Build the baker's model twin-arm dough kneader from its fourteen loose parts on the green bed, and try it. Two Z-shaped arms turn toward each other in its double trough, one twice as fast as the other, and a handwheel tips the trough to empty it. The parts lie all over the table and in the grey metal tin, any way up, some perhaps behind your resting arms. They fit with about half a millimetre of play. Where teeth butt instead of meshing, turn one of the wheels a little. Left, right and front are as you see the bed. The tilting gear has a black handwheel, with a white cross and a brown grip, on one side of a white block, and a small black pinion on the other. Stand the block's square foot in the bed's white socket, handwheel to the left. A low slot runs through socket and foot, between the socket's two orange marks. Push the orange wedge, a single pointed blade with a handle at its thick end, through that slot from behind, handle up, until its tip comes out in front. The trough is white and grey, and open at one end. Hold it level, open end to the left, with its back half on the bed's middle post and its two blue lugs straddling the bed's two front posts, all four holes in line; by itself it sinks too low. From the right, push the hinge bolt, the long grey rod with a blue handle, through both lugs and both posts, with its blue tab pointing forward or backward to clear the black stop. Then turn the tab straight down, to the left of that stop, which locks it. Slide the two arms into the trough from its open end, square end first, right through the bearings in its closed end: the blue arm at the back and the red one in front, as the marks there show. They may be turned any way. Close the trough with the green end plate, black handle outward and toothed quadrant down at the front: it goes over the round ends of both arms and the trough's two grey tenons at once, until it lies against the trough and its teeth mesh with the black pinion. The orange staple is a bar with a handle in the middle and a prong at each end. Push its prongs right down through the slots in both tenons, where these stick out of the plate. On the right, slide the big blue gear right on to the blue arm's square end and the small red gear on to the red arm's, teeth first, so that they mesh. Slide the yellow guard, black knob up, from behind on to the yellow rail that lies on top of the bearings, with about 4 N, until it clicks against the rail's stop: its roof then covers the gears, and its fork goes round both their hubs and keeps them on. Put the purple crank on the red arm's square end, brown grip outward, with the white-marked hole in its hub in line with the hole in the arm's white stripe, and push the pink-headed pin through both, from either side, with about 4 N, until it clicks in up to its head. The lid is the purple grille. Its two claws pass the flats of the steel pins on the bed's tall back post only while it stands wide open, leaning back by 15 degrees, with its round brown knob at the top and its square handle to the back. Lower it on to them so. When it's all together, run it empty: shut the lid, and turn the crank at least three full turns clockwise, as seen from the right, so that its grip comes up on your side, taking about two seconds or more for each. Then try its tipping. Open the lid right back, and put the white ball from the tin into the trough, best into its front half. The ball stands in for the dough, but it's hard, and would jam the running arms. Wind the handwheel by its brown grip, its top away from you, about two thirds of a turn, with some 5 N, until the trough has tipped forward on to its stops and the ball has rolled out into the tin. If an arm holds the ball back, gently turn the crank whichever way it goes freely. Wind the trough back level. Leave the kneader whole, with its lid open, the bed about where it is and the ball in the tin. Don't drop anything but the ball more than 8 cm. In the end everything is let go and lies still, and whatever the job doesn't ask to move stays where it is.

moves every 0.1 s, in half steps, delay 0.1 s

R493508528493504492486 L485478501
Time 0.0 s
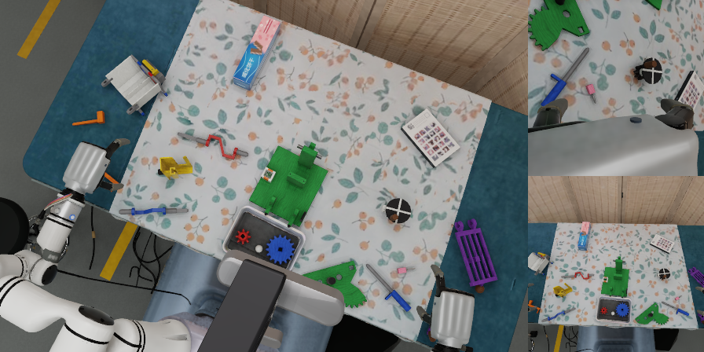C578 R591790242477581554520450584099e585721167 L413793320554580525521458588099e365722256

R488518555486508486486 L472456504502502499500
R482514562490506489495 L468454505
R484514561490506489486 L472458504
R482518566487508488484 L471456502
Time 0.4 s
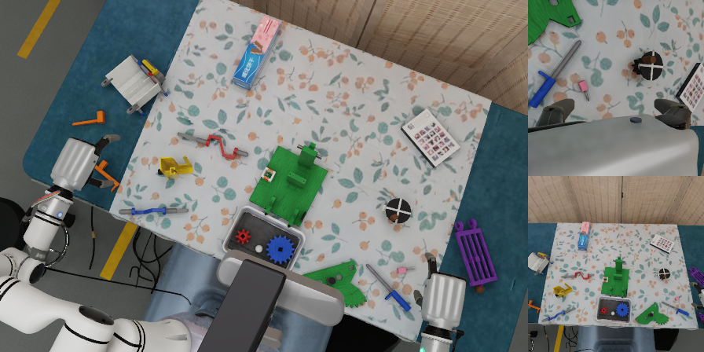C578 R590793252488587548519455587084e587721171 L408786321555579525521457588099e364716255

R477518572485508488493 L469452503503502501500
R475520571485508488488 L465446504
R475520573487508488487 L461442504504502501500
R478518563488506491500 L463446505
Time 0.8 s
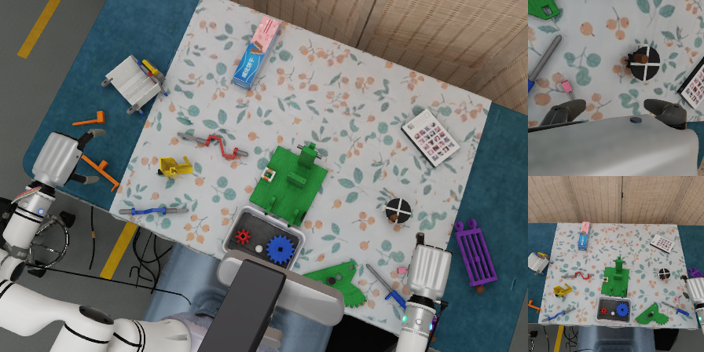C578 R587797265503593538519463591061e588725180 L402776321556579526522456587099e365707253

R478516563488506491486 L467454503
R480518567486508486485 L469454503503502501500
R475518571487508488494 L467454503
R473524565484508487495 L480474503
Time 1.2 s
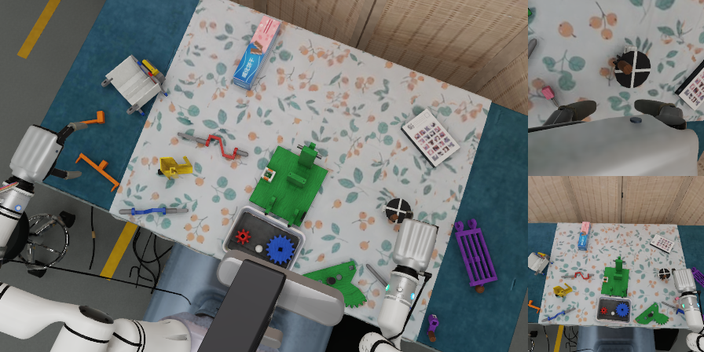C578 R584801278515595527520470593041e586731194 L395766322557578526522455586099e365700251

R474526558481508482495 L492492501
R468530548478508480500
R467532538475508479500
R469534531474508482500
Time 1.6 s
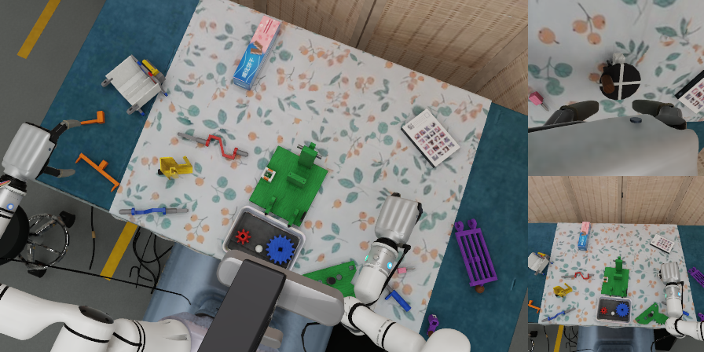C578 R580805287528595514522480595036e581737209 L394763322556578527523454586099e366698251

R470532530476508481500
R475530526479508482500
R476530522482506485500
R483524517485506488500
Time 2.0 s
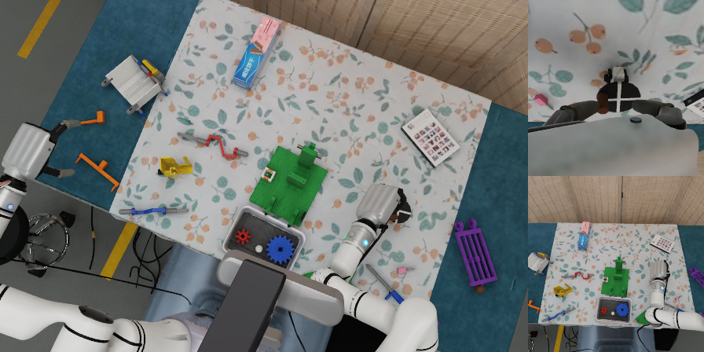C578 R575813293544590493525495597036e569743224 L394764322556578527523454586099e366698251

R488514509492502495500
R497512503
R504514501499502498500
R506516498497502497500
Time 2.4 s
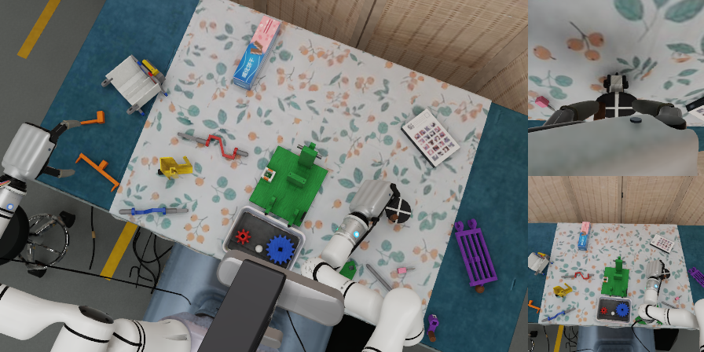C578 R574815295547588488527498596036e565745228 L394764322556578527523454586099e366698251

R502516499
R502516499
R502516499497500499500
R504512501
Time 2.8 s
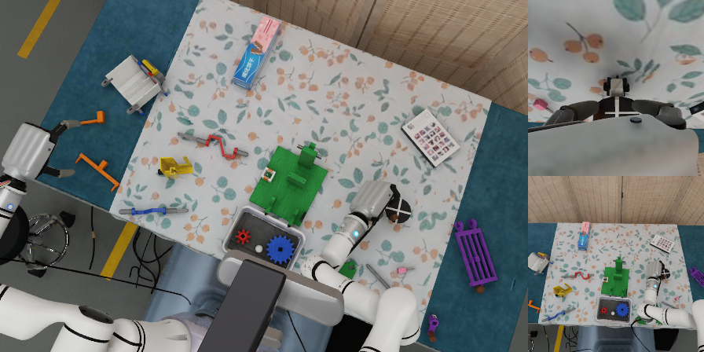C578 R575818295548587487528499596036e563746229 L394764322556578527523454586099e366698251

R502508499
R500504500
hold
hold
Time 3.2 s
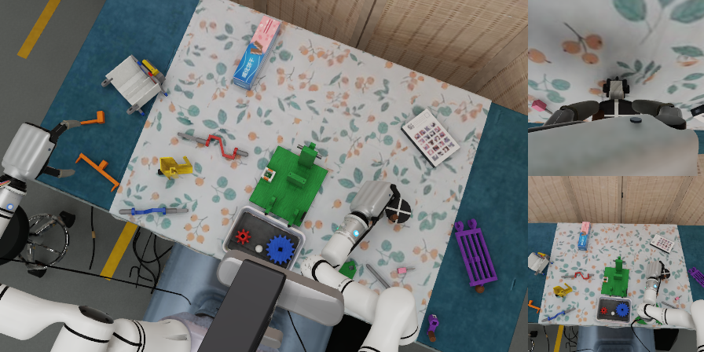C578 R575820295548587486528500596036e563747228 L394764322556578527523454586099e366698251

hold
R508516497
R515530495
R516534492
R515530495
R511522496499500498494
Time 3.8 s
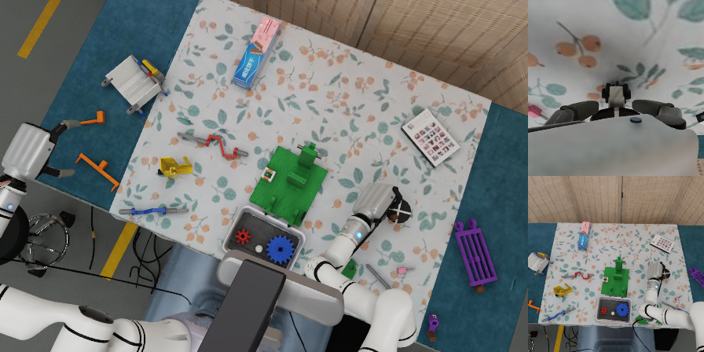C578 R578824294548587486528500596036e562749227 L394764322556578527523454586099e366698251

R511518496499500498494
R506514498500498500491
R506510498500500500494
R502504499500500500478
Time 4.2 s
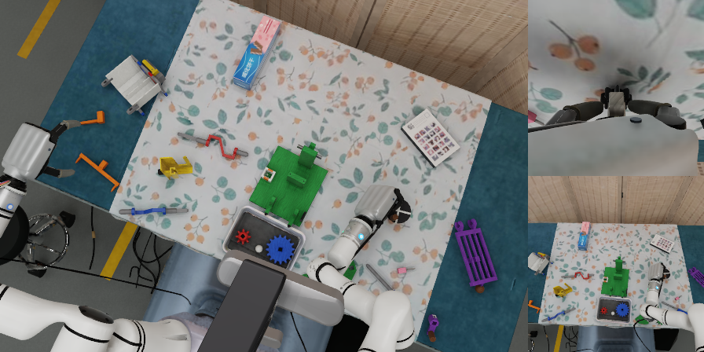C578 R580828293549586486528500596025e562751226 L394764322556578527523454586099e366698251

R500502500500500500481
R500500500500500500491
R500500500500500500491
R500500500500500500491
R500486500
R500472500
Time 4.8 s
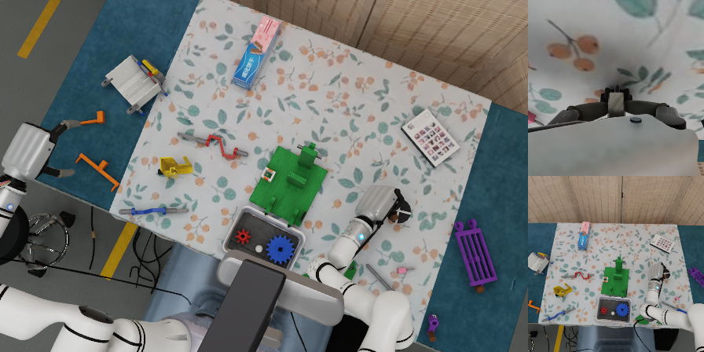C578 R580828293549586486528500596015e562751226 L394764322556578527523454586099e366698251

R503444501
R503428501
R503450503
R503482501
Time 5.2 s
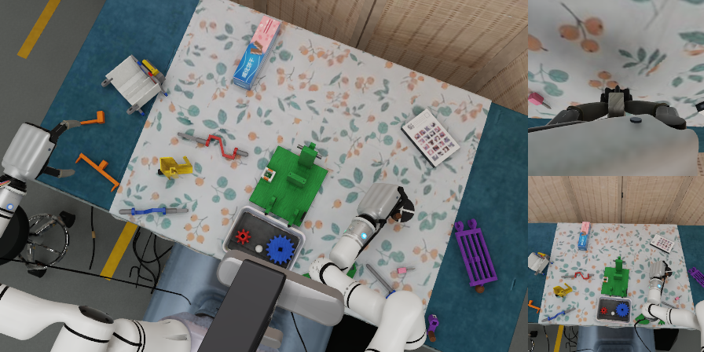C578 R580819293549586486528500596015e566746227 L394764322556578527523454586099e366698251

hold
hold
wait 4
R488498507510502511491
R474498511523506522491
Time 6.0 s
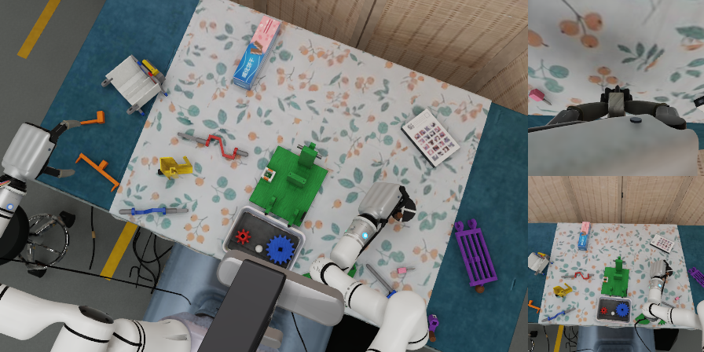C578 R579817293547587487528499596014e567745226 L394764322556578527523454586099e366698251

R471496515528508524491
R471498513526508525491
R470496511524506525491
R472494510526506525491
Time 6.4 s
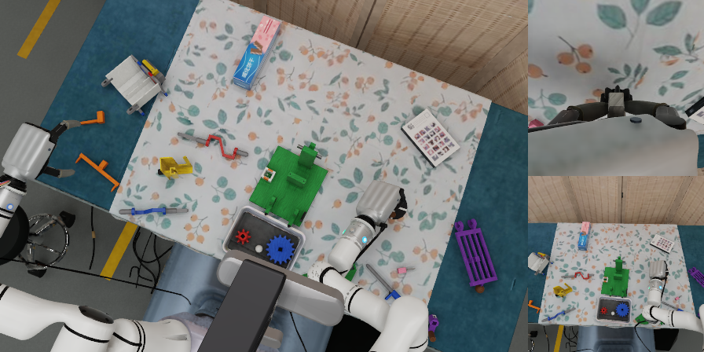C578 R574816296531595502535487593014e567747224 L394764322556578527523454586099e366698251

R476494509524504525491
R477494508523504523491
R478492510523504523491
R476492511524504525491
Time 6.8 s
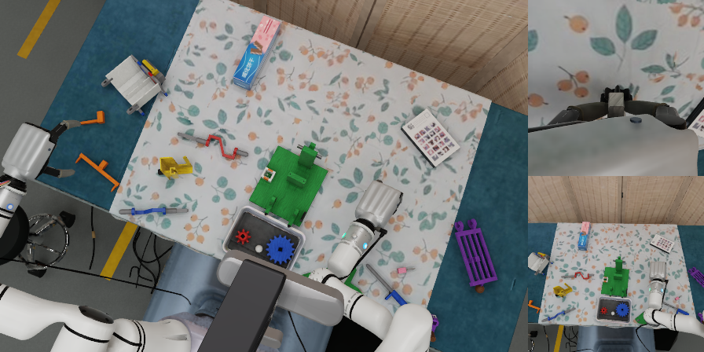C578 R569815298514597518541477588014e569750220 L394764322556578527523454586099e366698251

R474492510525504527491
R474490510525504527492
R476488509525502527492
R475486507525502529492
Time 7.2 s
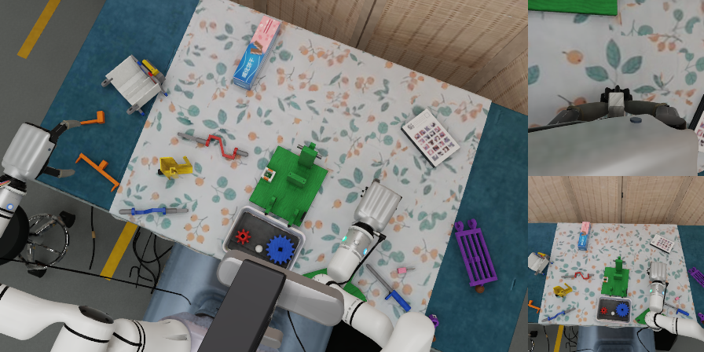C578 R565813300499594534548471583014e569753216 L394764322556578527523454586099e366698251

R477486506524500530492
R475486507524500530492
R479484506522500526492
R479484506522500524492
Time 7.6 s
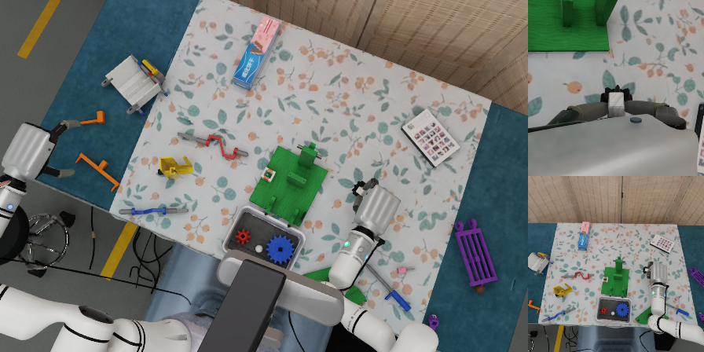C578 R560809302478583552557468576014e570756210 L394764322556578527523454586099e366698251

R477484506522500526492
R477484506522500530492
R482486504518500527492 L528502513495502491491
R485486501516500522492 L556504524491504482491
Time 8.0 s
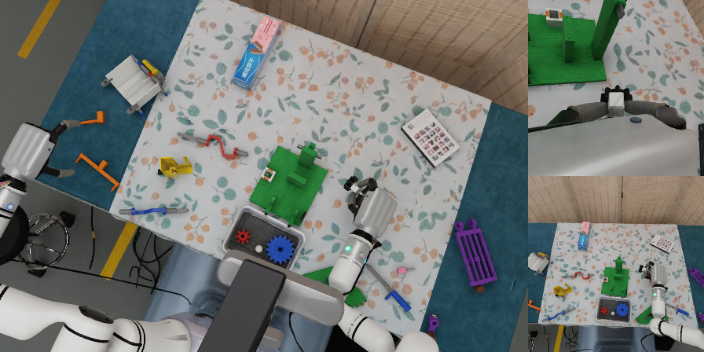C578 R556806303464569563563468571014e570758206 L394764322556578527523454586099e366698251

R485486501513498519492 L563502528490506478500
R487486500514498520492 L563508526488504479496
R485482501517498524492 L566514525489504481495
R489486500513498519492 L560512519491504482500
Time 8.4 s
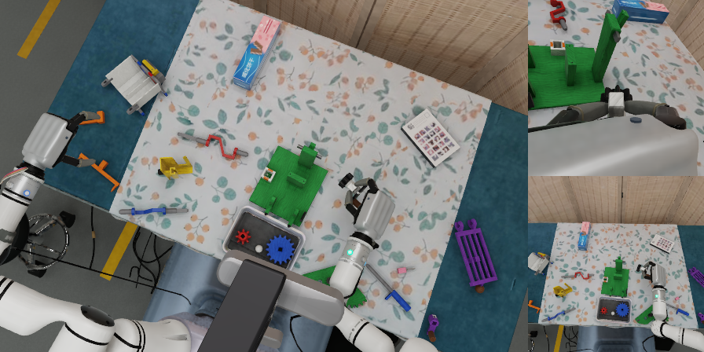C578 R554803303454555569567471568014e570760203 L404764327566572520519458589090e367699255

R487490500511498517492 L559514517489504483496
R488488502513498519492 L564516519489504481495
R488486502514498520492 L573518518488506479500
R489488500514498520492 L574518516486506480496
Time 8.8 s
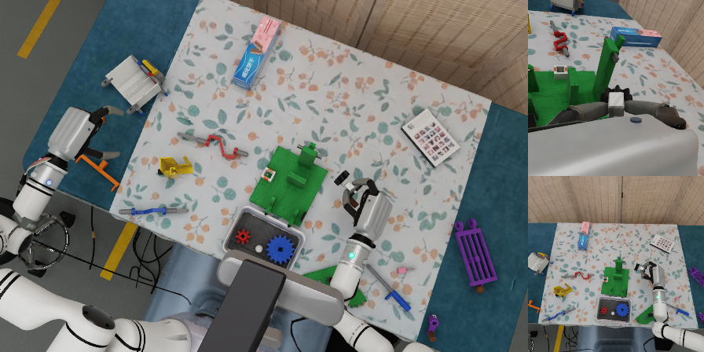C578 R551799304445539574571475566014e570761200 L418768332577563512517463591082e369704261

R489486500512498521492 L573516514485506482500
R489488498511498519492 L572514512487506481500
R489486498512498521492 L575514507486506480495
R490486497512496521492 L575516507484506480495
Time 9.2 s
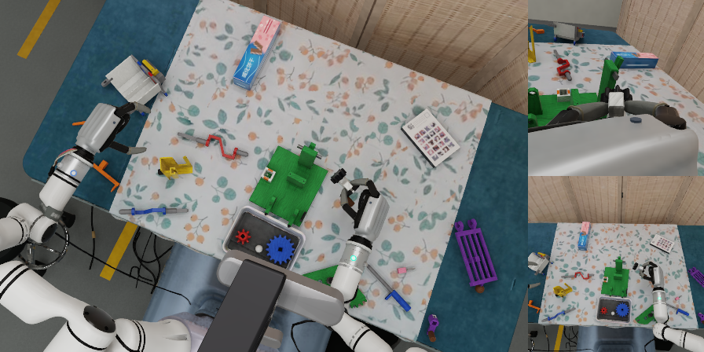C578 R549796304440523577574480564014e570762197 L432771334585553503516470594076e372709266

R492486496512496521492 L575514507485506482500
R492486496511498519492 L575512502486508484496
R492488496509498520492 L576510498485508482500
R493490498509496518492 L565508498486506486500
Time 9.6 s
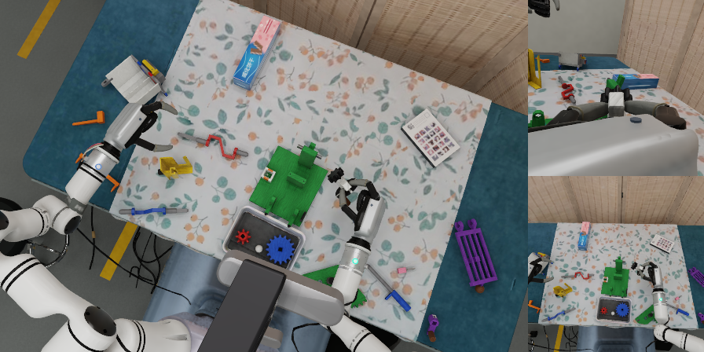C578 R548793303436508577575485564014e570763195 L445774335590543494517477596070e375714271

R493488498509496518492 L567508497486506486496
R493486498511498517492 L573508495483506483500
R492486496511498519492 L578510491483508483500
R495494498507498512492 L547506496490504491500
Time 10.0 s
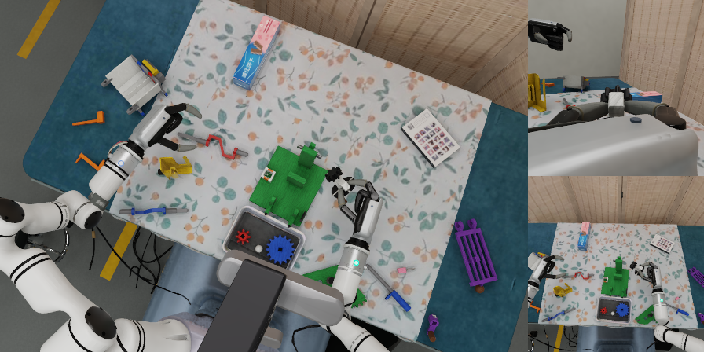C578 R547790303435492575576492565014e569764194 L461776334594530485519487597062e380719275

R495494498505496513492 L548504491490506491496
R494490496509496518492 L562504488484506487500
R494488496509496520492 L578506480482510485500
R495494498504498511492 L547502489488506490500
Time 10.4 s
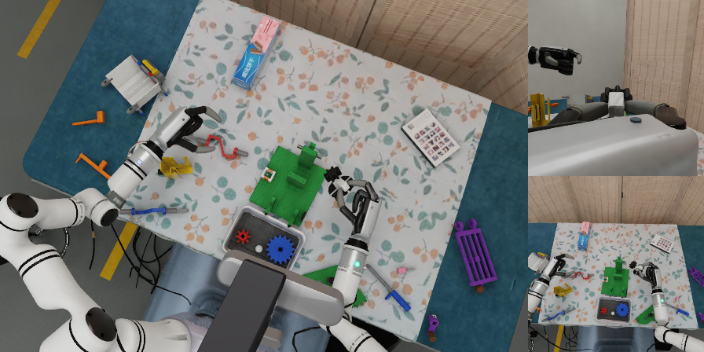C578 R546788302435481573575497566014e569764193 L470777333595522480522492597057e384723278

R494494496505496515492 L546502487488506491500
R495488493509496524492 L558504485485506488500
R495490493508496521492 L566504478484508487500
R495490493507496519492 L564504477485508488491
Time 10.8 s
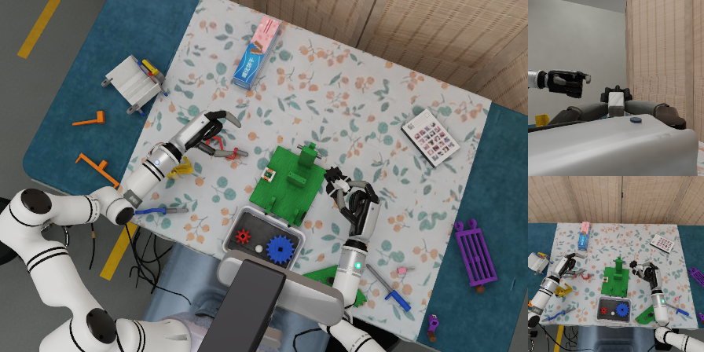C578 R546785301437468571574503567014e569764192 L481777330596512474526500597057e389726281

R494490494508494521492 L566502476483508487491
R494492494508494521492 L573502471480510486500
R496496495504496511492 L544502482488506491500
R499496496504498511492 L543500478489506493496
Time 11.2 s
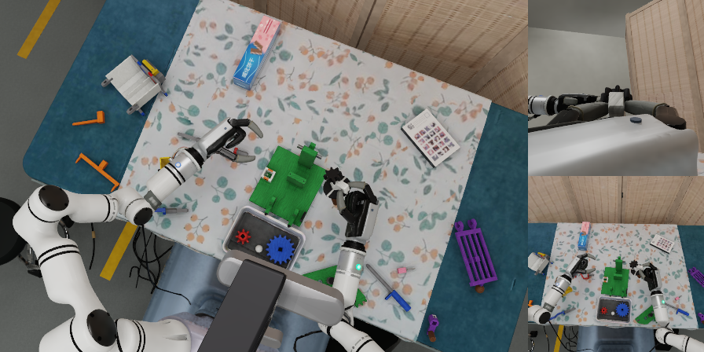C578 R545782300441454566570511570014e569765191 L495778325594499467533510594047e396731283

R496492495506496517492 L556500473484508491500
R494492496507496519492 L571500461481512488500
R494498496504496511492 L546502475486508492500
R496498495503496514492 L542504476486506492500
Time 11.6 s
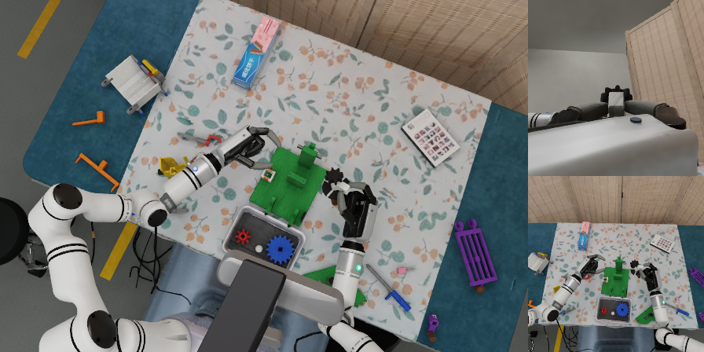C578 R545780299445445563567515572014e569765191 L506778319592490463539517591043e401734285

R500494494505496519492 L553506470484508491500
R499490492506494521492 L567506456481512488500
R498494494504496511492 L541504472489508493500
R500496494503496514492 L537506474490506495500
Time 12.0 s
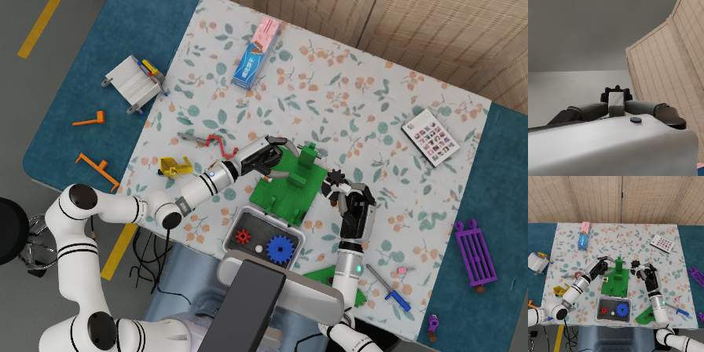C578 R545779298451436560563521574014e569765190 L515779314589480460544524586043e407737285

R502494493505494519492 L541508472487506494500
R501494491505494519492 L546508464485510493500
R500498494502496512492 L530506476492506495500
R501498496502498510492 L524500483497504497500
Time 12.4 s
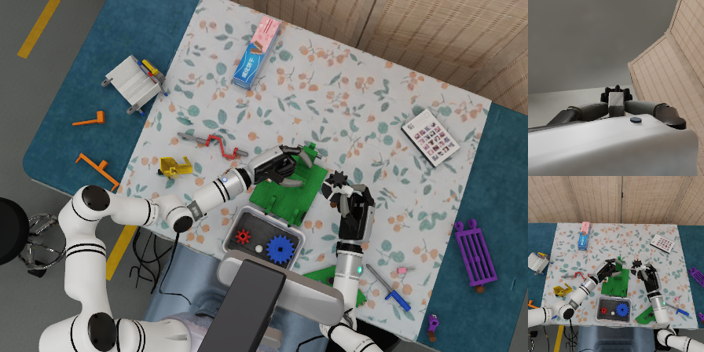C578 R546777297458428556558526577014e569764189 L522781309586473458549530582043e412741285

R499496496503496509492 L524498485
R499496496503496509492e504494505 L524496485497502499500
R499500496501498508492 L519498487
R501500496500498506492 L516496490
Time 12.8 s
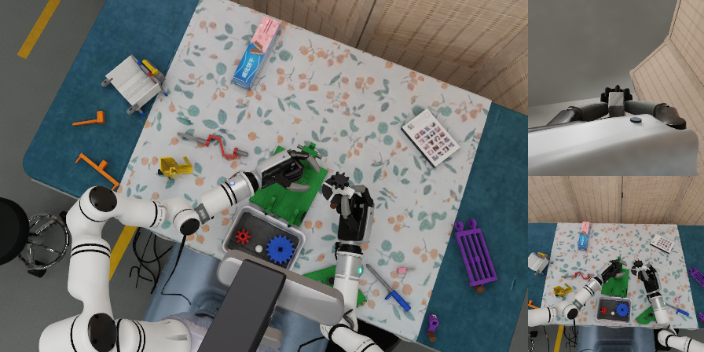C578 R546776296463424554555529579014e570764189 L527781306585471457551530580043e415742285

R499498496502498506492 L515496488497502499500
R499498498502498506492 L515496488
R499500498500498506492 L515498488495502498500
R499500498500498506492 L514498491
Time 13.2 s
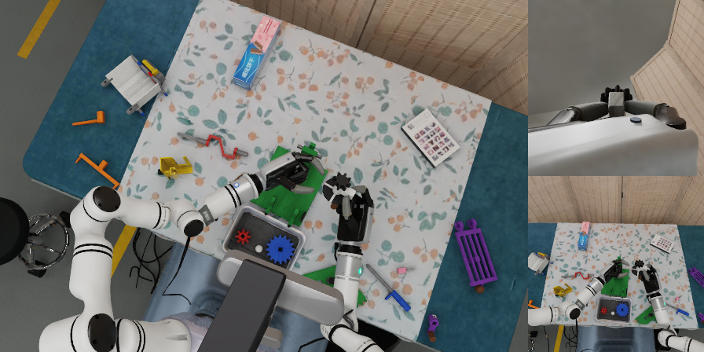C578 R547776296466422552553530579014e570764190 L529780304585470456552531580043e416743285

L509498495
L504498499
R497502499
R497502499
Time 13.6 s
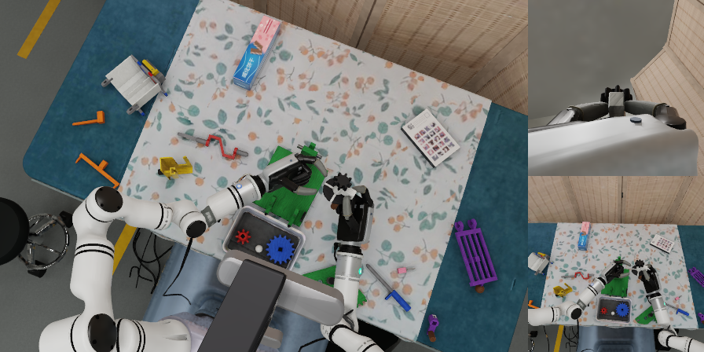C578 R547776296467421552552531580014e570763189 L531780303585469456552532579043e417743285

hold
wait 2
L516494492
L529488485
L525486487
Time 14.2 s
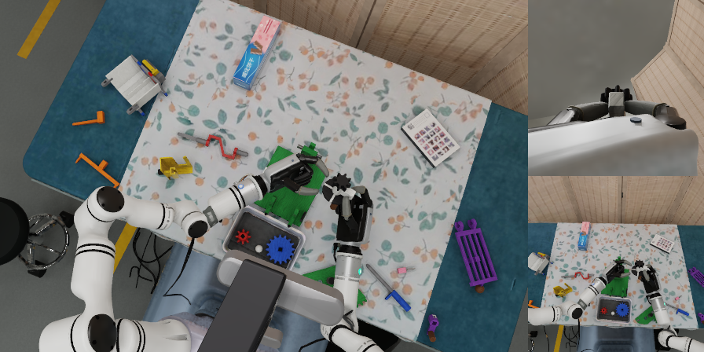C578 R546776295467421552551531580014e570763189 L532779303585470456552532579043e419743285

L520490491
L519490489501502502500
L519490487
L514492493
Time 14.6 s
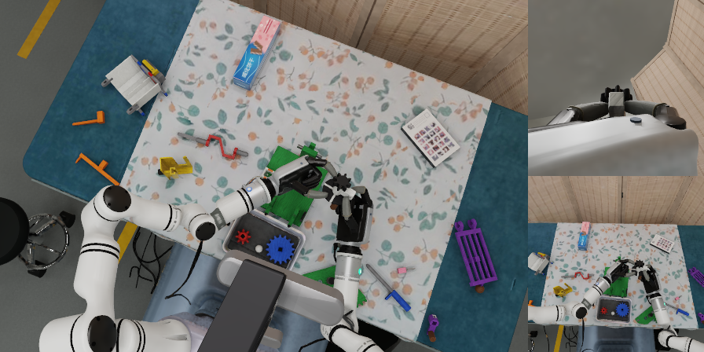C578 R546776295467421552551532580014e570763189 L537777301585470456552532579043e422742286

L511494494499500498492
L512496491499500498492
L511496494
L509496497500500500493
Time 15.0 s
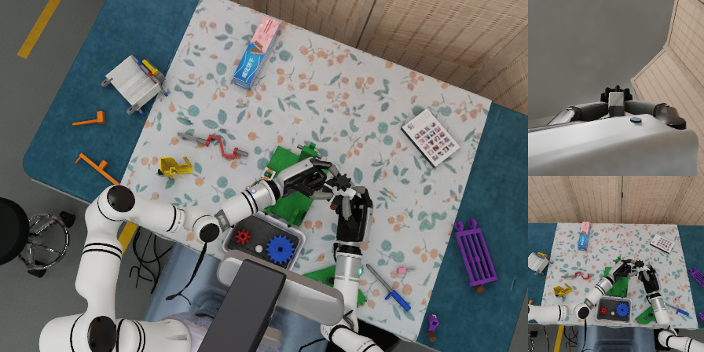C578 R546776295467421552551531580014e570763189 L539776299584470456553532579034e424742286

L509496497500500500493
L505498496500500500474
L502498499500500500478
L501500497500500500485
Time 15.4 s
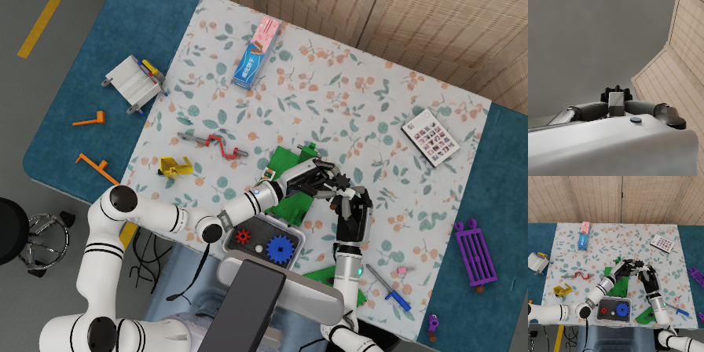C578 R546776295467421552551531580014e570763189 L540776299584470456553532579021e425741286

L501500497500500500485
L499498498500500500485
hold
hold
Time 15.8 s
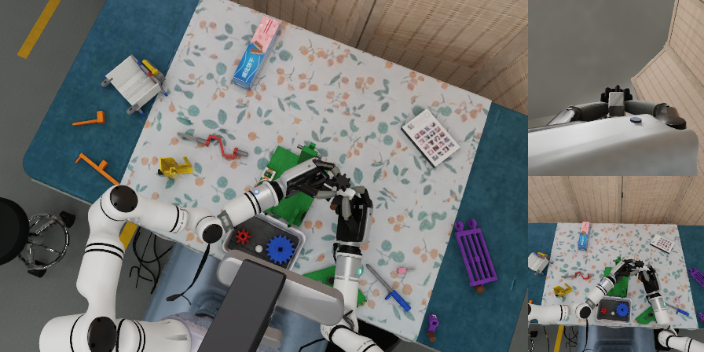C578 R546776295467421552551531580014e570763189 L540776299585470456553532579021e425741286

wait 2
R500500500500500500514
R500500500500500500513
R500500500500500500509
hold
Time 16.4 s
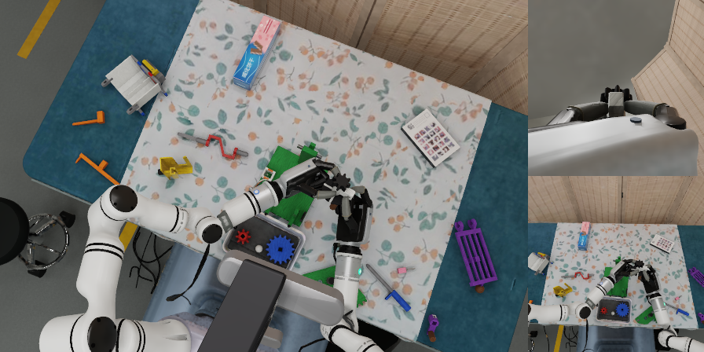C578 R546776295467421552551531580015e570763189 L540776299585470456553532579021e425741286

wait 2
R502502499500500500510
R501504497500500500510
R501506496499500498512
R500508494500500500509
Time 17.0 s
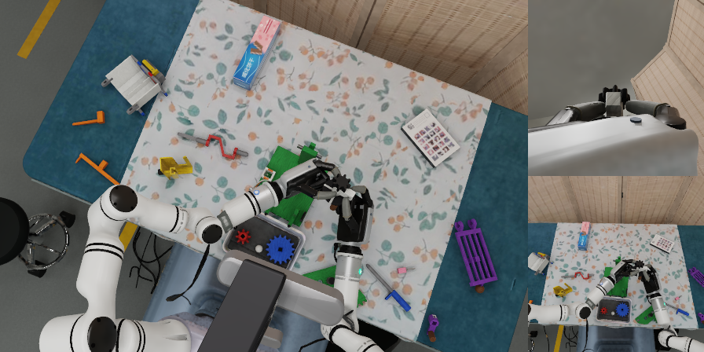C578 R547776295467421552551531580020e570763189 L540776298584470456553532579021e425741286

R504516488500500500506
R505522485
R502518489
R498518490
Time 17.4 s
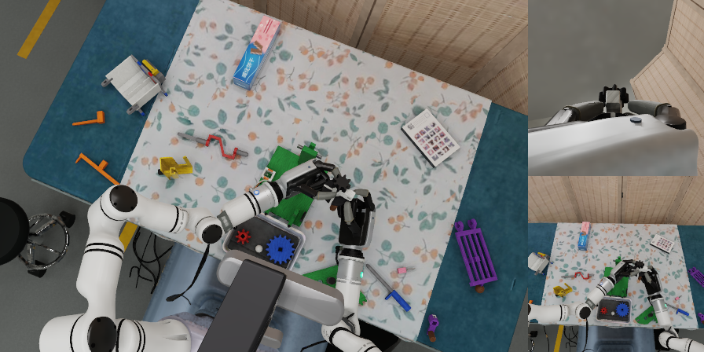C578 R549779293468421552552531579026e570764188 L540776298584470455553532579021e425741286

R500516489
R503514490
R501510491
R501512491
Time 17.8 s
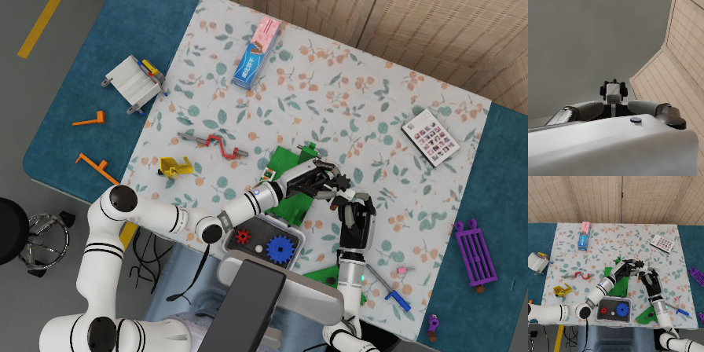C578 R549782292468421552552532579026e569764188 L540776299584470456553532579021e425741286

R501512491
R501510491
R498504494
R497502497
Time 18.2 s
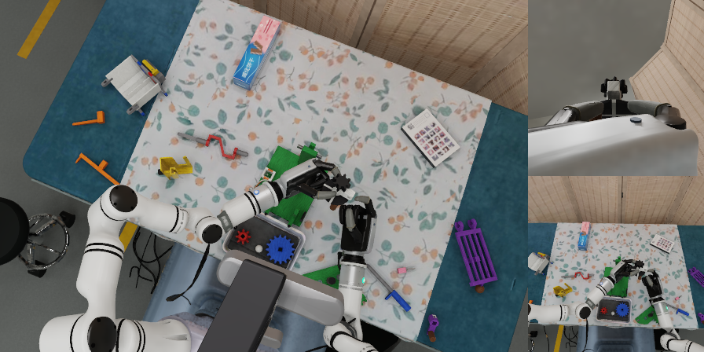C578 R550784290468421552552532579026e569765187 L540776299584470456553532579021e425741286

R497500499
hold
R496498499
R496498499
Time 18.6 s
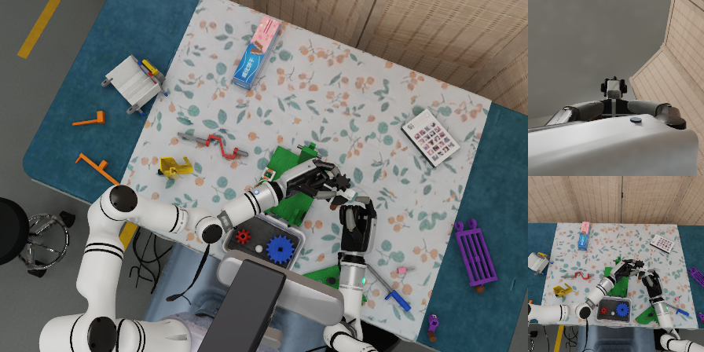C578 R550784290468421553552532579026e569765187 L540776299584470456553532579021e425741286

R496498499
R496498499
R496498499
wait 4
R516494486498500484500 L486512507514500508490
R534488471495500468500 L474522516527500516490
R549484465493502464500 L465526521532498518490
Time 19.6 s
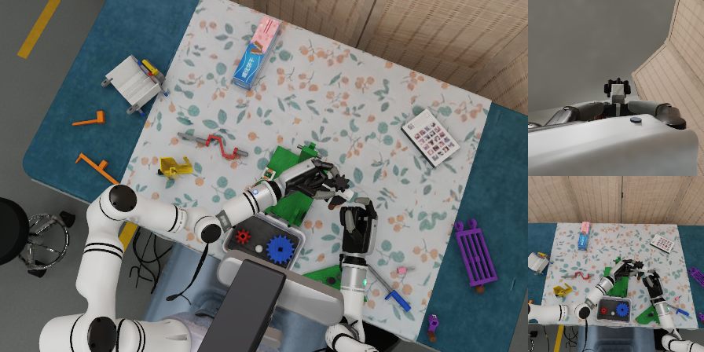C578 R550784289464423552552530580026e569764187 L540777299585473454552530580021e425741286

R544484469494502466500 L464526519532498518490
R542484468493500464500 L464526517532498518490
R545484466493500462500 L463526520532498518490
R545484466493502464500 L464526519532498518490
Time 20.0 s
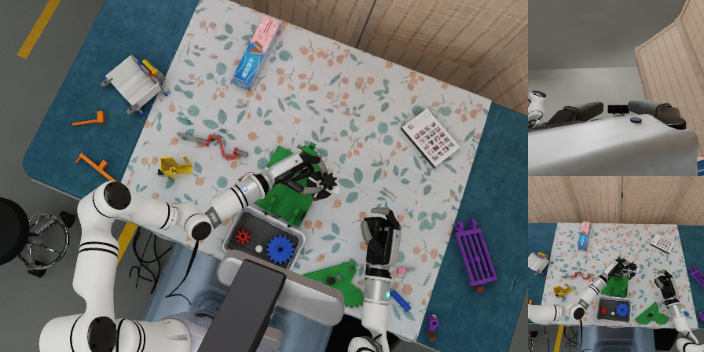C578 R558780283446437556559519578026e577755180 L533782303587497451548516586021e422738287

R542484468494502466500 L464526517532500518490
R543484467492500467500 L466524517531500516490
R545484466493500462500 L464526519532498518490
R546484464492502460500 L464526519532498518490
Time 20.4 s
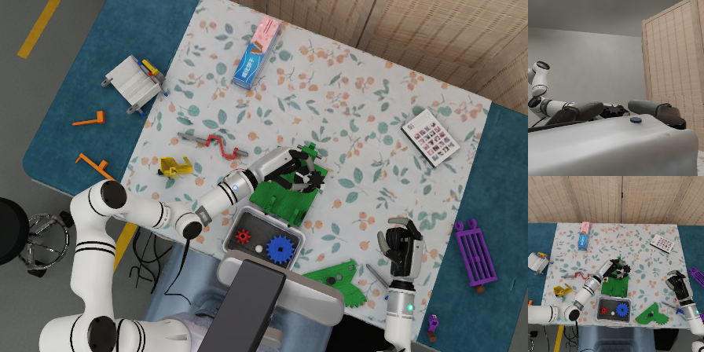C578 R568777275431458559563505577026e582743174 L525788307586523455547500588021e420736288

R545482465493502462500 L464524519532498518490
R543482465493502464500 L464526517532498518490
R540484469494500466500 L464526517531498516490
R542484468493500464500 L467526514530500517490
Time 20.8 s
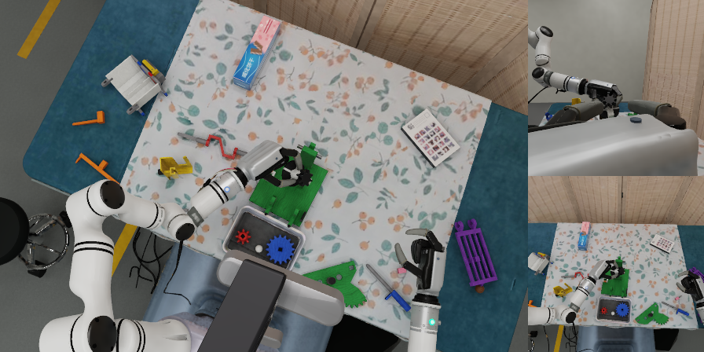C578 R576774269423480561563492577026e585732169 L518794311582544464547485587021e419736288

R545484466493502462500 L469524515528500518490
R545484466493502464500 L469524515524498519490
R542482468493502464500 L470526517521496522490
R543482467493502462500 L475526513513496529490
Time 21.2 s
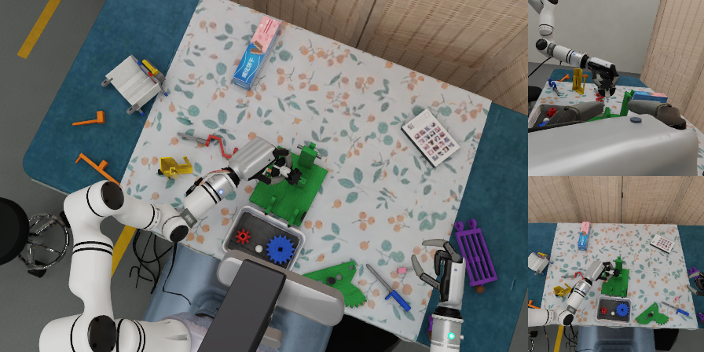C578 R583771262421503562560480577026e585723166 L512799314575562475549475583021e419735288

R545480466493500462500 L480526509506496534490
R545482466493500464500 L482524509500494536490
R544482469493502464500 L482526509498494537490
R544482469493502464500 L484526508500494536490
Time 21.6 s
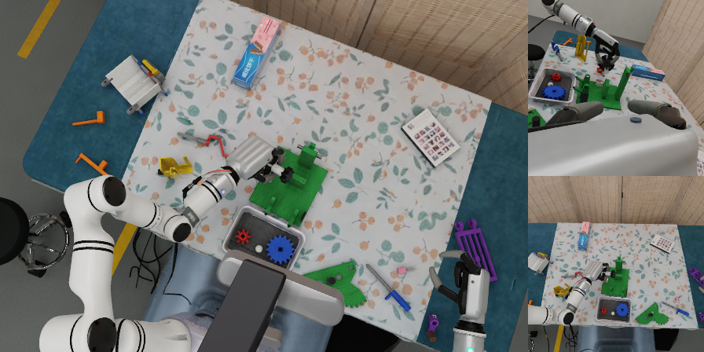C578 R591768256425523561555471578026e584716164 L508804316560578481552481584021e421729289

R543478467495500462500 L482526509500494536490
R545480465494500460500 L481528505500494536490
R545480465493502462500 L481526507500492536490
R542480463493502464500 L487530505500494530490
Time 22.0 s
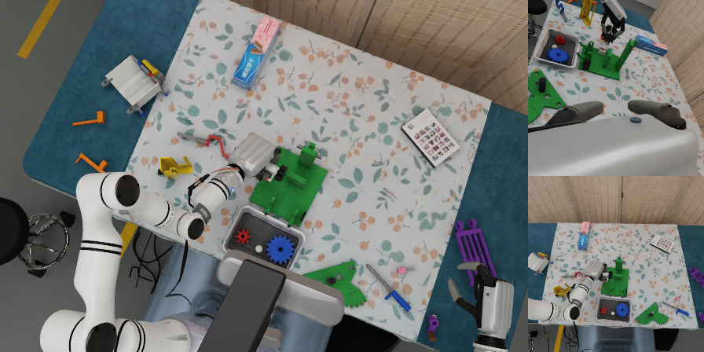C578 R600764249436547560545460580026e583708161 L503810319535592484551495586021e431721289

R539480462493500464500 L489532504500496523490
R537480455493500464500 L492538503500498513490
R537480448493502464500 L497540499
R524486466496502478500 L497528497
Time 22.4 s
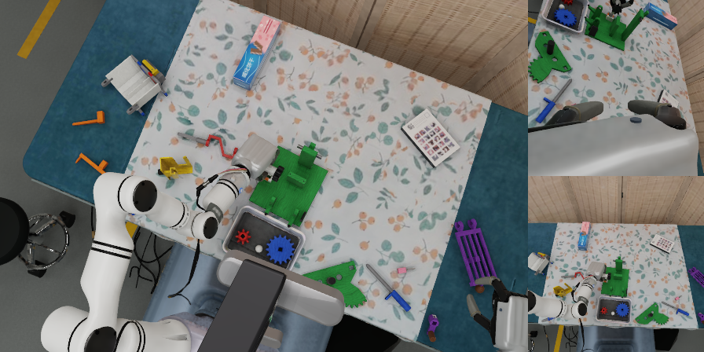C578 R607761241450565557534454582026e581703159 L502817320523596486549501587021e438720288

R519488472497500480500 L497512497
R521488469496500478500
R523486468497502480500
R517488477498500482500
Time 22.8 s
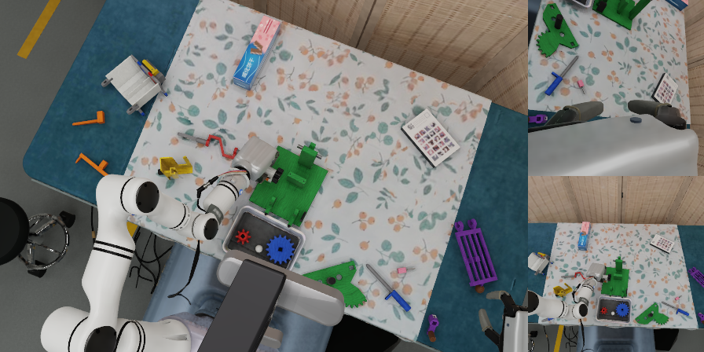C578 R611759234461573556528451583026e579701157 L502819319523596485550502587021e438722288

R514490480496500484500
R513492483498500488500
R512492485498500490500
R510492488498500490500
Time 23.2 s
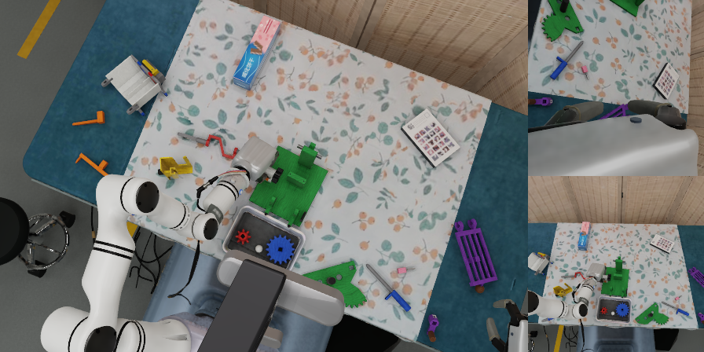C578 R613757230468577555523450584026e578700156 L501819319523596485549502587021e438722288

R509494488499500492500
R509494488499500492500
R509494488498500490500
R506496494498500494500
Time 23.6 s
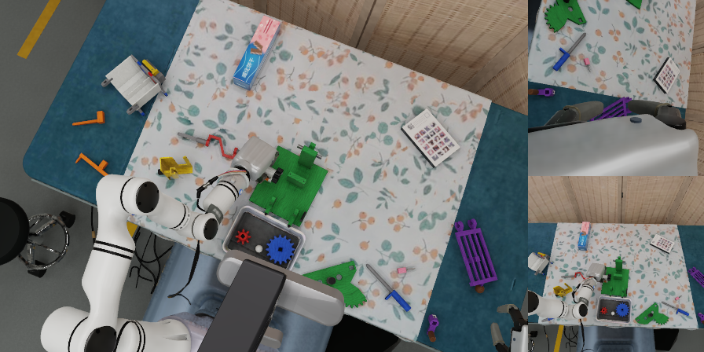C578 R615757228472580554520450584026e577700156 L501819319523596485549502587021e438722288

R504496499
R504496499
R502498499
hold
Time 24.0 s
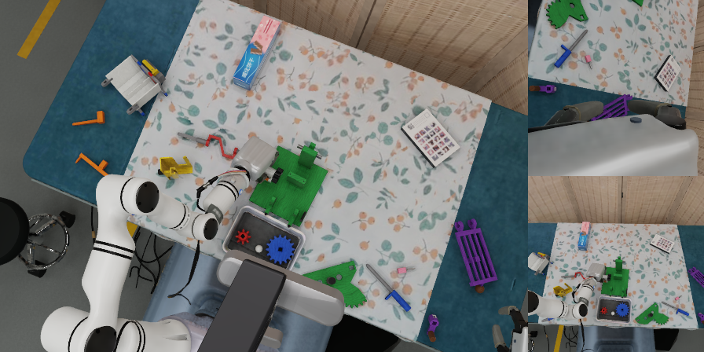C578 R615756227473580553519450585026e577699155 L501819319523596485549502587021e438722288

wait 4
L498502501501496502490
L496502501501494502490
L500504500
L502506499
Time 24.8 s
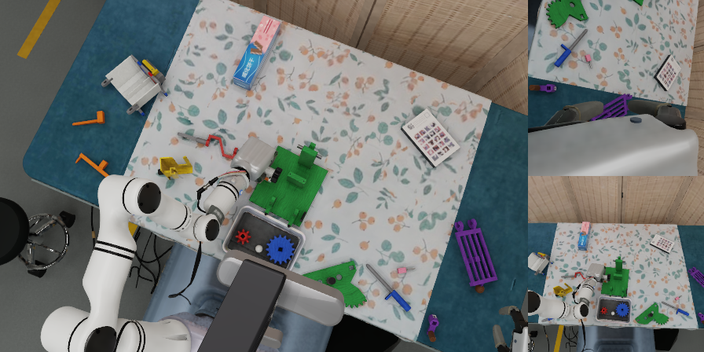C578 R615756227474580553519450585026e577699155 L501820320522597486547502588021e439723288

L502506499
L500506500
L500508500
L501510497
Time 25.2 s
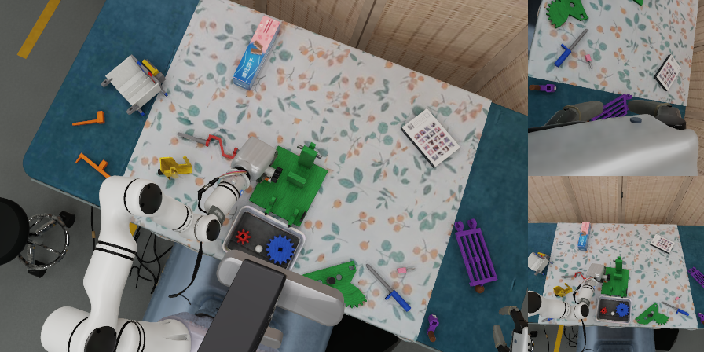C578 R615756227474580553519450585026e577699155 L501821320522597487547501588021e439724287

L500500500
L500500500
hold
hold
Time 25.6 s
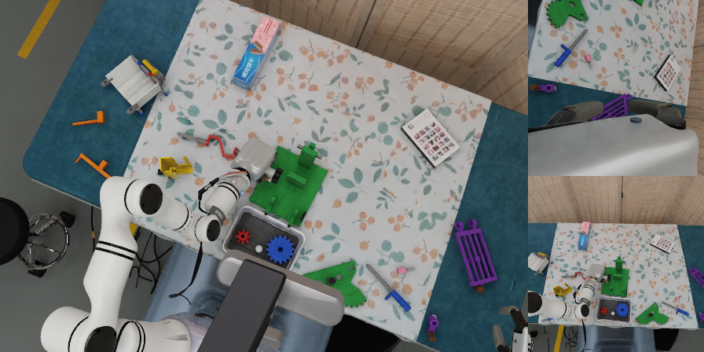C578 R615756227474580553519450585027e577699155 L501821320522597486547502588021e439724287

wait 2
L500502500
L497506499502500499490
L497510499
L499512498
L500514500
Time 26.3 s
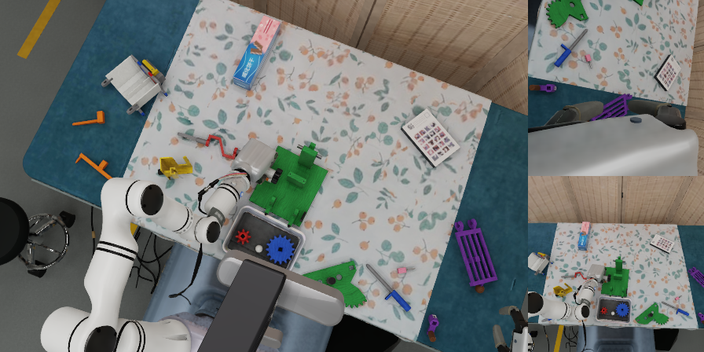C578 R615756227474580553519450585027e577699155 L501822320523597487547501588021e440726287

L500514500
L500512500
L500508500
L500504500
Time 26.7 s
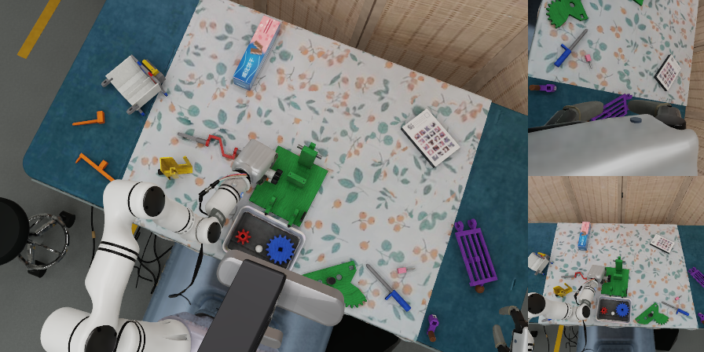C578 R615756227474580553519450585027e577699155 L501825320522597487547501588021e440728287

L500500500
hold
L499498498
L497498499
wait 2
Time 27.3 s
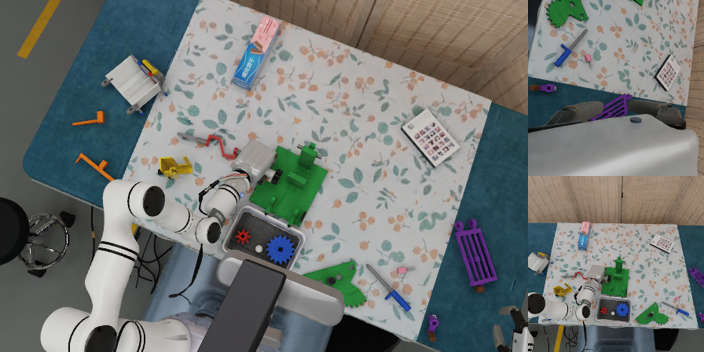C578 R615756227474580553519450585027e577699155 L501825320523597487547501588021e440728287

hold
L499500498500500500514
L499500498500500500510
L499500498500500500508
hold
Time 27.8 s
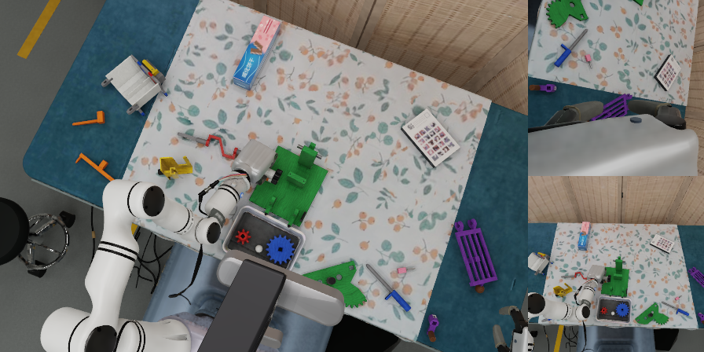C578 R615756227474580553519450585027e577699155 L501824320523597487547500588021e440728287

hold
hold
L499500498500500500509
L497498499500500500509
L498494501500500500510
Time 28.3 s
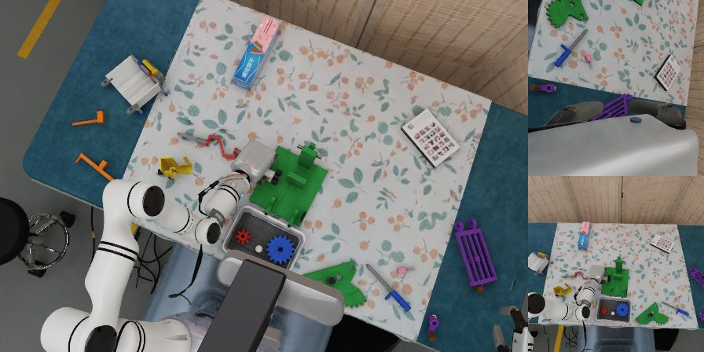C578 R615756227474580553519450585027e577699155 L501824319523597487547500588024e440728287

L499490503500500500508
L497480503500500500505
L495470504
L494456506
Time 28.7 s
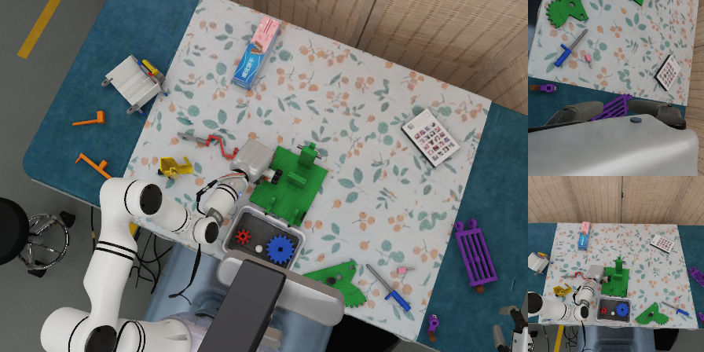C578 R615756227474580553519450585027e577699155 L500822319522597487547501588029e439725287

L491448510
L496466508
L499488504
L502500495
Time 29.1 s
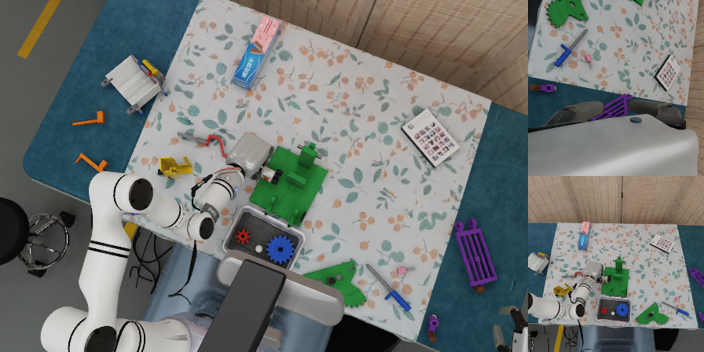C578 R615756227474580553519450585027e577699155 L498814321523597488547500588029e436718289

L503500497
hold
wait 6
L476492515499490498500
L451482529499478496500
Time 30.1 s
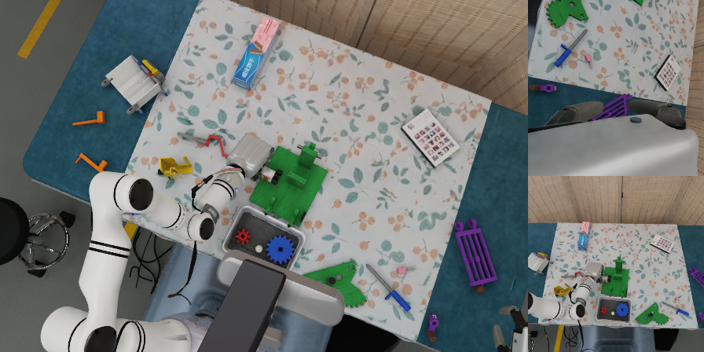C578 R615756227474580553519450585027e577699155 L498814321523597487546501589029e436718289

L449484529501478497500
L450486527501480497500
L444488529499478496500
L438488535501476496500
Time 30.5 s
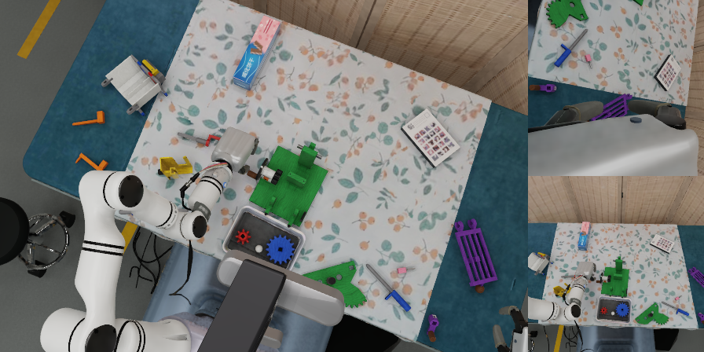C578 R615756227474580553519450585027e577699155 L488811326527596491533500594030e432717289

L440490533501476496496
L437492531501474496500
L449492529501478496500
L448492527501480496500
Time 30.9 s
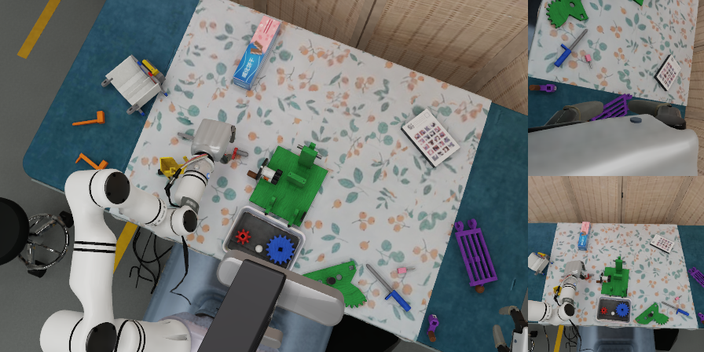C578 R615756227474580553519450585027e577699155 L476809333531595497516498599030e426716290

L443492531501476496500
L438492533501474496500
L440492533501476496500
L435492537502474495500
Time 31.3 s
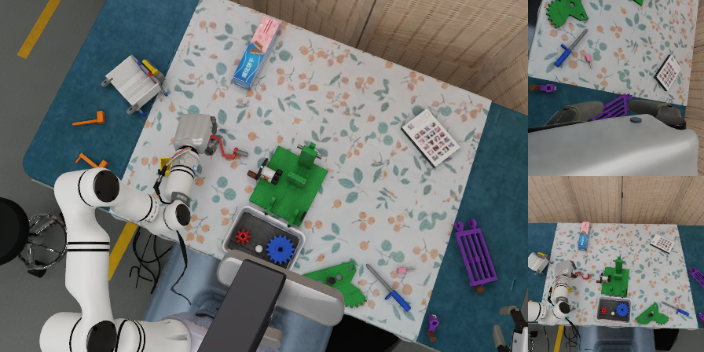C578 R615756227474580553519450585027e577699155 L467808338534594501502498600030e422716290

L447494530501478496500
L449494529501480496500
L442494534502476495500
L438494533503476497500
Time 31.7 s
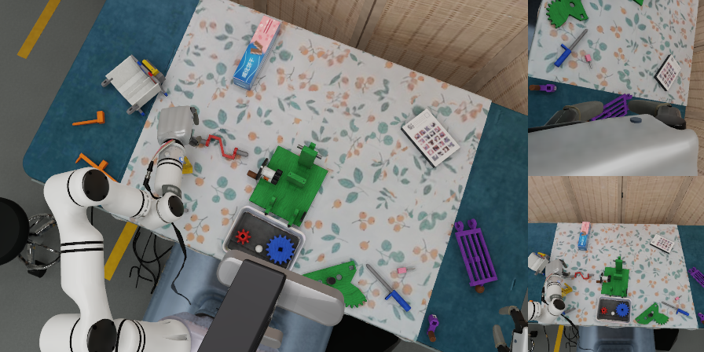C578 R615756227474580553519450585027e577699155 L455807345536593508485498599030e417715290

L440494533502476495500
L436494536502474495500
L446496528502478495500
L448496527502480495494
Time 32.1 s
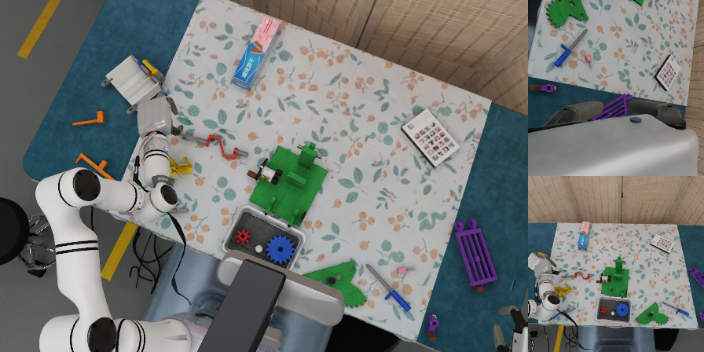C578 R615756227474580553519450585027e577699155 L443806352537591516468496595030e413716290

L441498532502476495494
L438496533504476494500
L441498532504476494500
L438500533502474495500
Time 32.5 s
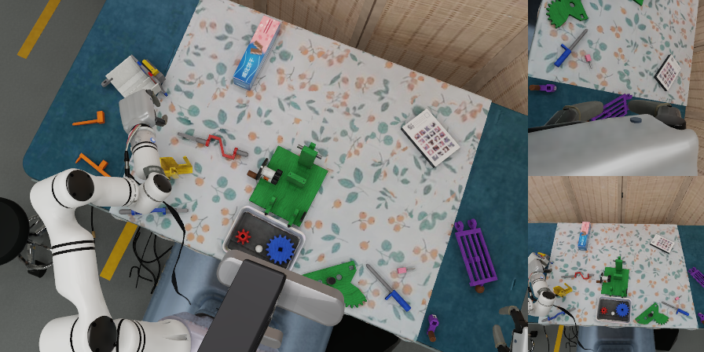C578 R615756227474580553519450585027e577699155 L433805357538590523456496589026e411717289

L450500527502480495500
L459506521502484495500
L463510520503484497500
L463510520501484497500
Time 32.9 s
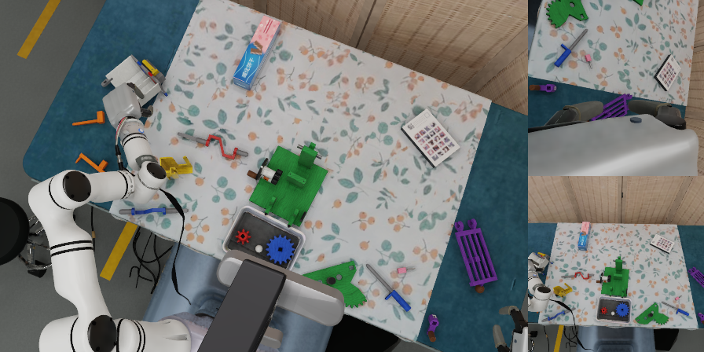C578 R615756227474580553519450585027e577699155 L422805364536588531442495581026e409719289

L472508517501488497500
L481506511501492497500
L492512507
L496516508499496498500
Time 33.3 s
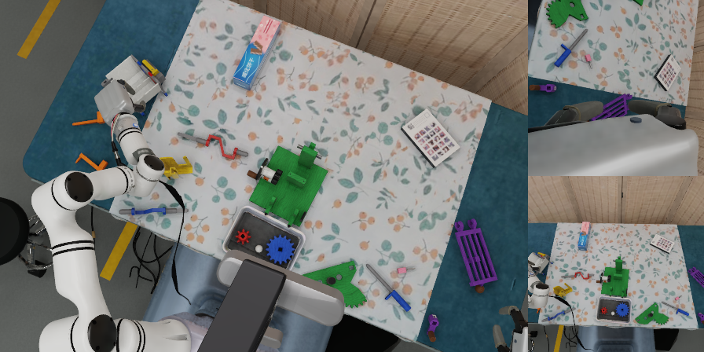C578 R615756227474580553519450585027e577699155 L417807367535587535436495577026e409722289

L498516507
L498514505
L498512507502498499500
L498512507
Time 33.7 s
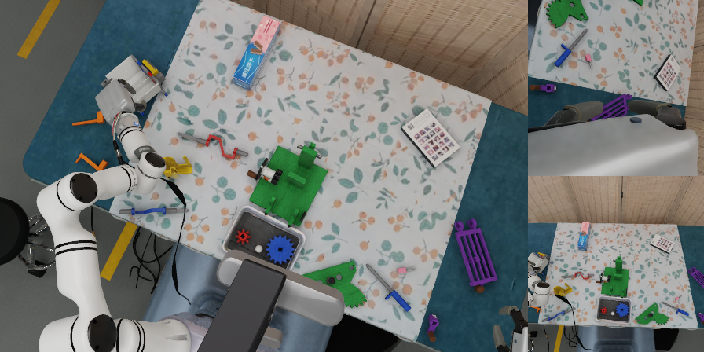C578 R615756227474580553519450585027e577699155 L416809369535587535434496575026e410724289

L498512505
L499506503
hold
hold
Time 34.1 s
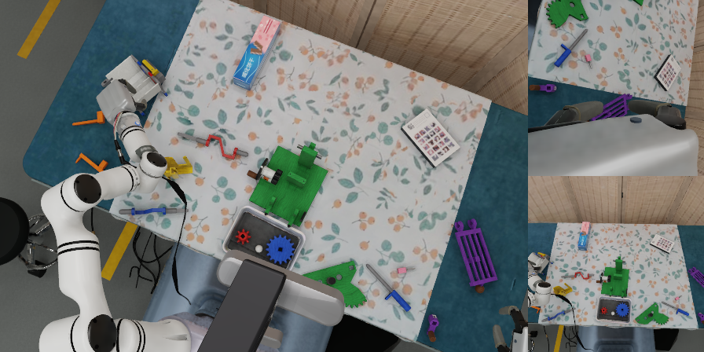C578 R615756227474580553519450585027e577699155 L416811369535586536434495575026e411726289

hold
L505516507
L511530513
L517536511497500499496
L514530510
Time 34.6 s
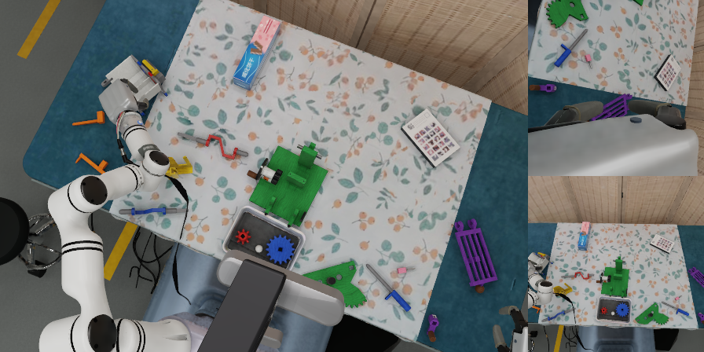C578 R615756227474580553519450585027e577699155 L417814371535586536434495575026e413730289

L512522509500498500493
L511518507500500500495
L508514504499500498494
L503508503
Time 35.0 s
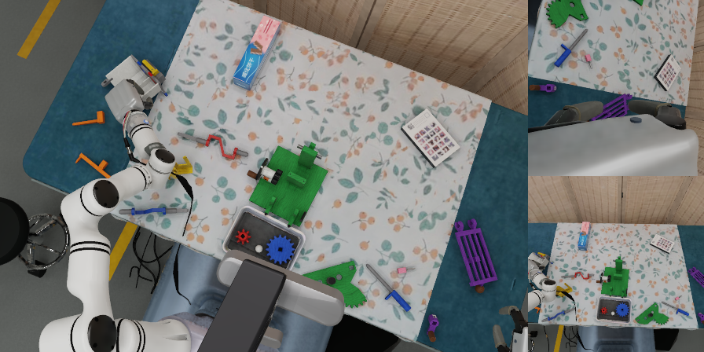C578 R615756227474580553519450585027e577699155 L419819373535587536433496575013e417735288

L503504501500500500492
L502502499500500500495
hold
hold
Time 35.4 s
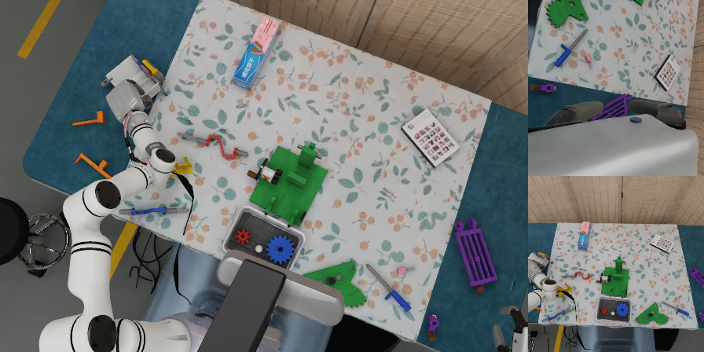C578 R615756227474580553519450585027e577699155 L419820373535587536433496574003e417736288

hold
L502484499
L502470499
L499444504
L496426506
L496446506
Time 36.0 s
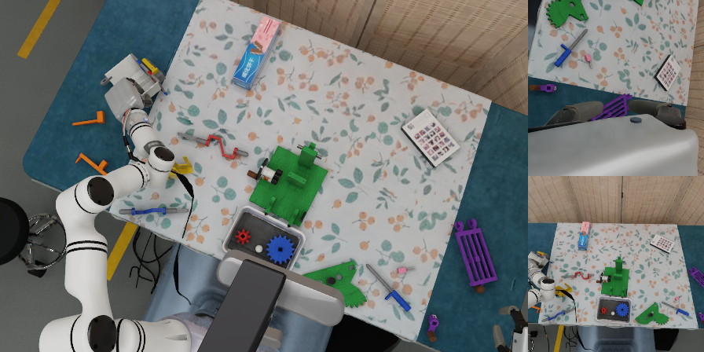C578 R615756227474580553519450585027e577699155 L420813372535587535434497575003e415731289

L496478506
hold
hold
L499496503
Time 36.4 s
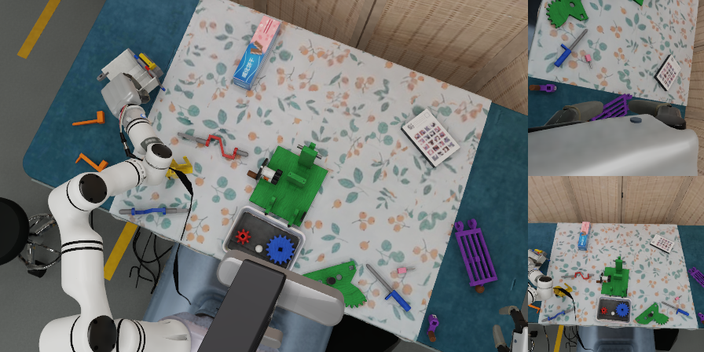C578 R615756227474580553519450585027e577699155 L420809373535587535433496574003e414726289

L499496503
L499496503
L499496503
L499496503
L499496503
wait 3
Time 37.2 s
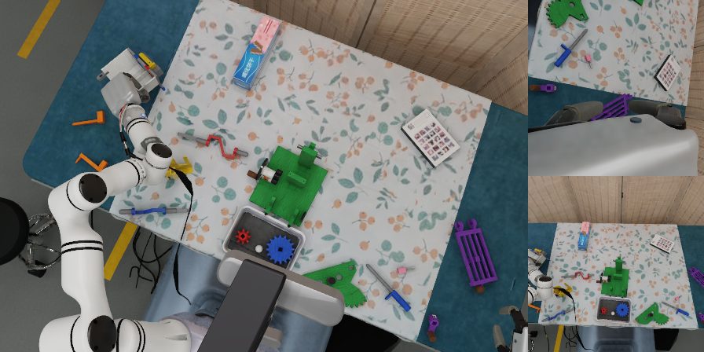C578 R615756227474580553519450585027e577699155 L420809373535587536433496574003e413725289

hold
L527466492504512501500
L557430486508522504500
L569420484508526505500
L567428480510526505500
L563450473508526504500
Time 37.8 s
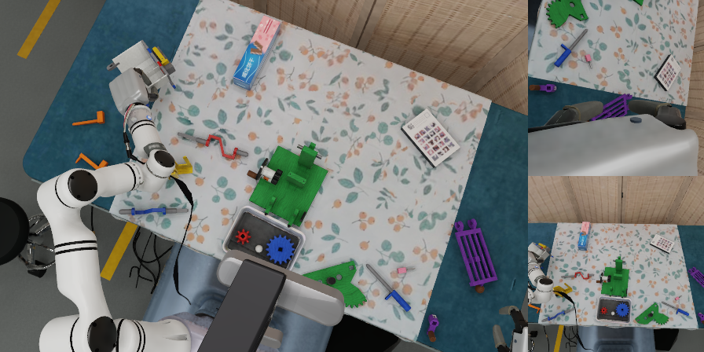C578 R615756227474580553519450585027e577699155 L430796370538586535445491583003e412717290

L559462470508526504500
L551470471505524502500
L552472468506524504500
L555472465508524504500
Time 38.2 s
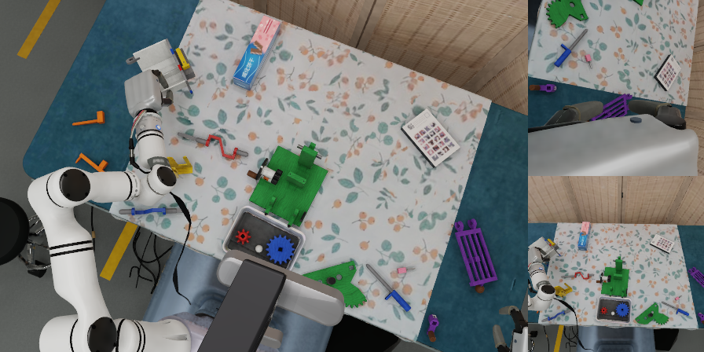C578 R615756227474580553519450585027e577699155 L442788364542585532460486591003e411711289

L557476464505524502500
L555480463505524502500
L556480460506526504500
L555484459504526505500
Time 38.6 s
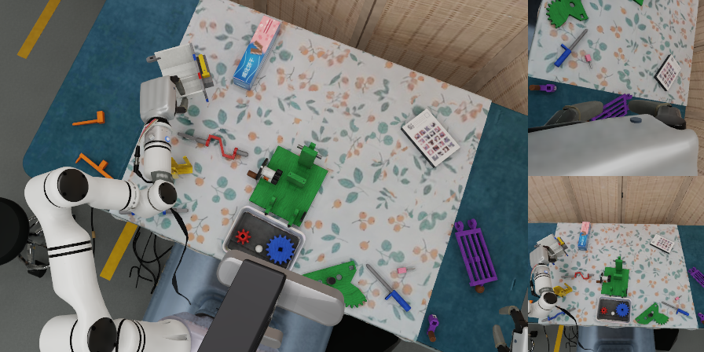C578 R615756227474580553519450585027e577699155 L453784357545585528476481595003e411708289

L554482457503524503500
L554484455505524502500
L548490461503520503500
L547492459503520503500
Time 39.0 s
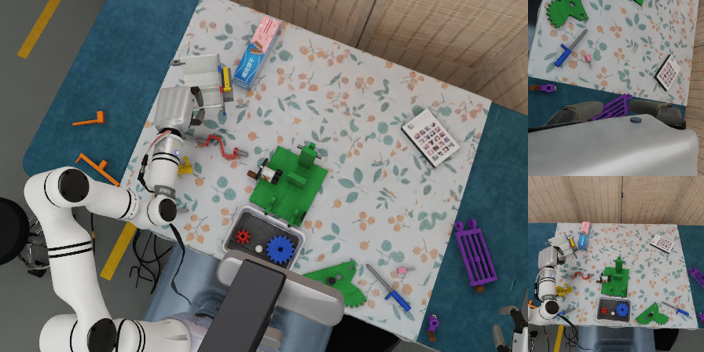C578 R615756227474580553519450585027e577699155 L464780349547585523493478597003e412706289

L551494454503522503500
L557494447503524503500
L555494446503524503500
L555496446503524501500
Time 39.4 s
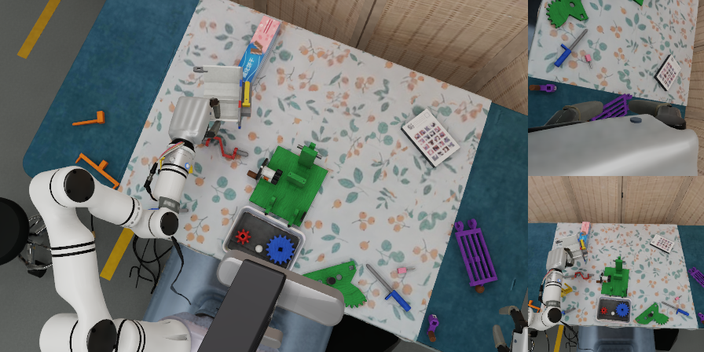C578 R615756227474580553519450585027e577699155 L473778342548586519506475597003e415706289

L555498446501522502500
L553500442501522502500
L553500442502522499500
L552502443502520499500
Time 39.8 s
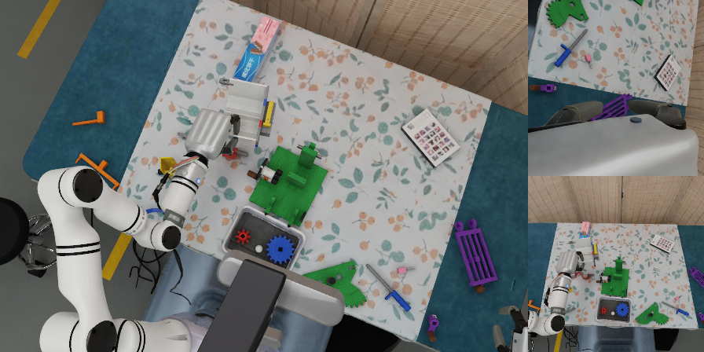C578 R615756227474580553519450585027e577699155 L485777330550586512523473594003e419707289

L549504442502518499500
L550506439502518499500
L542506446502514499500
L540508447501514497500
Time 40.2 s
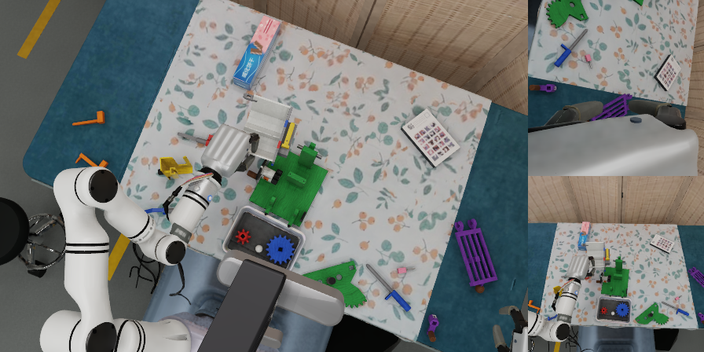C578 R615756227474580553519450585027e577699155 L494778319551586508534471590003e424711290

L541512443501514496500
L545514437501514496500
L539524439501512496500
L536534440500512494500
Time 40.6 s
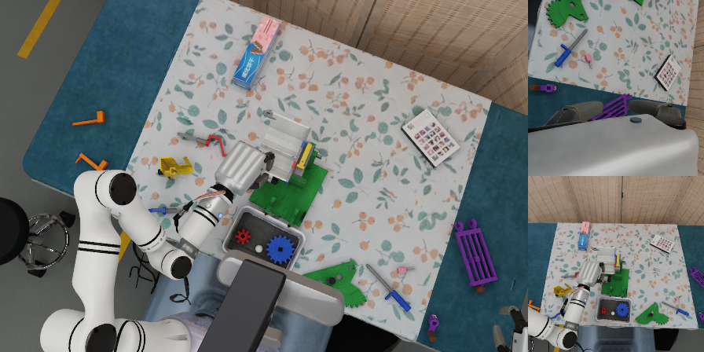C578 R615756227474580553519450585027e577699155 L503780308554584504541469586003e430718289

L528538443499510496500
L524542449499508496500
L520542456499506496500
L514540463
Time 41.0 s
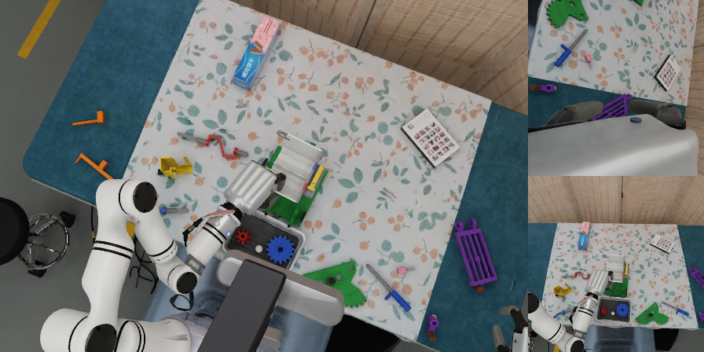C578 R615756227474580553519450585027e577699155 L508788298556583501545468583003e437728288

L507524478
L503522490499502498500
L502524495
L501528491
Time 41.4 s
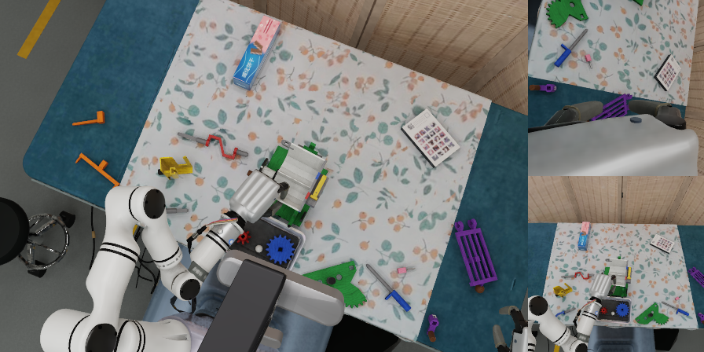C578 R615756227474580553519450585028e577699155 L510793295557582500546467583003e439735286

L502524493
L501520496
L501516496
L500516494
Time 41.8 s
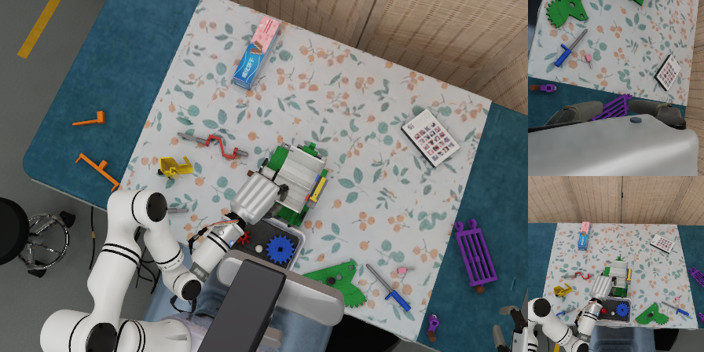C578 R615756227474580553519450585028e577699155 L510797295557582500546467583003e439738284

L501516496
L501516496
L501510496
L501506496
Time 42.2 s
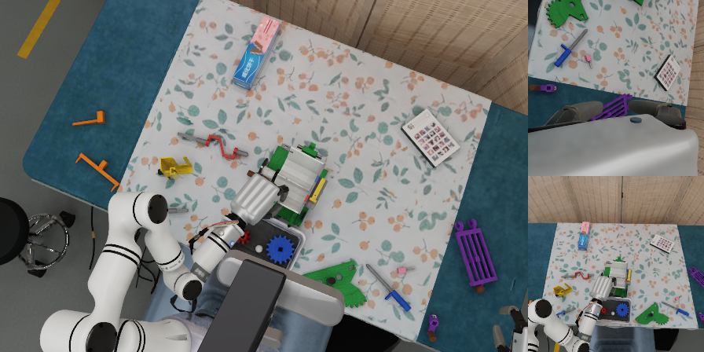C578 R615756227474580553519450585028e577699155 L510799295557582500546468583003e439740284

L501502496
L501502496
L501502496
L501502496
L501502496
L501502496
L501502496
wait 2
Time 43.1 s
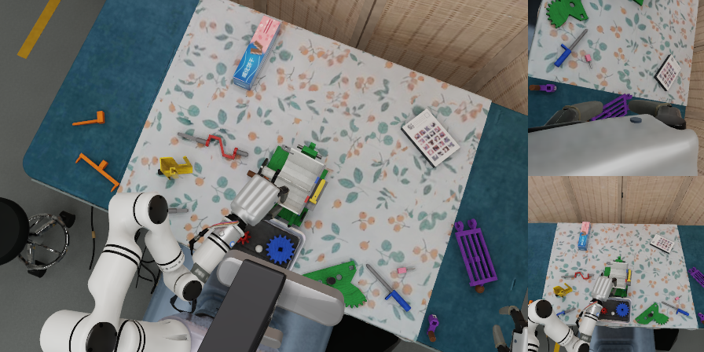C578 R615756227474580553519450585028e577699155 L510800294557582500546468583003e439740284

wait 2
L499502503
L499504503502498499500
L499506503
L501506502
L501506504
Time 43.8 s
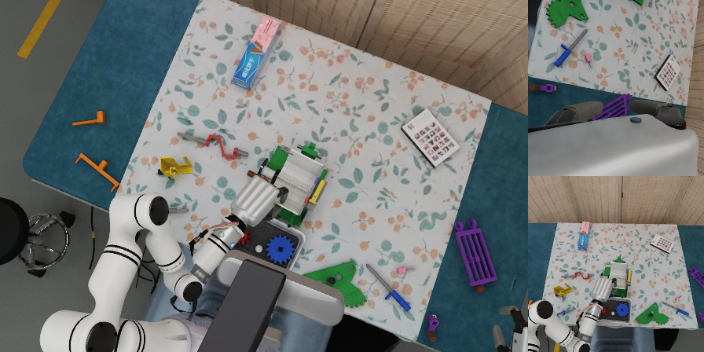C578 R615756227474580553519450585028e577699155 L510801294558582500546467583003e439741283

L501506502
L500506500
L501506502
L501508502
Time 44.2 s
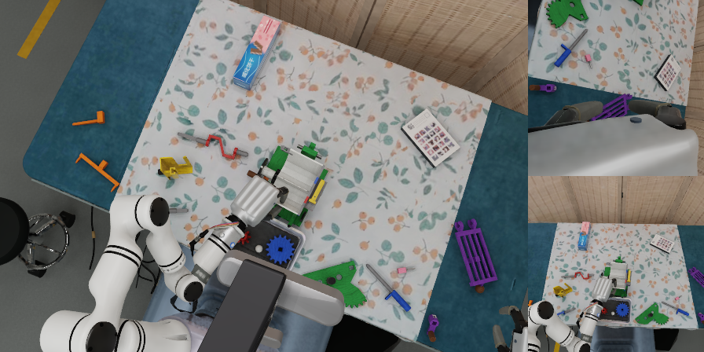C578 R615756227474580553519450585028e577699155 L510802294558582501546467583003e439742283

L501508502
L500510500
L500510500
L500512500
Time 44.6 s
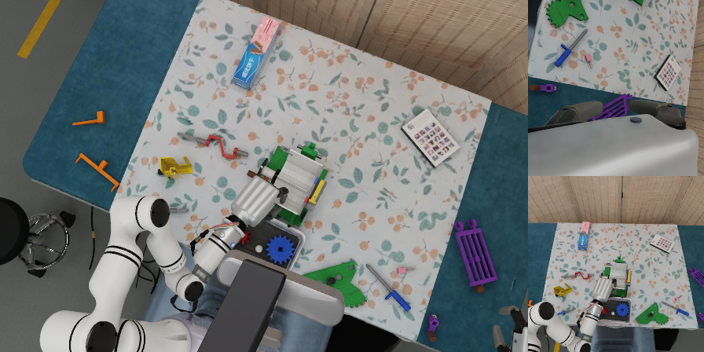C578 R615756227474580553519450585028e577699155 L510804294558582501546467583003e439743282

L501512502
L501512502
L501510502
L500506500
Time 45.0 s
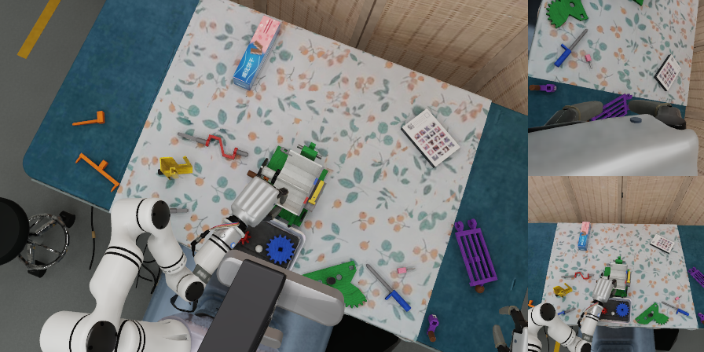C578 R615756227474580553519450585028e577699155 L510806294558582501546467583003e439745282

hold
hold
hold
R491528499495508504500
R480556499490516508500
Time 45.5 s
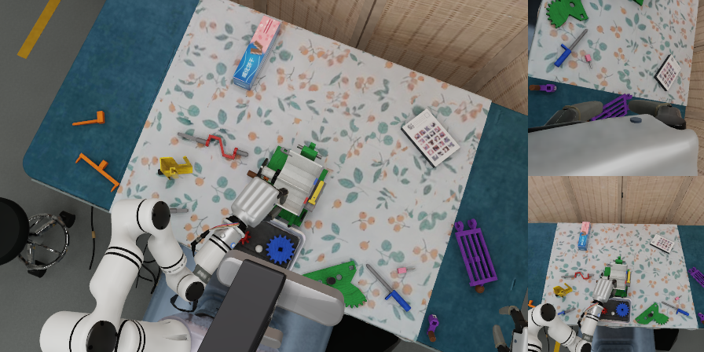C578 R615757227474581553520451585028e577699155 L510806294558582501545467583003e439745281

R473572497488518515500
R484544497493512511500
R485544499493512509500
R482558498491516510500
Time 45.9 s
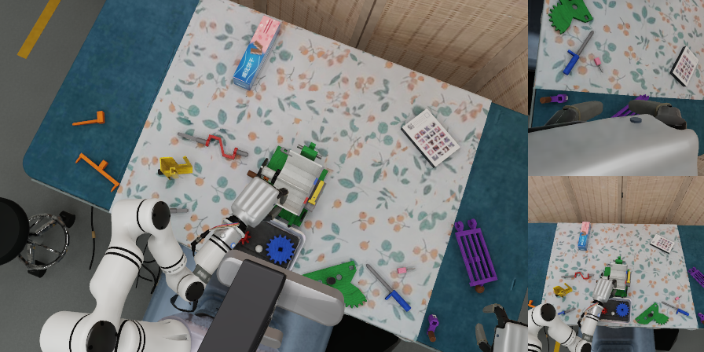C578 R611767227474582550530457585028e576699154 L510806294558582501545467583003e439745281

R476564498490518512500
R476564498490518512500
R474566499490518514500
R473572497490520514500
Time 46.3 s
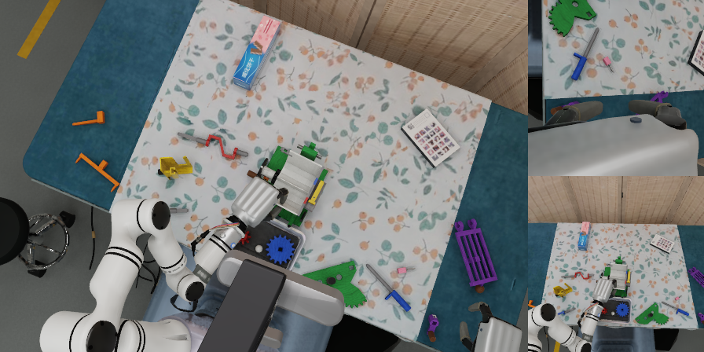C578 R608778227476585547541465584028e576701153 L510806294558582501545467583003e439745281

R482546498495512510500
R480546499493512511500
R480560499491516510500
R473564501492518514500
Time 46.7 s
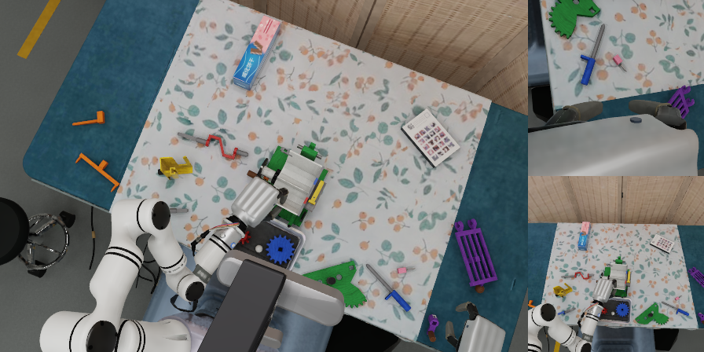C578 R604791226476586544553474581028e577707151 L510806294558582501545467583003e439745281

R475562501492518514500
R473566501490518514500
R471570502490518514500
R477544502495512510500
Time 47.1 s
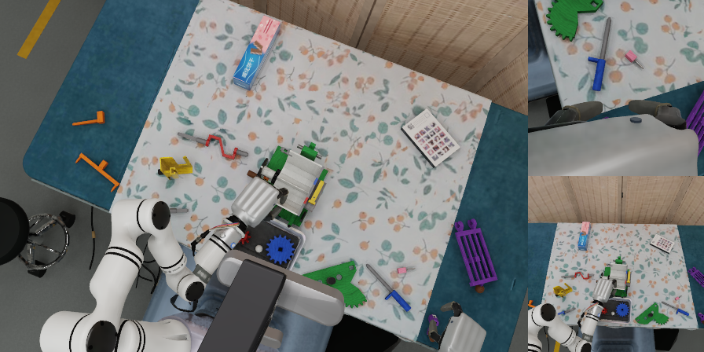C578 R600804226475588540564484575028e577716150 L510806294558582501545467583003e439745281

R478544504495512510500
R482552502493514509500
R475554503493514511500
R484534502496510508500
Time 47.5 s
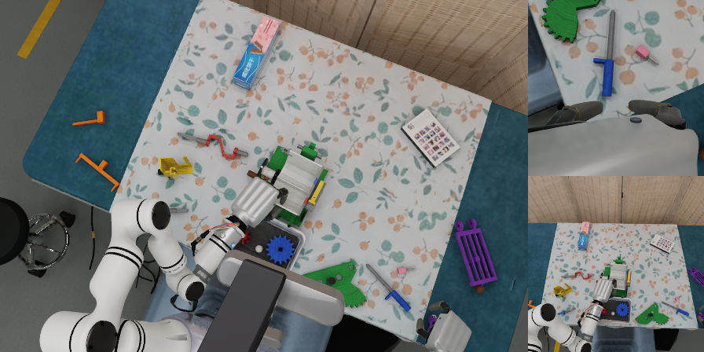C578 R596813226473588538571491570028e578723150 L510806294558582501546467583003e439745281

R486528507498506505500
R490526508
R489526506499502503500
R492522503
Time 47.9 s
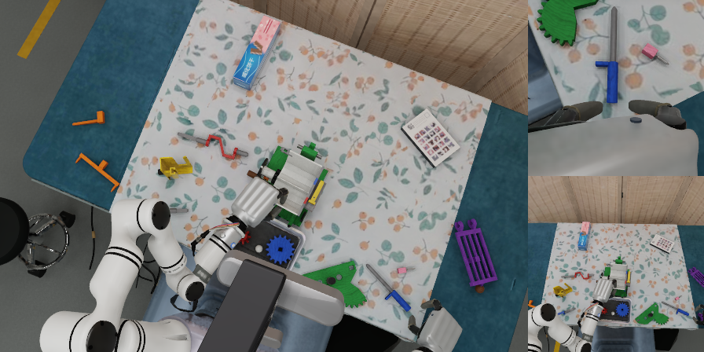C578 R593820227472588537574495567028e577730152 L510806294558582501546467583003e439745281

R493518505499504503500
R495516504
R495514504
R495514504
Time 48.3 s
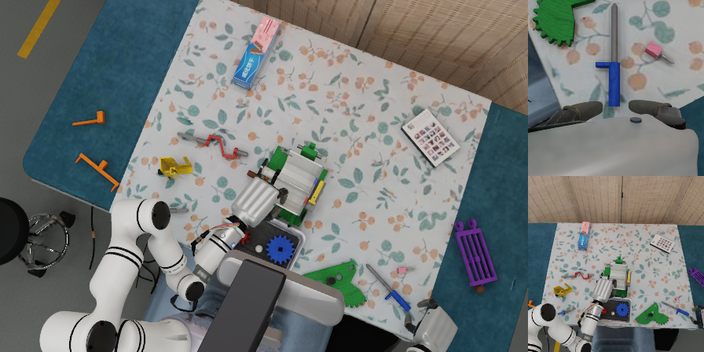C578 R592824228472588537576497565028e577734153 L510806294558582501546467583003e439745281

R494514502498502501500
R496508501
hold
hold
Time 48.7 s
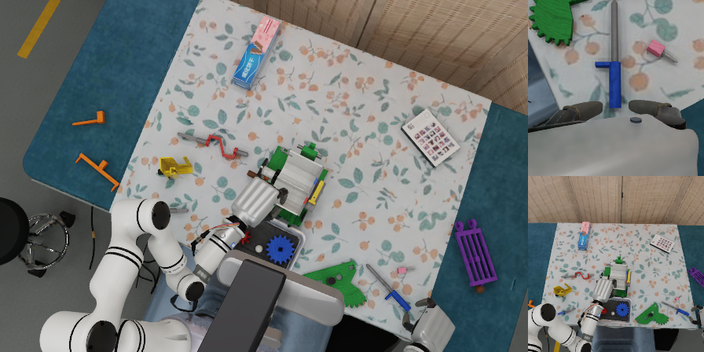C578 R592825228472589537576497565028e577736154 L510806294558582501546467583003e439745281

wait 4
R496514506
R491528512
R490534512
R491530512
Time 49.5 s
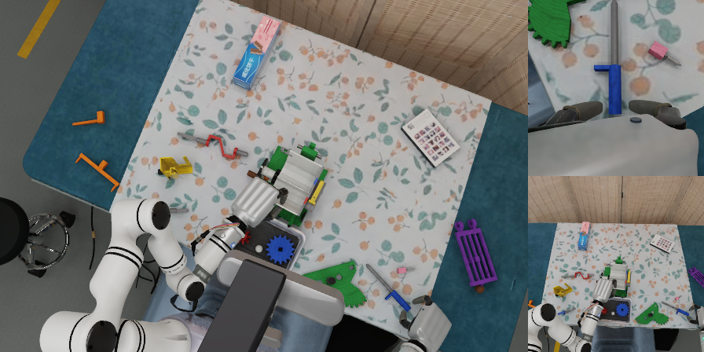C578 R591828229472588537576497565028e577739154 L510806294558582501546467583003e439745281

R493524509498500501496
R495518508
R498514505500500500492
R499510503500500500493
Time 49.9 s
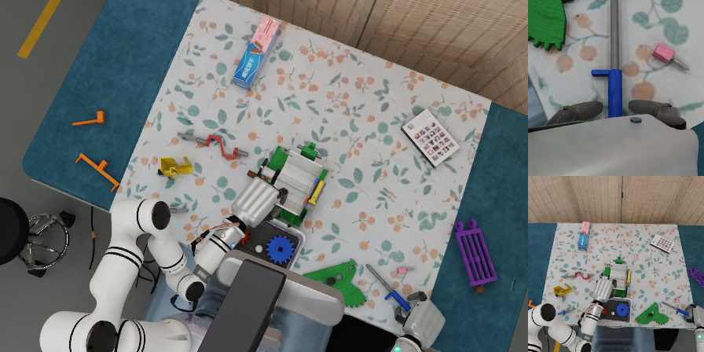C578 R589833231471589536576498565028e576744157 L510806294558582501546467583003e439745281

R500504500500500500477
R500502500500500500481
hold
hold
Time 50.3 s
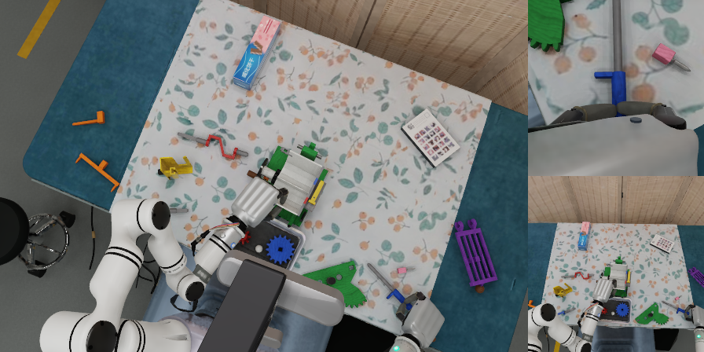C578 R589834232471588537576498565000e575745157 L510806294558582501546467583003e439745281

hold
R501488497
R501474497
R502446499
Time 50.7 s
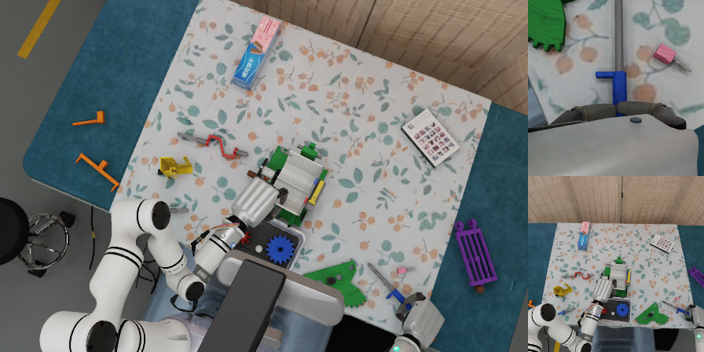C578 R588833232471589536576499565000e576743157 L510806294558582501546467583003e439745281

R504428501
R507450502
R506482500
R502498499
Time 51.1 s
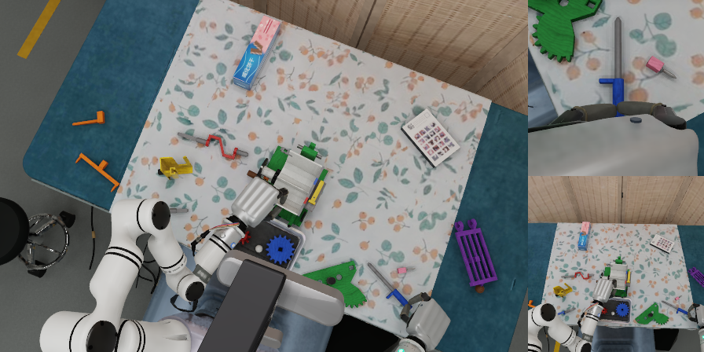C578 R588823232471588536576498565000e578736156 L510806294558582501546467583003e439745281

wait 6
R515492495492502507516
R526488490485502512516
R524486496488500507511
R518494496488500509521
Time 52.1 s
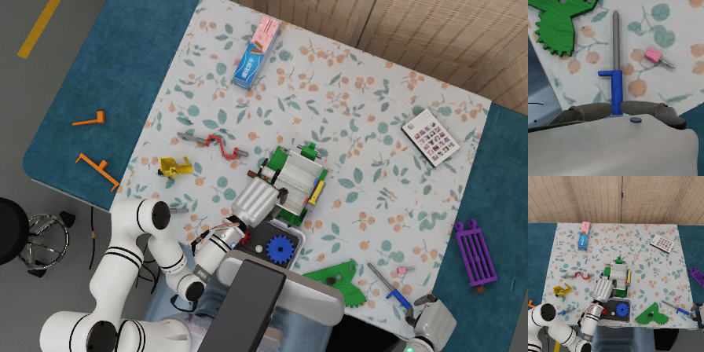C578 R592822230467589531577506564009e581729158 L510806294558582501546467583003e439745281

R515498495485502512520
R514496497490502508512
R501502504
R495512504
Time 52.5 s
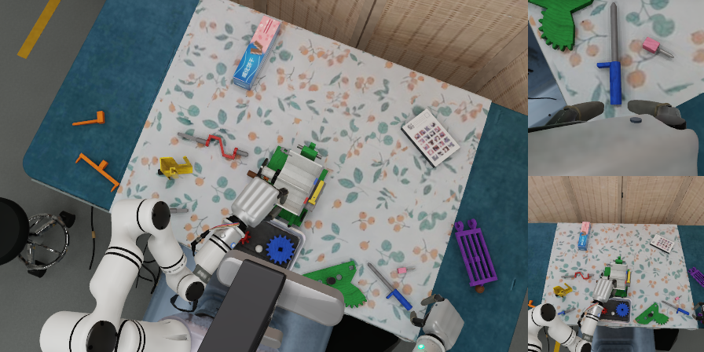C578 R594821229463589525577515562025e584722162 L510806294558582501546467583003e439745281

R495516504497500503500
R496516501
R495514504
R496510501
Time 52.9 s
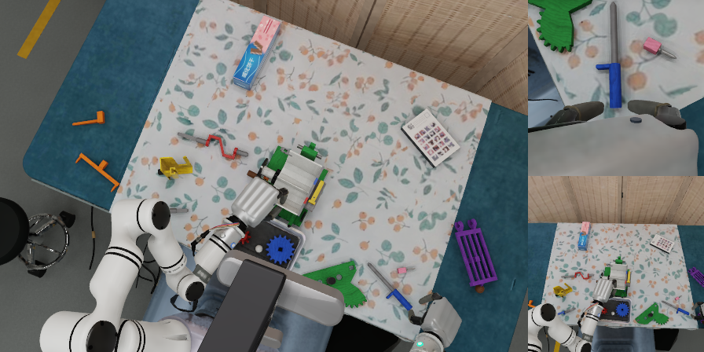C578 R594824230461589524577517562025e584723164 L510806294558582501546467583003e439745281

R498506501
hold
hold
hold
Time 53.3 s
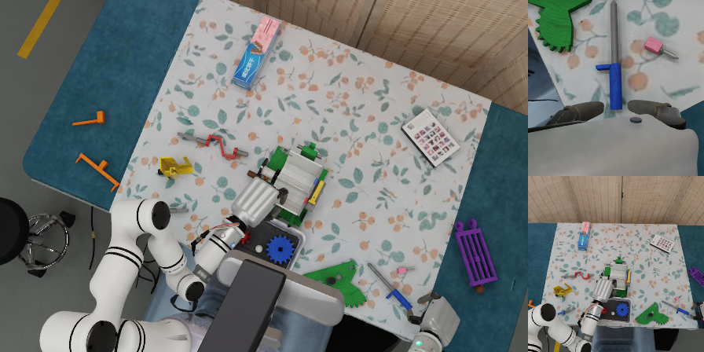C578 R593825230461589524577517562025e584725164 L510806294558582501546467583003e439745281

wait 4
R495514504
R489528506503500501500
R484534508504498501500
R484534508
R487528505503500501496
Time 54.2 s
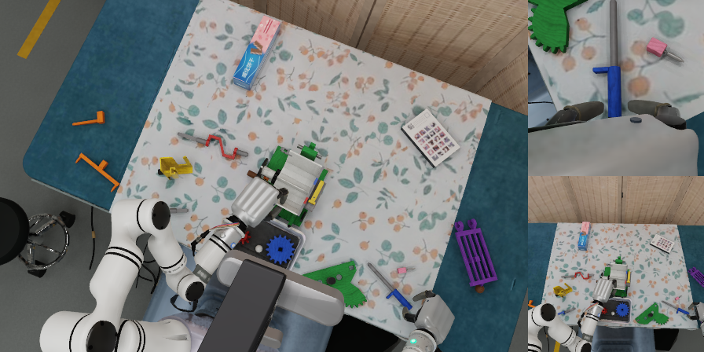C578 R592829231461589525576516562025e584730164 L510806294558582501546467583003e439745281

R491520505
R494512502500500500494
R494510502500500500494
R498504501500500500479
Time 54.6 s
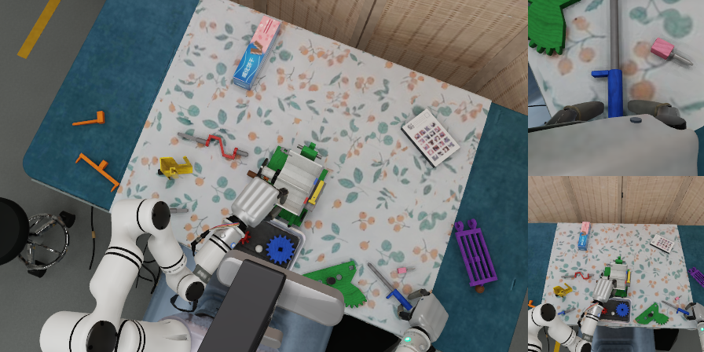C578 R590834232461588526576516563024e583735165 L510806294558582501546467583003e439745281

R500502500500500500481
R500500500500500500492
R500500500500500500493
R500500500500500500493
R500486500
R500470500
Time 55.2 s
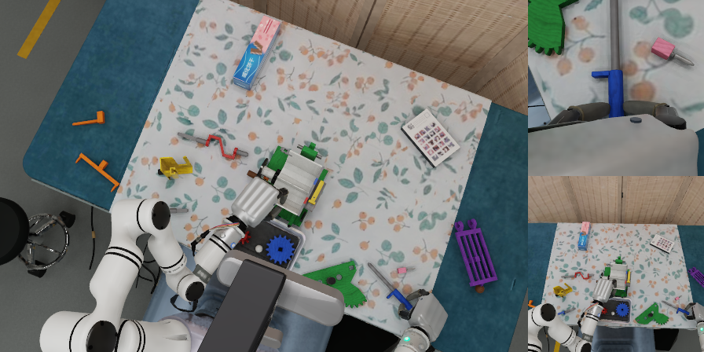C578 R590834233461588526576515563013e582736165 L510806294558582501546467583003e439745281

R502446499
R503430501
R503452503
R503482501
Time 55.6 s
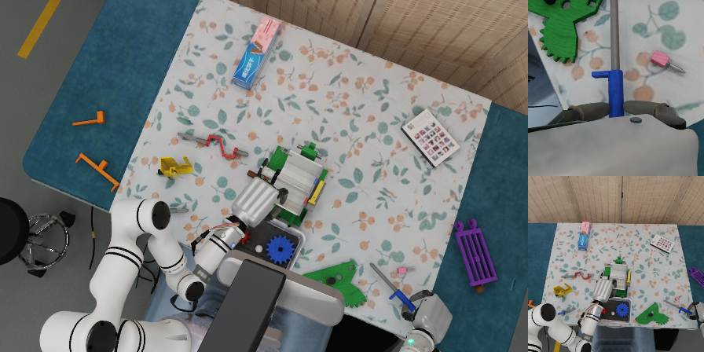C578 R589824233461588526576516563013e584727165 L510806294558582501546467583003e439745281

hold
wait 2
R491496527500496500493
R480494556500490500493
R479492559503490501493
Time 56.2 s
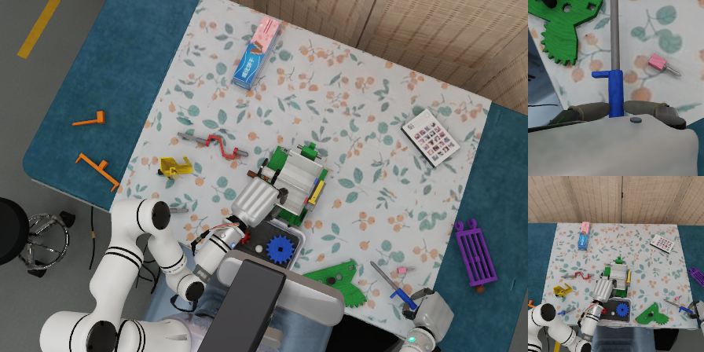C578 R589823235461589525575516564013e585726167 L510806294558582501546467583003e439745281

R473492555501492502493
R468494558499490503493
R469492556501490502493
R467492550499490503493
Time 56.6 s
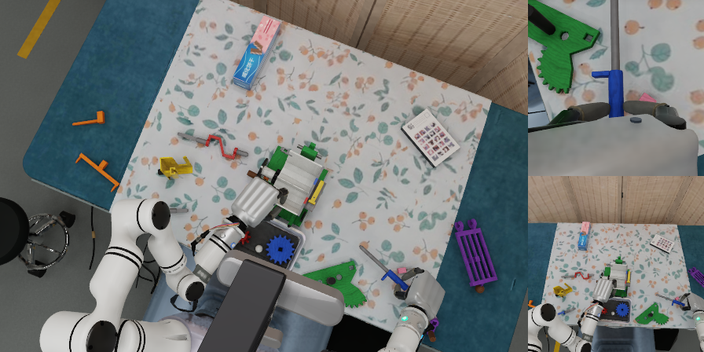C578 R583821247458588522570516569013e587727176 L510806294558582501546467583003e439745281

R460492553499488503493
R459490551501488504493
R457492545499488504493
R451492548497486503493
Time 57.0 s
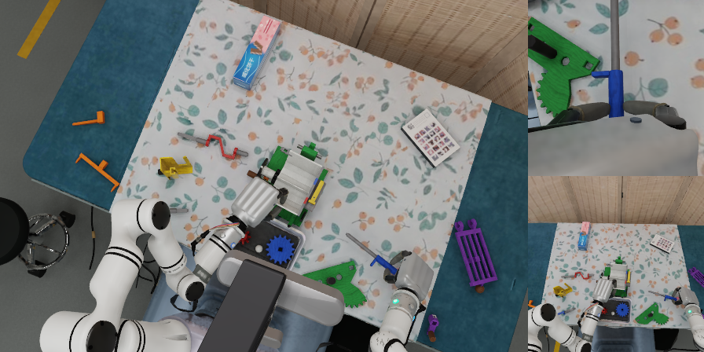C578 R577820256455588518565518574013e588727185 L510806294558582501546467583003e439745281

R451490548499486504493
R450490544499486504493
R448492538498486505493
R449492540498486505493
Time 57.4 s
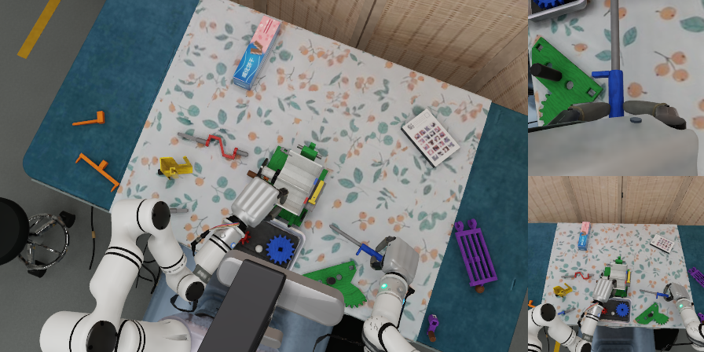C578 R567818264452587512557521580013e587726194 L510806294558582501546467583003e439745281

R472496523499492503493
R476500517500494500500
R476504515498496501500
R472504517499494503500
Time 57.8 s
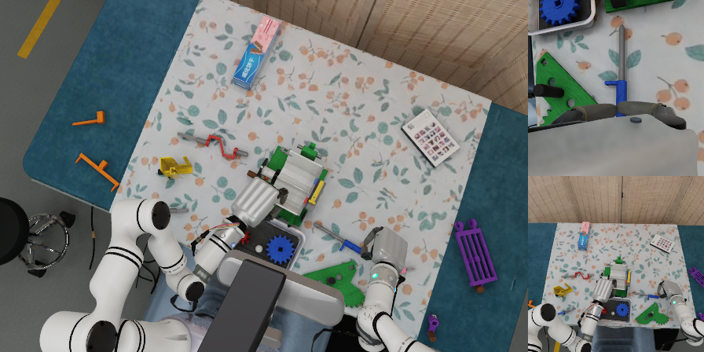C578 R561817269450586508552522583000e587726200 L510806294558582501546467583003e439745281

R500500500500500500500
R500500500500500500500
hold
R497500503
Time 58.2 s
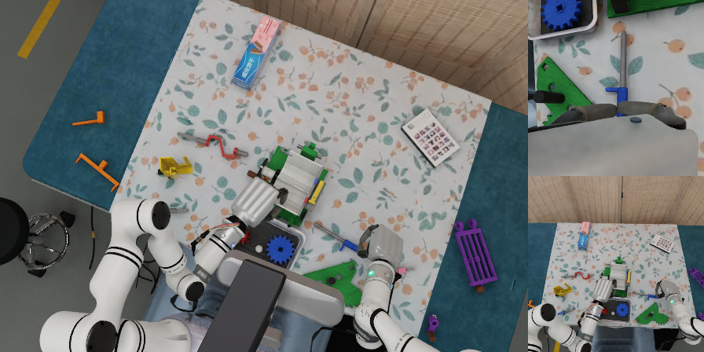C578 R559818270449586507550523583000e586726202 L510806294558582501546467583003e439745281

hold
hold
R528504507510506498528
R558508513518512496528
R553510506513512495519
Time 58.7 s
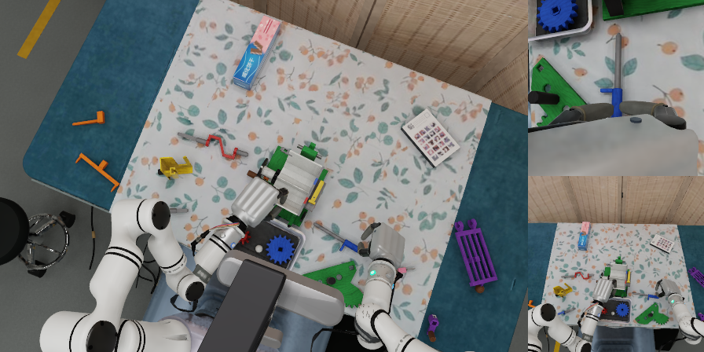C578 R562818272450586512552519583012e586728199 L510806294558582501546467583003e439745281

R535514485516506503510
R528516471525502510508
R525526452521502510506
R511526454514498510500
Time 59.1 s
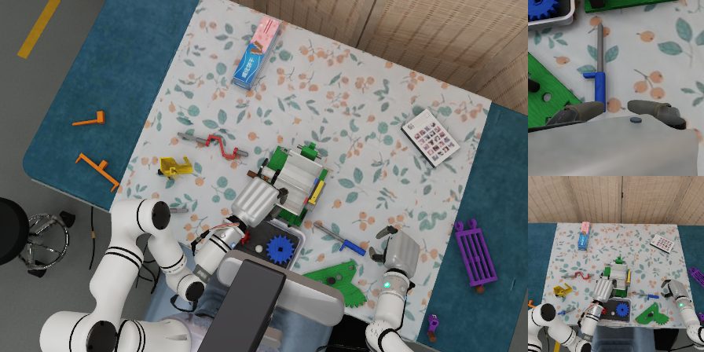C578 R570820269448581527556508582025e586734186 L510806294558582501546467583003e439745281

R502520463512496509500
R504516471511498507500
R503508484506498504500
R498510494
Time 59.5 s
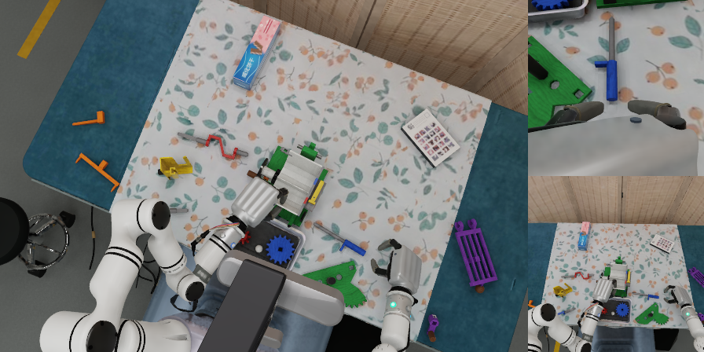C578 R571823263443575533555505584026e584738174 L510806294558582501546467583003e439745281

R494510502503500501500
R492512501
R493514498504500501500
R493514498
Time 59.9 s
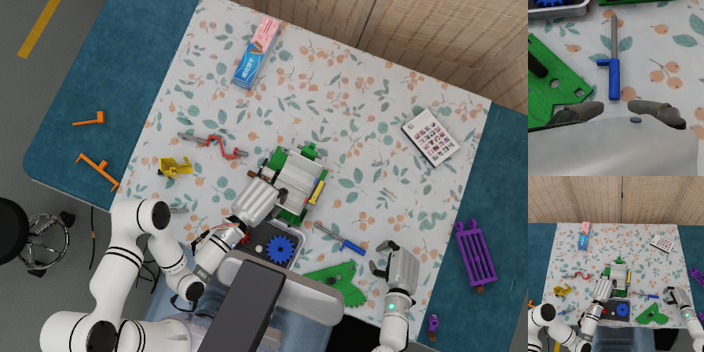C578 R570825262442574534554504584026e583741172 L510806294558582501546467583003e439745281

R492516496503500501500
R494508500
R497504499
hold
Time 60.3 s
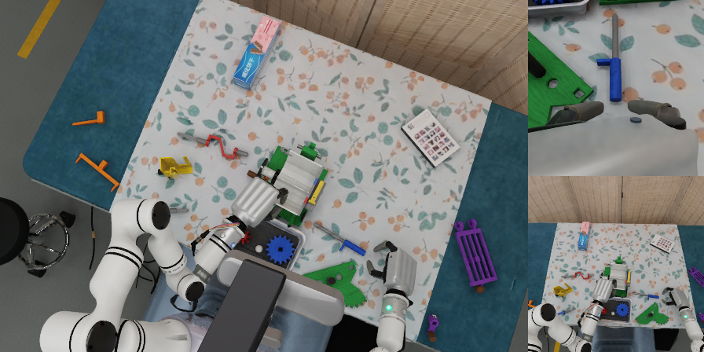C578 R569827262442573535554503584026e582743171 L510806294558582501546467583003e439745281

hold
R489514504
R479526512
R475528513
R479524512
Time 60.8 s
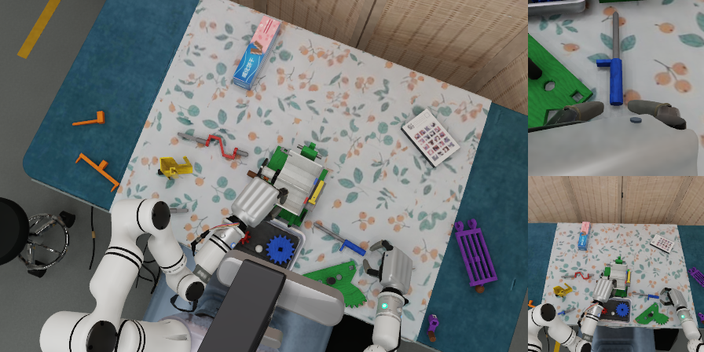C578 R566831264442573535554503584026e580747173 L510806294558582501546467583003e439745281

R484520510500500500496
R486516507
R491510505500500500493
R493508505500500500494
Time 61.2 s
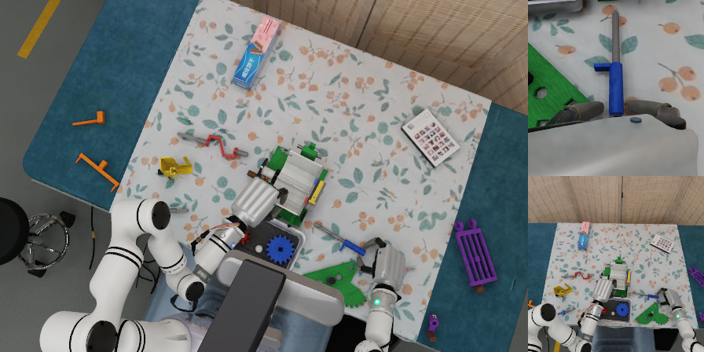C578 R563834265442573535554503584026e579751175 L510806294558582501546467583003e439745281

R497504503500500500479
R498502501500500500481
R500500500500500500491
R500500500500500500491
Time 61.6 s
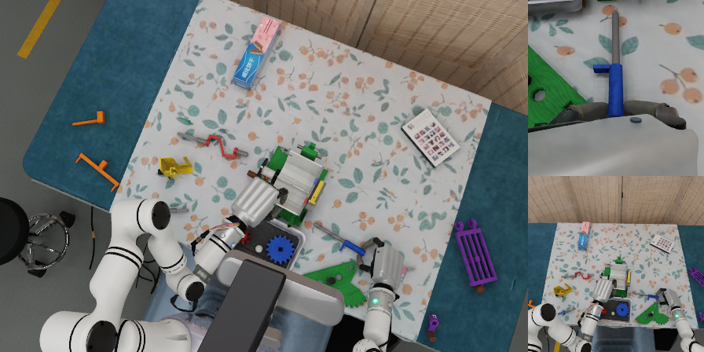C578 R563835266441573535554503584015e578751175 L510806294558582501546467583003e439745281

R500500500500500500491
R500486500
R500472500
R501446502
R503430501
R503450503
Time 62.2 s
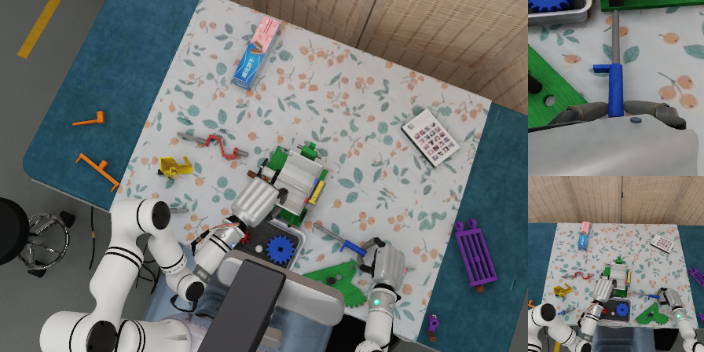C578 R562828265441573535554503584015e580747175 L510806294558582501546467583003e439745281

R505482502
R500498500
hold
hold
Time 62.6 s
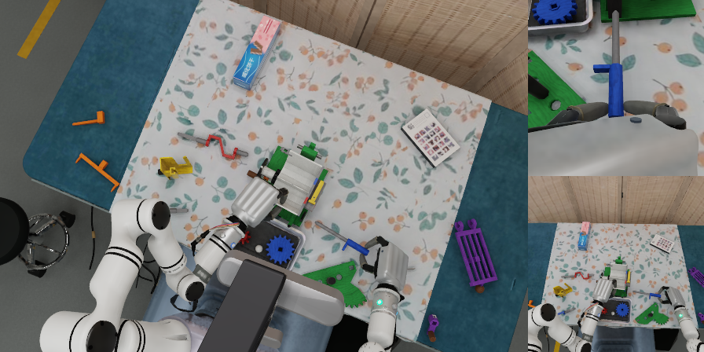C578 R563824266442573535554503584015e582744175 L510806294558582501546467583003e439745281

R516474490508506493491 L483460506497510491500
R530450478514514486491 L466420512492520479500
R544436469520518480491 L460402523495524474500
R547432466523518477491 L461410521496524476500
R546432464523514477491 L459408517496524476500
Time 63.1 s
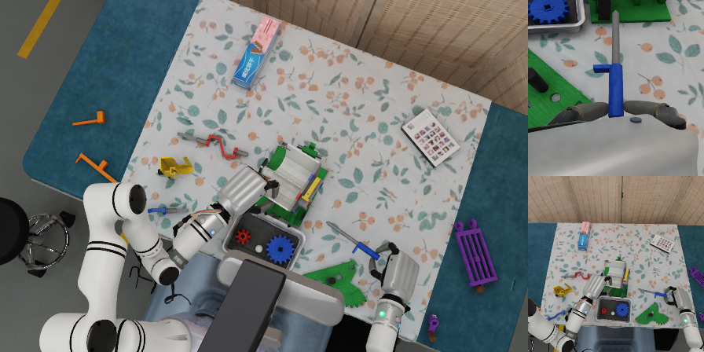C578 R569814261453574548561487578015e580743166 L504792296568572488551465579003e428732288

R543436465522512479491 L459402515495526474500
R548436463522508477491 L457400516497526474500
R551434460521506475491 L457402518497526475500
R555434459516502473491 L456404518497526475500
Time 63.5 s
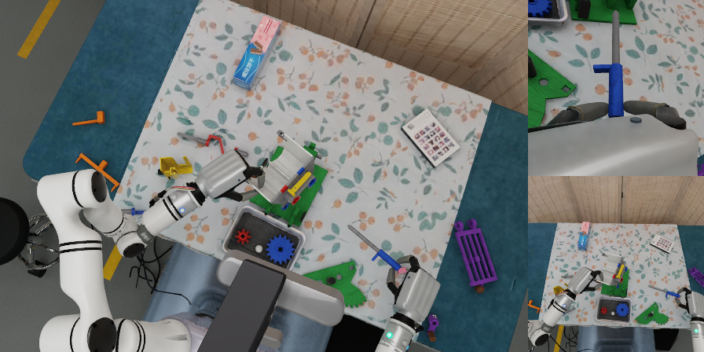C578 R578800255468571563563466570015e577741157 L495773299577556470557459572003e414717290

R553434459516500473491 L456404518497526475500
R558430455514494474491 L455414516499522479500
R562426454511490472491 L452422515501518480500
R556436460506490475491 L443448514502510487500
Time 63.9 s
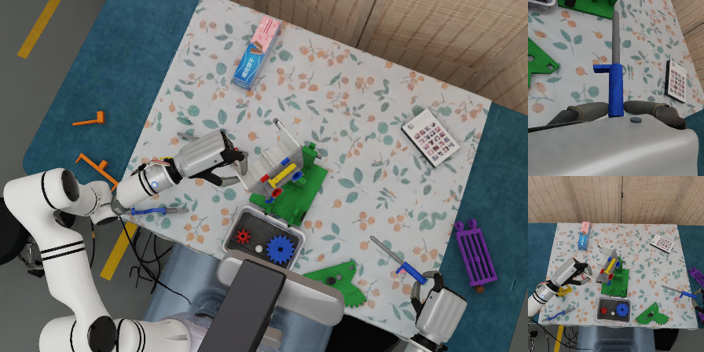C578 R589786246478567571554448566015e576733151 L487755303579541455561453564003e406707287

R544448469501490480491 L434468518502502495500
R537456474499490485491 L433478516499498498500
R539456473497488486491 L433480516501496497500
R537456474496488489491 L431484516502496499500
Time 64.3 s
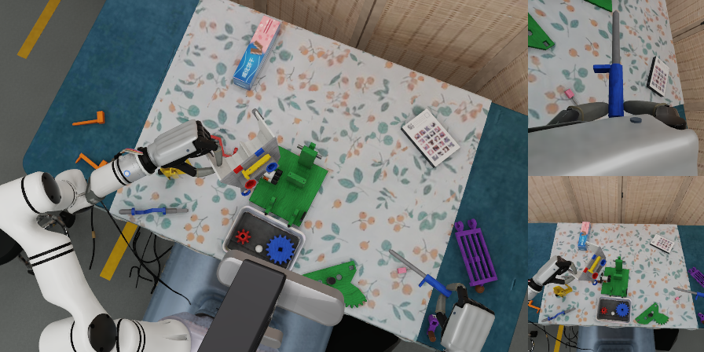C578 R597776240481568571543441569015e577721150 L474748306580537453559451563003e399704285

R539456473495488487491 L430484517502494499500
R525472482497492491491 L455488510
R527470480493490492491 L454490508
R533460475490486495491 L440486511500498500500
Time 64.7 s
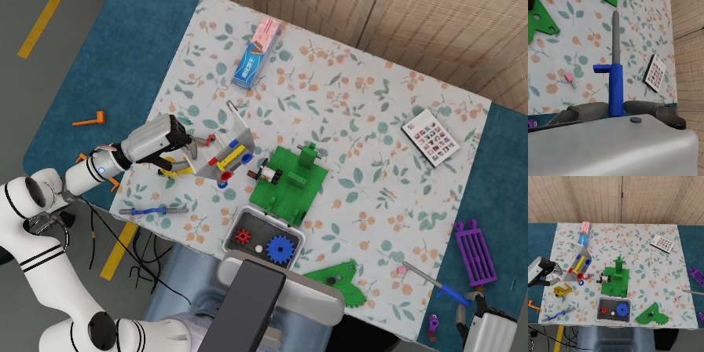C578 R603769236481571568535440572015e578712151 L463746309582537456557450565003e394704282

R546450468488484490491 L428486518502494499500
R529470481492490490491 L455490510
R527476482489490493491 L457490509502496499500
R530470476484486497491 L443486512500496500500
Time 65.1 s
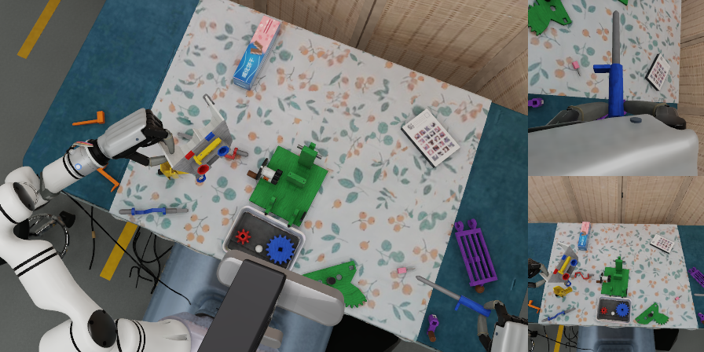C578 R610761231476576561526445579015e578703154 L451744312583536458555450567003e389704280

R539464473485488493491 L437486514503494501500
R520482486492492495491 L437488514503494501500
R505498496 L433486514502494499500
L428486518502494499500
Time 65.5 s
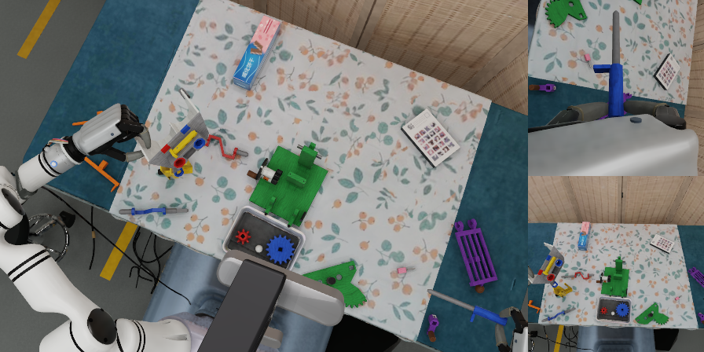C578 R615756227474580554520450584015e577699156 L438742315585537461553451569003e384705277

L457490509
L458502509504492505500e473502478
L444508510506486511500e468496471
L452506509503486509500
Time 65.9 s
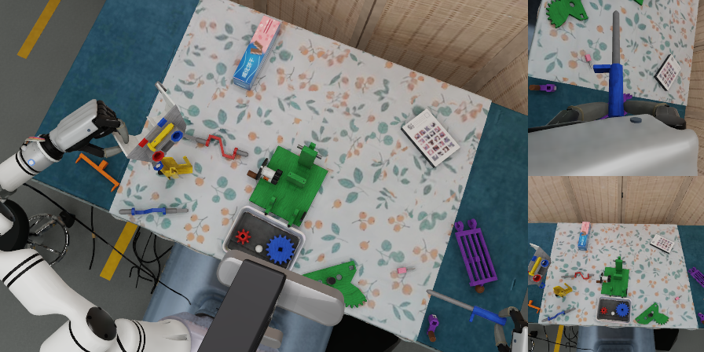C578 R615756227474581553519450585015e578699156 L428742317586539466550451571003e380707273

L465512504506484511500
L463522505508480516500
L451530507506474521500
L450532508508472523500
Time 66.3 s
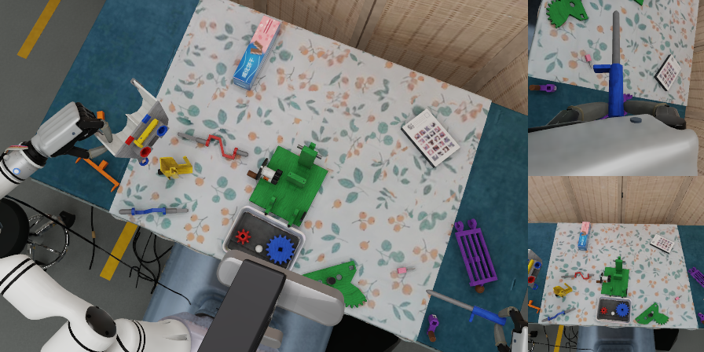C578 R615756227474581553519450585015e578699156 L420745319585548478546452575003e376705270

L449532506508472523500
L449532506508472521500
L450530508508470521500
L451530507508472521500
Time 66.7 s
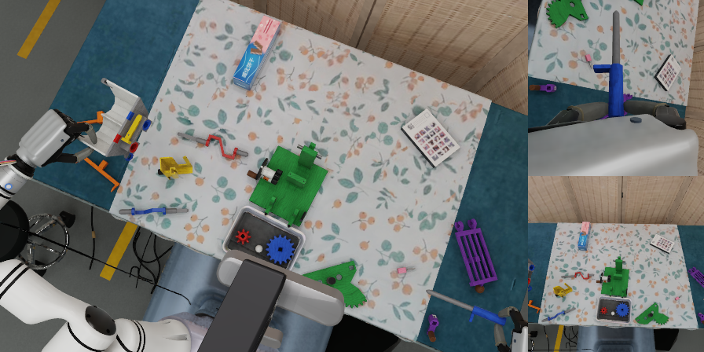C578 R615756227474581553519450585015e578699156 L408754320577564500538455581003e374700266

L472516504504484511500
L475514503503486509500e493492486
L472516504505484513500e492492484
L474516503504484511500
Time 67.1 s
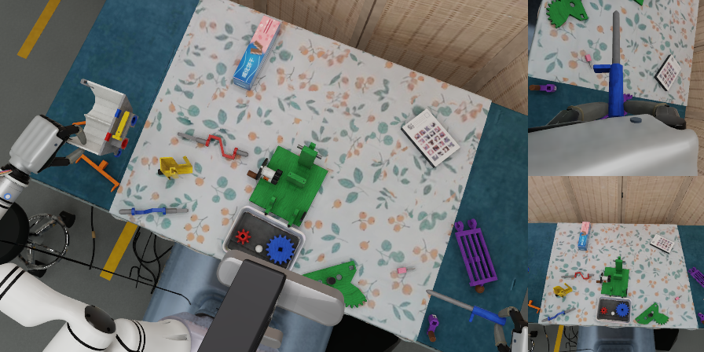C578 R615756227474581553519450585015e578699156 L401758321568572513531456584003e373699263

L481512505505486509500
L482508504503490508500
L486506503502492506500
L488506502504492505500
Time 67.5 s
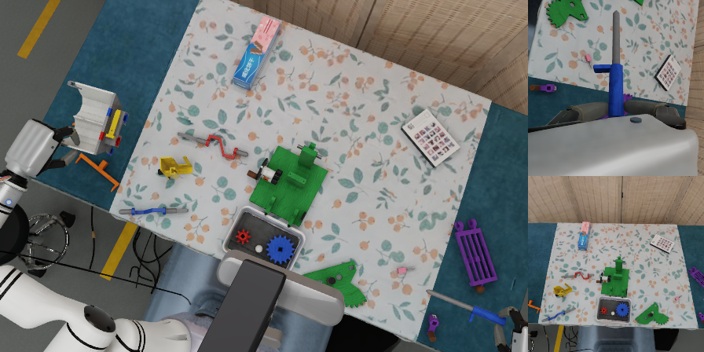C578 R615756227474581553519450585015e578699156 L397761322562576520527456586003e372698262

L489506500504494505500
L490504502501494504500
L491504503501494504500
L490504502501494504500
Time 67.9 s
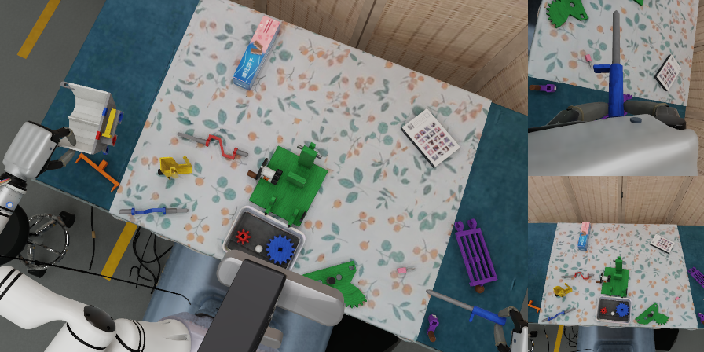C578 R615756227474581553519450585015e578699156 L395763322557578525524455586003e372698261

L496500499
hold
hold
hold
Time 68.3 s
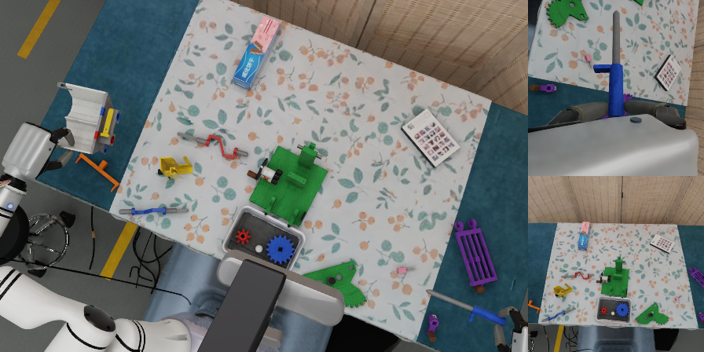C578 R615756227474581553519450585015e578700156 L394764322556579526523456587003e371699261

hold
R484520514506502506491 L529502498507502495500
R467542527514504510491 L556508495513502489500
R457552535518506515491 L573512490513504483500
R472530523512504510491 L545506494507502489500
R472530523510504511491 L543504495505502490500
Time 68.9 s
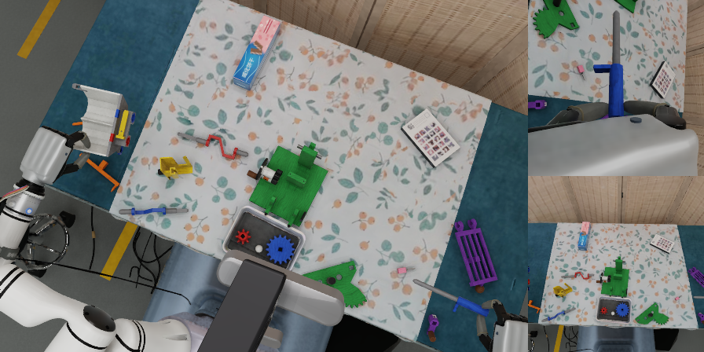C578 R609764232471574560524445580015e579707154 L403766321560574531521448583003e371705263

R466538529511506513491 L553506493509504488500
R455550535512506517491 L569508490509506484500
R476530522508504510491 L542504493505502490500
R474530522506504511491 L546504492505504490500
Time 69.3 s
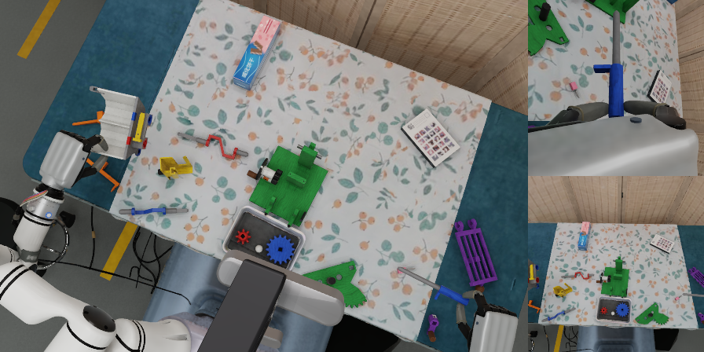C578 R602772237467568566531442575015e580716154 L413767320566568533519443580003e371712265

R468540529507506512491 L560508491507504489500
R455552535508504516491 L578510486506506483500e501554502
R473532520504502511491 L550504490504504488500e495534493
R475532520502502510491 L543506491501504491500
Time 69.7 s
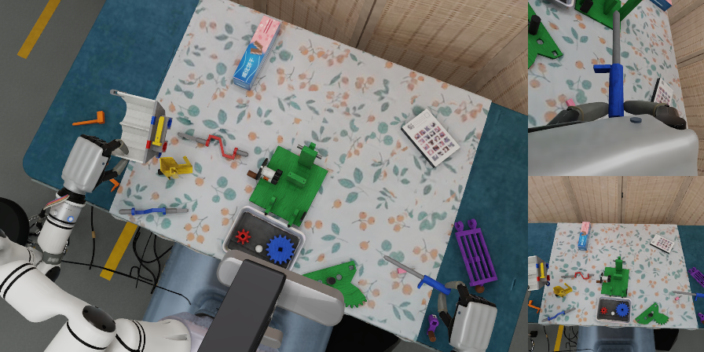C578 R597779242465563569537441572015e579725154 L423769319570562534517438577003e371719266

R468540529500504513491 L552508492501504491500
R455552535500504517491 L569510485500506487500
R473530520502504510491 L543504491498504490500
R476528517499502509491 L545504490498504490500
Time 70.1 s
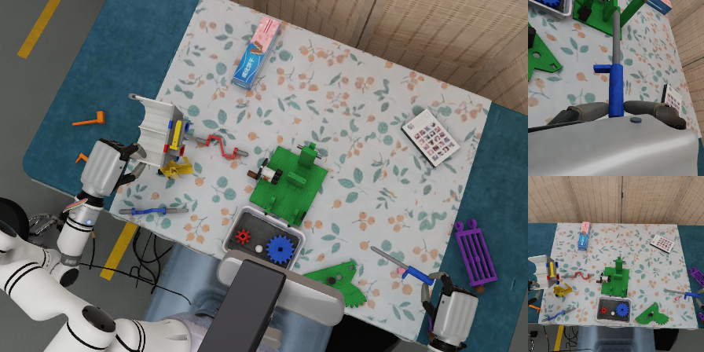C578 R590787247461559570543444571015e579734155 L433771317575557533515437576003e373727267

R472534523497502510491 L560510489499504492500e509538501
R462544531494500513491 L579512482496506489500e516548503
R475528520496500508491 L548506487497504492500
R473530520494500506491 L545506488495504493500
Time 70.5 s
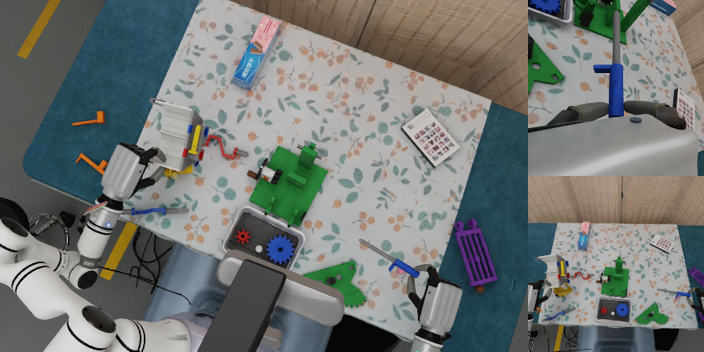C578 R584794252458558569547449572015e578739157 L444773314579554530513438577003e375733268

R467542527490500508491 L555508486496504495500
R455552534490498512491 L568510482494508494500
R471532521495500508491 L543506489496506495500
R473530520491498505491 L545508488495504498500
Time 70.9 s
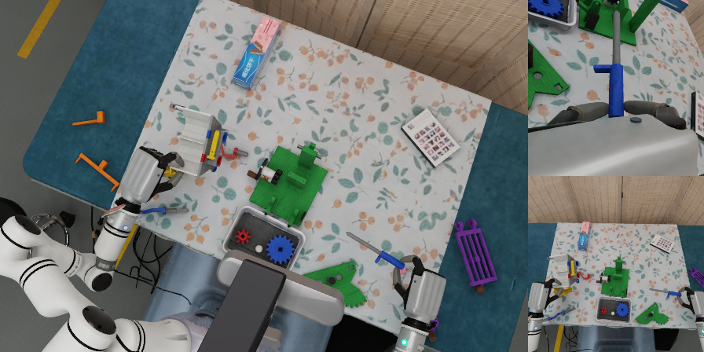C578 R578802257454560566549455575015e577744160 L454775312581553526514440579003e379738270

R469540526487498505491 L560512484493504498500
R457548535486496507491 L577514478490508497500
R472530523492498507491 L548508487495504498500
R474528522491496505491 L546508485494504500500
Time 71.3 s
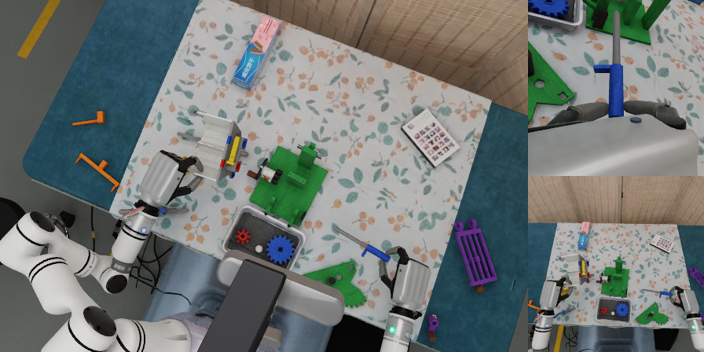C578 R572810261451564560549463579015e577748164 L465778309581554522516443581003e384743272

R471536525486494503491 L558512483492506503500
R460544531484492504491 L574514475491508503500
R476526522491496503491 L547508483492506503500
R491508510 L549508482492506503500
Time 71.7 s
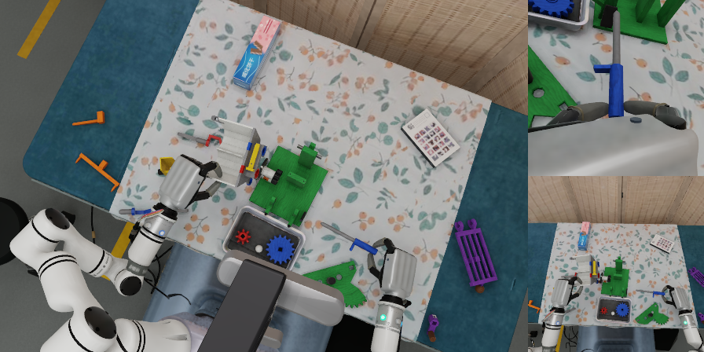C578 R566817266448568552546471584015e577750168 L475781306580557516520448583003e390746274

L558512483493506509500
L564512477492508507500
L562512477493506511500
L568516475493506515500
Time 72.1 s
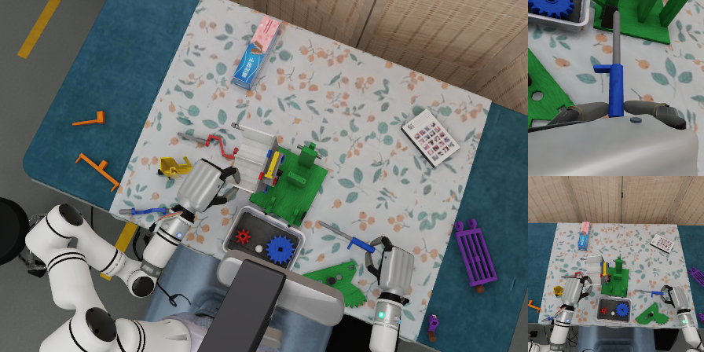C578 R565818267447568551546472584015e577751169 L485784303576564511526454585003e397748277

L573514471492510514500
L571516474494510517500
L571516474495510521500
L556510478496508512500
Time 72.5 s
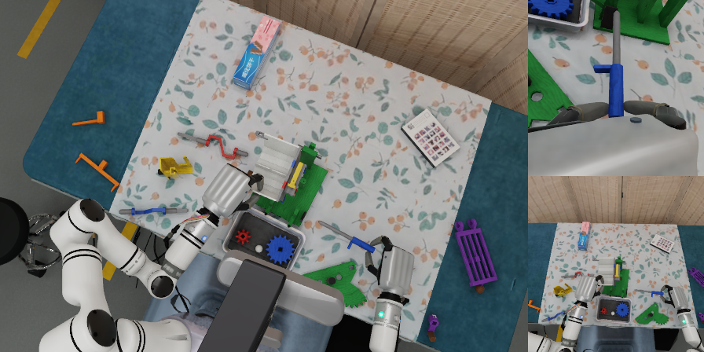C578 R565818267447568551546472584015e577751169 L498788299567574505537461585003e407750280

L548514480498506511500e541510502
L543520484500506517500
L541516483498506511500
L524518491499504504500
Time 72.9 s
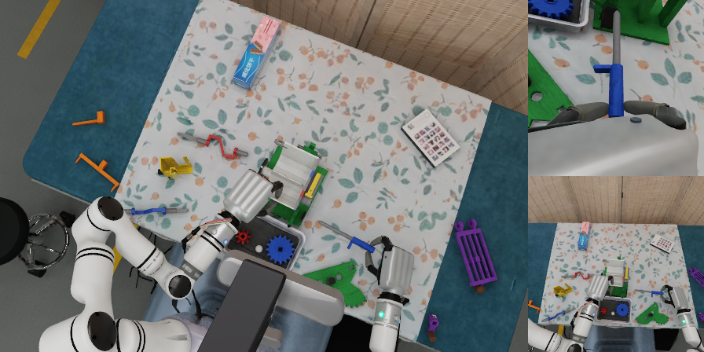C578 R565818267447568551546472584015e577751169 L506791296559581502544467584003e415751281

L511522496
L508520497
L506516498
L504514499
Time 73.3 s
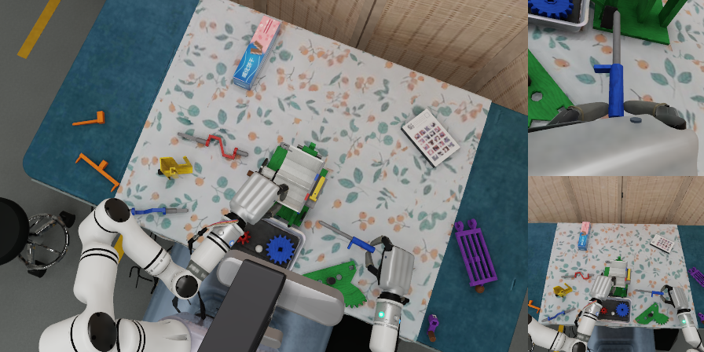C578 R565818267447568551546472584015e577751169 L509796295557582500546468583003e418752280

L501514497
L503512497
L504512499
L504512499
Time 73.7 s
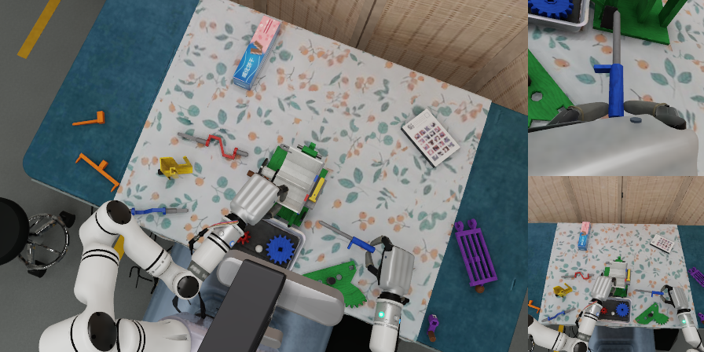C578 R565818267447568551546472584015e577751169 L509799295557582500546468583003e418754279

L502506499
hold
L504498499
L504498499
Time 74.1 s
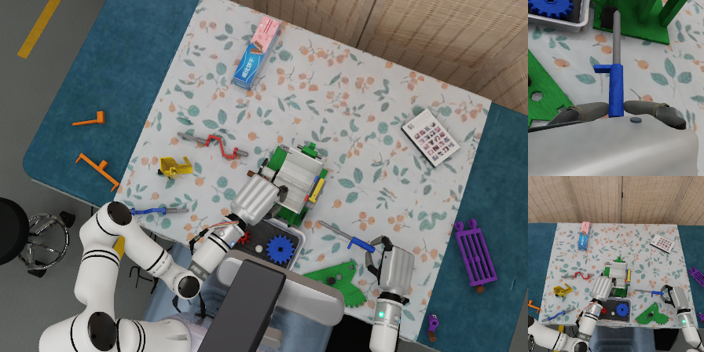C578 R565818267447568551546472584015e577751169 L510800295557582500546468583003e419754279

L504498499
L504496499
L504496499
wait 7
L499502498503500501500
L499504496
L497506499502502499500
L498506501
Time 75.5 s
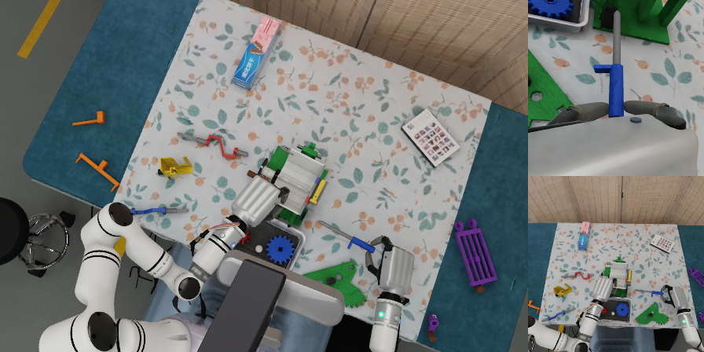C578 R565818267447568551546472584015e577751169 L510800294557582501546467582003e419755278

L497508503
L497510503
L496510501
L496512501
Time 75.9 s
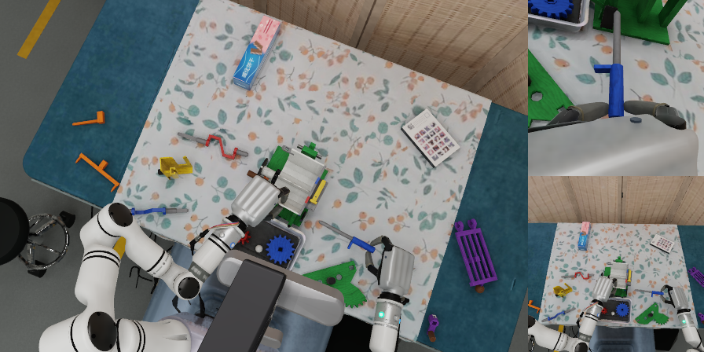C578 R565818267447568551546472584015e577751169 L510801294558582501546466582003e419755278

L496514501501498504500
L500500500500500500500
L500500500
hold
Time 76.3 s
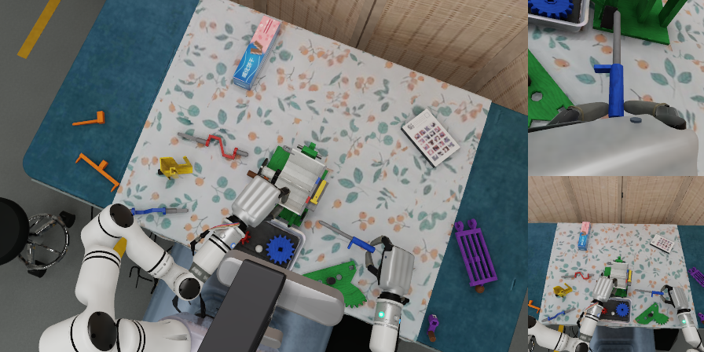C578 R565818267447568551546472584015e577751169 L510801294558581502546465581003e419756278

hold
hold
L496502501502498499500
L494502502
L494504502
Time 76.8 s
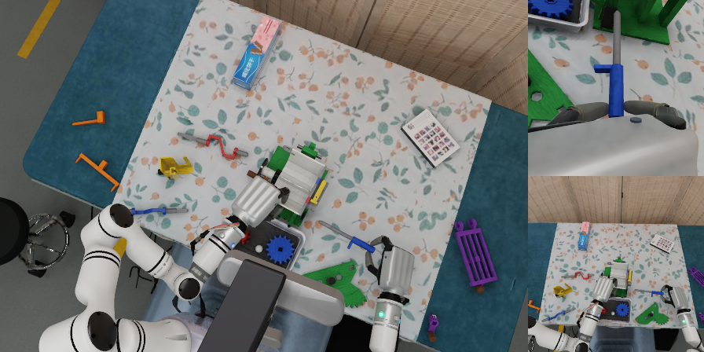C578 R565818267447568551546472584015e577751169 L510801294559581502546465581003e419756278

L495504504502498499500
L495508504
L495510504
L494514502
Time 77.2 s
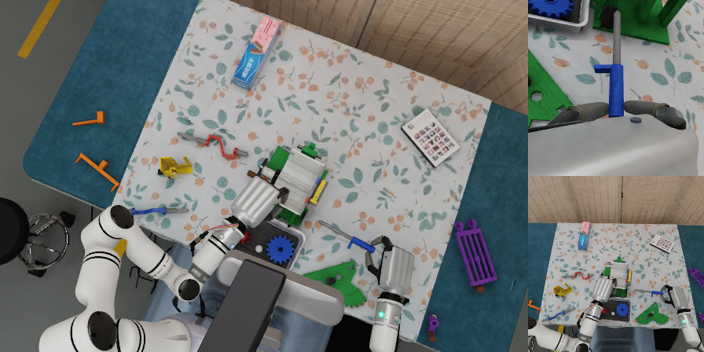C578 R565818267447568551546472584015e577751169 L510801294560580503545463581003e419756277

L494516500498498505500
L500500500500500500500
hold
hold
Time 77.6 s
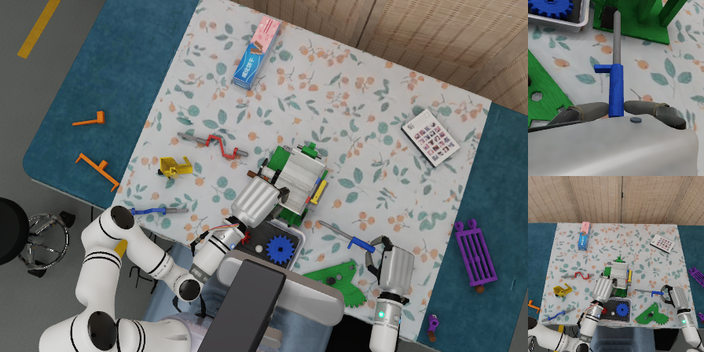C578 R565818267447568551546472584015e577751169 L511801294560580503545463581003e419757277

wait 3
L498498501
L498496501
L500496500
L500496500
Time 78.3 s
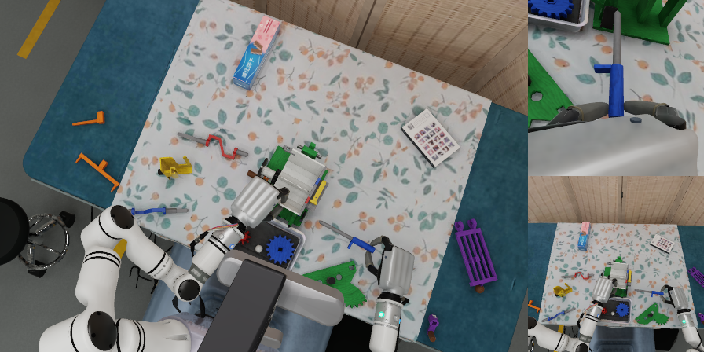C578 R565818267447568551546472584015e577751169 L510801294560580503545463581003e419757277

L500496500
L500496500
L501496502
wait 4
L499500498499498498500
L497500499501496497500
L497502499
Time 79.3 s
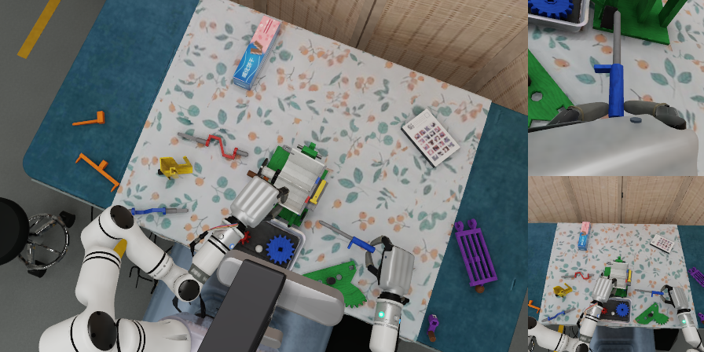C578 R565818267447568551546472584015e577751169 L510801294561579504544463582003e419757277

L497504499
L497506499
L500508500
L500508500
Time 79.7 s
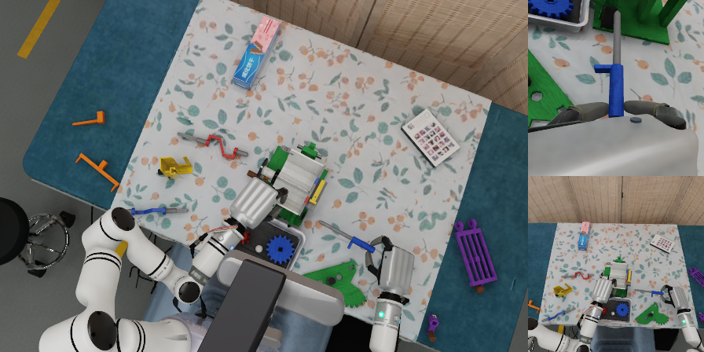C578 R565818267447568551546472584015e577751169 L510801294561579505543462582003e419758276

L499508498
L499508498
L500510500
L502510499e511500500
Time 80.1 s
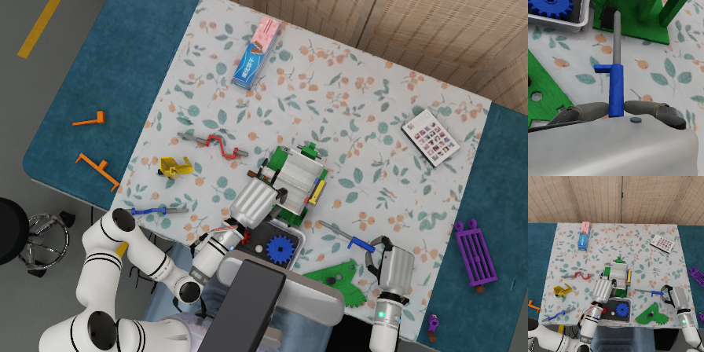C578 R565818267447568551546472584015e577751169 L510803294561579505543462582003e419758276

L501512497e513500502
L499512498
L499514498
L500512500
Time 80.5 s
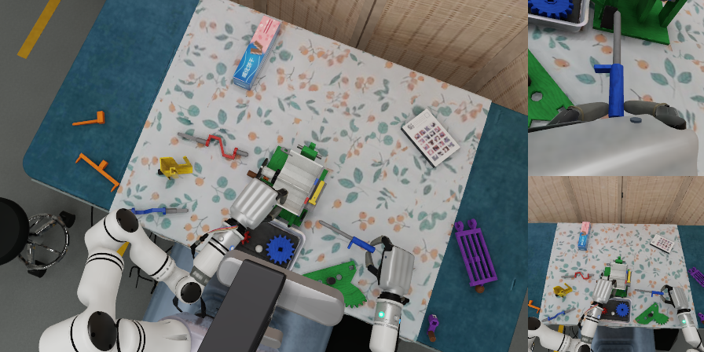C578 R565818267447568551546472584015e577751169 L510805294561579505543462582003e421758276

L500510500
L499506498
L499504498
hold
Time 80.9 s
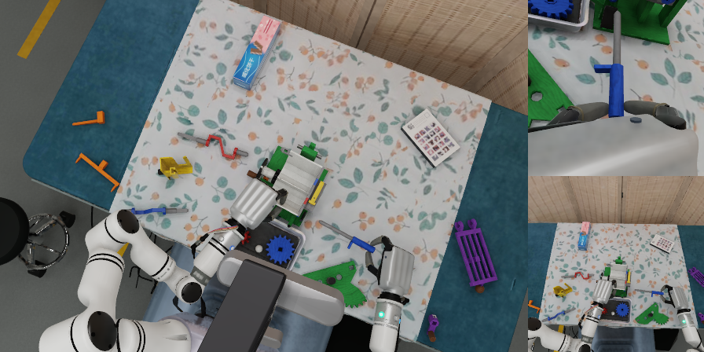C578 R565818267447568551546472584015e577751169 L510806294561579505543462582003e421759275

hold
hold
L500502500499500496500
L501502502
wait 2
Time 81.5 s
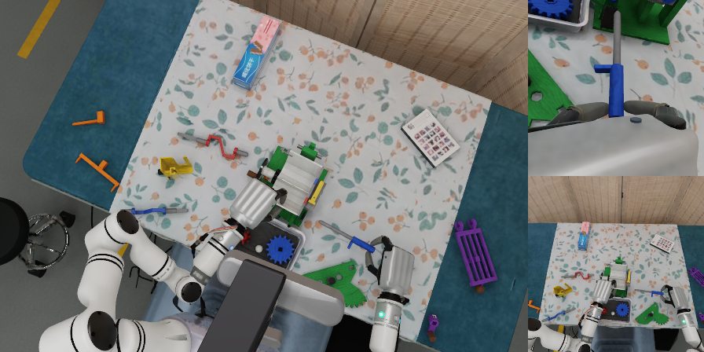C578 R565818267447568551546472584015e577751169 L510806294562578504542462582003e421759275

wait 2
R484502508
R471504515
R466504519
R474504516
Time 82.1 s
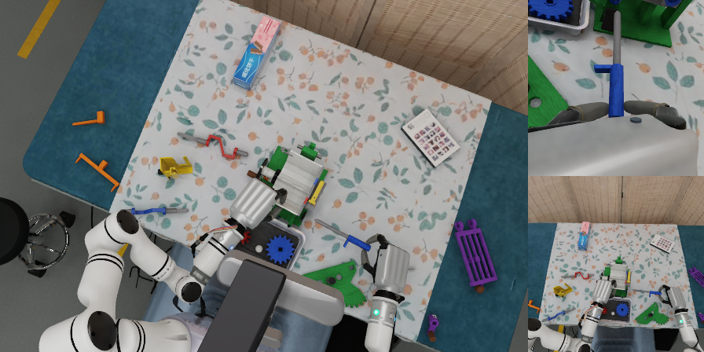C578 R562818268448568551546472584015e576753169 L510806294562578504542462582003e421759275

R479502512
R484502510
R488504509
R488506509
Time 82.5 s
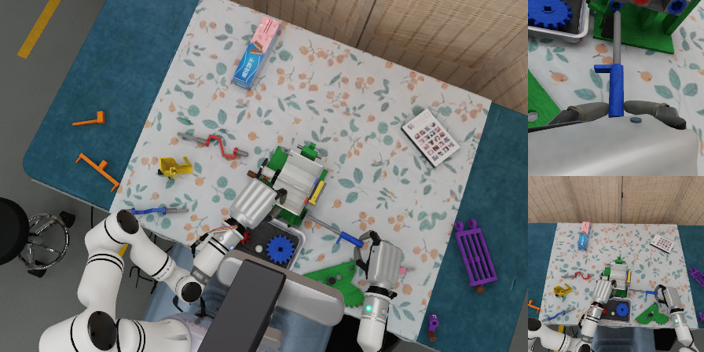C578 R558819271447568551546473584015e575755171 L510806294562578504542462582003e421759275

R488508509
R488508507
R493504505
hold
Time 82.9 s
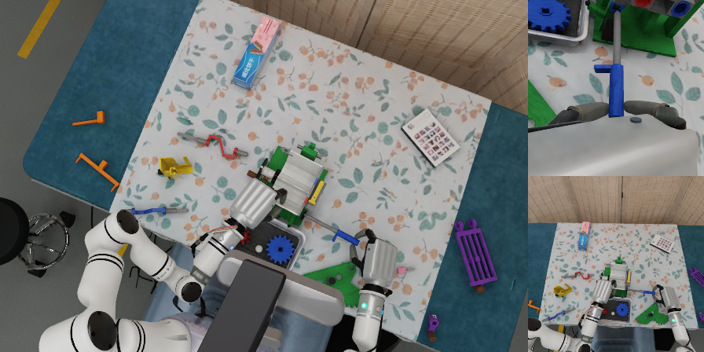C578 R556820272447568551546472584015e573757172 L510806294562578504542462582003e421759275

hold
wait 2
R498502501
R496504501
R494502502499500498491
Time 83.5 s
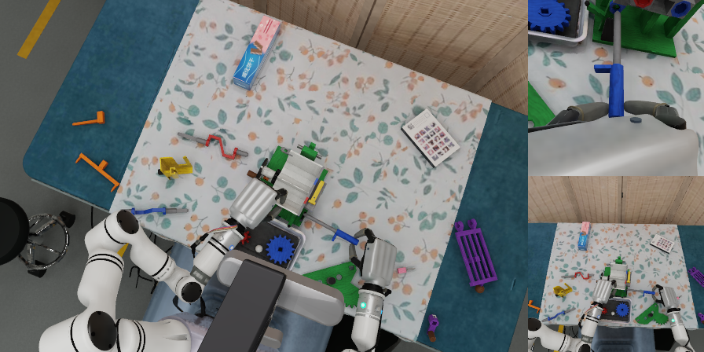C578 R556821272447568551546472584015e573758172 L510806294562578504542462582003e421759275

R494502502
R491500503
R491498503
R491498503
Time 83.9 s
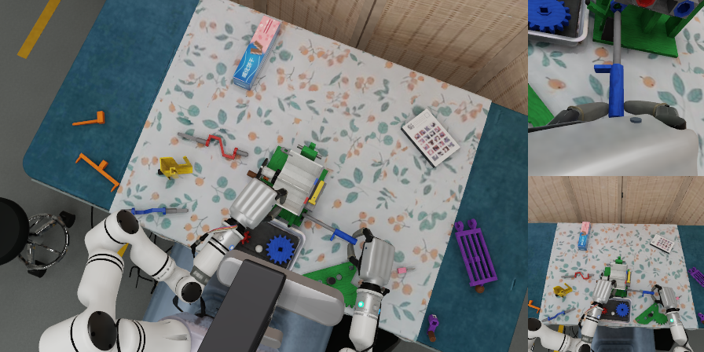C578 R555821272448569551546472584015e572759172 L510806294562578504542462582003e421759275

R491498505
R489498506
R489498506503498501491
R487498505504494505491
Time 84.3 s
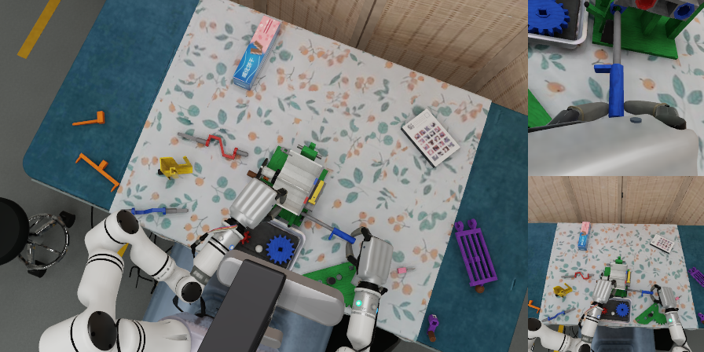C578 R553821273448568551546472584015e572759173 L510806294562578504542462582003e421759275

R488500502501494504491
R489500504
R483498506499498498491
R479498508499500498491
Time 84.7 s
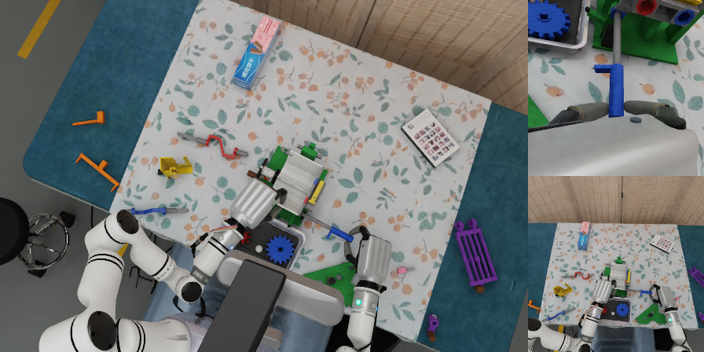C578 R552821274447567551545472585015e572760173 L510806294562578504542462582003e421759275

R481500507501504502491
R485500505502502506491
R478496504502494506491
R479494506501492502491
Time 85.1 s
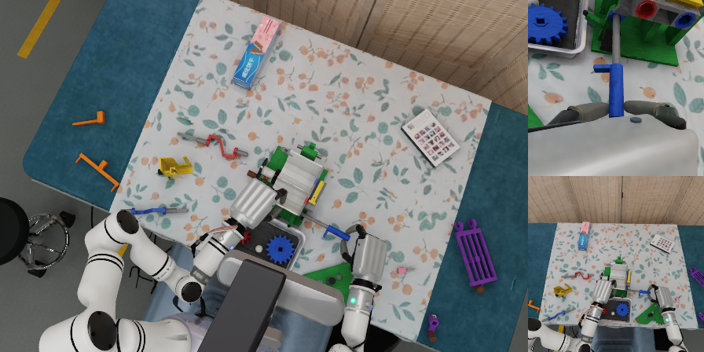C578 R550821275448567552547472584015e570762174 L510806294562578504542462582003e421759275

R479496508499496498491
R477500508497500497491
R479500508498504501491
R485500505501502504491
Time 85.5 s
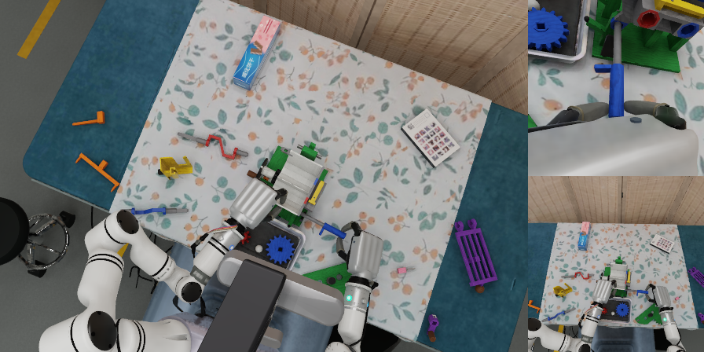C578 R547821276448569551545472585015e570762175 L510806294562578504542462582003e421759275

R487498505502498506491
R483496506
R483496506500496500491
R481498507499498498491
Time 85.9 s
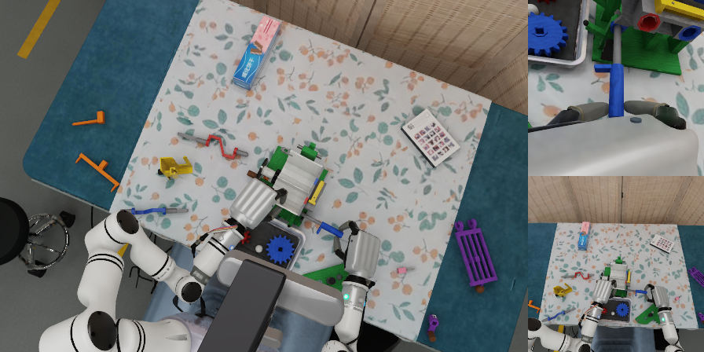C578 R546821277447568551546472584015e569764175 L510806294562578504542462582003e421759275

R480500509499500498491
R482502509
R486502507501502502491
R485500505
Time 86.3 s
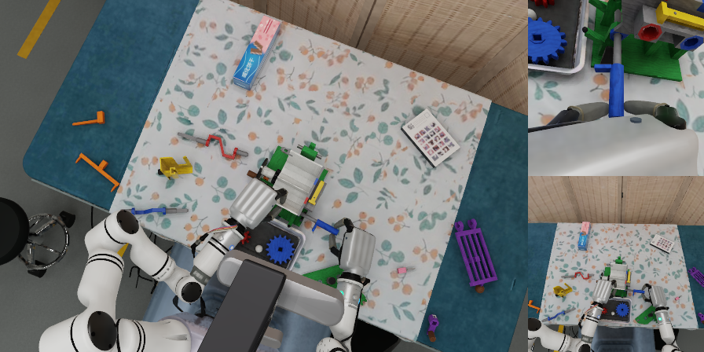C578 R543821279448569551546472584015e567765176 L510806294562578504542462582003e421759275

R486498503501498504491
R486498503501496504491
R483498506
R482500509499498498491
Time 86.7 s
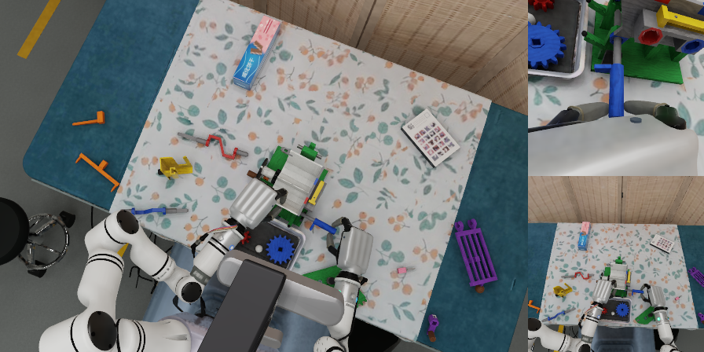C578 R541821280447568551546472584015e566766177 L510806294562578504542462582003e421759275

R480500509499500498491
R481502507
R489500504
R489500504499500503491
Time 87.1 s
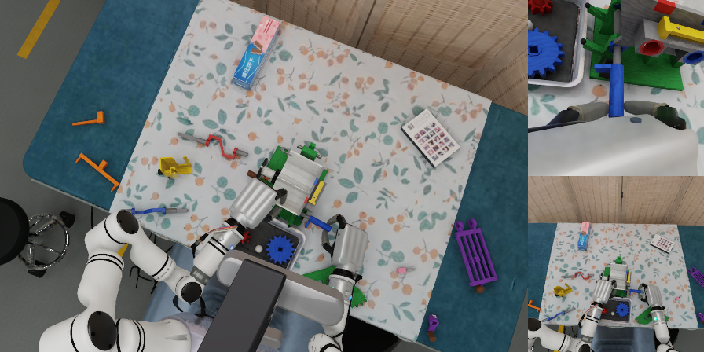C578 R538821281448568552546471584015e565768178 L510806294562578504542462582003e421759275

R485500505
R485500505501498504491
R486498503502498506491e503498514
R487496505e504498516
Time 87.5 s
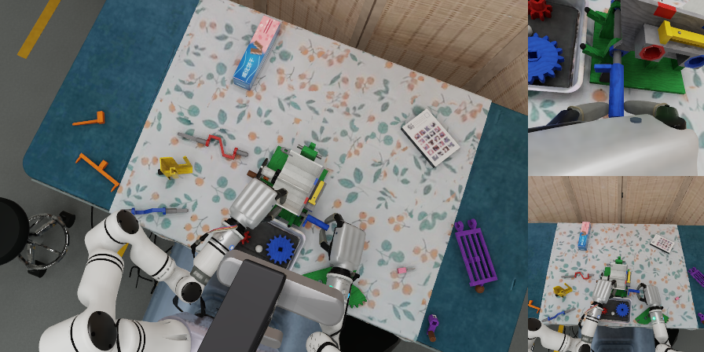C578 R537821282447567552547472584015e564769179 L510806294562578504543462582003e421759275

R485496505
R483498506501496497491
R480498503499492496491
R476496498499488498491
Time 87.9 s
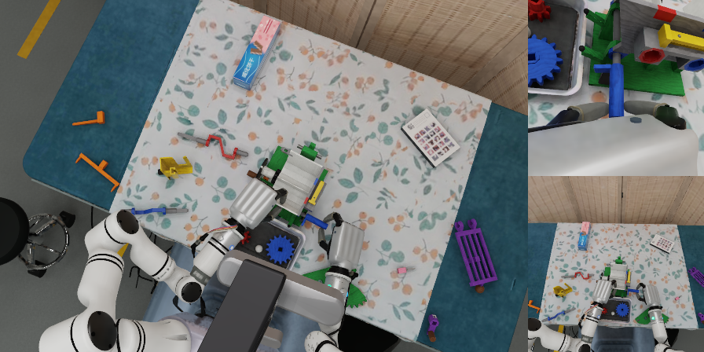C578 R536821283448568552546472584015e564769181 L510806294562578504543462582003e421759275

R475496496498490501491
R477498502498496501491
R478502510501500504491
R480502514503498508491
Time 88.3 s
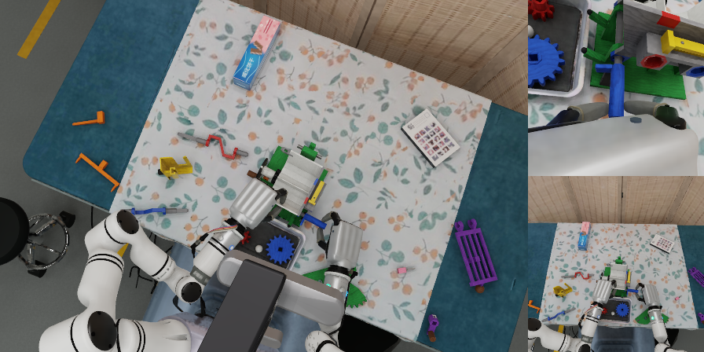C578 R535821283448569550544472585015e565768182 L510806294562578504542462582003e421759275

R486500509502498506491e503498520
R500500500500500500491
R500500500
hold
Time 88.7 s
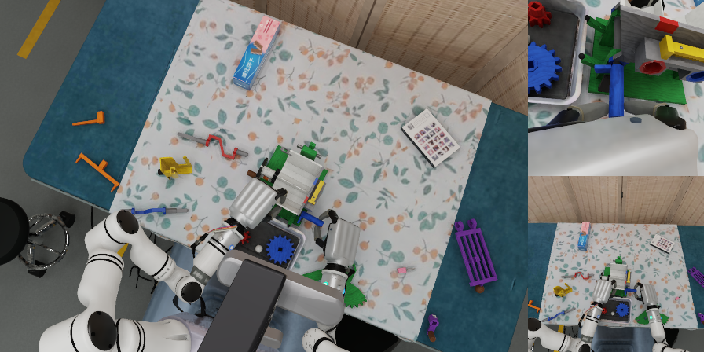C578 R534821284446567551545472585015e564769184 L510806294562578505542461582003e421759275

hold
hold
hold
R497500499
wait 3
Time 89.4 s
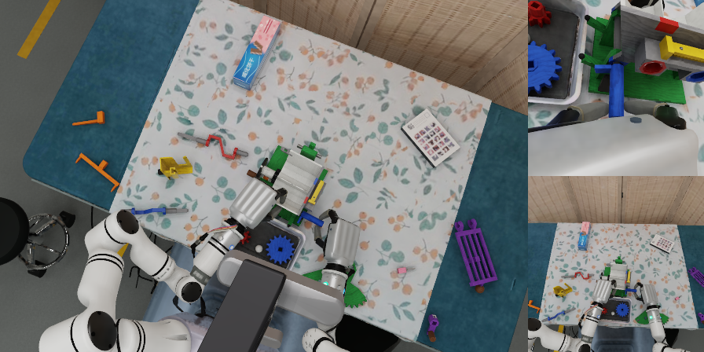C578 R534821284447568551545472585015e564769184 L510806294562578505542462582003e421759275

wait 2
R496500499
R494500502
R492500503
R491500503
R491500503
R492500503
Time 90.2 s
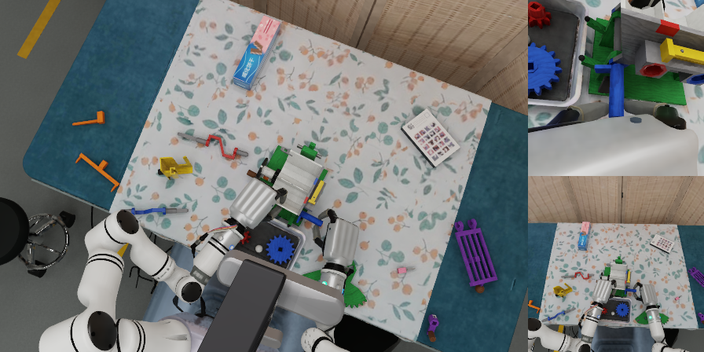C578 R533821285447568551545472585015e564769185 L510806294562578504542462582003e421759275

R494500502e502498510
R494500502e503498509
R494500502
R494500502
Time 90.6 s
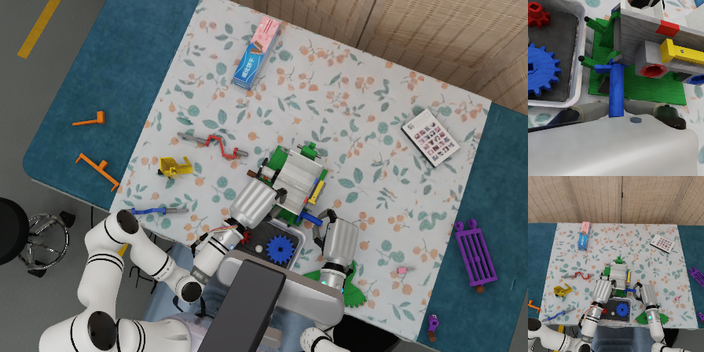C578 R533821285447568551545472585015e564769186 L510806294562578505542461582003e421759275

R496500501
R496500501
R494500502
R496500499
hold
hold
R496500499
R496500499
hold
hold
hold
hold
hold
R498500501
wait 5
R498500501501500502514
R498500501501500502512
R498500501500500500509
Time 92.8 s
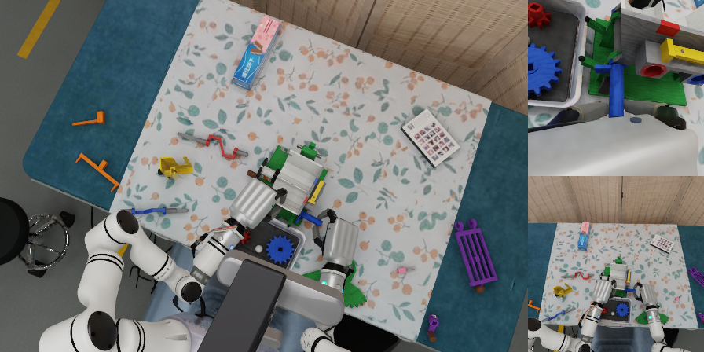C578 R533821285447567551545472585015e564769186 L510806294562578505542462582003e420759275

hold
hold
hold
R500498500500500500509
R502498499501500502509
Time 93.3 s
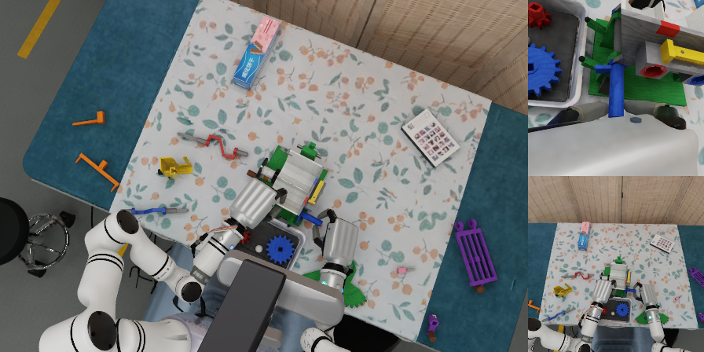C578 R532821285446567551545472585016e564769186 L510806294562578504542462582003e420759275

R508494497500500500511
R515494495499502498509
R522486490500504500506
R529482485
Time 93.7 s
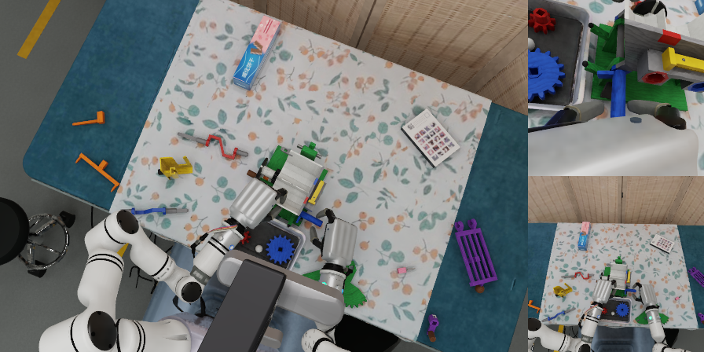C578 R532819284445567550544472585025e566768185 L510806294562578504542462582003e420759275

R537472478
R543468472
R534480481
R521494494e511488502
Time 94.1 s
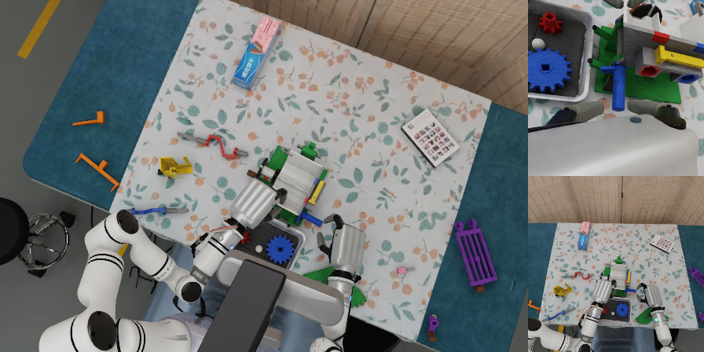C578 R536814280445566550544472585025e570764181 L510806294562578504542462582003e420759275

R511498500e505496507
R511498500
R511500500
R513500500
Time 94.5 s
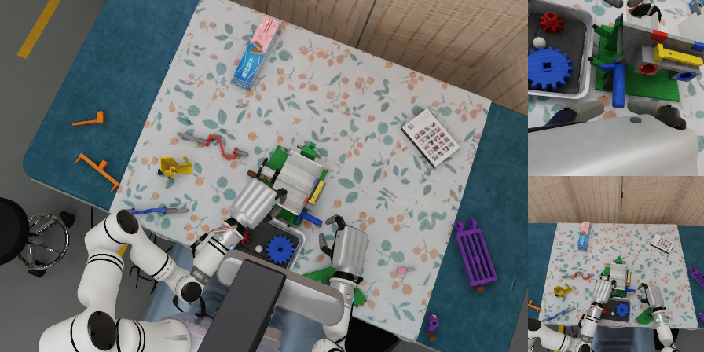C578 R536814279445567550544472585025e571762181 L510806294562578504542462582003e420759275

R513500500
R513500500
R513500500
R513500500
R509500501
R507500502
R504500501
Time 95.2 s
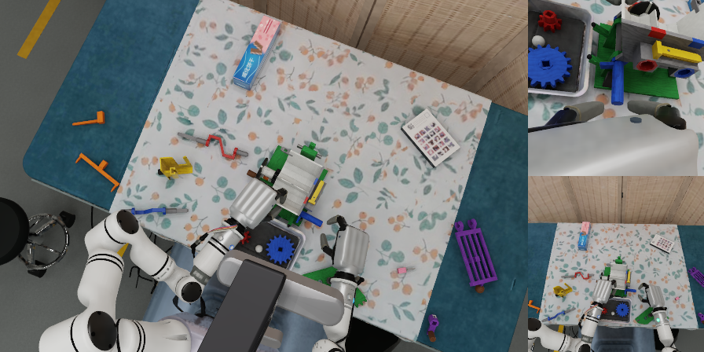C578 R537814279445567551545472585025e571762181 L510806294562578504542462582003e421759275

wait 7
R498500494492490507500
R497502486487480516500
R498504484482476519500
R500510483480478520500
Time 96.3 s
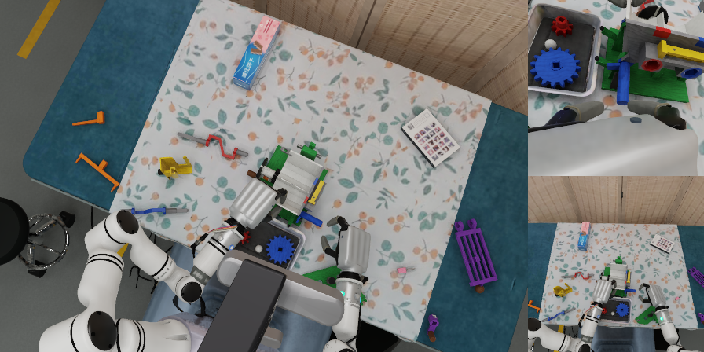C578 R538814277437565542540481590025e576756182 L510806294562578504542462582003e421759275

R504510488475482520500
R507514489473484518500
R505510492473488518500
R509514490474490516500
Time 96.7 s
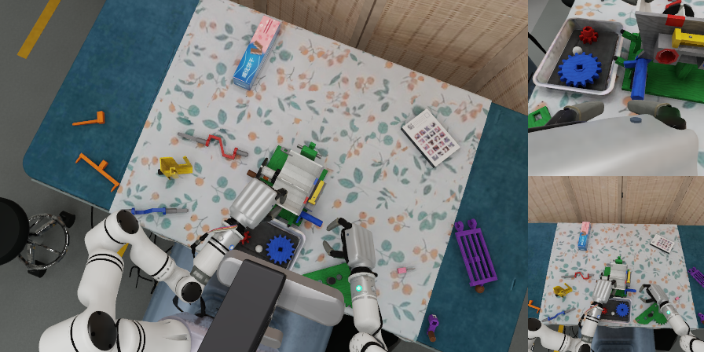C578 R538816275424560525531500595025e583743185 L510806294562578504542462582003e421759275

R512510493473494518500
R514510493470498517500
R515508495468502516500
R515508495468502516500
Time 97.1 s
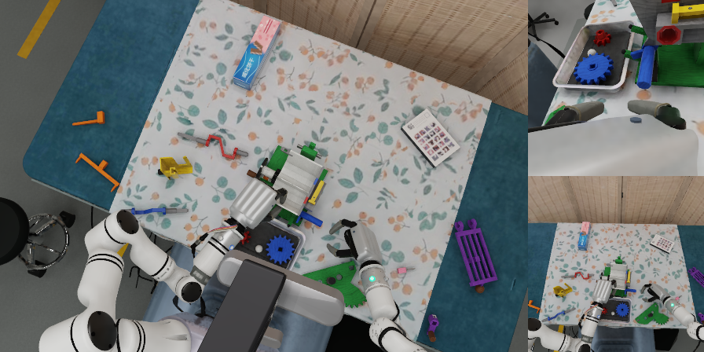C578 R541819273415552510527526593025e587732192 L510806294562578504542462582003e421759275

R513508495468506518500
R513506495468510518500
R511504496469510515500
R513502500469512515500
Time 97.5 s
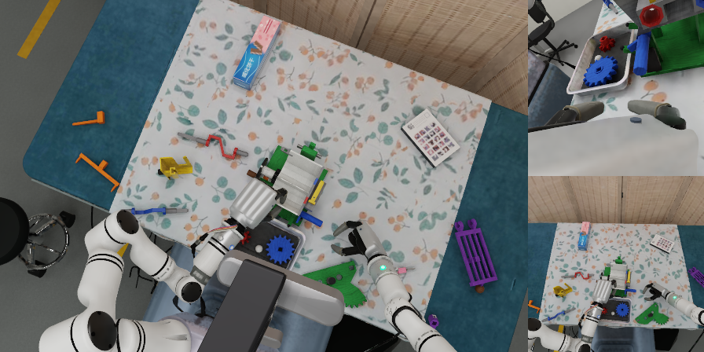C578 R544820273409542504527549583025e586723201 L510806294562578504542462582003e421759275

R507502502470514517500
R506500504470514517500
R504500505470514517500
R503498508470516517500
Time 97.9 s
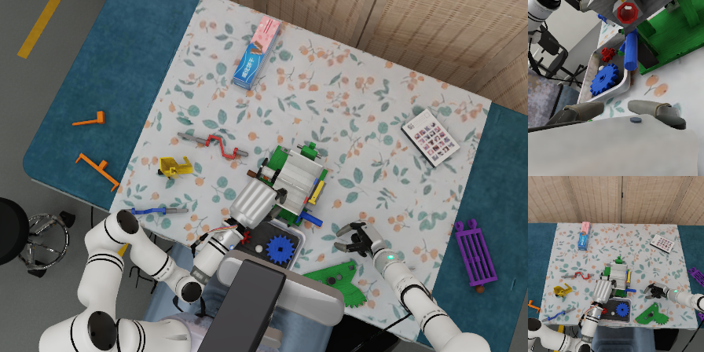C578 R546821273405531507528569567025e583716211 L510806294562578504542462582003e421759275

R498498507472516517500
R492498507475514518500
R489498510475514520500
R487498516473516520500
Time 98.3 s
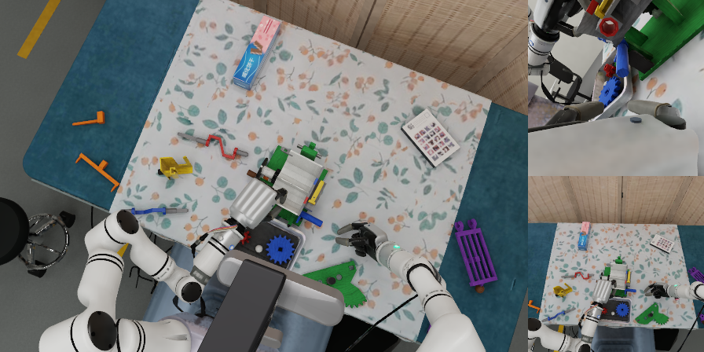C578 R546820276403521514525583549025e579715219 L510806294562578504542462582003e421759275

R483500519473514520500
R483500519478512516500
R486502514483508512500
R486502509489504510500
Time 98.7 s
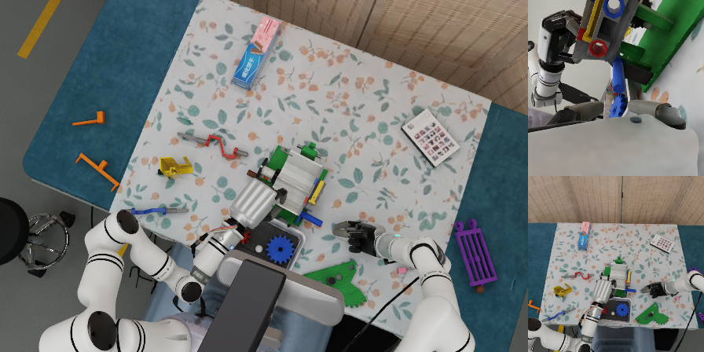C578 R544820280403512522519593533025e575718226 L510806294562578504542462582003e421759275

R486502509492504507500
R486502509492504507500
R486502509492504507500
R488504509492504507500
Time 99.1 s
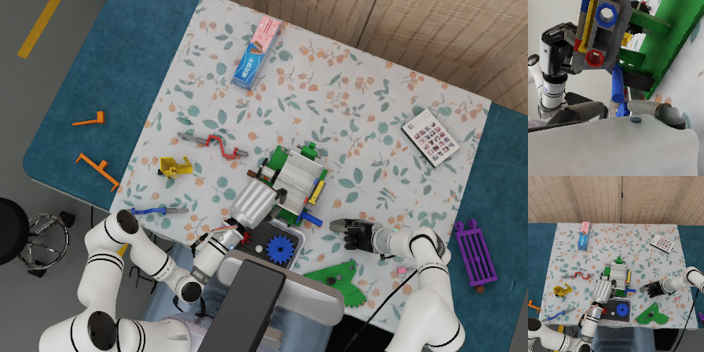C578 R542820282403508525515595527025e572722228 L510806294562578504542462582003e421759275

R489502506495502504500
R494502502
hold
hold
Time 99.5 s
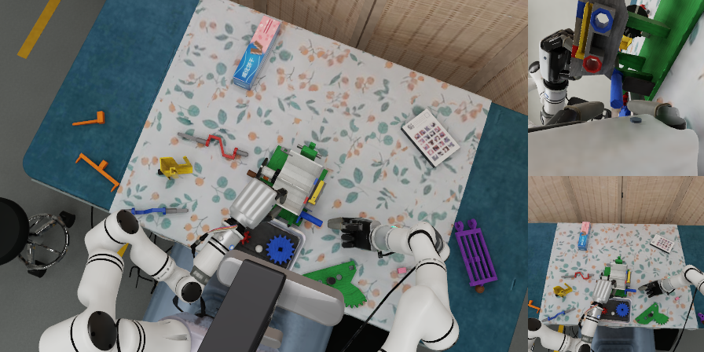C578 R541820284404507526513596524025e571724230 L510806294562578504542462582003e421759275

hold
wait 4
R482500504
R469502509
R472502506
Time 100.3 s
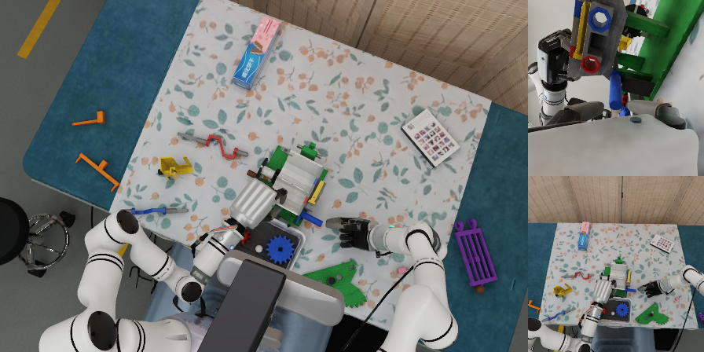C578 R539820284404506526513596524025e570724230 L510806294562578504542462582003e421759275

R481502505
R480502503
R480502503
R484502502
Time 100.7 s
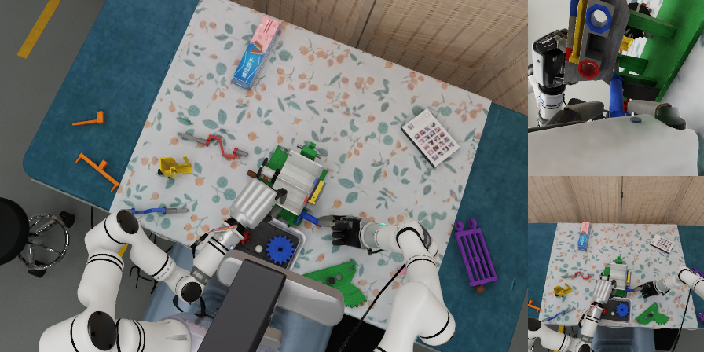C578 R535820285404506526513596524025e569723232 L510806294562578504542462582003e421759275

R486502503500498500496
R486502503
R490502502
R492502501500500500494
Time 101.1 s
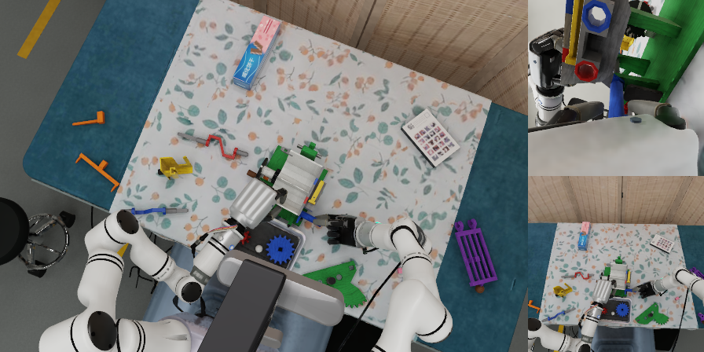C578 R531821286404506526512596524025e568723233 L510806294562578504542462582003e421759275

R491502499500500500495
R494502500500500500479
R497500499500500500481
R500500500499500498491
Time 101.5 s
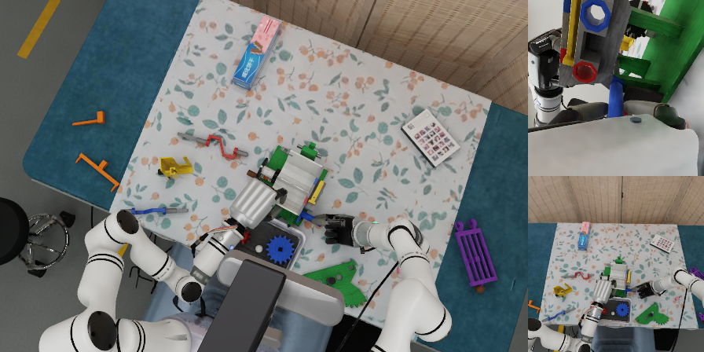C578 R530821286404506526512596524015e567723233 L510806294562578504542462582003e421759275

R500500500499500498491
R500500500500498500491
hold
hold
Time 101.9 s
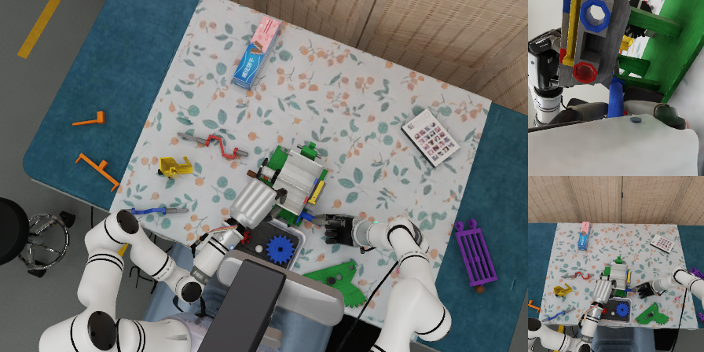C578 R530821286404506526513596523015e567722233 L510806294562578504542462582003e421759275

hold
hold
R500500500514500493491
R500500500528500483491
R500500500532502482491
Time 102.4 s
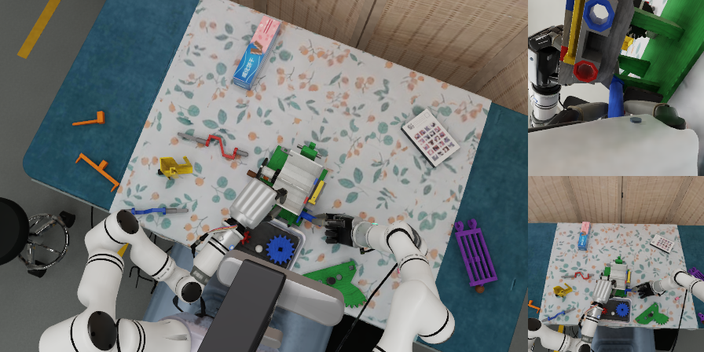C578 R530821286404507525514595527015e568721233 L510806294562578504542462582003e421759275

R500500500530502483491
R500500500531502485491
R500498500531500485491
R500498500530500483491
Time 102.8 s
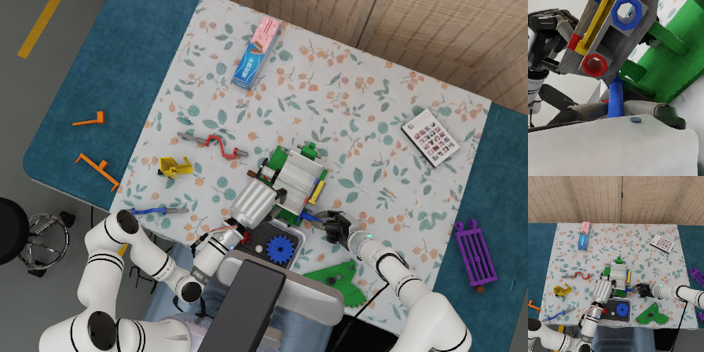C578 R530821286405514528527583549015e574718226 L510806294562578504542462582003e421759275

R500498500532502482491
R500500500534502481491
R500500500534502483491
R500500500532502484491
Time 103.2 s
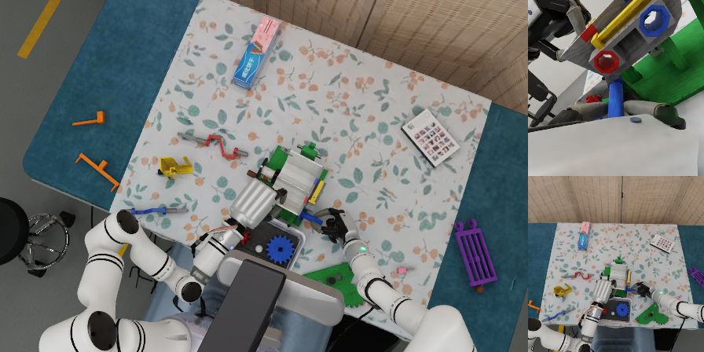C578 R530821286407519531535567565015e578722221 L510806294562578504542462582003e421759275

R500498500531502485491
R500498500529502485491
R500500500529502485491
R500500500532500482491
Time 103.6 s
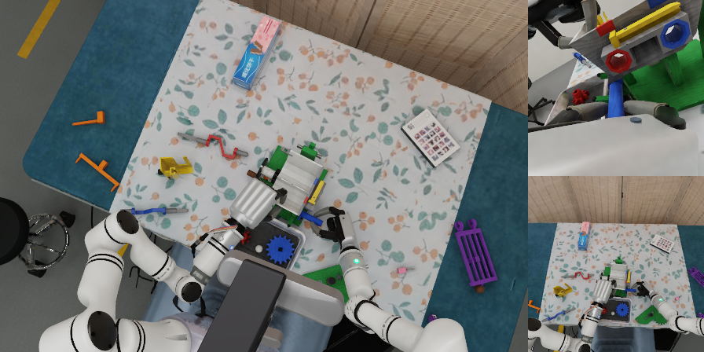C578 R530821286409522536542547577015e580734214 L510806294562578504542462582003e421759275

R500498500534500481491
R500498500534500483491
R500500500534502483491
R500498500532502482491
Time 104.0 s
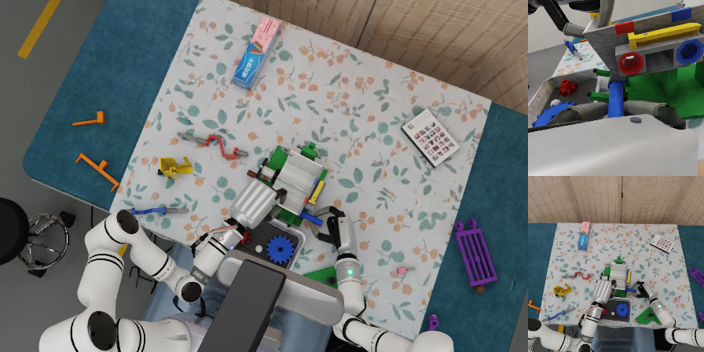C578 R530821286412525541546523586015e578747206 L510806294562578504542462582003e421759275

R500498500530502483491e469552486
R500498500518500491491
R500500500508500497491
hold
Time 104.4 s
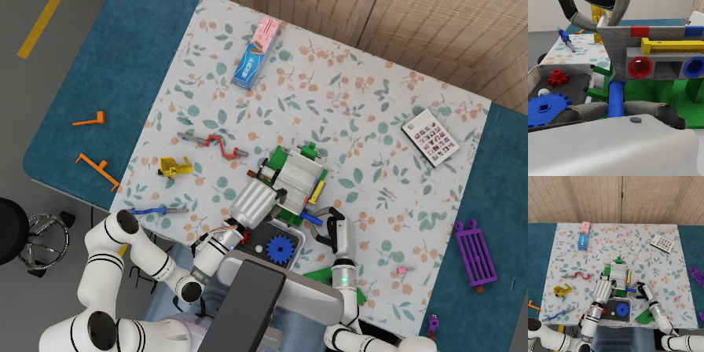C578 R530821286415526546548501588015e573756203 L510806294562578504542462582003e421759275

hold
hold
hold
R500498500500500500514 L500500500500500500514
R500498500500500500512 L500500500500500500509
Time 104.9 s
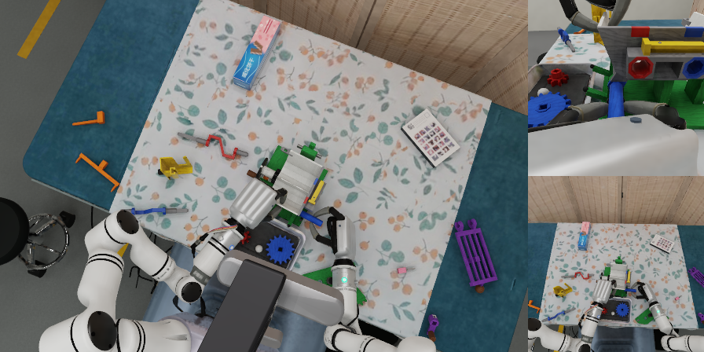C578 R530821286415525547548500588015e573757203 L510806294562578504542462582003e421759275

R500498500500500500508
hold
hold
hold
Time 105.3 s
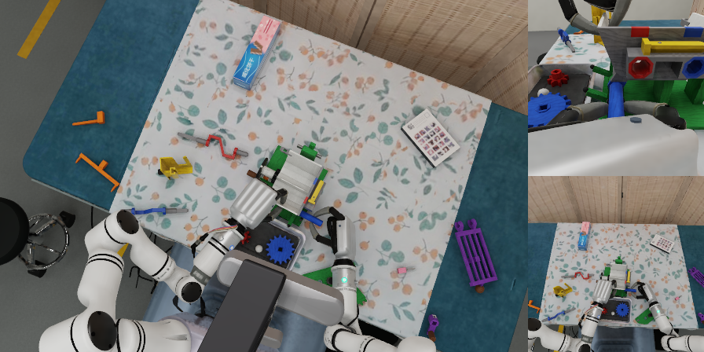C578 R530821286415525547548500588015e573757203 L510806294562578504543462582005e421759275

R502500499500500500510 L498498501500498500507
R504500499500500500510 L496496501500498500507
R508498497500500500512 L496494499500500500510
R509498495500500500509 L494494502502500499509
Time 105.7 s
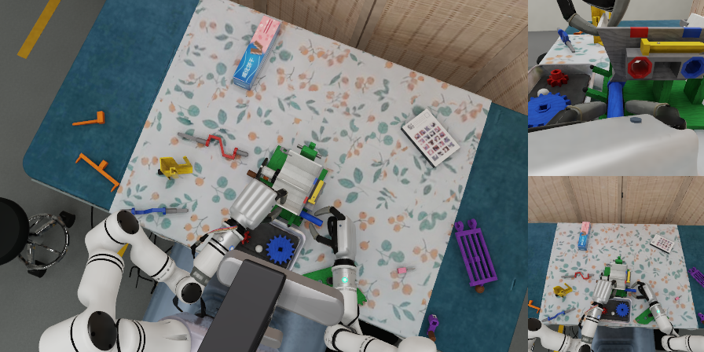C578 R530820286415525547548500588020e573757203 L510806294562578504542462582008e421759275

R517496489500500500506 L489488504502500499508
R524494485 L484482504500498500505
R526496484 L480478503
R520496486 L482480502
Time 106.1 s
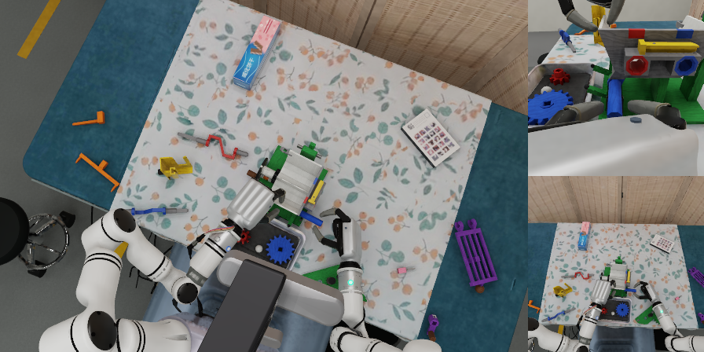C578 R534819284415525547548500587025e575754201 L508803293562578504543462582015e419758276

R516496490 L484482504
R512498493 L489486504
R510498492 L489488504
R510498492 L489488504
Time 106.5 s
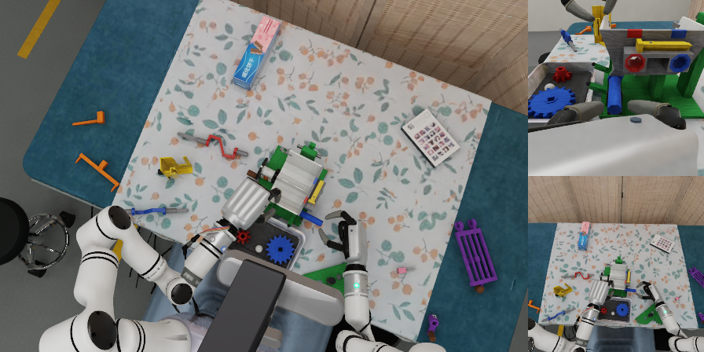C578 R537818283415525547548500587025e577753200 L506801293562578504542462582015e417756277

R512498491 L488486502
R510500492 L489488504
R507500495 L493494505e501490508
R501500497 L495498504e504492505
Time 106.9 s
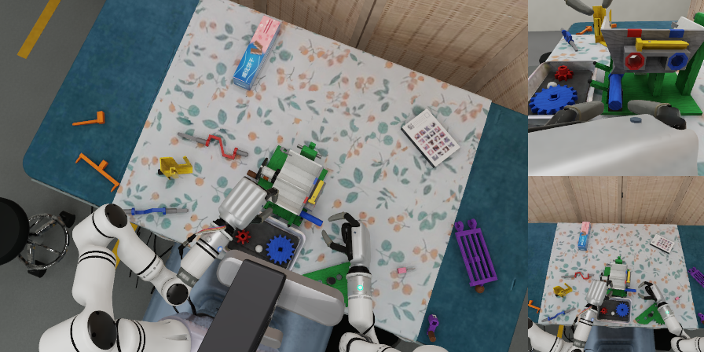C578 R539818282415525547548500588026e578751199 L504798293562578504542462582015e416755278

hold
L497498503
L499498503
hold
hold
L499498503
L499498503
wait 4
L486488526
L474476550
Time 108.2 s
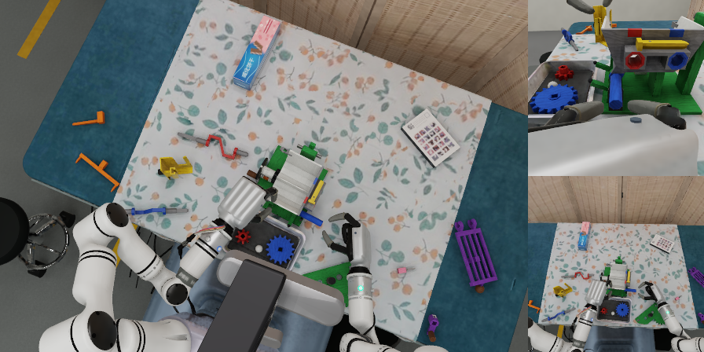C578 R539818281415525547548500588026e578751199 L503798294562578504542462582015e415753279

L466472565501496502500
L478484540
L478484538498498501496
L473478548
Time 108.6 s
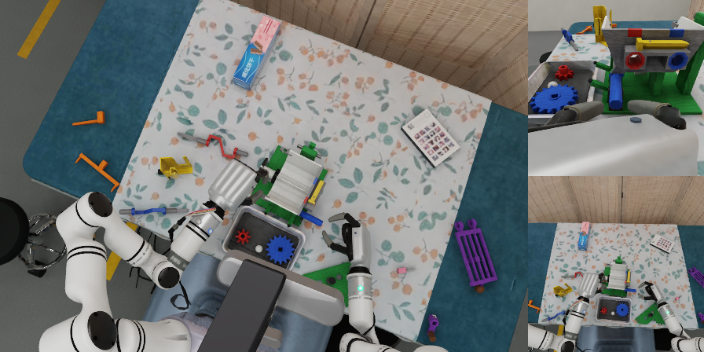C578 R539818281415525547548500588026e578751199 L498793304562578505541462583015e410745283

L464472564501496502500
L478484538
L466492529497494503500
L450494531495492504500
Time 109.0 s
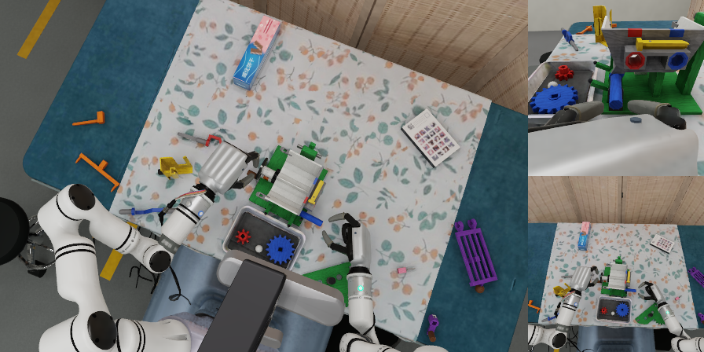C578 R539818281415525547548500588026e578751199 L492789313561579506540463584015e404736285

L455494529497492503500
L452506509496490506500
L439516497494486506500
L425520500494482506500
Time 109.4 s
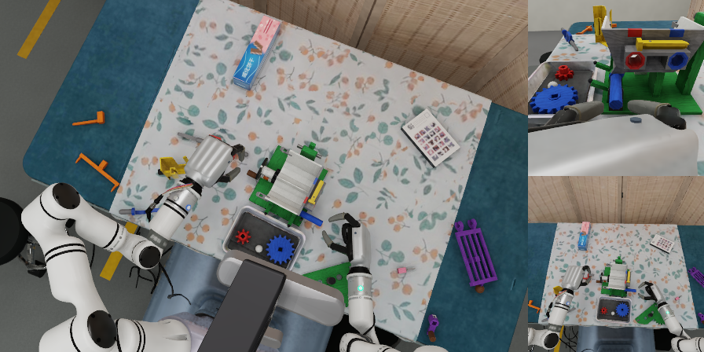C578 R539818281415525547548500588026e578751199 L483789317558581508535467587015e399732285

L453512500495488504500
L454512497496488506500
L441514496494486506500
L425520498492482507500
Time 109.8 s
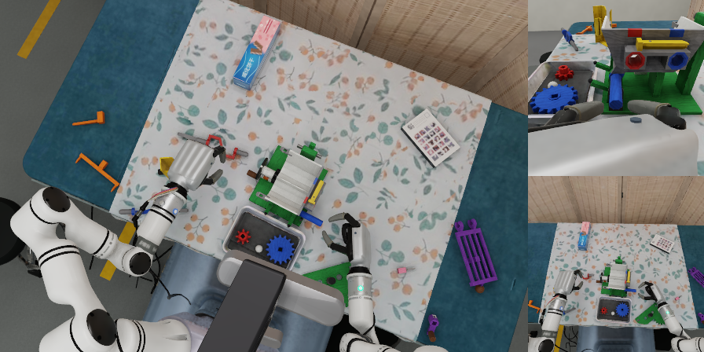C578 R539818281415525547548500588026e578751199 L472791316554583510528471592015e394732282

L451512499495488504500
L452512498496488506500
L441516496496486506500
L433518497494484506500
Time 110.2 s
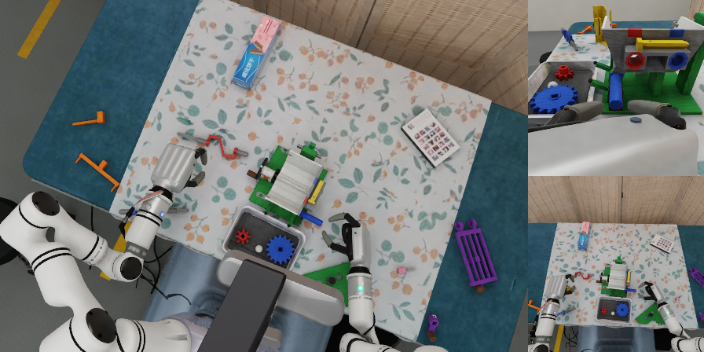C578 R539818281415525547548500588026e578751199 L460794316550586512520475595015e389731280

L433518497494484506500
L430516496494482506500
L426520495492482507500
L452512496495488504500
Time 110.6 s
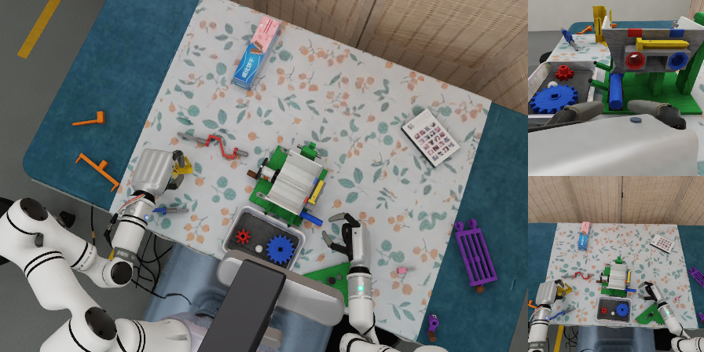C578 R539818281415525547548500588026e578751199 L449797315545588514511479597015e385731277

L452512496496488506500
L441516496494486506500
L424520496493482509500
L450512497496488506500
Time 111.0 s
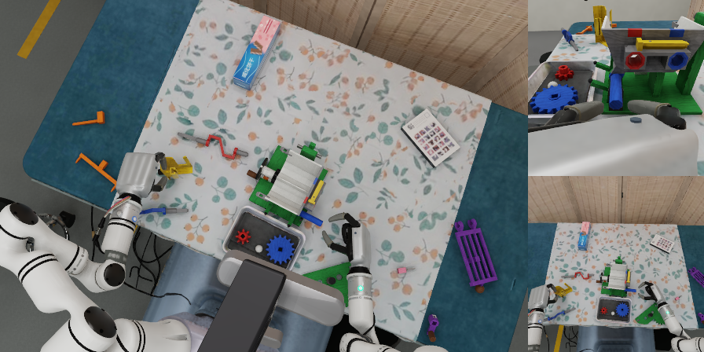C578 R539818281415525547548500588026e578751199 L437800315540590514502483599015e381730274

L454512496495488504500
L441516496493486505500
L426520495492482507500
L450514497496488506500
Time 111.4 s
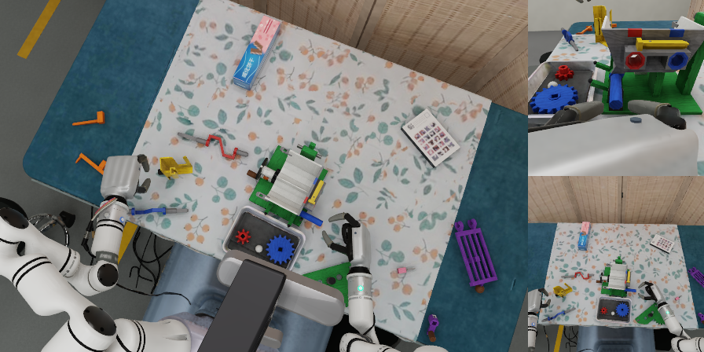C578 R539818281415525547548500588026e578751199 L426803314536592514493487599015e377728272

L450512497496488506500
L439516497496486506500
L424520496495482508500
L452514496496488506500
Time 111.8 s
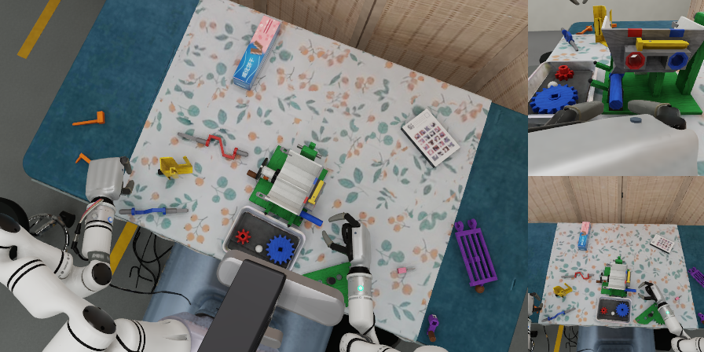C578 R539818281415525547548500588026e578751199 L413806313530594514483490598015e374726269

L450512497495488504500
L439514497493486505500
L431516497493484509500
L435516498495484508500
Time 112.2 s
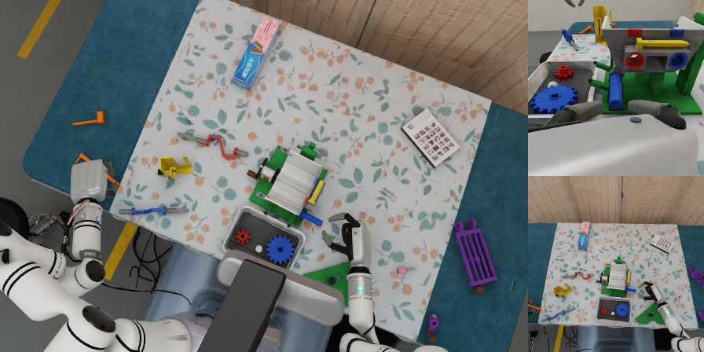C578 R539818281415525547548500588026e578751199 L402809312524596513474494596015e372723267

L431518497494482506500
L424518496494482506500
L452512496496490506500
L452512496496488506500
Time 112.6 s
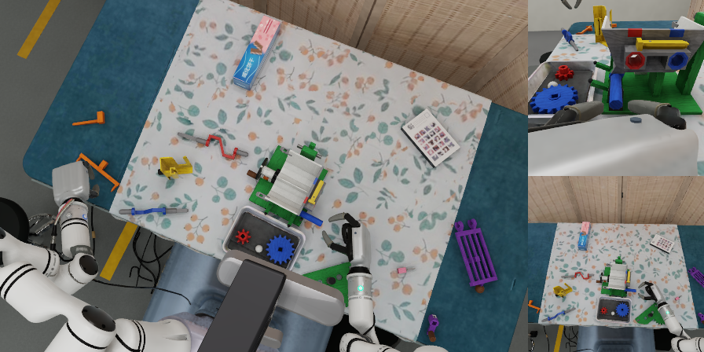C578 R539818281415525547548500588026e578751199 L389812312519598512463496593015e371721265

L439516497494486506500
L424518496494482506500
L452512496495488504500
L452512496495488504500
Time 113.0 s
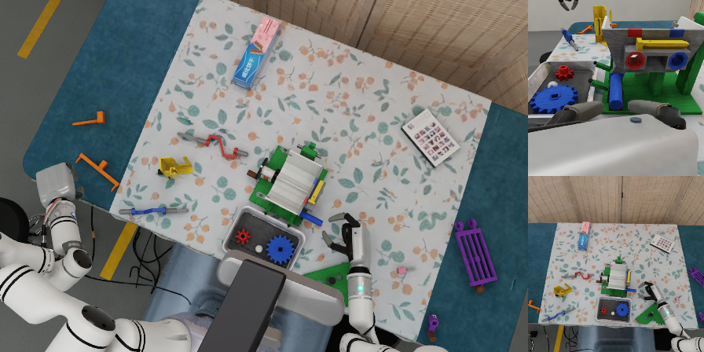C578 R539818281415525547548500588026e578751199 L379814311514599510456497590015e370720264

L440514498496486506500
L433514497495484508500
L435516496494484506500
L431518497494482506500
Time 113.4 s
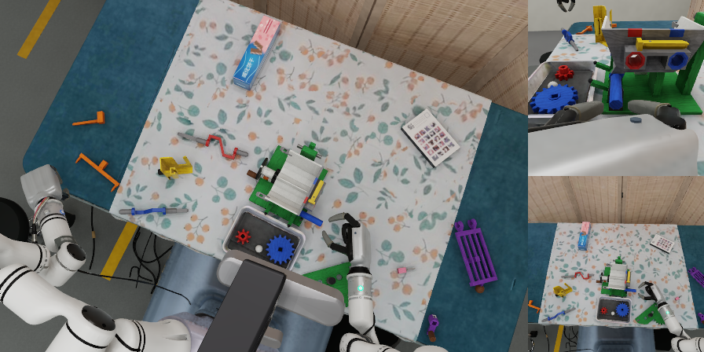C578 R539818281415525547548500588026e578751199 L366817311509599507447499585015e370719264

L431516497494482506500
L454512496495488504500
L465510498497492503500
L463510498497492503500
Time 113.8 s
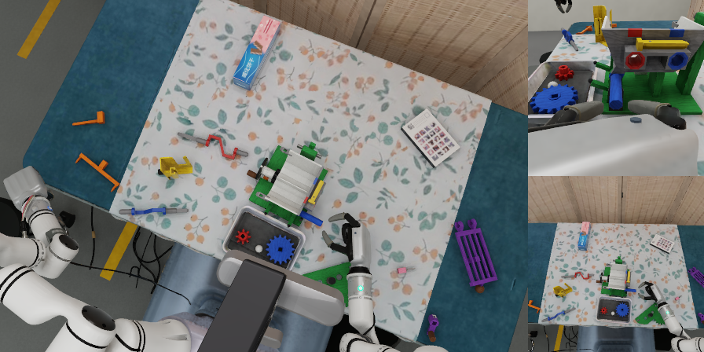C578 R539818281415525547548500588026e578751199 L355820310504600504438500579015e370719264

L465510498497492503500
L473510495497492503500
L478508497496494501500
L483506500
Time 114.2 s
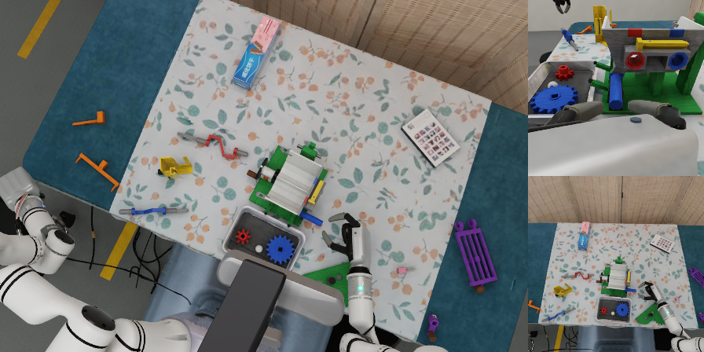C578 R539818281415525547548500588026e578751199 L349821310502600502435499576015e370719264

L485502501499496503500
L485502499
L485504499
L485506499500496500500
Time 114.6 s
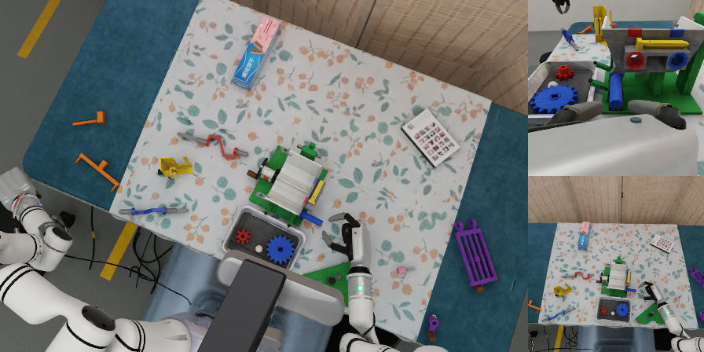C578 R539818281415525547548500588026e578751199 L346822309501600501433500574015e370719264

L489504498
L495504498
hold
hold
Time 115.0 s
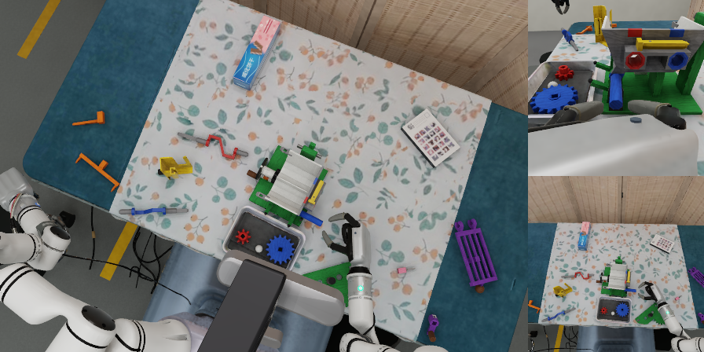C578 R539818281415525547548500588026e578751199 L344823309501600501431500573015e370720264

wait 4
L500506500
L500510500
L502512499
L500512500
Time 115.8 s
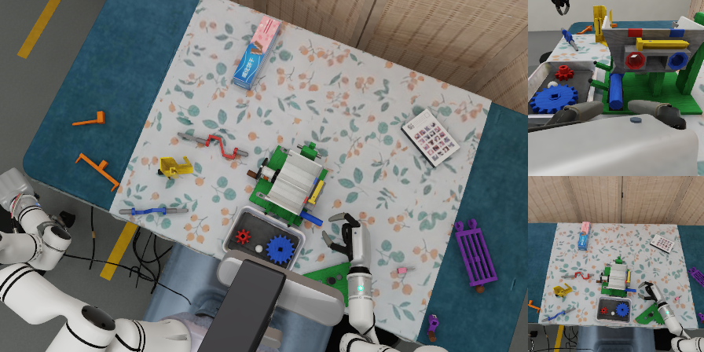C578 R539818281415525547548500588026e578751199 L344824309501600501431500573015e370721264

L500512500
L499512498
L499514498
L499514498
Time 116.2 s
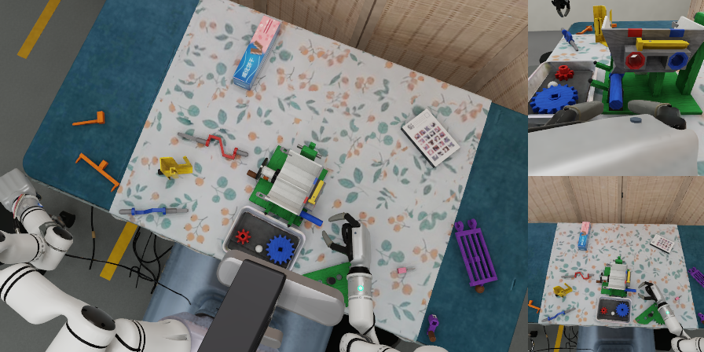C578 R539818281415525547548500588026e578751199 L344826310501600501431500573015e370723264

L500512500
L500512500
L499512498
L499512498
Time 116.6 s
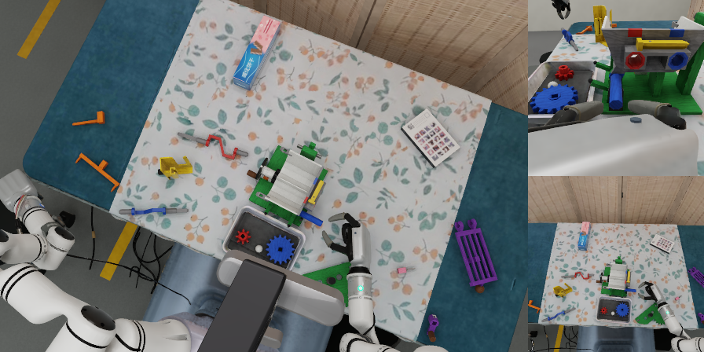C578 R539818281415525547548500588026e578751199 L344829310501600501431500573015e370726264

L499512498
L500512500
L500512500
L500512500
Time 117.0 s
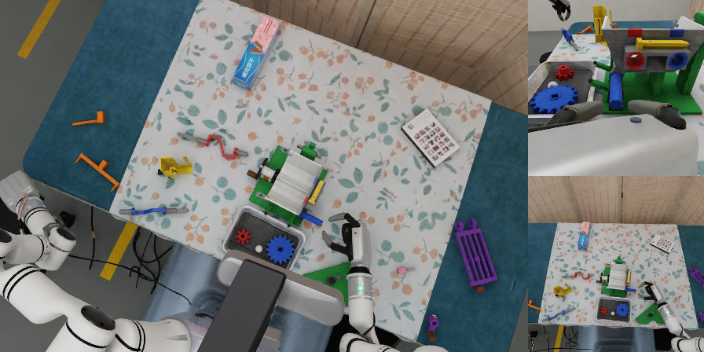C578 R539818281415525547548500588026e578751199 L344831309501600501431500573015e371728264

L499512498
L501514497
L499514498
L500514500
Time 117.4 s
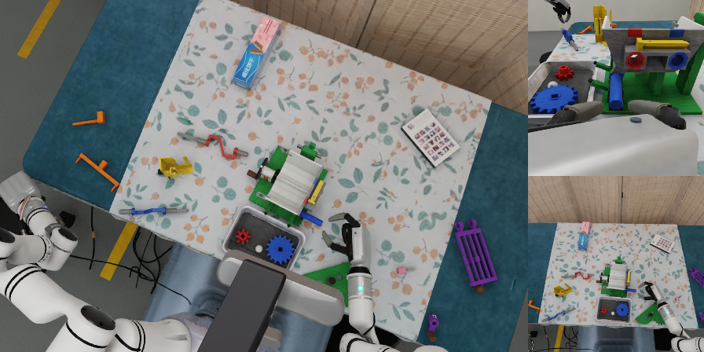C578 R539818281415525547548500588026e578751199 L344833309501600501431500573015e371730264

L500510500
L500506500
hold
hold
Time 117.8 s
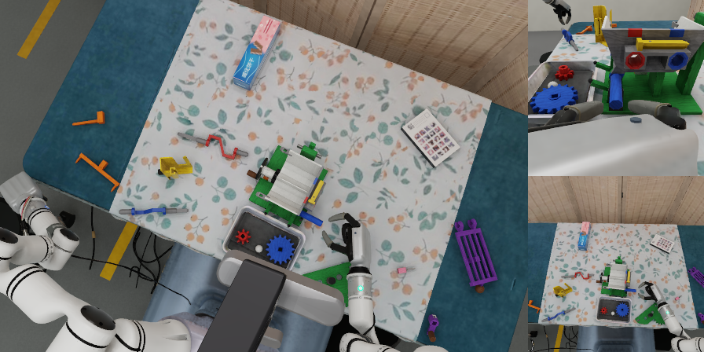C578 R539818281415525547548500588026e578751199 L344835310501600501431500573015e372732264

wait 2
L508502505498502501500
L515506512498506501500
L524504519500508500500
L525502521500508500500
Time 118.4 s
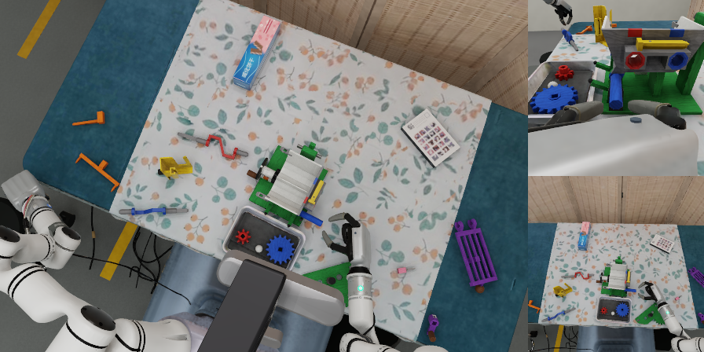C578 R539818281415525547548500588026e578751199 L345836311501600500433500574015e372733264

L529500526500510500500
L534500528500510500500
L539500531500512500500
L544498533502514499500
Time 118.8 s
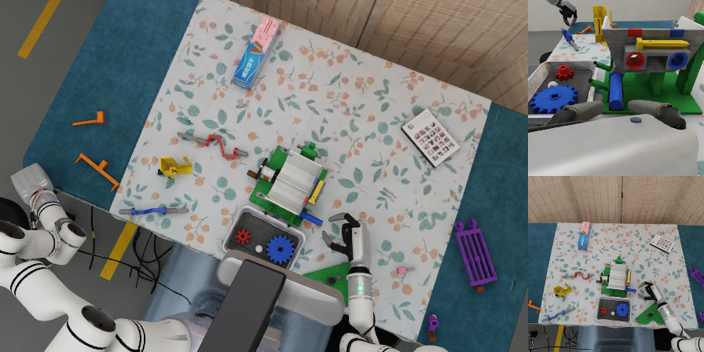C578 R539818281415525547548500588026e578751199 L352836316500600500438500579015e374733267

L527498522502508499500
L525500516500506500500
L525500516500508500500
L528498519500508500500
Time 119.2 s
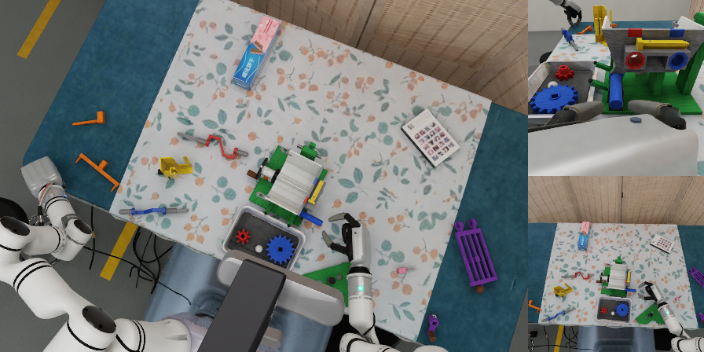C578 R539818281415525547548500588026e578751199 L357836320501600500443500582015e376734268

L523500515500506500500
L521500511500506500500
L516500509
L514500510500504500500
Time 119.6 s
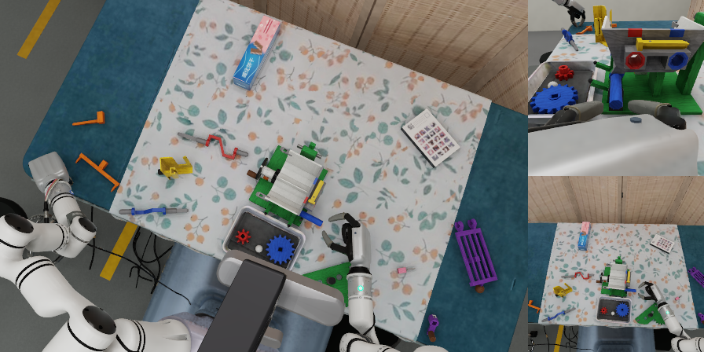C578 R539818281415525547548500588026e578751199 L361836323500600500447500585015e377734270

L515500507
L514498510500504500500
L514498510
L510500505
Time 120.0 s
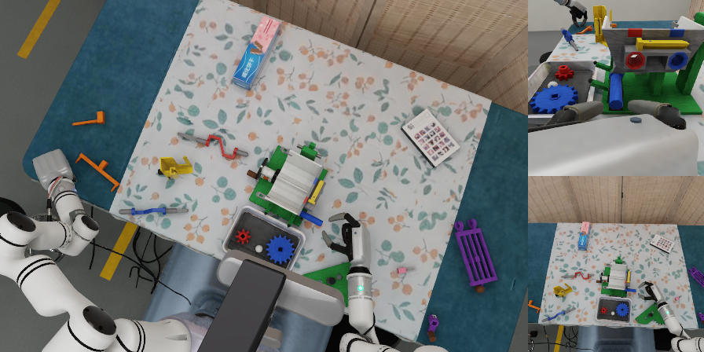C578 R539818281415525547548500588026e578751199 L364836324500600500449500586015e378734271

L505500502
hold
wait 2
L492482501
L482464498
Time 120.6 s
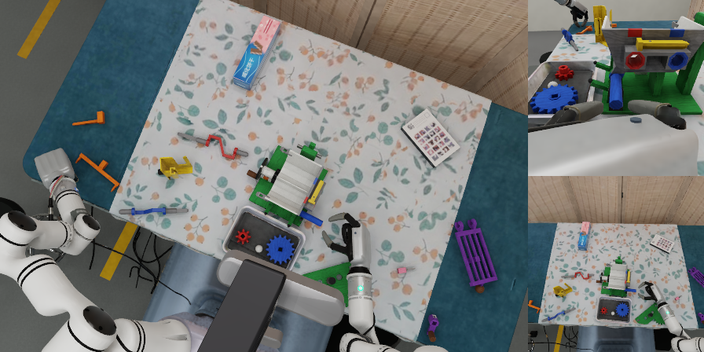C578 R539818281415525547548500588026e578751199 L365836325501600500449500586015e378733271

L472456512
L472462523
L475468543
L477474553
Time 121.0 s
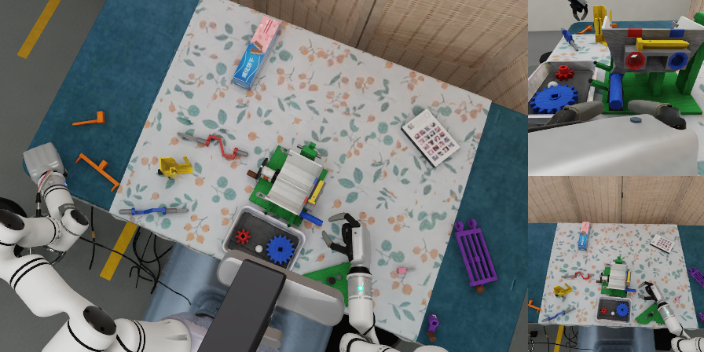C578 R539818281415525547548500588027e578751199 L361829327501600500449500586015e376727271

L481480552
L488490532
L492492524
L492492524
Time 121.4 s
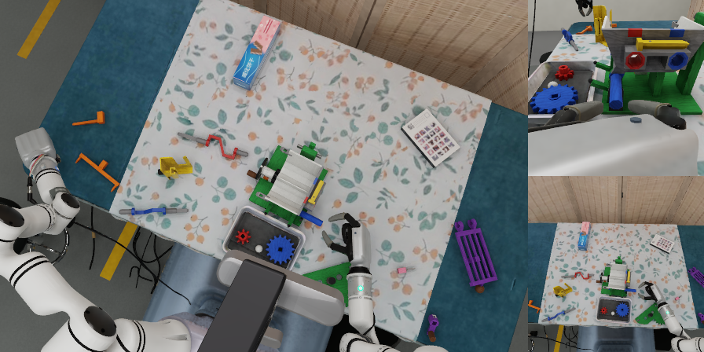C578 R539818281415525547548500588027e578751199 L356825336500600500449500586015e377724272

L490490525
L492492520
L494494517
L495494515
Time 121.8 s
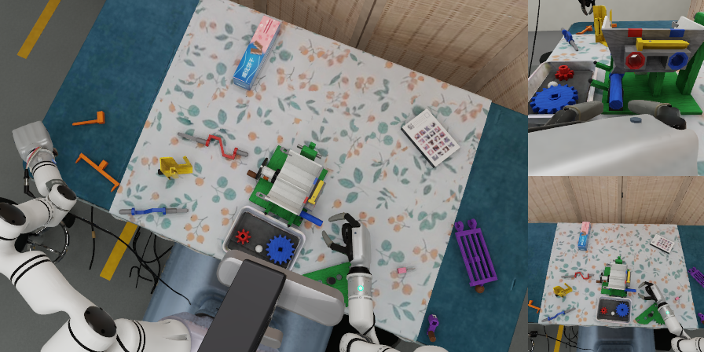C578 R539818281415525547548500588027e578751199 L355824340501600500449500586015e378723273

L495494515
L497494514
L495494515
L496496508
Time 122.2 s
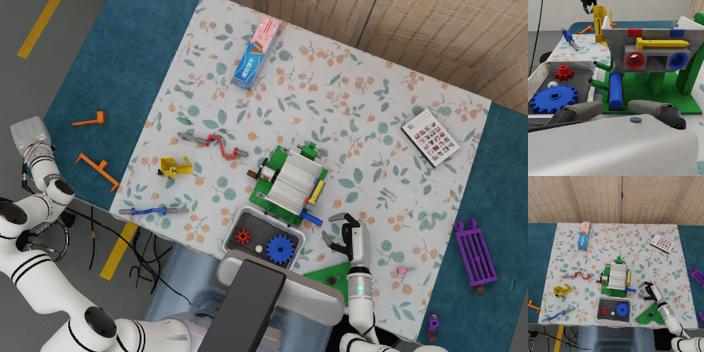C578 R539818281415525547548500588027e578751199 L354823343501600500449500586015e379723274

L499498503
hold
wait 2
L500506500
L500512500
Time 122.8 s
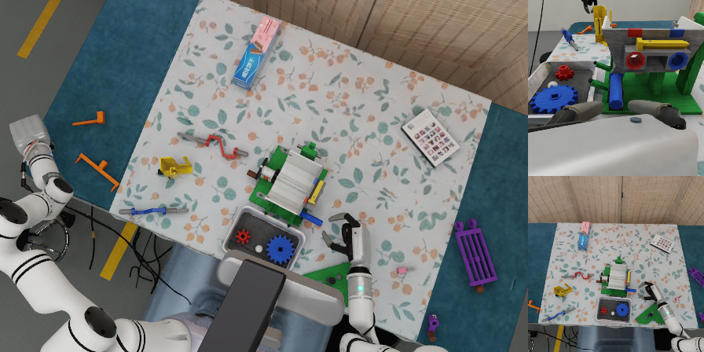C578 R539818281415525547548500588027e578751199 L353823344501600500449500586015e379723274

L500512500
L500512500
L498512501
L499514498
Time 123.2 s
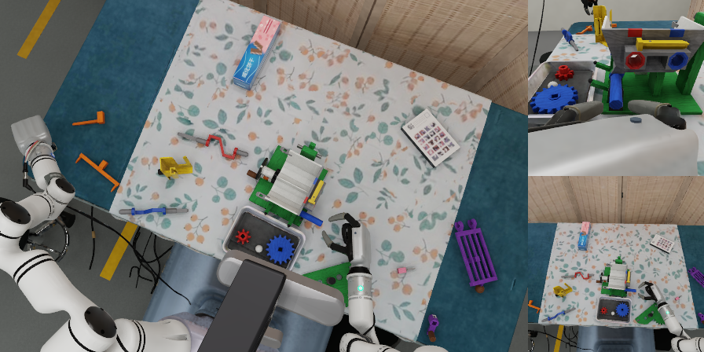C578 R539818281415525547548500588027e578751199 L354825344500600500449500586015e380725274

L499514498
L497514499
L498512501
L499512498
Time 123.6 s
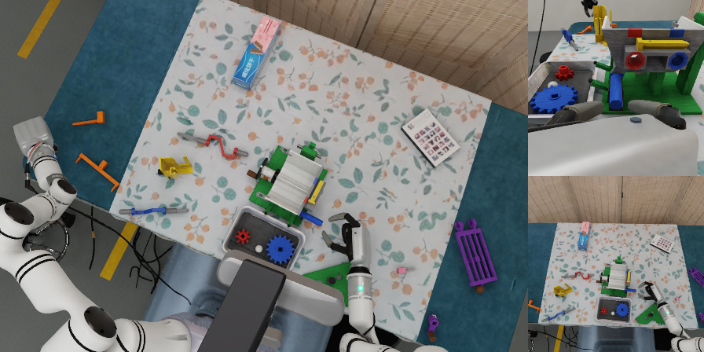C578 R539818281415525547548500588027e578751199 L354828344501600500449500586015e380728274

L499514498
L499514498
L497514499
L498514501
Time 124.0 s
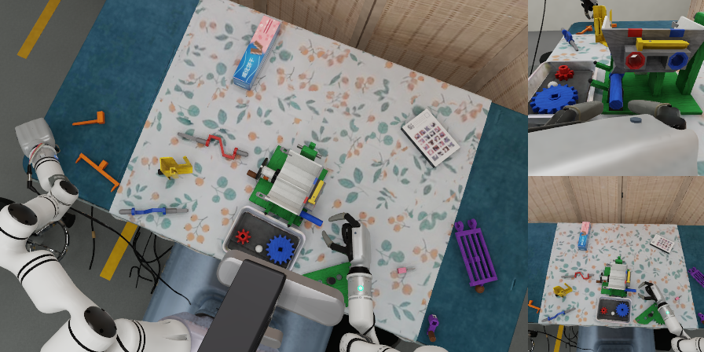C578 R539818281415525547548500588027e578751199 L354830344501600500449500586015e381730274

L499512498
L499512498
L497514499
L497514499
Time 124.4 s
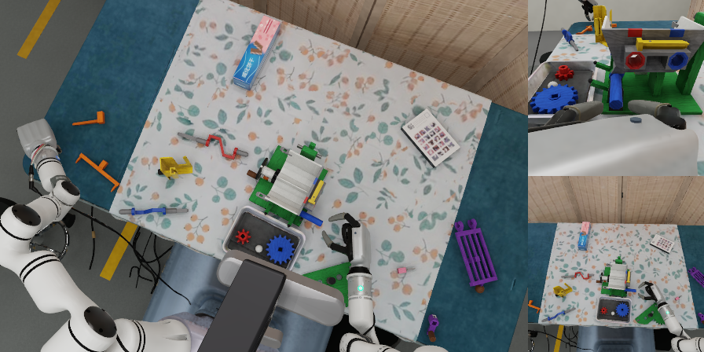C578 R539818281415525547548500588027e578751199 L354832344501600501449500586015e381732274

L499514498
L499514498
L499512498
L499508498
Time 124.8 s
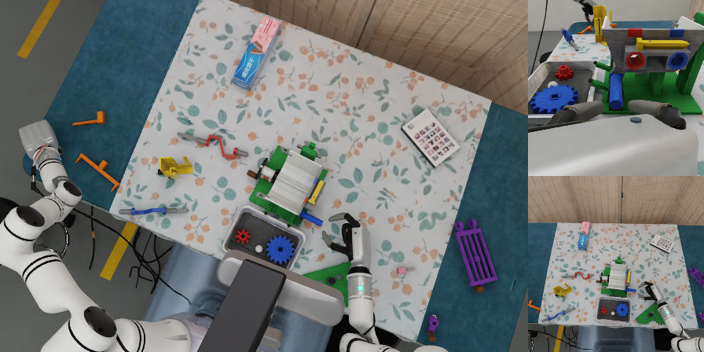C578 R539818281415525547548500588027e578751199 L354835344501600501449500586015e382735274

hold
hold
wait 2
L506504504500502500500
L516506509500506500500
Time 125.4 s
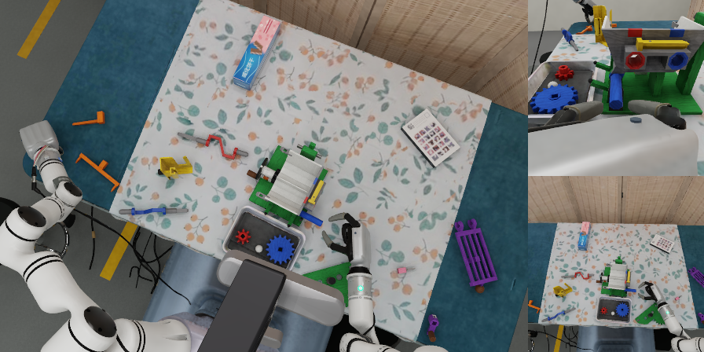C578 R539818281415525547548500588027e578751199 L354835344501600500449500586015e382736274

L526504514500508500500
L531500516500508500500
L537500519500508500500
L542500521500510500500
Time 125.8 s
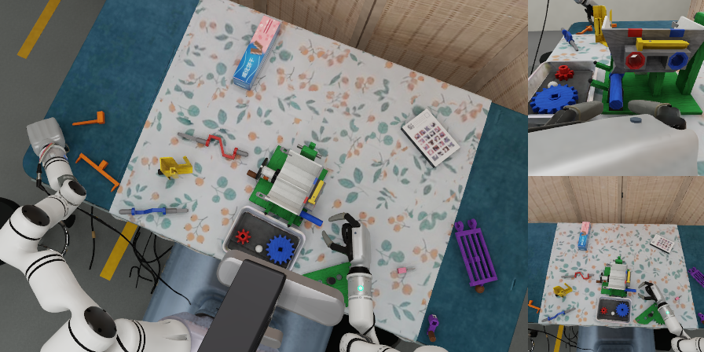C578 R539818281415525547548500588027e578751199 L358836346501600500453500588015e383737274

L548500521500510500500
L547498523500510500500
L552500521500512500500
L554502521500512500500
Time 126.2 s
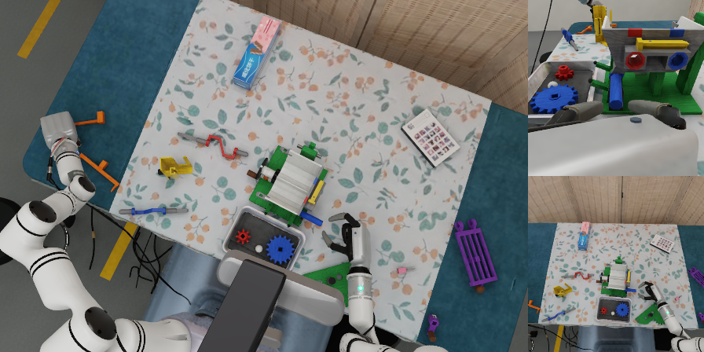C578 R539818281415525547548500588027e578751199 L367836351500600500460500592015e387737277

L552500521500512500500
L552500519500512500500
L552498519500512500500
L557500517500512500500
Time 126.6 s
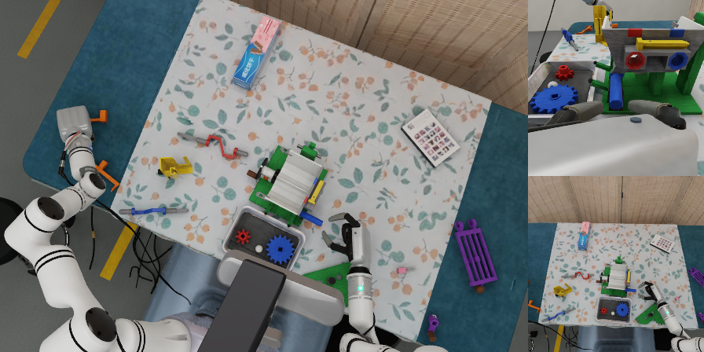C578 R539818281415525547548500588027e578751199 L376836354500600500466500594015e390737279

L555500516499512498500
L552500515499510498500
L552500513500510500500
L555500512502512499500
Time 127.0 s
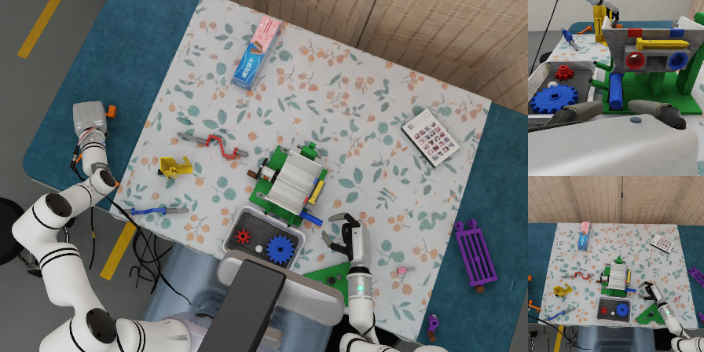C578 R539818281415525547548500588027e578751199 L388836358500600500475500597015e394737281

L534500507502508499500
L532500505500506500500
L532500507500506500500
L534500507500506500500
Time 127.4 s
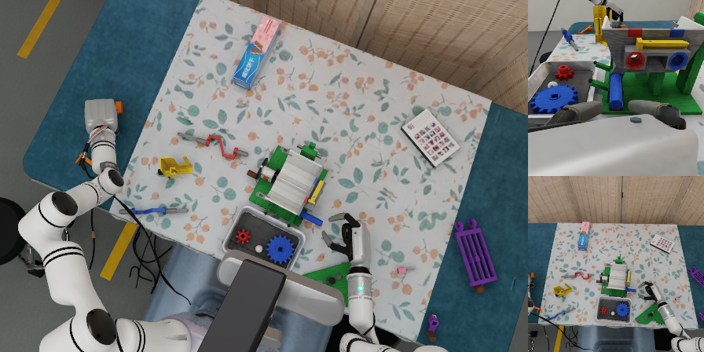C578 R539818281415525547548500588027e578751199 L394836359500600500479500598015e396738281

L525500504500504500500
L521498505500504500500
L520500503
L518500502499504498500
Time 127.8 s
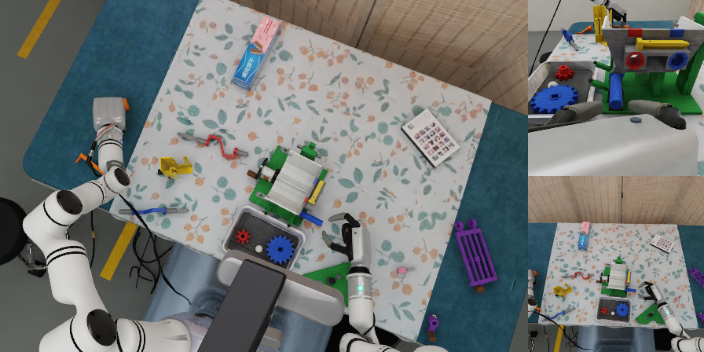C578 R539818281415525547548500588027e578751199 L400836360500600500483500599015e398738282

L518500502
L516500503500504500500
L518500502
L511500502
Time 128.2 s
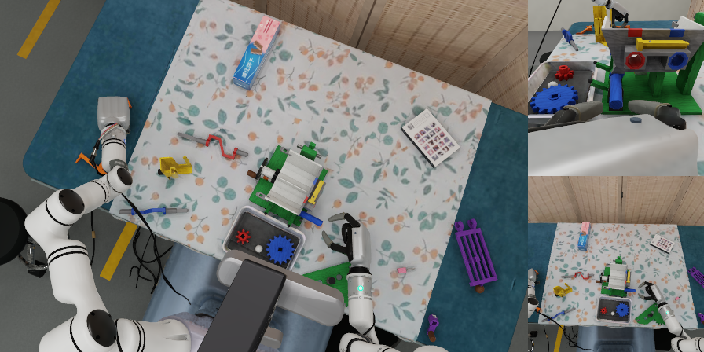C578 R539818281415525547548500588027e578751199 L403836361501600500485500599015e399738283

L505498502
hold
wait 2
L489478498
L477458496
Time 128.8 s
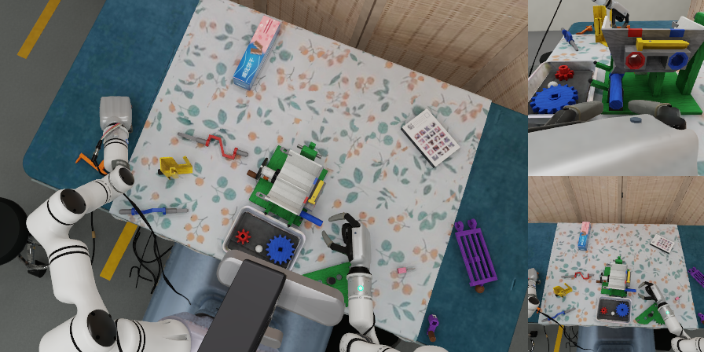C578 R539818281415525547548500588027e578751199 L404836360501600500486500599015e399737283

L454454489
L441464479
L433480469
L431486468
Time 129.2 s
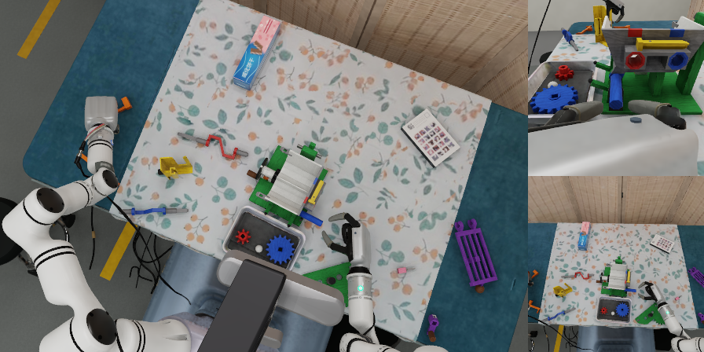C578 R539818281415525547548500588027e578751199 L395828357501600500486500599015e391730281

L440492469
L442494468
L439494467
L450496474
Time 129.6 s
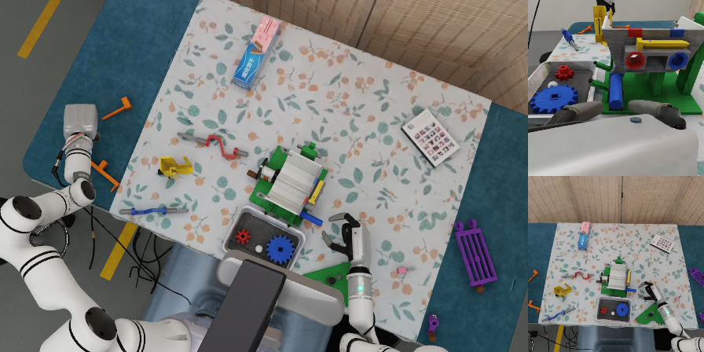C578 R539818281415525547548500588027e578751199 L383826351501600500486500599015e383726277

L452494473
L448494468500504500500
L440494469
L438492469
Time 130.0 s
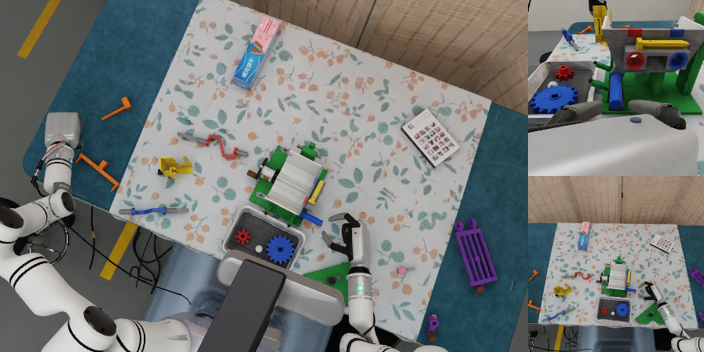C578 R539818281415525547548500588027e578751199 L372825346501600501486500599015e376724271

L440490469
L440492471
L464496483
L472496487
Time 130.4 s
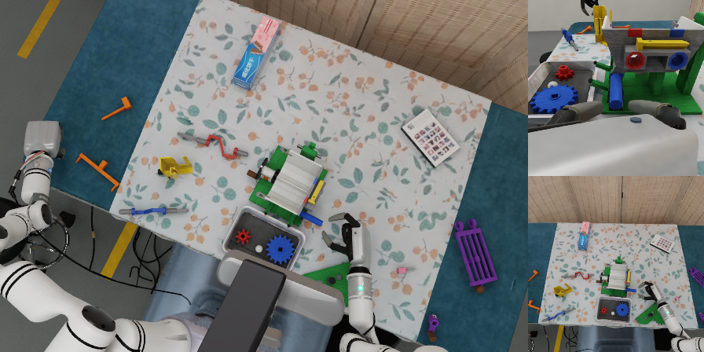C578 R539818281415525547548500588027e578751199 L361824340501600501487500599015e371723265

L474496486
L469496484
L476498487
L479498490
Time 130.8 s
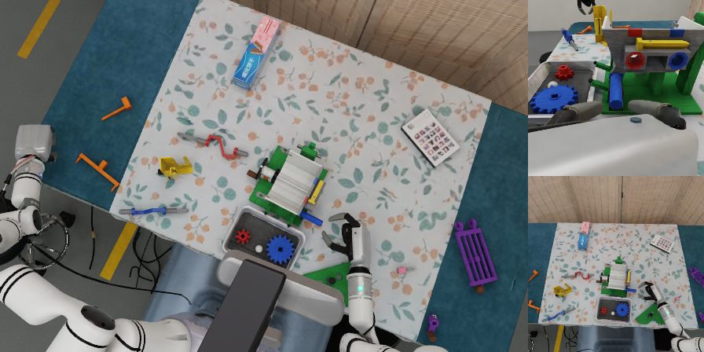C578 R539818281415525547548500588027e578751199 L357823337501600501487499599015e369722263

L482498492
L484498491
L484498491
L484498491
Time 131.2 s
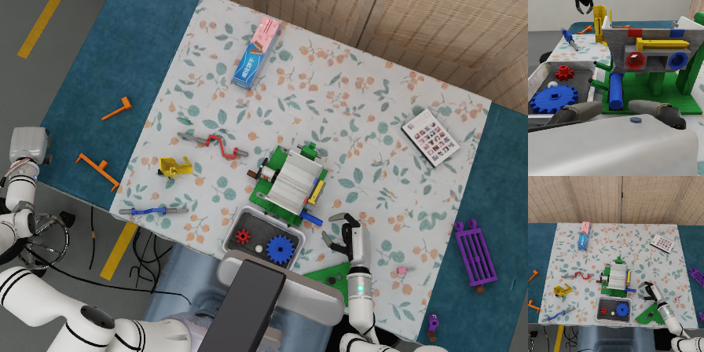C578 R539818281415525547548500588027e578751199 L354823336501600501487499599015e368722262

L485498493
L490498495
L495498498
hold
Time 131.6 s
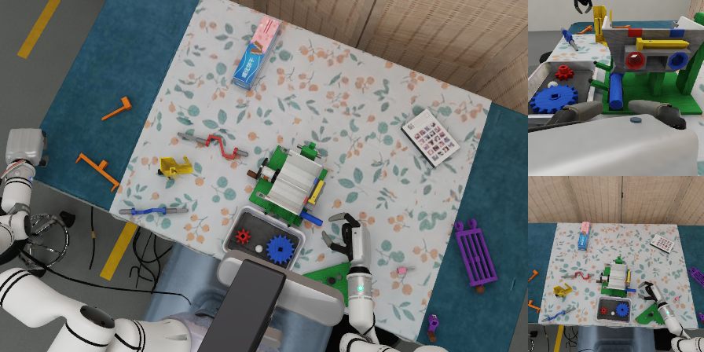C578 R539818281415525547548500588027e578751199 L352823335501600501487499599015e368722261

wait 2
L497506499
L499512498
L499514498
L502514499
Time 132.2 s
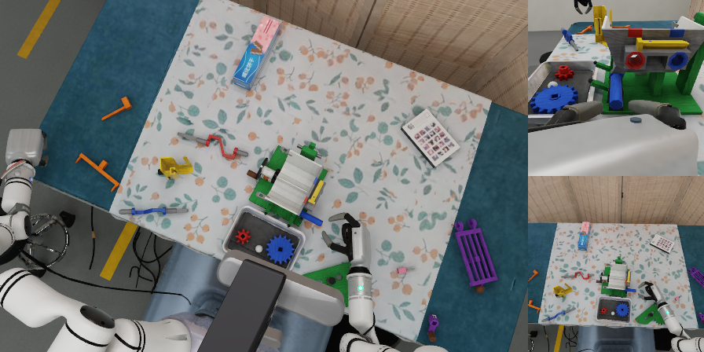C578 R539818281415525547548500588027e578751199 L352824335501600501487499599015e368723261

L500514500
L500514500
L500514500
L500514500
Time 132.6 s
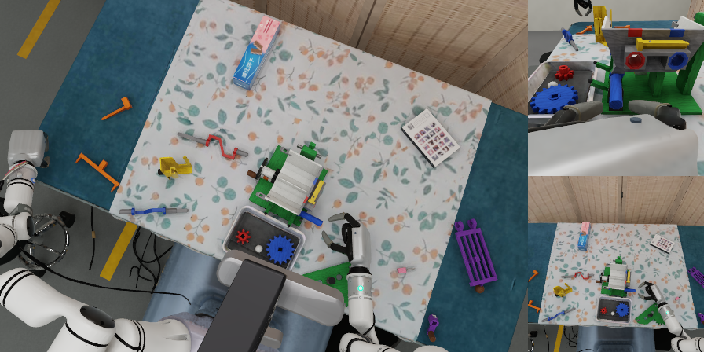C578 R539818281415525547548500588027e578751199 L352826335501600501487499599015e368726261

L502514499
L502512499
L502514499
L502512499
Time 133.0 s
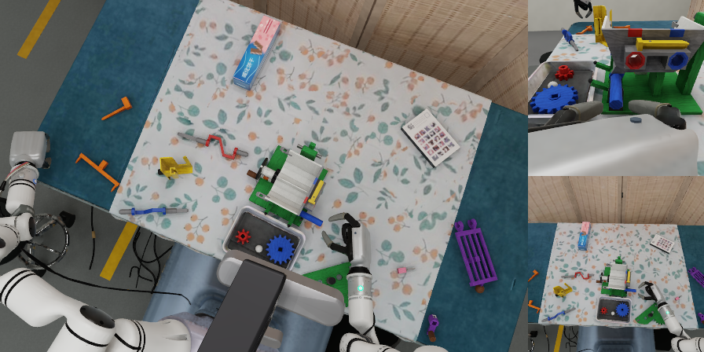C578 R539818281415525547548500588027e578751199 L352829335500600501487500599015e369728261

L500512500
L501514502
L502514499
L504514499
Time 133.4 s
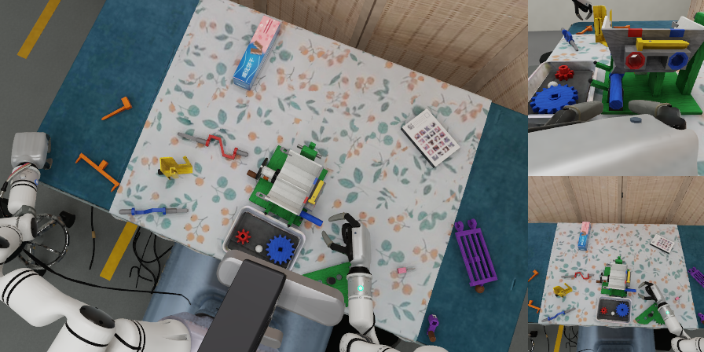C578 R539818281415525547548500588027e578751199 L351831335500600501487499599015e369731261

L501512502
L501514502
L502514499
L502516499
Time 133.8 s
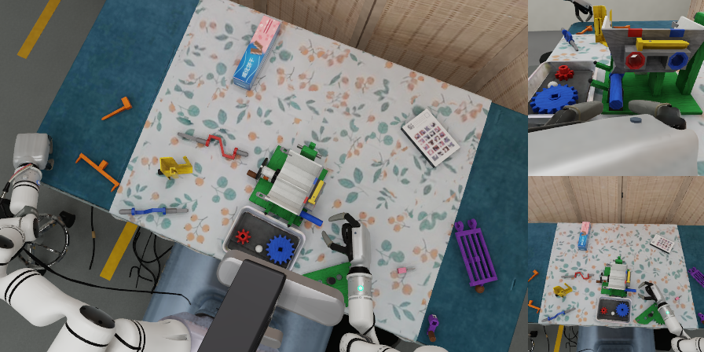C578 R539818281415525547548500588027e578751199 L351833335500600501487499599015e370733261

L502512499
L502508499
hold
hold
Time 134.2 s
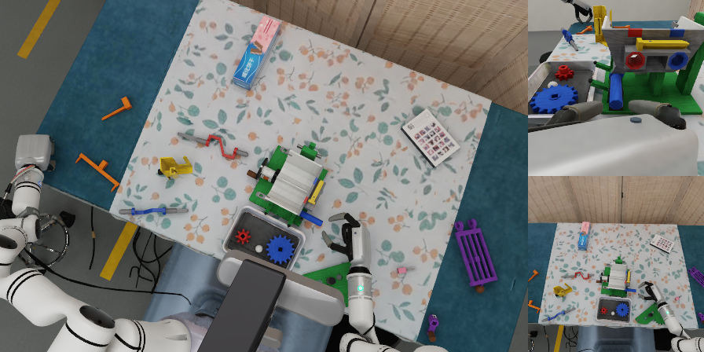C578 R539818281415525547548500588027e578751199 L352835335501600501487500599015e370735261

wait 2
L508502499
L515506495
L527504492
L533500490
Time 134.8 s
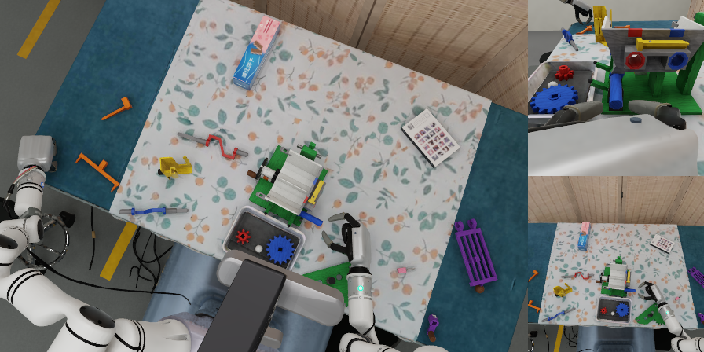C578 R539818281415525547548500588027e578751199 L353836334500600500487500599015e370735261

L540498488
L544498486
L544498486
L536498489
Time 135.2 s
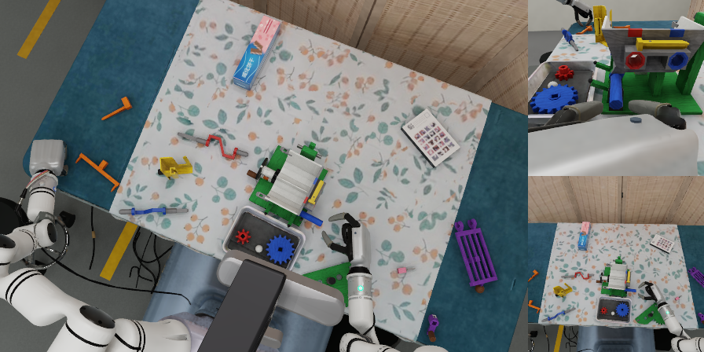C578 R539818281415525547548500588027e578751199 L360836331500600500488500599015e370734261

L531498491
L518498496
L514498497
L513498495
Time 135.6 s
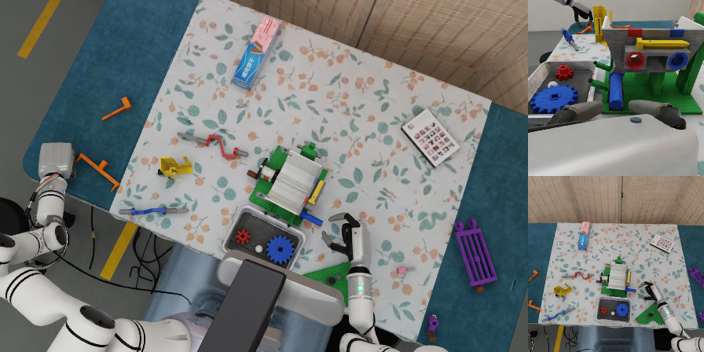C578 R539818281415525547548500588027e578751199 L366837329500600500487500599015e370733261

L518498496
L518498496
L521500494
L523502494
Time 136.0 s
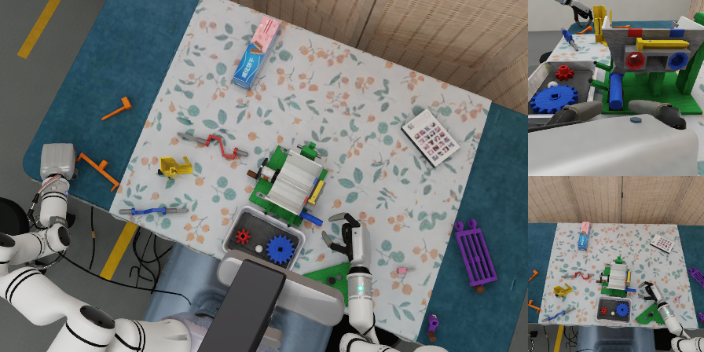C578 R539818281415525547548500588027e578751199 L368836329499600501487499599015e370733262

L523504492
L519506493
L509504497
hold
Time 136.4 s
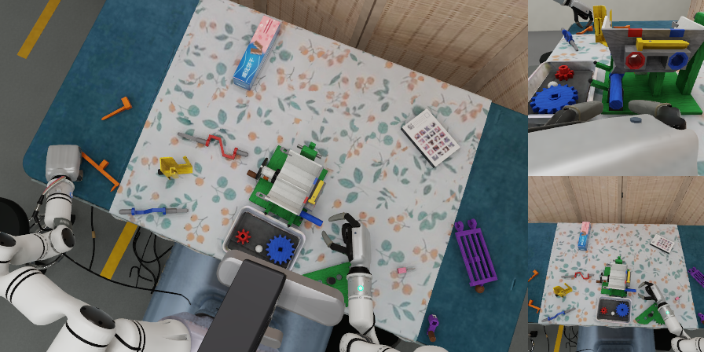C578 R539818281415525547548500588027e578751199 L371836327500600501487500599015e370733262

hold
L489480500
L478458499
L474454522500494500500
L481462541500490500500
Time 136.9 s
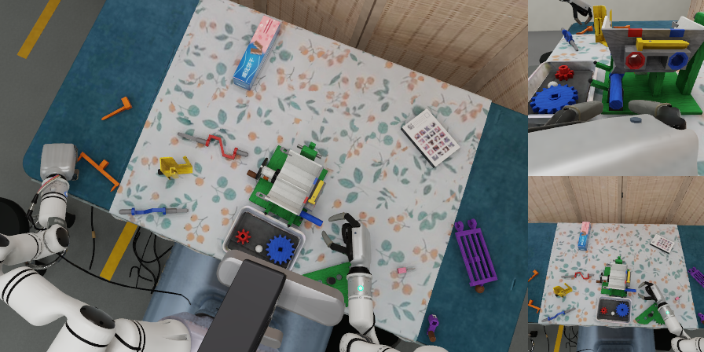C578 R539818281415525547548500588027e578751199 L368831328501600500486500599015e370729262

L497474561500488500500
L498482571500486500500
L502486565500486500500
L504488563500486500500
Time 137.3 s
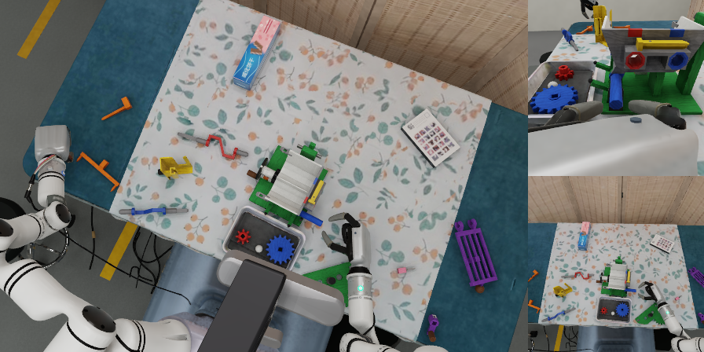C578 R539818281415525547548500588028e578751199 L367826340500600500478500598015e374725268

L504490563501486497500
L503490561501488497500
L502496535499492498500
L504496528499494498500
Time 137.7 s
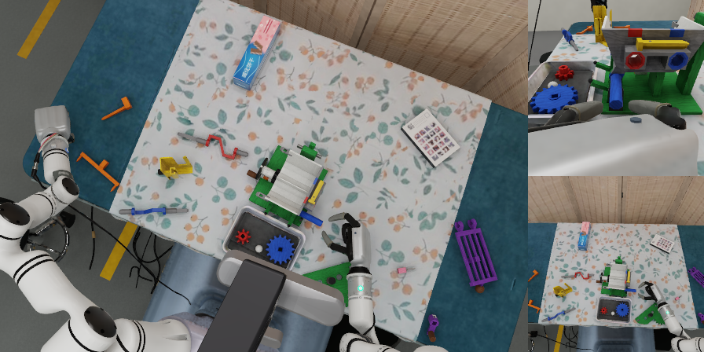C578 R539818281415525547548500588028e578751199 L367824351500600501470500595015e380726274

L501498527500494500500
L500494530500494500500
L502498523
L501498519500496500500
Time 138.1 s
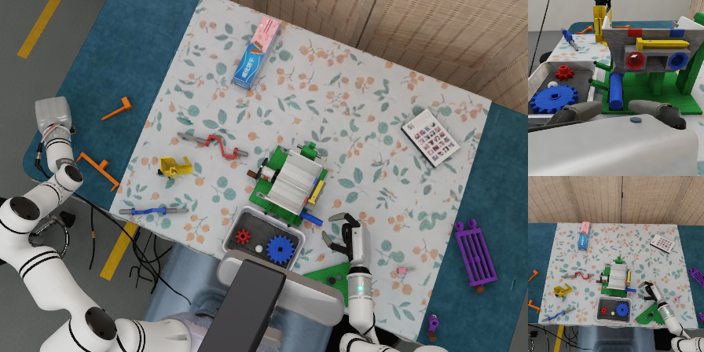C578 R539818281415525547548500588028e578751199 L367823357500600500466500594015e383726277

L501498515
L500498513500496500500
L498498513
L501498515499496498500
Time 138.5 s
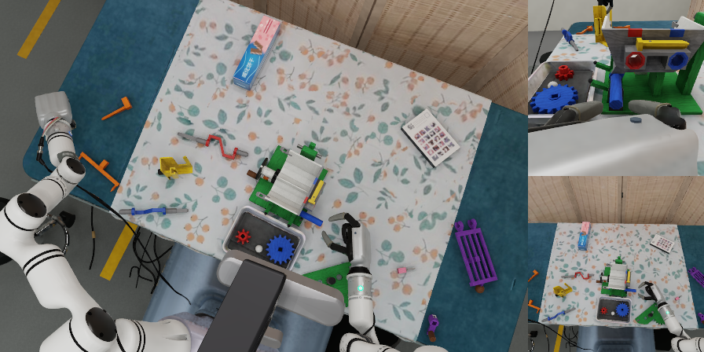C578 R539818281415525547548500588028e578751199 L367823360500600500464500593015e386727279

L500498513
L500498506
hold
hold
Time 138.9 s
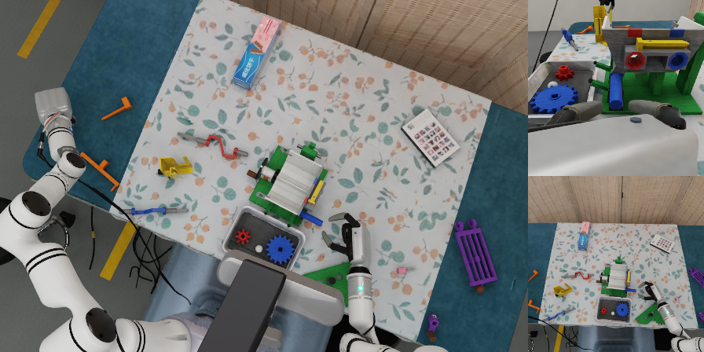C578 R539818281415525547548500588028e578751199 L368822362501600500463500593015e387728280

hold
L499508498
L500512500
L500512500
L498510501
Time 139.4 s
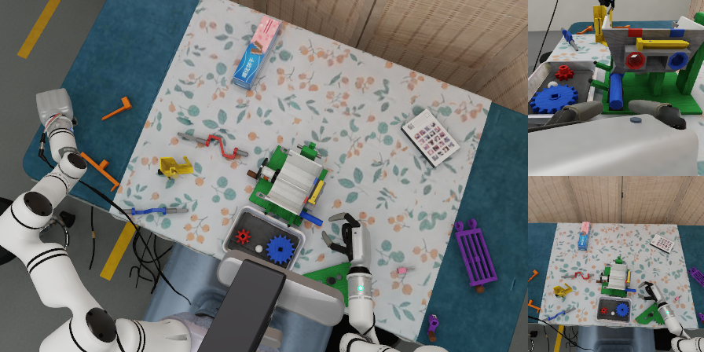C578 R539818281415525547548500588028e578751199 L368824362501600500463501593015e388729280

L498512501
L498512501
L500512500
L498514501
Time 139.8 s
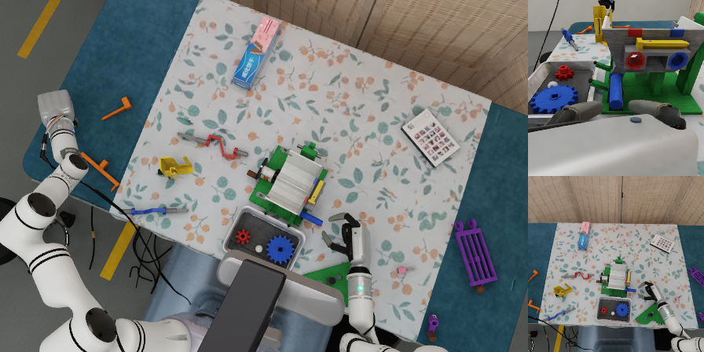C578 R539818281415525547548500588028e578751199 L368826362501600500463501593015e388731279

L498512501
L500512500
L498510501
L500512500
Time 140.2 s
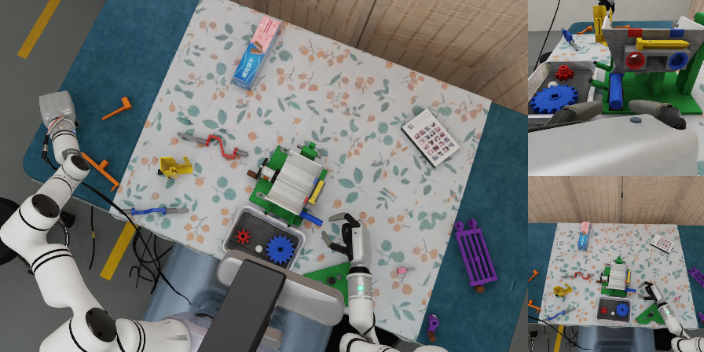C578 R539818281415525547548500588028e578751199 L368828362501600500463500593015e389734279

L498512501
L500514500
L500510500
L500510500
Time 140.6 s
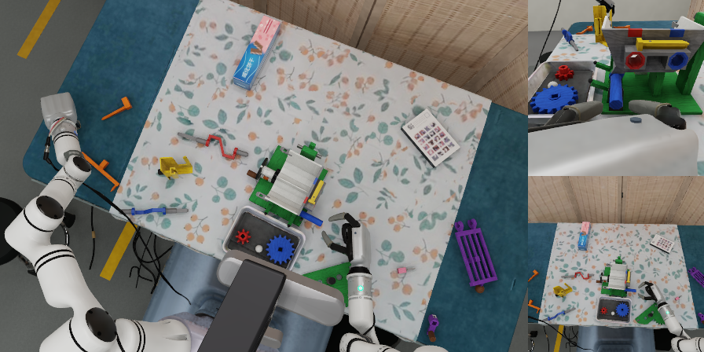C578 R539818281415525547548500588028e578751199 L368831362501600500463501593015e390737279

L498512501
L498514501
L500514500
L500512500
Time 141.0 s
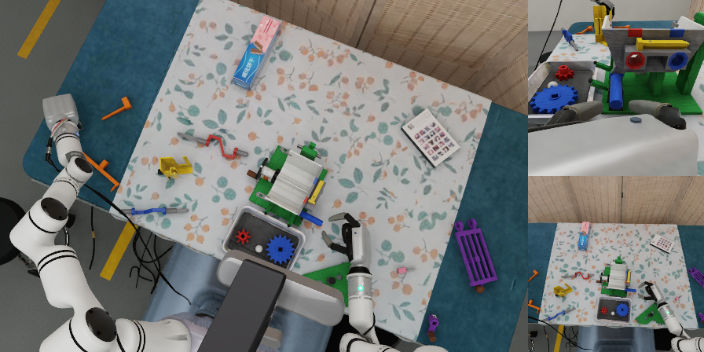C578 R539818281415525547548500588028e578751199 L368834362501600500463500593015e391740278

L500510500
L498506501
hold
hold
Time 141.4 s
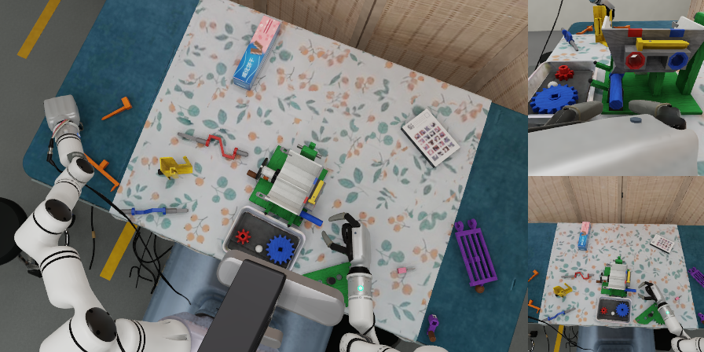C578 R539818281415525547548500588028e578751199 L368836362501600500463501593015e392742278

hold
hold
L507502502
L515506505500502500500
L528504511500506500500
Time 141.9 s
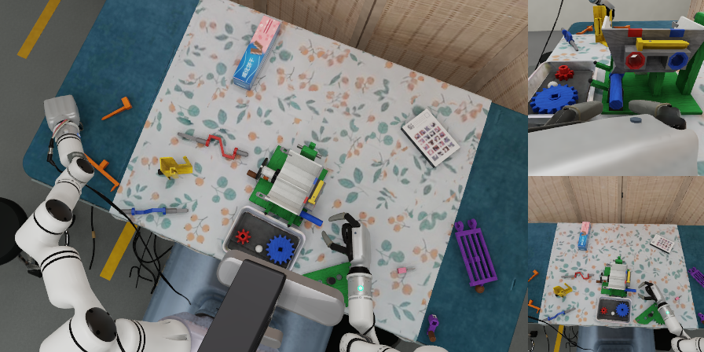C578 R539818281415525547548500588028e578751199 L368836362501600500463500593015e392742278

L535500515500508500500
L542498517502510499500
L544500516501510502500
L545500513501510502500
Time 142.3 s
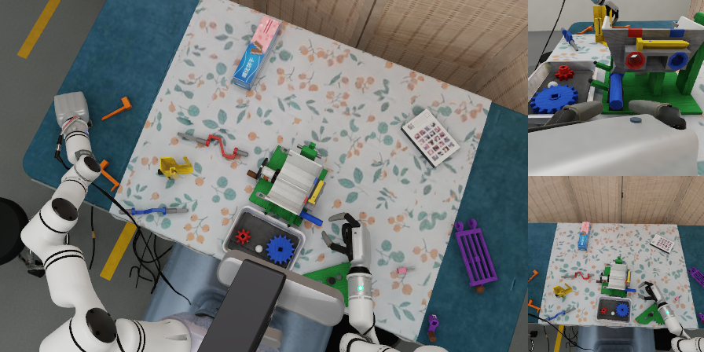C578 R539818281415525547548500588028e578751199 L375836365501600500468500595015e395743279

L548500514500508500500
L550498514500510500500
L557500516500512500500
L555502512500512500500
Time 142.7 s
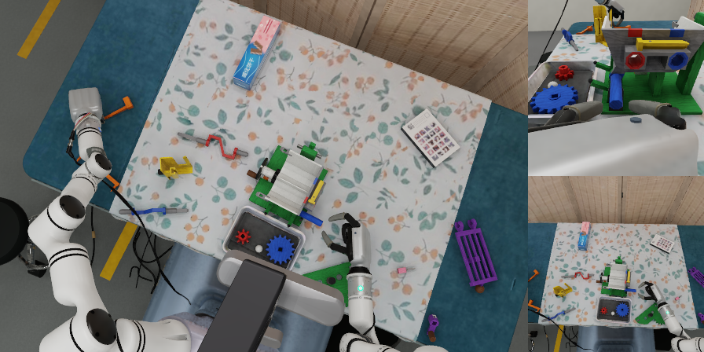C578 R539818281415525547548500588028e578751199 L384836368500600500474500597015e398743280

L555502510499510498500
L554502508499510498500
L556504507500510500500
L551504505498510501500
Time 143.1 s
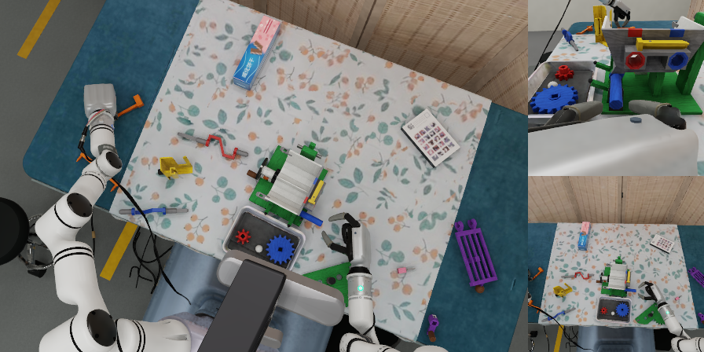C578 R539818281415525547548500588028e578751199 L394836370500600501481499598015e402743282

L546504503497508499500
L537504502499508498500
L527504499
L523504498
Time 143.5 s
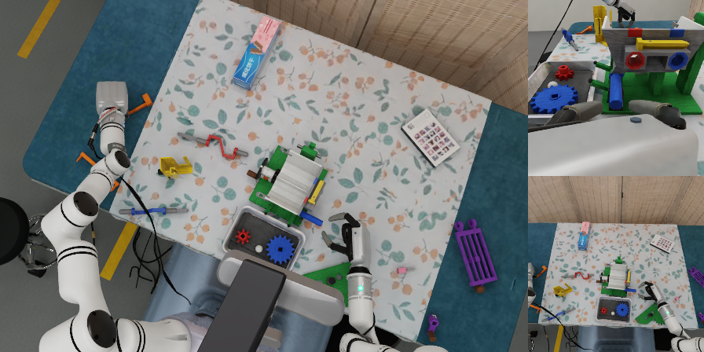C578 R539818281415525547548500588028e578751199 L401836371501600501485499599015e404743282

L523504498498504501500
L521504499
L519504499497504499500
L519502499
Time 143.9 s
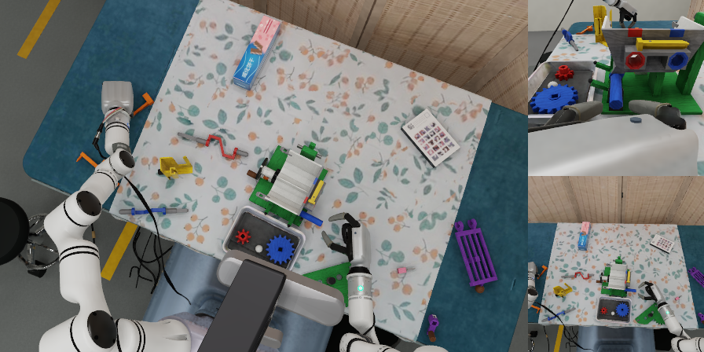C578 R539818281415525547548500588028e578751199 L405836371500600500488500599015e406743283

L517502500500504500500
L513500502
L506500500
L503498501
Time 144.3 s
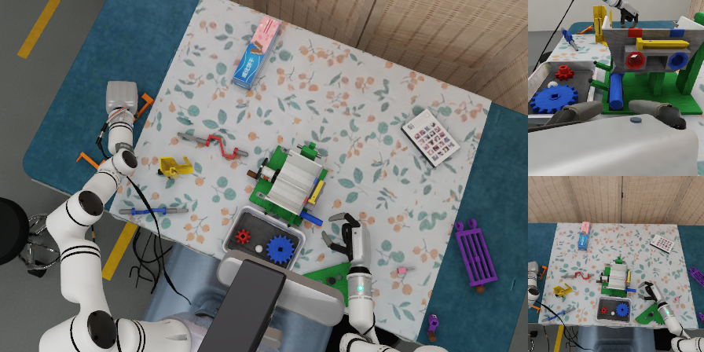C578 R539818281415525547548500588028e578751199 L407836371501600500490500599015e406744283

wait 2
L509500501
L516500503500504500500
L520500501
L518500502500504500500
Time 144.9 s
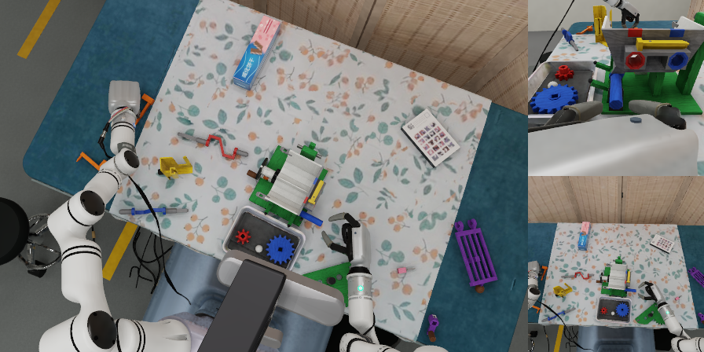C578 R539818281415525547548500588028e578751199 L409836372501600500491500600015e407744283

L520500501
L520500501500504500500
L515500501
L518504498
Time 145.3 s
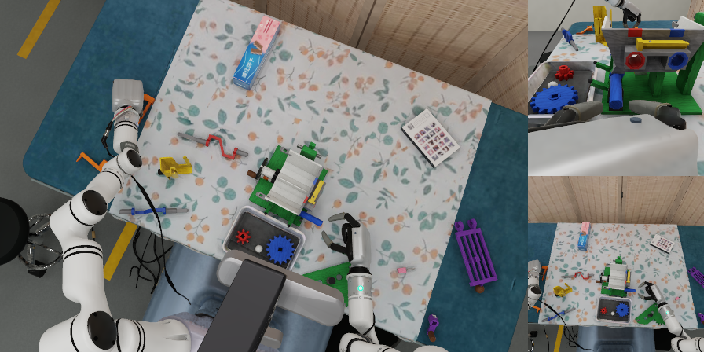C578 R539818281415525547548500588028e578751199 L411836372500600501492499600015e408744283

L522504496499504498500
L522506496
L525508493497506499500
L530508493497506497500
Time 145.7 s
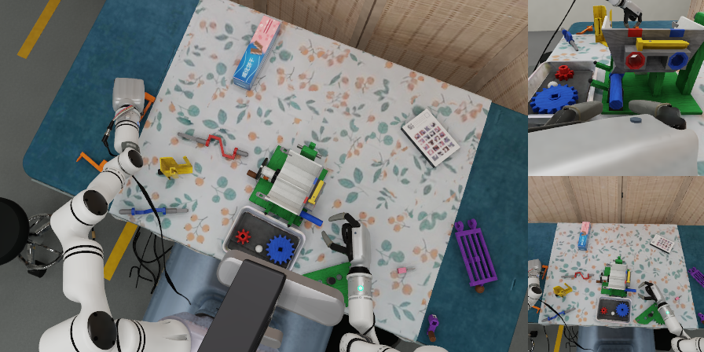C578 R539818281415525547548500588028e578751199 L412835373500600502493498600015e409744283

L533508492497506497500
L531510491495506498500
L530512489495504498500
L528514488494504496500
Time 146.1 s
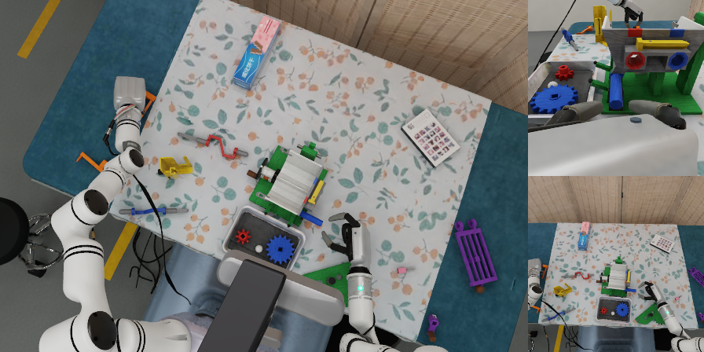C578 R539818281415525547548500588028e578751199 L413834374499600503494497600015e409743284

L528514488496504495500
L528514488494506496500
L525516487494504496500
L525516487494504496500
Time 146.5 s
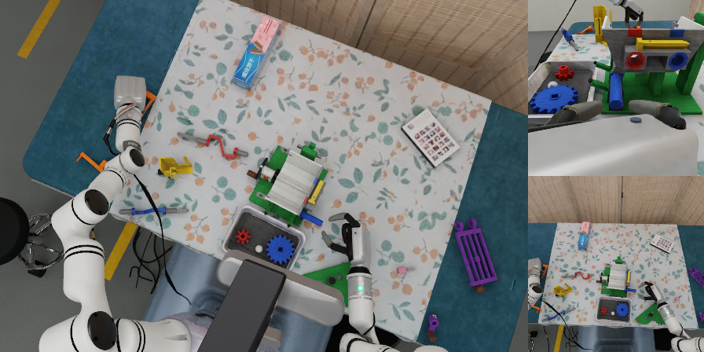C578 R539818281415525547548500588028e578751199 L413834374499600503494497600015e409743284

L525516487494504496500
L525516487495504498500
L522496479492504496500
L519478472489504493500
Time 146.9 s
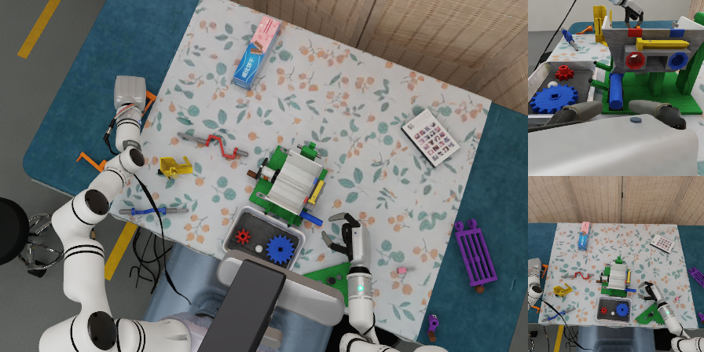C578 R539818281415525547548500588028e578751199 L413834374499600502494498600015e409742284

L507456478492502495500
L491442488
L484456502
L489480506
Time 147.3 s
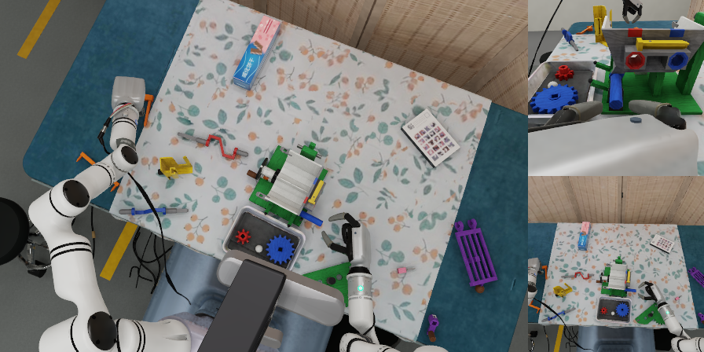C578 R539818281415525547548500588028e578751199 L414825370502600498495503600015e403731286

L503502497
hold
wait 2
R519482487505504496500 L506498504501506508506
R537462474512510491500 L509494512504512516506
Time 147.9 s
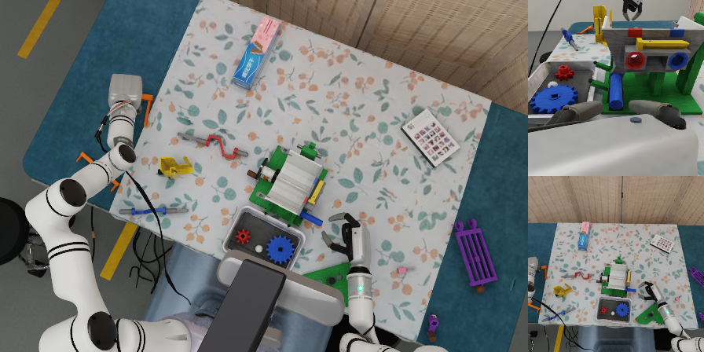C578 R539817281416525547549499587028e578751198 L414824370500600498496502600015e403729287

R543460472511510490500 L512492515505512515500
R540460470511510490500 L507492514505512515508
R546456468512510487500 L510492516506512517508
R551456464514510486500 L510492516506512517506
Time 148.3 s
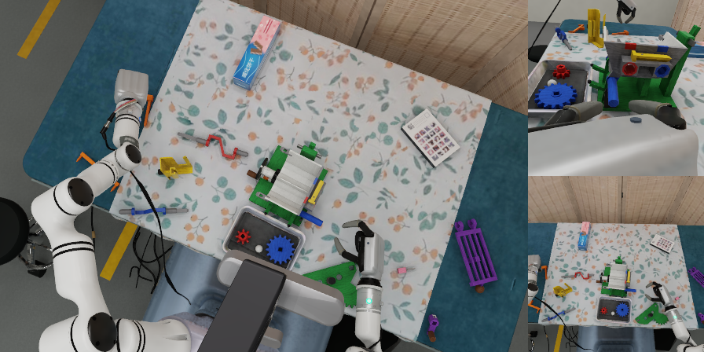C578 R547809276421527555554488583028e581749192 L415823373489599501504499600017e406730287

R530474478507506491500 L508494510503508509500
R530474476507506489500 L503496509503508509508
R538464471510508486500 L504498511505510513508
R546464468510510486500 L508500510502510512505
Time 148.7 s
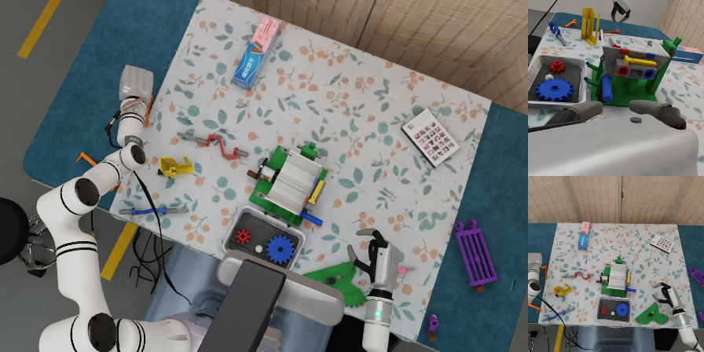C578 R555802270426530561557478579028e582746186 L417822375481598505511497599022e408731288

R542464468508506486500 L502514510501506508500
R546460464508506482500 L495524510502504506500
R544464469508506482500 L495530504501504504500
R542466470506506483500 L497518499
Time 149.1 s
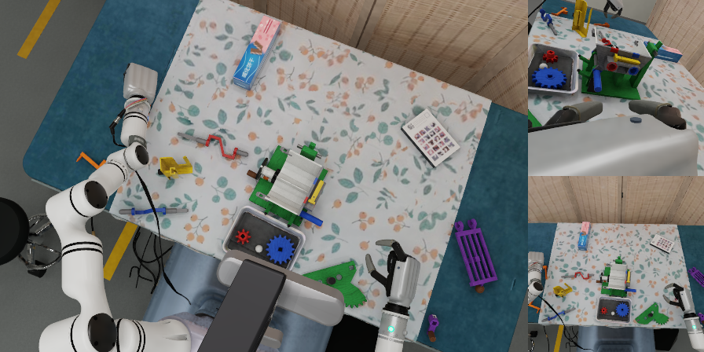C578 R564795264433533567558467575028e584742180 L417825377476597508516496599023e411735287

R545462466504504482500 L498504501
R552458462505506479500
R550458463503504480500
R550460463503502478500
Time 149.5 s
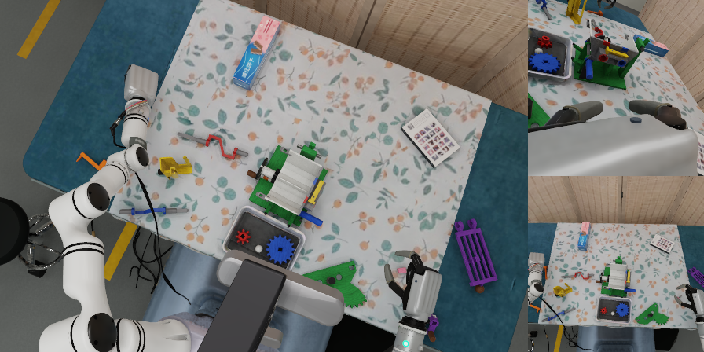C578 R573787257440539570555457571028e585736176 L417826377475597508517496599023e411737286

R544466469501502480500
R544468469499502481500
R547464466497502480500
R550460463498502477500
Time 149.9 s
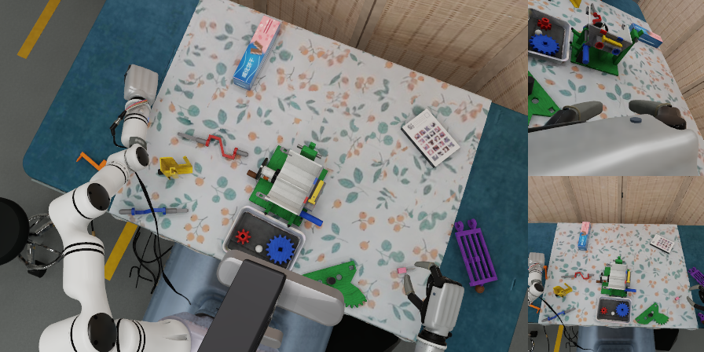C578 R582780251447546571550449570028e586727172 L417826377475597508516496599023e411737286

R550460463496500478500
R552462462494498477500
R544466469495498481500
R543468467493498481500
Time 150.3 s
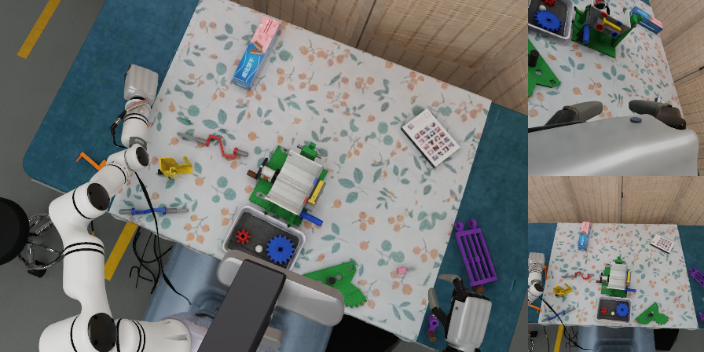C578 R591773245454555570543444571028e586718170 L417826377475597508517496599023e411737286

R546466464490498478500
R547466466491500480500
R545466466489498481500
R547468466486496480500
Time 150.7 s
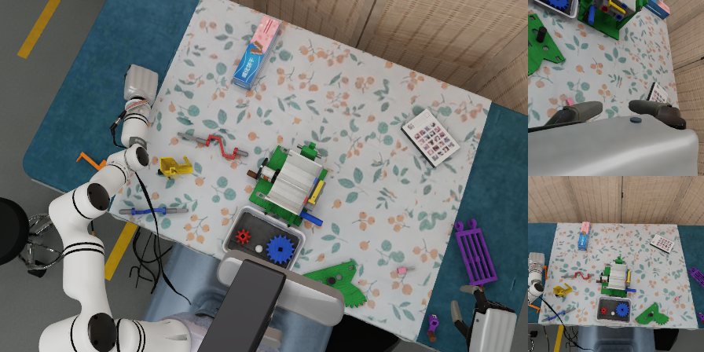C578 R601765238462565566534443575028e585709168 L417826377475597508517496599024e411737286

R546470468487498481500
R533478475491498486500
R528484477491498488500
R525488480492498490500
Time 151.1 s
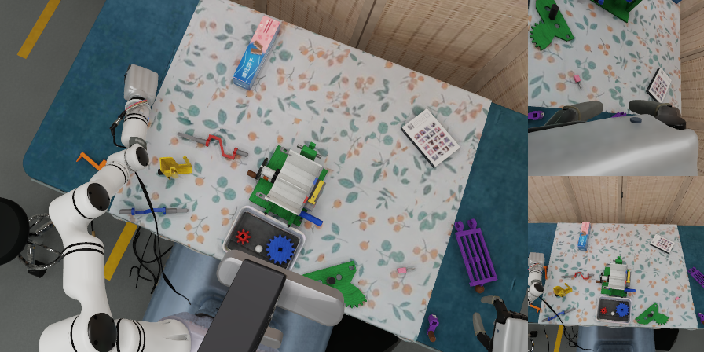C578 R608760233467572561527446579028e584702168 L417826377475597508517496599024e411737286

R522488484493498492500
R517492488493498492500
R513494489494500494500
R511494490494500496500
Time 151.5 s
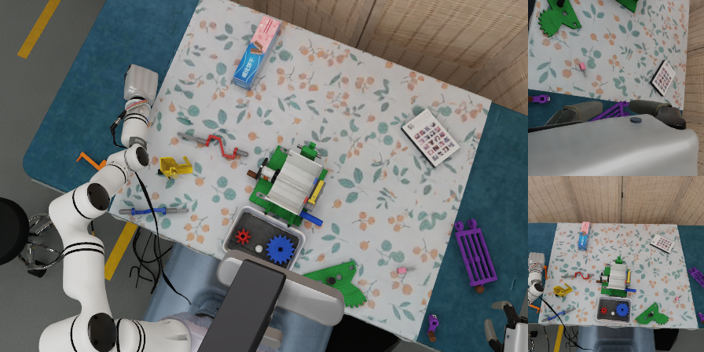C578 R612758230472577557522448582028e583699168 L417826377475597508517496599024e411737286

R511494490
R512496491496498495500
R512496491496498495500
R506496494
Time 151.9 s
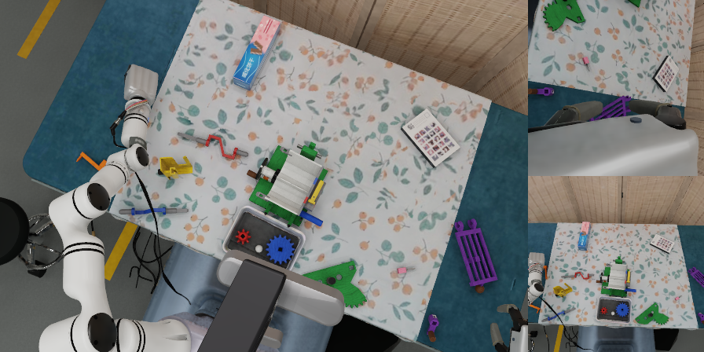C578 R615757228473580554521450584028e582698168 L417826377475597508517496599024e411737286

R503498497
hold
hold
hold
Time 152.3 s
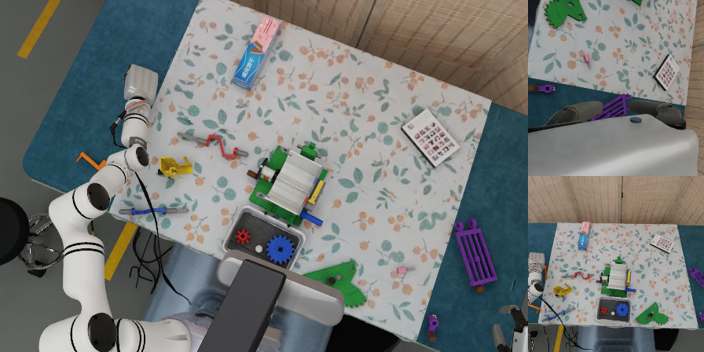C578 R615756228474580554520450584028e582698168 L417826377475597508517496599024e411738286

L496516501
L490530502
L491540499
L491538499
L496528499500500500496
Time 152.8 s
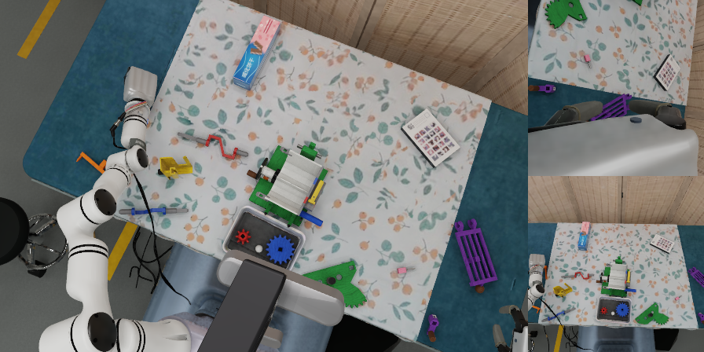C578 R615756228474580554520450584028e582698168 L415831378475597508516496599024e413743284

L495522498
L498514501500500500494
L497510499499500503495
L499504498499502503481
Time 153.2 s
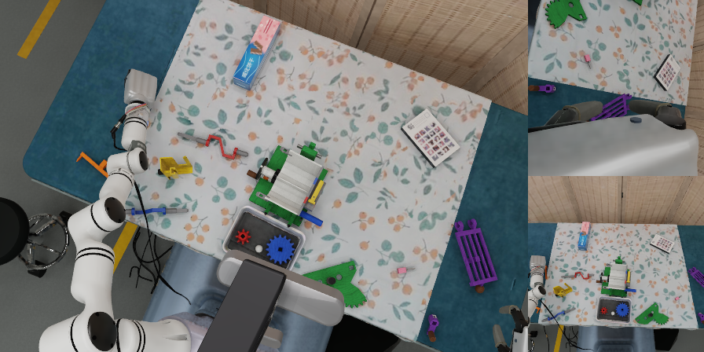C578 R615756227474580554520450584028e582698168 L414835378475597508516496599023e416750281

L502502499499500498483
L501500502500500500491
L498498501500500500491
L500500500500500500491
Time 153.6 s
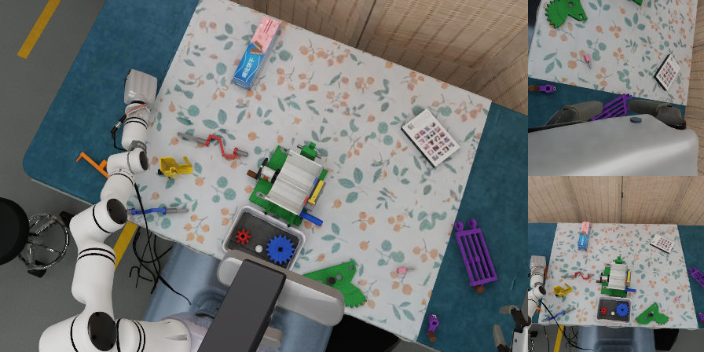C578 R615756227474580554520450584028e582698168 L414836378475597508516496599015e416751281

L501484502
L500470500
L499442504
L498424507
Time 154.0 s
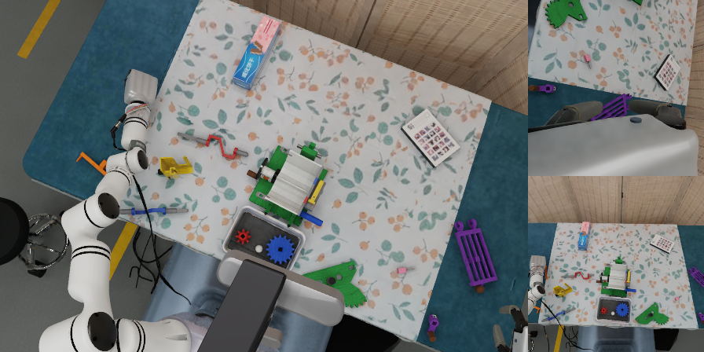C578 R615756227474580554520450584028e582698168 L415833377474596507517498598015e413745283

L498448507
L498480505
L503502497
hold
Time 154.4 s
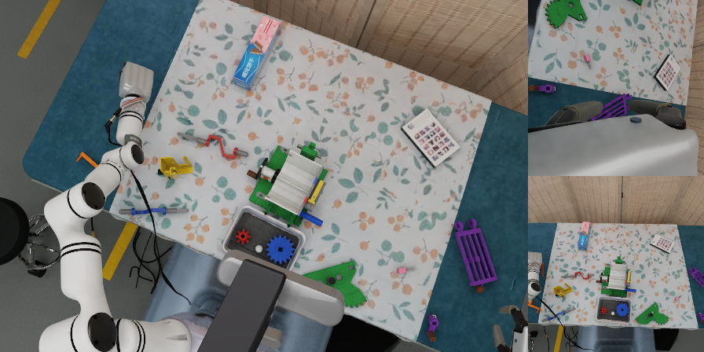C578 R615756227474580554520450584028e582698168 L414824378474596508517496599015e409736286

hold
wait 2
L524486491499504498491
L551474482499506498491
L563466479501506497491
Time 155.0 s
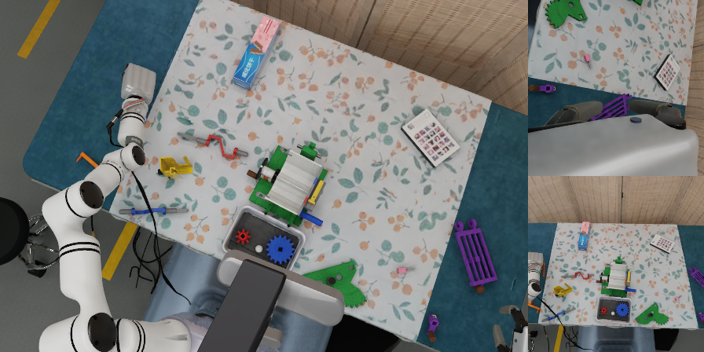C578 R615756227474580554520450584028e582698168 L418823376475597508518497598015e409734287

L562468477501506497491
L561472476501506497491
L563474475501506497491
L564482472499508496491
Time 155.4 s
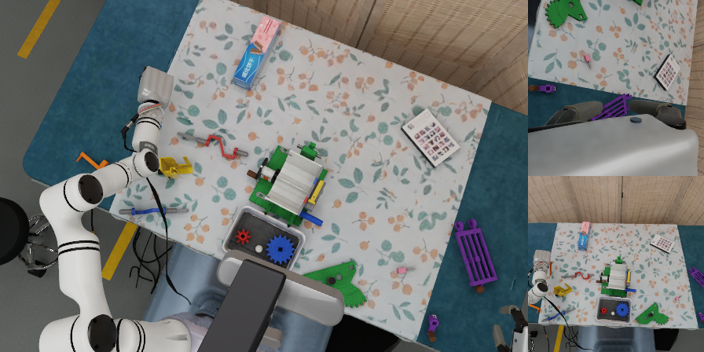C578 R615756227474580554520450584028e582698168 L430818371477597509523496597015e411726289

L563486469499510496491
L556492471499508498491
L555494469501508497491
L559496464501510497491
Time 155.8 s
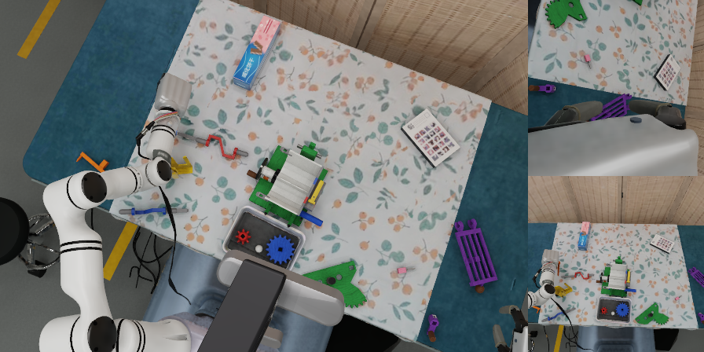C578 R615756227474580554520450584028e582698168 L441816366479597509528497596015e414723290

L566500459499512498491
L542498476499508498491
L537500472499508498491
L543500461499510498491
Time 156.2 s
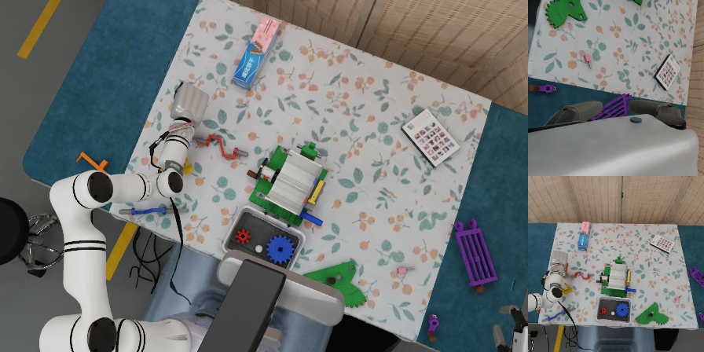C578 R615756227474580554520450584028e582698168 L452815358481598511535496594015e417722290

L559500451499512498491
L536500470499508498491
L533500467502508499491
L537500455502510499491
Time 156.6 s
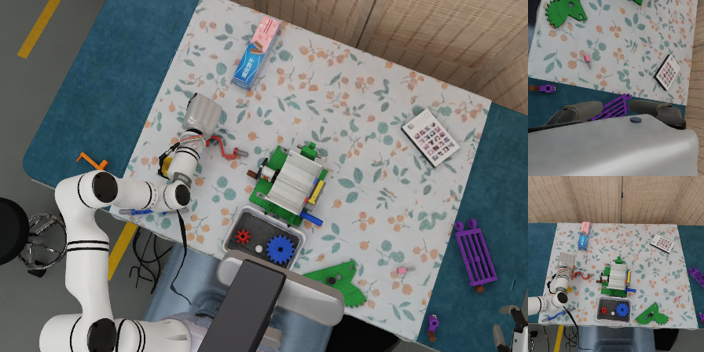C578 R615756227474580554520450584028e582698168 L461815351483598512540496591015e420722290

L551504441499516498491
L544502439500516500491
L537500438503516501491
L536502434501518502491
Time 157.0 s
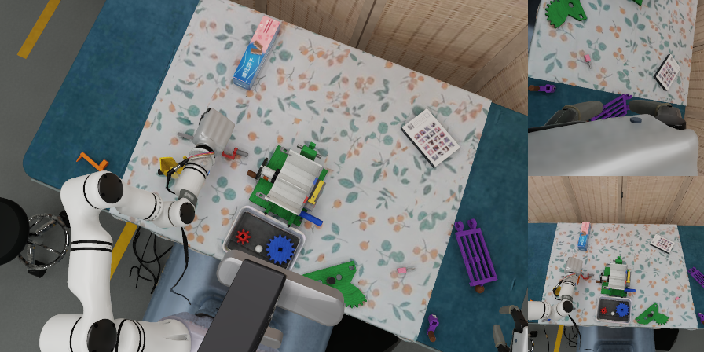C578 R615756227474580554520450584028e582698168 L469815340484598514549495587015e422723290

L527502433503522503491
L520500431505524502491
L511502436505520502491
L497514446506522504491
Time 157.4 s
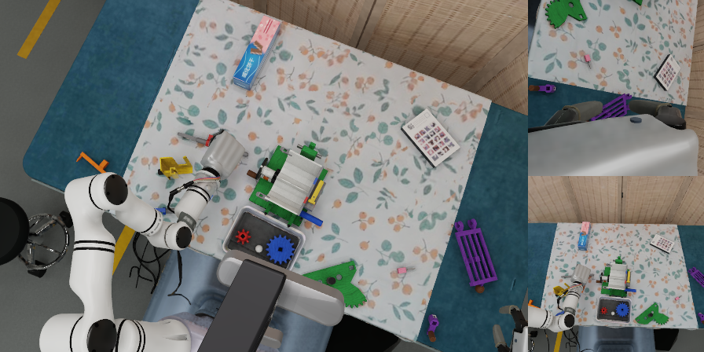C578 R615756227474580554520450584028e582698168 L474815326485597519562494578015e423726290

L488526449508524505491
L483542464506518504491
L486544480503512503491
L486538492503508503491
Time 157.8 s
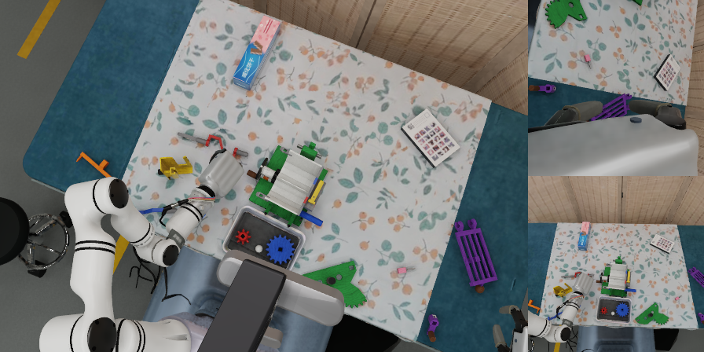C578 R615756227474580554520450584029e582698168 L472821318485596525572493569015e421732289

L491530493503506501491
L496524495
L499522498
L499518498
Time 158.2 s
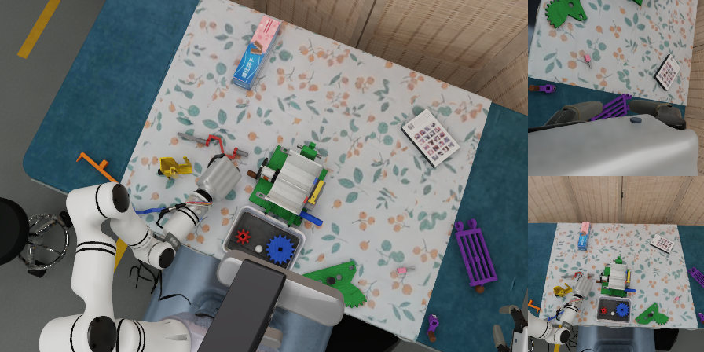C578 R615756227474580554520450584029e582698168 L471827317485595527574493566015e421737287

L499516498
L499516498
L499516498
L499516498
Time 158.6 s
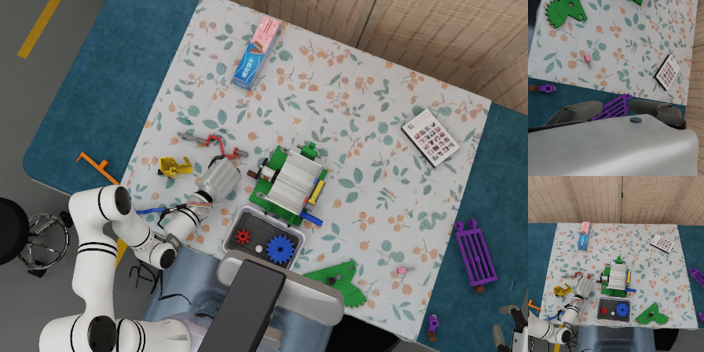C578 R615756227474580554520450584029e582698168 L470830316485595527574493566015e421740286

L500510500
L500506500
hold
hold
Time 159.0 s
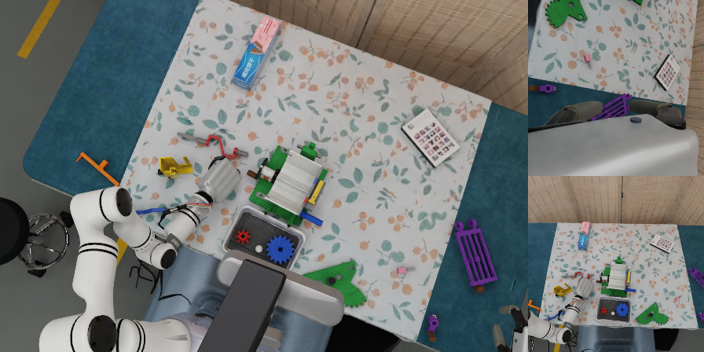C578 R615756227474580554520450584029e582698168 L470831317485595527574493566015e421741286

hold
L499508498
L499512496498502501491
L501512496
L501510497
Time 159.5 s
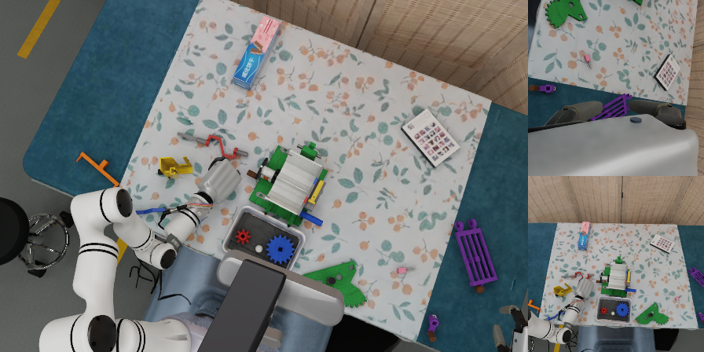C578 R615756227474580554520450584029e582698168 L470833316485595527575493566015e421742286

L499510498
L499508498
L500506500
L500506500
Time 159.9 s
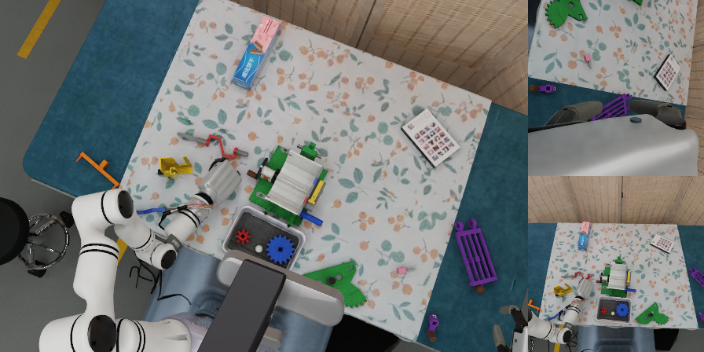C578 R615756227474580554520450584029e582698168 L470834316485595527575493566015e421743285

L500506500
hold
hold
hold
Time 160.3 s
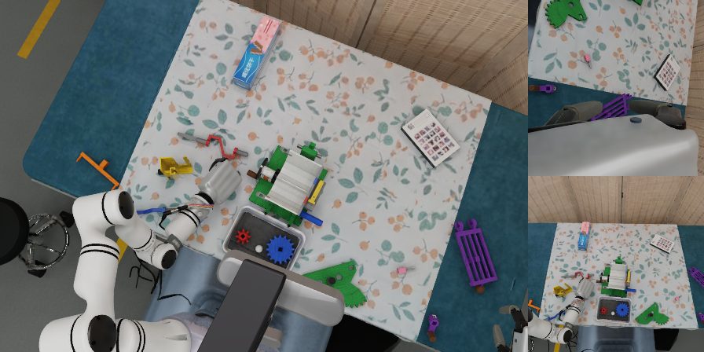C578 R615756227474580554520450584029e582698168 L470835316485595527575493566015e421744285

hold
L500500500
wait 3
L500500500500500500514
L500500500500500500510
L500500500500500500507
hold
hold
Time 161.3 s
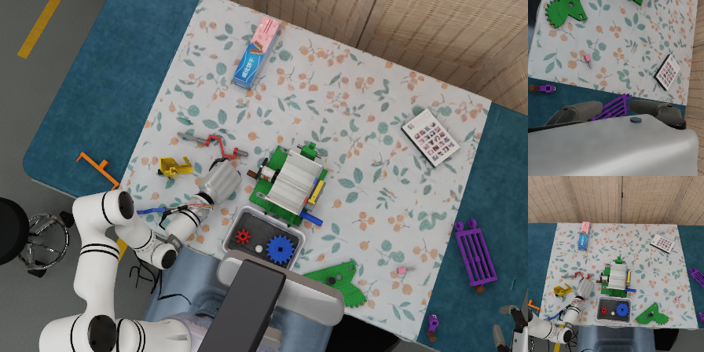C578 R615756227474580554520450584029e582698168 L471835316485595527575493566015e421744285

hold
L500498500500500500508
L500496500500500500508
L502494499500500500511
L502490499502500499509
L505478496502500499506
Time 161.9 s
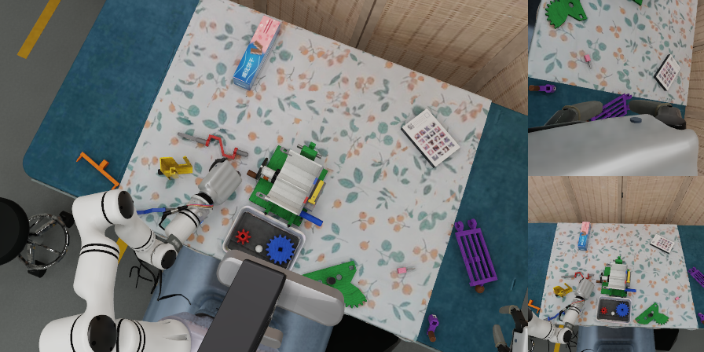C578 R615756227474580554520450584029e582698168 L470835316485595526575494566022e421743285

L504466494
L508454493
L509446490
L507464495
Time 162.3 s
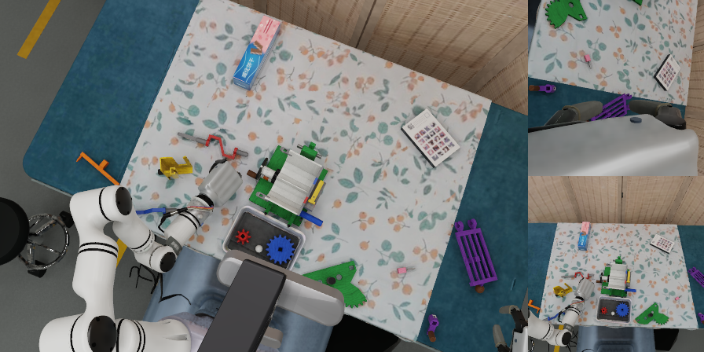C578 R615756227474580554520450584029e582698168 L471828313485595526575494566024e421739287

L503486503
L499496503
L501496502
L501496502
L501496504
L501496504
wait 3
R472498512504496494500 L476480504499498492500
R445496524507492491500 L453462506499494485500
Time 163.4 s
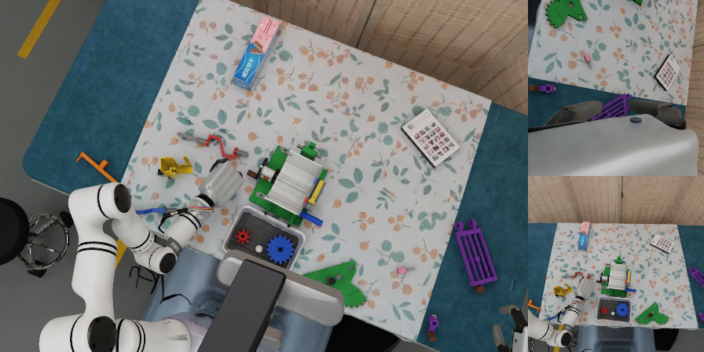C578 R615756228475581554519450584029e582698168 L472824313486596526575493566024e420736287

R429494532511488494500 L436456511501492485500
R453494523508492497500 L461472504500496489500
R453498523509494497505 L463474505498496490500
R444504529512492491505 L458466502497494486500
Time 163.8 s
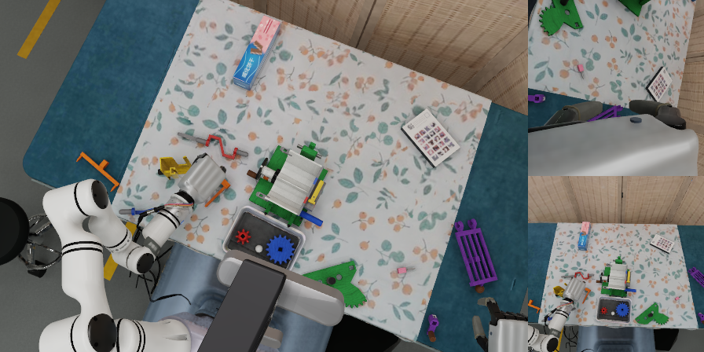C578 R604756232476579556511445582029e582697168 L462817314495597525571486569024e410732288

R430506536513488495500 L443460508499492485500
R456502525508492499500 L465476504499496492500
R461506523508494499500 L463474505501498491500
R455512527509494497500 L454464502499496485500
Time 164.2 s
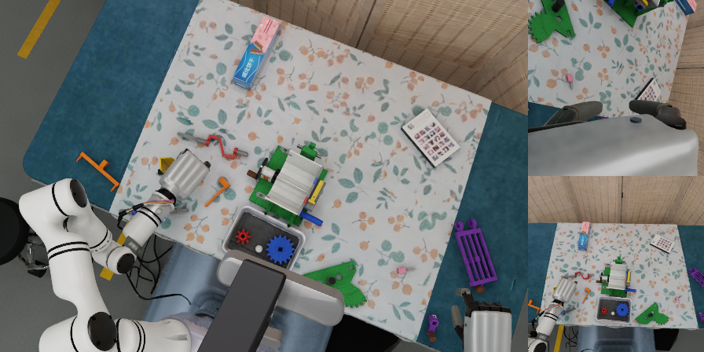C578 R594757237477576560504439579029e583700169 L454811316502597524567480572024e402727287

R440514533510490498500 L437456508499492485500
R461508521508494499500 L461472504498496490500
R460510523508494499505 L461472504500496489500
R447514530511492496505 L452464503499494485500
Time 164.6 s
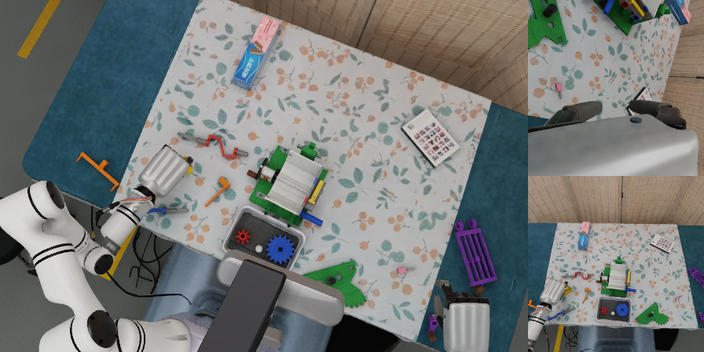C578 R586760242477574563499435576029e585705170 L446804316511597523562475574024e394721284

R435516537512488498500 L437456508501492485500
R458510524509492501500 L462472505501496491500
R458512524507494502505 L462474505499496492500
R447518530510492498505 L456466503497496486500
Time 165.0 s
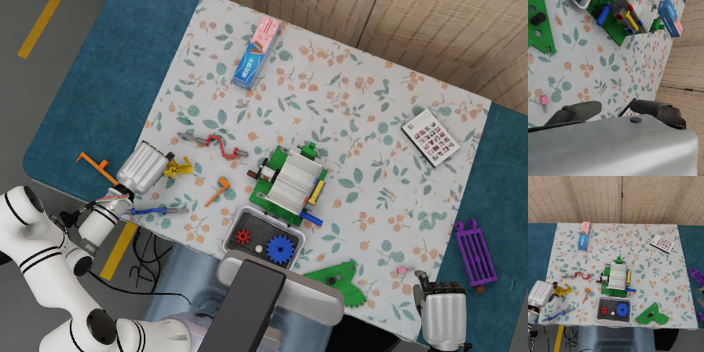C578 R577762247475570566494430571030e586712171 L437798318518595524557470577024e388716281

R433520537511488500500 L441460509500494487500
R458512524506494500500 L465476504502496493500
R460514523504494501500 L463474505501496491500
R448518532507492502500 L452464503499496485500
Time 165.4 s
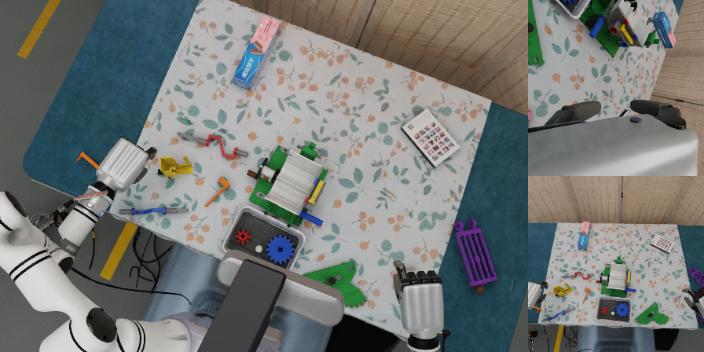C578 R567766253473567569489426567032e587721174 L429790318528593523550466579024e383710277

R435522537509488501500 L435456509502492487500
R458514524506492500500 L459474504499496492500
R461512523504494501505 L461472504499496492500
R455516527504494501505 L453464504499494485500
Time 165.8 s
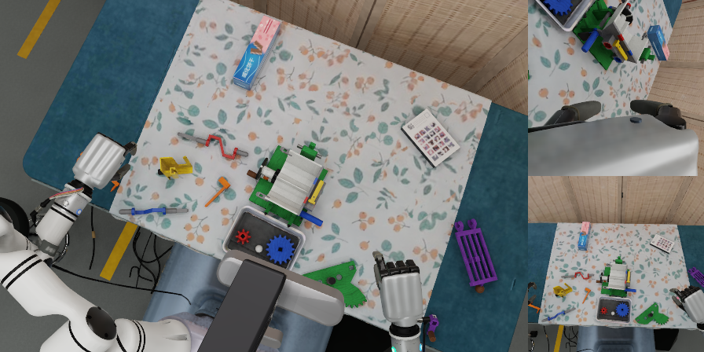C578 R558769258469564570485424563032e587728178 L420784320534591524544462581024e379707273

R443520531504492501500 L437456508501492485500
R463512522504494501500 L459474504499496492500
R461514523501494502505 L463474503500496494500
R450520531500492500505 L458468502498496488500
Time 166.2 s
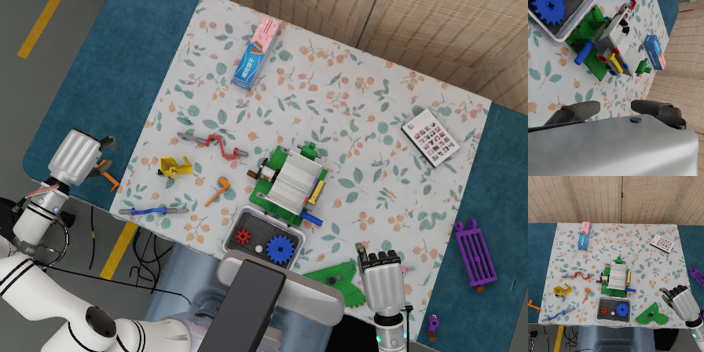C578 R549772263467562571482422560033e586735182 L410776321543587524537459583024e376703269

R437526538498490501500 L443462506500494487500
R460516525 L465478502502496493500
R461516523500496500500 L463474503501496491500
R451520530500494500500 L453464504498494484500
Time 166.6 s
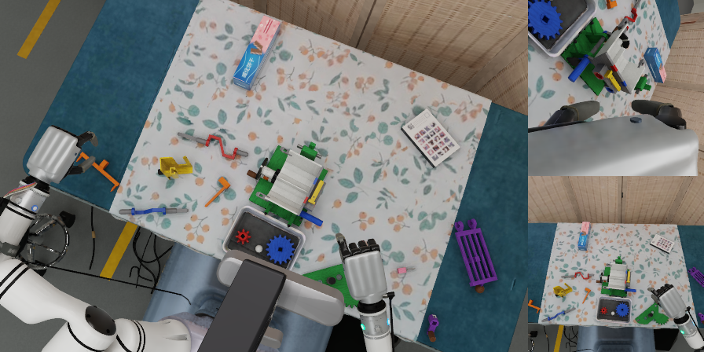C578 R540776268463563568479423560034e585740187 L403771322548584525531456584024e374701266

R437526538498490501500 L437456508499492485500
R460516525 L461472504499496492500
R460516525496496499505 L484490502
R452522532492494496505
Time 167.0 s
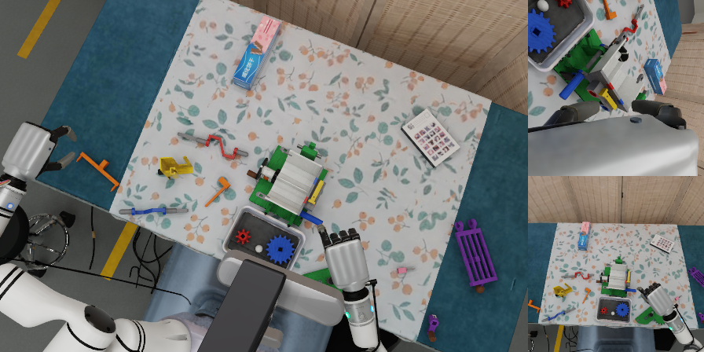C578 R531780274461564566476424560035e582746193 L394763323556579526523455586024e373699263

R436526536490490497505
R458516524493494498500
R458516524493496498505
R450522531490494495500
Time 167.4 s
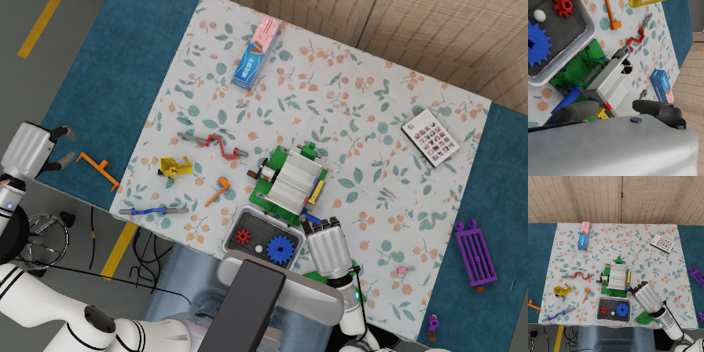C578 R522785280460569561471428563037e580748199 L394763323556579526523455586024e373699263

R436526536487492494500
R458516524490494497500
R457516522490494497500
R450524531489494493500
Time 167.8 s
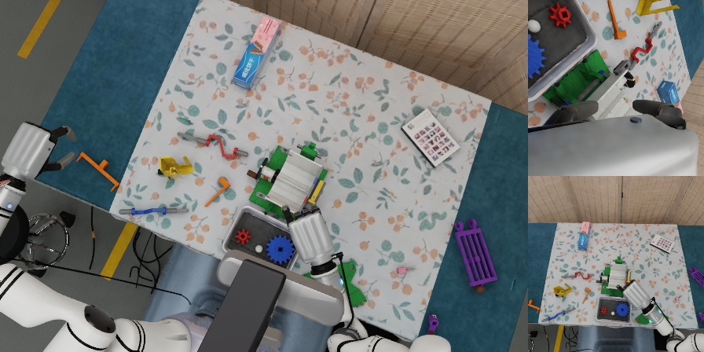C578 R512790286461574554466434567037e577749205 L394763323556579526523455586024e372699263

R443522529487492494500
R445524531486492490505
R442528534484492485505
R441526532482492485500
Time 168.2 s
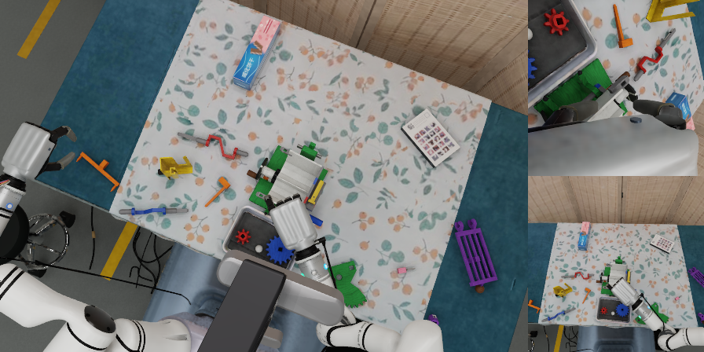C578 R504794291464581547459441570038e574749211 L394763322556579526523455586024e372699263

R439526531483492487505e473498544
R440528533482492485505e467496548
R441528530482492485500
R443528531483494483500
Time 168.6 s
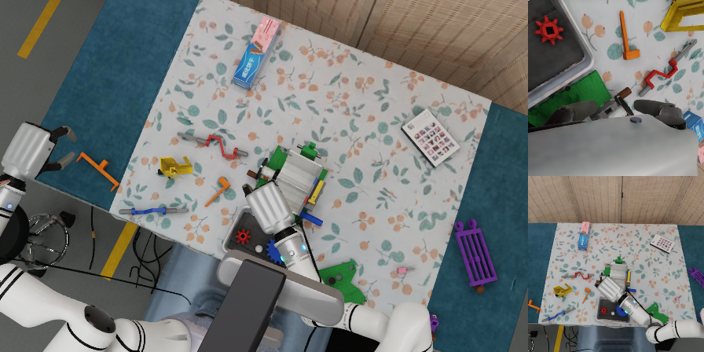C578 R493800298473590535449456574040e569748221 L394763322556579526523455586024e372699263

R441532532482492481500
R446528526484492485500
R451532529485492482500
R450540531484492478500
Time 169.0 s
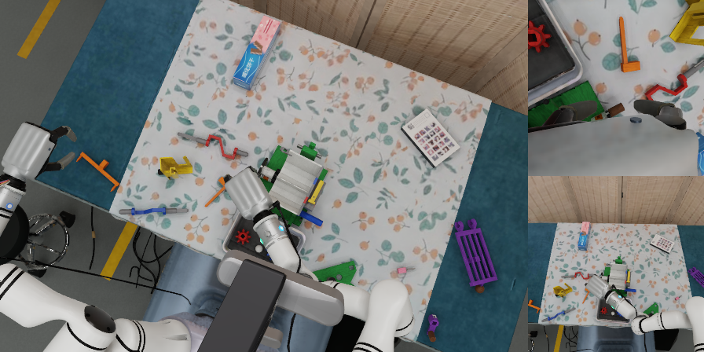C578 R482807305486597522440474576040e558744234 L394763322556579526523455586024e372699263

R461526521489494487500
R464524517491494488500
R470534522490496484500
R466532519490494484500
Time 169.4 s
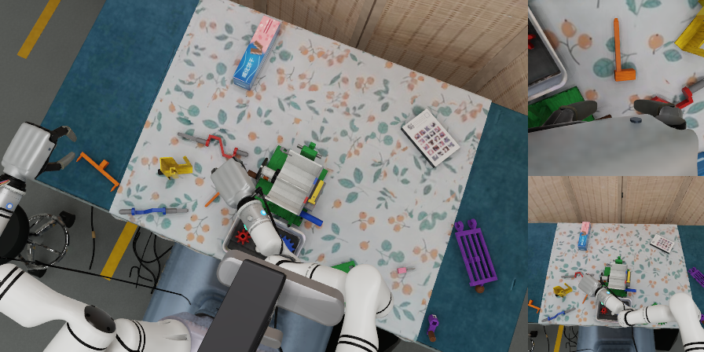C578 R476814311496599514435487575040e548740242 L394763322556579526523455586024e372699263

R474524510491496488500
R483522506495498493500
R489524504497498497500
R492524501497498497500
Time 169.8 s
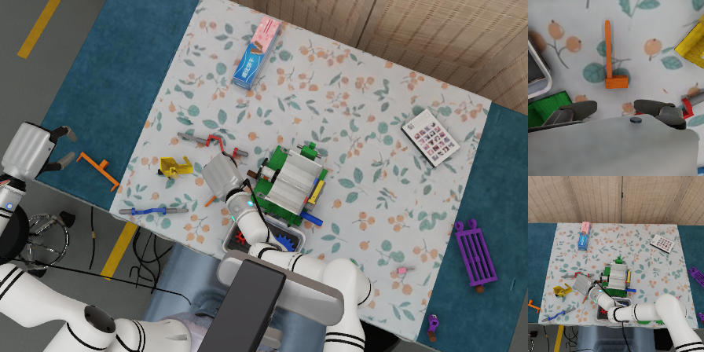C578 R472819314503600509433495574040e539738245 L394763322556579526523455586024e372699263

R494520500
R494518500499498498500
R494516500
R494514500497498497500
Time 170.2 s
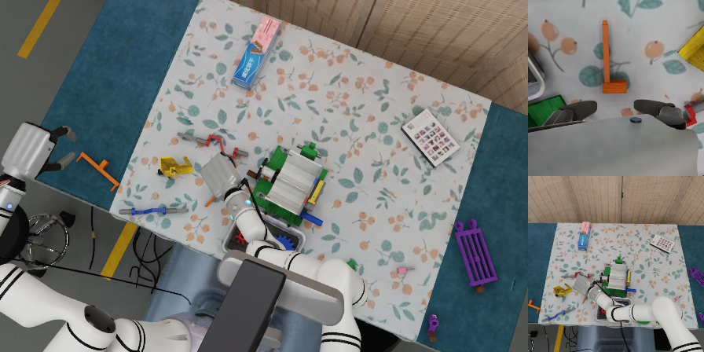C578 R471822314505600509432497574040e536740245 L394763322556579526523455586024e372699263

R494514500e482498504
R496510499
R497506497
R497504497
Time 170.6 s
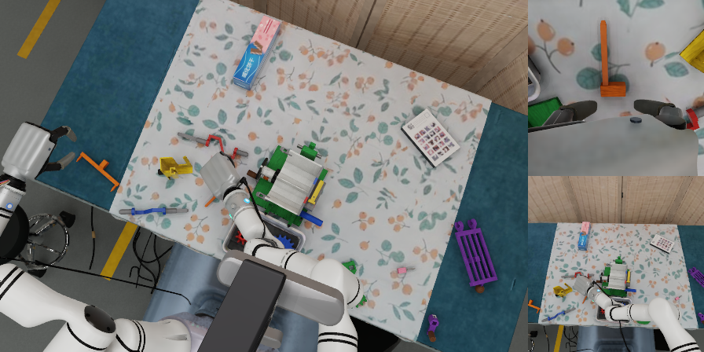C578 R470824315506600507432498573040e534740245 L394763322556579526523455586024e372699263

R497502499
hold
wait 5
R499516498
R502530499
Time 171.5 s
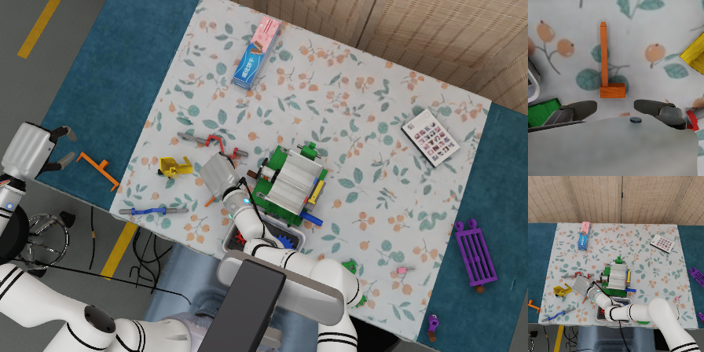C578 R470824315506600507432499573040e534740245 L394763322556579526523455586024e372699263

R502538499
R503534501
R503526501498500501496
R500520500e488510496
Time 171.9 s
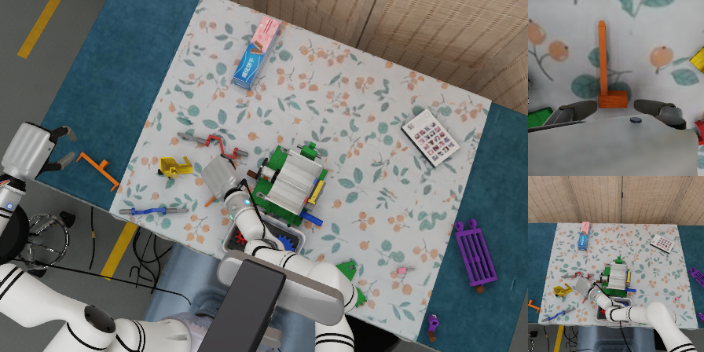C578 R470831315506600507432499573040e532747243 L394763322556579526523455586024e372699263

R501514502500500500494e487504500
R501512502501498497495
R501506502501500497464
R500502500501500497465
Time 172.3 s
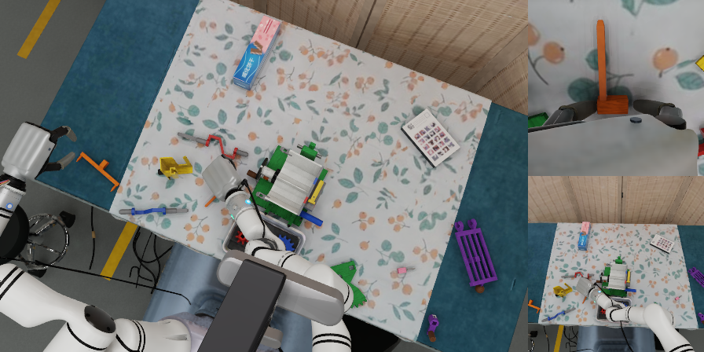C578 R471834315505600506432499573039e530748242 L394763322556579526523455586024e372699263

R499500498500500500475
R501500497500500500475
R501500497500500500475
R502486499
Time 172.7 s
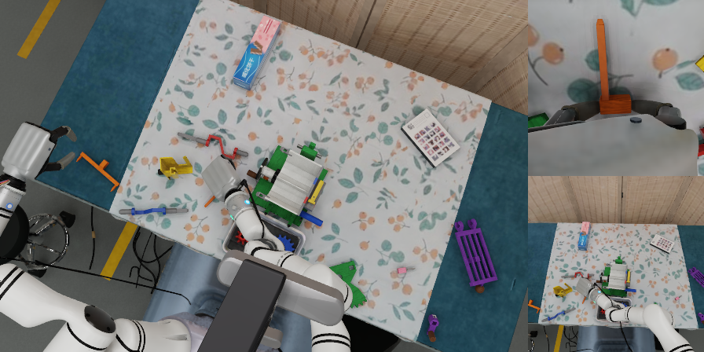C578 R470834315506600507432499573031e530747243 L394763322556579526523455586024e372699263

R503472501
R501446504
R501430504
R501452504
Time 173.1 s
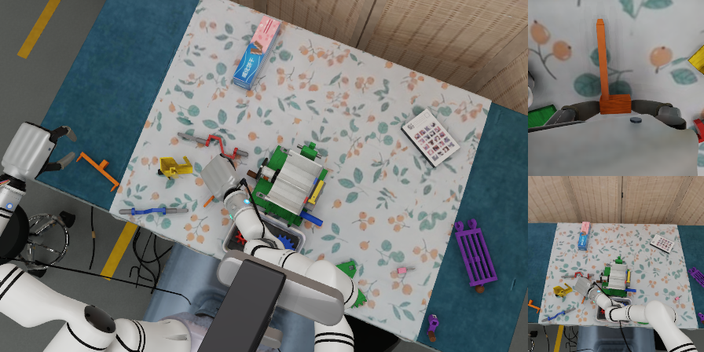C578 R470827315506600506432500573031e532742245 L394763322556579526523455586024e372699263

R503482503
hold
hold
hold
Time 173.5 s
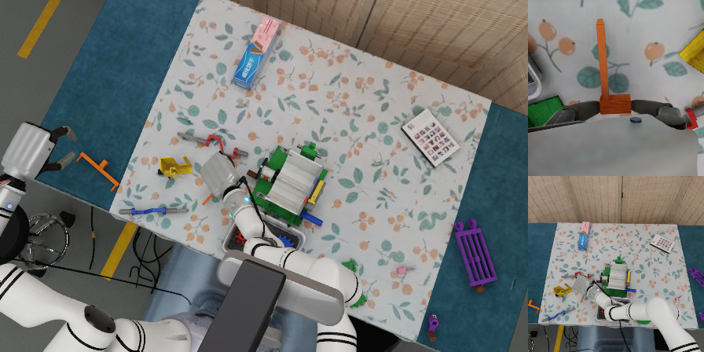C578 R470823315506600507432499573031e533738246 L394763322556579526523455586024e372699263

hold
R519484518505504502490 L525506497497502492500
R536468536511508507490 L547512494493506488500
R548456549516510509490 L559514493491508482500
R530472530510506505490 L537508495494504489500
R530472525510504505490 L543512495491504488500
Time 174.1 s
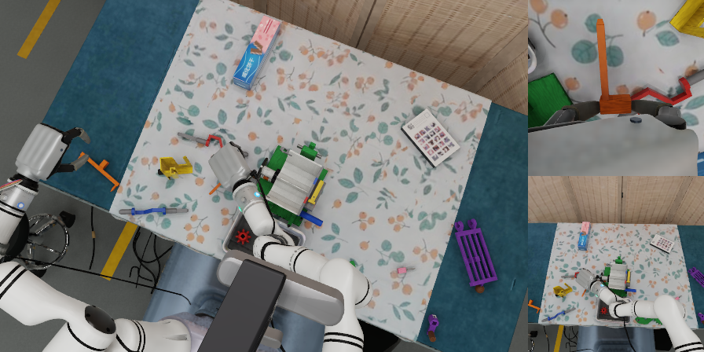C578 R477817321503599514435492576031e539738245 L402765321563574521523456587025e373701265

R536464529512504509490 L559514493489506483500
R551456541514508510490 L573518490488510479500
R552454537516506509490 L571518491487510481500
R552452532516504509490 L567518492488510483500
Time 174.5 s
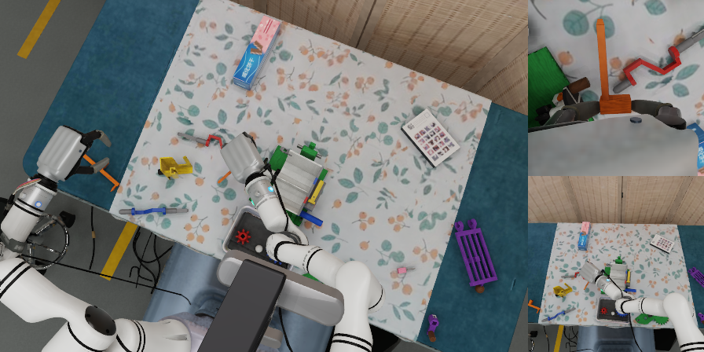C578 R484810327498598521439482577031e546739243 L413768320573568513522460589025e375704268

R553452530516504509490 L565516491488508483500
R552452521514500510490 L569518490488508483500
R552452515514498510490 L571518491487510481500
R555450512516498509490 L573518490485510482500
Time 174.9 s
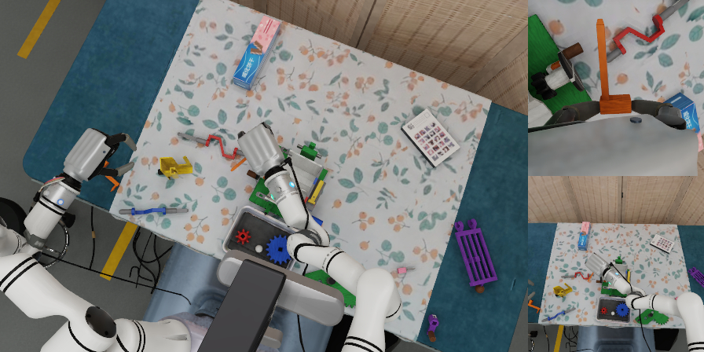C578 R493802331491595530442471576031e553739239 L425771319580561504523464591025e377707271

R534468507510498505490 L545512494490506491500
R538470495508494505490 L545512494490506491500
R546464479509488512490 L556514495489508487500
R563460479512488509490 L567516491486510484500
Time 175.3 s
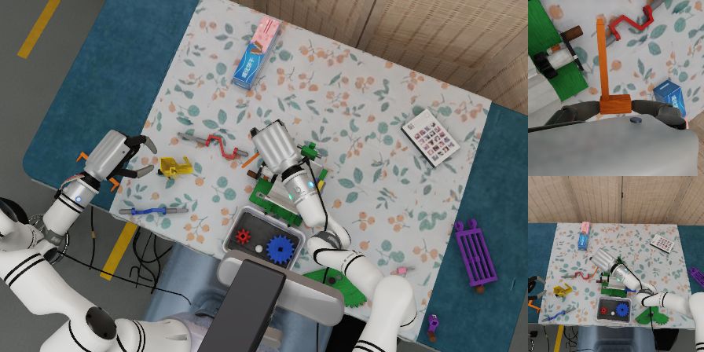C578 R501793331481591536442460571031e561737235 L437774317586551493525470592025e380711275

R553472464504484505490e537460480 L564516494486510486500
R547482449499482504490 L564518494487510488500
R545488443499480503490 L563518492487510488500
R538498439495482504490 L567518491485510488500
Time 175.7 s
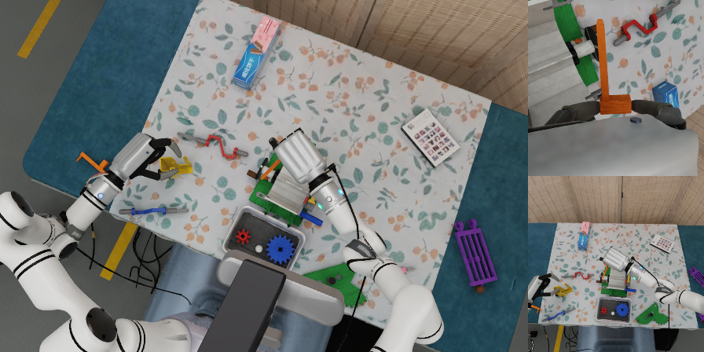C578 R510788325472589536438455564031e568731231 L449777316589542484528476593025e384716278

R535506438492484501490 L569518492483510489500
R532512435488484502490 L572518493483510487500
R521506458494488500490 L545512496491506493500
R521510458493490498490 L543512495492508495500
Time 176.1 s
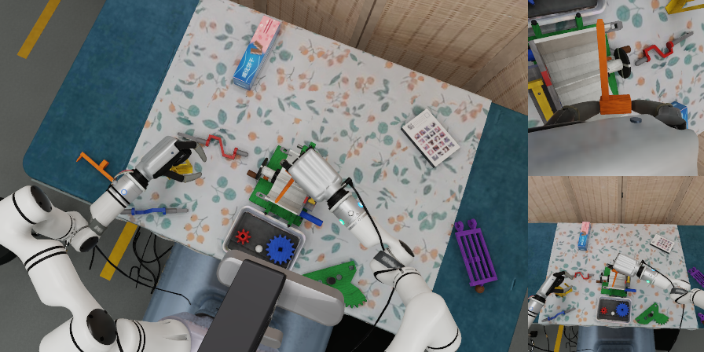C578 R516789312464590525432456559031e573726227 L463781314591531473533484593025e389721282

R520514444488488502490 L552514496486508492500
R527520433484486502490 L565518491486510490500e525524510
R518512457491492499490 L540512494492506495500e512516504
R510504488 L542512493490508495500
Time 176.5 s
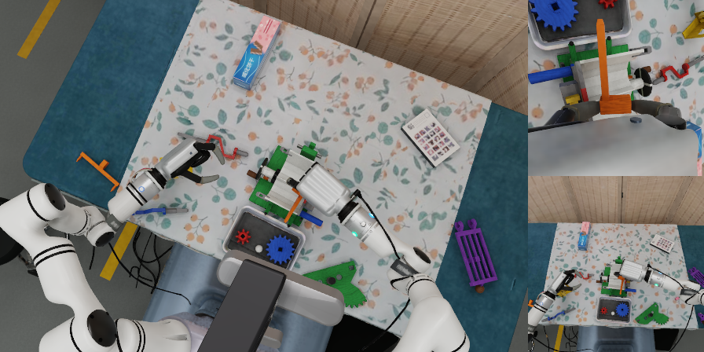C578 R521792300462591514427461556031e575723224 L474784313591523466538489592025e395725284

L559514493485510493500
L575518490483512494500
L547512494490508495500
L545512494490508495500
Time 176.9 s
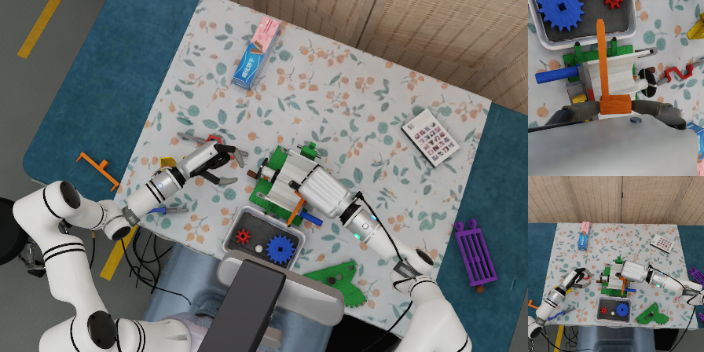C578 R521792299462592514427461556031e576723224 L485786311589515458543497590025e401729286

L557518494485510495500
L564516489485510495500
L560516491488508496500
L557514492488508496500
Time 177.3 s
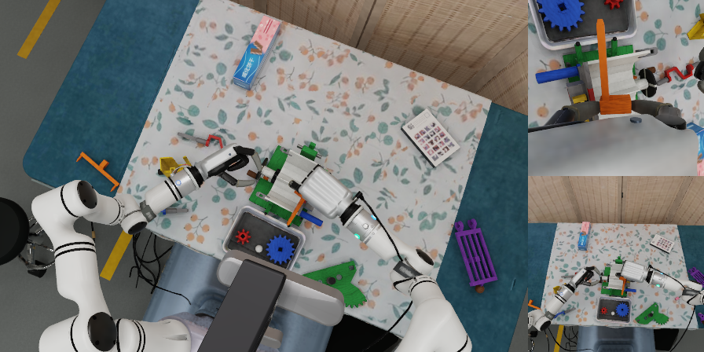C578 R521792299462592514427461556031e576723224 L496789310587507451548503587025e407732287

L552514490489508498500
L542512491491506499500
L522506496
L518502496
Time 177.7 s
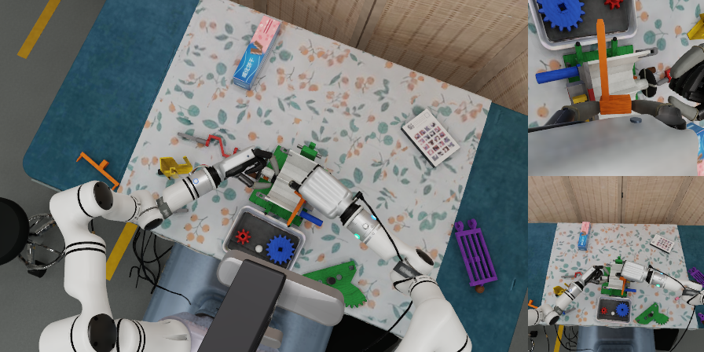C578 R521792299462592514427461556031e576723224 L505791308585502447553508585025e413735287

L519502493500502500500
L522502490
L516502492497502499500
L515502495
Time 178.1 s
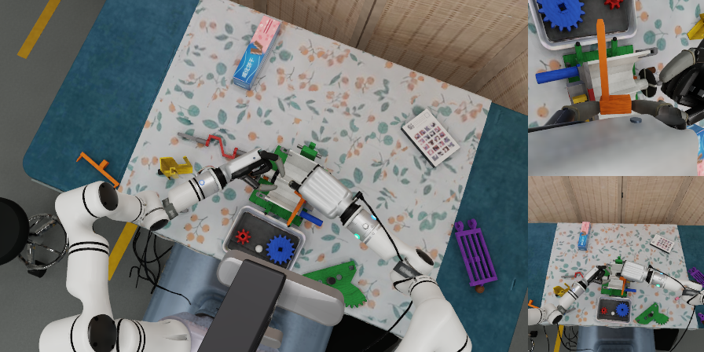C578 R521792299462592514427461556031e576723224 L508792307584501446554509584025e415736287

L513502495
L513502495
L513502495498502501500
L509502495
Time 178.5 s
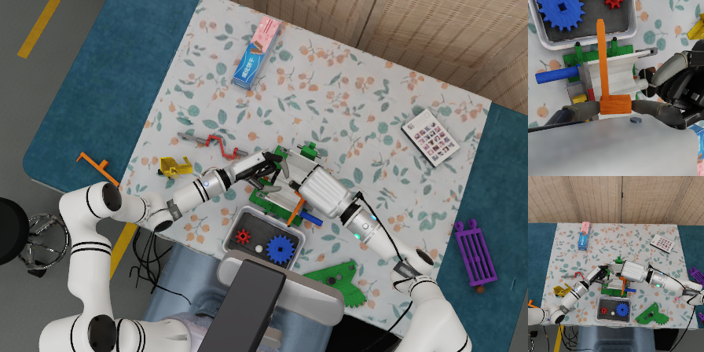C578 R521792299462592514427461556031e576723224 L511792306584500446554509584025e417737287

L504500499
hold
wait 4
L514498491
L524498483499498498500
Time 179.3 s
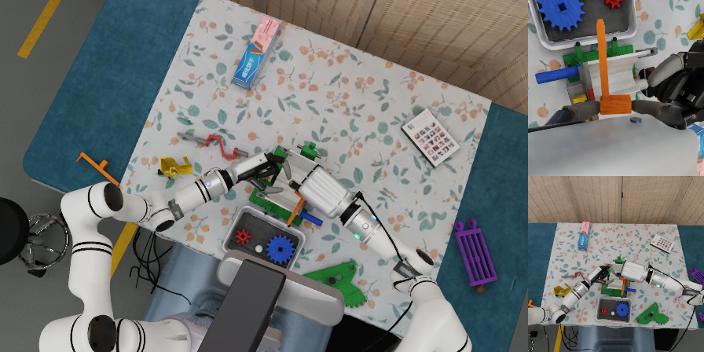C578 R521792299462592514427461556031e576723224 L512792305584500445554510583025e418737287

L521498482
L516498486
L516498490
L517498488
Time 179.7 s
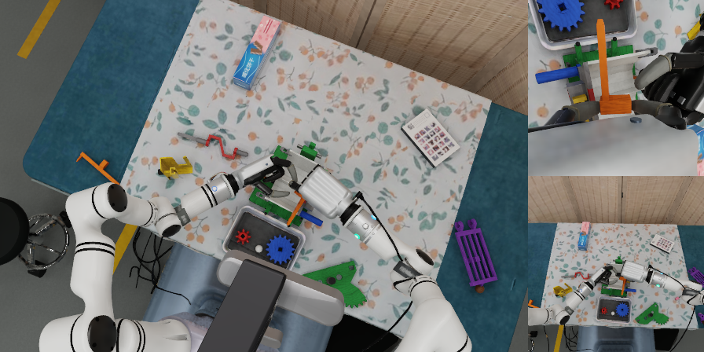C578 R521792299462592514427461556031e576723224 L516792303584500446554509584025e420738287

L514498491
L512498491497500499496
L512500491
L509502490
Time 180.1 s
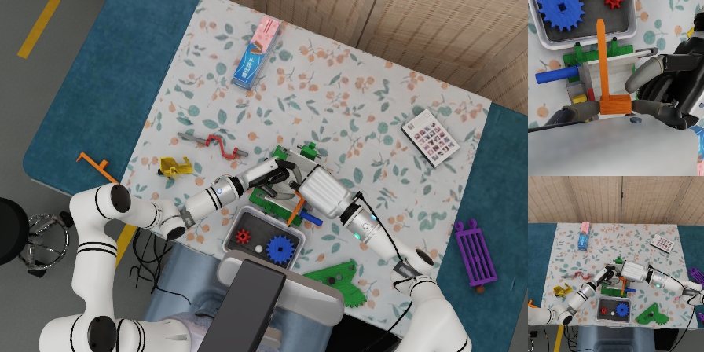C578 R521792299462592514427461556031e576723224 L518791301584499446554510584025e421738287

L508502493500500500494
L506502494500500500494
L505500496500500500480
L502498499498500501483
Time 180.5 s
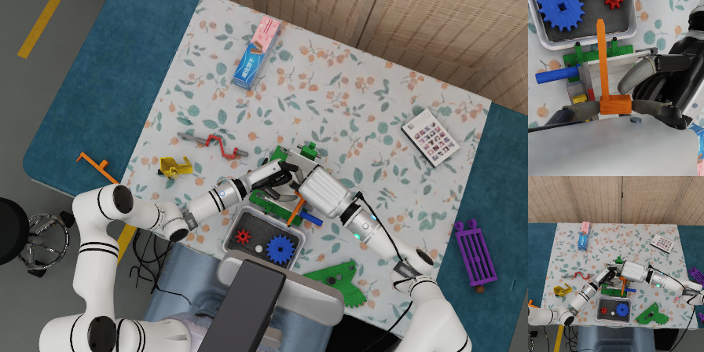C578 R521792299462592514427461556031e576723224 L520792300584499446554510584021e422739287

L500498500498500501491
L499498498500500500491
L499500498499500498491
hold
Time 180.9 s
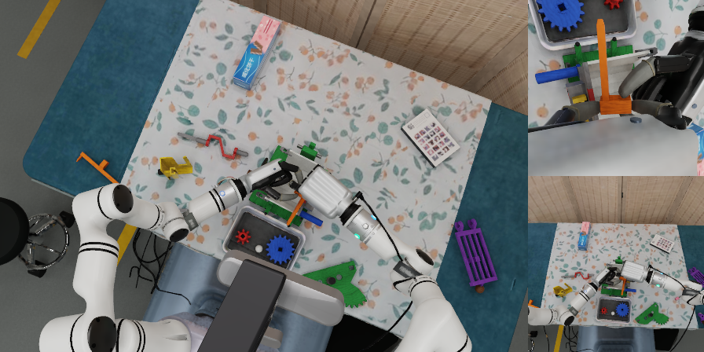C578 R521792299462591514427461556031e576723224 L520792300584499446554510584015e422739287

hold
hold
hold
R500500500500500500514
R500500500500500500511
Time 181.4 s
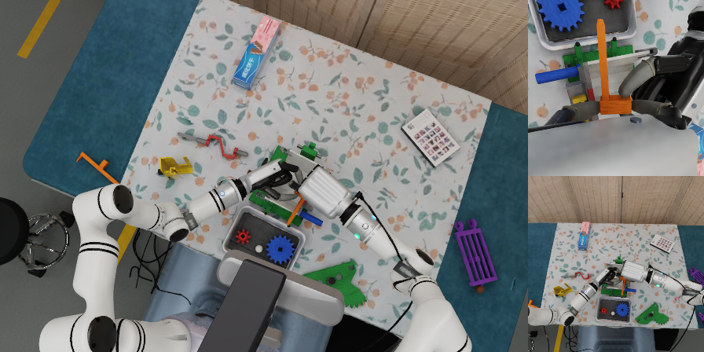C578 R521792299462591514427461556031e576723224 L520792300584499446554510584015e422739287

R500500500500500500510
hold
hold
hold
R502496499500500500514
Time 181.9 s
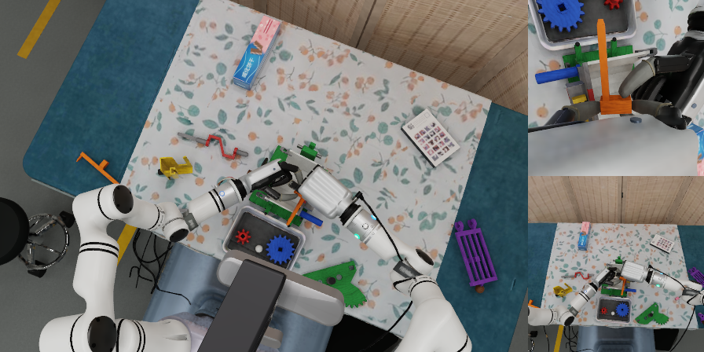C578 R521792299462591514427461556032e576723224 L520792300584498446554510584015e422739287

R504492499500500500514
R508482497500500500509
R509476497
R515458495
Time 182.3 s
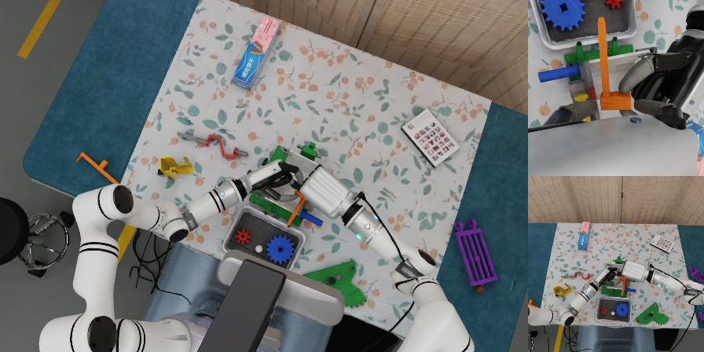C578 R523790299462592514427461556040e576720223 L520791300584498446554510583015e422739287

R520444491
R515460495
R505486496
R497500497
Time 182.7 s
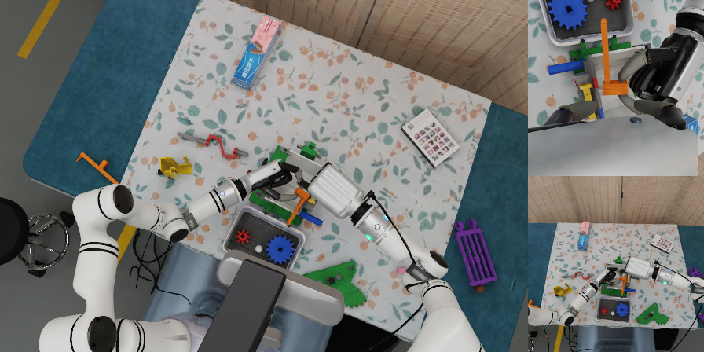C578 R526782298462591514427461556040e578714221 L520792300584498446554510584015e422739287

hold
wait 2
R520490480498506507500 L500480523504500505491
R542480463498512511500 L502460546508500510491
R558474455498518513500 L501446561511500513491
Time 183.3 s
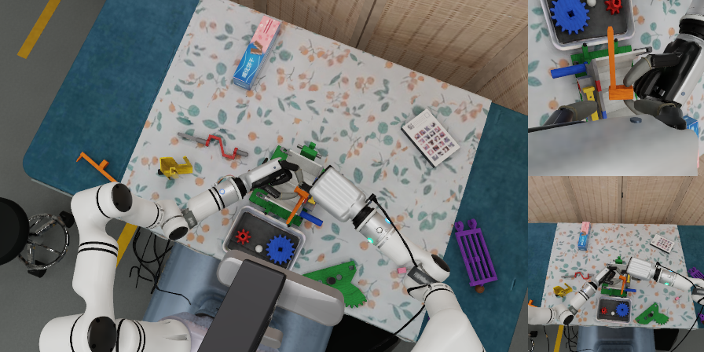C578 R526782297461591514428460557040e578714220 L520791301584500446554511583015e422737287

R535484474500512506500 L502468533505500509491
R535486474498512507500 L501470532505500507491
R545480465500514511500 L502464540506502511491
R551480464500516511500 L501454551510500509491
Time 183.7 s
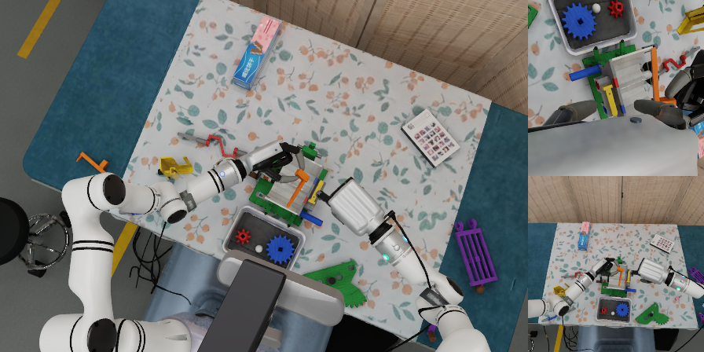C578 R536778289456588517438456565040e583711211 L520782311583510446553510584015e422724290

R552482462500516511500 L500464547510500511491
R556480460500518513500 L500474547509500514491
R560480459500518513500 L498474554512498515491
R559480457500518513500 L497492546512500517491
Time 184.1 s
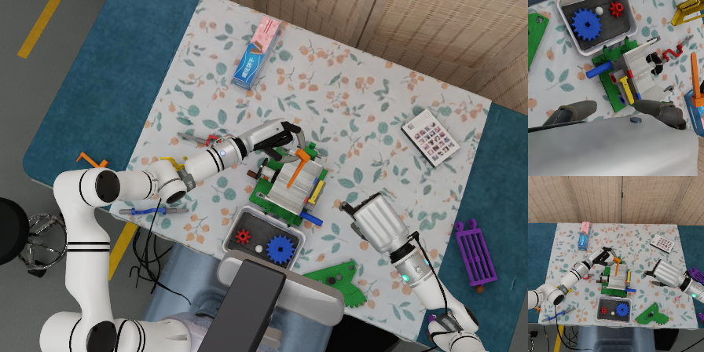C578 R547774281451584523449452571040e586709202 L520775321582521447552509585015e423714290

R559480457502520510500 L497510537513500519491
R559482457501520508500 L495520534511500519491
R559482457501518508500 L495524540514500520491
R561482457501518508500 L496528546517500524491
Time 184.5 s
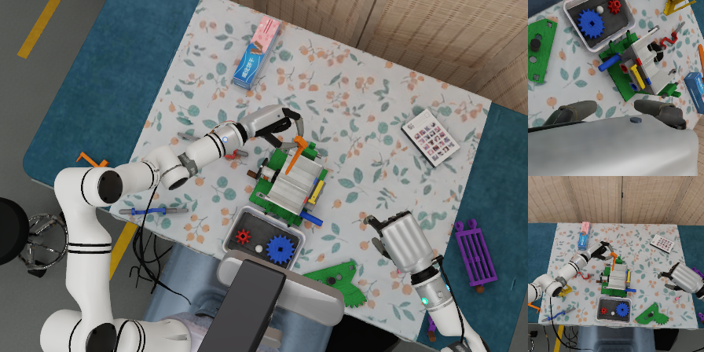C578 R558770273449581529462448577041e587708193 L519777329579536450551508586015e425710290

R551486464500516506500 L497526537514500520491
R551486464500518506500 L496524531511500517491
R556482460502518506500 L496526531512500517491
R558482455502518506500 L496526531513500519491
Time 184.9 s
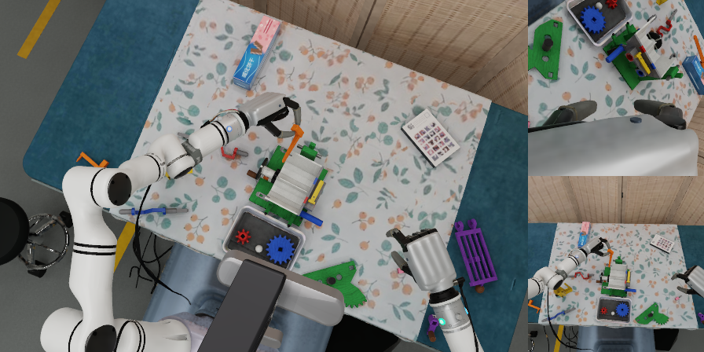C578 R568768265449578536474446580041e587706186 L518782337572552454550506586015e429709289

R558484455501518504500 L498528535514500520491
R560484455501520502500 L497528544516500522491
R552486462501516502500 L497526537514500520491
R550486461499516503500 L496524531511500519491
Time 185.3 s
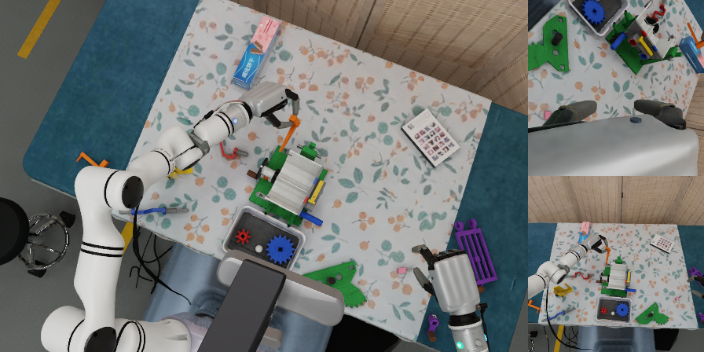C578 R580764257451576542486445582041e587704179 L517787345564566461549504587015e434711289

R554484457498518501500 L498524530511500517491
R559482453500520500500 L496524531512500517491
R538488471500512500500 L498518518509502512491
R538490469499512498500 L499520515507500512491
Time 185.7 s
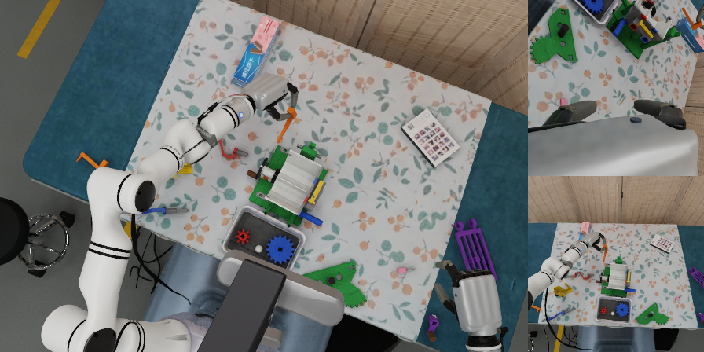C578 R589762249455576547495445584041e585703175 L516791350556576466549503587015e438713288

R547486459499516498500 L497530522512500517491
R559484451497520499500 L498534524512500517491
R536490470499512498500 L500522513506500511491
R536490470499510498500 L499532496505500509491
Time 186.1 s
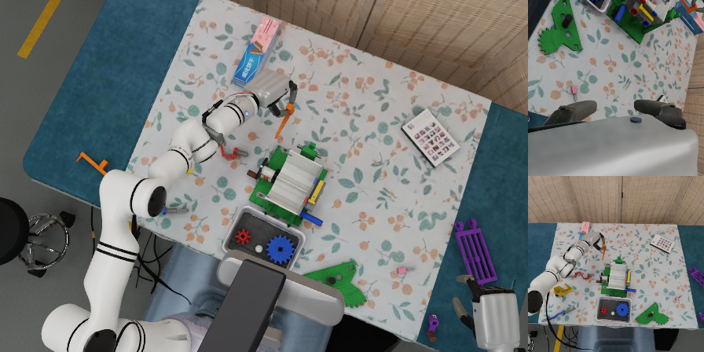C578 R598760241461577551504447584041e584701171 L516797355547584472549502587015e443717286

R545488460497514499500 L498548484508500510491
R549488459497516497500 L501552478503500508491
R549488459496518495500 L501554474503500508491
R554490457494520496500 L500556472507500508491
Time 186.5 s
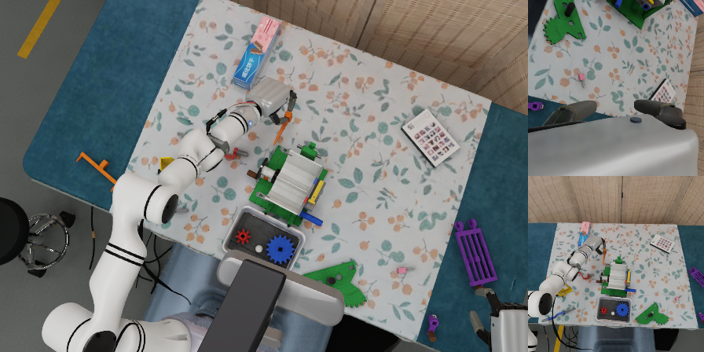C578 R606758234466578553511448585041e583699168 L515806352540588476549501587015e448721284

R559490453494522496500 L502566463505498507491
R538494469497514497500 L502542476
R514498486 L501534480503500503491
R501498497 L500536483506500504491
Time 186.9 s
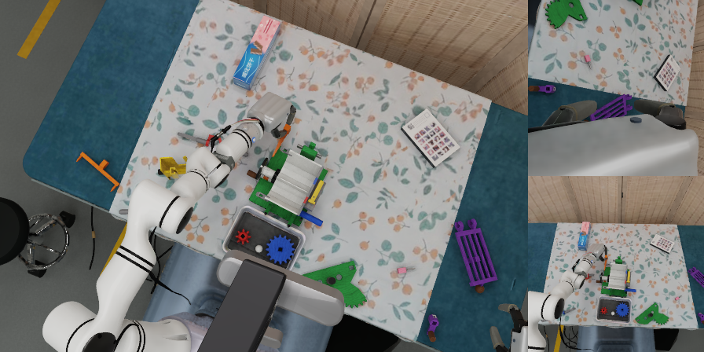C578 R615756227474580554520450584041e581698166 L515816347536591479549501587015e454726281

L501544474
L502532482501500502491
L502516493
L501516496503500501491
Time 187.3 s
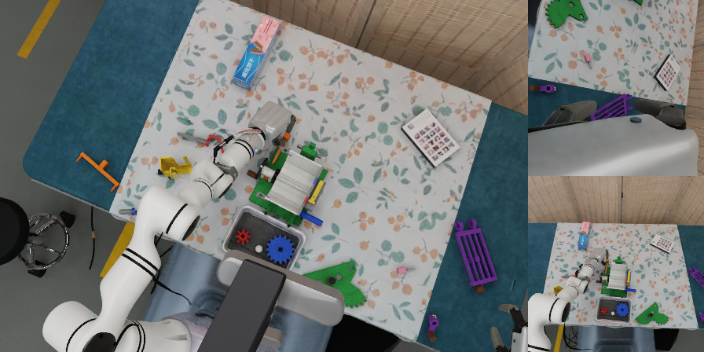C578 R615756227474580554520450584041e581698165 L515822344534592481549500587015e456730279

L498516494
L500516494
L499514496
L501514496
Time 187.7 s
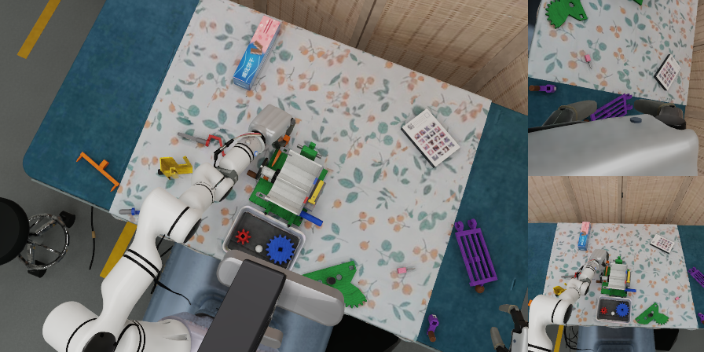C578 R615756227474580554520450584041e581697165 L514826343533592482549500587015e456733278

L498516494501500502491
L499514496
L499510498
L499504498
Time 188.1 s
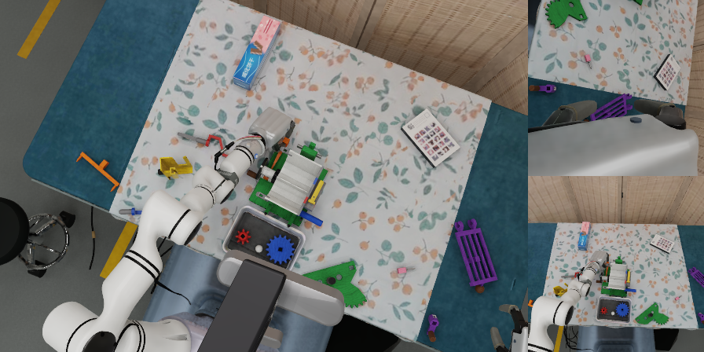C578 R615756227474580554520450584041e581697165 L514828342533593482549500587015e456735277

hold
hold
hold
hold
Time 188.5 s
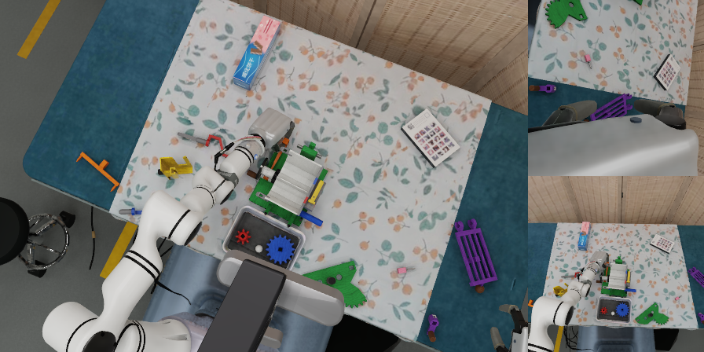C578 R615756227474580554520450584041e581697165 L514829342533593482549500587015e456736277

L499500498499500498491
L497500499498500494491
L494500496
L494500494
L497498492
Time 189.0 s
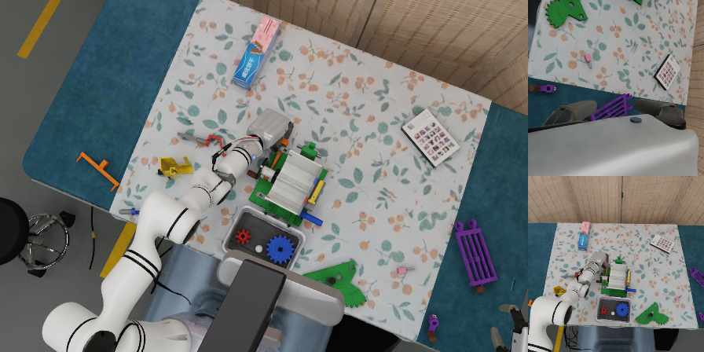C578 R615756227474580554520450584041e581697165 L513829341535592481549500587015e455736278

L498498494
L497500492
L497500492
L497500491
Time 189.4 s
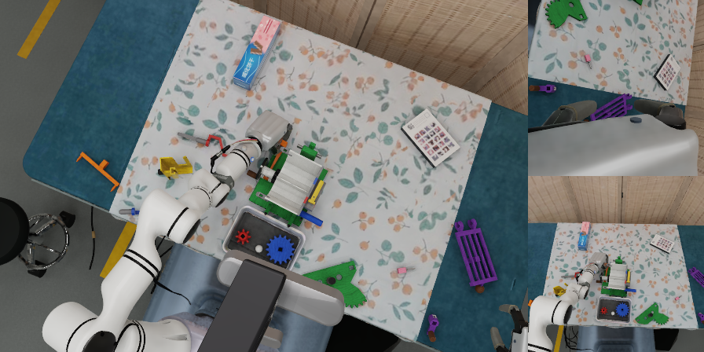C578 R615756227474580554520450584041e581697165 L513829340535592481549499587015e456735278

L497500491
L498500494
hold
hold
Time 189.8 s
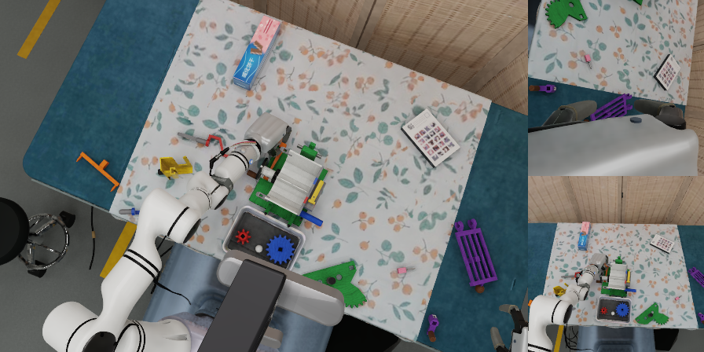C578 R615756227474580554520450584041e581697165 L512829338535592481549499587015e456734278

hold
L498500494
L495500491499498498491
L497500492
L497500492
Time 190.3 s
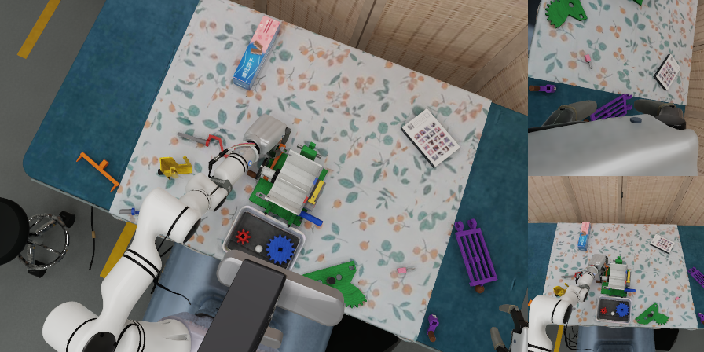C578 R615756227474580554520450584041e581697165 L511829337535592481548499588015e456733278

L497500491
L498500494
hold
hold
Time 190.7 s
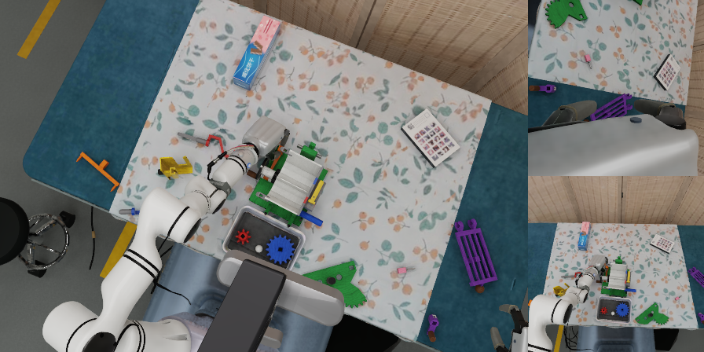C578 R615756227474580554520450584041e581697165 L511829336536592481548499588015e456732278

hold
L500500500499500498514
L500500500499500498510
L500500500500500500507
hold
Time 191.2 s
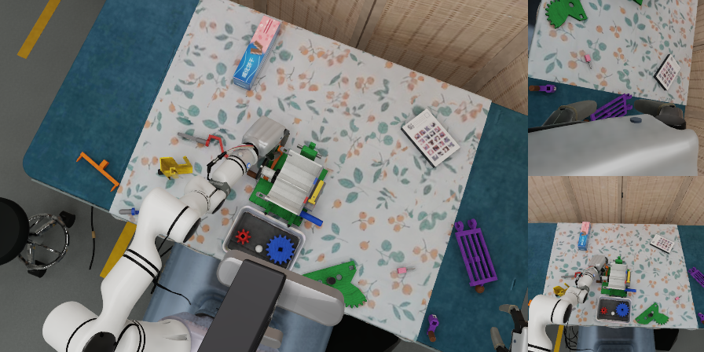C578 R615756227474580554520450584041e581697165 L511829336536591481548499588015e456733278

hold
hold
L500498500500500500508
L498498501500500500508
L496494501500500500511
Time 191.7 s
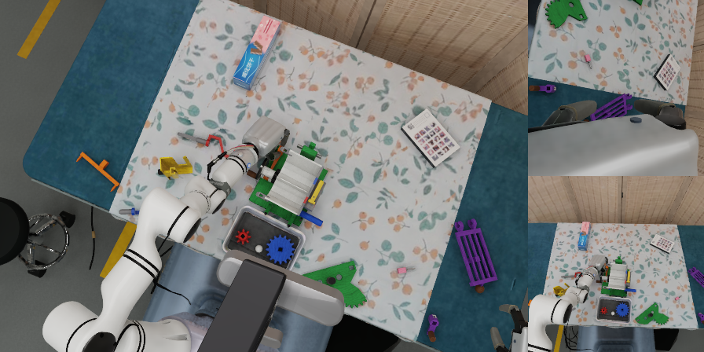C578 R615756227474580554520450584041e581697165 L511828336536591481548499588017e456732278

L496492501500500500509
L493480505500500500506
L489472506
L484460510
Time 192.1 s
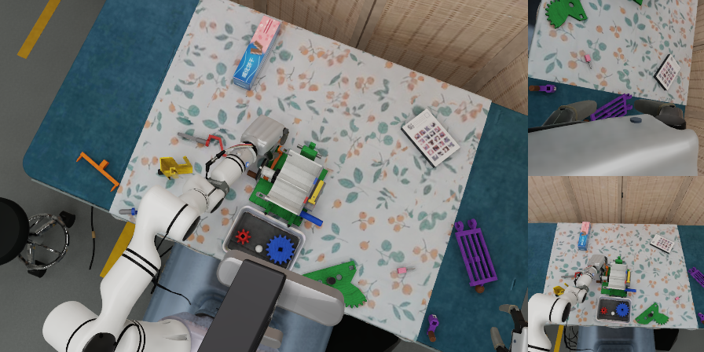C578 R615756227474580554520450584041e581697165 L509826336536591481548500588024e456729279

L484452510
L490468508
L498486505
L499502496
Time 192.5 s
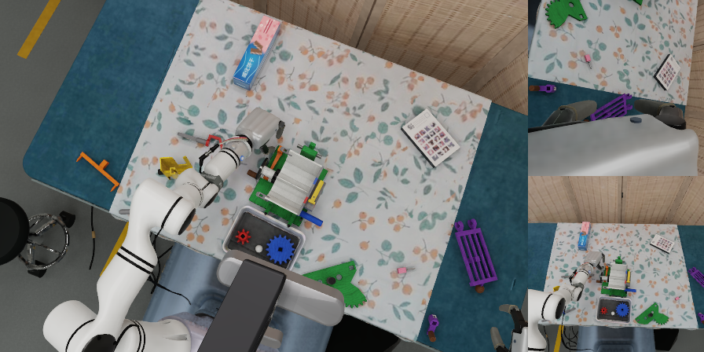C578 R615756227474580554520450584041e581697165 L507819338536591482548499588024e455722281

hold
hold
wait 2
L505496502489498504500
L509492507480498509500
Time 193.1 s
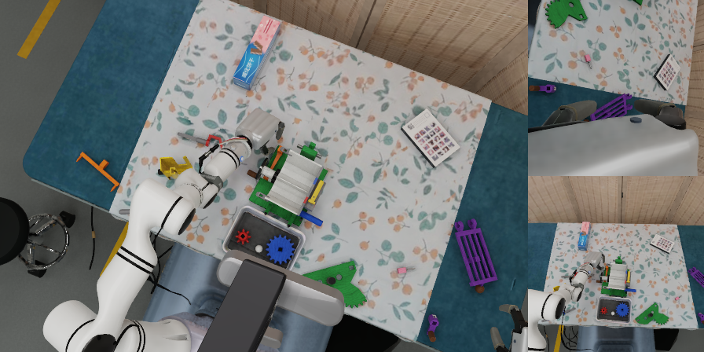C578 R615756227474580554520450584041e581697165 L507819338536591481548499588024e455722281

L512488515477498513500
L509494512473498514500
L502504506469498515500
L498510507470498517500
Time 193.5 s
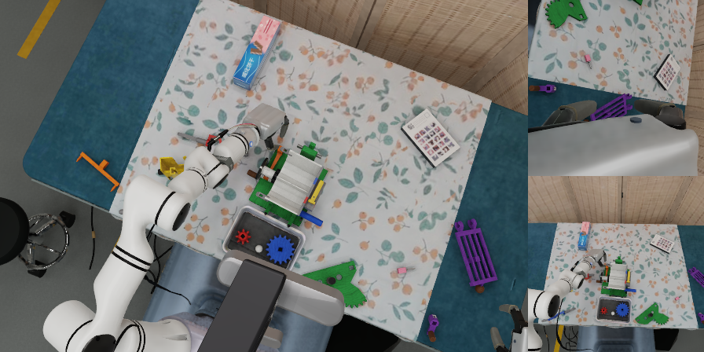C578 R615756227474580554520450584041e581697165 L510818339529589464545521587024e452719282

L497520499477498513500
L500528487483496506500
L499524485491498503500
L501516491
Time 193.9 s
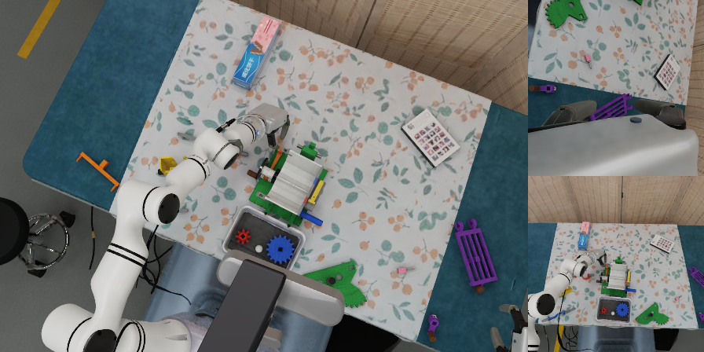C578 R615756227474580554520450584041e581697165 L510821339523585452543536583024e447726284

L502514495
L502516493
L502514495
L500506500
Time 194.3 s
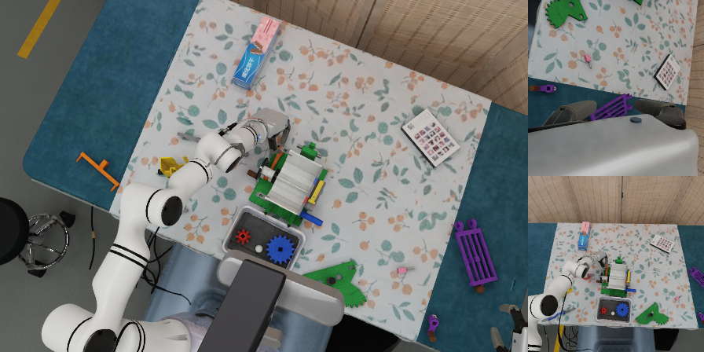C578 R615756227474580554520450584041e581697165 L511824337523584451542537583024e448728283

L501508497
L502510495
L502514493
L501508496
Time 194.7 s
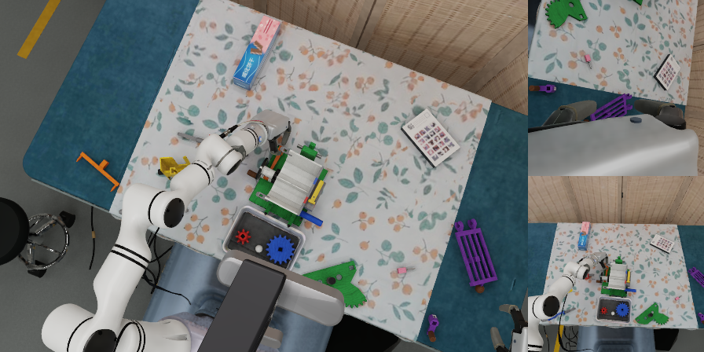C578 R615756227474580554520450584041e581697165 L511825336523584451542536583024e449729283

hold
hold
hold
hold
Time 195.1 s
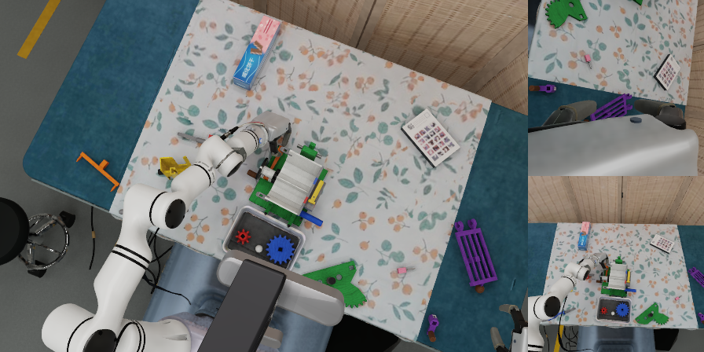C578 R615756227474580554520450584041e581697165 L511826336523585452542536583024e449729283

L497500497
L493500492
L493500492
L495498493
L495498491
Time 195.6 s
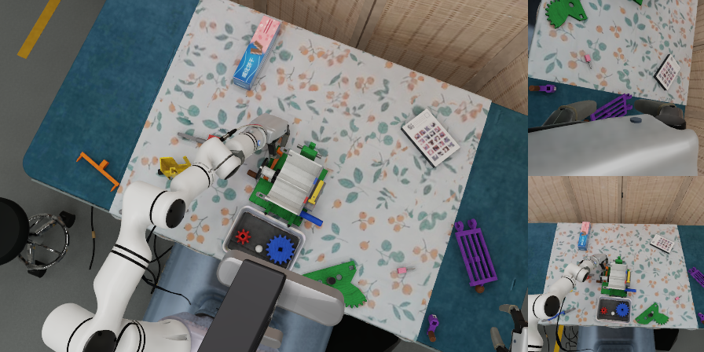C578 R615756227474580554520450584041e581697165 L510827334523584451542536583024e450727283

L495500491
L493500492
L494500489
L495500491
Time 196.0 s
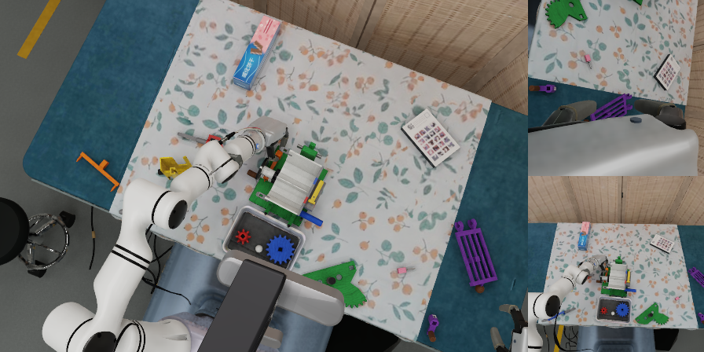C578 R615756227474580554520450584041e581697165 L509827332523585452542536583024e451724283

L495500493
L495500493
L495500493
L496500495
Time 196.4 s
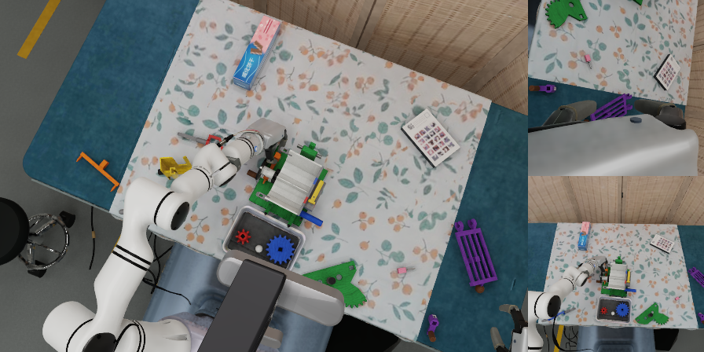C578 R615756227474580554520450584041e581697165 L508826331523585452542536583024e452722282

L498502494
L499502496
L499504496
L499504496
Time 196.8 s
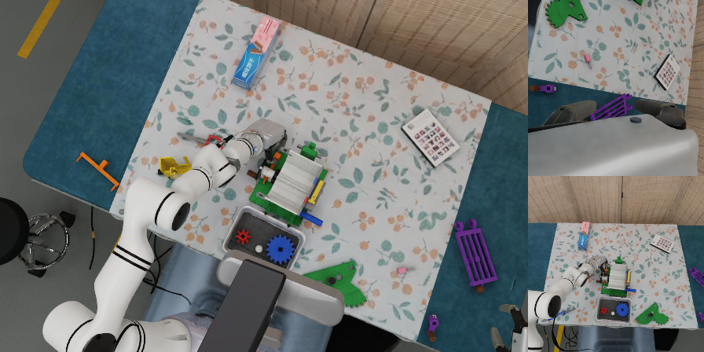C578 R615756227474580554520450584041e581697165 L508826331523585452542536583024e452721282

L499504496
L499504496
L499504496
L499504496
L499502496
L497502497
L497502497
L499502496
L499502496
L497502497
L497502497
L499502498
L499502498
L496492508
L495480517
L491460529
L488444538
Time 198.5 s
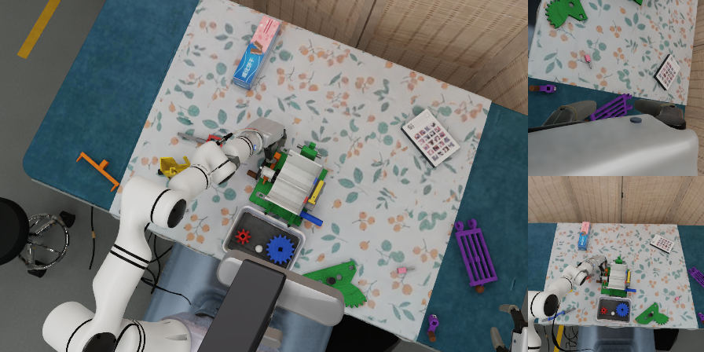C578 R615756227474580554520450584042e581697165 L507824331522584451542537583025e450720283

L495458532
L497482516
L499496503
L499496504
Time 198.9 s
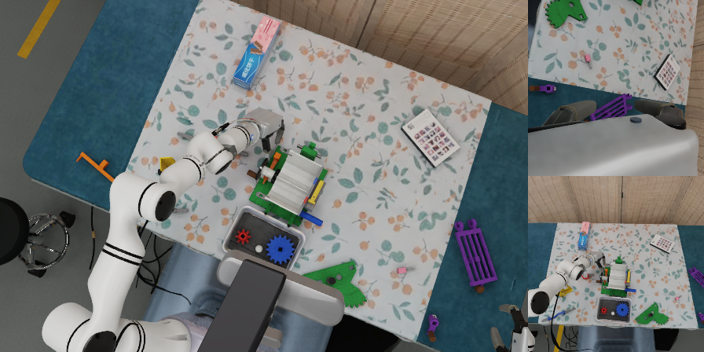C578 R615756227474580554520450584042e581697165 L506819335522584451542537583025e447717285

L500494506
L500494506
L500494506
L502494506
L502494506
L502494506
L502494506
L502494506
L500496506
L499498504
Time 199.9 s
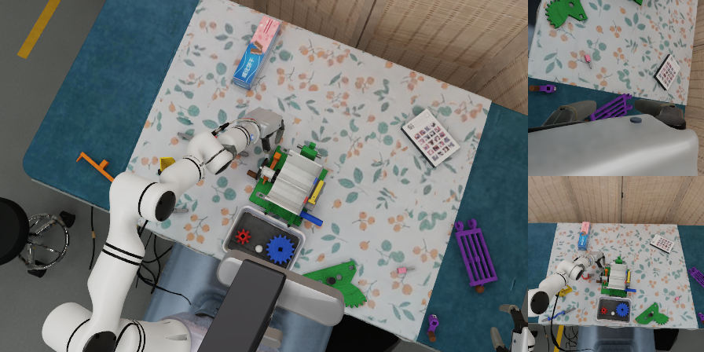C578 R615756227474580554520450584042e581697165 L506818335522584451542537583025e447717285

hold
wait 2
L478468499495498504500
L456436497490496508500
L436426494489496510500
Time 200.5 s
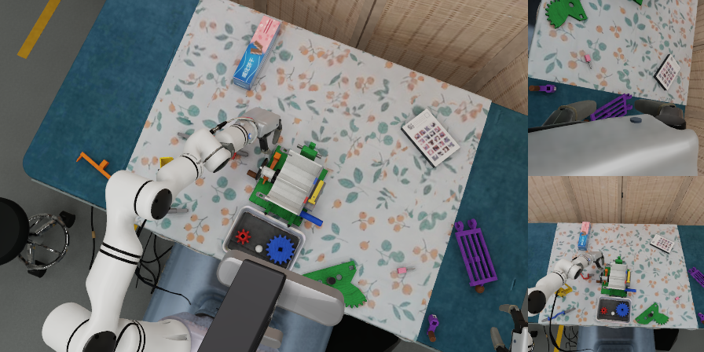C578 R615756227474580554520450584042e581697165 L503814335521584449541539582025e444713286

L425440481486498509500
L423466470486500507500
L430478470489498504500
L445488473491498503500
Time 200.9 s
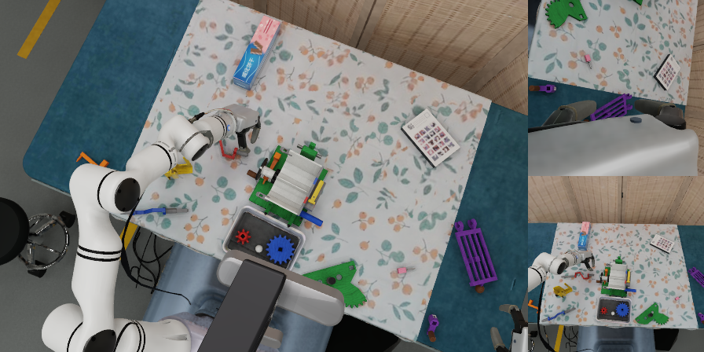C578 R615756227474580554520450584042e581697165 L489804331517580443537548579025e433701287

L445490473492500501500
L440492471491502499500
L435494466490500497500
L460494478495498498500
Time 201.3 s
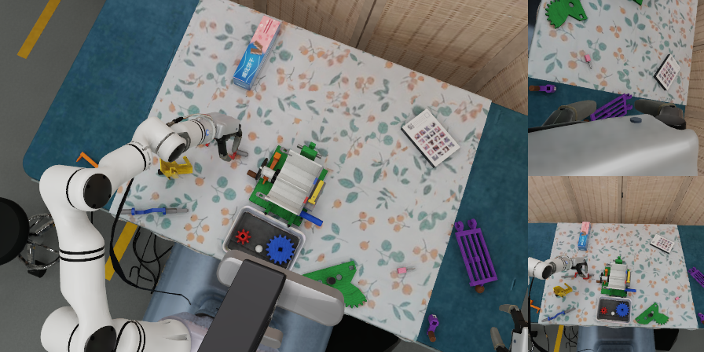C578 R615756227474580554520450584042e581697165 L477802326516577438538553576025e423696286

L461496476498498494500
L450494469499500492500
L442498470497498492500
L447496470501496491500
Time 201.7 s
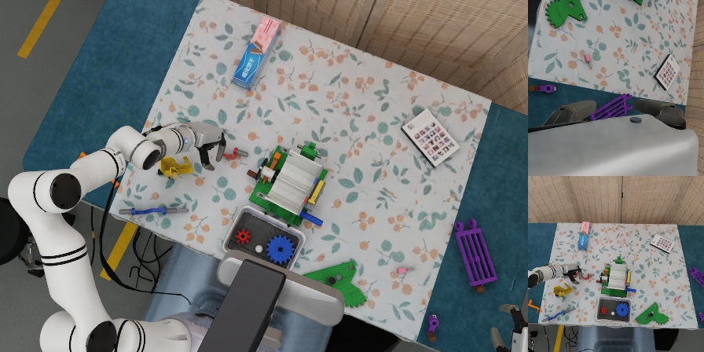C578 R615756227474580554520450584042e581697165 L467801320519575436539554575025e411694284

L445498465506496487500
L440500464506496487500
L441500466512492487496
L439500467516488486500
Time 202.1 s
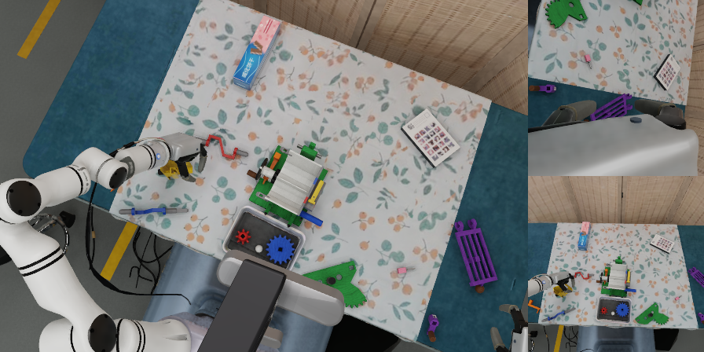C578 R615756227474580554520450584042e581697165 L456801313527575440542547578025e397693280

L454502474512490491500
L454502478517486494500
L446502475525482493500
L454506478515484495500
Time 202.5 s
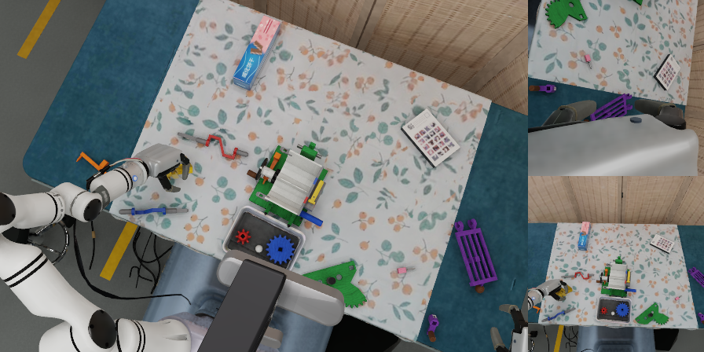C578 R615756227474580554520450584042e581697165 L447801308534579450539536584025e388692275

L460504485515484499500
L458506483522482501500
L444516474522474503500
L442518474525472504500
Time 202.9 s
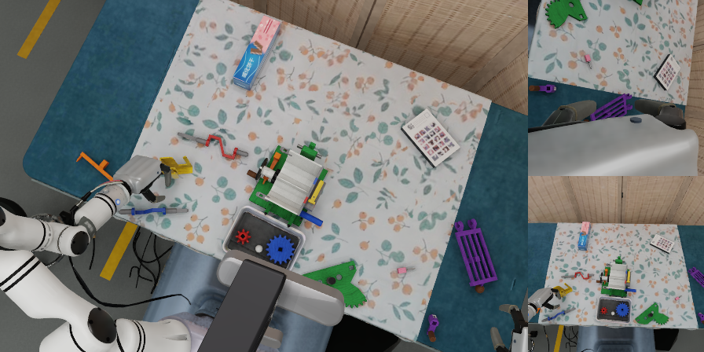C578 R615756227474580554520450584042e581697165 L436803303540586468527522594025e382698272

L443528472523472504500
L447536472519474506500e454608472
L472522482510484503500
L478520487507486502500
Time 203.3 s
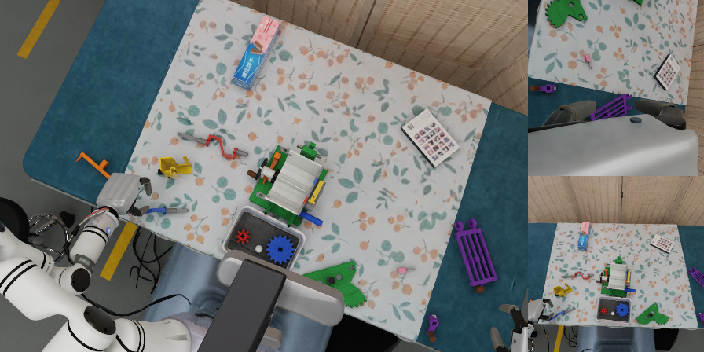C578 R615756227474580554520450584042e581697165 L425808299539591488512508599025e374714269

L474526488510486505500
L474532482506486506500
L481524488506488504500
L491520493505492502500
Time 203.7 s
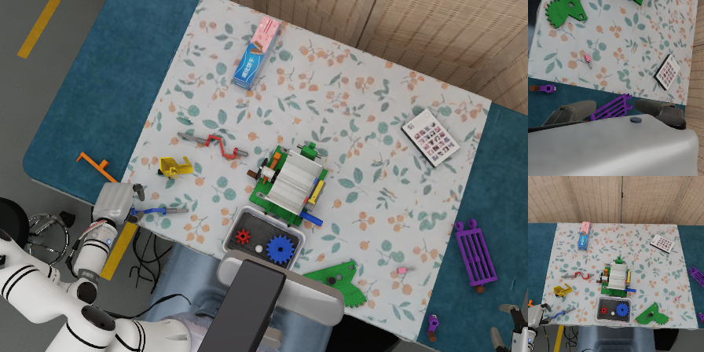C578 R615756227474580554520450584042e581697165 L420813296537593496503503600025e371726265

L496520495
L501518497
L499516498500498500500
L501514497500498500500
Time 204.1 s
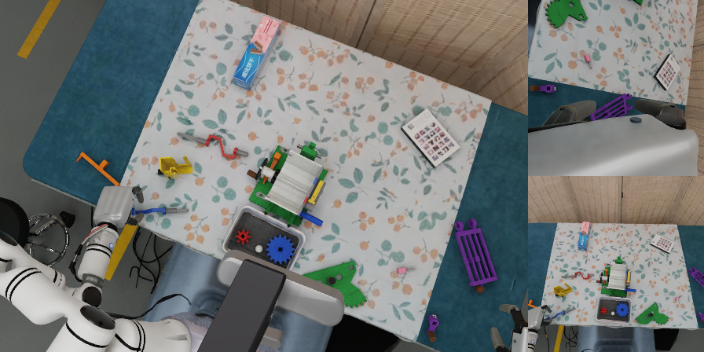C578 R615756227474580554520450584042e581697165 L419817295536593500499501600025e371733263

L501514497503496501500
L499514498
L501510497
hold
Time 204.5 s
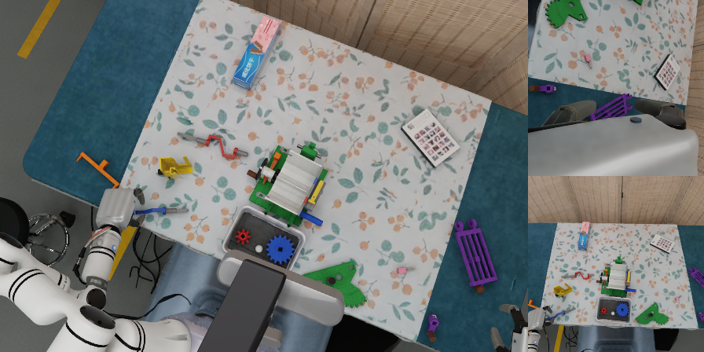C578 R615756227474580554520450584042e581697165 L419820295535594501497500600025e371736262

hold
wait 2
L506518500
L513534500
L515538499
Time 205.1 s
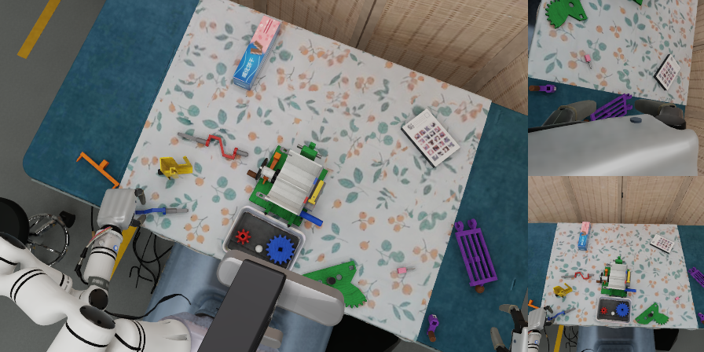C578 R615756227474580554520450584042e581697165 L420823295535594502497499600025e372739261

L513532500
L511524500497500499493
L508518499497500499493
L506512500500502500492
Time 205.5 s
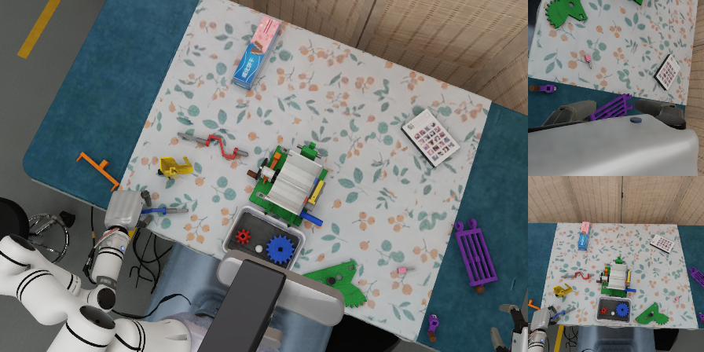C578 R615756227474580554520450584042e581697165 L422828295535594501497500600024e374744261

L504508501
L504504499500500500487
L502502499500500500489
hold
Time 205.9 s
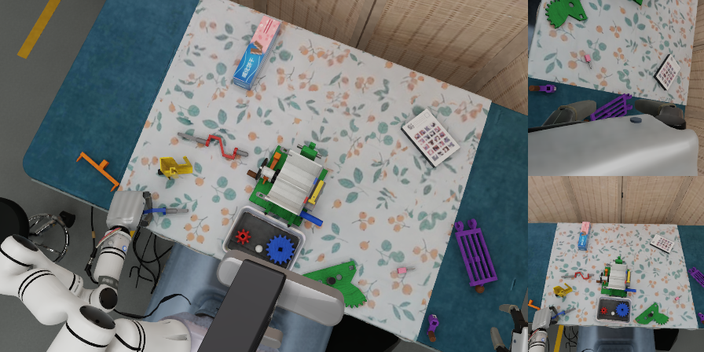C578 R615756227474580554520450584042e581697165 L423830295535594501497500600009e375745261

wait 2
L502486499
L502472499
L500446500
L499430503
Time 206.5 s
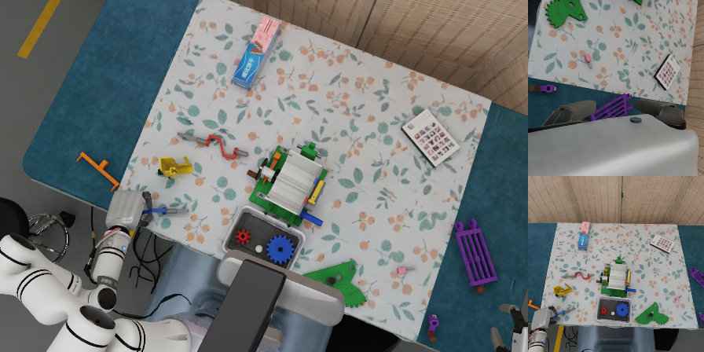C578 R615756227474580554520450584042e581697165 L423826295535594500498500600009e374743261

L499454503
L499484503
hold
hold
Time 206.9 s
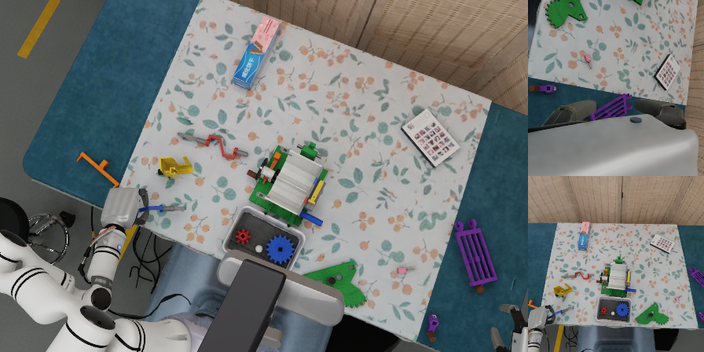C578 R615756227474580554520450584042e581697165 L423819295535594501497500600009e373738263

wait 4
L525486510503506497497
L549474523506510494497
L562466531508514493497
L537478519505508496497
L538484518505508496497
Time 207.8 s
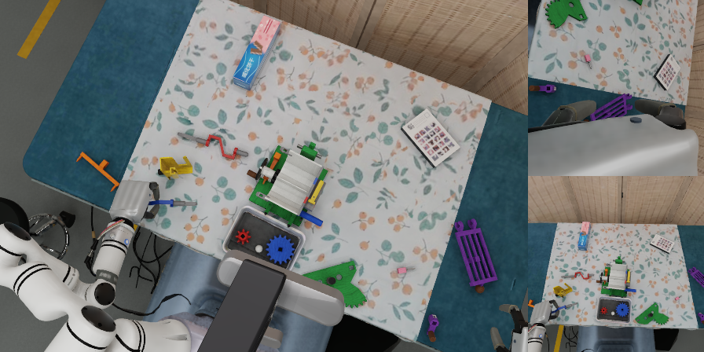C578 R615756227474580554520450584042e581697165 L430815298538593502504497600009e375737266

L553482523506510494497
L568478528507514491497
L565482527508514493497
L565482527509514495497
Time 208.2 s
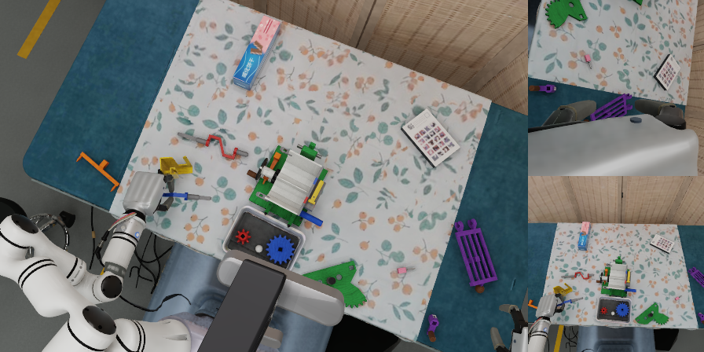C578 R615756227474580554520450584042e581697165 L442810303542591502512492599009e379736270

L567482527509514495497
L567482527508512493497
L568482524508512493497
L570482523509514495497
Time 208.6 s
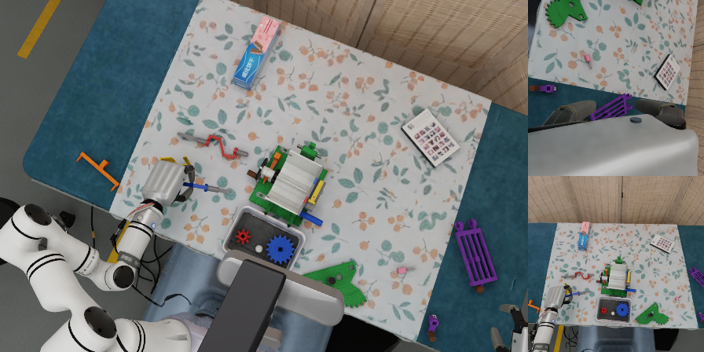C578 R615756227474580554520450584042e581697165 L455807309546589503520486597009e385737275

L570480521509514495497
L570480521508512493497
L565482521507512495497
L566482518507512495497
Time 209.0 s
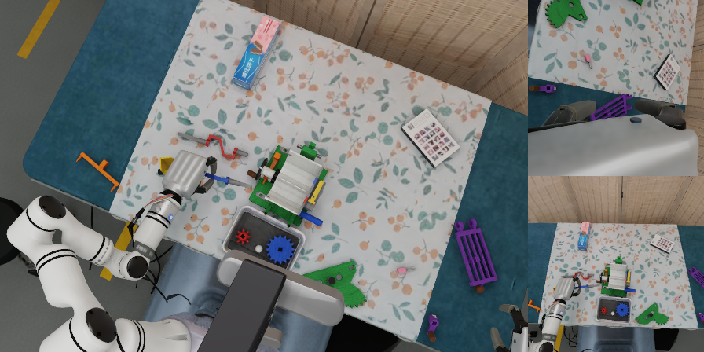C578 R615756227474580554520450584042e581697165 L469803313550587504529479594009e392737280

L568480518509512495497
L568480518508510493497
L568480518508510493497
L569480515507512495497
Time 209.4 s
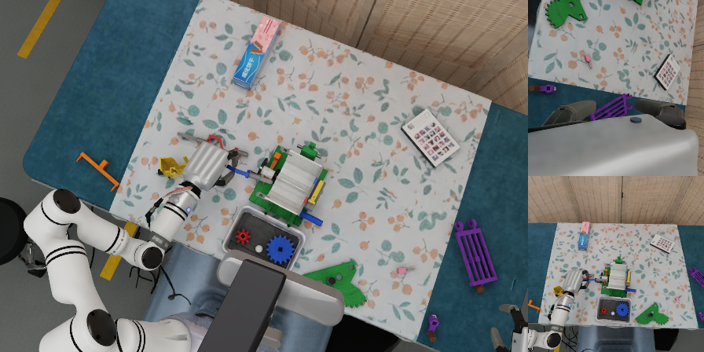C578 R615756227474580554520450584042e581697165 L482799317554584505535473590009e399737283

L569480513507512495497
L569488515508512493497
L571496514508512493497
L565500510507510495497
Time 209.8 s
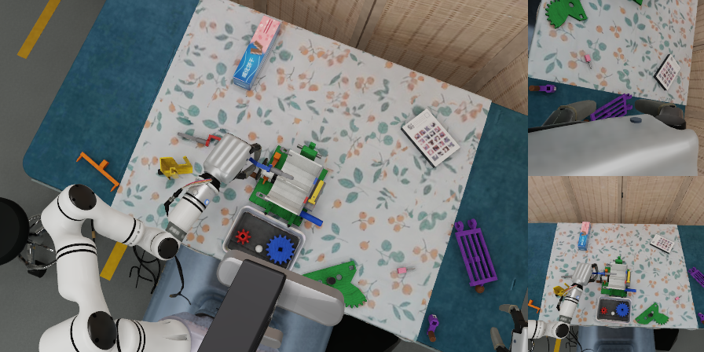C578 R615756227474580554520450584042e581697165 L496796320557582504541467585009e406738285

L553514504505508496497
L539528503503506497497
L522524501
L510522498
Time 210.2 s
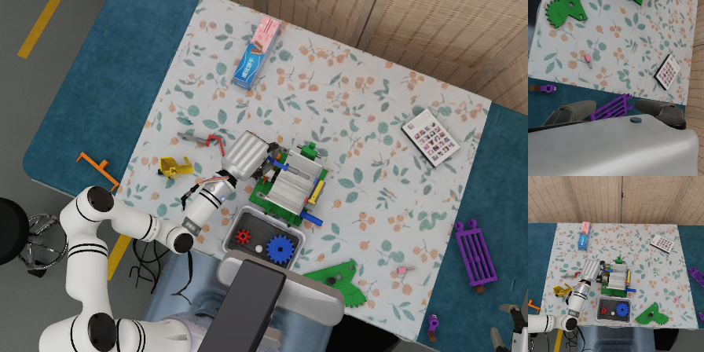C578 R615756227474580554520450584042e581697165 L505799321559580504545463582009e413742285

L504526501
L501528497
L500516500
L500512500
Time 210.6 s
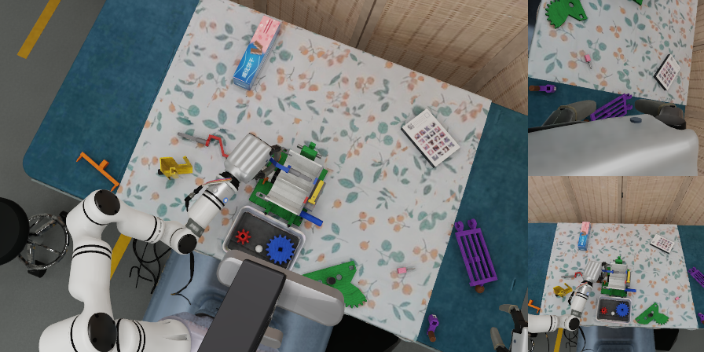C578 R615756227474580554520450584042e581697165 L506803321559580504545463581009e415745284

L500514500
L499516498
L500516500
L502516499
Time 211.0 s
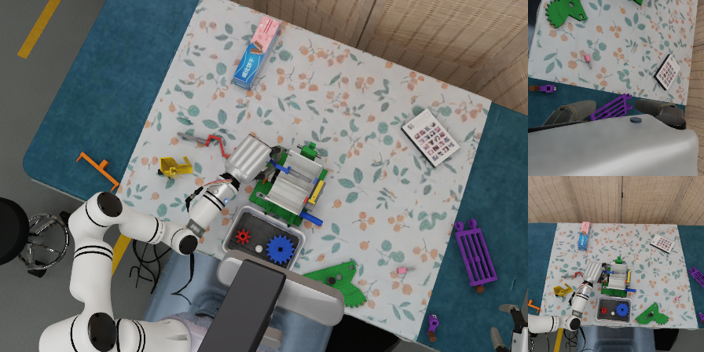C578 R615756227474580554520450584042e581697165 L506806321559580504545463581009e415747283

L502516499
L500510500
hold
hold
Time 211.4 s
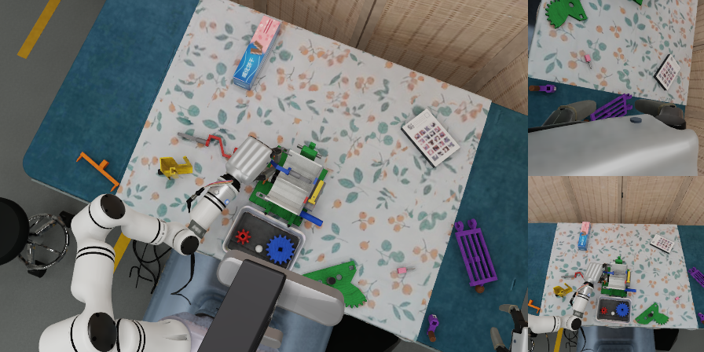C578 R615756227474580554520450584042e581697165 L507809320559580504545463581009e416749282

hold
L501500502
L504500501502498499497
L508500499
L509500497
L508498497
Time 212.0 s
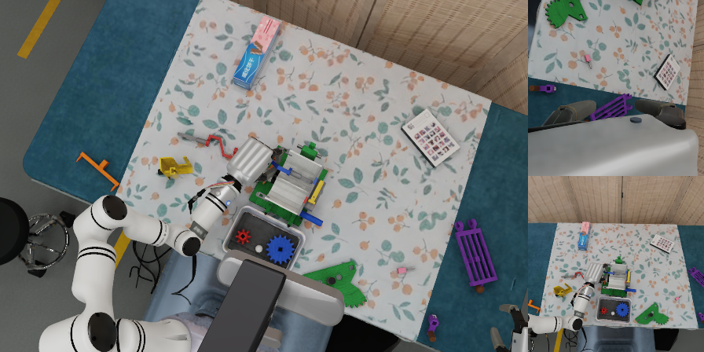C578 R615756227474580554520450584042e581697165 L507809320559580504544463581009e417750282

L508498497
L509498497
L509498497
L510498498
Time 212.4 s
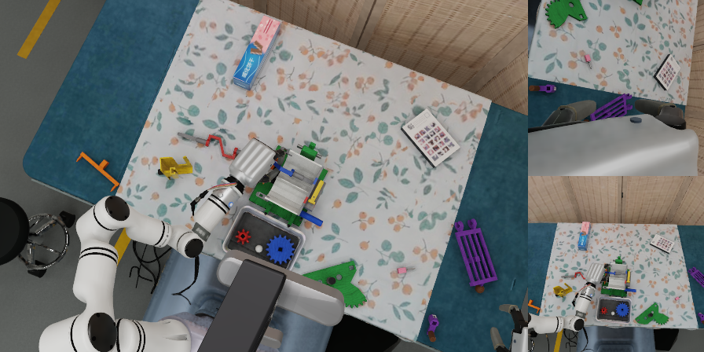C578 R615756227474580554520450584042e581697165 L509809319559580505544463581009e418750281

L509498497
L506500498
hold
hold
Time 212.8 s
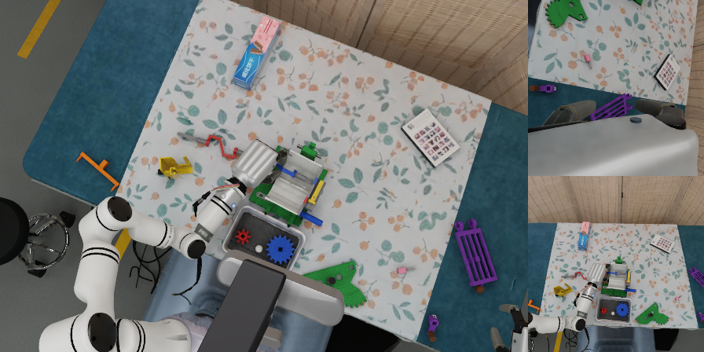C578 R615756227474580554520450584042e581697165 L510809319560580505544462581009e419751281

hold
L506498498
L511498496
L509500495502502499497
L509500495
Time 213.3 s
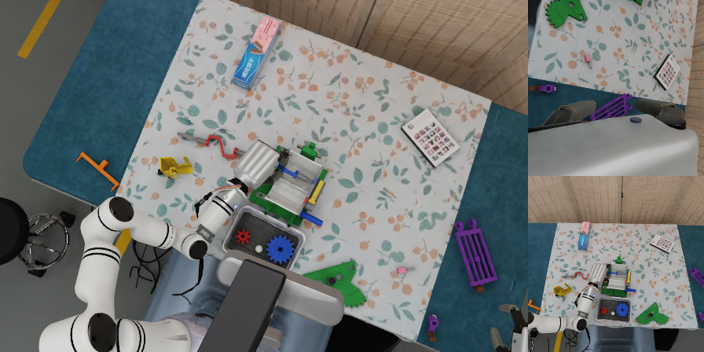C578 R615756227474580554520450584042e581697165 L512809318560580505544462581009e420751281

L511500494
L512500493501500502497
L512500493
L512500493
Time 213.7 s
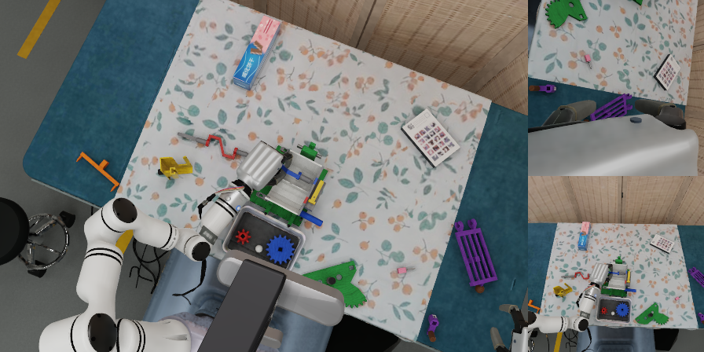C578 R615756227474580554520450584043e581697165 L514809317559580505545461581009e422752281

L509500495
L509500495
L511500494
L512500493
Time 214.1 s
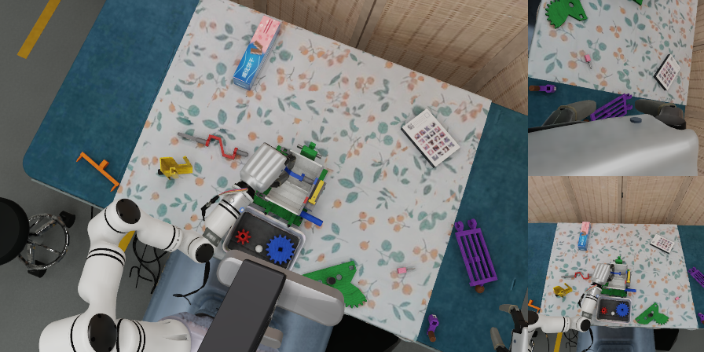C578 R615756227474580554520450584043e581697165 L515809316559580505545462581009e423752280

L512500493
L500500500
L500500500500500500497
hold
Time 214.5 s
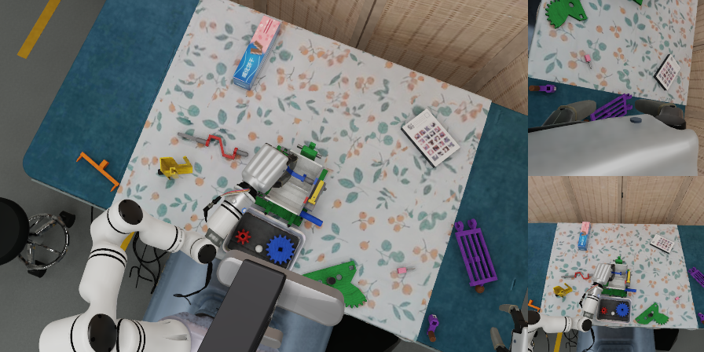C578 R615756227474580554520450584043e581697165 L516809316559580506544462581009e425752280

hold
hold
hold
L504500499
L507500495502498499497
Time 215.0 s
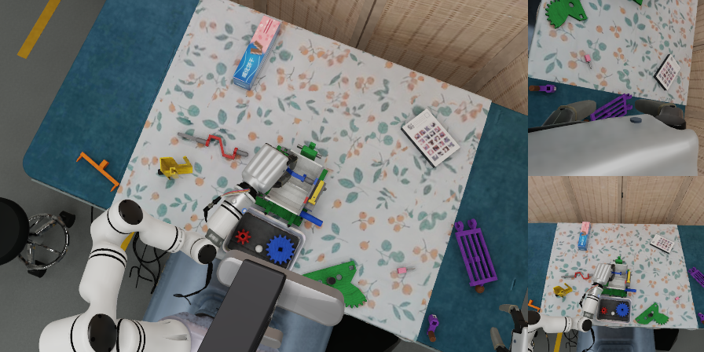C578 R615756227474580554520450584043e581697165 L516809316559581506544462581009e425753280

L511500494
L510500492
L509500495
L511500494
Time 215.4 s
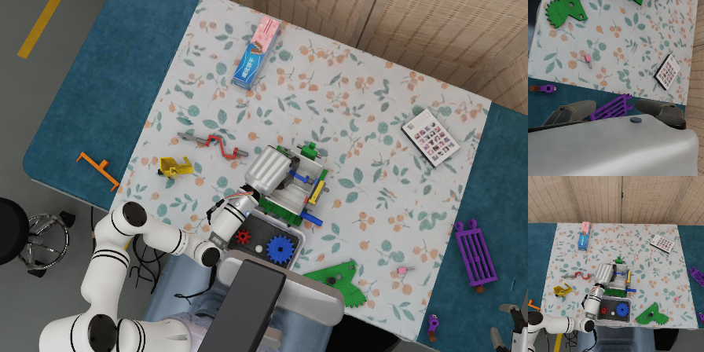C578 R615756227474580554520450584043e581697165 L518809315559580507544461581009e426754279

L512500493
L509500495
L507500495
L509500495e514492503
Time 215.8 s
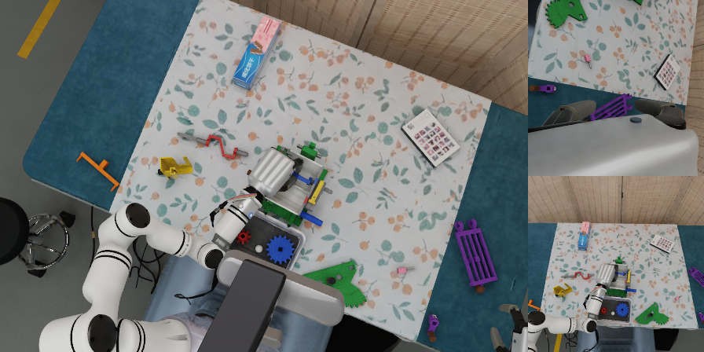C578 R615756227474580554520450584043e581697165 L520809314559580507543461581009e428754278

L509500495e516492503
L507500495
hold
hold
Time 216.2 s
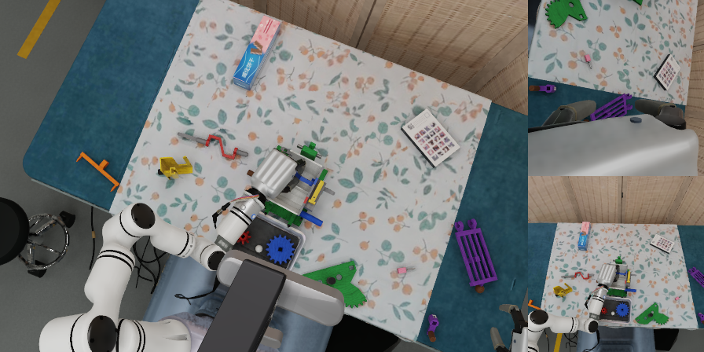C578 R615756227474580554520450584043e581697165 L521809313559580507543461581009e430754279

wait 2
L500500500500502500514
L500500500500502500510
L500500500500500500505
hold
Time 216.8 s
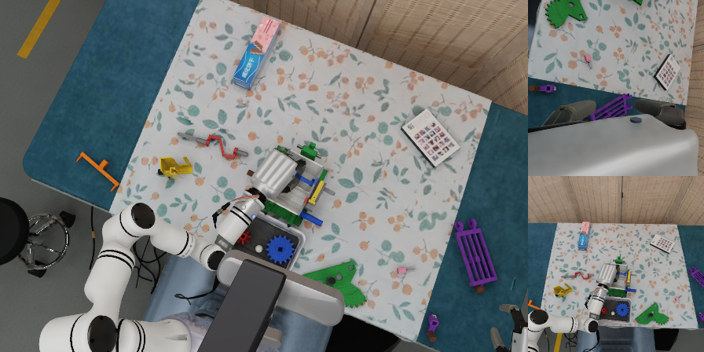C578 R615756227474580554520450584043e581697165 L522809313559580507544461581010e430754279

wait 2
L498498501500500500507
L497496499500500500507
L496494499500500500511
L494494502500500500510
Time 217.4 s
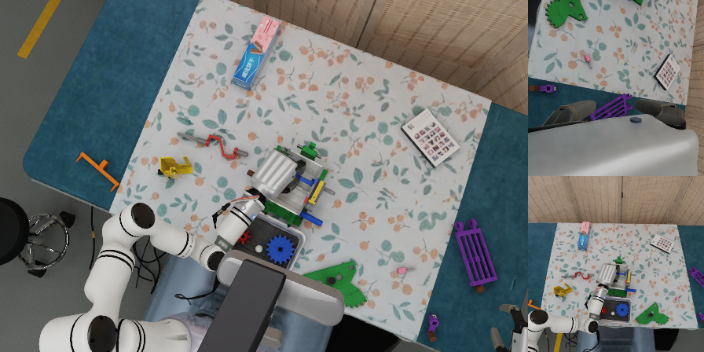C578 R615756227474580554520450584043e581697165 L522808312559580507544461581013e430753279

L488486502500500500507
L483478500
L472464500
L463456498
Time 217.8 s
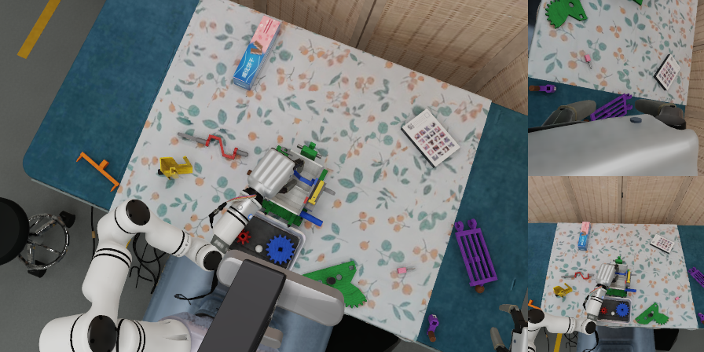C578 R615756227474580554520450584043e581697165 L519805312559580507544461581018e428751280

L475472501
L490492502
hold
hold
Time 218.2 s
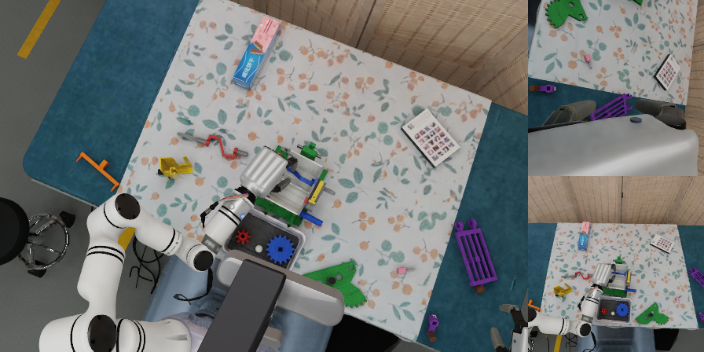C578 R615756227474580554520450584043e581697165 L516800312559580507544461581018e424747283

hold
L475506518497496510505
L451512535494492519505
L444510544495490521500
L445510541495490521500
L443508542493490522500
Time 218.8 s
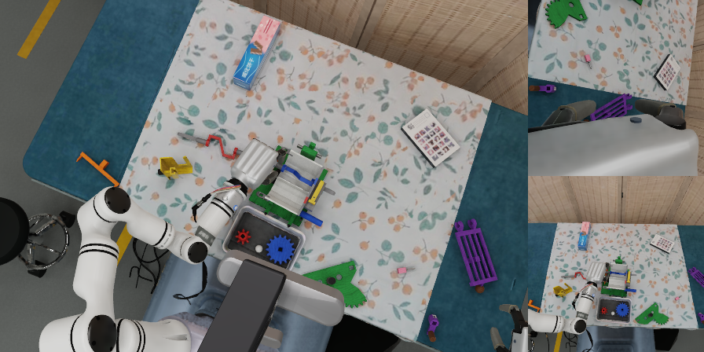C578 R615756227474580554520450584043e581697165 L507802318548587507544469584020e420742286

L444506544492490520500
L446506543492490520505
L445508541493490522505
L447508541495490521500
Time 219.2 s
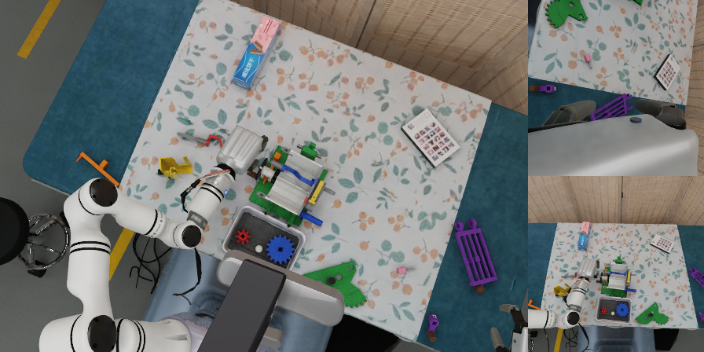C578 R615756227474580554520450584043e581697165 L496804326535593506542478588021e417734288

L455520534494490524500
L462534529492488526500
L479546518492488526500
L492552507493488522500
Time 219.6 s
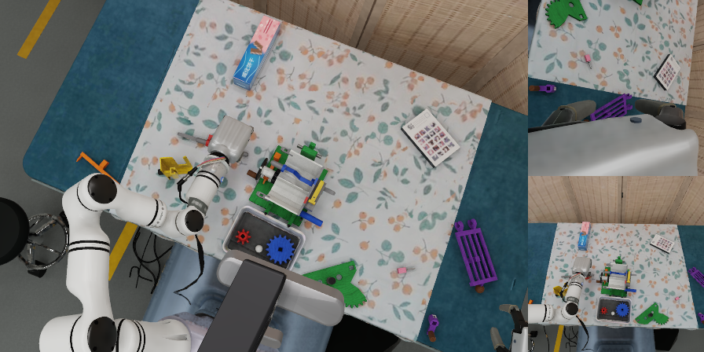C578 R615756227474580554520450584043e581697165 L485810334515599504537491592022e419728289

L499548498492492518500
L500528500495496510500
L501520502498498505500
L500524500499498504500
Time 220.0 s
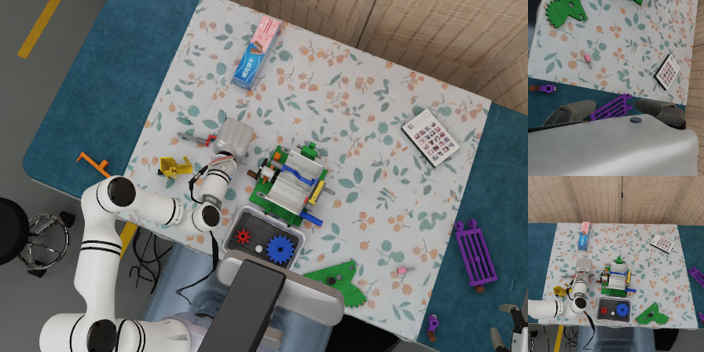C578 R615756227474580554520450584043e581697165 L485817334505600501534498594022e426730289

L500524500
L500520500499498503500
L501514502
L502514499
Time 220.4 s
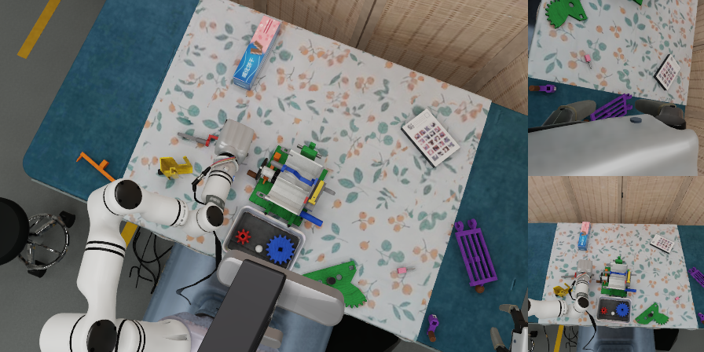C578 R615756227474580554520450584043e581697165 L484822335502600500532499595022e429733288

L502514499499500503500
L501514502
L501510502
L500506500
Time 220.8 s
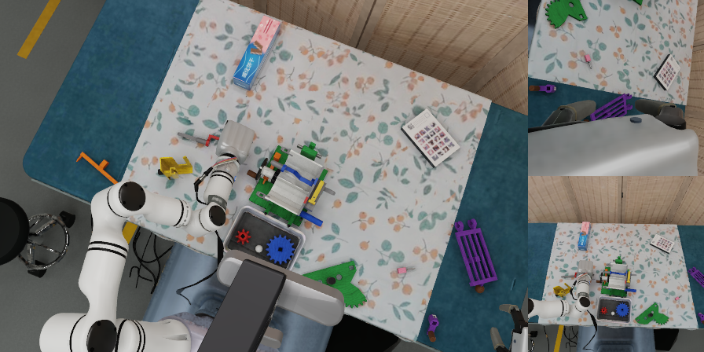C578 R615756227474580554520450584043e581697165 L485824335501600499532500595022e430735287

hold
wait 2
L501520502
L501538502501500502500
L501542496
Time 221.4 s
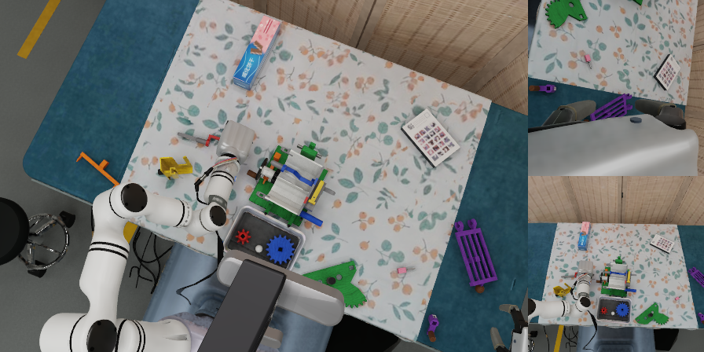C578 R615756227474580554520450584043e581697165 L485827335501600500532500595022e431737287

L501534497
L500524500500500500496
L500518500
L502512499500500500494
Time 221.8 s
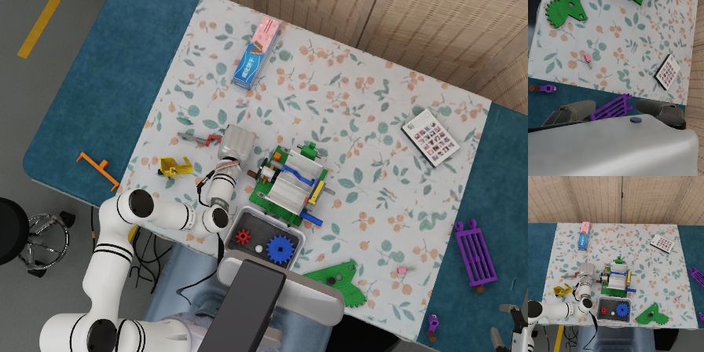C578 R615756227474580554520450584043e581697165 L484833335500600500532500595022e432742285

L500508500500500500494
L500504500500500500482
L500502500500500500485
L500500500500500500493
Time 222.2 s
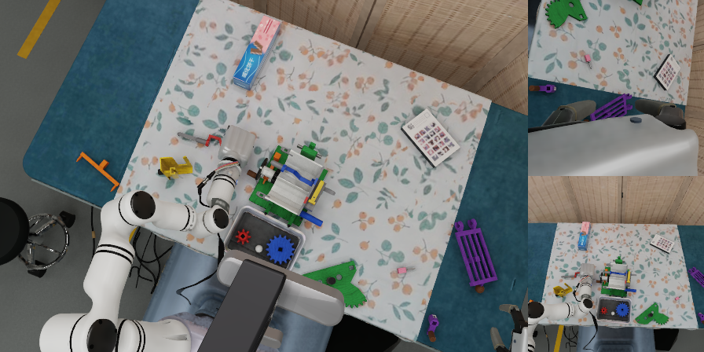C578 R615756227474580554520450584043e581697165 L485835335500600500532500595013e433743284

L500500500500500500493
L500500500500500500493
L500486500
L500472500
L501446502
L501428504
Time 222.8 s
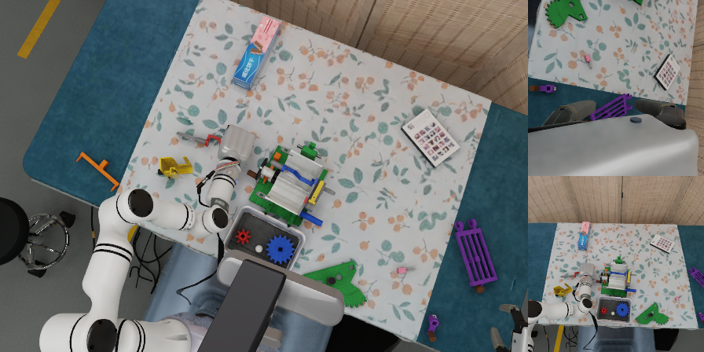C578 R615756227474580554520450584043e581697165 L484833334500600499532501595013e432741285

L502450506
L501482504
hold
hold
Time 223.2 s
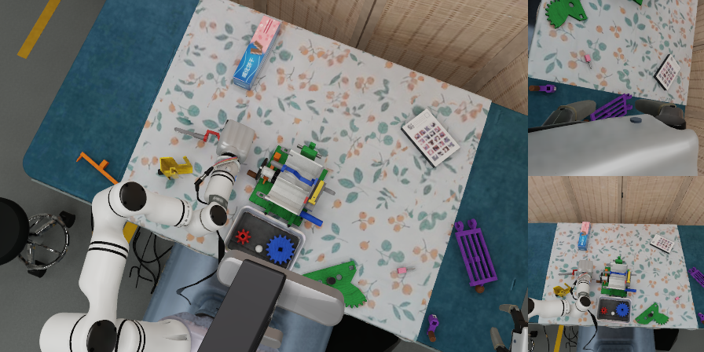C578 R615756227474580554520450584043e581697166 L484824335500600500531500595013e430735287

hold
R477504519501492504500 L507486485501510496493
R454506536505486507500 L513470472502520489493
R443508542506484511500 L511464472504522488493
R441506543506484511496 L509466473507520489493
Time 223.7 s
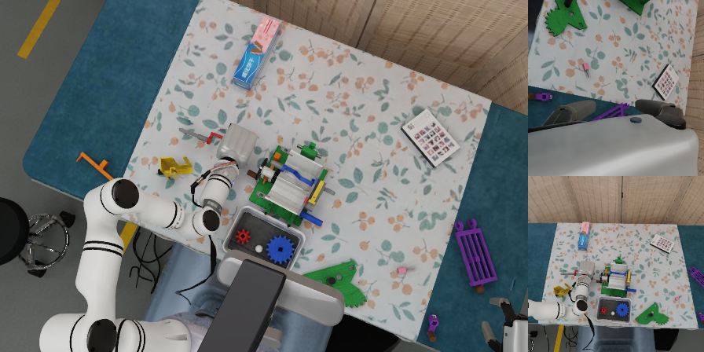C578 R609757231469579553516449585043e582698167 L487820331505600500540498592013e426733288

R440506545505484509500 L512466470506522487493
R450506539505486509500 L510472475505518490493
R450506539505486509500 L508468476505520490493
R445508541503484509500 L514462467503524486493
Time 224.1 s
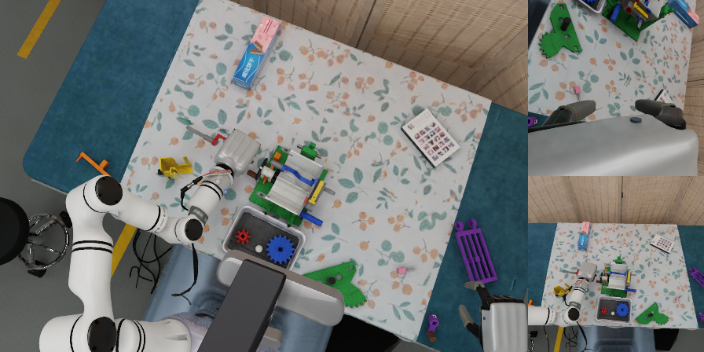C578 R599758239459575552511447584043e583699170 L489814325514599502552491585013e419730289

R450506537503486508500 L511468472504520488493
R450506537503486508495 L510472475505518490493
R445506541503482508495 L511472472505520490493
R441506543503482508500 L510470475505520490493
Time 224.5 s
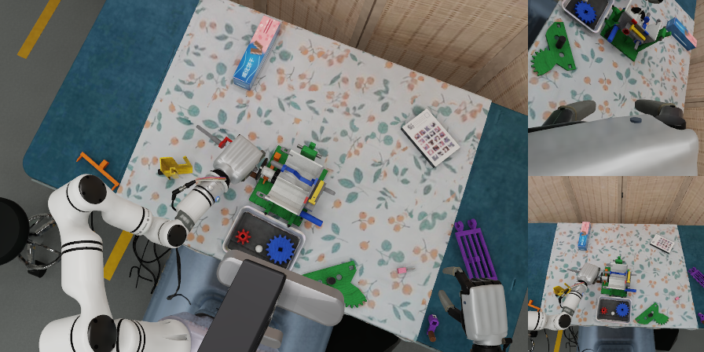C578 R589759247450571549505446584042e585701173 L492808319523597502562484576013e412728289

R442508545503482508500 L511470472504520488493
R438508546501480508500 L512468468504522488493
R440506545501482508500 L512468468505522490493
R441506543500482506495 L512466470507522489493
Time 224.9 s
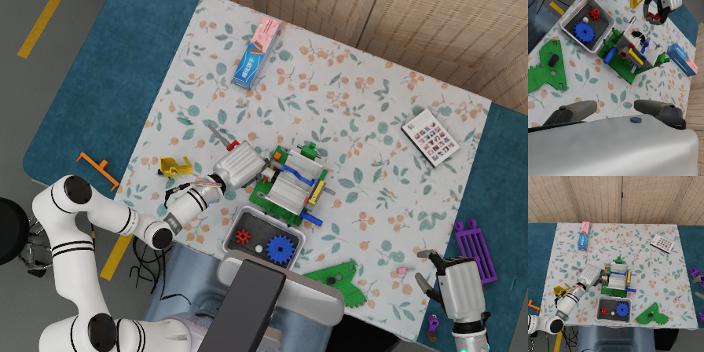C578 R577761256440568543497445583040e586703178 L495801312531595500571477566013e406726288

R439508543500480506495 L512466468506524487493
R450506537500482506500 L509474473505520490493
R450506537499482504500 L510472475505520490493
R445508541499482503500 L512466470506522487493
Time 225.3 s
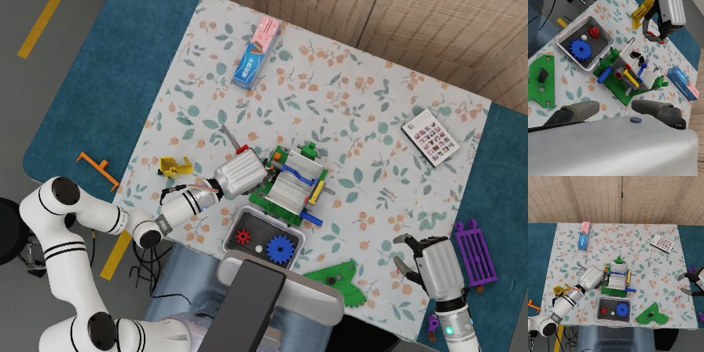C578 R567762264433565535489445583034e587706184 L498795306540592497578468554013e401725287

R450504537499484503500 L509470473507520491493
R450506537499484503495 L508474476505518492493
R445508541499480503495 L511472477505520490493
R441508543499478503500 L511474477507520489493
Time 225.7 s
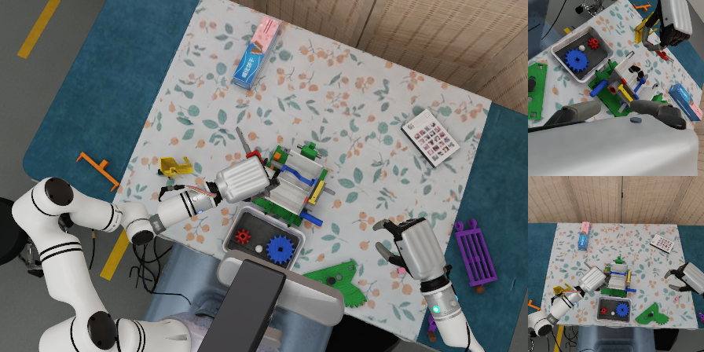C578 R557763271428564526481445582030e587708191 L501788300547588493582460542013e399723286

R443508542498480501500 L511470472509520488493
R439510542498480501500 L514466467506522487493
R445510537498482501500 L513468472507522489493
R446518528500488500500 L514464469508526486493
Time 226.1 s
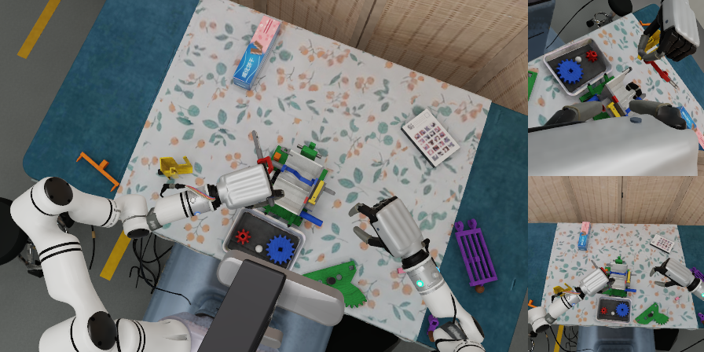C578 R545765280424564515470446579029e586711200 L503782293553584488583452529013e400722286

R447528524500492500500 L517456460506530483493
R464518513 L518462462502530487493
R487504505 L516472467494528489493
L513480472489528493493
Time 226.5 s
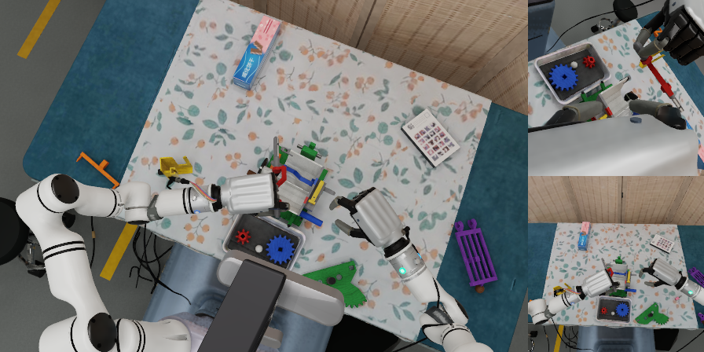C578 R537769283424564511466447578029e585715205 L507775286558578476582444512013e403721288

L513482472485530495493
L512484474483530495493
L513488476483528495493
L512488474483530495493
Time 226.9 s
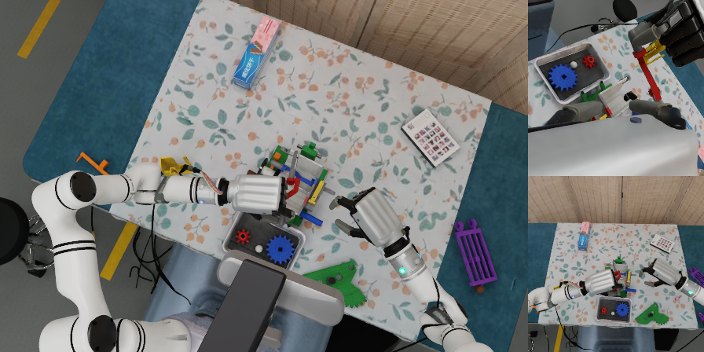C578 R537769283423563511467447578029e585715205 L509771280553571454581442504013e411721289

L513486472483530495493
L508492482492518496493
L507494485493516498493
L507492485487518498493
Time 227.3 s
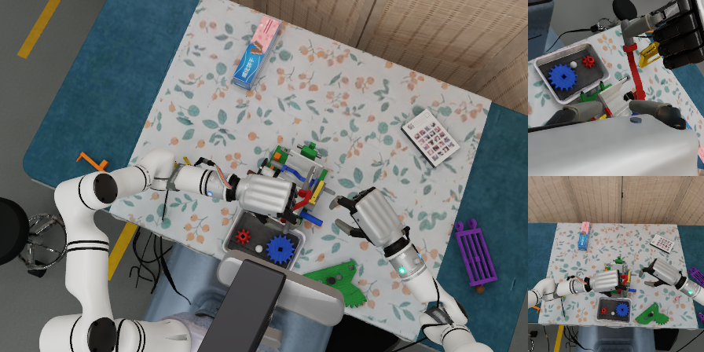C578 R537769283423563511467447578029e585715205 L511769276546564439580440496013e419725290

L509490484490516497493
L505494485493514498493
L505494490493512498493
L505496490492512496493
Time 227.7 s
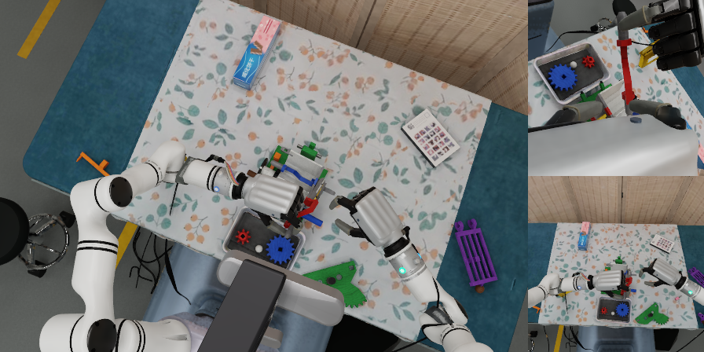C578 R537769283423563511467447578029e585715205 L512767273540559430579439493013e424729289

L506494487492512496493
L506494487493512498493
L504494492497508499493
hold
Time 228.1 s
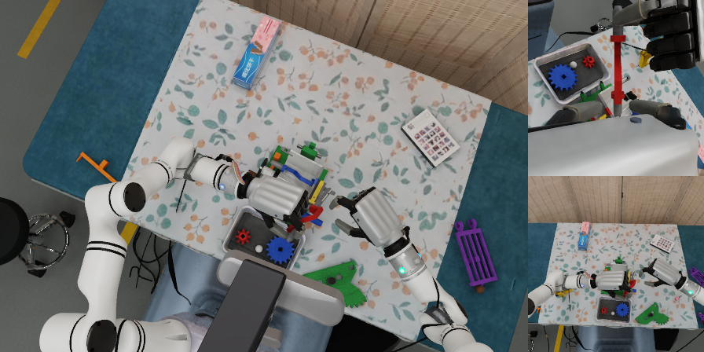C578 R537769283423563511467446578029e585715205 L513766271534554423577437490012e429734288

hold
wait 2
R486510503
R474518503497498499500
R471516502
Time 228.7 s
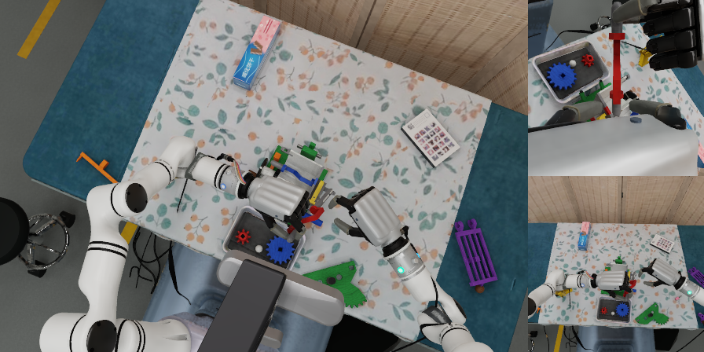C578 R536770284424564511466447578029e585715206 L513766271534554423577437489012e430734288

R477514502
R482512502
R484512502
R487508500
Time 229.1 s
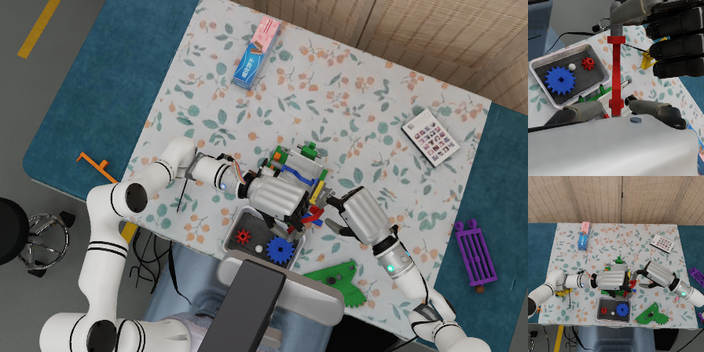C578 R532772284424564510465448578029e585717207 L513766271534554423577437489012e430734288

R487508500499500503492
R487510500501500502492
R489510500
R492508501498500501496
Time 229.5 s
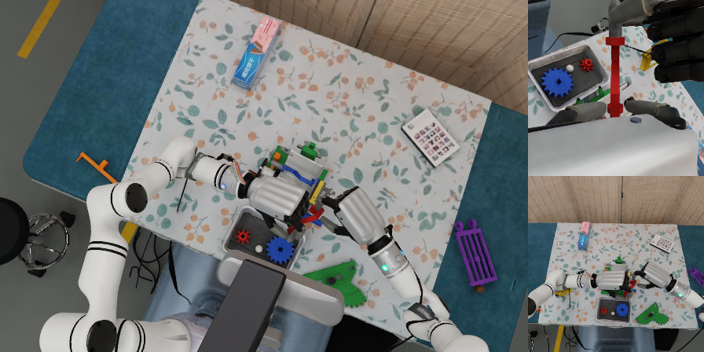C578 R529774284424564510466447578020e585719208 L513766271534554423577437489012e430734288

R494506500498500501495
R496502499500500500486
R497500499500500500489
hold
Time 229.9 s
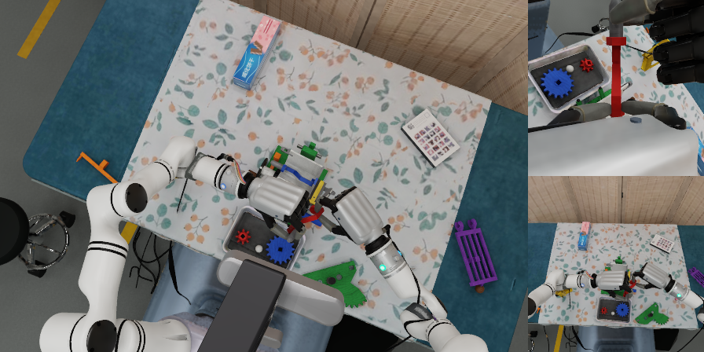C578 R529775285424564510466448578009e585719208 L513765271534554423577437489012e430734288

hold
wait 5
L500502500500500500514
L500502500500500500511
L500500500500500500507
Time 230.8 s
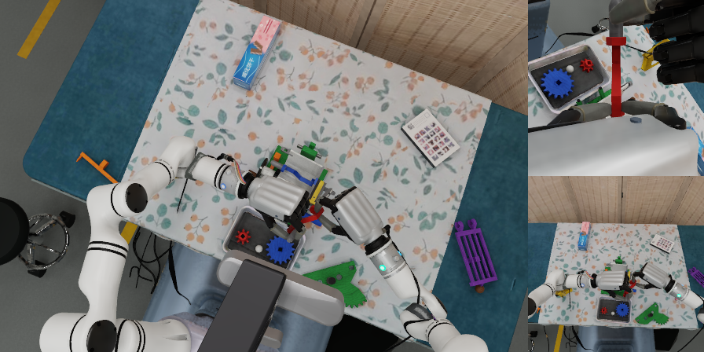C578 R528775284424564510466448578009e585719208 L513765271534554423577437489012e430734288

hold
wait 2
L501500502498500501507
L499500503498500501507
L498498507500500500512
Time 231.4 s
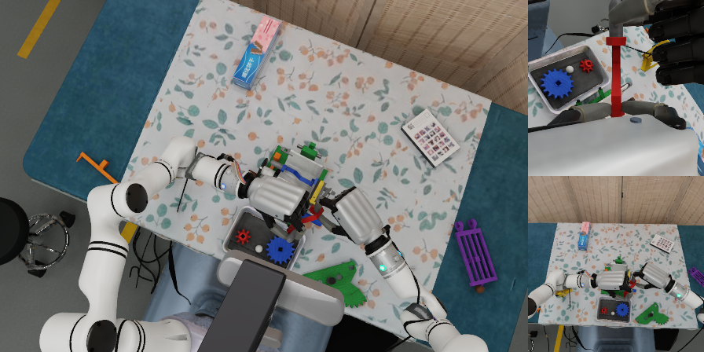C578 R528775284424564510466448578009e585719208 L513765271533554423577437489014e430734287

L496494508500500500510
L493488515502500499506
L489482523
L486476537
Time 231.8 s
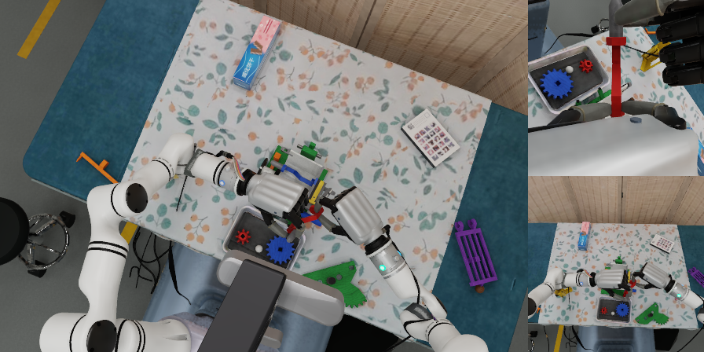C578 R528775284424564510466447578009e585719208 L513764273533554422577437489022e430734288

L482472543
L488482526
L496494508
hold
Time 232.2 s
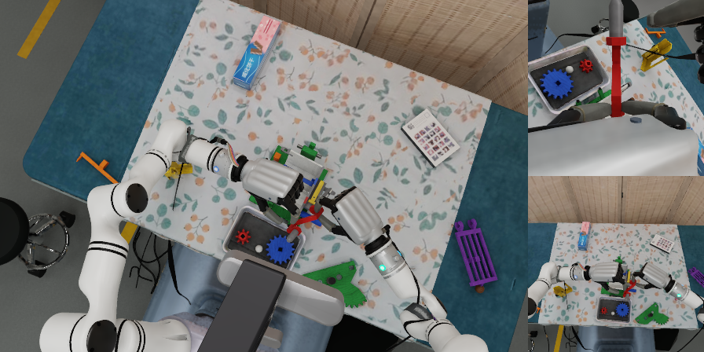C578 R528775284424564510466447578009e585719208 L510760279533554423577437489022e430734287

hold
hold
hold
L472502510501488502500
L444502521501478504500
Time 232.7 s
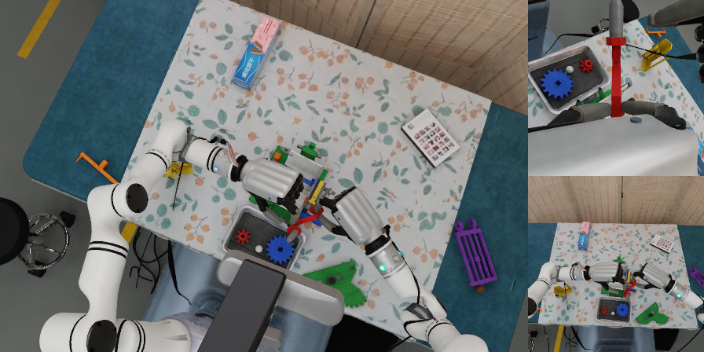C578 R528775284424564510466448578009e585719208 L509760279535555424577437490022e428733288

L434502528498474507500
L436502528498474507500
L431502527501474508500
L435502526501474508500
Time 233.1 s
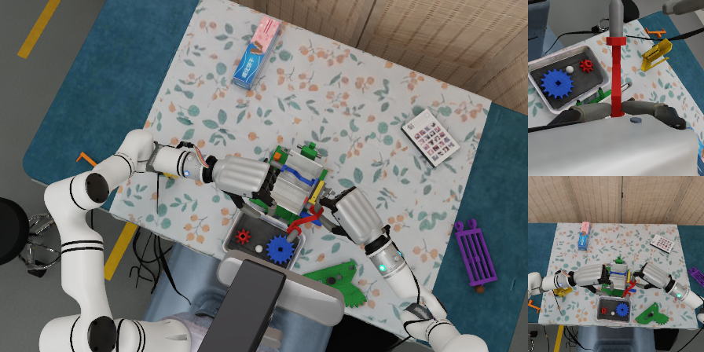C578 R528775284424564510466448578009e585719208 L497760284545556431580439503022e413723289

R489504510496508495497 L435502526500474506500
R478508521491516488497 L433504527500474506500
R471502521488516491497 L435502526500474506500
R473500520489516493497 L435502526500474506500
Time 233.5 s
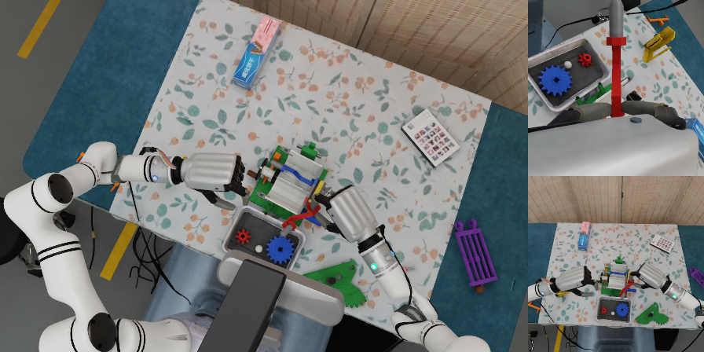C578 R527776286428568512467451581009e585717208 L485761288553559439580442515022e401716287

R474502522488518491497 L433502527500474506500
R473498520489518493497 L435502526500476506500
R471496521489516493497 L434502524502474506500
R470498522489518493497 L432502525502472506500
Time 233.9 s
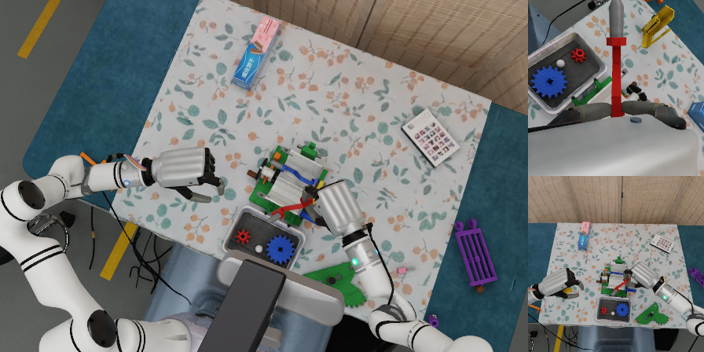C578 R521778291437576516475460588009e584714209 L471761294561562452578446530022e390710281

R470498522490516495497 L436502523500474506500
R467500521490518495497 L437502525500476506500
R467498525488520491497 L432502525502474506500
R461498523489518493497 L434502524502474506500
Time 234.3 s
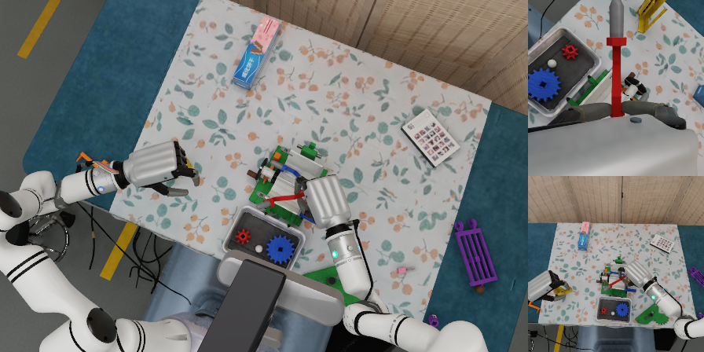C578 R517779296446582518484468594009e579713217 L458762299566565464574448543022e383706276

R462498524488520491497 L434500524499474504500
R461502527487522488497 L433500527502474506500
R463498522490516491497 L446502520502478506500
R466500519491514493497 L446502520499478504500e476490470
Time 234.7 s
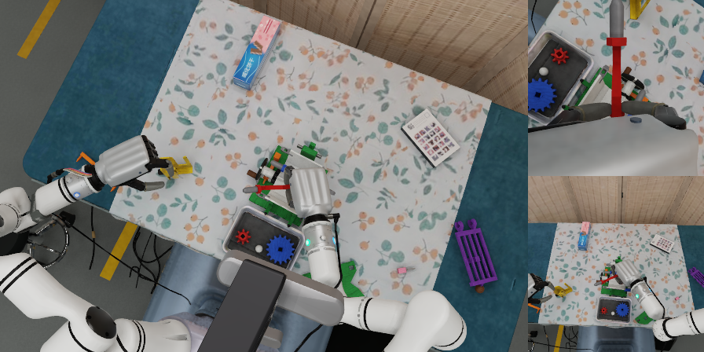C578 R512779301455587519495476597009e570710230 L446762303569568476568450554022e378704271

R474502522490518491497 L438502523499476504500
R470500522492516490497 L434502524502474506500
R470500522492516490497 L436500523502474506500
R471504521490518491497 L432502525502474506500
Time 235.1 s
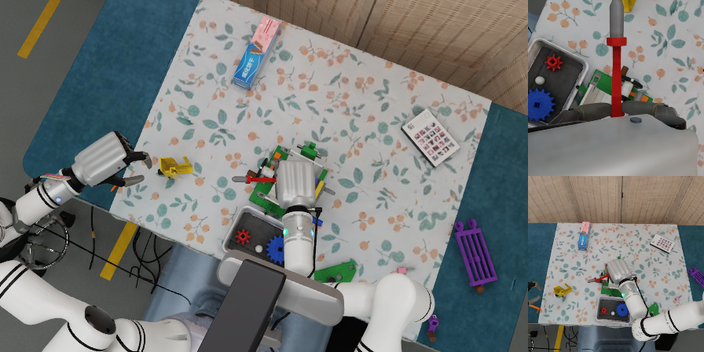C578 R506780305464592517505484599009e555708241 L433763308570571489559452565022e373702265

R471502519490516491497 L434502524502474506500
R478510515490518489497 L434502524502474506500
R483514511490520489497 L432502525502474506500
R486518507490518489497 L436502523500476506500
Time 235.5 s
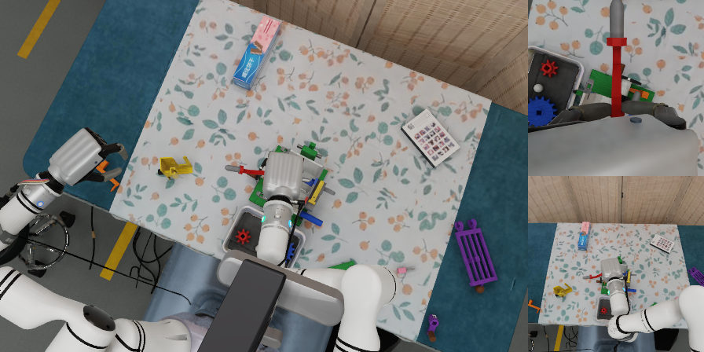C578 R502781309474596514517490598009e541708247 L420763313568573502548453574022e370700261

R489520504490518489497 L434502524500474506500
R492526501490520489497 L430502525503472508500
R492526501490520489497 L436504523502474506500
R492524501490518489497 L436502523500474506500
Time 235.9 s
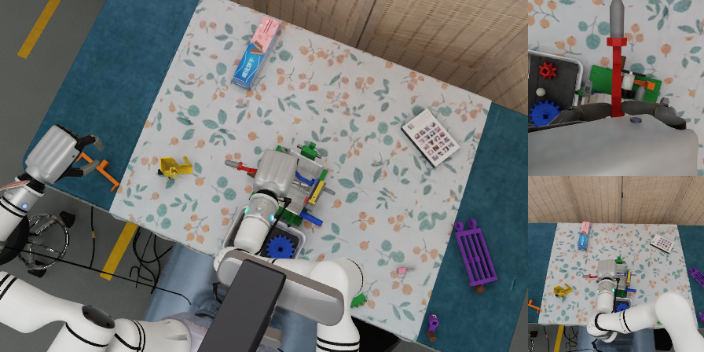C578 R500786310485598510529495596009e529711249 L407763318563576515536454581022e369699257

R494522500490518489497 L432502525500474506500
R493522498490518491497 L434502524502476506500
R493528498490518491497 L462502514501486504500
R494534500489520487497 L489502504
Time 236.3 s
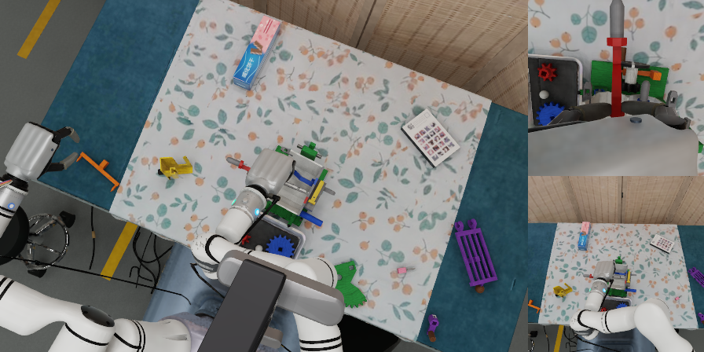C578 R500790311494600504541498591009e517716249 L395764322557578526524454586022e368698255

R495540498492516490497
R492542496496510495497
R496528495497504499497
R499524496
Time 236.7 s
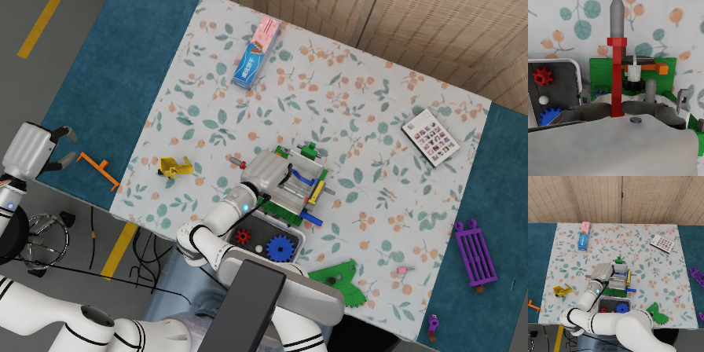C578 R499797311500600500549500587009e507723247 L394764323556578526524454586022e368698255

R502524499
R501528497
R502518499
R502514499
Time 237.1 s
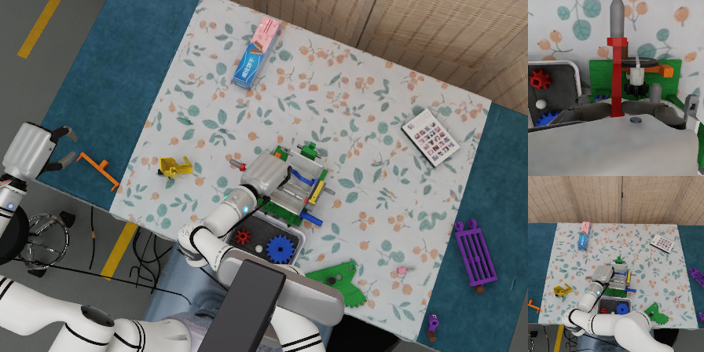C578 R499802310500600500549500587009e506726247 L394764323556578526523454586022e368698255

R503514501
R502516499
R502516499
R502514499e490502495
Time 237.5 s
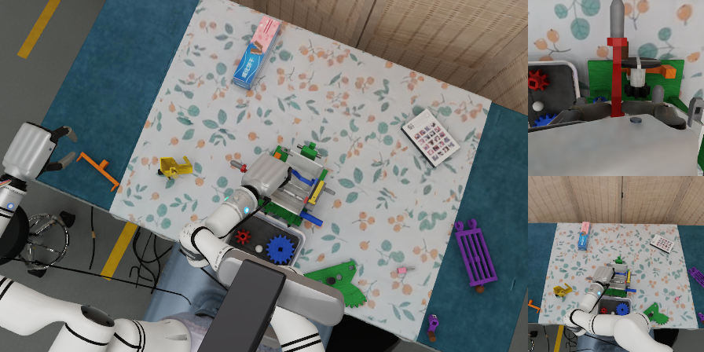C578 R500805310500600500549500587009e506728246 L394764323556578526523454586022e368698255

R500512500e489498498
R499504498
hold
hold
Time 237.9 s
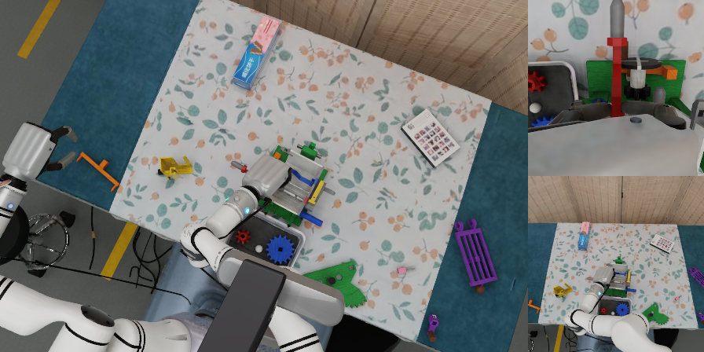C578 R500806310500600500549500587009e505728246 L394764323556578526523454586022e368698255

hold
hold
R502500499496500501497
R501498497
R503498497496500501497
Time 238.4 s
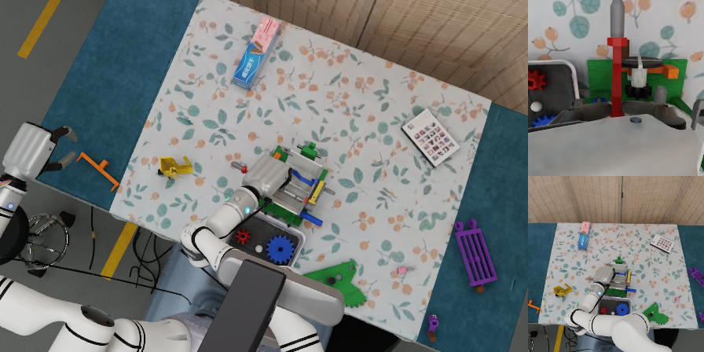C578 R500806310500600499549501587009e505727246 L394764323556578526523454586022e368698255

R504500494
R507500495
R507502495
R508500497
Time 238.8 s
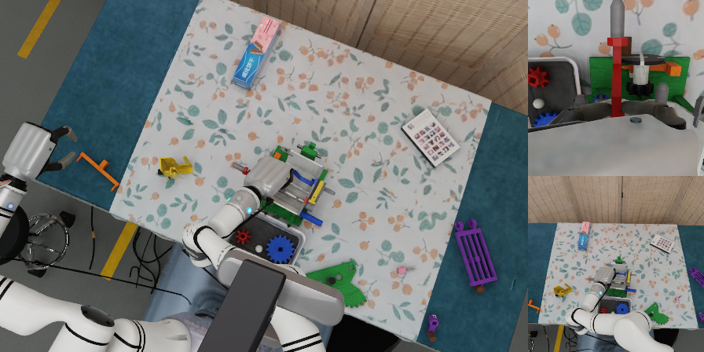C578 R501806309500600497549503587009e506726247 L394764323556578526523454586022e368698255

R508500497
R509500497
R509500497
R508500497
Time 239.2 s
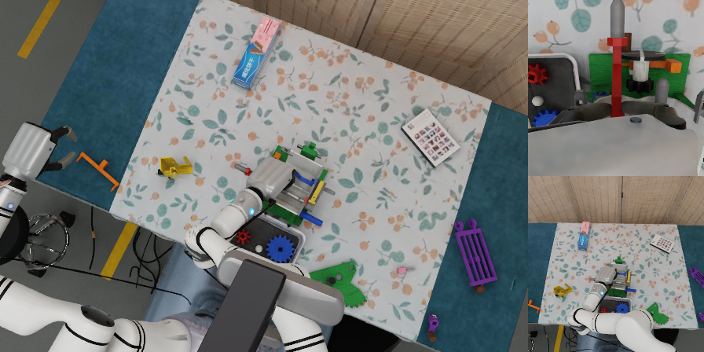C578 R502806309499600498549502587009e508726247 L394764323556578526523454586022e368698255

hold
hold
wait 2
R506500498
R511500494
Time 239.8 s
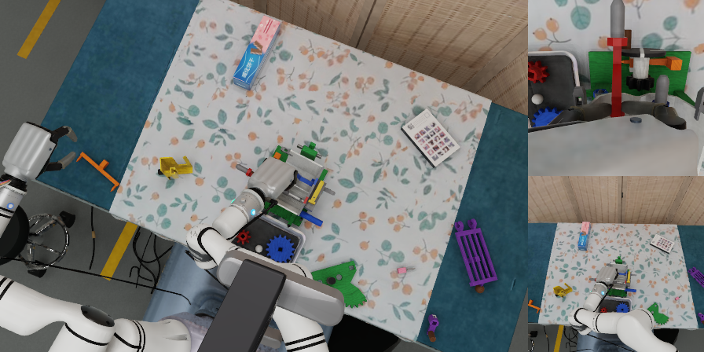C578 R503806308499600497549503587009e509725248 L394764323556578526523454586023e368698255

R511500494
R511500494
R512500493
R511500494
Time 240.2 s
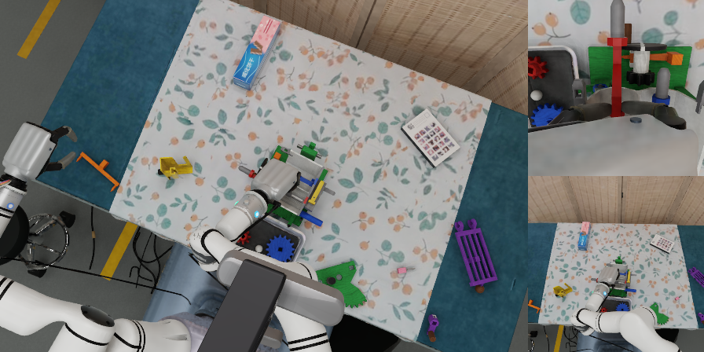C578 R505806307499600497549503587009e511725248 L394764323556578526523454586023e368698255

R511500494
R511500494
R512500493
R511500494
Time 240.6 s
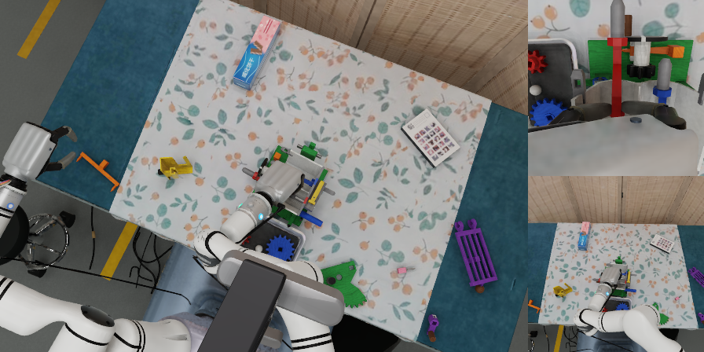C578 R507806306499600497549503587009e513724249 L394764323556578526523454586023e368698255

R512500493
R511500496
R511500496
R511500494
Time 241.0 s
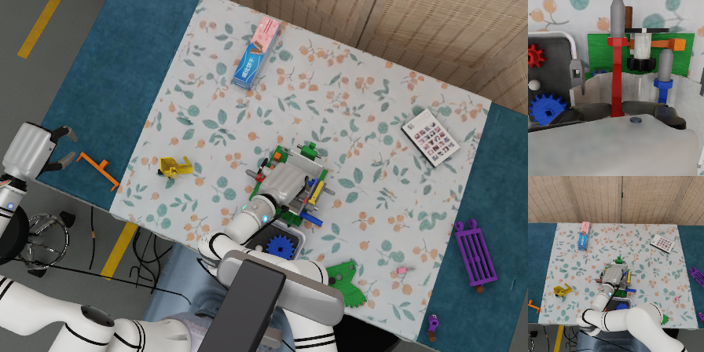C578 R509806305499600497549503587009e516723249 L394764323556578526523454586023e368698255

R511500494
R512500493
R512500493
R511500494
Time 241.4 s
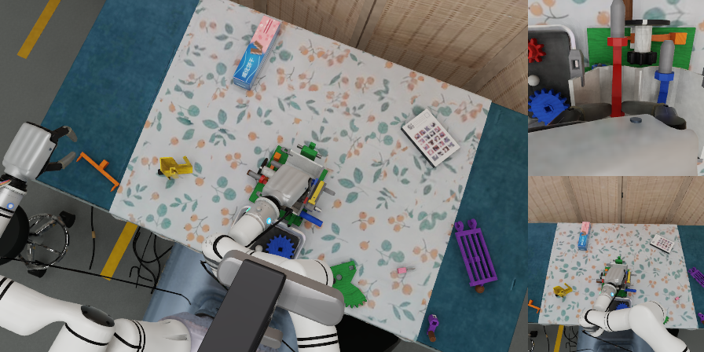C578 R512806303499600497549503587009e518723249 L394764323556578526523454586023e368698255

R509500495
R511500494
R512500493
R512500493
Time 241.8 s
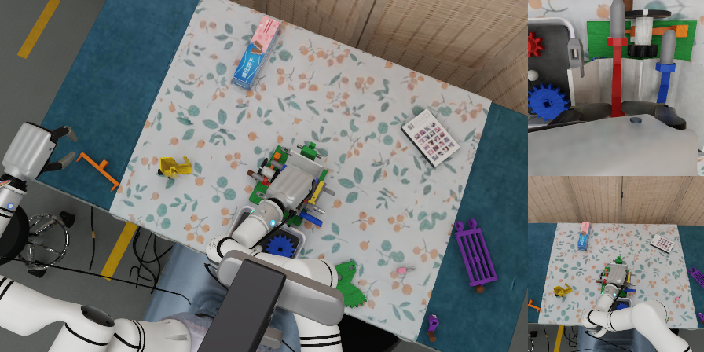C578 R513806302499600497549503587009e519722250 L394764323556578526523454586023e368698255

R512500493
R509500497
R509500495
R511500494
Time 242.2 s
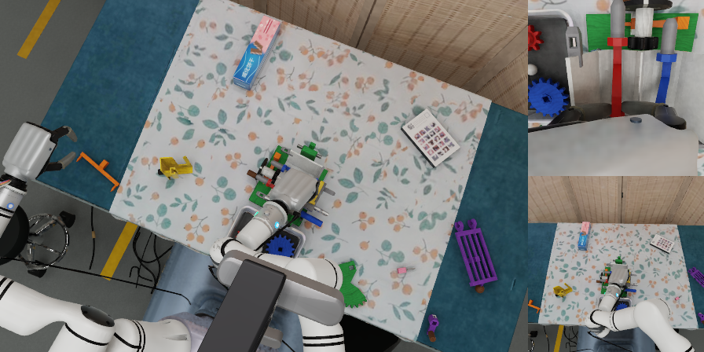C578 R516806301499600497549503587009e522722250 L394764323556578526523454586023e368698255

R512500493
R511500494
R509500495
R509500497
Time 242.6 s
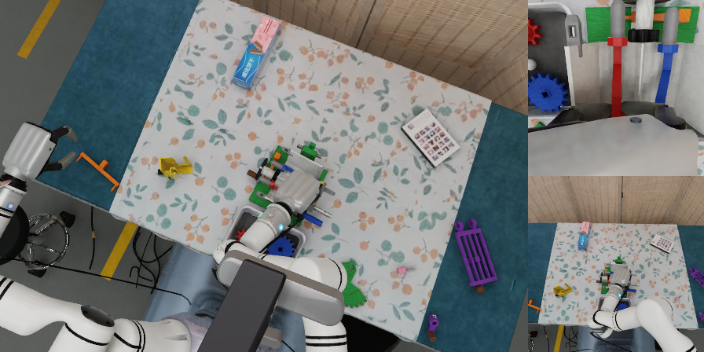C578 R518806300499600497549503587009e523721250 L394764323556578526523454586023e368698255

R509500497
R506500498
hold
hold
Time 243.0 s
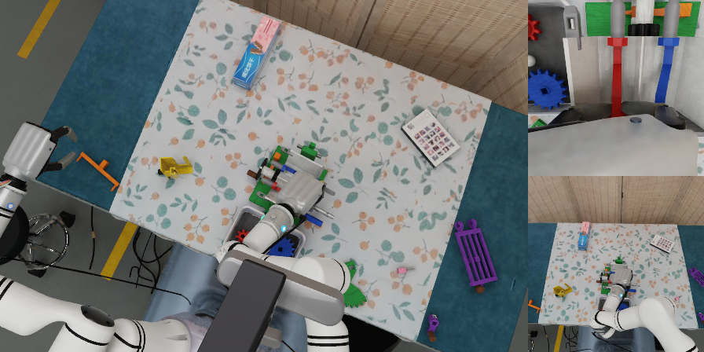C578 R519806299499600497549503587009e525721250 L394764323556578526523454586023e368698255

hold
R500500500499498498514
R500500500499498498510
R500500500499500498505
hold
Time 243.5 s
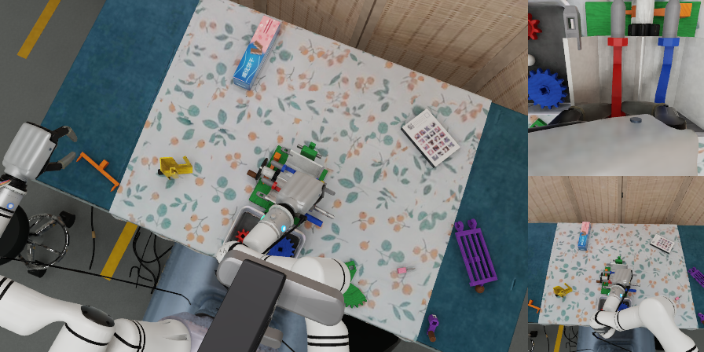C578 R519806299500600497549502587010e525721250 L394764323556578526523454586023e368698255

hold
hold
R500498500500500500508
R500496500500500500508
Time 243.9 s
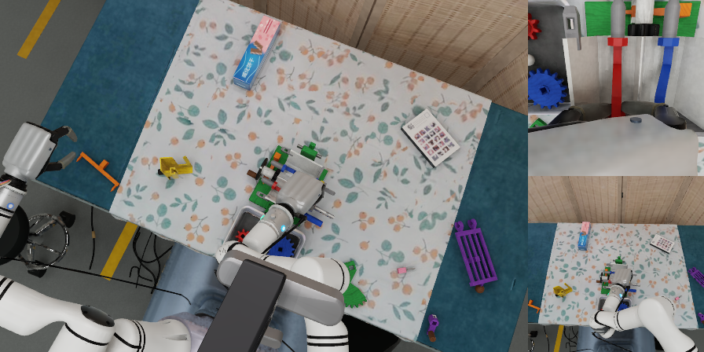C578 R519806299500600497549502587010e524721250 L394764323556578526523454586023e368698255

R500494500500500500511
R497492499500500500509
R496482499501500502506
R496474499
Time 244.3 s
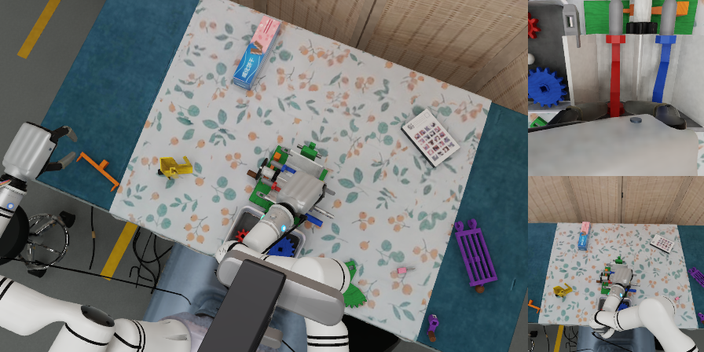C578 R520805299501600498549502587017e525720250 L394764323556578526523454586023e368698255

R498456501
R498444501
R497460503
R496486501
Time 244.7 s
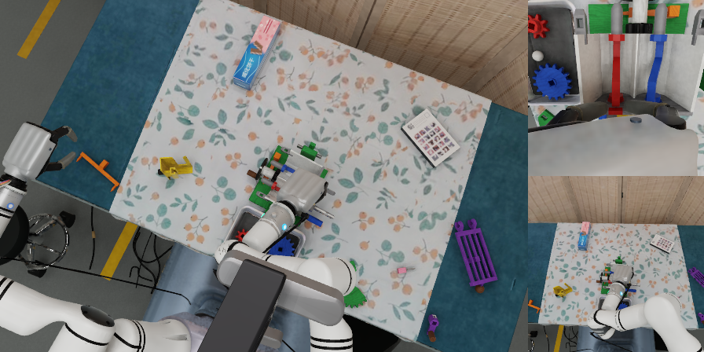C578 R520796300500600498549502587018e527714250 L394764323556578526523454586023e368698255

R497502499
R496502499
hold
R503480486490488508500
R511458472482478515500
R521444471482476521505
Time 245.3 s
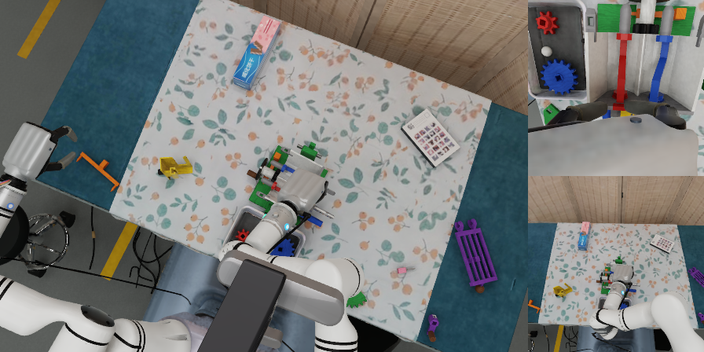C578 R519795298499600494546505589018e529711249 L394764323556578526523454586023e368698255

R519446470482476521505
R515456471486476520500
R511464472490476521500
R512478468493472522500
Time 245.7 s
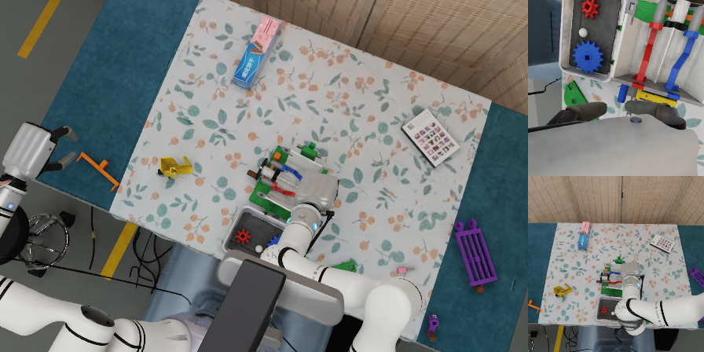C578 R524784291488597479525523594019e552696239 L394764323556578526523454586023e368698255

R512486468497470522500
R511490466499468522500
R509488467502468523500
R509490467504470522505
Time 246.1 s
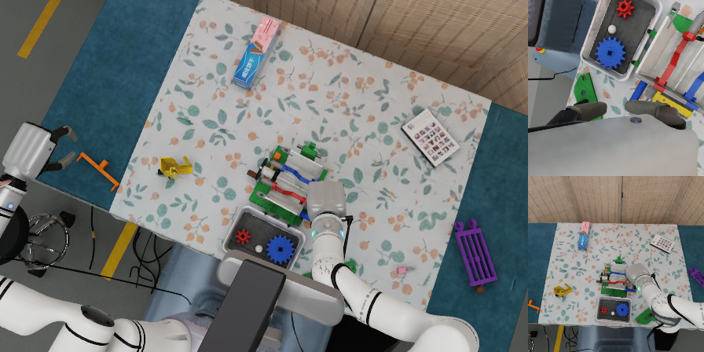C578 R526781285480594473500527596019e569692223 L394764323556578526523454586023e368698255

R510492464506470517505
R509496465513472512500
R507500468521474510500
R509504465524474506500
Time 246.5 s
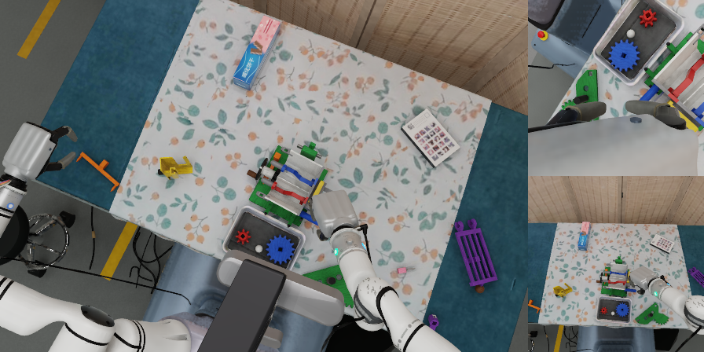C578 R528780279476593474479522595020e578692208 L394764323556578526523454586023e368698255

R507504461526474508500
R505506460527476505500
R505506462527478503500
R504506464528482496505
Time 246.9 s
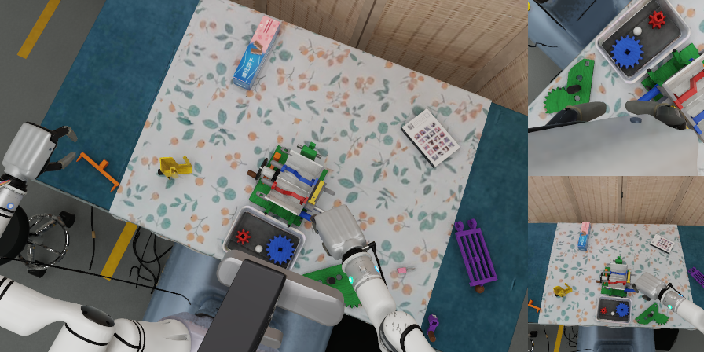C578 R530781271477597489460501592020e587707185 L394764323556578526523454586023e368698255

R504510464531484491505
R501510468531488491505
R500508470529490492500
R500508470530488489500
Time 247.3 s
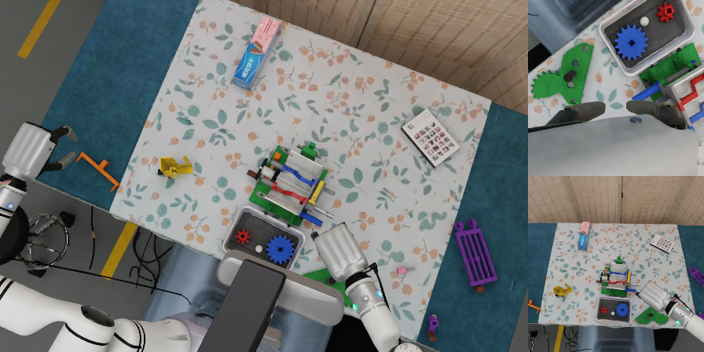C578 R532784264485599507449486585022e584723165 L394764323556578526523454586023e368698255

R504510469532488488500
R505512468531492485500
R504514469529494479500
R502516470526494478500
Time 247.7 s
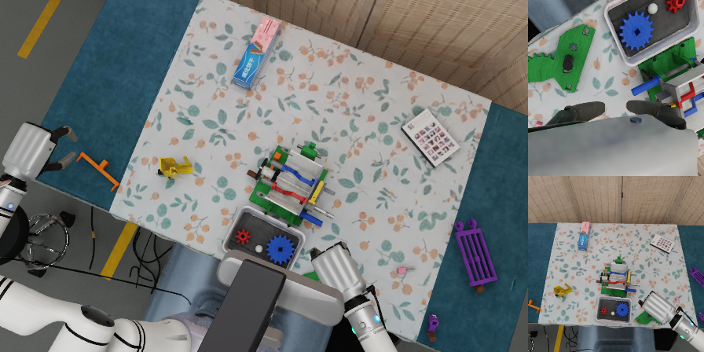C578 R533786259494597525441476577023e573736148 L394764323556578526523454586023e368698255

R504518471526494478500
R503516473524494478500
R503514473522496479500
R503518473522496477505e415536476
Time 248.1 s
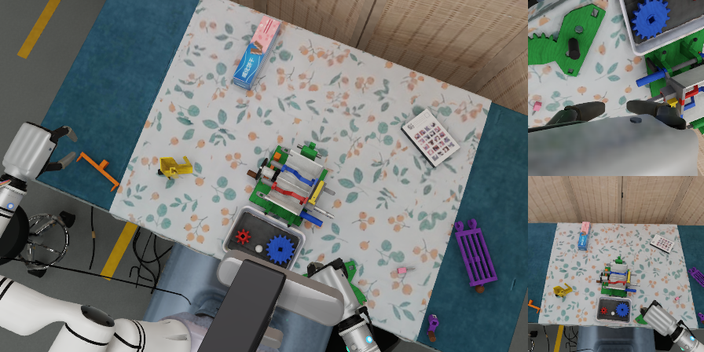C578 R534790252511589545432474568023e554746137 L394764323556578526523454586023e368698255

R504524471523494475505e418534485
R504528469521494469505
R501532468517494470500
R499534468517494470500
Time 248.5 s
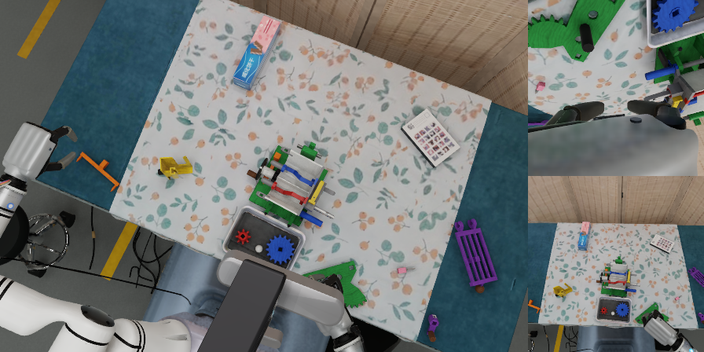C578 R535795246527577559424479562025e540752133 L394764323556578526523454586023e368698255

R501534468517492470500
R498544471514492474500
R497554474513494476500
R494562479510494479500
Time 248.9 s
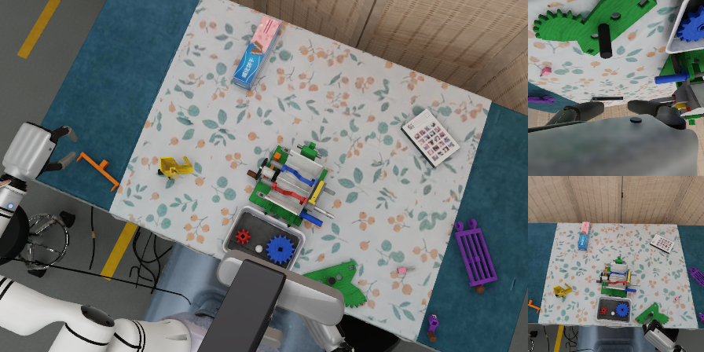C578 R535803240539562569417490556025e533756134 L394764323556578526523454586023e368698255

R492560484507494485500
R492550490507494489500
R495540491505496492500
R498522494
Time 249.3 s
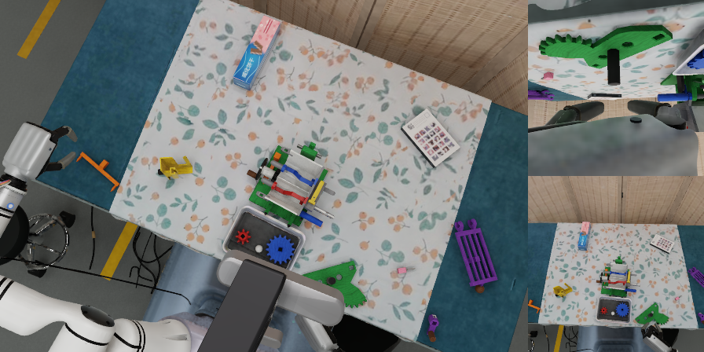C578 R534815237543553573415497552025e531761138 L394764323556578526523454586023e368698255

R501518504501498497500e522502507
R503516509e529504509
R505520507499498498500
R505514507
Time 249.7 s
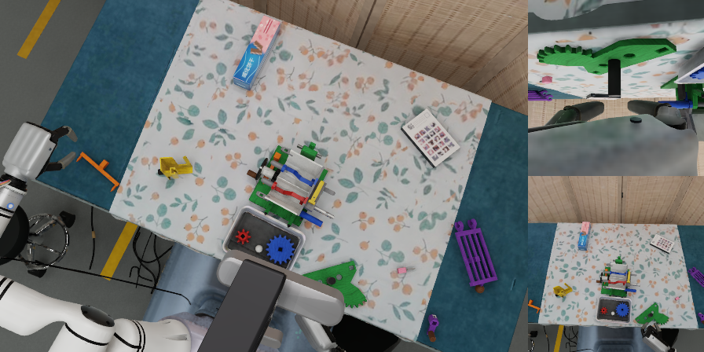C578 R535819238544551574414499551025e534763141 L394764323556578526523454586023e368698255

R505512507501500497500
R505510509
R503510508e519504510
R503508508504498499500e522502509
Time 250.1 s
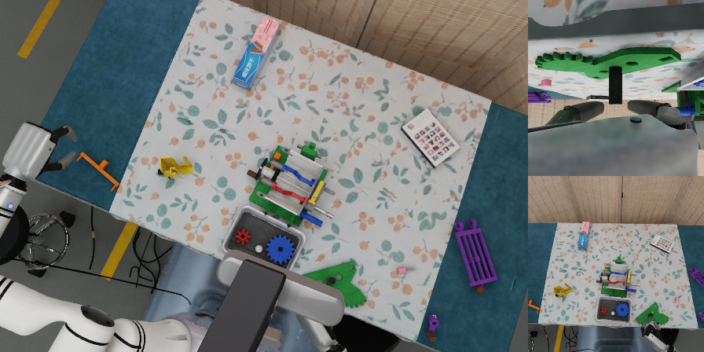C578 R536822239544550574414500551025e536764143 L394764323556578526523454586023e368698255

R501506502
hold
hold
hold
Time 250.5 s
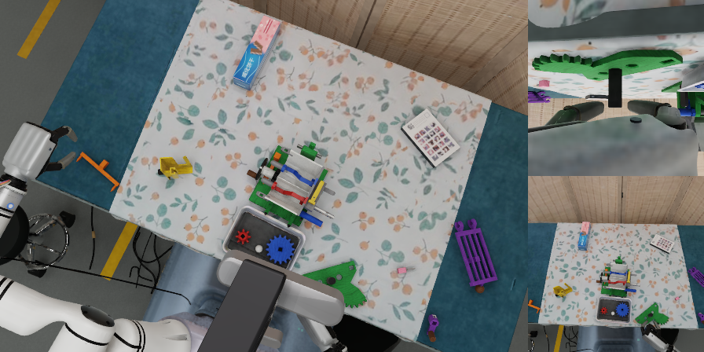C578 R536823240544549575414500551025e539765144 L394764323556578526523454586023e368698255

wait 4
R509508512
R515518524
R517518530
R517514528
R515512522500502500496
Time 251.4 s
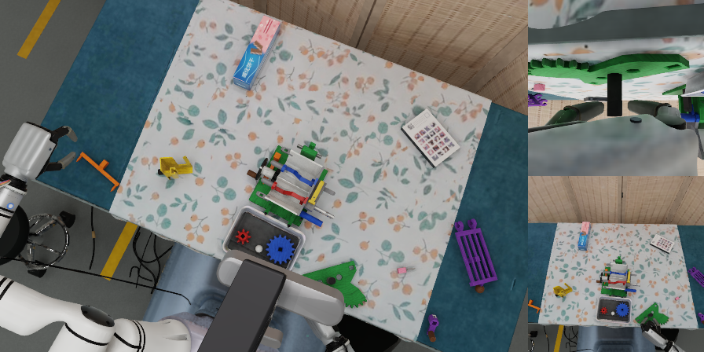C578 R538825243544549575414500550025e541767147 L394764323556578526523454586023e368698255

R511508517e522502513
R507506512500500500494e522498509
R505508507498500501494
R503504503499500498479
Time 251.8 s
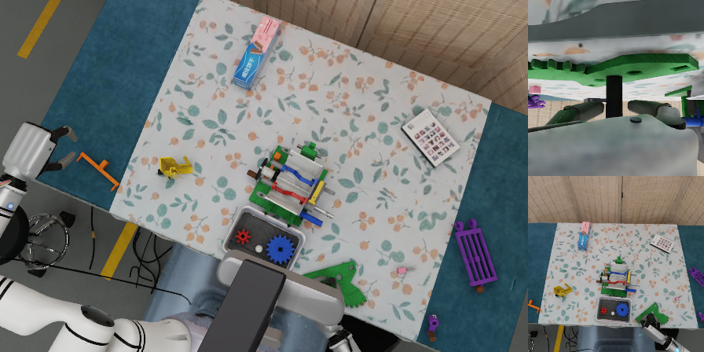C578 R540827247544549575414500551024e545768151 L394764323556578526523454586023e368698255

R501502502500500500481
R501500502500500500489
R501500502500500500489
R501500502500500500489
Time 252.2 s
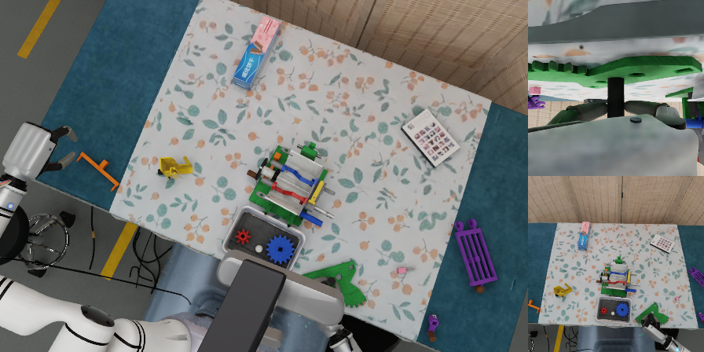C578 R540828247544549575414500551017e545768151 L394764323556578526523454586023e368698255

R501484502
R500470500
R500448500
R499434498
R502454499
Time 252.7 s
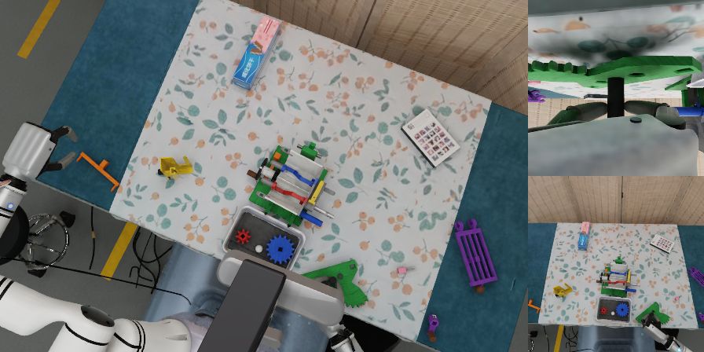C578 R540820247544550575414500551017e545765147 L394764323556578526523454586023e368698255

R501486497
hold
hold
hold
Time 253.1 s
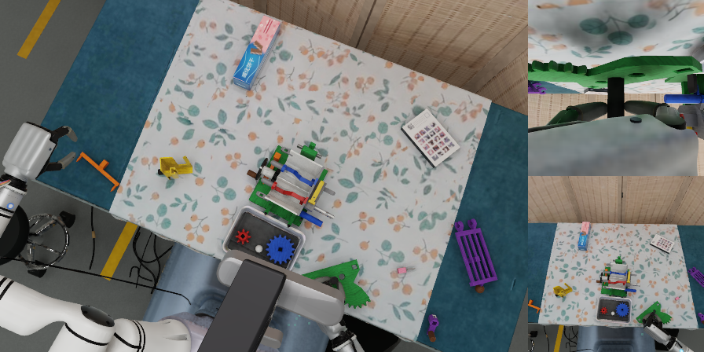C578 R541816247544549575414500551017e545762144 L394764323556578526523454586023e368698255

R483476511501500497490 L526510497494506494500
R468454522 L554522491488512490500
R459440528505498496490 L571530489483516489500
R476464517 L546520492489510493500
R478468515501498496490 L544520492491510493500
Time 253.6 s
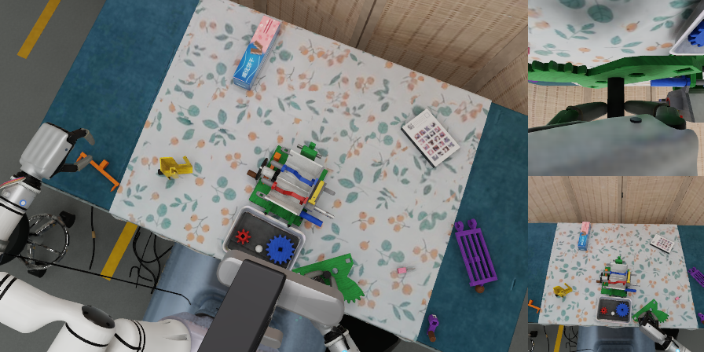C578 R535809251544548576414501550017e544760141 L402767321562577517527459587023e369699257

R473462520 L556526490488512490500
R464448524503498497490 L571532489483516487500
R480468514 L545520494488510491500
R478466516502500495490 L544520492491512493500
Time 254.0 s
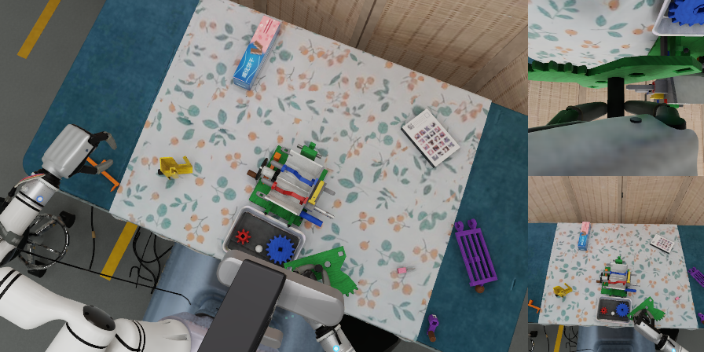C578 R529800255544546577413502549017e544758140 L414772320569573504532465588024e370702261

R470454524 L557524492488514490500
R459440528505498496490 L571530489485516488500
R475462518502498495490 L543518495492510495500
R478468516502498495490 L543518495491510493500
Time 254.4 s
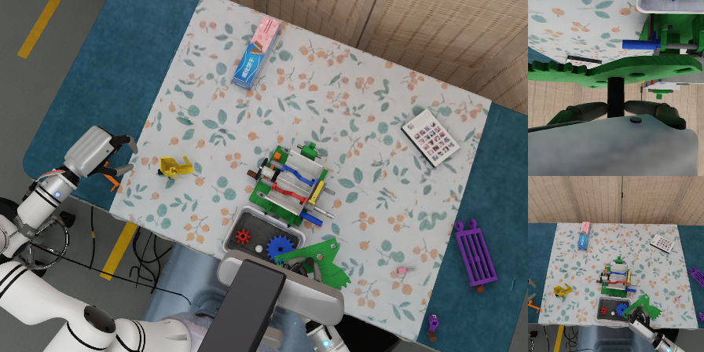C578 R523792259545544578413503549017e546757139 L425777318573568492537470588024e372706265

R473462520502498495490 L555524493486512490500
R464452524505498496490 L570532487483516489500
R478468515 L545520494491512493500
R481480513505496492490 L545520494491510493496
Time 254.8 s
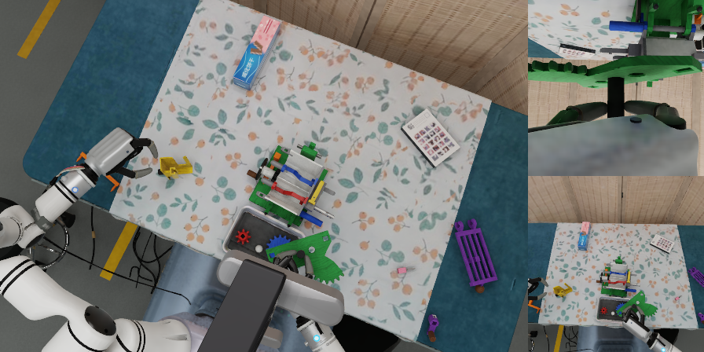C578 R518784263546541579412505548017e550757142 L435781317576562480543476587024e375710270

R478484516508494486490 L557524492488512491500
R469480520512494485490 L571528489485516488500
R480486516507496491490 L545518494491512493500
R482492515509496488490 L544520492492510495500
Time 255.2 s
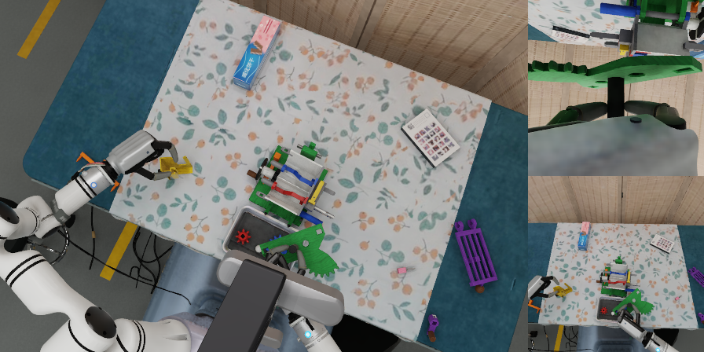C578 R514782266546533582411510546017e553759145 L446786315578554468549480585024e379716274

R480496516512494481490 L557524492488512491500
R475498518514492480490 L570530487485516488500
R485500512509496488490 L542518493493510492500
R483500512508494486490 L540520488497506497500
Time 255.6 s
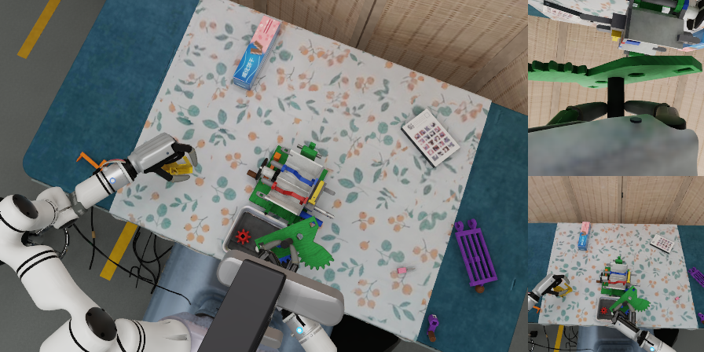C578 R510781268546522586411517543017e554762149 L456790313578546458554484582024e384723278

R478498516512492481490 L551526482494506496500
R480498516511494483490e495518517 L548522480494506496500
R476500517512494481490e496520523 L521510492
R468498522519490472490
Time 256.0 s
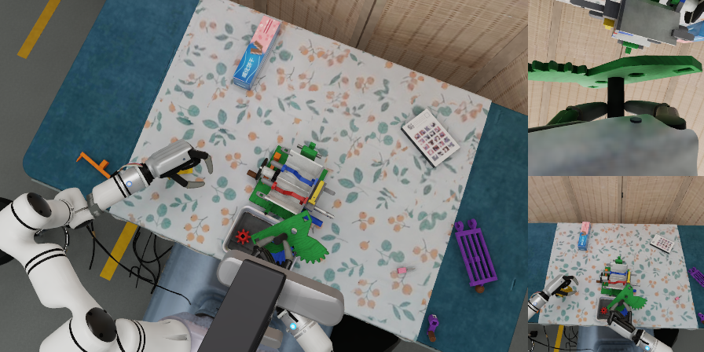C578 R506781271544510589412524540017e555764153 L464794310577543454557485581024e387728279

R465498526519488472490
R467498525518488474490
R465498526519488472490
R465498526519490470490e532506565
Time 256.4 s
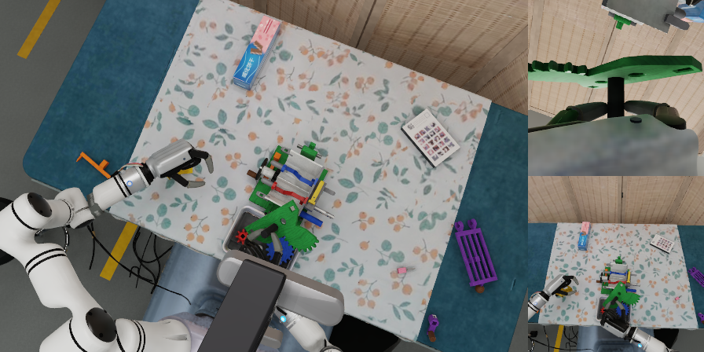C578 R499781276536490593415537537017e557768161 L464794311577544454557485581024e387728279

R463498526521488469490e543500578
R463496526524486466490
R467500525519488472490
R467498525518490472490e506506551
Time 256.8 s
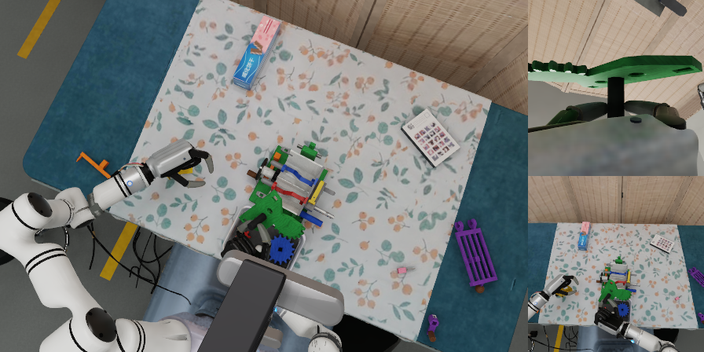C578 R492781281524471593421549536017e561769173 L464794311577544454557485581024e387728279

R465496528519490472490e452534509
R465496528522490466490e469524526
R465498528519490472490
R463494528523488468490
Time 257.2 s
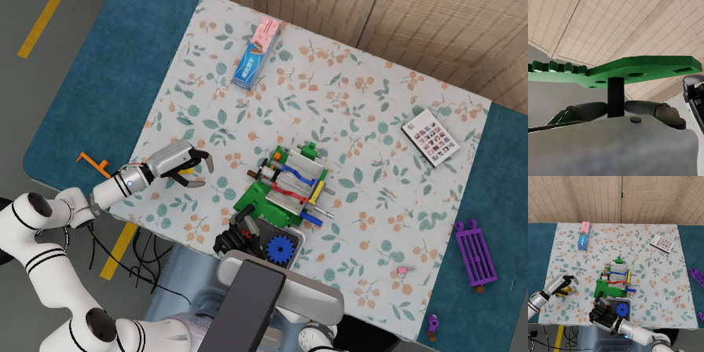C578 R486782285512458590428559537017e556773177 L464794311577544454557485581024e387728279

R467496527519488472490
R467496525519490472490
R467498525519490472490
R465498528519488470490e504494558
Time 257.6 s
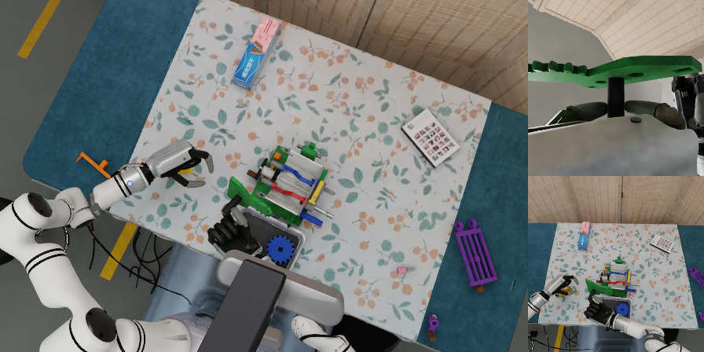C578 R478781290491443582440569541017e555775187 L464794311577544454557485581024e387728279

R470514524518490472490e516486560
R475528518518490474490
R484542510511494483490
R492536507507496491490
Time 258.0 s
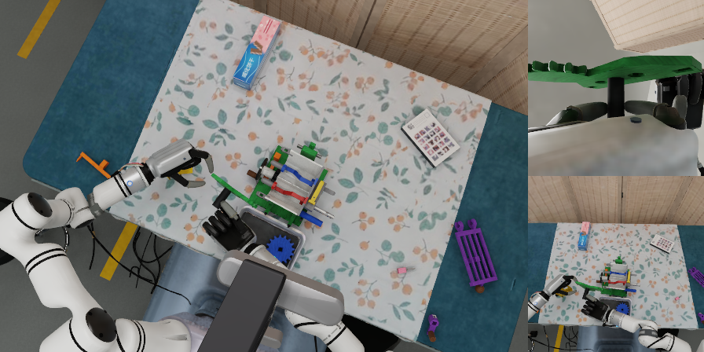C578 R473785295475438574450574545017e556773196 L464794311577544454557485581024e387728279

R495530504504498494490
R497522503
R497518503503498497490
R496514501
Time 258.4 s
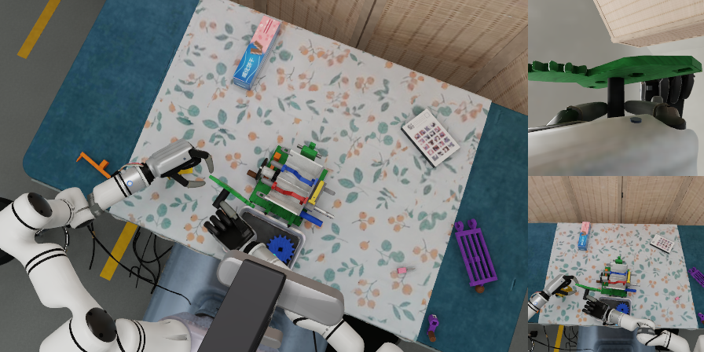C578 R472791295472437572452575546017e556772200 L464794311577544454557485581024e387728279

R499512503
R498512501502500499490
R498512501503500497490
R498512501
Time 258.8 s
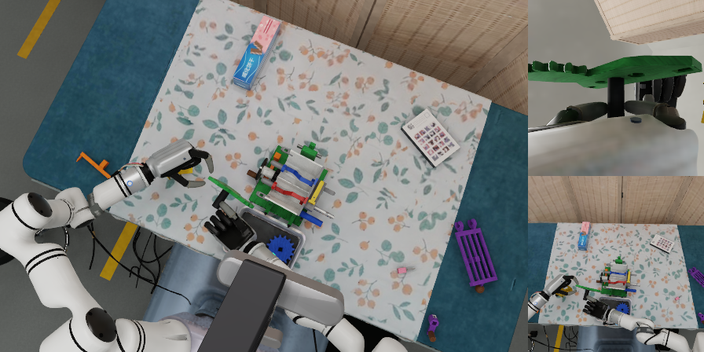C578 R472795296470437571453575547017e557771202 L464794311577544454557485581024e387728279

R496504501
hold
hold
hold
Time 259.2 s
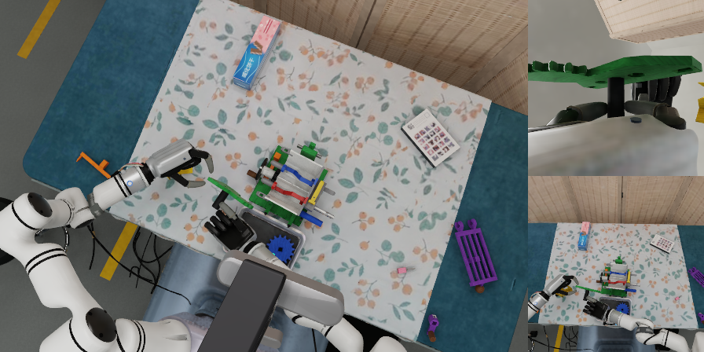C578 R471796296469436571454575547017e556772202 L464794311577544454557485581023e387728279

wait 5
L512506493
L523512487
L526512484497502499500
L521508488
L516506492
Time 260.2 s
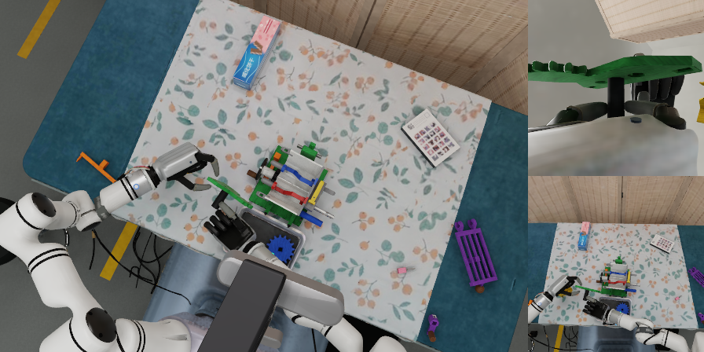C578 R471796296469436571454575547017e556772203 L468796309577543453557485581023e388730280

L514506493
L511506494499502498500
L510504492499502498493
L510504492502500499493
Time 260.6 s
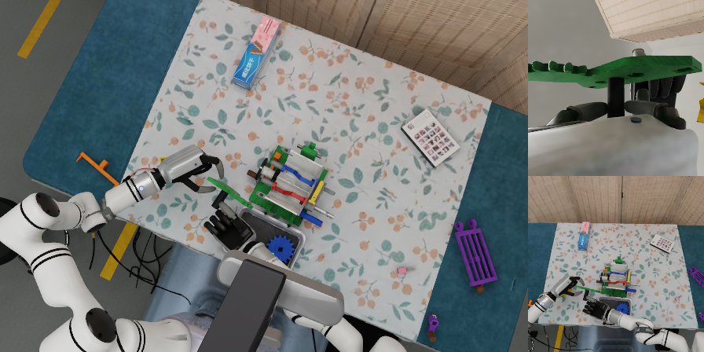C578 R471796296469436571454575547017e556772203 L471798308577543453558485580023e389732280

L510504492
L507504495497500499496
L505504496498500501495
L503502497500500500488
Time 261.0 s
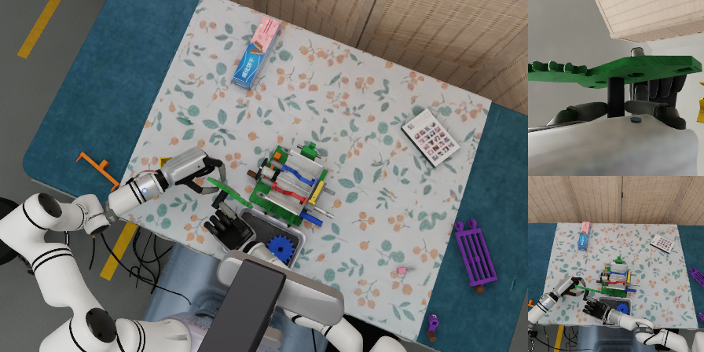C578 R471796296469436571454575547017e556772203 L472798307577542453558484580015e390733280

L501498497500500500492
hold
hold
hold
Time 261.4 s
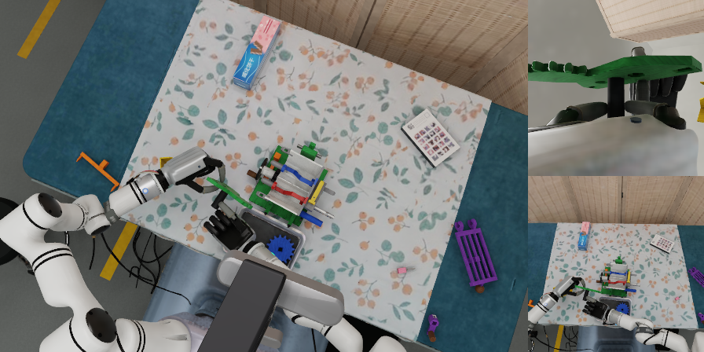C578 R471795296469436570454575548017e556772203 L472798307577543453557485580008e390733280

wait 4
R503502501500500500514
R503502501500500500510
R503502501500500500507
hold
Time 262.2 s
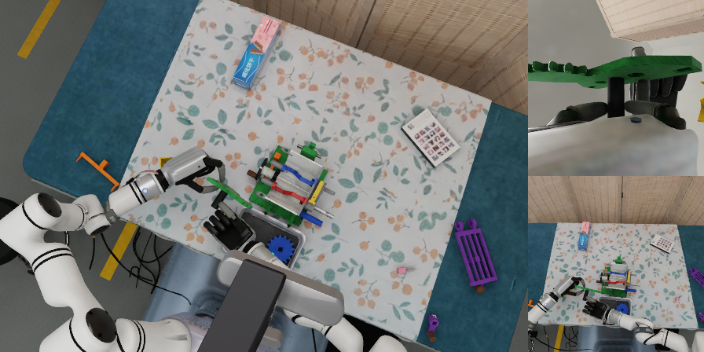C578 R471795296469436570453575548017e556771203 L472798307577543453557485580008e390732280

hold
hold
R502502499500500500509
R504504499500500500509
R504508494499500498510
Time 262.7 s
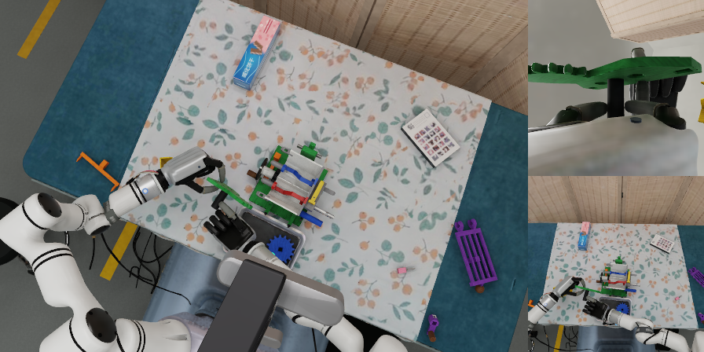C578 R472795296470436570453574548019e557771203 L472798306577543453558485580007e390732280

R500510489499498498508 L499500504
R502514482500498500506 L499500504
R504516477
R505514483
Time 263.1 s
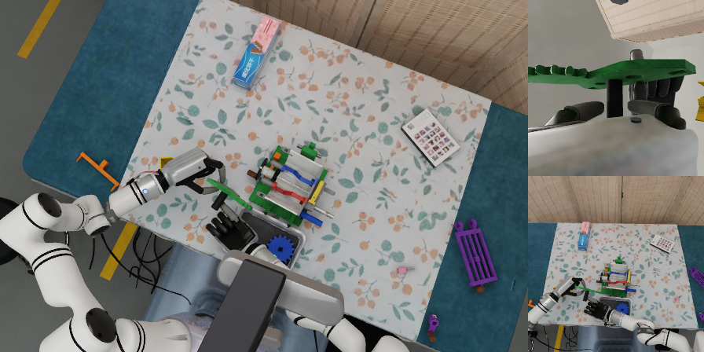C578 R473797294470436571453574548025e558771203 L472798306577543452558485580007e390732280

R503512486
R503512486
R503516484
R503512486
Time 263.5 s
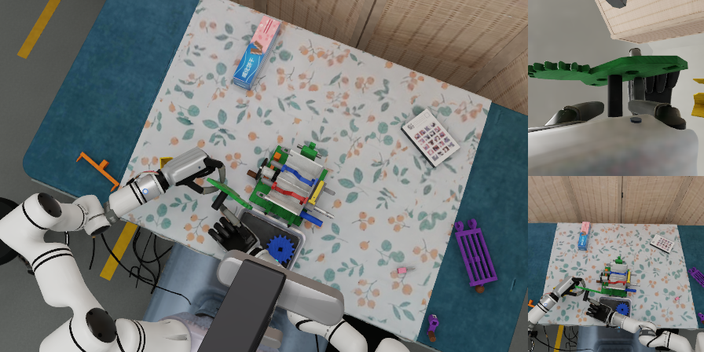C578 R474800291470436571453574547025e559771201 L472798306577543453558485580007e390732280

R502512487
R502512487
R502510487
R501506491
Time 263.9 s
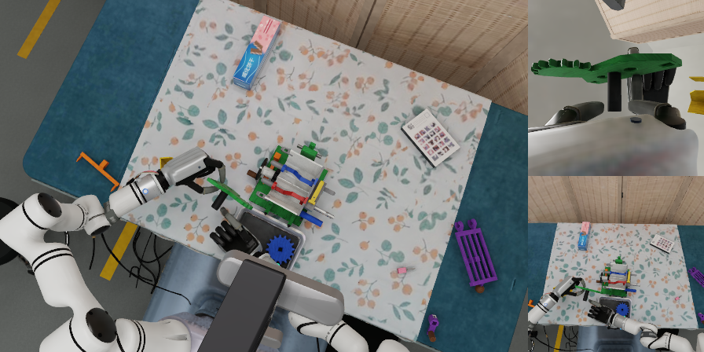C578 R474802289470436571453574547025e559770200 L472798306577543453558485580007e390732280

R500504494
R499502496
R497502497
hold
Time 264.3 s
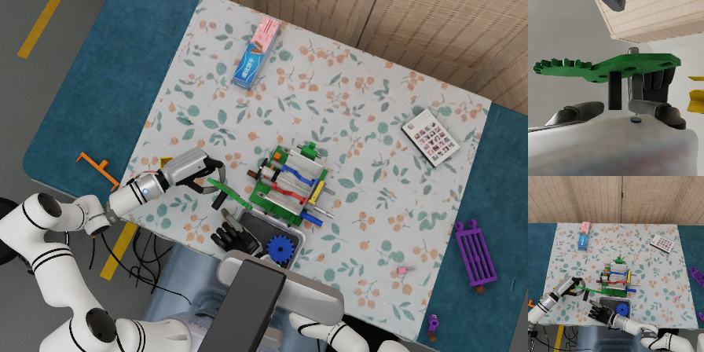C578 R475802289470436571453574547025e559770200 L472798306577543453558485580007e390732280

R497500497
R497500497
R497500497
R497500497
R497500497
R497500497
R497500497
R497500497
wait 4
R514474493495500510500
R528448488490500521500
R530446489493500522500
R531448486493500522500
R533442486490502525500
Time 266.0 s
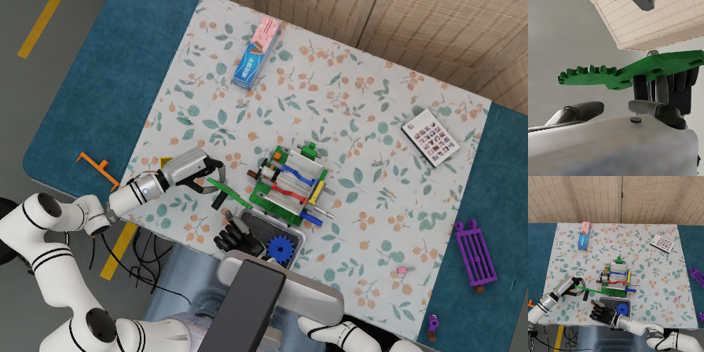C578 R479795287477436573445571544025e565766200 L472798306577543453558485580007e390732280

R530446489491502522500
R531448486491500522500
R535444485489500523500
R529444487492500520500
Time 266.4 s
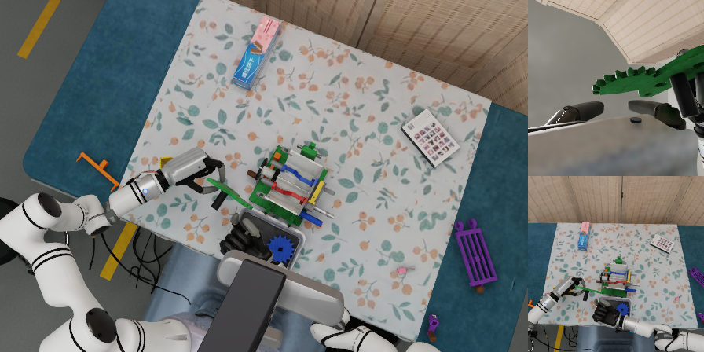C578 R486783283489439579433563539025e574757200 L472798306577543453558485580007e390732280

R533448486489502523500
R541448483487502528500
R531462486492502520500
R529474487492502520500
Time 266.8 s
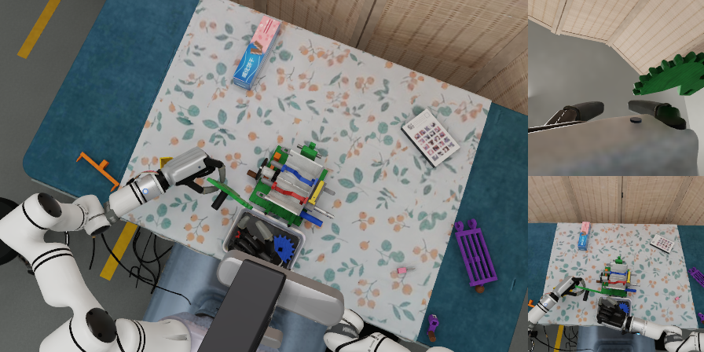C578 R492773281500444583423554535025e579749199 L472798306577543453558485580007e390732280

R537476484487502528500
R546468479486502531500
R547466478486504533500
R549466478486504533500 L499504504511508507499
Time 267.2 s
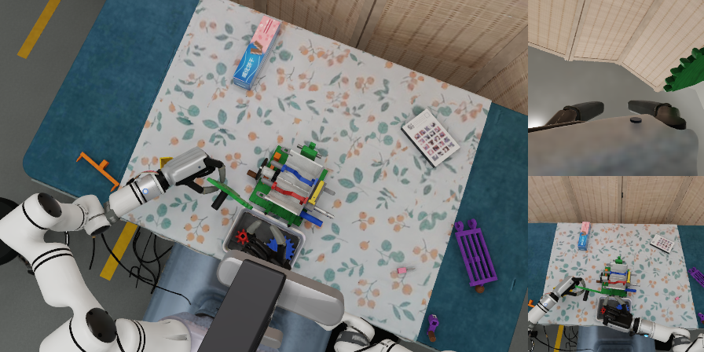C578 R500767277512454588414540532025e583742198 L472798306577543453558485580007e390732280

R551468477484504533500 L500508506524516513499
R551468477484504533500 L505506507530522517499
R551468477484504533500 L506506504528522518499
R549466478484504533500 L506504506527520516499
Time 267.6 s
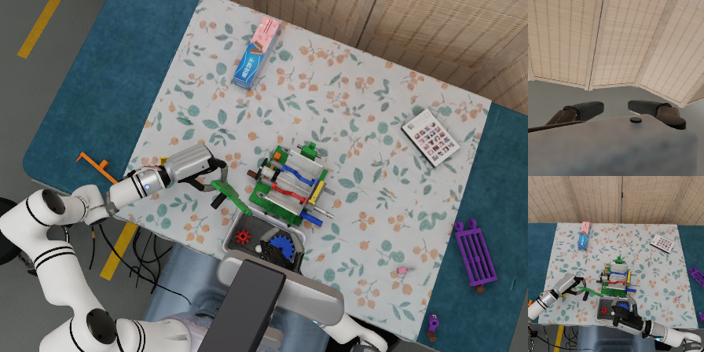C578 R510761273524470592407521531026e586735193 L473800307567557453568478570007e392731282

R550466480484504533500 L508506504526518514499
R552466479486504533500 L510506505526520514499
R551468477486506533500 L510506505526520514499
R551470477484506533500 L509504507530520512499
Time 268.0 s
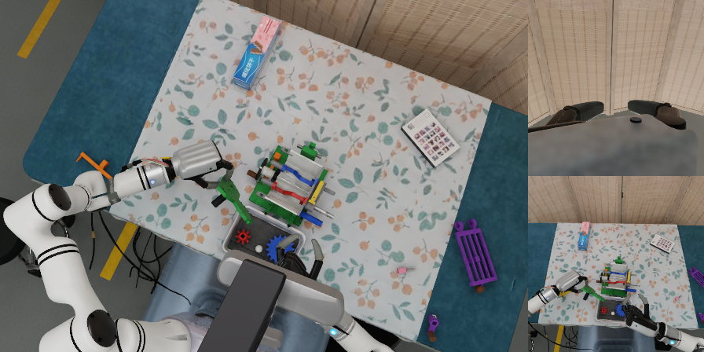C578 R519755269531485594405504532026e588729189 L475801308556570456577474558007e395728284

R551470477484504533500 L511502507528520513499
R555474476484506533500 L511500507528520513499
R557478475484508533500 L512500509529520511499
R555480476486508531500 L512502509529522511499
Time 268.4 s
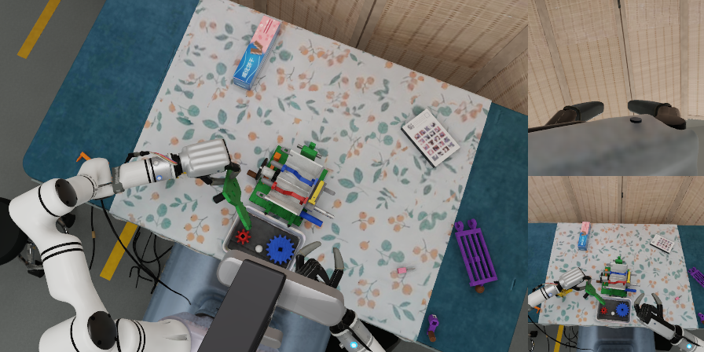C578 R531749264535507593409482536026e588720183 L477801310542584467588471538007e400725286

R554482478487508528500 L514500508529522511499
R556482478485508529500 L515498505527520509499
R559482476486510531500 L512498509527518509499
R559480476486510531500 L512498510529520509499
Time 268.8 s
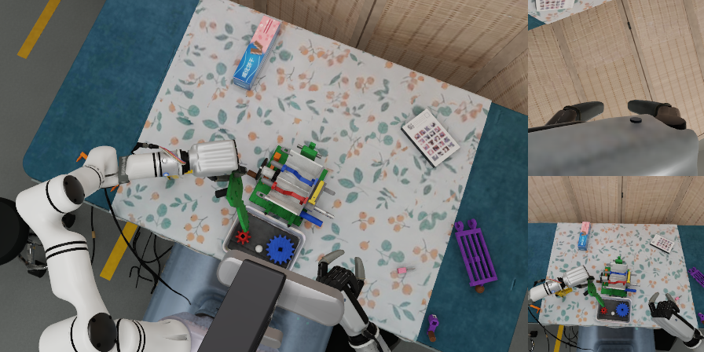C578 R541745259536525590416466543026e587712177 L480801312532592480594471519007e404722288

R559480476484510533500 L514496510529520509499
R561478476484510531500 L517494511531520508499
R561480476484508531500 L517494511531522508499
R561480476486508531500 L517494511531522508499
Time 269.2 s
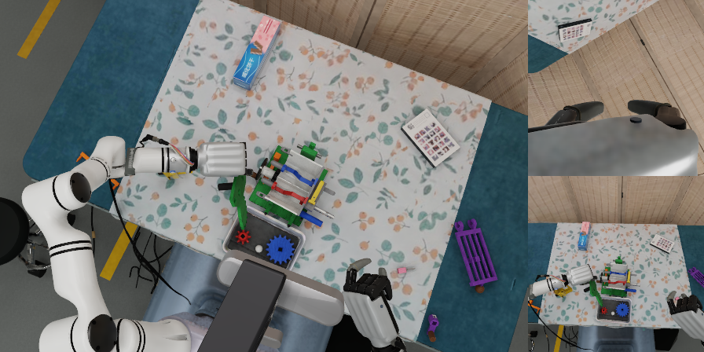C578 R552741254532544584429452552026e585702173 L483801314525597496597475499007e408720289

R561482476485510529500 L517492511530522506499
R565486474485512529500 L519490512530522506499
R569490473485512529500 L521490511532522505499
R571494472488512530500 L522488509530522506499
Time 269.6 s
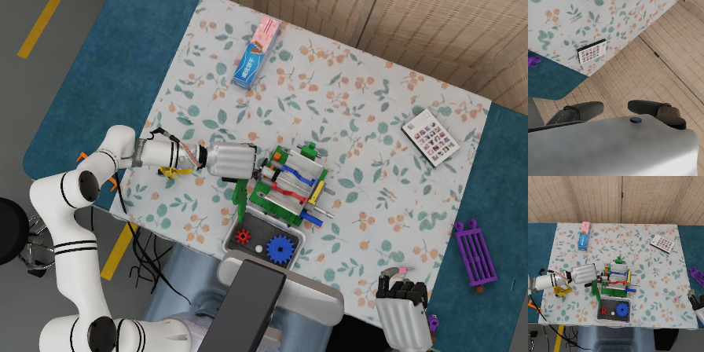C578 R564738249523560576445443561026e581692172 L487799317522596515596481479007e412717290

R571496472489512529500 L521488511530520506499
R571498472488514530500 L525488510529520504499
R572498470487514528500 L525488506527520505499
R568498471488512526500 L527488505527520503499
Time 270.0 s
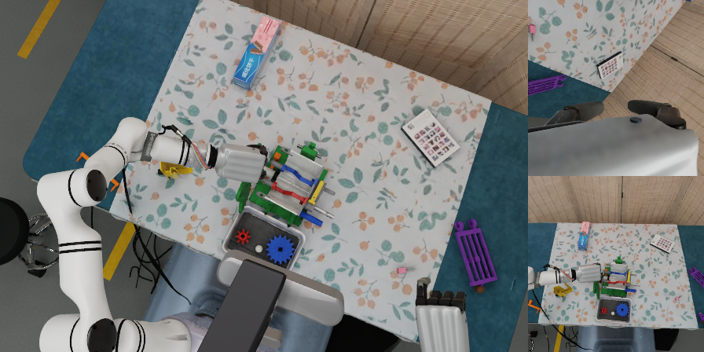C578 R577738243512571569465438570026e578687171 L492797318522592532592491462007e417714290

R565498474488512526500 L529490504527520503499
R567498473489512528500 L523500504518512502499
R571500472487512528500 L517508505507506502499
R572512470487512528500 L508516505
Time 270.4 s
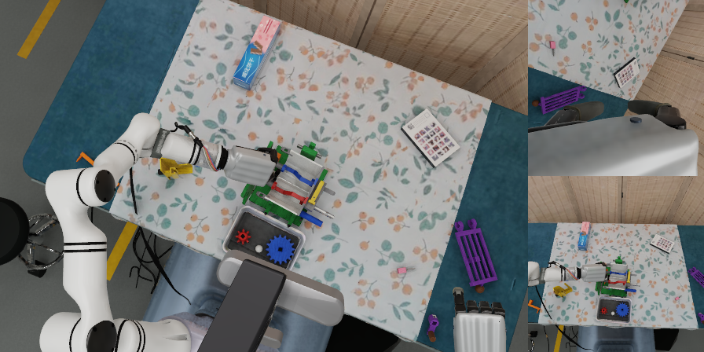C578 R590737238499578562484439577026e576684171 L497796320525587543588499452007e421713290

R570522470489512528500 L508516504
R546522481494508517500 L504512501
R541532485495508515500 L503510501
R543544482495508521500 L503512501
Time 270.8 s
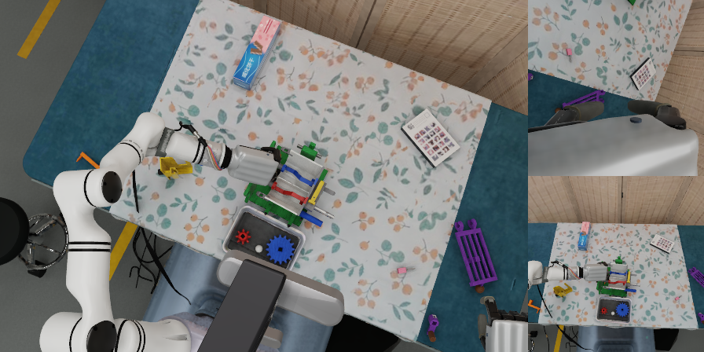C578 R601741233489581557499442582026e577685170 L499798321525587543587499451007e423717290

R550554480493508522500 L503514501
R546550479494508519500 L503514501
R541544483495508517500 L501510502
R533536486497506514500 L501508502
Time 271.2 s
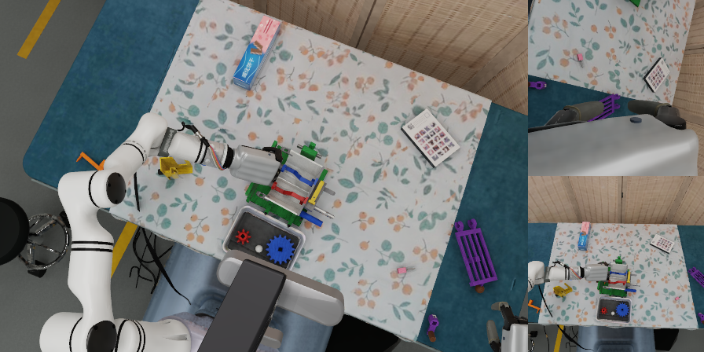C578 R610750230480581555512446584026e580692169 L500800321525587543587499451007e424719290

R526528490497504510500 L501506502
R521522492499504509500 L500506500
R517516494498504507500 L497506499
R511510496 L501510502
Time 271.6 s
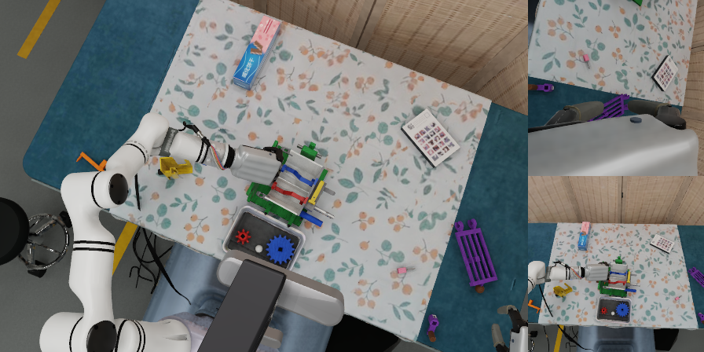C578 R614755228475580554518449584026e582697168 L500801321525587543587499451007e424720290

R504502499 L503514503
L503514501
L503514501
L503512503
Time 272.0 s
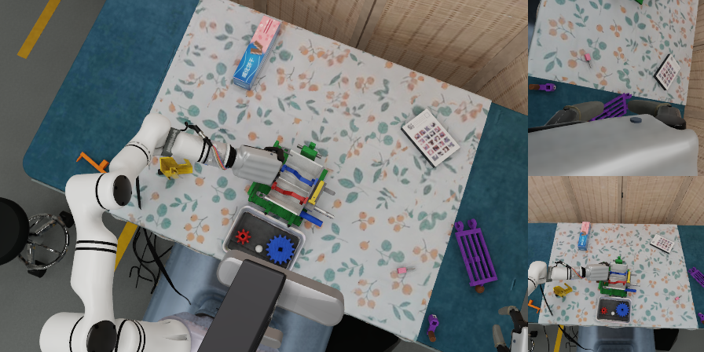C578 R615756227475581554519450584026e582698168 L501803322525587543587499451007e425723290

L503514501
L500508500
L497504499
hold
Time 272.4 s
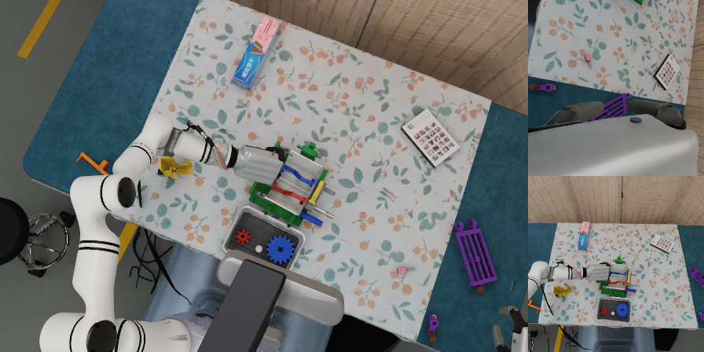C578 R615756227475580554519450584026e582698168 L502805322525587543587499451007e426726290

hold
L500500500
L502498499502500499499
L504498499
L506500498
L506500500
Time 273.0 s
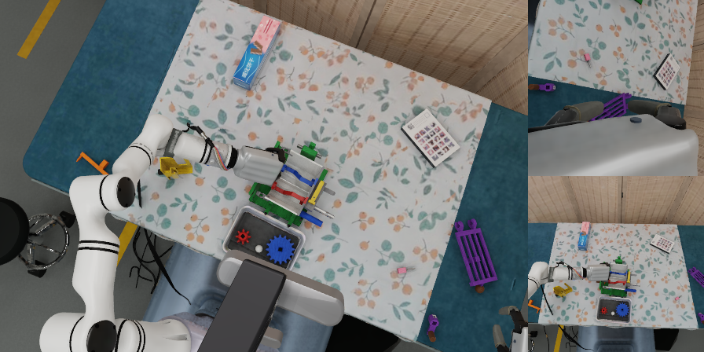C578 R615756227475580554519450584026e582698168 L502805322525587544587500451007e426726290

L508500497
L508498497
L509498495
L508496497
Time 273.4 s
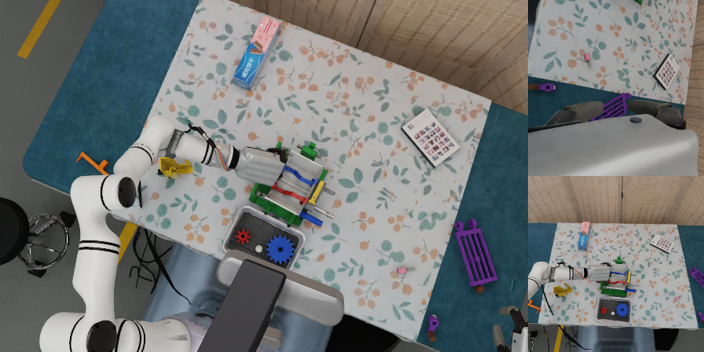C578 R615756227475580554519450584026e582698168 L503806322525587544587500451007e427725290

L508496497
L506496498
hold
hold
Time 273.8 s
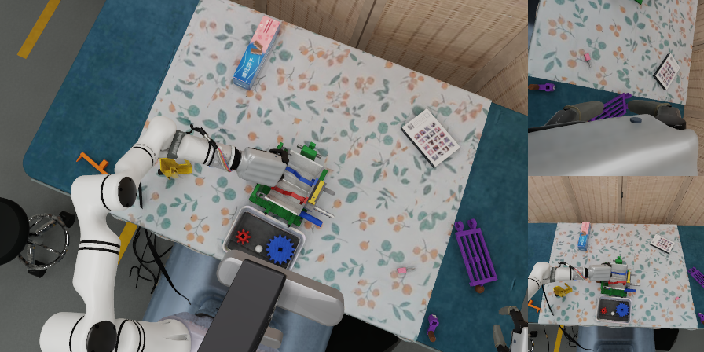C578 R615756227475580554519450584026e582698168 L504805321525587544587500451007e427725290

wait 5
L502500499
L505500496
L507500495
L509500495
L509502495
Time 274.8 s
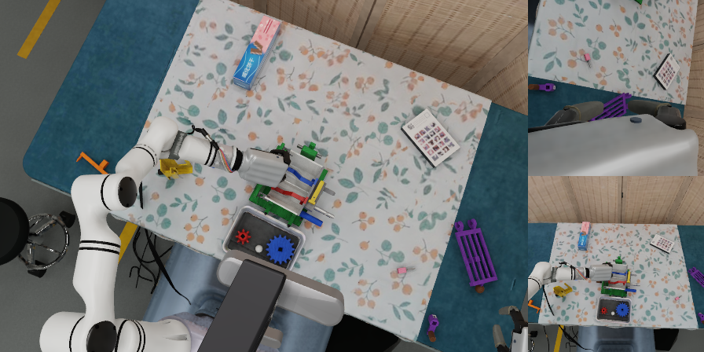C578 R615756227475580554519450584026e582698168 L505805321525586544587500451007e427724290

L509500495499502503499
L500500500500500500499
hold
hold
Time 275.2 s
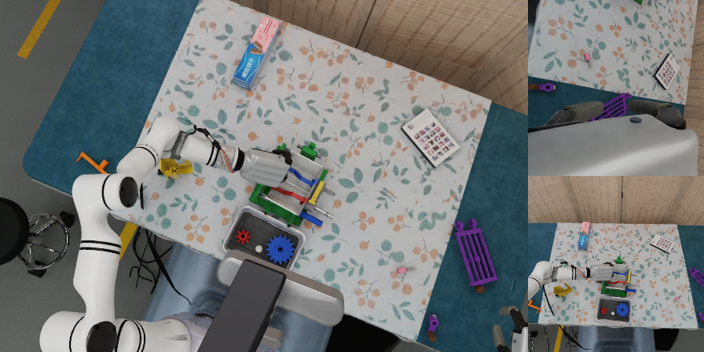C578 R615756227475580554519450584026e582698168 L505805321525586544587500451007e428724290

hold
hold
L502502499498500501499
L504502499
L508502497
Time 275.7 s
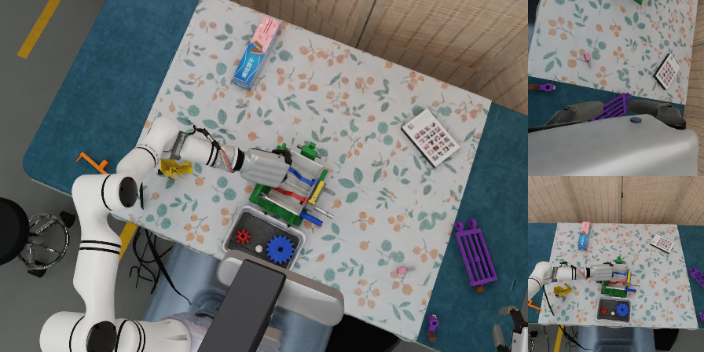C578 R615756227475580554519450584026e582698168 L506805321525587543587499451007e428724290

L509500495
L506498494
L505496492
L505494492
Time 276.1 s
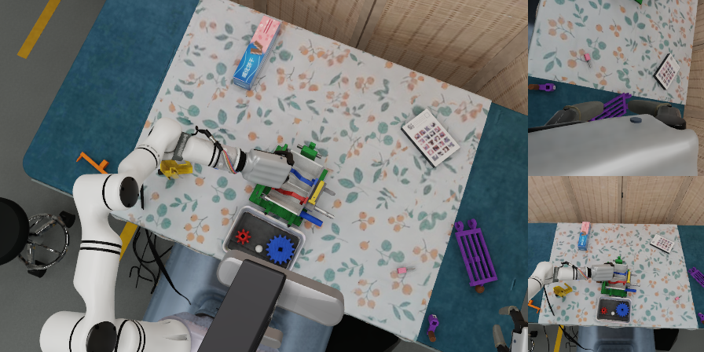C578 R615756227475580554519450584026e582698168 L507805320524587544587500451007e428724290

L506496494
L509498495502500499499
L511498494504500499499
L509498495
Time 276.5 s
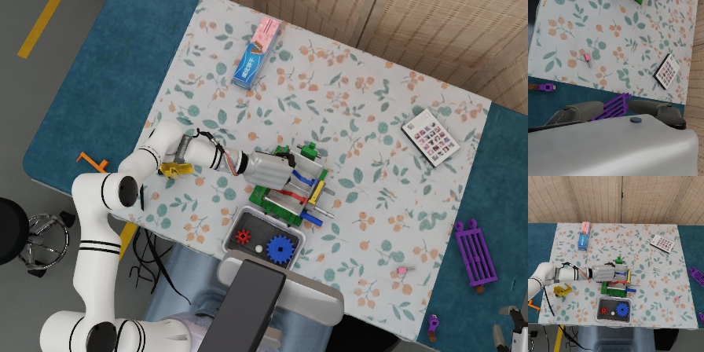C578 R615756227475580554519450584026e582698168 L508805319524586545587500452007e428722290

L508498497
L508498497
L507498495
L505498496
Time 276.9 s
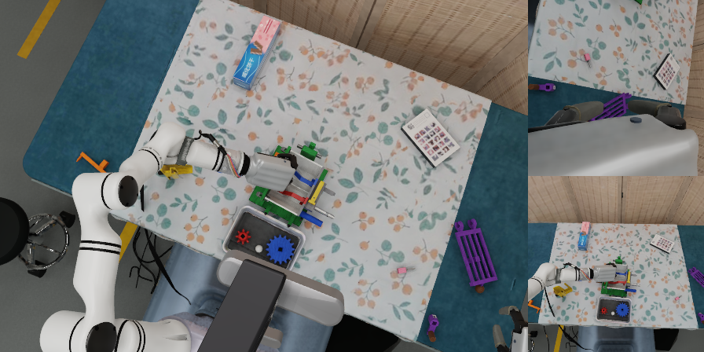C578 R615756227475580554519450584026e582698168 L509805318524586545588501452007e429722290

hold
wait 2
L502498499500502500514
L502498499500502500510
hold
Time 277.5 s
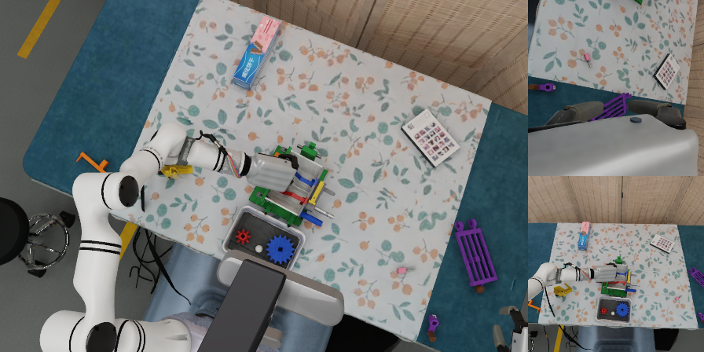C578 R615756227475580554519450584026e582698168 L509804318524586545587501451008e429721290

hold
hold
hold
L499498498500500500507
L499496498500500500507
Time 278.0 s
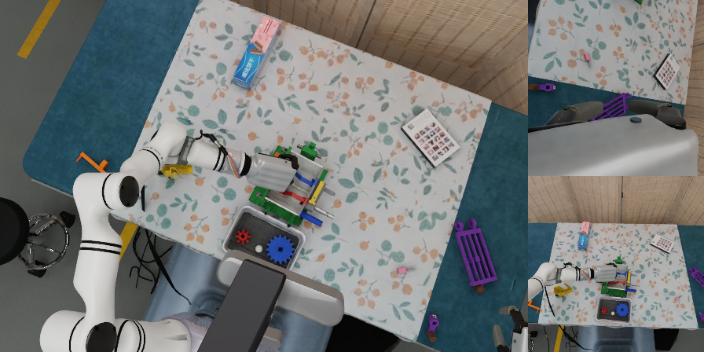C578 R615756227475580554519450584026e582698168 L509804318525586545587501451008e429722290

L499496498500500500510
L497496499500500500508
L494488494500498500506
L490478489
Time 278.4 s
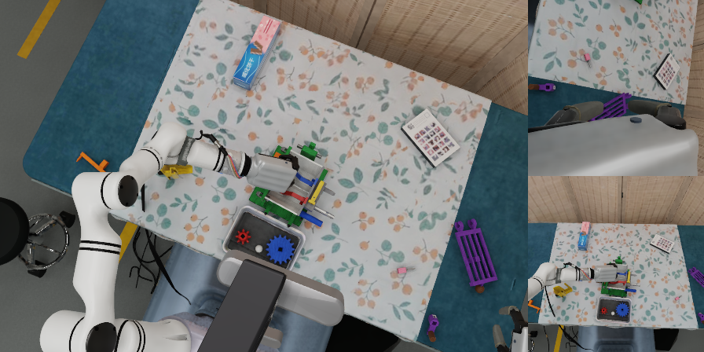C578 R615756227475580554519450584026e582698168 L509803317525586545587500451015e428720290

L486464484
L482454481
L488470490
L494492500
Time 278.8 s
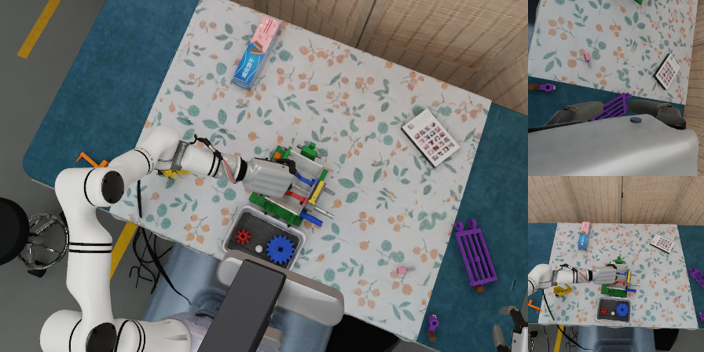C578 R615756227475580554519450584026e582698168 L507795313526586545587500451016e425711290

L495504504
L496504501
L496502501
L496502501
L496502501
L496504501
L496504501
L496502501
L496502501
L496502501
L497504503
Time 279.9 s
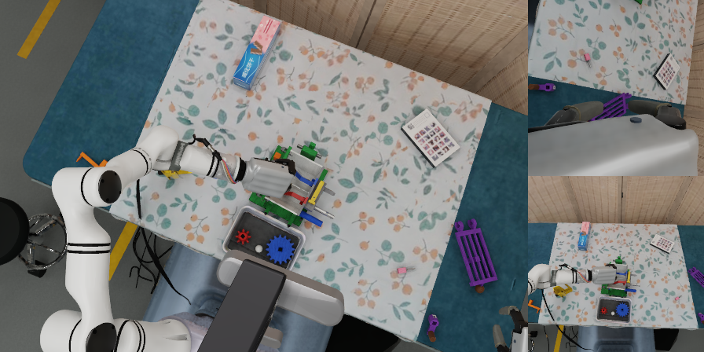C578 R615756227475580554519450584026e582698168 L507795313525586545587500451016e424710290

L497504503
L499502503
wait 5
L506482504490488497500
L514462508482478492500
L519452512481472488505
L514460514481470490505
L501480521483468494500
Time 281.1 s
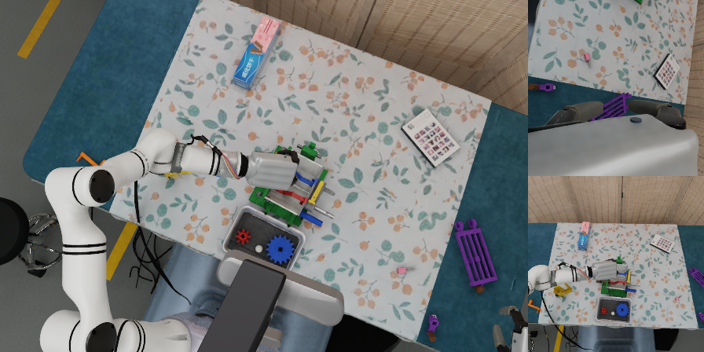C578 R615756227475580554519450584026e582698168 L510788315523589539593491466017e422707289

L491496529484466497500
L483512530485464499500
L481514530485464499500
L479518531482464498500
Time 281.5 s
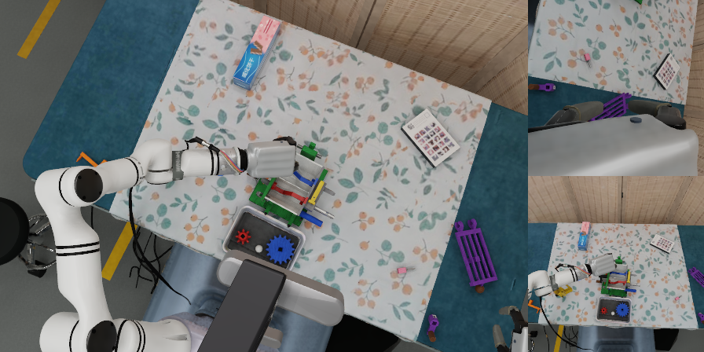C578 R615756227475580554519450584026e582698168 L509787320518592535598486486017e418706289

L480518533485464499500
L469524531485462501500
L460526530485462501500
L448530532486462503500
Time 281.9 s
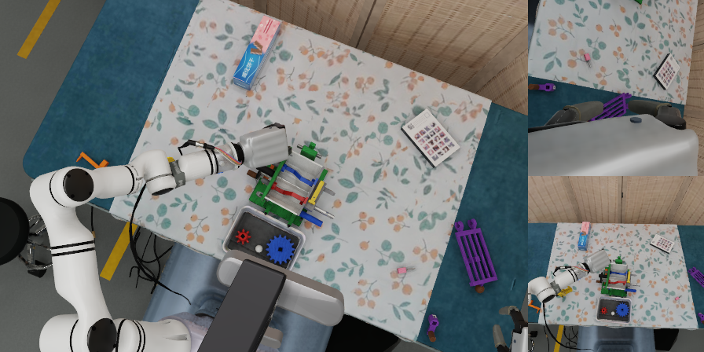C578 R615756227475580554519450584027e582698168 L503792328508595530598487516018e413709289

L446528532489462504500
L464518519492476503500
L465516521492476501505
L453522530493470505505
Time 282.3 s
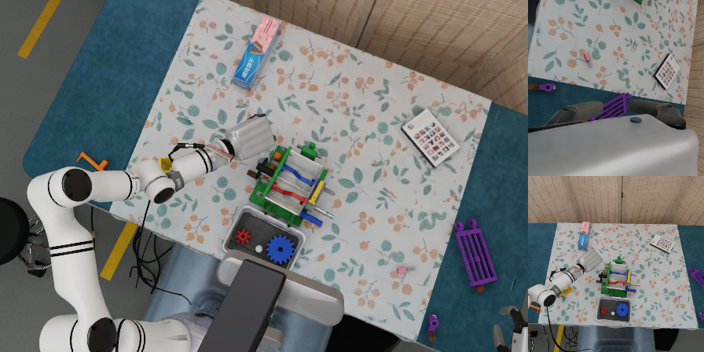C578 R615756227475580554519450584027e582698168 L494797333499597525592491537018e412710289

L461518523495476504500
L462514518496478501500
L451516522495472504500
L456516520495476504500
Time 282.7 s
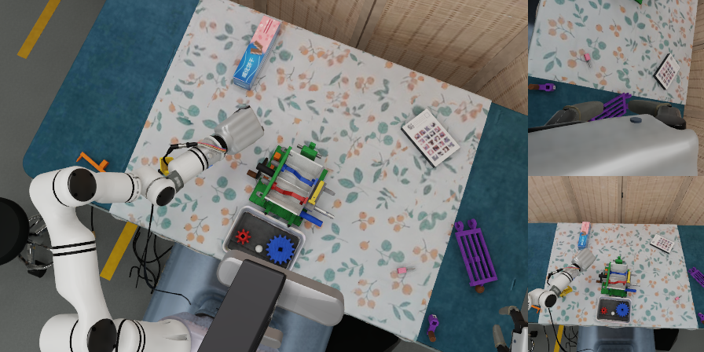C578 R615756227475580554519450584027e582698168 L485800339493597521584495553019e414709289

L457510516497478503500
L443510519499472504500
L447510517499474504500
L447508519499476503500
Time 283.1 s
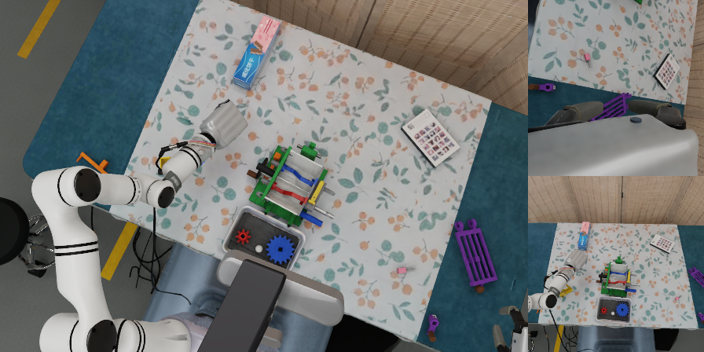C578 R615756227475580554519450584027e582698168 L475803343486597518573498568019e416707289

L439512520498472505500
L444510516499476504500
L448508515499474503500
L440512516498472505500
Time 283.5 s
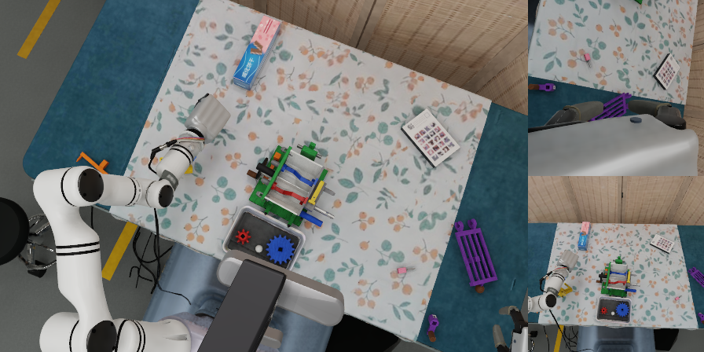C578 R615756227475580554519450584027e582698168 L464805346481597514560500580019e418707289

L445510514499476504500
L445506512501474502500
L435506509501470502500
L446504505499476503500
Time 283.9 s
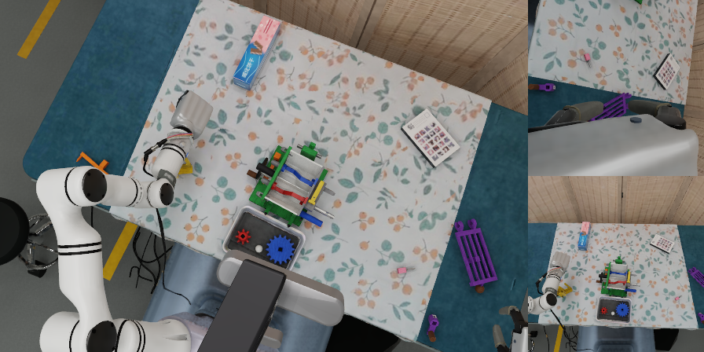C578 R615756227475580554519450584027e582698168 L452806349476597510544502590019e419707289

L448502502501476502500
L437500502501470502500
L449502501501476502500
L449502500501478502505
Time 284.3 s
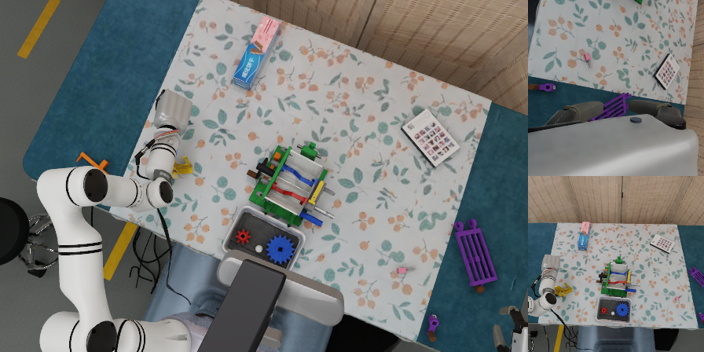C578 R615756227475580554519450584027e582698168 L441806350474596506527502596019e419708289

L437502502501472504505e490510502
L446500503501476504500
L449502500502474499500
L440502498502468499500
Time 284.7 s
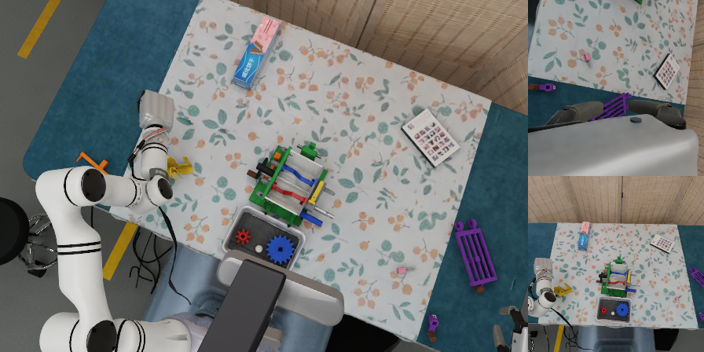C578 R615756227475580554519450584027e582698168 L430807350472596502511501599021e418709290

L451502499503476501500
L456502490502476499500
L446506481501468497500
L430504479504460499500
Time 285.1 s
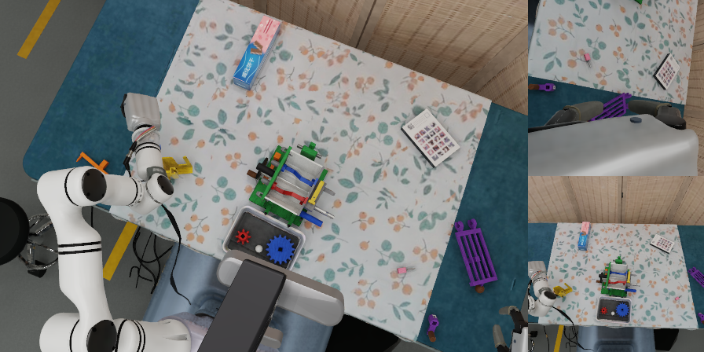C578 R615756227475580554519450584027e582698168 L420807349472596498491500600021e418710290

L436506476504462499500
L438506476503462497500
L435506475503462497500
L437510474505462496500
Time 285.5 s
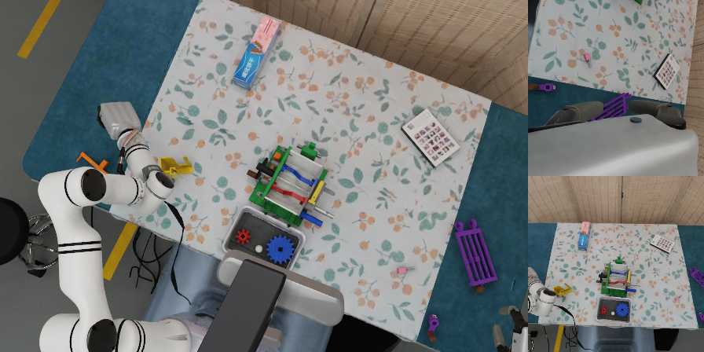C578 R615756227475580554519450584027e582698168 L407808345475597493465498594021e417713290

L442516470503462497500
L453530464502462495500
L460540459504462494500
L476530470501478496500
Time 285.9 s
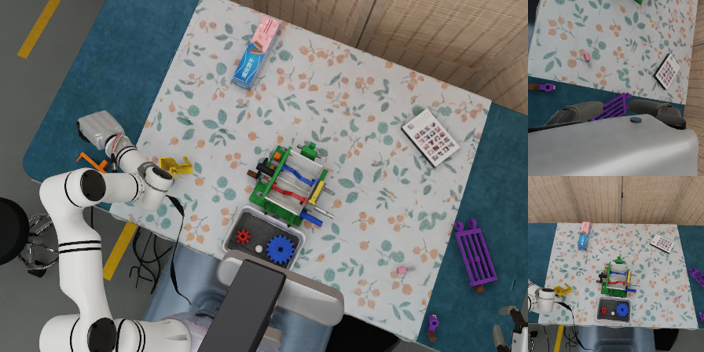C578 R615756227475580554519450584027e582698168 L396812339481598491441496581021e415717290

L480526475499482498500
L480528480503480497500
L479532471501478496500
L485518482499488498500
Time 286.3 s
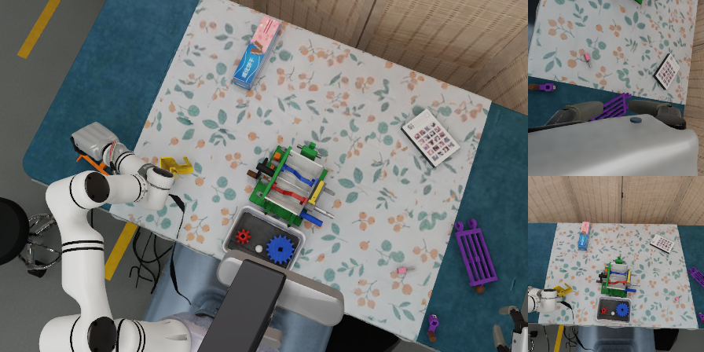C578 R615756227475580554519450584027e582698168 L392818334485598489430497572021e415723290

L490516491500494500500
L494520494500496500500
L493522492500496500500
L495518493
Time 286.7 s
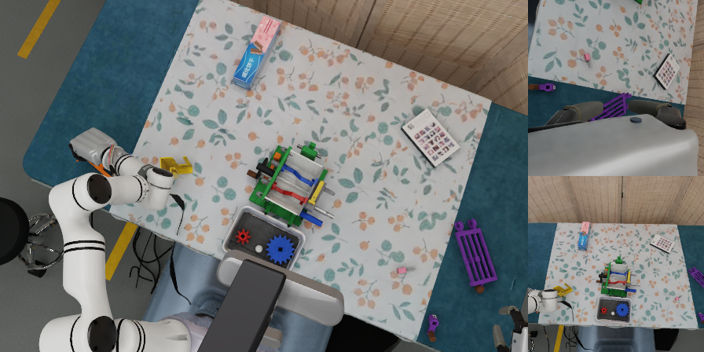C578 R615756227475580554519450584027e582698168 L391821332486598489427497568021e415726289

L495514493500496500500
L494512496
L494514494
L495516493499498498500
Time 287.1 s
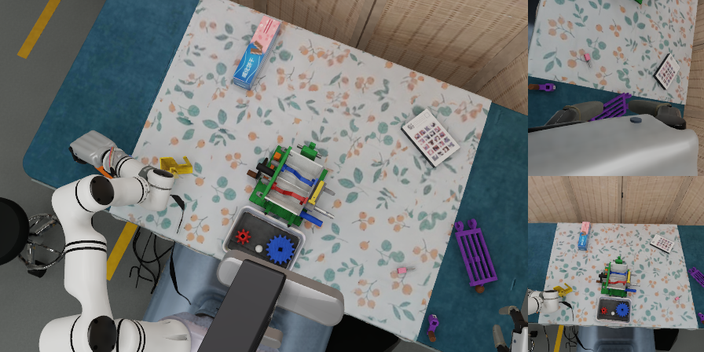C578 R615756227475580554519450584027e582698168 L390824331486598489425497567021e416729289

L497510497
hold
hold
hold
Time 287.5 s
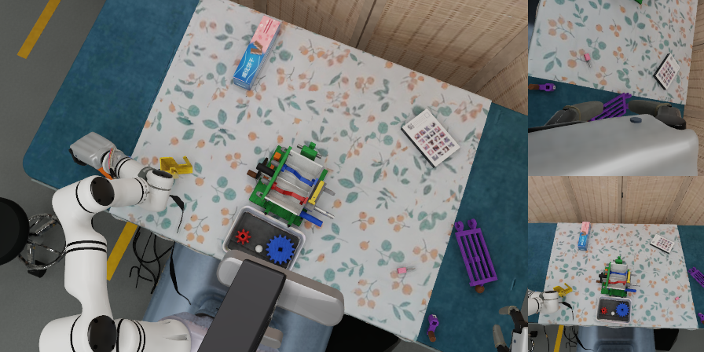C578 R615756227475580554519450584027e582698168 L389826331487599489425498566021e415731289

hold
L499518496
L495536493
L495542491
L494534496
L497522499500500500496
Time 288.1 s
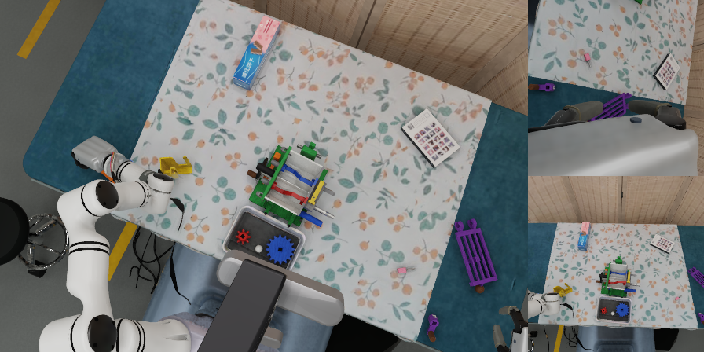C578 R615756227475580554519450584027e582698168 L388832330487599488425498566021e416736288

L497516497
L497512499500500500494
L497510499500500500495
L499504498500500500483
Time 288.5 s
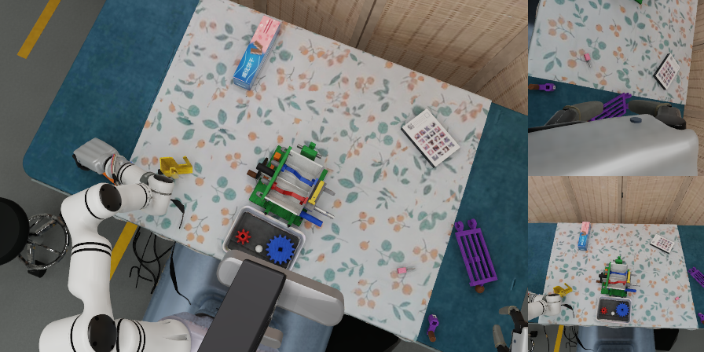C578 R615756227475580554519450584027e582698168 L388835330488599488425498566020e416739287

L499500498501500502485
L500500500501500502493
L500500500500500500493
L499498503500500500493
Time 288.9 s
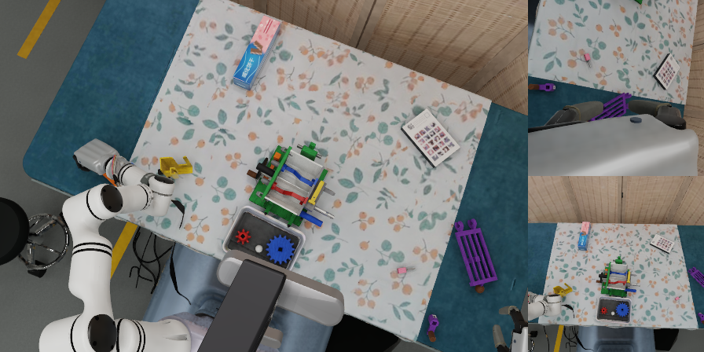C578 R615756227475580554519450584027e582698168 L388836329487598488425498566013e417739286

L500484500
L500470500
L499446503
L499430503
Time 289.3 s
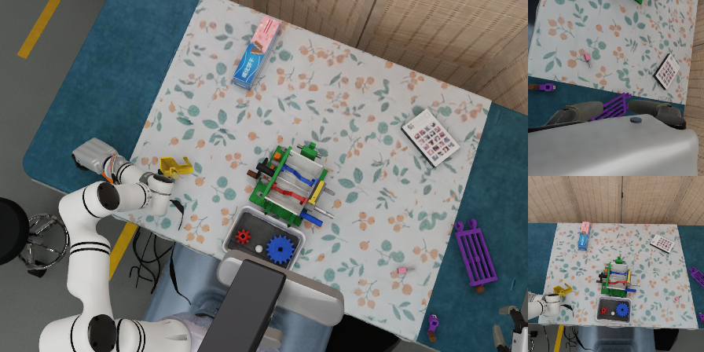C578 R615756227475580554519450584027e582698168 L388832329487598488425498566013e416736287

L499450503
L499482503
hold
hold
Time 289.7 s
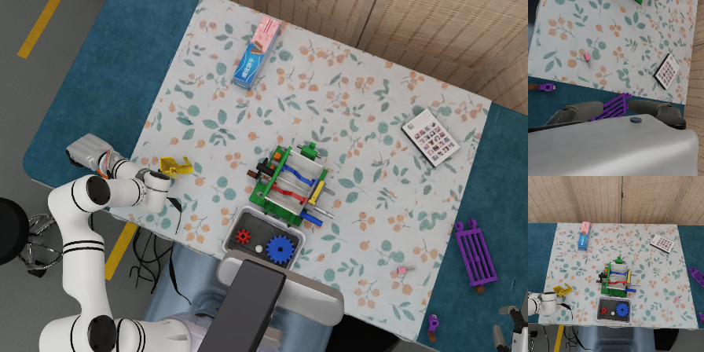C578 R615756227475580554519450584027e582698168 L388825330487598489425498566013e414729289

hold
L517494524511506494493
L535488549520514491493
L530488547517514494493
L531488544516514492493
L537486550519516489493
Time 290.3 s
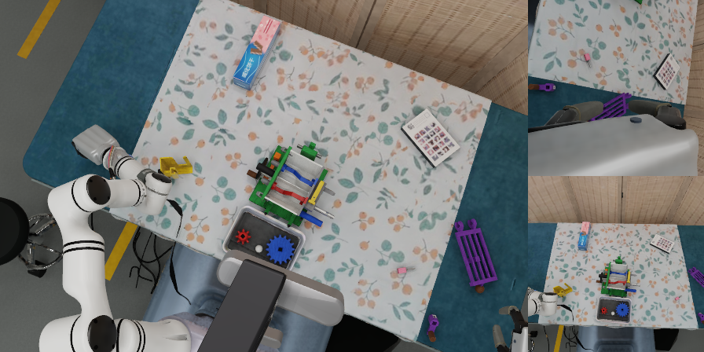C578 R615756227475580554519450584027e582698168 L393823337492600501429494570013e414728289

L532488542514514493493
L535486538514514491493
L547482542517516488493
L543482537515516488493
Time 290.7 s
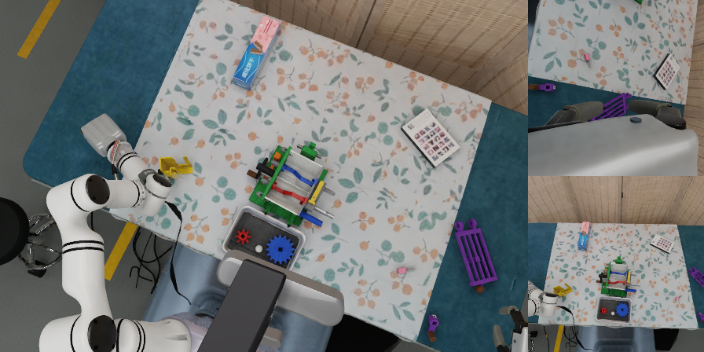C578 R615756227475580554519450584027e582698168 L401820346501599513436491576013e414728289

L545484535515514488493
L549482540516516486493
L545484535513516489493
L547484530513516489493
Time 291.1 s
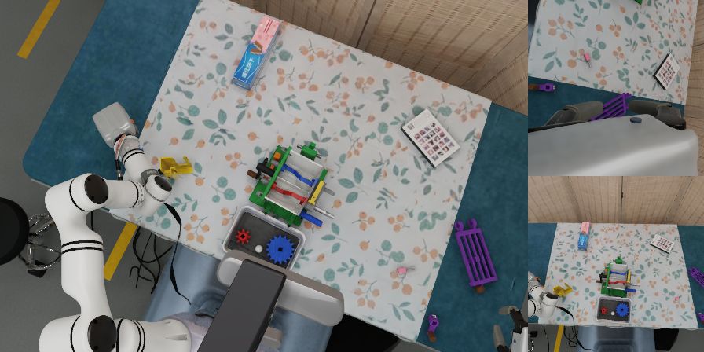C578 R615756227475580554519450584027e582698168 L411817354512596523443488581013e413727289

L553480530513516484493
L549484525512516487493
L552482519510516486493
L559480517509518484493
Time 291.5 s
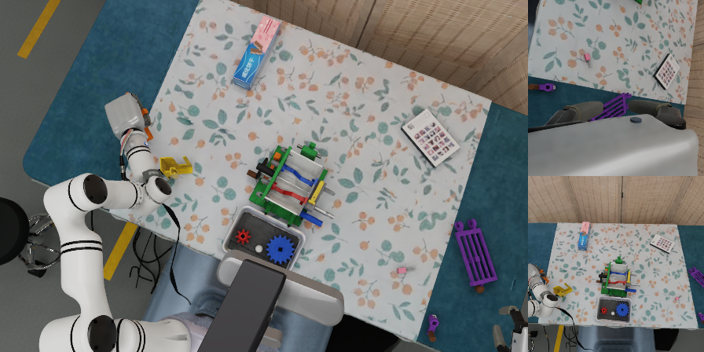C578 R615756227475580554519450584027e582698168 L421813360525592530451485586013e413727289

L557480516510516486493e487502498
L556480514510516486493e486506497
L562480512510518481493
L559480510509518484493
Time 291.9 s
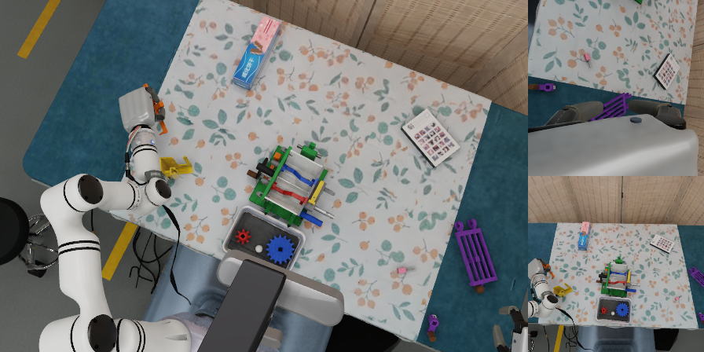C578 R615756227475580554519450584027e582698168 L431810362537587532458484590013e411727289

L557480505507518485493
L563478498506520483493
L558480496505518485493
L559478493505518485493
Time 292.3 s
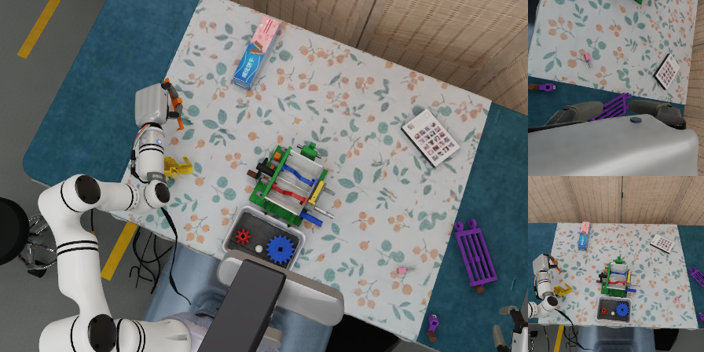C578 R615756227475580554519450584027e582698168 L446805363553579531470484594013e410727289

L564476489504520482493
L560478489503520484493
L557480486503520484493
L562478482502520482493
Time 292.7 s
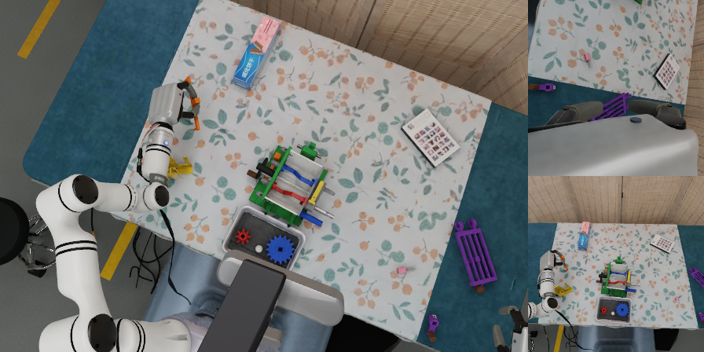C578 R615756227475580554519450584027e582698168 L458801361566571525480485597013e409727288

L548484485502516489493
L547482478500516489493
L553480470498520484493
L553482470499520485493
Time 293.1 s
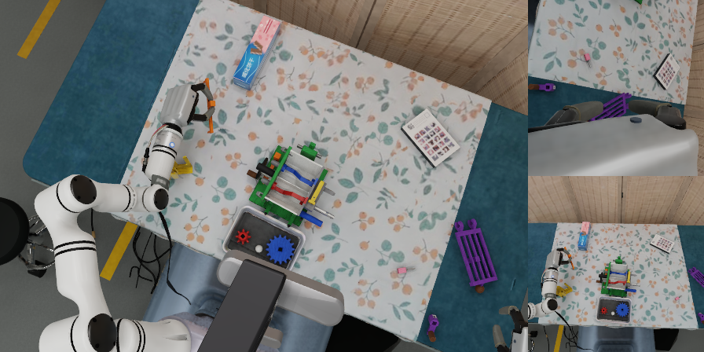C578 R615756227475580554519450584027e582698168 L467798358574564518489485598013e408727288

L550484469498518488493
L557480462496520484493
L551480464497520486493
L546482462497520486493
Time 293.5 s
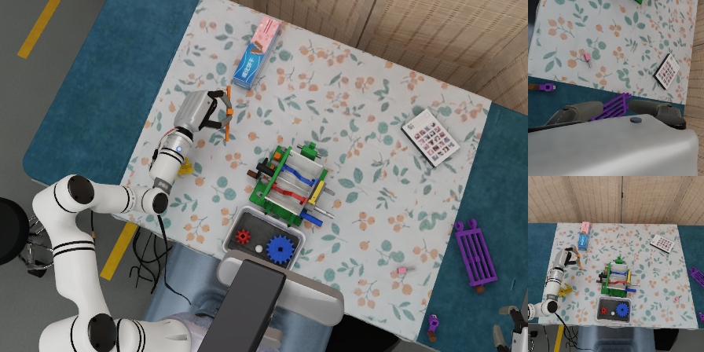C578 R615756227475580554519450584027e582698168 L479794351583555505502488599013e407726288

L547482455495522485493
L543486455496522489493
L540486453494520489493
L540484447493522488493
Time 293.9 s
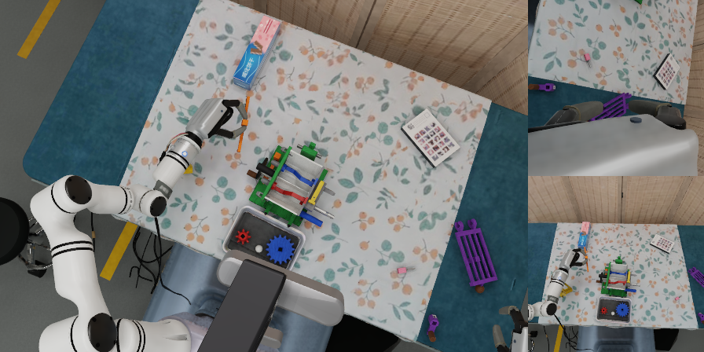C578 R615756227475580554519450584027e582698168 L489790342588546490516491598013e406726288

L538486448494522489493
L535486449492522490493
L537486444491522488493
L533488445493520492493
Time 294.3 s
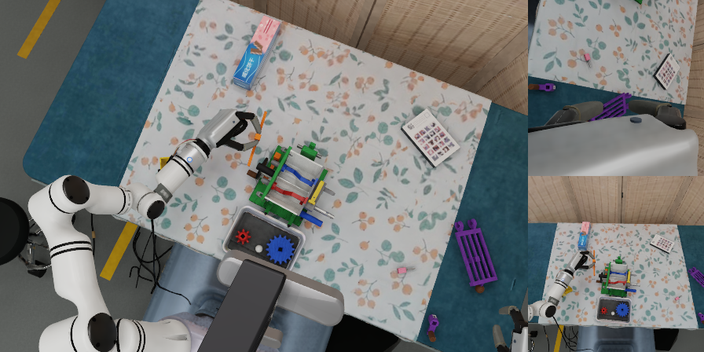C578 R615756227475580554519450584027e582698168 L497787332589537474530494595013e405726288

L528492443491520493493
L524492444491520493493e490504497
L520494450494518494493e490506497
L512496470494510496493
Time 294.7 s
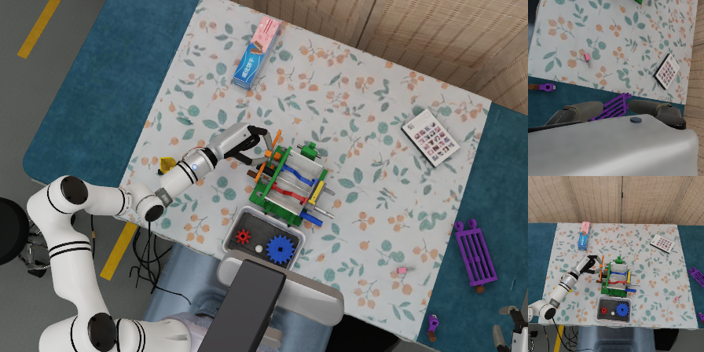C578 R615756227475580554519450584027e582698168 L502785321587529460543498590013e405726288

L511508477497508497493
L510514479497508497493
L507518478497506499493
L503518490
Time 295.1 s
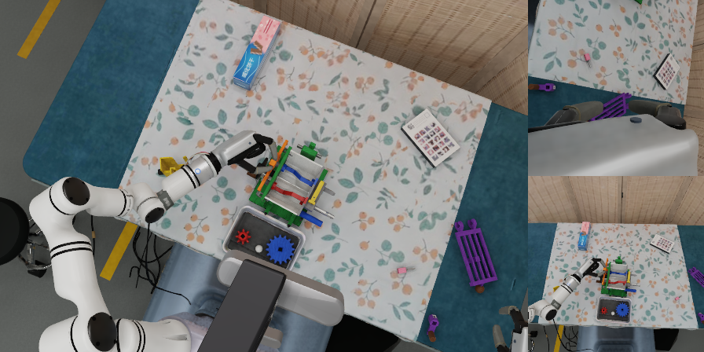C578 R615756227475580554519450584027e582698168 L505786316585526454548499588013e405728287

L501516497
L500514500
L501514497
L499516498
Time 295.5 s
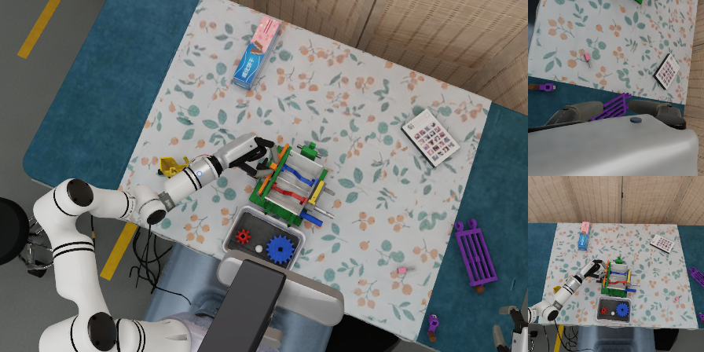C578 R615756227475580554519450584027e582698168 L505790315584526453549500587013e406731287

L500514500
L500508500
L500506500
L497506499
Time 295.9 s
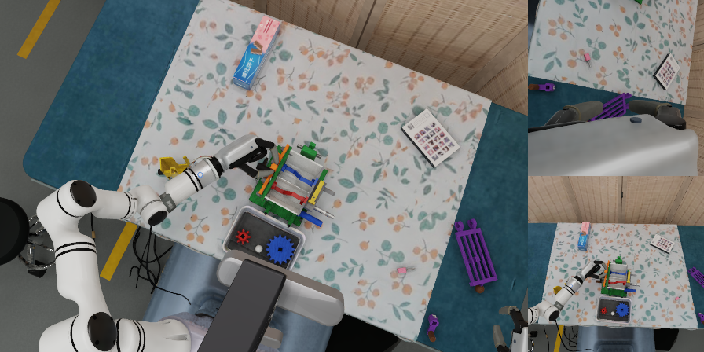C578 R615756227475580554519450584027e582698168 L505791315585525453549499587013e406733287

L497506499
L497504499
L497504499
L497506499
L497506499
L497504499
L497504499
L499506498
L499506498
L497504499
L497504499
L497504499
L497506499
L497506499
L499504498
L499504498
L499504498
L497504499
L497504499
L499504498
L499504498
L499504498
L499504498
L497498499
L498492501
L500490500
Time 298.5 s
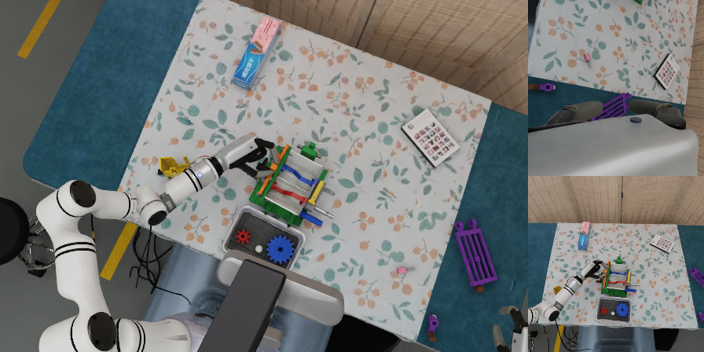C578 R615756227475580554519450584027e582698168 L505791315585526453549500587013e406733287

L501486502
L503480501
L501478504
L503478503
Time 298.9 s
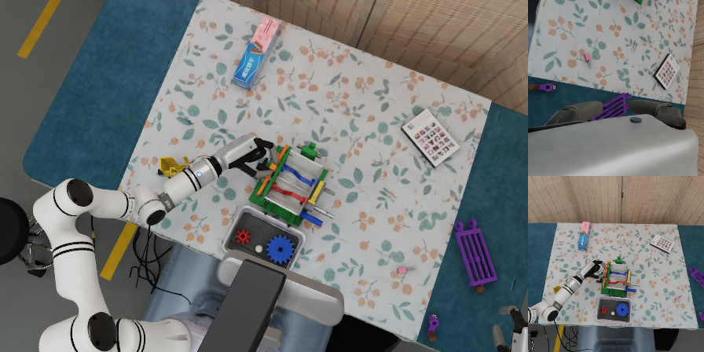C578 R615756227475580554519450584027e582698168 L505790315584526453549501587013e406731287

L501480504503498497493
L503480503
L501478504
L501478504
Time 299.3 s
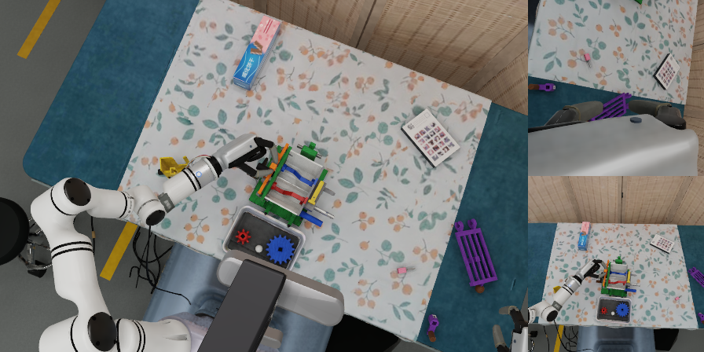C578 R615756227475580554519450584027e582698168 L505788314585526453548500588013e405729287

L501480504
L503486501
L503488503
L503490501
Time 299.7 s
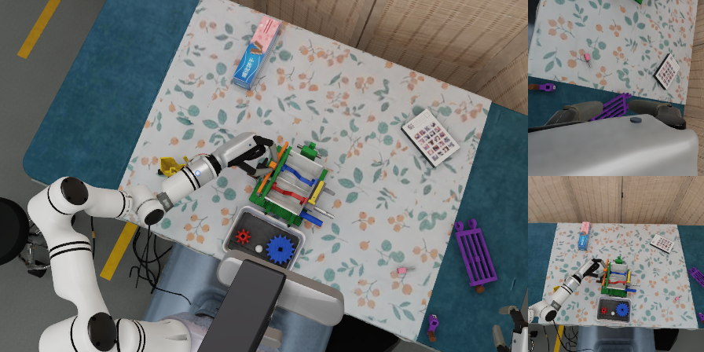C578 R615756227475580554519450584028e582698168 L505785315585526454548500588013e404727287

L501492504
L501492502
L501492504
L501492504
L501494504
L501494504
L503494501
L503492501
L503492501
L503492501
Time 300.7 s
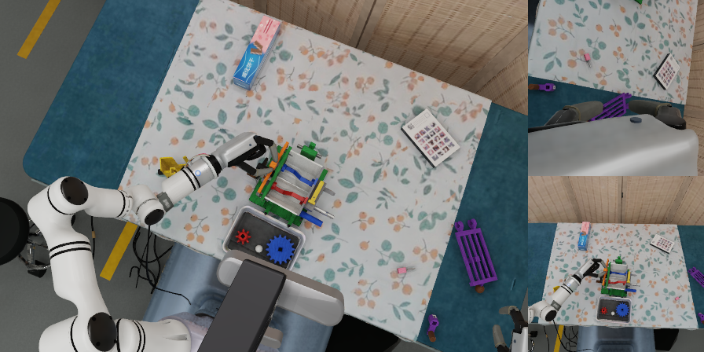C578 R615756227475580554519450584028e582698168 L505785315585526454548500588013e404727287

L501492504
L501492504
L501492504
L501492504
L501492504
L501494504
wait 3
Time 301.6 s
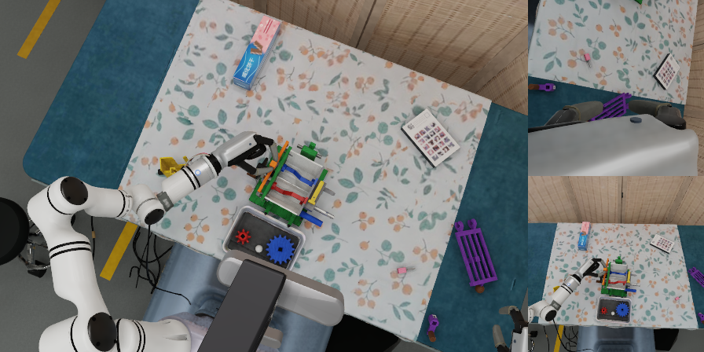C578 R615756227475580554519450584028e582698168 L505784315585526454548499588013e404727287

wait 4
L500500500501498502493
L498500501500494506493
L497500499499496504493
hold
hold
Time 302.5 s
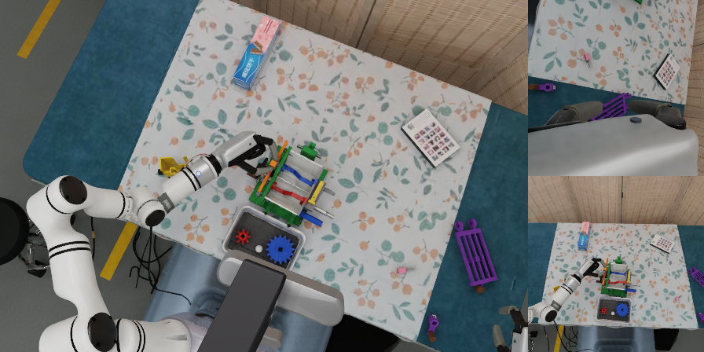C578 R615756227475580554519450584028e582698168 L505784315585528456546499589013e404726287

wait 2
L500506500
L500512500
L501514497
L501514497
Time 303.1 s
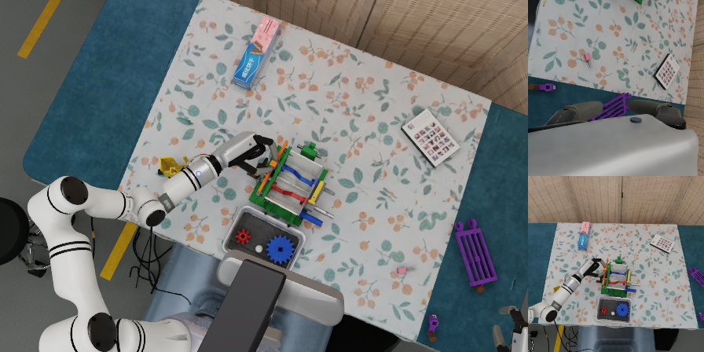C578 R615756227475580554519450584028e582698168 L505785315585528456546499589013e405727287

L500514500
L500516500
L499512498
L501510497
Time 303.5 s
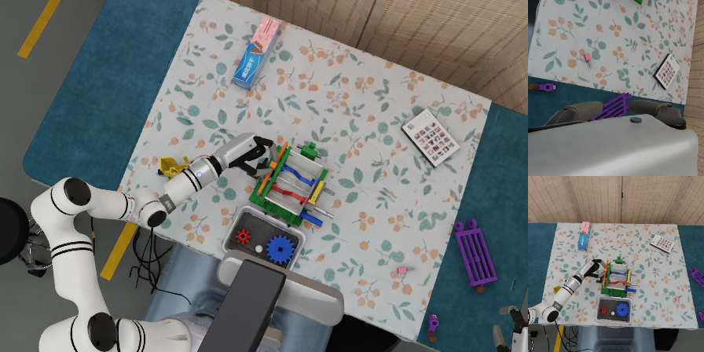C578 R615756227475580554519450584028e582698168 L505788315585528456546499589013e405729287

L502512499
L502514499499500503493
L499514498
L500514500
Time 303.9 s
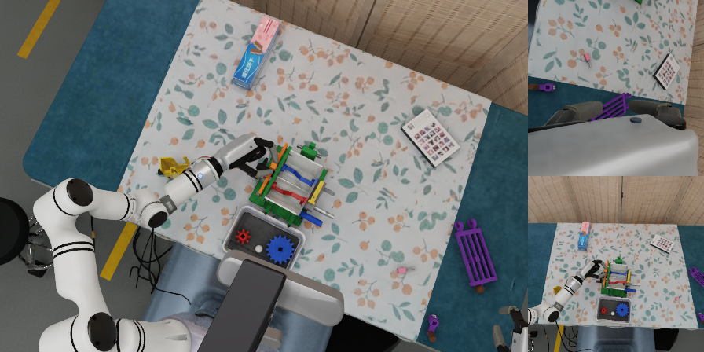C578 R615756227475580554519450584028e582698168 L505790315585529456546500589013e406731287

L502516499
L501510497
L501506497
hold
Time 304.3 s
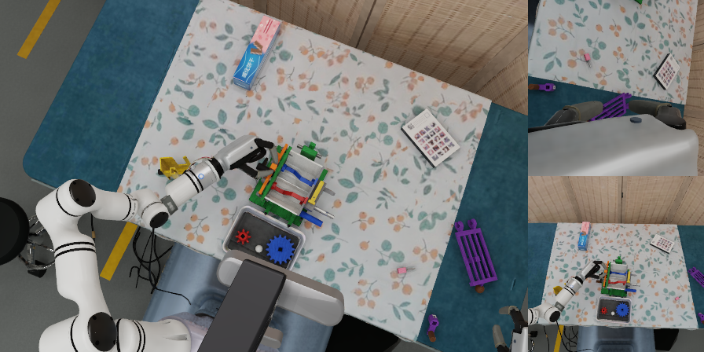C578 R615756227475580554519450584028e582698168 L505792315585529456546500589013e406732287

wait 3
L499502498
L499504498499500498493
L499506498
L500508500
L500506500
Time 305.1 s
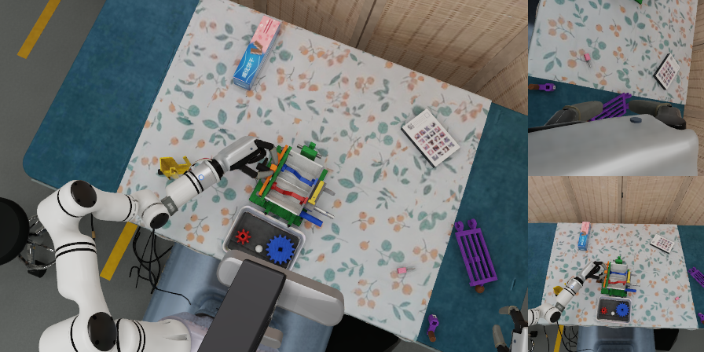C578 R615756227475580554519450584028e582698168 L505793315585528456546500589013e406733287

L500504500
L500506500
L500506500
L500508500
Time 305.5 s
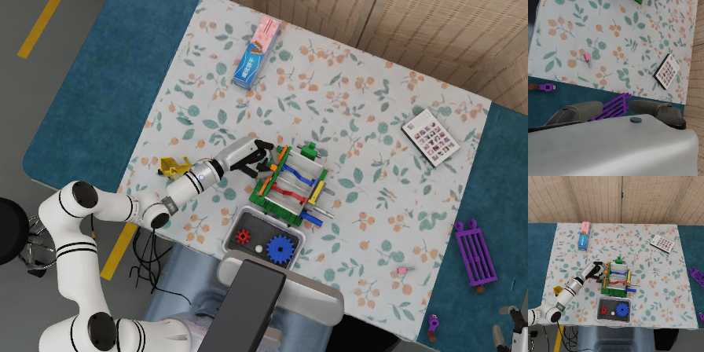C578 R615756227475580554519450584028e582698168 L505794315585528456546500589013e407734286

L500506500
L500508500
L500508500
L500508500
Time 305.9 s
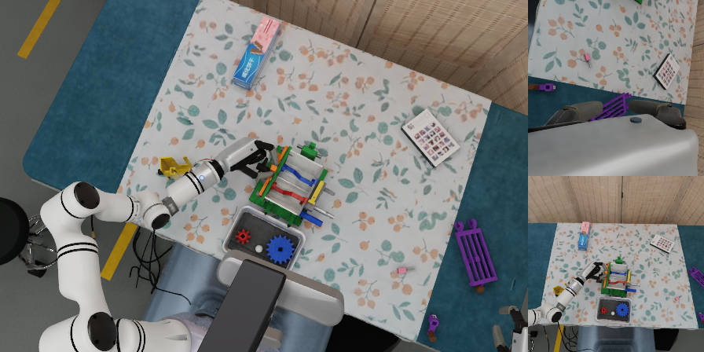C578 R615756227475580554519450584028e582698168 L505796315585528456546500589013e407735286

L500508500
L499508498
L499508498
L500510500
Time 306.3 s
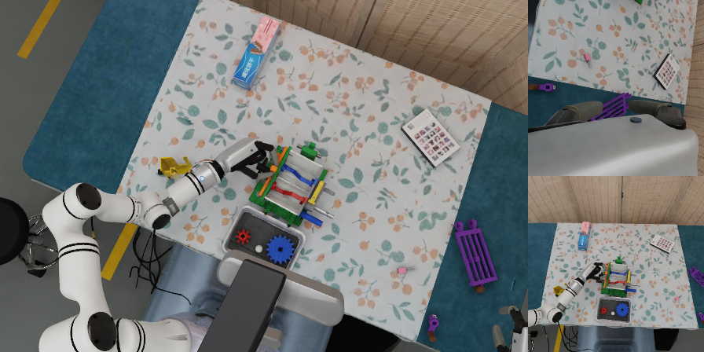C578 R615756227475580554519450584028e582698168 L505797315585528456546500589013e408737286

L500510500
L500510500
L499508498
L499508498
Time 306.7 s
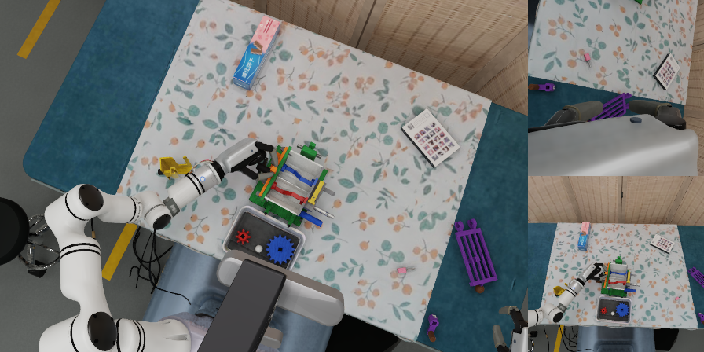C578 R615756227475580554519450584028e582698168 L505799315585528456546500589013e408738286

L500506500
L500506500
L499508498500498500493
L499506498
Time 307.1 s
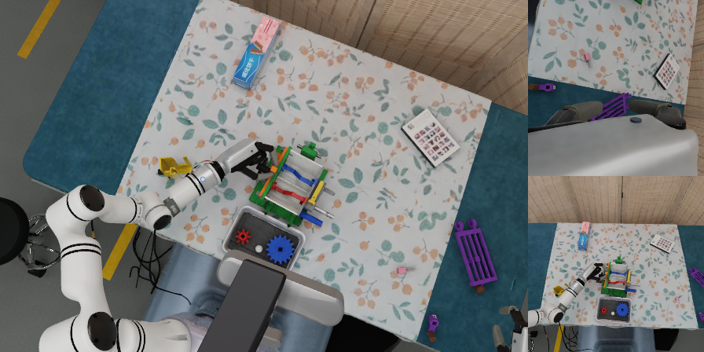C578 R615756227475580554519450584028e582698168 L505799315586528456546499589013e408739285

L499506498
L499506498
L499506498
L499506498
L499506498
L499506498
L499506498
L499506498499500503514
L499506498499500503510
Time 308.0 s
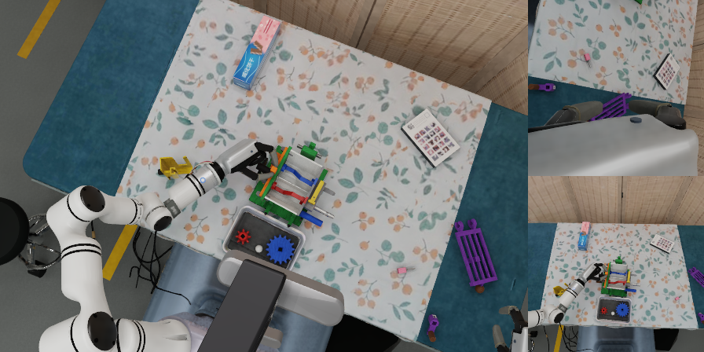C578 R615756227475580554519450584028e582698168 L505799315586528457545499589013e408740285

L499506498499500503506
L499506498
L499506498
L499506498
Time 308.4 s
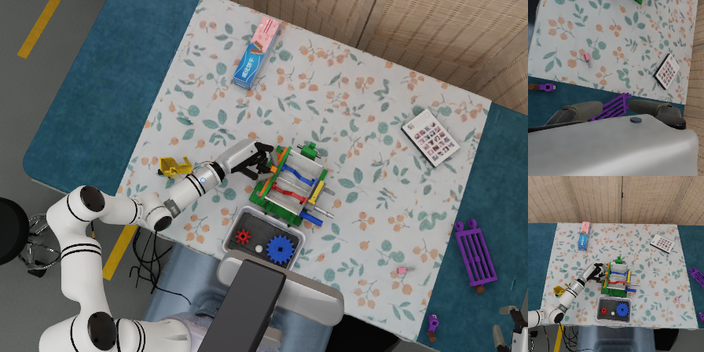C578 R615756227475580554519450584028e582698168 L505799315586528457545499589013e408740285

L497506499498500501508
L496504499498500501508
L492504503501500502511
L493498505500500500509
L482494509500500500506
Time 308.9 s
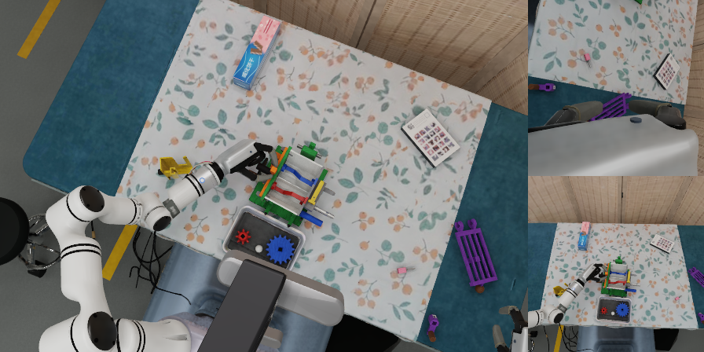C578 R615756227475580554519450584028e582698168 L505800315586528457545499589020e408739285

L475492513
L481494511
L486496507
L483496506
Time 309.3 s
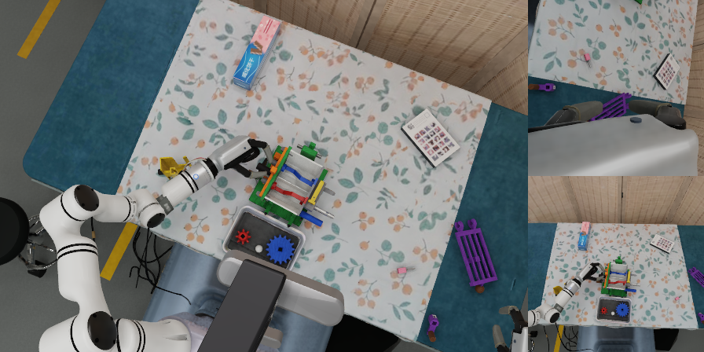C578 R615756227475580554519450584028e582698168 L501799317586528457545499589022e406738285

L482496509
L486496507
L488496507
L486496507
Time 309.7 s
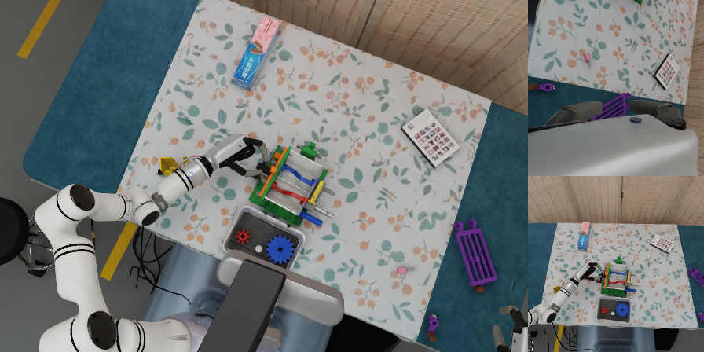C578 R615756227475580554519450584028e582698168 L498798318586528457545500589022e404736285

L486494509
L491496505
L497498503
hold
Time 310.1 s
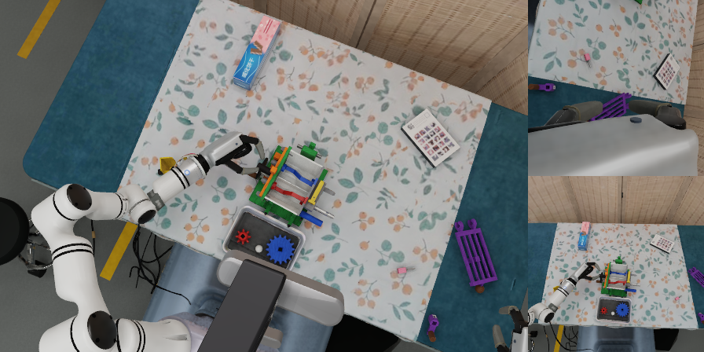C578 R615756227475580554519450584028e582698168 L496797319586528457545499589022e403735285

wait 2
L503492490515504505510
L505486479529506509510
L509478473532508507513
L509478473533506509510
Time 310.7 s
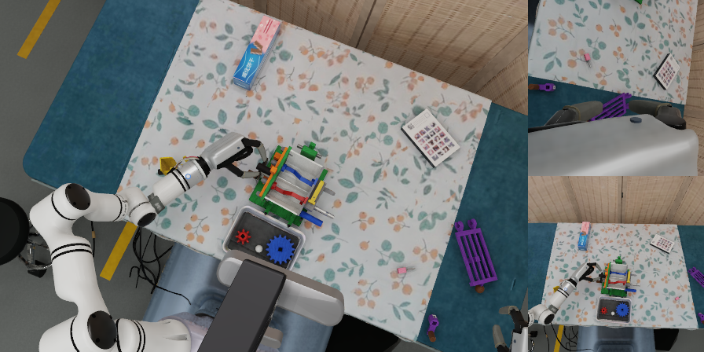C578 R615756227475580554519450584028e582698168 L497796317583538459549489587030e403734285

L509478473535506509513
L509478473532508507510
L509478473533508509513
L509478473533508509510
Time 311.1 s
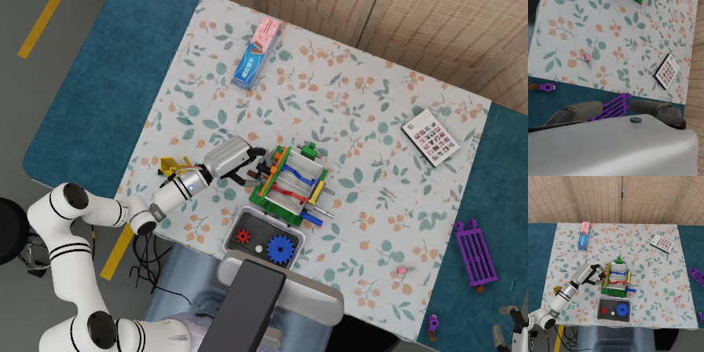C578 R615756227475580554519450584028e582698168 L499792312577555467554471579042e402733285

L512486464532508512513
L513494455530506517510
L516506439522506520515
L514516433518504521512
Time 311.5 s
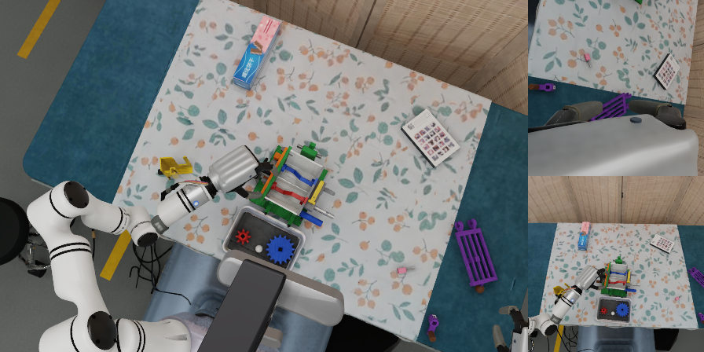C578 R615756227475580554519450584028e582698168 L501791304568570478562461567055e403732286

L511516449512502515507
L513516448510502516510
L513520442516502522510
L512512451507502512507
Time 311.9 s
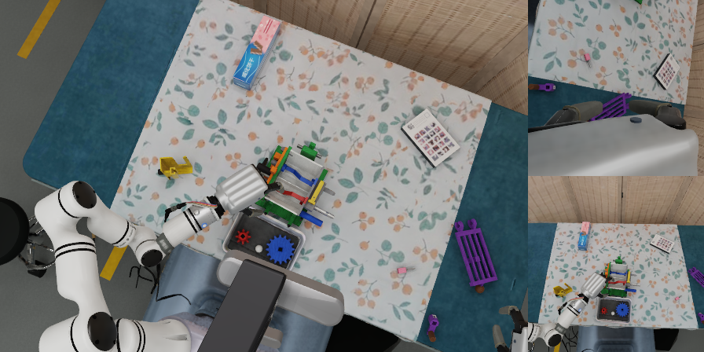C578 R615756227475580554519450584028e582698168 L503794293556582488569462561066e407734286

L511512454507502512512
L512520445518502519511
L517516441510504516507
L511524449502502518508
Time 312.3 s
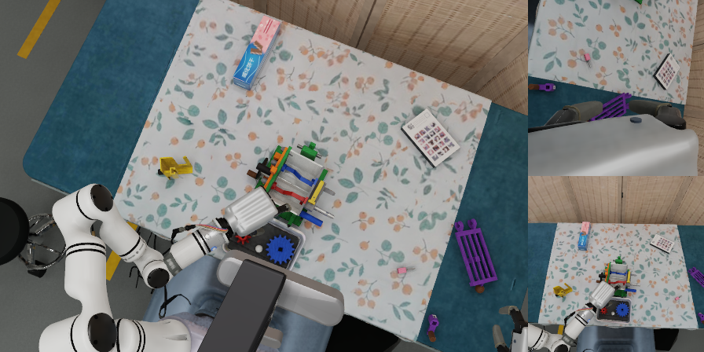C578 R615756227475580554519450584028e582698168 L505798283546589495575465556075e413739286

L508534452503500525508
L508548452488504526506
L504554471477502525500
L499554485479502525500
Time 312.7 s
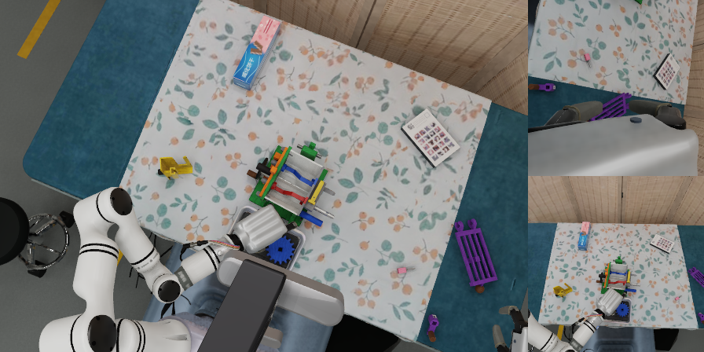C578 R615756227475580554519450584028e582698168 L507806274530595492581479555082e421742286

L500546487482502521500
L498538490485502518500
L503530490491502510500
L504524492496500506500
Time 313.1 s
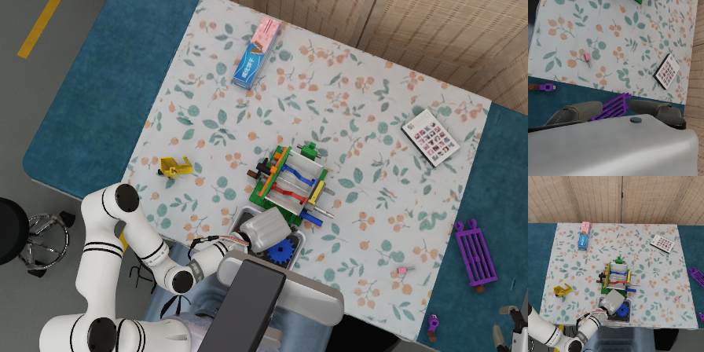C578 R615756227475580554519450584028e582698168 L506815272516597481583497556082e426738287

L501520491
L502516493e499514496
L502516495498500501500
L502514495496500501500
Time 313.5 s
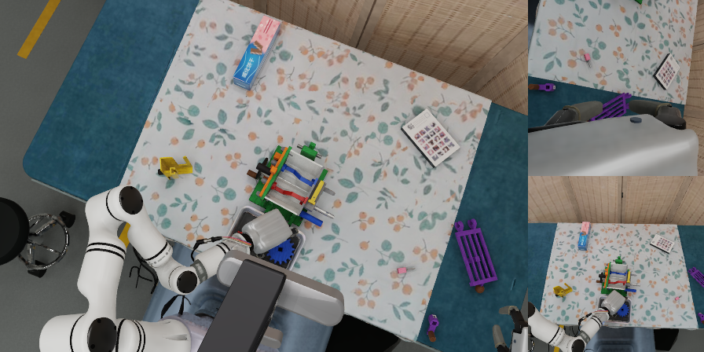C578 R615756227475580554519450584028e582698168 L507819271514597479583500556082e427740286

L502514495
L502514495497502503500
L500510494
hold
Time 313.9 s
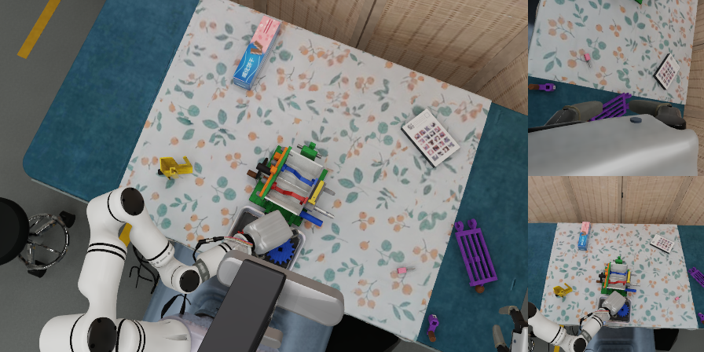C578 R615756227475580554519450584028e582698168 L507821270513597477583502555082e427741286

hold
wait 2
L503518497
L505536492502498499500
L505542485
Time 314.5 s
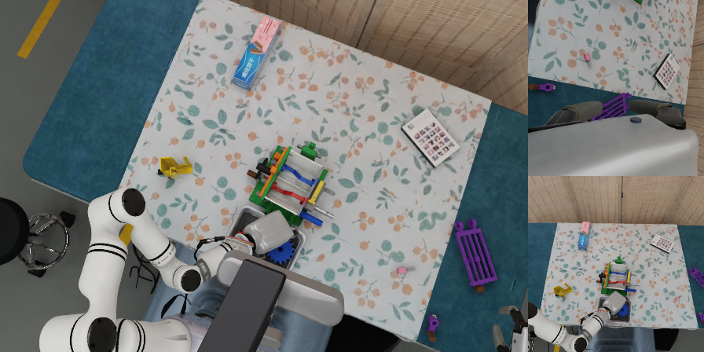C578 R615756227475580554519450584028e582698168 L507824270513597478583502555082e428743285

L505536485
L504526492500500500494
L501518491498500501494
L500508494500500500493
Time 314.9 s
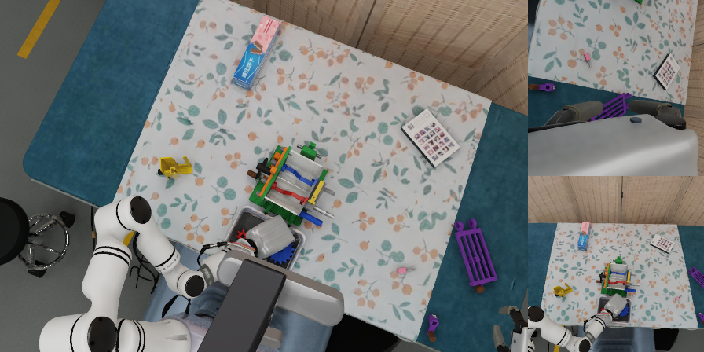C578 R615756227475580554519450584028e582698168 L508830268513597478583502556082e429748282

L501504496500500500495
hold
hold
hold
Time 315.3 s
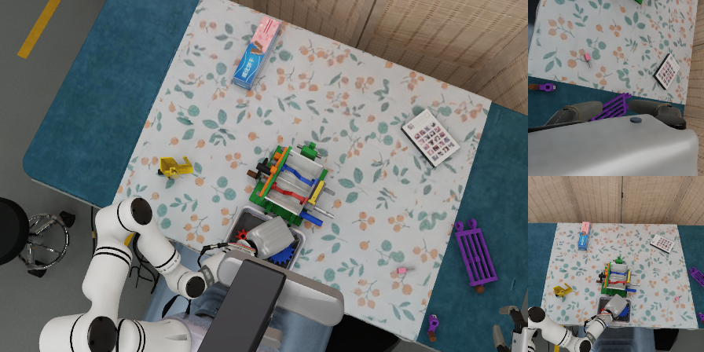C578 R615756227475580554519450584028e582698168 L508831268513597478583502556079e429749282

hold
L500500500500500500460
L500500500500500500460
L500500500500500500460
L500500500500500500460
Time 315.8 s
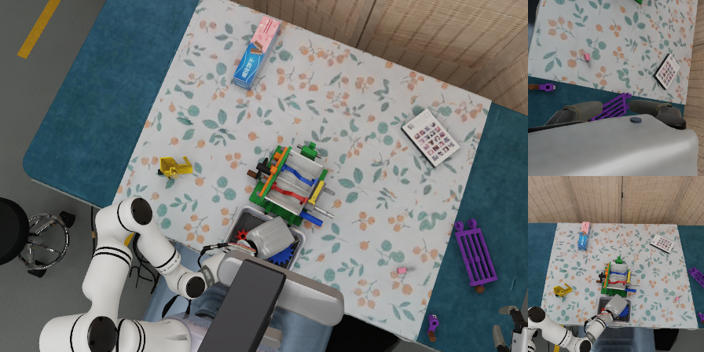C578 R615756227475580554519450584028e582698168 L508831268513597478583502556073e429749282

L500500500500500500460
L500486500
L500470500
L501446502
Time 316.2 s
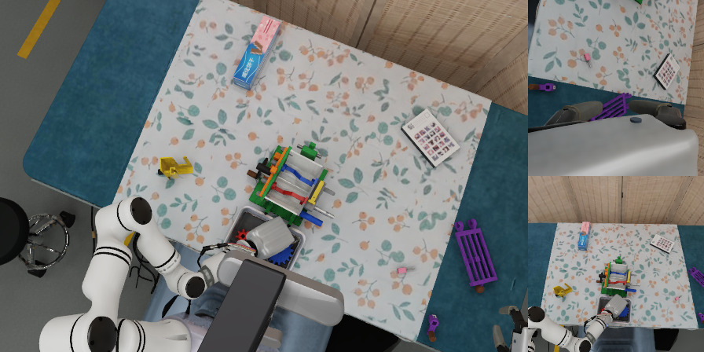C578 R615756227475580554519450584028e582698168 L508830268512597478583502556073e429749282

L501430502
L503454501
L501484502
hold
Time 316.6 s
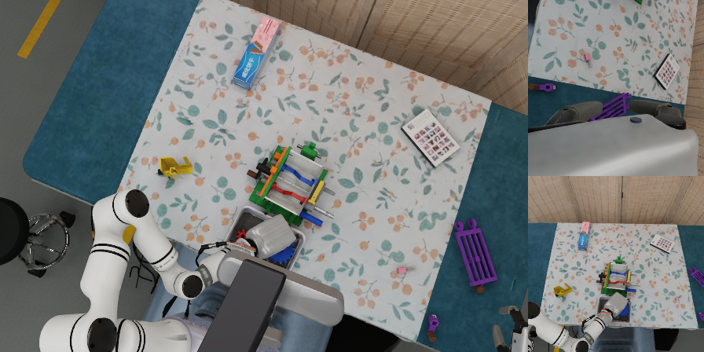C578 R615756227475580554519450584028e582698168 L509820268513597478583501556073e429743285

hold
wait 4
R479506518497494510500 L501476502501500497490
R456510537494490517500 L499452504504502492490
R443512548492486520500 L501440508504500488490
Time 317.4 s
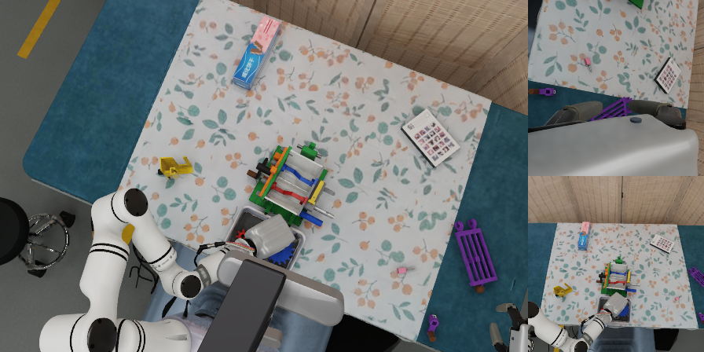C578 R612757230470580552520452585028e582697169 L508817268514597478583501555073e429741285

R462508531494492513500 L498462507502500493490
R464508530493492511500 L497466514503500490490
R452510539493490515500 L495460521503500486490
R443512548492486520500 L494454524505500483490
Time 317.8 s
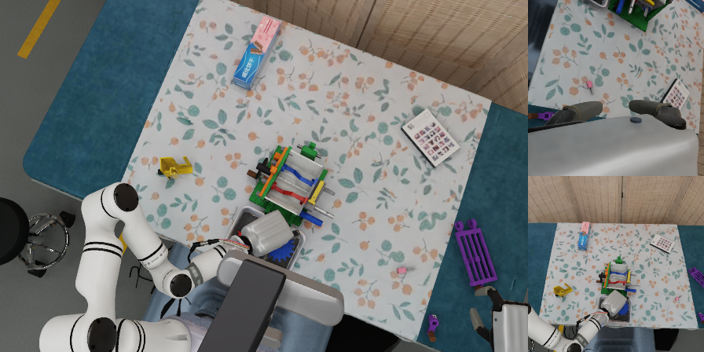C578 R604759237458578546519458589028e582694173 L508808270521596480583493555073e425738287

R463508533494492513500 L495470515505500490490
R463508533494492513500 L495476521504500488490
R452510539494490517500 L492470531505500483490
R442512547492486518500 L488466543508500482490
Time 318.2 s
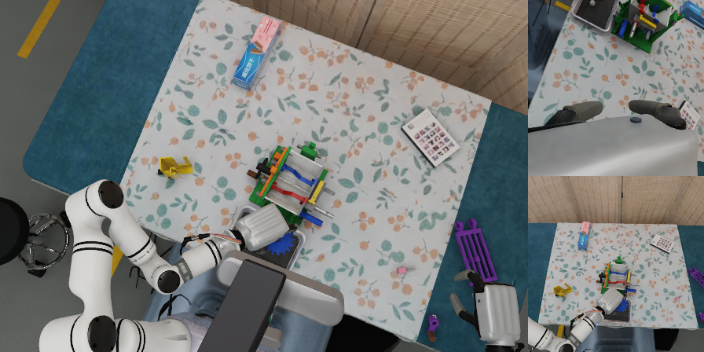C578 R595761244447575539517464592028e582691176 L507801274531593482582483555073e417735288

R462506531495490510500 L492478526506502487490
R463506533496490512500 L491478529507502485490
R453510541492490518500 L490468536508500480490
R439514550492488520500 L484462549510500479490
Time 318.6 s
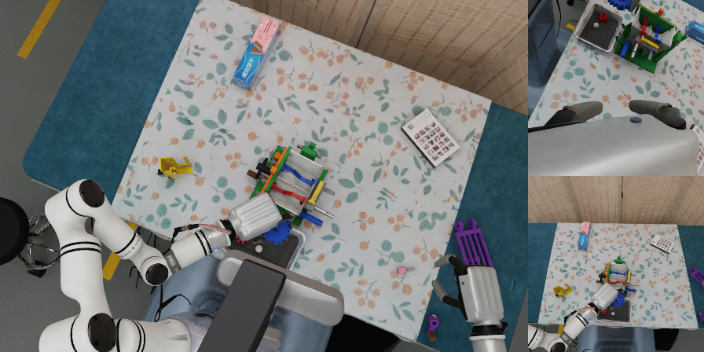C578 R586763252436570532514470594028e582691180 L505795280542590485579471554073e409734287

R460508531496492512500 L490476531506500487490
R460510531494490513500 L489480529509500488490
R450512539492488518500 L492472531506502481490
R441512547492486520500 L488468543508500480490
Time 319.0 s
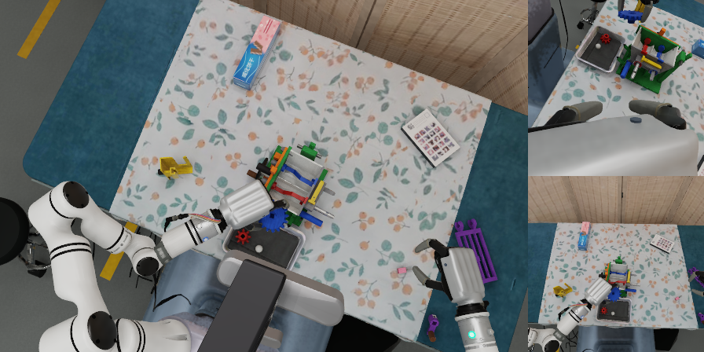C578 R577765259427563524511476596028e582691184 L503789287553584489575460552073e402732286

R462508531495492510500 L491480529507500489490
R463510533495492510500e502510533 L491478527507500489490
R453512541494490517500e503516544 L491470535507500485490
R443514548492486520500 L487464545508500482490
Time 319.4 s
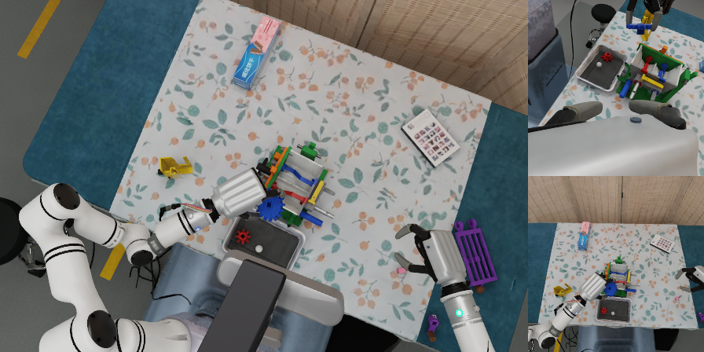C578 R568767267419556516507481598028e583693190 L501784293562578491571450551073e399731285

R464510530495492510500 L491476529506500487490
R462512531495490510500 L491476533507500489490
R450512539492490518500 L490466542505500485490
R447512543494488517500 L487462552508498486490
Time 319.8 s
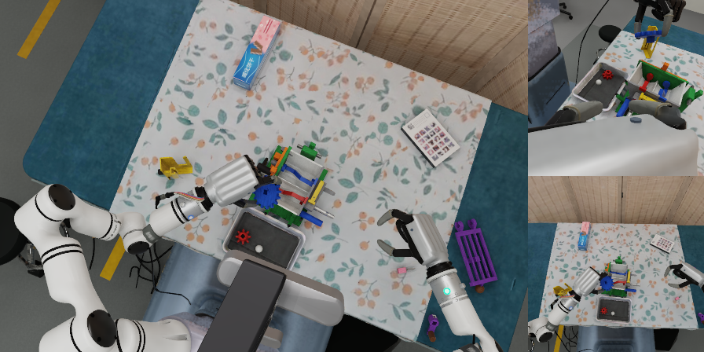C578 R560769274412547509502486599028e583697198 L500778300569572493565442549073e397731284

R447512543494488517500 L491480529505498492490
R446514545494486517500 L497494510
R441514547494486517500
R460510531495490510500
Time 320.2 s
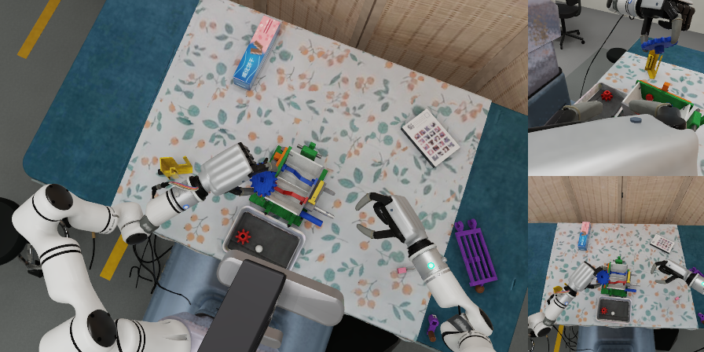C578 R549771283406535499496491600028e583703206 L498774305573568495562437548073e396730284

R460510530496490512500
R452512539494490517500
R438516546492486520500
R458510532495490510500
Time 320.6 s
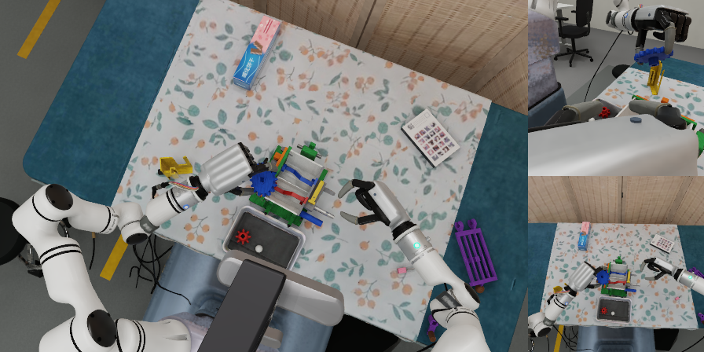C578 R540773290403523491490495599028e581710214 L498774305573568495562437548073e396730284

R460510530495490510500
R452512539494490517500
R439516543494486517500
R459512528495490510500
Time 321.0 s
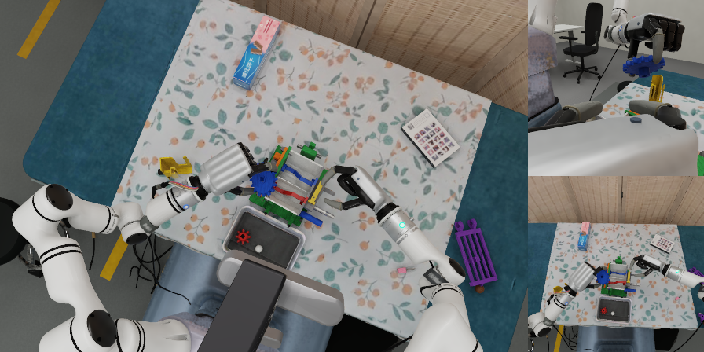C578 R532775298402512484484499599029e577718223 L498774305573568496562437548073e396730284

R459512528497490510505
R455514534495490515505
R448514532495488515500
R458512524495490510500
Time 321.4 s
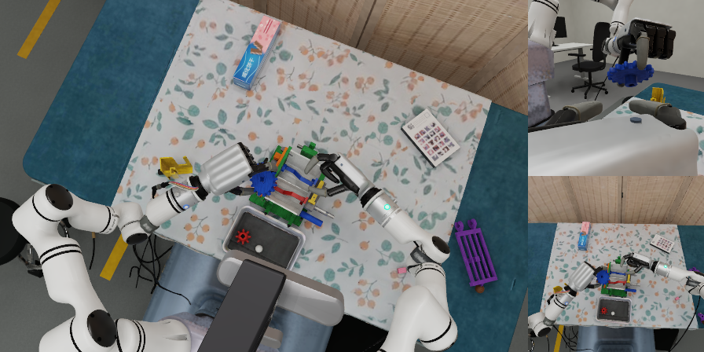C578 R523776305403501477477500597029e570727230 L498774305573568496562437548073e396730284

R476508511499494504500
R478506504
R477504502499498503500
R474500503
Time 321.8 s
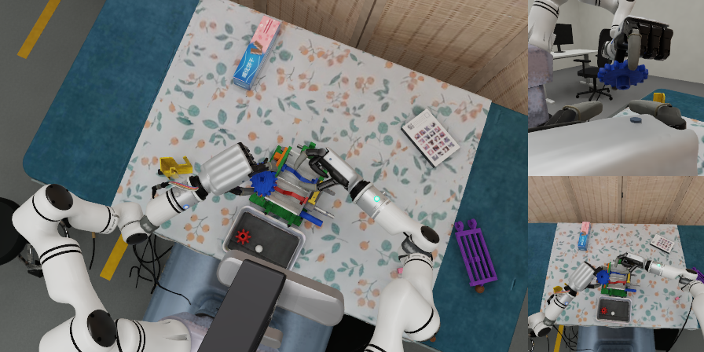C578 R519778307403498474474500597029e566733232 L498774305573568496562437548073e396730284

R480500503499498503500
R482500502499498503500
R484500502
R484500504499500503500
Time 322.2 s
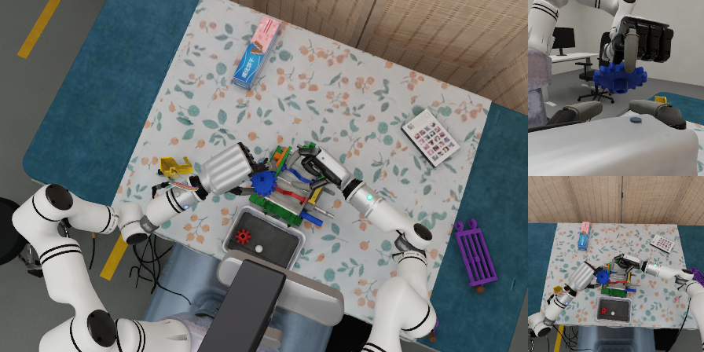C578 R514778308404496473473501596029e564734234 L498774305573568496562437548073e396730284

R484498504
R488498502499500504500
R494498500
hold
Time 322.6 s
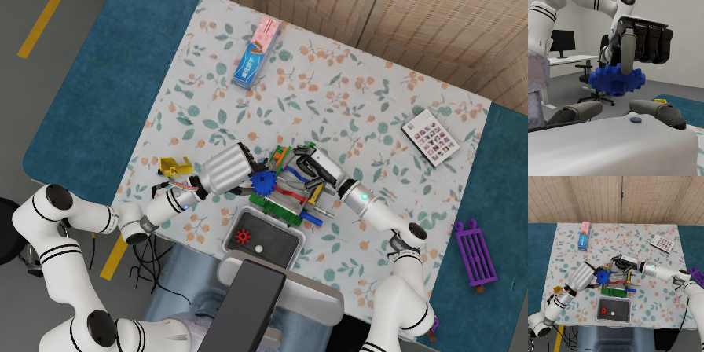C578 R512778308404494473472501596029e564734234 L498774305573568496562437548073e396730284

hold
hold
R482498498
R468496495
R472494493
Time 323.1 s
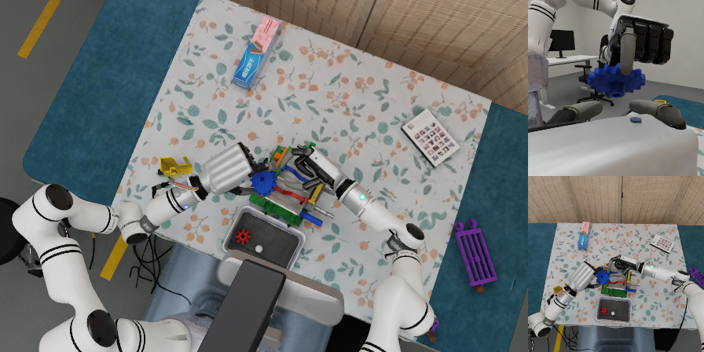C578 R509778308404494473473501596029e564733234 L498774305573568496562437548073e396730284

R480494497499500498500
R482496496
R482494496
R484496497
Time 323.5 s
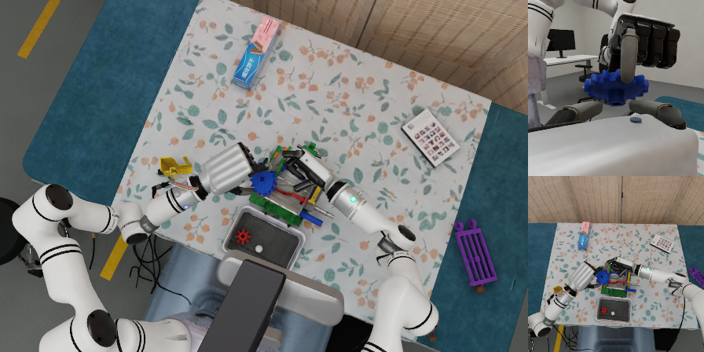C578 R505778306404495472472501596029e564730235 L498774305573568496562437548073e396730284

R486498497502500499496
R486498497
R491498499
R492498501500500500494
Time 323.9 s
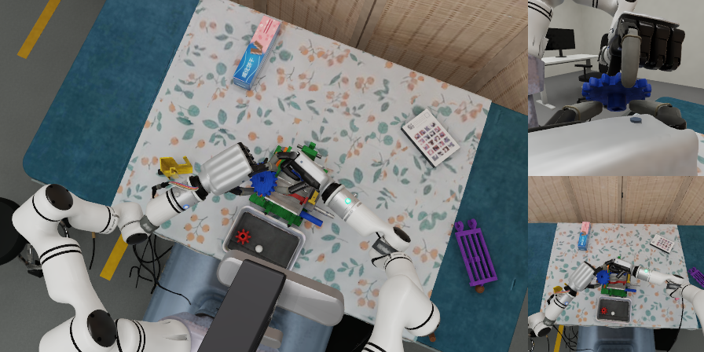C578 R502777306404495472472501596029e565729235 L498774305573568496562437548073e396730284

R491498499500500500494
R493498498500500500476
R498498501500500500478
R500498500500500500486
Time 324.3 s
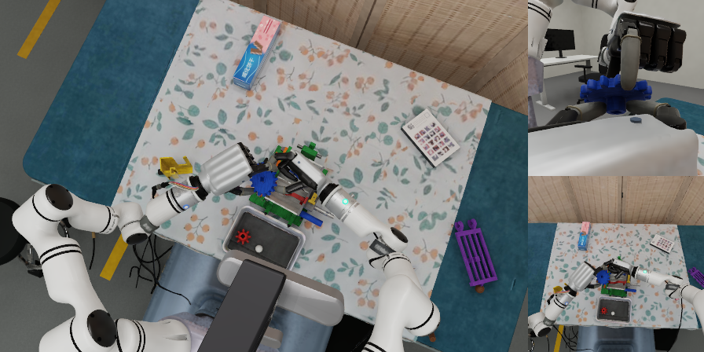C578 R501777305404495472472501596020e564728235 L498774305573568496562437548073e396730284

R500498500500500500486
R500498500500500500486
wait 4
L500502500500500500514
L500502500500500500511
L500500500500500500509
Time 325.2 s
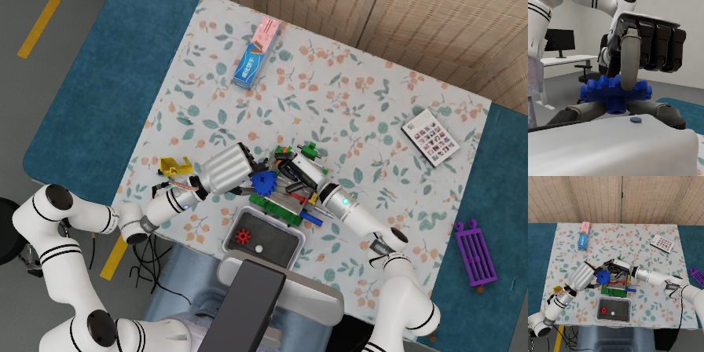C578 R501777305404495472472501596020e565728235 L498774305573568496561437548073e396730284

hold
hold
hold
L496498499500500500514
L492494501500500500514
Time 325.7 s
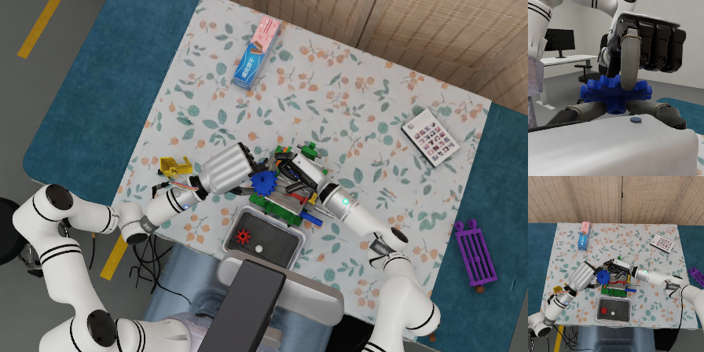C578 R501777305404495472472501596020e565728235 L498774305573568496561437548075e396730284

L481484501500500500508
L477478500
L468470501
L462466501
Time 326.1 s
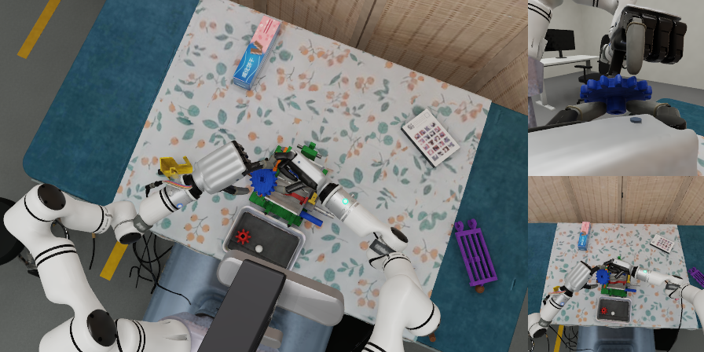C578 R501777305404495472472501596020e565728235 L495771305573568496561437548082e394727283

L475476503
L492492501
hold
hold
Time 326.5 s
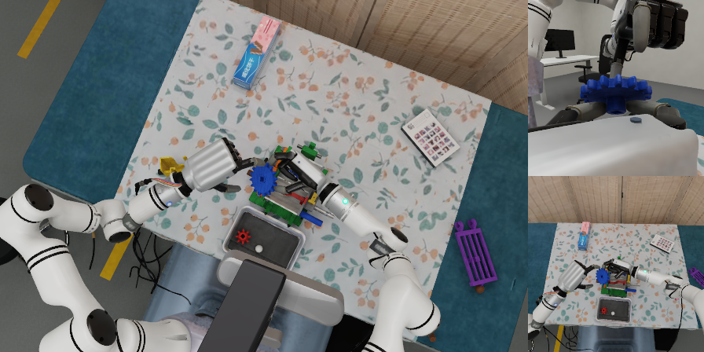C578 R501777305404495472472501596020e565727235 L490767305573568496561437548082e390721282

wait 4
R513486506505508496490 L470500505499496503500
R526472512510516492490 L442500510497490503500
R534460517510520492490 L425498517497484503500
R523474511505512496490 L454498508498490501500
R522476509505512496490 L454498508498490501500
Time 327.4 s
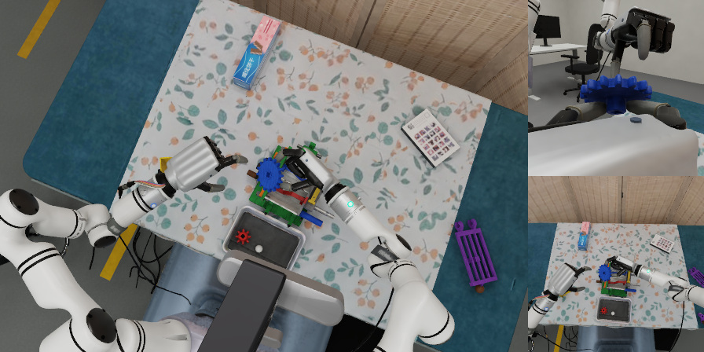C578 R505773307402502481481496598020e569722232 L480767307572569499559439553082e385718279

R527474509508516493490 L440496509496488501500
R530468512508518493490 L433496514497488503500
R529478511507518491490 L435496513497488503500
R531486508505520490490 L432498512497486503500
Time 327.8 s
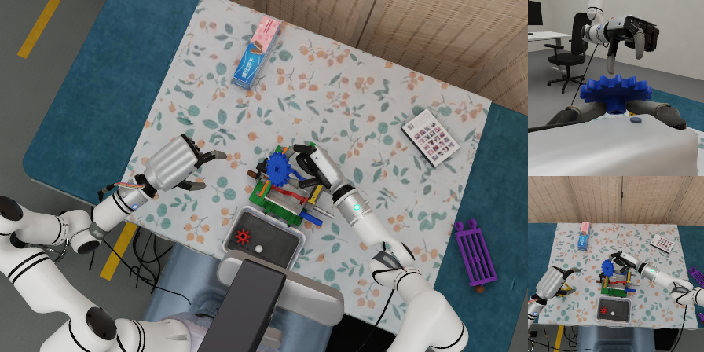C578 R510768309401509492491491599020e573717228 L469766309571570503556441559082e380714275

R534488507505522492490 L426498514497484503500
R520490503503514497490 L454498508499490503500
R520494503502512495490 L454498508499492503500
R527496503505516490490 L440496511498490501500
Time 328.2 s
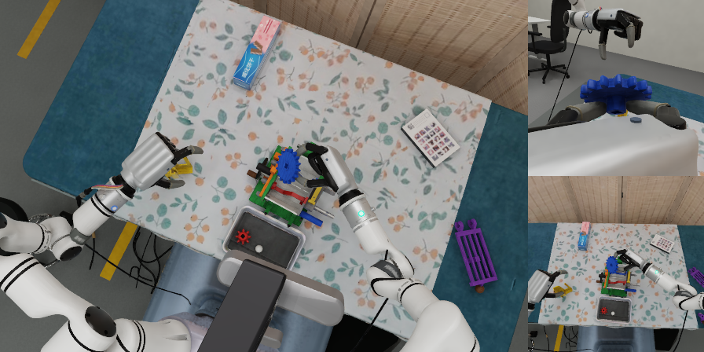C578 R515767310401516504502488599020e576714224 L457766311569572507552444564082e376710270

R529494504504518492490 L433498516499486503500
R529496502503518490490 L435498513499486503500
R533498503502520489490 L430496513497486503500
R537498502500522489490 L423498515498486505500
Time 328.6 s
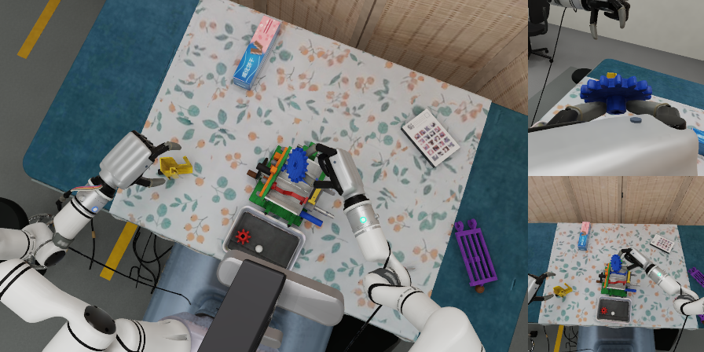C578 R520767310404524514510484598020e577712221 L446766313568572511547445569082e373707267

R523498500500514494490 L451498511499490504500
R525504499499514492490 L452498509499490503500
R533510498497518486490 L440496511498488501500
R537508497496520489490 L433500514499486504500
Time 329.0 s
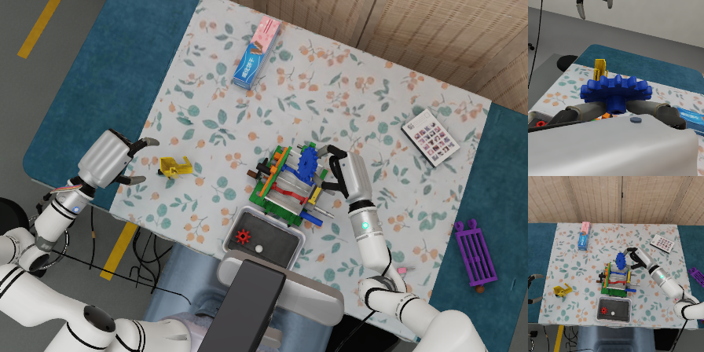C578 R526768311409532525521483596020e578710220 L435765315566574514543448574082e371703263

R535510496496516489490 L433498514499486504500
R534514494494514489490 L428496513497486503500
R536516493493516488490 L423498515498486505500
R522510496495510493490 L451498511499492504500
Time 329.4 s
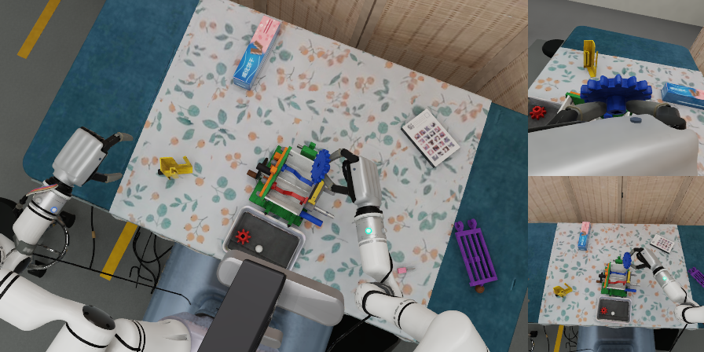C578 R533771310415541535531484594020e577707220 L421765317563575519536450579082e370701260

R527520492492510495490 L453498511499490503500
R540534488485514488490 L440496511499488503500e491494480
R544536486485514488490 L430498513499486504500e490494478
R537538484485512493490 L433498514499486503500
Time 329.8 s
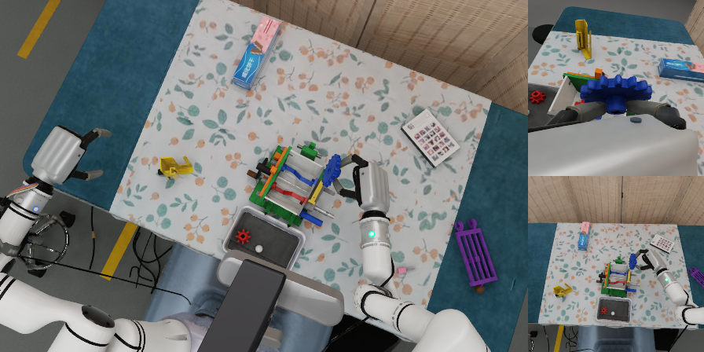C578 R541776308423550539539489591020e576705221 L408764319560577522530452583082e368699256

R538546482482510492490 L431498515497486503500
R537552480480508492490 L424496515498486505500
R523532487488506496490 L450498510499490504500
R522538485488506496490 L480500503
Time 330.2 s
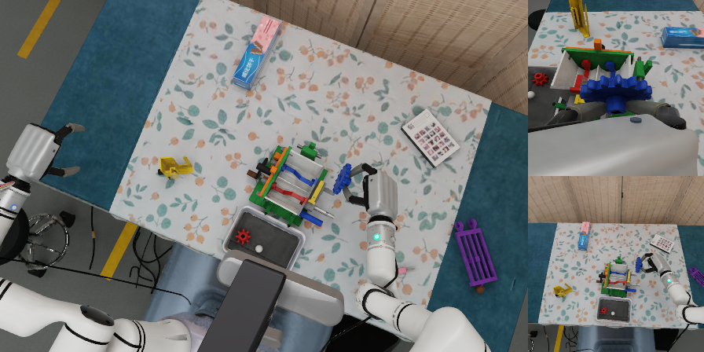C578 R548785304428559537544497590020e575703222 L395764322556578526523455586082e367698254

R523552481483504494490
R520554480483504495490
R513552483486504497490
R510560479486502497490
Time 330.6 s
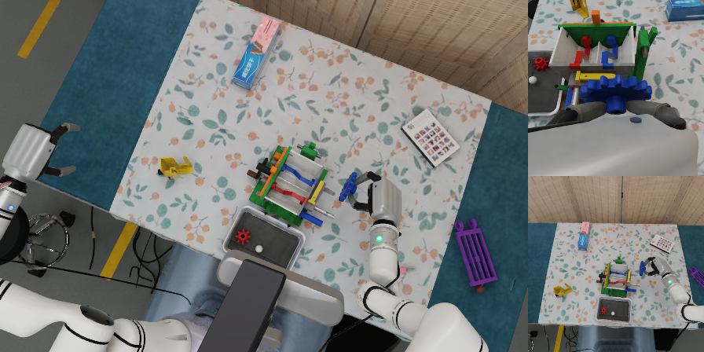C578 R552794301431565533547505588020e574705224 L394764322555579527523455586083e367698254

R508562480486502497490e501532508
R505542485492502496490
R499532492496502499490
R498530494495502498490
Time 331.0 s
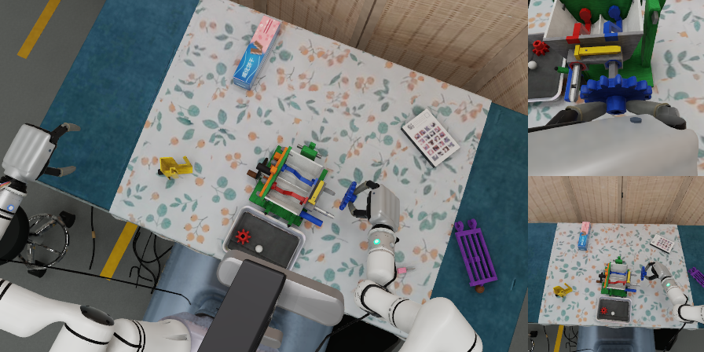C578 R554804297433568529549510587020e574710225 L393764322555579527523455586083e367698254

R498530494493502498490
R498524494
R499514498
R494508502
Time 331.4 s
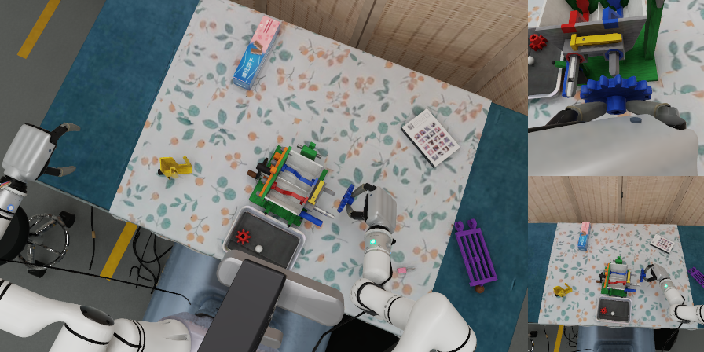C578 R553809296434570528550513586020e573713227 L393764322555579527523455586083e367698254

R489504506
R486504507
R486502509
R486500509499500498490
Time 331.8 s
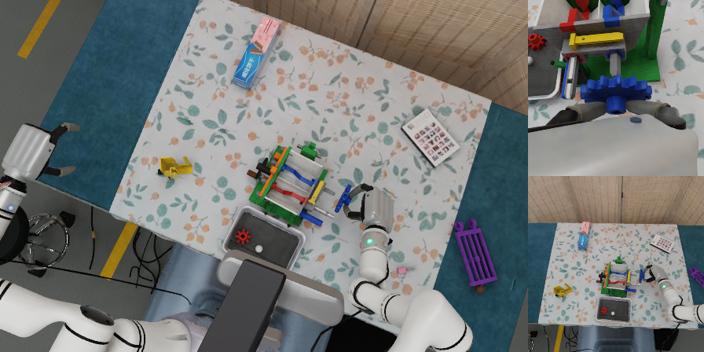C578 R551811297434570527550513586020e572714228 L393764322555579527523455586083e367698254

R490500508
R493500505
hold
hold
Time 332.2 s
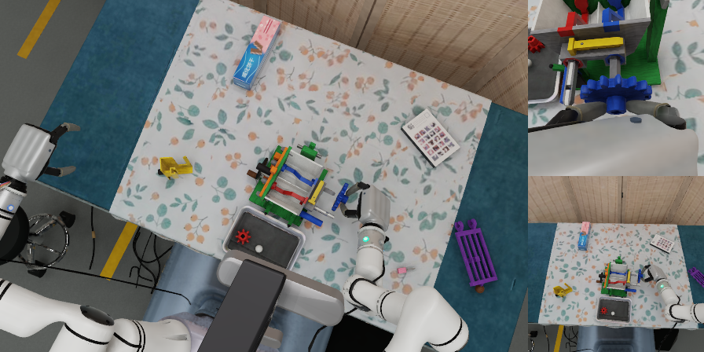C578 R550811298434571527550513586020e571714230 L393764322555579527523455586083e367698254

hold
R497498503501500502490
R494496502499502503490
R494498502
R492498503
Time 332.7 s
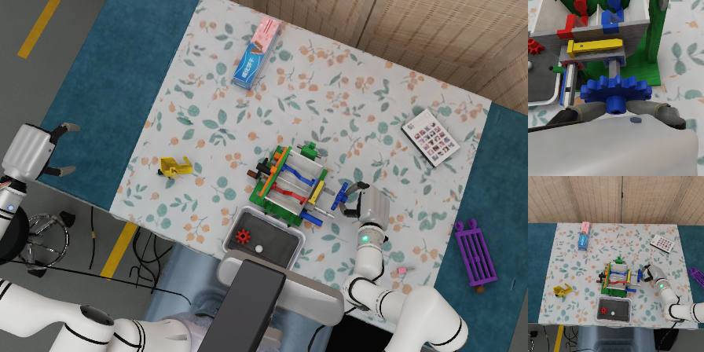C578 R549811298434570527550514585020e571714230 L393764322555579527523455586083e367698254

R492500503
R492500503
R492500503
R493500505
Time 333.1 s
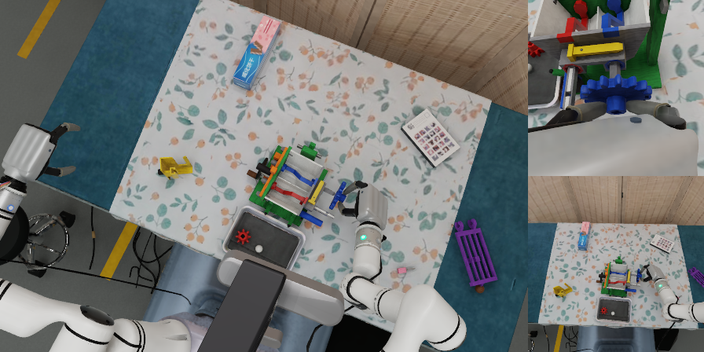C578 R548810299434570527550514585020e570714231 L393764322555579527523455586083e367698254

R491500505
R493500505
R493498505
R495498504
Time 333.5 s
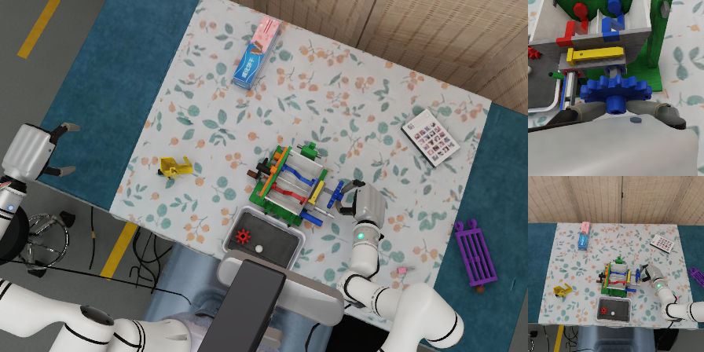C578 R547810299434570527550514585020e569714232 L393764322555579527523455586083e367698254

R493500505
R491500505
R489500506
R492498507
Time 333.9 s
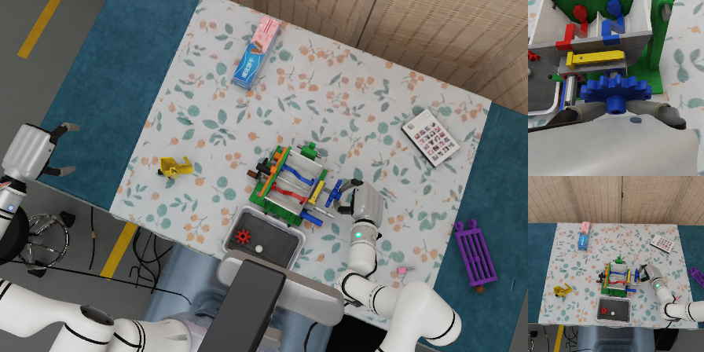C578 R545810300434570527550514585020e568714233 L393764322555579527523455586083e367698254

R489498506
R489500506
R488500507
R488500509
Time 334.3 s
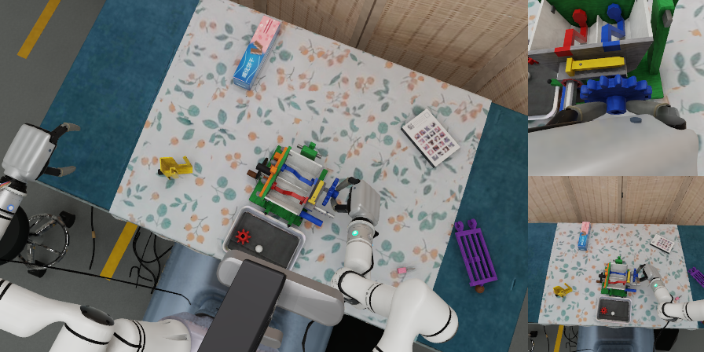C578 R544810301434570527550514585020e567714234 L393764322555579527523455586083e367698254

R490498508
R489498506
R491500505
R491500505
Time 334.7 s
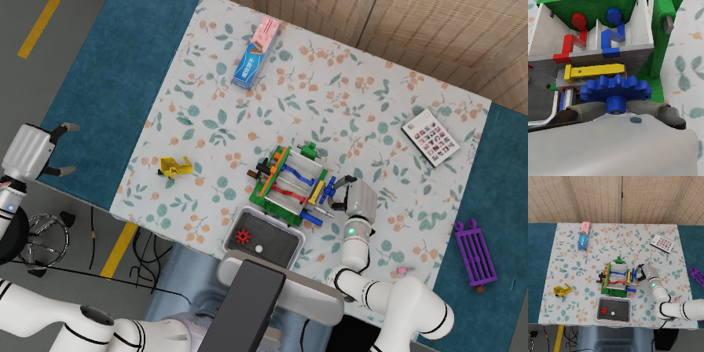C578 R542810302434570527550514585020e565714235 L393764322555579527523455586083e367698254

R497500503
hold
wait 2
R498498501500500500514
R498498501500500500509
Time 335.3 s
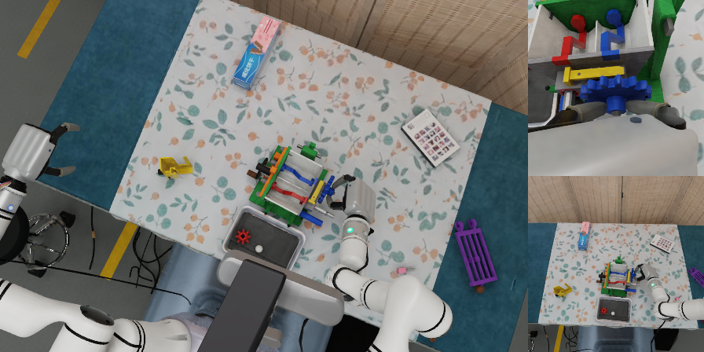C578 R541811303434570527550514585020e565714235 L393764322555579527523455586083e367698254

R498498501500500500508
hold
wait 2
R500498500500498500508
R502498499500498500508
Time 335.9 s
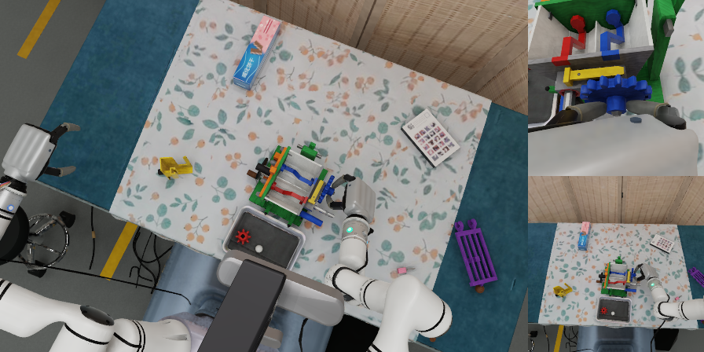C578 R541810303434570527550514585021e565714236 L393764322555579527523455586083e367698254

R504494499500500500510
R509494495500502500509
R516486492500500500506
R523480492
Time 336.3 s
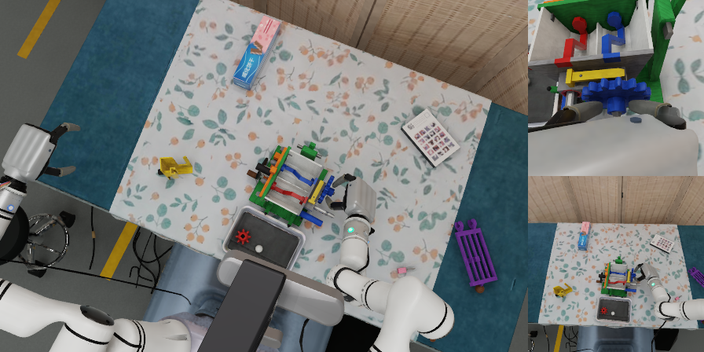C578 R541809303434570527550514585028e565713235 L393764322555579527523455586083e367698254

R532472488
R538468482
R528480488
R512494493
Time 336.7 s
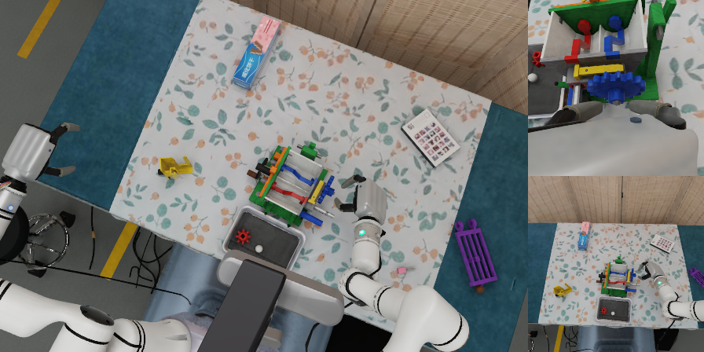C578 R547803301434570527550514586028e569707231 L393764322555579527523455586083e367698254

R501502496
R503502497
R503502497
R503502497
R503502497
R503502497
R504502499
R504502499
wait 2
R487482494504488492500
R475464490505474483500
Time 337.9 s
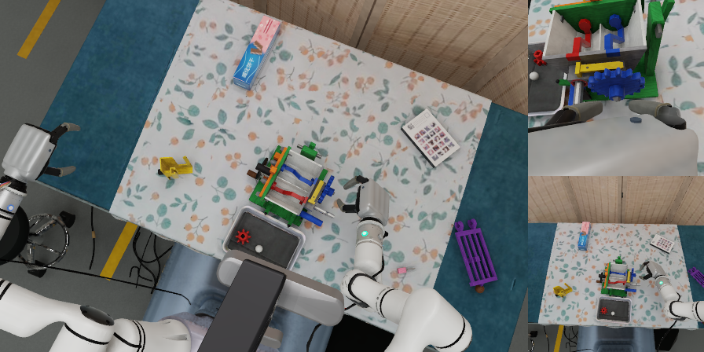C578 R547802300434571526549513586028e569706230 L393764322555579527523455586083e367698254

R464454490507468478500
R464452490507468478500
R463458486506468481500
R464460488506468481500
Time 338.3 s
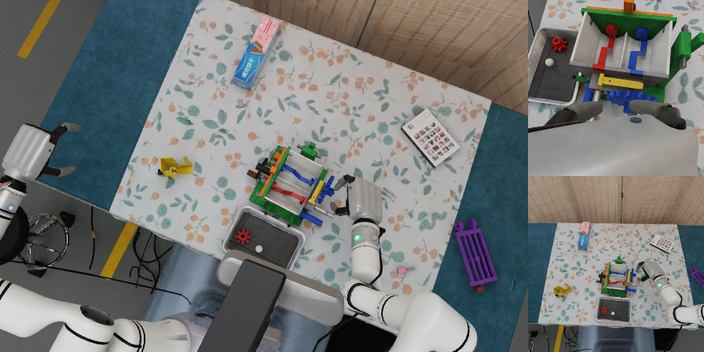C578 R541795298439578517533505594028e568700229 L393764322555579527523455586083e367698254

R453478483505468479500
R444492482505468479500
R439504480506468481500
R437510478506468481500
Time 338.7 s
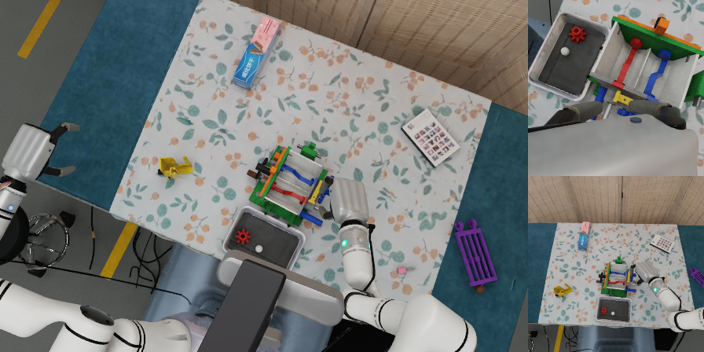C578 R533790295449586508511498599028e566695229 L393764322555579527523455586083e367698254

R436512476506468481500
R434510477504468482500
R439510478504470482500
R439508480505472483500
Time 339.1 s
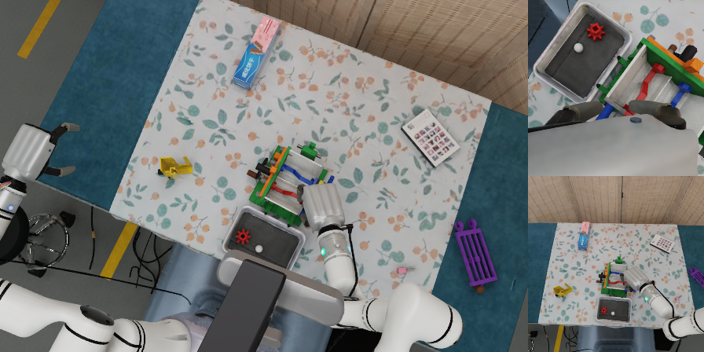C578 R519792290463593500485493599028e561698234 L393764322555579527523455586083e367698254

R439510478504470482500
R436512476506468481500
R436524476504470482500
R439538478505472483500
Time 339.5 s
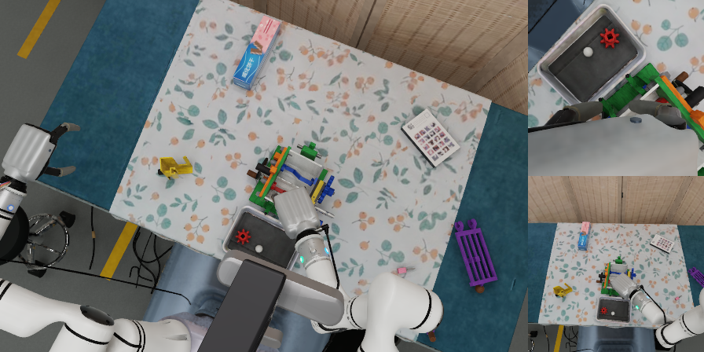C578 R509793287474597498466493594028e555699239 L393764322555579527523455586083e367698254

R456532484502480489500
R458536485502482489500
R455546487503480486500
R450554480502480489500
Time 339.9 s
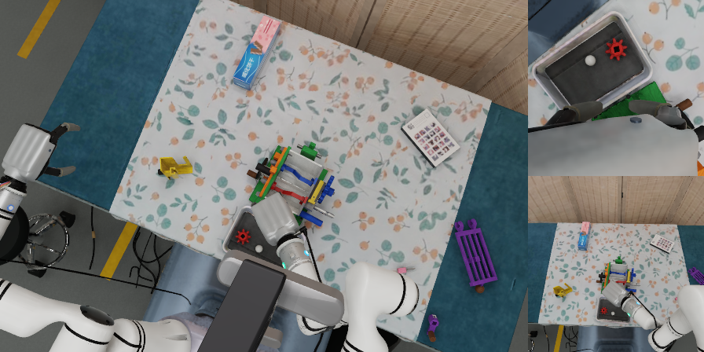C578 R497801283486599497449495586028e547706244 L393764322555579527523455586083e367698254

R453552481502480489500
R456548484504480488500
R461542487503484490500
R472532489502488493500
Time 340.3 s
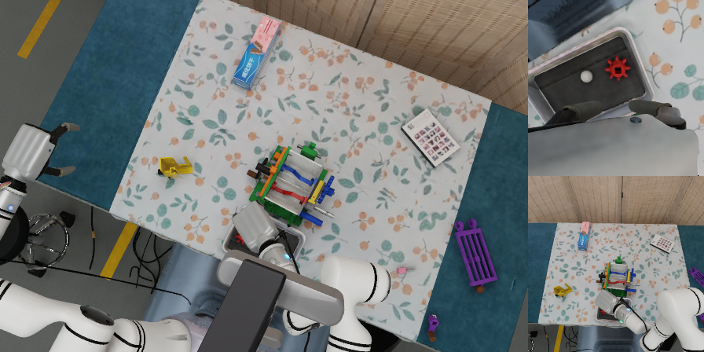C578 R488811279495600498438498578028e538715248 L393764322555579527523455586083e367698254

R482528492500492494500
R490528495501496496500
R492526496501496497500e498526501
R495520498
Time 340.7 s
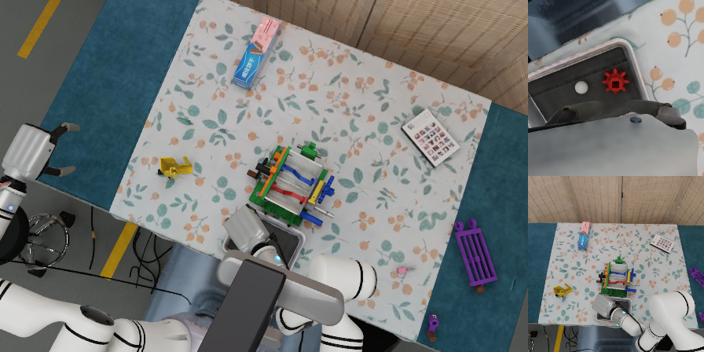C578 R485816278498600499434499575028e534719249 L393764322555579527523455586083e367698254

R495516498
R492516496499498498500
R495516498
R495516498499498498500
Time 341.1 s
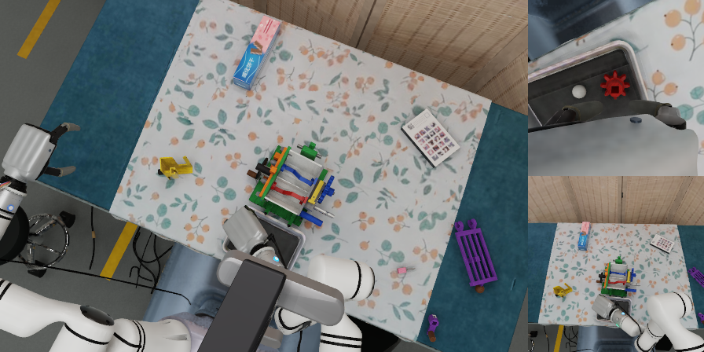C578 R484820278499600499433500574028e534723249 L393764322555579527523455586083e367698254

R497512499
R499506498
hold
hold
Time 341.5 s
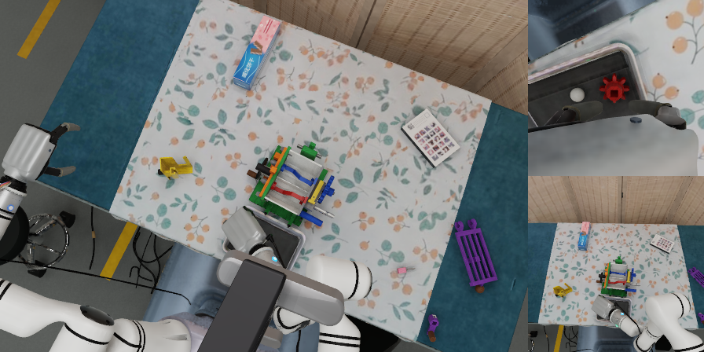C578 R483821278499600499432500574028e533724249 L393764322555579527523455586083e367698254

hold
R499518498
R499534498
R501540497
R499536498
R499528498500498500496
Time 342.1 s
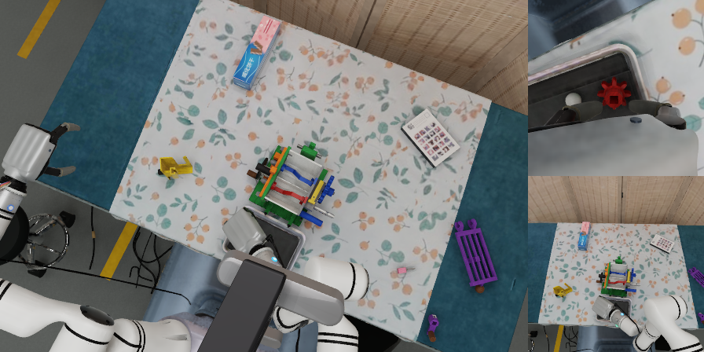C578 R483826278500600499432500574028e533729249 L393764322555579527523455586083e367698254

R499522498
R500516500500500500494
R499512498500500500494
R499506496500500500476
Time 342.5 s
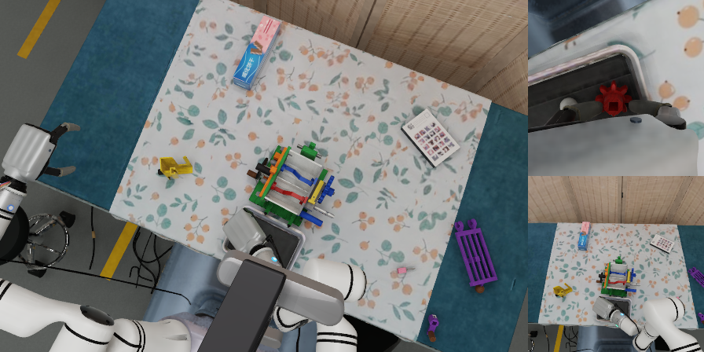C578 R483830278500600500432500573028e532733248 L393764322555579527523455586083e367698254

R501506496498500501478
R501504497498500501487
R501504497499500498487
R501504497499500498487
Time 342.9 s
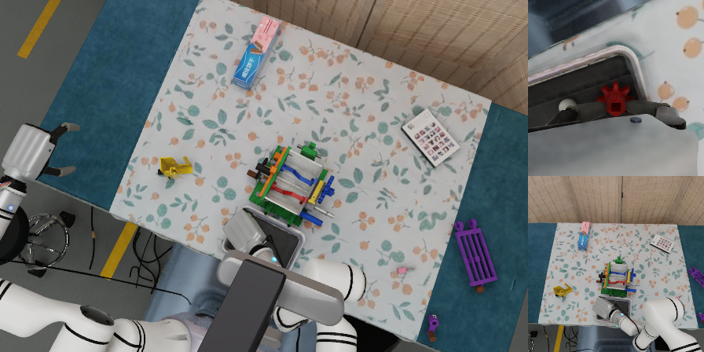C578 R483831278499600500432499573018e533733248 L393764322555579527523455586083e367698254

R503488497
R502474495
R500448500
R499430503
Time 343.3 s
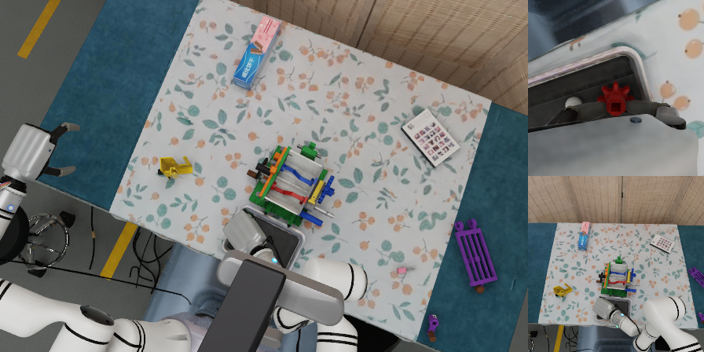C578 R484829277500600499432501573018e533731248 L393764322555579527523455586083e367698254

R498452505
R499482504
hold
hold
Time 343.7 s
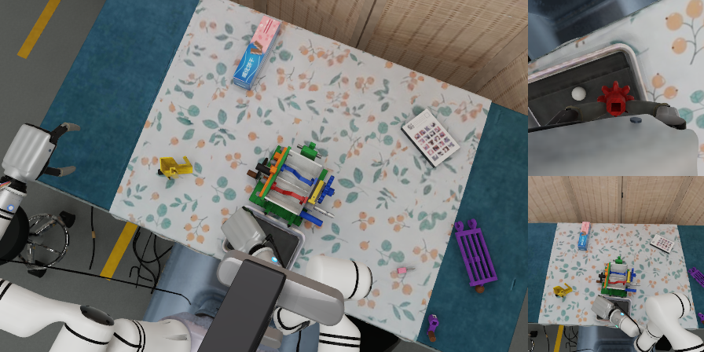C578 R483820277500600500432500573018e533723249 L393764322555579527523455586083e367698254

hold
R519490493498508513490
R538480486497516527490
R550478486496520531490
R548478487498518529490
R548476487498520529490
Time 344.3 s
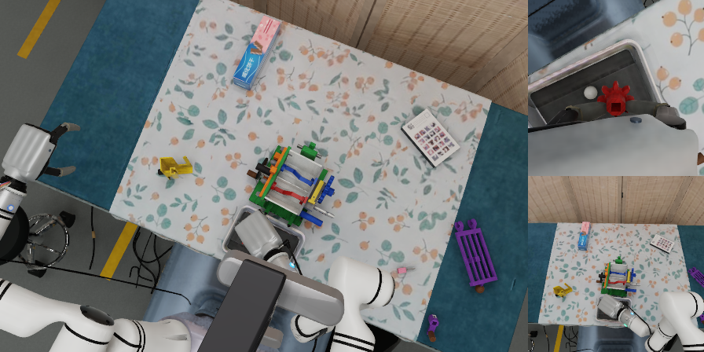C578 R490816275482598498440491580018e545726246 L393764322555579527523455586083e367698254

R550476484498520530490
R548476485498518530490
R548478485498518529490
R548476487498520529490
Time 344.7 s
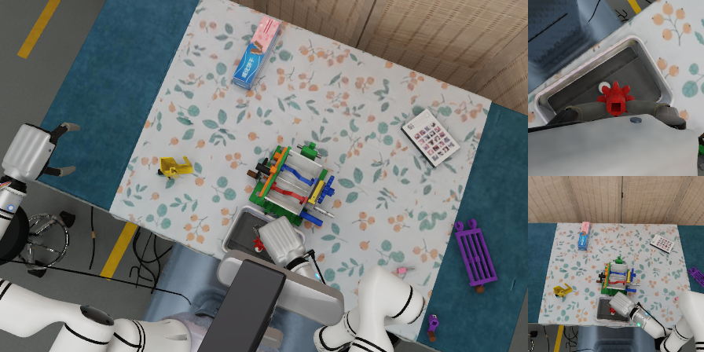C578 R499811271460592500455481587018e558729239 L393764322555579527523455586083e367698254

R550476486498520530490
R552476485498520530490
R554478485498520530490
R550478484500518528490
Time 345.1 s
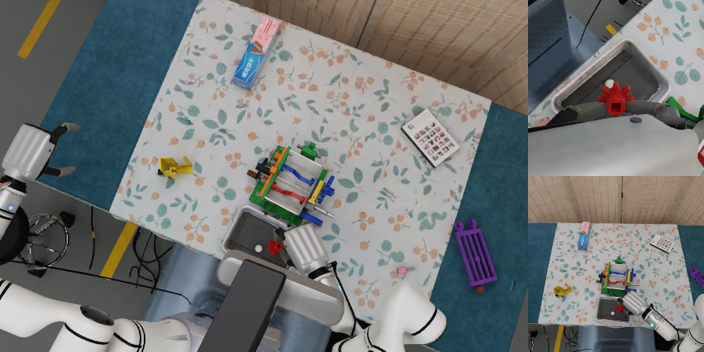C578 R508806268440580504473475593018e568731230 L393764322555579527523455586083e367698254

R548480485499518526490
R548478485498518529490
R550476484498520530490
R551476483498520530490e531508446
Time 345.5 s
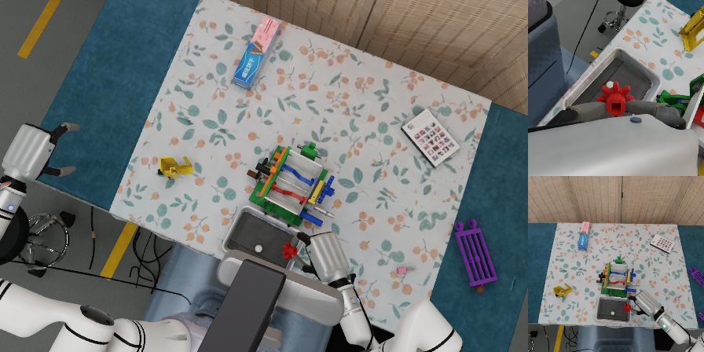C578 R517802265425565512491473596018e575733222 L393764322555579527523455586083e367698254

R550476484498520530490
R548478485500520528490
R546478485500518528490
R547478483498518529490
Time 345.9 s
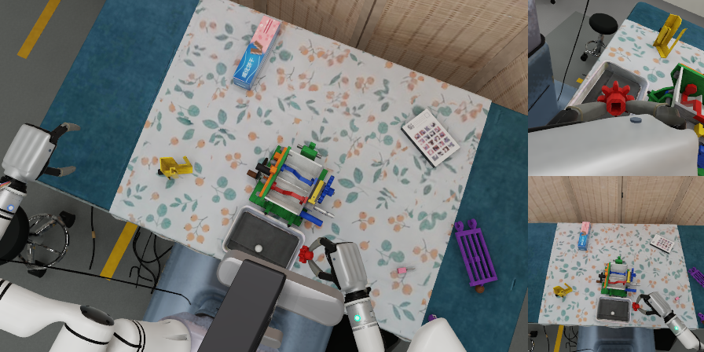C578 R527797262415547522511475596018e580735212 L393764322555579527523455586084e367698254

R550478484498520529490
R551492499498520530490
R552506513498520530490
R546524532498516524490
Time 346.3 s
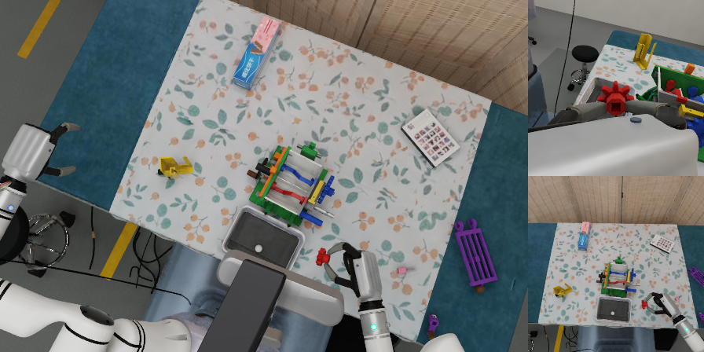C578 R536794261410527534529482594018e583736206 L393764322555579527523455586084e367698254

R539538543497514520490
R530536542497510516490
R528536541500510517490
R532540546501512519490
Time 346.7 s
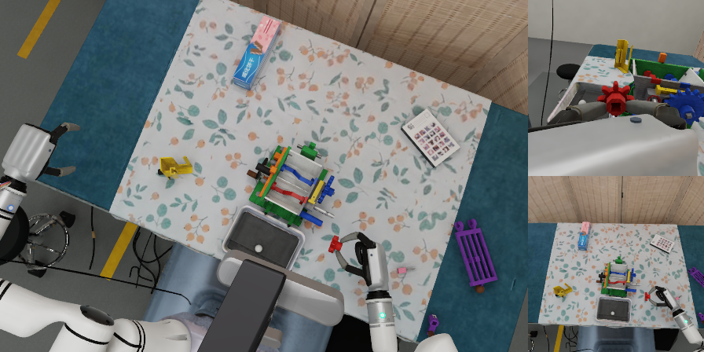C578 R544800268410514542540489591018e581741206 L393764322555579527523455586084e367698254

R531542544498512518490
R522528532498508511490
R514522527499506509490
R510520528499506509490
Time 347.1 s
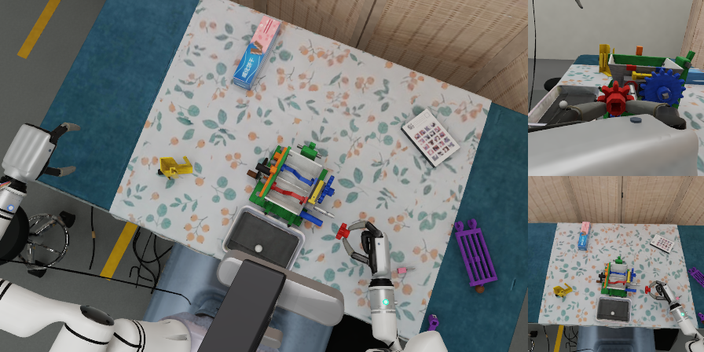C578 R549806275412505547547494588018e578747206 L393764322555579527523455586084e367698254

R508518527499506509490
R506514521500506506490
R503508514
R495504510
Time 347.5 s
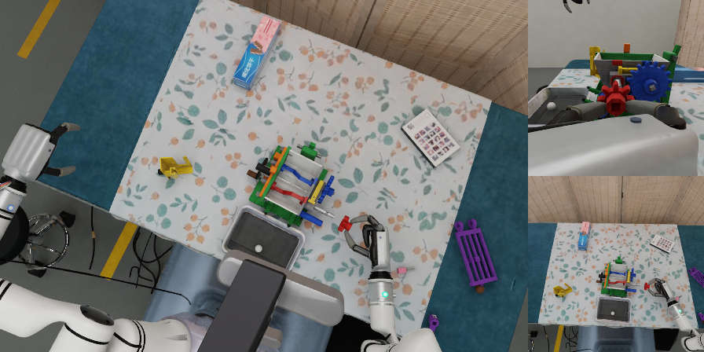C578 R551810280414500551551498586018e576750207 L393764322555579527523455586084e367698254

R491502510
R487502511501500502490
R487502511
R487500511
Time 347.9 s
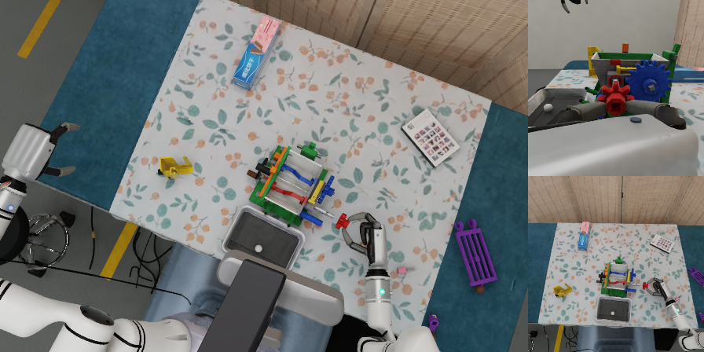C578 R550810282414500551551498586018e575751208 L393764322555579527523455586084e367698254

R493500509
R496500506
hold
hold
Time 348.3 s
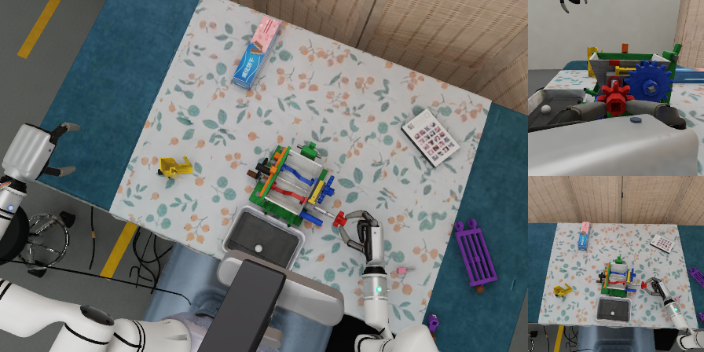C578 R548811283414500551551498586018e574752209 L393764322555579527523455586084e367698254

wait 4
R501502497498496505490
R501506496494494506490
R501506496496494501490
hold
hold
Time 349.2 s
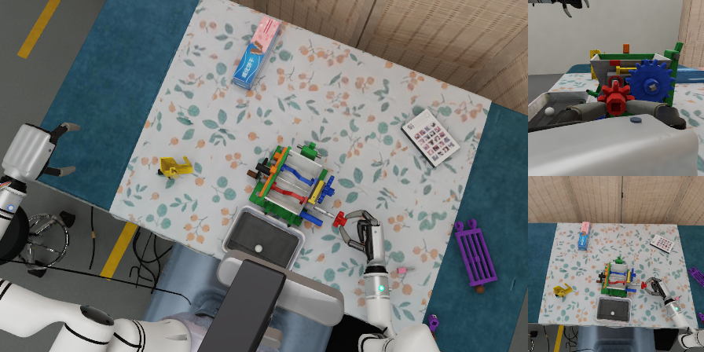C578 R549811283413498549549501587018e574751209 L393764322555579527523455586084e367698254

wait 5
R498502501
R497502503
R495502504
R495500504
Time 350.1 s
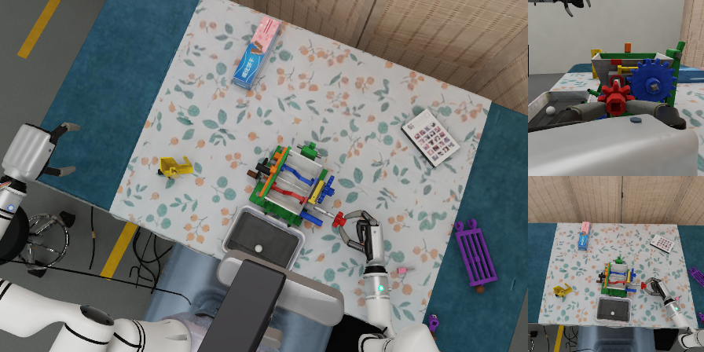C578 R548811283413498548548501587018e574751209 L393764322555579527523455586084e367698254

R494500506
R494500506
R491498505
R494498506
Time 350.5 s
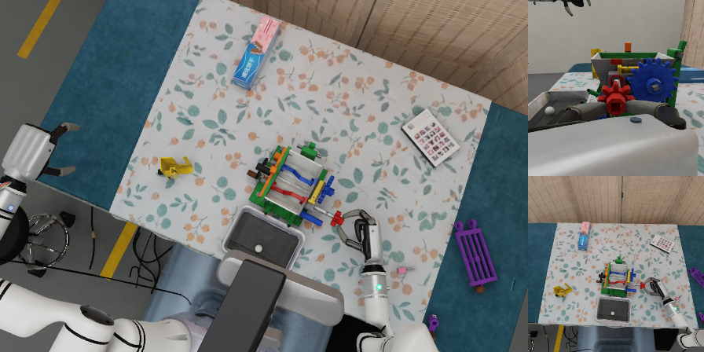C578 R547812284412498548548501588018e574752210 L393764322555579527523455586084e367698254

R494498506
R494500506
R491500505
R489500506
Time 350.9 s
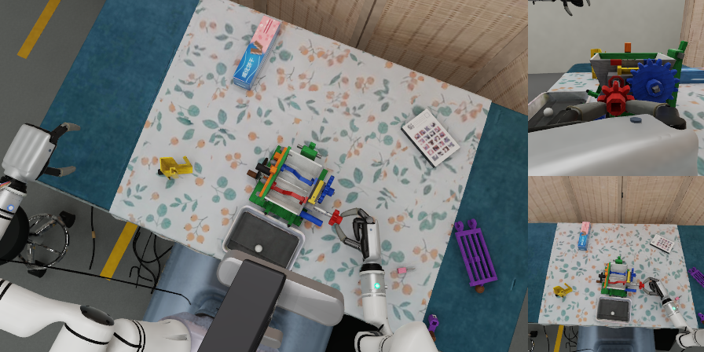C578 R546812284413498549549501587018e573752210 L393764322555579527523455586084e367698254

R488500507
R486500509
R490500508
R488500507
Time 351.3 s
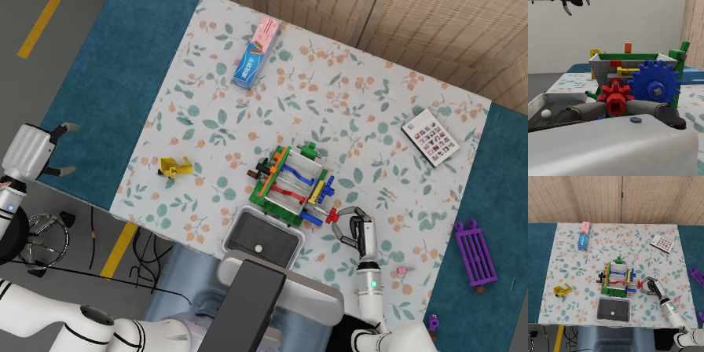C578 R544812286413498548548501587018e573752211 L393764322555579527523455586084e367698254

R488500507
R488498507
R489500506
R488500509
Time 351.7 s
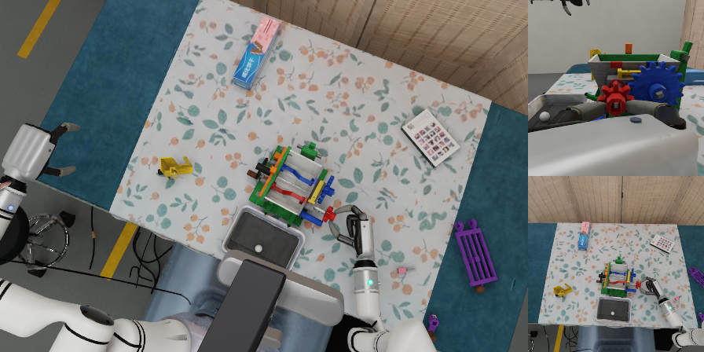C578 R542811287413498548548501587018e572752212 L393764322555579527523455586084e367698254

R490500508
R488500507
R488500507
R488500507
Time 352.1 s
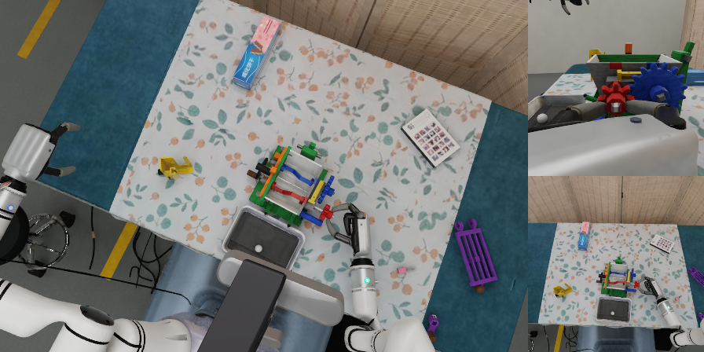C578 R540811288413498549549501587018e572753213 L393764322555579527523455586084e367698254

R491500505
R491500505
R491500505
R491500505
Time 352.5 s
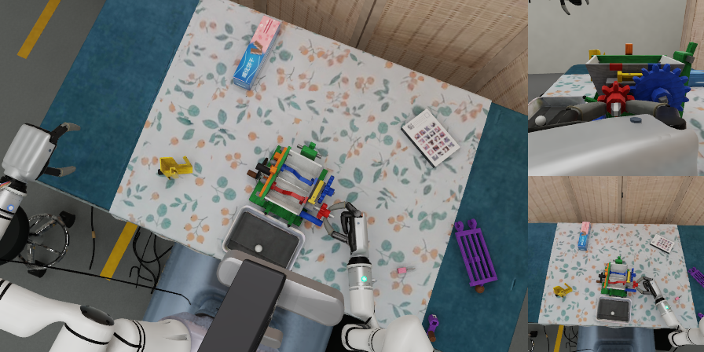C578 R538811289413498549548501587018e571753214 L393764322555579527523455586084e367698254

R491500505
R491500505
R491500505
R491500505
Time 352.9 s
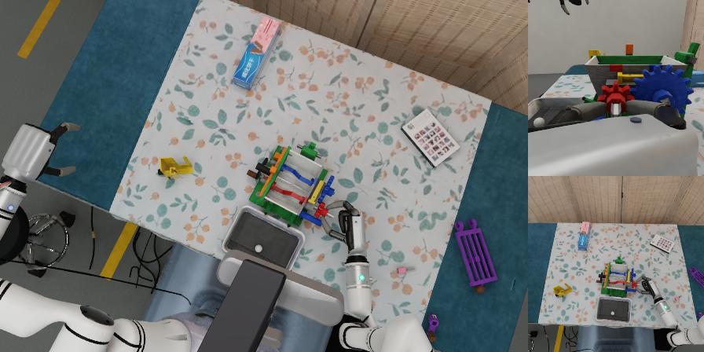C578 R537811289413498549548501587018e570753214 L393764322555579527523455586084e367698254

R491500505
R491500505
R491500505
R492500503
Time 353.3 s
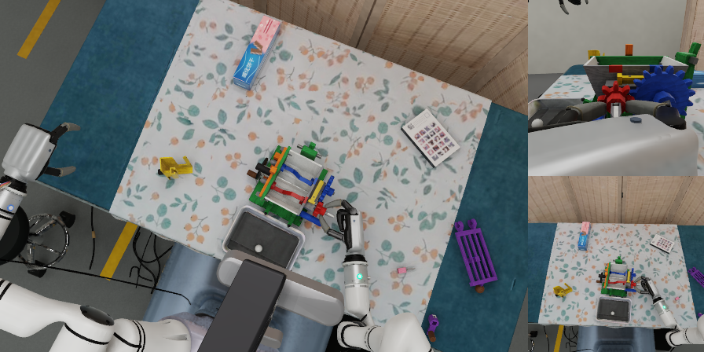C578 R536811290413498549549501587018e570753215 L393764322555579527523455586084e367698254

R494500502
R496500501
R496500501
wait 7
R498500501499500498514
R500500500499500498511
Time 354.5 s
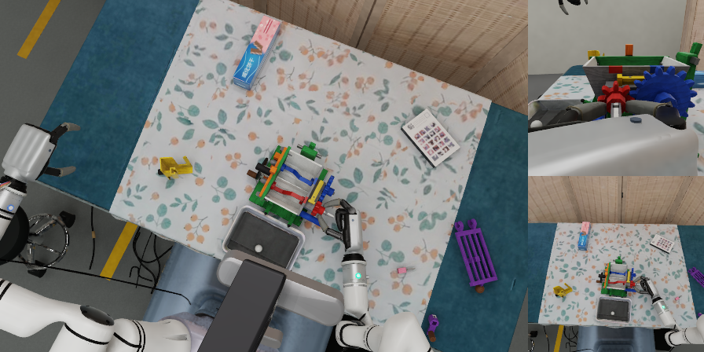C578 R535811291413498549549501587018e570754215 L393764322555579527523455586084e367698254

R500500500498498501509
hold
hold
hold
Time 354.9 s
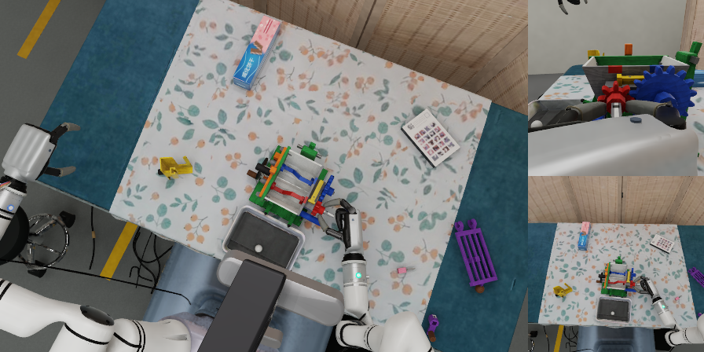C578 R535811291413498549549502587019e570753215 L393764322555579527523455586084e367698254

R499500498500500500509
R501500497500500500509
R507500495500500500511
R513500495502500499509
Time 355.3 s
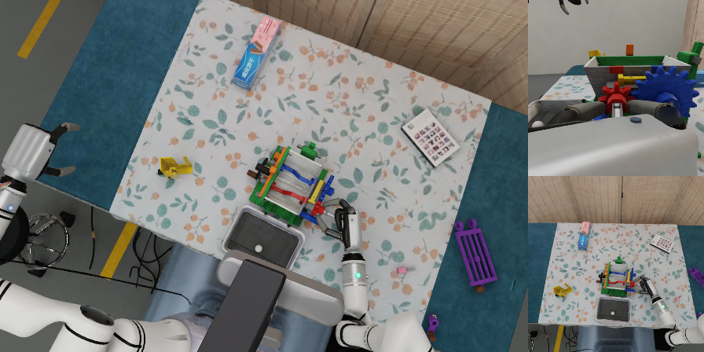C578 R535811291412498548548502588023e570753215 L393764322555579527523455586084e367698254

R524500491501502497506
R531500486
R524500489
R522500490
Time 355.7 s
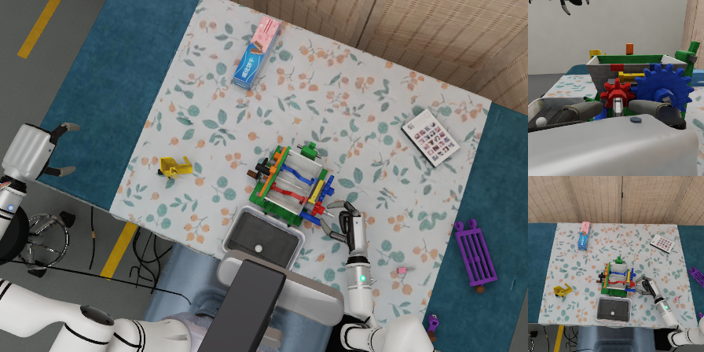C578 R538812289412498548548502588028e571752214 L393764322555579527523455586084e367698254

R523498492
R525500493
R521500492
R521500492
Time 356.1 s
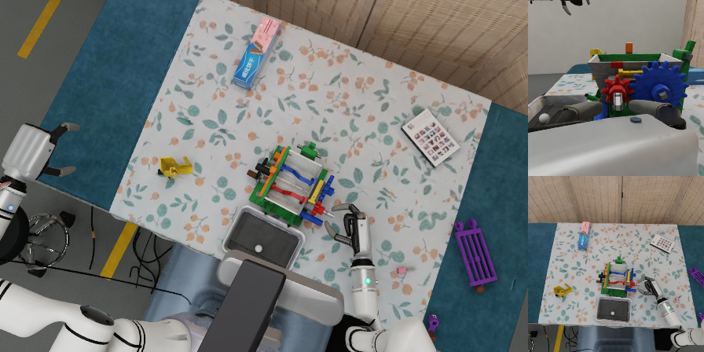C578 R541812287412498548548502588028e572752212 L393764322555579527523455586084e367698254

R521498492
R521498492
R515500495
R510500498
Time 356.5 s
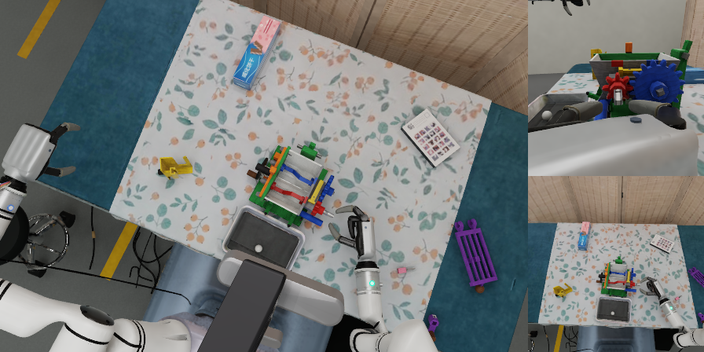C578 R543812286412498548548502588028e573752211 L393764322555579527523455586084e367698254

R506498500
R504498501
R504498501
R506498500
R506498500
R504498501
R504498501
R504498501
R506498500
R506498500
R504498501
R504500499
R504500499
R504500501
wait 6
R521484482499500492500 L502504506491498493496
R541468466499502481500 L503508509480496486500
R549462465500502477500 L502510510481494488500
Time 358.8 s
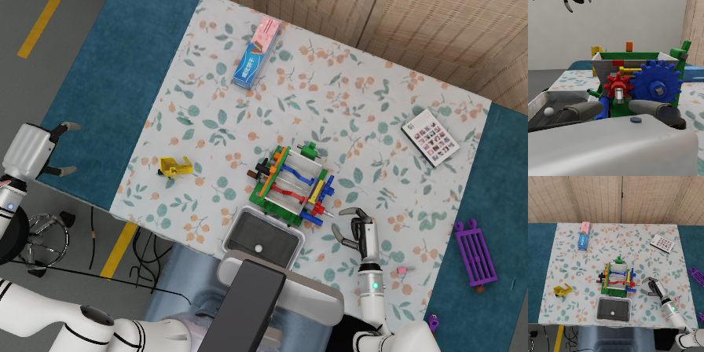C578 R546810283413503549549499587028e575749210 L394764323558578524520458588084e368697254

R546462464501502478500 L503510509481494490500
R548462461500500477500 L503512509481494488500
R551460458500500477500 L502510510481494488500
R533472473501500485500 L500508506487496494500
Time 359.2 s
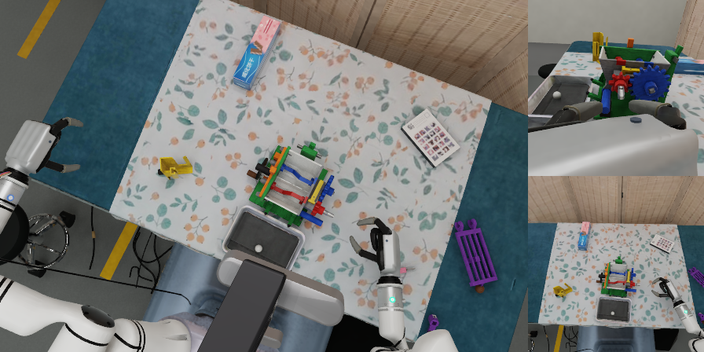C578 R554804277414515549549492587028e581740208 L395766324564575517514468594084e369695255

R533474473501502485500 L502514506487494494493
R538468465501502478500 L505522507483490487493
R546464464500502477500 L503524508482490485500
R546462464501500478500 L502526506483492487500
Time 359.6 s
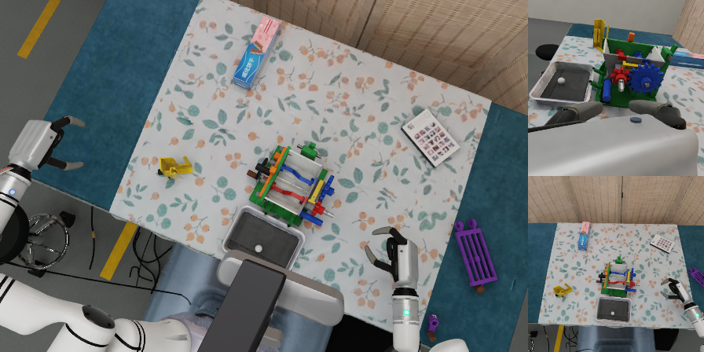C578 R563797270418528550548484586028e584732204 L395769326570571511506479598079e370694257

R548460461500500477500 L502528506483492487500
R546464462500502477500 L502526506485492488500
R544464463501502478500 L503528508483490489495
R545462460500502477500 L503530508481490488495
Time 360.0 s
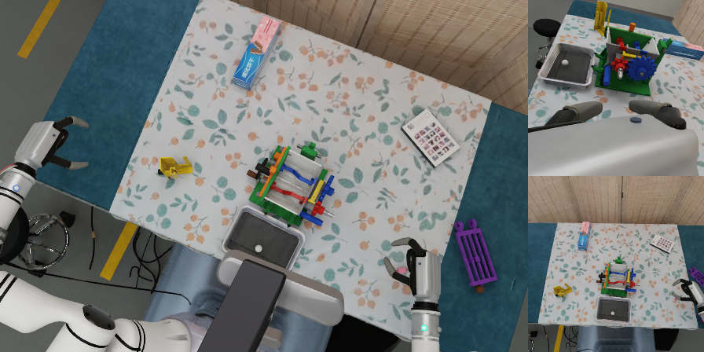C578 R572790262424541551545477586028e587723199 L396774327575565508498490600077e371695258

R544464463501502478500 L502530506483490487500
R544464463501500478500 L502528506483490489500
R548462461499500475500e502458465 L502528506483490487500
R551460460501502474500e502456463 L502528506483490487500
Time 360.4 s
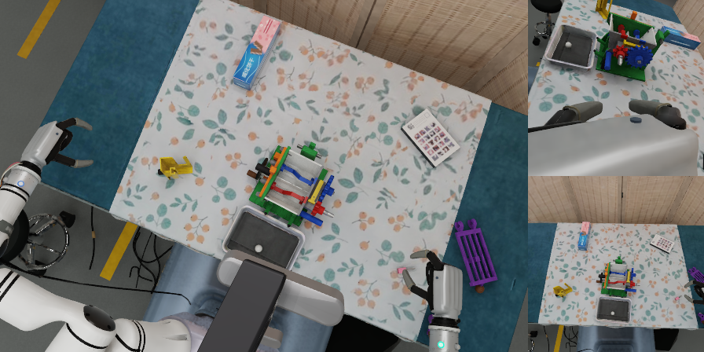C578 R580784256431550552542471586028e588717195 L396779328580560506492502600073e371696260

R533472473500502483500 L501520502489494493500
R533474473500500483500 L501518504488492491495
R539466467499500479500 L501524504484488487495
R546464462500502477500 L501528502483488489500
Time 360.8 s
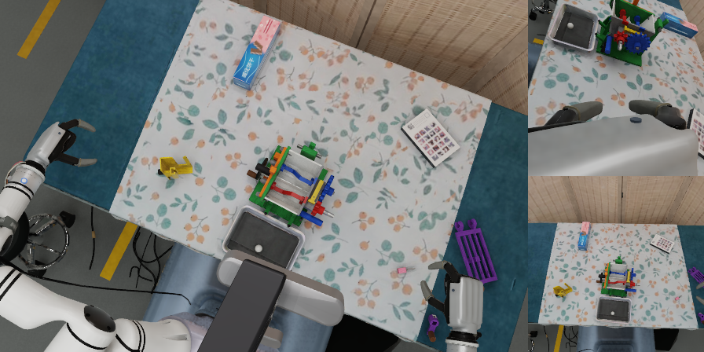C578 R589776249440561552538464585028e588710190 L397784329585552505485514598069e372697262

R544464463500500477500 L501528502483486489500
R547464459500500477500 L503526503483486487500
R545464465500502477500 L506528500484488487500
R544464463500502477500 L504526501485488488495
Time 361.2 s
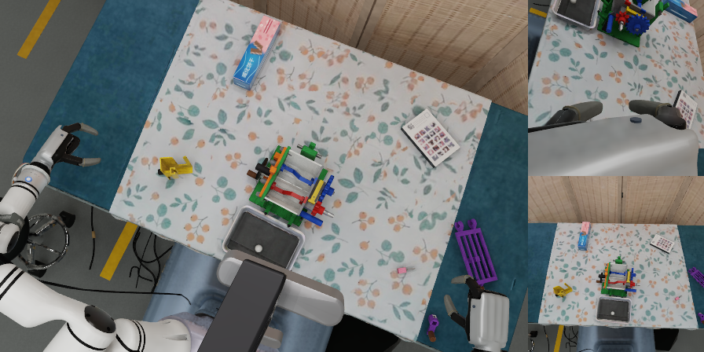C578 R598769241451570553532458585028e587704185 L397789330589545508478527594068e373699263

R545462460500500477500 L503524501485488488495
R551460458499500475500 L503524503484488487500
R533474473500500483500 L503518501488492491500
R533474473500502483500 L502516499489492493500
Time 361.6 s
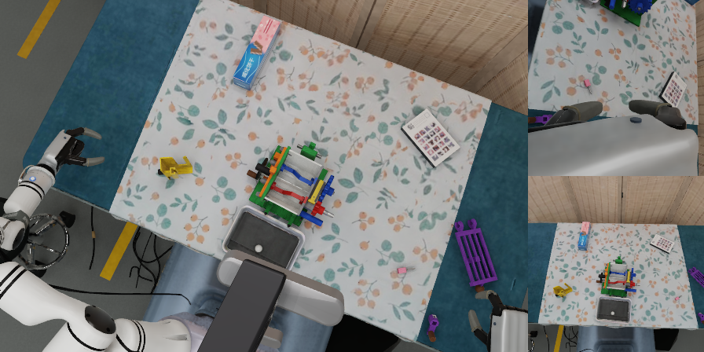C578 R606763234462576553526454585028e586701182 L398794330592538511473538588062e373700264

R541468466501502478500e493488469 L504518499488488490500
R544462463500502477500e491488465 L505520496486488490500
R524480478500500487500 L509526495482486485495
R506494494 L509530495479482482495
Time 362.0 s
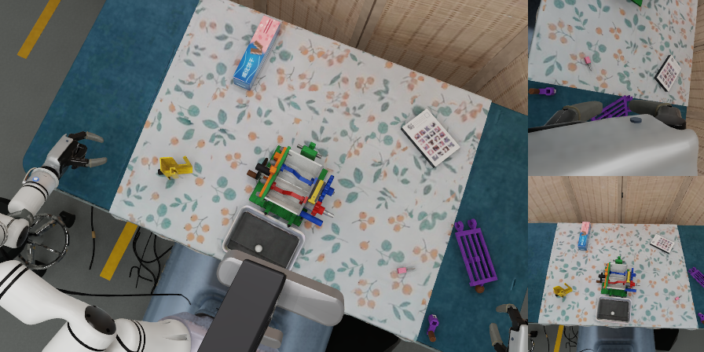C578 R614757228474580553521451584028e585700177 L398798329593532516469549581061e374701266

L510536492476480481495
L510532492476480481500
L511532490476480481500
L511530490477482483500
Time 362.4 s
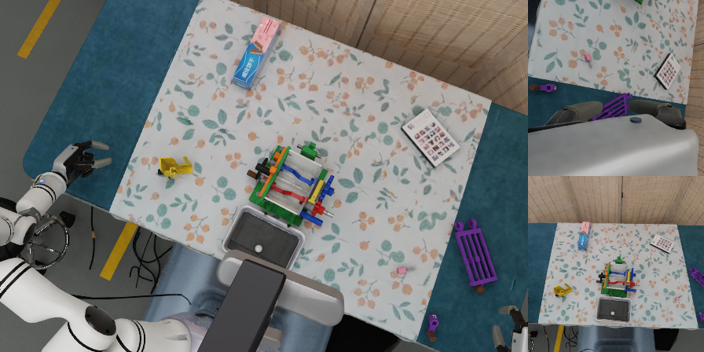C578 R615756227475581553520450584028e585700176 L400803328594523524466564569053e374703267

L516528486476482481494
Re496494489 L520524484476482481494
Re495494487 L520524480474484482495
L522524479474484482500
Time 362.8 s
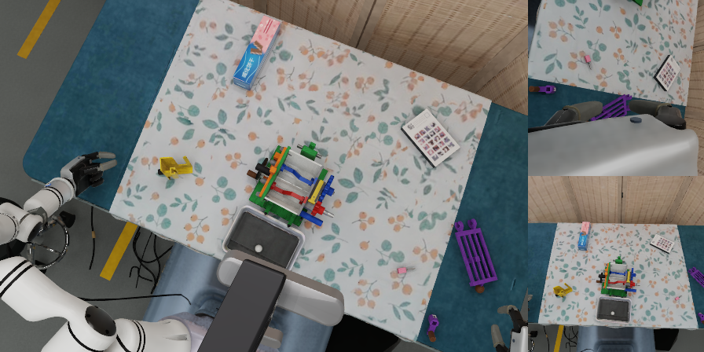C578 R614756227474580554520450584029e585699175 L403809325592514537468582548046e375704268

L523522477476486481495
L526518478476486481500
L526516473477490483495
L526512473479492482500
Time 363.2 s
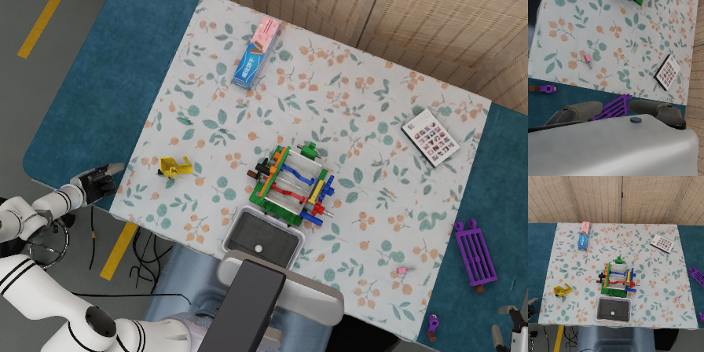C578 R615756227474580554520450584029e584699174 L407813321588507548477593529038e377705270

L530514472478492480495
L534518471477492478500
L534526471480494480500
L529530475484498485500
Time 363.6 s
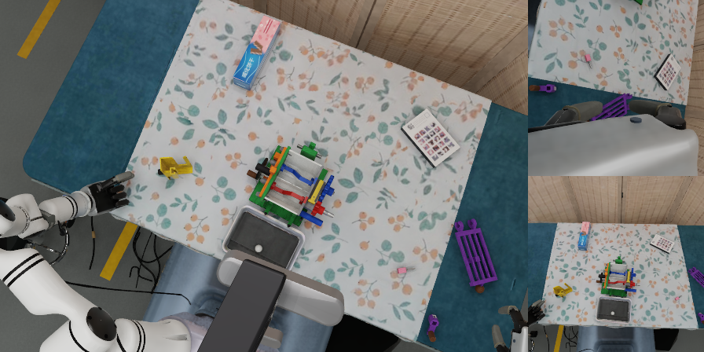C578 R615756227474581553520450584029e584699174 L413816316584502555490599511031e381707274

L525526480487498488500
L517516489491498493500
Re497494491 L516510498494500496500
Re496494489 L517508505
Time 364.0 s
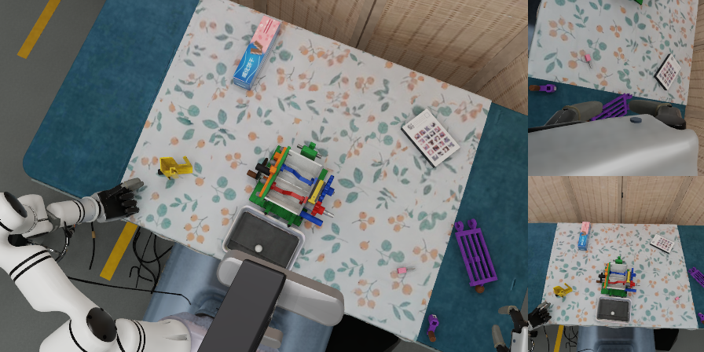C578 R615756227474581553520450584029e584699174 L417820313583501556497600503031e383712277

L518506504499500496500
L514506503
L515504505499500496500
L514504508
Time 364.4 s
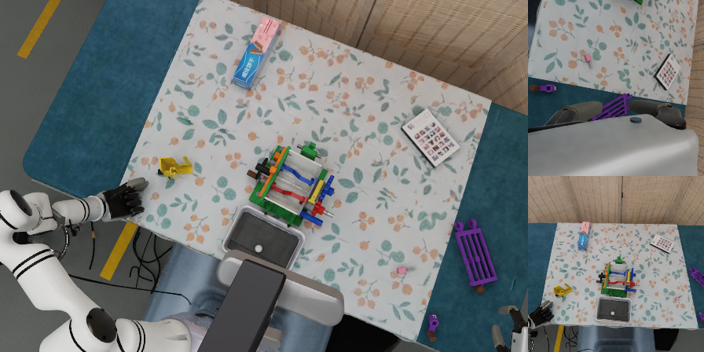C578 R615756227475581553520450584029e584699173 L420822314582500557499600501031e384714278

L515504505497500499500
L509504501
L504502501
hold
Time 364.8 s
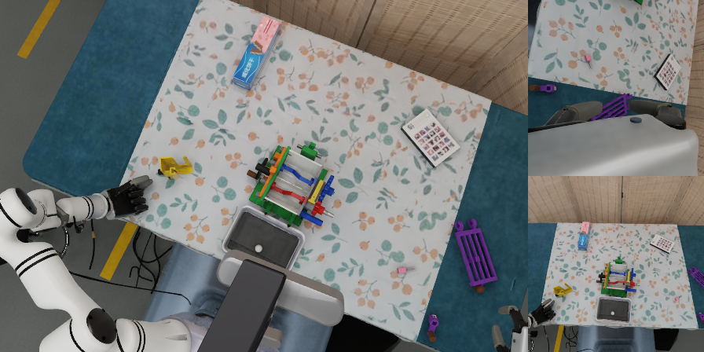C578 R615756227475581553520450584029e584699173 L422822315582500557500600500031e386714279

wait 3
L516502509
L531500521
L536498523
L530498519
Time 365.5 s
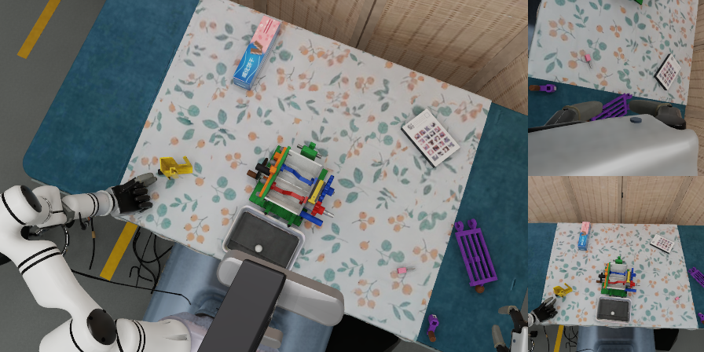C578 R615756227475581553520450584029e584699173 L426822317582500557500600500031e388714281

L519500512500500500494
L515500512500500500494
L510500509500500500492
L506500506502500499495
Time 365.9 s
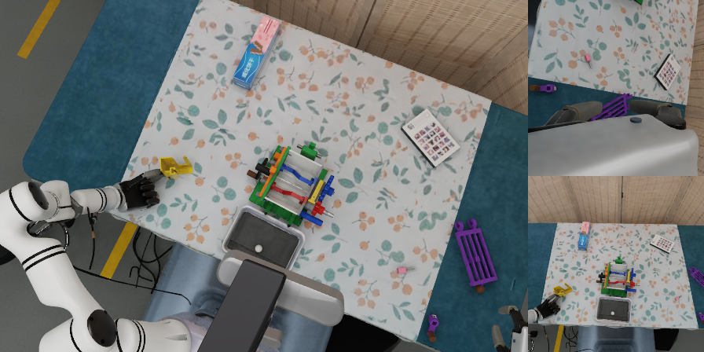C578 R615756227475581553520450584029e584699173 L430822319582500557500600499022e391714282

L501500504500500500483
L501500502500500500486
L500500500501502502493
L500500500500500500493
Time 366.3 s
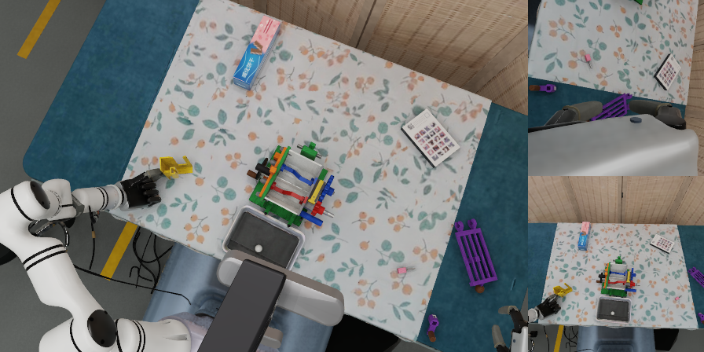C578 R615756227475581553520450584029e584699173 L431822320582500557501600500013e391714283

L500502500500500500493
L500486500
L500472500
L499446503
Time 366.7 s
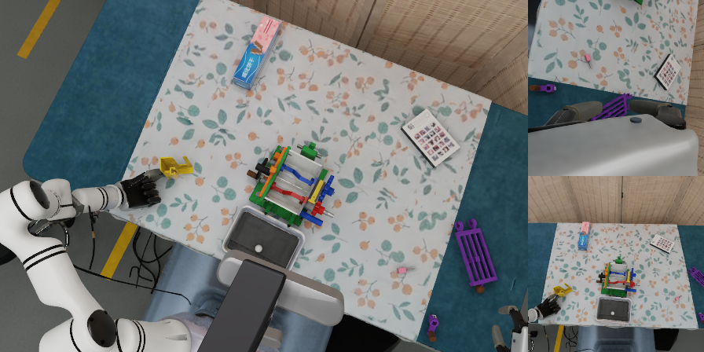C578 R615756227475581553520450584029e584699173 L431821320582500557500600499013e391713283

L501430502
L501452502
L501484502
hold
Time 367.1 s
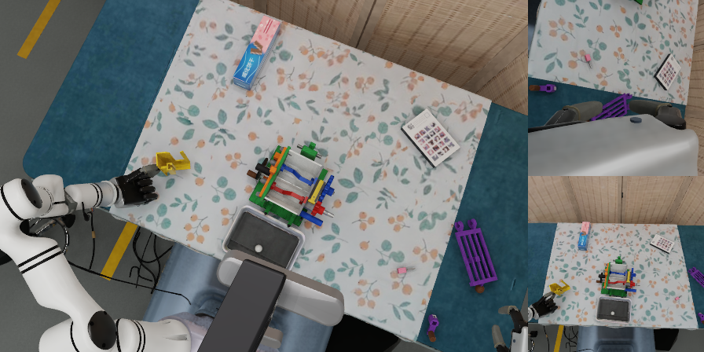C578 R615756227475581553520450584029e584699173 L430811320582500557500600500013e393704282

hold
hold
L534474522506506498493
L567452544511512496493
L582440555515514495493
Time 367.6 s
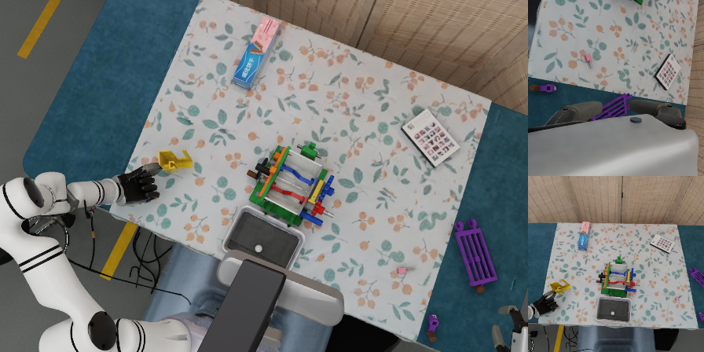C578 R615756227475581553520450584029e584699173 L432810321583500556500600500013e394703282

L575444554514514497493
L574442552514514497493
L581440552516516496493
L585436539518518496493
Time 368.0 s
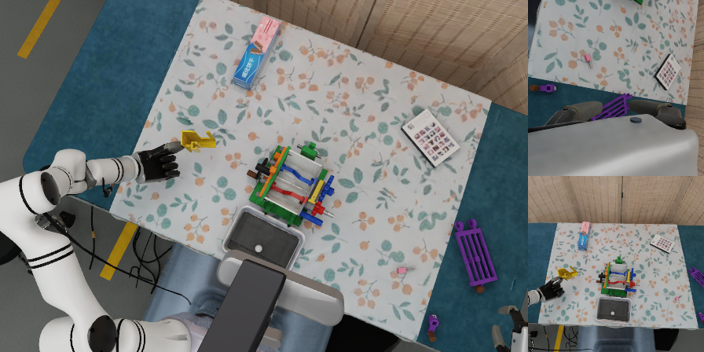C578 R615756227475581553520450584029e584699173 L450797333588491546505599511013e403697284

L588434525518520496493
L589432517518520496493
L588430515518520496493
L583434512516518496493
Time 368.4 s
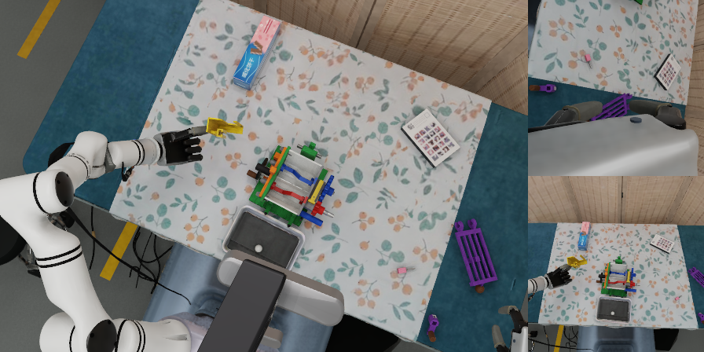C578 R615756227475581553520450584029e584699173 L466786338593484535509598520013e410693284

L581436511516518496493
L583436506518520496493
L587434505520522497493
L591436492521524499493
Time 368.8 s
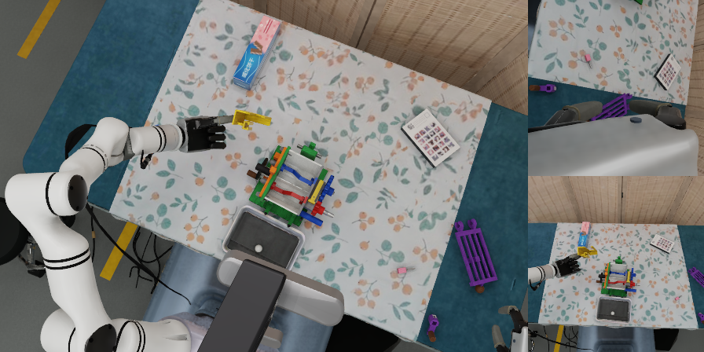C578 R615756227475581553520450584029e584699173 L485771340596478518515594531013e418688283

L593440481523526500493
L582452479522524501493
L568460482518520502493
L552470485513516502493
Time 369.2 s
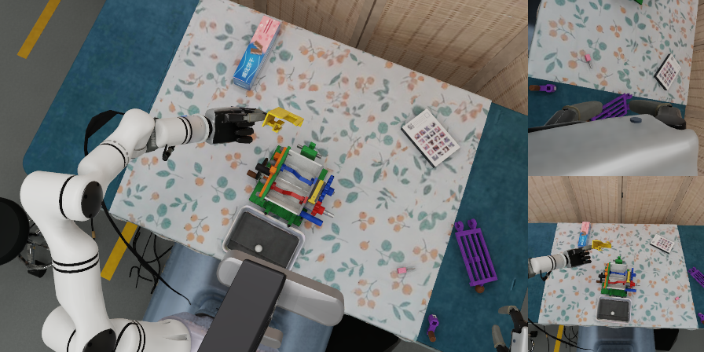C578 R615756227475581553520450584029e584699173 L502760337597477498522589541013e425685281

L552470485516516503493
L557470481518518504493
L555472482518518502493
L553484483521520505493
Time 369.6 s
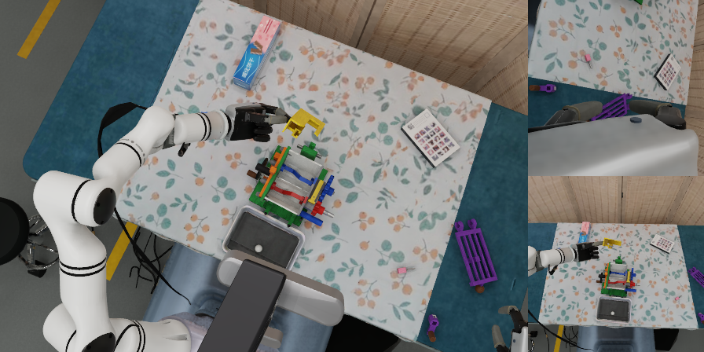C578 R615756227475581553520450584029e584699173 L512755334597480486525585547013e430684280

L556492479526522508493
L559494476527522509493
L554496478525520510493
L552500479527522509493
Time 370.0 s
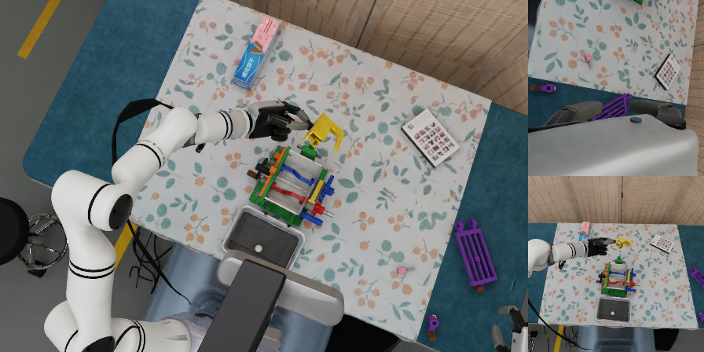C578 R615756227475581553520450584029e584699173 L524753329594490467529577558013e437684278

L553504481529522511493
L548514485530520512493
L543522491531520514493
L535532498531518514493
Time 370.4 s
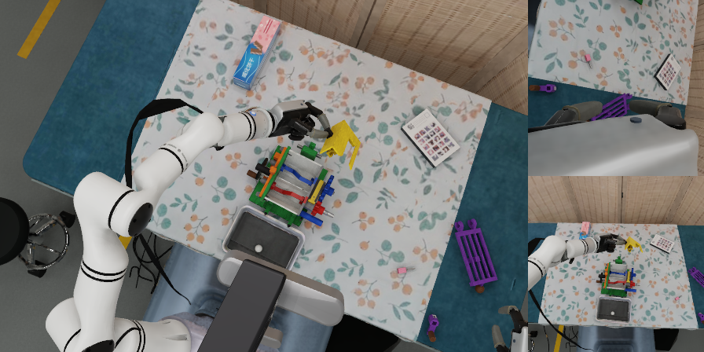C578 R615756227475581553520450584029e584699173 L534755325588506452533566568013e445686277

L533534498533516514493
L531534497530514512493
L533528497528514511493
L530532502528514513493
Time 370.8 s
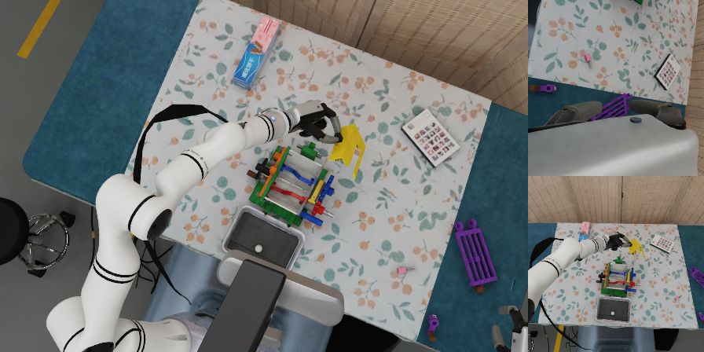C578 R615756227475581553520450584029e584699173 L540762325580526446535553577013e451690276

L527538505531514514493
L522546507533514516493
L521548510533512516493
L519544510530510512493
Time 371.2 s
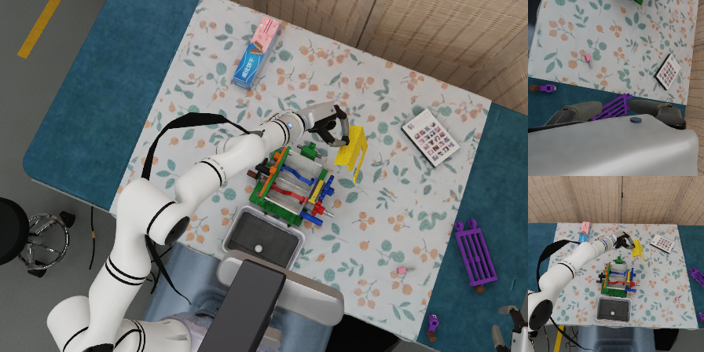C578 R615756227475581553520450584029e584699173 L545770325570546446539539583013e457696274

L516542509530510512493
L514544510530510512493
L516548509531510514493
L510550505531508516493
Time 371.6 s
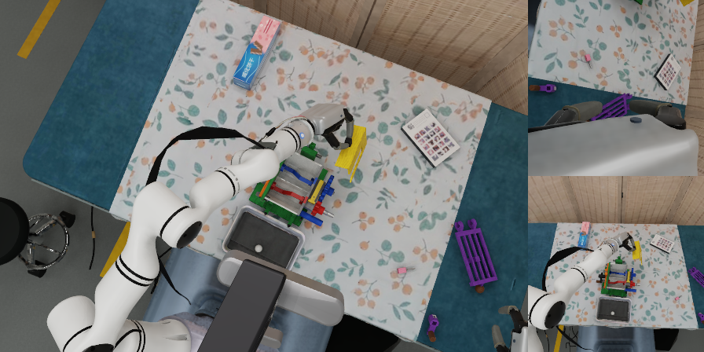C578 R615756227475581553520450584029e584699173 L549779327560564453542524587013e461702274

L504550499534508517493
L497550491533508516493
L495548487531508514493
L495530491520504508493
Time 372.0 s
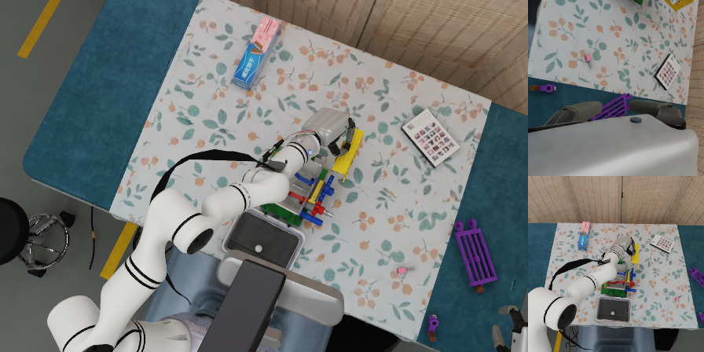C578 R615756227475581553520450584029e584699173 L549790326549580466546509588013e465708272

L493520492515502505493
L491518493512502504493
L491522488510504505493
L490514491505502502493
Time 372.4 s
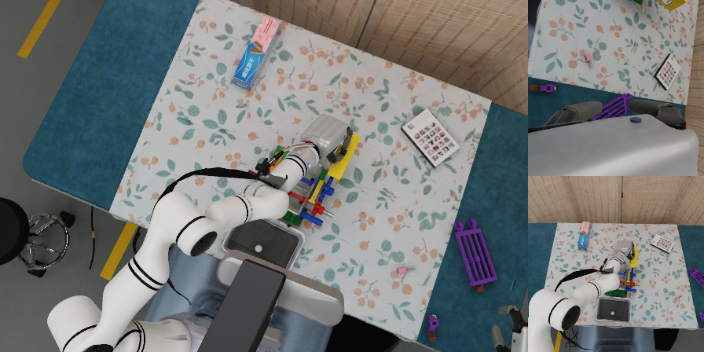C578 R615756227475581553520450584029e584699173 L548794325546585473547502588013e466710271

L489508493
L489504493
L490502495
L490504495
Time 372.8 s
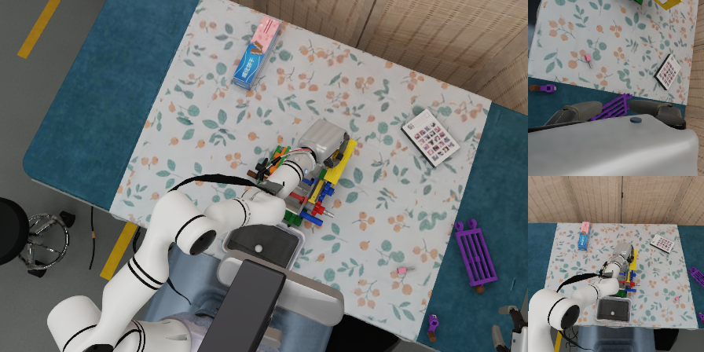C578 R615756227475581553520450584029e584699173 L546797322544586475548501588013e466710272

L490504495
L495502498
hold
hold
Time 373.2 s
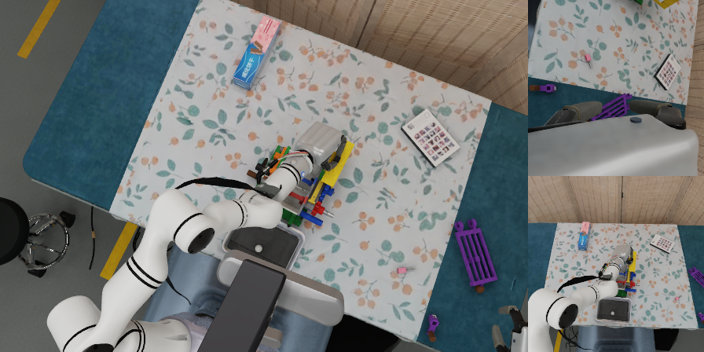C578 R615756227475581553520450584029e584699173 L544798321544586475548501588013e465710272

hold
L500496506503498501493
L501492508504498501493
L502492506
L501498504
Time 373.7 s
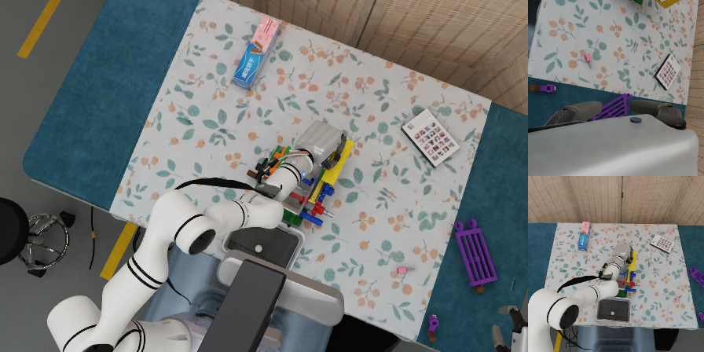C578 R615756227475581553520450584029e584699173 L544797322544587476547500588013e466710272

hold
hold
hold
hold
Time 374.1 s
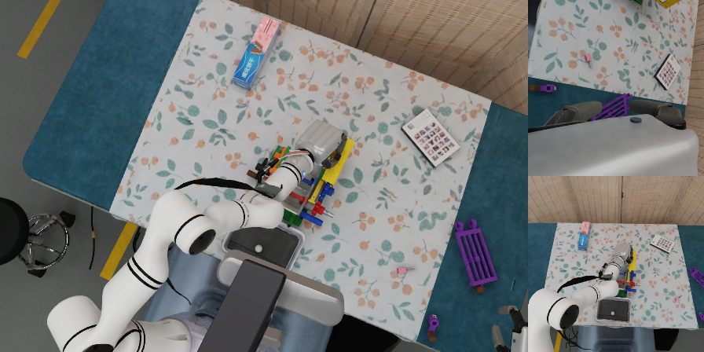C578 R615756227475581553520450584029e584699173 L545797322544587477547499588013e466710272

L499500496
L496500495
L495500491
L497498491
L496498489
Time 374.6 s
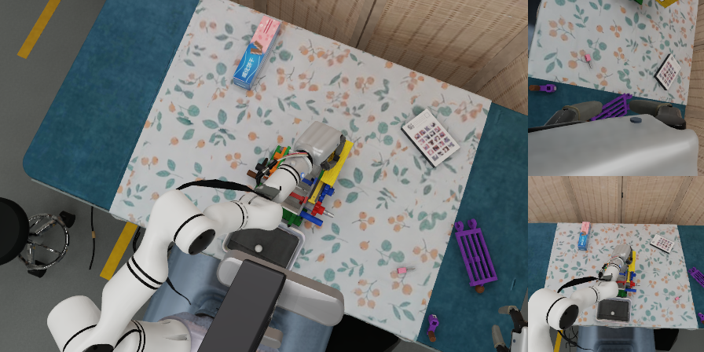C578 R615756227475581553520450584029e584699173 L544797321544587477547500588013e466709272

L495498487
L495496487
L495496487
L499496492
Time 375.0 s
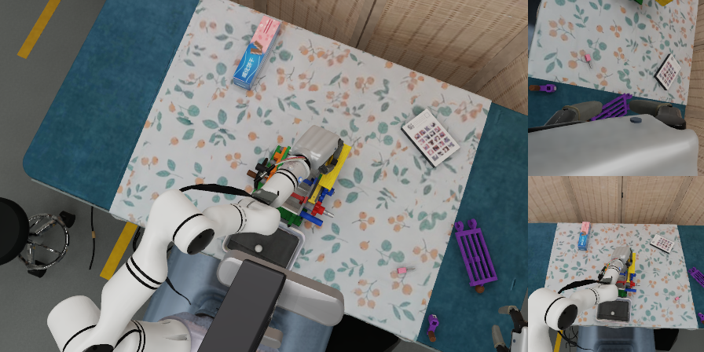C578 R615756227475581553520450584029e584699173 L542797319544587477547500588013e465708272

L497498492
L497498491
L497498491
L499498492
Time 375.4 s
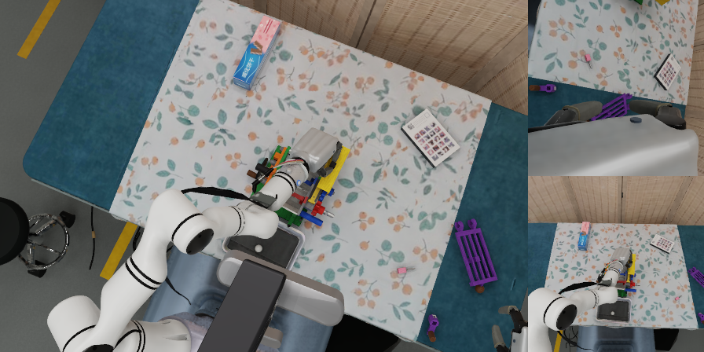C578 R615756227475581553520450584029e584699173 L541797317544587477547499588013e465708272

L500498494
L498498494
L498498494
L498498494
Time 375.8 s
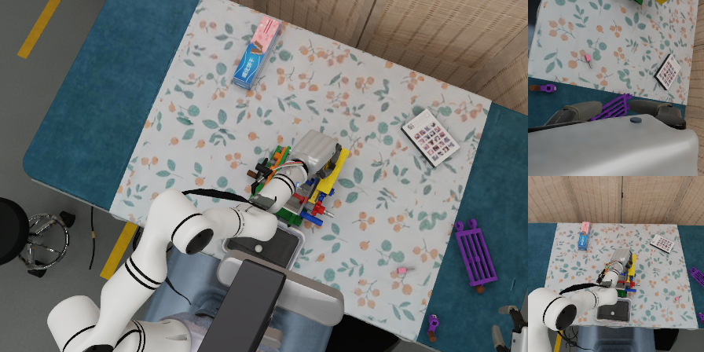C578 R615756227475581553520450584029e584699173 L541797316544587477547499588013e465707272

L500498494
L499498492
L499498492
L497498492
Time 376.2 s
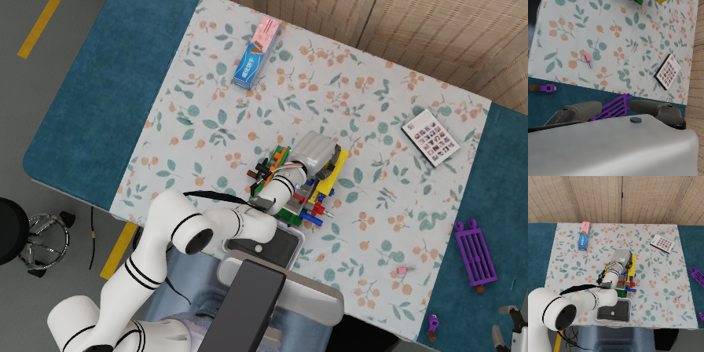C578 R615756227475581553520450584029e584699173 L540797316544587477547499588013e465707272

L497500492
L500500500
L500500500
hold
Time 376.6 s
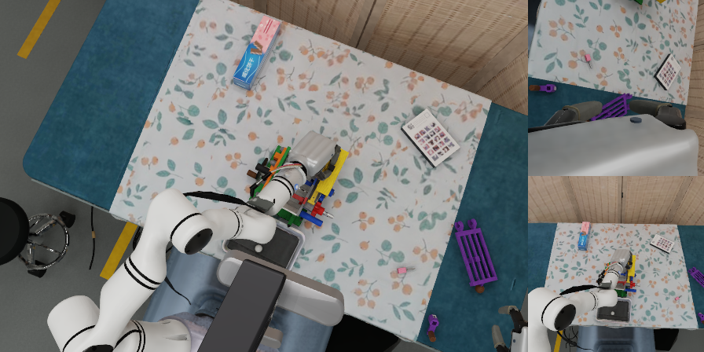C578 R615756227475581553520450584029e584699173 L540796315544587477547499588013e465706272

hold
hold
hold
L501500497
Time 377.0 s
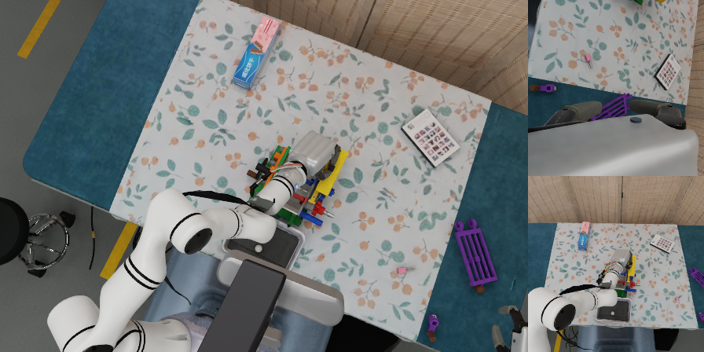C578 R615756227475581553520450584029e584699173 L540796315544587477547499588013e465706272

L503502497501500497493
L503502497
L501504496
L499502496
L498502494
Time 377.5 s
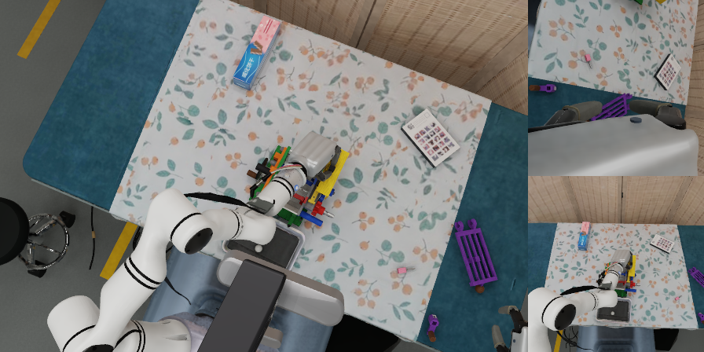C578 R615756227475581553520450584029e584699173 L541797315545586478547498588013e465707272

L498502494
L498502494
L498502494
L498500494
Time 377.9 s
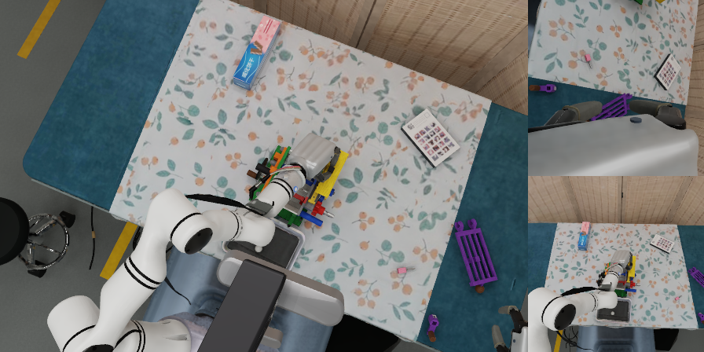C578 R615756227475581553520450584029e584699173 L540797314545586478547498588013e465707272

L500500494
L501502496
hold
hold
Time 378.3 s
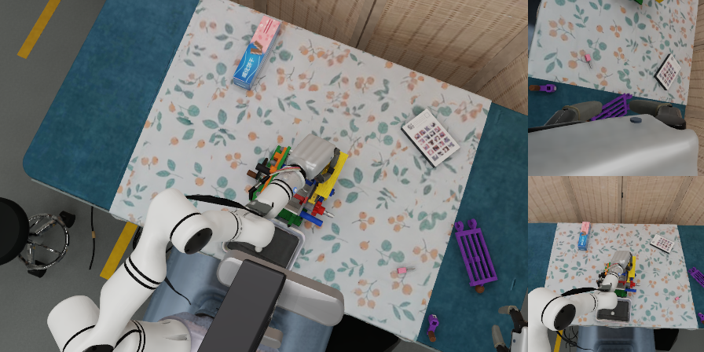C578 R615756227475581553520450584030e584699173 L540797314545586478547498588013e465706272

L498500494498502501493
L496500489
L493500488
L493500488
L493500488
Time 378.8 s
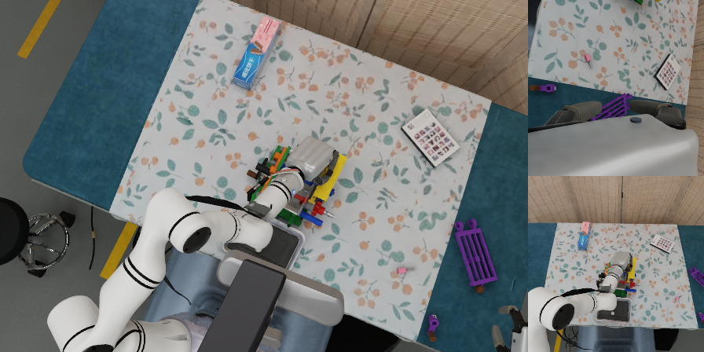C578 R615756227475581553520450584030e584699173 L539797312545586477548499588013e464706272

L496500489
L496500489
L495498487
L493498488
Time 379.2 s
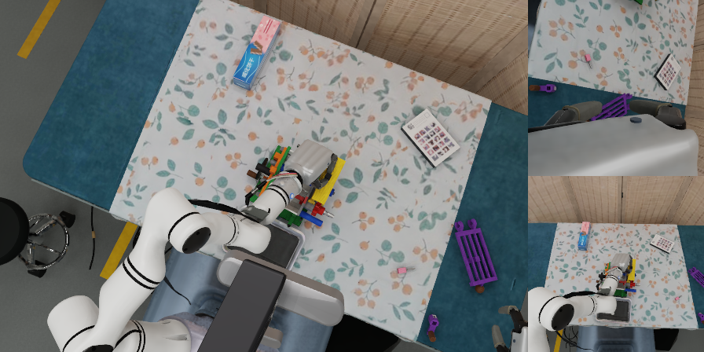C578 R615756227475581553520450584030e584699173 L538797310545586477548499588013e464705272

L493498488
L493498488
L496498489
L496498489
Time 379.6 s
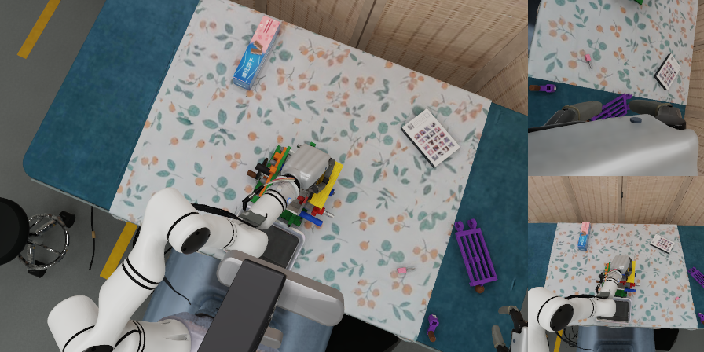C578 R615756227475581553520450584030e584699173 L537797307545586476548499588013e464704272

L496498489500502500493
L497498491
L497498492
L497498492e507494491
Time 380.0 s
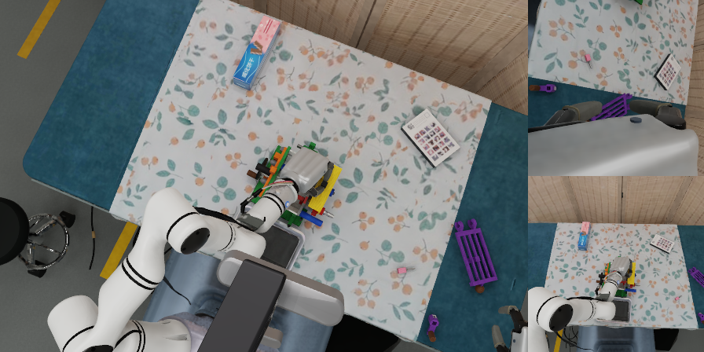C578 R615756227475581553520450584030e584699173 L535797305544586476549499587013e464704272

L498498494e507492491
L498500494502502499493
L497504492504502494493
L497508491507502491493
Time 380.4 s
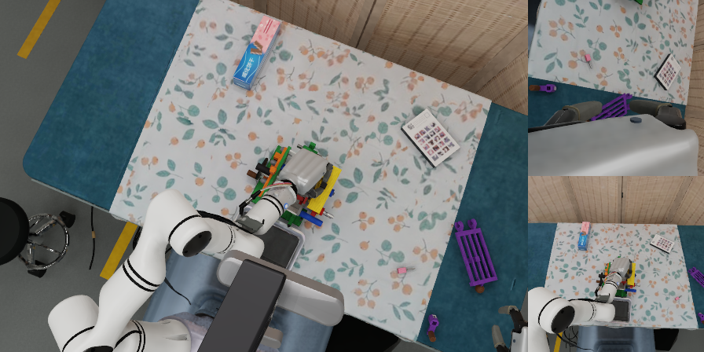C578 R615756227475581553520450584030e584699173 L535796304545586477549498587013e465703271

L495508491505502496493
L494506489499502503493
L494504489496500506493e510482486
L494504489496500506493e511486483
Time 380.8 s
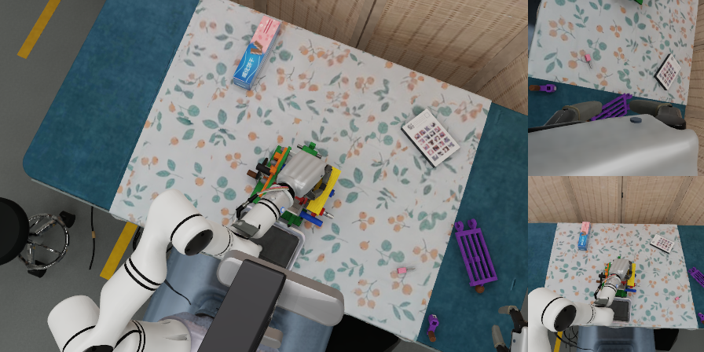C578 R615756227475581553520450584030e584699173 L535797303548585478549495587013e465705271

L495502491
L496502495
L497502497
L499502496
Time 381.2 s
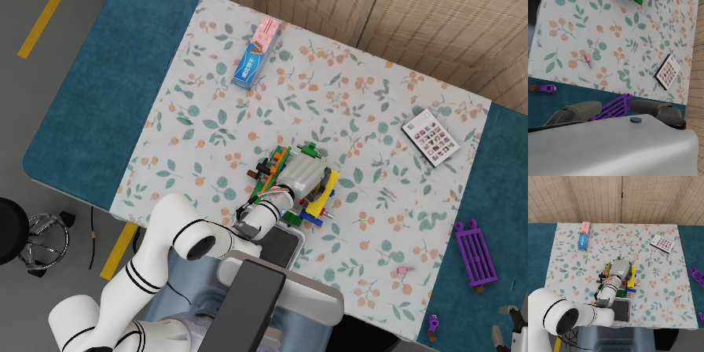C578 R615756227475581553520450584030e584699173 L534797302546586478549496587013e467704269

L499502498
L499504498
L499504498
L499502498
L499502496
L499502498
L499502498
L499504498
L499504498
L499502498
L499502498
L499502498
L499502496
L499502498
L499502498
L499502498
L499502498
L499502498
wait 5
L499502498500500500514
L499502498500500500509
L499502498500500500505
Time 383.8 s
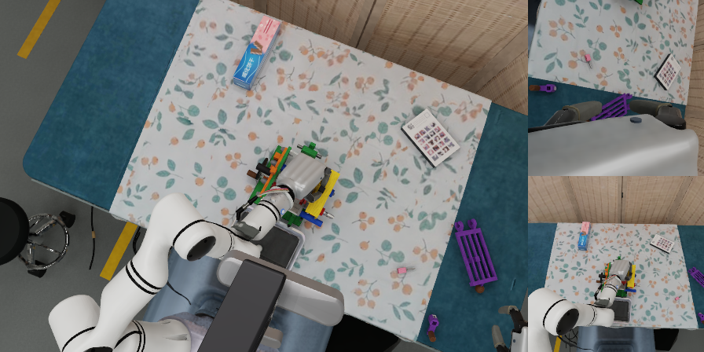C578 R615756227475581553520450584030e584699173 L534797302546586478549496587013e467704269

hold
hold
hold
L497500499500500500507
L498498501500500500507
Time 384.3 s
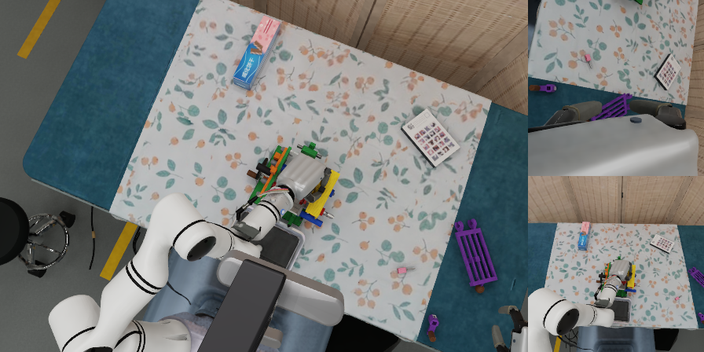C578 R615756227475581553520450584030e584699173 L534797302546586478549496587014e467704269

L496496501500500500511
L495492504500500500509
L490480508500500500506
L487468511
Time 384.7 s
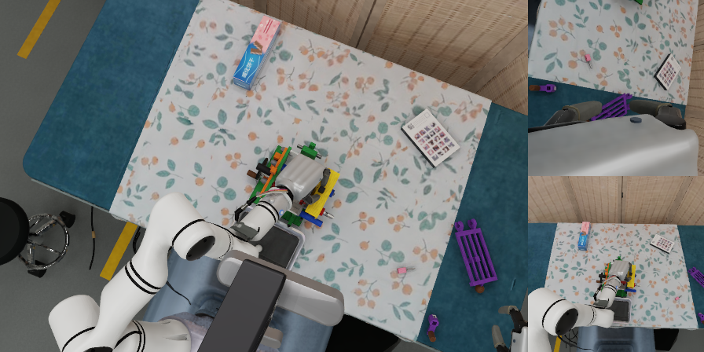C578 R615756227475581553520450584030e584699173 L533797301546586477550497587021e467703269

L481456518
L480448520
L489462517
L498482511
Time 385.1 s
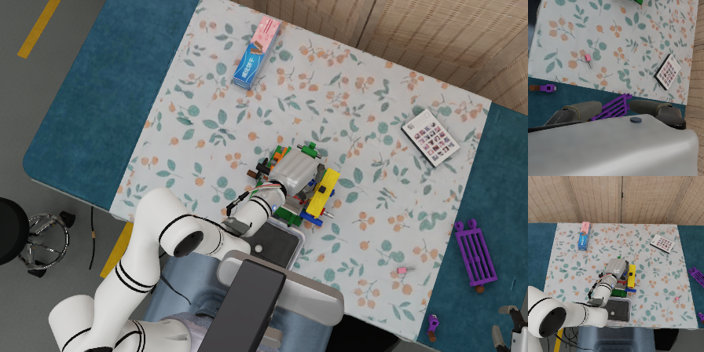C578 R615756227475581553520450584030e584699173 L529790303545586476550498587022e462696270

L502494506
L503492508
L503492508
L503492508
L503492508
L503492508
L503492508
L502494506
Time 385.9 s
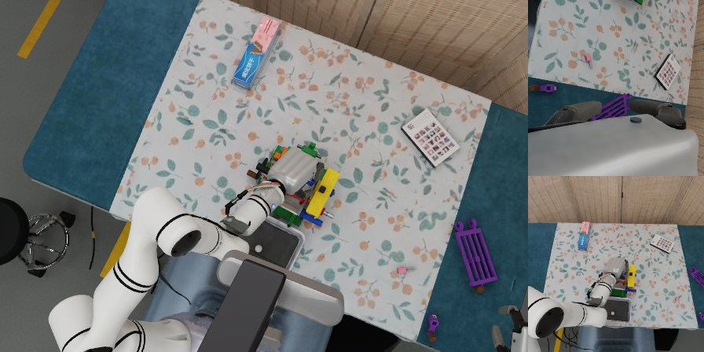C578 R615756227475581553520450584030e584698173 L529789303545586477550497587022e462695270

L501496504
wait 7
R523484515503508503500 L484494502494496506500
R544470529508516505500 L465488504486494514500
R554462538510518505500 L458486507482492515500
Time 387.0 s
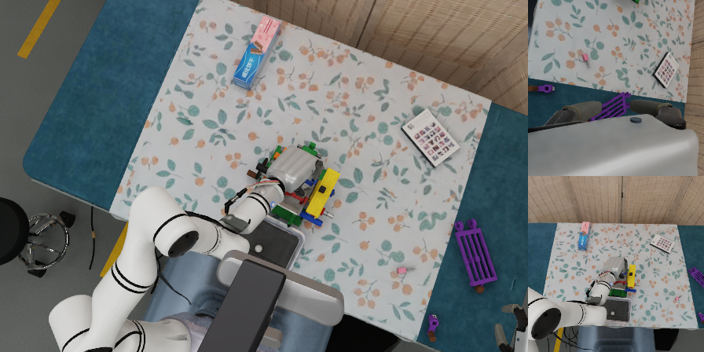C578 R618755229475579555524449583030e584698173 L527787304543587475548501588022e460692270

R554470538509520507500 L453486504480492516500
R556474541510522509500 L448486502477492519500
R544482533507518508500 L458488502482494515500
R540498534506520511500 L455486504478494510500e461466497
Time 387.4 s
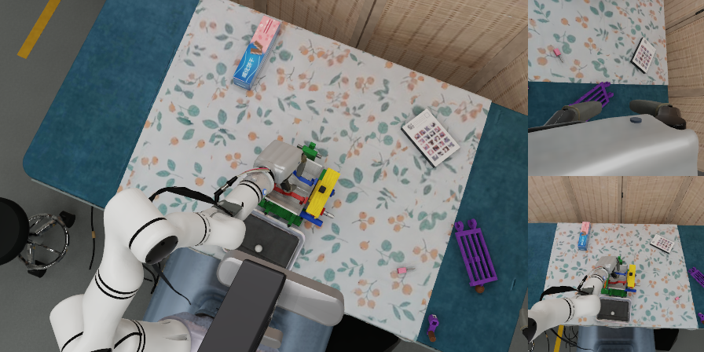C578 R628749236480574564538446575030e583695176 L517784306534588466542518589022e454681267

R544512539505526515500 L440486505471496513500
R531514531504518511500 L452486509477494506500
R525514527504516511500 L453486506476496504500
R530520530503520514500 L439488503471500508500
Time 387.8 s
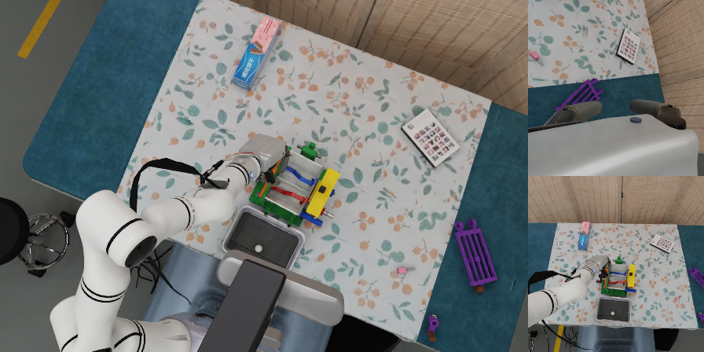C578 R636750242484571569552447567030e583694180 L507782307529583453538535586022e448675266

R523520528502518512500 L446486509477498506500
R518530525500518513500 L448488504478500504500
R517542524498522518500 L437488502475500501500
R509536520499518515500 L446490509481500501500
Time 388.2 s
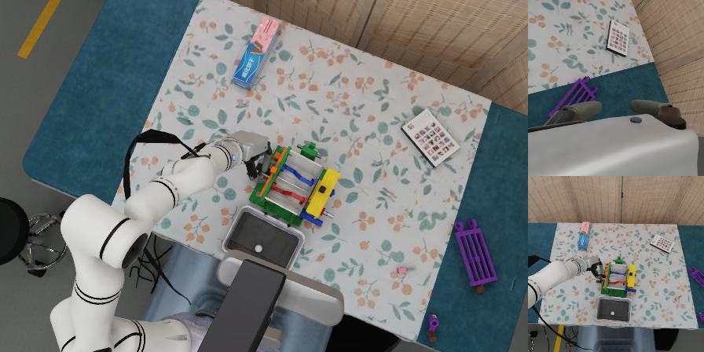C578 R641755247488569571565452559030e584694183 L496779309527575439536550578022e444673266

R504534518499516515500 L447492507483502495500
R504542516497518516500 L437490504481502490500
R500548517495518517500 L427488510479498489500
R496548512495518517500 L431486508482500485500
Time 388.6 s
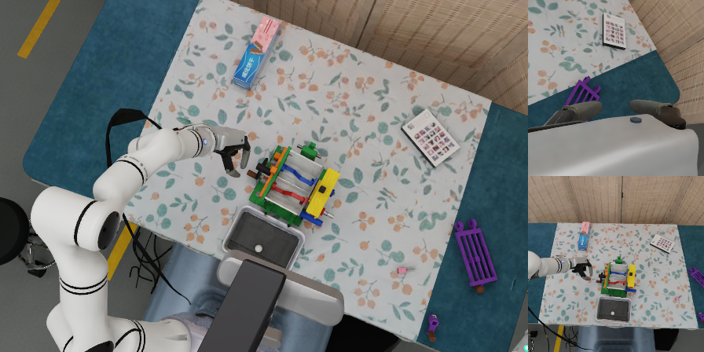C578 R643763250490570571577460550030e584695186 L483777311529565430539558571022e433674271

R493550509495518517500 L430488506485502482500
R490550508494518517500 L429486509487500481500
R482552504492518518500 L431486508492498479500e438516512
R478554499492518518500 L430486506498496477500e434516505
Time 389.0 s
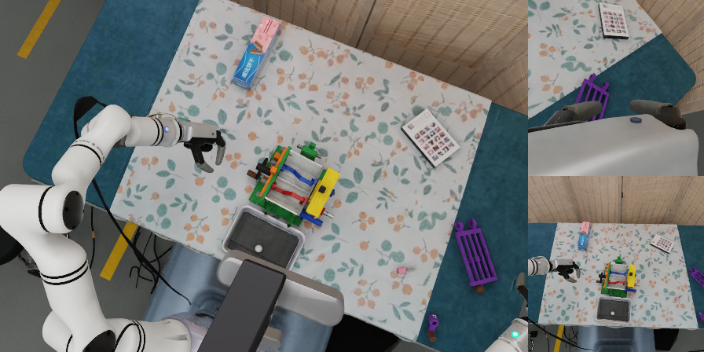C578 R642773251492573568587471541030e584696191 L469774313535555424547559565022e418678276

R475558496491516516500 L431486508499494475500
R472558493489518517500 L431486510504494475500
R469558490489520517500 L431486510506494476500
R471552491490516514500 L439486507506494481500
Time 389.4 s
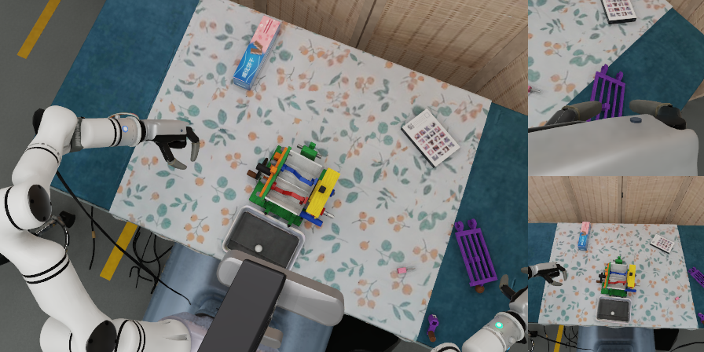C578 R639783249492576564593482532030e584697195 L456772314544551426554551567022e406681276

R466550483488516513500 L443488506513492483500
R461550474485520512500 L444488505519490482500
R461544476487518511500 L451490505514490486500
R461542474486516509500 L453490506514490486500
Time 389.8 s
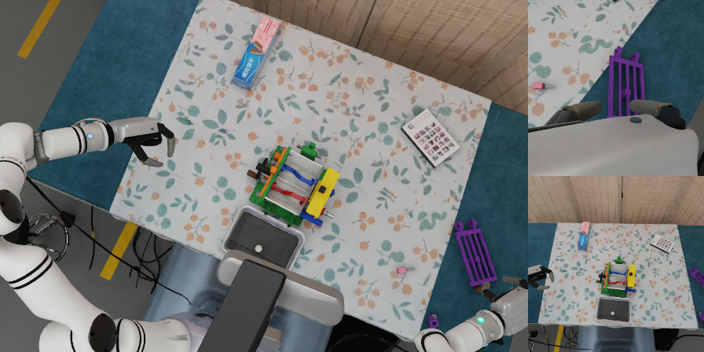C578 R632794244493582557598495519030e583699202 L442770316554553434556535575022e394684273

R460544466484518510500 L451488505520490484500
R461542468486518509500e499520520 L451490505517490488500
R461534463486518507500 L453490504519490489500
R458530456484520504500 L450490508524490491500
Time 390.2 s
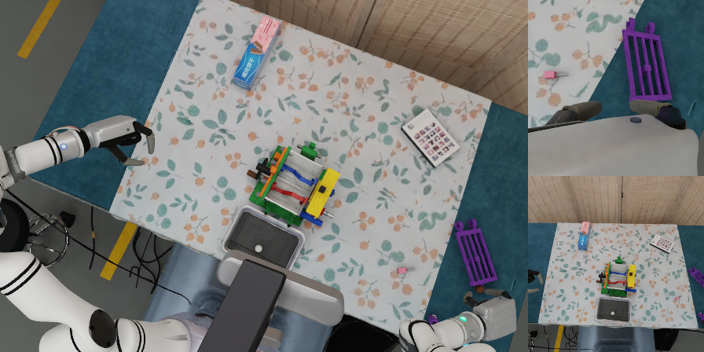C578 R624802238495587549600502507030e583703207 L432768317562556445554520582022e386687270

R465524462486516503500 L459492504517488494500
R463524462488514502500 L467492503518490496500
R462526454485518501500 L467492503521490499500
R457530452484518502500 L463494503519488499500
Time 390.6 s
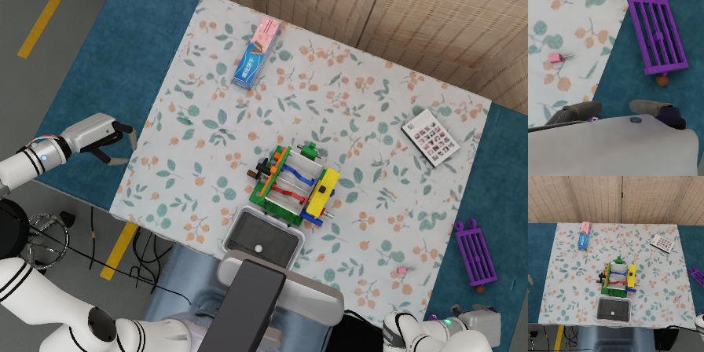C578 R618807229500591540600503494030e582708212 L423767319567562459549505587022e381688266

R457536458487518498500 L467492502519488499500
R457542458488518496500 L467492503521488499500
R460544459490516495500 L469492503519490499500
R472552476492512496500 L459492504523488500500
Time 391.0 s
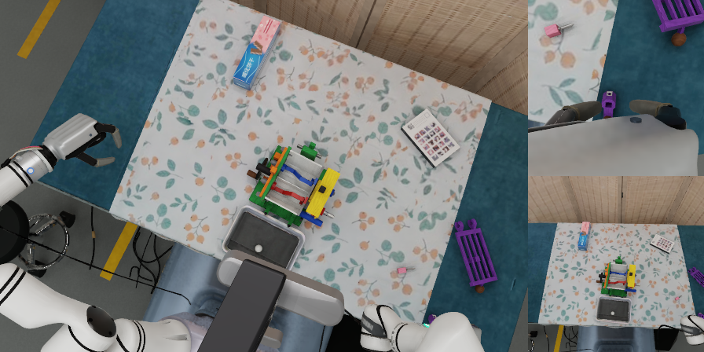C578 R610813220505595532598501482030e580716218 L417766320568568472543494590022e378689263

R481564488493510498500 L451492505530484500500
R488542496497504499500 L449494506531482504500
R492516496 L453496504528482507500
L474496503516490503500
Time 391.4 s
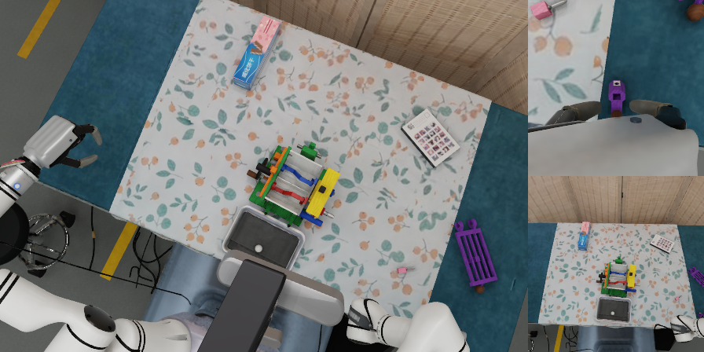C578 R606823217509596528597498476030e577729221 L406764321567575497533474591022e373692259

L477498502514490503500
L474498503520490508500
L473500501517488506500
L487500500509494501500
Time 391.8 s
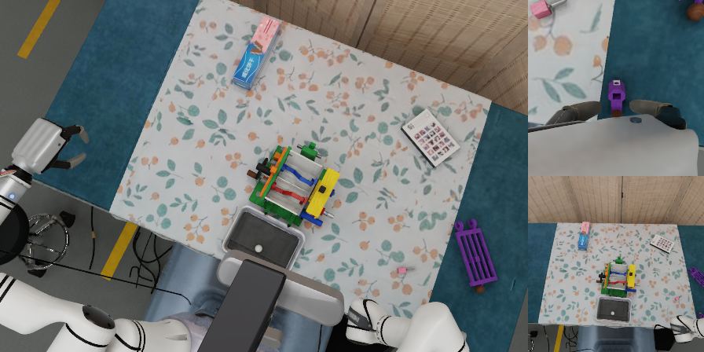C578 R606823217509596528597498476030e577729221 L399764322562578511528464589022e370694257

L492498501506494500500
L488498502510494503500
L487498500510494503500
L487500500508496504500
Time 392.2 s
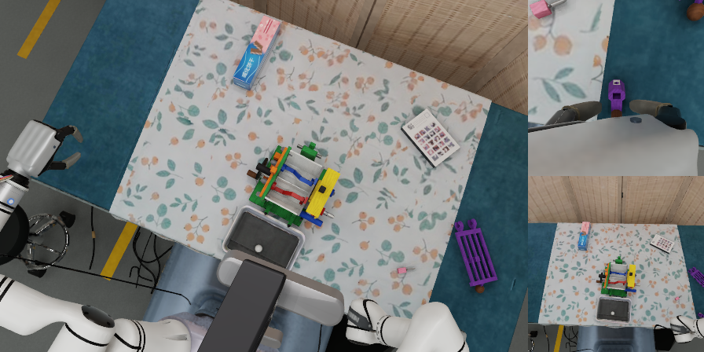C578 R606823217509596528597498476030e577729221 L397764322559578519526459588022e369696256

L488500502508496504500
L488500502508494504500
L490500502507494502500
hold
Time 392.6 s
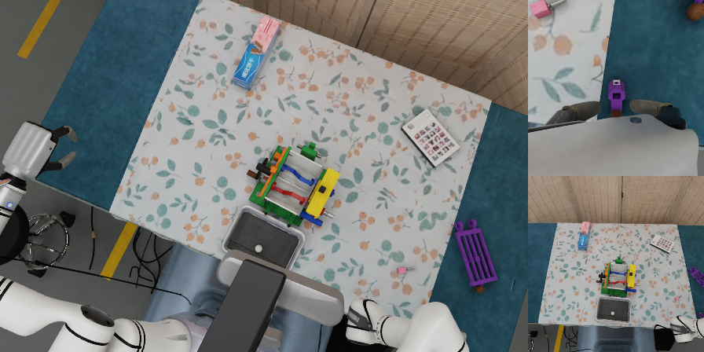C578 R606823217509596528597498476030e577729221 L394764323556579525524455586022e368697255

hold
hold
hold
R502514506
R503530509
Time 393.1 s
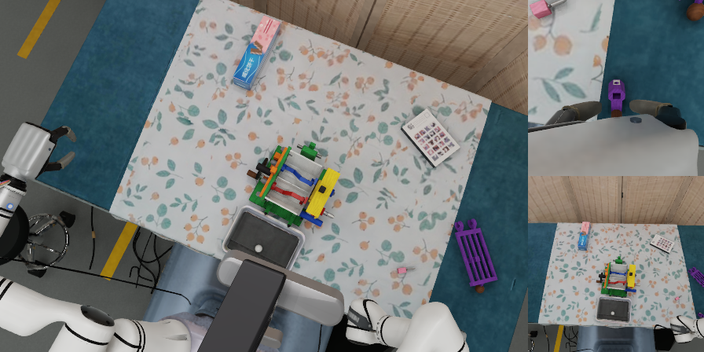C578 R606824217509595528597498476030e577730221 L393764323556579527523454586022e368698255

R502538510
R501534508
R500526506
R499522504
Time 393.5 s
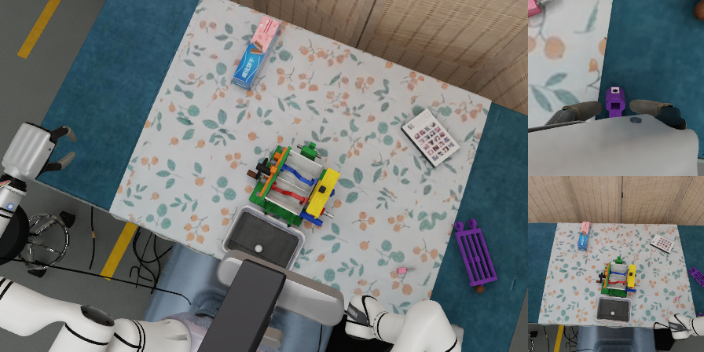C578 R607830219509595528597498476030e575734222 L394764323556579527523454586022e368698255

R499516503498500501491
R499510503498500501491
R499504503500502500473
R498502501501500502476
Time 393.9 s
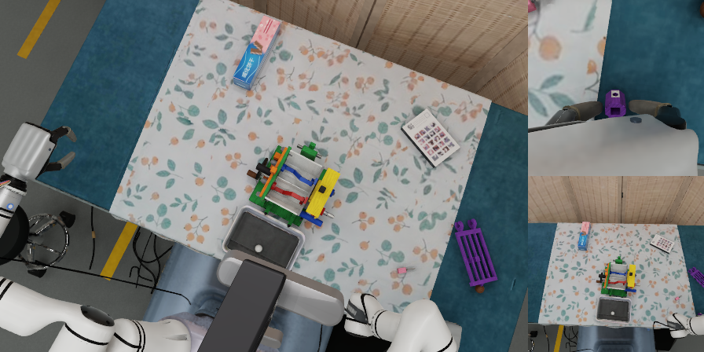C578 R607833220510596528597497476024e574736222 L394764323556579527523454586022e368698255

R498502501501500502486
R498502501501500502486
R498502501500500500486
R498488501
R498472501
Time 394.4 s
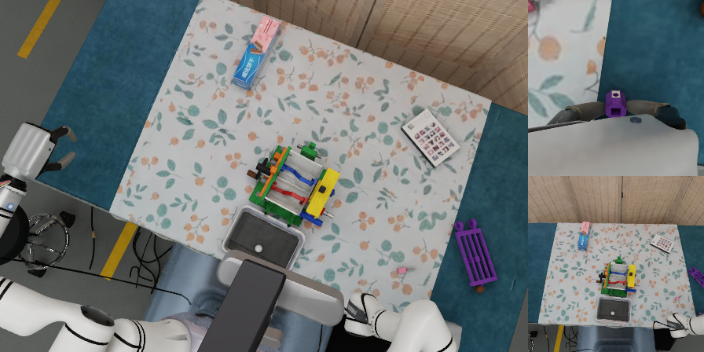C578 R607832220509596528597498476021e575736222 L394764323556579527523454586022e368698255

R501446502
R501430502
R501454502
R501484502
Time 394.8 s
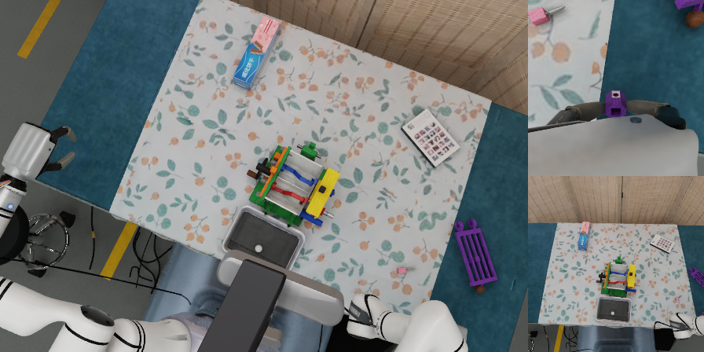C578 R607823220510596528597497476021e576729222 L394764323556579527523454586022e368698255

R496500501
hold
hold
hold
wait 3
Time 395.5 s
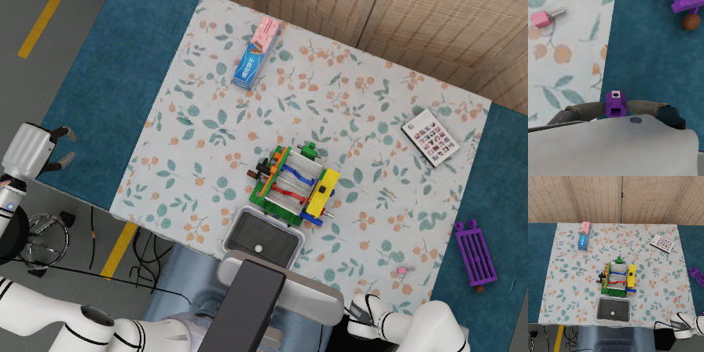C578 R607822220509596528597497476021e577727222 L394764323556579527523454586022e368698255

hold
R500490530511494502490
R502480557520488503490
R503478556520488501490
R499482556520486503490
R496484565523484504490
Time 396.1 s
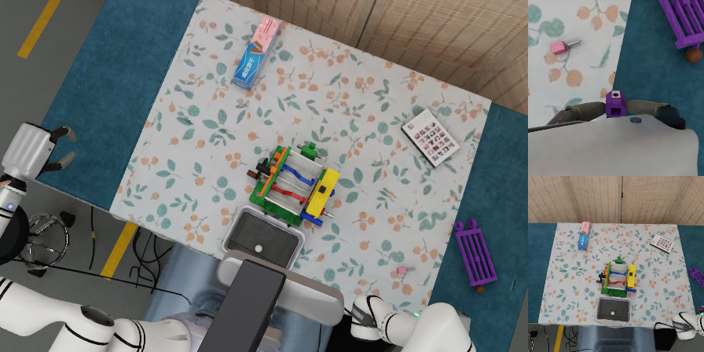C578 R607818229505591540598502482020e578723221 L394764323556579527523454586022e368698255

R500488551518486502490
R495490551520486503490
R492492560523484504490
R494494549516486503490
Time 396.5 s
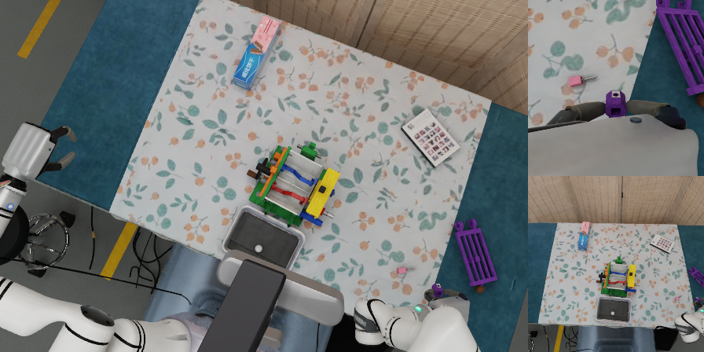C578 R606816241498584554600507493020e579720220 L394764323556579527523454586022e368698255

R492494548518486504490
R489492557523484504490
R489494546516486503490
R485490546516484503490
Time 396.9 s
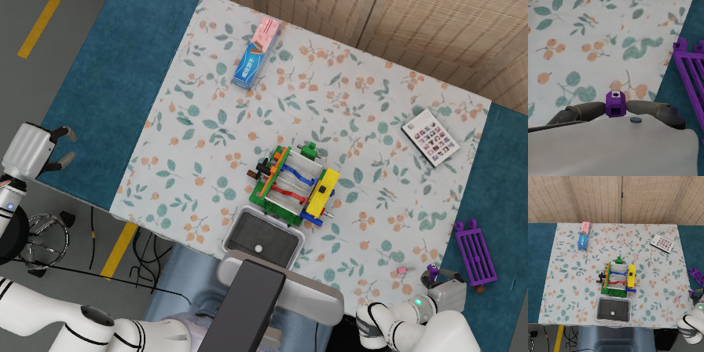C578 R604814253489575565599510505020e580720218 L394764323556579527523454586022e368698255

R479486554523482504490e511506479
R483490542517486505490e510506481
R480490539517484505490
R475484554523480504490
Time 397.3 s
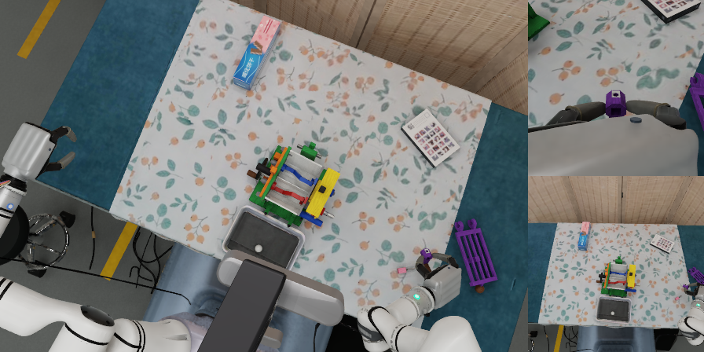C578 R600813261481567572598512515020e581721216 L394764323556579527523454586023e368698255

R482488538516484503490
R474488533514482503490
R464484541518478504490
R473488531513484502490
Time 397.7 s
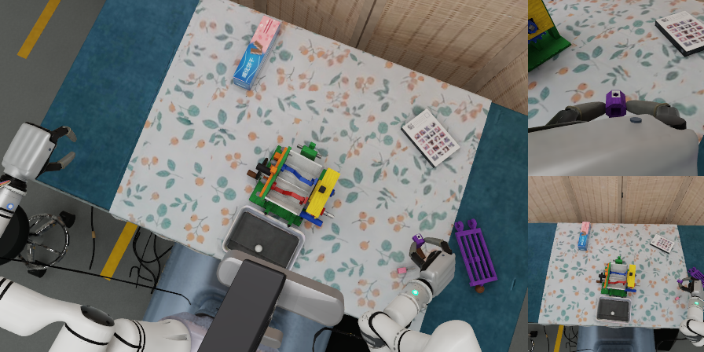C578 R594809271468554577594512531020e582722213 L394764323556579527523454586023e368698255

R470490528511482502490
R457486535517476505490
R469490526514482503490
R464492517511480502490
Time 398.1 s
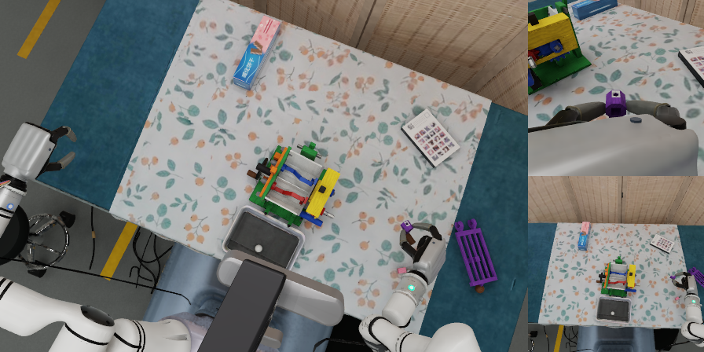C578 R587805278456545578589510545020e583723212 L394764323556579527523454586023e368698255

R448488521514474503490
R461492516510482503490
R459498511510480503490
R445494512514472503490
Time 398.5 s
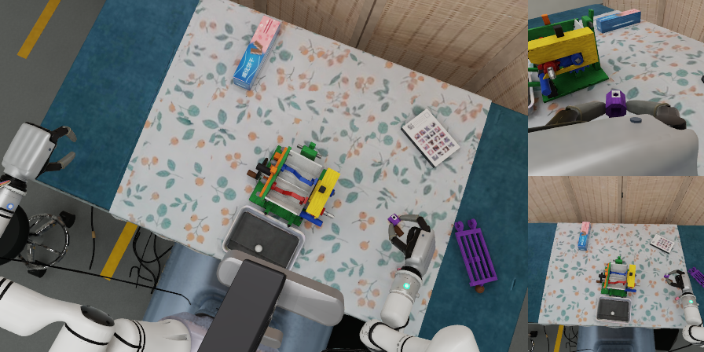C578 R580803282445538575582508556020e583725211 L394764323556579527523454586023e368698255

R458498507509480501490
R457504499506480500490
R441504496509472501490
R452506496507478502490e502518487
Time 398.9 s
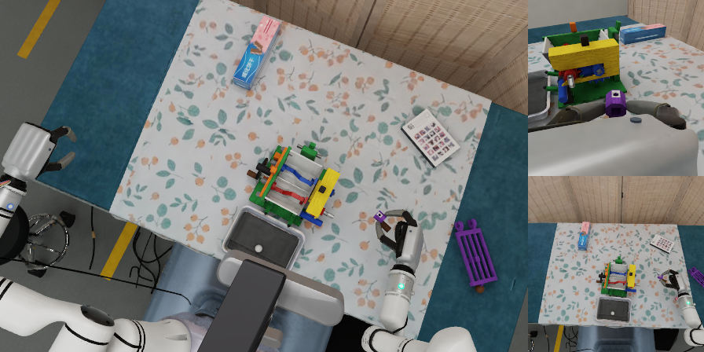C578 R569802284432530567571504571020e583728210 L394764323556579527523454586023e368698255

R455518493504478501490e500526487
R447524489506476500490
R448526487504478501490
R460526489502484499490
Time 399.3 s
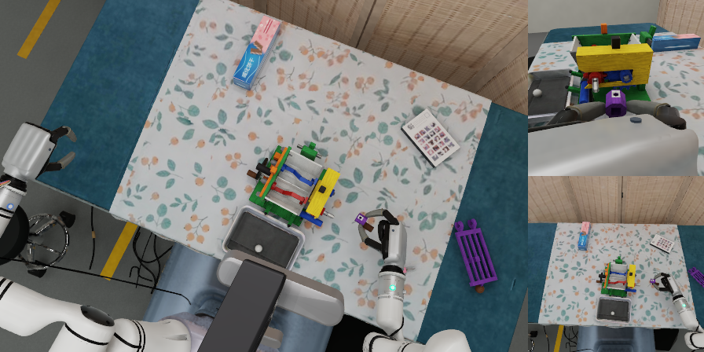C578 R559805283422526556558501581020e583733208 L394764323556579527523454586023e368698255

R466524493502486499490
R468522495502488499490
R475518494502492499490
R483514495
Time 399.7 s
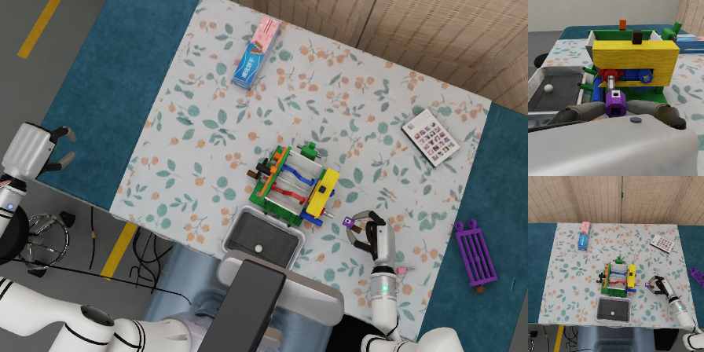C578 R552809282417526549551500586020e581738209 L394764323556579527523454586023e368698255

R485508501500496500490
R486504503
R485502505
R485502505
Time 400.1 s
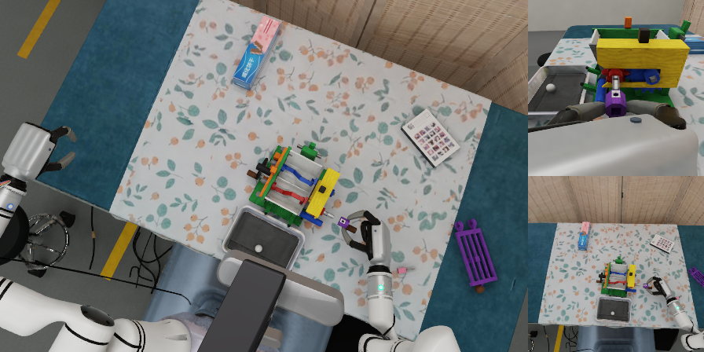C578 R550810282416526548549499587020e580739209 L394764323556579527523454586023e368698255

R483502506
R485502505
R491500503
hold
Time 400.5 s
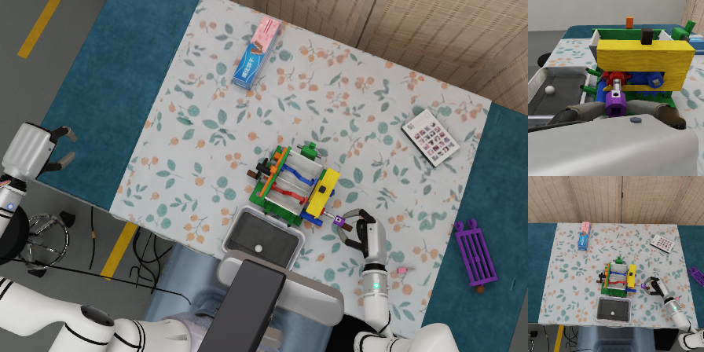C578 R547810283416526548549500587020e580740210 L394764323556579527523454586023e368698255

hold
hold
R498502501504502499490
R497502503506504498490
R497502503506504498490
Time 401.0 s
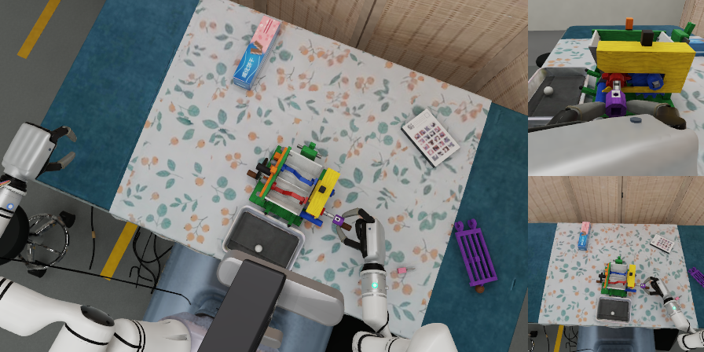C578 R546810284416525549550498587020e579741210 L394764323556579527523454586023e368698255

R498502505
R497502503
R497502503
R495500504
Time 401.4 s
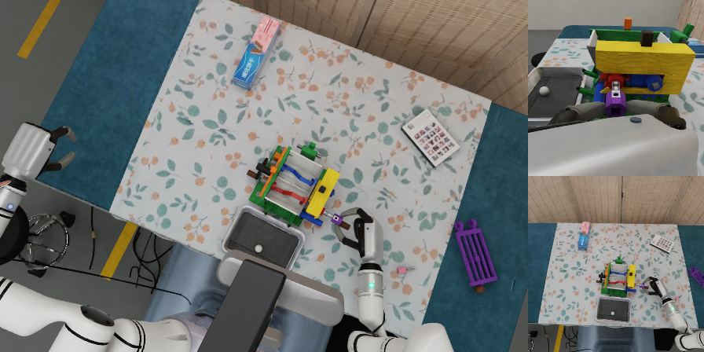C578 R546810284417525550551496586020e578743210 L394764323556579527523454586023e368698255

R493500505
R492500503
R491500503
R491500503
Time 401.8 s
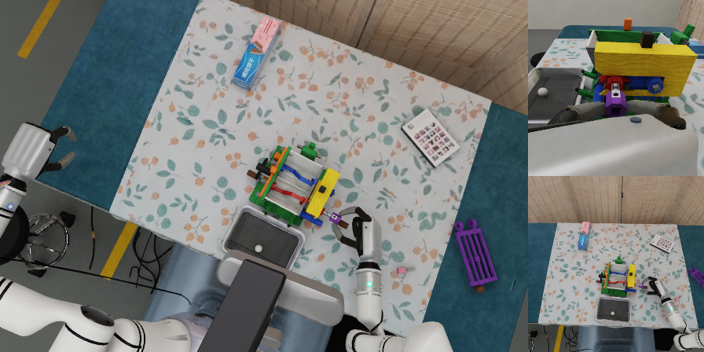C578 R545810285417525550551496586020e578744211 L394764323556579527523454586023e368698255

R489500506
R489500506
R489500506
R491500503
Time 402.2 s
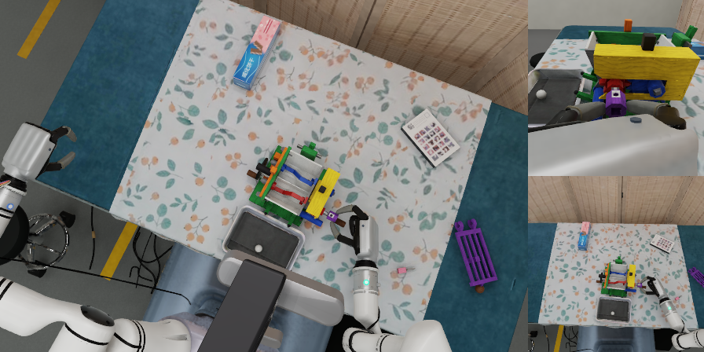C578 R543810286417525550551496586020e577744212 L394764323556579527523454586023e368698255

R492500503
R492500503
R493500505
R493500505
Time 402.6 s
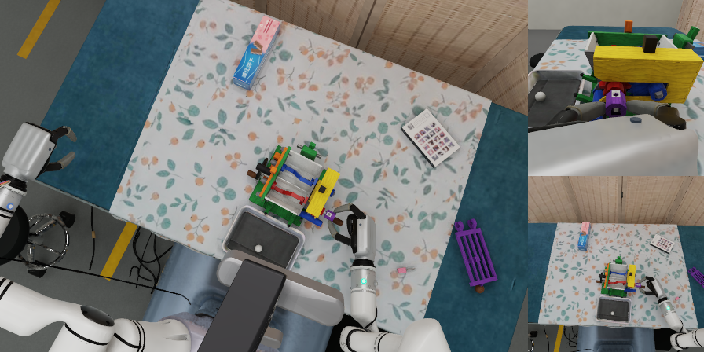C578 R541810287417525550551496586020e577745212 L394764323556579527523454586023e368698255

R492500503
R492502503
R494500502
R494500502
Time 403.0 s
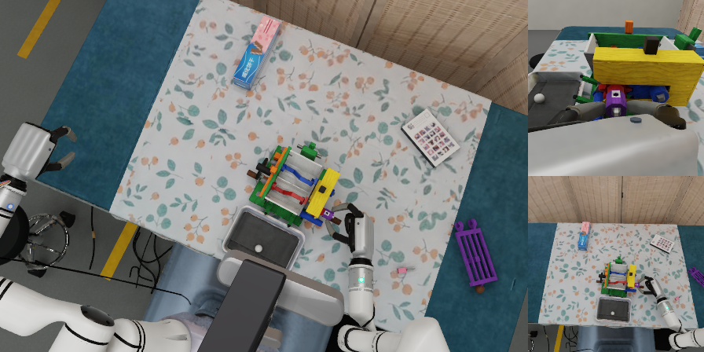C578 R540810287417525550551496586020e576745213 L394764323556579527523454586023e368698255

R494500502
R494500502
R496500501
R496500501
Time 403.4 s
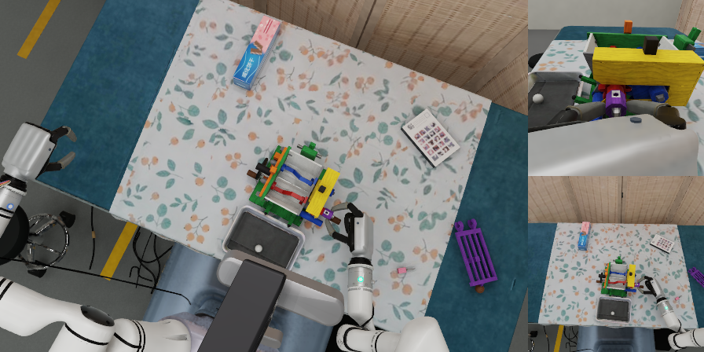C578 R540810288418525551551496586020e576745213 L394764323556579527523454586023e368698255

R496500499
R496500499
R496500499
R496500499
R496500499
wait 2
R496500501500500500514
R496500501500500500511
R496500501501500502509
hold
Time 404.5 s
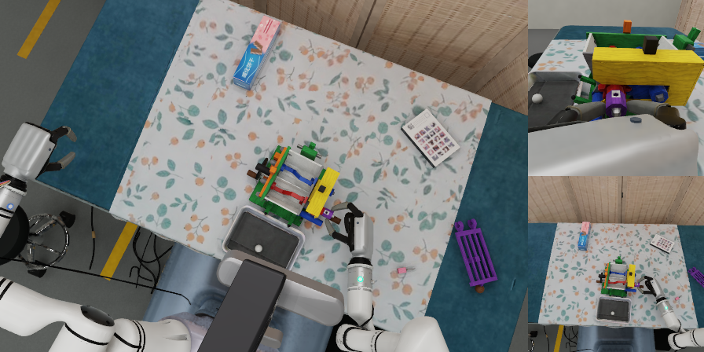C578 R540810288418525551552496585021e576745213 L394764323556579527523454586023e368698255

hold
hold
R497500499500498500509
R499500498500498500509
R505500496500500500511
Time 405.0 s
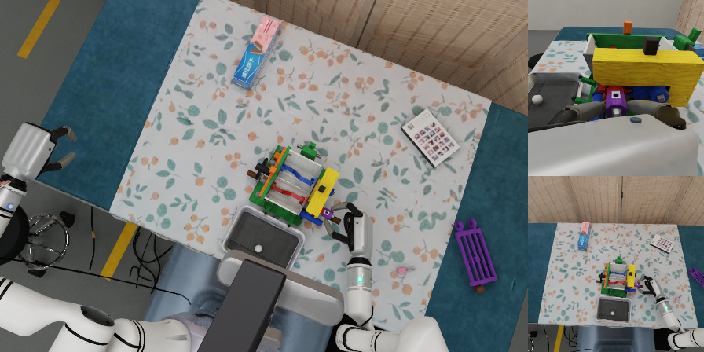C578 R540810288418525551552496586022e576746213 L394764323556579527523454586023e368698255

R514498493500502500509
R525496487499502498506
R531494485
R524496489
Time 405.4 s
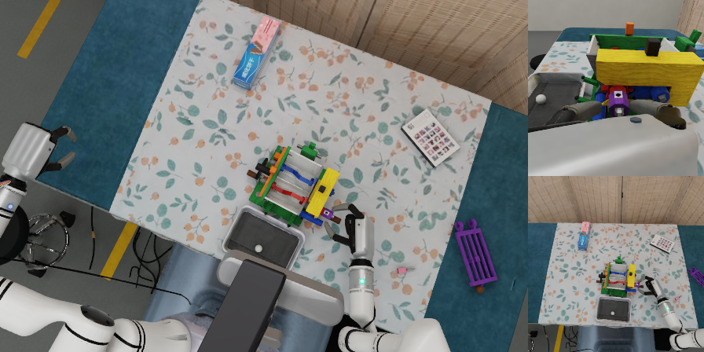C578 R541810286417525550551496586030e577745212 L394764323556579527523454586023e368698255

R522498490
R522496490
R524498489
R520498491
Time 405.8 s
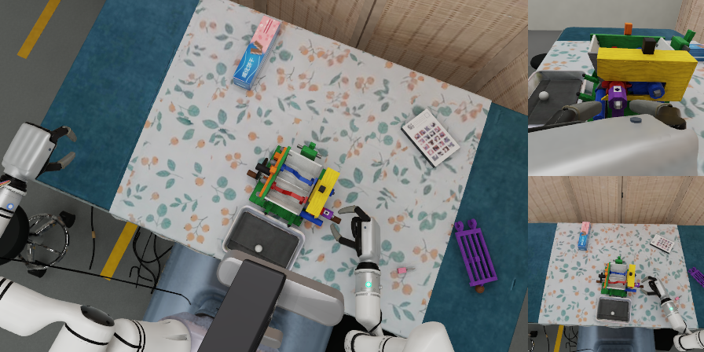C578 R544809285417525551551496586030e578743211 L394764323556579527523454586023e368698255

R520498491
R520496491
R518498491
R514500493
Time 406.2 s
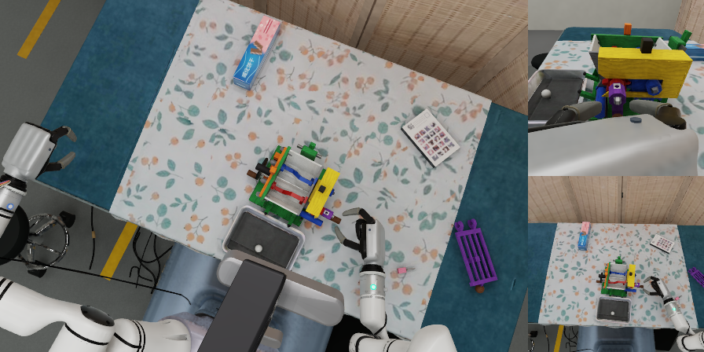C578 R546808283417525551551495586030e579741210 L394764323556579527523454586023e368698255

R509502497
R508502497
R508500499
R508500499
R508500499
R508502499
R508502497
R506502498
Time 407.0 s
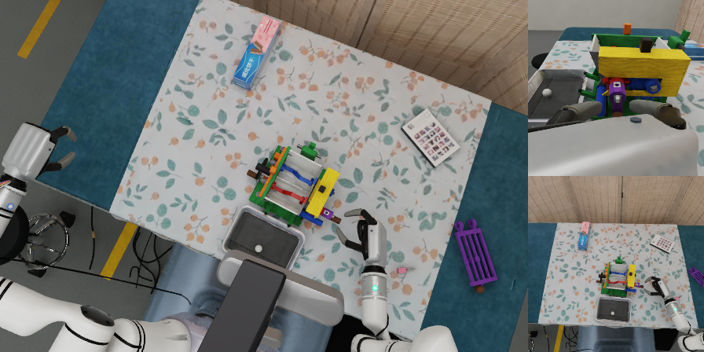C578 R547808283417525551551496586030e580741209 L394764323556579527523454586023e368698255

R504500499
R504500501
R504500501
R506500500
R506500500
R506500500
R504500501
R504500501
R504502499
R504502499
R504500501
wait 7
R513506489495494487500
R525510480492490471500
R530510476491488465500
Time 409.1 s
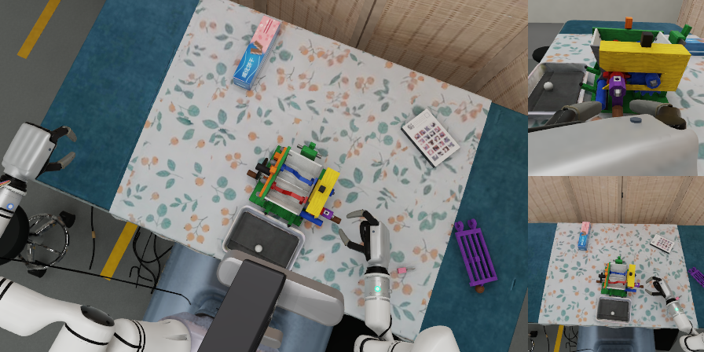C578 R550809281418532548549494587030e580739209 L394764323556579527523454586023e368698255

R527508475492488467500
R527508475491488465500
R527508475491488465500
R528508477490488467500
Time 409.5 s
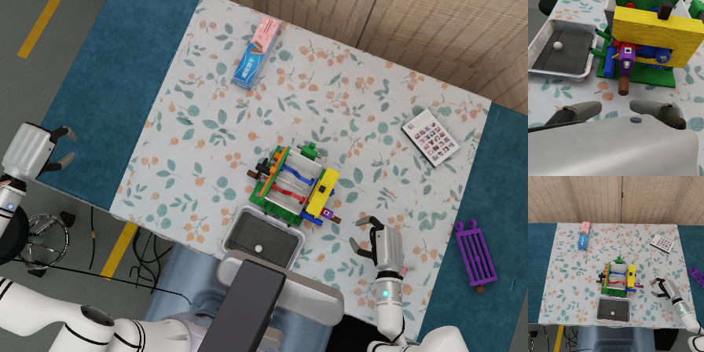C578 R556811276426555539539488591030e582732210 L394764323556579527523454586023e368698255

R528508477490488465500
R527508475491488465500
R527508475492488467500
R527508475490488467500
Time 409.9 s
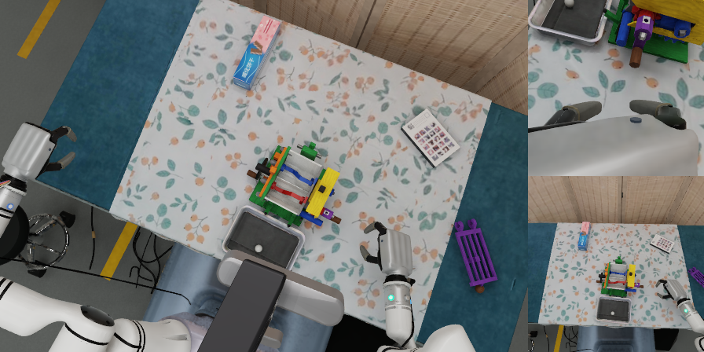C578 R562813271440575529528486595030e583727211 L394764323556579527523454586023e368698255

R526508478490488467500
R526508478492488467496
R526508478493490469500
R526508478491490469500
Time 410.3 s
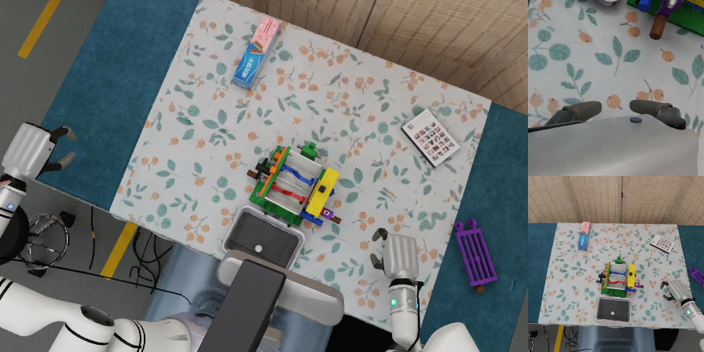C578 R568815267459589519516486598030e583723212 L394764323556579527523454586023e368698255

R527510475490490467500
R527510475492488467500e501492497
R525510476492488467500
R527510475490490467500
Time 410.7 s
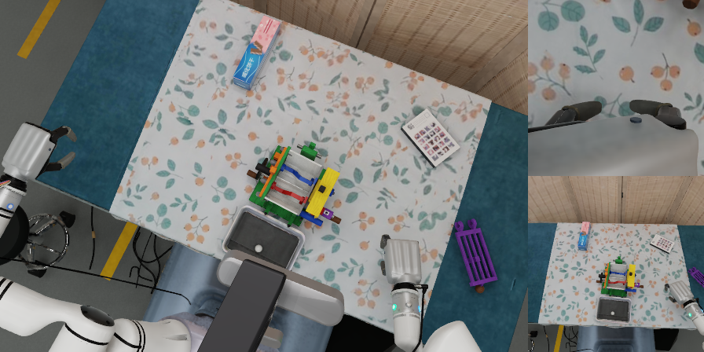C578 R574817262481598511504490599030e582721213 L394764323556579527523454586023e368698255

R527510475490490467500
R525510476490490467500
R523512477490488467500
R522514477491488469500
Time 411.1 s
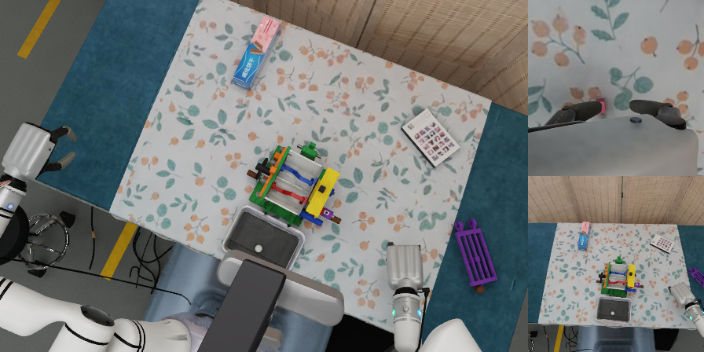C578 R580819257506600503495497600030e582721214 L394764323556579527523454586023e368698255

R522514477492490473500
R512510485496494482500
R508514493499498492500
R505518496499500496500
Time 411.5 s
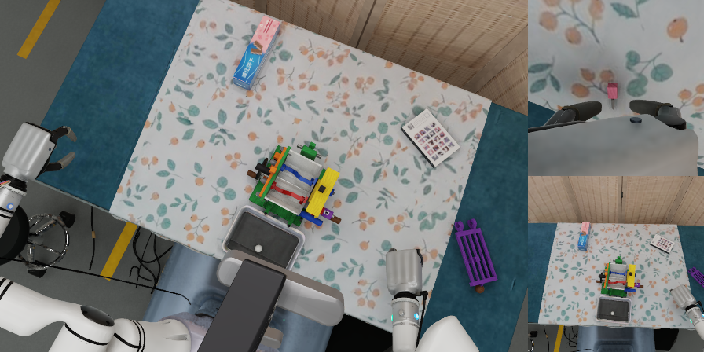C578 R584821254522598500489503599030e581723215 L394764323556579527523454586023e368698255

R505518496
R503516497499498496500
R503516497
R503516497
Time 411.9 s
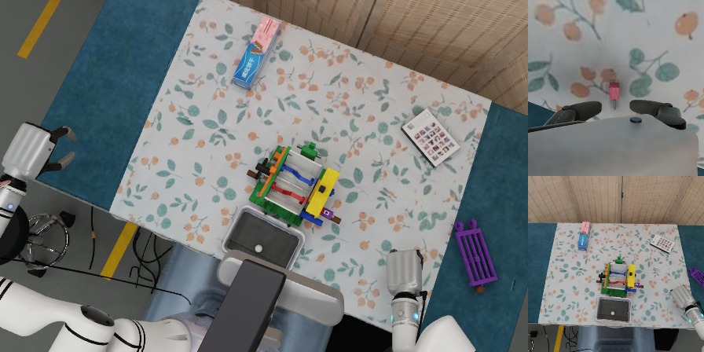C578 R585823253525597499488504599030e581726215 L394764323556579527523454586023e368698255

R505516496499500498500
R501510497
R497506499
hold
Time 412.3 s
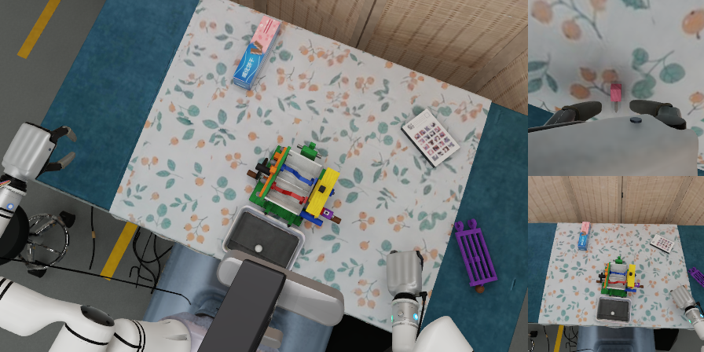C578 R586826253526597499488504599030e581729215 L394764323556579527523454586023e368698255

hold
R502518499
R506536500
R508542497
R506536498
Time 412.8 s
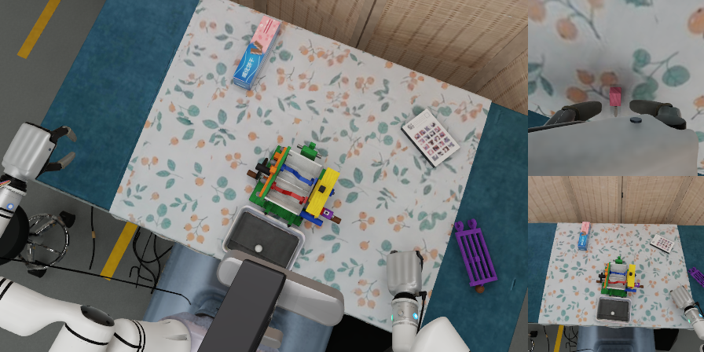C578 R588830253526596499488504599030e580732214 L394764323556579527523454586023e368698255

R504524499500500500493
R502518499500500500493
R502512499500500500491
R499510498500500500494
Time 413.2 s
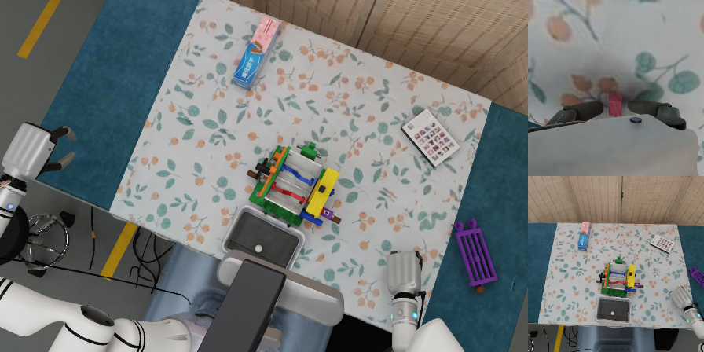C578 R589835253527596499488504599024e580736213 L394764323556579527523454586023e368698255

R499506498501500502482
R497504499499500503485
R498502501498500501494
R498502501500500500494
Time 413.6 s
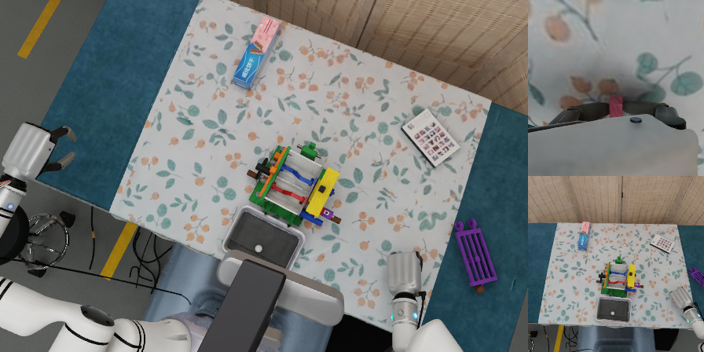C578 R589836253526596499488504599012e580737213 L394764323556579527523454586023e368698255

R497502499500500500494
R497486499
R497472499
R500446500
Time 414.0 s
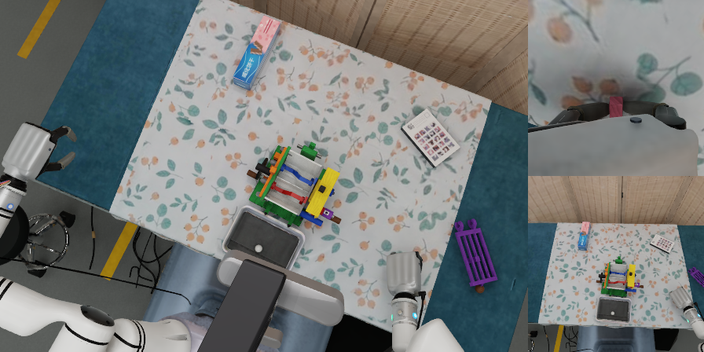C578 R589834253526596499488505599012e580735213 L394764323556579527523454586024e368698255

R500432500
R501454502
R501484502
hold
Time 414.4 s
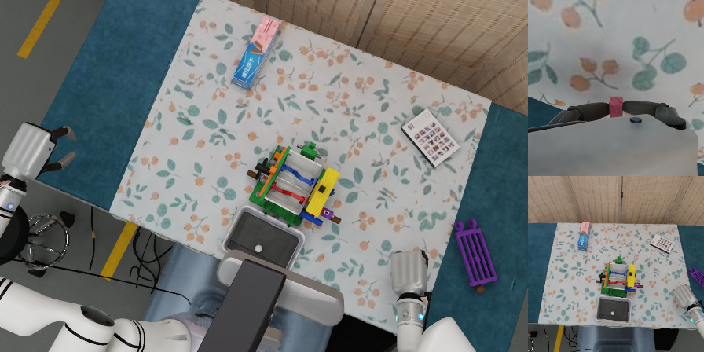C578 R589825253527596499488504599012e581727214 L394764323556579527523454586024e368698255

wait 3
R483488511505506513494
R468478522510512528494
R460470531514512533494
R462472529512512532494
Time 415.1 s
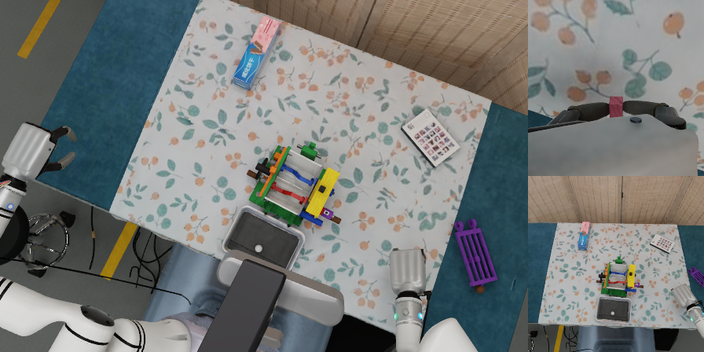C578 R585823255516599501492500600012e582725214 L394764323556579527523454586024e368698255

R460472530512512532494
R460472531512512532494
R460472530512512534494
R462472529512512534494
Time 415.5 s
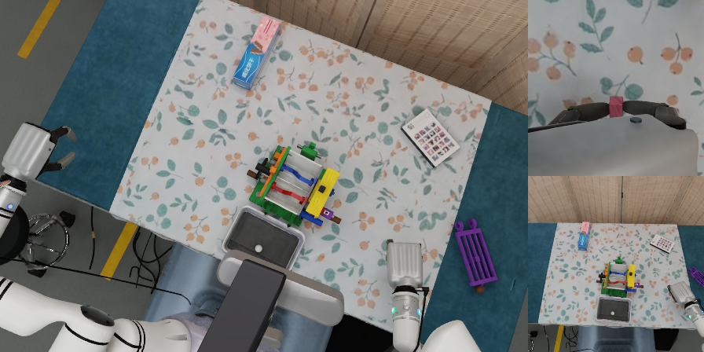C578 R576816261490599510503490599012e582721213 L394764323556579527523454586024e368698255

R462474529512510532494
R462474529510510533494
R461472527510510535494
R462472529510510535494
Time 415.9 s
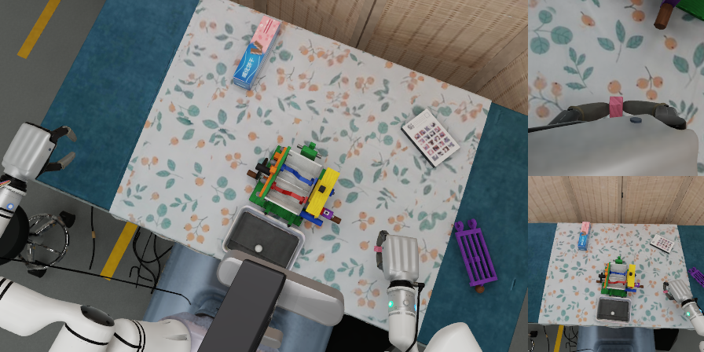C578 R568811267468593519514485598012e583720212 L394764323556579527523454586024e368698255

R462474529510510533494
R461474527510510533494
R463476526510510533494
R464478524507508531494
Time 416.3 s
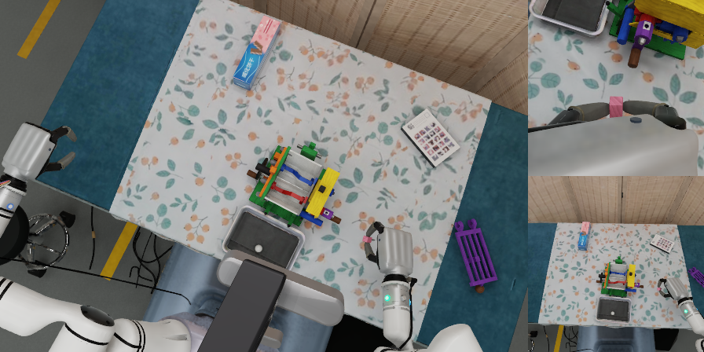C578 R561806272451582527524482596012e583720212 L394764323556579527523454586024e368698255

R463478526508508533494
R463476526509508535494
R461476527509508535494
R461476527508508533494
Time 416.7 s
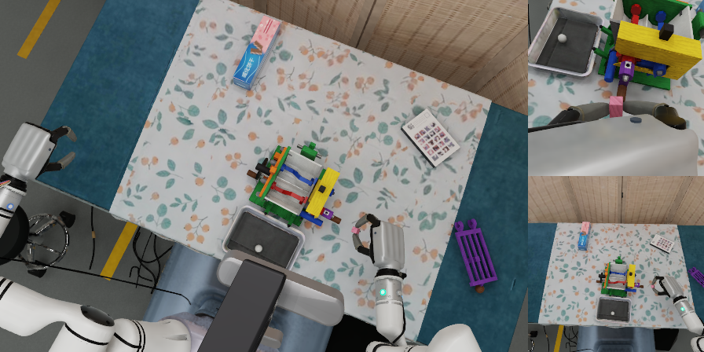C578 R553800278432564536534484593012e583722212 L394764323556579527523454586024e368698255

R459476528507508536494
R459476528507508536494
R461476527506508534494
R464478524505508532494
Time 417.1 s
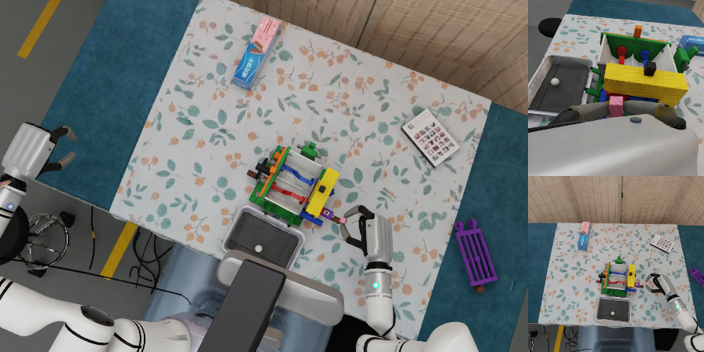C578 R545795283421544543542489590012e582725212 L394764323556579527523454586024e368698255

R476486517504504522494e500518494
R480496514502504518494
R480500516504504516494
R483502512502502512494
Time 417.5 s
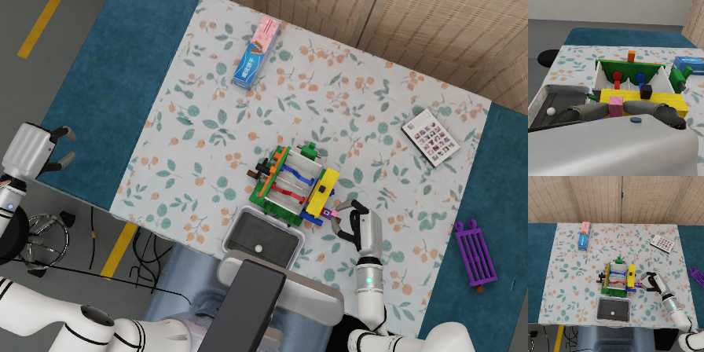C578 R539793287416530546547493588012e582728212 L394764323556579527523454586024e368698255

R493508509500502506494
R498514505
R497516503
R498514505
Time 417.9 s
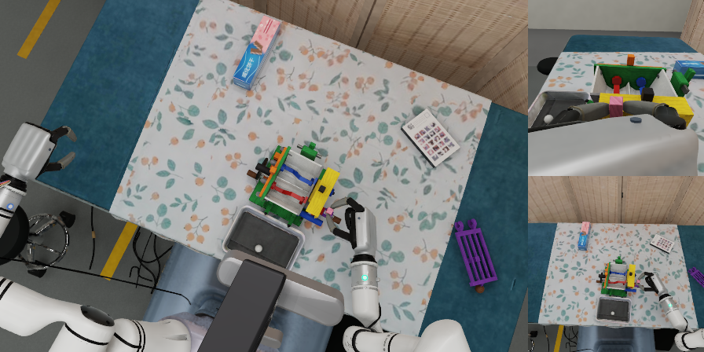C578 R538794288416527547547495588012e581732213 L394764323556579527523454586024e368698255

R498514505
R499512503
R501508502
hold
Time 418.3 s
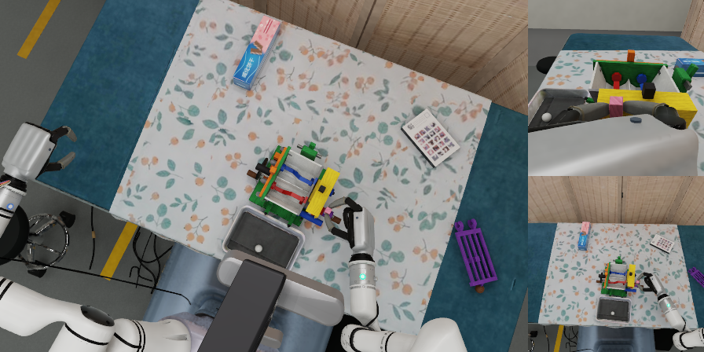C578 R537797289416527547547495588012e580734213 L394764323556579527523454586024e368698255

hold
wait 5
R500500500499496503494
R499502498499492503494
R503506497497492499494
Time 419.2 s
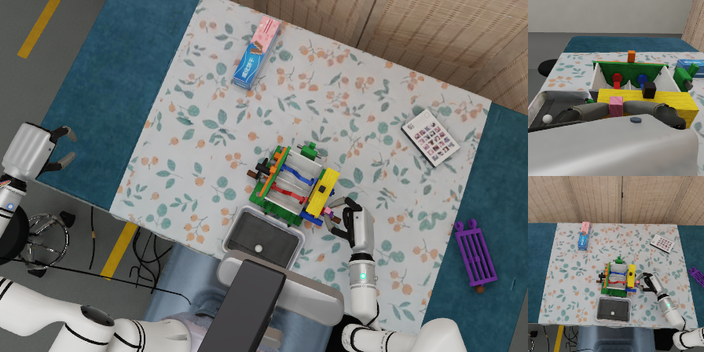C578 R537797289415525546547496588012e580734213 L394764323556579527523454586024e368698255

R501506497
R502506499
R502506499
R500508500
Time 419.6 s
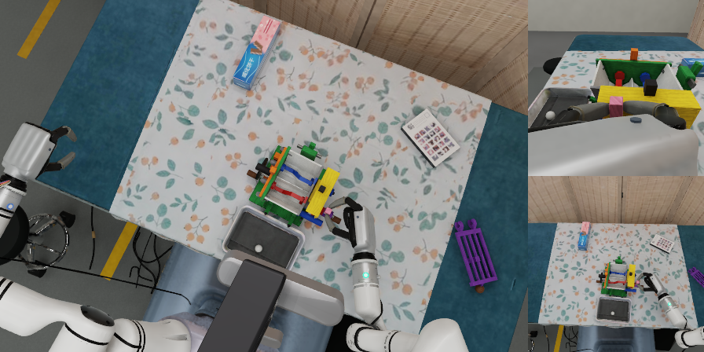C578 R537798289414526543544497590012e581733213 L394764323556579527523454586024e368698255

R499508498
R499508498
R499508498
R500508500
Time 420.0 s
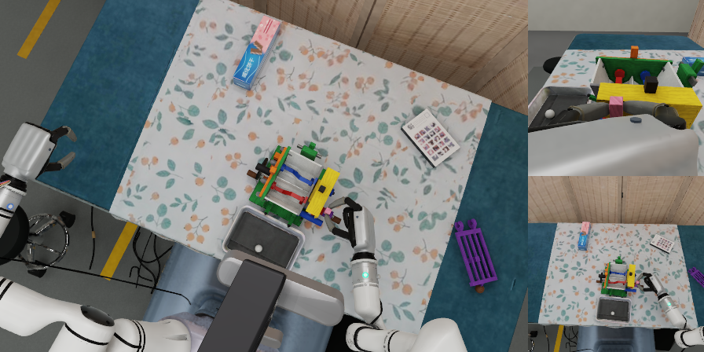C578 R537799289414526543544497590012e580734213 L394764323556579527523454586024e368698255

R500508500
R499508498
R499510496
R499510496
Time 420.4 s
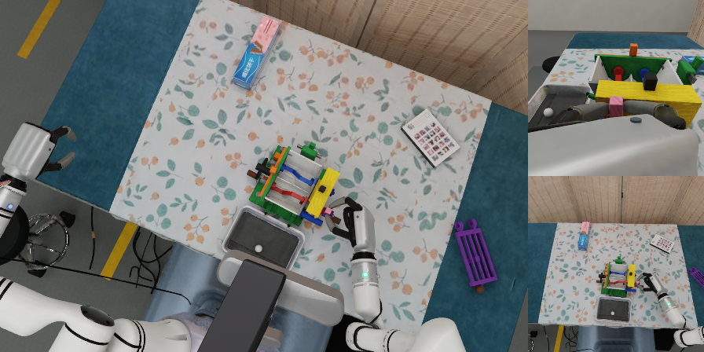C578 R538800289414526544544497590012e580735213 L394764323556579527523454586024e368698255

R501510496
R502510493497498499494
R502512493
R502512495
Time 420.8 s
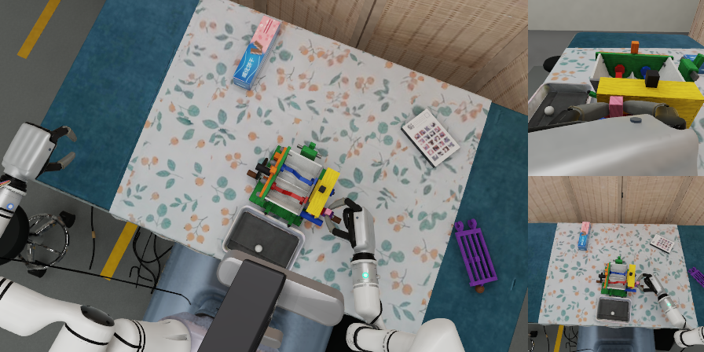C578 R538801289413526543544497590012e580736213 L394764323556579527523454586024e368698255

R503512497
R501512497
R501512496
R501510496
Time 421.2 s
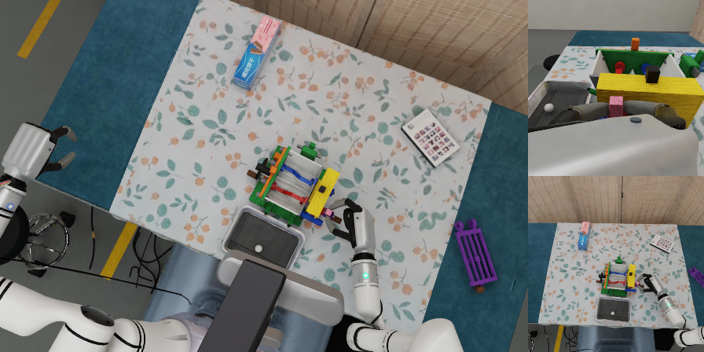C578 R538803288413526543544497590012e580737213 L394764323556579527523454586024e368698255

R501510497
R501510497
R501510496
R501510496
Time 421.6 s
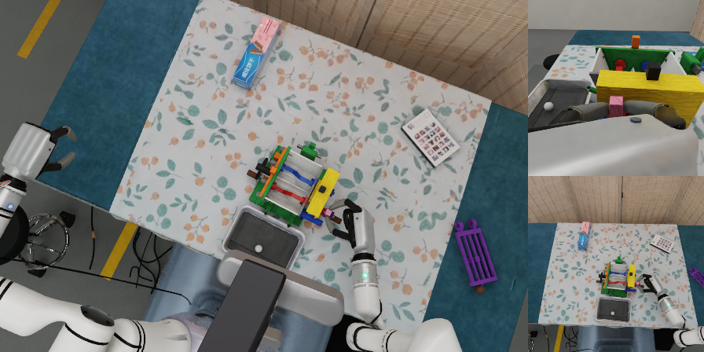C578 R538804288413526543544497590012e579737213 L394764323556579527523454586024e368698255

R503512497
R503512497
R502512495
R501508496
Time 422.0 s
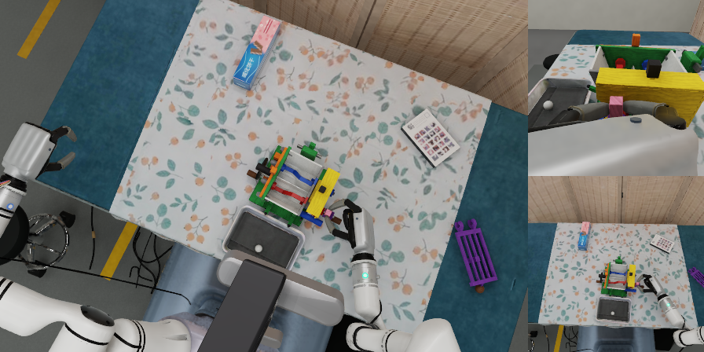C578 R538805288413526543543496590012e579738213 L394764323556579527523454586024e368698255

R501508496
R502508495
R502508495
R501506496
R501506497
R503506497
R503506497
R501506496
R501506496
R503506497
R503506497
R501506497
R501506497
R503506497
R503506497
R501506497
R501506497
R503506497
R503506497
R501506497
R501506497
R503506497
R503506497
R501506497
R501508497499502496494
R499508498501502496494
R499508498
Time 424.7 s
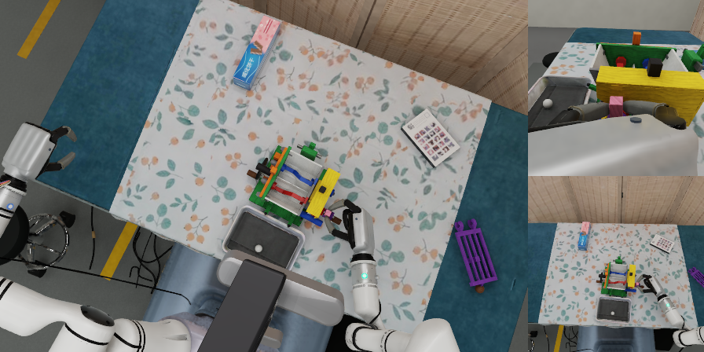C578 R538805288414527543544495590012e579739213 L394764323556579527523454586024e368698255

R499508498
R499508498
R499508498
R501510497
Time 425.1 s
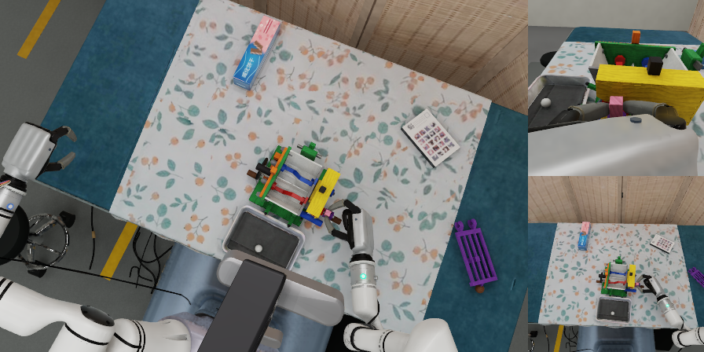C578 R538806288414527544544495589012e578740213 L394764323556579527523454586024e368698255

R501512496
R501512496
R501510496
R501510496
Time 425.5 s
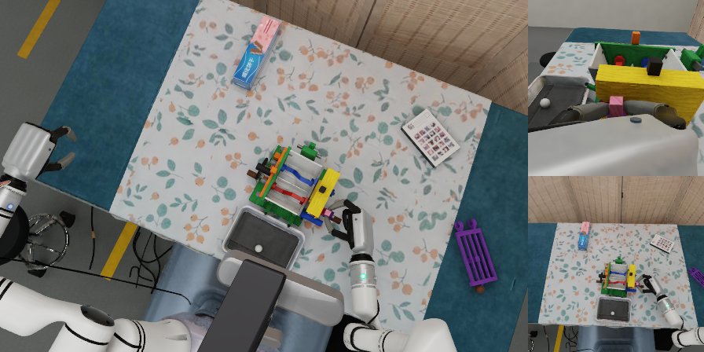C578 R538806289414526544544494589012e578741213 L394764323556579527523454586024e368698255

R501512496
R501512496
R501510496
R500500500500500500494
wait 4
R500502500500500500514
R500502500500500500511
R500502500500500500506
hold
hold
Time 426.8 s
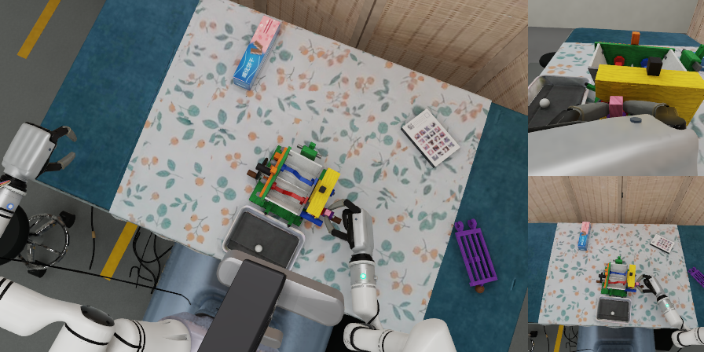C578 R538806289414526544544494589013e578741212 L394764323556579527523454586024e368698255

hold
R501500497500500500508
R503500497500500500508
R505498496500500500512
R509496497499500498510
R520492491499500498506
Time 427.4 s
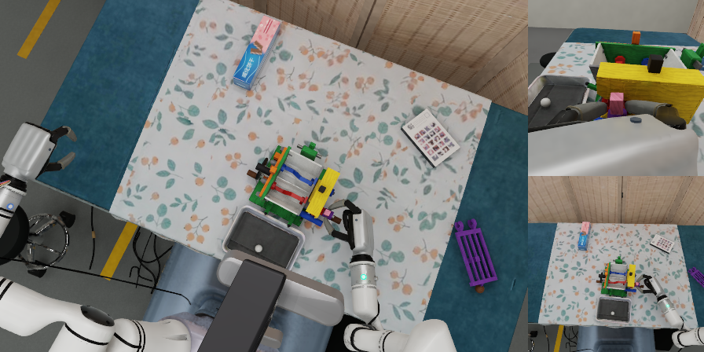C578 R538806288414526544544494589020e578741212 L394764323556579527523454586024e368698255

R525492487
R520494491
R516494492
R516492492
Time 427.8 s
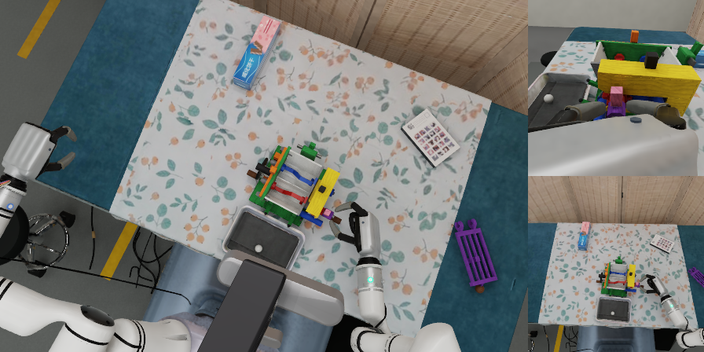C578 R542805286414526544545494589022e580739211 L394764323556579527523454586024e368698255

R518494491
R514494493
R514494493
R514494493
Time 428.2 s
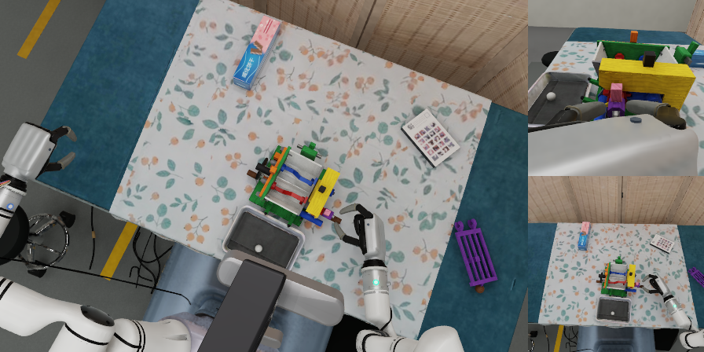C578 R545804285414526544544494589022e581737209 L394764323556579527523454586024e368698255

R512496493
R507496495
R504498499
hold
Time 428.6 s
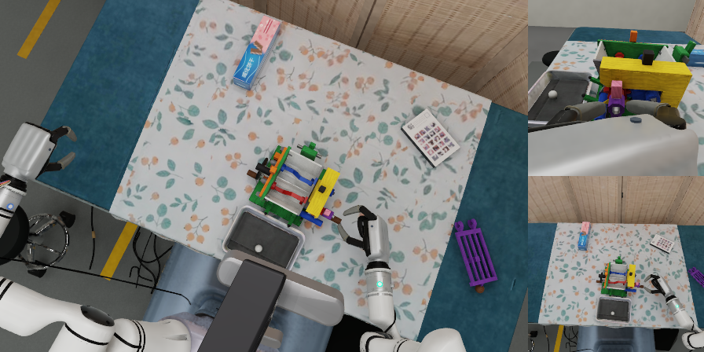C578 R547804284414526544544494589022e582736208 L394764323556579527523454586024e368698255

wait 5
R515500495500512513500
R528504488498522524500
R531510485496526525500
R527508486498526524500
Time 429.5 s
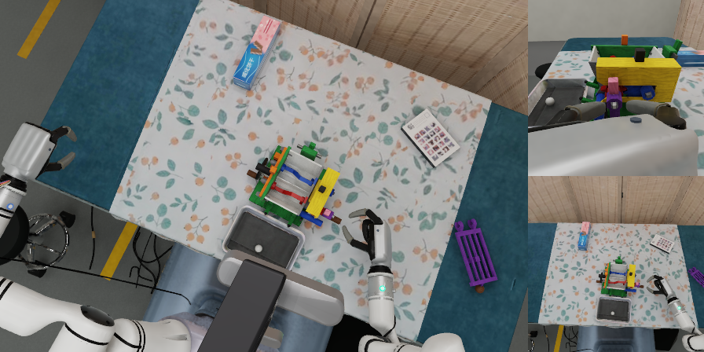C578 R550804283416520550551498586022e582738206 L394764323556579527523454586024e368698255

R528506488499526526500
R529508487500528528500
R531508486498528529500
R531510485498528529500
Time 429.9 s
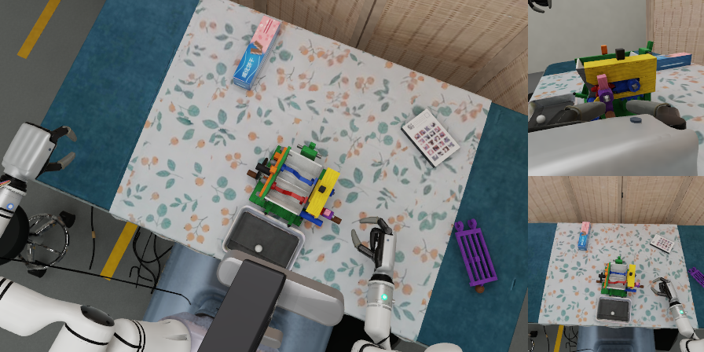C578 R557806279426504567567512573022e582742201 L394764323556579527523454586024e368698255

R531508485497528527500
R531508485498528529500
R529506487500528528500
R528508488498526524500
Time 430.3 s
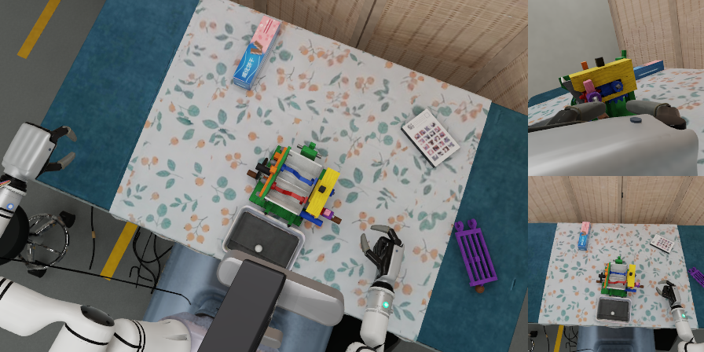C578 R563807276441492580576527559022e582744196 L394764323556579527523454586024e368698255

R527508486499526526500
R529508487498526529500
R529510485498526529500
R531508486497528527500
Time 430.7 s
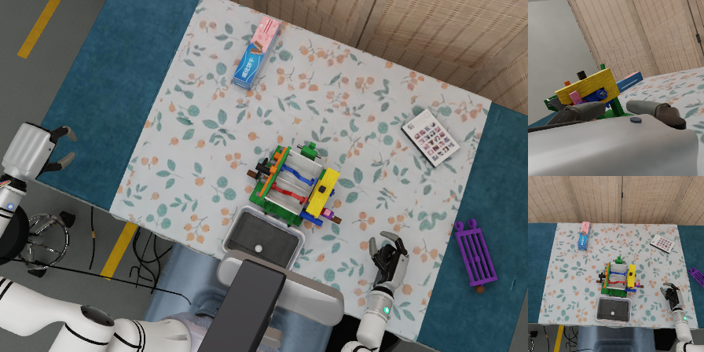C578 R569809273459484590579542544022e582746193 L394764323556579527523454586024e368698255

R533508486497528527500
R531508486498528529500
R529508487499526526500
R528506488499524526500
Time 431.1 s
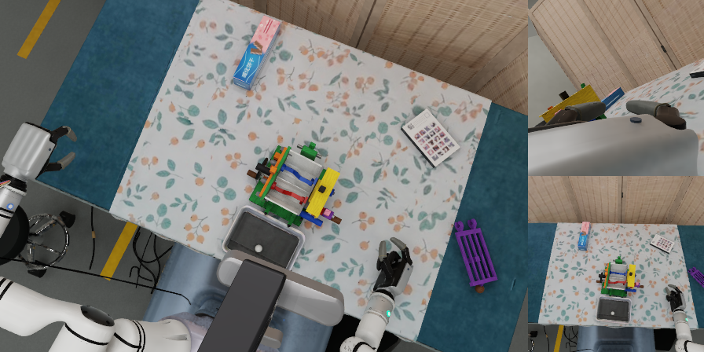C578 R576811270481479596577557528022e583745191 L394764323556579527523454586024e368698255

R529506487499526526500
R531506486497528527500
R531508485498528529500
R531506486498526529500e505486485
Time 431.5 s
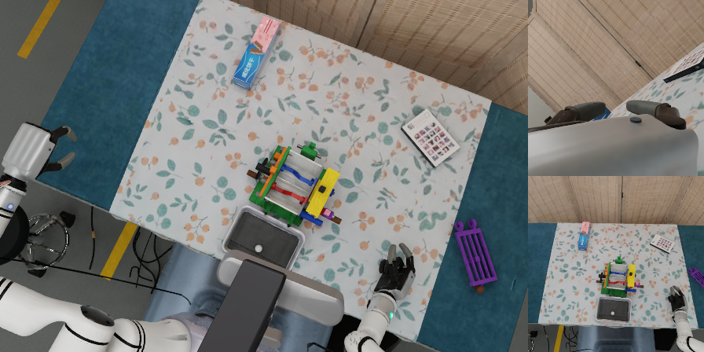C578 R582812267503479598569571513022e583743189 L394764323556579527523454586024e368698255

R531506486497526527500
R531506486500528528500
R528506488499526526500
R526506489498524524500
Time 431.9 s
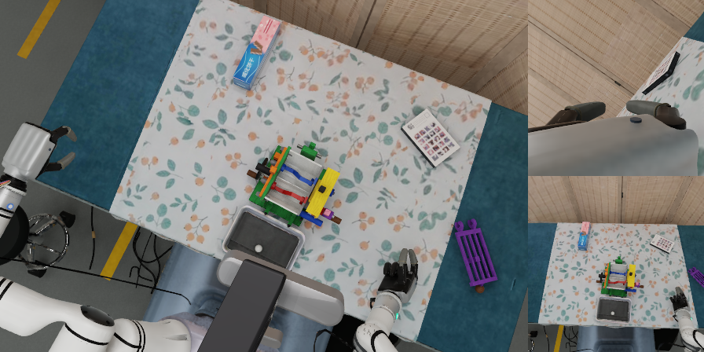C578 R589814264526483595555584500022e585740187 L394764323556579527523454586024e368698255

R528504490499526526500
R528504490500526528500
R530504489500526528496
R532506488500528528500
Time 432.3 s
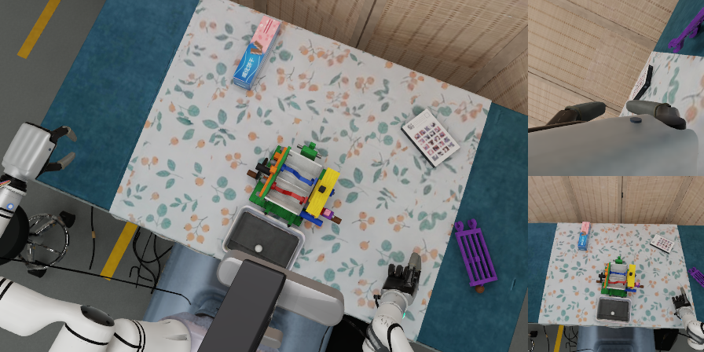C578 R595816261545491589537592490022e587734187 L394764323556579527523454586024e368698255

R533504490500528528500
R533504490499526526500
R533502490499526526500
R529504492498524524500
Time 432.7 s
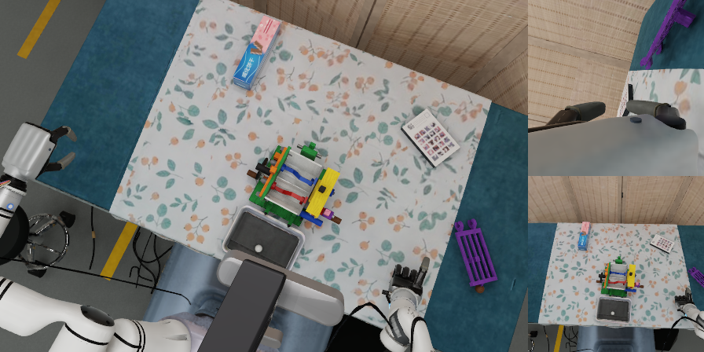C578 R601817258562503578516597483022e588727187 L394764323556579527523454586024e368698255

R530502493501526525500
R531504491501528527500
R533502492500528528500
R535504490500528528500
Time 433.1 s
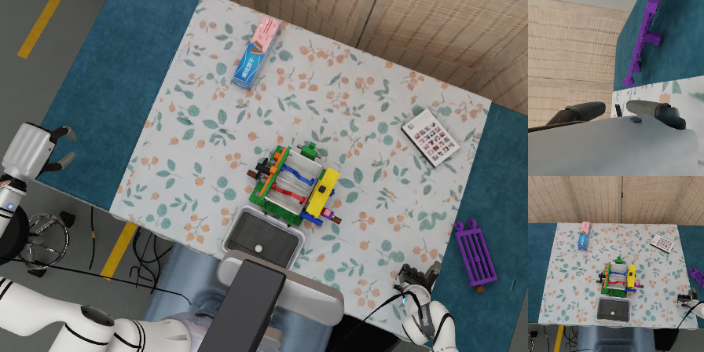C578 R607819255574517566495598481022e588720188 L394764323556579527523454586024e368698255

R535504490500530528500
R533506486500532528500
R533504490501530525500
R529508492500526523500
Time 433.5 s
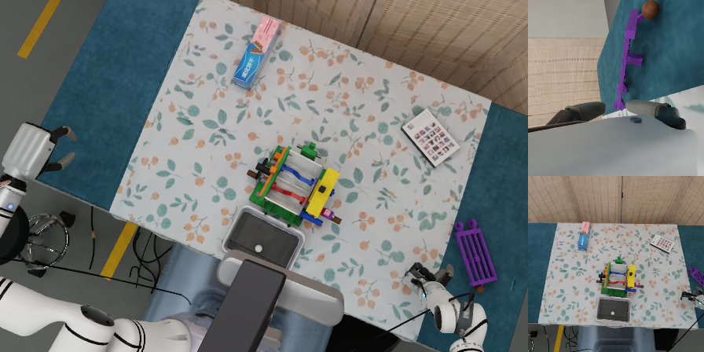C578 R614820253580532551474595482022e588717189 L394764323556579527523454586024e368698255

R515506495499516515500
R509506501501510508500
R509508507499504504500
R512508509
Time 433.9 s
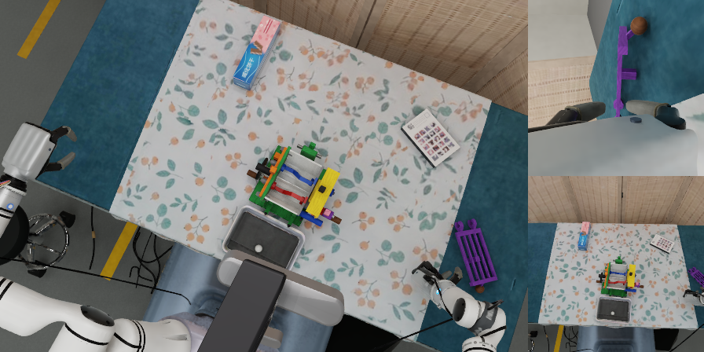C578 R618821252582539543464592485022e588720189 L394764323556579527523454586024e368698255

R508506510501502504500
R507506508
R509506507501502504500
R508506510501502504500
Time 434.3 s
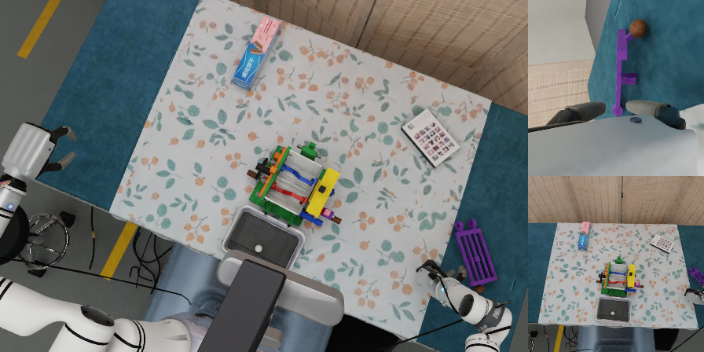C578 R621822252582540541463592485022e588723190 L394764323556579527523454586024e368698255

R503504508
R496502508
R496500506
R496500506
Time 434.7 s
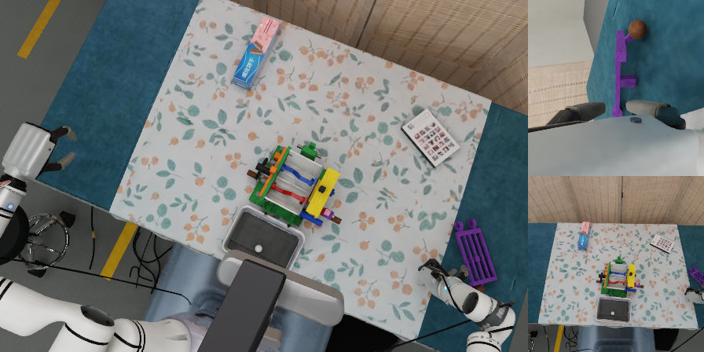C578 R623823253582541541461591486022e588724191 L394764323556579527523454586024e368698255

R496500506
R496500506
R496500506
R498500505
R497498503
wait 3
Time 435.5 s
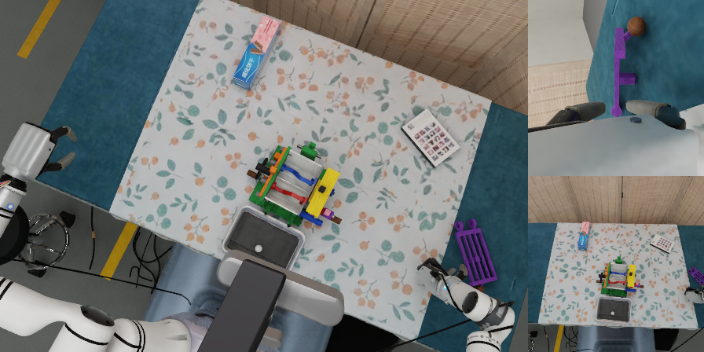C578 R622823253582541541461591486022e588725191 L394764323556579527523454586024e368698255

hold
R515508507
R529514515
R529516515
R522516513
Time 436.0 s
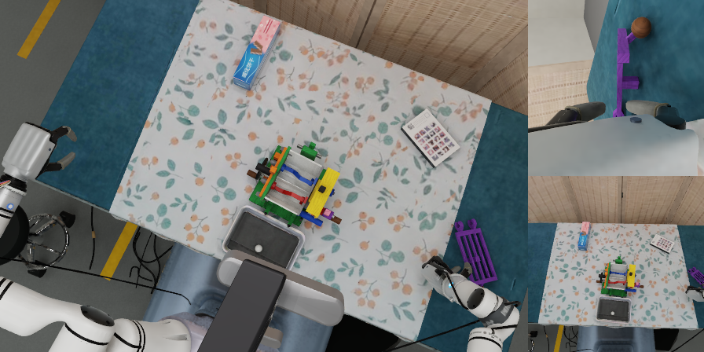C578 R626824255582541541462591486022e587727194 L394764323556579527523454586025e368698255

R517514511499502503492
R514512510501502502492
R507508508501500502493
R503506503
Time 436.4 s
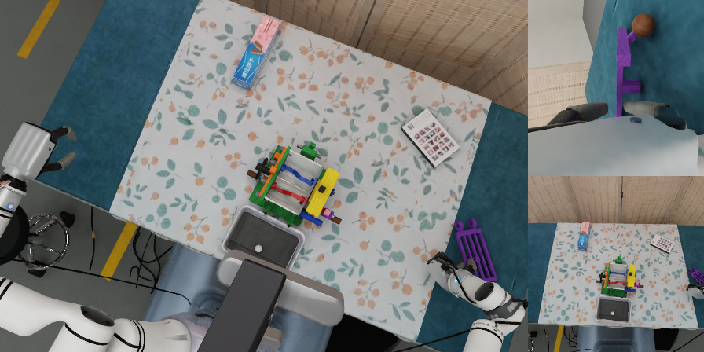C578 R630827257582541541461591486015e586731198 L394764323556579527523454586025e368698255

R499502503500500500490
R499502503500500500492
hold
hold
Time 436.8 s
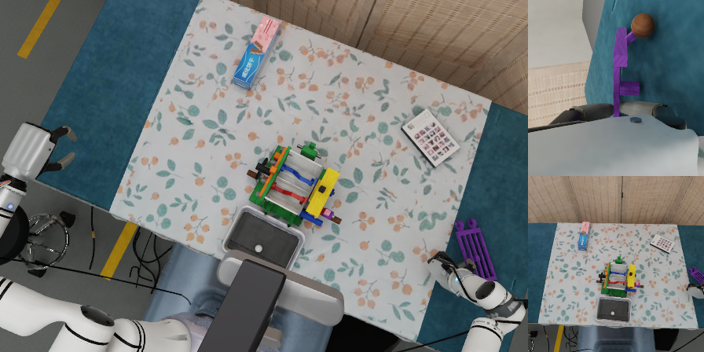C578 R630827257582541541461591486005e586732199 L394764323556579527523454586025e368698255

hold
R498486501
R498472501
R502446499
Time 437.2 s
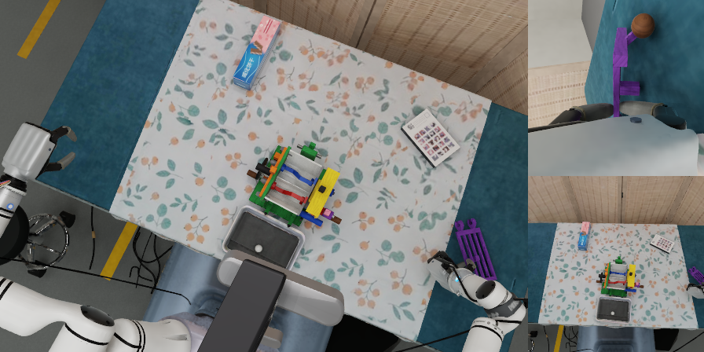C578 R630825258581542541460591486005e586731199 L394764323556579527523454586025e368698255

R504430499
R506452500
R504484499
hold
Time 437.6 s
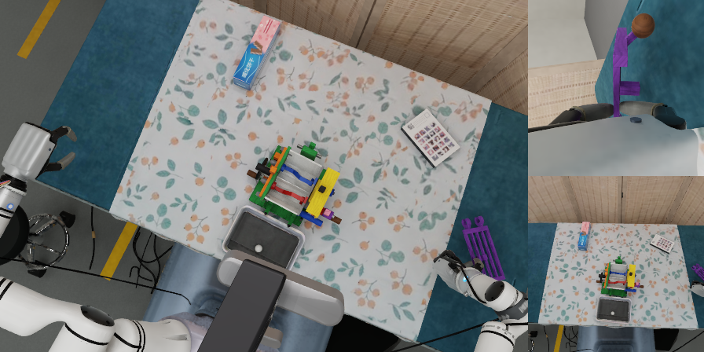C578 R630816258582541541461591486005e587724196 L394764323556579527523454586025e368698255

hold
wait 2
R515490507495492487500
R531480516491484476500
R539472524490478467500
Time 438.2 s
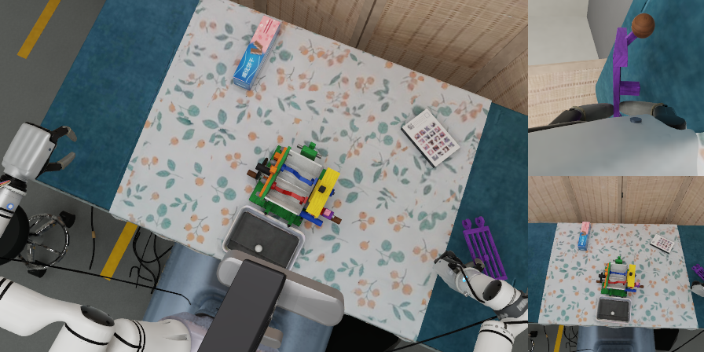C578 R632815258582538543466592483005e587724197 L394764323556579527523454586025e368698255

R538472522490478467500
R531470527492478471500
R525468533494480472500
R521462541496478472500
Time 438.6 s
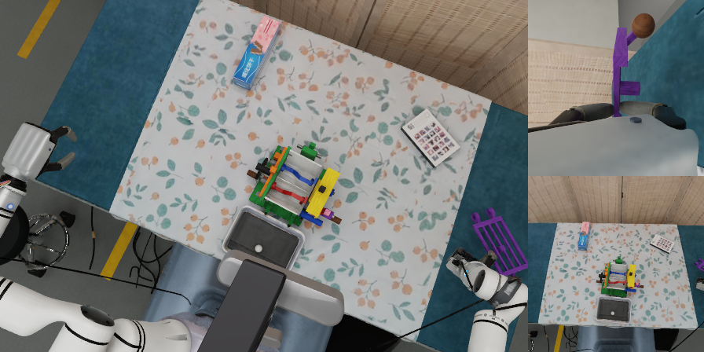C578 R639810263582524553489596474005e587721201 L394764323556579527523454586025e368698255

R521458546495476470500
R522456547495476468500
R520456550495474470500
R515458548496476472500
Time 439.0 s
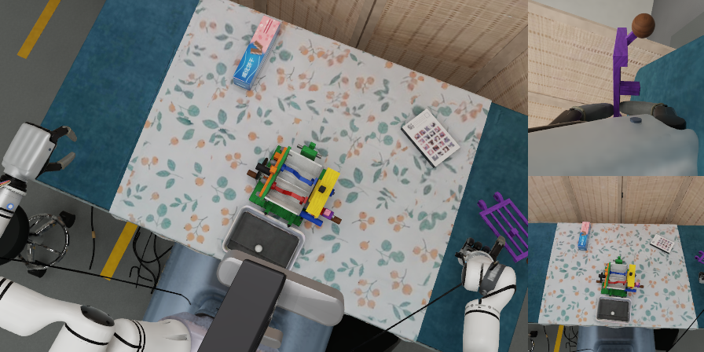C578 R643802272576509565514595471005e586718205 L394764323556579527523454586025e368698255

R513458546497478474500
R499456556499474473500
R491450563499472473500
R483448566499470473500
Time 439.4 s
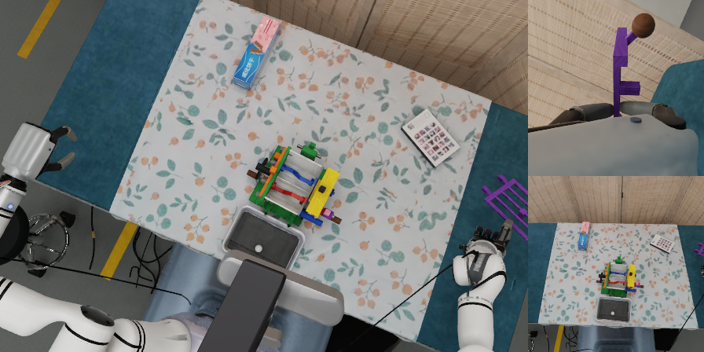C578 R645793282564497576536589473005e584716208 L394764323556579527523454586025e368698255

R483448566500472472500
R483448566500472472500
R480448569499470473500
R472450568499470475500
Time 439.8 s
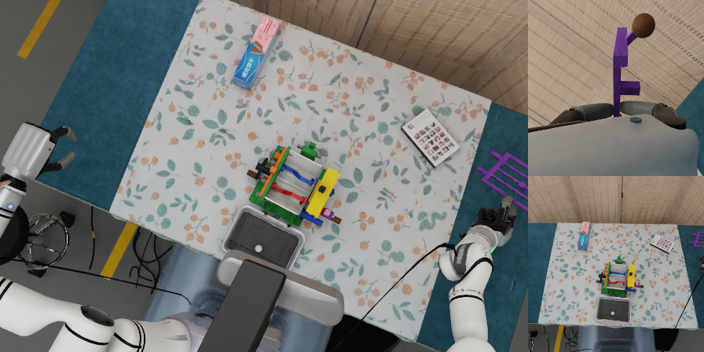C578 R642784293549487586554582481005e583713211 L394764323556579527523454586025e368698255

R462454565501470474500
R455460559501472478500
R453466553499472481500
R468476535500482487500
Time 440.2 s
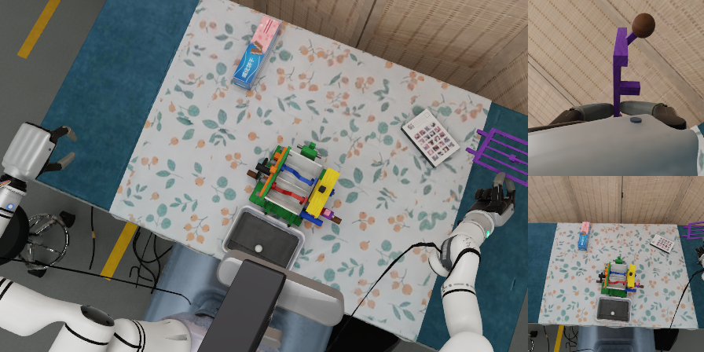C578 R634774307526480595571570495005e582712214 L394764323556579527523454586025e368698255

R467476533500482487500
R462472542500478483500
R462472542501480485500
R457476541501480485500
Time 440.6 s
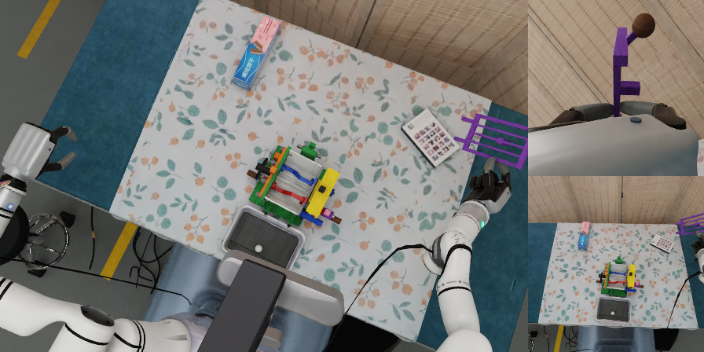C578 R628770313512479597577564505005e581711215 L394764323556579527523454586025e368698255

R450476544500476483500
R455478540500478487500
R450484533498478488500
R443484531499476485500e502504499
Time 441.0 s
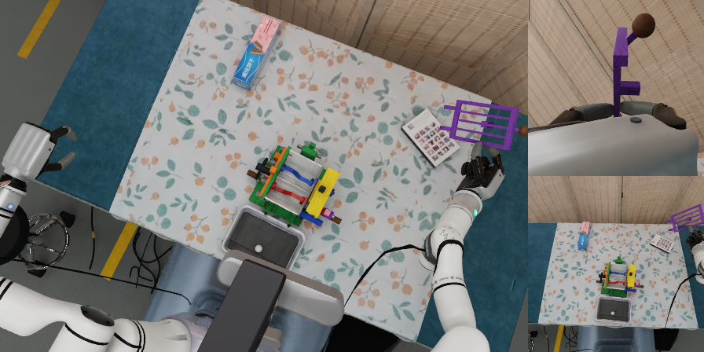C578 R619765321496478597581556516005e580711216 L394764323556579527523454586025e368698255

R455486523500482487500e501506497
R454490521498482490500
R445490524498478488500
R441488526500478487500
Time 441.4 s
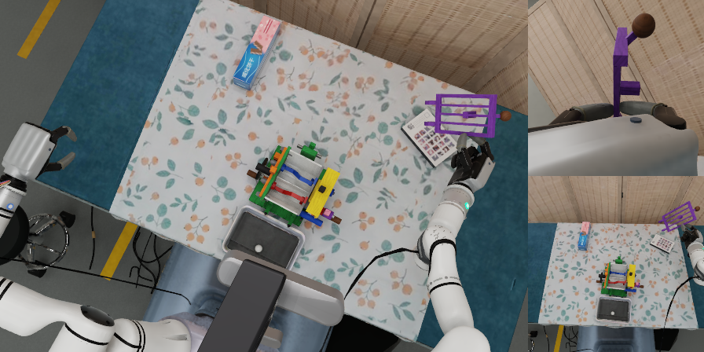C578 R610762326481480596583549527005e580711216 L394764323556579527523454586025e368698255

R441486526500478487500
R436488528497476486500
R439488526498476488500
R439490520498476488500
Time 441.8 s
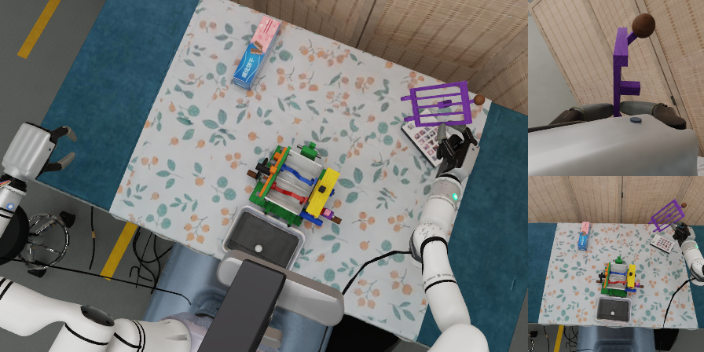C578 R597760332462484591581541541005e579710218 L394764323556579527523454586025e368698255

R436494517499476485500
R443496514498478488500
R440502509496478489500
R432504506495476487500
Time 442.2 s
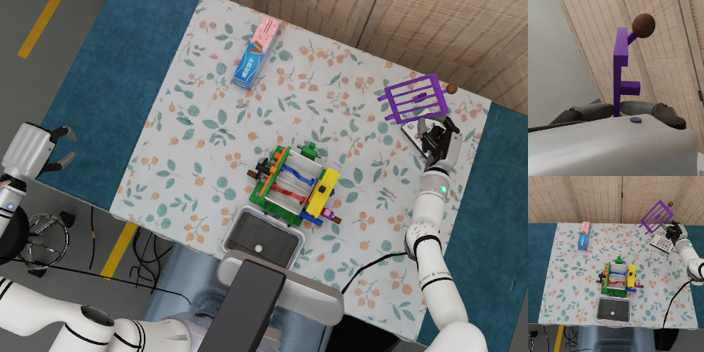C578 R585759335447490584577535553005e579709219 L394764323556579527523454586025e368698255

R441504502496478489500
R441504500496478489500
R436506500496476484500
R449504501498482490500
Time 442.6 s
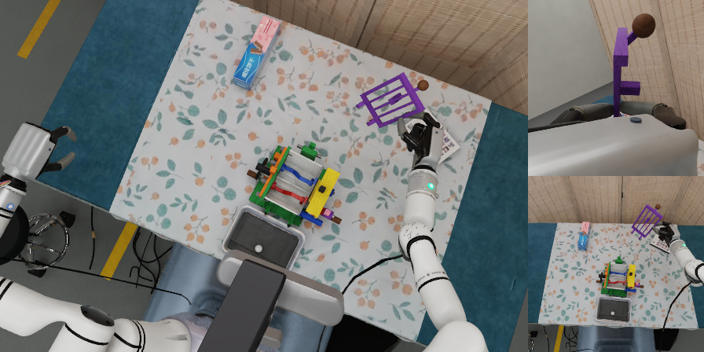C578 R575760335436496576572531562005e578708219 L394764323556579527523454586025e368698255

R449506501497482491500
R436508500495476487500
R439506501496478489500
R445510495496478489500
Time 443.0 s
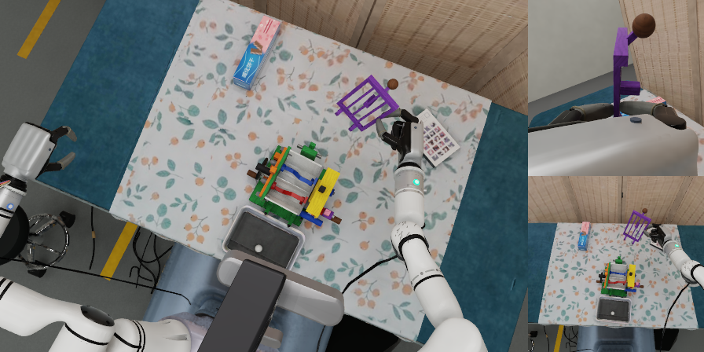C578 R563761336425504566564527572005e577707220 L394764323556579527523454586025e368698255

R440518486493474486500
R448514487493480488500
R452514486493480488500
R451518484495480487500
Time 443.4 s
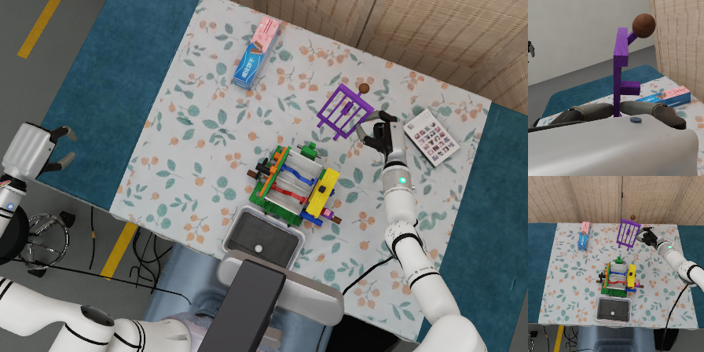C578 R551764333416514552554525580005e576705222 L394764323556579527523454586025e368698255

R458516485495484491500
R468518488495488493500
R475520490497490492500
R477520489498490494500
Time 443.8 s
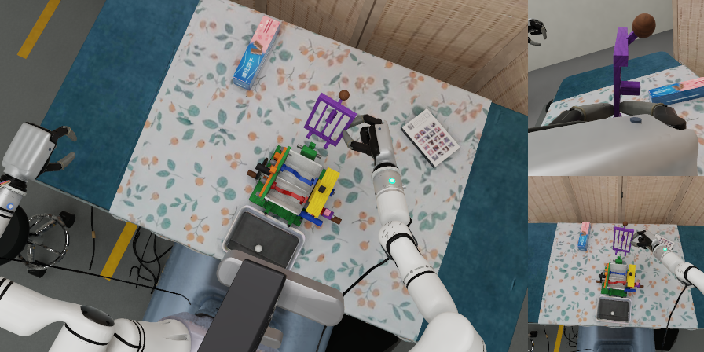C578 R544767331412521542547525585005e575704223 L394764323556579527523454586025e368698255

R480518492497492497500
R490516495
R494516496
R499516496
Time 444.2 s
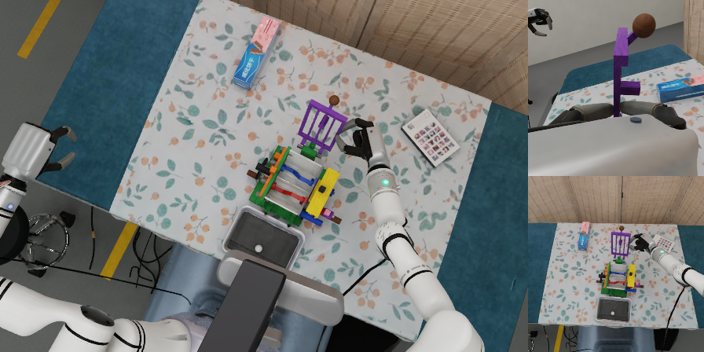C578 R541771329411524538544525586005e575706224 L394764323556579527523454586025e368698255

R497514497
R495514498
R495512498
R497508499
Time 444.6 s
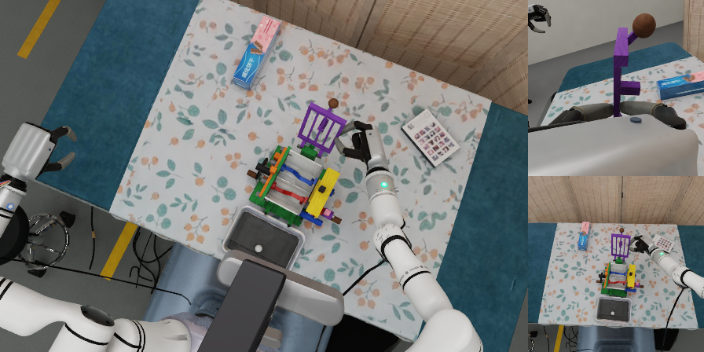C578 R540773329411524538544525586005e575708223 L394764323556579527523454586025e368698255

hold
hold
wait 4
R498500501502498499500
R496502501
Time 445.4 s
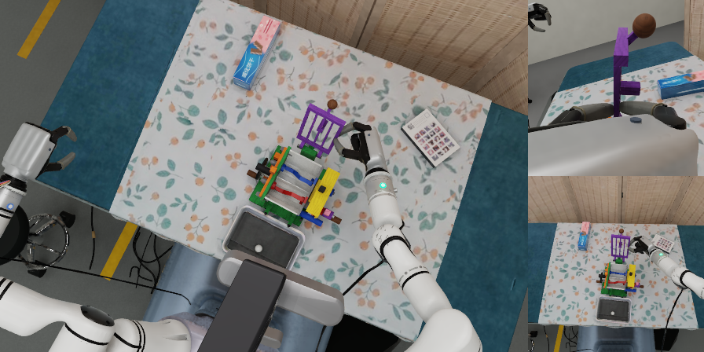C578 R540774329411524538543525587005e575709223 L394764323556579527523454586025e368698255

R498504501500496500500
R498506501
R500504500
R499506498
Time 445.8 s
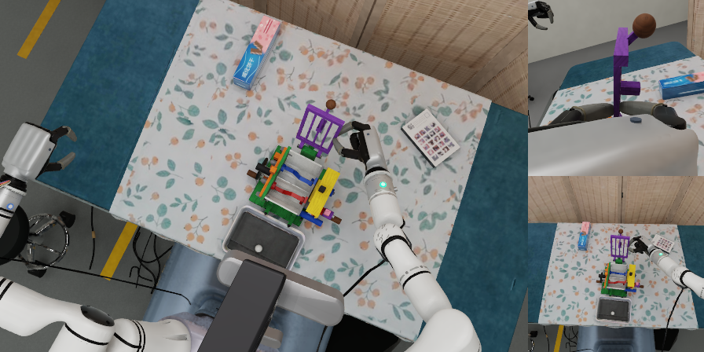C578 R540775329410524536542524588005e576710223 L394764323556579527523454586025e368698255

R499506498
R499506498
R499506498
R499506498
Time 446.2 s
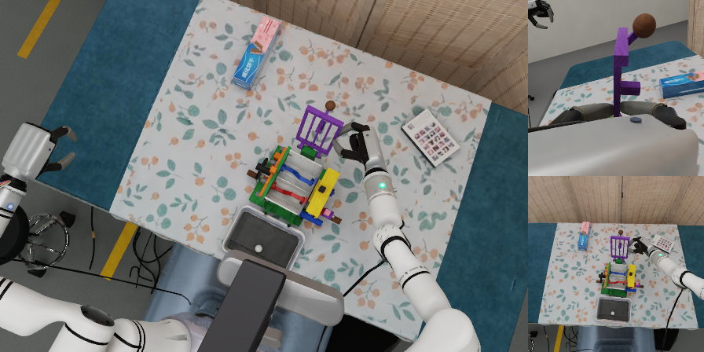C578 R539776328410524536542524588005e576712223 L394764323556579527523454586025e368698255

R499506498
R499506498503500501500
R499506498
R499506498499502503500
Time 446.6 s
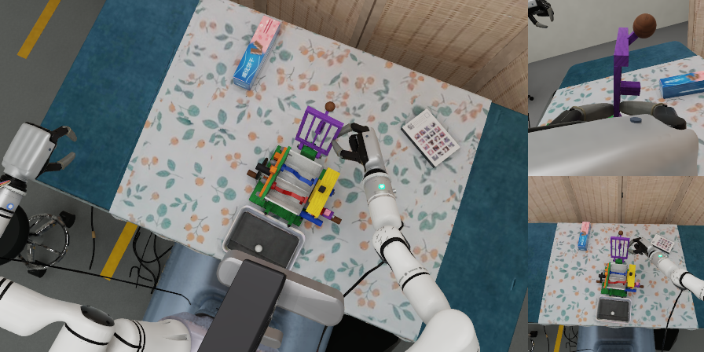C578 R539777328410523536542524588005e576713223 L394764323556579527523454586025e368698255

R499506498
R499506496
R499506496496498501500
R497508497
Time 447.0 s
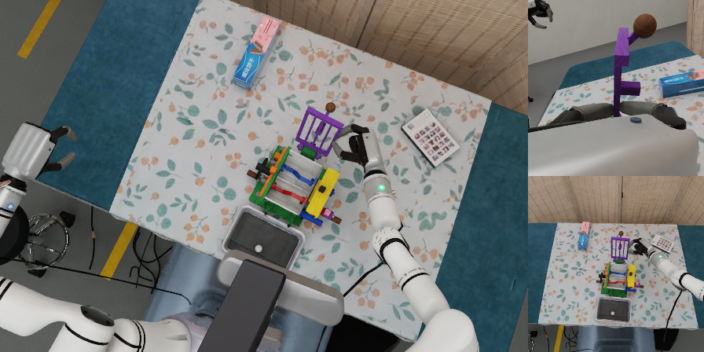C578 R540778328410523537542525587005e577714223 L394764323556579527523454586025e368698255

R497508497500498500500
R497508497502500499500
R497506497
hold
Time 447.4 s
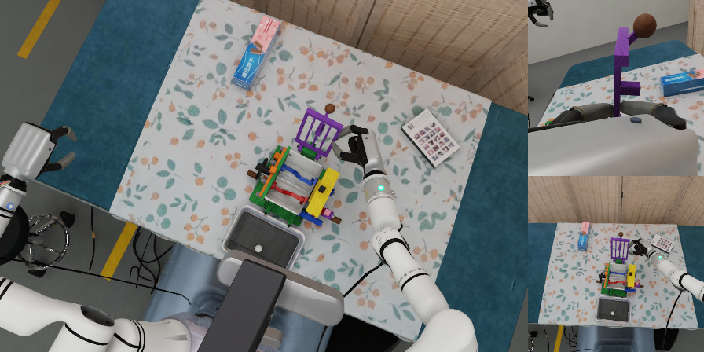C578 R539779328410523537542524588005e577715222 L394764323556579527523454586025e368698255

hold
hold
R497502499500500500514
R497502499500500500510
R499502498500500500505
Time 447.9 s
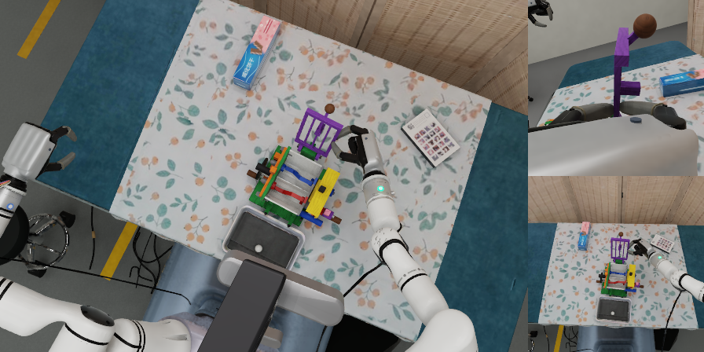C578 R539779328410523537542524588005e577716222 L394764323556579527523454586025e368698255

R499500498
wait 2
R500500500500500500508
R504500499500500500508
R505500496500500500511
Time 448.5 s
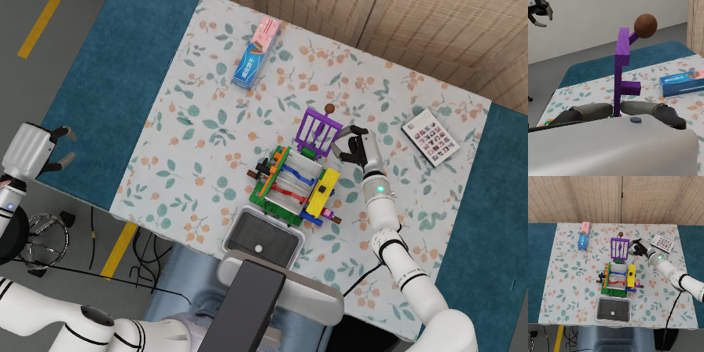C578 R539779328410522537542524588008e577716222 L394764323556579527523454586025e368698255

R508498497500500500509
R513494495500500500507
R521492492
R527492492
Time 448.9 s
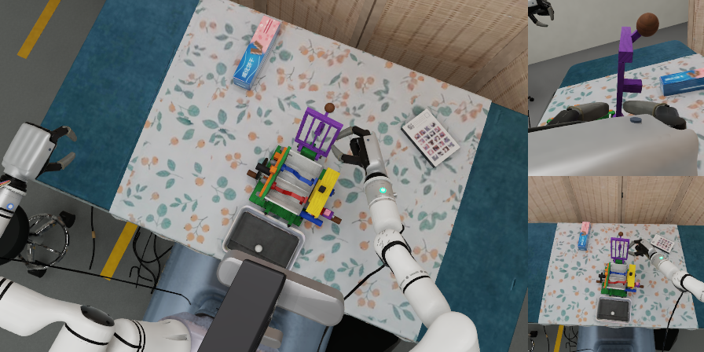C578 R540779327410522537542524588015e578716221 L394764323556579527523454586025e368698255

R524492491
R521492492
R519494495
R516494496
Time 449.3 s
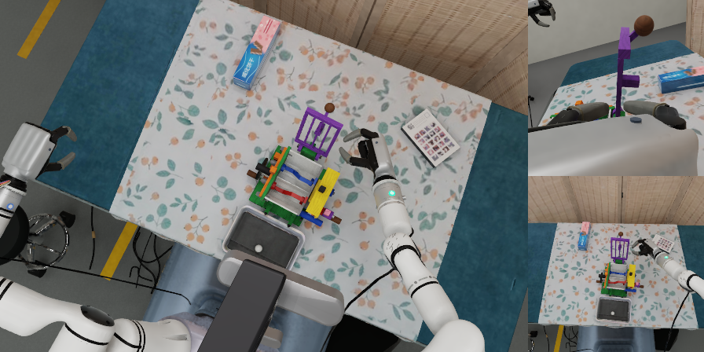C578 R545778325410523537542524588015e580715218 L394764323556579527523454586025e368698255

R518494496
R519494495
R516496496
R510496498
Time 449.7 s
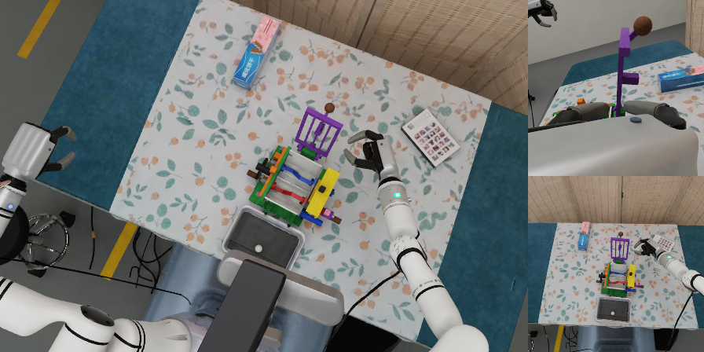C578 R548777324410522537542524588015e581715216 L394764323556579527523454586025e368698255

R505496502
R503498503
hold
hold
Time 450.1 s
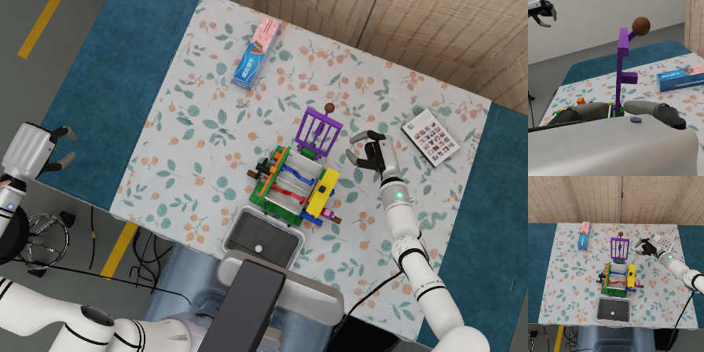C578 R548777324410522537542524587015e581715215 L394764323556579527523454586025e368698255

hold
R504506477501504496505 L527490509502510506500
R508514452499508492505 L554480521506518511500
R512520445498510490500 L562476524509522512500
R516526445500510487505 L564484524507522512500
R513532442502508487505 L566488525507522514500
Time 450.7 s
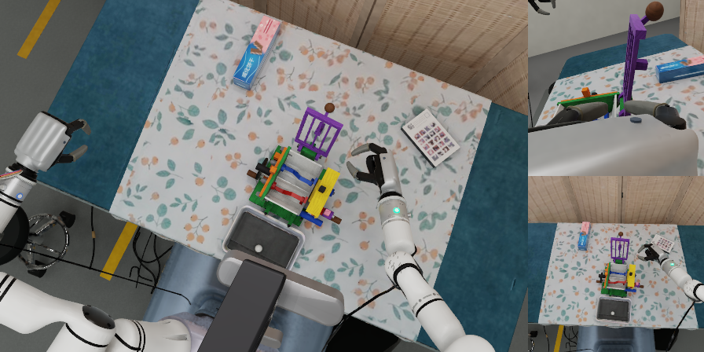C578 R549779316413527541547522585017e583714211 L403761326553581523536453581025e371695258

R512532447500508489500 L561488520509520512500
R511536449502506493505 L559494517509518512500
R510542445504504492505 L560500519509520514500
R507540450504504494500 L555498516508518510500
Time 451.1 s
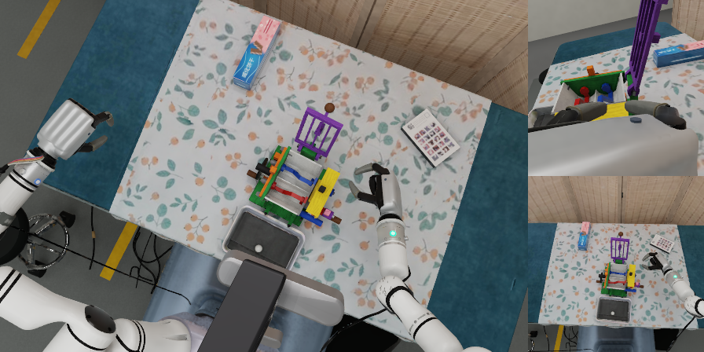C578 R551785307417533545552517584019e585717206 L414759330549584522549453573025e374693261

R507540450505502496505 L555500516510518511505
R509546448507500495500 L564502517511520513505
R508544452 L561500516510518511500
R509546454506500500505 L560498514511518513500
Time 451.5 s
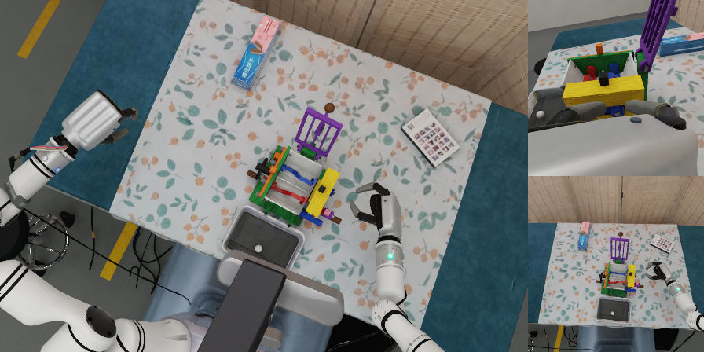C578 R553793296419534547553511584021e587727196 L426759333545587521562453562025e377693265

R512548451510498498500 L564500513514518514500
R510548452508498499500 L559498510512518510500
R508550457509496501500 L561500510512518510500
R506558459510494503500e477552461 L567500514516520513500
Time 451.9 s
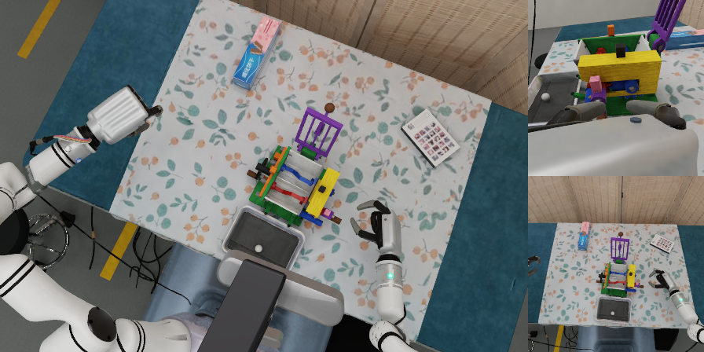C578 R555803287418530549552506585022e585739184 L439759336539589524575454548025e382693270

R506556464506494500500e482540479 L561498510512518510500
R492548477506496498500 L558498509515516512505
R484540491506496498500 L567498508517518513505
R481536494504496501500 L562496505514516510500
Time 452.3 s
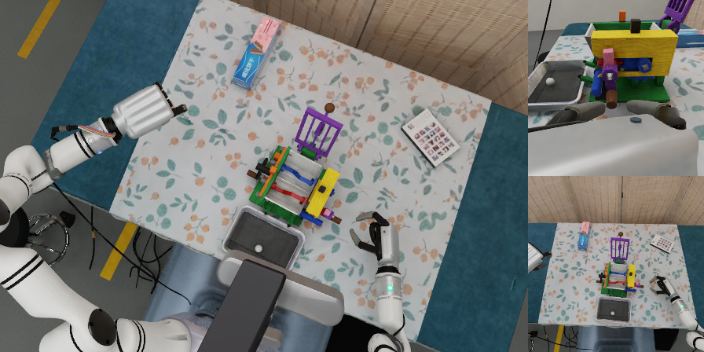C578 R555812281416527548550501587022e581748179 L451759338535589529584456533026e386693274

R491518499 L560498506516516509500
R498504501 L567498508519518512500
L552496502512514509500
L552494502514512508500
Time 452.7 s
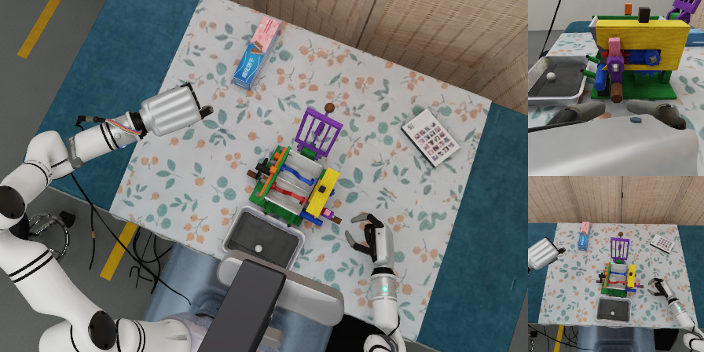C578 R553816281416526547549500587022e579751181 L464758339532588536590460519027e391694277

L562498505519516510500
L561496499516516509500
L558494500518514508505
L566494499521516510505
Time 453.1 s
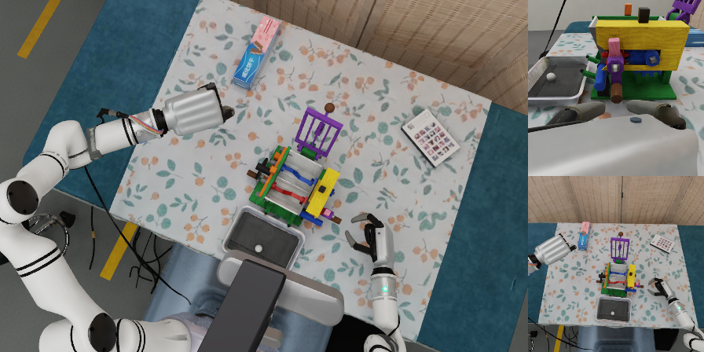C578 R553815281415526547549500587022e579751181 L475757340530585543593464505027e396694280

L560494495517514506500
L558494496518514508500
L565494498521516510500
L558494496518514508500
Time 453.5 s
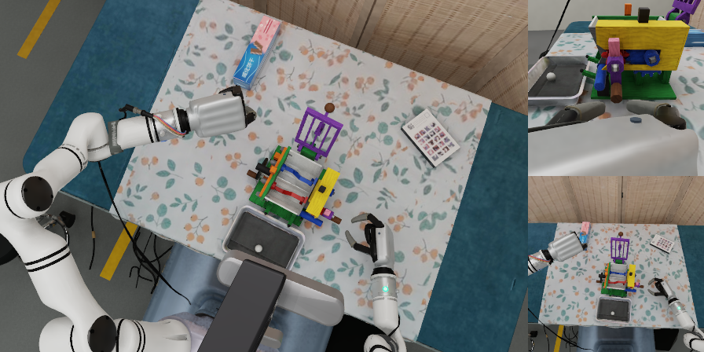C578 R553815281416526547549500587022e579751181 L487756340530581551595470491029e402695283

L557494494519512506500
L564492494524514506500
L560492489517514506500
L558492490519514506505
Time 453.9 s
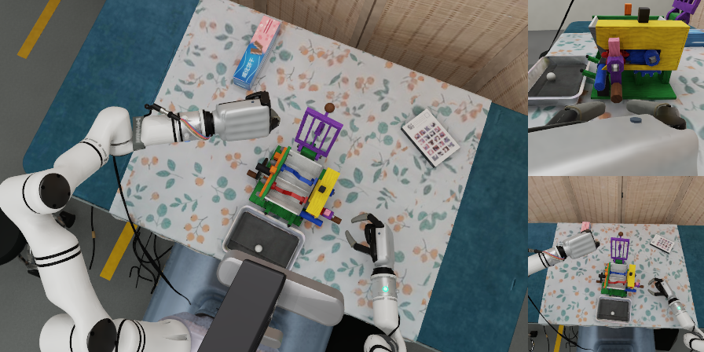C578 R553816281416526547549500587022e579751181 L499754338532574559595477478029e409695285

L565492491524514506505
L559494487519512506500
L559496487519512506500
L565498487524514506500
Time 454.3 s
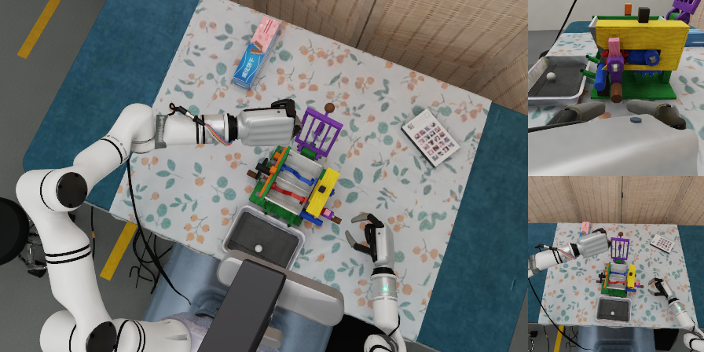C578 R553816281416526547549500587022e579751181 L511753336534566567593485467030e416696286

L548500487517512505500
L542504487514510503500
L542508491516508503500
L543510484516508503500
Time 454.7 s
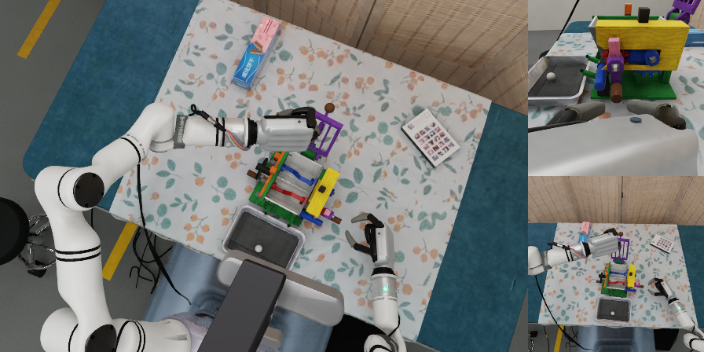C578 R553816281416526547549500587023e579751181 L520753335537559571591492459030e421697287

L535506490513506502500
L521504494506504500500
L517506500504504501500
L517506505
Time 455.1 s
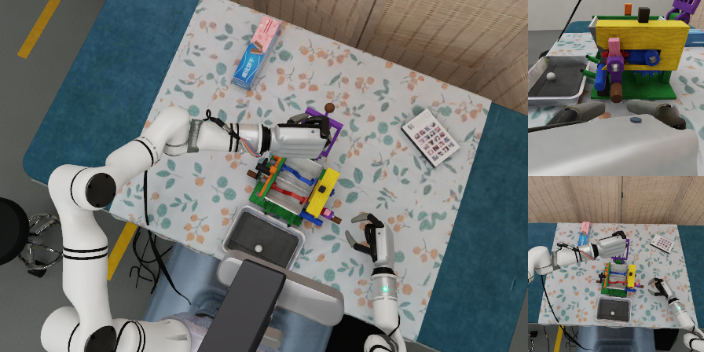C578 R553816281416526547549500587023e579751181 L527755332540553575589497454030e426700287

L516508503504502501500
L514508503
L512508504503502501500
L512506504504502501500
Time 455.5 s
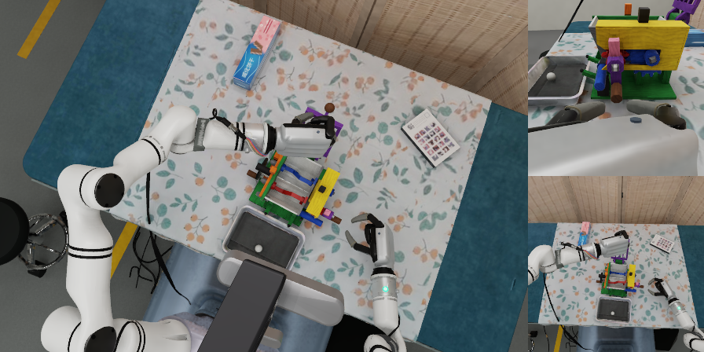C578 R553816281416526547549500587023e579751181 L530756333541552575588498453030e429702288

L513506502504504501500
L509504501
L504502501
hold
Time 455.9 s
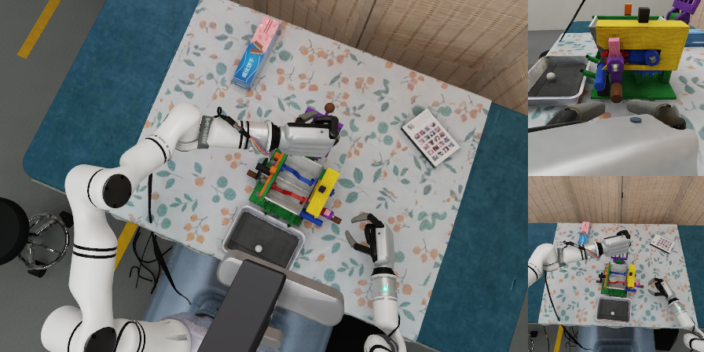C578 R553816281416526547549500587023e579751181 L532757334542550576587500452030e431704288

hold
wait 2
L506508511
L512514521
L511514517
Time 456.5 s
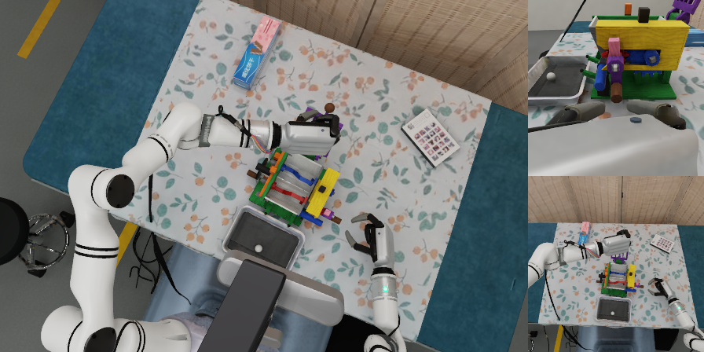C578 R553816281416526547549500587023e579751181 L532757335542550575587499451031e432705288

L509510512
L509510512
L509510512
L506508506
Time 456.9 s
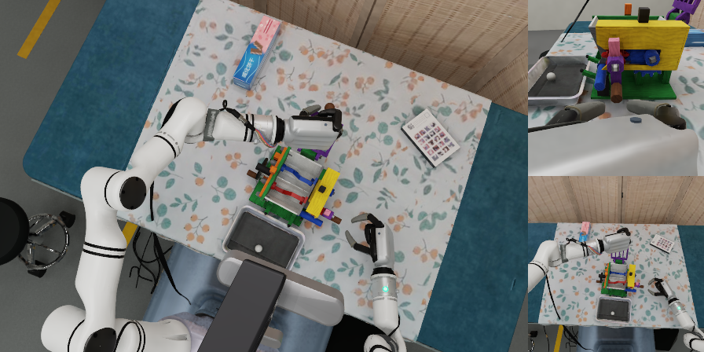C578 R553816281416526547549500587023e579751181 L534760339542550576588500452031e436710288

L505506507501500502496
L505506509
L505506509
L504506505500500500494
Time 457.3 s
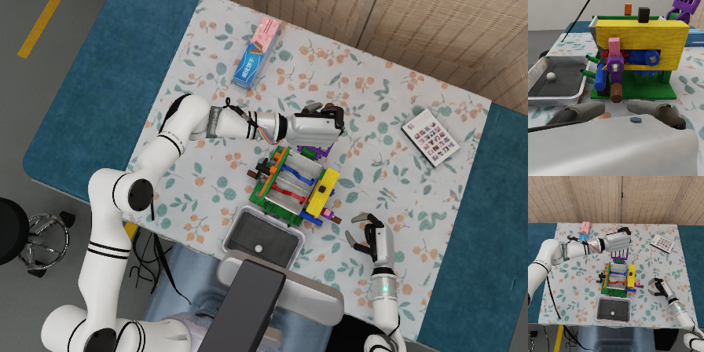C578 R553816281416526547549500587023e579751181 L535761341542550576588500452031e438713288

L504504505500500500494
L503502503500500500474
L500502500500500500476
L499502498500500500485
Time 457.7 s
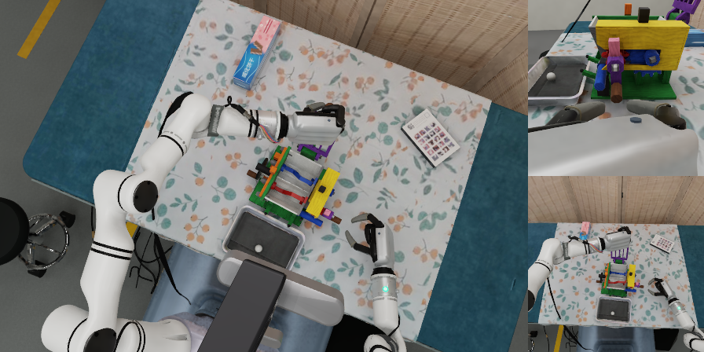C578 R553816281416526547549500587023e579751181 L536762342541550576588500452022e439715288

L499502498500500500485
L500502500500500500485
hold
hold
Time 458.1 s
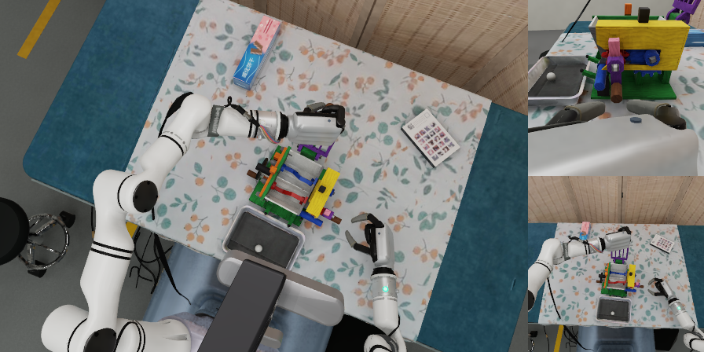C578 R553816281416526547549500587023e579751181 L536762341542550576588501452022e439715288

hold
hold
L493496488
L487492477
L483492472
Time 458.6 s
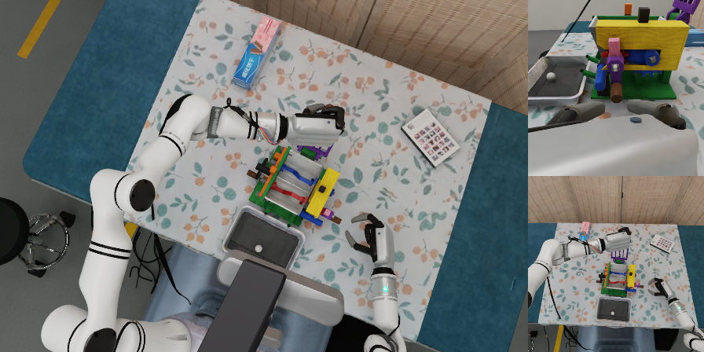C578 R553816281416526547549500587023e579751181 L535761340542549576587501452022e437713288

L483492472
L477492461
L472492453
L467498444
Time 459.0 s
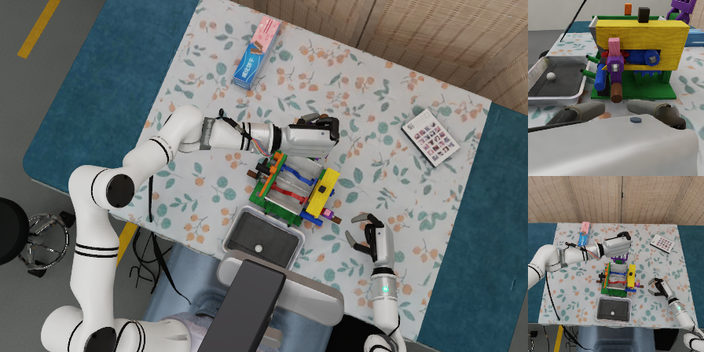C578 R553816281416526547549500587023e579751181 L532759333542549576587501451022e430705288

L465500440
L462508437
L462512437
L466518442
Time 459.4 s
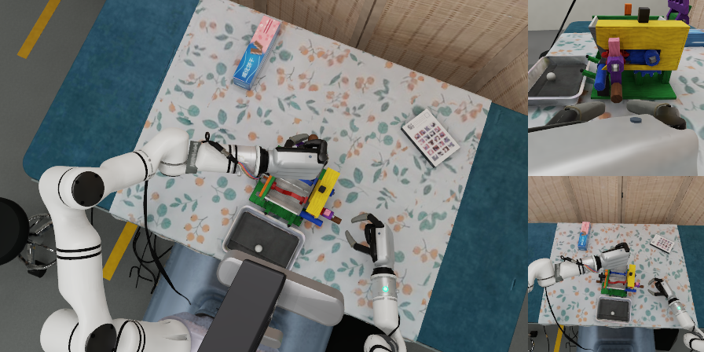C578 R553816281416526547549500587023e579751181 L525759321542549577587501451022e420699287

L468522446
L468530446
L467536444
L468542446
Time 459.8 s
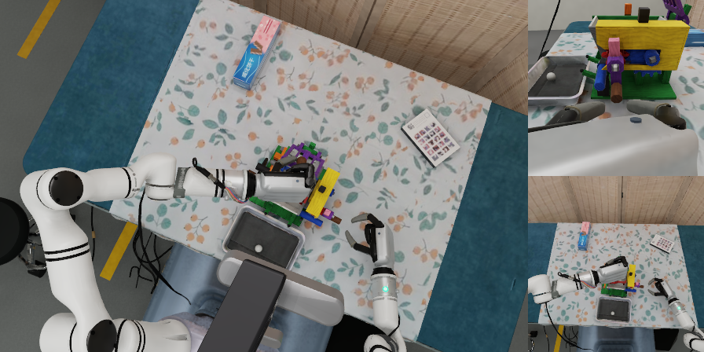C578 R553816281416526547549500587023e579751181 L519763310542548577587501451022e412701287

L470546447
L472550453
L476552458
L477556461
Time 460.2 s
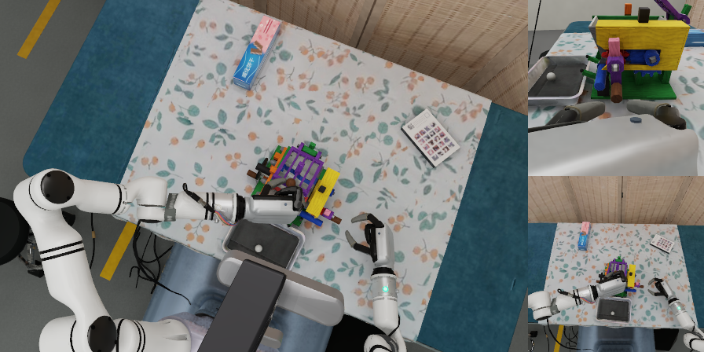C578 R553816281416526547549500587023e579751181 L514770301542548577587501451021e406707288

L478562463
L486542480
L488538485
L489538487
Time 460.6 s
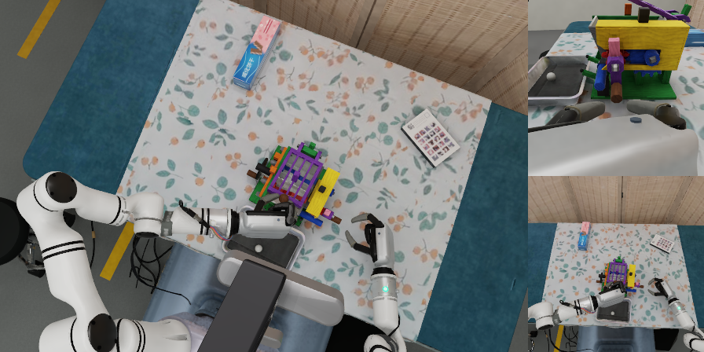C578 R553816281416526547549500587023e579751181 L510781293542550576587500451021e404717288

L491536486
L493528492
L494526496
L494524496
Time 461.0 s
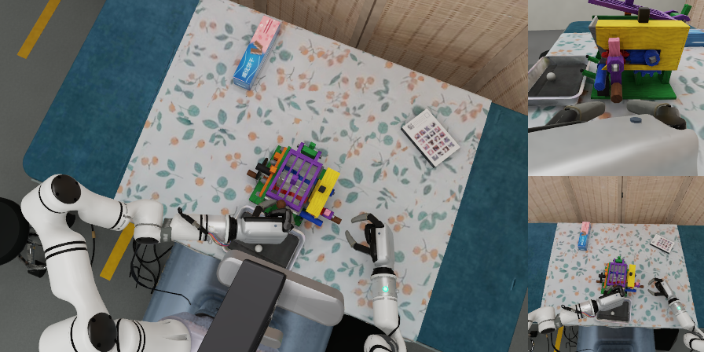C578 R553816281416526547549500587023e579751181 L508787291542550576587500452021e403723287

L497518497
L497516499
L497514499
L497514499
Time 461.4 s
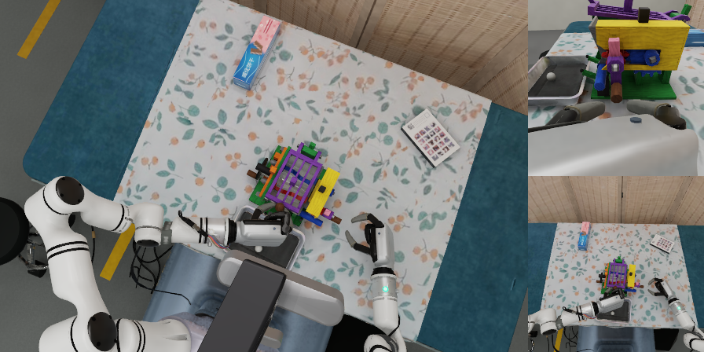C578 R553816281416526547549500587023e579751181 L508791290542550576588500452021e403726287

L497514499
L497514499
L497510499
L498506501
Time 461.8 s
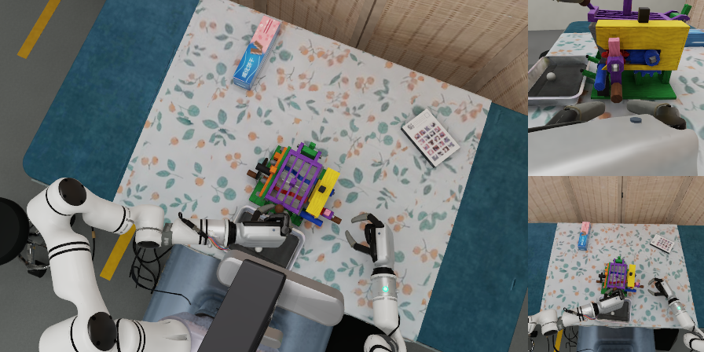C578 R553816281416526547549500587023e579751181 L508793289542550576588500452021e403728287

hold
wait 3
L498504501
L498506501
L498508501
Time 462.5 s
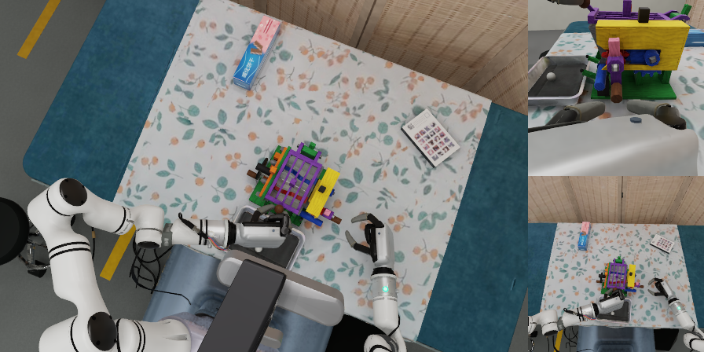C578 R553816281416526547549500587023e579751181 L507794289542550576588500452021e404729287

L498508501
L498508501
L498506501
L498508501
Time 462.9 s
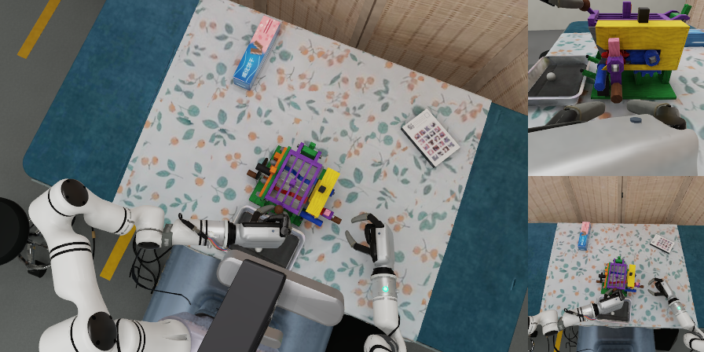C578 R553816281416526547549500587023e579751181 L507795289542550576588500452021e404730287

L500500500
hold
hold
hold
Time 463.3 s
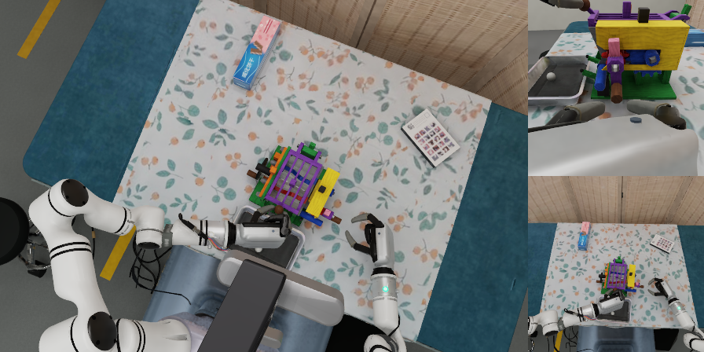C578 R553816281416526547549500587023e579751181 L507795289542550576588500452021e404730287

hold
R486504507
R475508513
R475504513
R481502511
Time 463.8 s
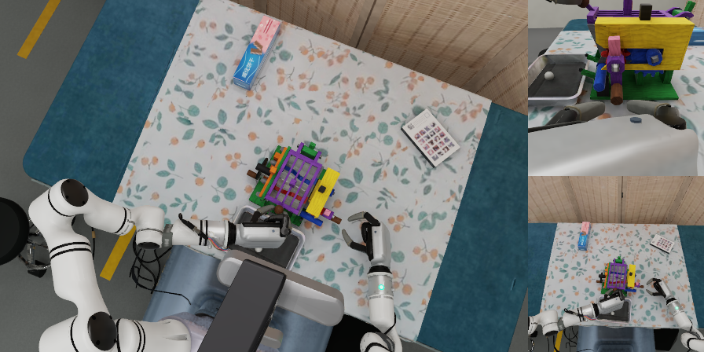C578 R551817282416527547548500587023e578753181 L507795289542550576588500452021e404730287

R483502511
R482504509
R484502508
R486502509498502501496
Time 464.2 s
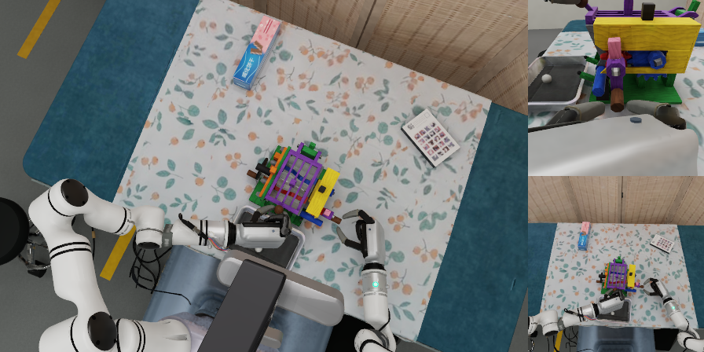C578 R548817283416526547548500587023e577755182 L507795289542550576588500452021e404730287

R486502509
R488500507
R491500503501500502494
R491500505501500502495
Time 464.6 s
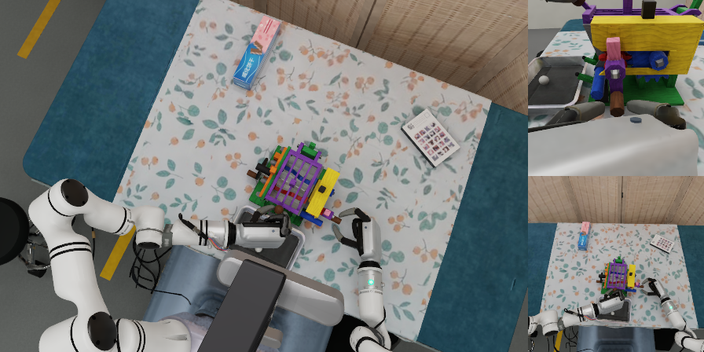C578 R546818285416527547549501587023e576756183 L507795289542550576588500452021e404730287

R495500504500500500482
R499500503500500500484
R499498503501500502492
R498500501500500500492
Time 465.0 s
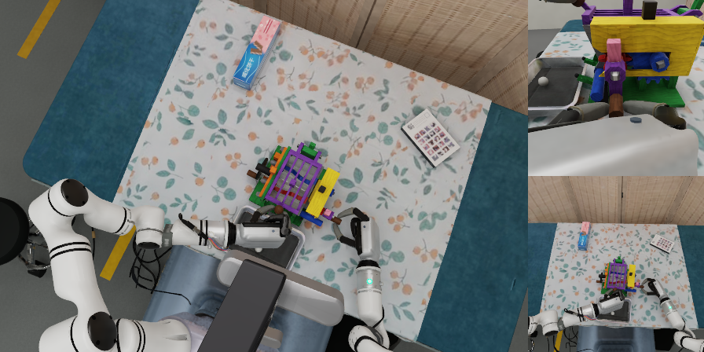C578 R545818285416526547549501587014e576757183 L507795289542550576588500452021e404730287

R498500501500500500492
hold
hold
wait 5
R495500493
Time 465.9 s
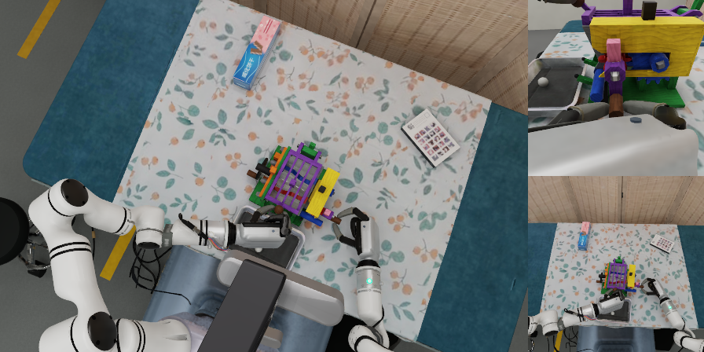C578 R545818285416526547549501587013e576757183 L507795289542550576588500452021e404730287

R491500486
R487492475
R481486466
R485474471
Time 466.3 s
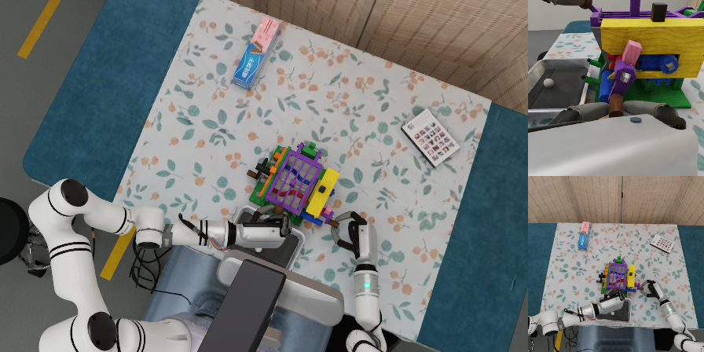C578 R543817282416526547549501587013e576756180 L507795289542550576588500452021e404730287

R488466479
R494460489
R499456498
R505458509
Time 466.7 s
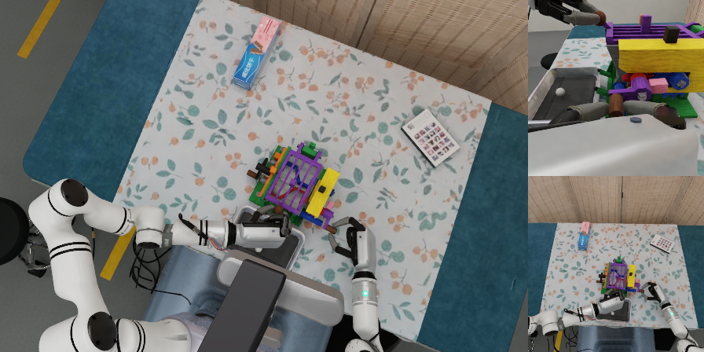C578 R541810279416526547549501587013e577753176 L507795289542550576588500452021e404730287

R511462517
R516472526
R519480534
R520494537
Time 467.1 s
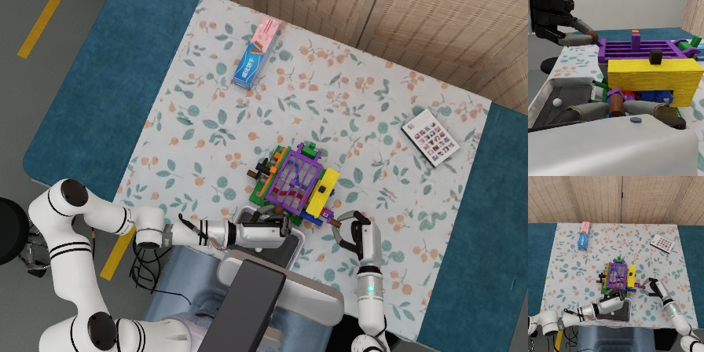C578 R543804283416526548549501587013e580749177 L507795289542550576588500452021e404730287

R520502537
R519516534
R517526530
R510534522
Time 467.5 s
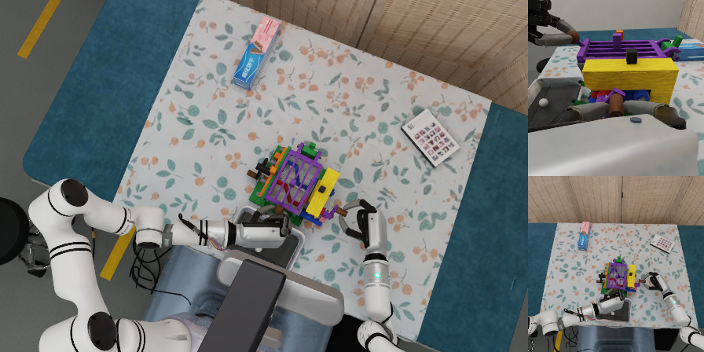C578 R547804289416525548550501587013e581749182 L507795289542550576588500452021e404730287

R505540515
R499542503
R495544491
R489538481
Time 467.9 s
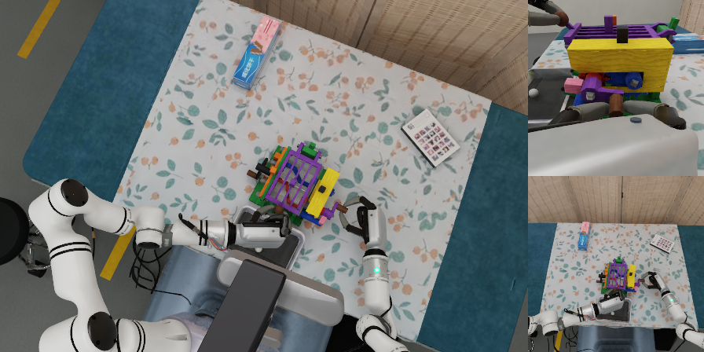C578 R548813291416525548550501587013e578754185 L507795289542550576588500452021e404730287

R483534472
R481522466
R480512463
R480498463
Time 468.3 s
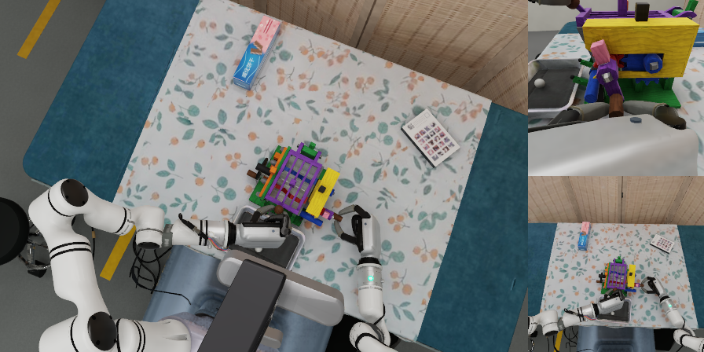C578 R546818287416526548549501587013e576757183 L507795289542550576588500452021e404730287

R480488463
R485474469
R487466475
R493462486
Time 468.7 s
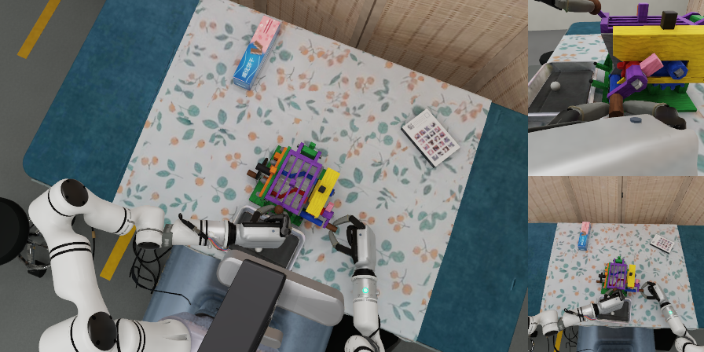C578 R541815280416526547549501587013e576756177 L507795289542550576588500452021e404730287

R498458494
R505460507e519470506
R510462516e520470514
R515470524
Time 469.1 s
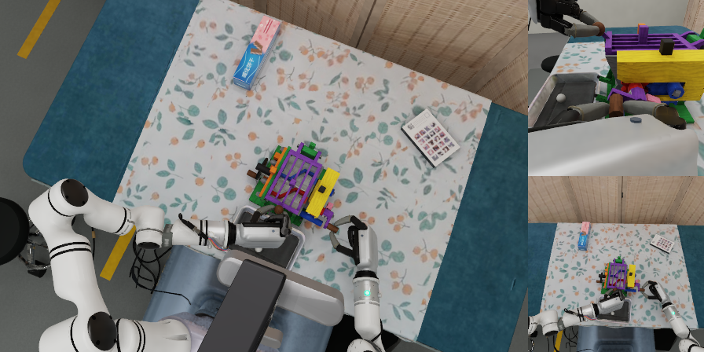C578 R541807279416526548549501587013e579751175 L507795289542550576588500452021e404730287

R518476532
R519490536
R520500537
R519514536
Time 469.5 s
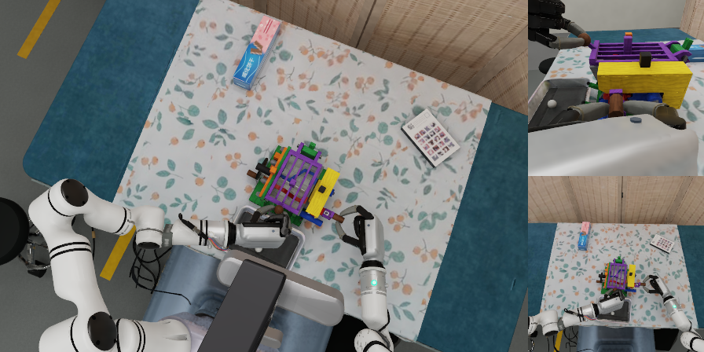C578 R545803286416526547549501587013e581748180 L507795289542550576588500452021e404730287

R518524532
R513534523
R508538516
R501542504
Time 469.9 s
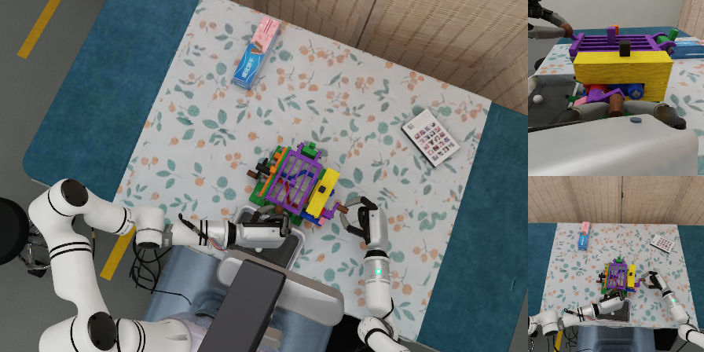C578 R548808291416525548550501587013e580751184 L507795289542550576588500452021e404730287

R496544495
R489540483
R485536476
R482524468
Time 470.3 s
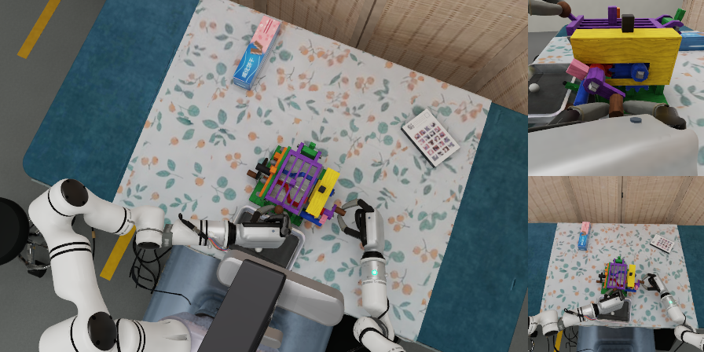C578 R547816290416526548549501587013e577756185 L507795289542550576588500452021e404730287

R480516463
R479500461
R478490463
R484478468
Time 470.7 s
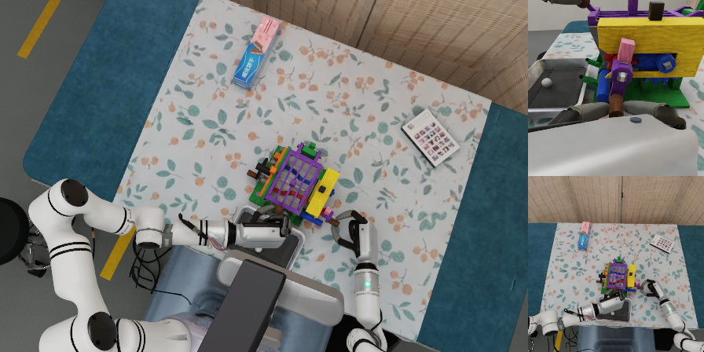C578 R544818284416526547549501587013e575757181 L507795289542550576588500452021e404730287

R486470473
R492462484
R497458492
R504460505
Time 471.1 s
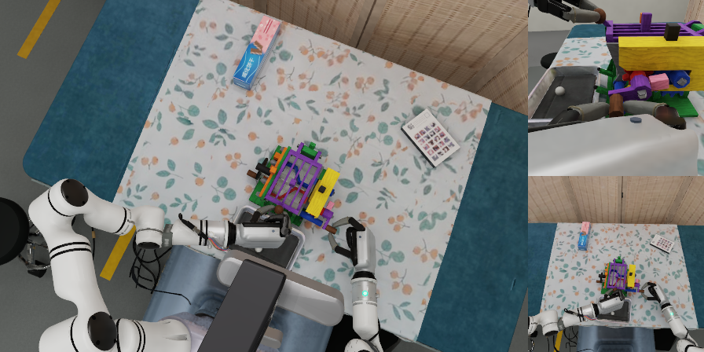C578 R541811279416526547549501587013e577754175 L507795289542550576588500452021e404730287

R509462512
R515468522
R517474530
R519486536
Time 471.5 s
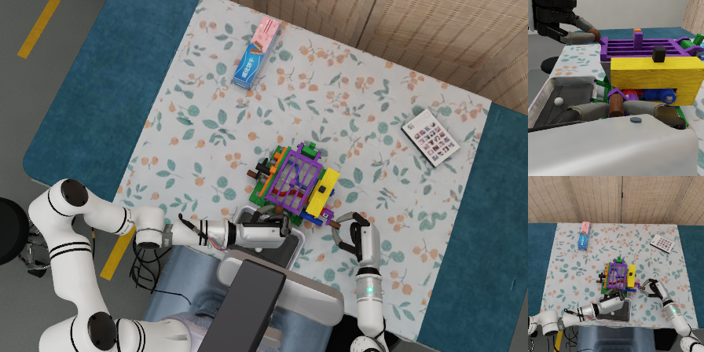C578 R543804282416526548549501587013e580750176 L507795289542550576588500452021e404730287

R520496537e509490537
R519510536
R518520532
R513532525
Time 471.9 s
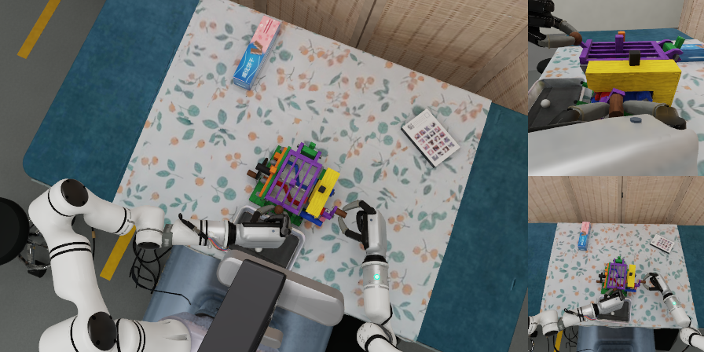C578 R547804289416525548550501587013e581749182 L507795289542550576588500452021e404730287

R509538520
R503542508
R497544497
R493540486
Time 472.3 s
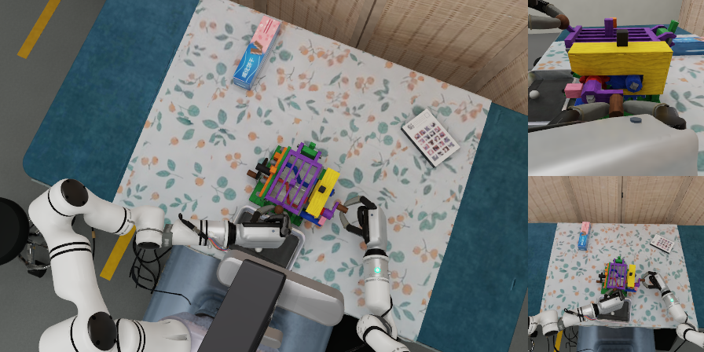C578 R548811292416525548549501587013e579753185 L507795289542550576588500452021e404730287

R487536477
R482528468
R481520464
R480504463
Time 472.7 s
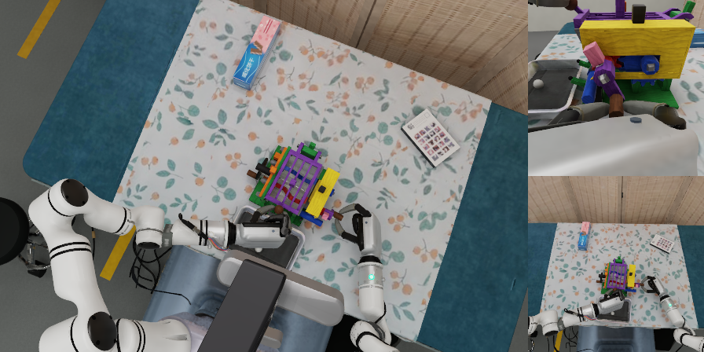C578 R546818287416526548549501587013e576757183 L507795289542550576588500452021e404730287

R478494463
R481480466
R485472471
R491464480
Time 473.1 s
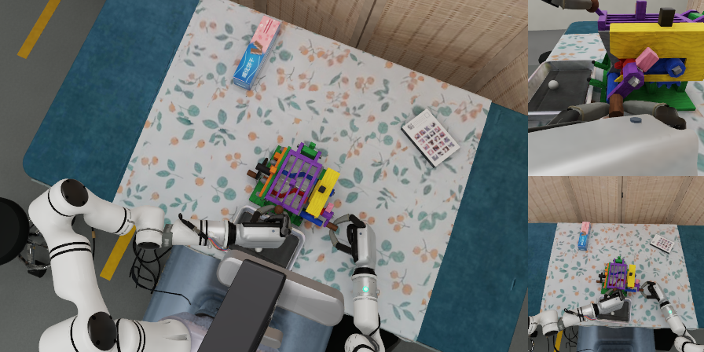C578 R542816280416526547549501587013e576756178 L507795289542550576588500452021e404730287

R496460489
R503458501
R508460510
R514468520
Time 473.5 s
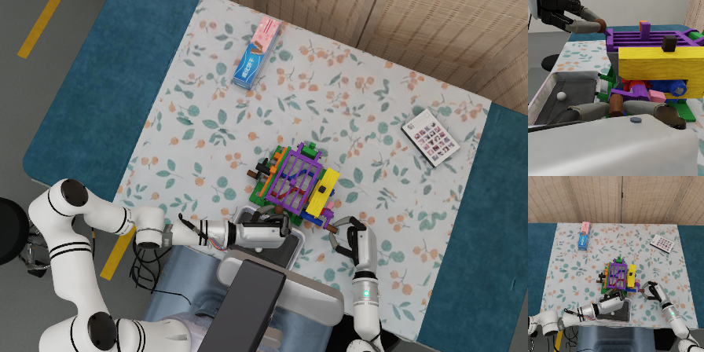C578 R541808279416526547549501587013e578752175 L507795289542550576588500452021e404730287

R517474528
R513484525
R511494517
R507500512
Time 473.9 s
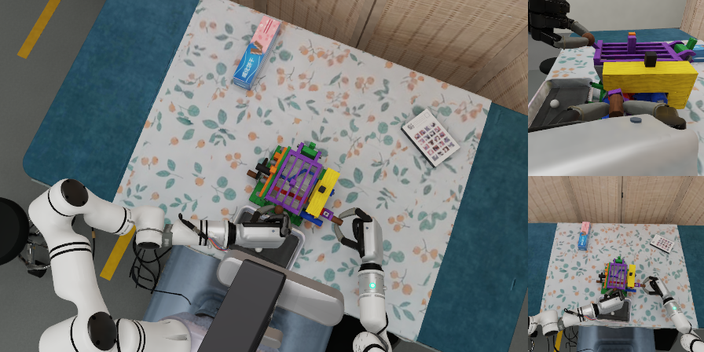C578 R544803283416526548549501587013e580749177 L507795289542550576588500452021e404730287

R505500507
hold
hold
hold
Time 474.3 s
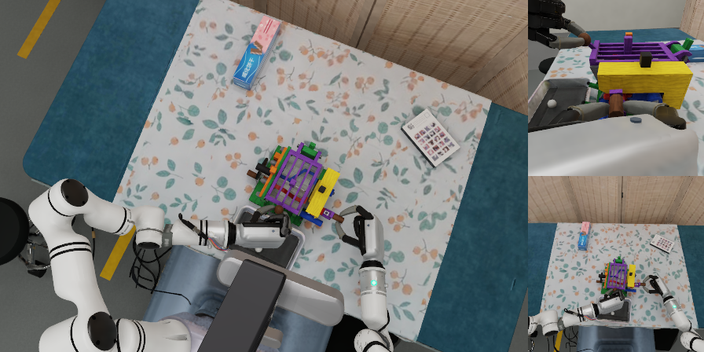C578 R544803285416526548549501587013e581749178 L507795289542550576588500452021e404730287

R500500500501498497514 L501486504
R500500500501500497511 L500474506
R502500499500500500514 L503462509501500497490
R504500499500500500508 L504460511
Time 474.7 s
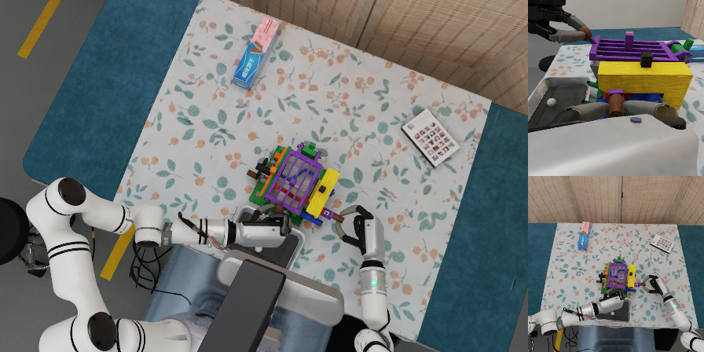C578 R544803285416526547549500587015e581748178 L507792290542550576587501452021e403727287

R507500495499500498511 L508450516
R511498496499500498509 L512442521
R520494491500500500506 L515436531
R527492486 L519432536
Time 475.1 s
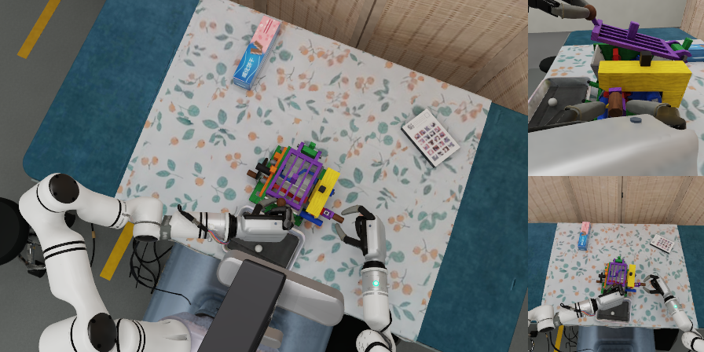C578 R546803284416526547549501587022e581747178 L509783293542551575587500451021e403719288

R540492477 L521434541
R546490475 L522442543
R532494484 L524448549
R512500493 L527452552
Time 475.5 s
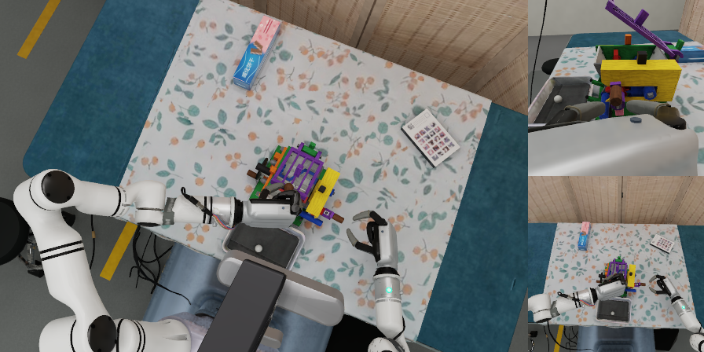C578 R552800280416525547549501587023e583743174 L513771300542550575587499451021e406708288

L529458556
L528464558
L527474556
L526480554
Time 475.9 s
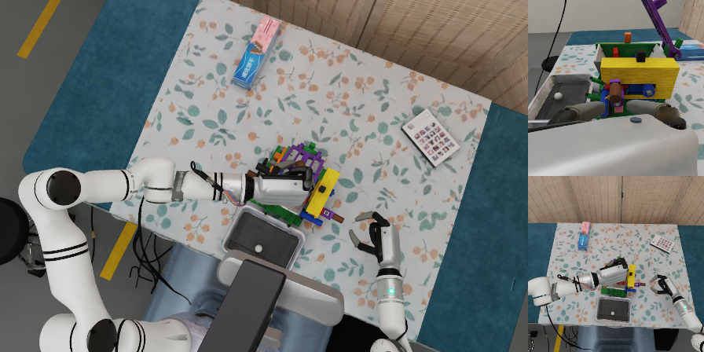C578 R553800280416526547549500587023e583742174 L519763309542550575588499452021e411701287

L529486557
L530490559
L529496557
L529502556
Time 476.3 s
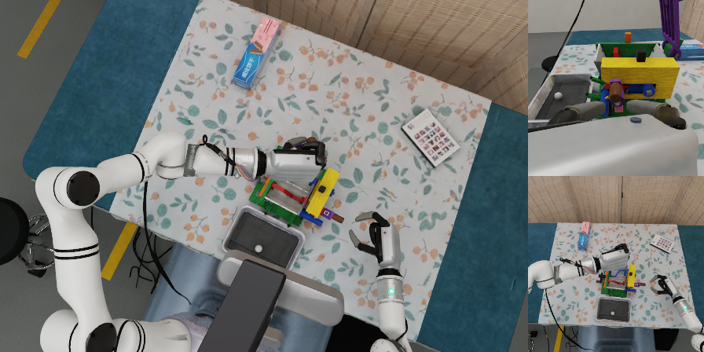C578 R553800280416526547549500587023e583742174 L526758322542550576588499452021e420700288

L528506554
L525510546
L517510528
L512510521
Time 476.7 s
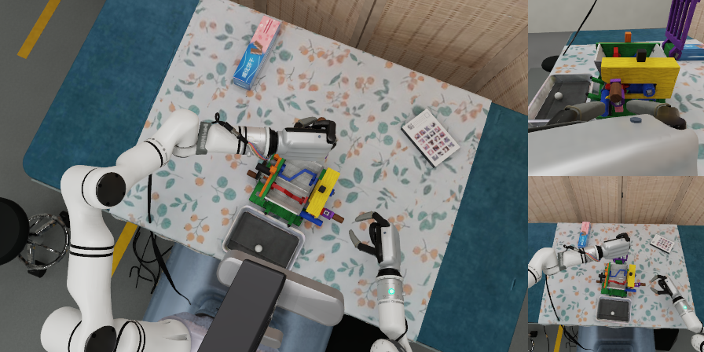C578 R553800280416526547549500587023e583742174 L531759332542550576588499452021e428704288

L512510521
L511510517
L509510514
L508510510
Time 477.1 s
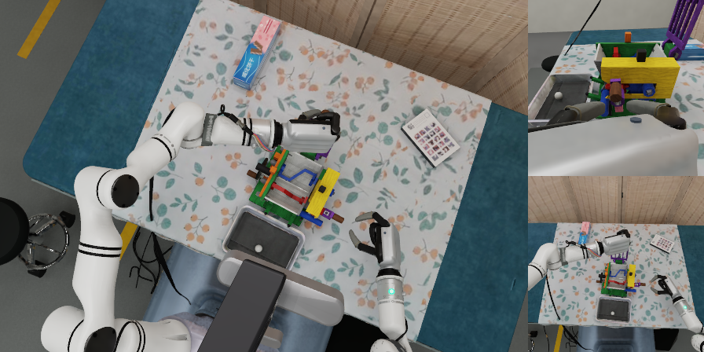C578 R553800280416526547549500587023e583742174 L533760337542550576588499452021e433709289

L505508507
L505508507
L505508509
L507508508
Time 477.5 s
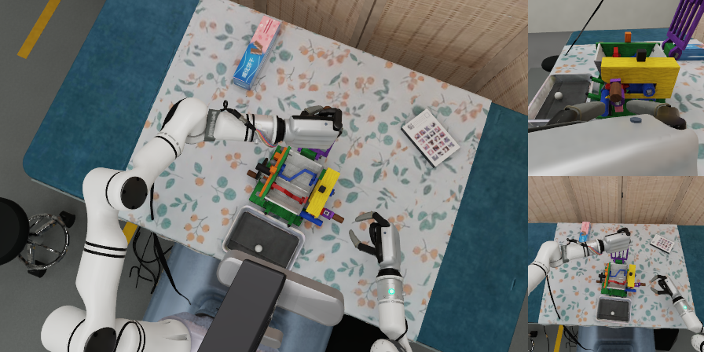C578 R553800280416526547549500587023e583742174 L535761340542550576588499452021e436712288

L504508505
L503506501
L501504497
L499504496
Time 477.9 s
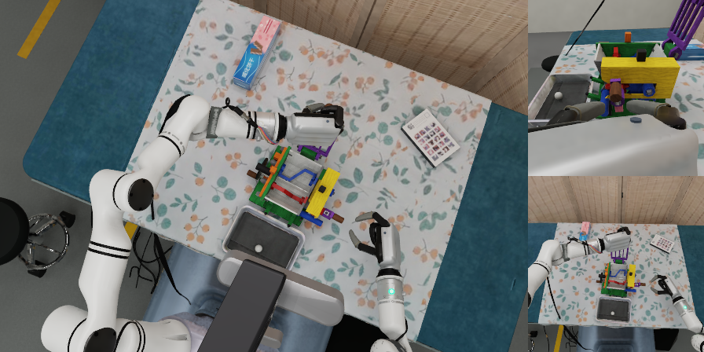C578 R553800280416526547549500587023e583742174 L535761341542549576588499452021e438714288

L499504496
L499504496
L499504496
L499504496
L499504498
L499504498
L499504498
L499504496
L501504496
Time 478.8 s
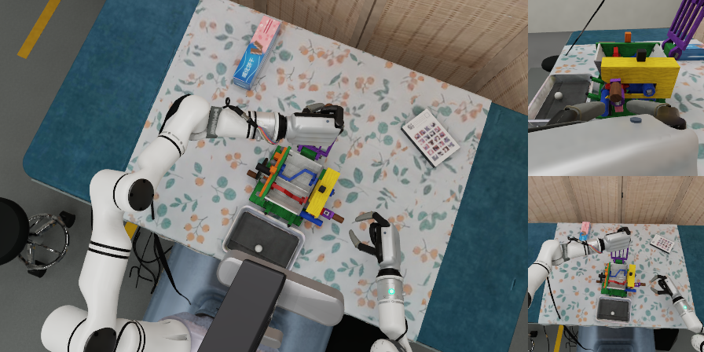C578 R553800280416526547549500587023e583742174 L535761341542549576588500452021e438715288

L499504498
hold
L499504498
L499504498
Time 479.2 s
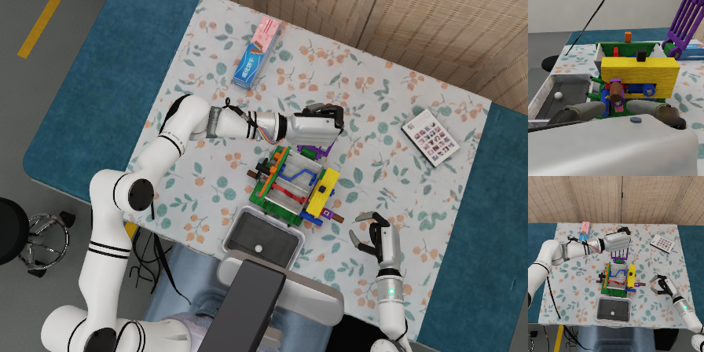C578 R553800280416526547549500587023e583742174 L535761341542549576588500452021e438714288

L499504498
L499504498
L499504498
L499504498
L499502498
L499502498
L499504498
L499504498
L501502497
L501502497498500501514
L499504498498500501511
L499502496500500500509
L501502496
L501504497
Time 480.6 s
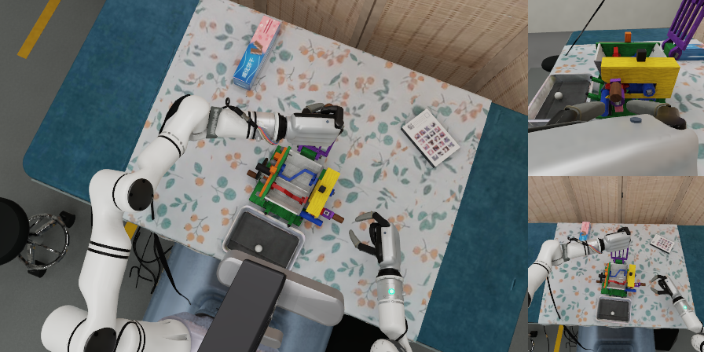C578 R553800280416526547549500587023e583742174 L535761341542549577588500452022e438714288

L501504497
L501502496498502501509
L498502494498502501509
L497498492500500500511
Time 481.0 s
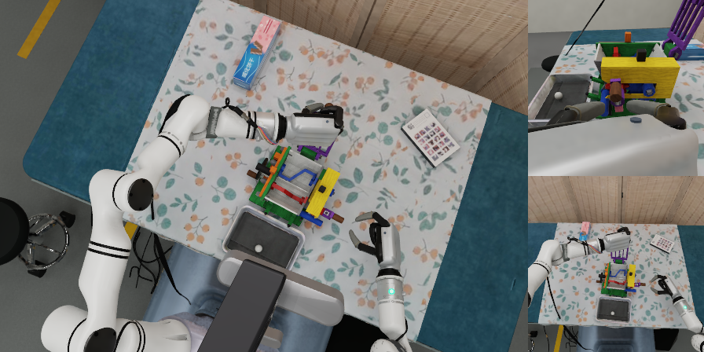C578 R553800280416526547549500587023e583742174 L535762341542550576588500452024e437714288

L498492490499500498508
L494484483499500498505
L491480480
L493484486
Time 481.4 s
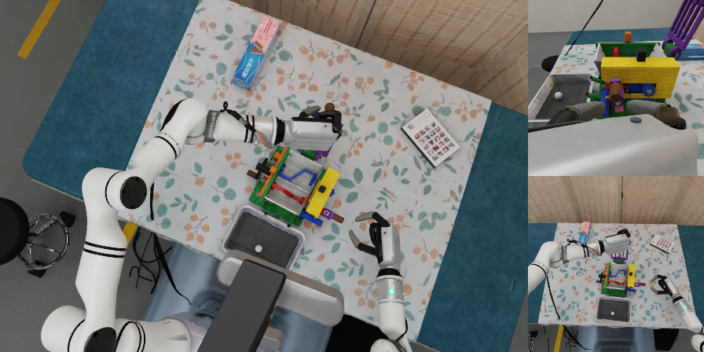C578 R553800280416526547549500587023e583742174 L534761338542549576587501451030e435711288

L494486489
L495488487
L495486487
L496486489
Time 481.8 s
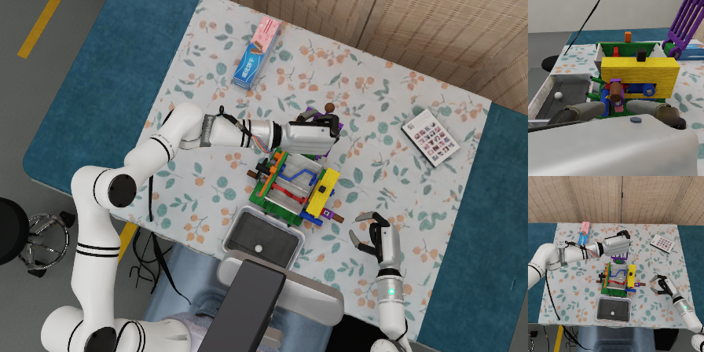C578 R553800280416526547549500587023e583742174 L532759336542549576588501452030e432707289

L496486489
L496486489
L496488489
L499490492
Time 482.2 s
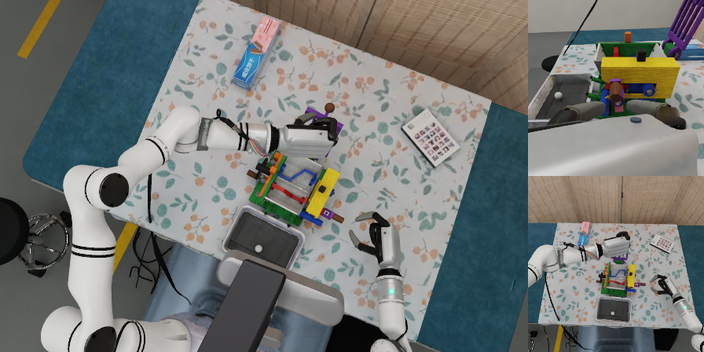C578 R553800280416526547549500587023e583742174 L531758333542549576588501452030e429704288

L501494497
L502494499
L502494499
L502496499
L502496499
L502494499
L503494497
L503494497
L504496499
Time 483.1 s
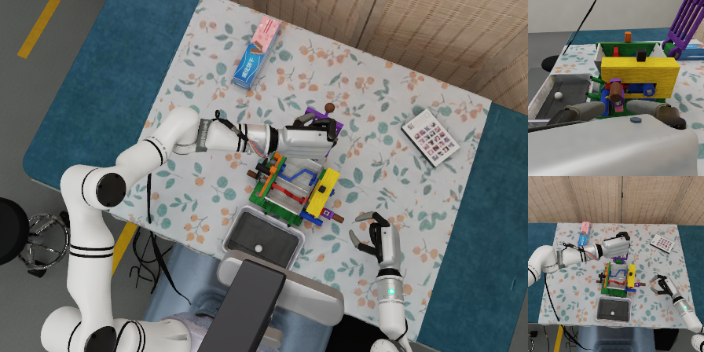C578 R553800280416526547549500587023e583742174 L531757333542550576588500452031e429703288

L502494499
L502494499
L503496497
L503496497
L503496497
L502496499
L502496499
L502496499
L502496499
L502496499
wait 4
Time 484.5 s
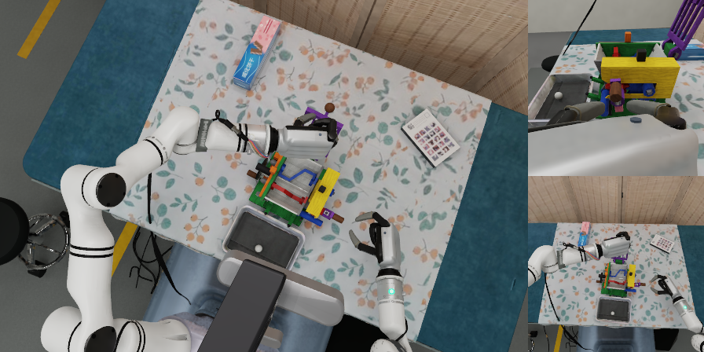C578 R553800280416526547549500587023e583742174 L531757333542549576588500452031e429703288

hold
R482476496501492491505 L474496510489494498500
R462454495502482482505 L446494522479486495500
R461452497502484487500 L445494524483486495500
R465456498502484487500 L446498520482486496500
R460456495503482484500 L439498520476486494500
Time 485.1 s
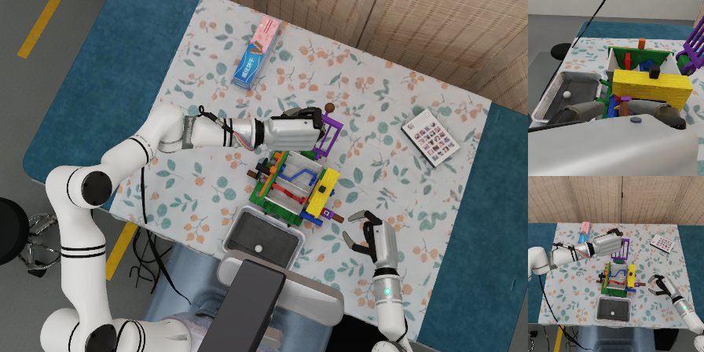C578 R547794279415535539540495592024e585736174 L522755336538557573591492459031e422701288

R467462497503486486500 L446498522482488496500
R466476495501484485505 L444502516483486495500
R462484495501480480505 L436508513478484493500
R464488496501482485500 L442510515481486494500
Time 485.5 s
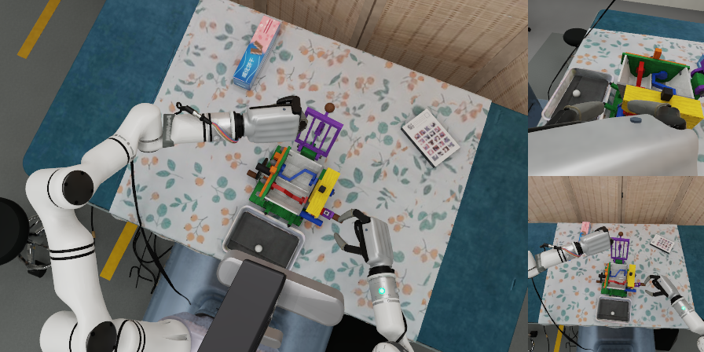C578 R540787278416545530528489595025e587730176 L511755340533566568594483470031e415700287

R464500496501482485500 L442508515481486494500
R459508494501478478500 L436510511478486491500
R466506495501482485500 L451508511485488495500
R471504496500486489500 L450510508485488495500
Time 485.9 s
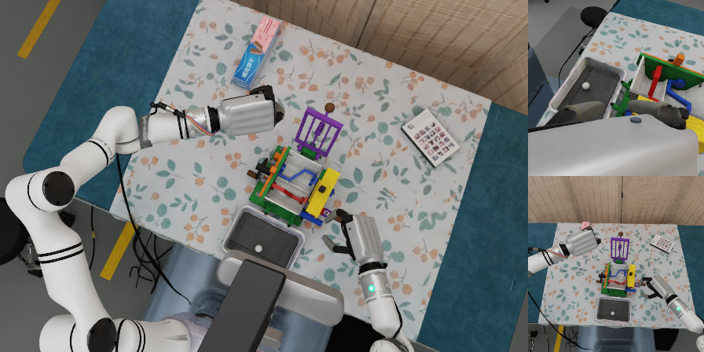C578 R533788277419556519513486598026e588727180 L499756343530573561595475483031e408700286

R470508494501484485500 L439510507479486490500
R471506496502484487500 L438510512480486492500
R469506496501484485500 L440508505483486494500
R464508494501480480500 L434508501481484490500
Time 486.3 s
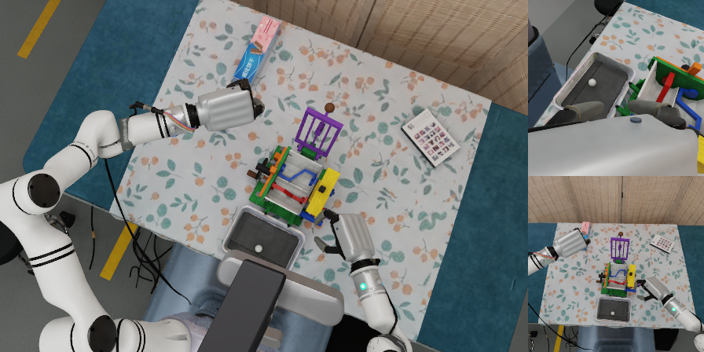C578 R528789276424564511501484599026e588725184 L488758345529579554595468495031e402699284

R464504494501482485500 L437508504482484492500
R466506495501482485500 L437508504482484492500
R464508494500480483500 L432506501479484489500
R466506493501482485500 L434510501481484490500
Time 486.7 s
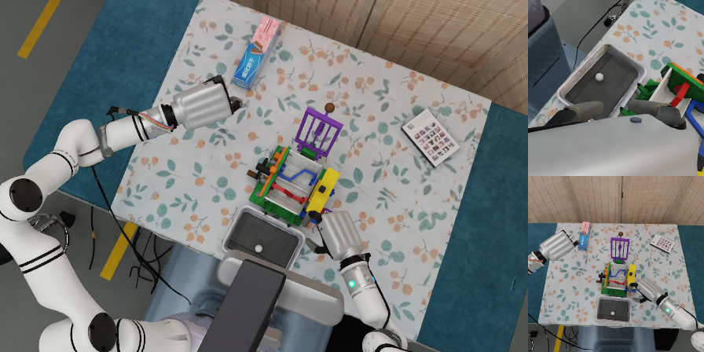C578 R522791275433574503486484598026e588723190 L475758346529583547592462510031e395699281

R468506495501484485500 L435508498484484491500
R468506495500484483500 L431506493481484490500
R469504496500484487500 L437506495484486491500
R468504495502484487505 L436506494485484488500
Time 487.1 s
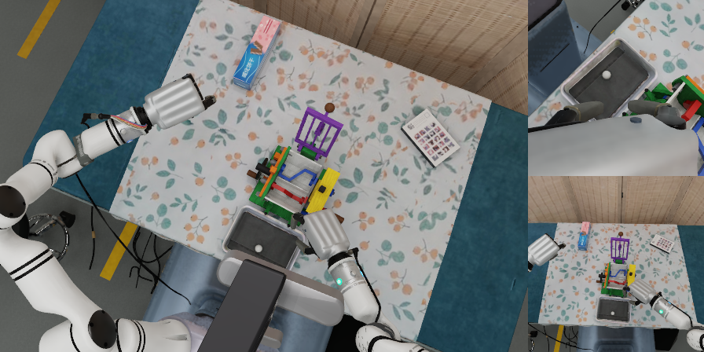C578 R517792275442581497474485595026e588721197 L464759345531586540588458523031e389698278

R466508493501480480505 L431506491483482487500
R466506493501482485500 L435504492483484489500
R468504495501484485500 L437502491486484490500
R468508495501484485500 L433504486485484488500
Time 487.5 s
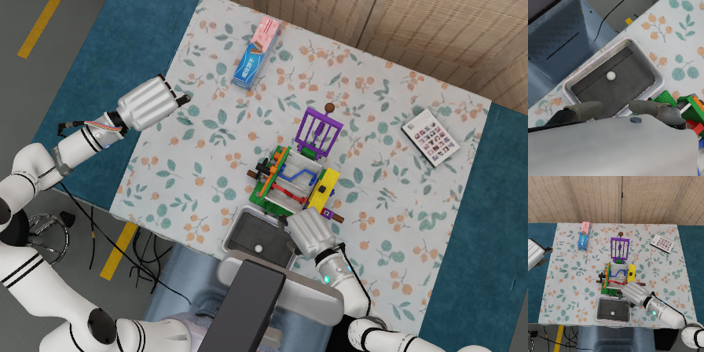C578 R510794274454588491459488591027e585717206 L450760344534588534580454539031e384697273

R468504495500484487500 L434506488485484488500
R470510494499484485500e475482549 L434504483487484488500
R468516493501484485500 L433500480486482486500
R468518495502484487500 L434502482487482488500
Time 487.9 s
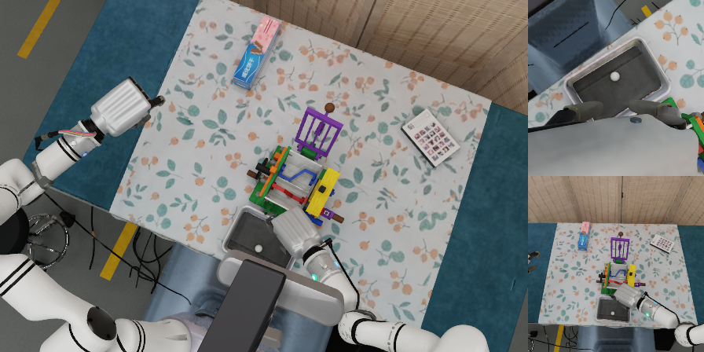C578 R505796273466593487449493586027e581714215 L437760341539588529570452552031e379696269

R470540494500488489500 L436500481487482488500
R477562496498490490500 L434500477487482488500
R480562492497492492500 L442502481488486490500
R483558495500492494500 L443502478490484489500
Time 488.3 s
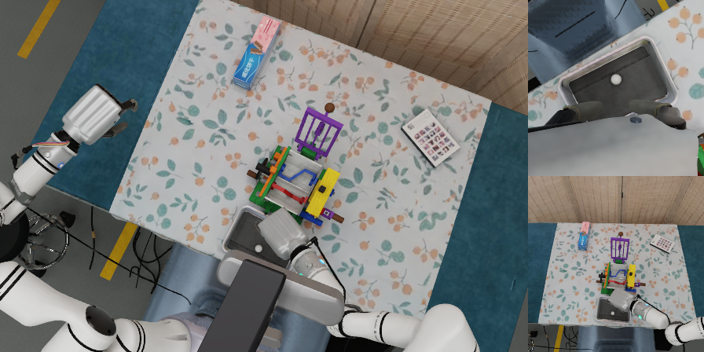C578 R500804272475596485441497581027e577718223 L424759337543586526558451565031e375695264

R484562497501494496500 L437500474489482487500
R488562496499496496500 L437502472489482487500
R486558492499496498500 L438504469489482487500
R486556492 L437506468488482485500
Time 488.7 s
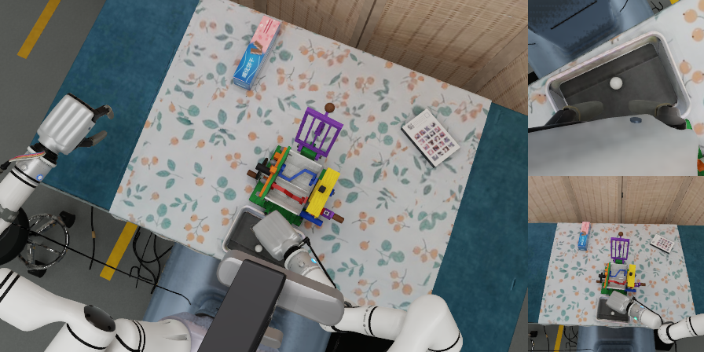C578 R498816272478596484439499579027e574728225 L412759333548584525546451574031e372694259

R486554490499498498500 L440506469491482486500
R491532493e486524507 L463504481495490493500
R494512496 L475510484495492493500
L474514482495492493500
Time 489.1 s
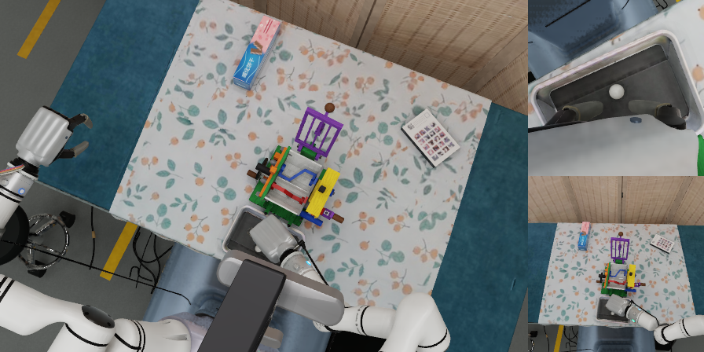C578 R496824271480597484438500578027e572735226 L402760328552581526535452581031e369695256

L470516481494490494500
R496500499 L476512485496492495500
L483510487496494495500
L486508490497496497500
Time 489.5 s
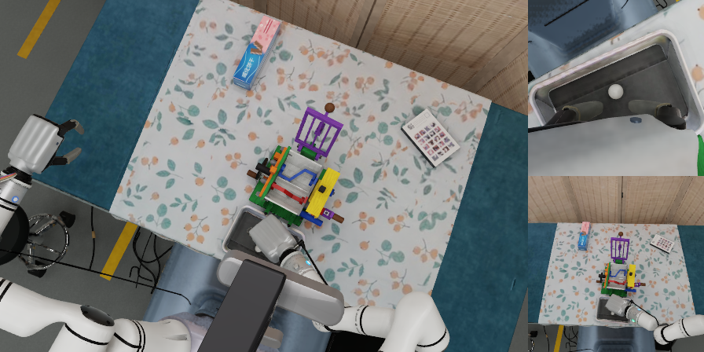C578 R496824271480597484438500578027e571735226 L397762325554580526528453584031e368696254

L486506492497496497500
L486508492
L486508490499496496500
L488508490499496496500
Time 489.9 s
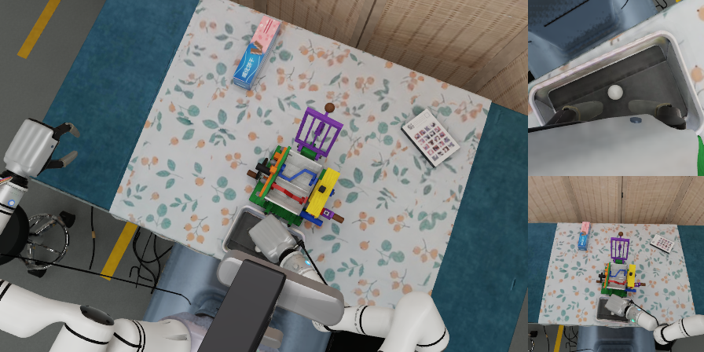C578 R496824271480597484438500578028e571735226 L395763324555579526526454585031e367697253

L493506492
L497504497
hold
hold
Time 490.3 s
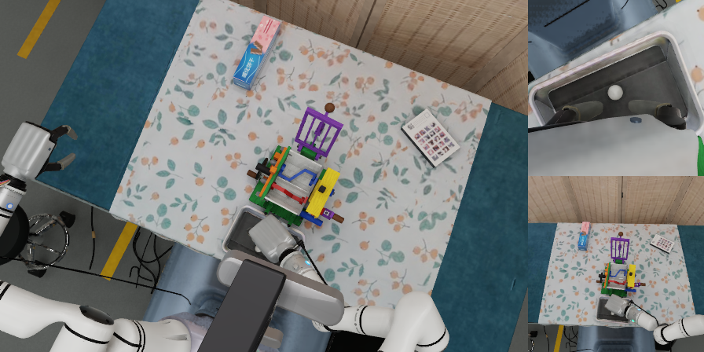C578 R496824271480597484438500578028e571735226 L394763323556578527524454586031e367698253

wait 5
R497516497
R494532494
R492536490
R493532492
R494524494500498500496
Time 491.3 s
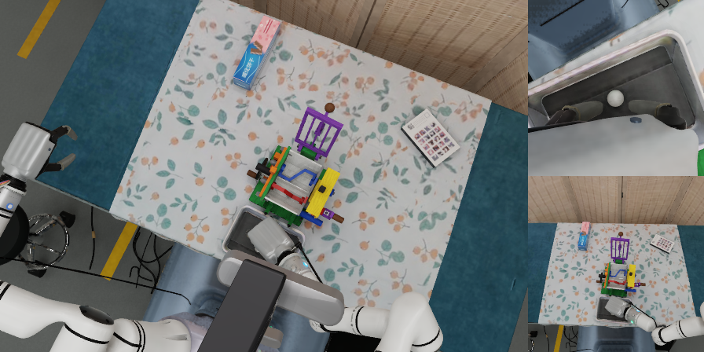C578 R495830270480597484438500578028e570740226 L394763323556578527523454586031e367698253

R496520495
R497514497500500500494
R497510497500500500495
R497504497500500500477
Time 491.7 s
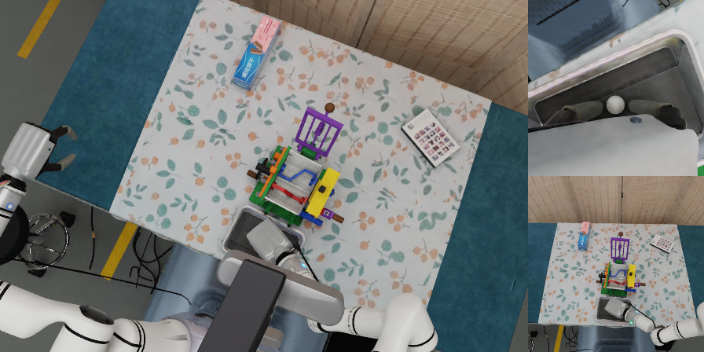C578 R494834269480597484437500578027e569744225 L394763323556578527523454586031e367698253

R499502498500500500478
R501500497500500500488
R501500497500500500488
R500500500500500500488
R500486500
R499470498
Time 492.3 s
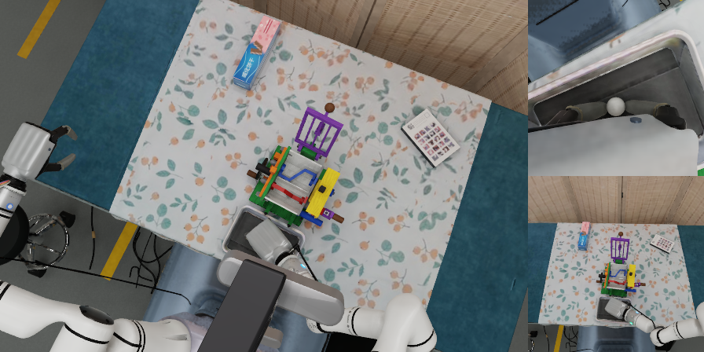C578 R494834269480597484437500578018e569743225 L394763323556578527523454586031e367698253

R500446500
R501430502
R499452504
R499482504
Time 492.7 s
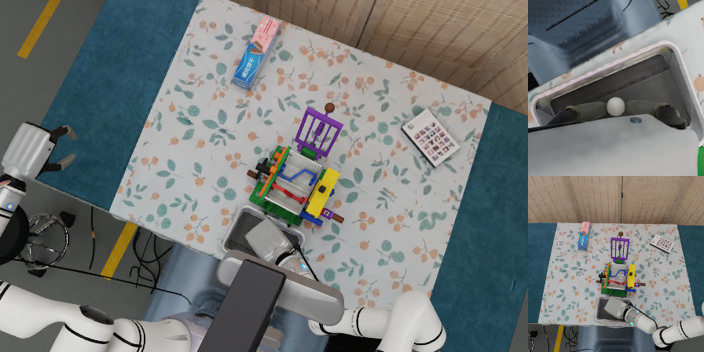C578 R494825268481597484437500578018e570737227 L394763323556578527523454586031e367698253

hold
hold
R506456517501498502490
R512414534501498504490
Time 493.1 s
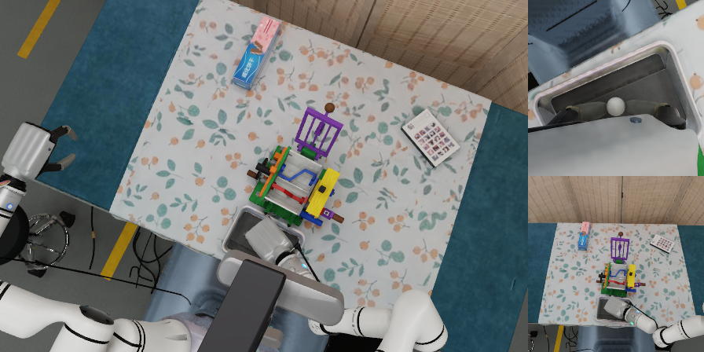C578 R494823269480597484437500578018e570735227 L394763323556578527523454586031e367698253

R517404553504498505490
R519418553503496503490
R526426561502494499490
R532428571
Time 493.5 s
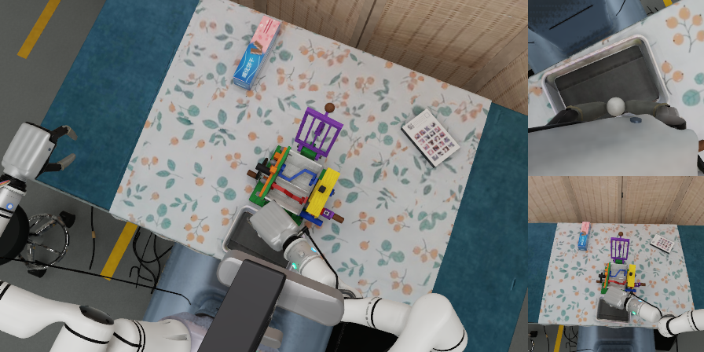C578 R497807277477596484436498577018e574720227 L394763323556578527523454586031e367698253

R534442571
R531456563
R527468552499500496490
R529488549499504496490e497502503
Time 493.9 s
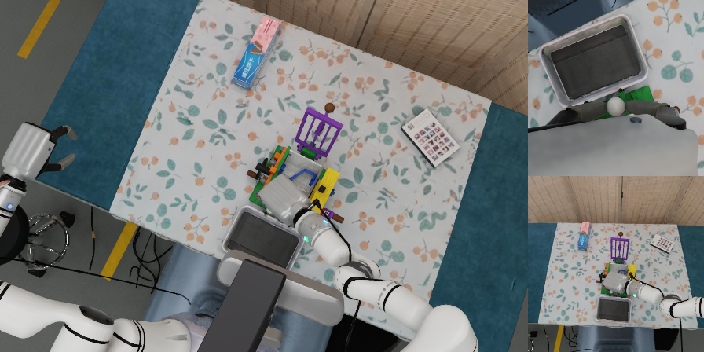C578 R503795291478596483435498576018e575712224 L394763323556578527523454586031e367698253

R525504546501504496490
R519514536
R509520518
R503526508
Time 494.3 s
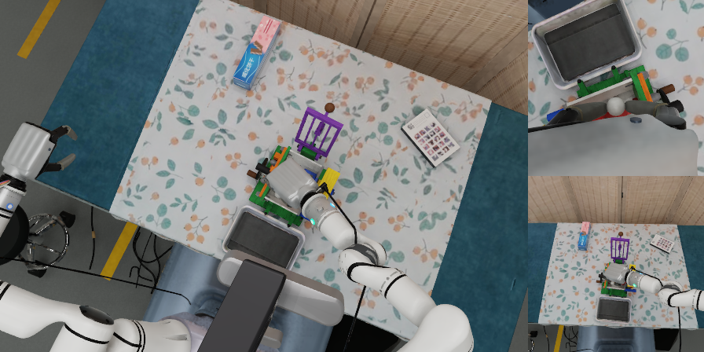C578 R507795300480597484437499577018e575715225 L394763323556578527523454586031e367698253

R501526504500502500490e498518505
R501514502e498506505
R503512501
R500512500
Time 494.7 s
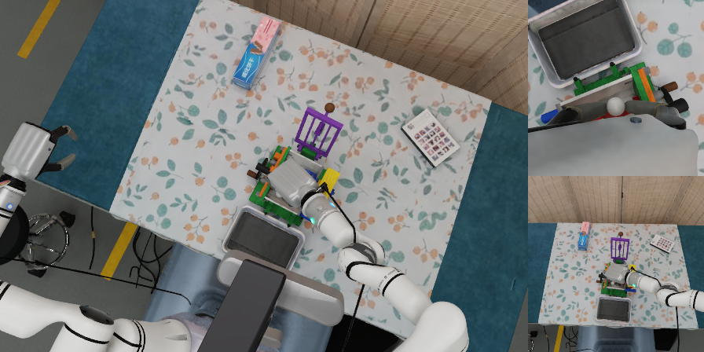C578 R508799301480597484437500578018e575718225 L394763323556578527523454586031e367698253

R500516500
R500516500
R500516500
R500510500
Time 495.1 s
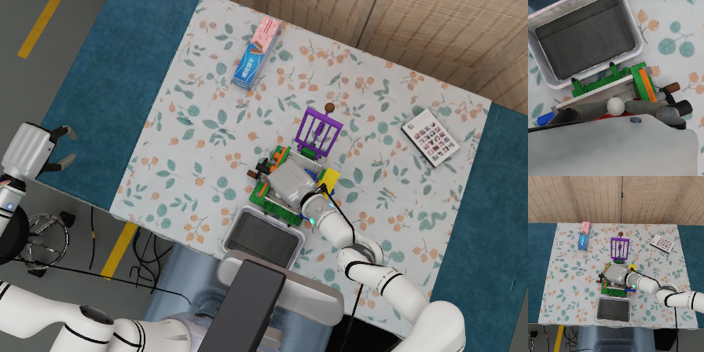C578 R508802301480597484437499578018e575721225 L394763323556578527523454586031e367698253

hold
hold
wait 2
R500500500500500500514
R500500500500500500511
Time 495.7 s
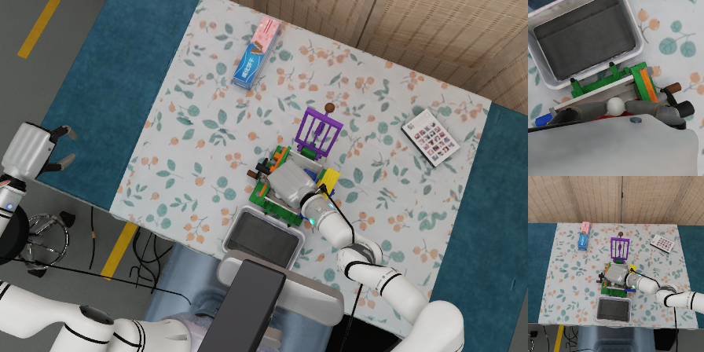C578 R508803300480597484437499578018e575723225 L394763323556578527523454586032e367698253

R500500500500500500509
hold
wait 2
R500498500500500500509
R503498501500500500509
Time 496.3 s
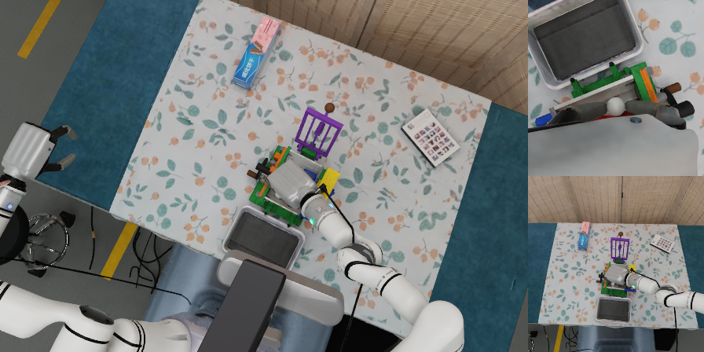C578 R508803300480597484437499578019e575723225 L394763323556578527523454586032e367698253

R503494501500500500511
R503490503500500500509
R505480502500500500506
R504470505
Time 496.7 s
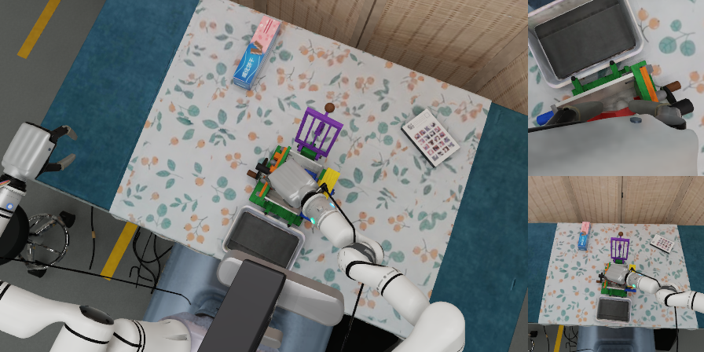C578 R508802301480597484437500578027e575722225 L394763323556578527523454586032e367698253

R506456506
R509446507
R506464506
R501488502
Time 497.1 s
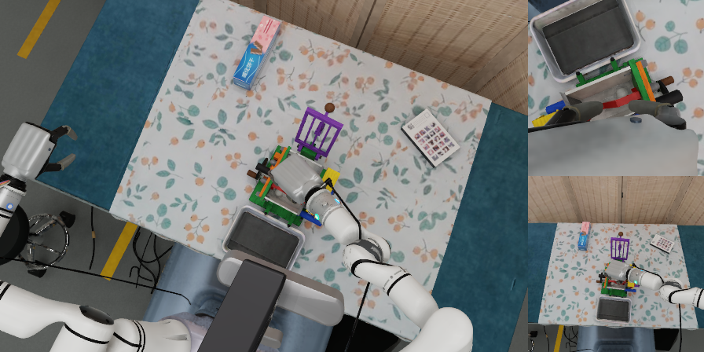C578 R510794302480597484437499578028e576717224 L394763323556578527523454586032e367698253

R499502496
hold
hold
hold
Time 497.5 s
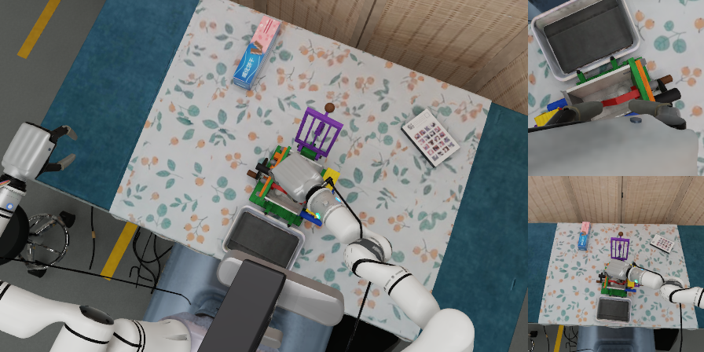C578 R510793302480597485437499578028e576717224 L394763323556578527523454586032e367698253

hold
hold
hold
hold
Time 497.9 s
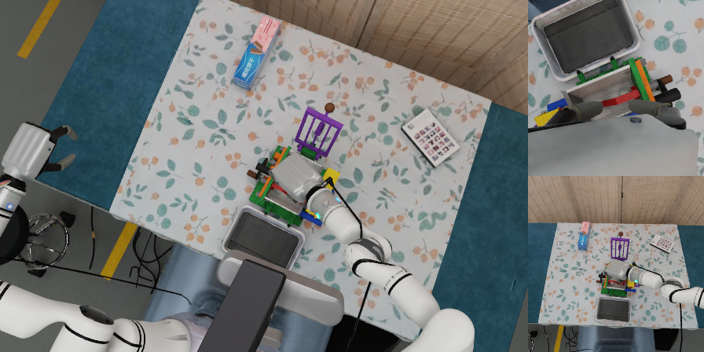C578 R510793302480597485437499578028e576717224 L394763323556578527523454586032e367698253

hold
hold
hold
hold
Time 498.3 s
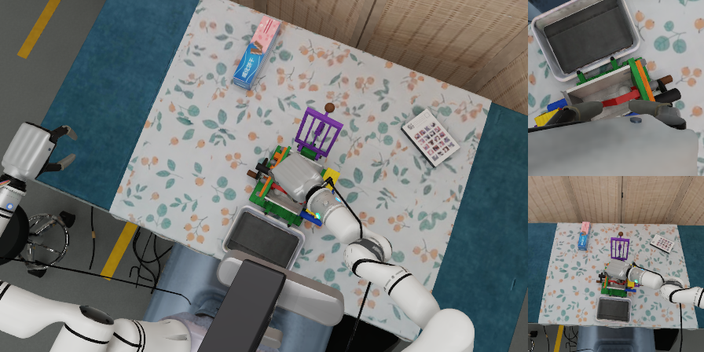C578 R510793302480597484437499578028e576716223 L394763323556578527523454586032e367698253

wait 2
R509486497494506502500 L527514503497500497500
R521472492489514506500 L553530504495500493500
R532464495489516504500 L568536505494502489500
R525476497494510500500 L542522504495500493500
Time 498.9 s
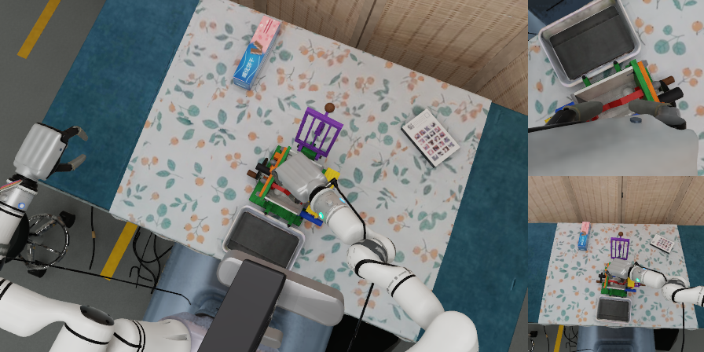C578 R511790301476595481441501581028e576712223 L398767323557578526523455586032e367699254

R523478498494512502500 L544520505495502493500
R525476499491518505500 L555528505495502491500
R534470505489520504500 L570534504492504490500
R522480503494512502500 L541520502495502493500
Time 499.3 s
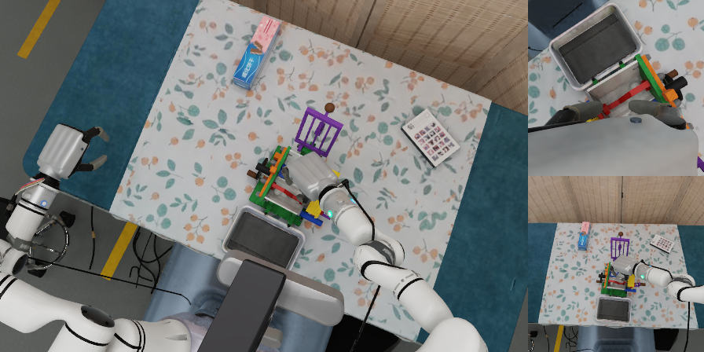C578 R517785300469592477451505587028e575703221 L410773324562576521521458588032e367705258

R523482504494512502500 L542518504496502495500
R527480503491518503500 L553528504494502496500
R528478507492518503500 L560528502492504495500
R528476511495518504500 L558528502490504495500
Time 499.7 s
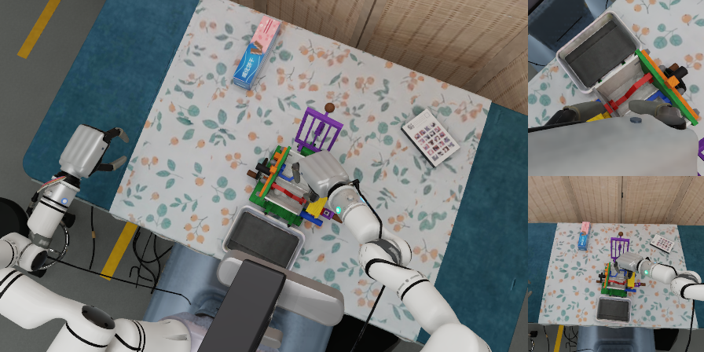C578 R521781301464590475461509592028e573696221 L420778324564574517521461589032e369709261

R527478509493520505500 L561530503490506495500
R529476511493522505500 L568534501490506495500
R521484510496512501500 L543522501495504498500
R521484510499512503500 L544520499492504496500
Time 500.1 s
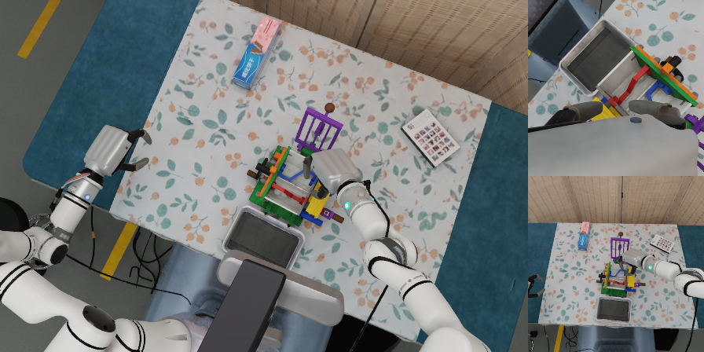C578 R525777302457587476473513595028e570690220 L431785325567574510524466591032e371714266

R522482509498516505500 L552528502491504499500
R526478512498520505500 L568534499489506498500
R516486509499512503500 L544520499491504499500
R516488509499512503496 L544522499492506501496
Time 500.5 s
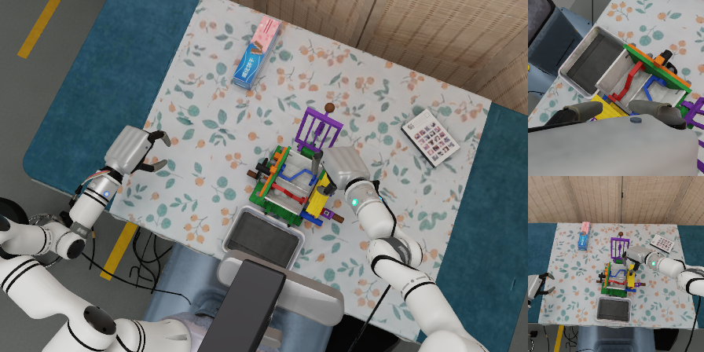C578 R529774304451585479483514597028e568686219 L441790325567574504526472592032e375718270

R519484510498516505500 L553530500491506503500
R524480515498518505500 L567536497489508504500
R517484513499512503500 L542520498492504501500
R519486512499514504500 L542520498492506503500
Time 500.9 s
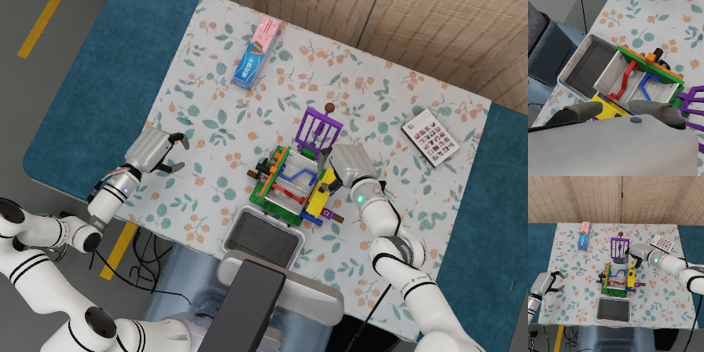C578 R532771306446582482492516598028e566683219 L451796324566575496531478593032e380720275

R523482515498520507500 L551530500492506507500
R528478519499522509500 L567536497490508508500e534518524
R516484513501512504500 L542520498492504503500e517512513
R517488513501514504500 L540520498493506505500
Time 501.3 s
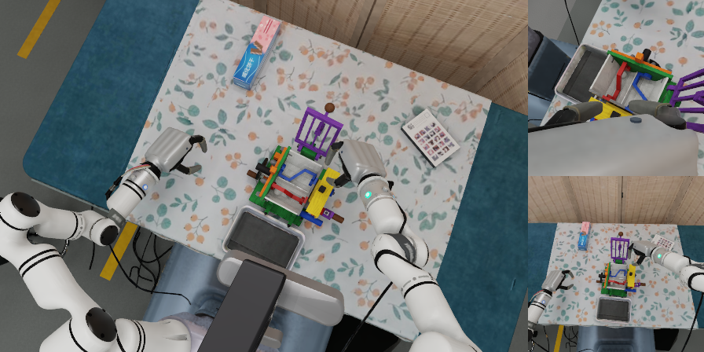C578 R535768308439579488503517598028e564681219 L461802324562578489535485592032e385723279

R519484517501518508500 L551532499493508511500
R521482518501518508500 L557530494493508509500
R520482520501518508500 L556530495493508511500
R520484520502518510500 L557536498495508515500
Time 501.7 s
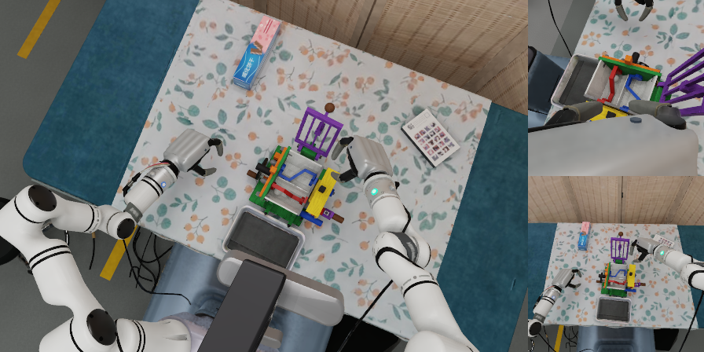C578 R538766311433575495513518597028e562679219 L470808323556581482541492591032e393724283

R521484522502518510500 L566538495495510515500
R522484526500522513500 L562542490494508513500
R524482530501524515500 L558546490498508511500
R519486523502518512500 L543540491499506509500
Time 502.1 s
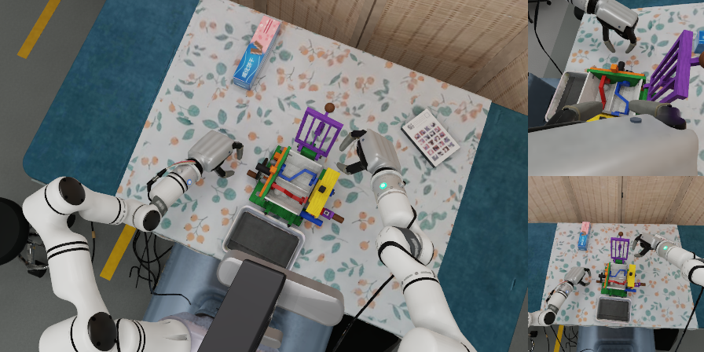C578 R542763315427568506526520595028e560678221 L482816322546586477547499588032e404727287

R520488527503520514500 L521518494
R523486534502524518500 L504504501
R523488539504522516500
R517494534503518514500
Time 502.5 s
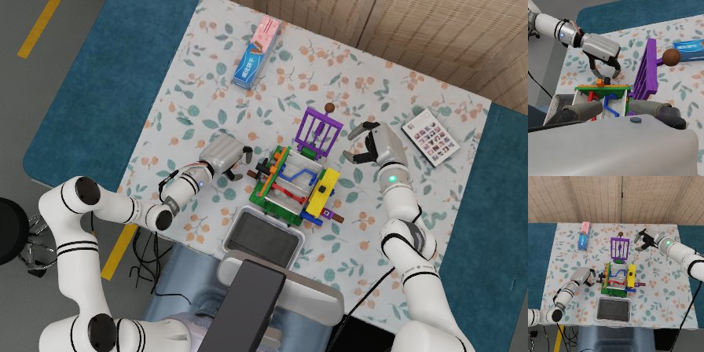C578 R545760321421558519538522590028e559679223 L486820321543587476548501588032e409729288

R513498529502514512500
R511498524503510508500
R507500519502508506500
R504504516501506504500
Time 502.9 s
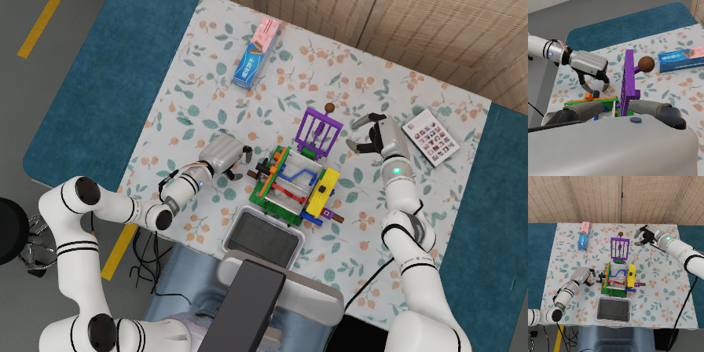C578 R547760326419551527544524587028e558681226 L486820321543587476548501588032e409729288

R499502515501504502500
R499502515501504502500
R499502515501506502500
R500504513501506502500
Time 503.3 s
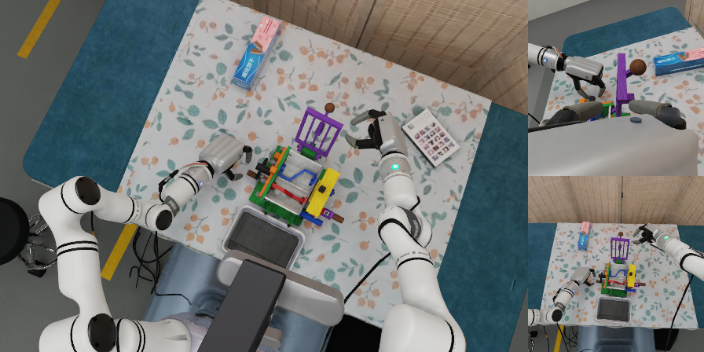C578 R547761329418549530546525585028e556682228 L486820321543587476548501588032e409729288

R501500508
R504498505
R503496503
R503496503
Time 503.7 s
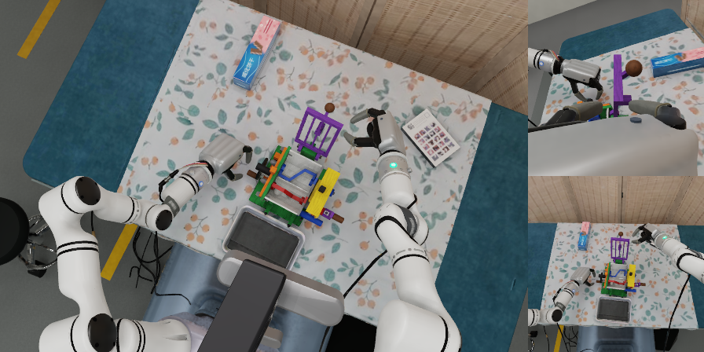C578 R547761330418549531547526584028e554683230 L486820321543587476548501588032e409730288

R503498501
R503498501
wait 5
R488508507 L507514495
R472516512 L514528491
R475514507 L513524489
R481510507 L511520494
R486510507 L509518497
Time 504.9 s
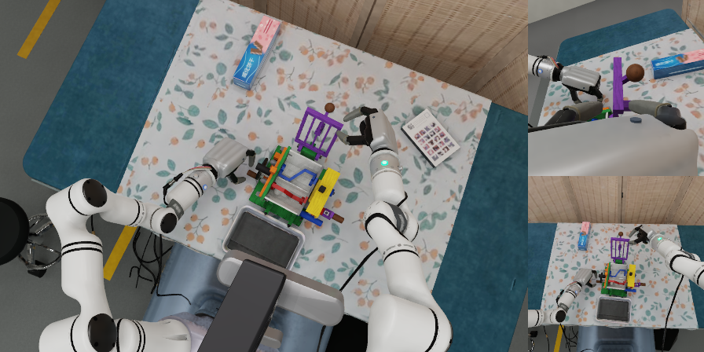C578 R543763332418549531547526584028e552683232 L488824320543587475548501588032e411733288

R483510506 L510516492
R488506507500498500492 L509514495497500499494
R489506506500500500492 L506512498500500500494
R491504503 L503508497
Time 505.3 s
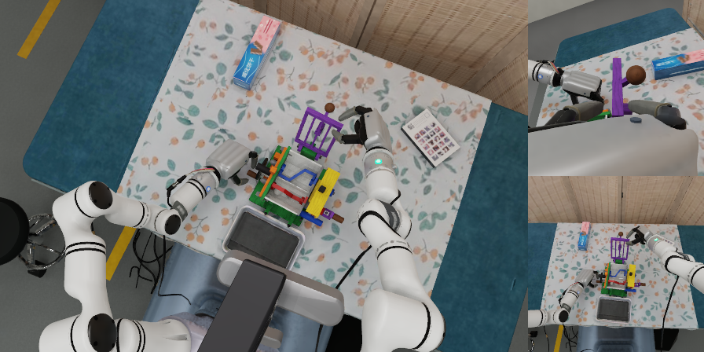C578 R540765333418549531547526584025e550684233 L489827320543587476548501588029e413736287

R492504503500500500495 L503506497500500500494
R496504501500500500495 L504506499500500500493
R496504501500500500485 L504504499499500498481
R499500503502500499487 L502502499499500498484
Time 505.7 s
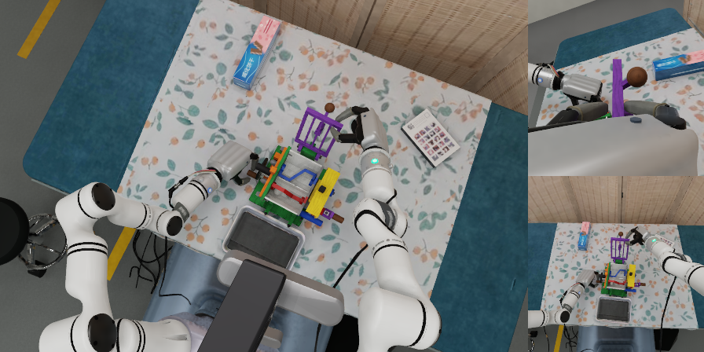C578 R539765333418548531547526584016e549684234 L490828319543587476548501588020e414738287

R500500500500500500495 L499500498500500500492
R500500500500498500495 L499500498498500501492
R500500500500498500495 L500500500498500501492
R499504498
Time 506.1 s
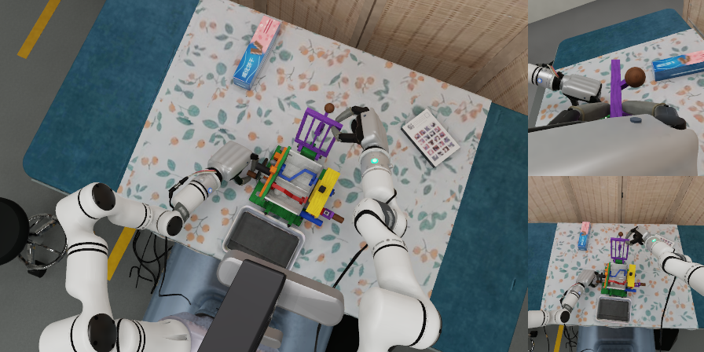C578 R539765334418548531547525584011e549685234 L490829319543587475548501587014e414738287

R497508499
R497510497
R497514497
R496512495
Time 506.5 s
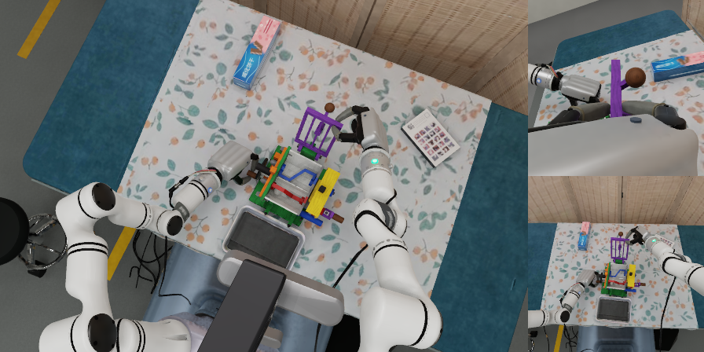C578 R539766334418548532548525584011e549685234 L490829319543587475549501587014e414738287

R498512494
R497512492
R495512493
R495512493
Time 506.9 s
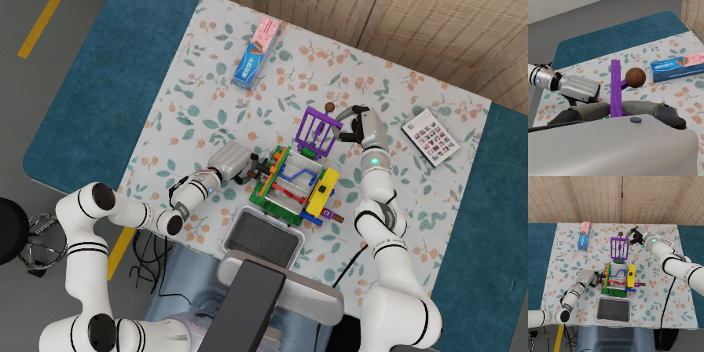C578 R539766334418548533548524584011e550685234 L490829319543587475549501587014e414738287

R495512493
R497512492
R497512492
R495512493 L499498498
R495512493 L499496496
R495512493 L498492494
R497512492 L498492494
R497512492 L499490496
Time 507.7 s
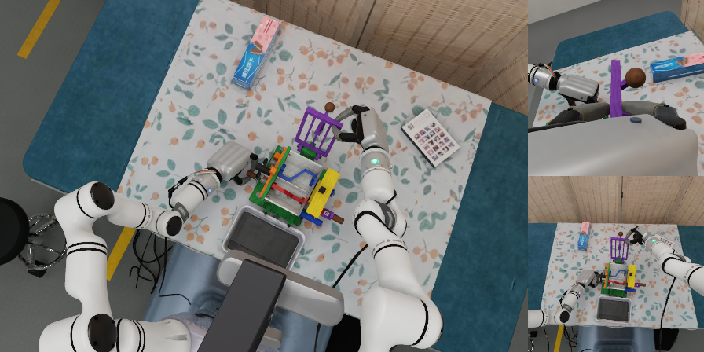C578 R539766334418548533548524584011e550685234 L490828319543587475548501588014e413737287

R495512493 L499488496
R495512493 L499484498
R497512492 L500482500
R497512492 L501482504
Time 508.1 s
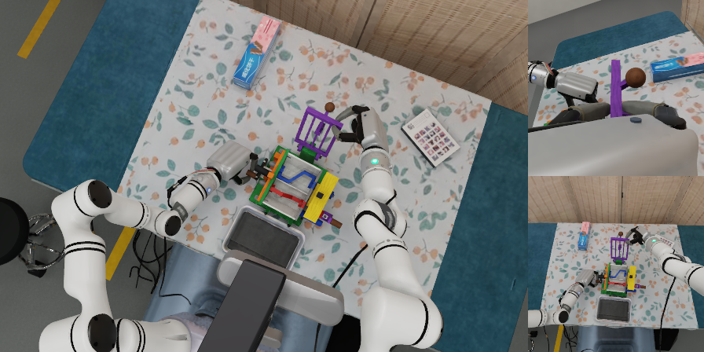C578 R539766334418548533548524584011e550685234 L490825318543587475548501587014e413734288

R495512493 L502484506
R495512493 L503484508
R497512492 L505484509
R497512492 L507486512
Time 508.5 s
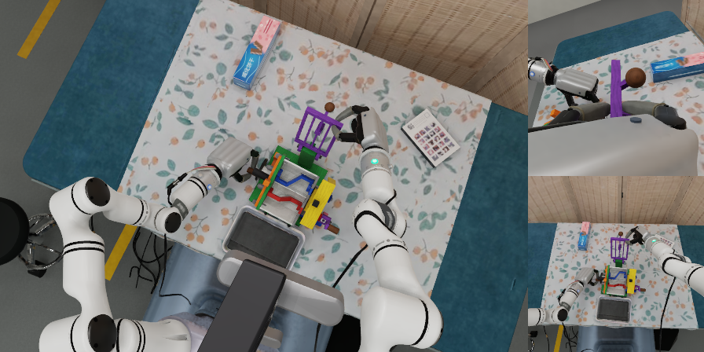C578 R539766334418548532548524585011e550685234 L491822320543587475548501587014e413731288

R497512492 L507488514
R497512492 L509488518
R497512492 L510490522
R497512492 L510494522
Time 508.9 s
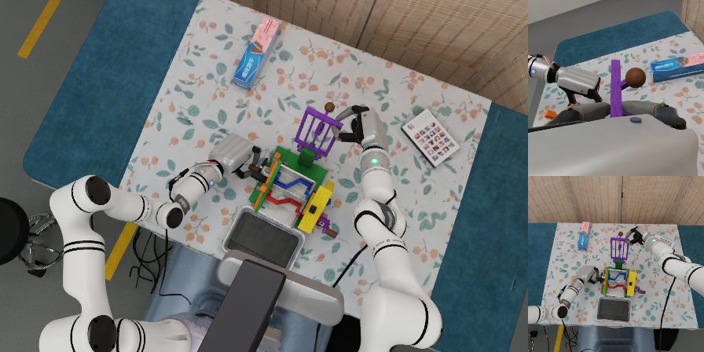C578 R539766334418548532548524585011e550685234 L492820322543587474549502587014e414730289

R497512492 L509496520
R497512492 L509502518
R497512492 L509504518
R497512492 L508508516
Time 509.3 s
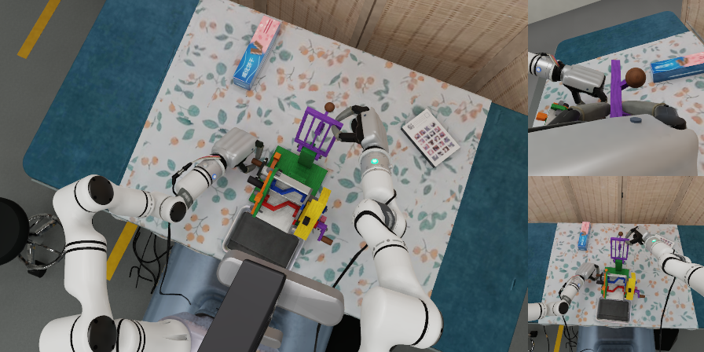C578 R539766334418548532548524585011e550685234 L494820326543587475549501587014e416730289

R497512492 L507512514
R497512492 L507514512
R497512492 L506516511
R497512492 L505518507
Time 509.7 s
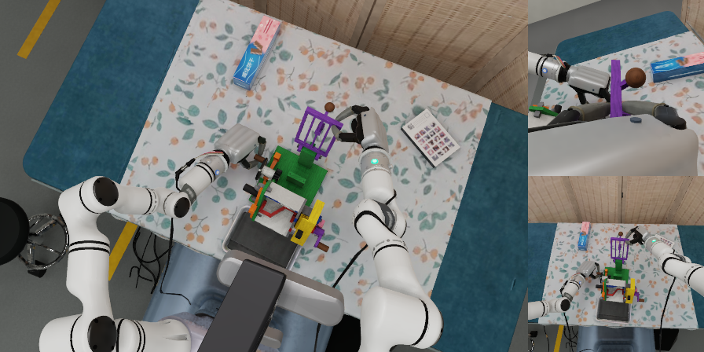C578 R539766334418548532548524585011e550685234 L496822328543587475548501588014e417732289

R497512492 L501518504
R497512492 L501514502
R497512492 L500514500
R497512492 L499516498
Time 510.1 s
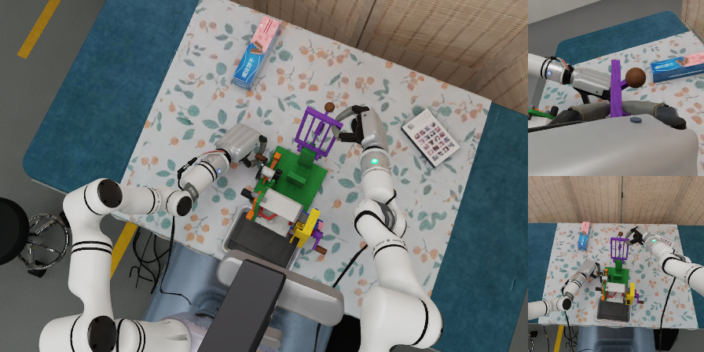C578 R539766334418548532548524585011e550685234 L496824330543587475548501588014e418734288

R497512492 L499514498
R497512492 L499510496
R497512492 L499510496
R497512492 L499510496
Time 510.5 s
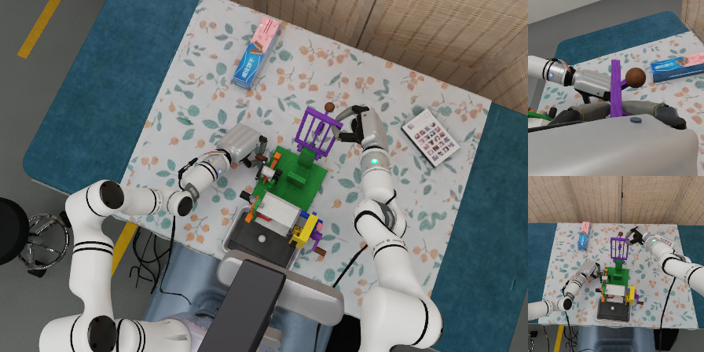C578 R539766334418548532548524585011e550685234 L496826330543587475548501588014e419736288

R497512492 L498510494
R497512492 L498508494
R497512492 L499506496
R497512492 L499504496
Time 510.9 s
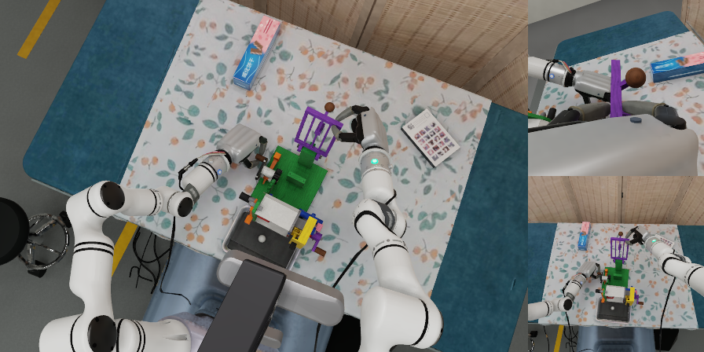C578 R539766334418548532548524585011e550685234 L496827330543587475548501588014e419737287

R497512492 L499504496
R497512492 L499504496
R497512492 L499504496
R497512492 L499504496
R497512492 L499504496
R497512492 L499506496
R497512492 L499508496
R497512492 L499510496
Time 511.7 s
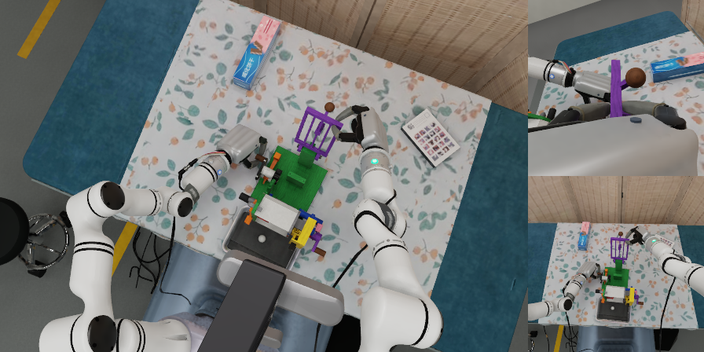C578 R539766334418548532548524585011e550685234 L496827330543587475548501588014e419737287

R497512492 L499510496
R497512492 L498510494
R497512492 L498508494
R497512492 L498508494
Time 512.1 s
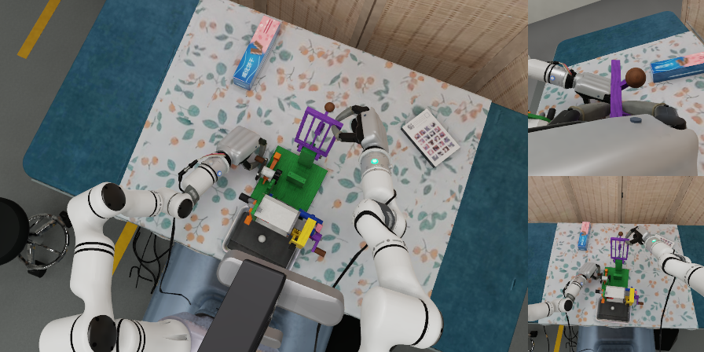C578 R539766334418548532548524585011e550685234 L496829329543587475548501588014e419738287

R497512492 L497510492
R497512492 L498508494
R497512492 L498506494
R497512492 L498506494
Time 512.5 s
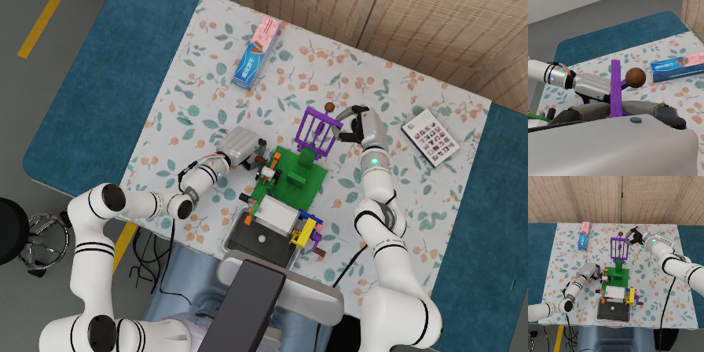C578 R539766334418548532548524585011e550685234 L496829329544587476548500588014e419739287

R497512492 L498506494
R497512492 L498506494
R497512492 L498506494
R497512492 L498506494
R497512492 L500500500
R497512492
R497512492
R497512492
R497512492
R497512492 L500498500502500499492
R497512492 L500496500
R497512492 L501494502
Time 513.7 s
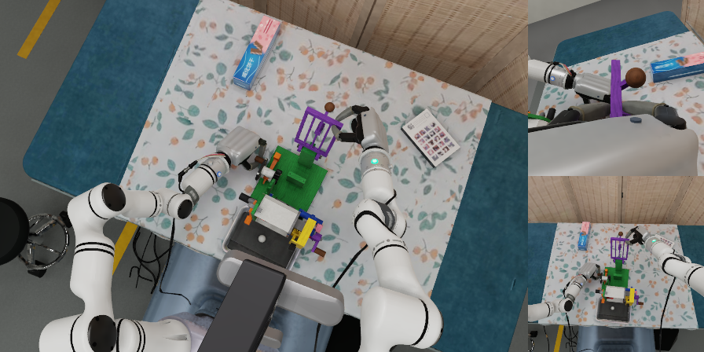C578 R539766334418548532548524585011e550685234 L496829329543587476548500588014e419739287

R497512492 L503490501
R497512492 L503486503
R497512492 L503484503
R497512492 L501480504
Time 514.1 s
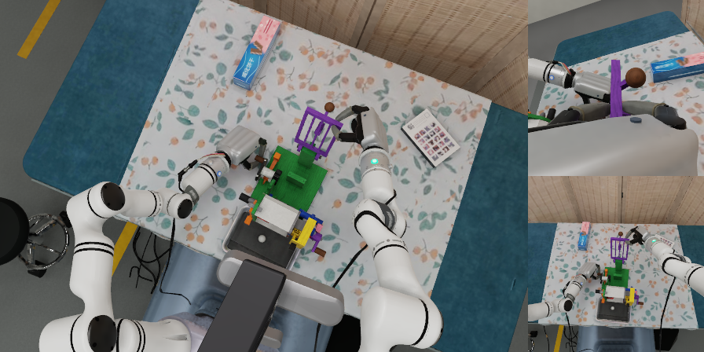C578 R539766334418548532548524585011e550685234 L496828329543587476548500588014e419737287

R497512492 L501478502
R498512494 L500476500
R498512494 L499478498
R497512492 L498480494
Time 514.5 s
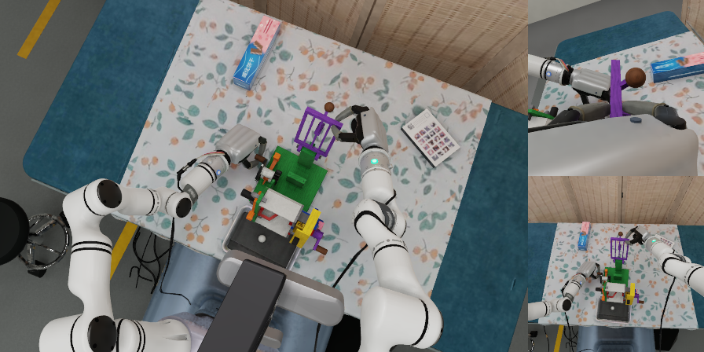C578 R539766334418548532548524585011e550685234 L496824329543587476548500587014e418735288

R497512492 L495480493
R497512492 L495484491
R497512492 L494486489
R497512492 L493488488
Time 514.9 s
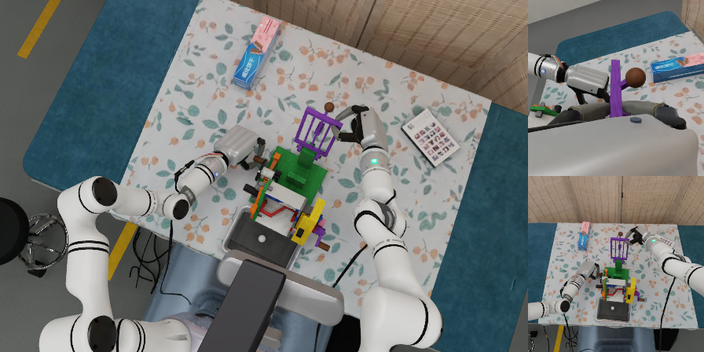C578 R539766334418548532548524585011e550685234 L495821327543587476549500587014e416731289

R497512492 L491490486
R497512492 L491494486
R497510492 L490496484
R497510492 L490500484
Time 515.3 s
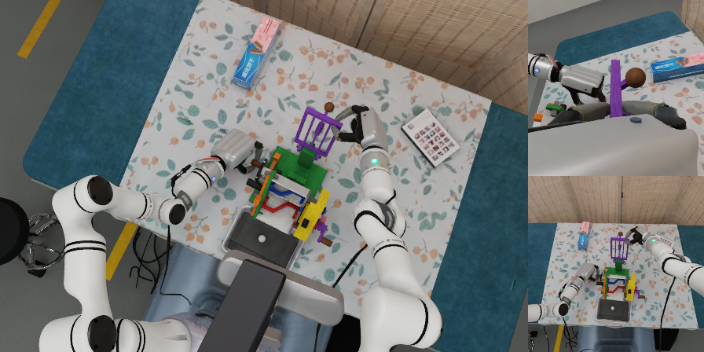C578 R539766334418548532548524585011e550685234 L493820324543587476549500587014e415730289

R498510494 L491502486
R500510494 L491504488
R499510492 L494506489
R497510492 L495508491
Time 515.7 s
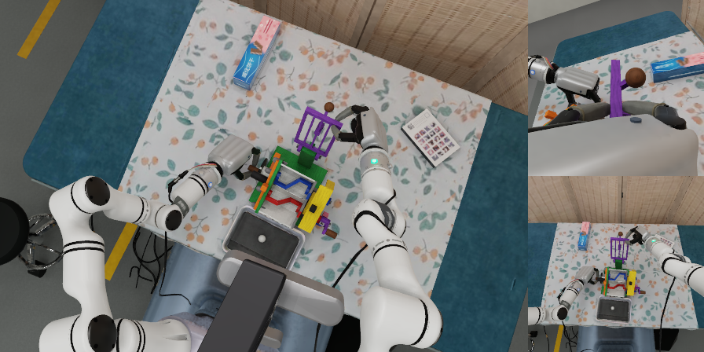C578 R539766334418548532548524585011e550685235 L491821320543587475549501587014e413731288

R498510494 L495508493
R500510494 L497508497
R499510492 L497510499
R497510492 L498512501
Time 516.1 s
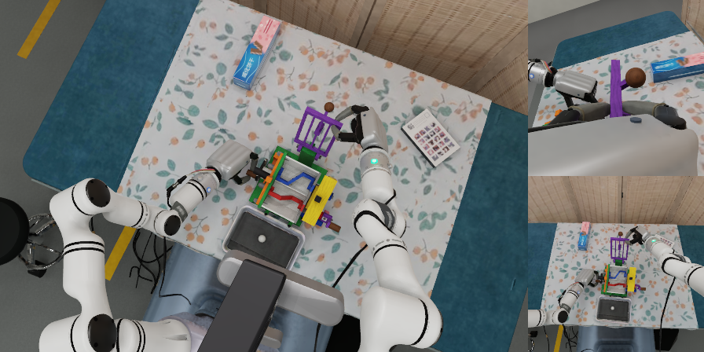C578 R539766334418548532548524585011e550685235 L490824318543587475549501587014e413733288

R498510494 L501512502
R500510494 L501508502
R499510492 L501506504
R497510492 L501508504
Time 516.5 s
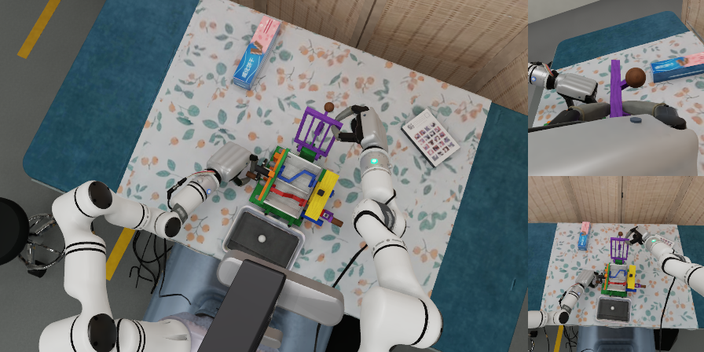C578 R539766334418548532548524585011e550685235 L490826318543587475549501587014e413736287

R498510494 L501506504
R498510494 L501504504
R497510492 L501502504
R499510492 L501502504
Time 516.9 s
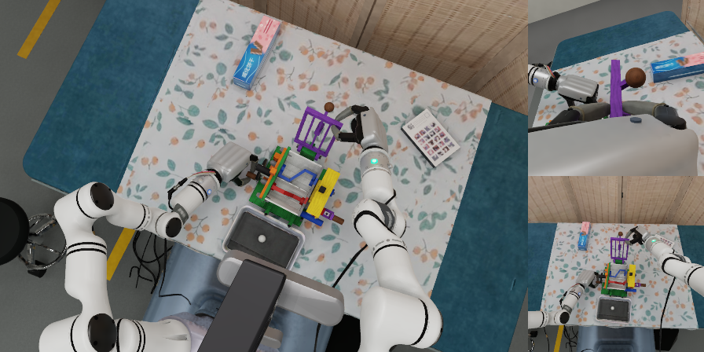C578 R539766334418548532548524585011e550685235 L490828318543587476549500587014e413737287

R500510494 L501502504
R498510494
R497510492
R497510492 L501498504
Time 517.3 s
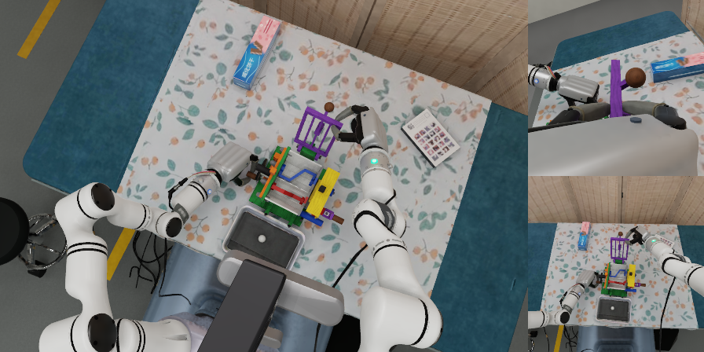C578 R539766334418548532548524585011e550685235 L490828318543587476549500587014e413738287

R498510494 L501498504
R500510494
R499510492 L501496502
R497510492 L501496502
R498510494
R498510494
R497510492
R497510492
R498510494
R500510494
R499510492 L501502504
R497510492 L502504506
R498510494 L502506506
R498510494 L502506506
R497510492 L502506506
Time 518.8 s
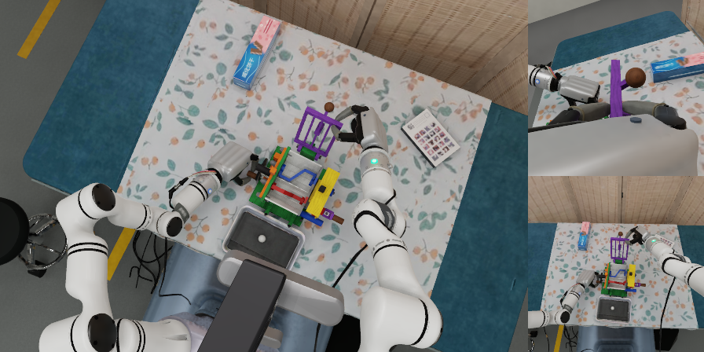C578 R539766334418548532548524585011e550685235 L490829319543587476549500587014e414738286

R497510492 L503506508
R498510494 L503506508
R500510494 L500500500
R497510492 L500500500
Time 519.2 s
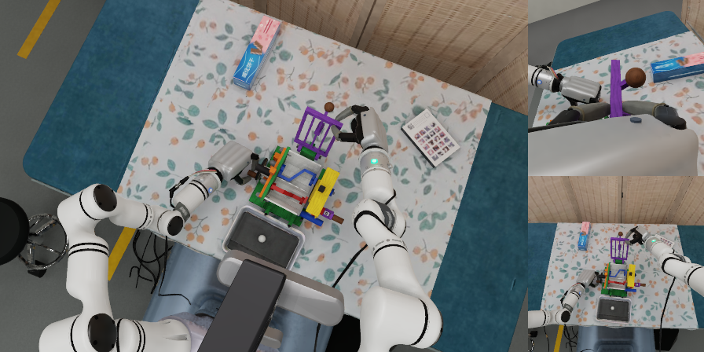C578 R539766334418548532548524585011e550685235 L491830319543587476549500587014e414739286

R497510492
R497510492
R498510494
R498510494497500499514 L501502502500500500514
R497510492497500499509 L501500502500500500511
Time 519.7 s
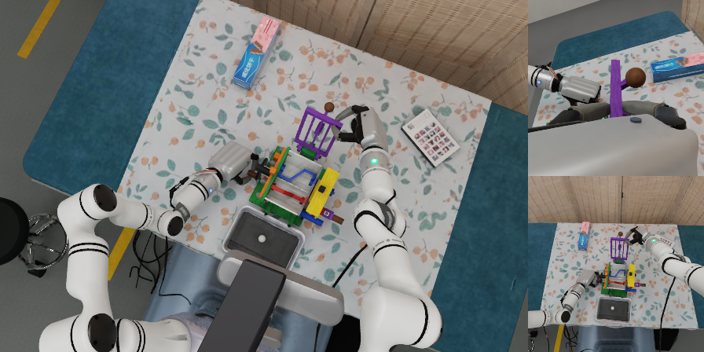C578 R539766334418548532548524585011e550685235 L491830319543587476548500587014e414739286

R497510492498498501505 L500500500500500500507
R498510494
R497510492
R497510492
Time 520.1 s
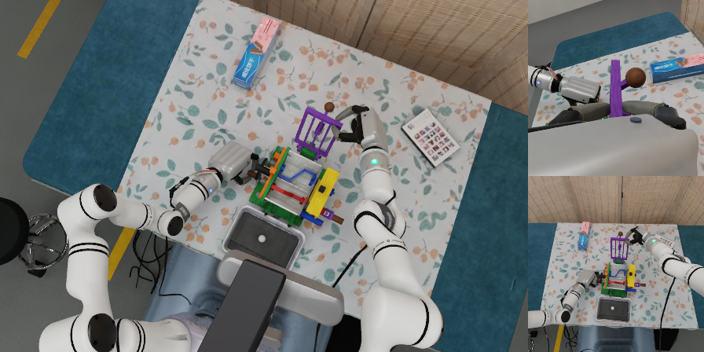C578 R539766334418547533548524585012e550686234 L491830319543587476549500587014e414739286

R499510492496498499508 L500498500500500500511
R501508491496498499508 L499496503500500500511
R504506492497500499510 L495488504500500500510
R508494499502500499509 L491482505500500500506
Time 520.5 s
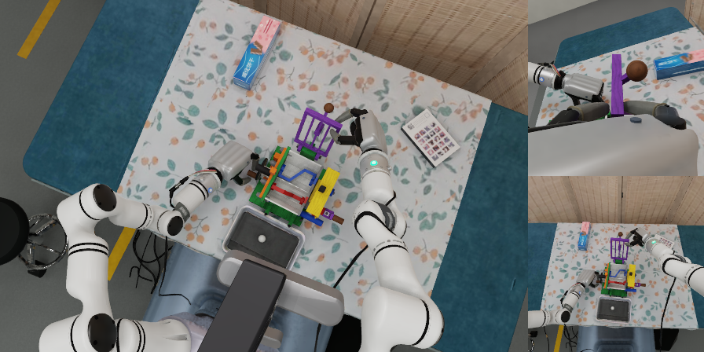C578 R539768333418548531547526584015e550686234 L490829320543587476549500587021e414739286

R515486499502500499506 L486474507500500500505
R522482496 L483468511
R526480495 L478458515
R525482493 L477456513
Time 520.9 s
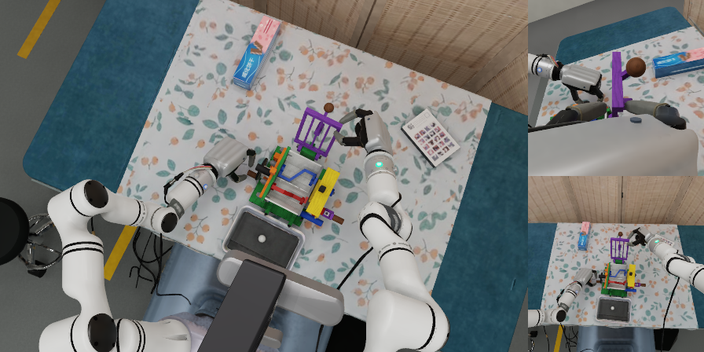C578 R542766332418548531547525584019e552685233 L488824321543587476549500587023e411733287

R521484494 L479460512
R514488497 L486474507
R516486496 L493490505
R518484496
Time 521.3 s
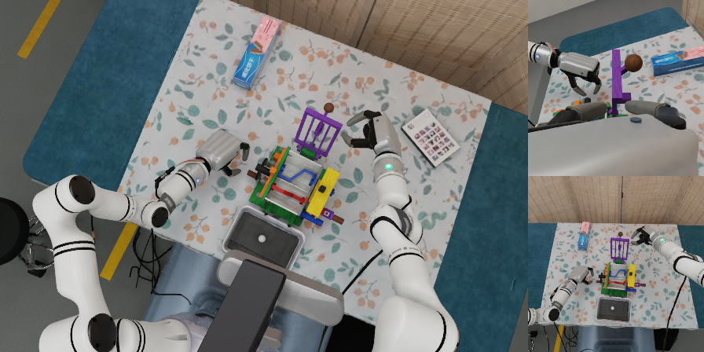C578 R545764330418548531547526584019e555684230 L484817323543587476549500587023e408727288

R520484497
R516486498
R515486499
R515484499
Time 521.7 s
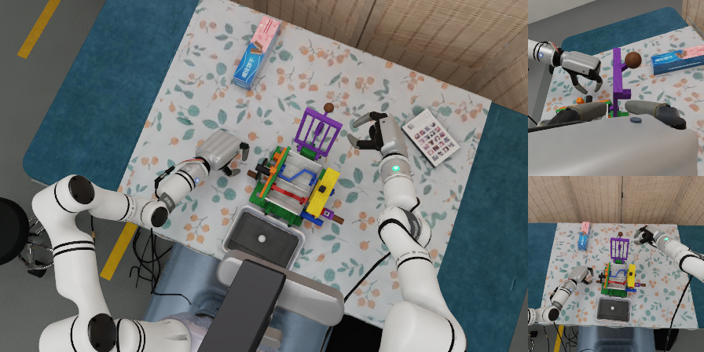C578 R548763329418548531547526584019e557684228 L484817323543587476549500587024e407726288

R515486499
R515486499
R510488503
R506490504
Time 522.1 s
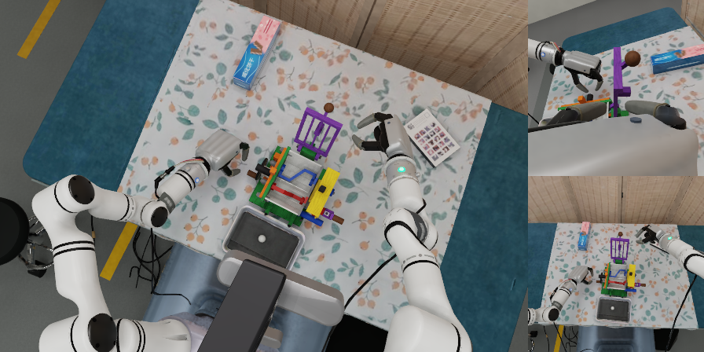C578 R550761328418548531547526584019e559683227 L484817323543587476549500587024e407726288

R501494504
R501494504
R501494504
R501494504
R501494504
R501494504
R501496502
hold
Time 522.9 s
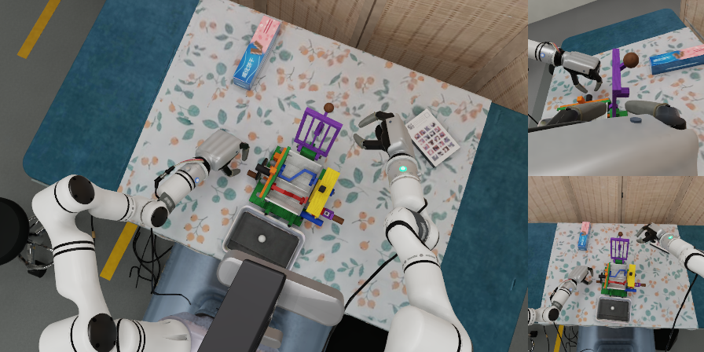C578 R551761328418548531547525584019e559683227 L484817323543587476549500587024e407726288

hold
hold
hold
hold
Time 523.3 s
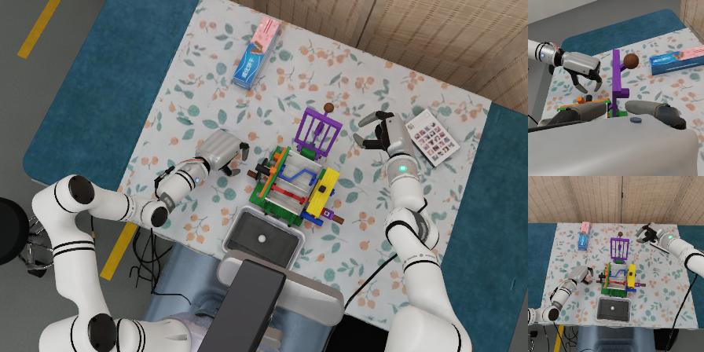C578 R551760328418548531547525585019e559683227 L484817323543587476549500587024e407726288

hold
hold
hold
hold
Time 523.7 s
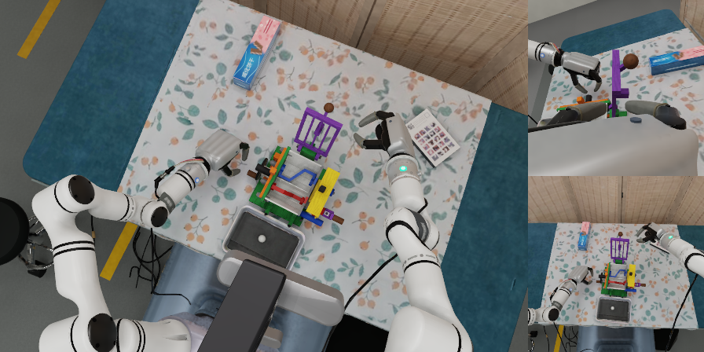C578 R551760329418548531547525585019e559683227 L484817323543587476549500587024e407726288

hold
hold
hold
hold
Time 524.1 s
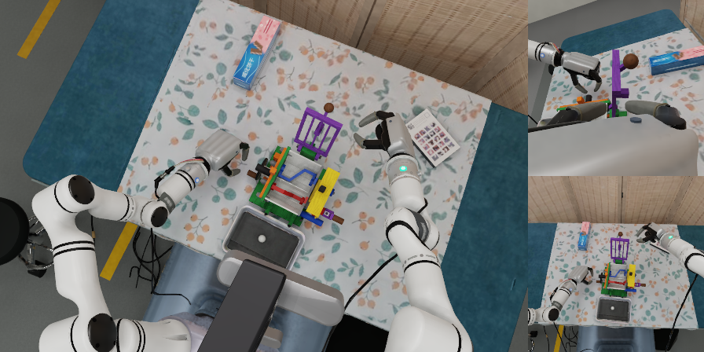C578 R551760329418548531547525585019e559683226 L484817323543587476549500587024e407726288

done
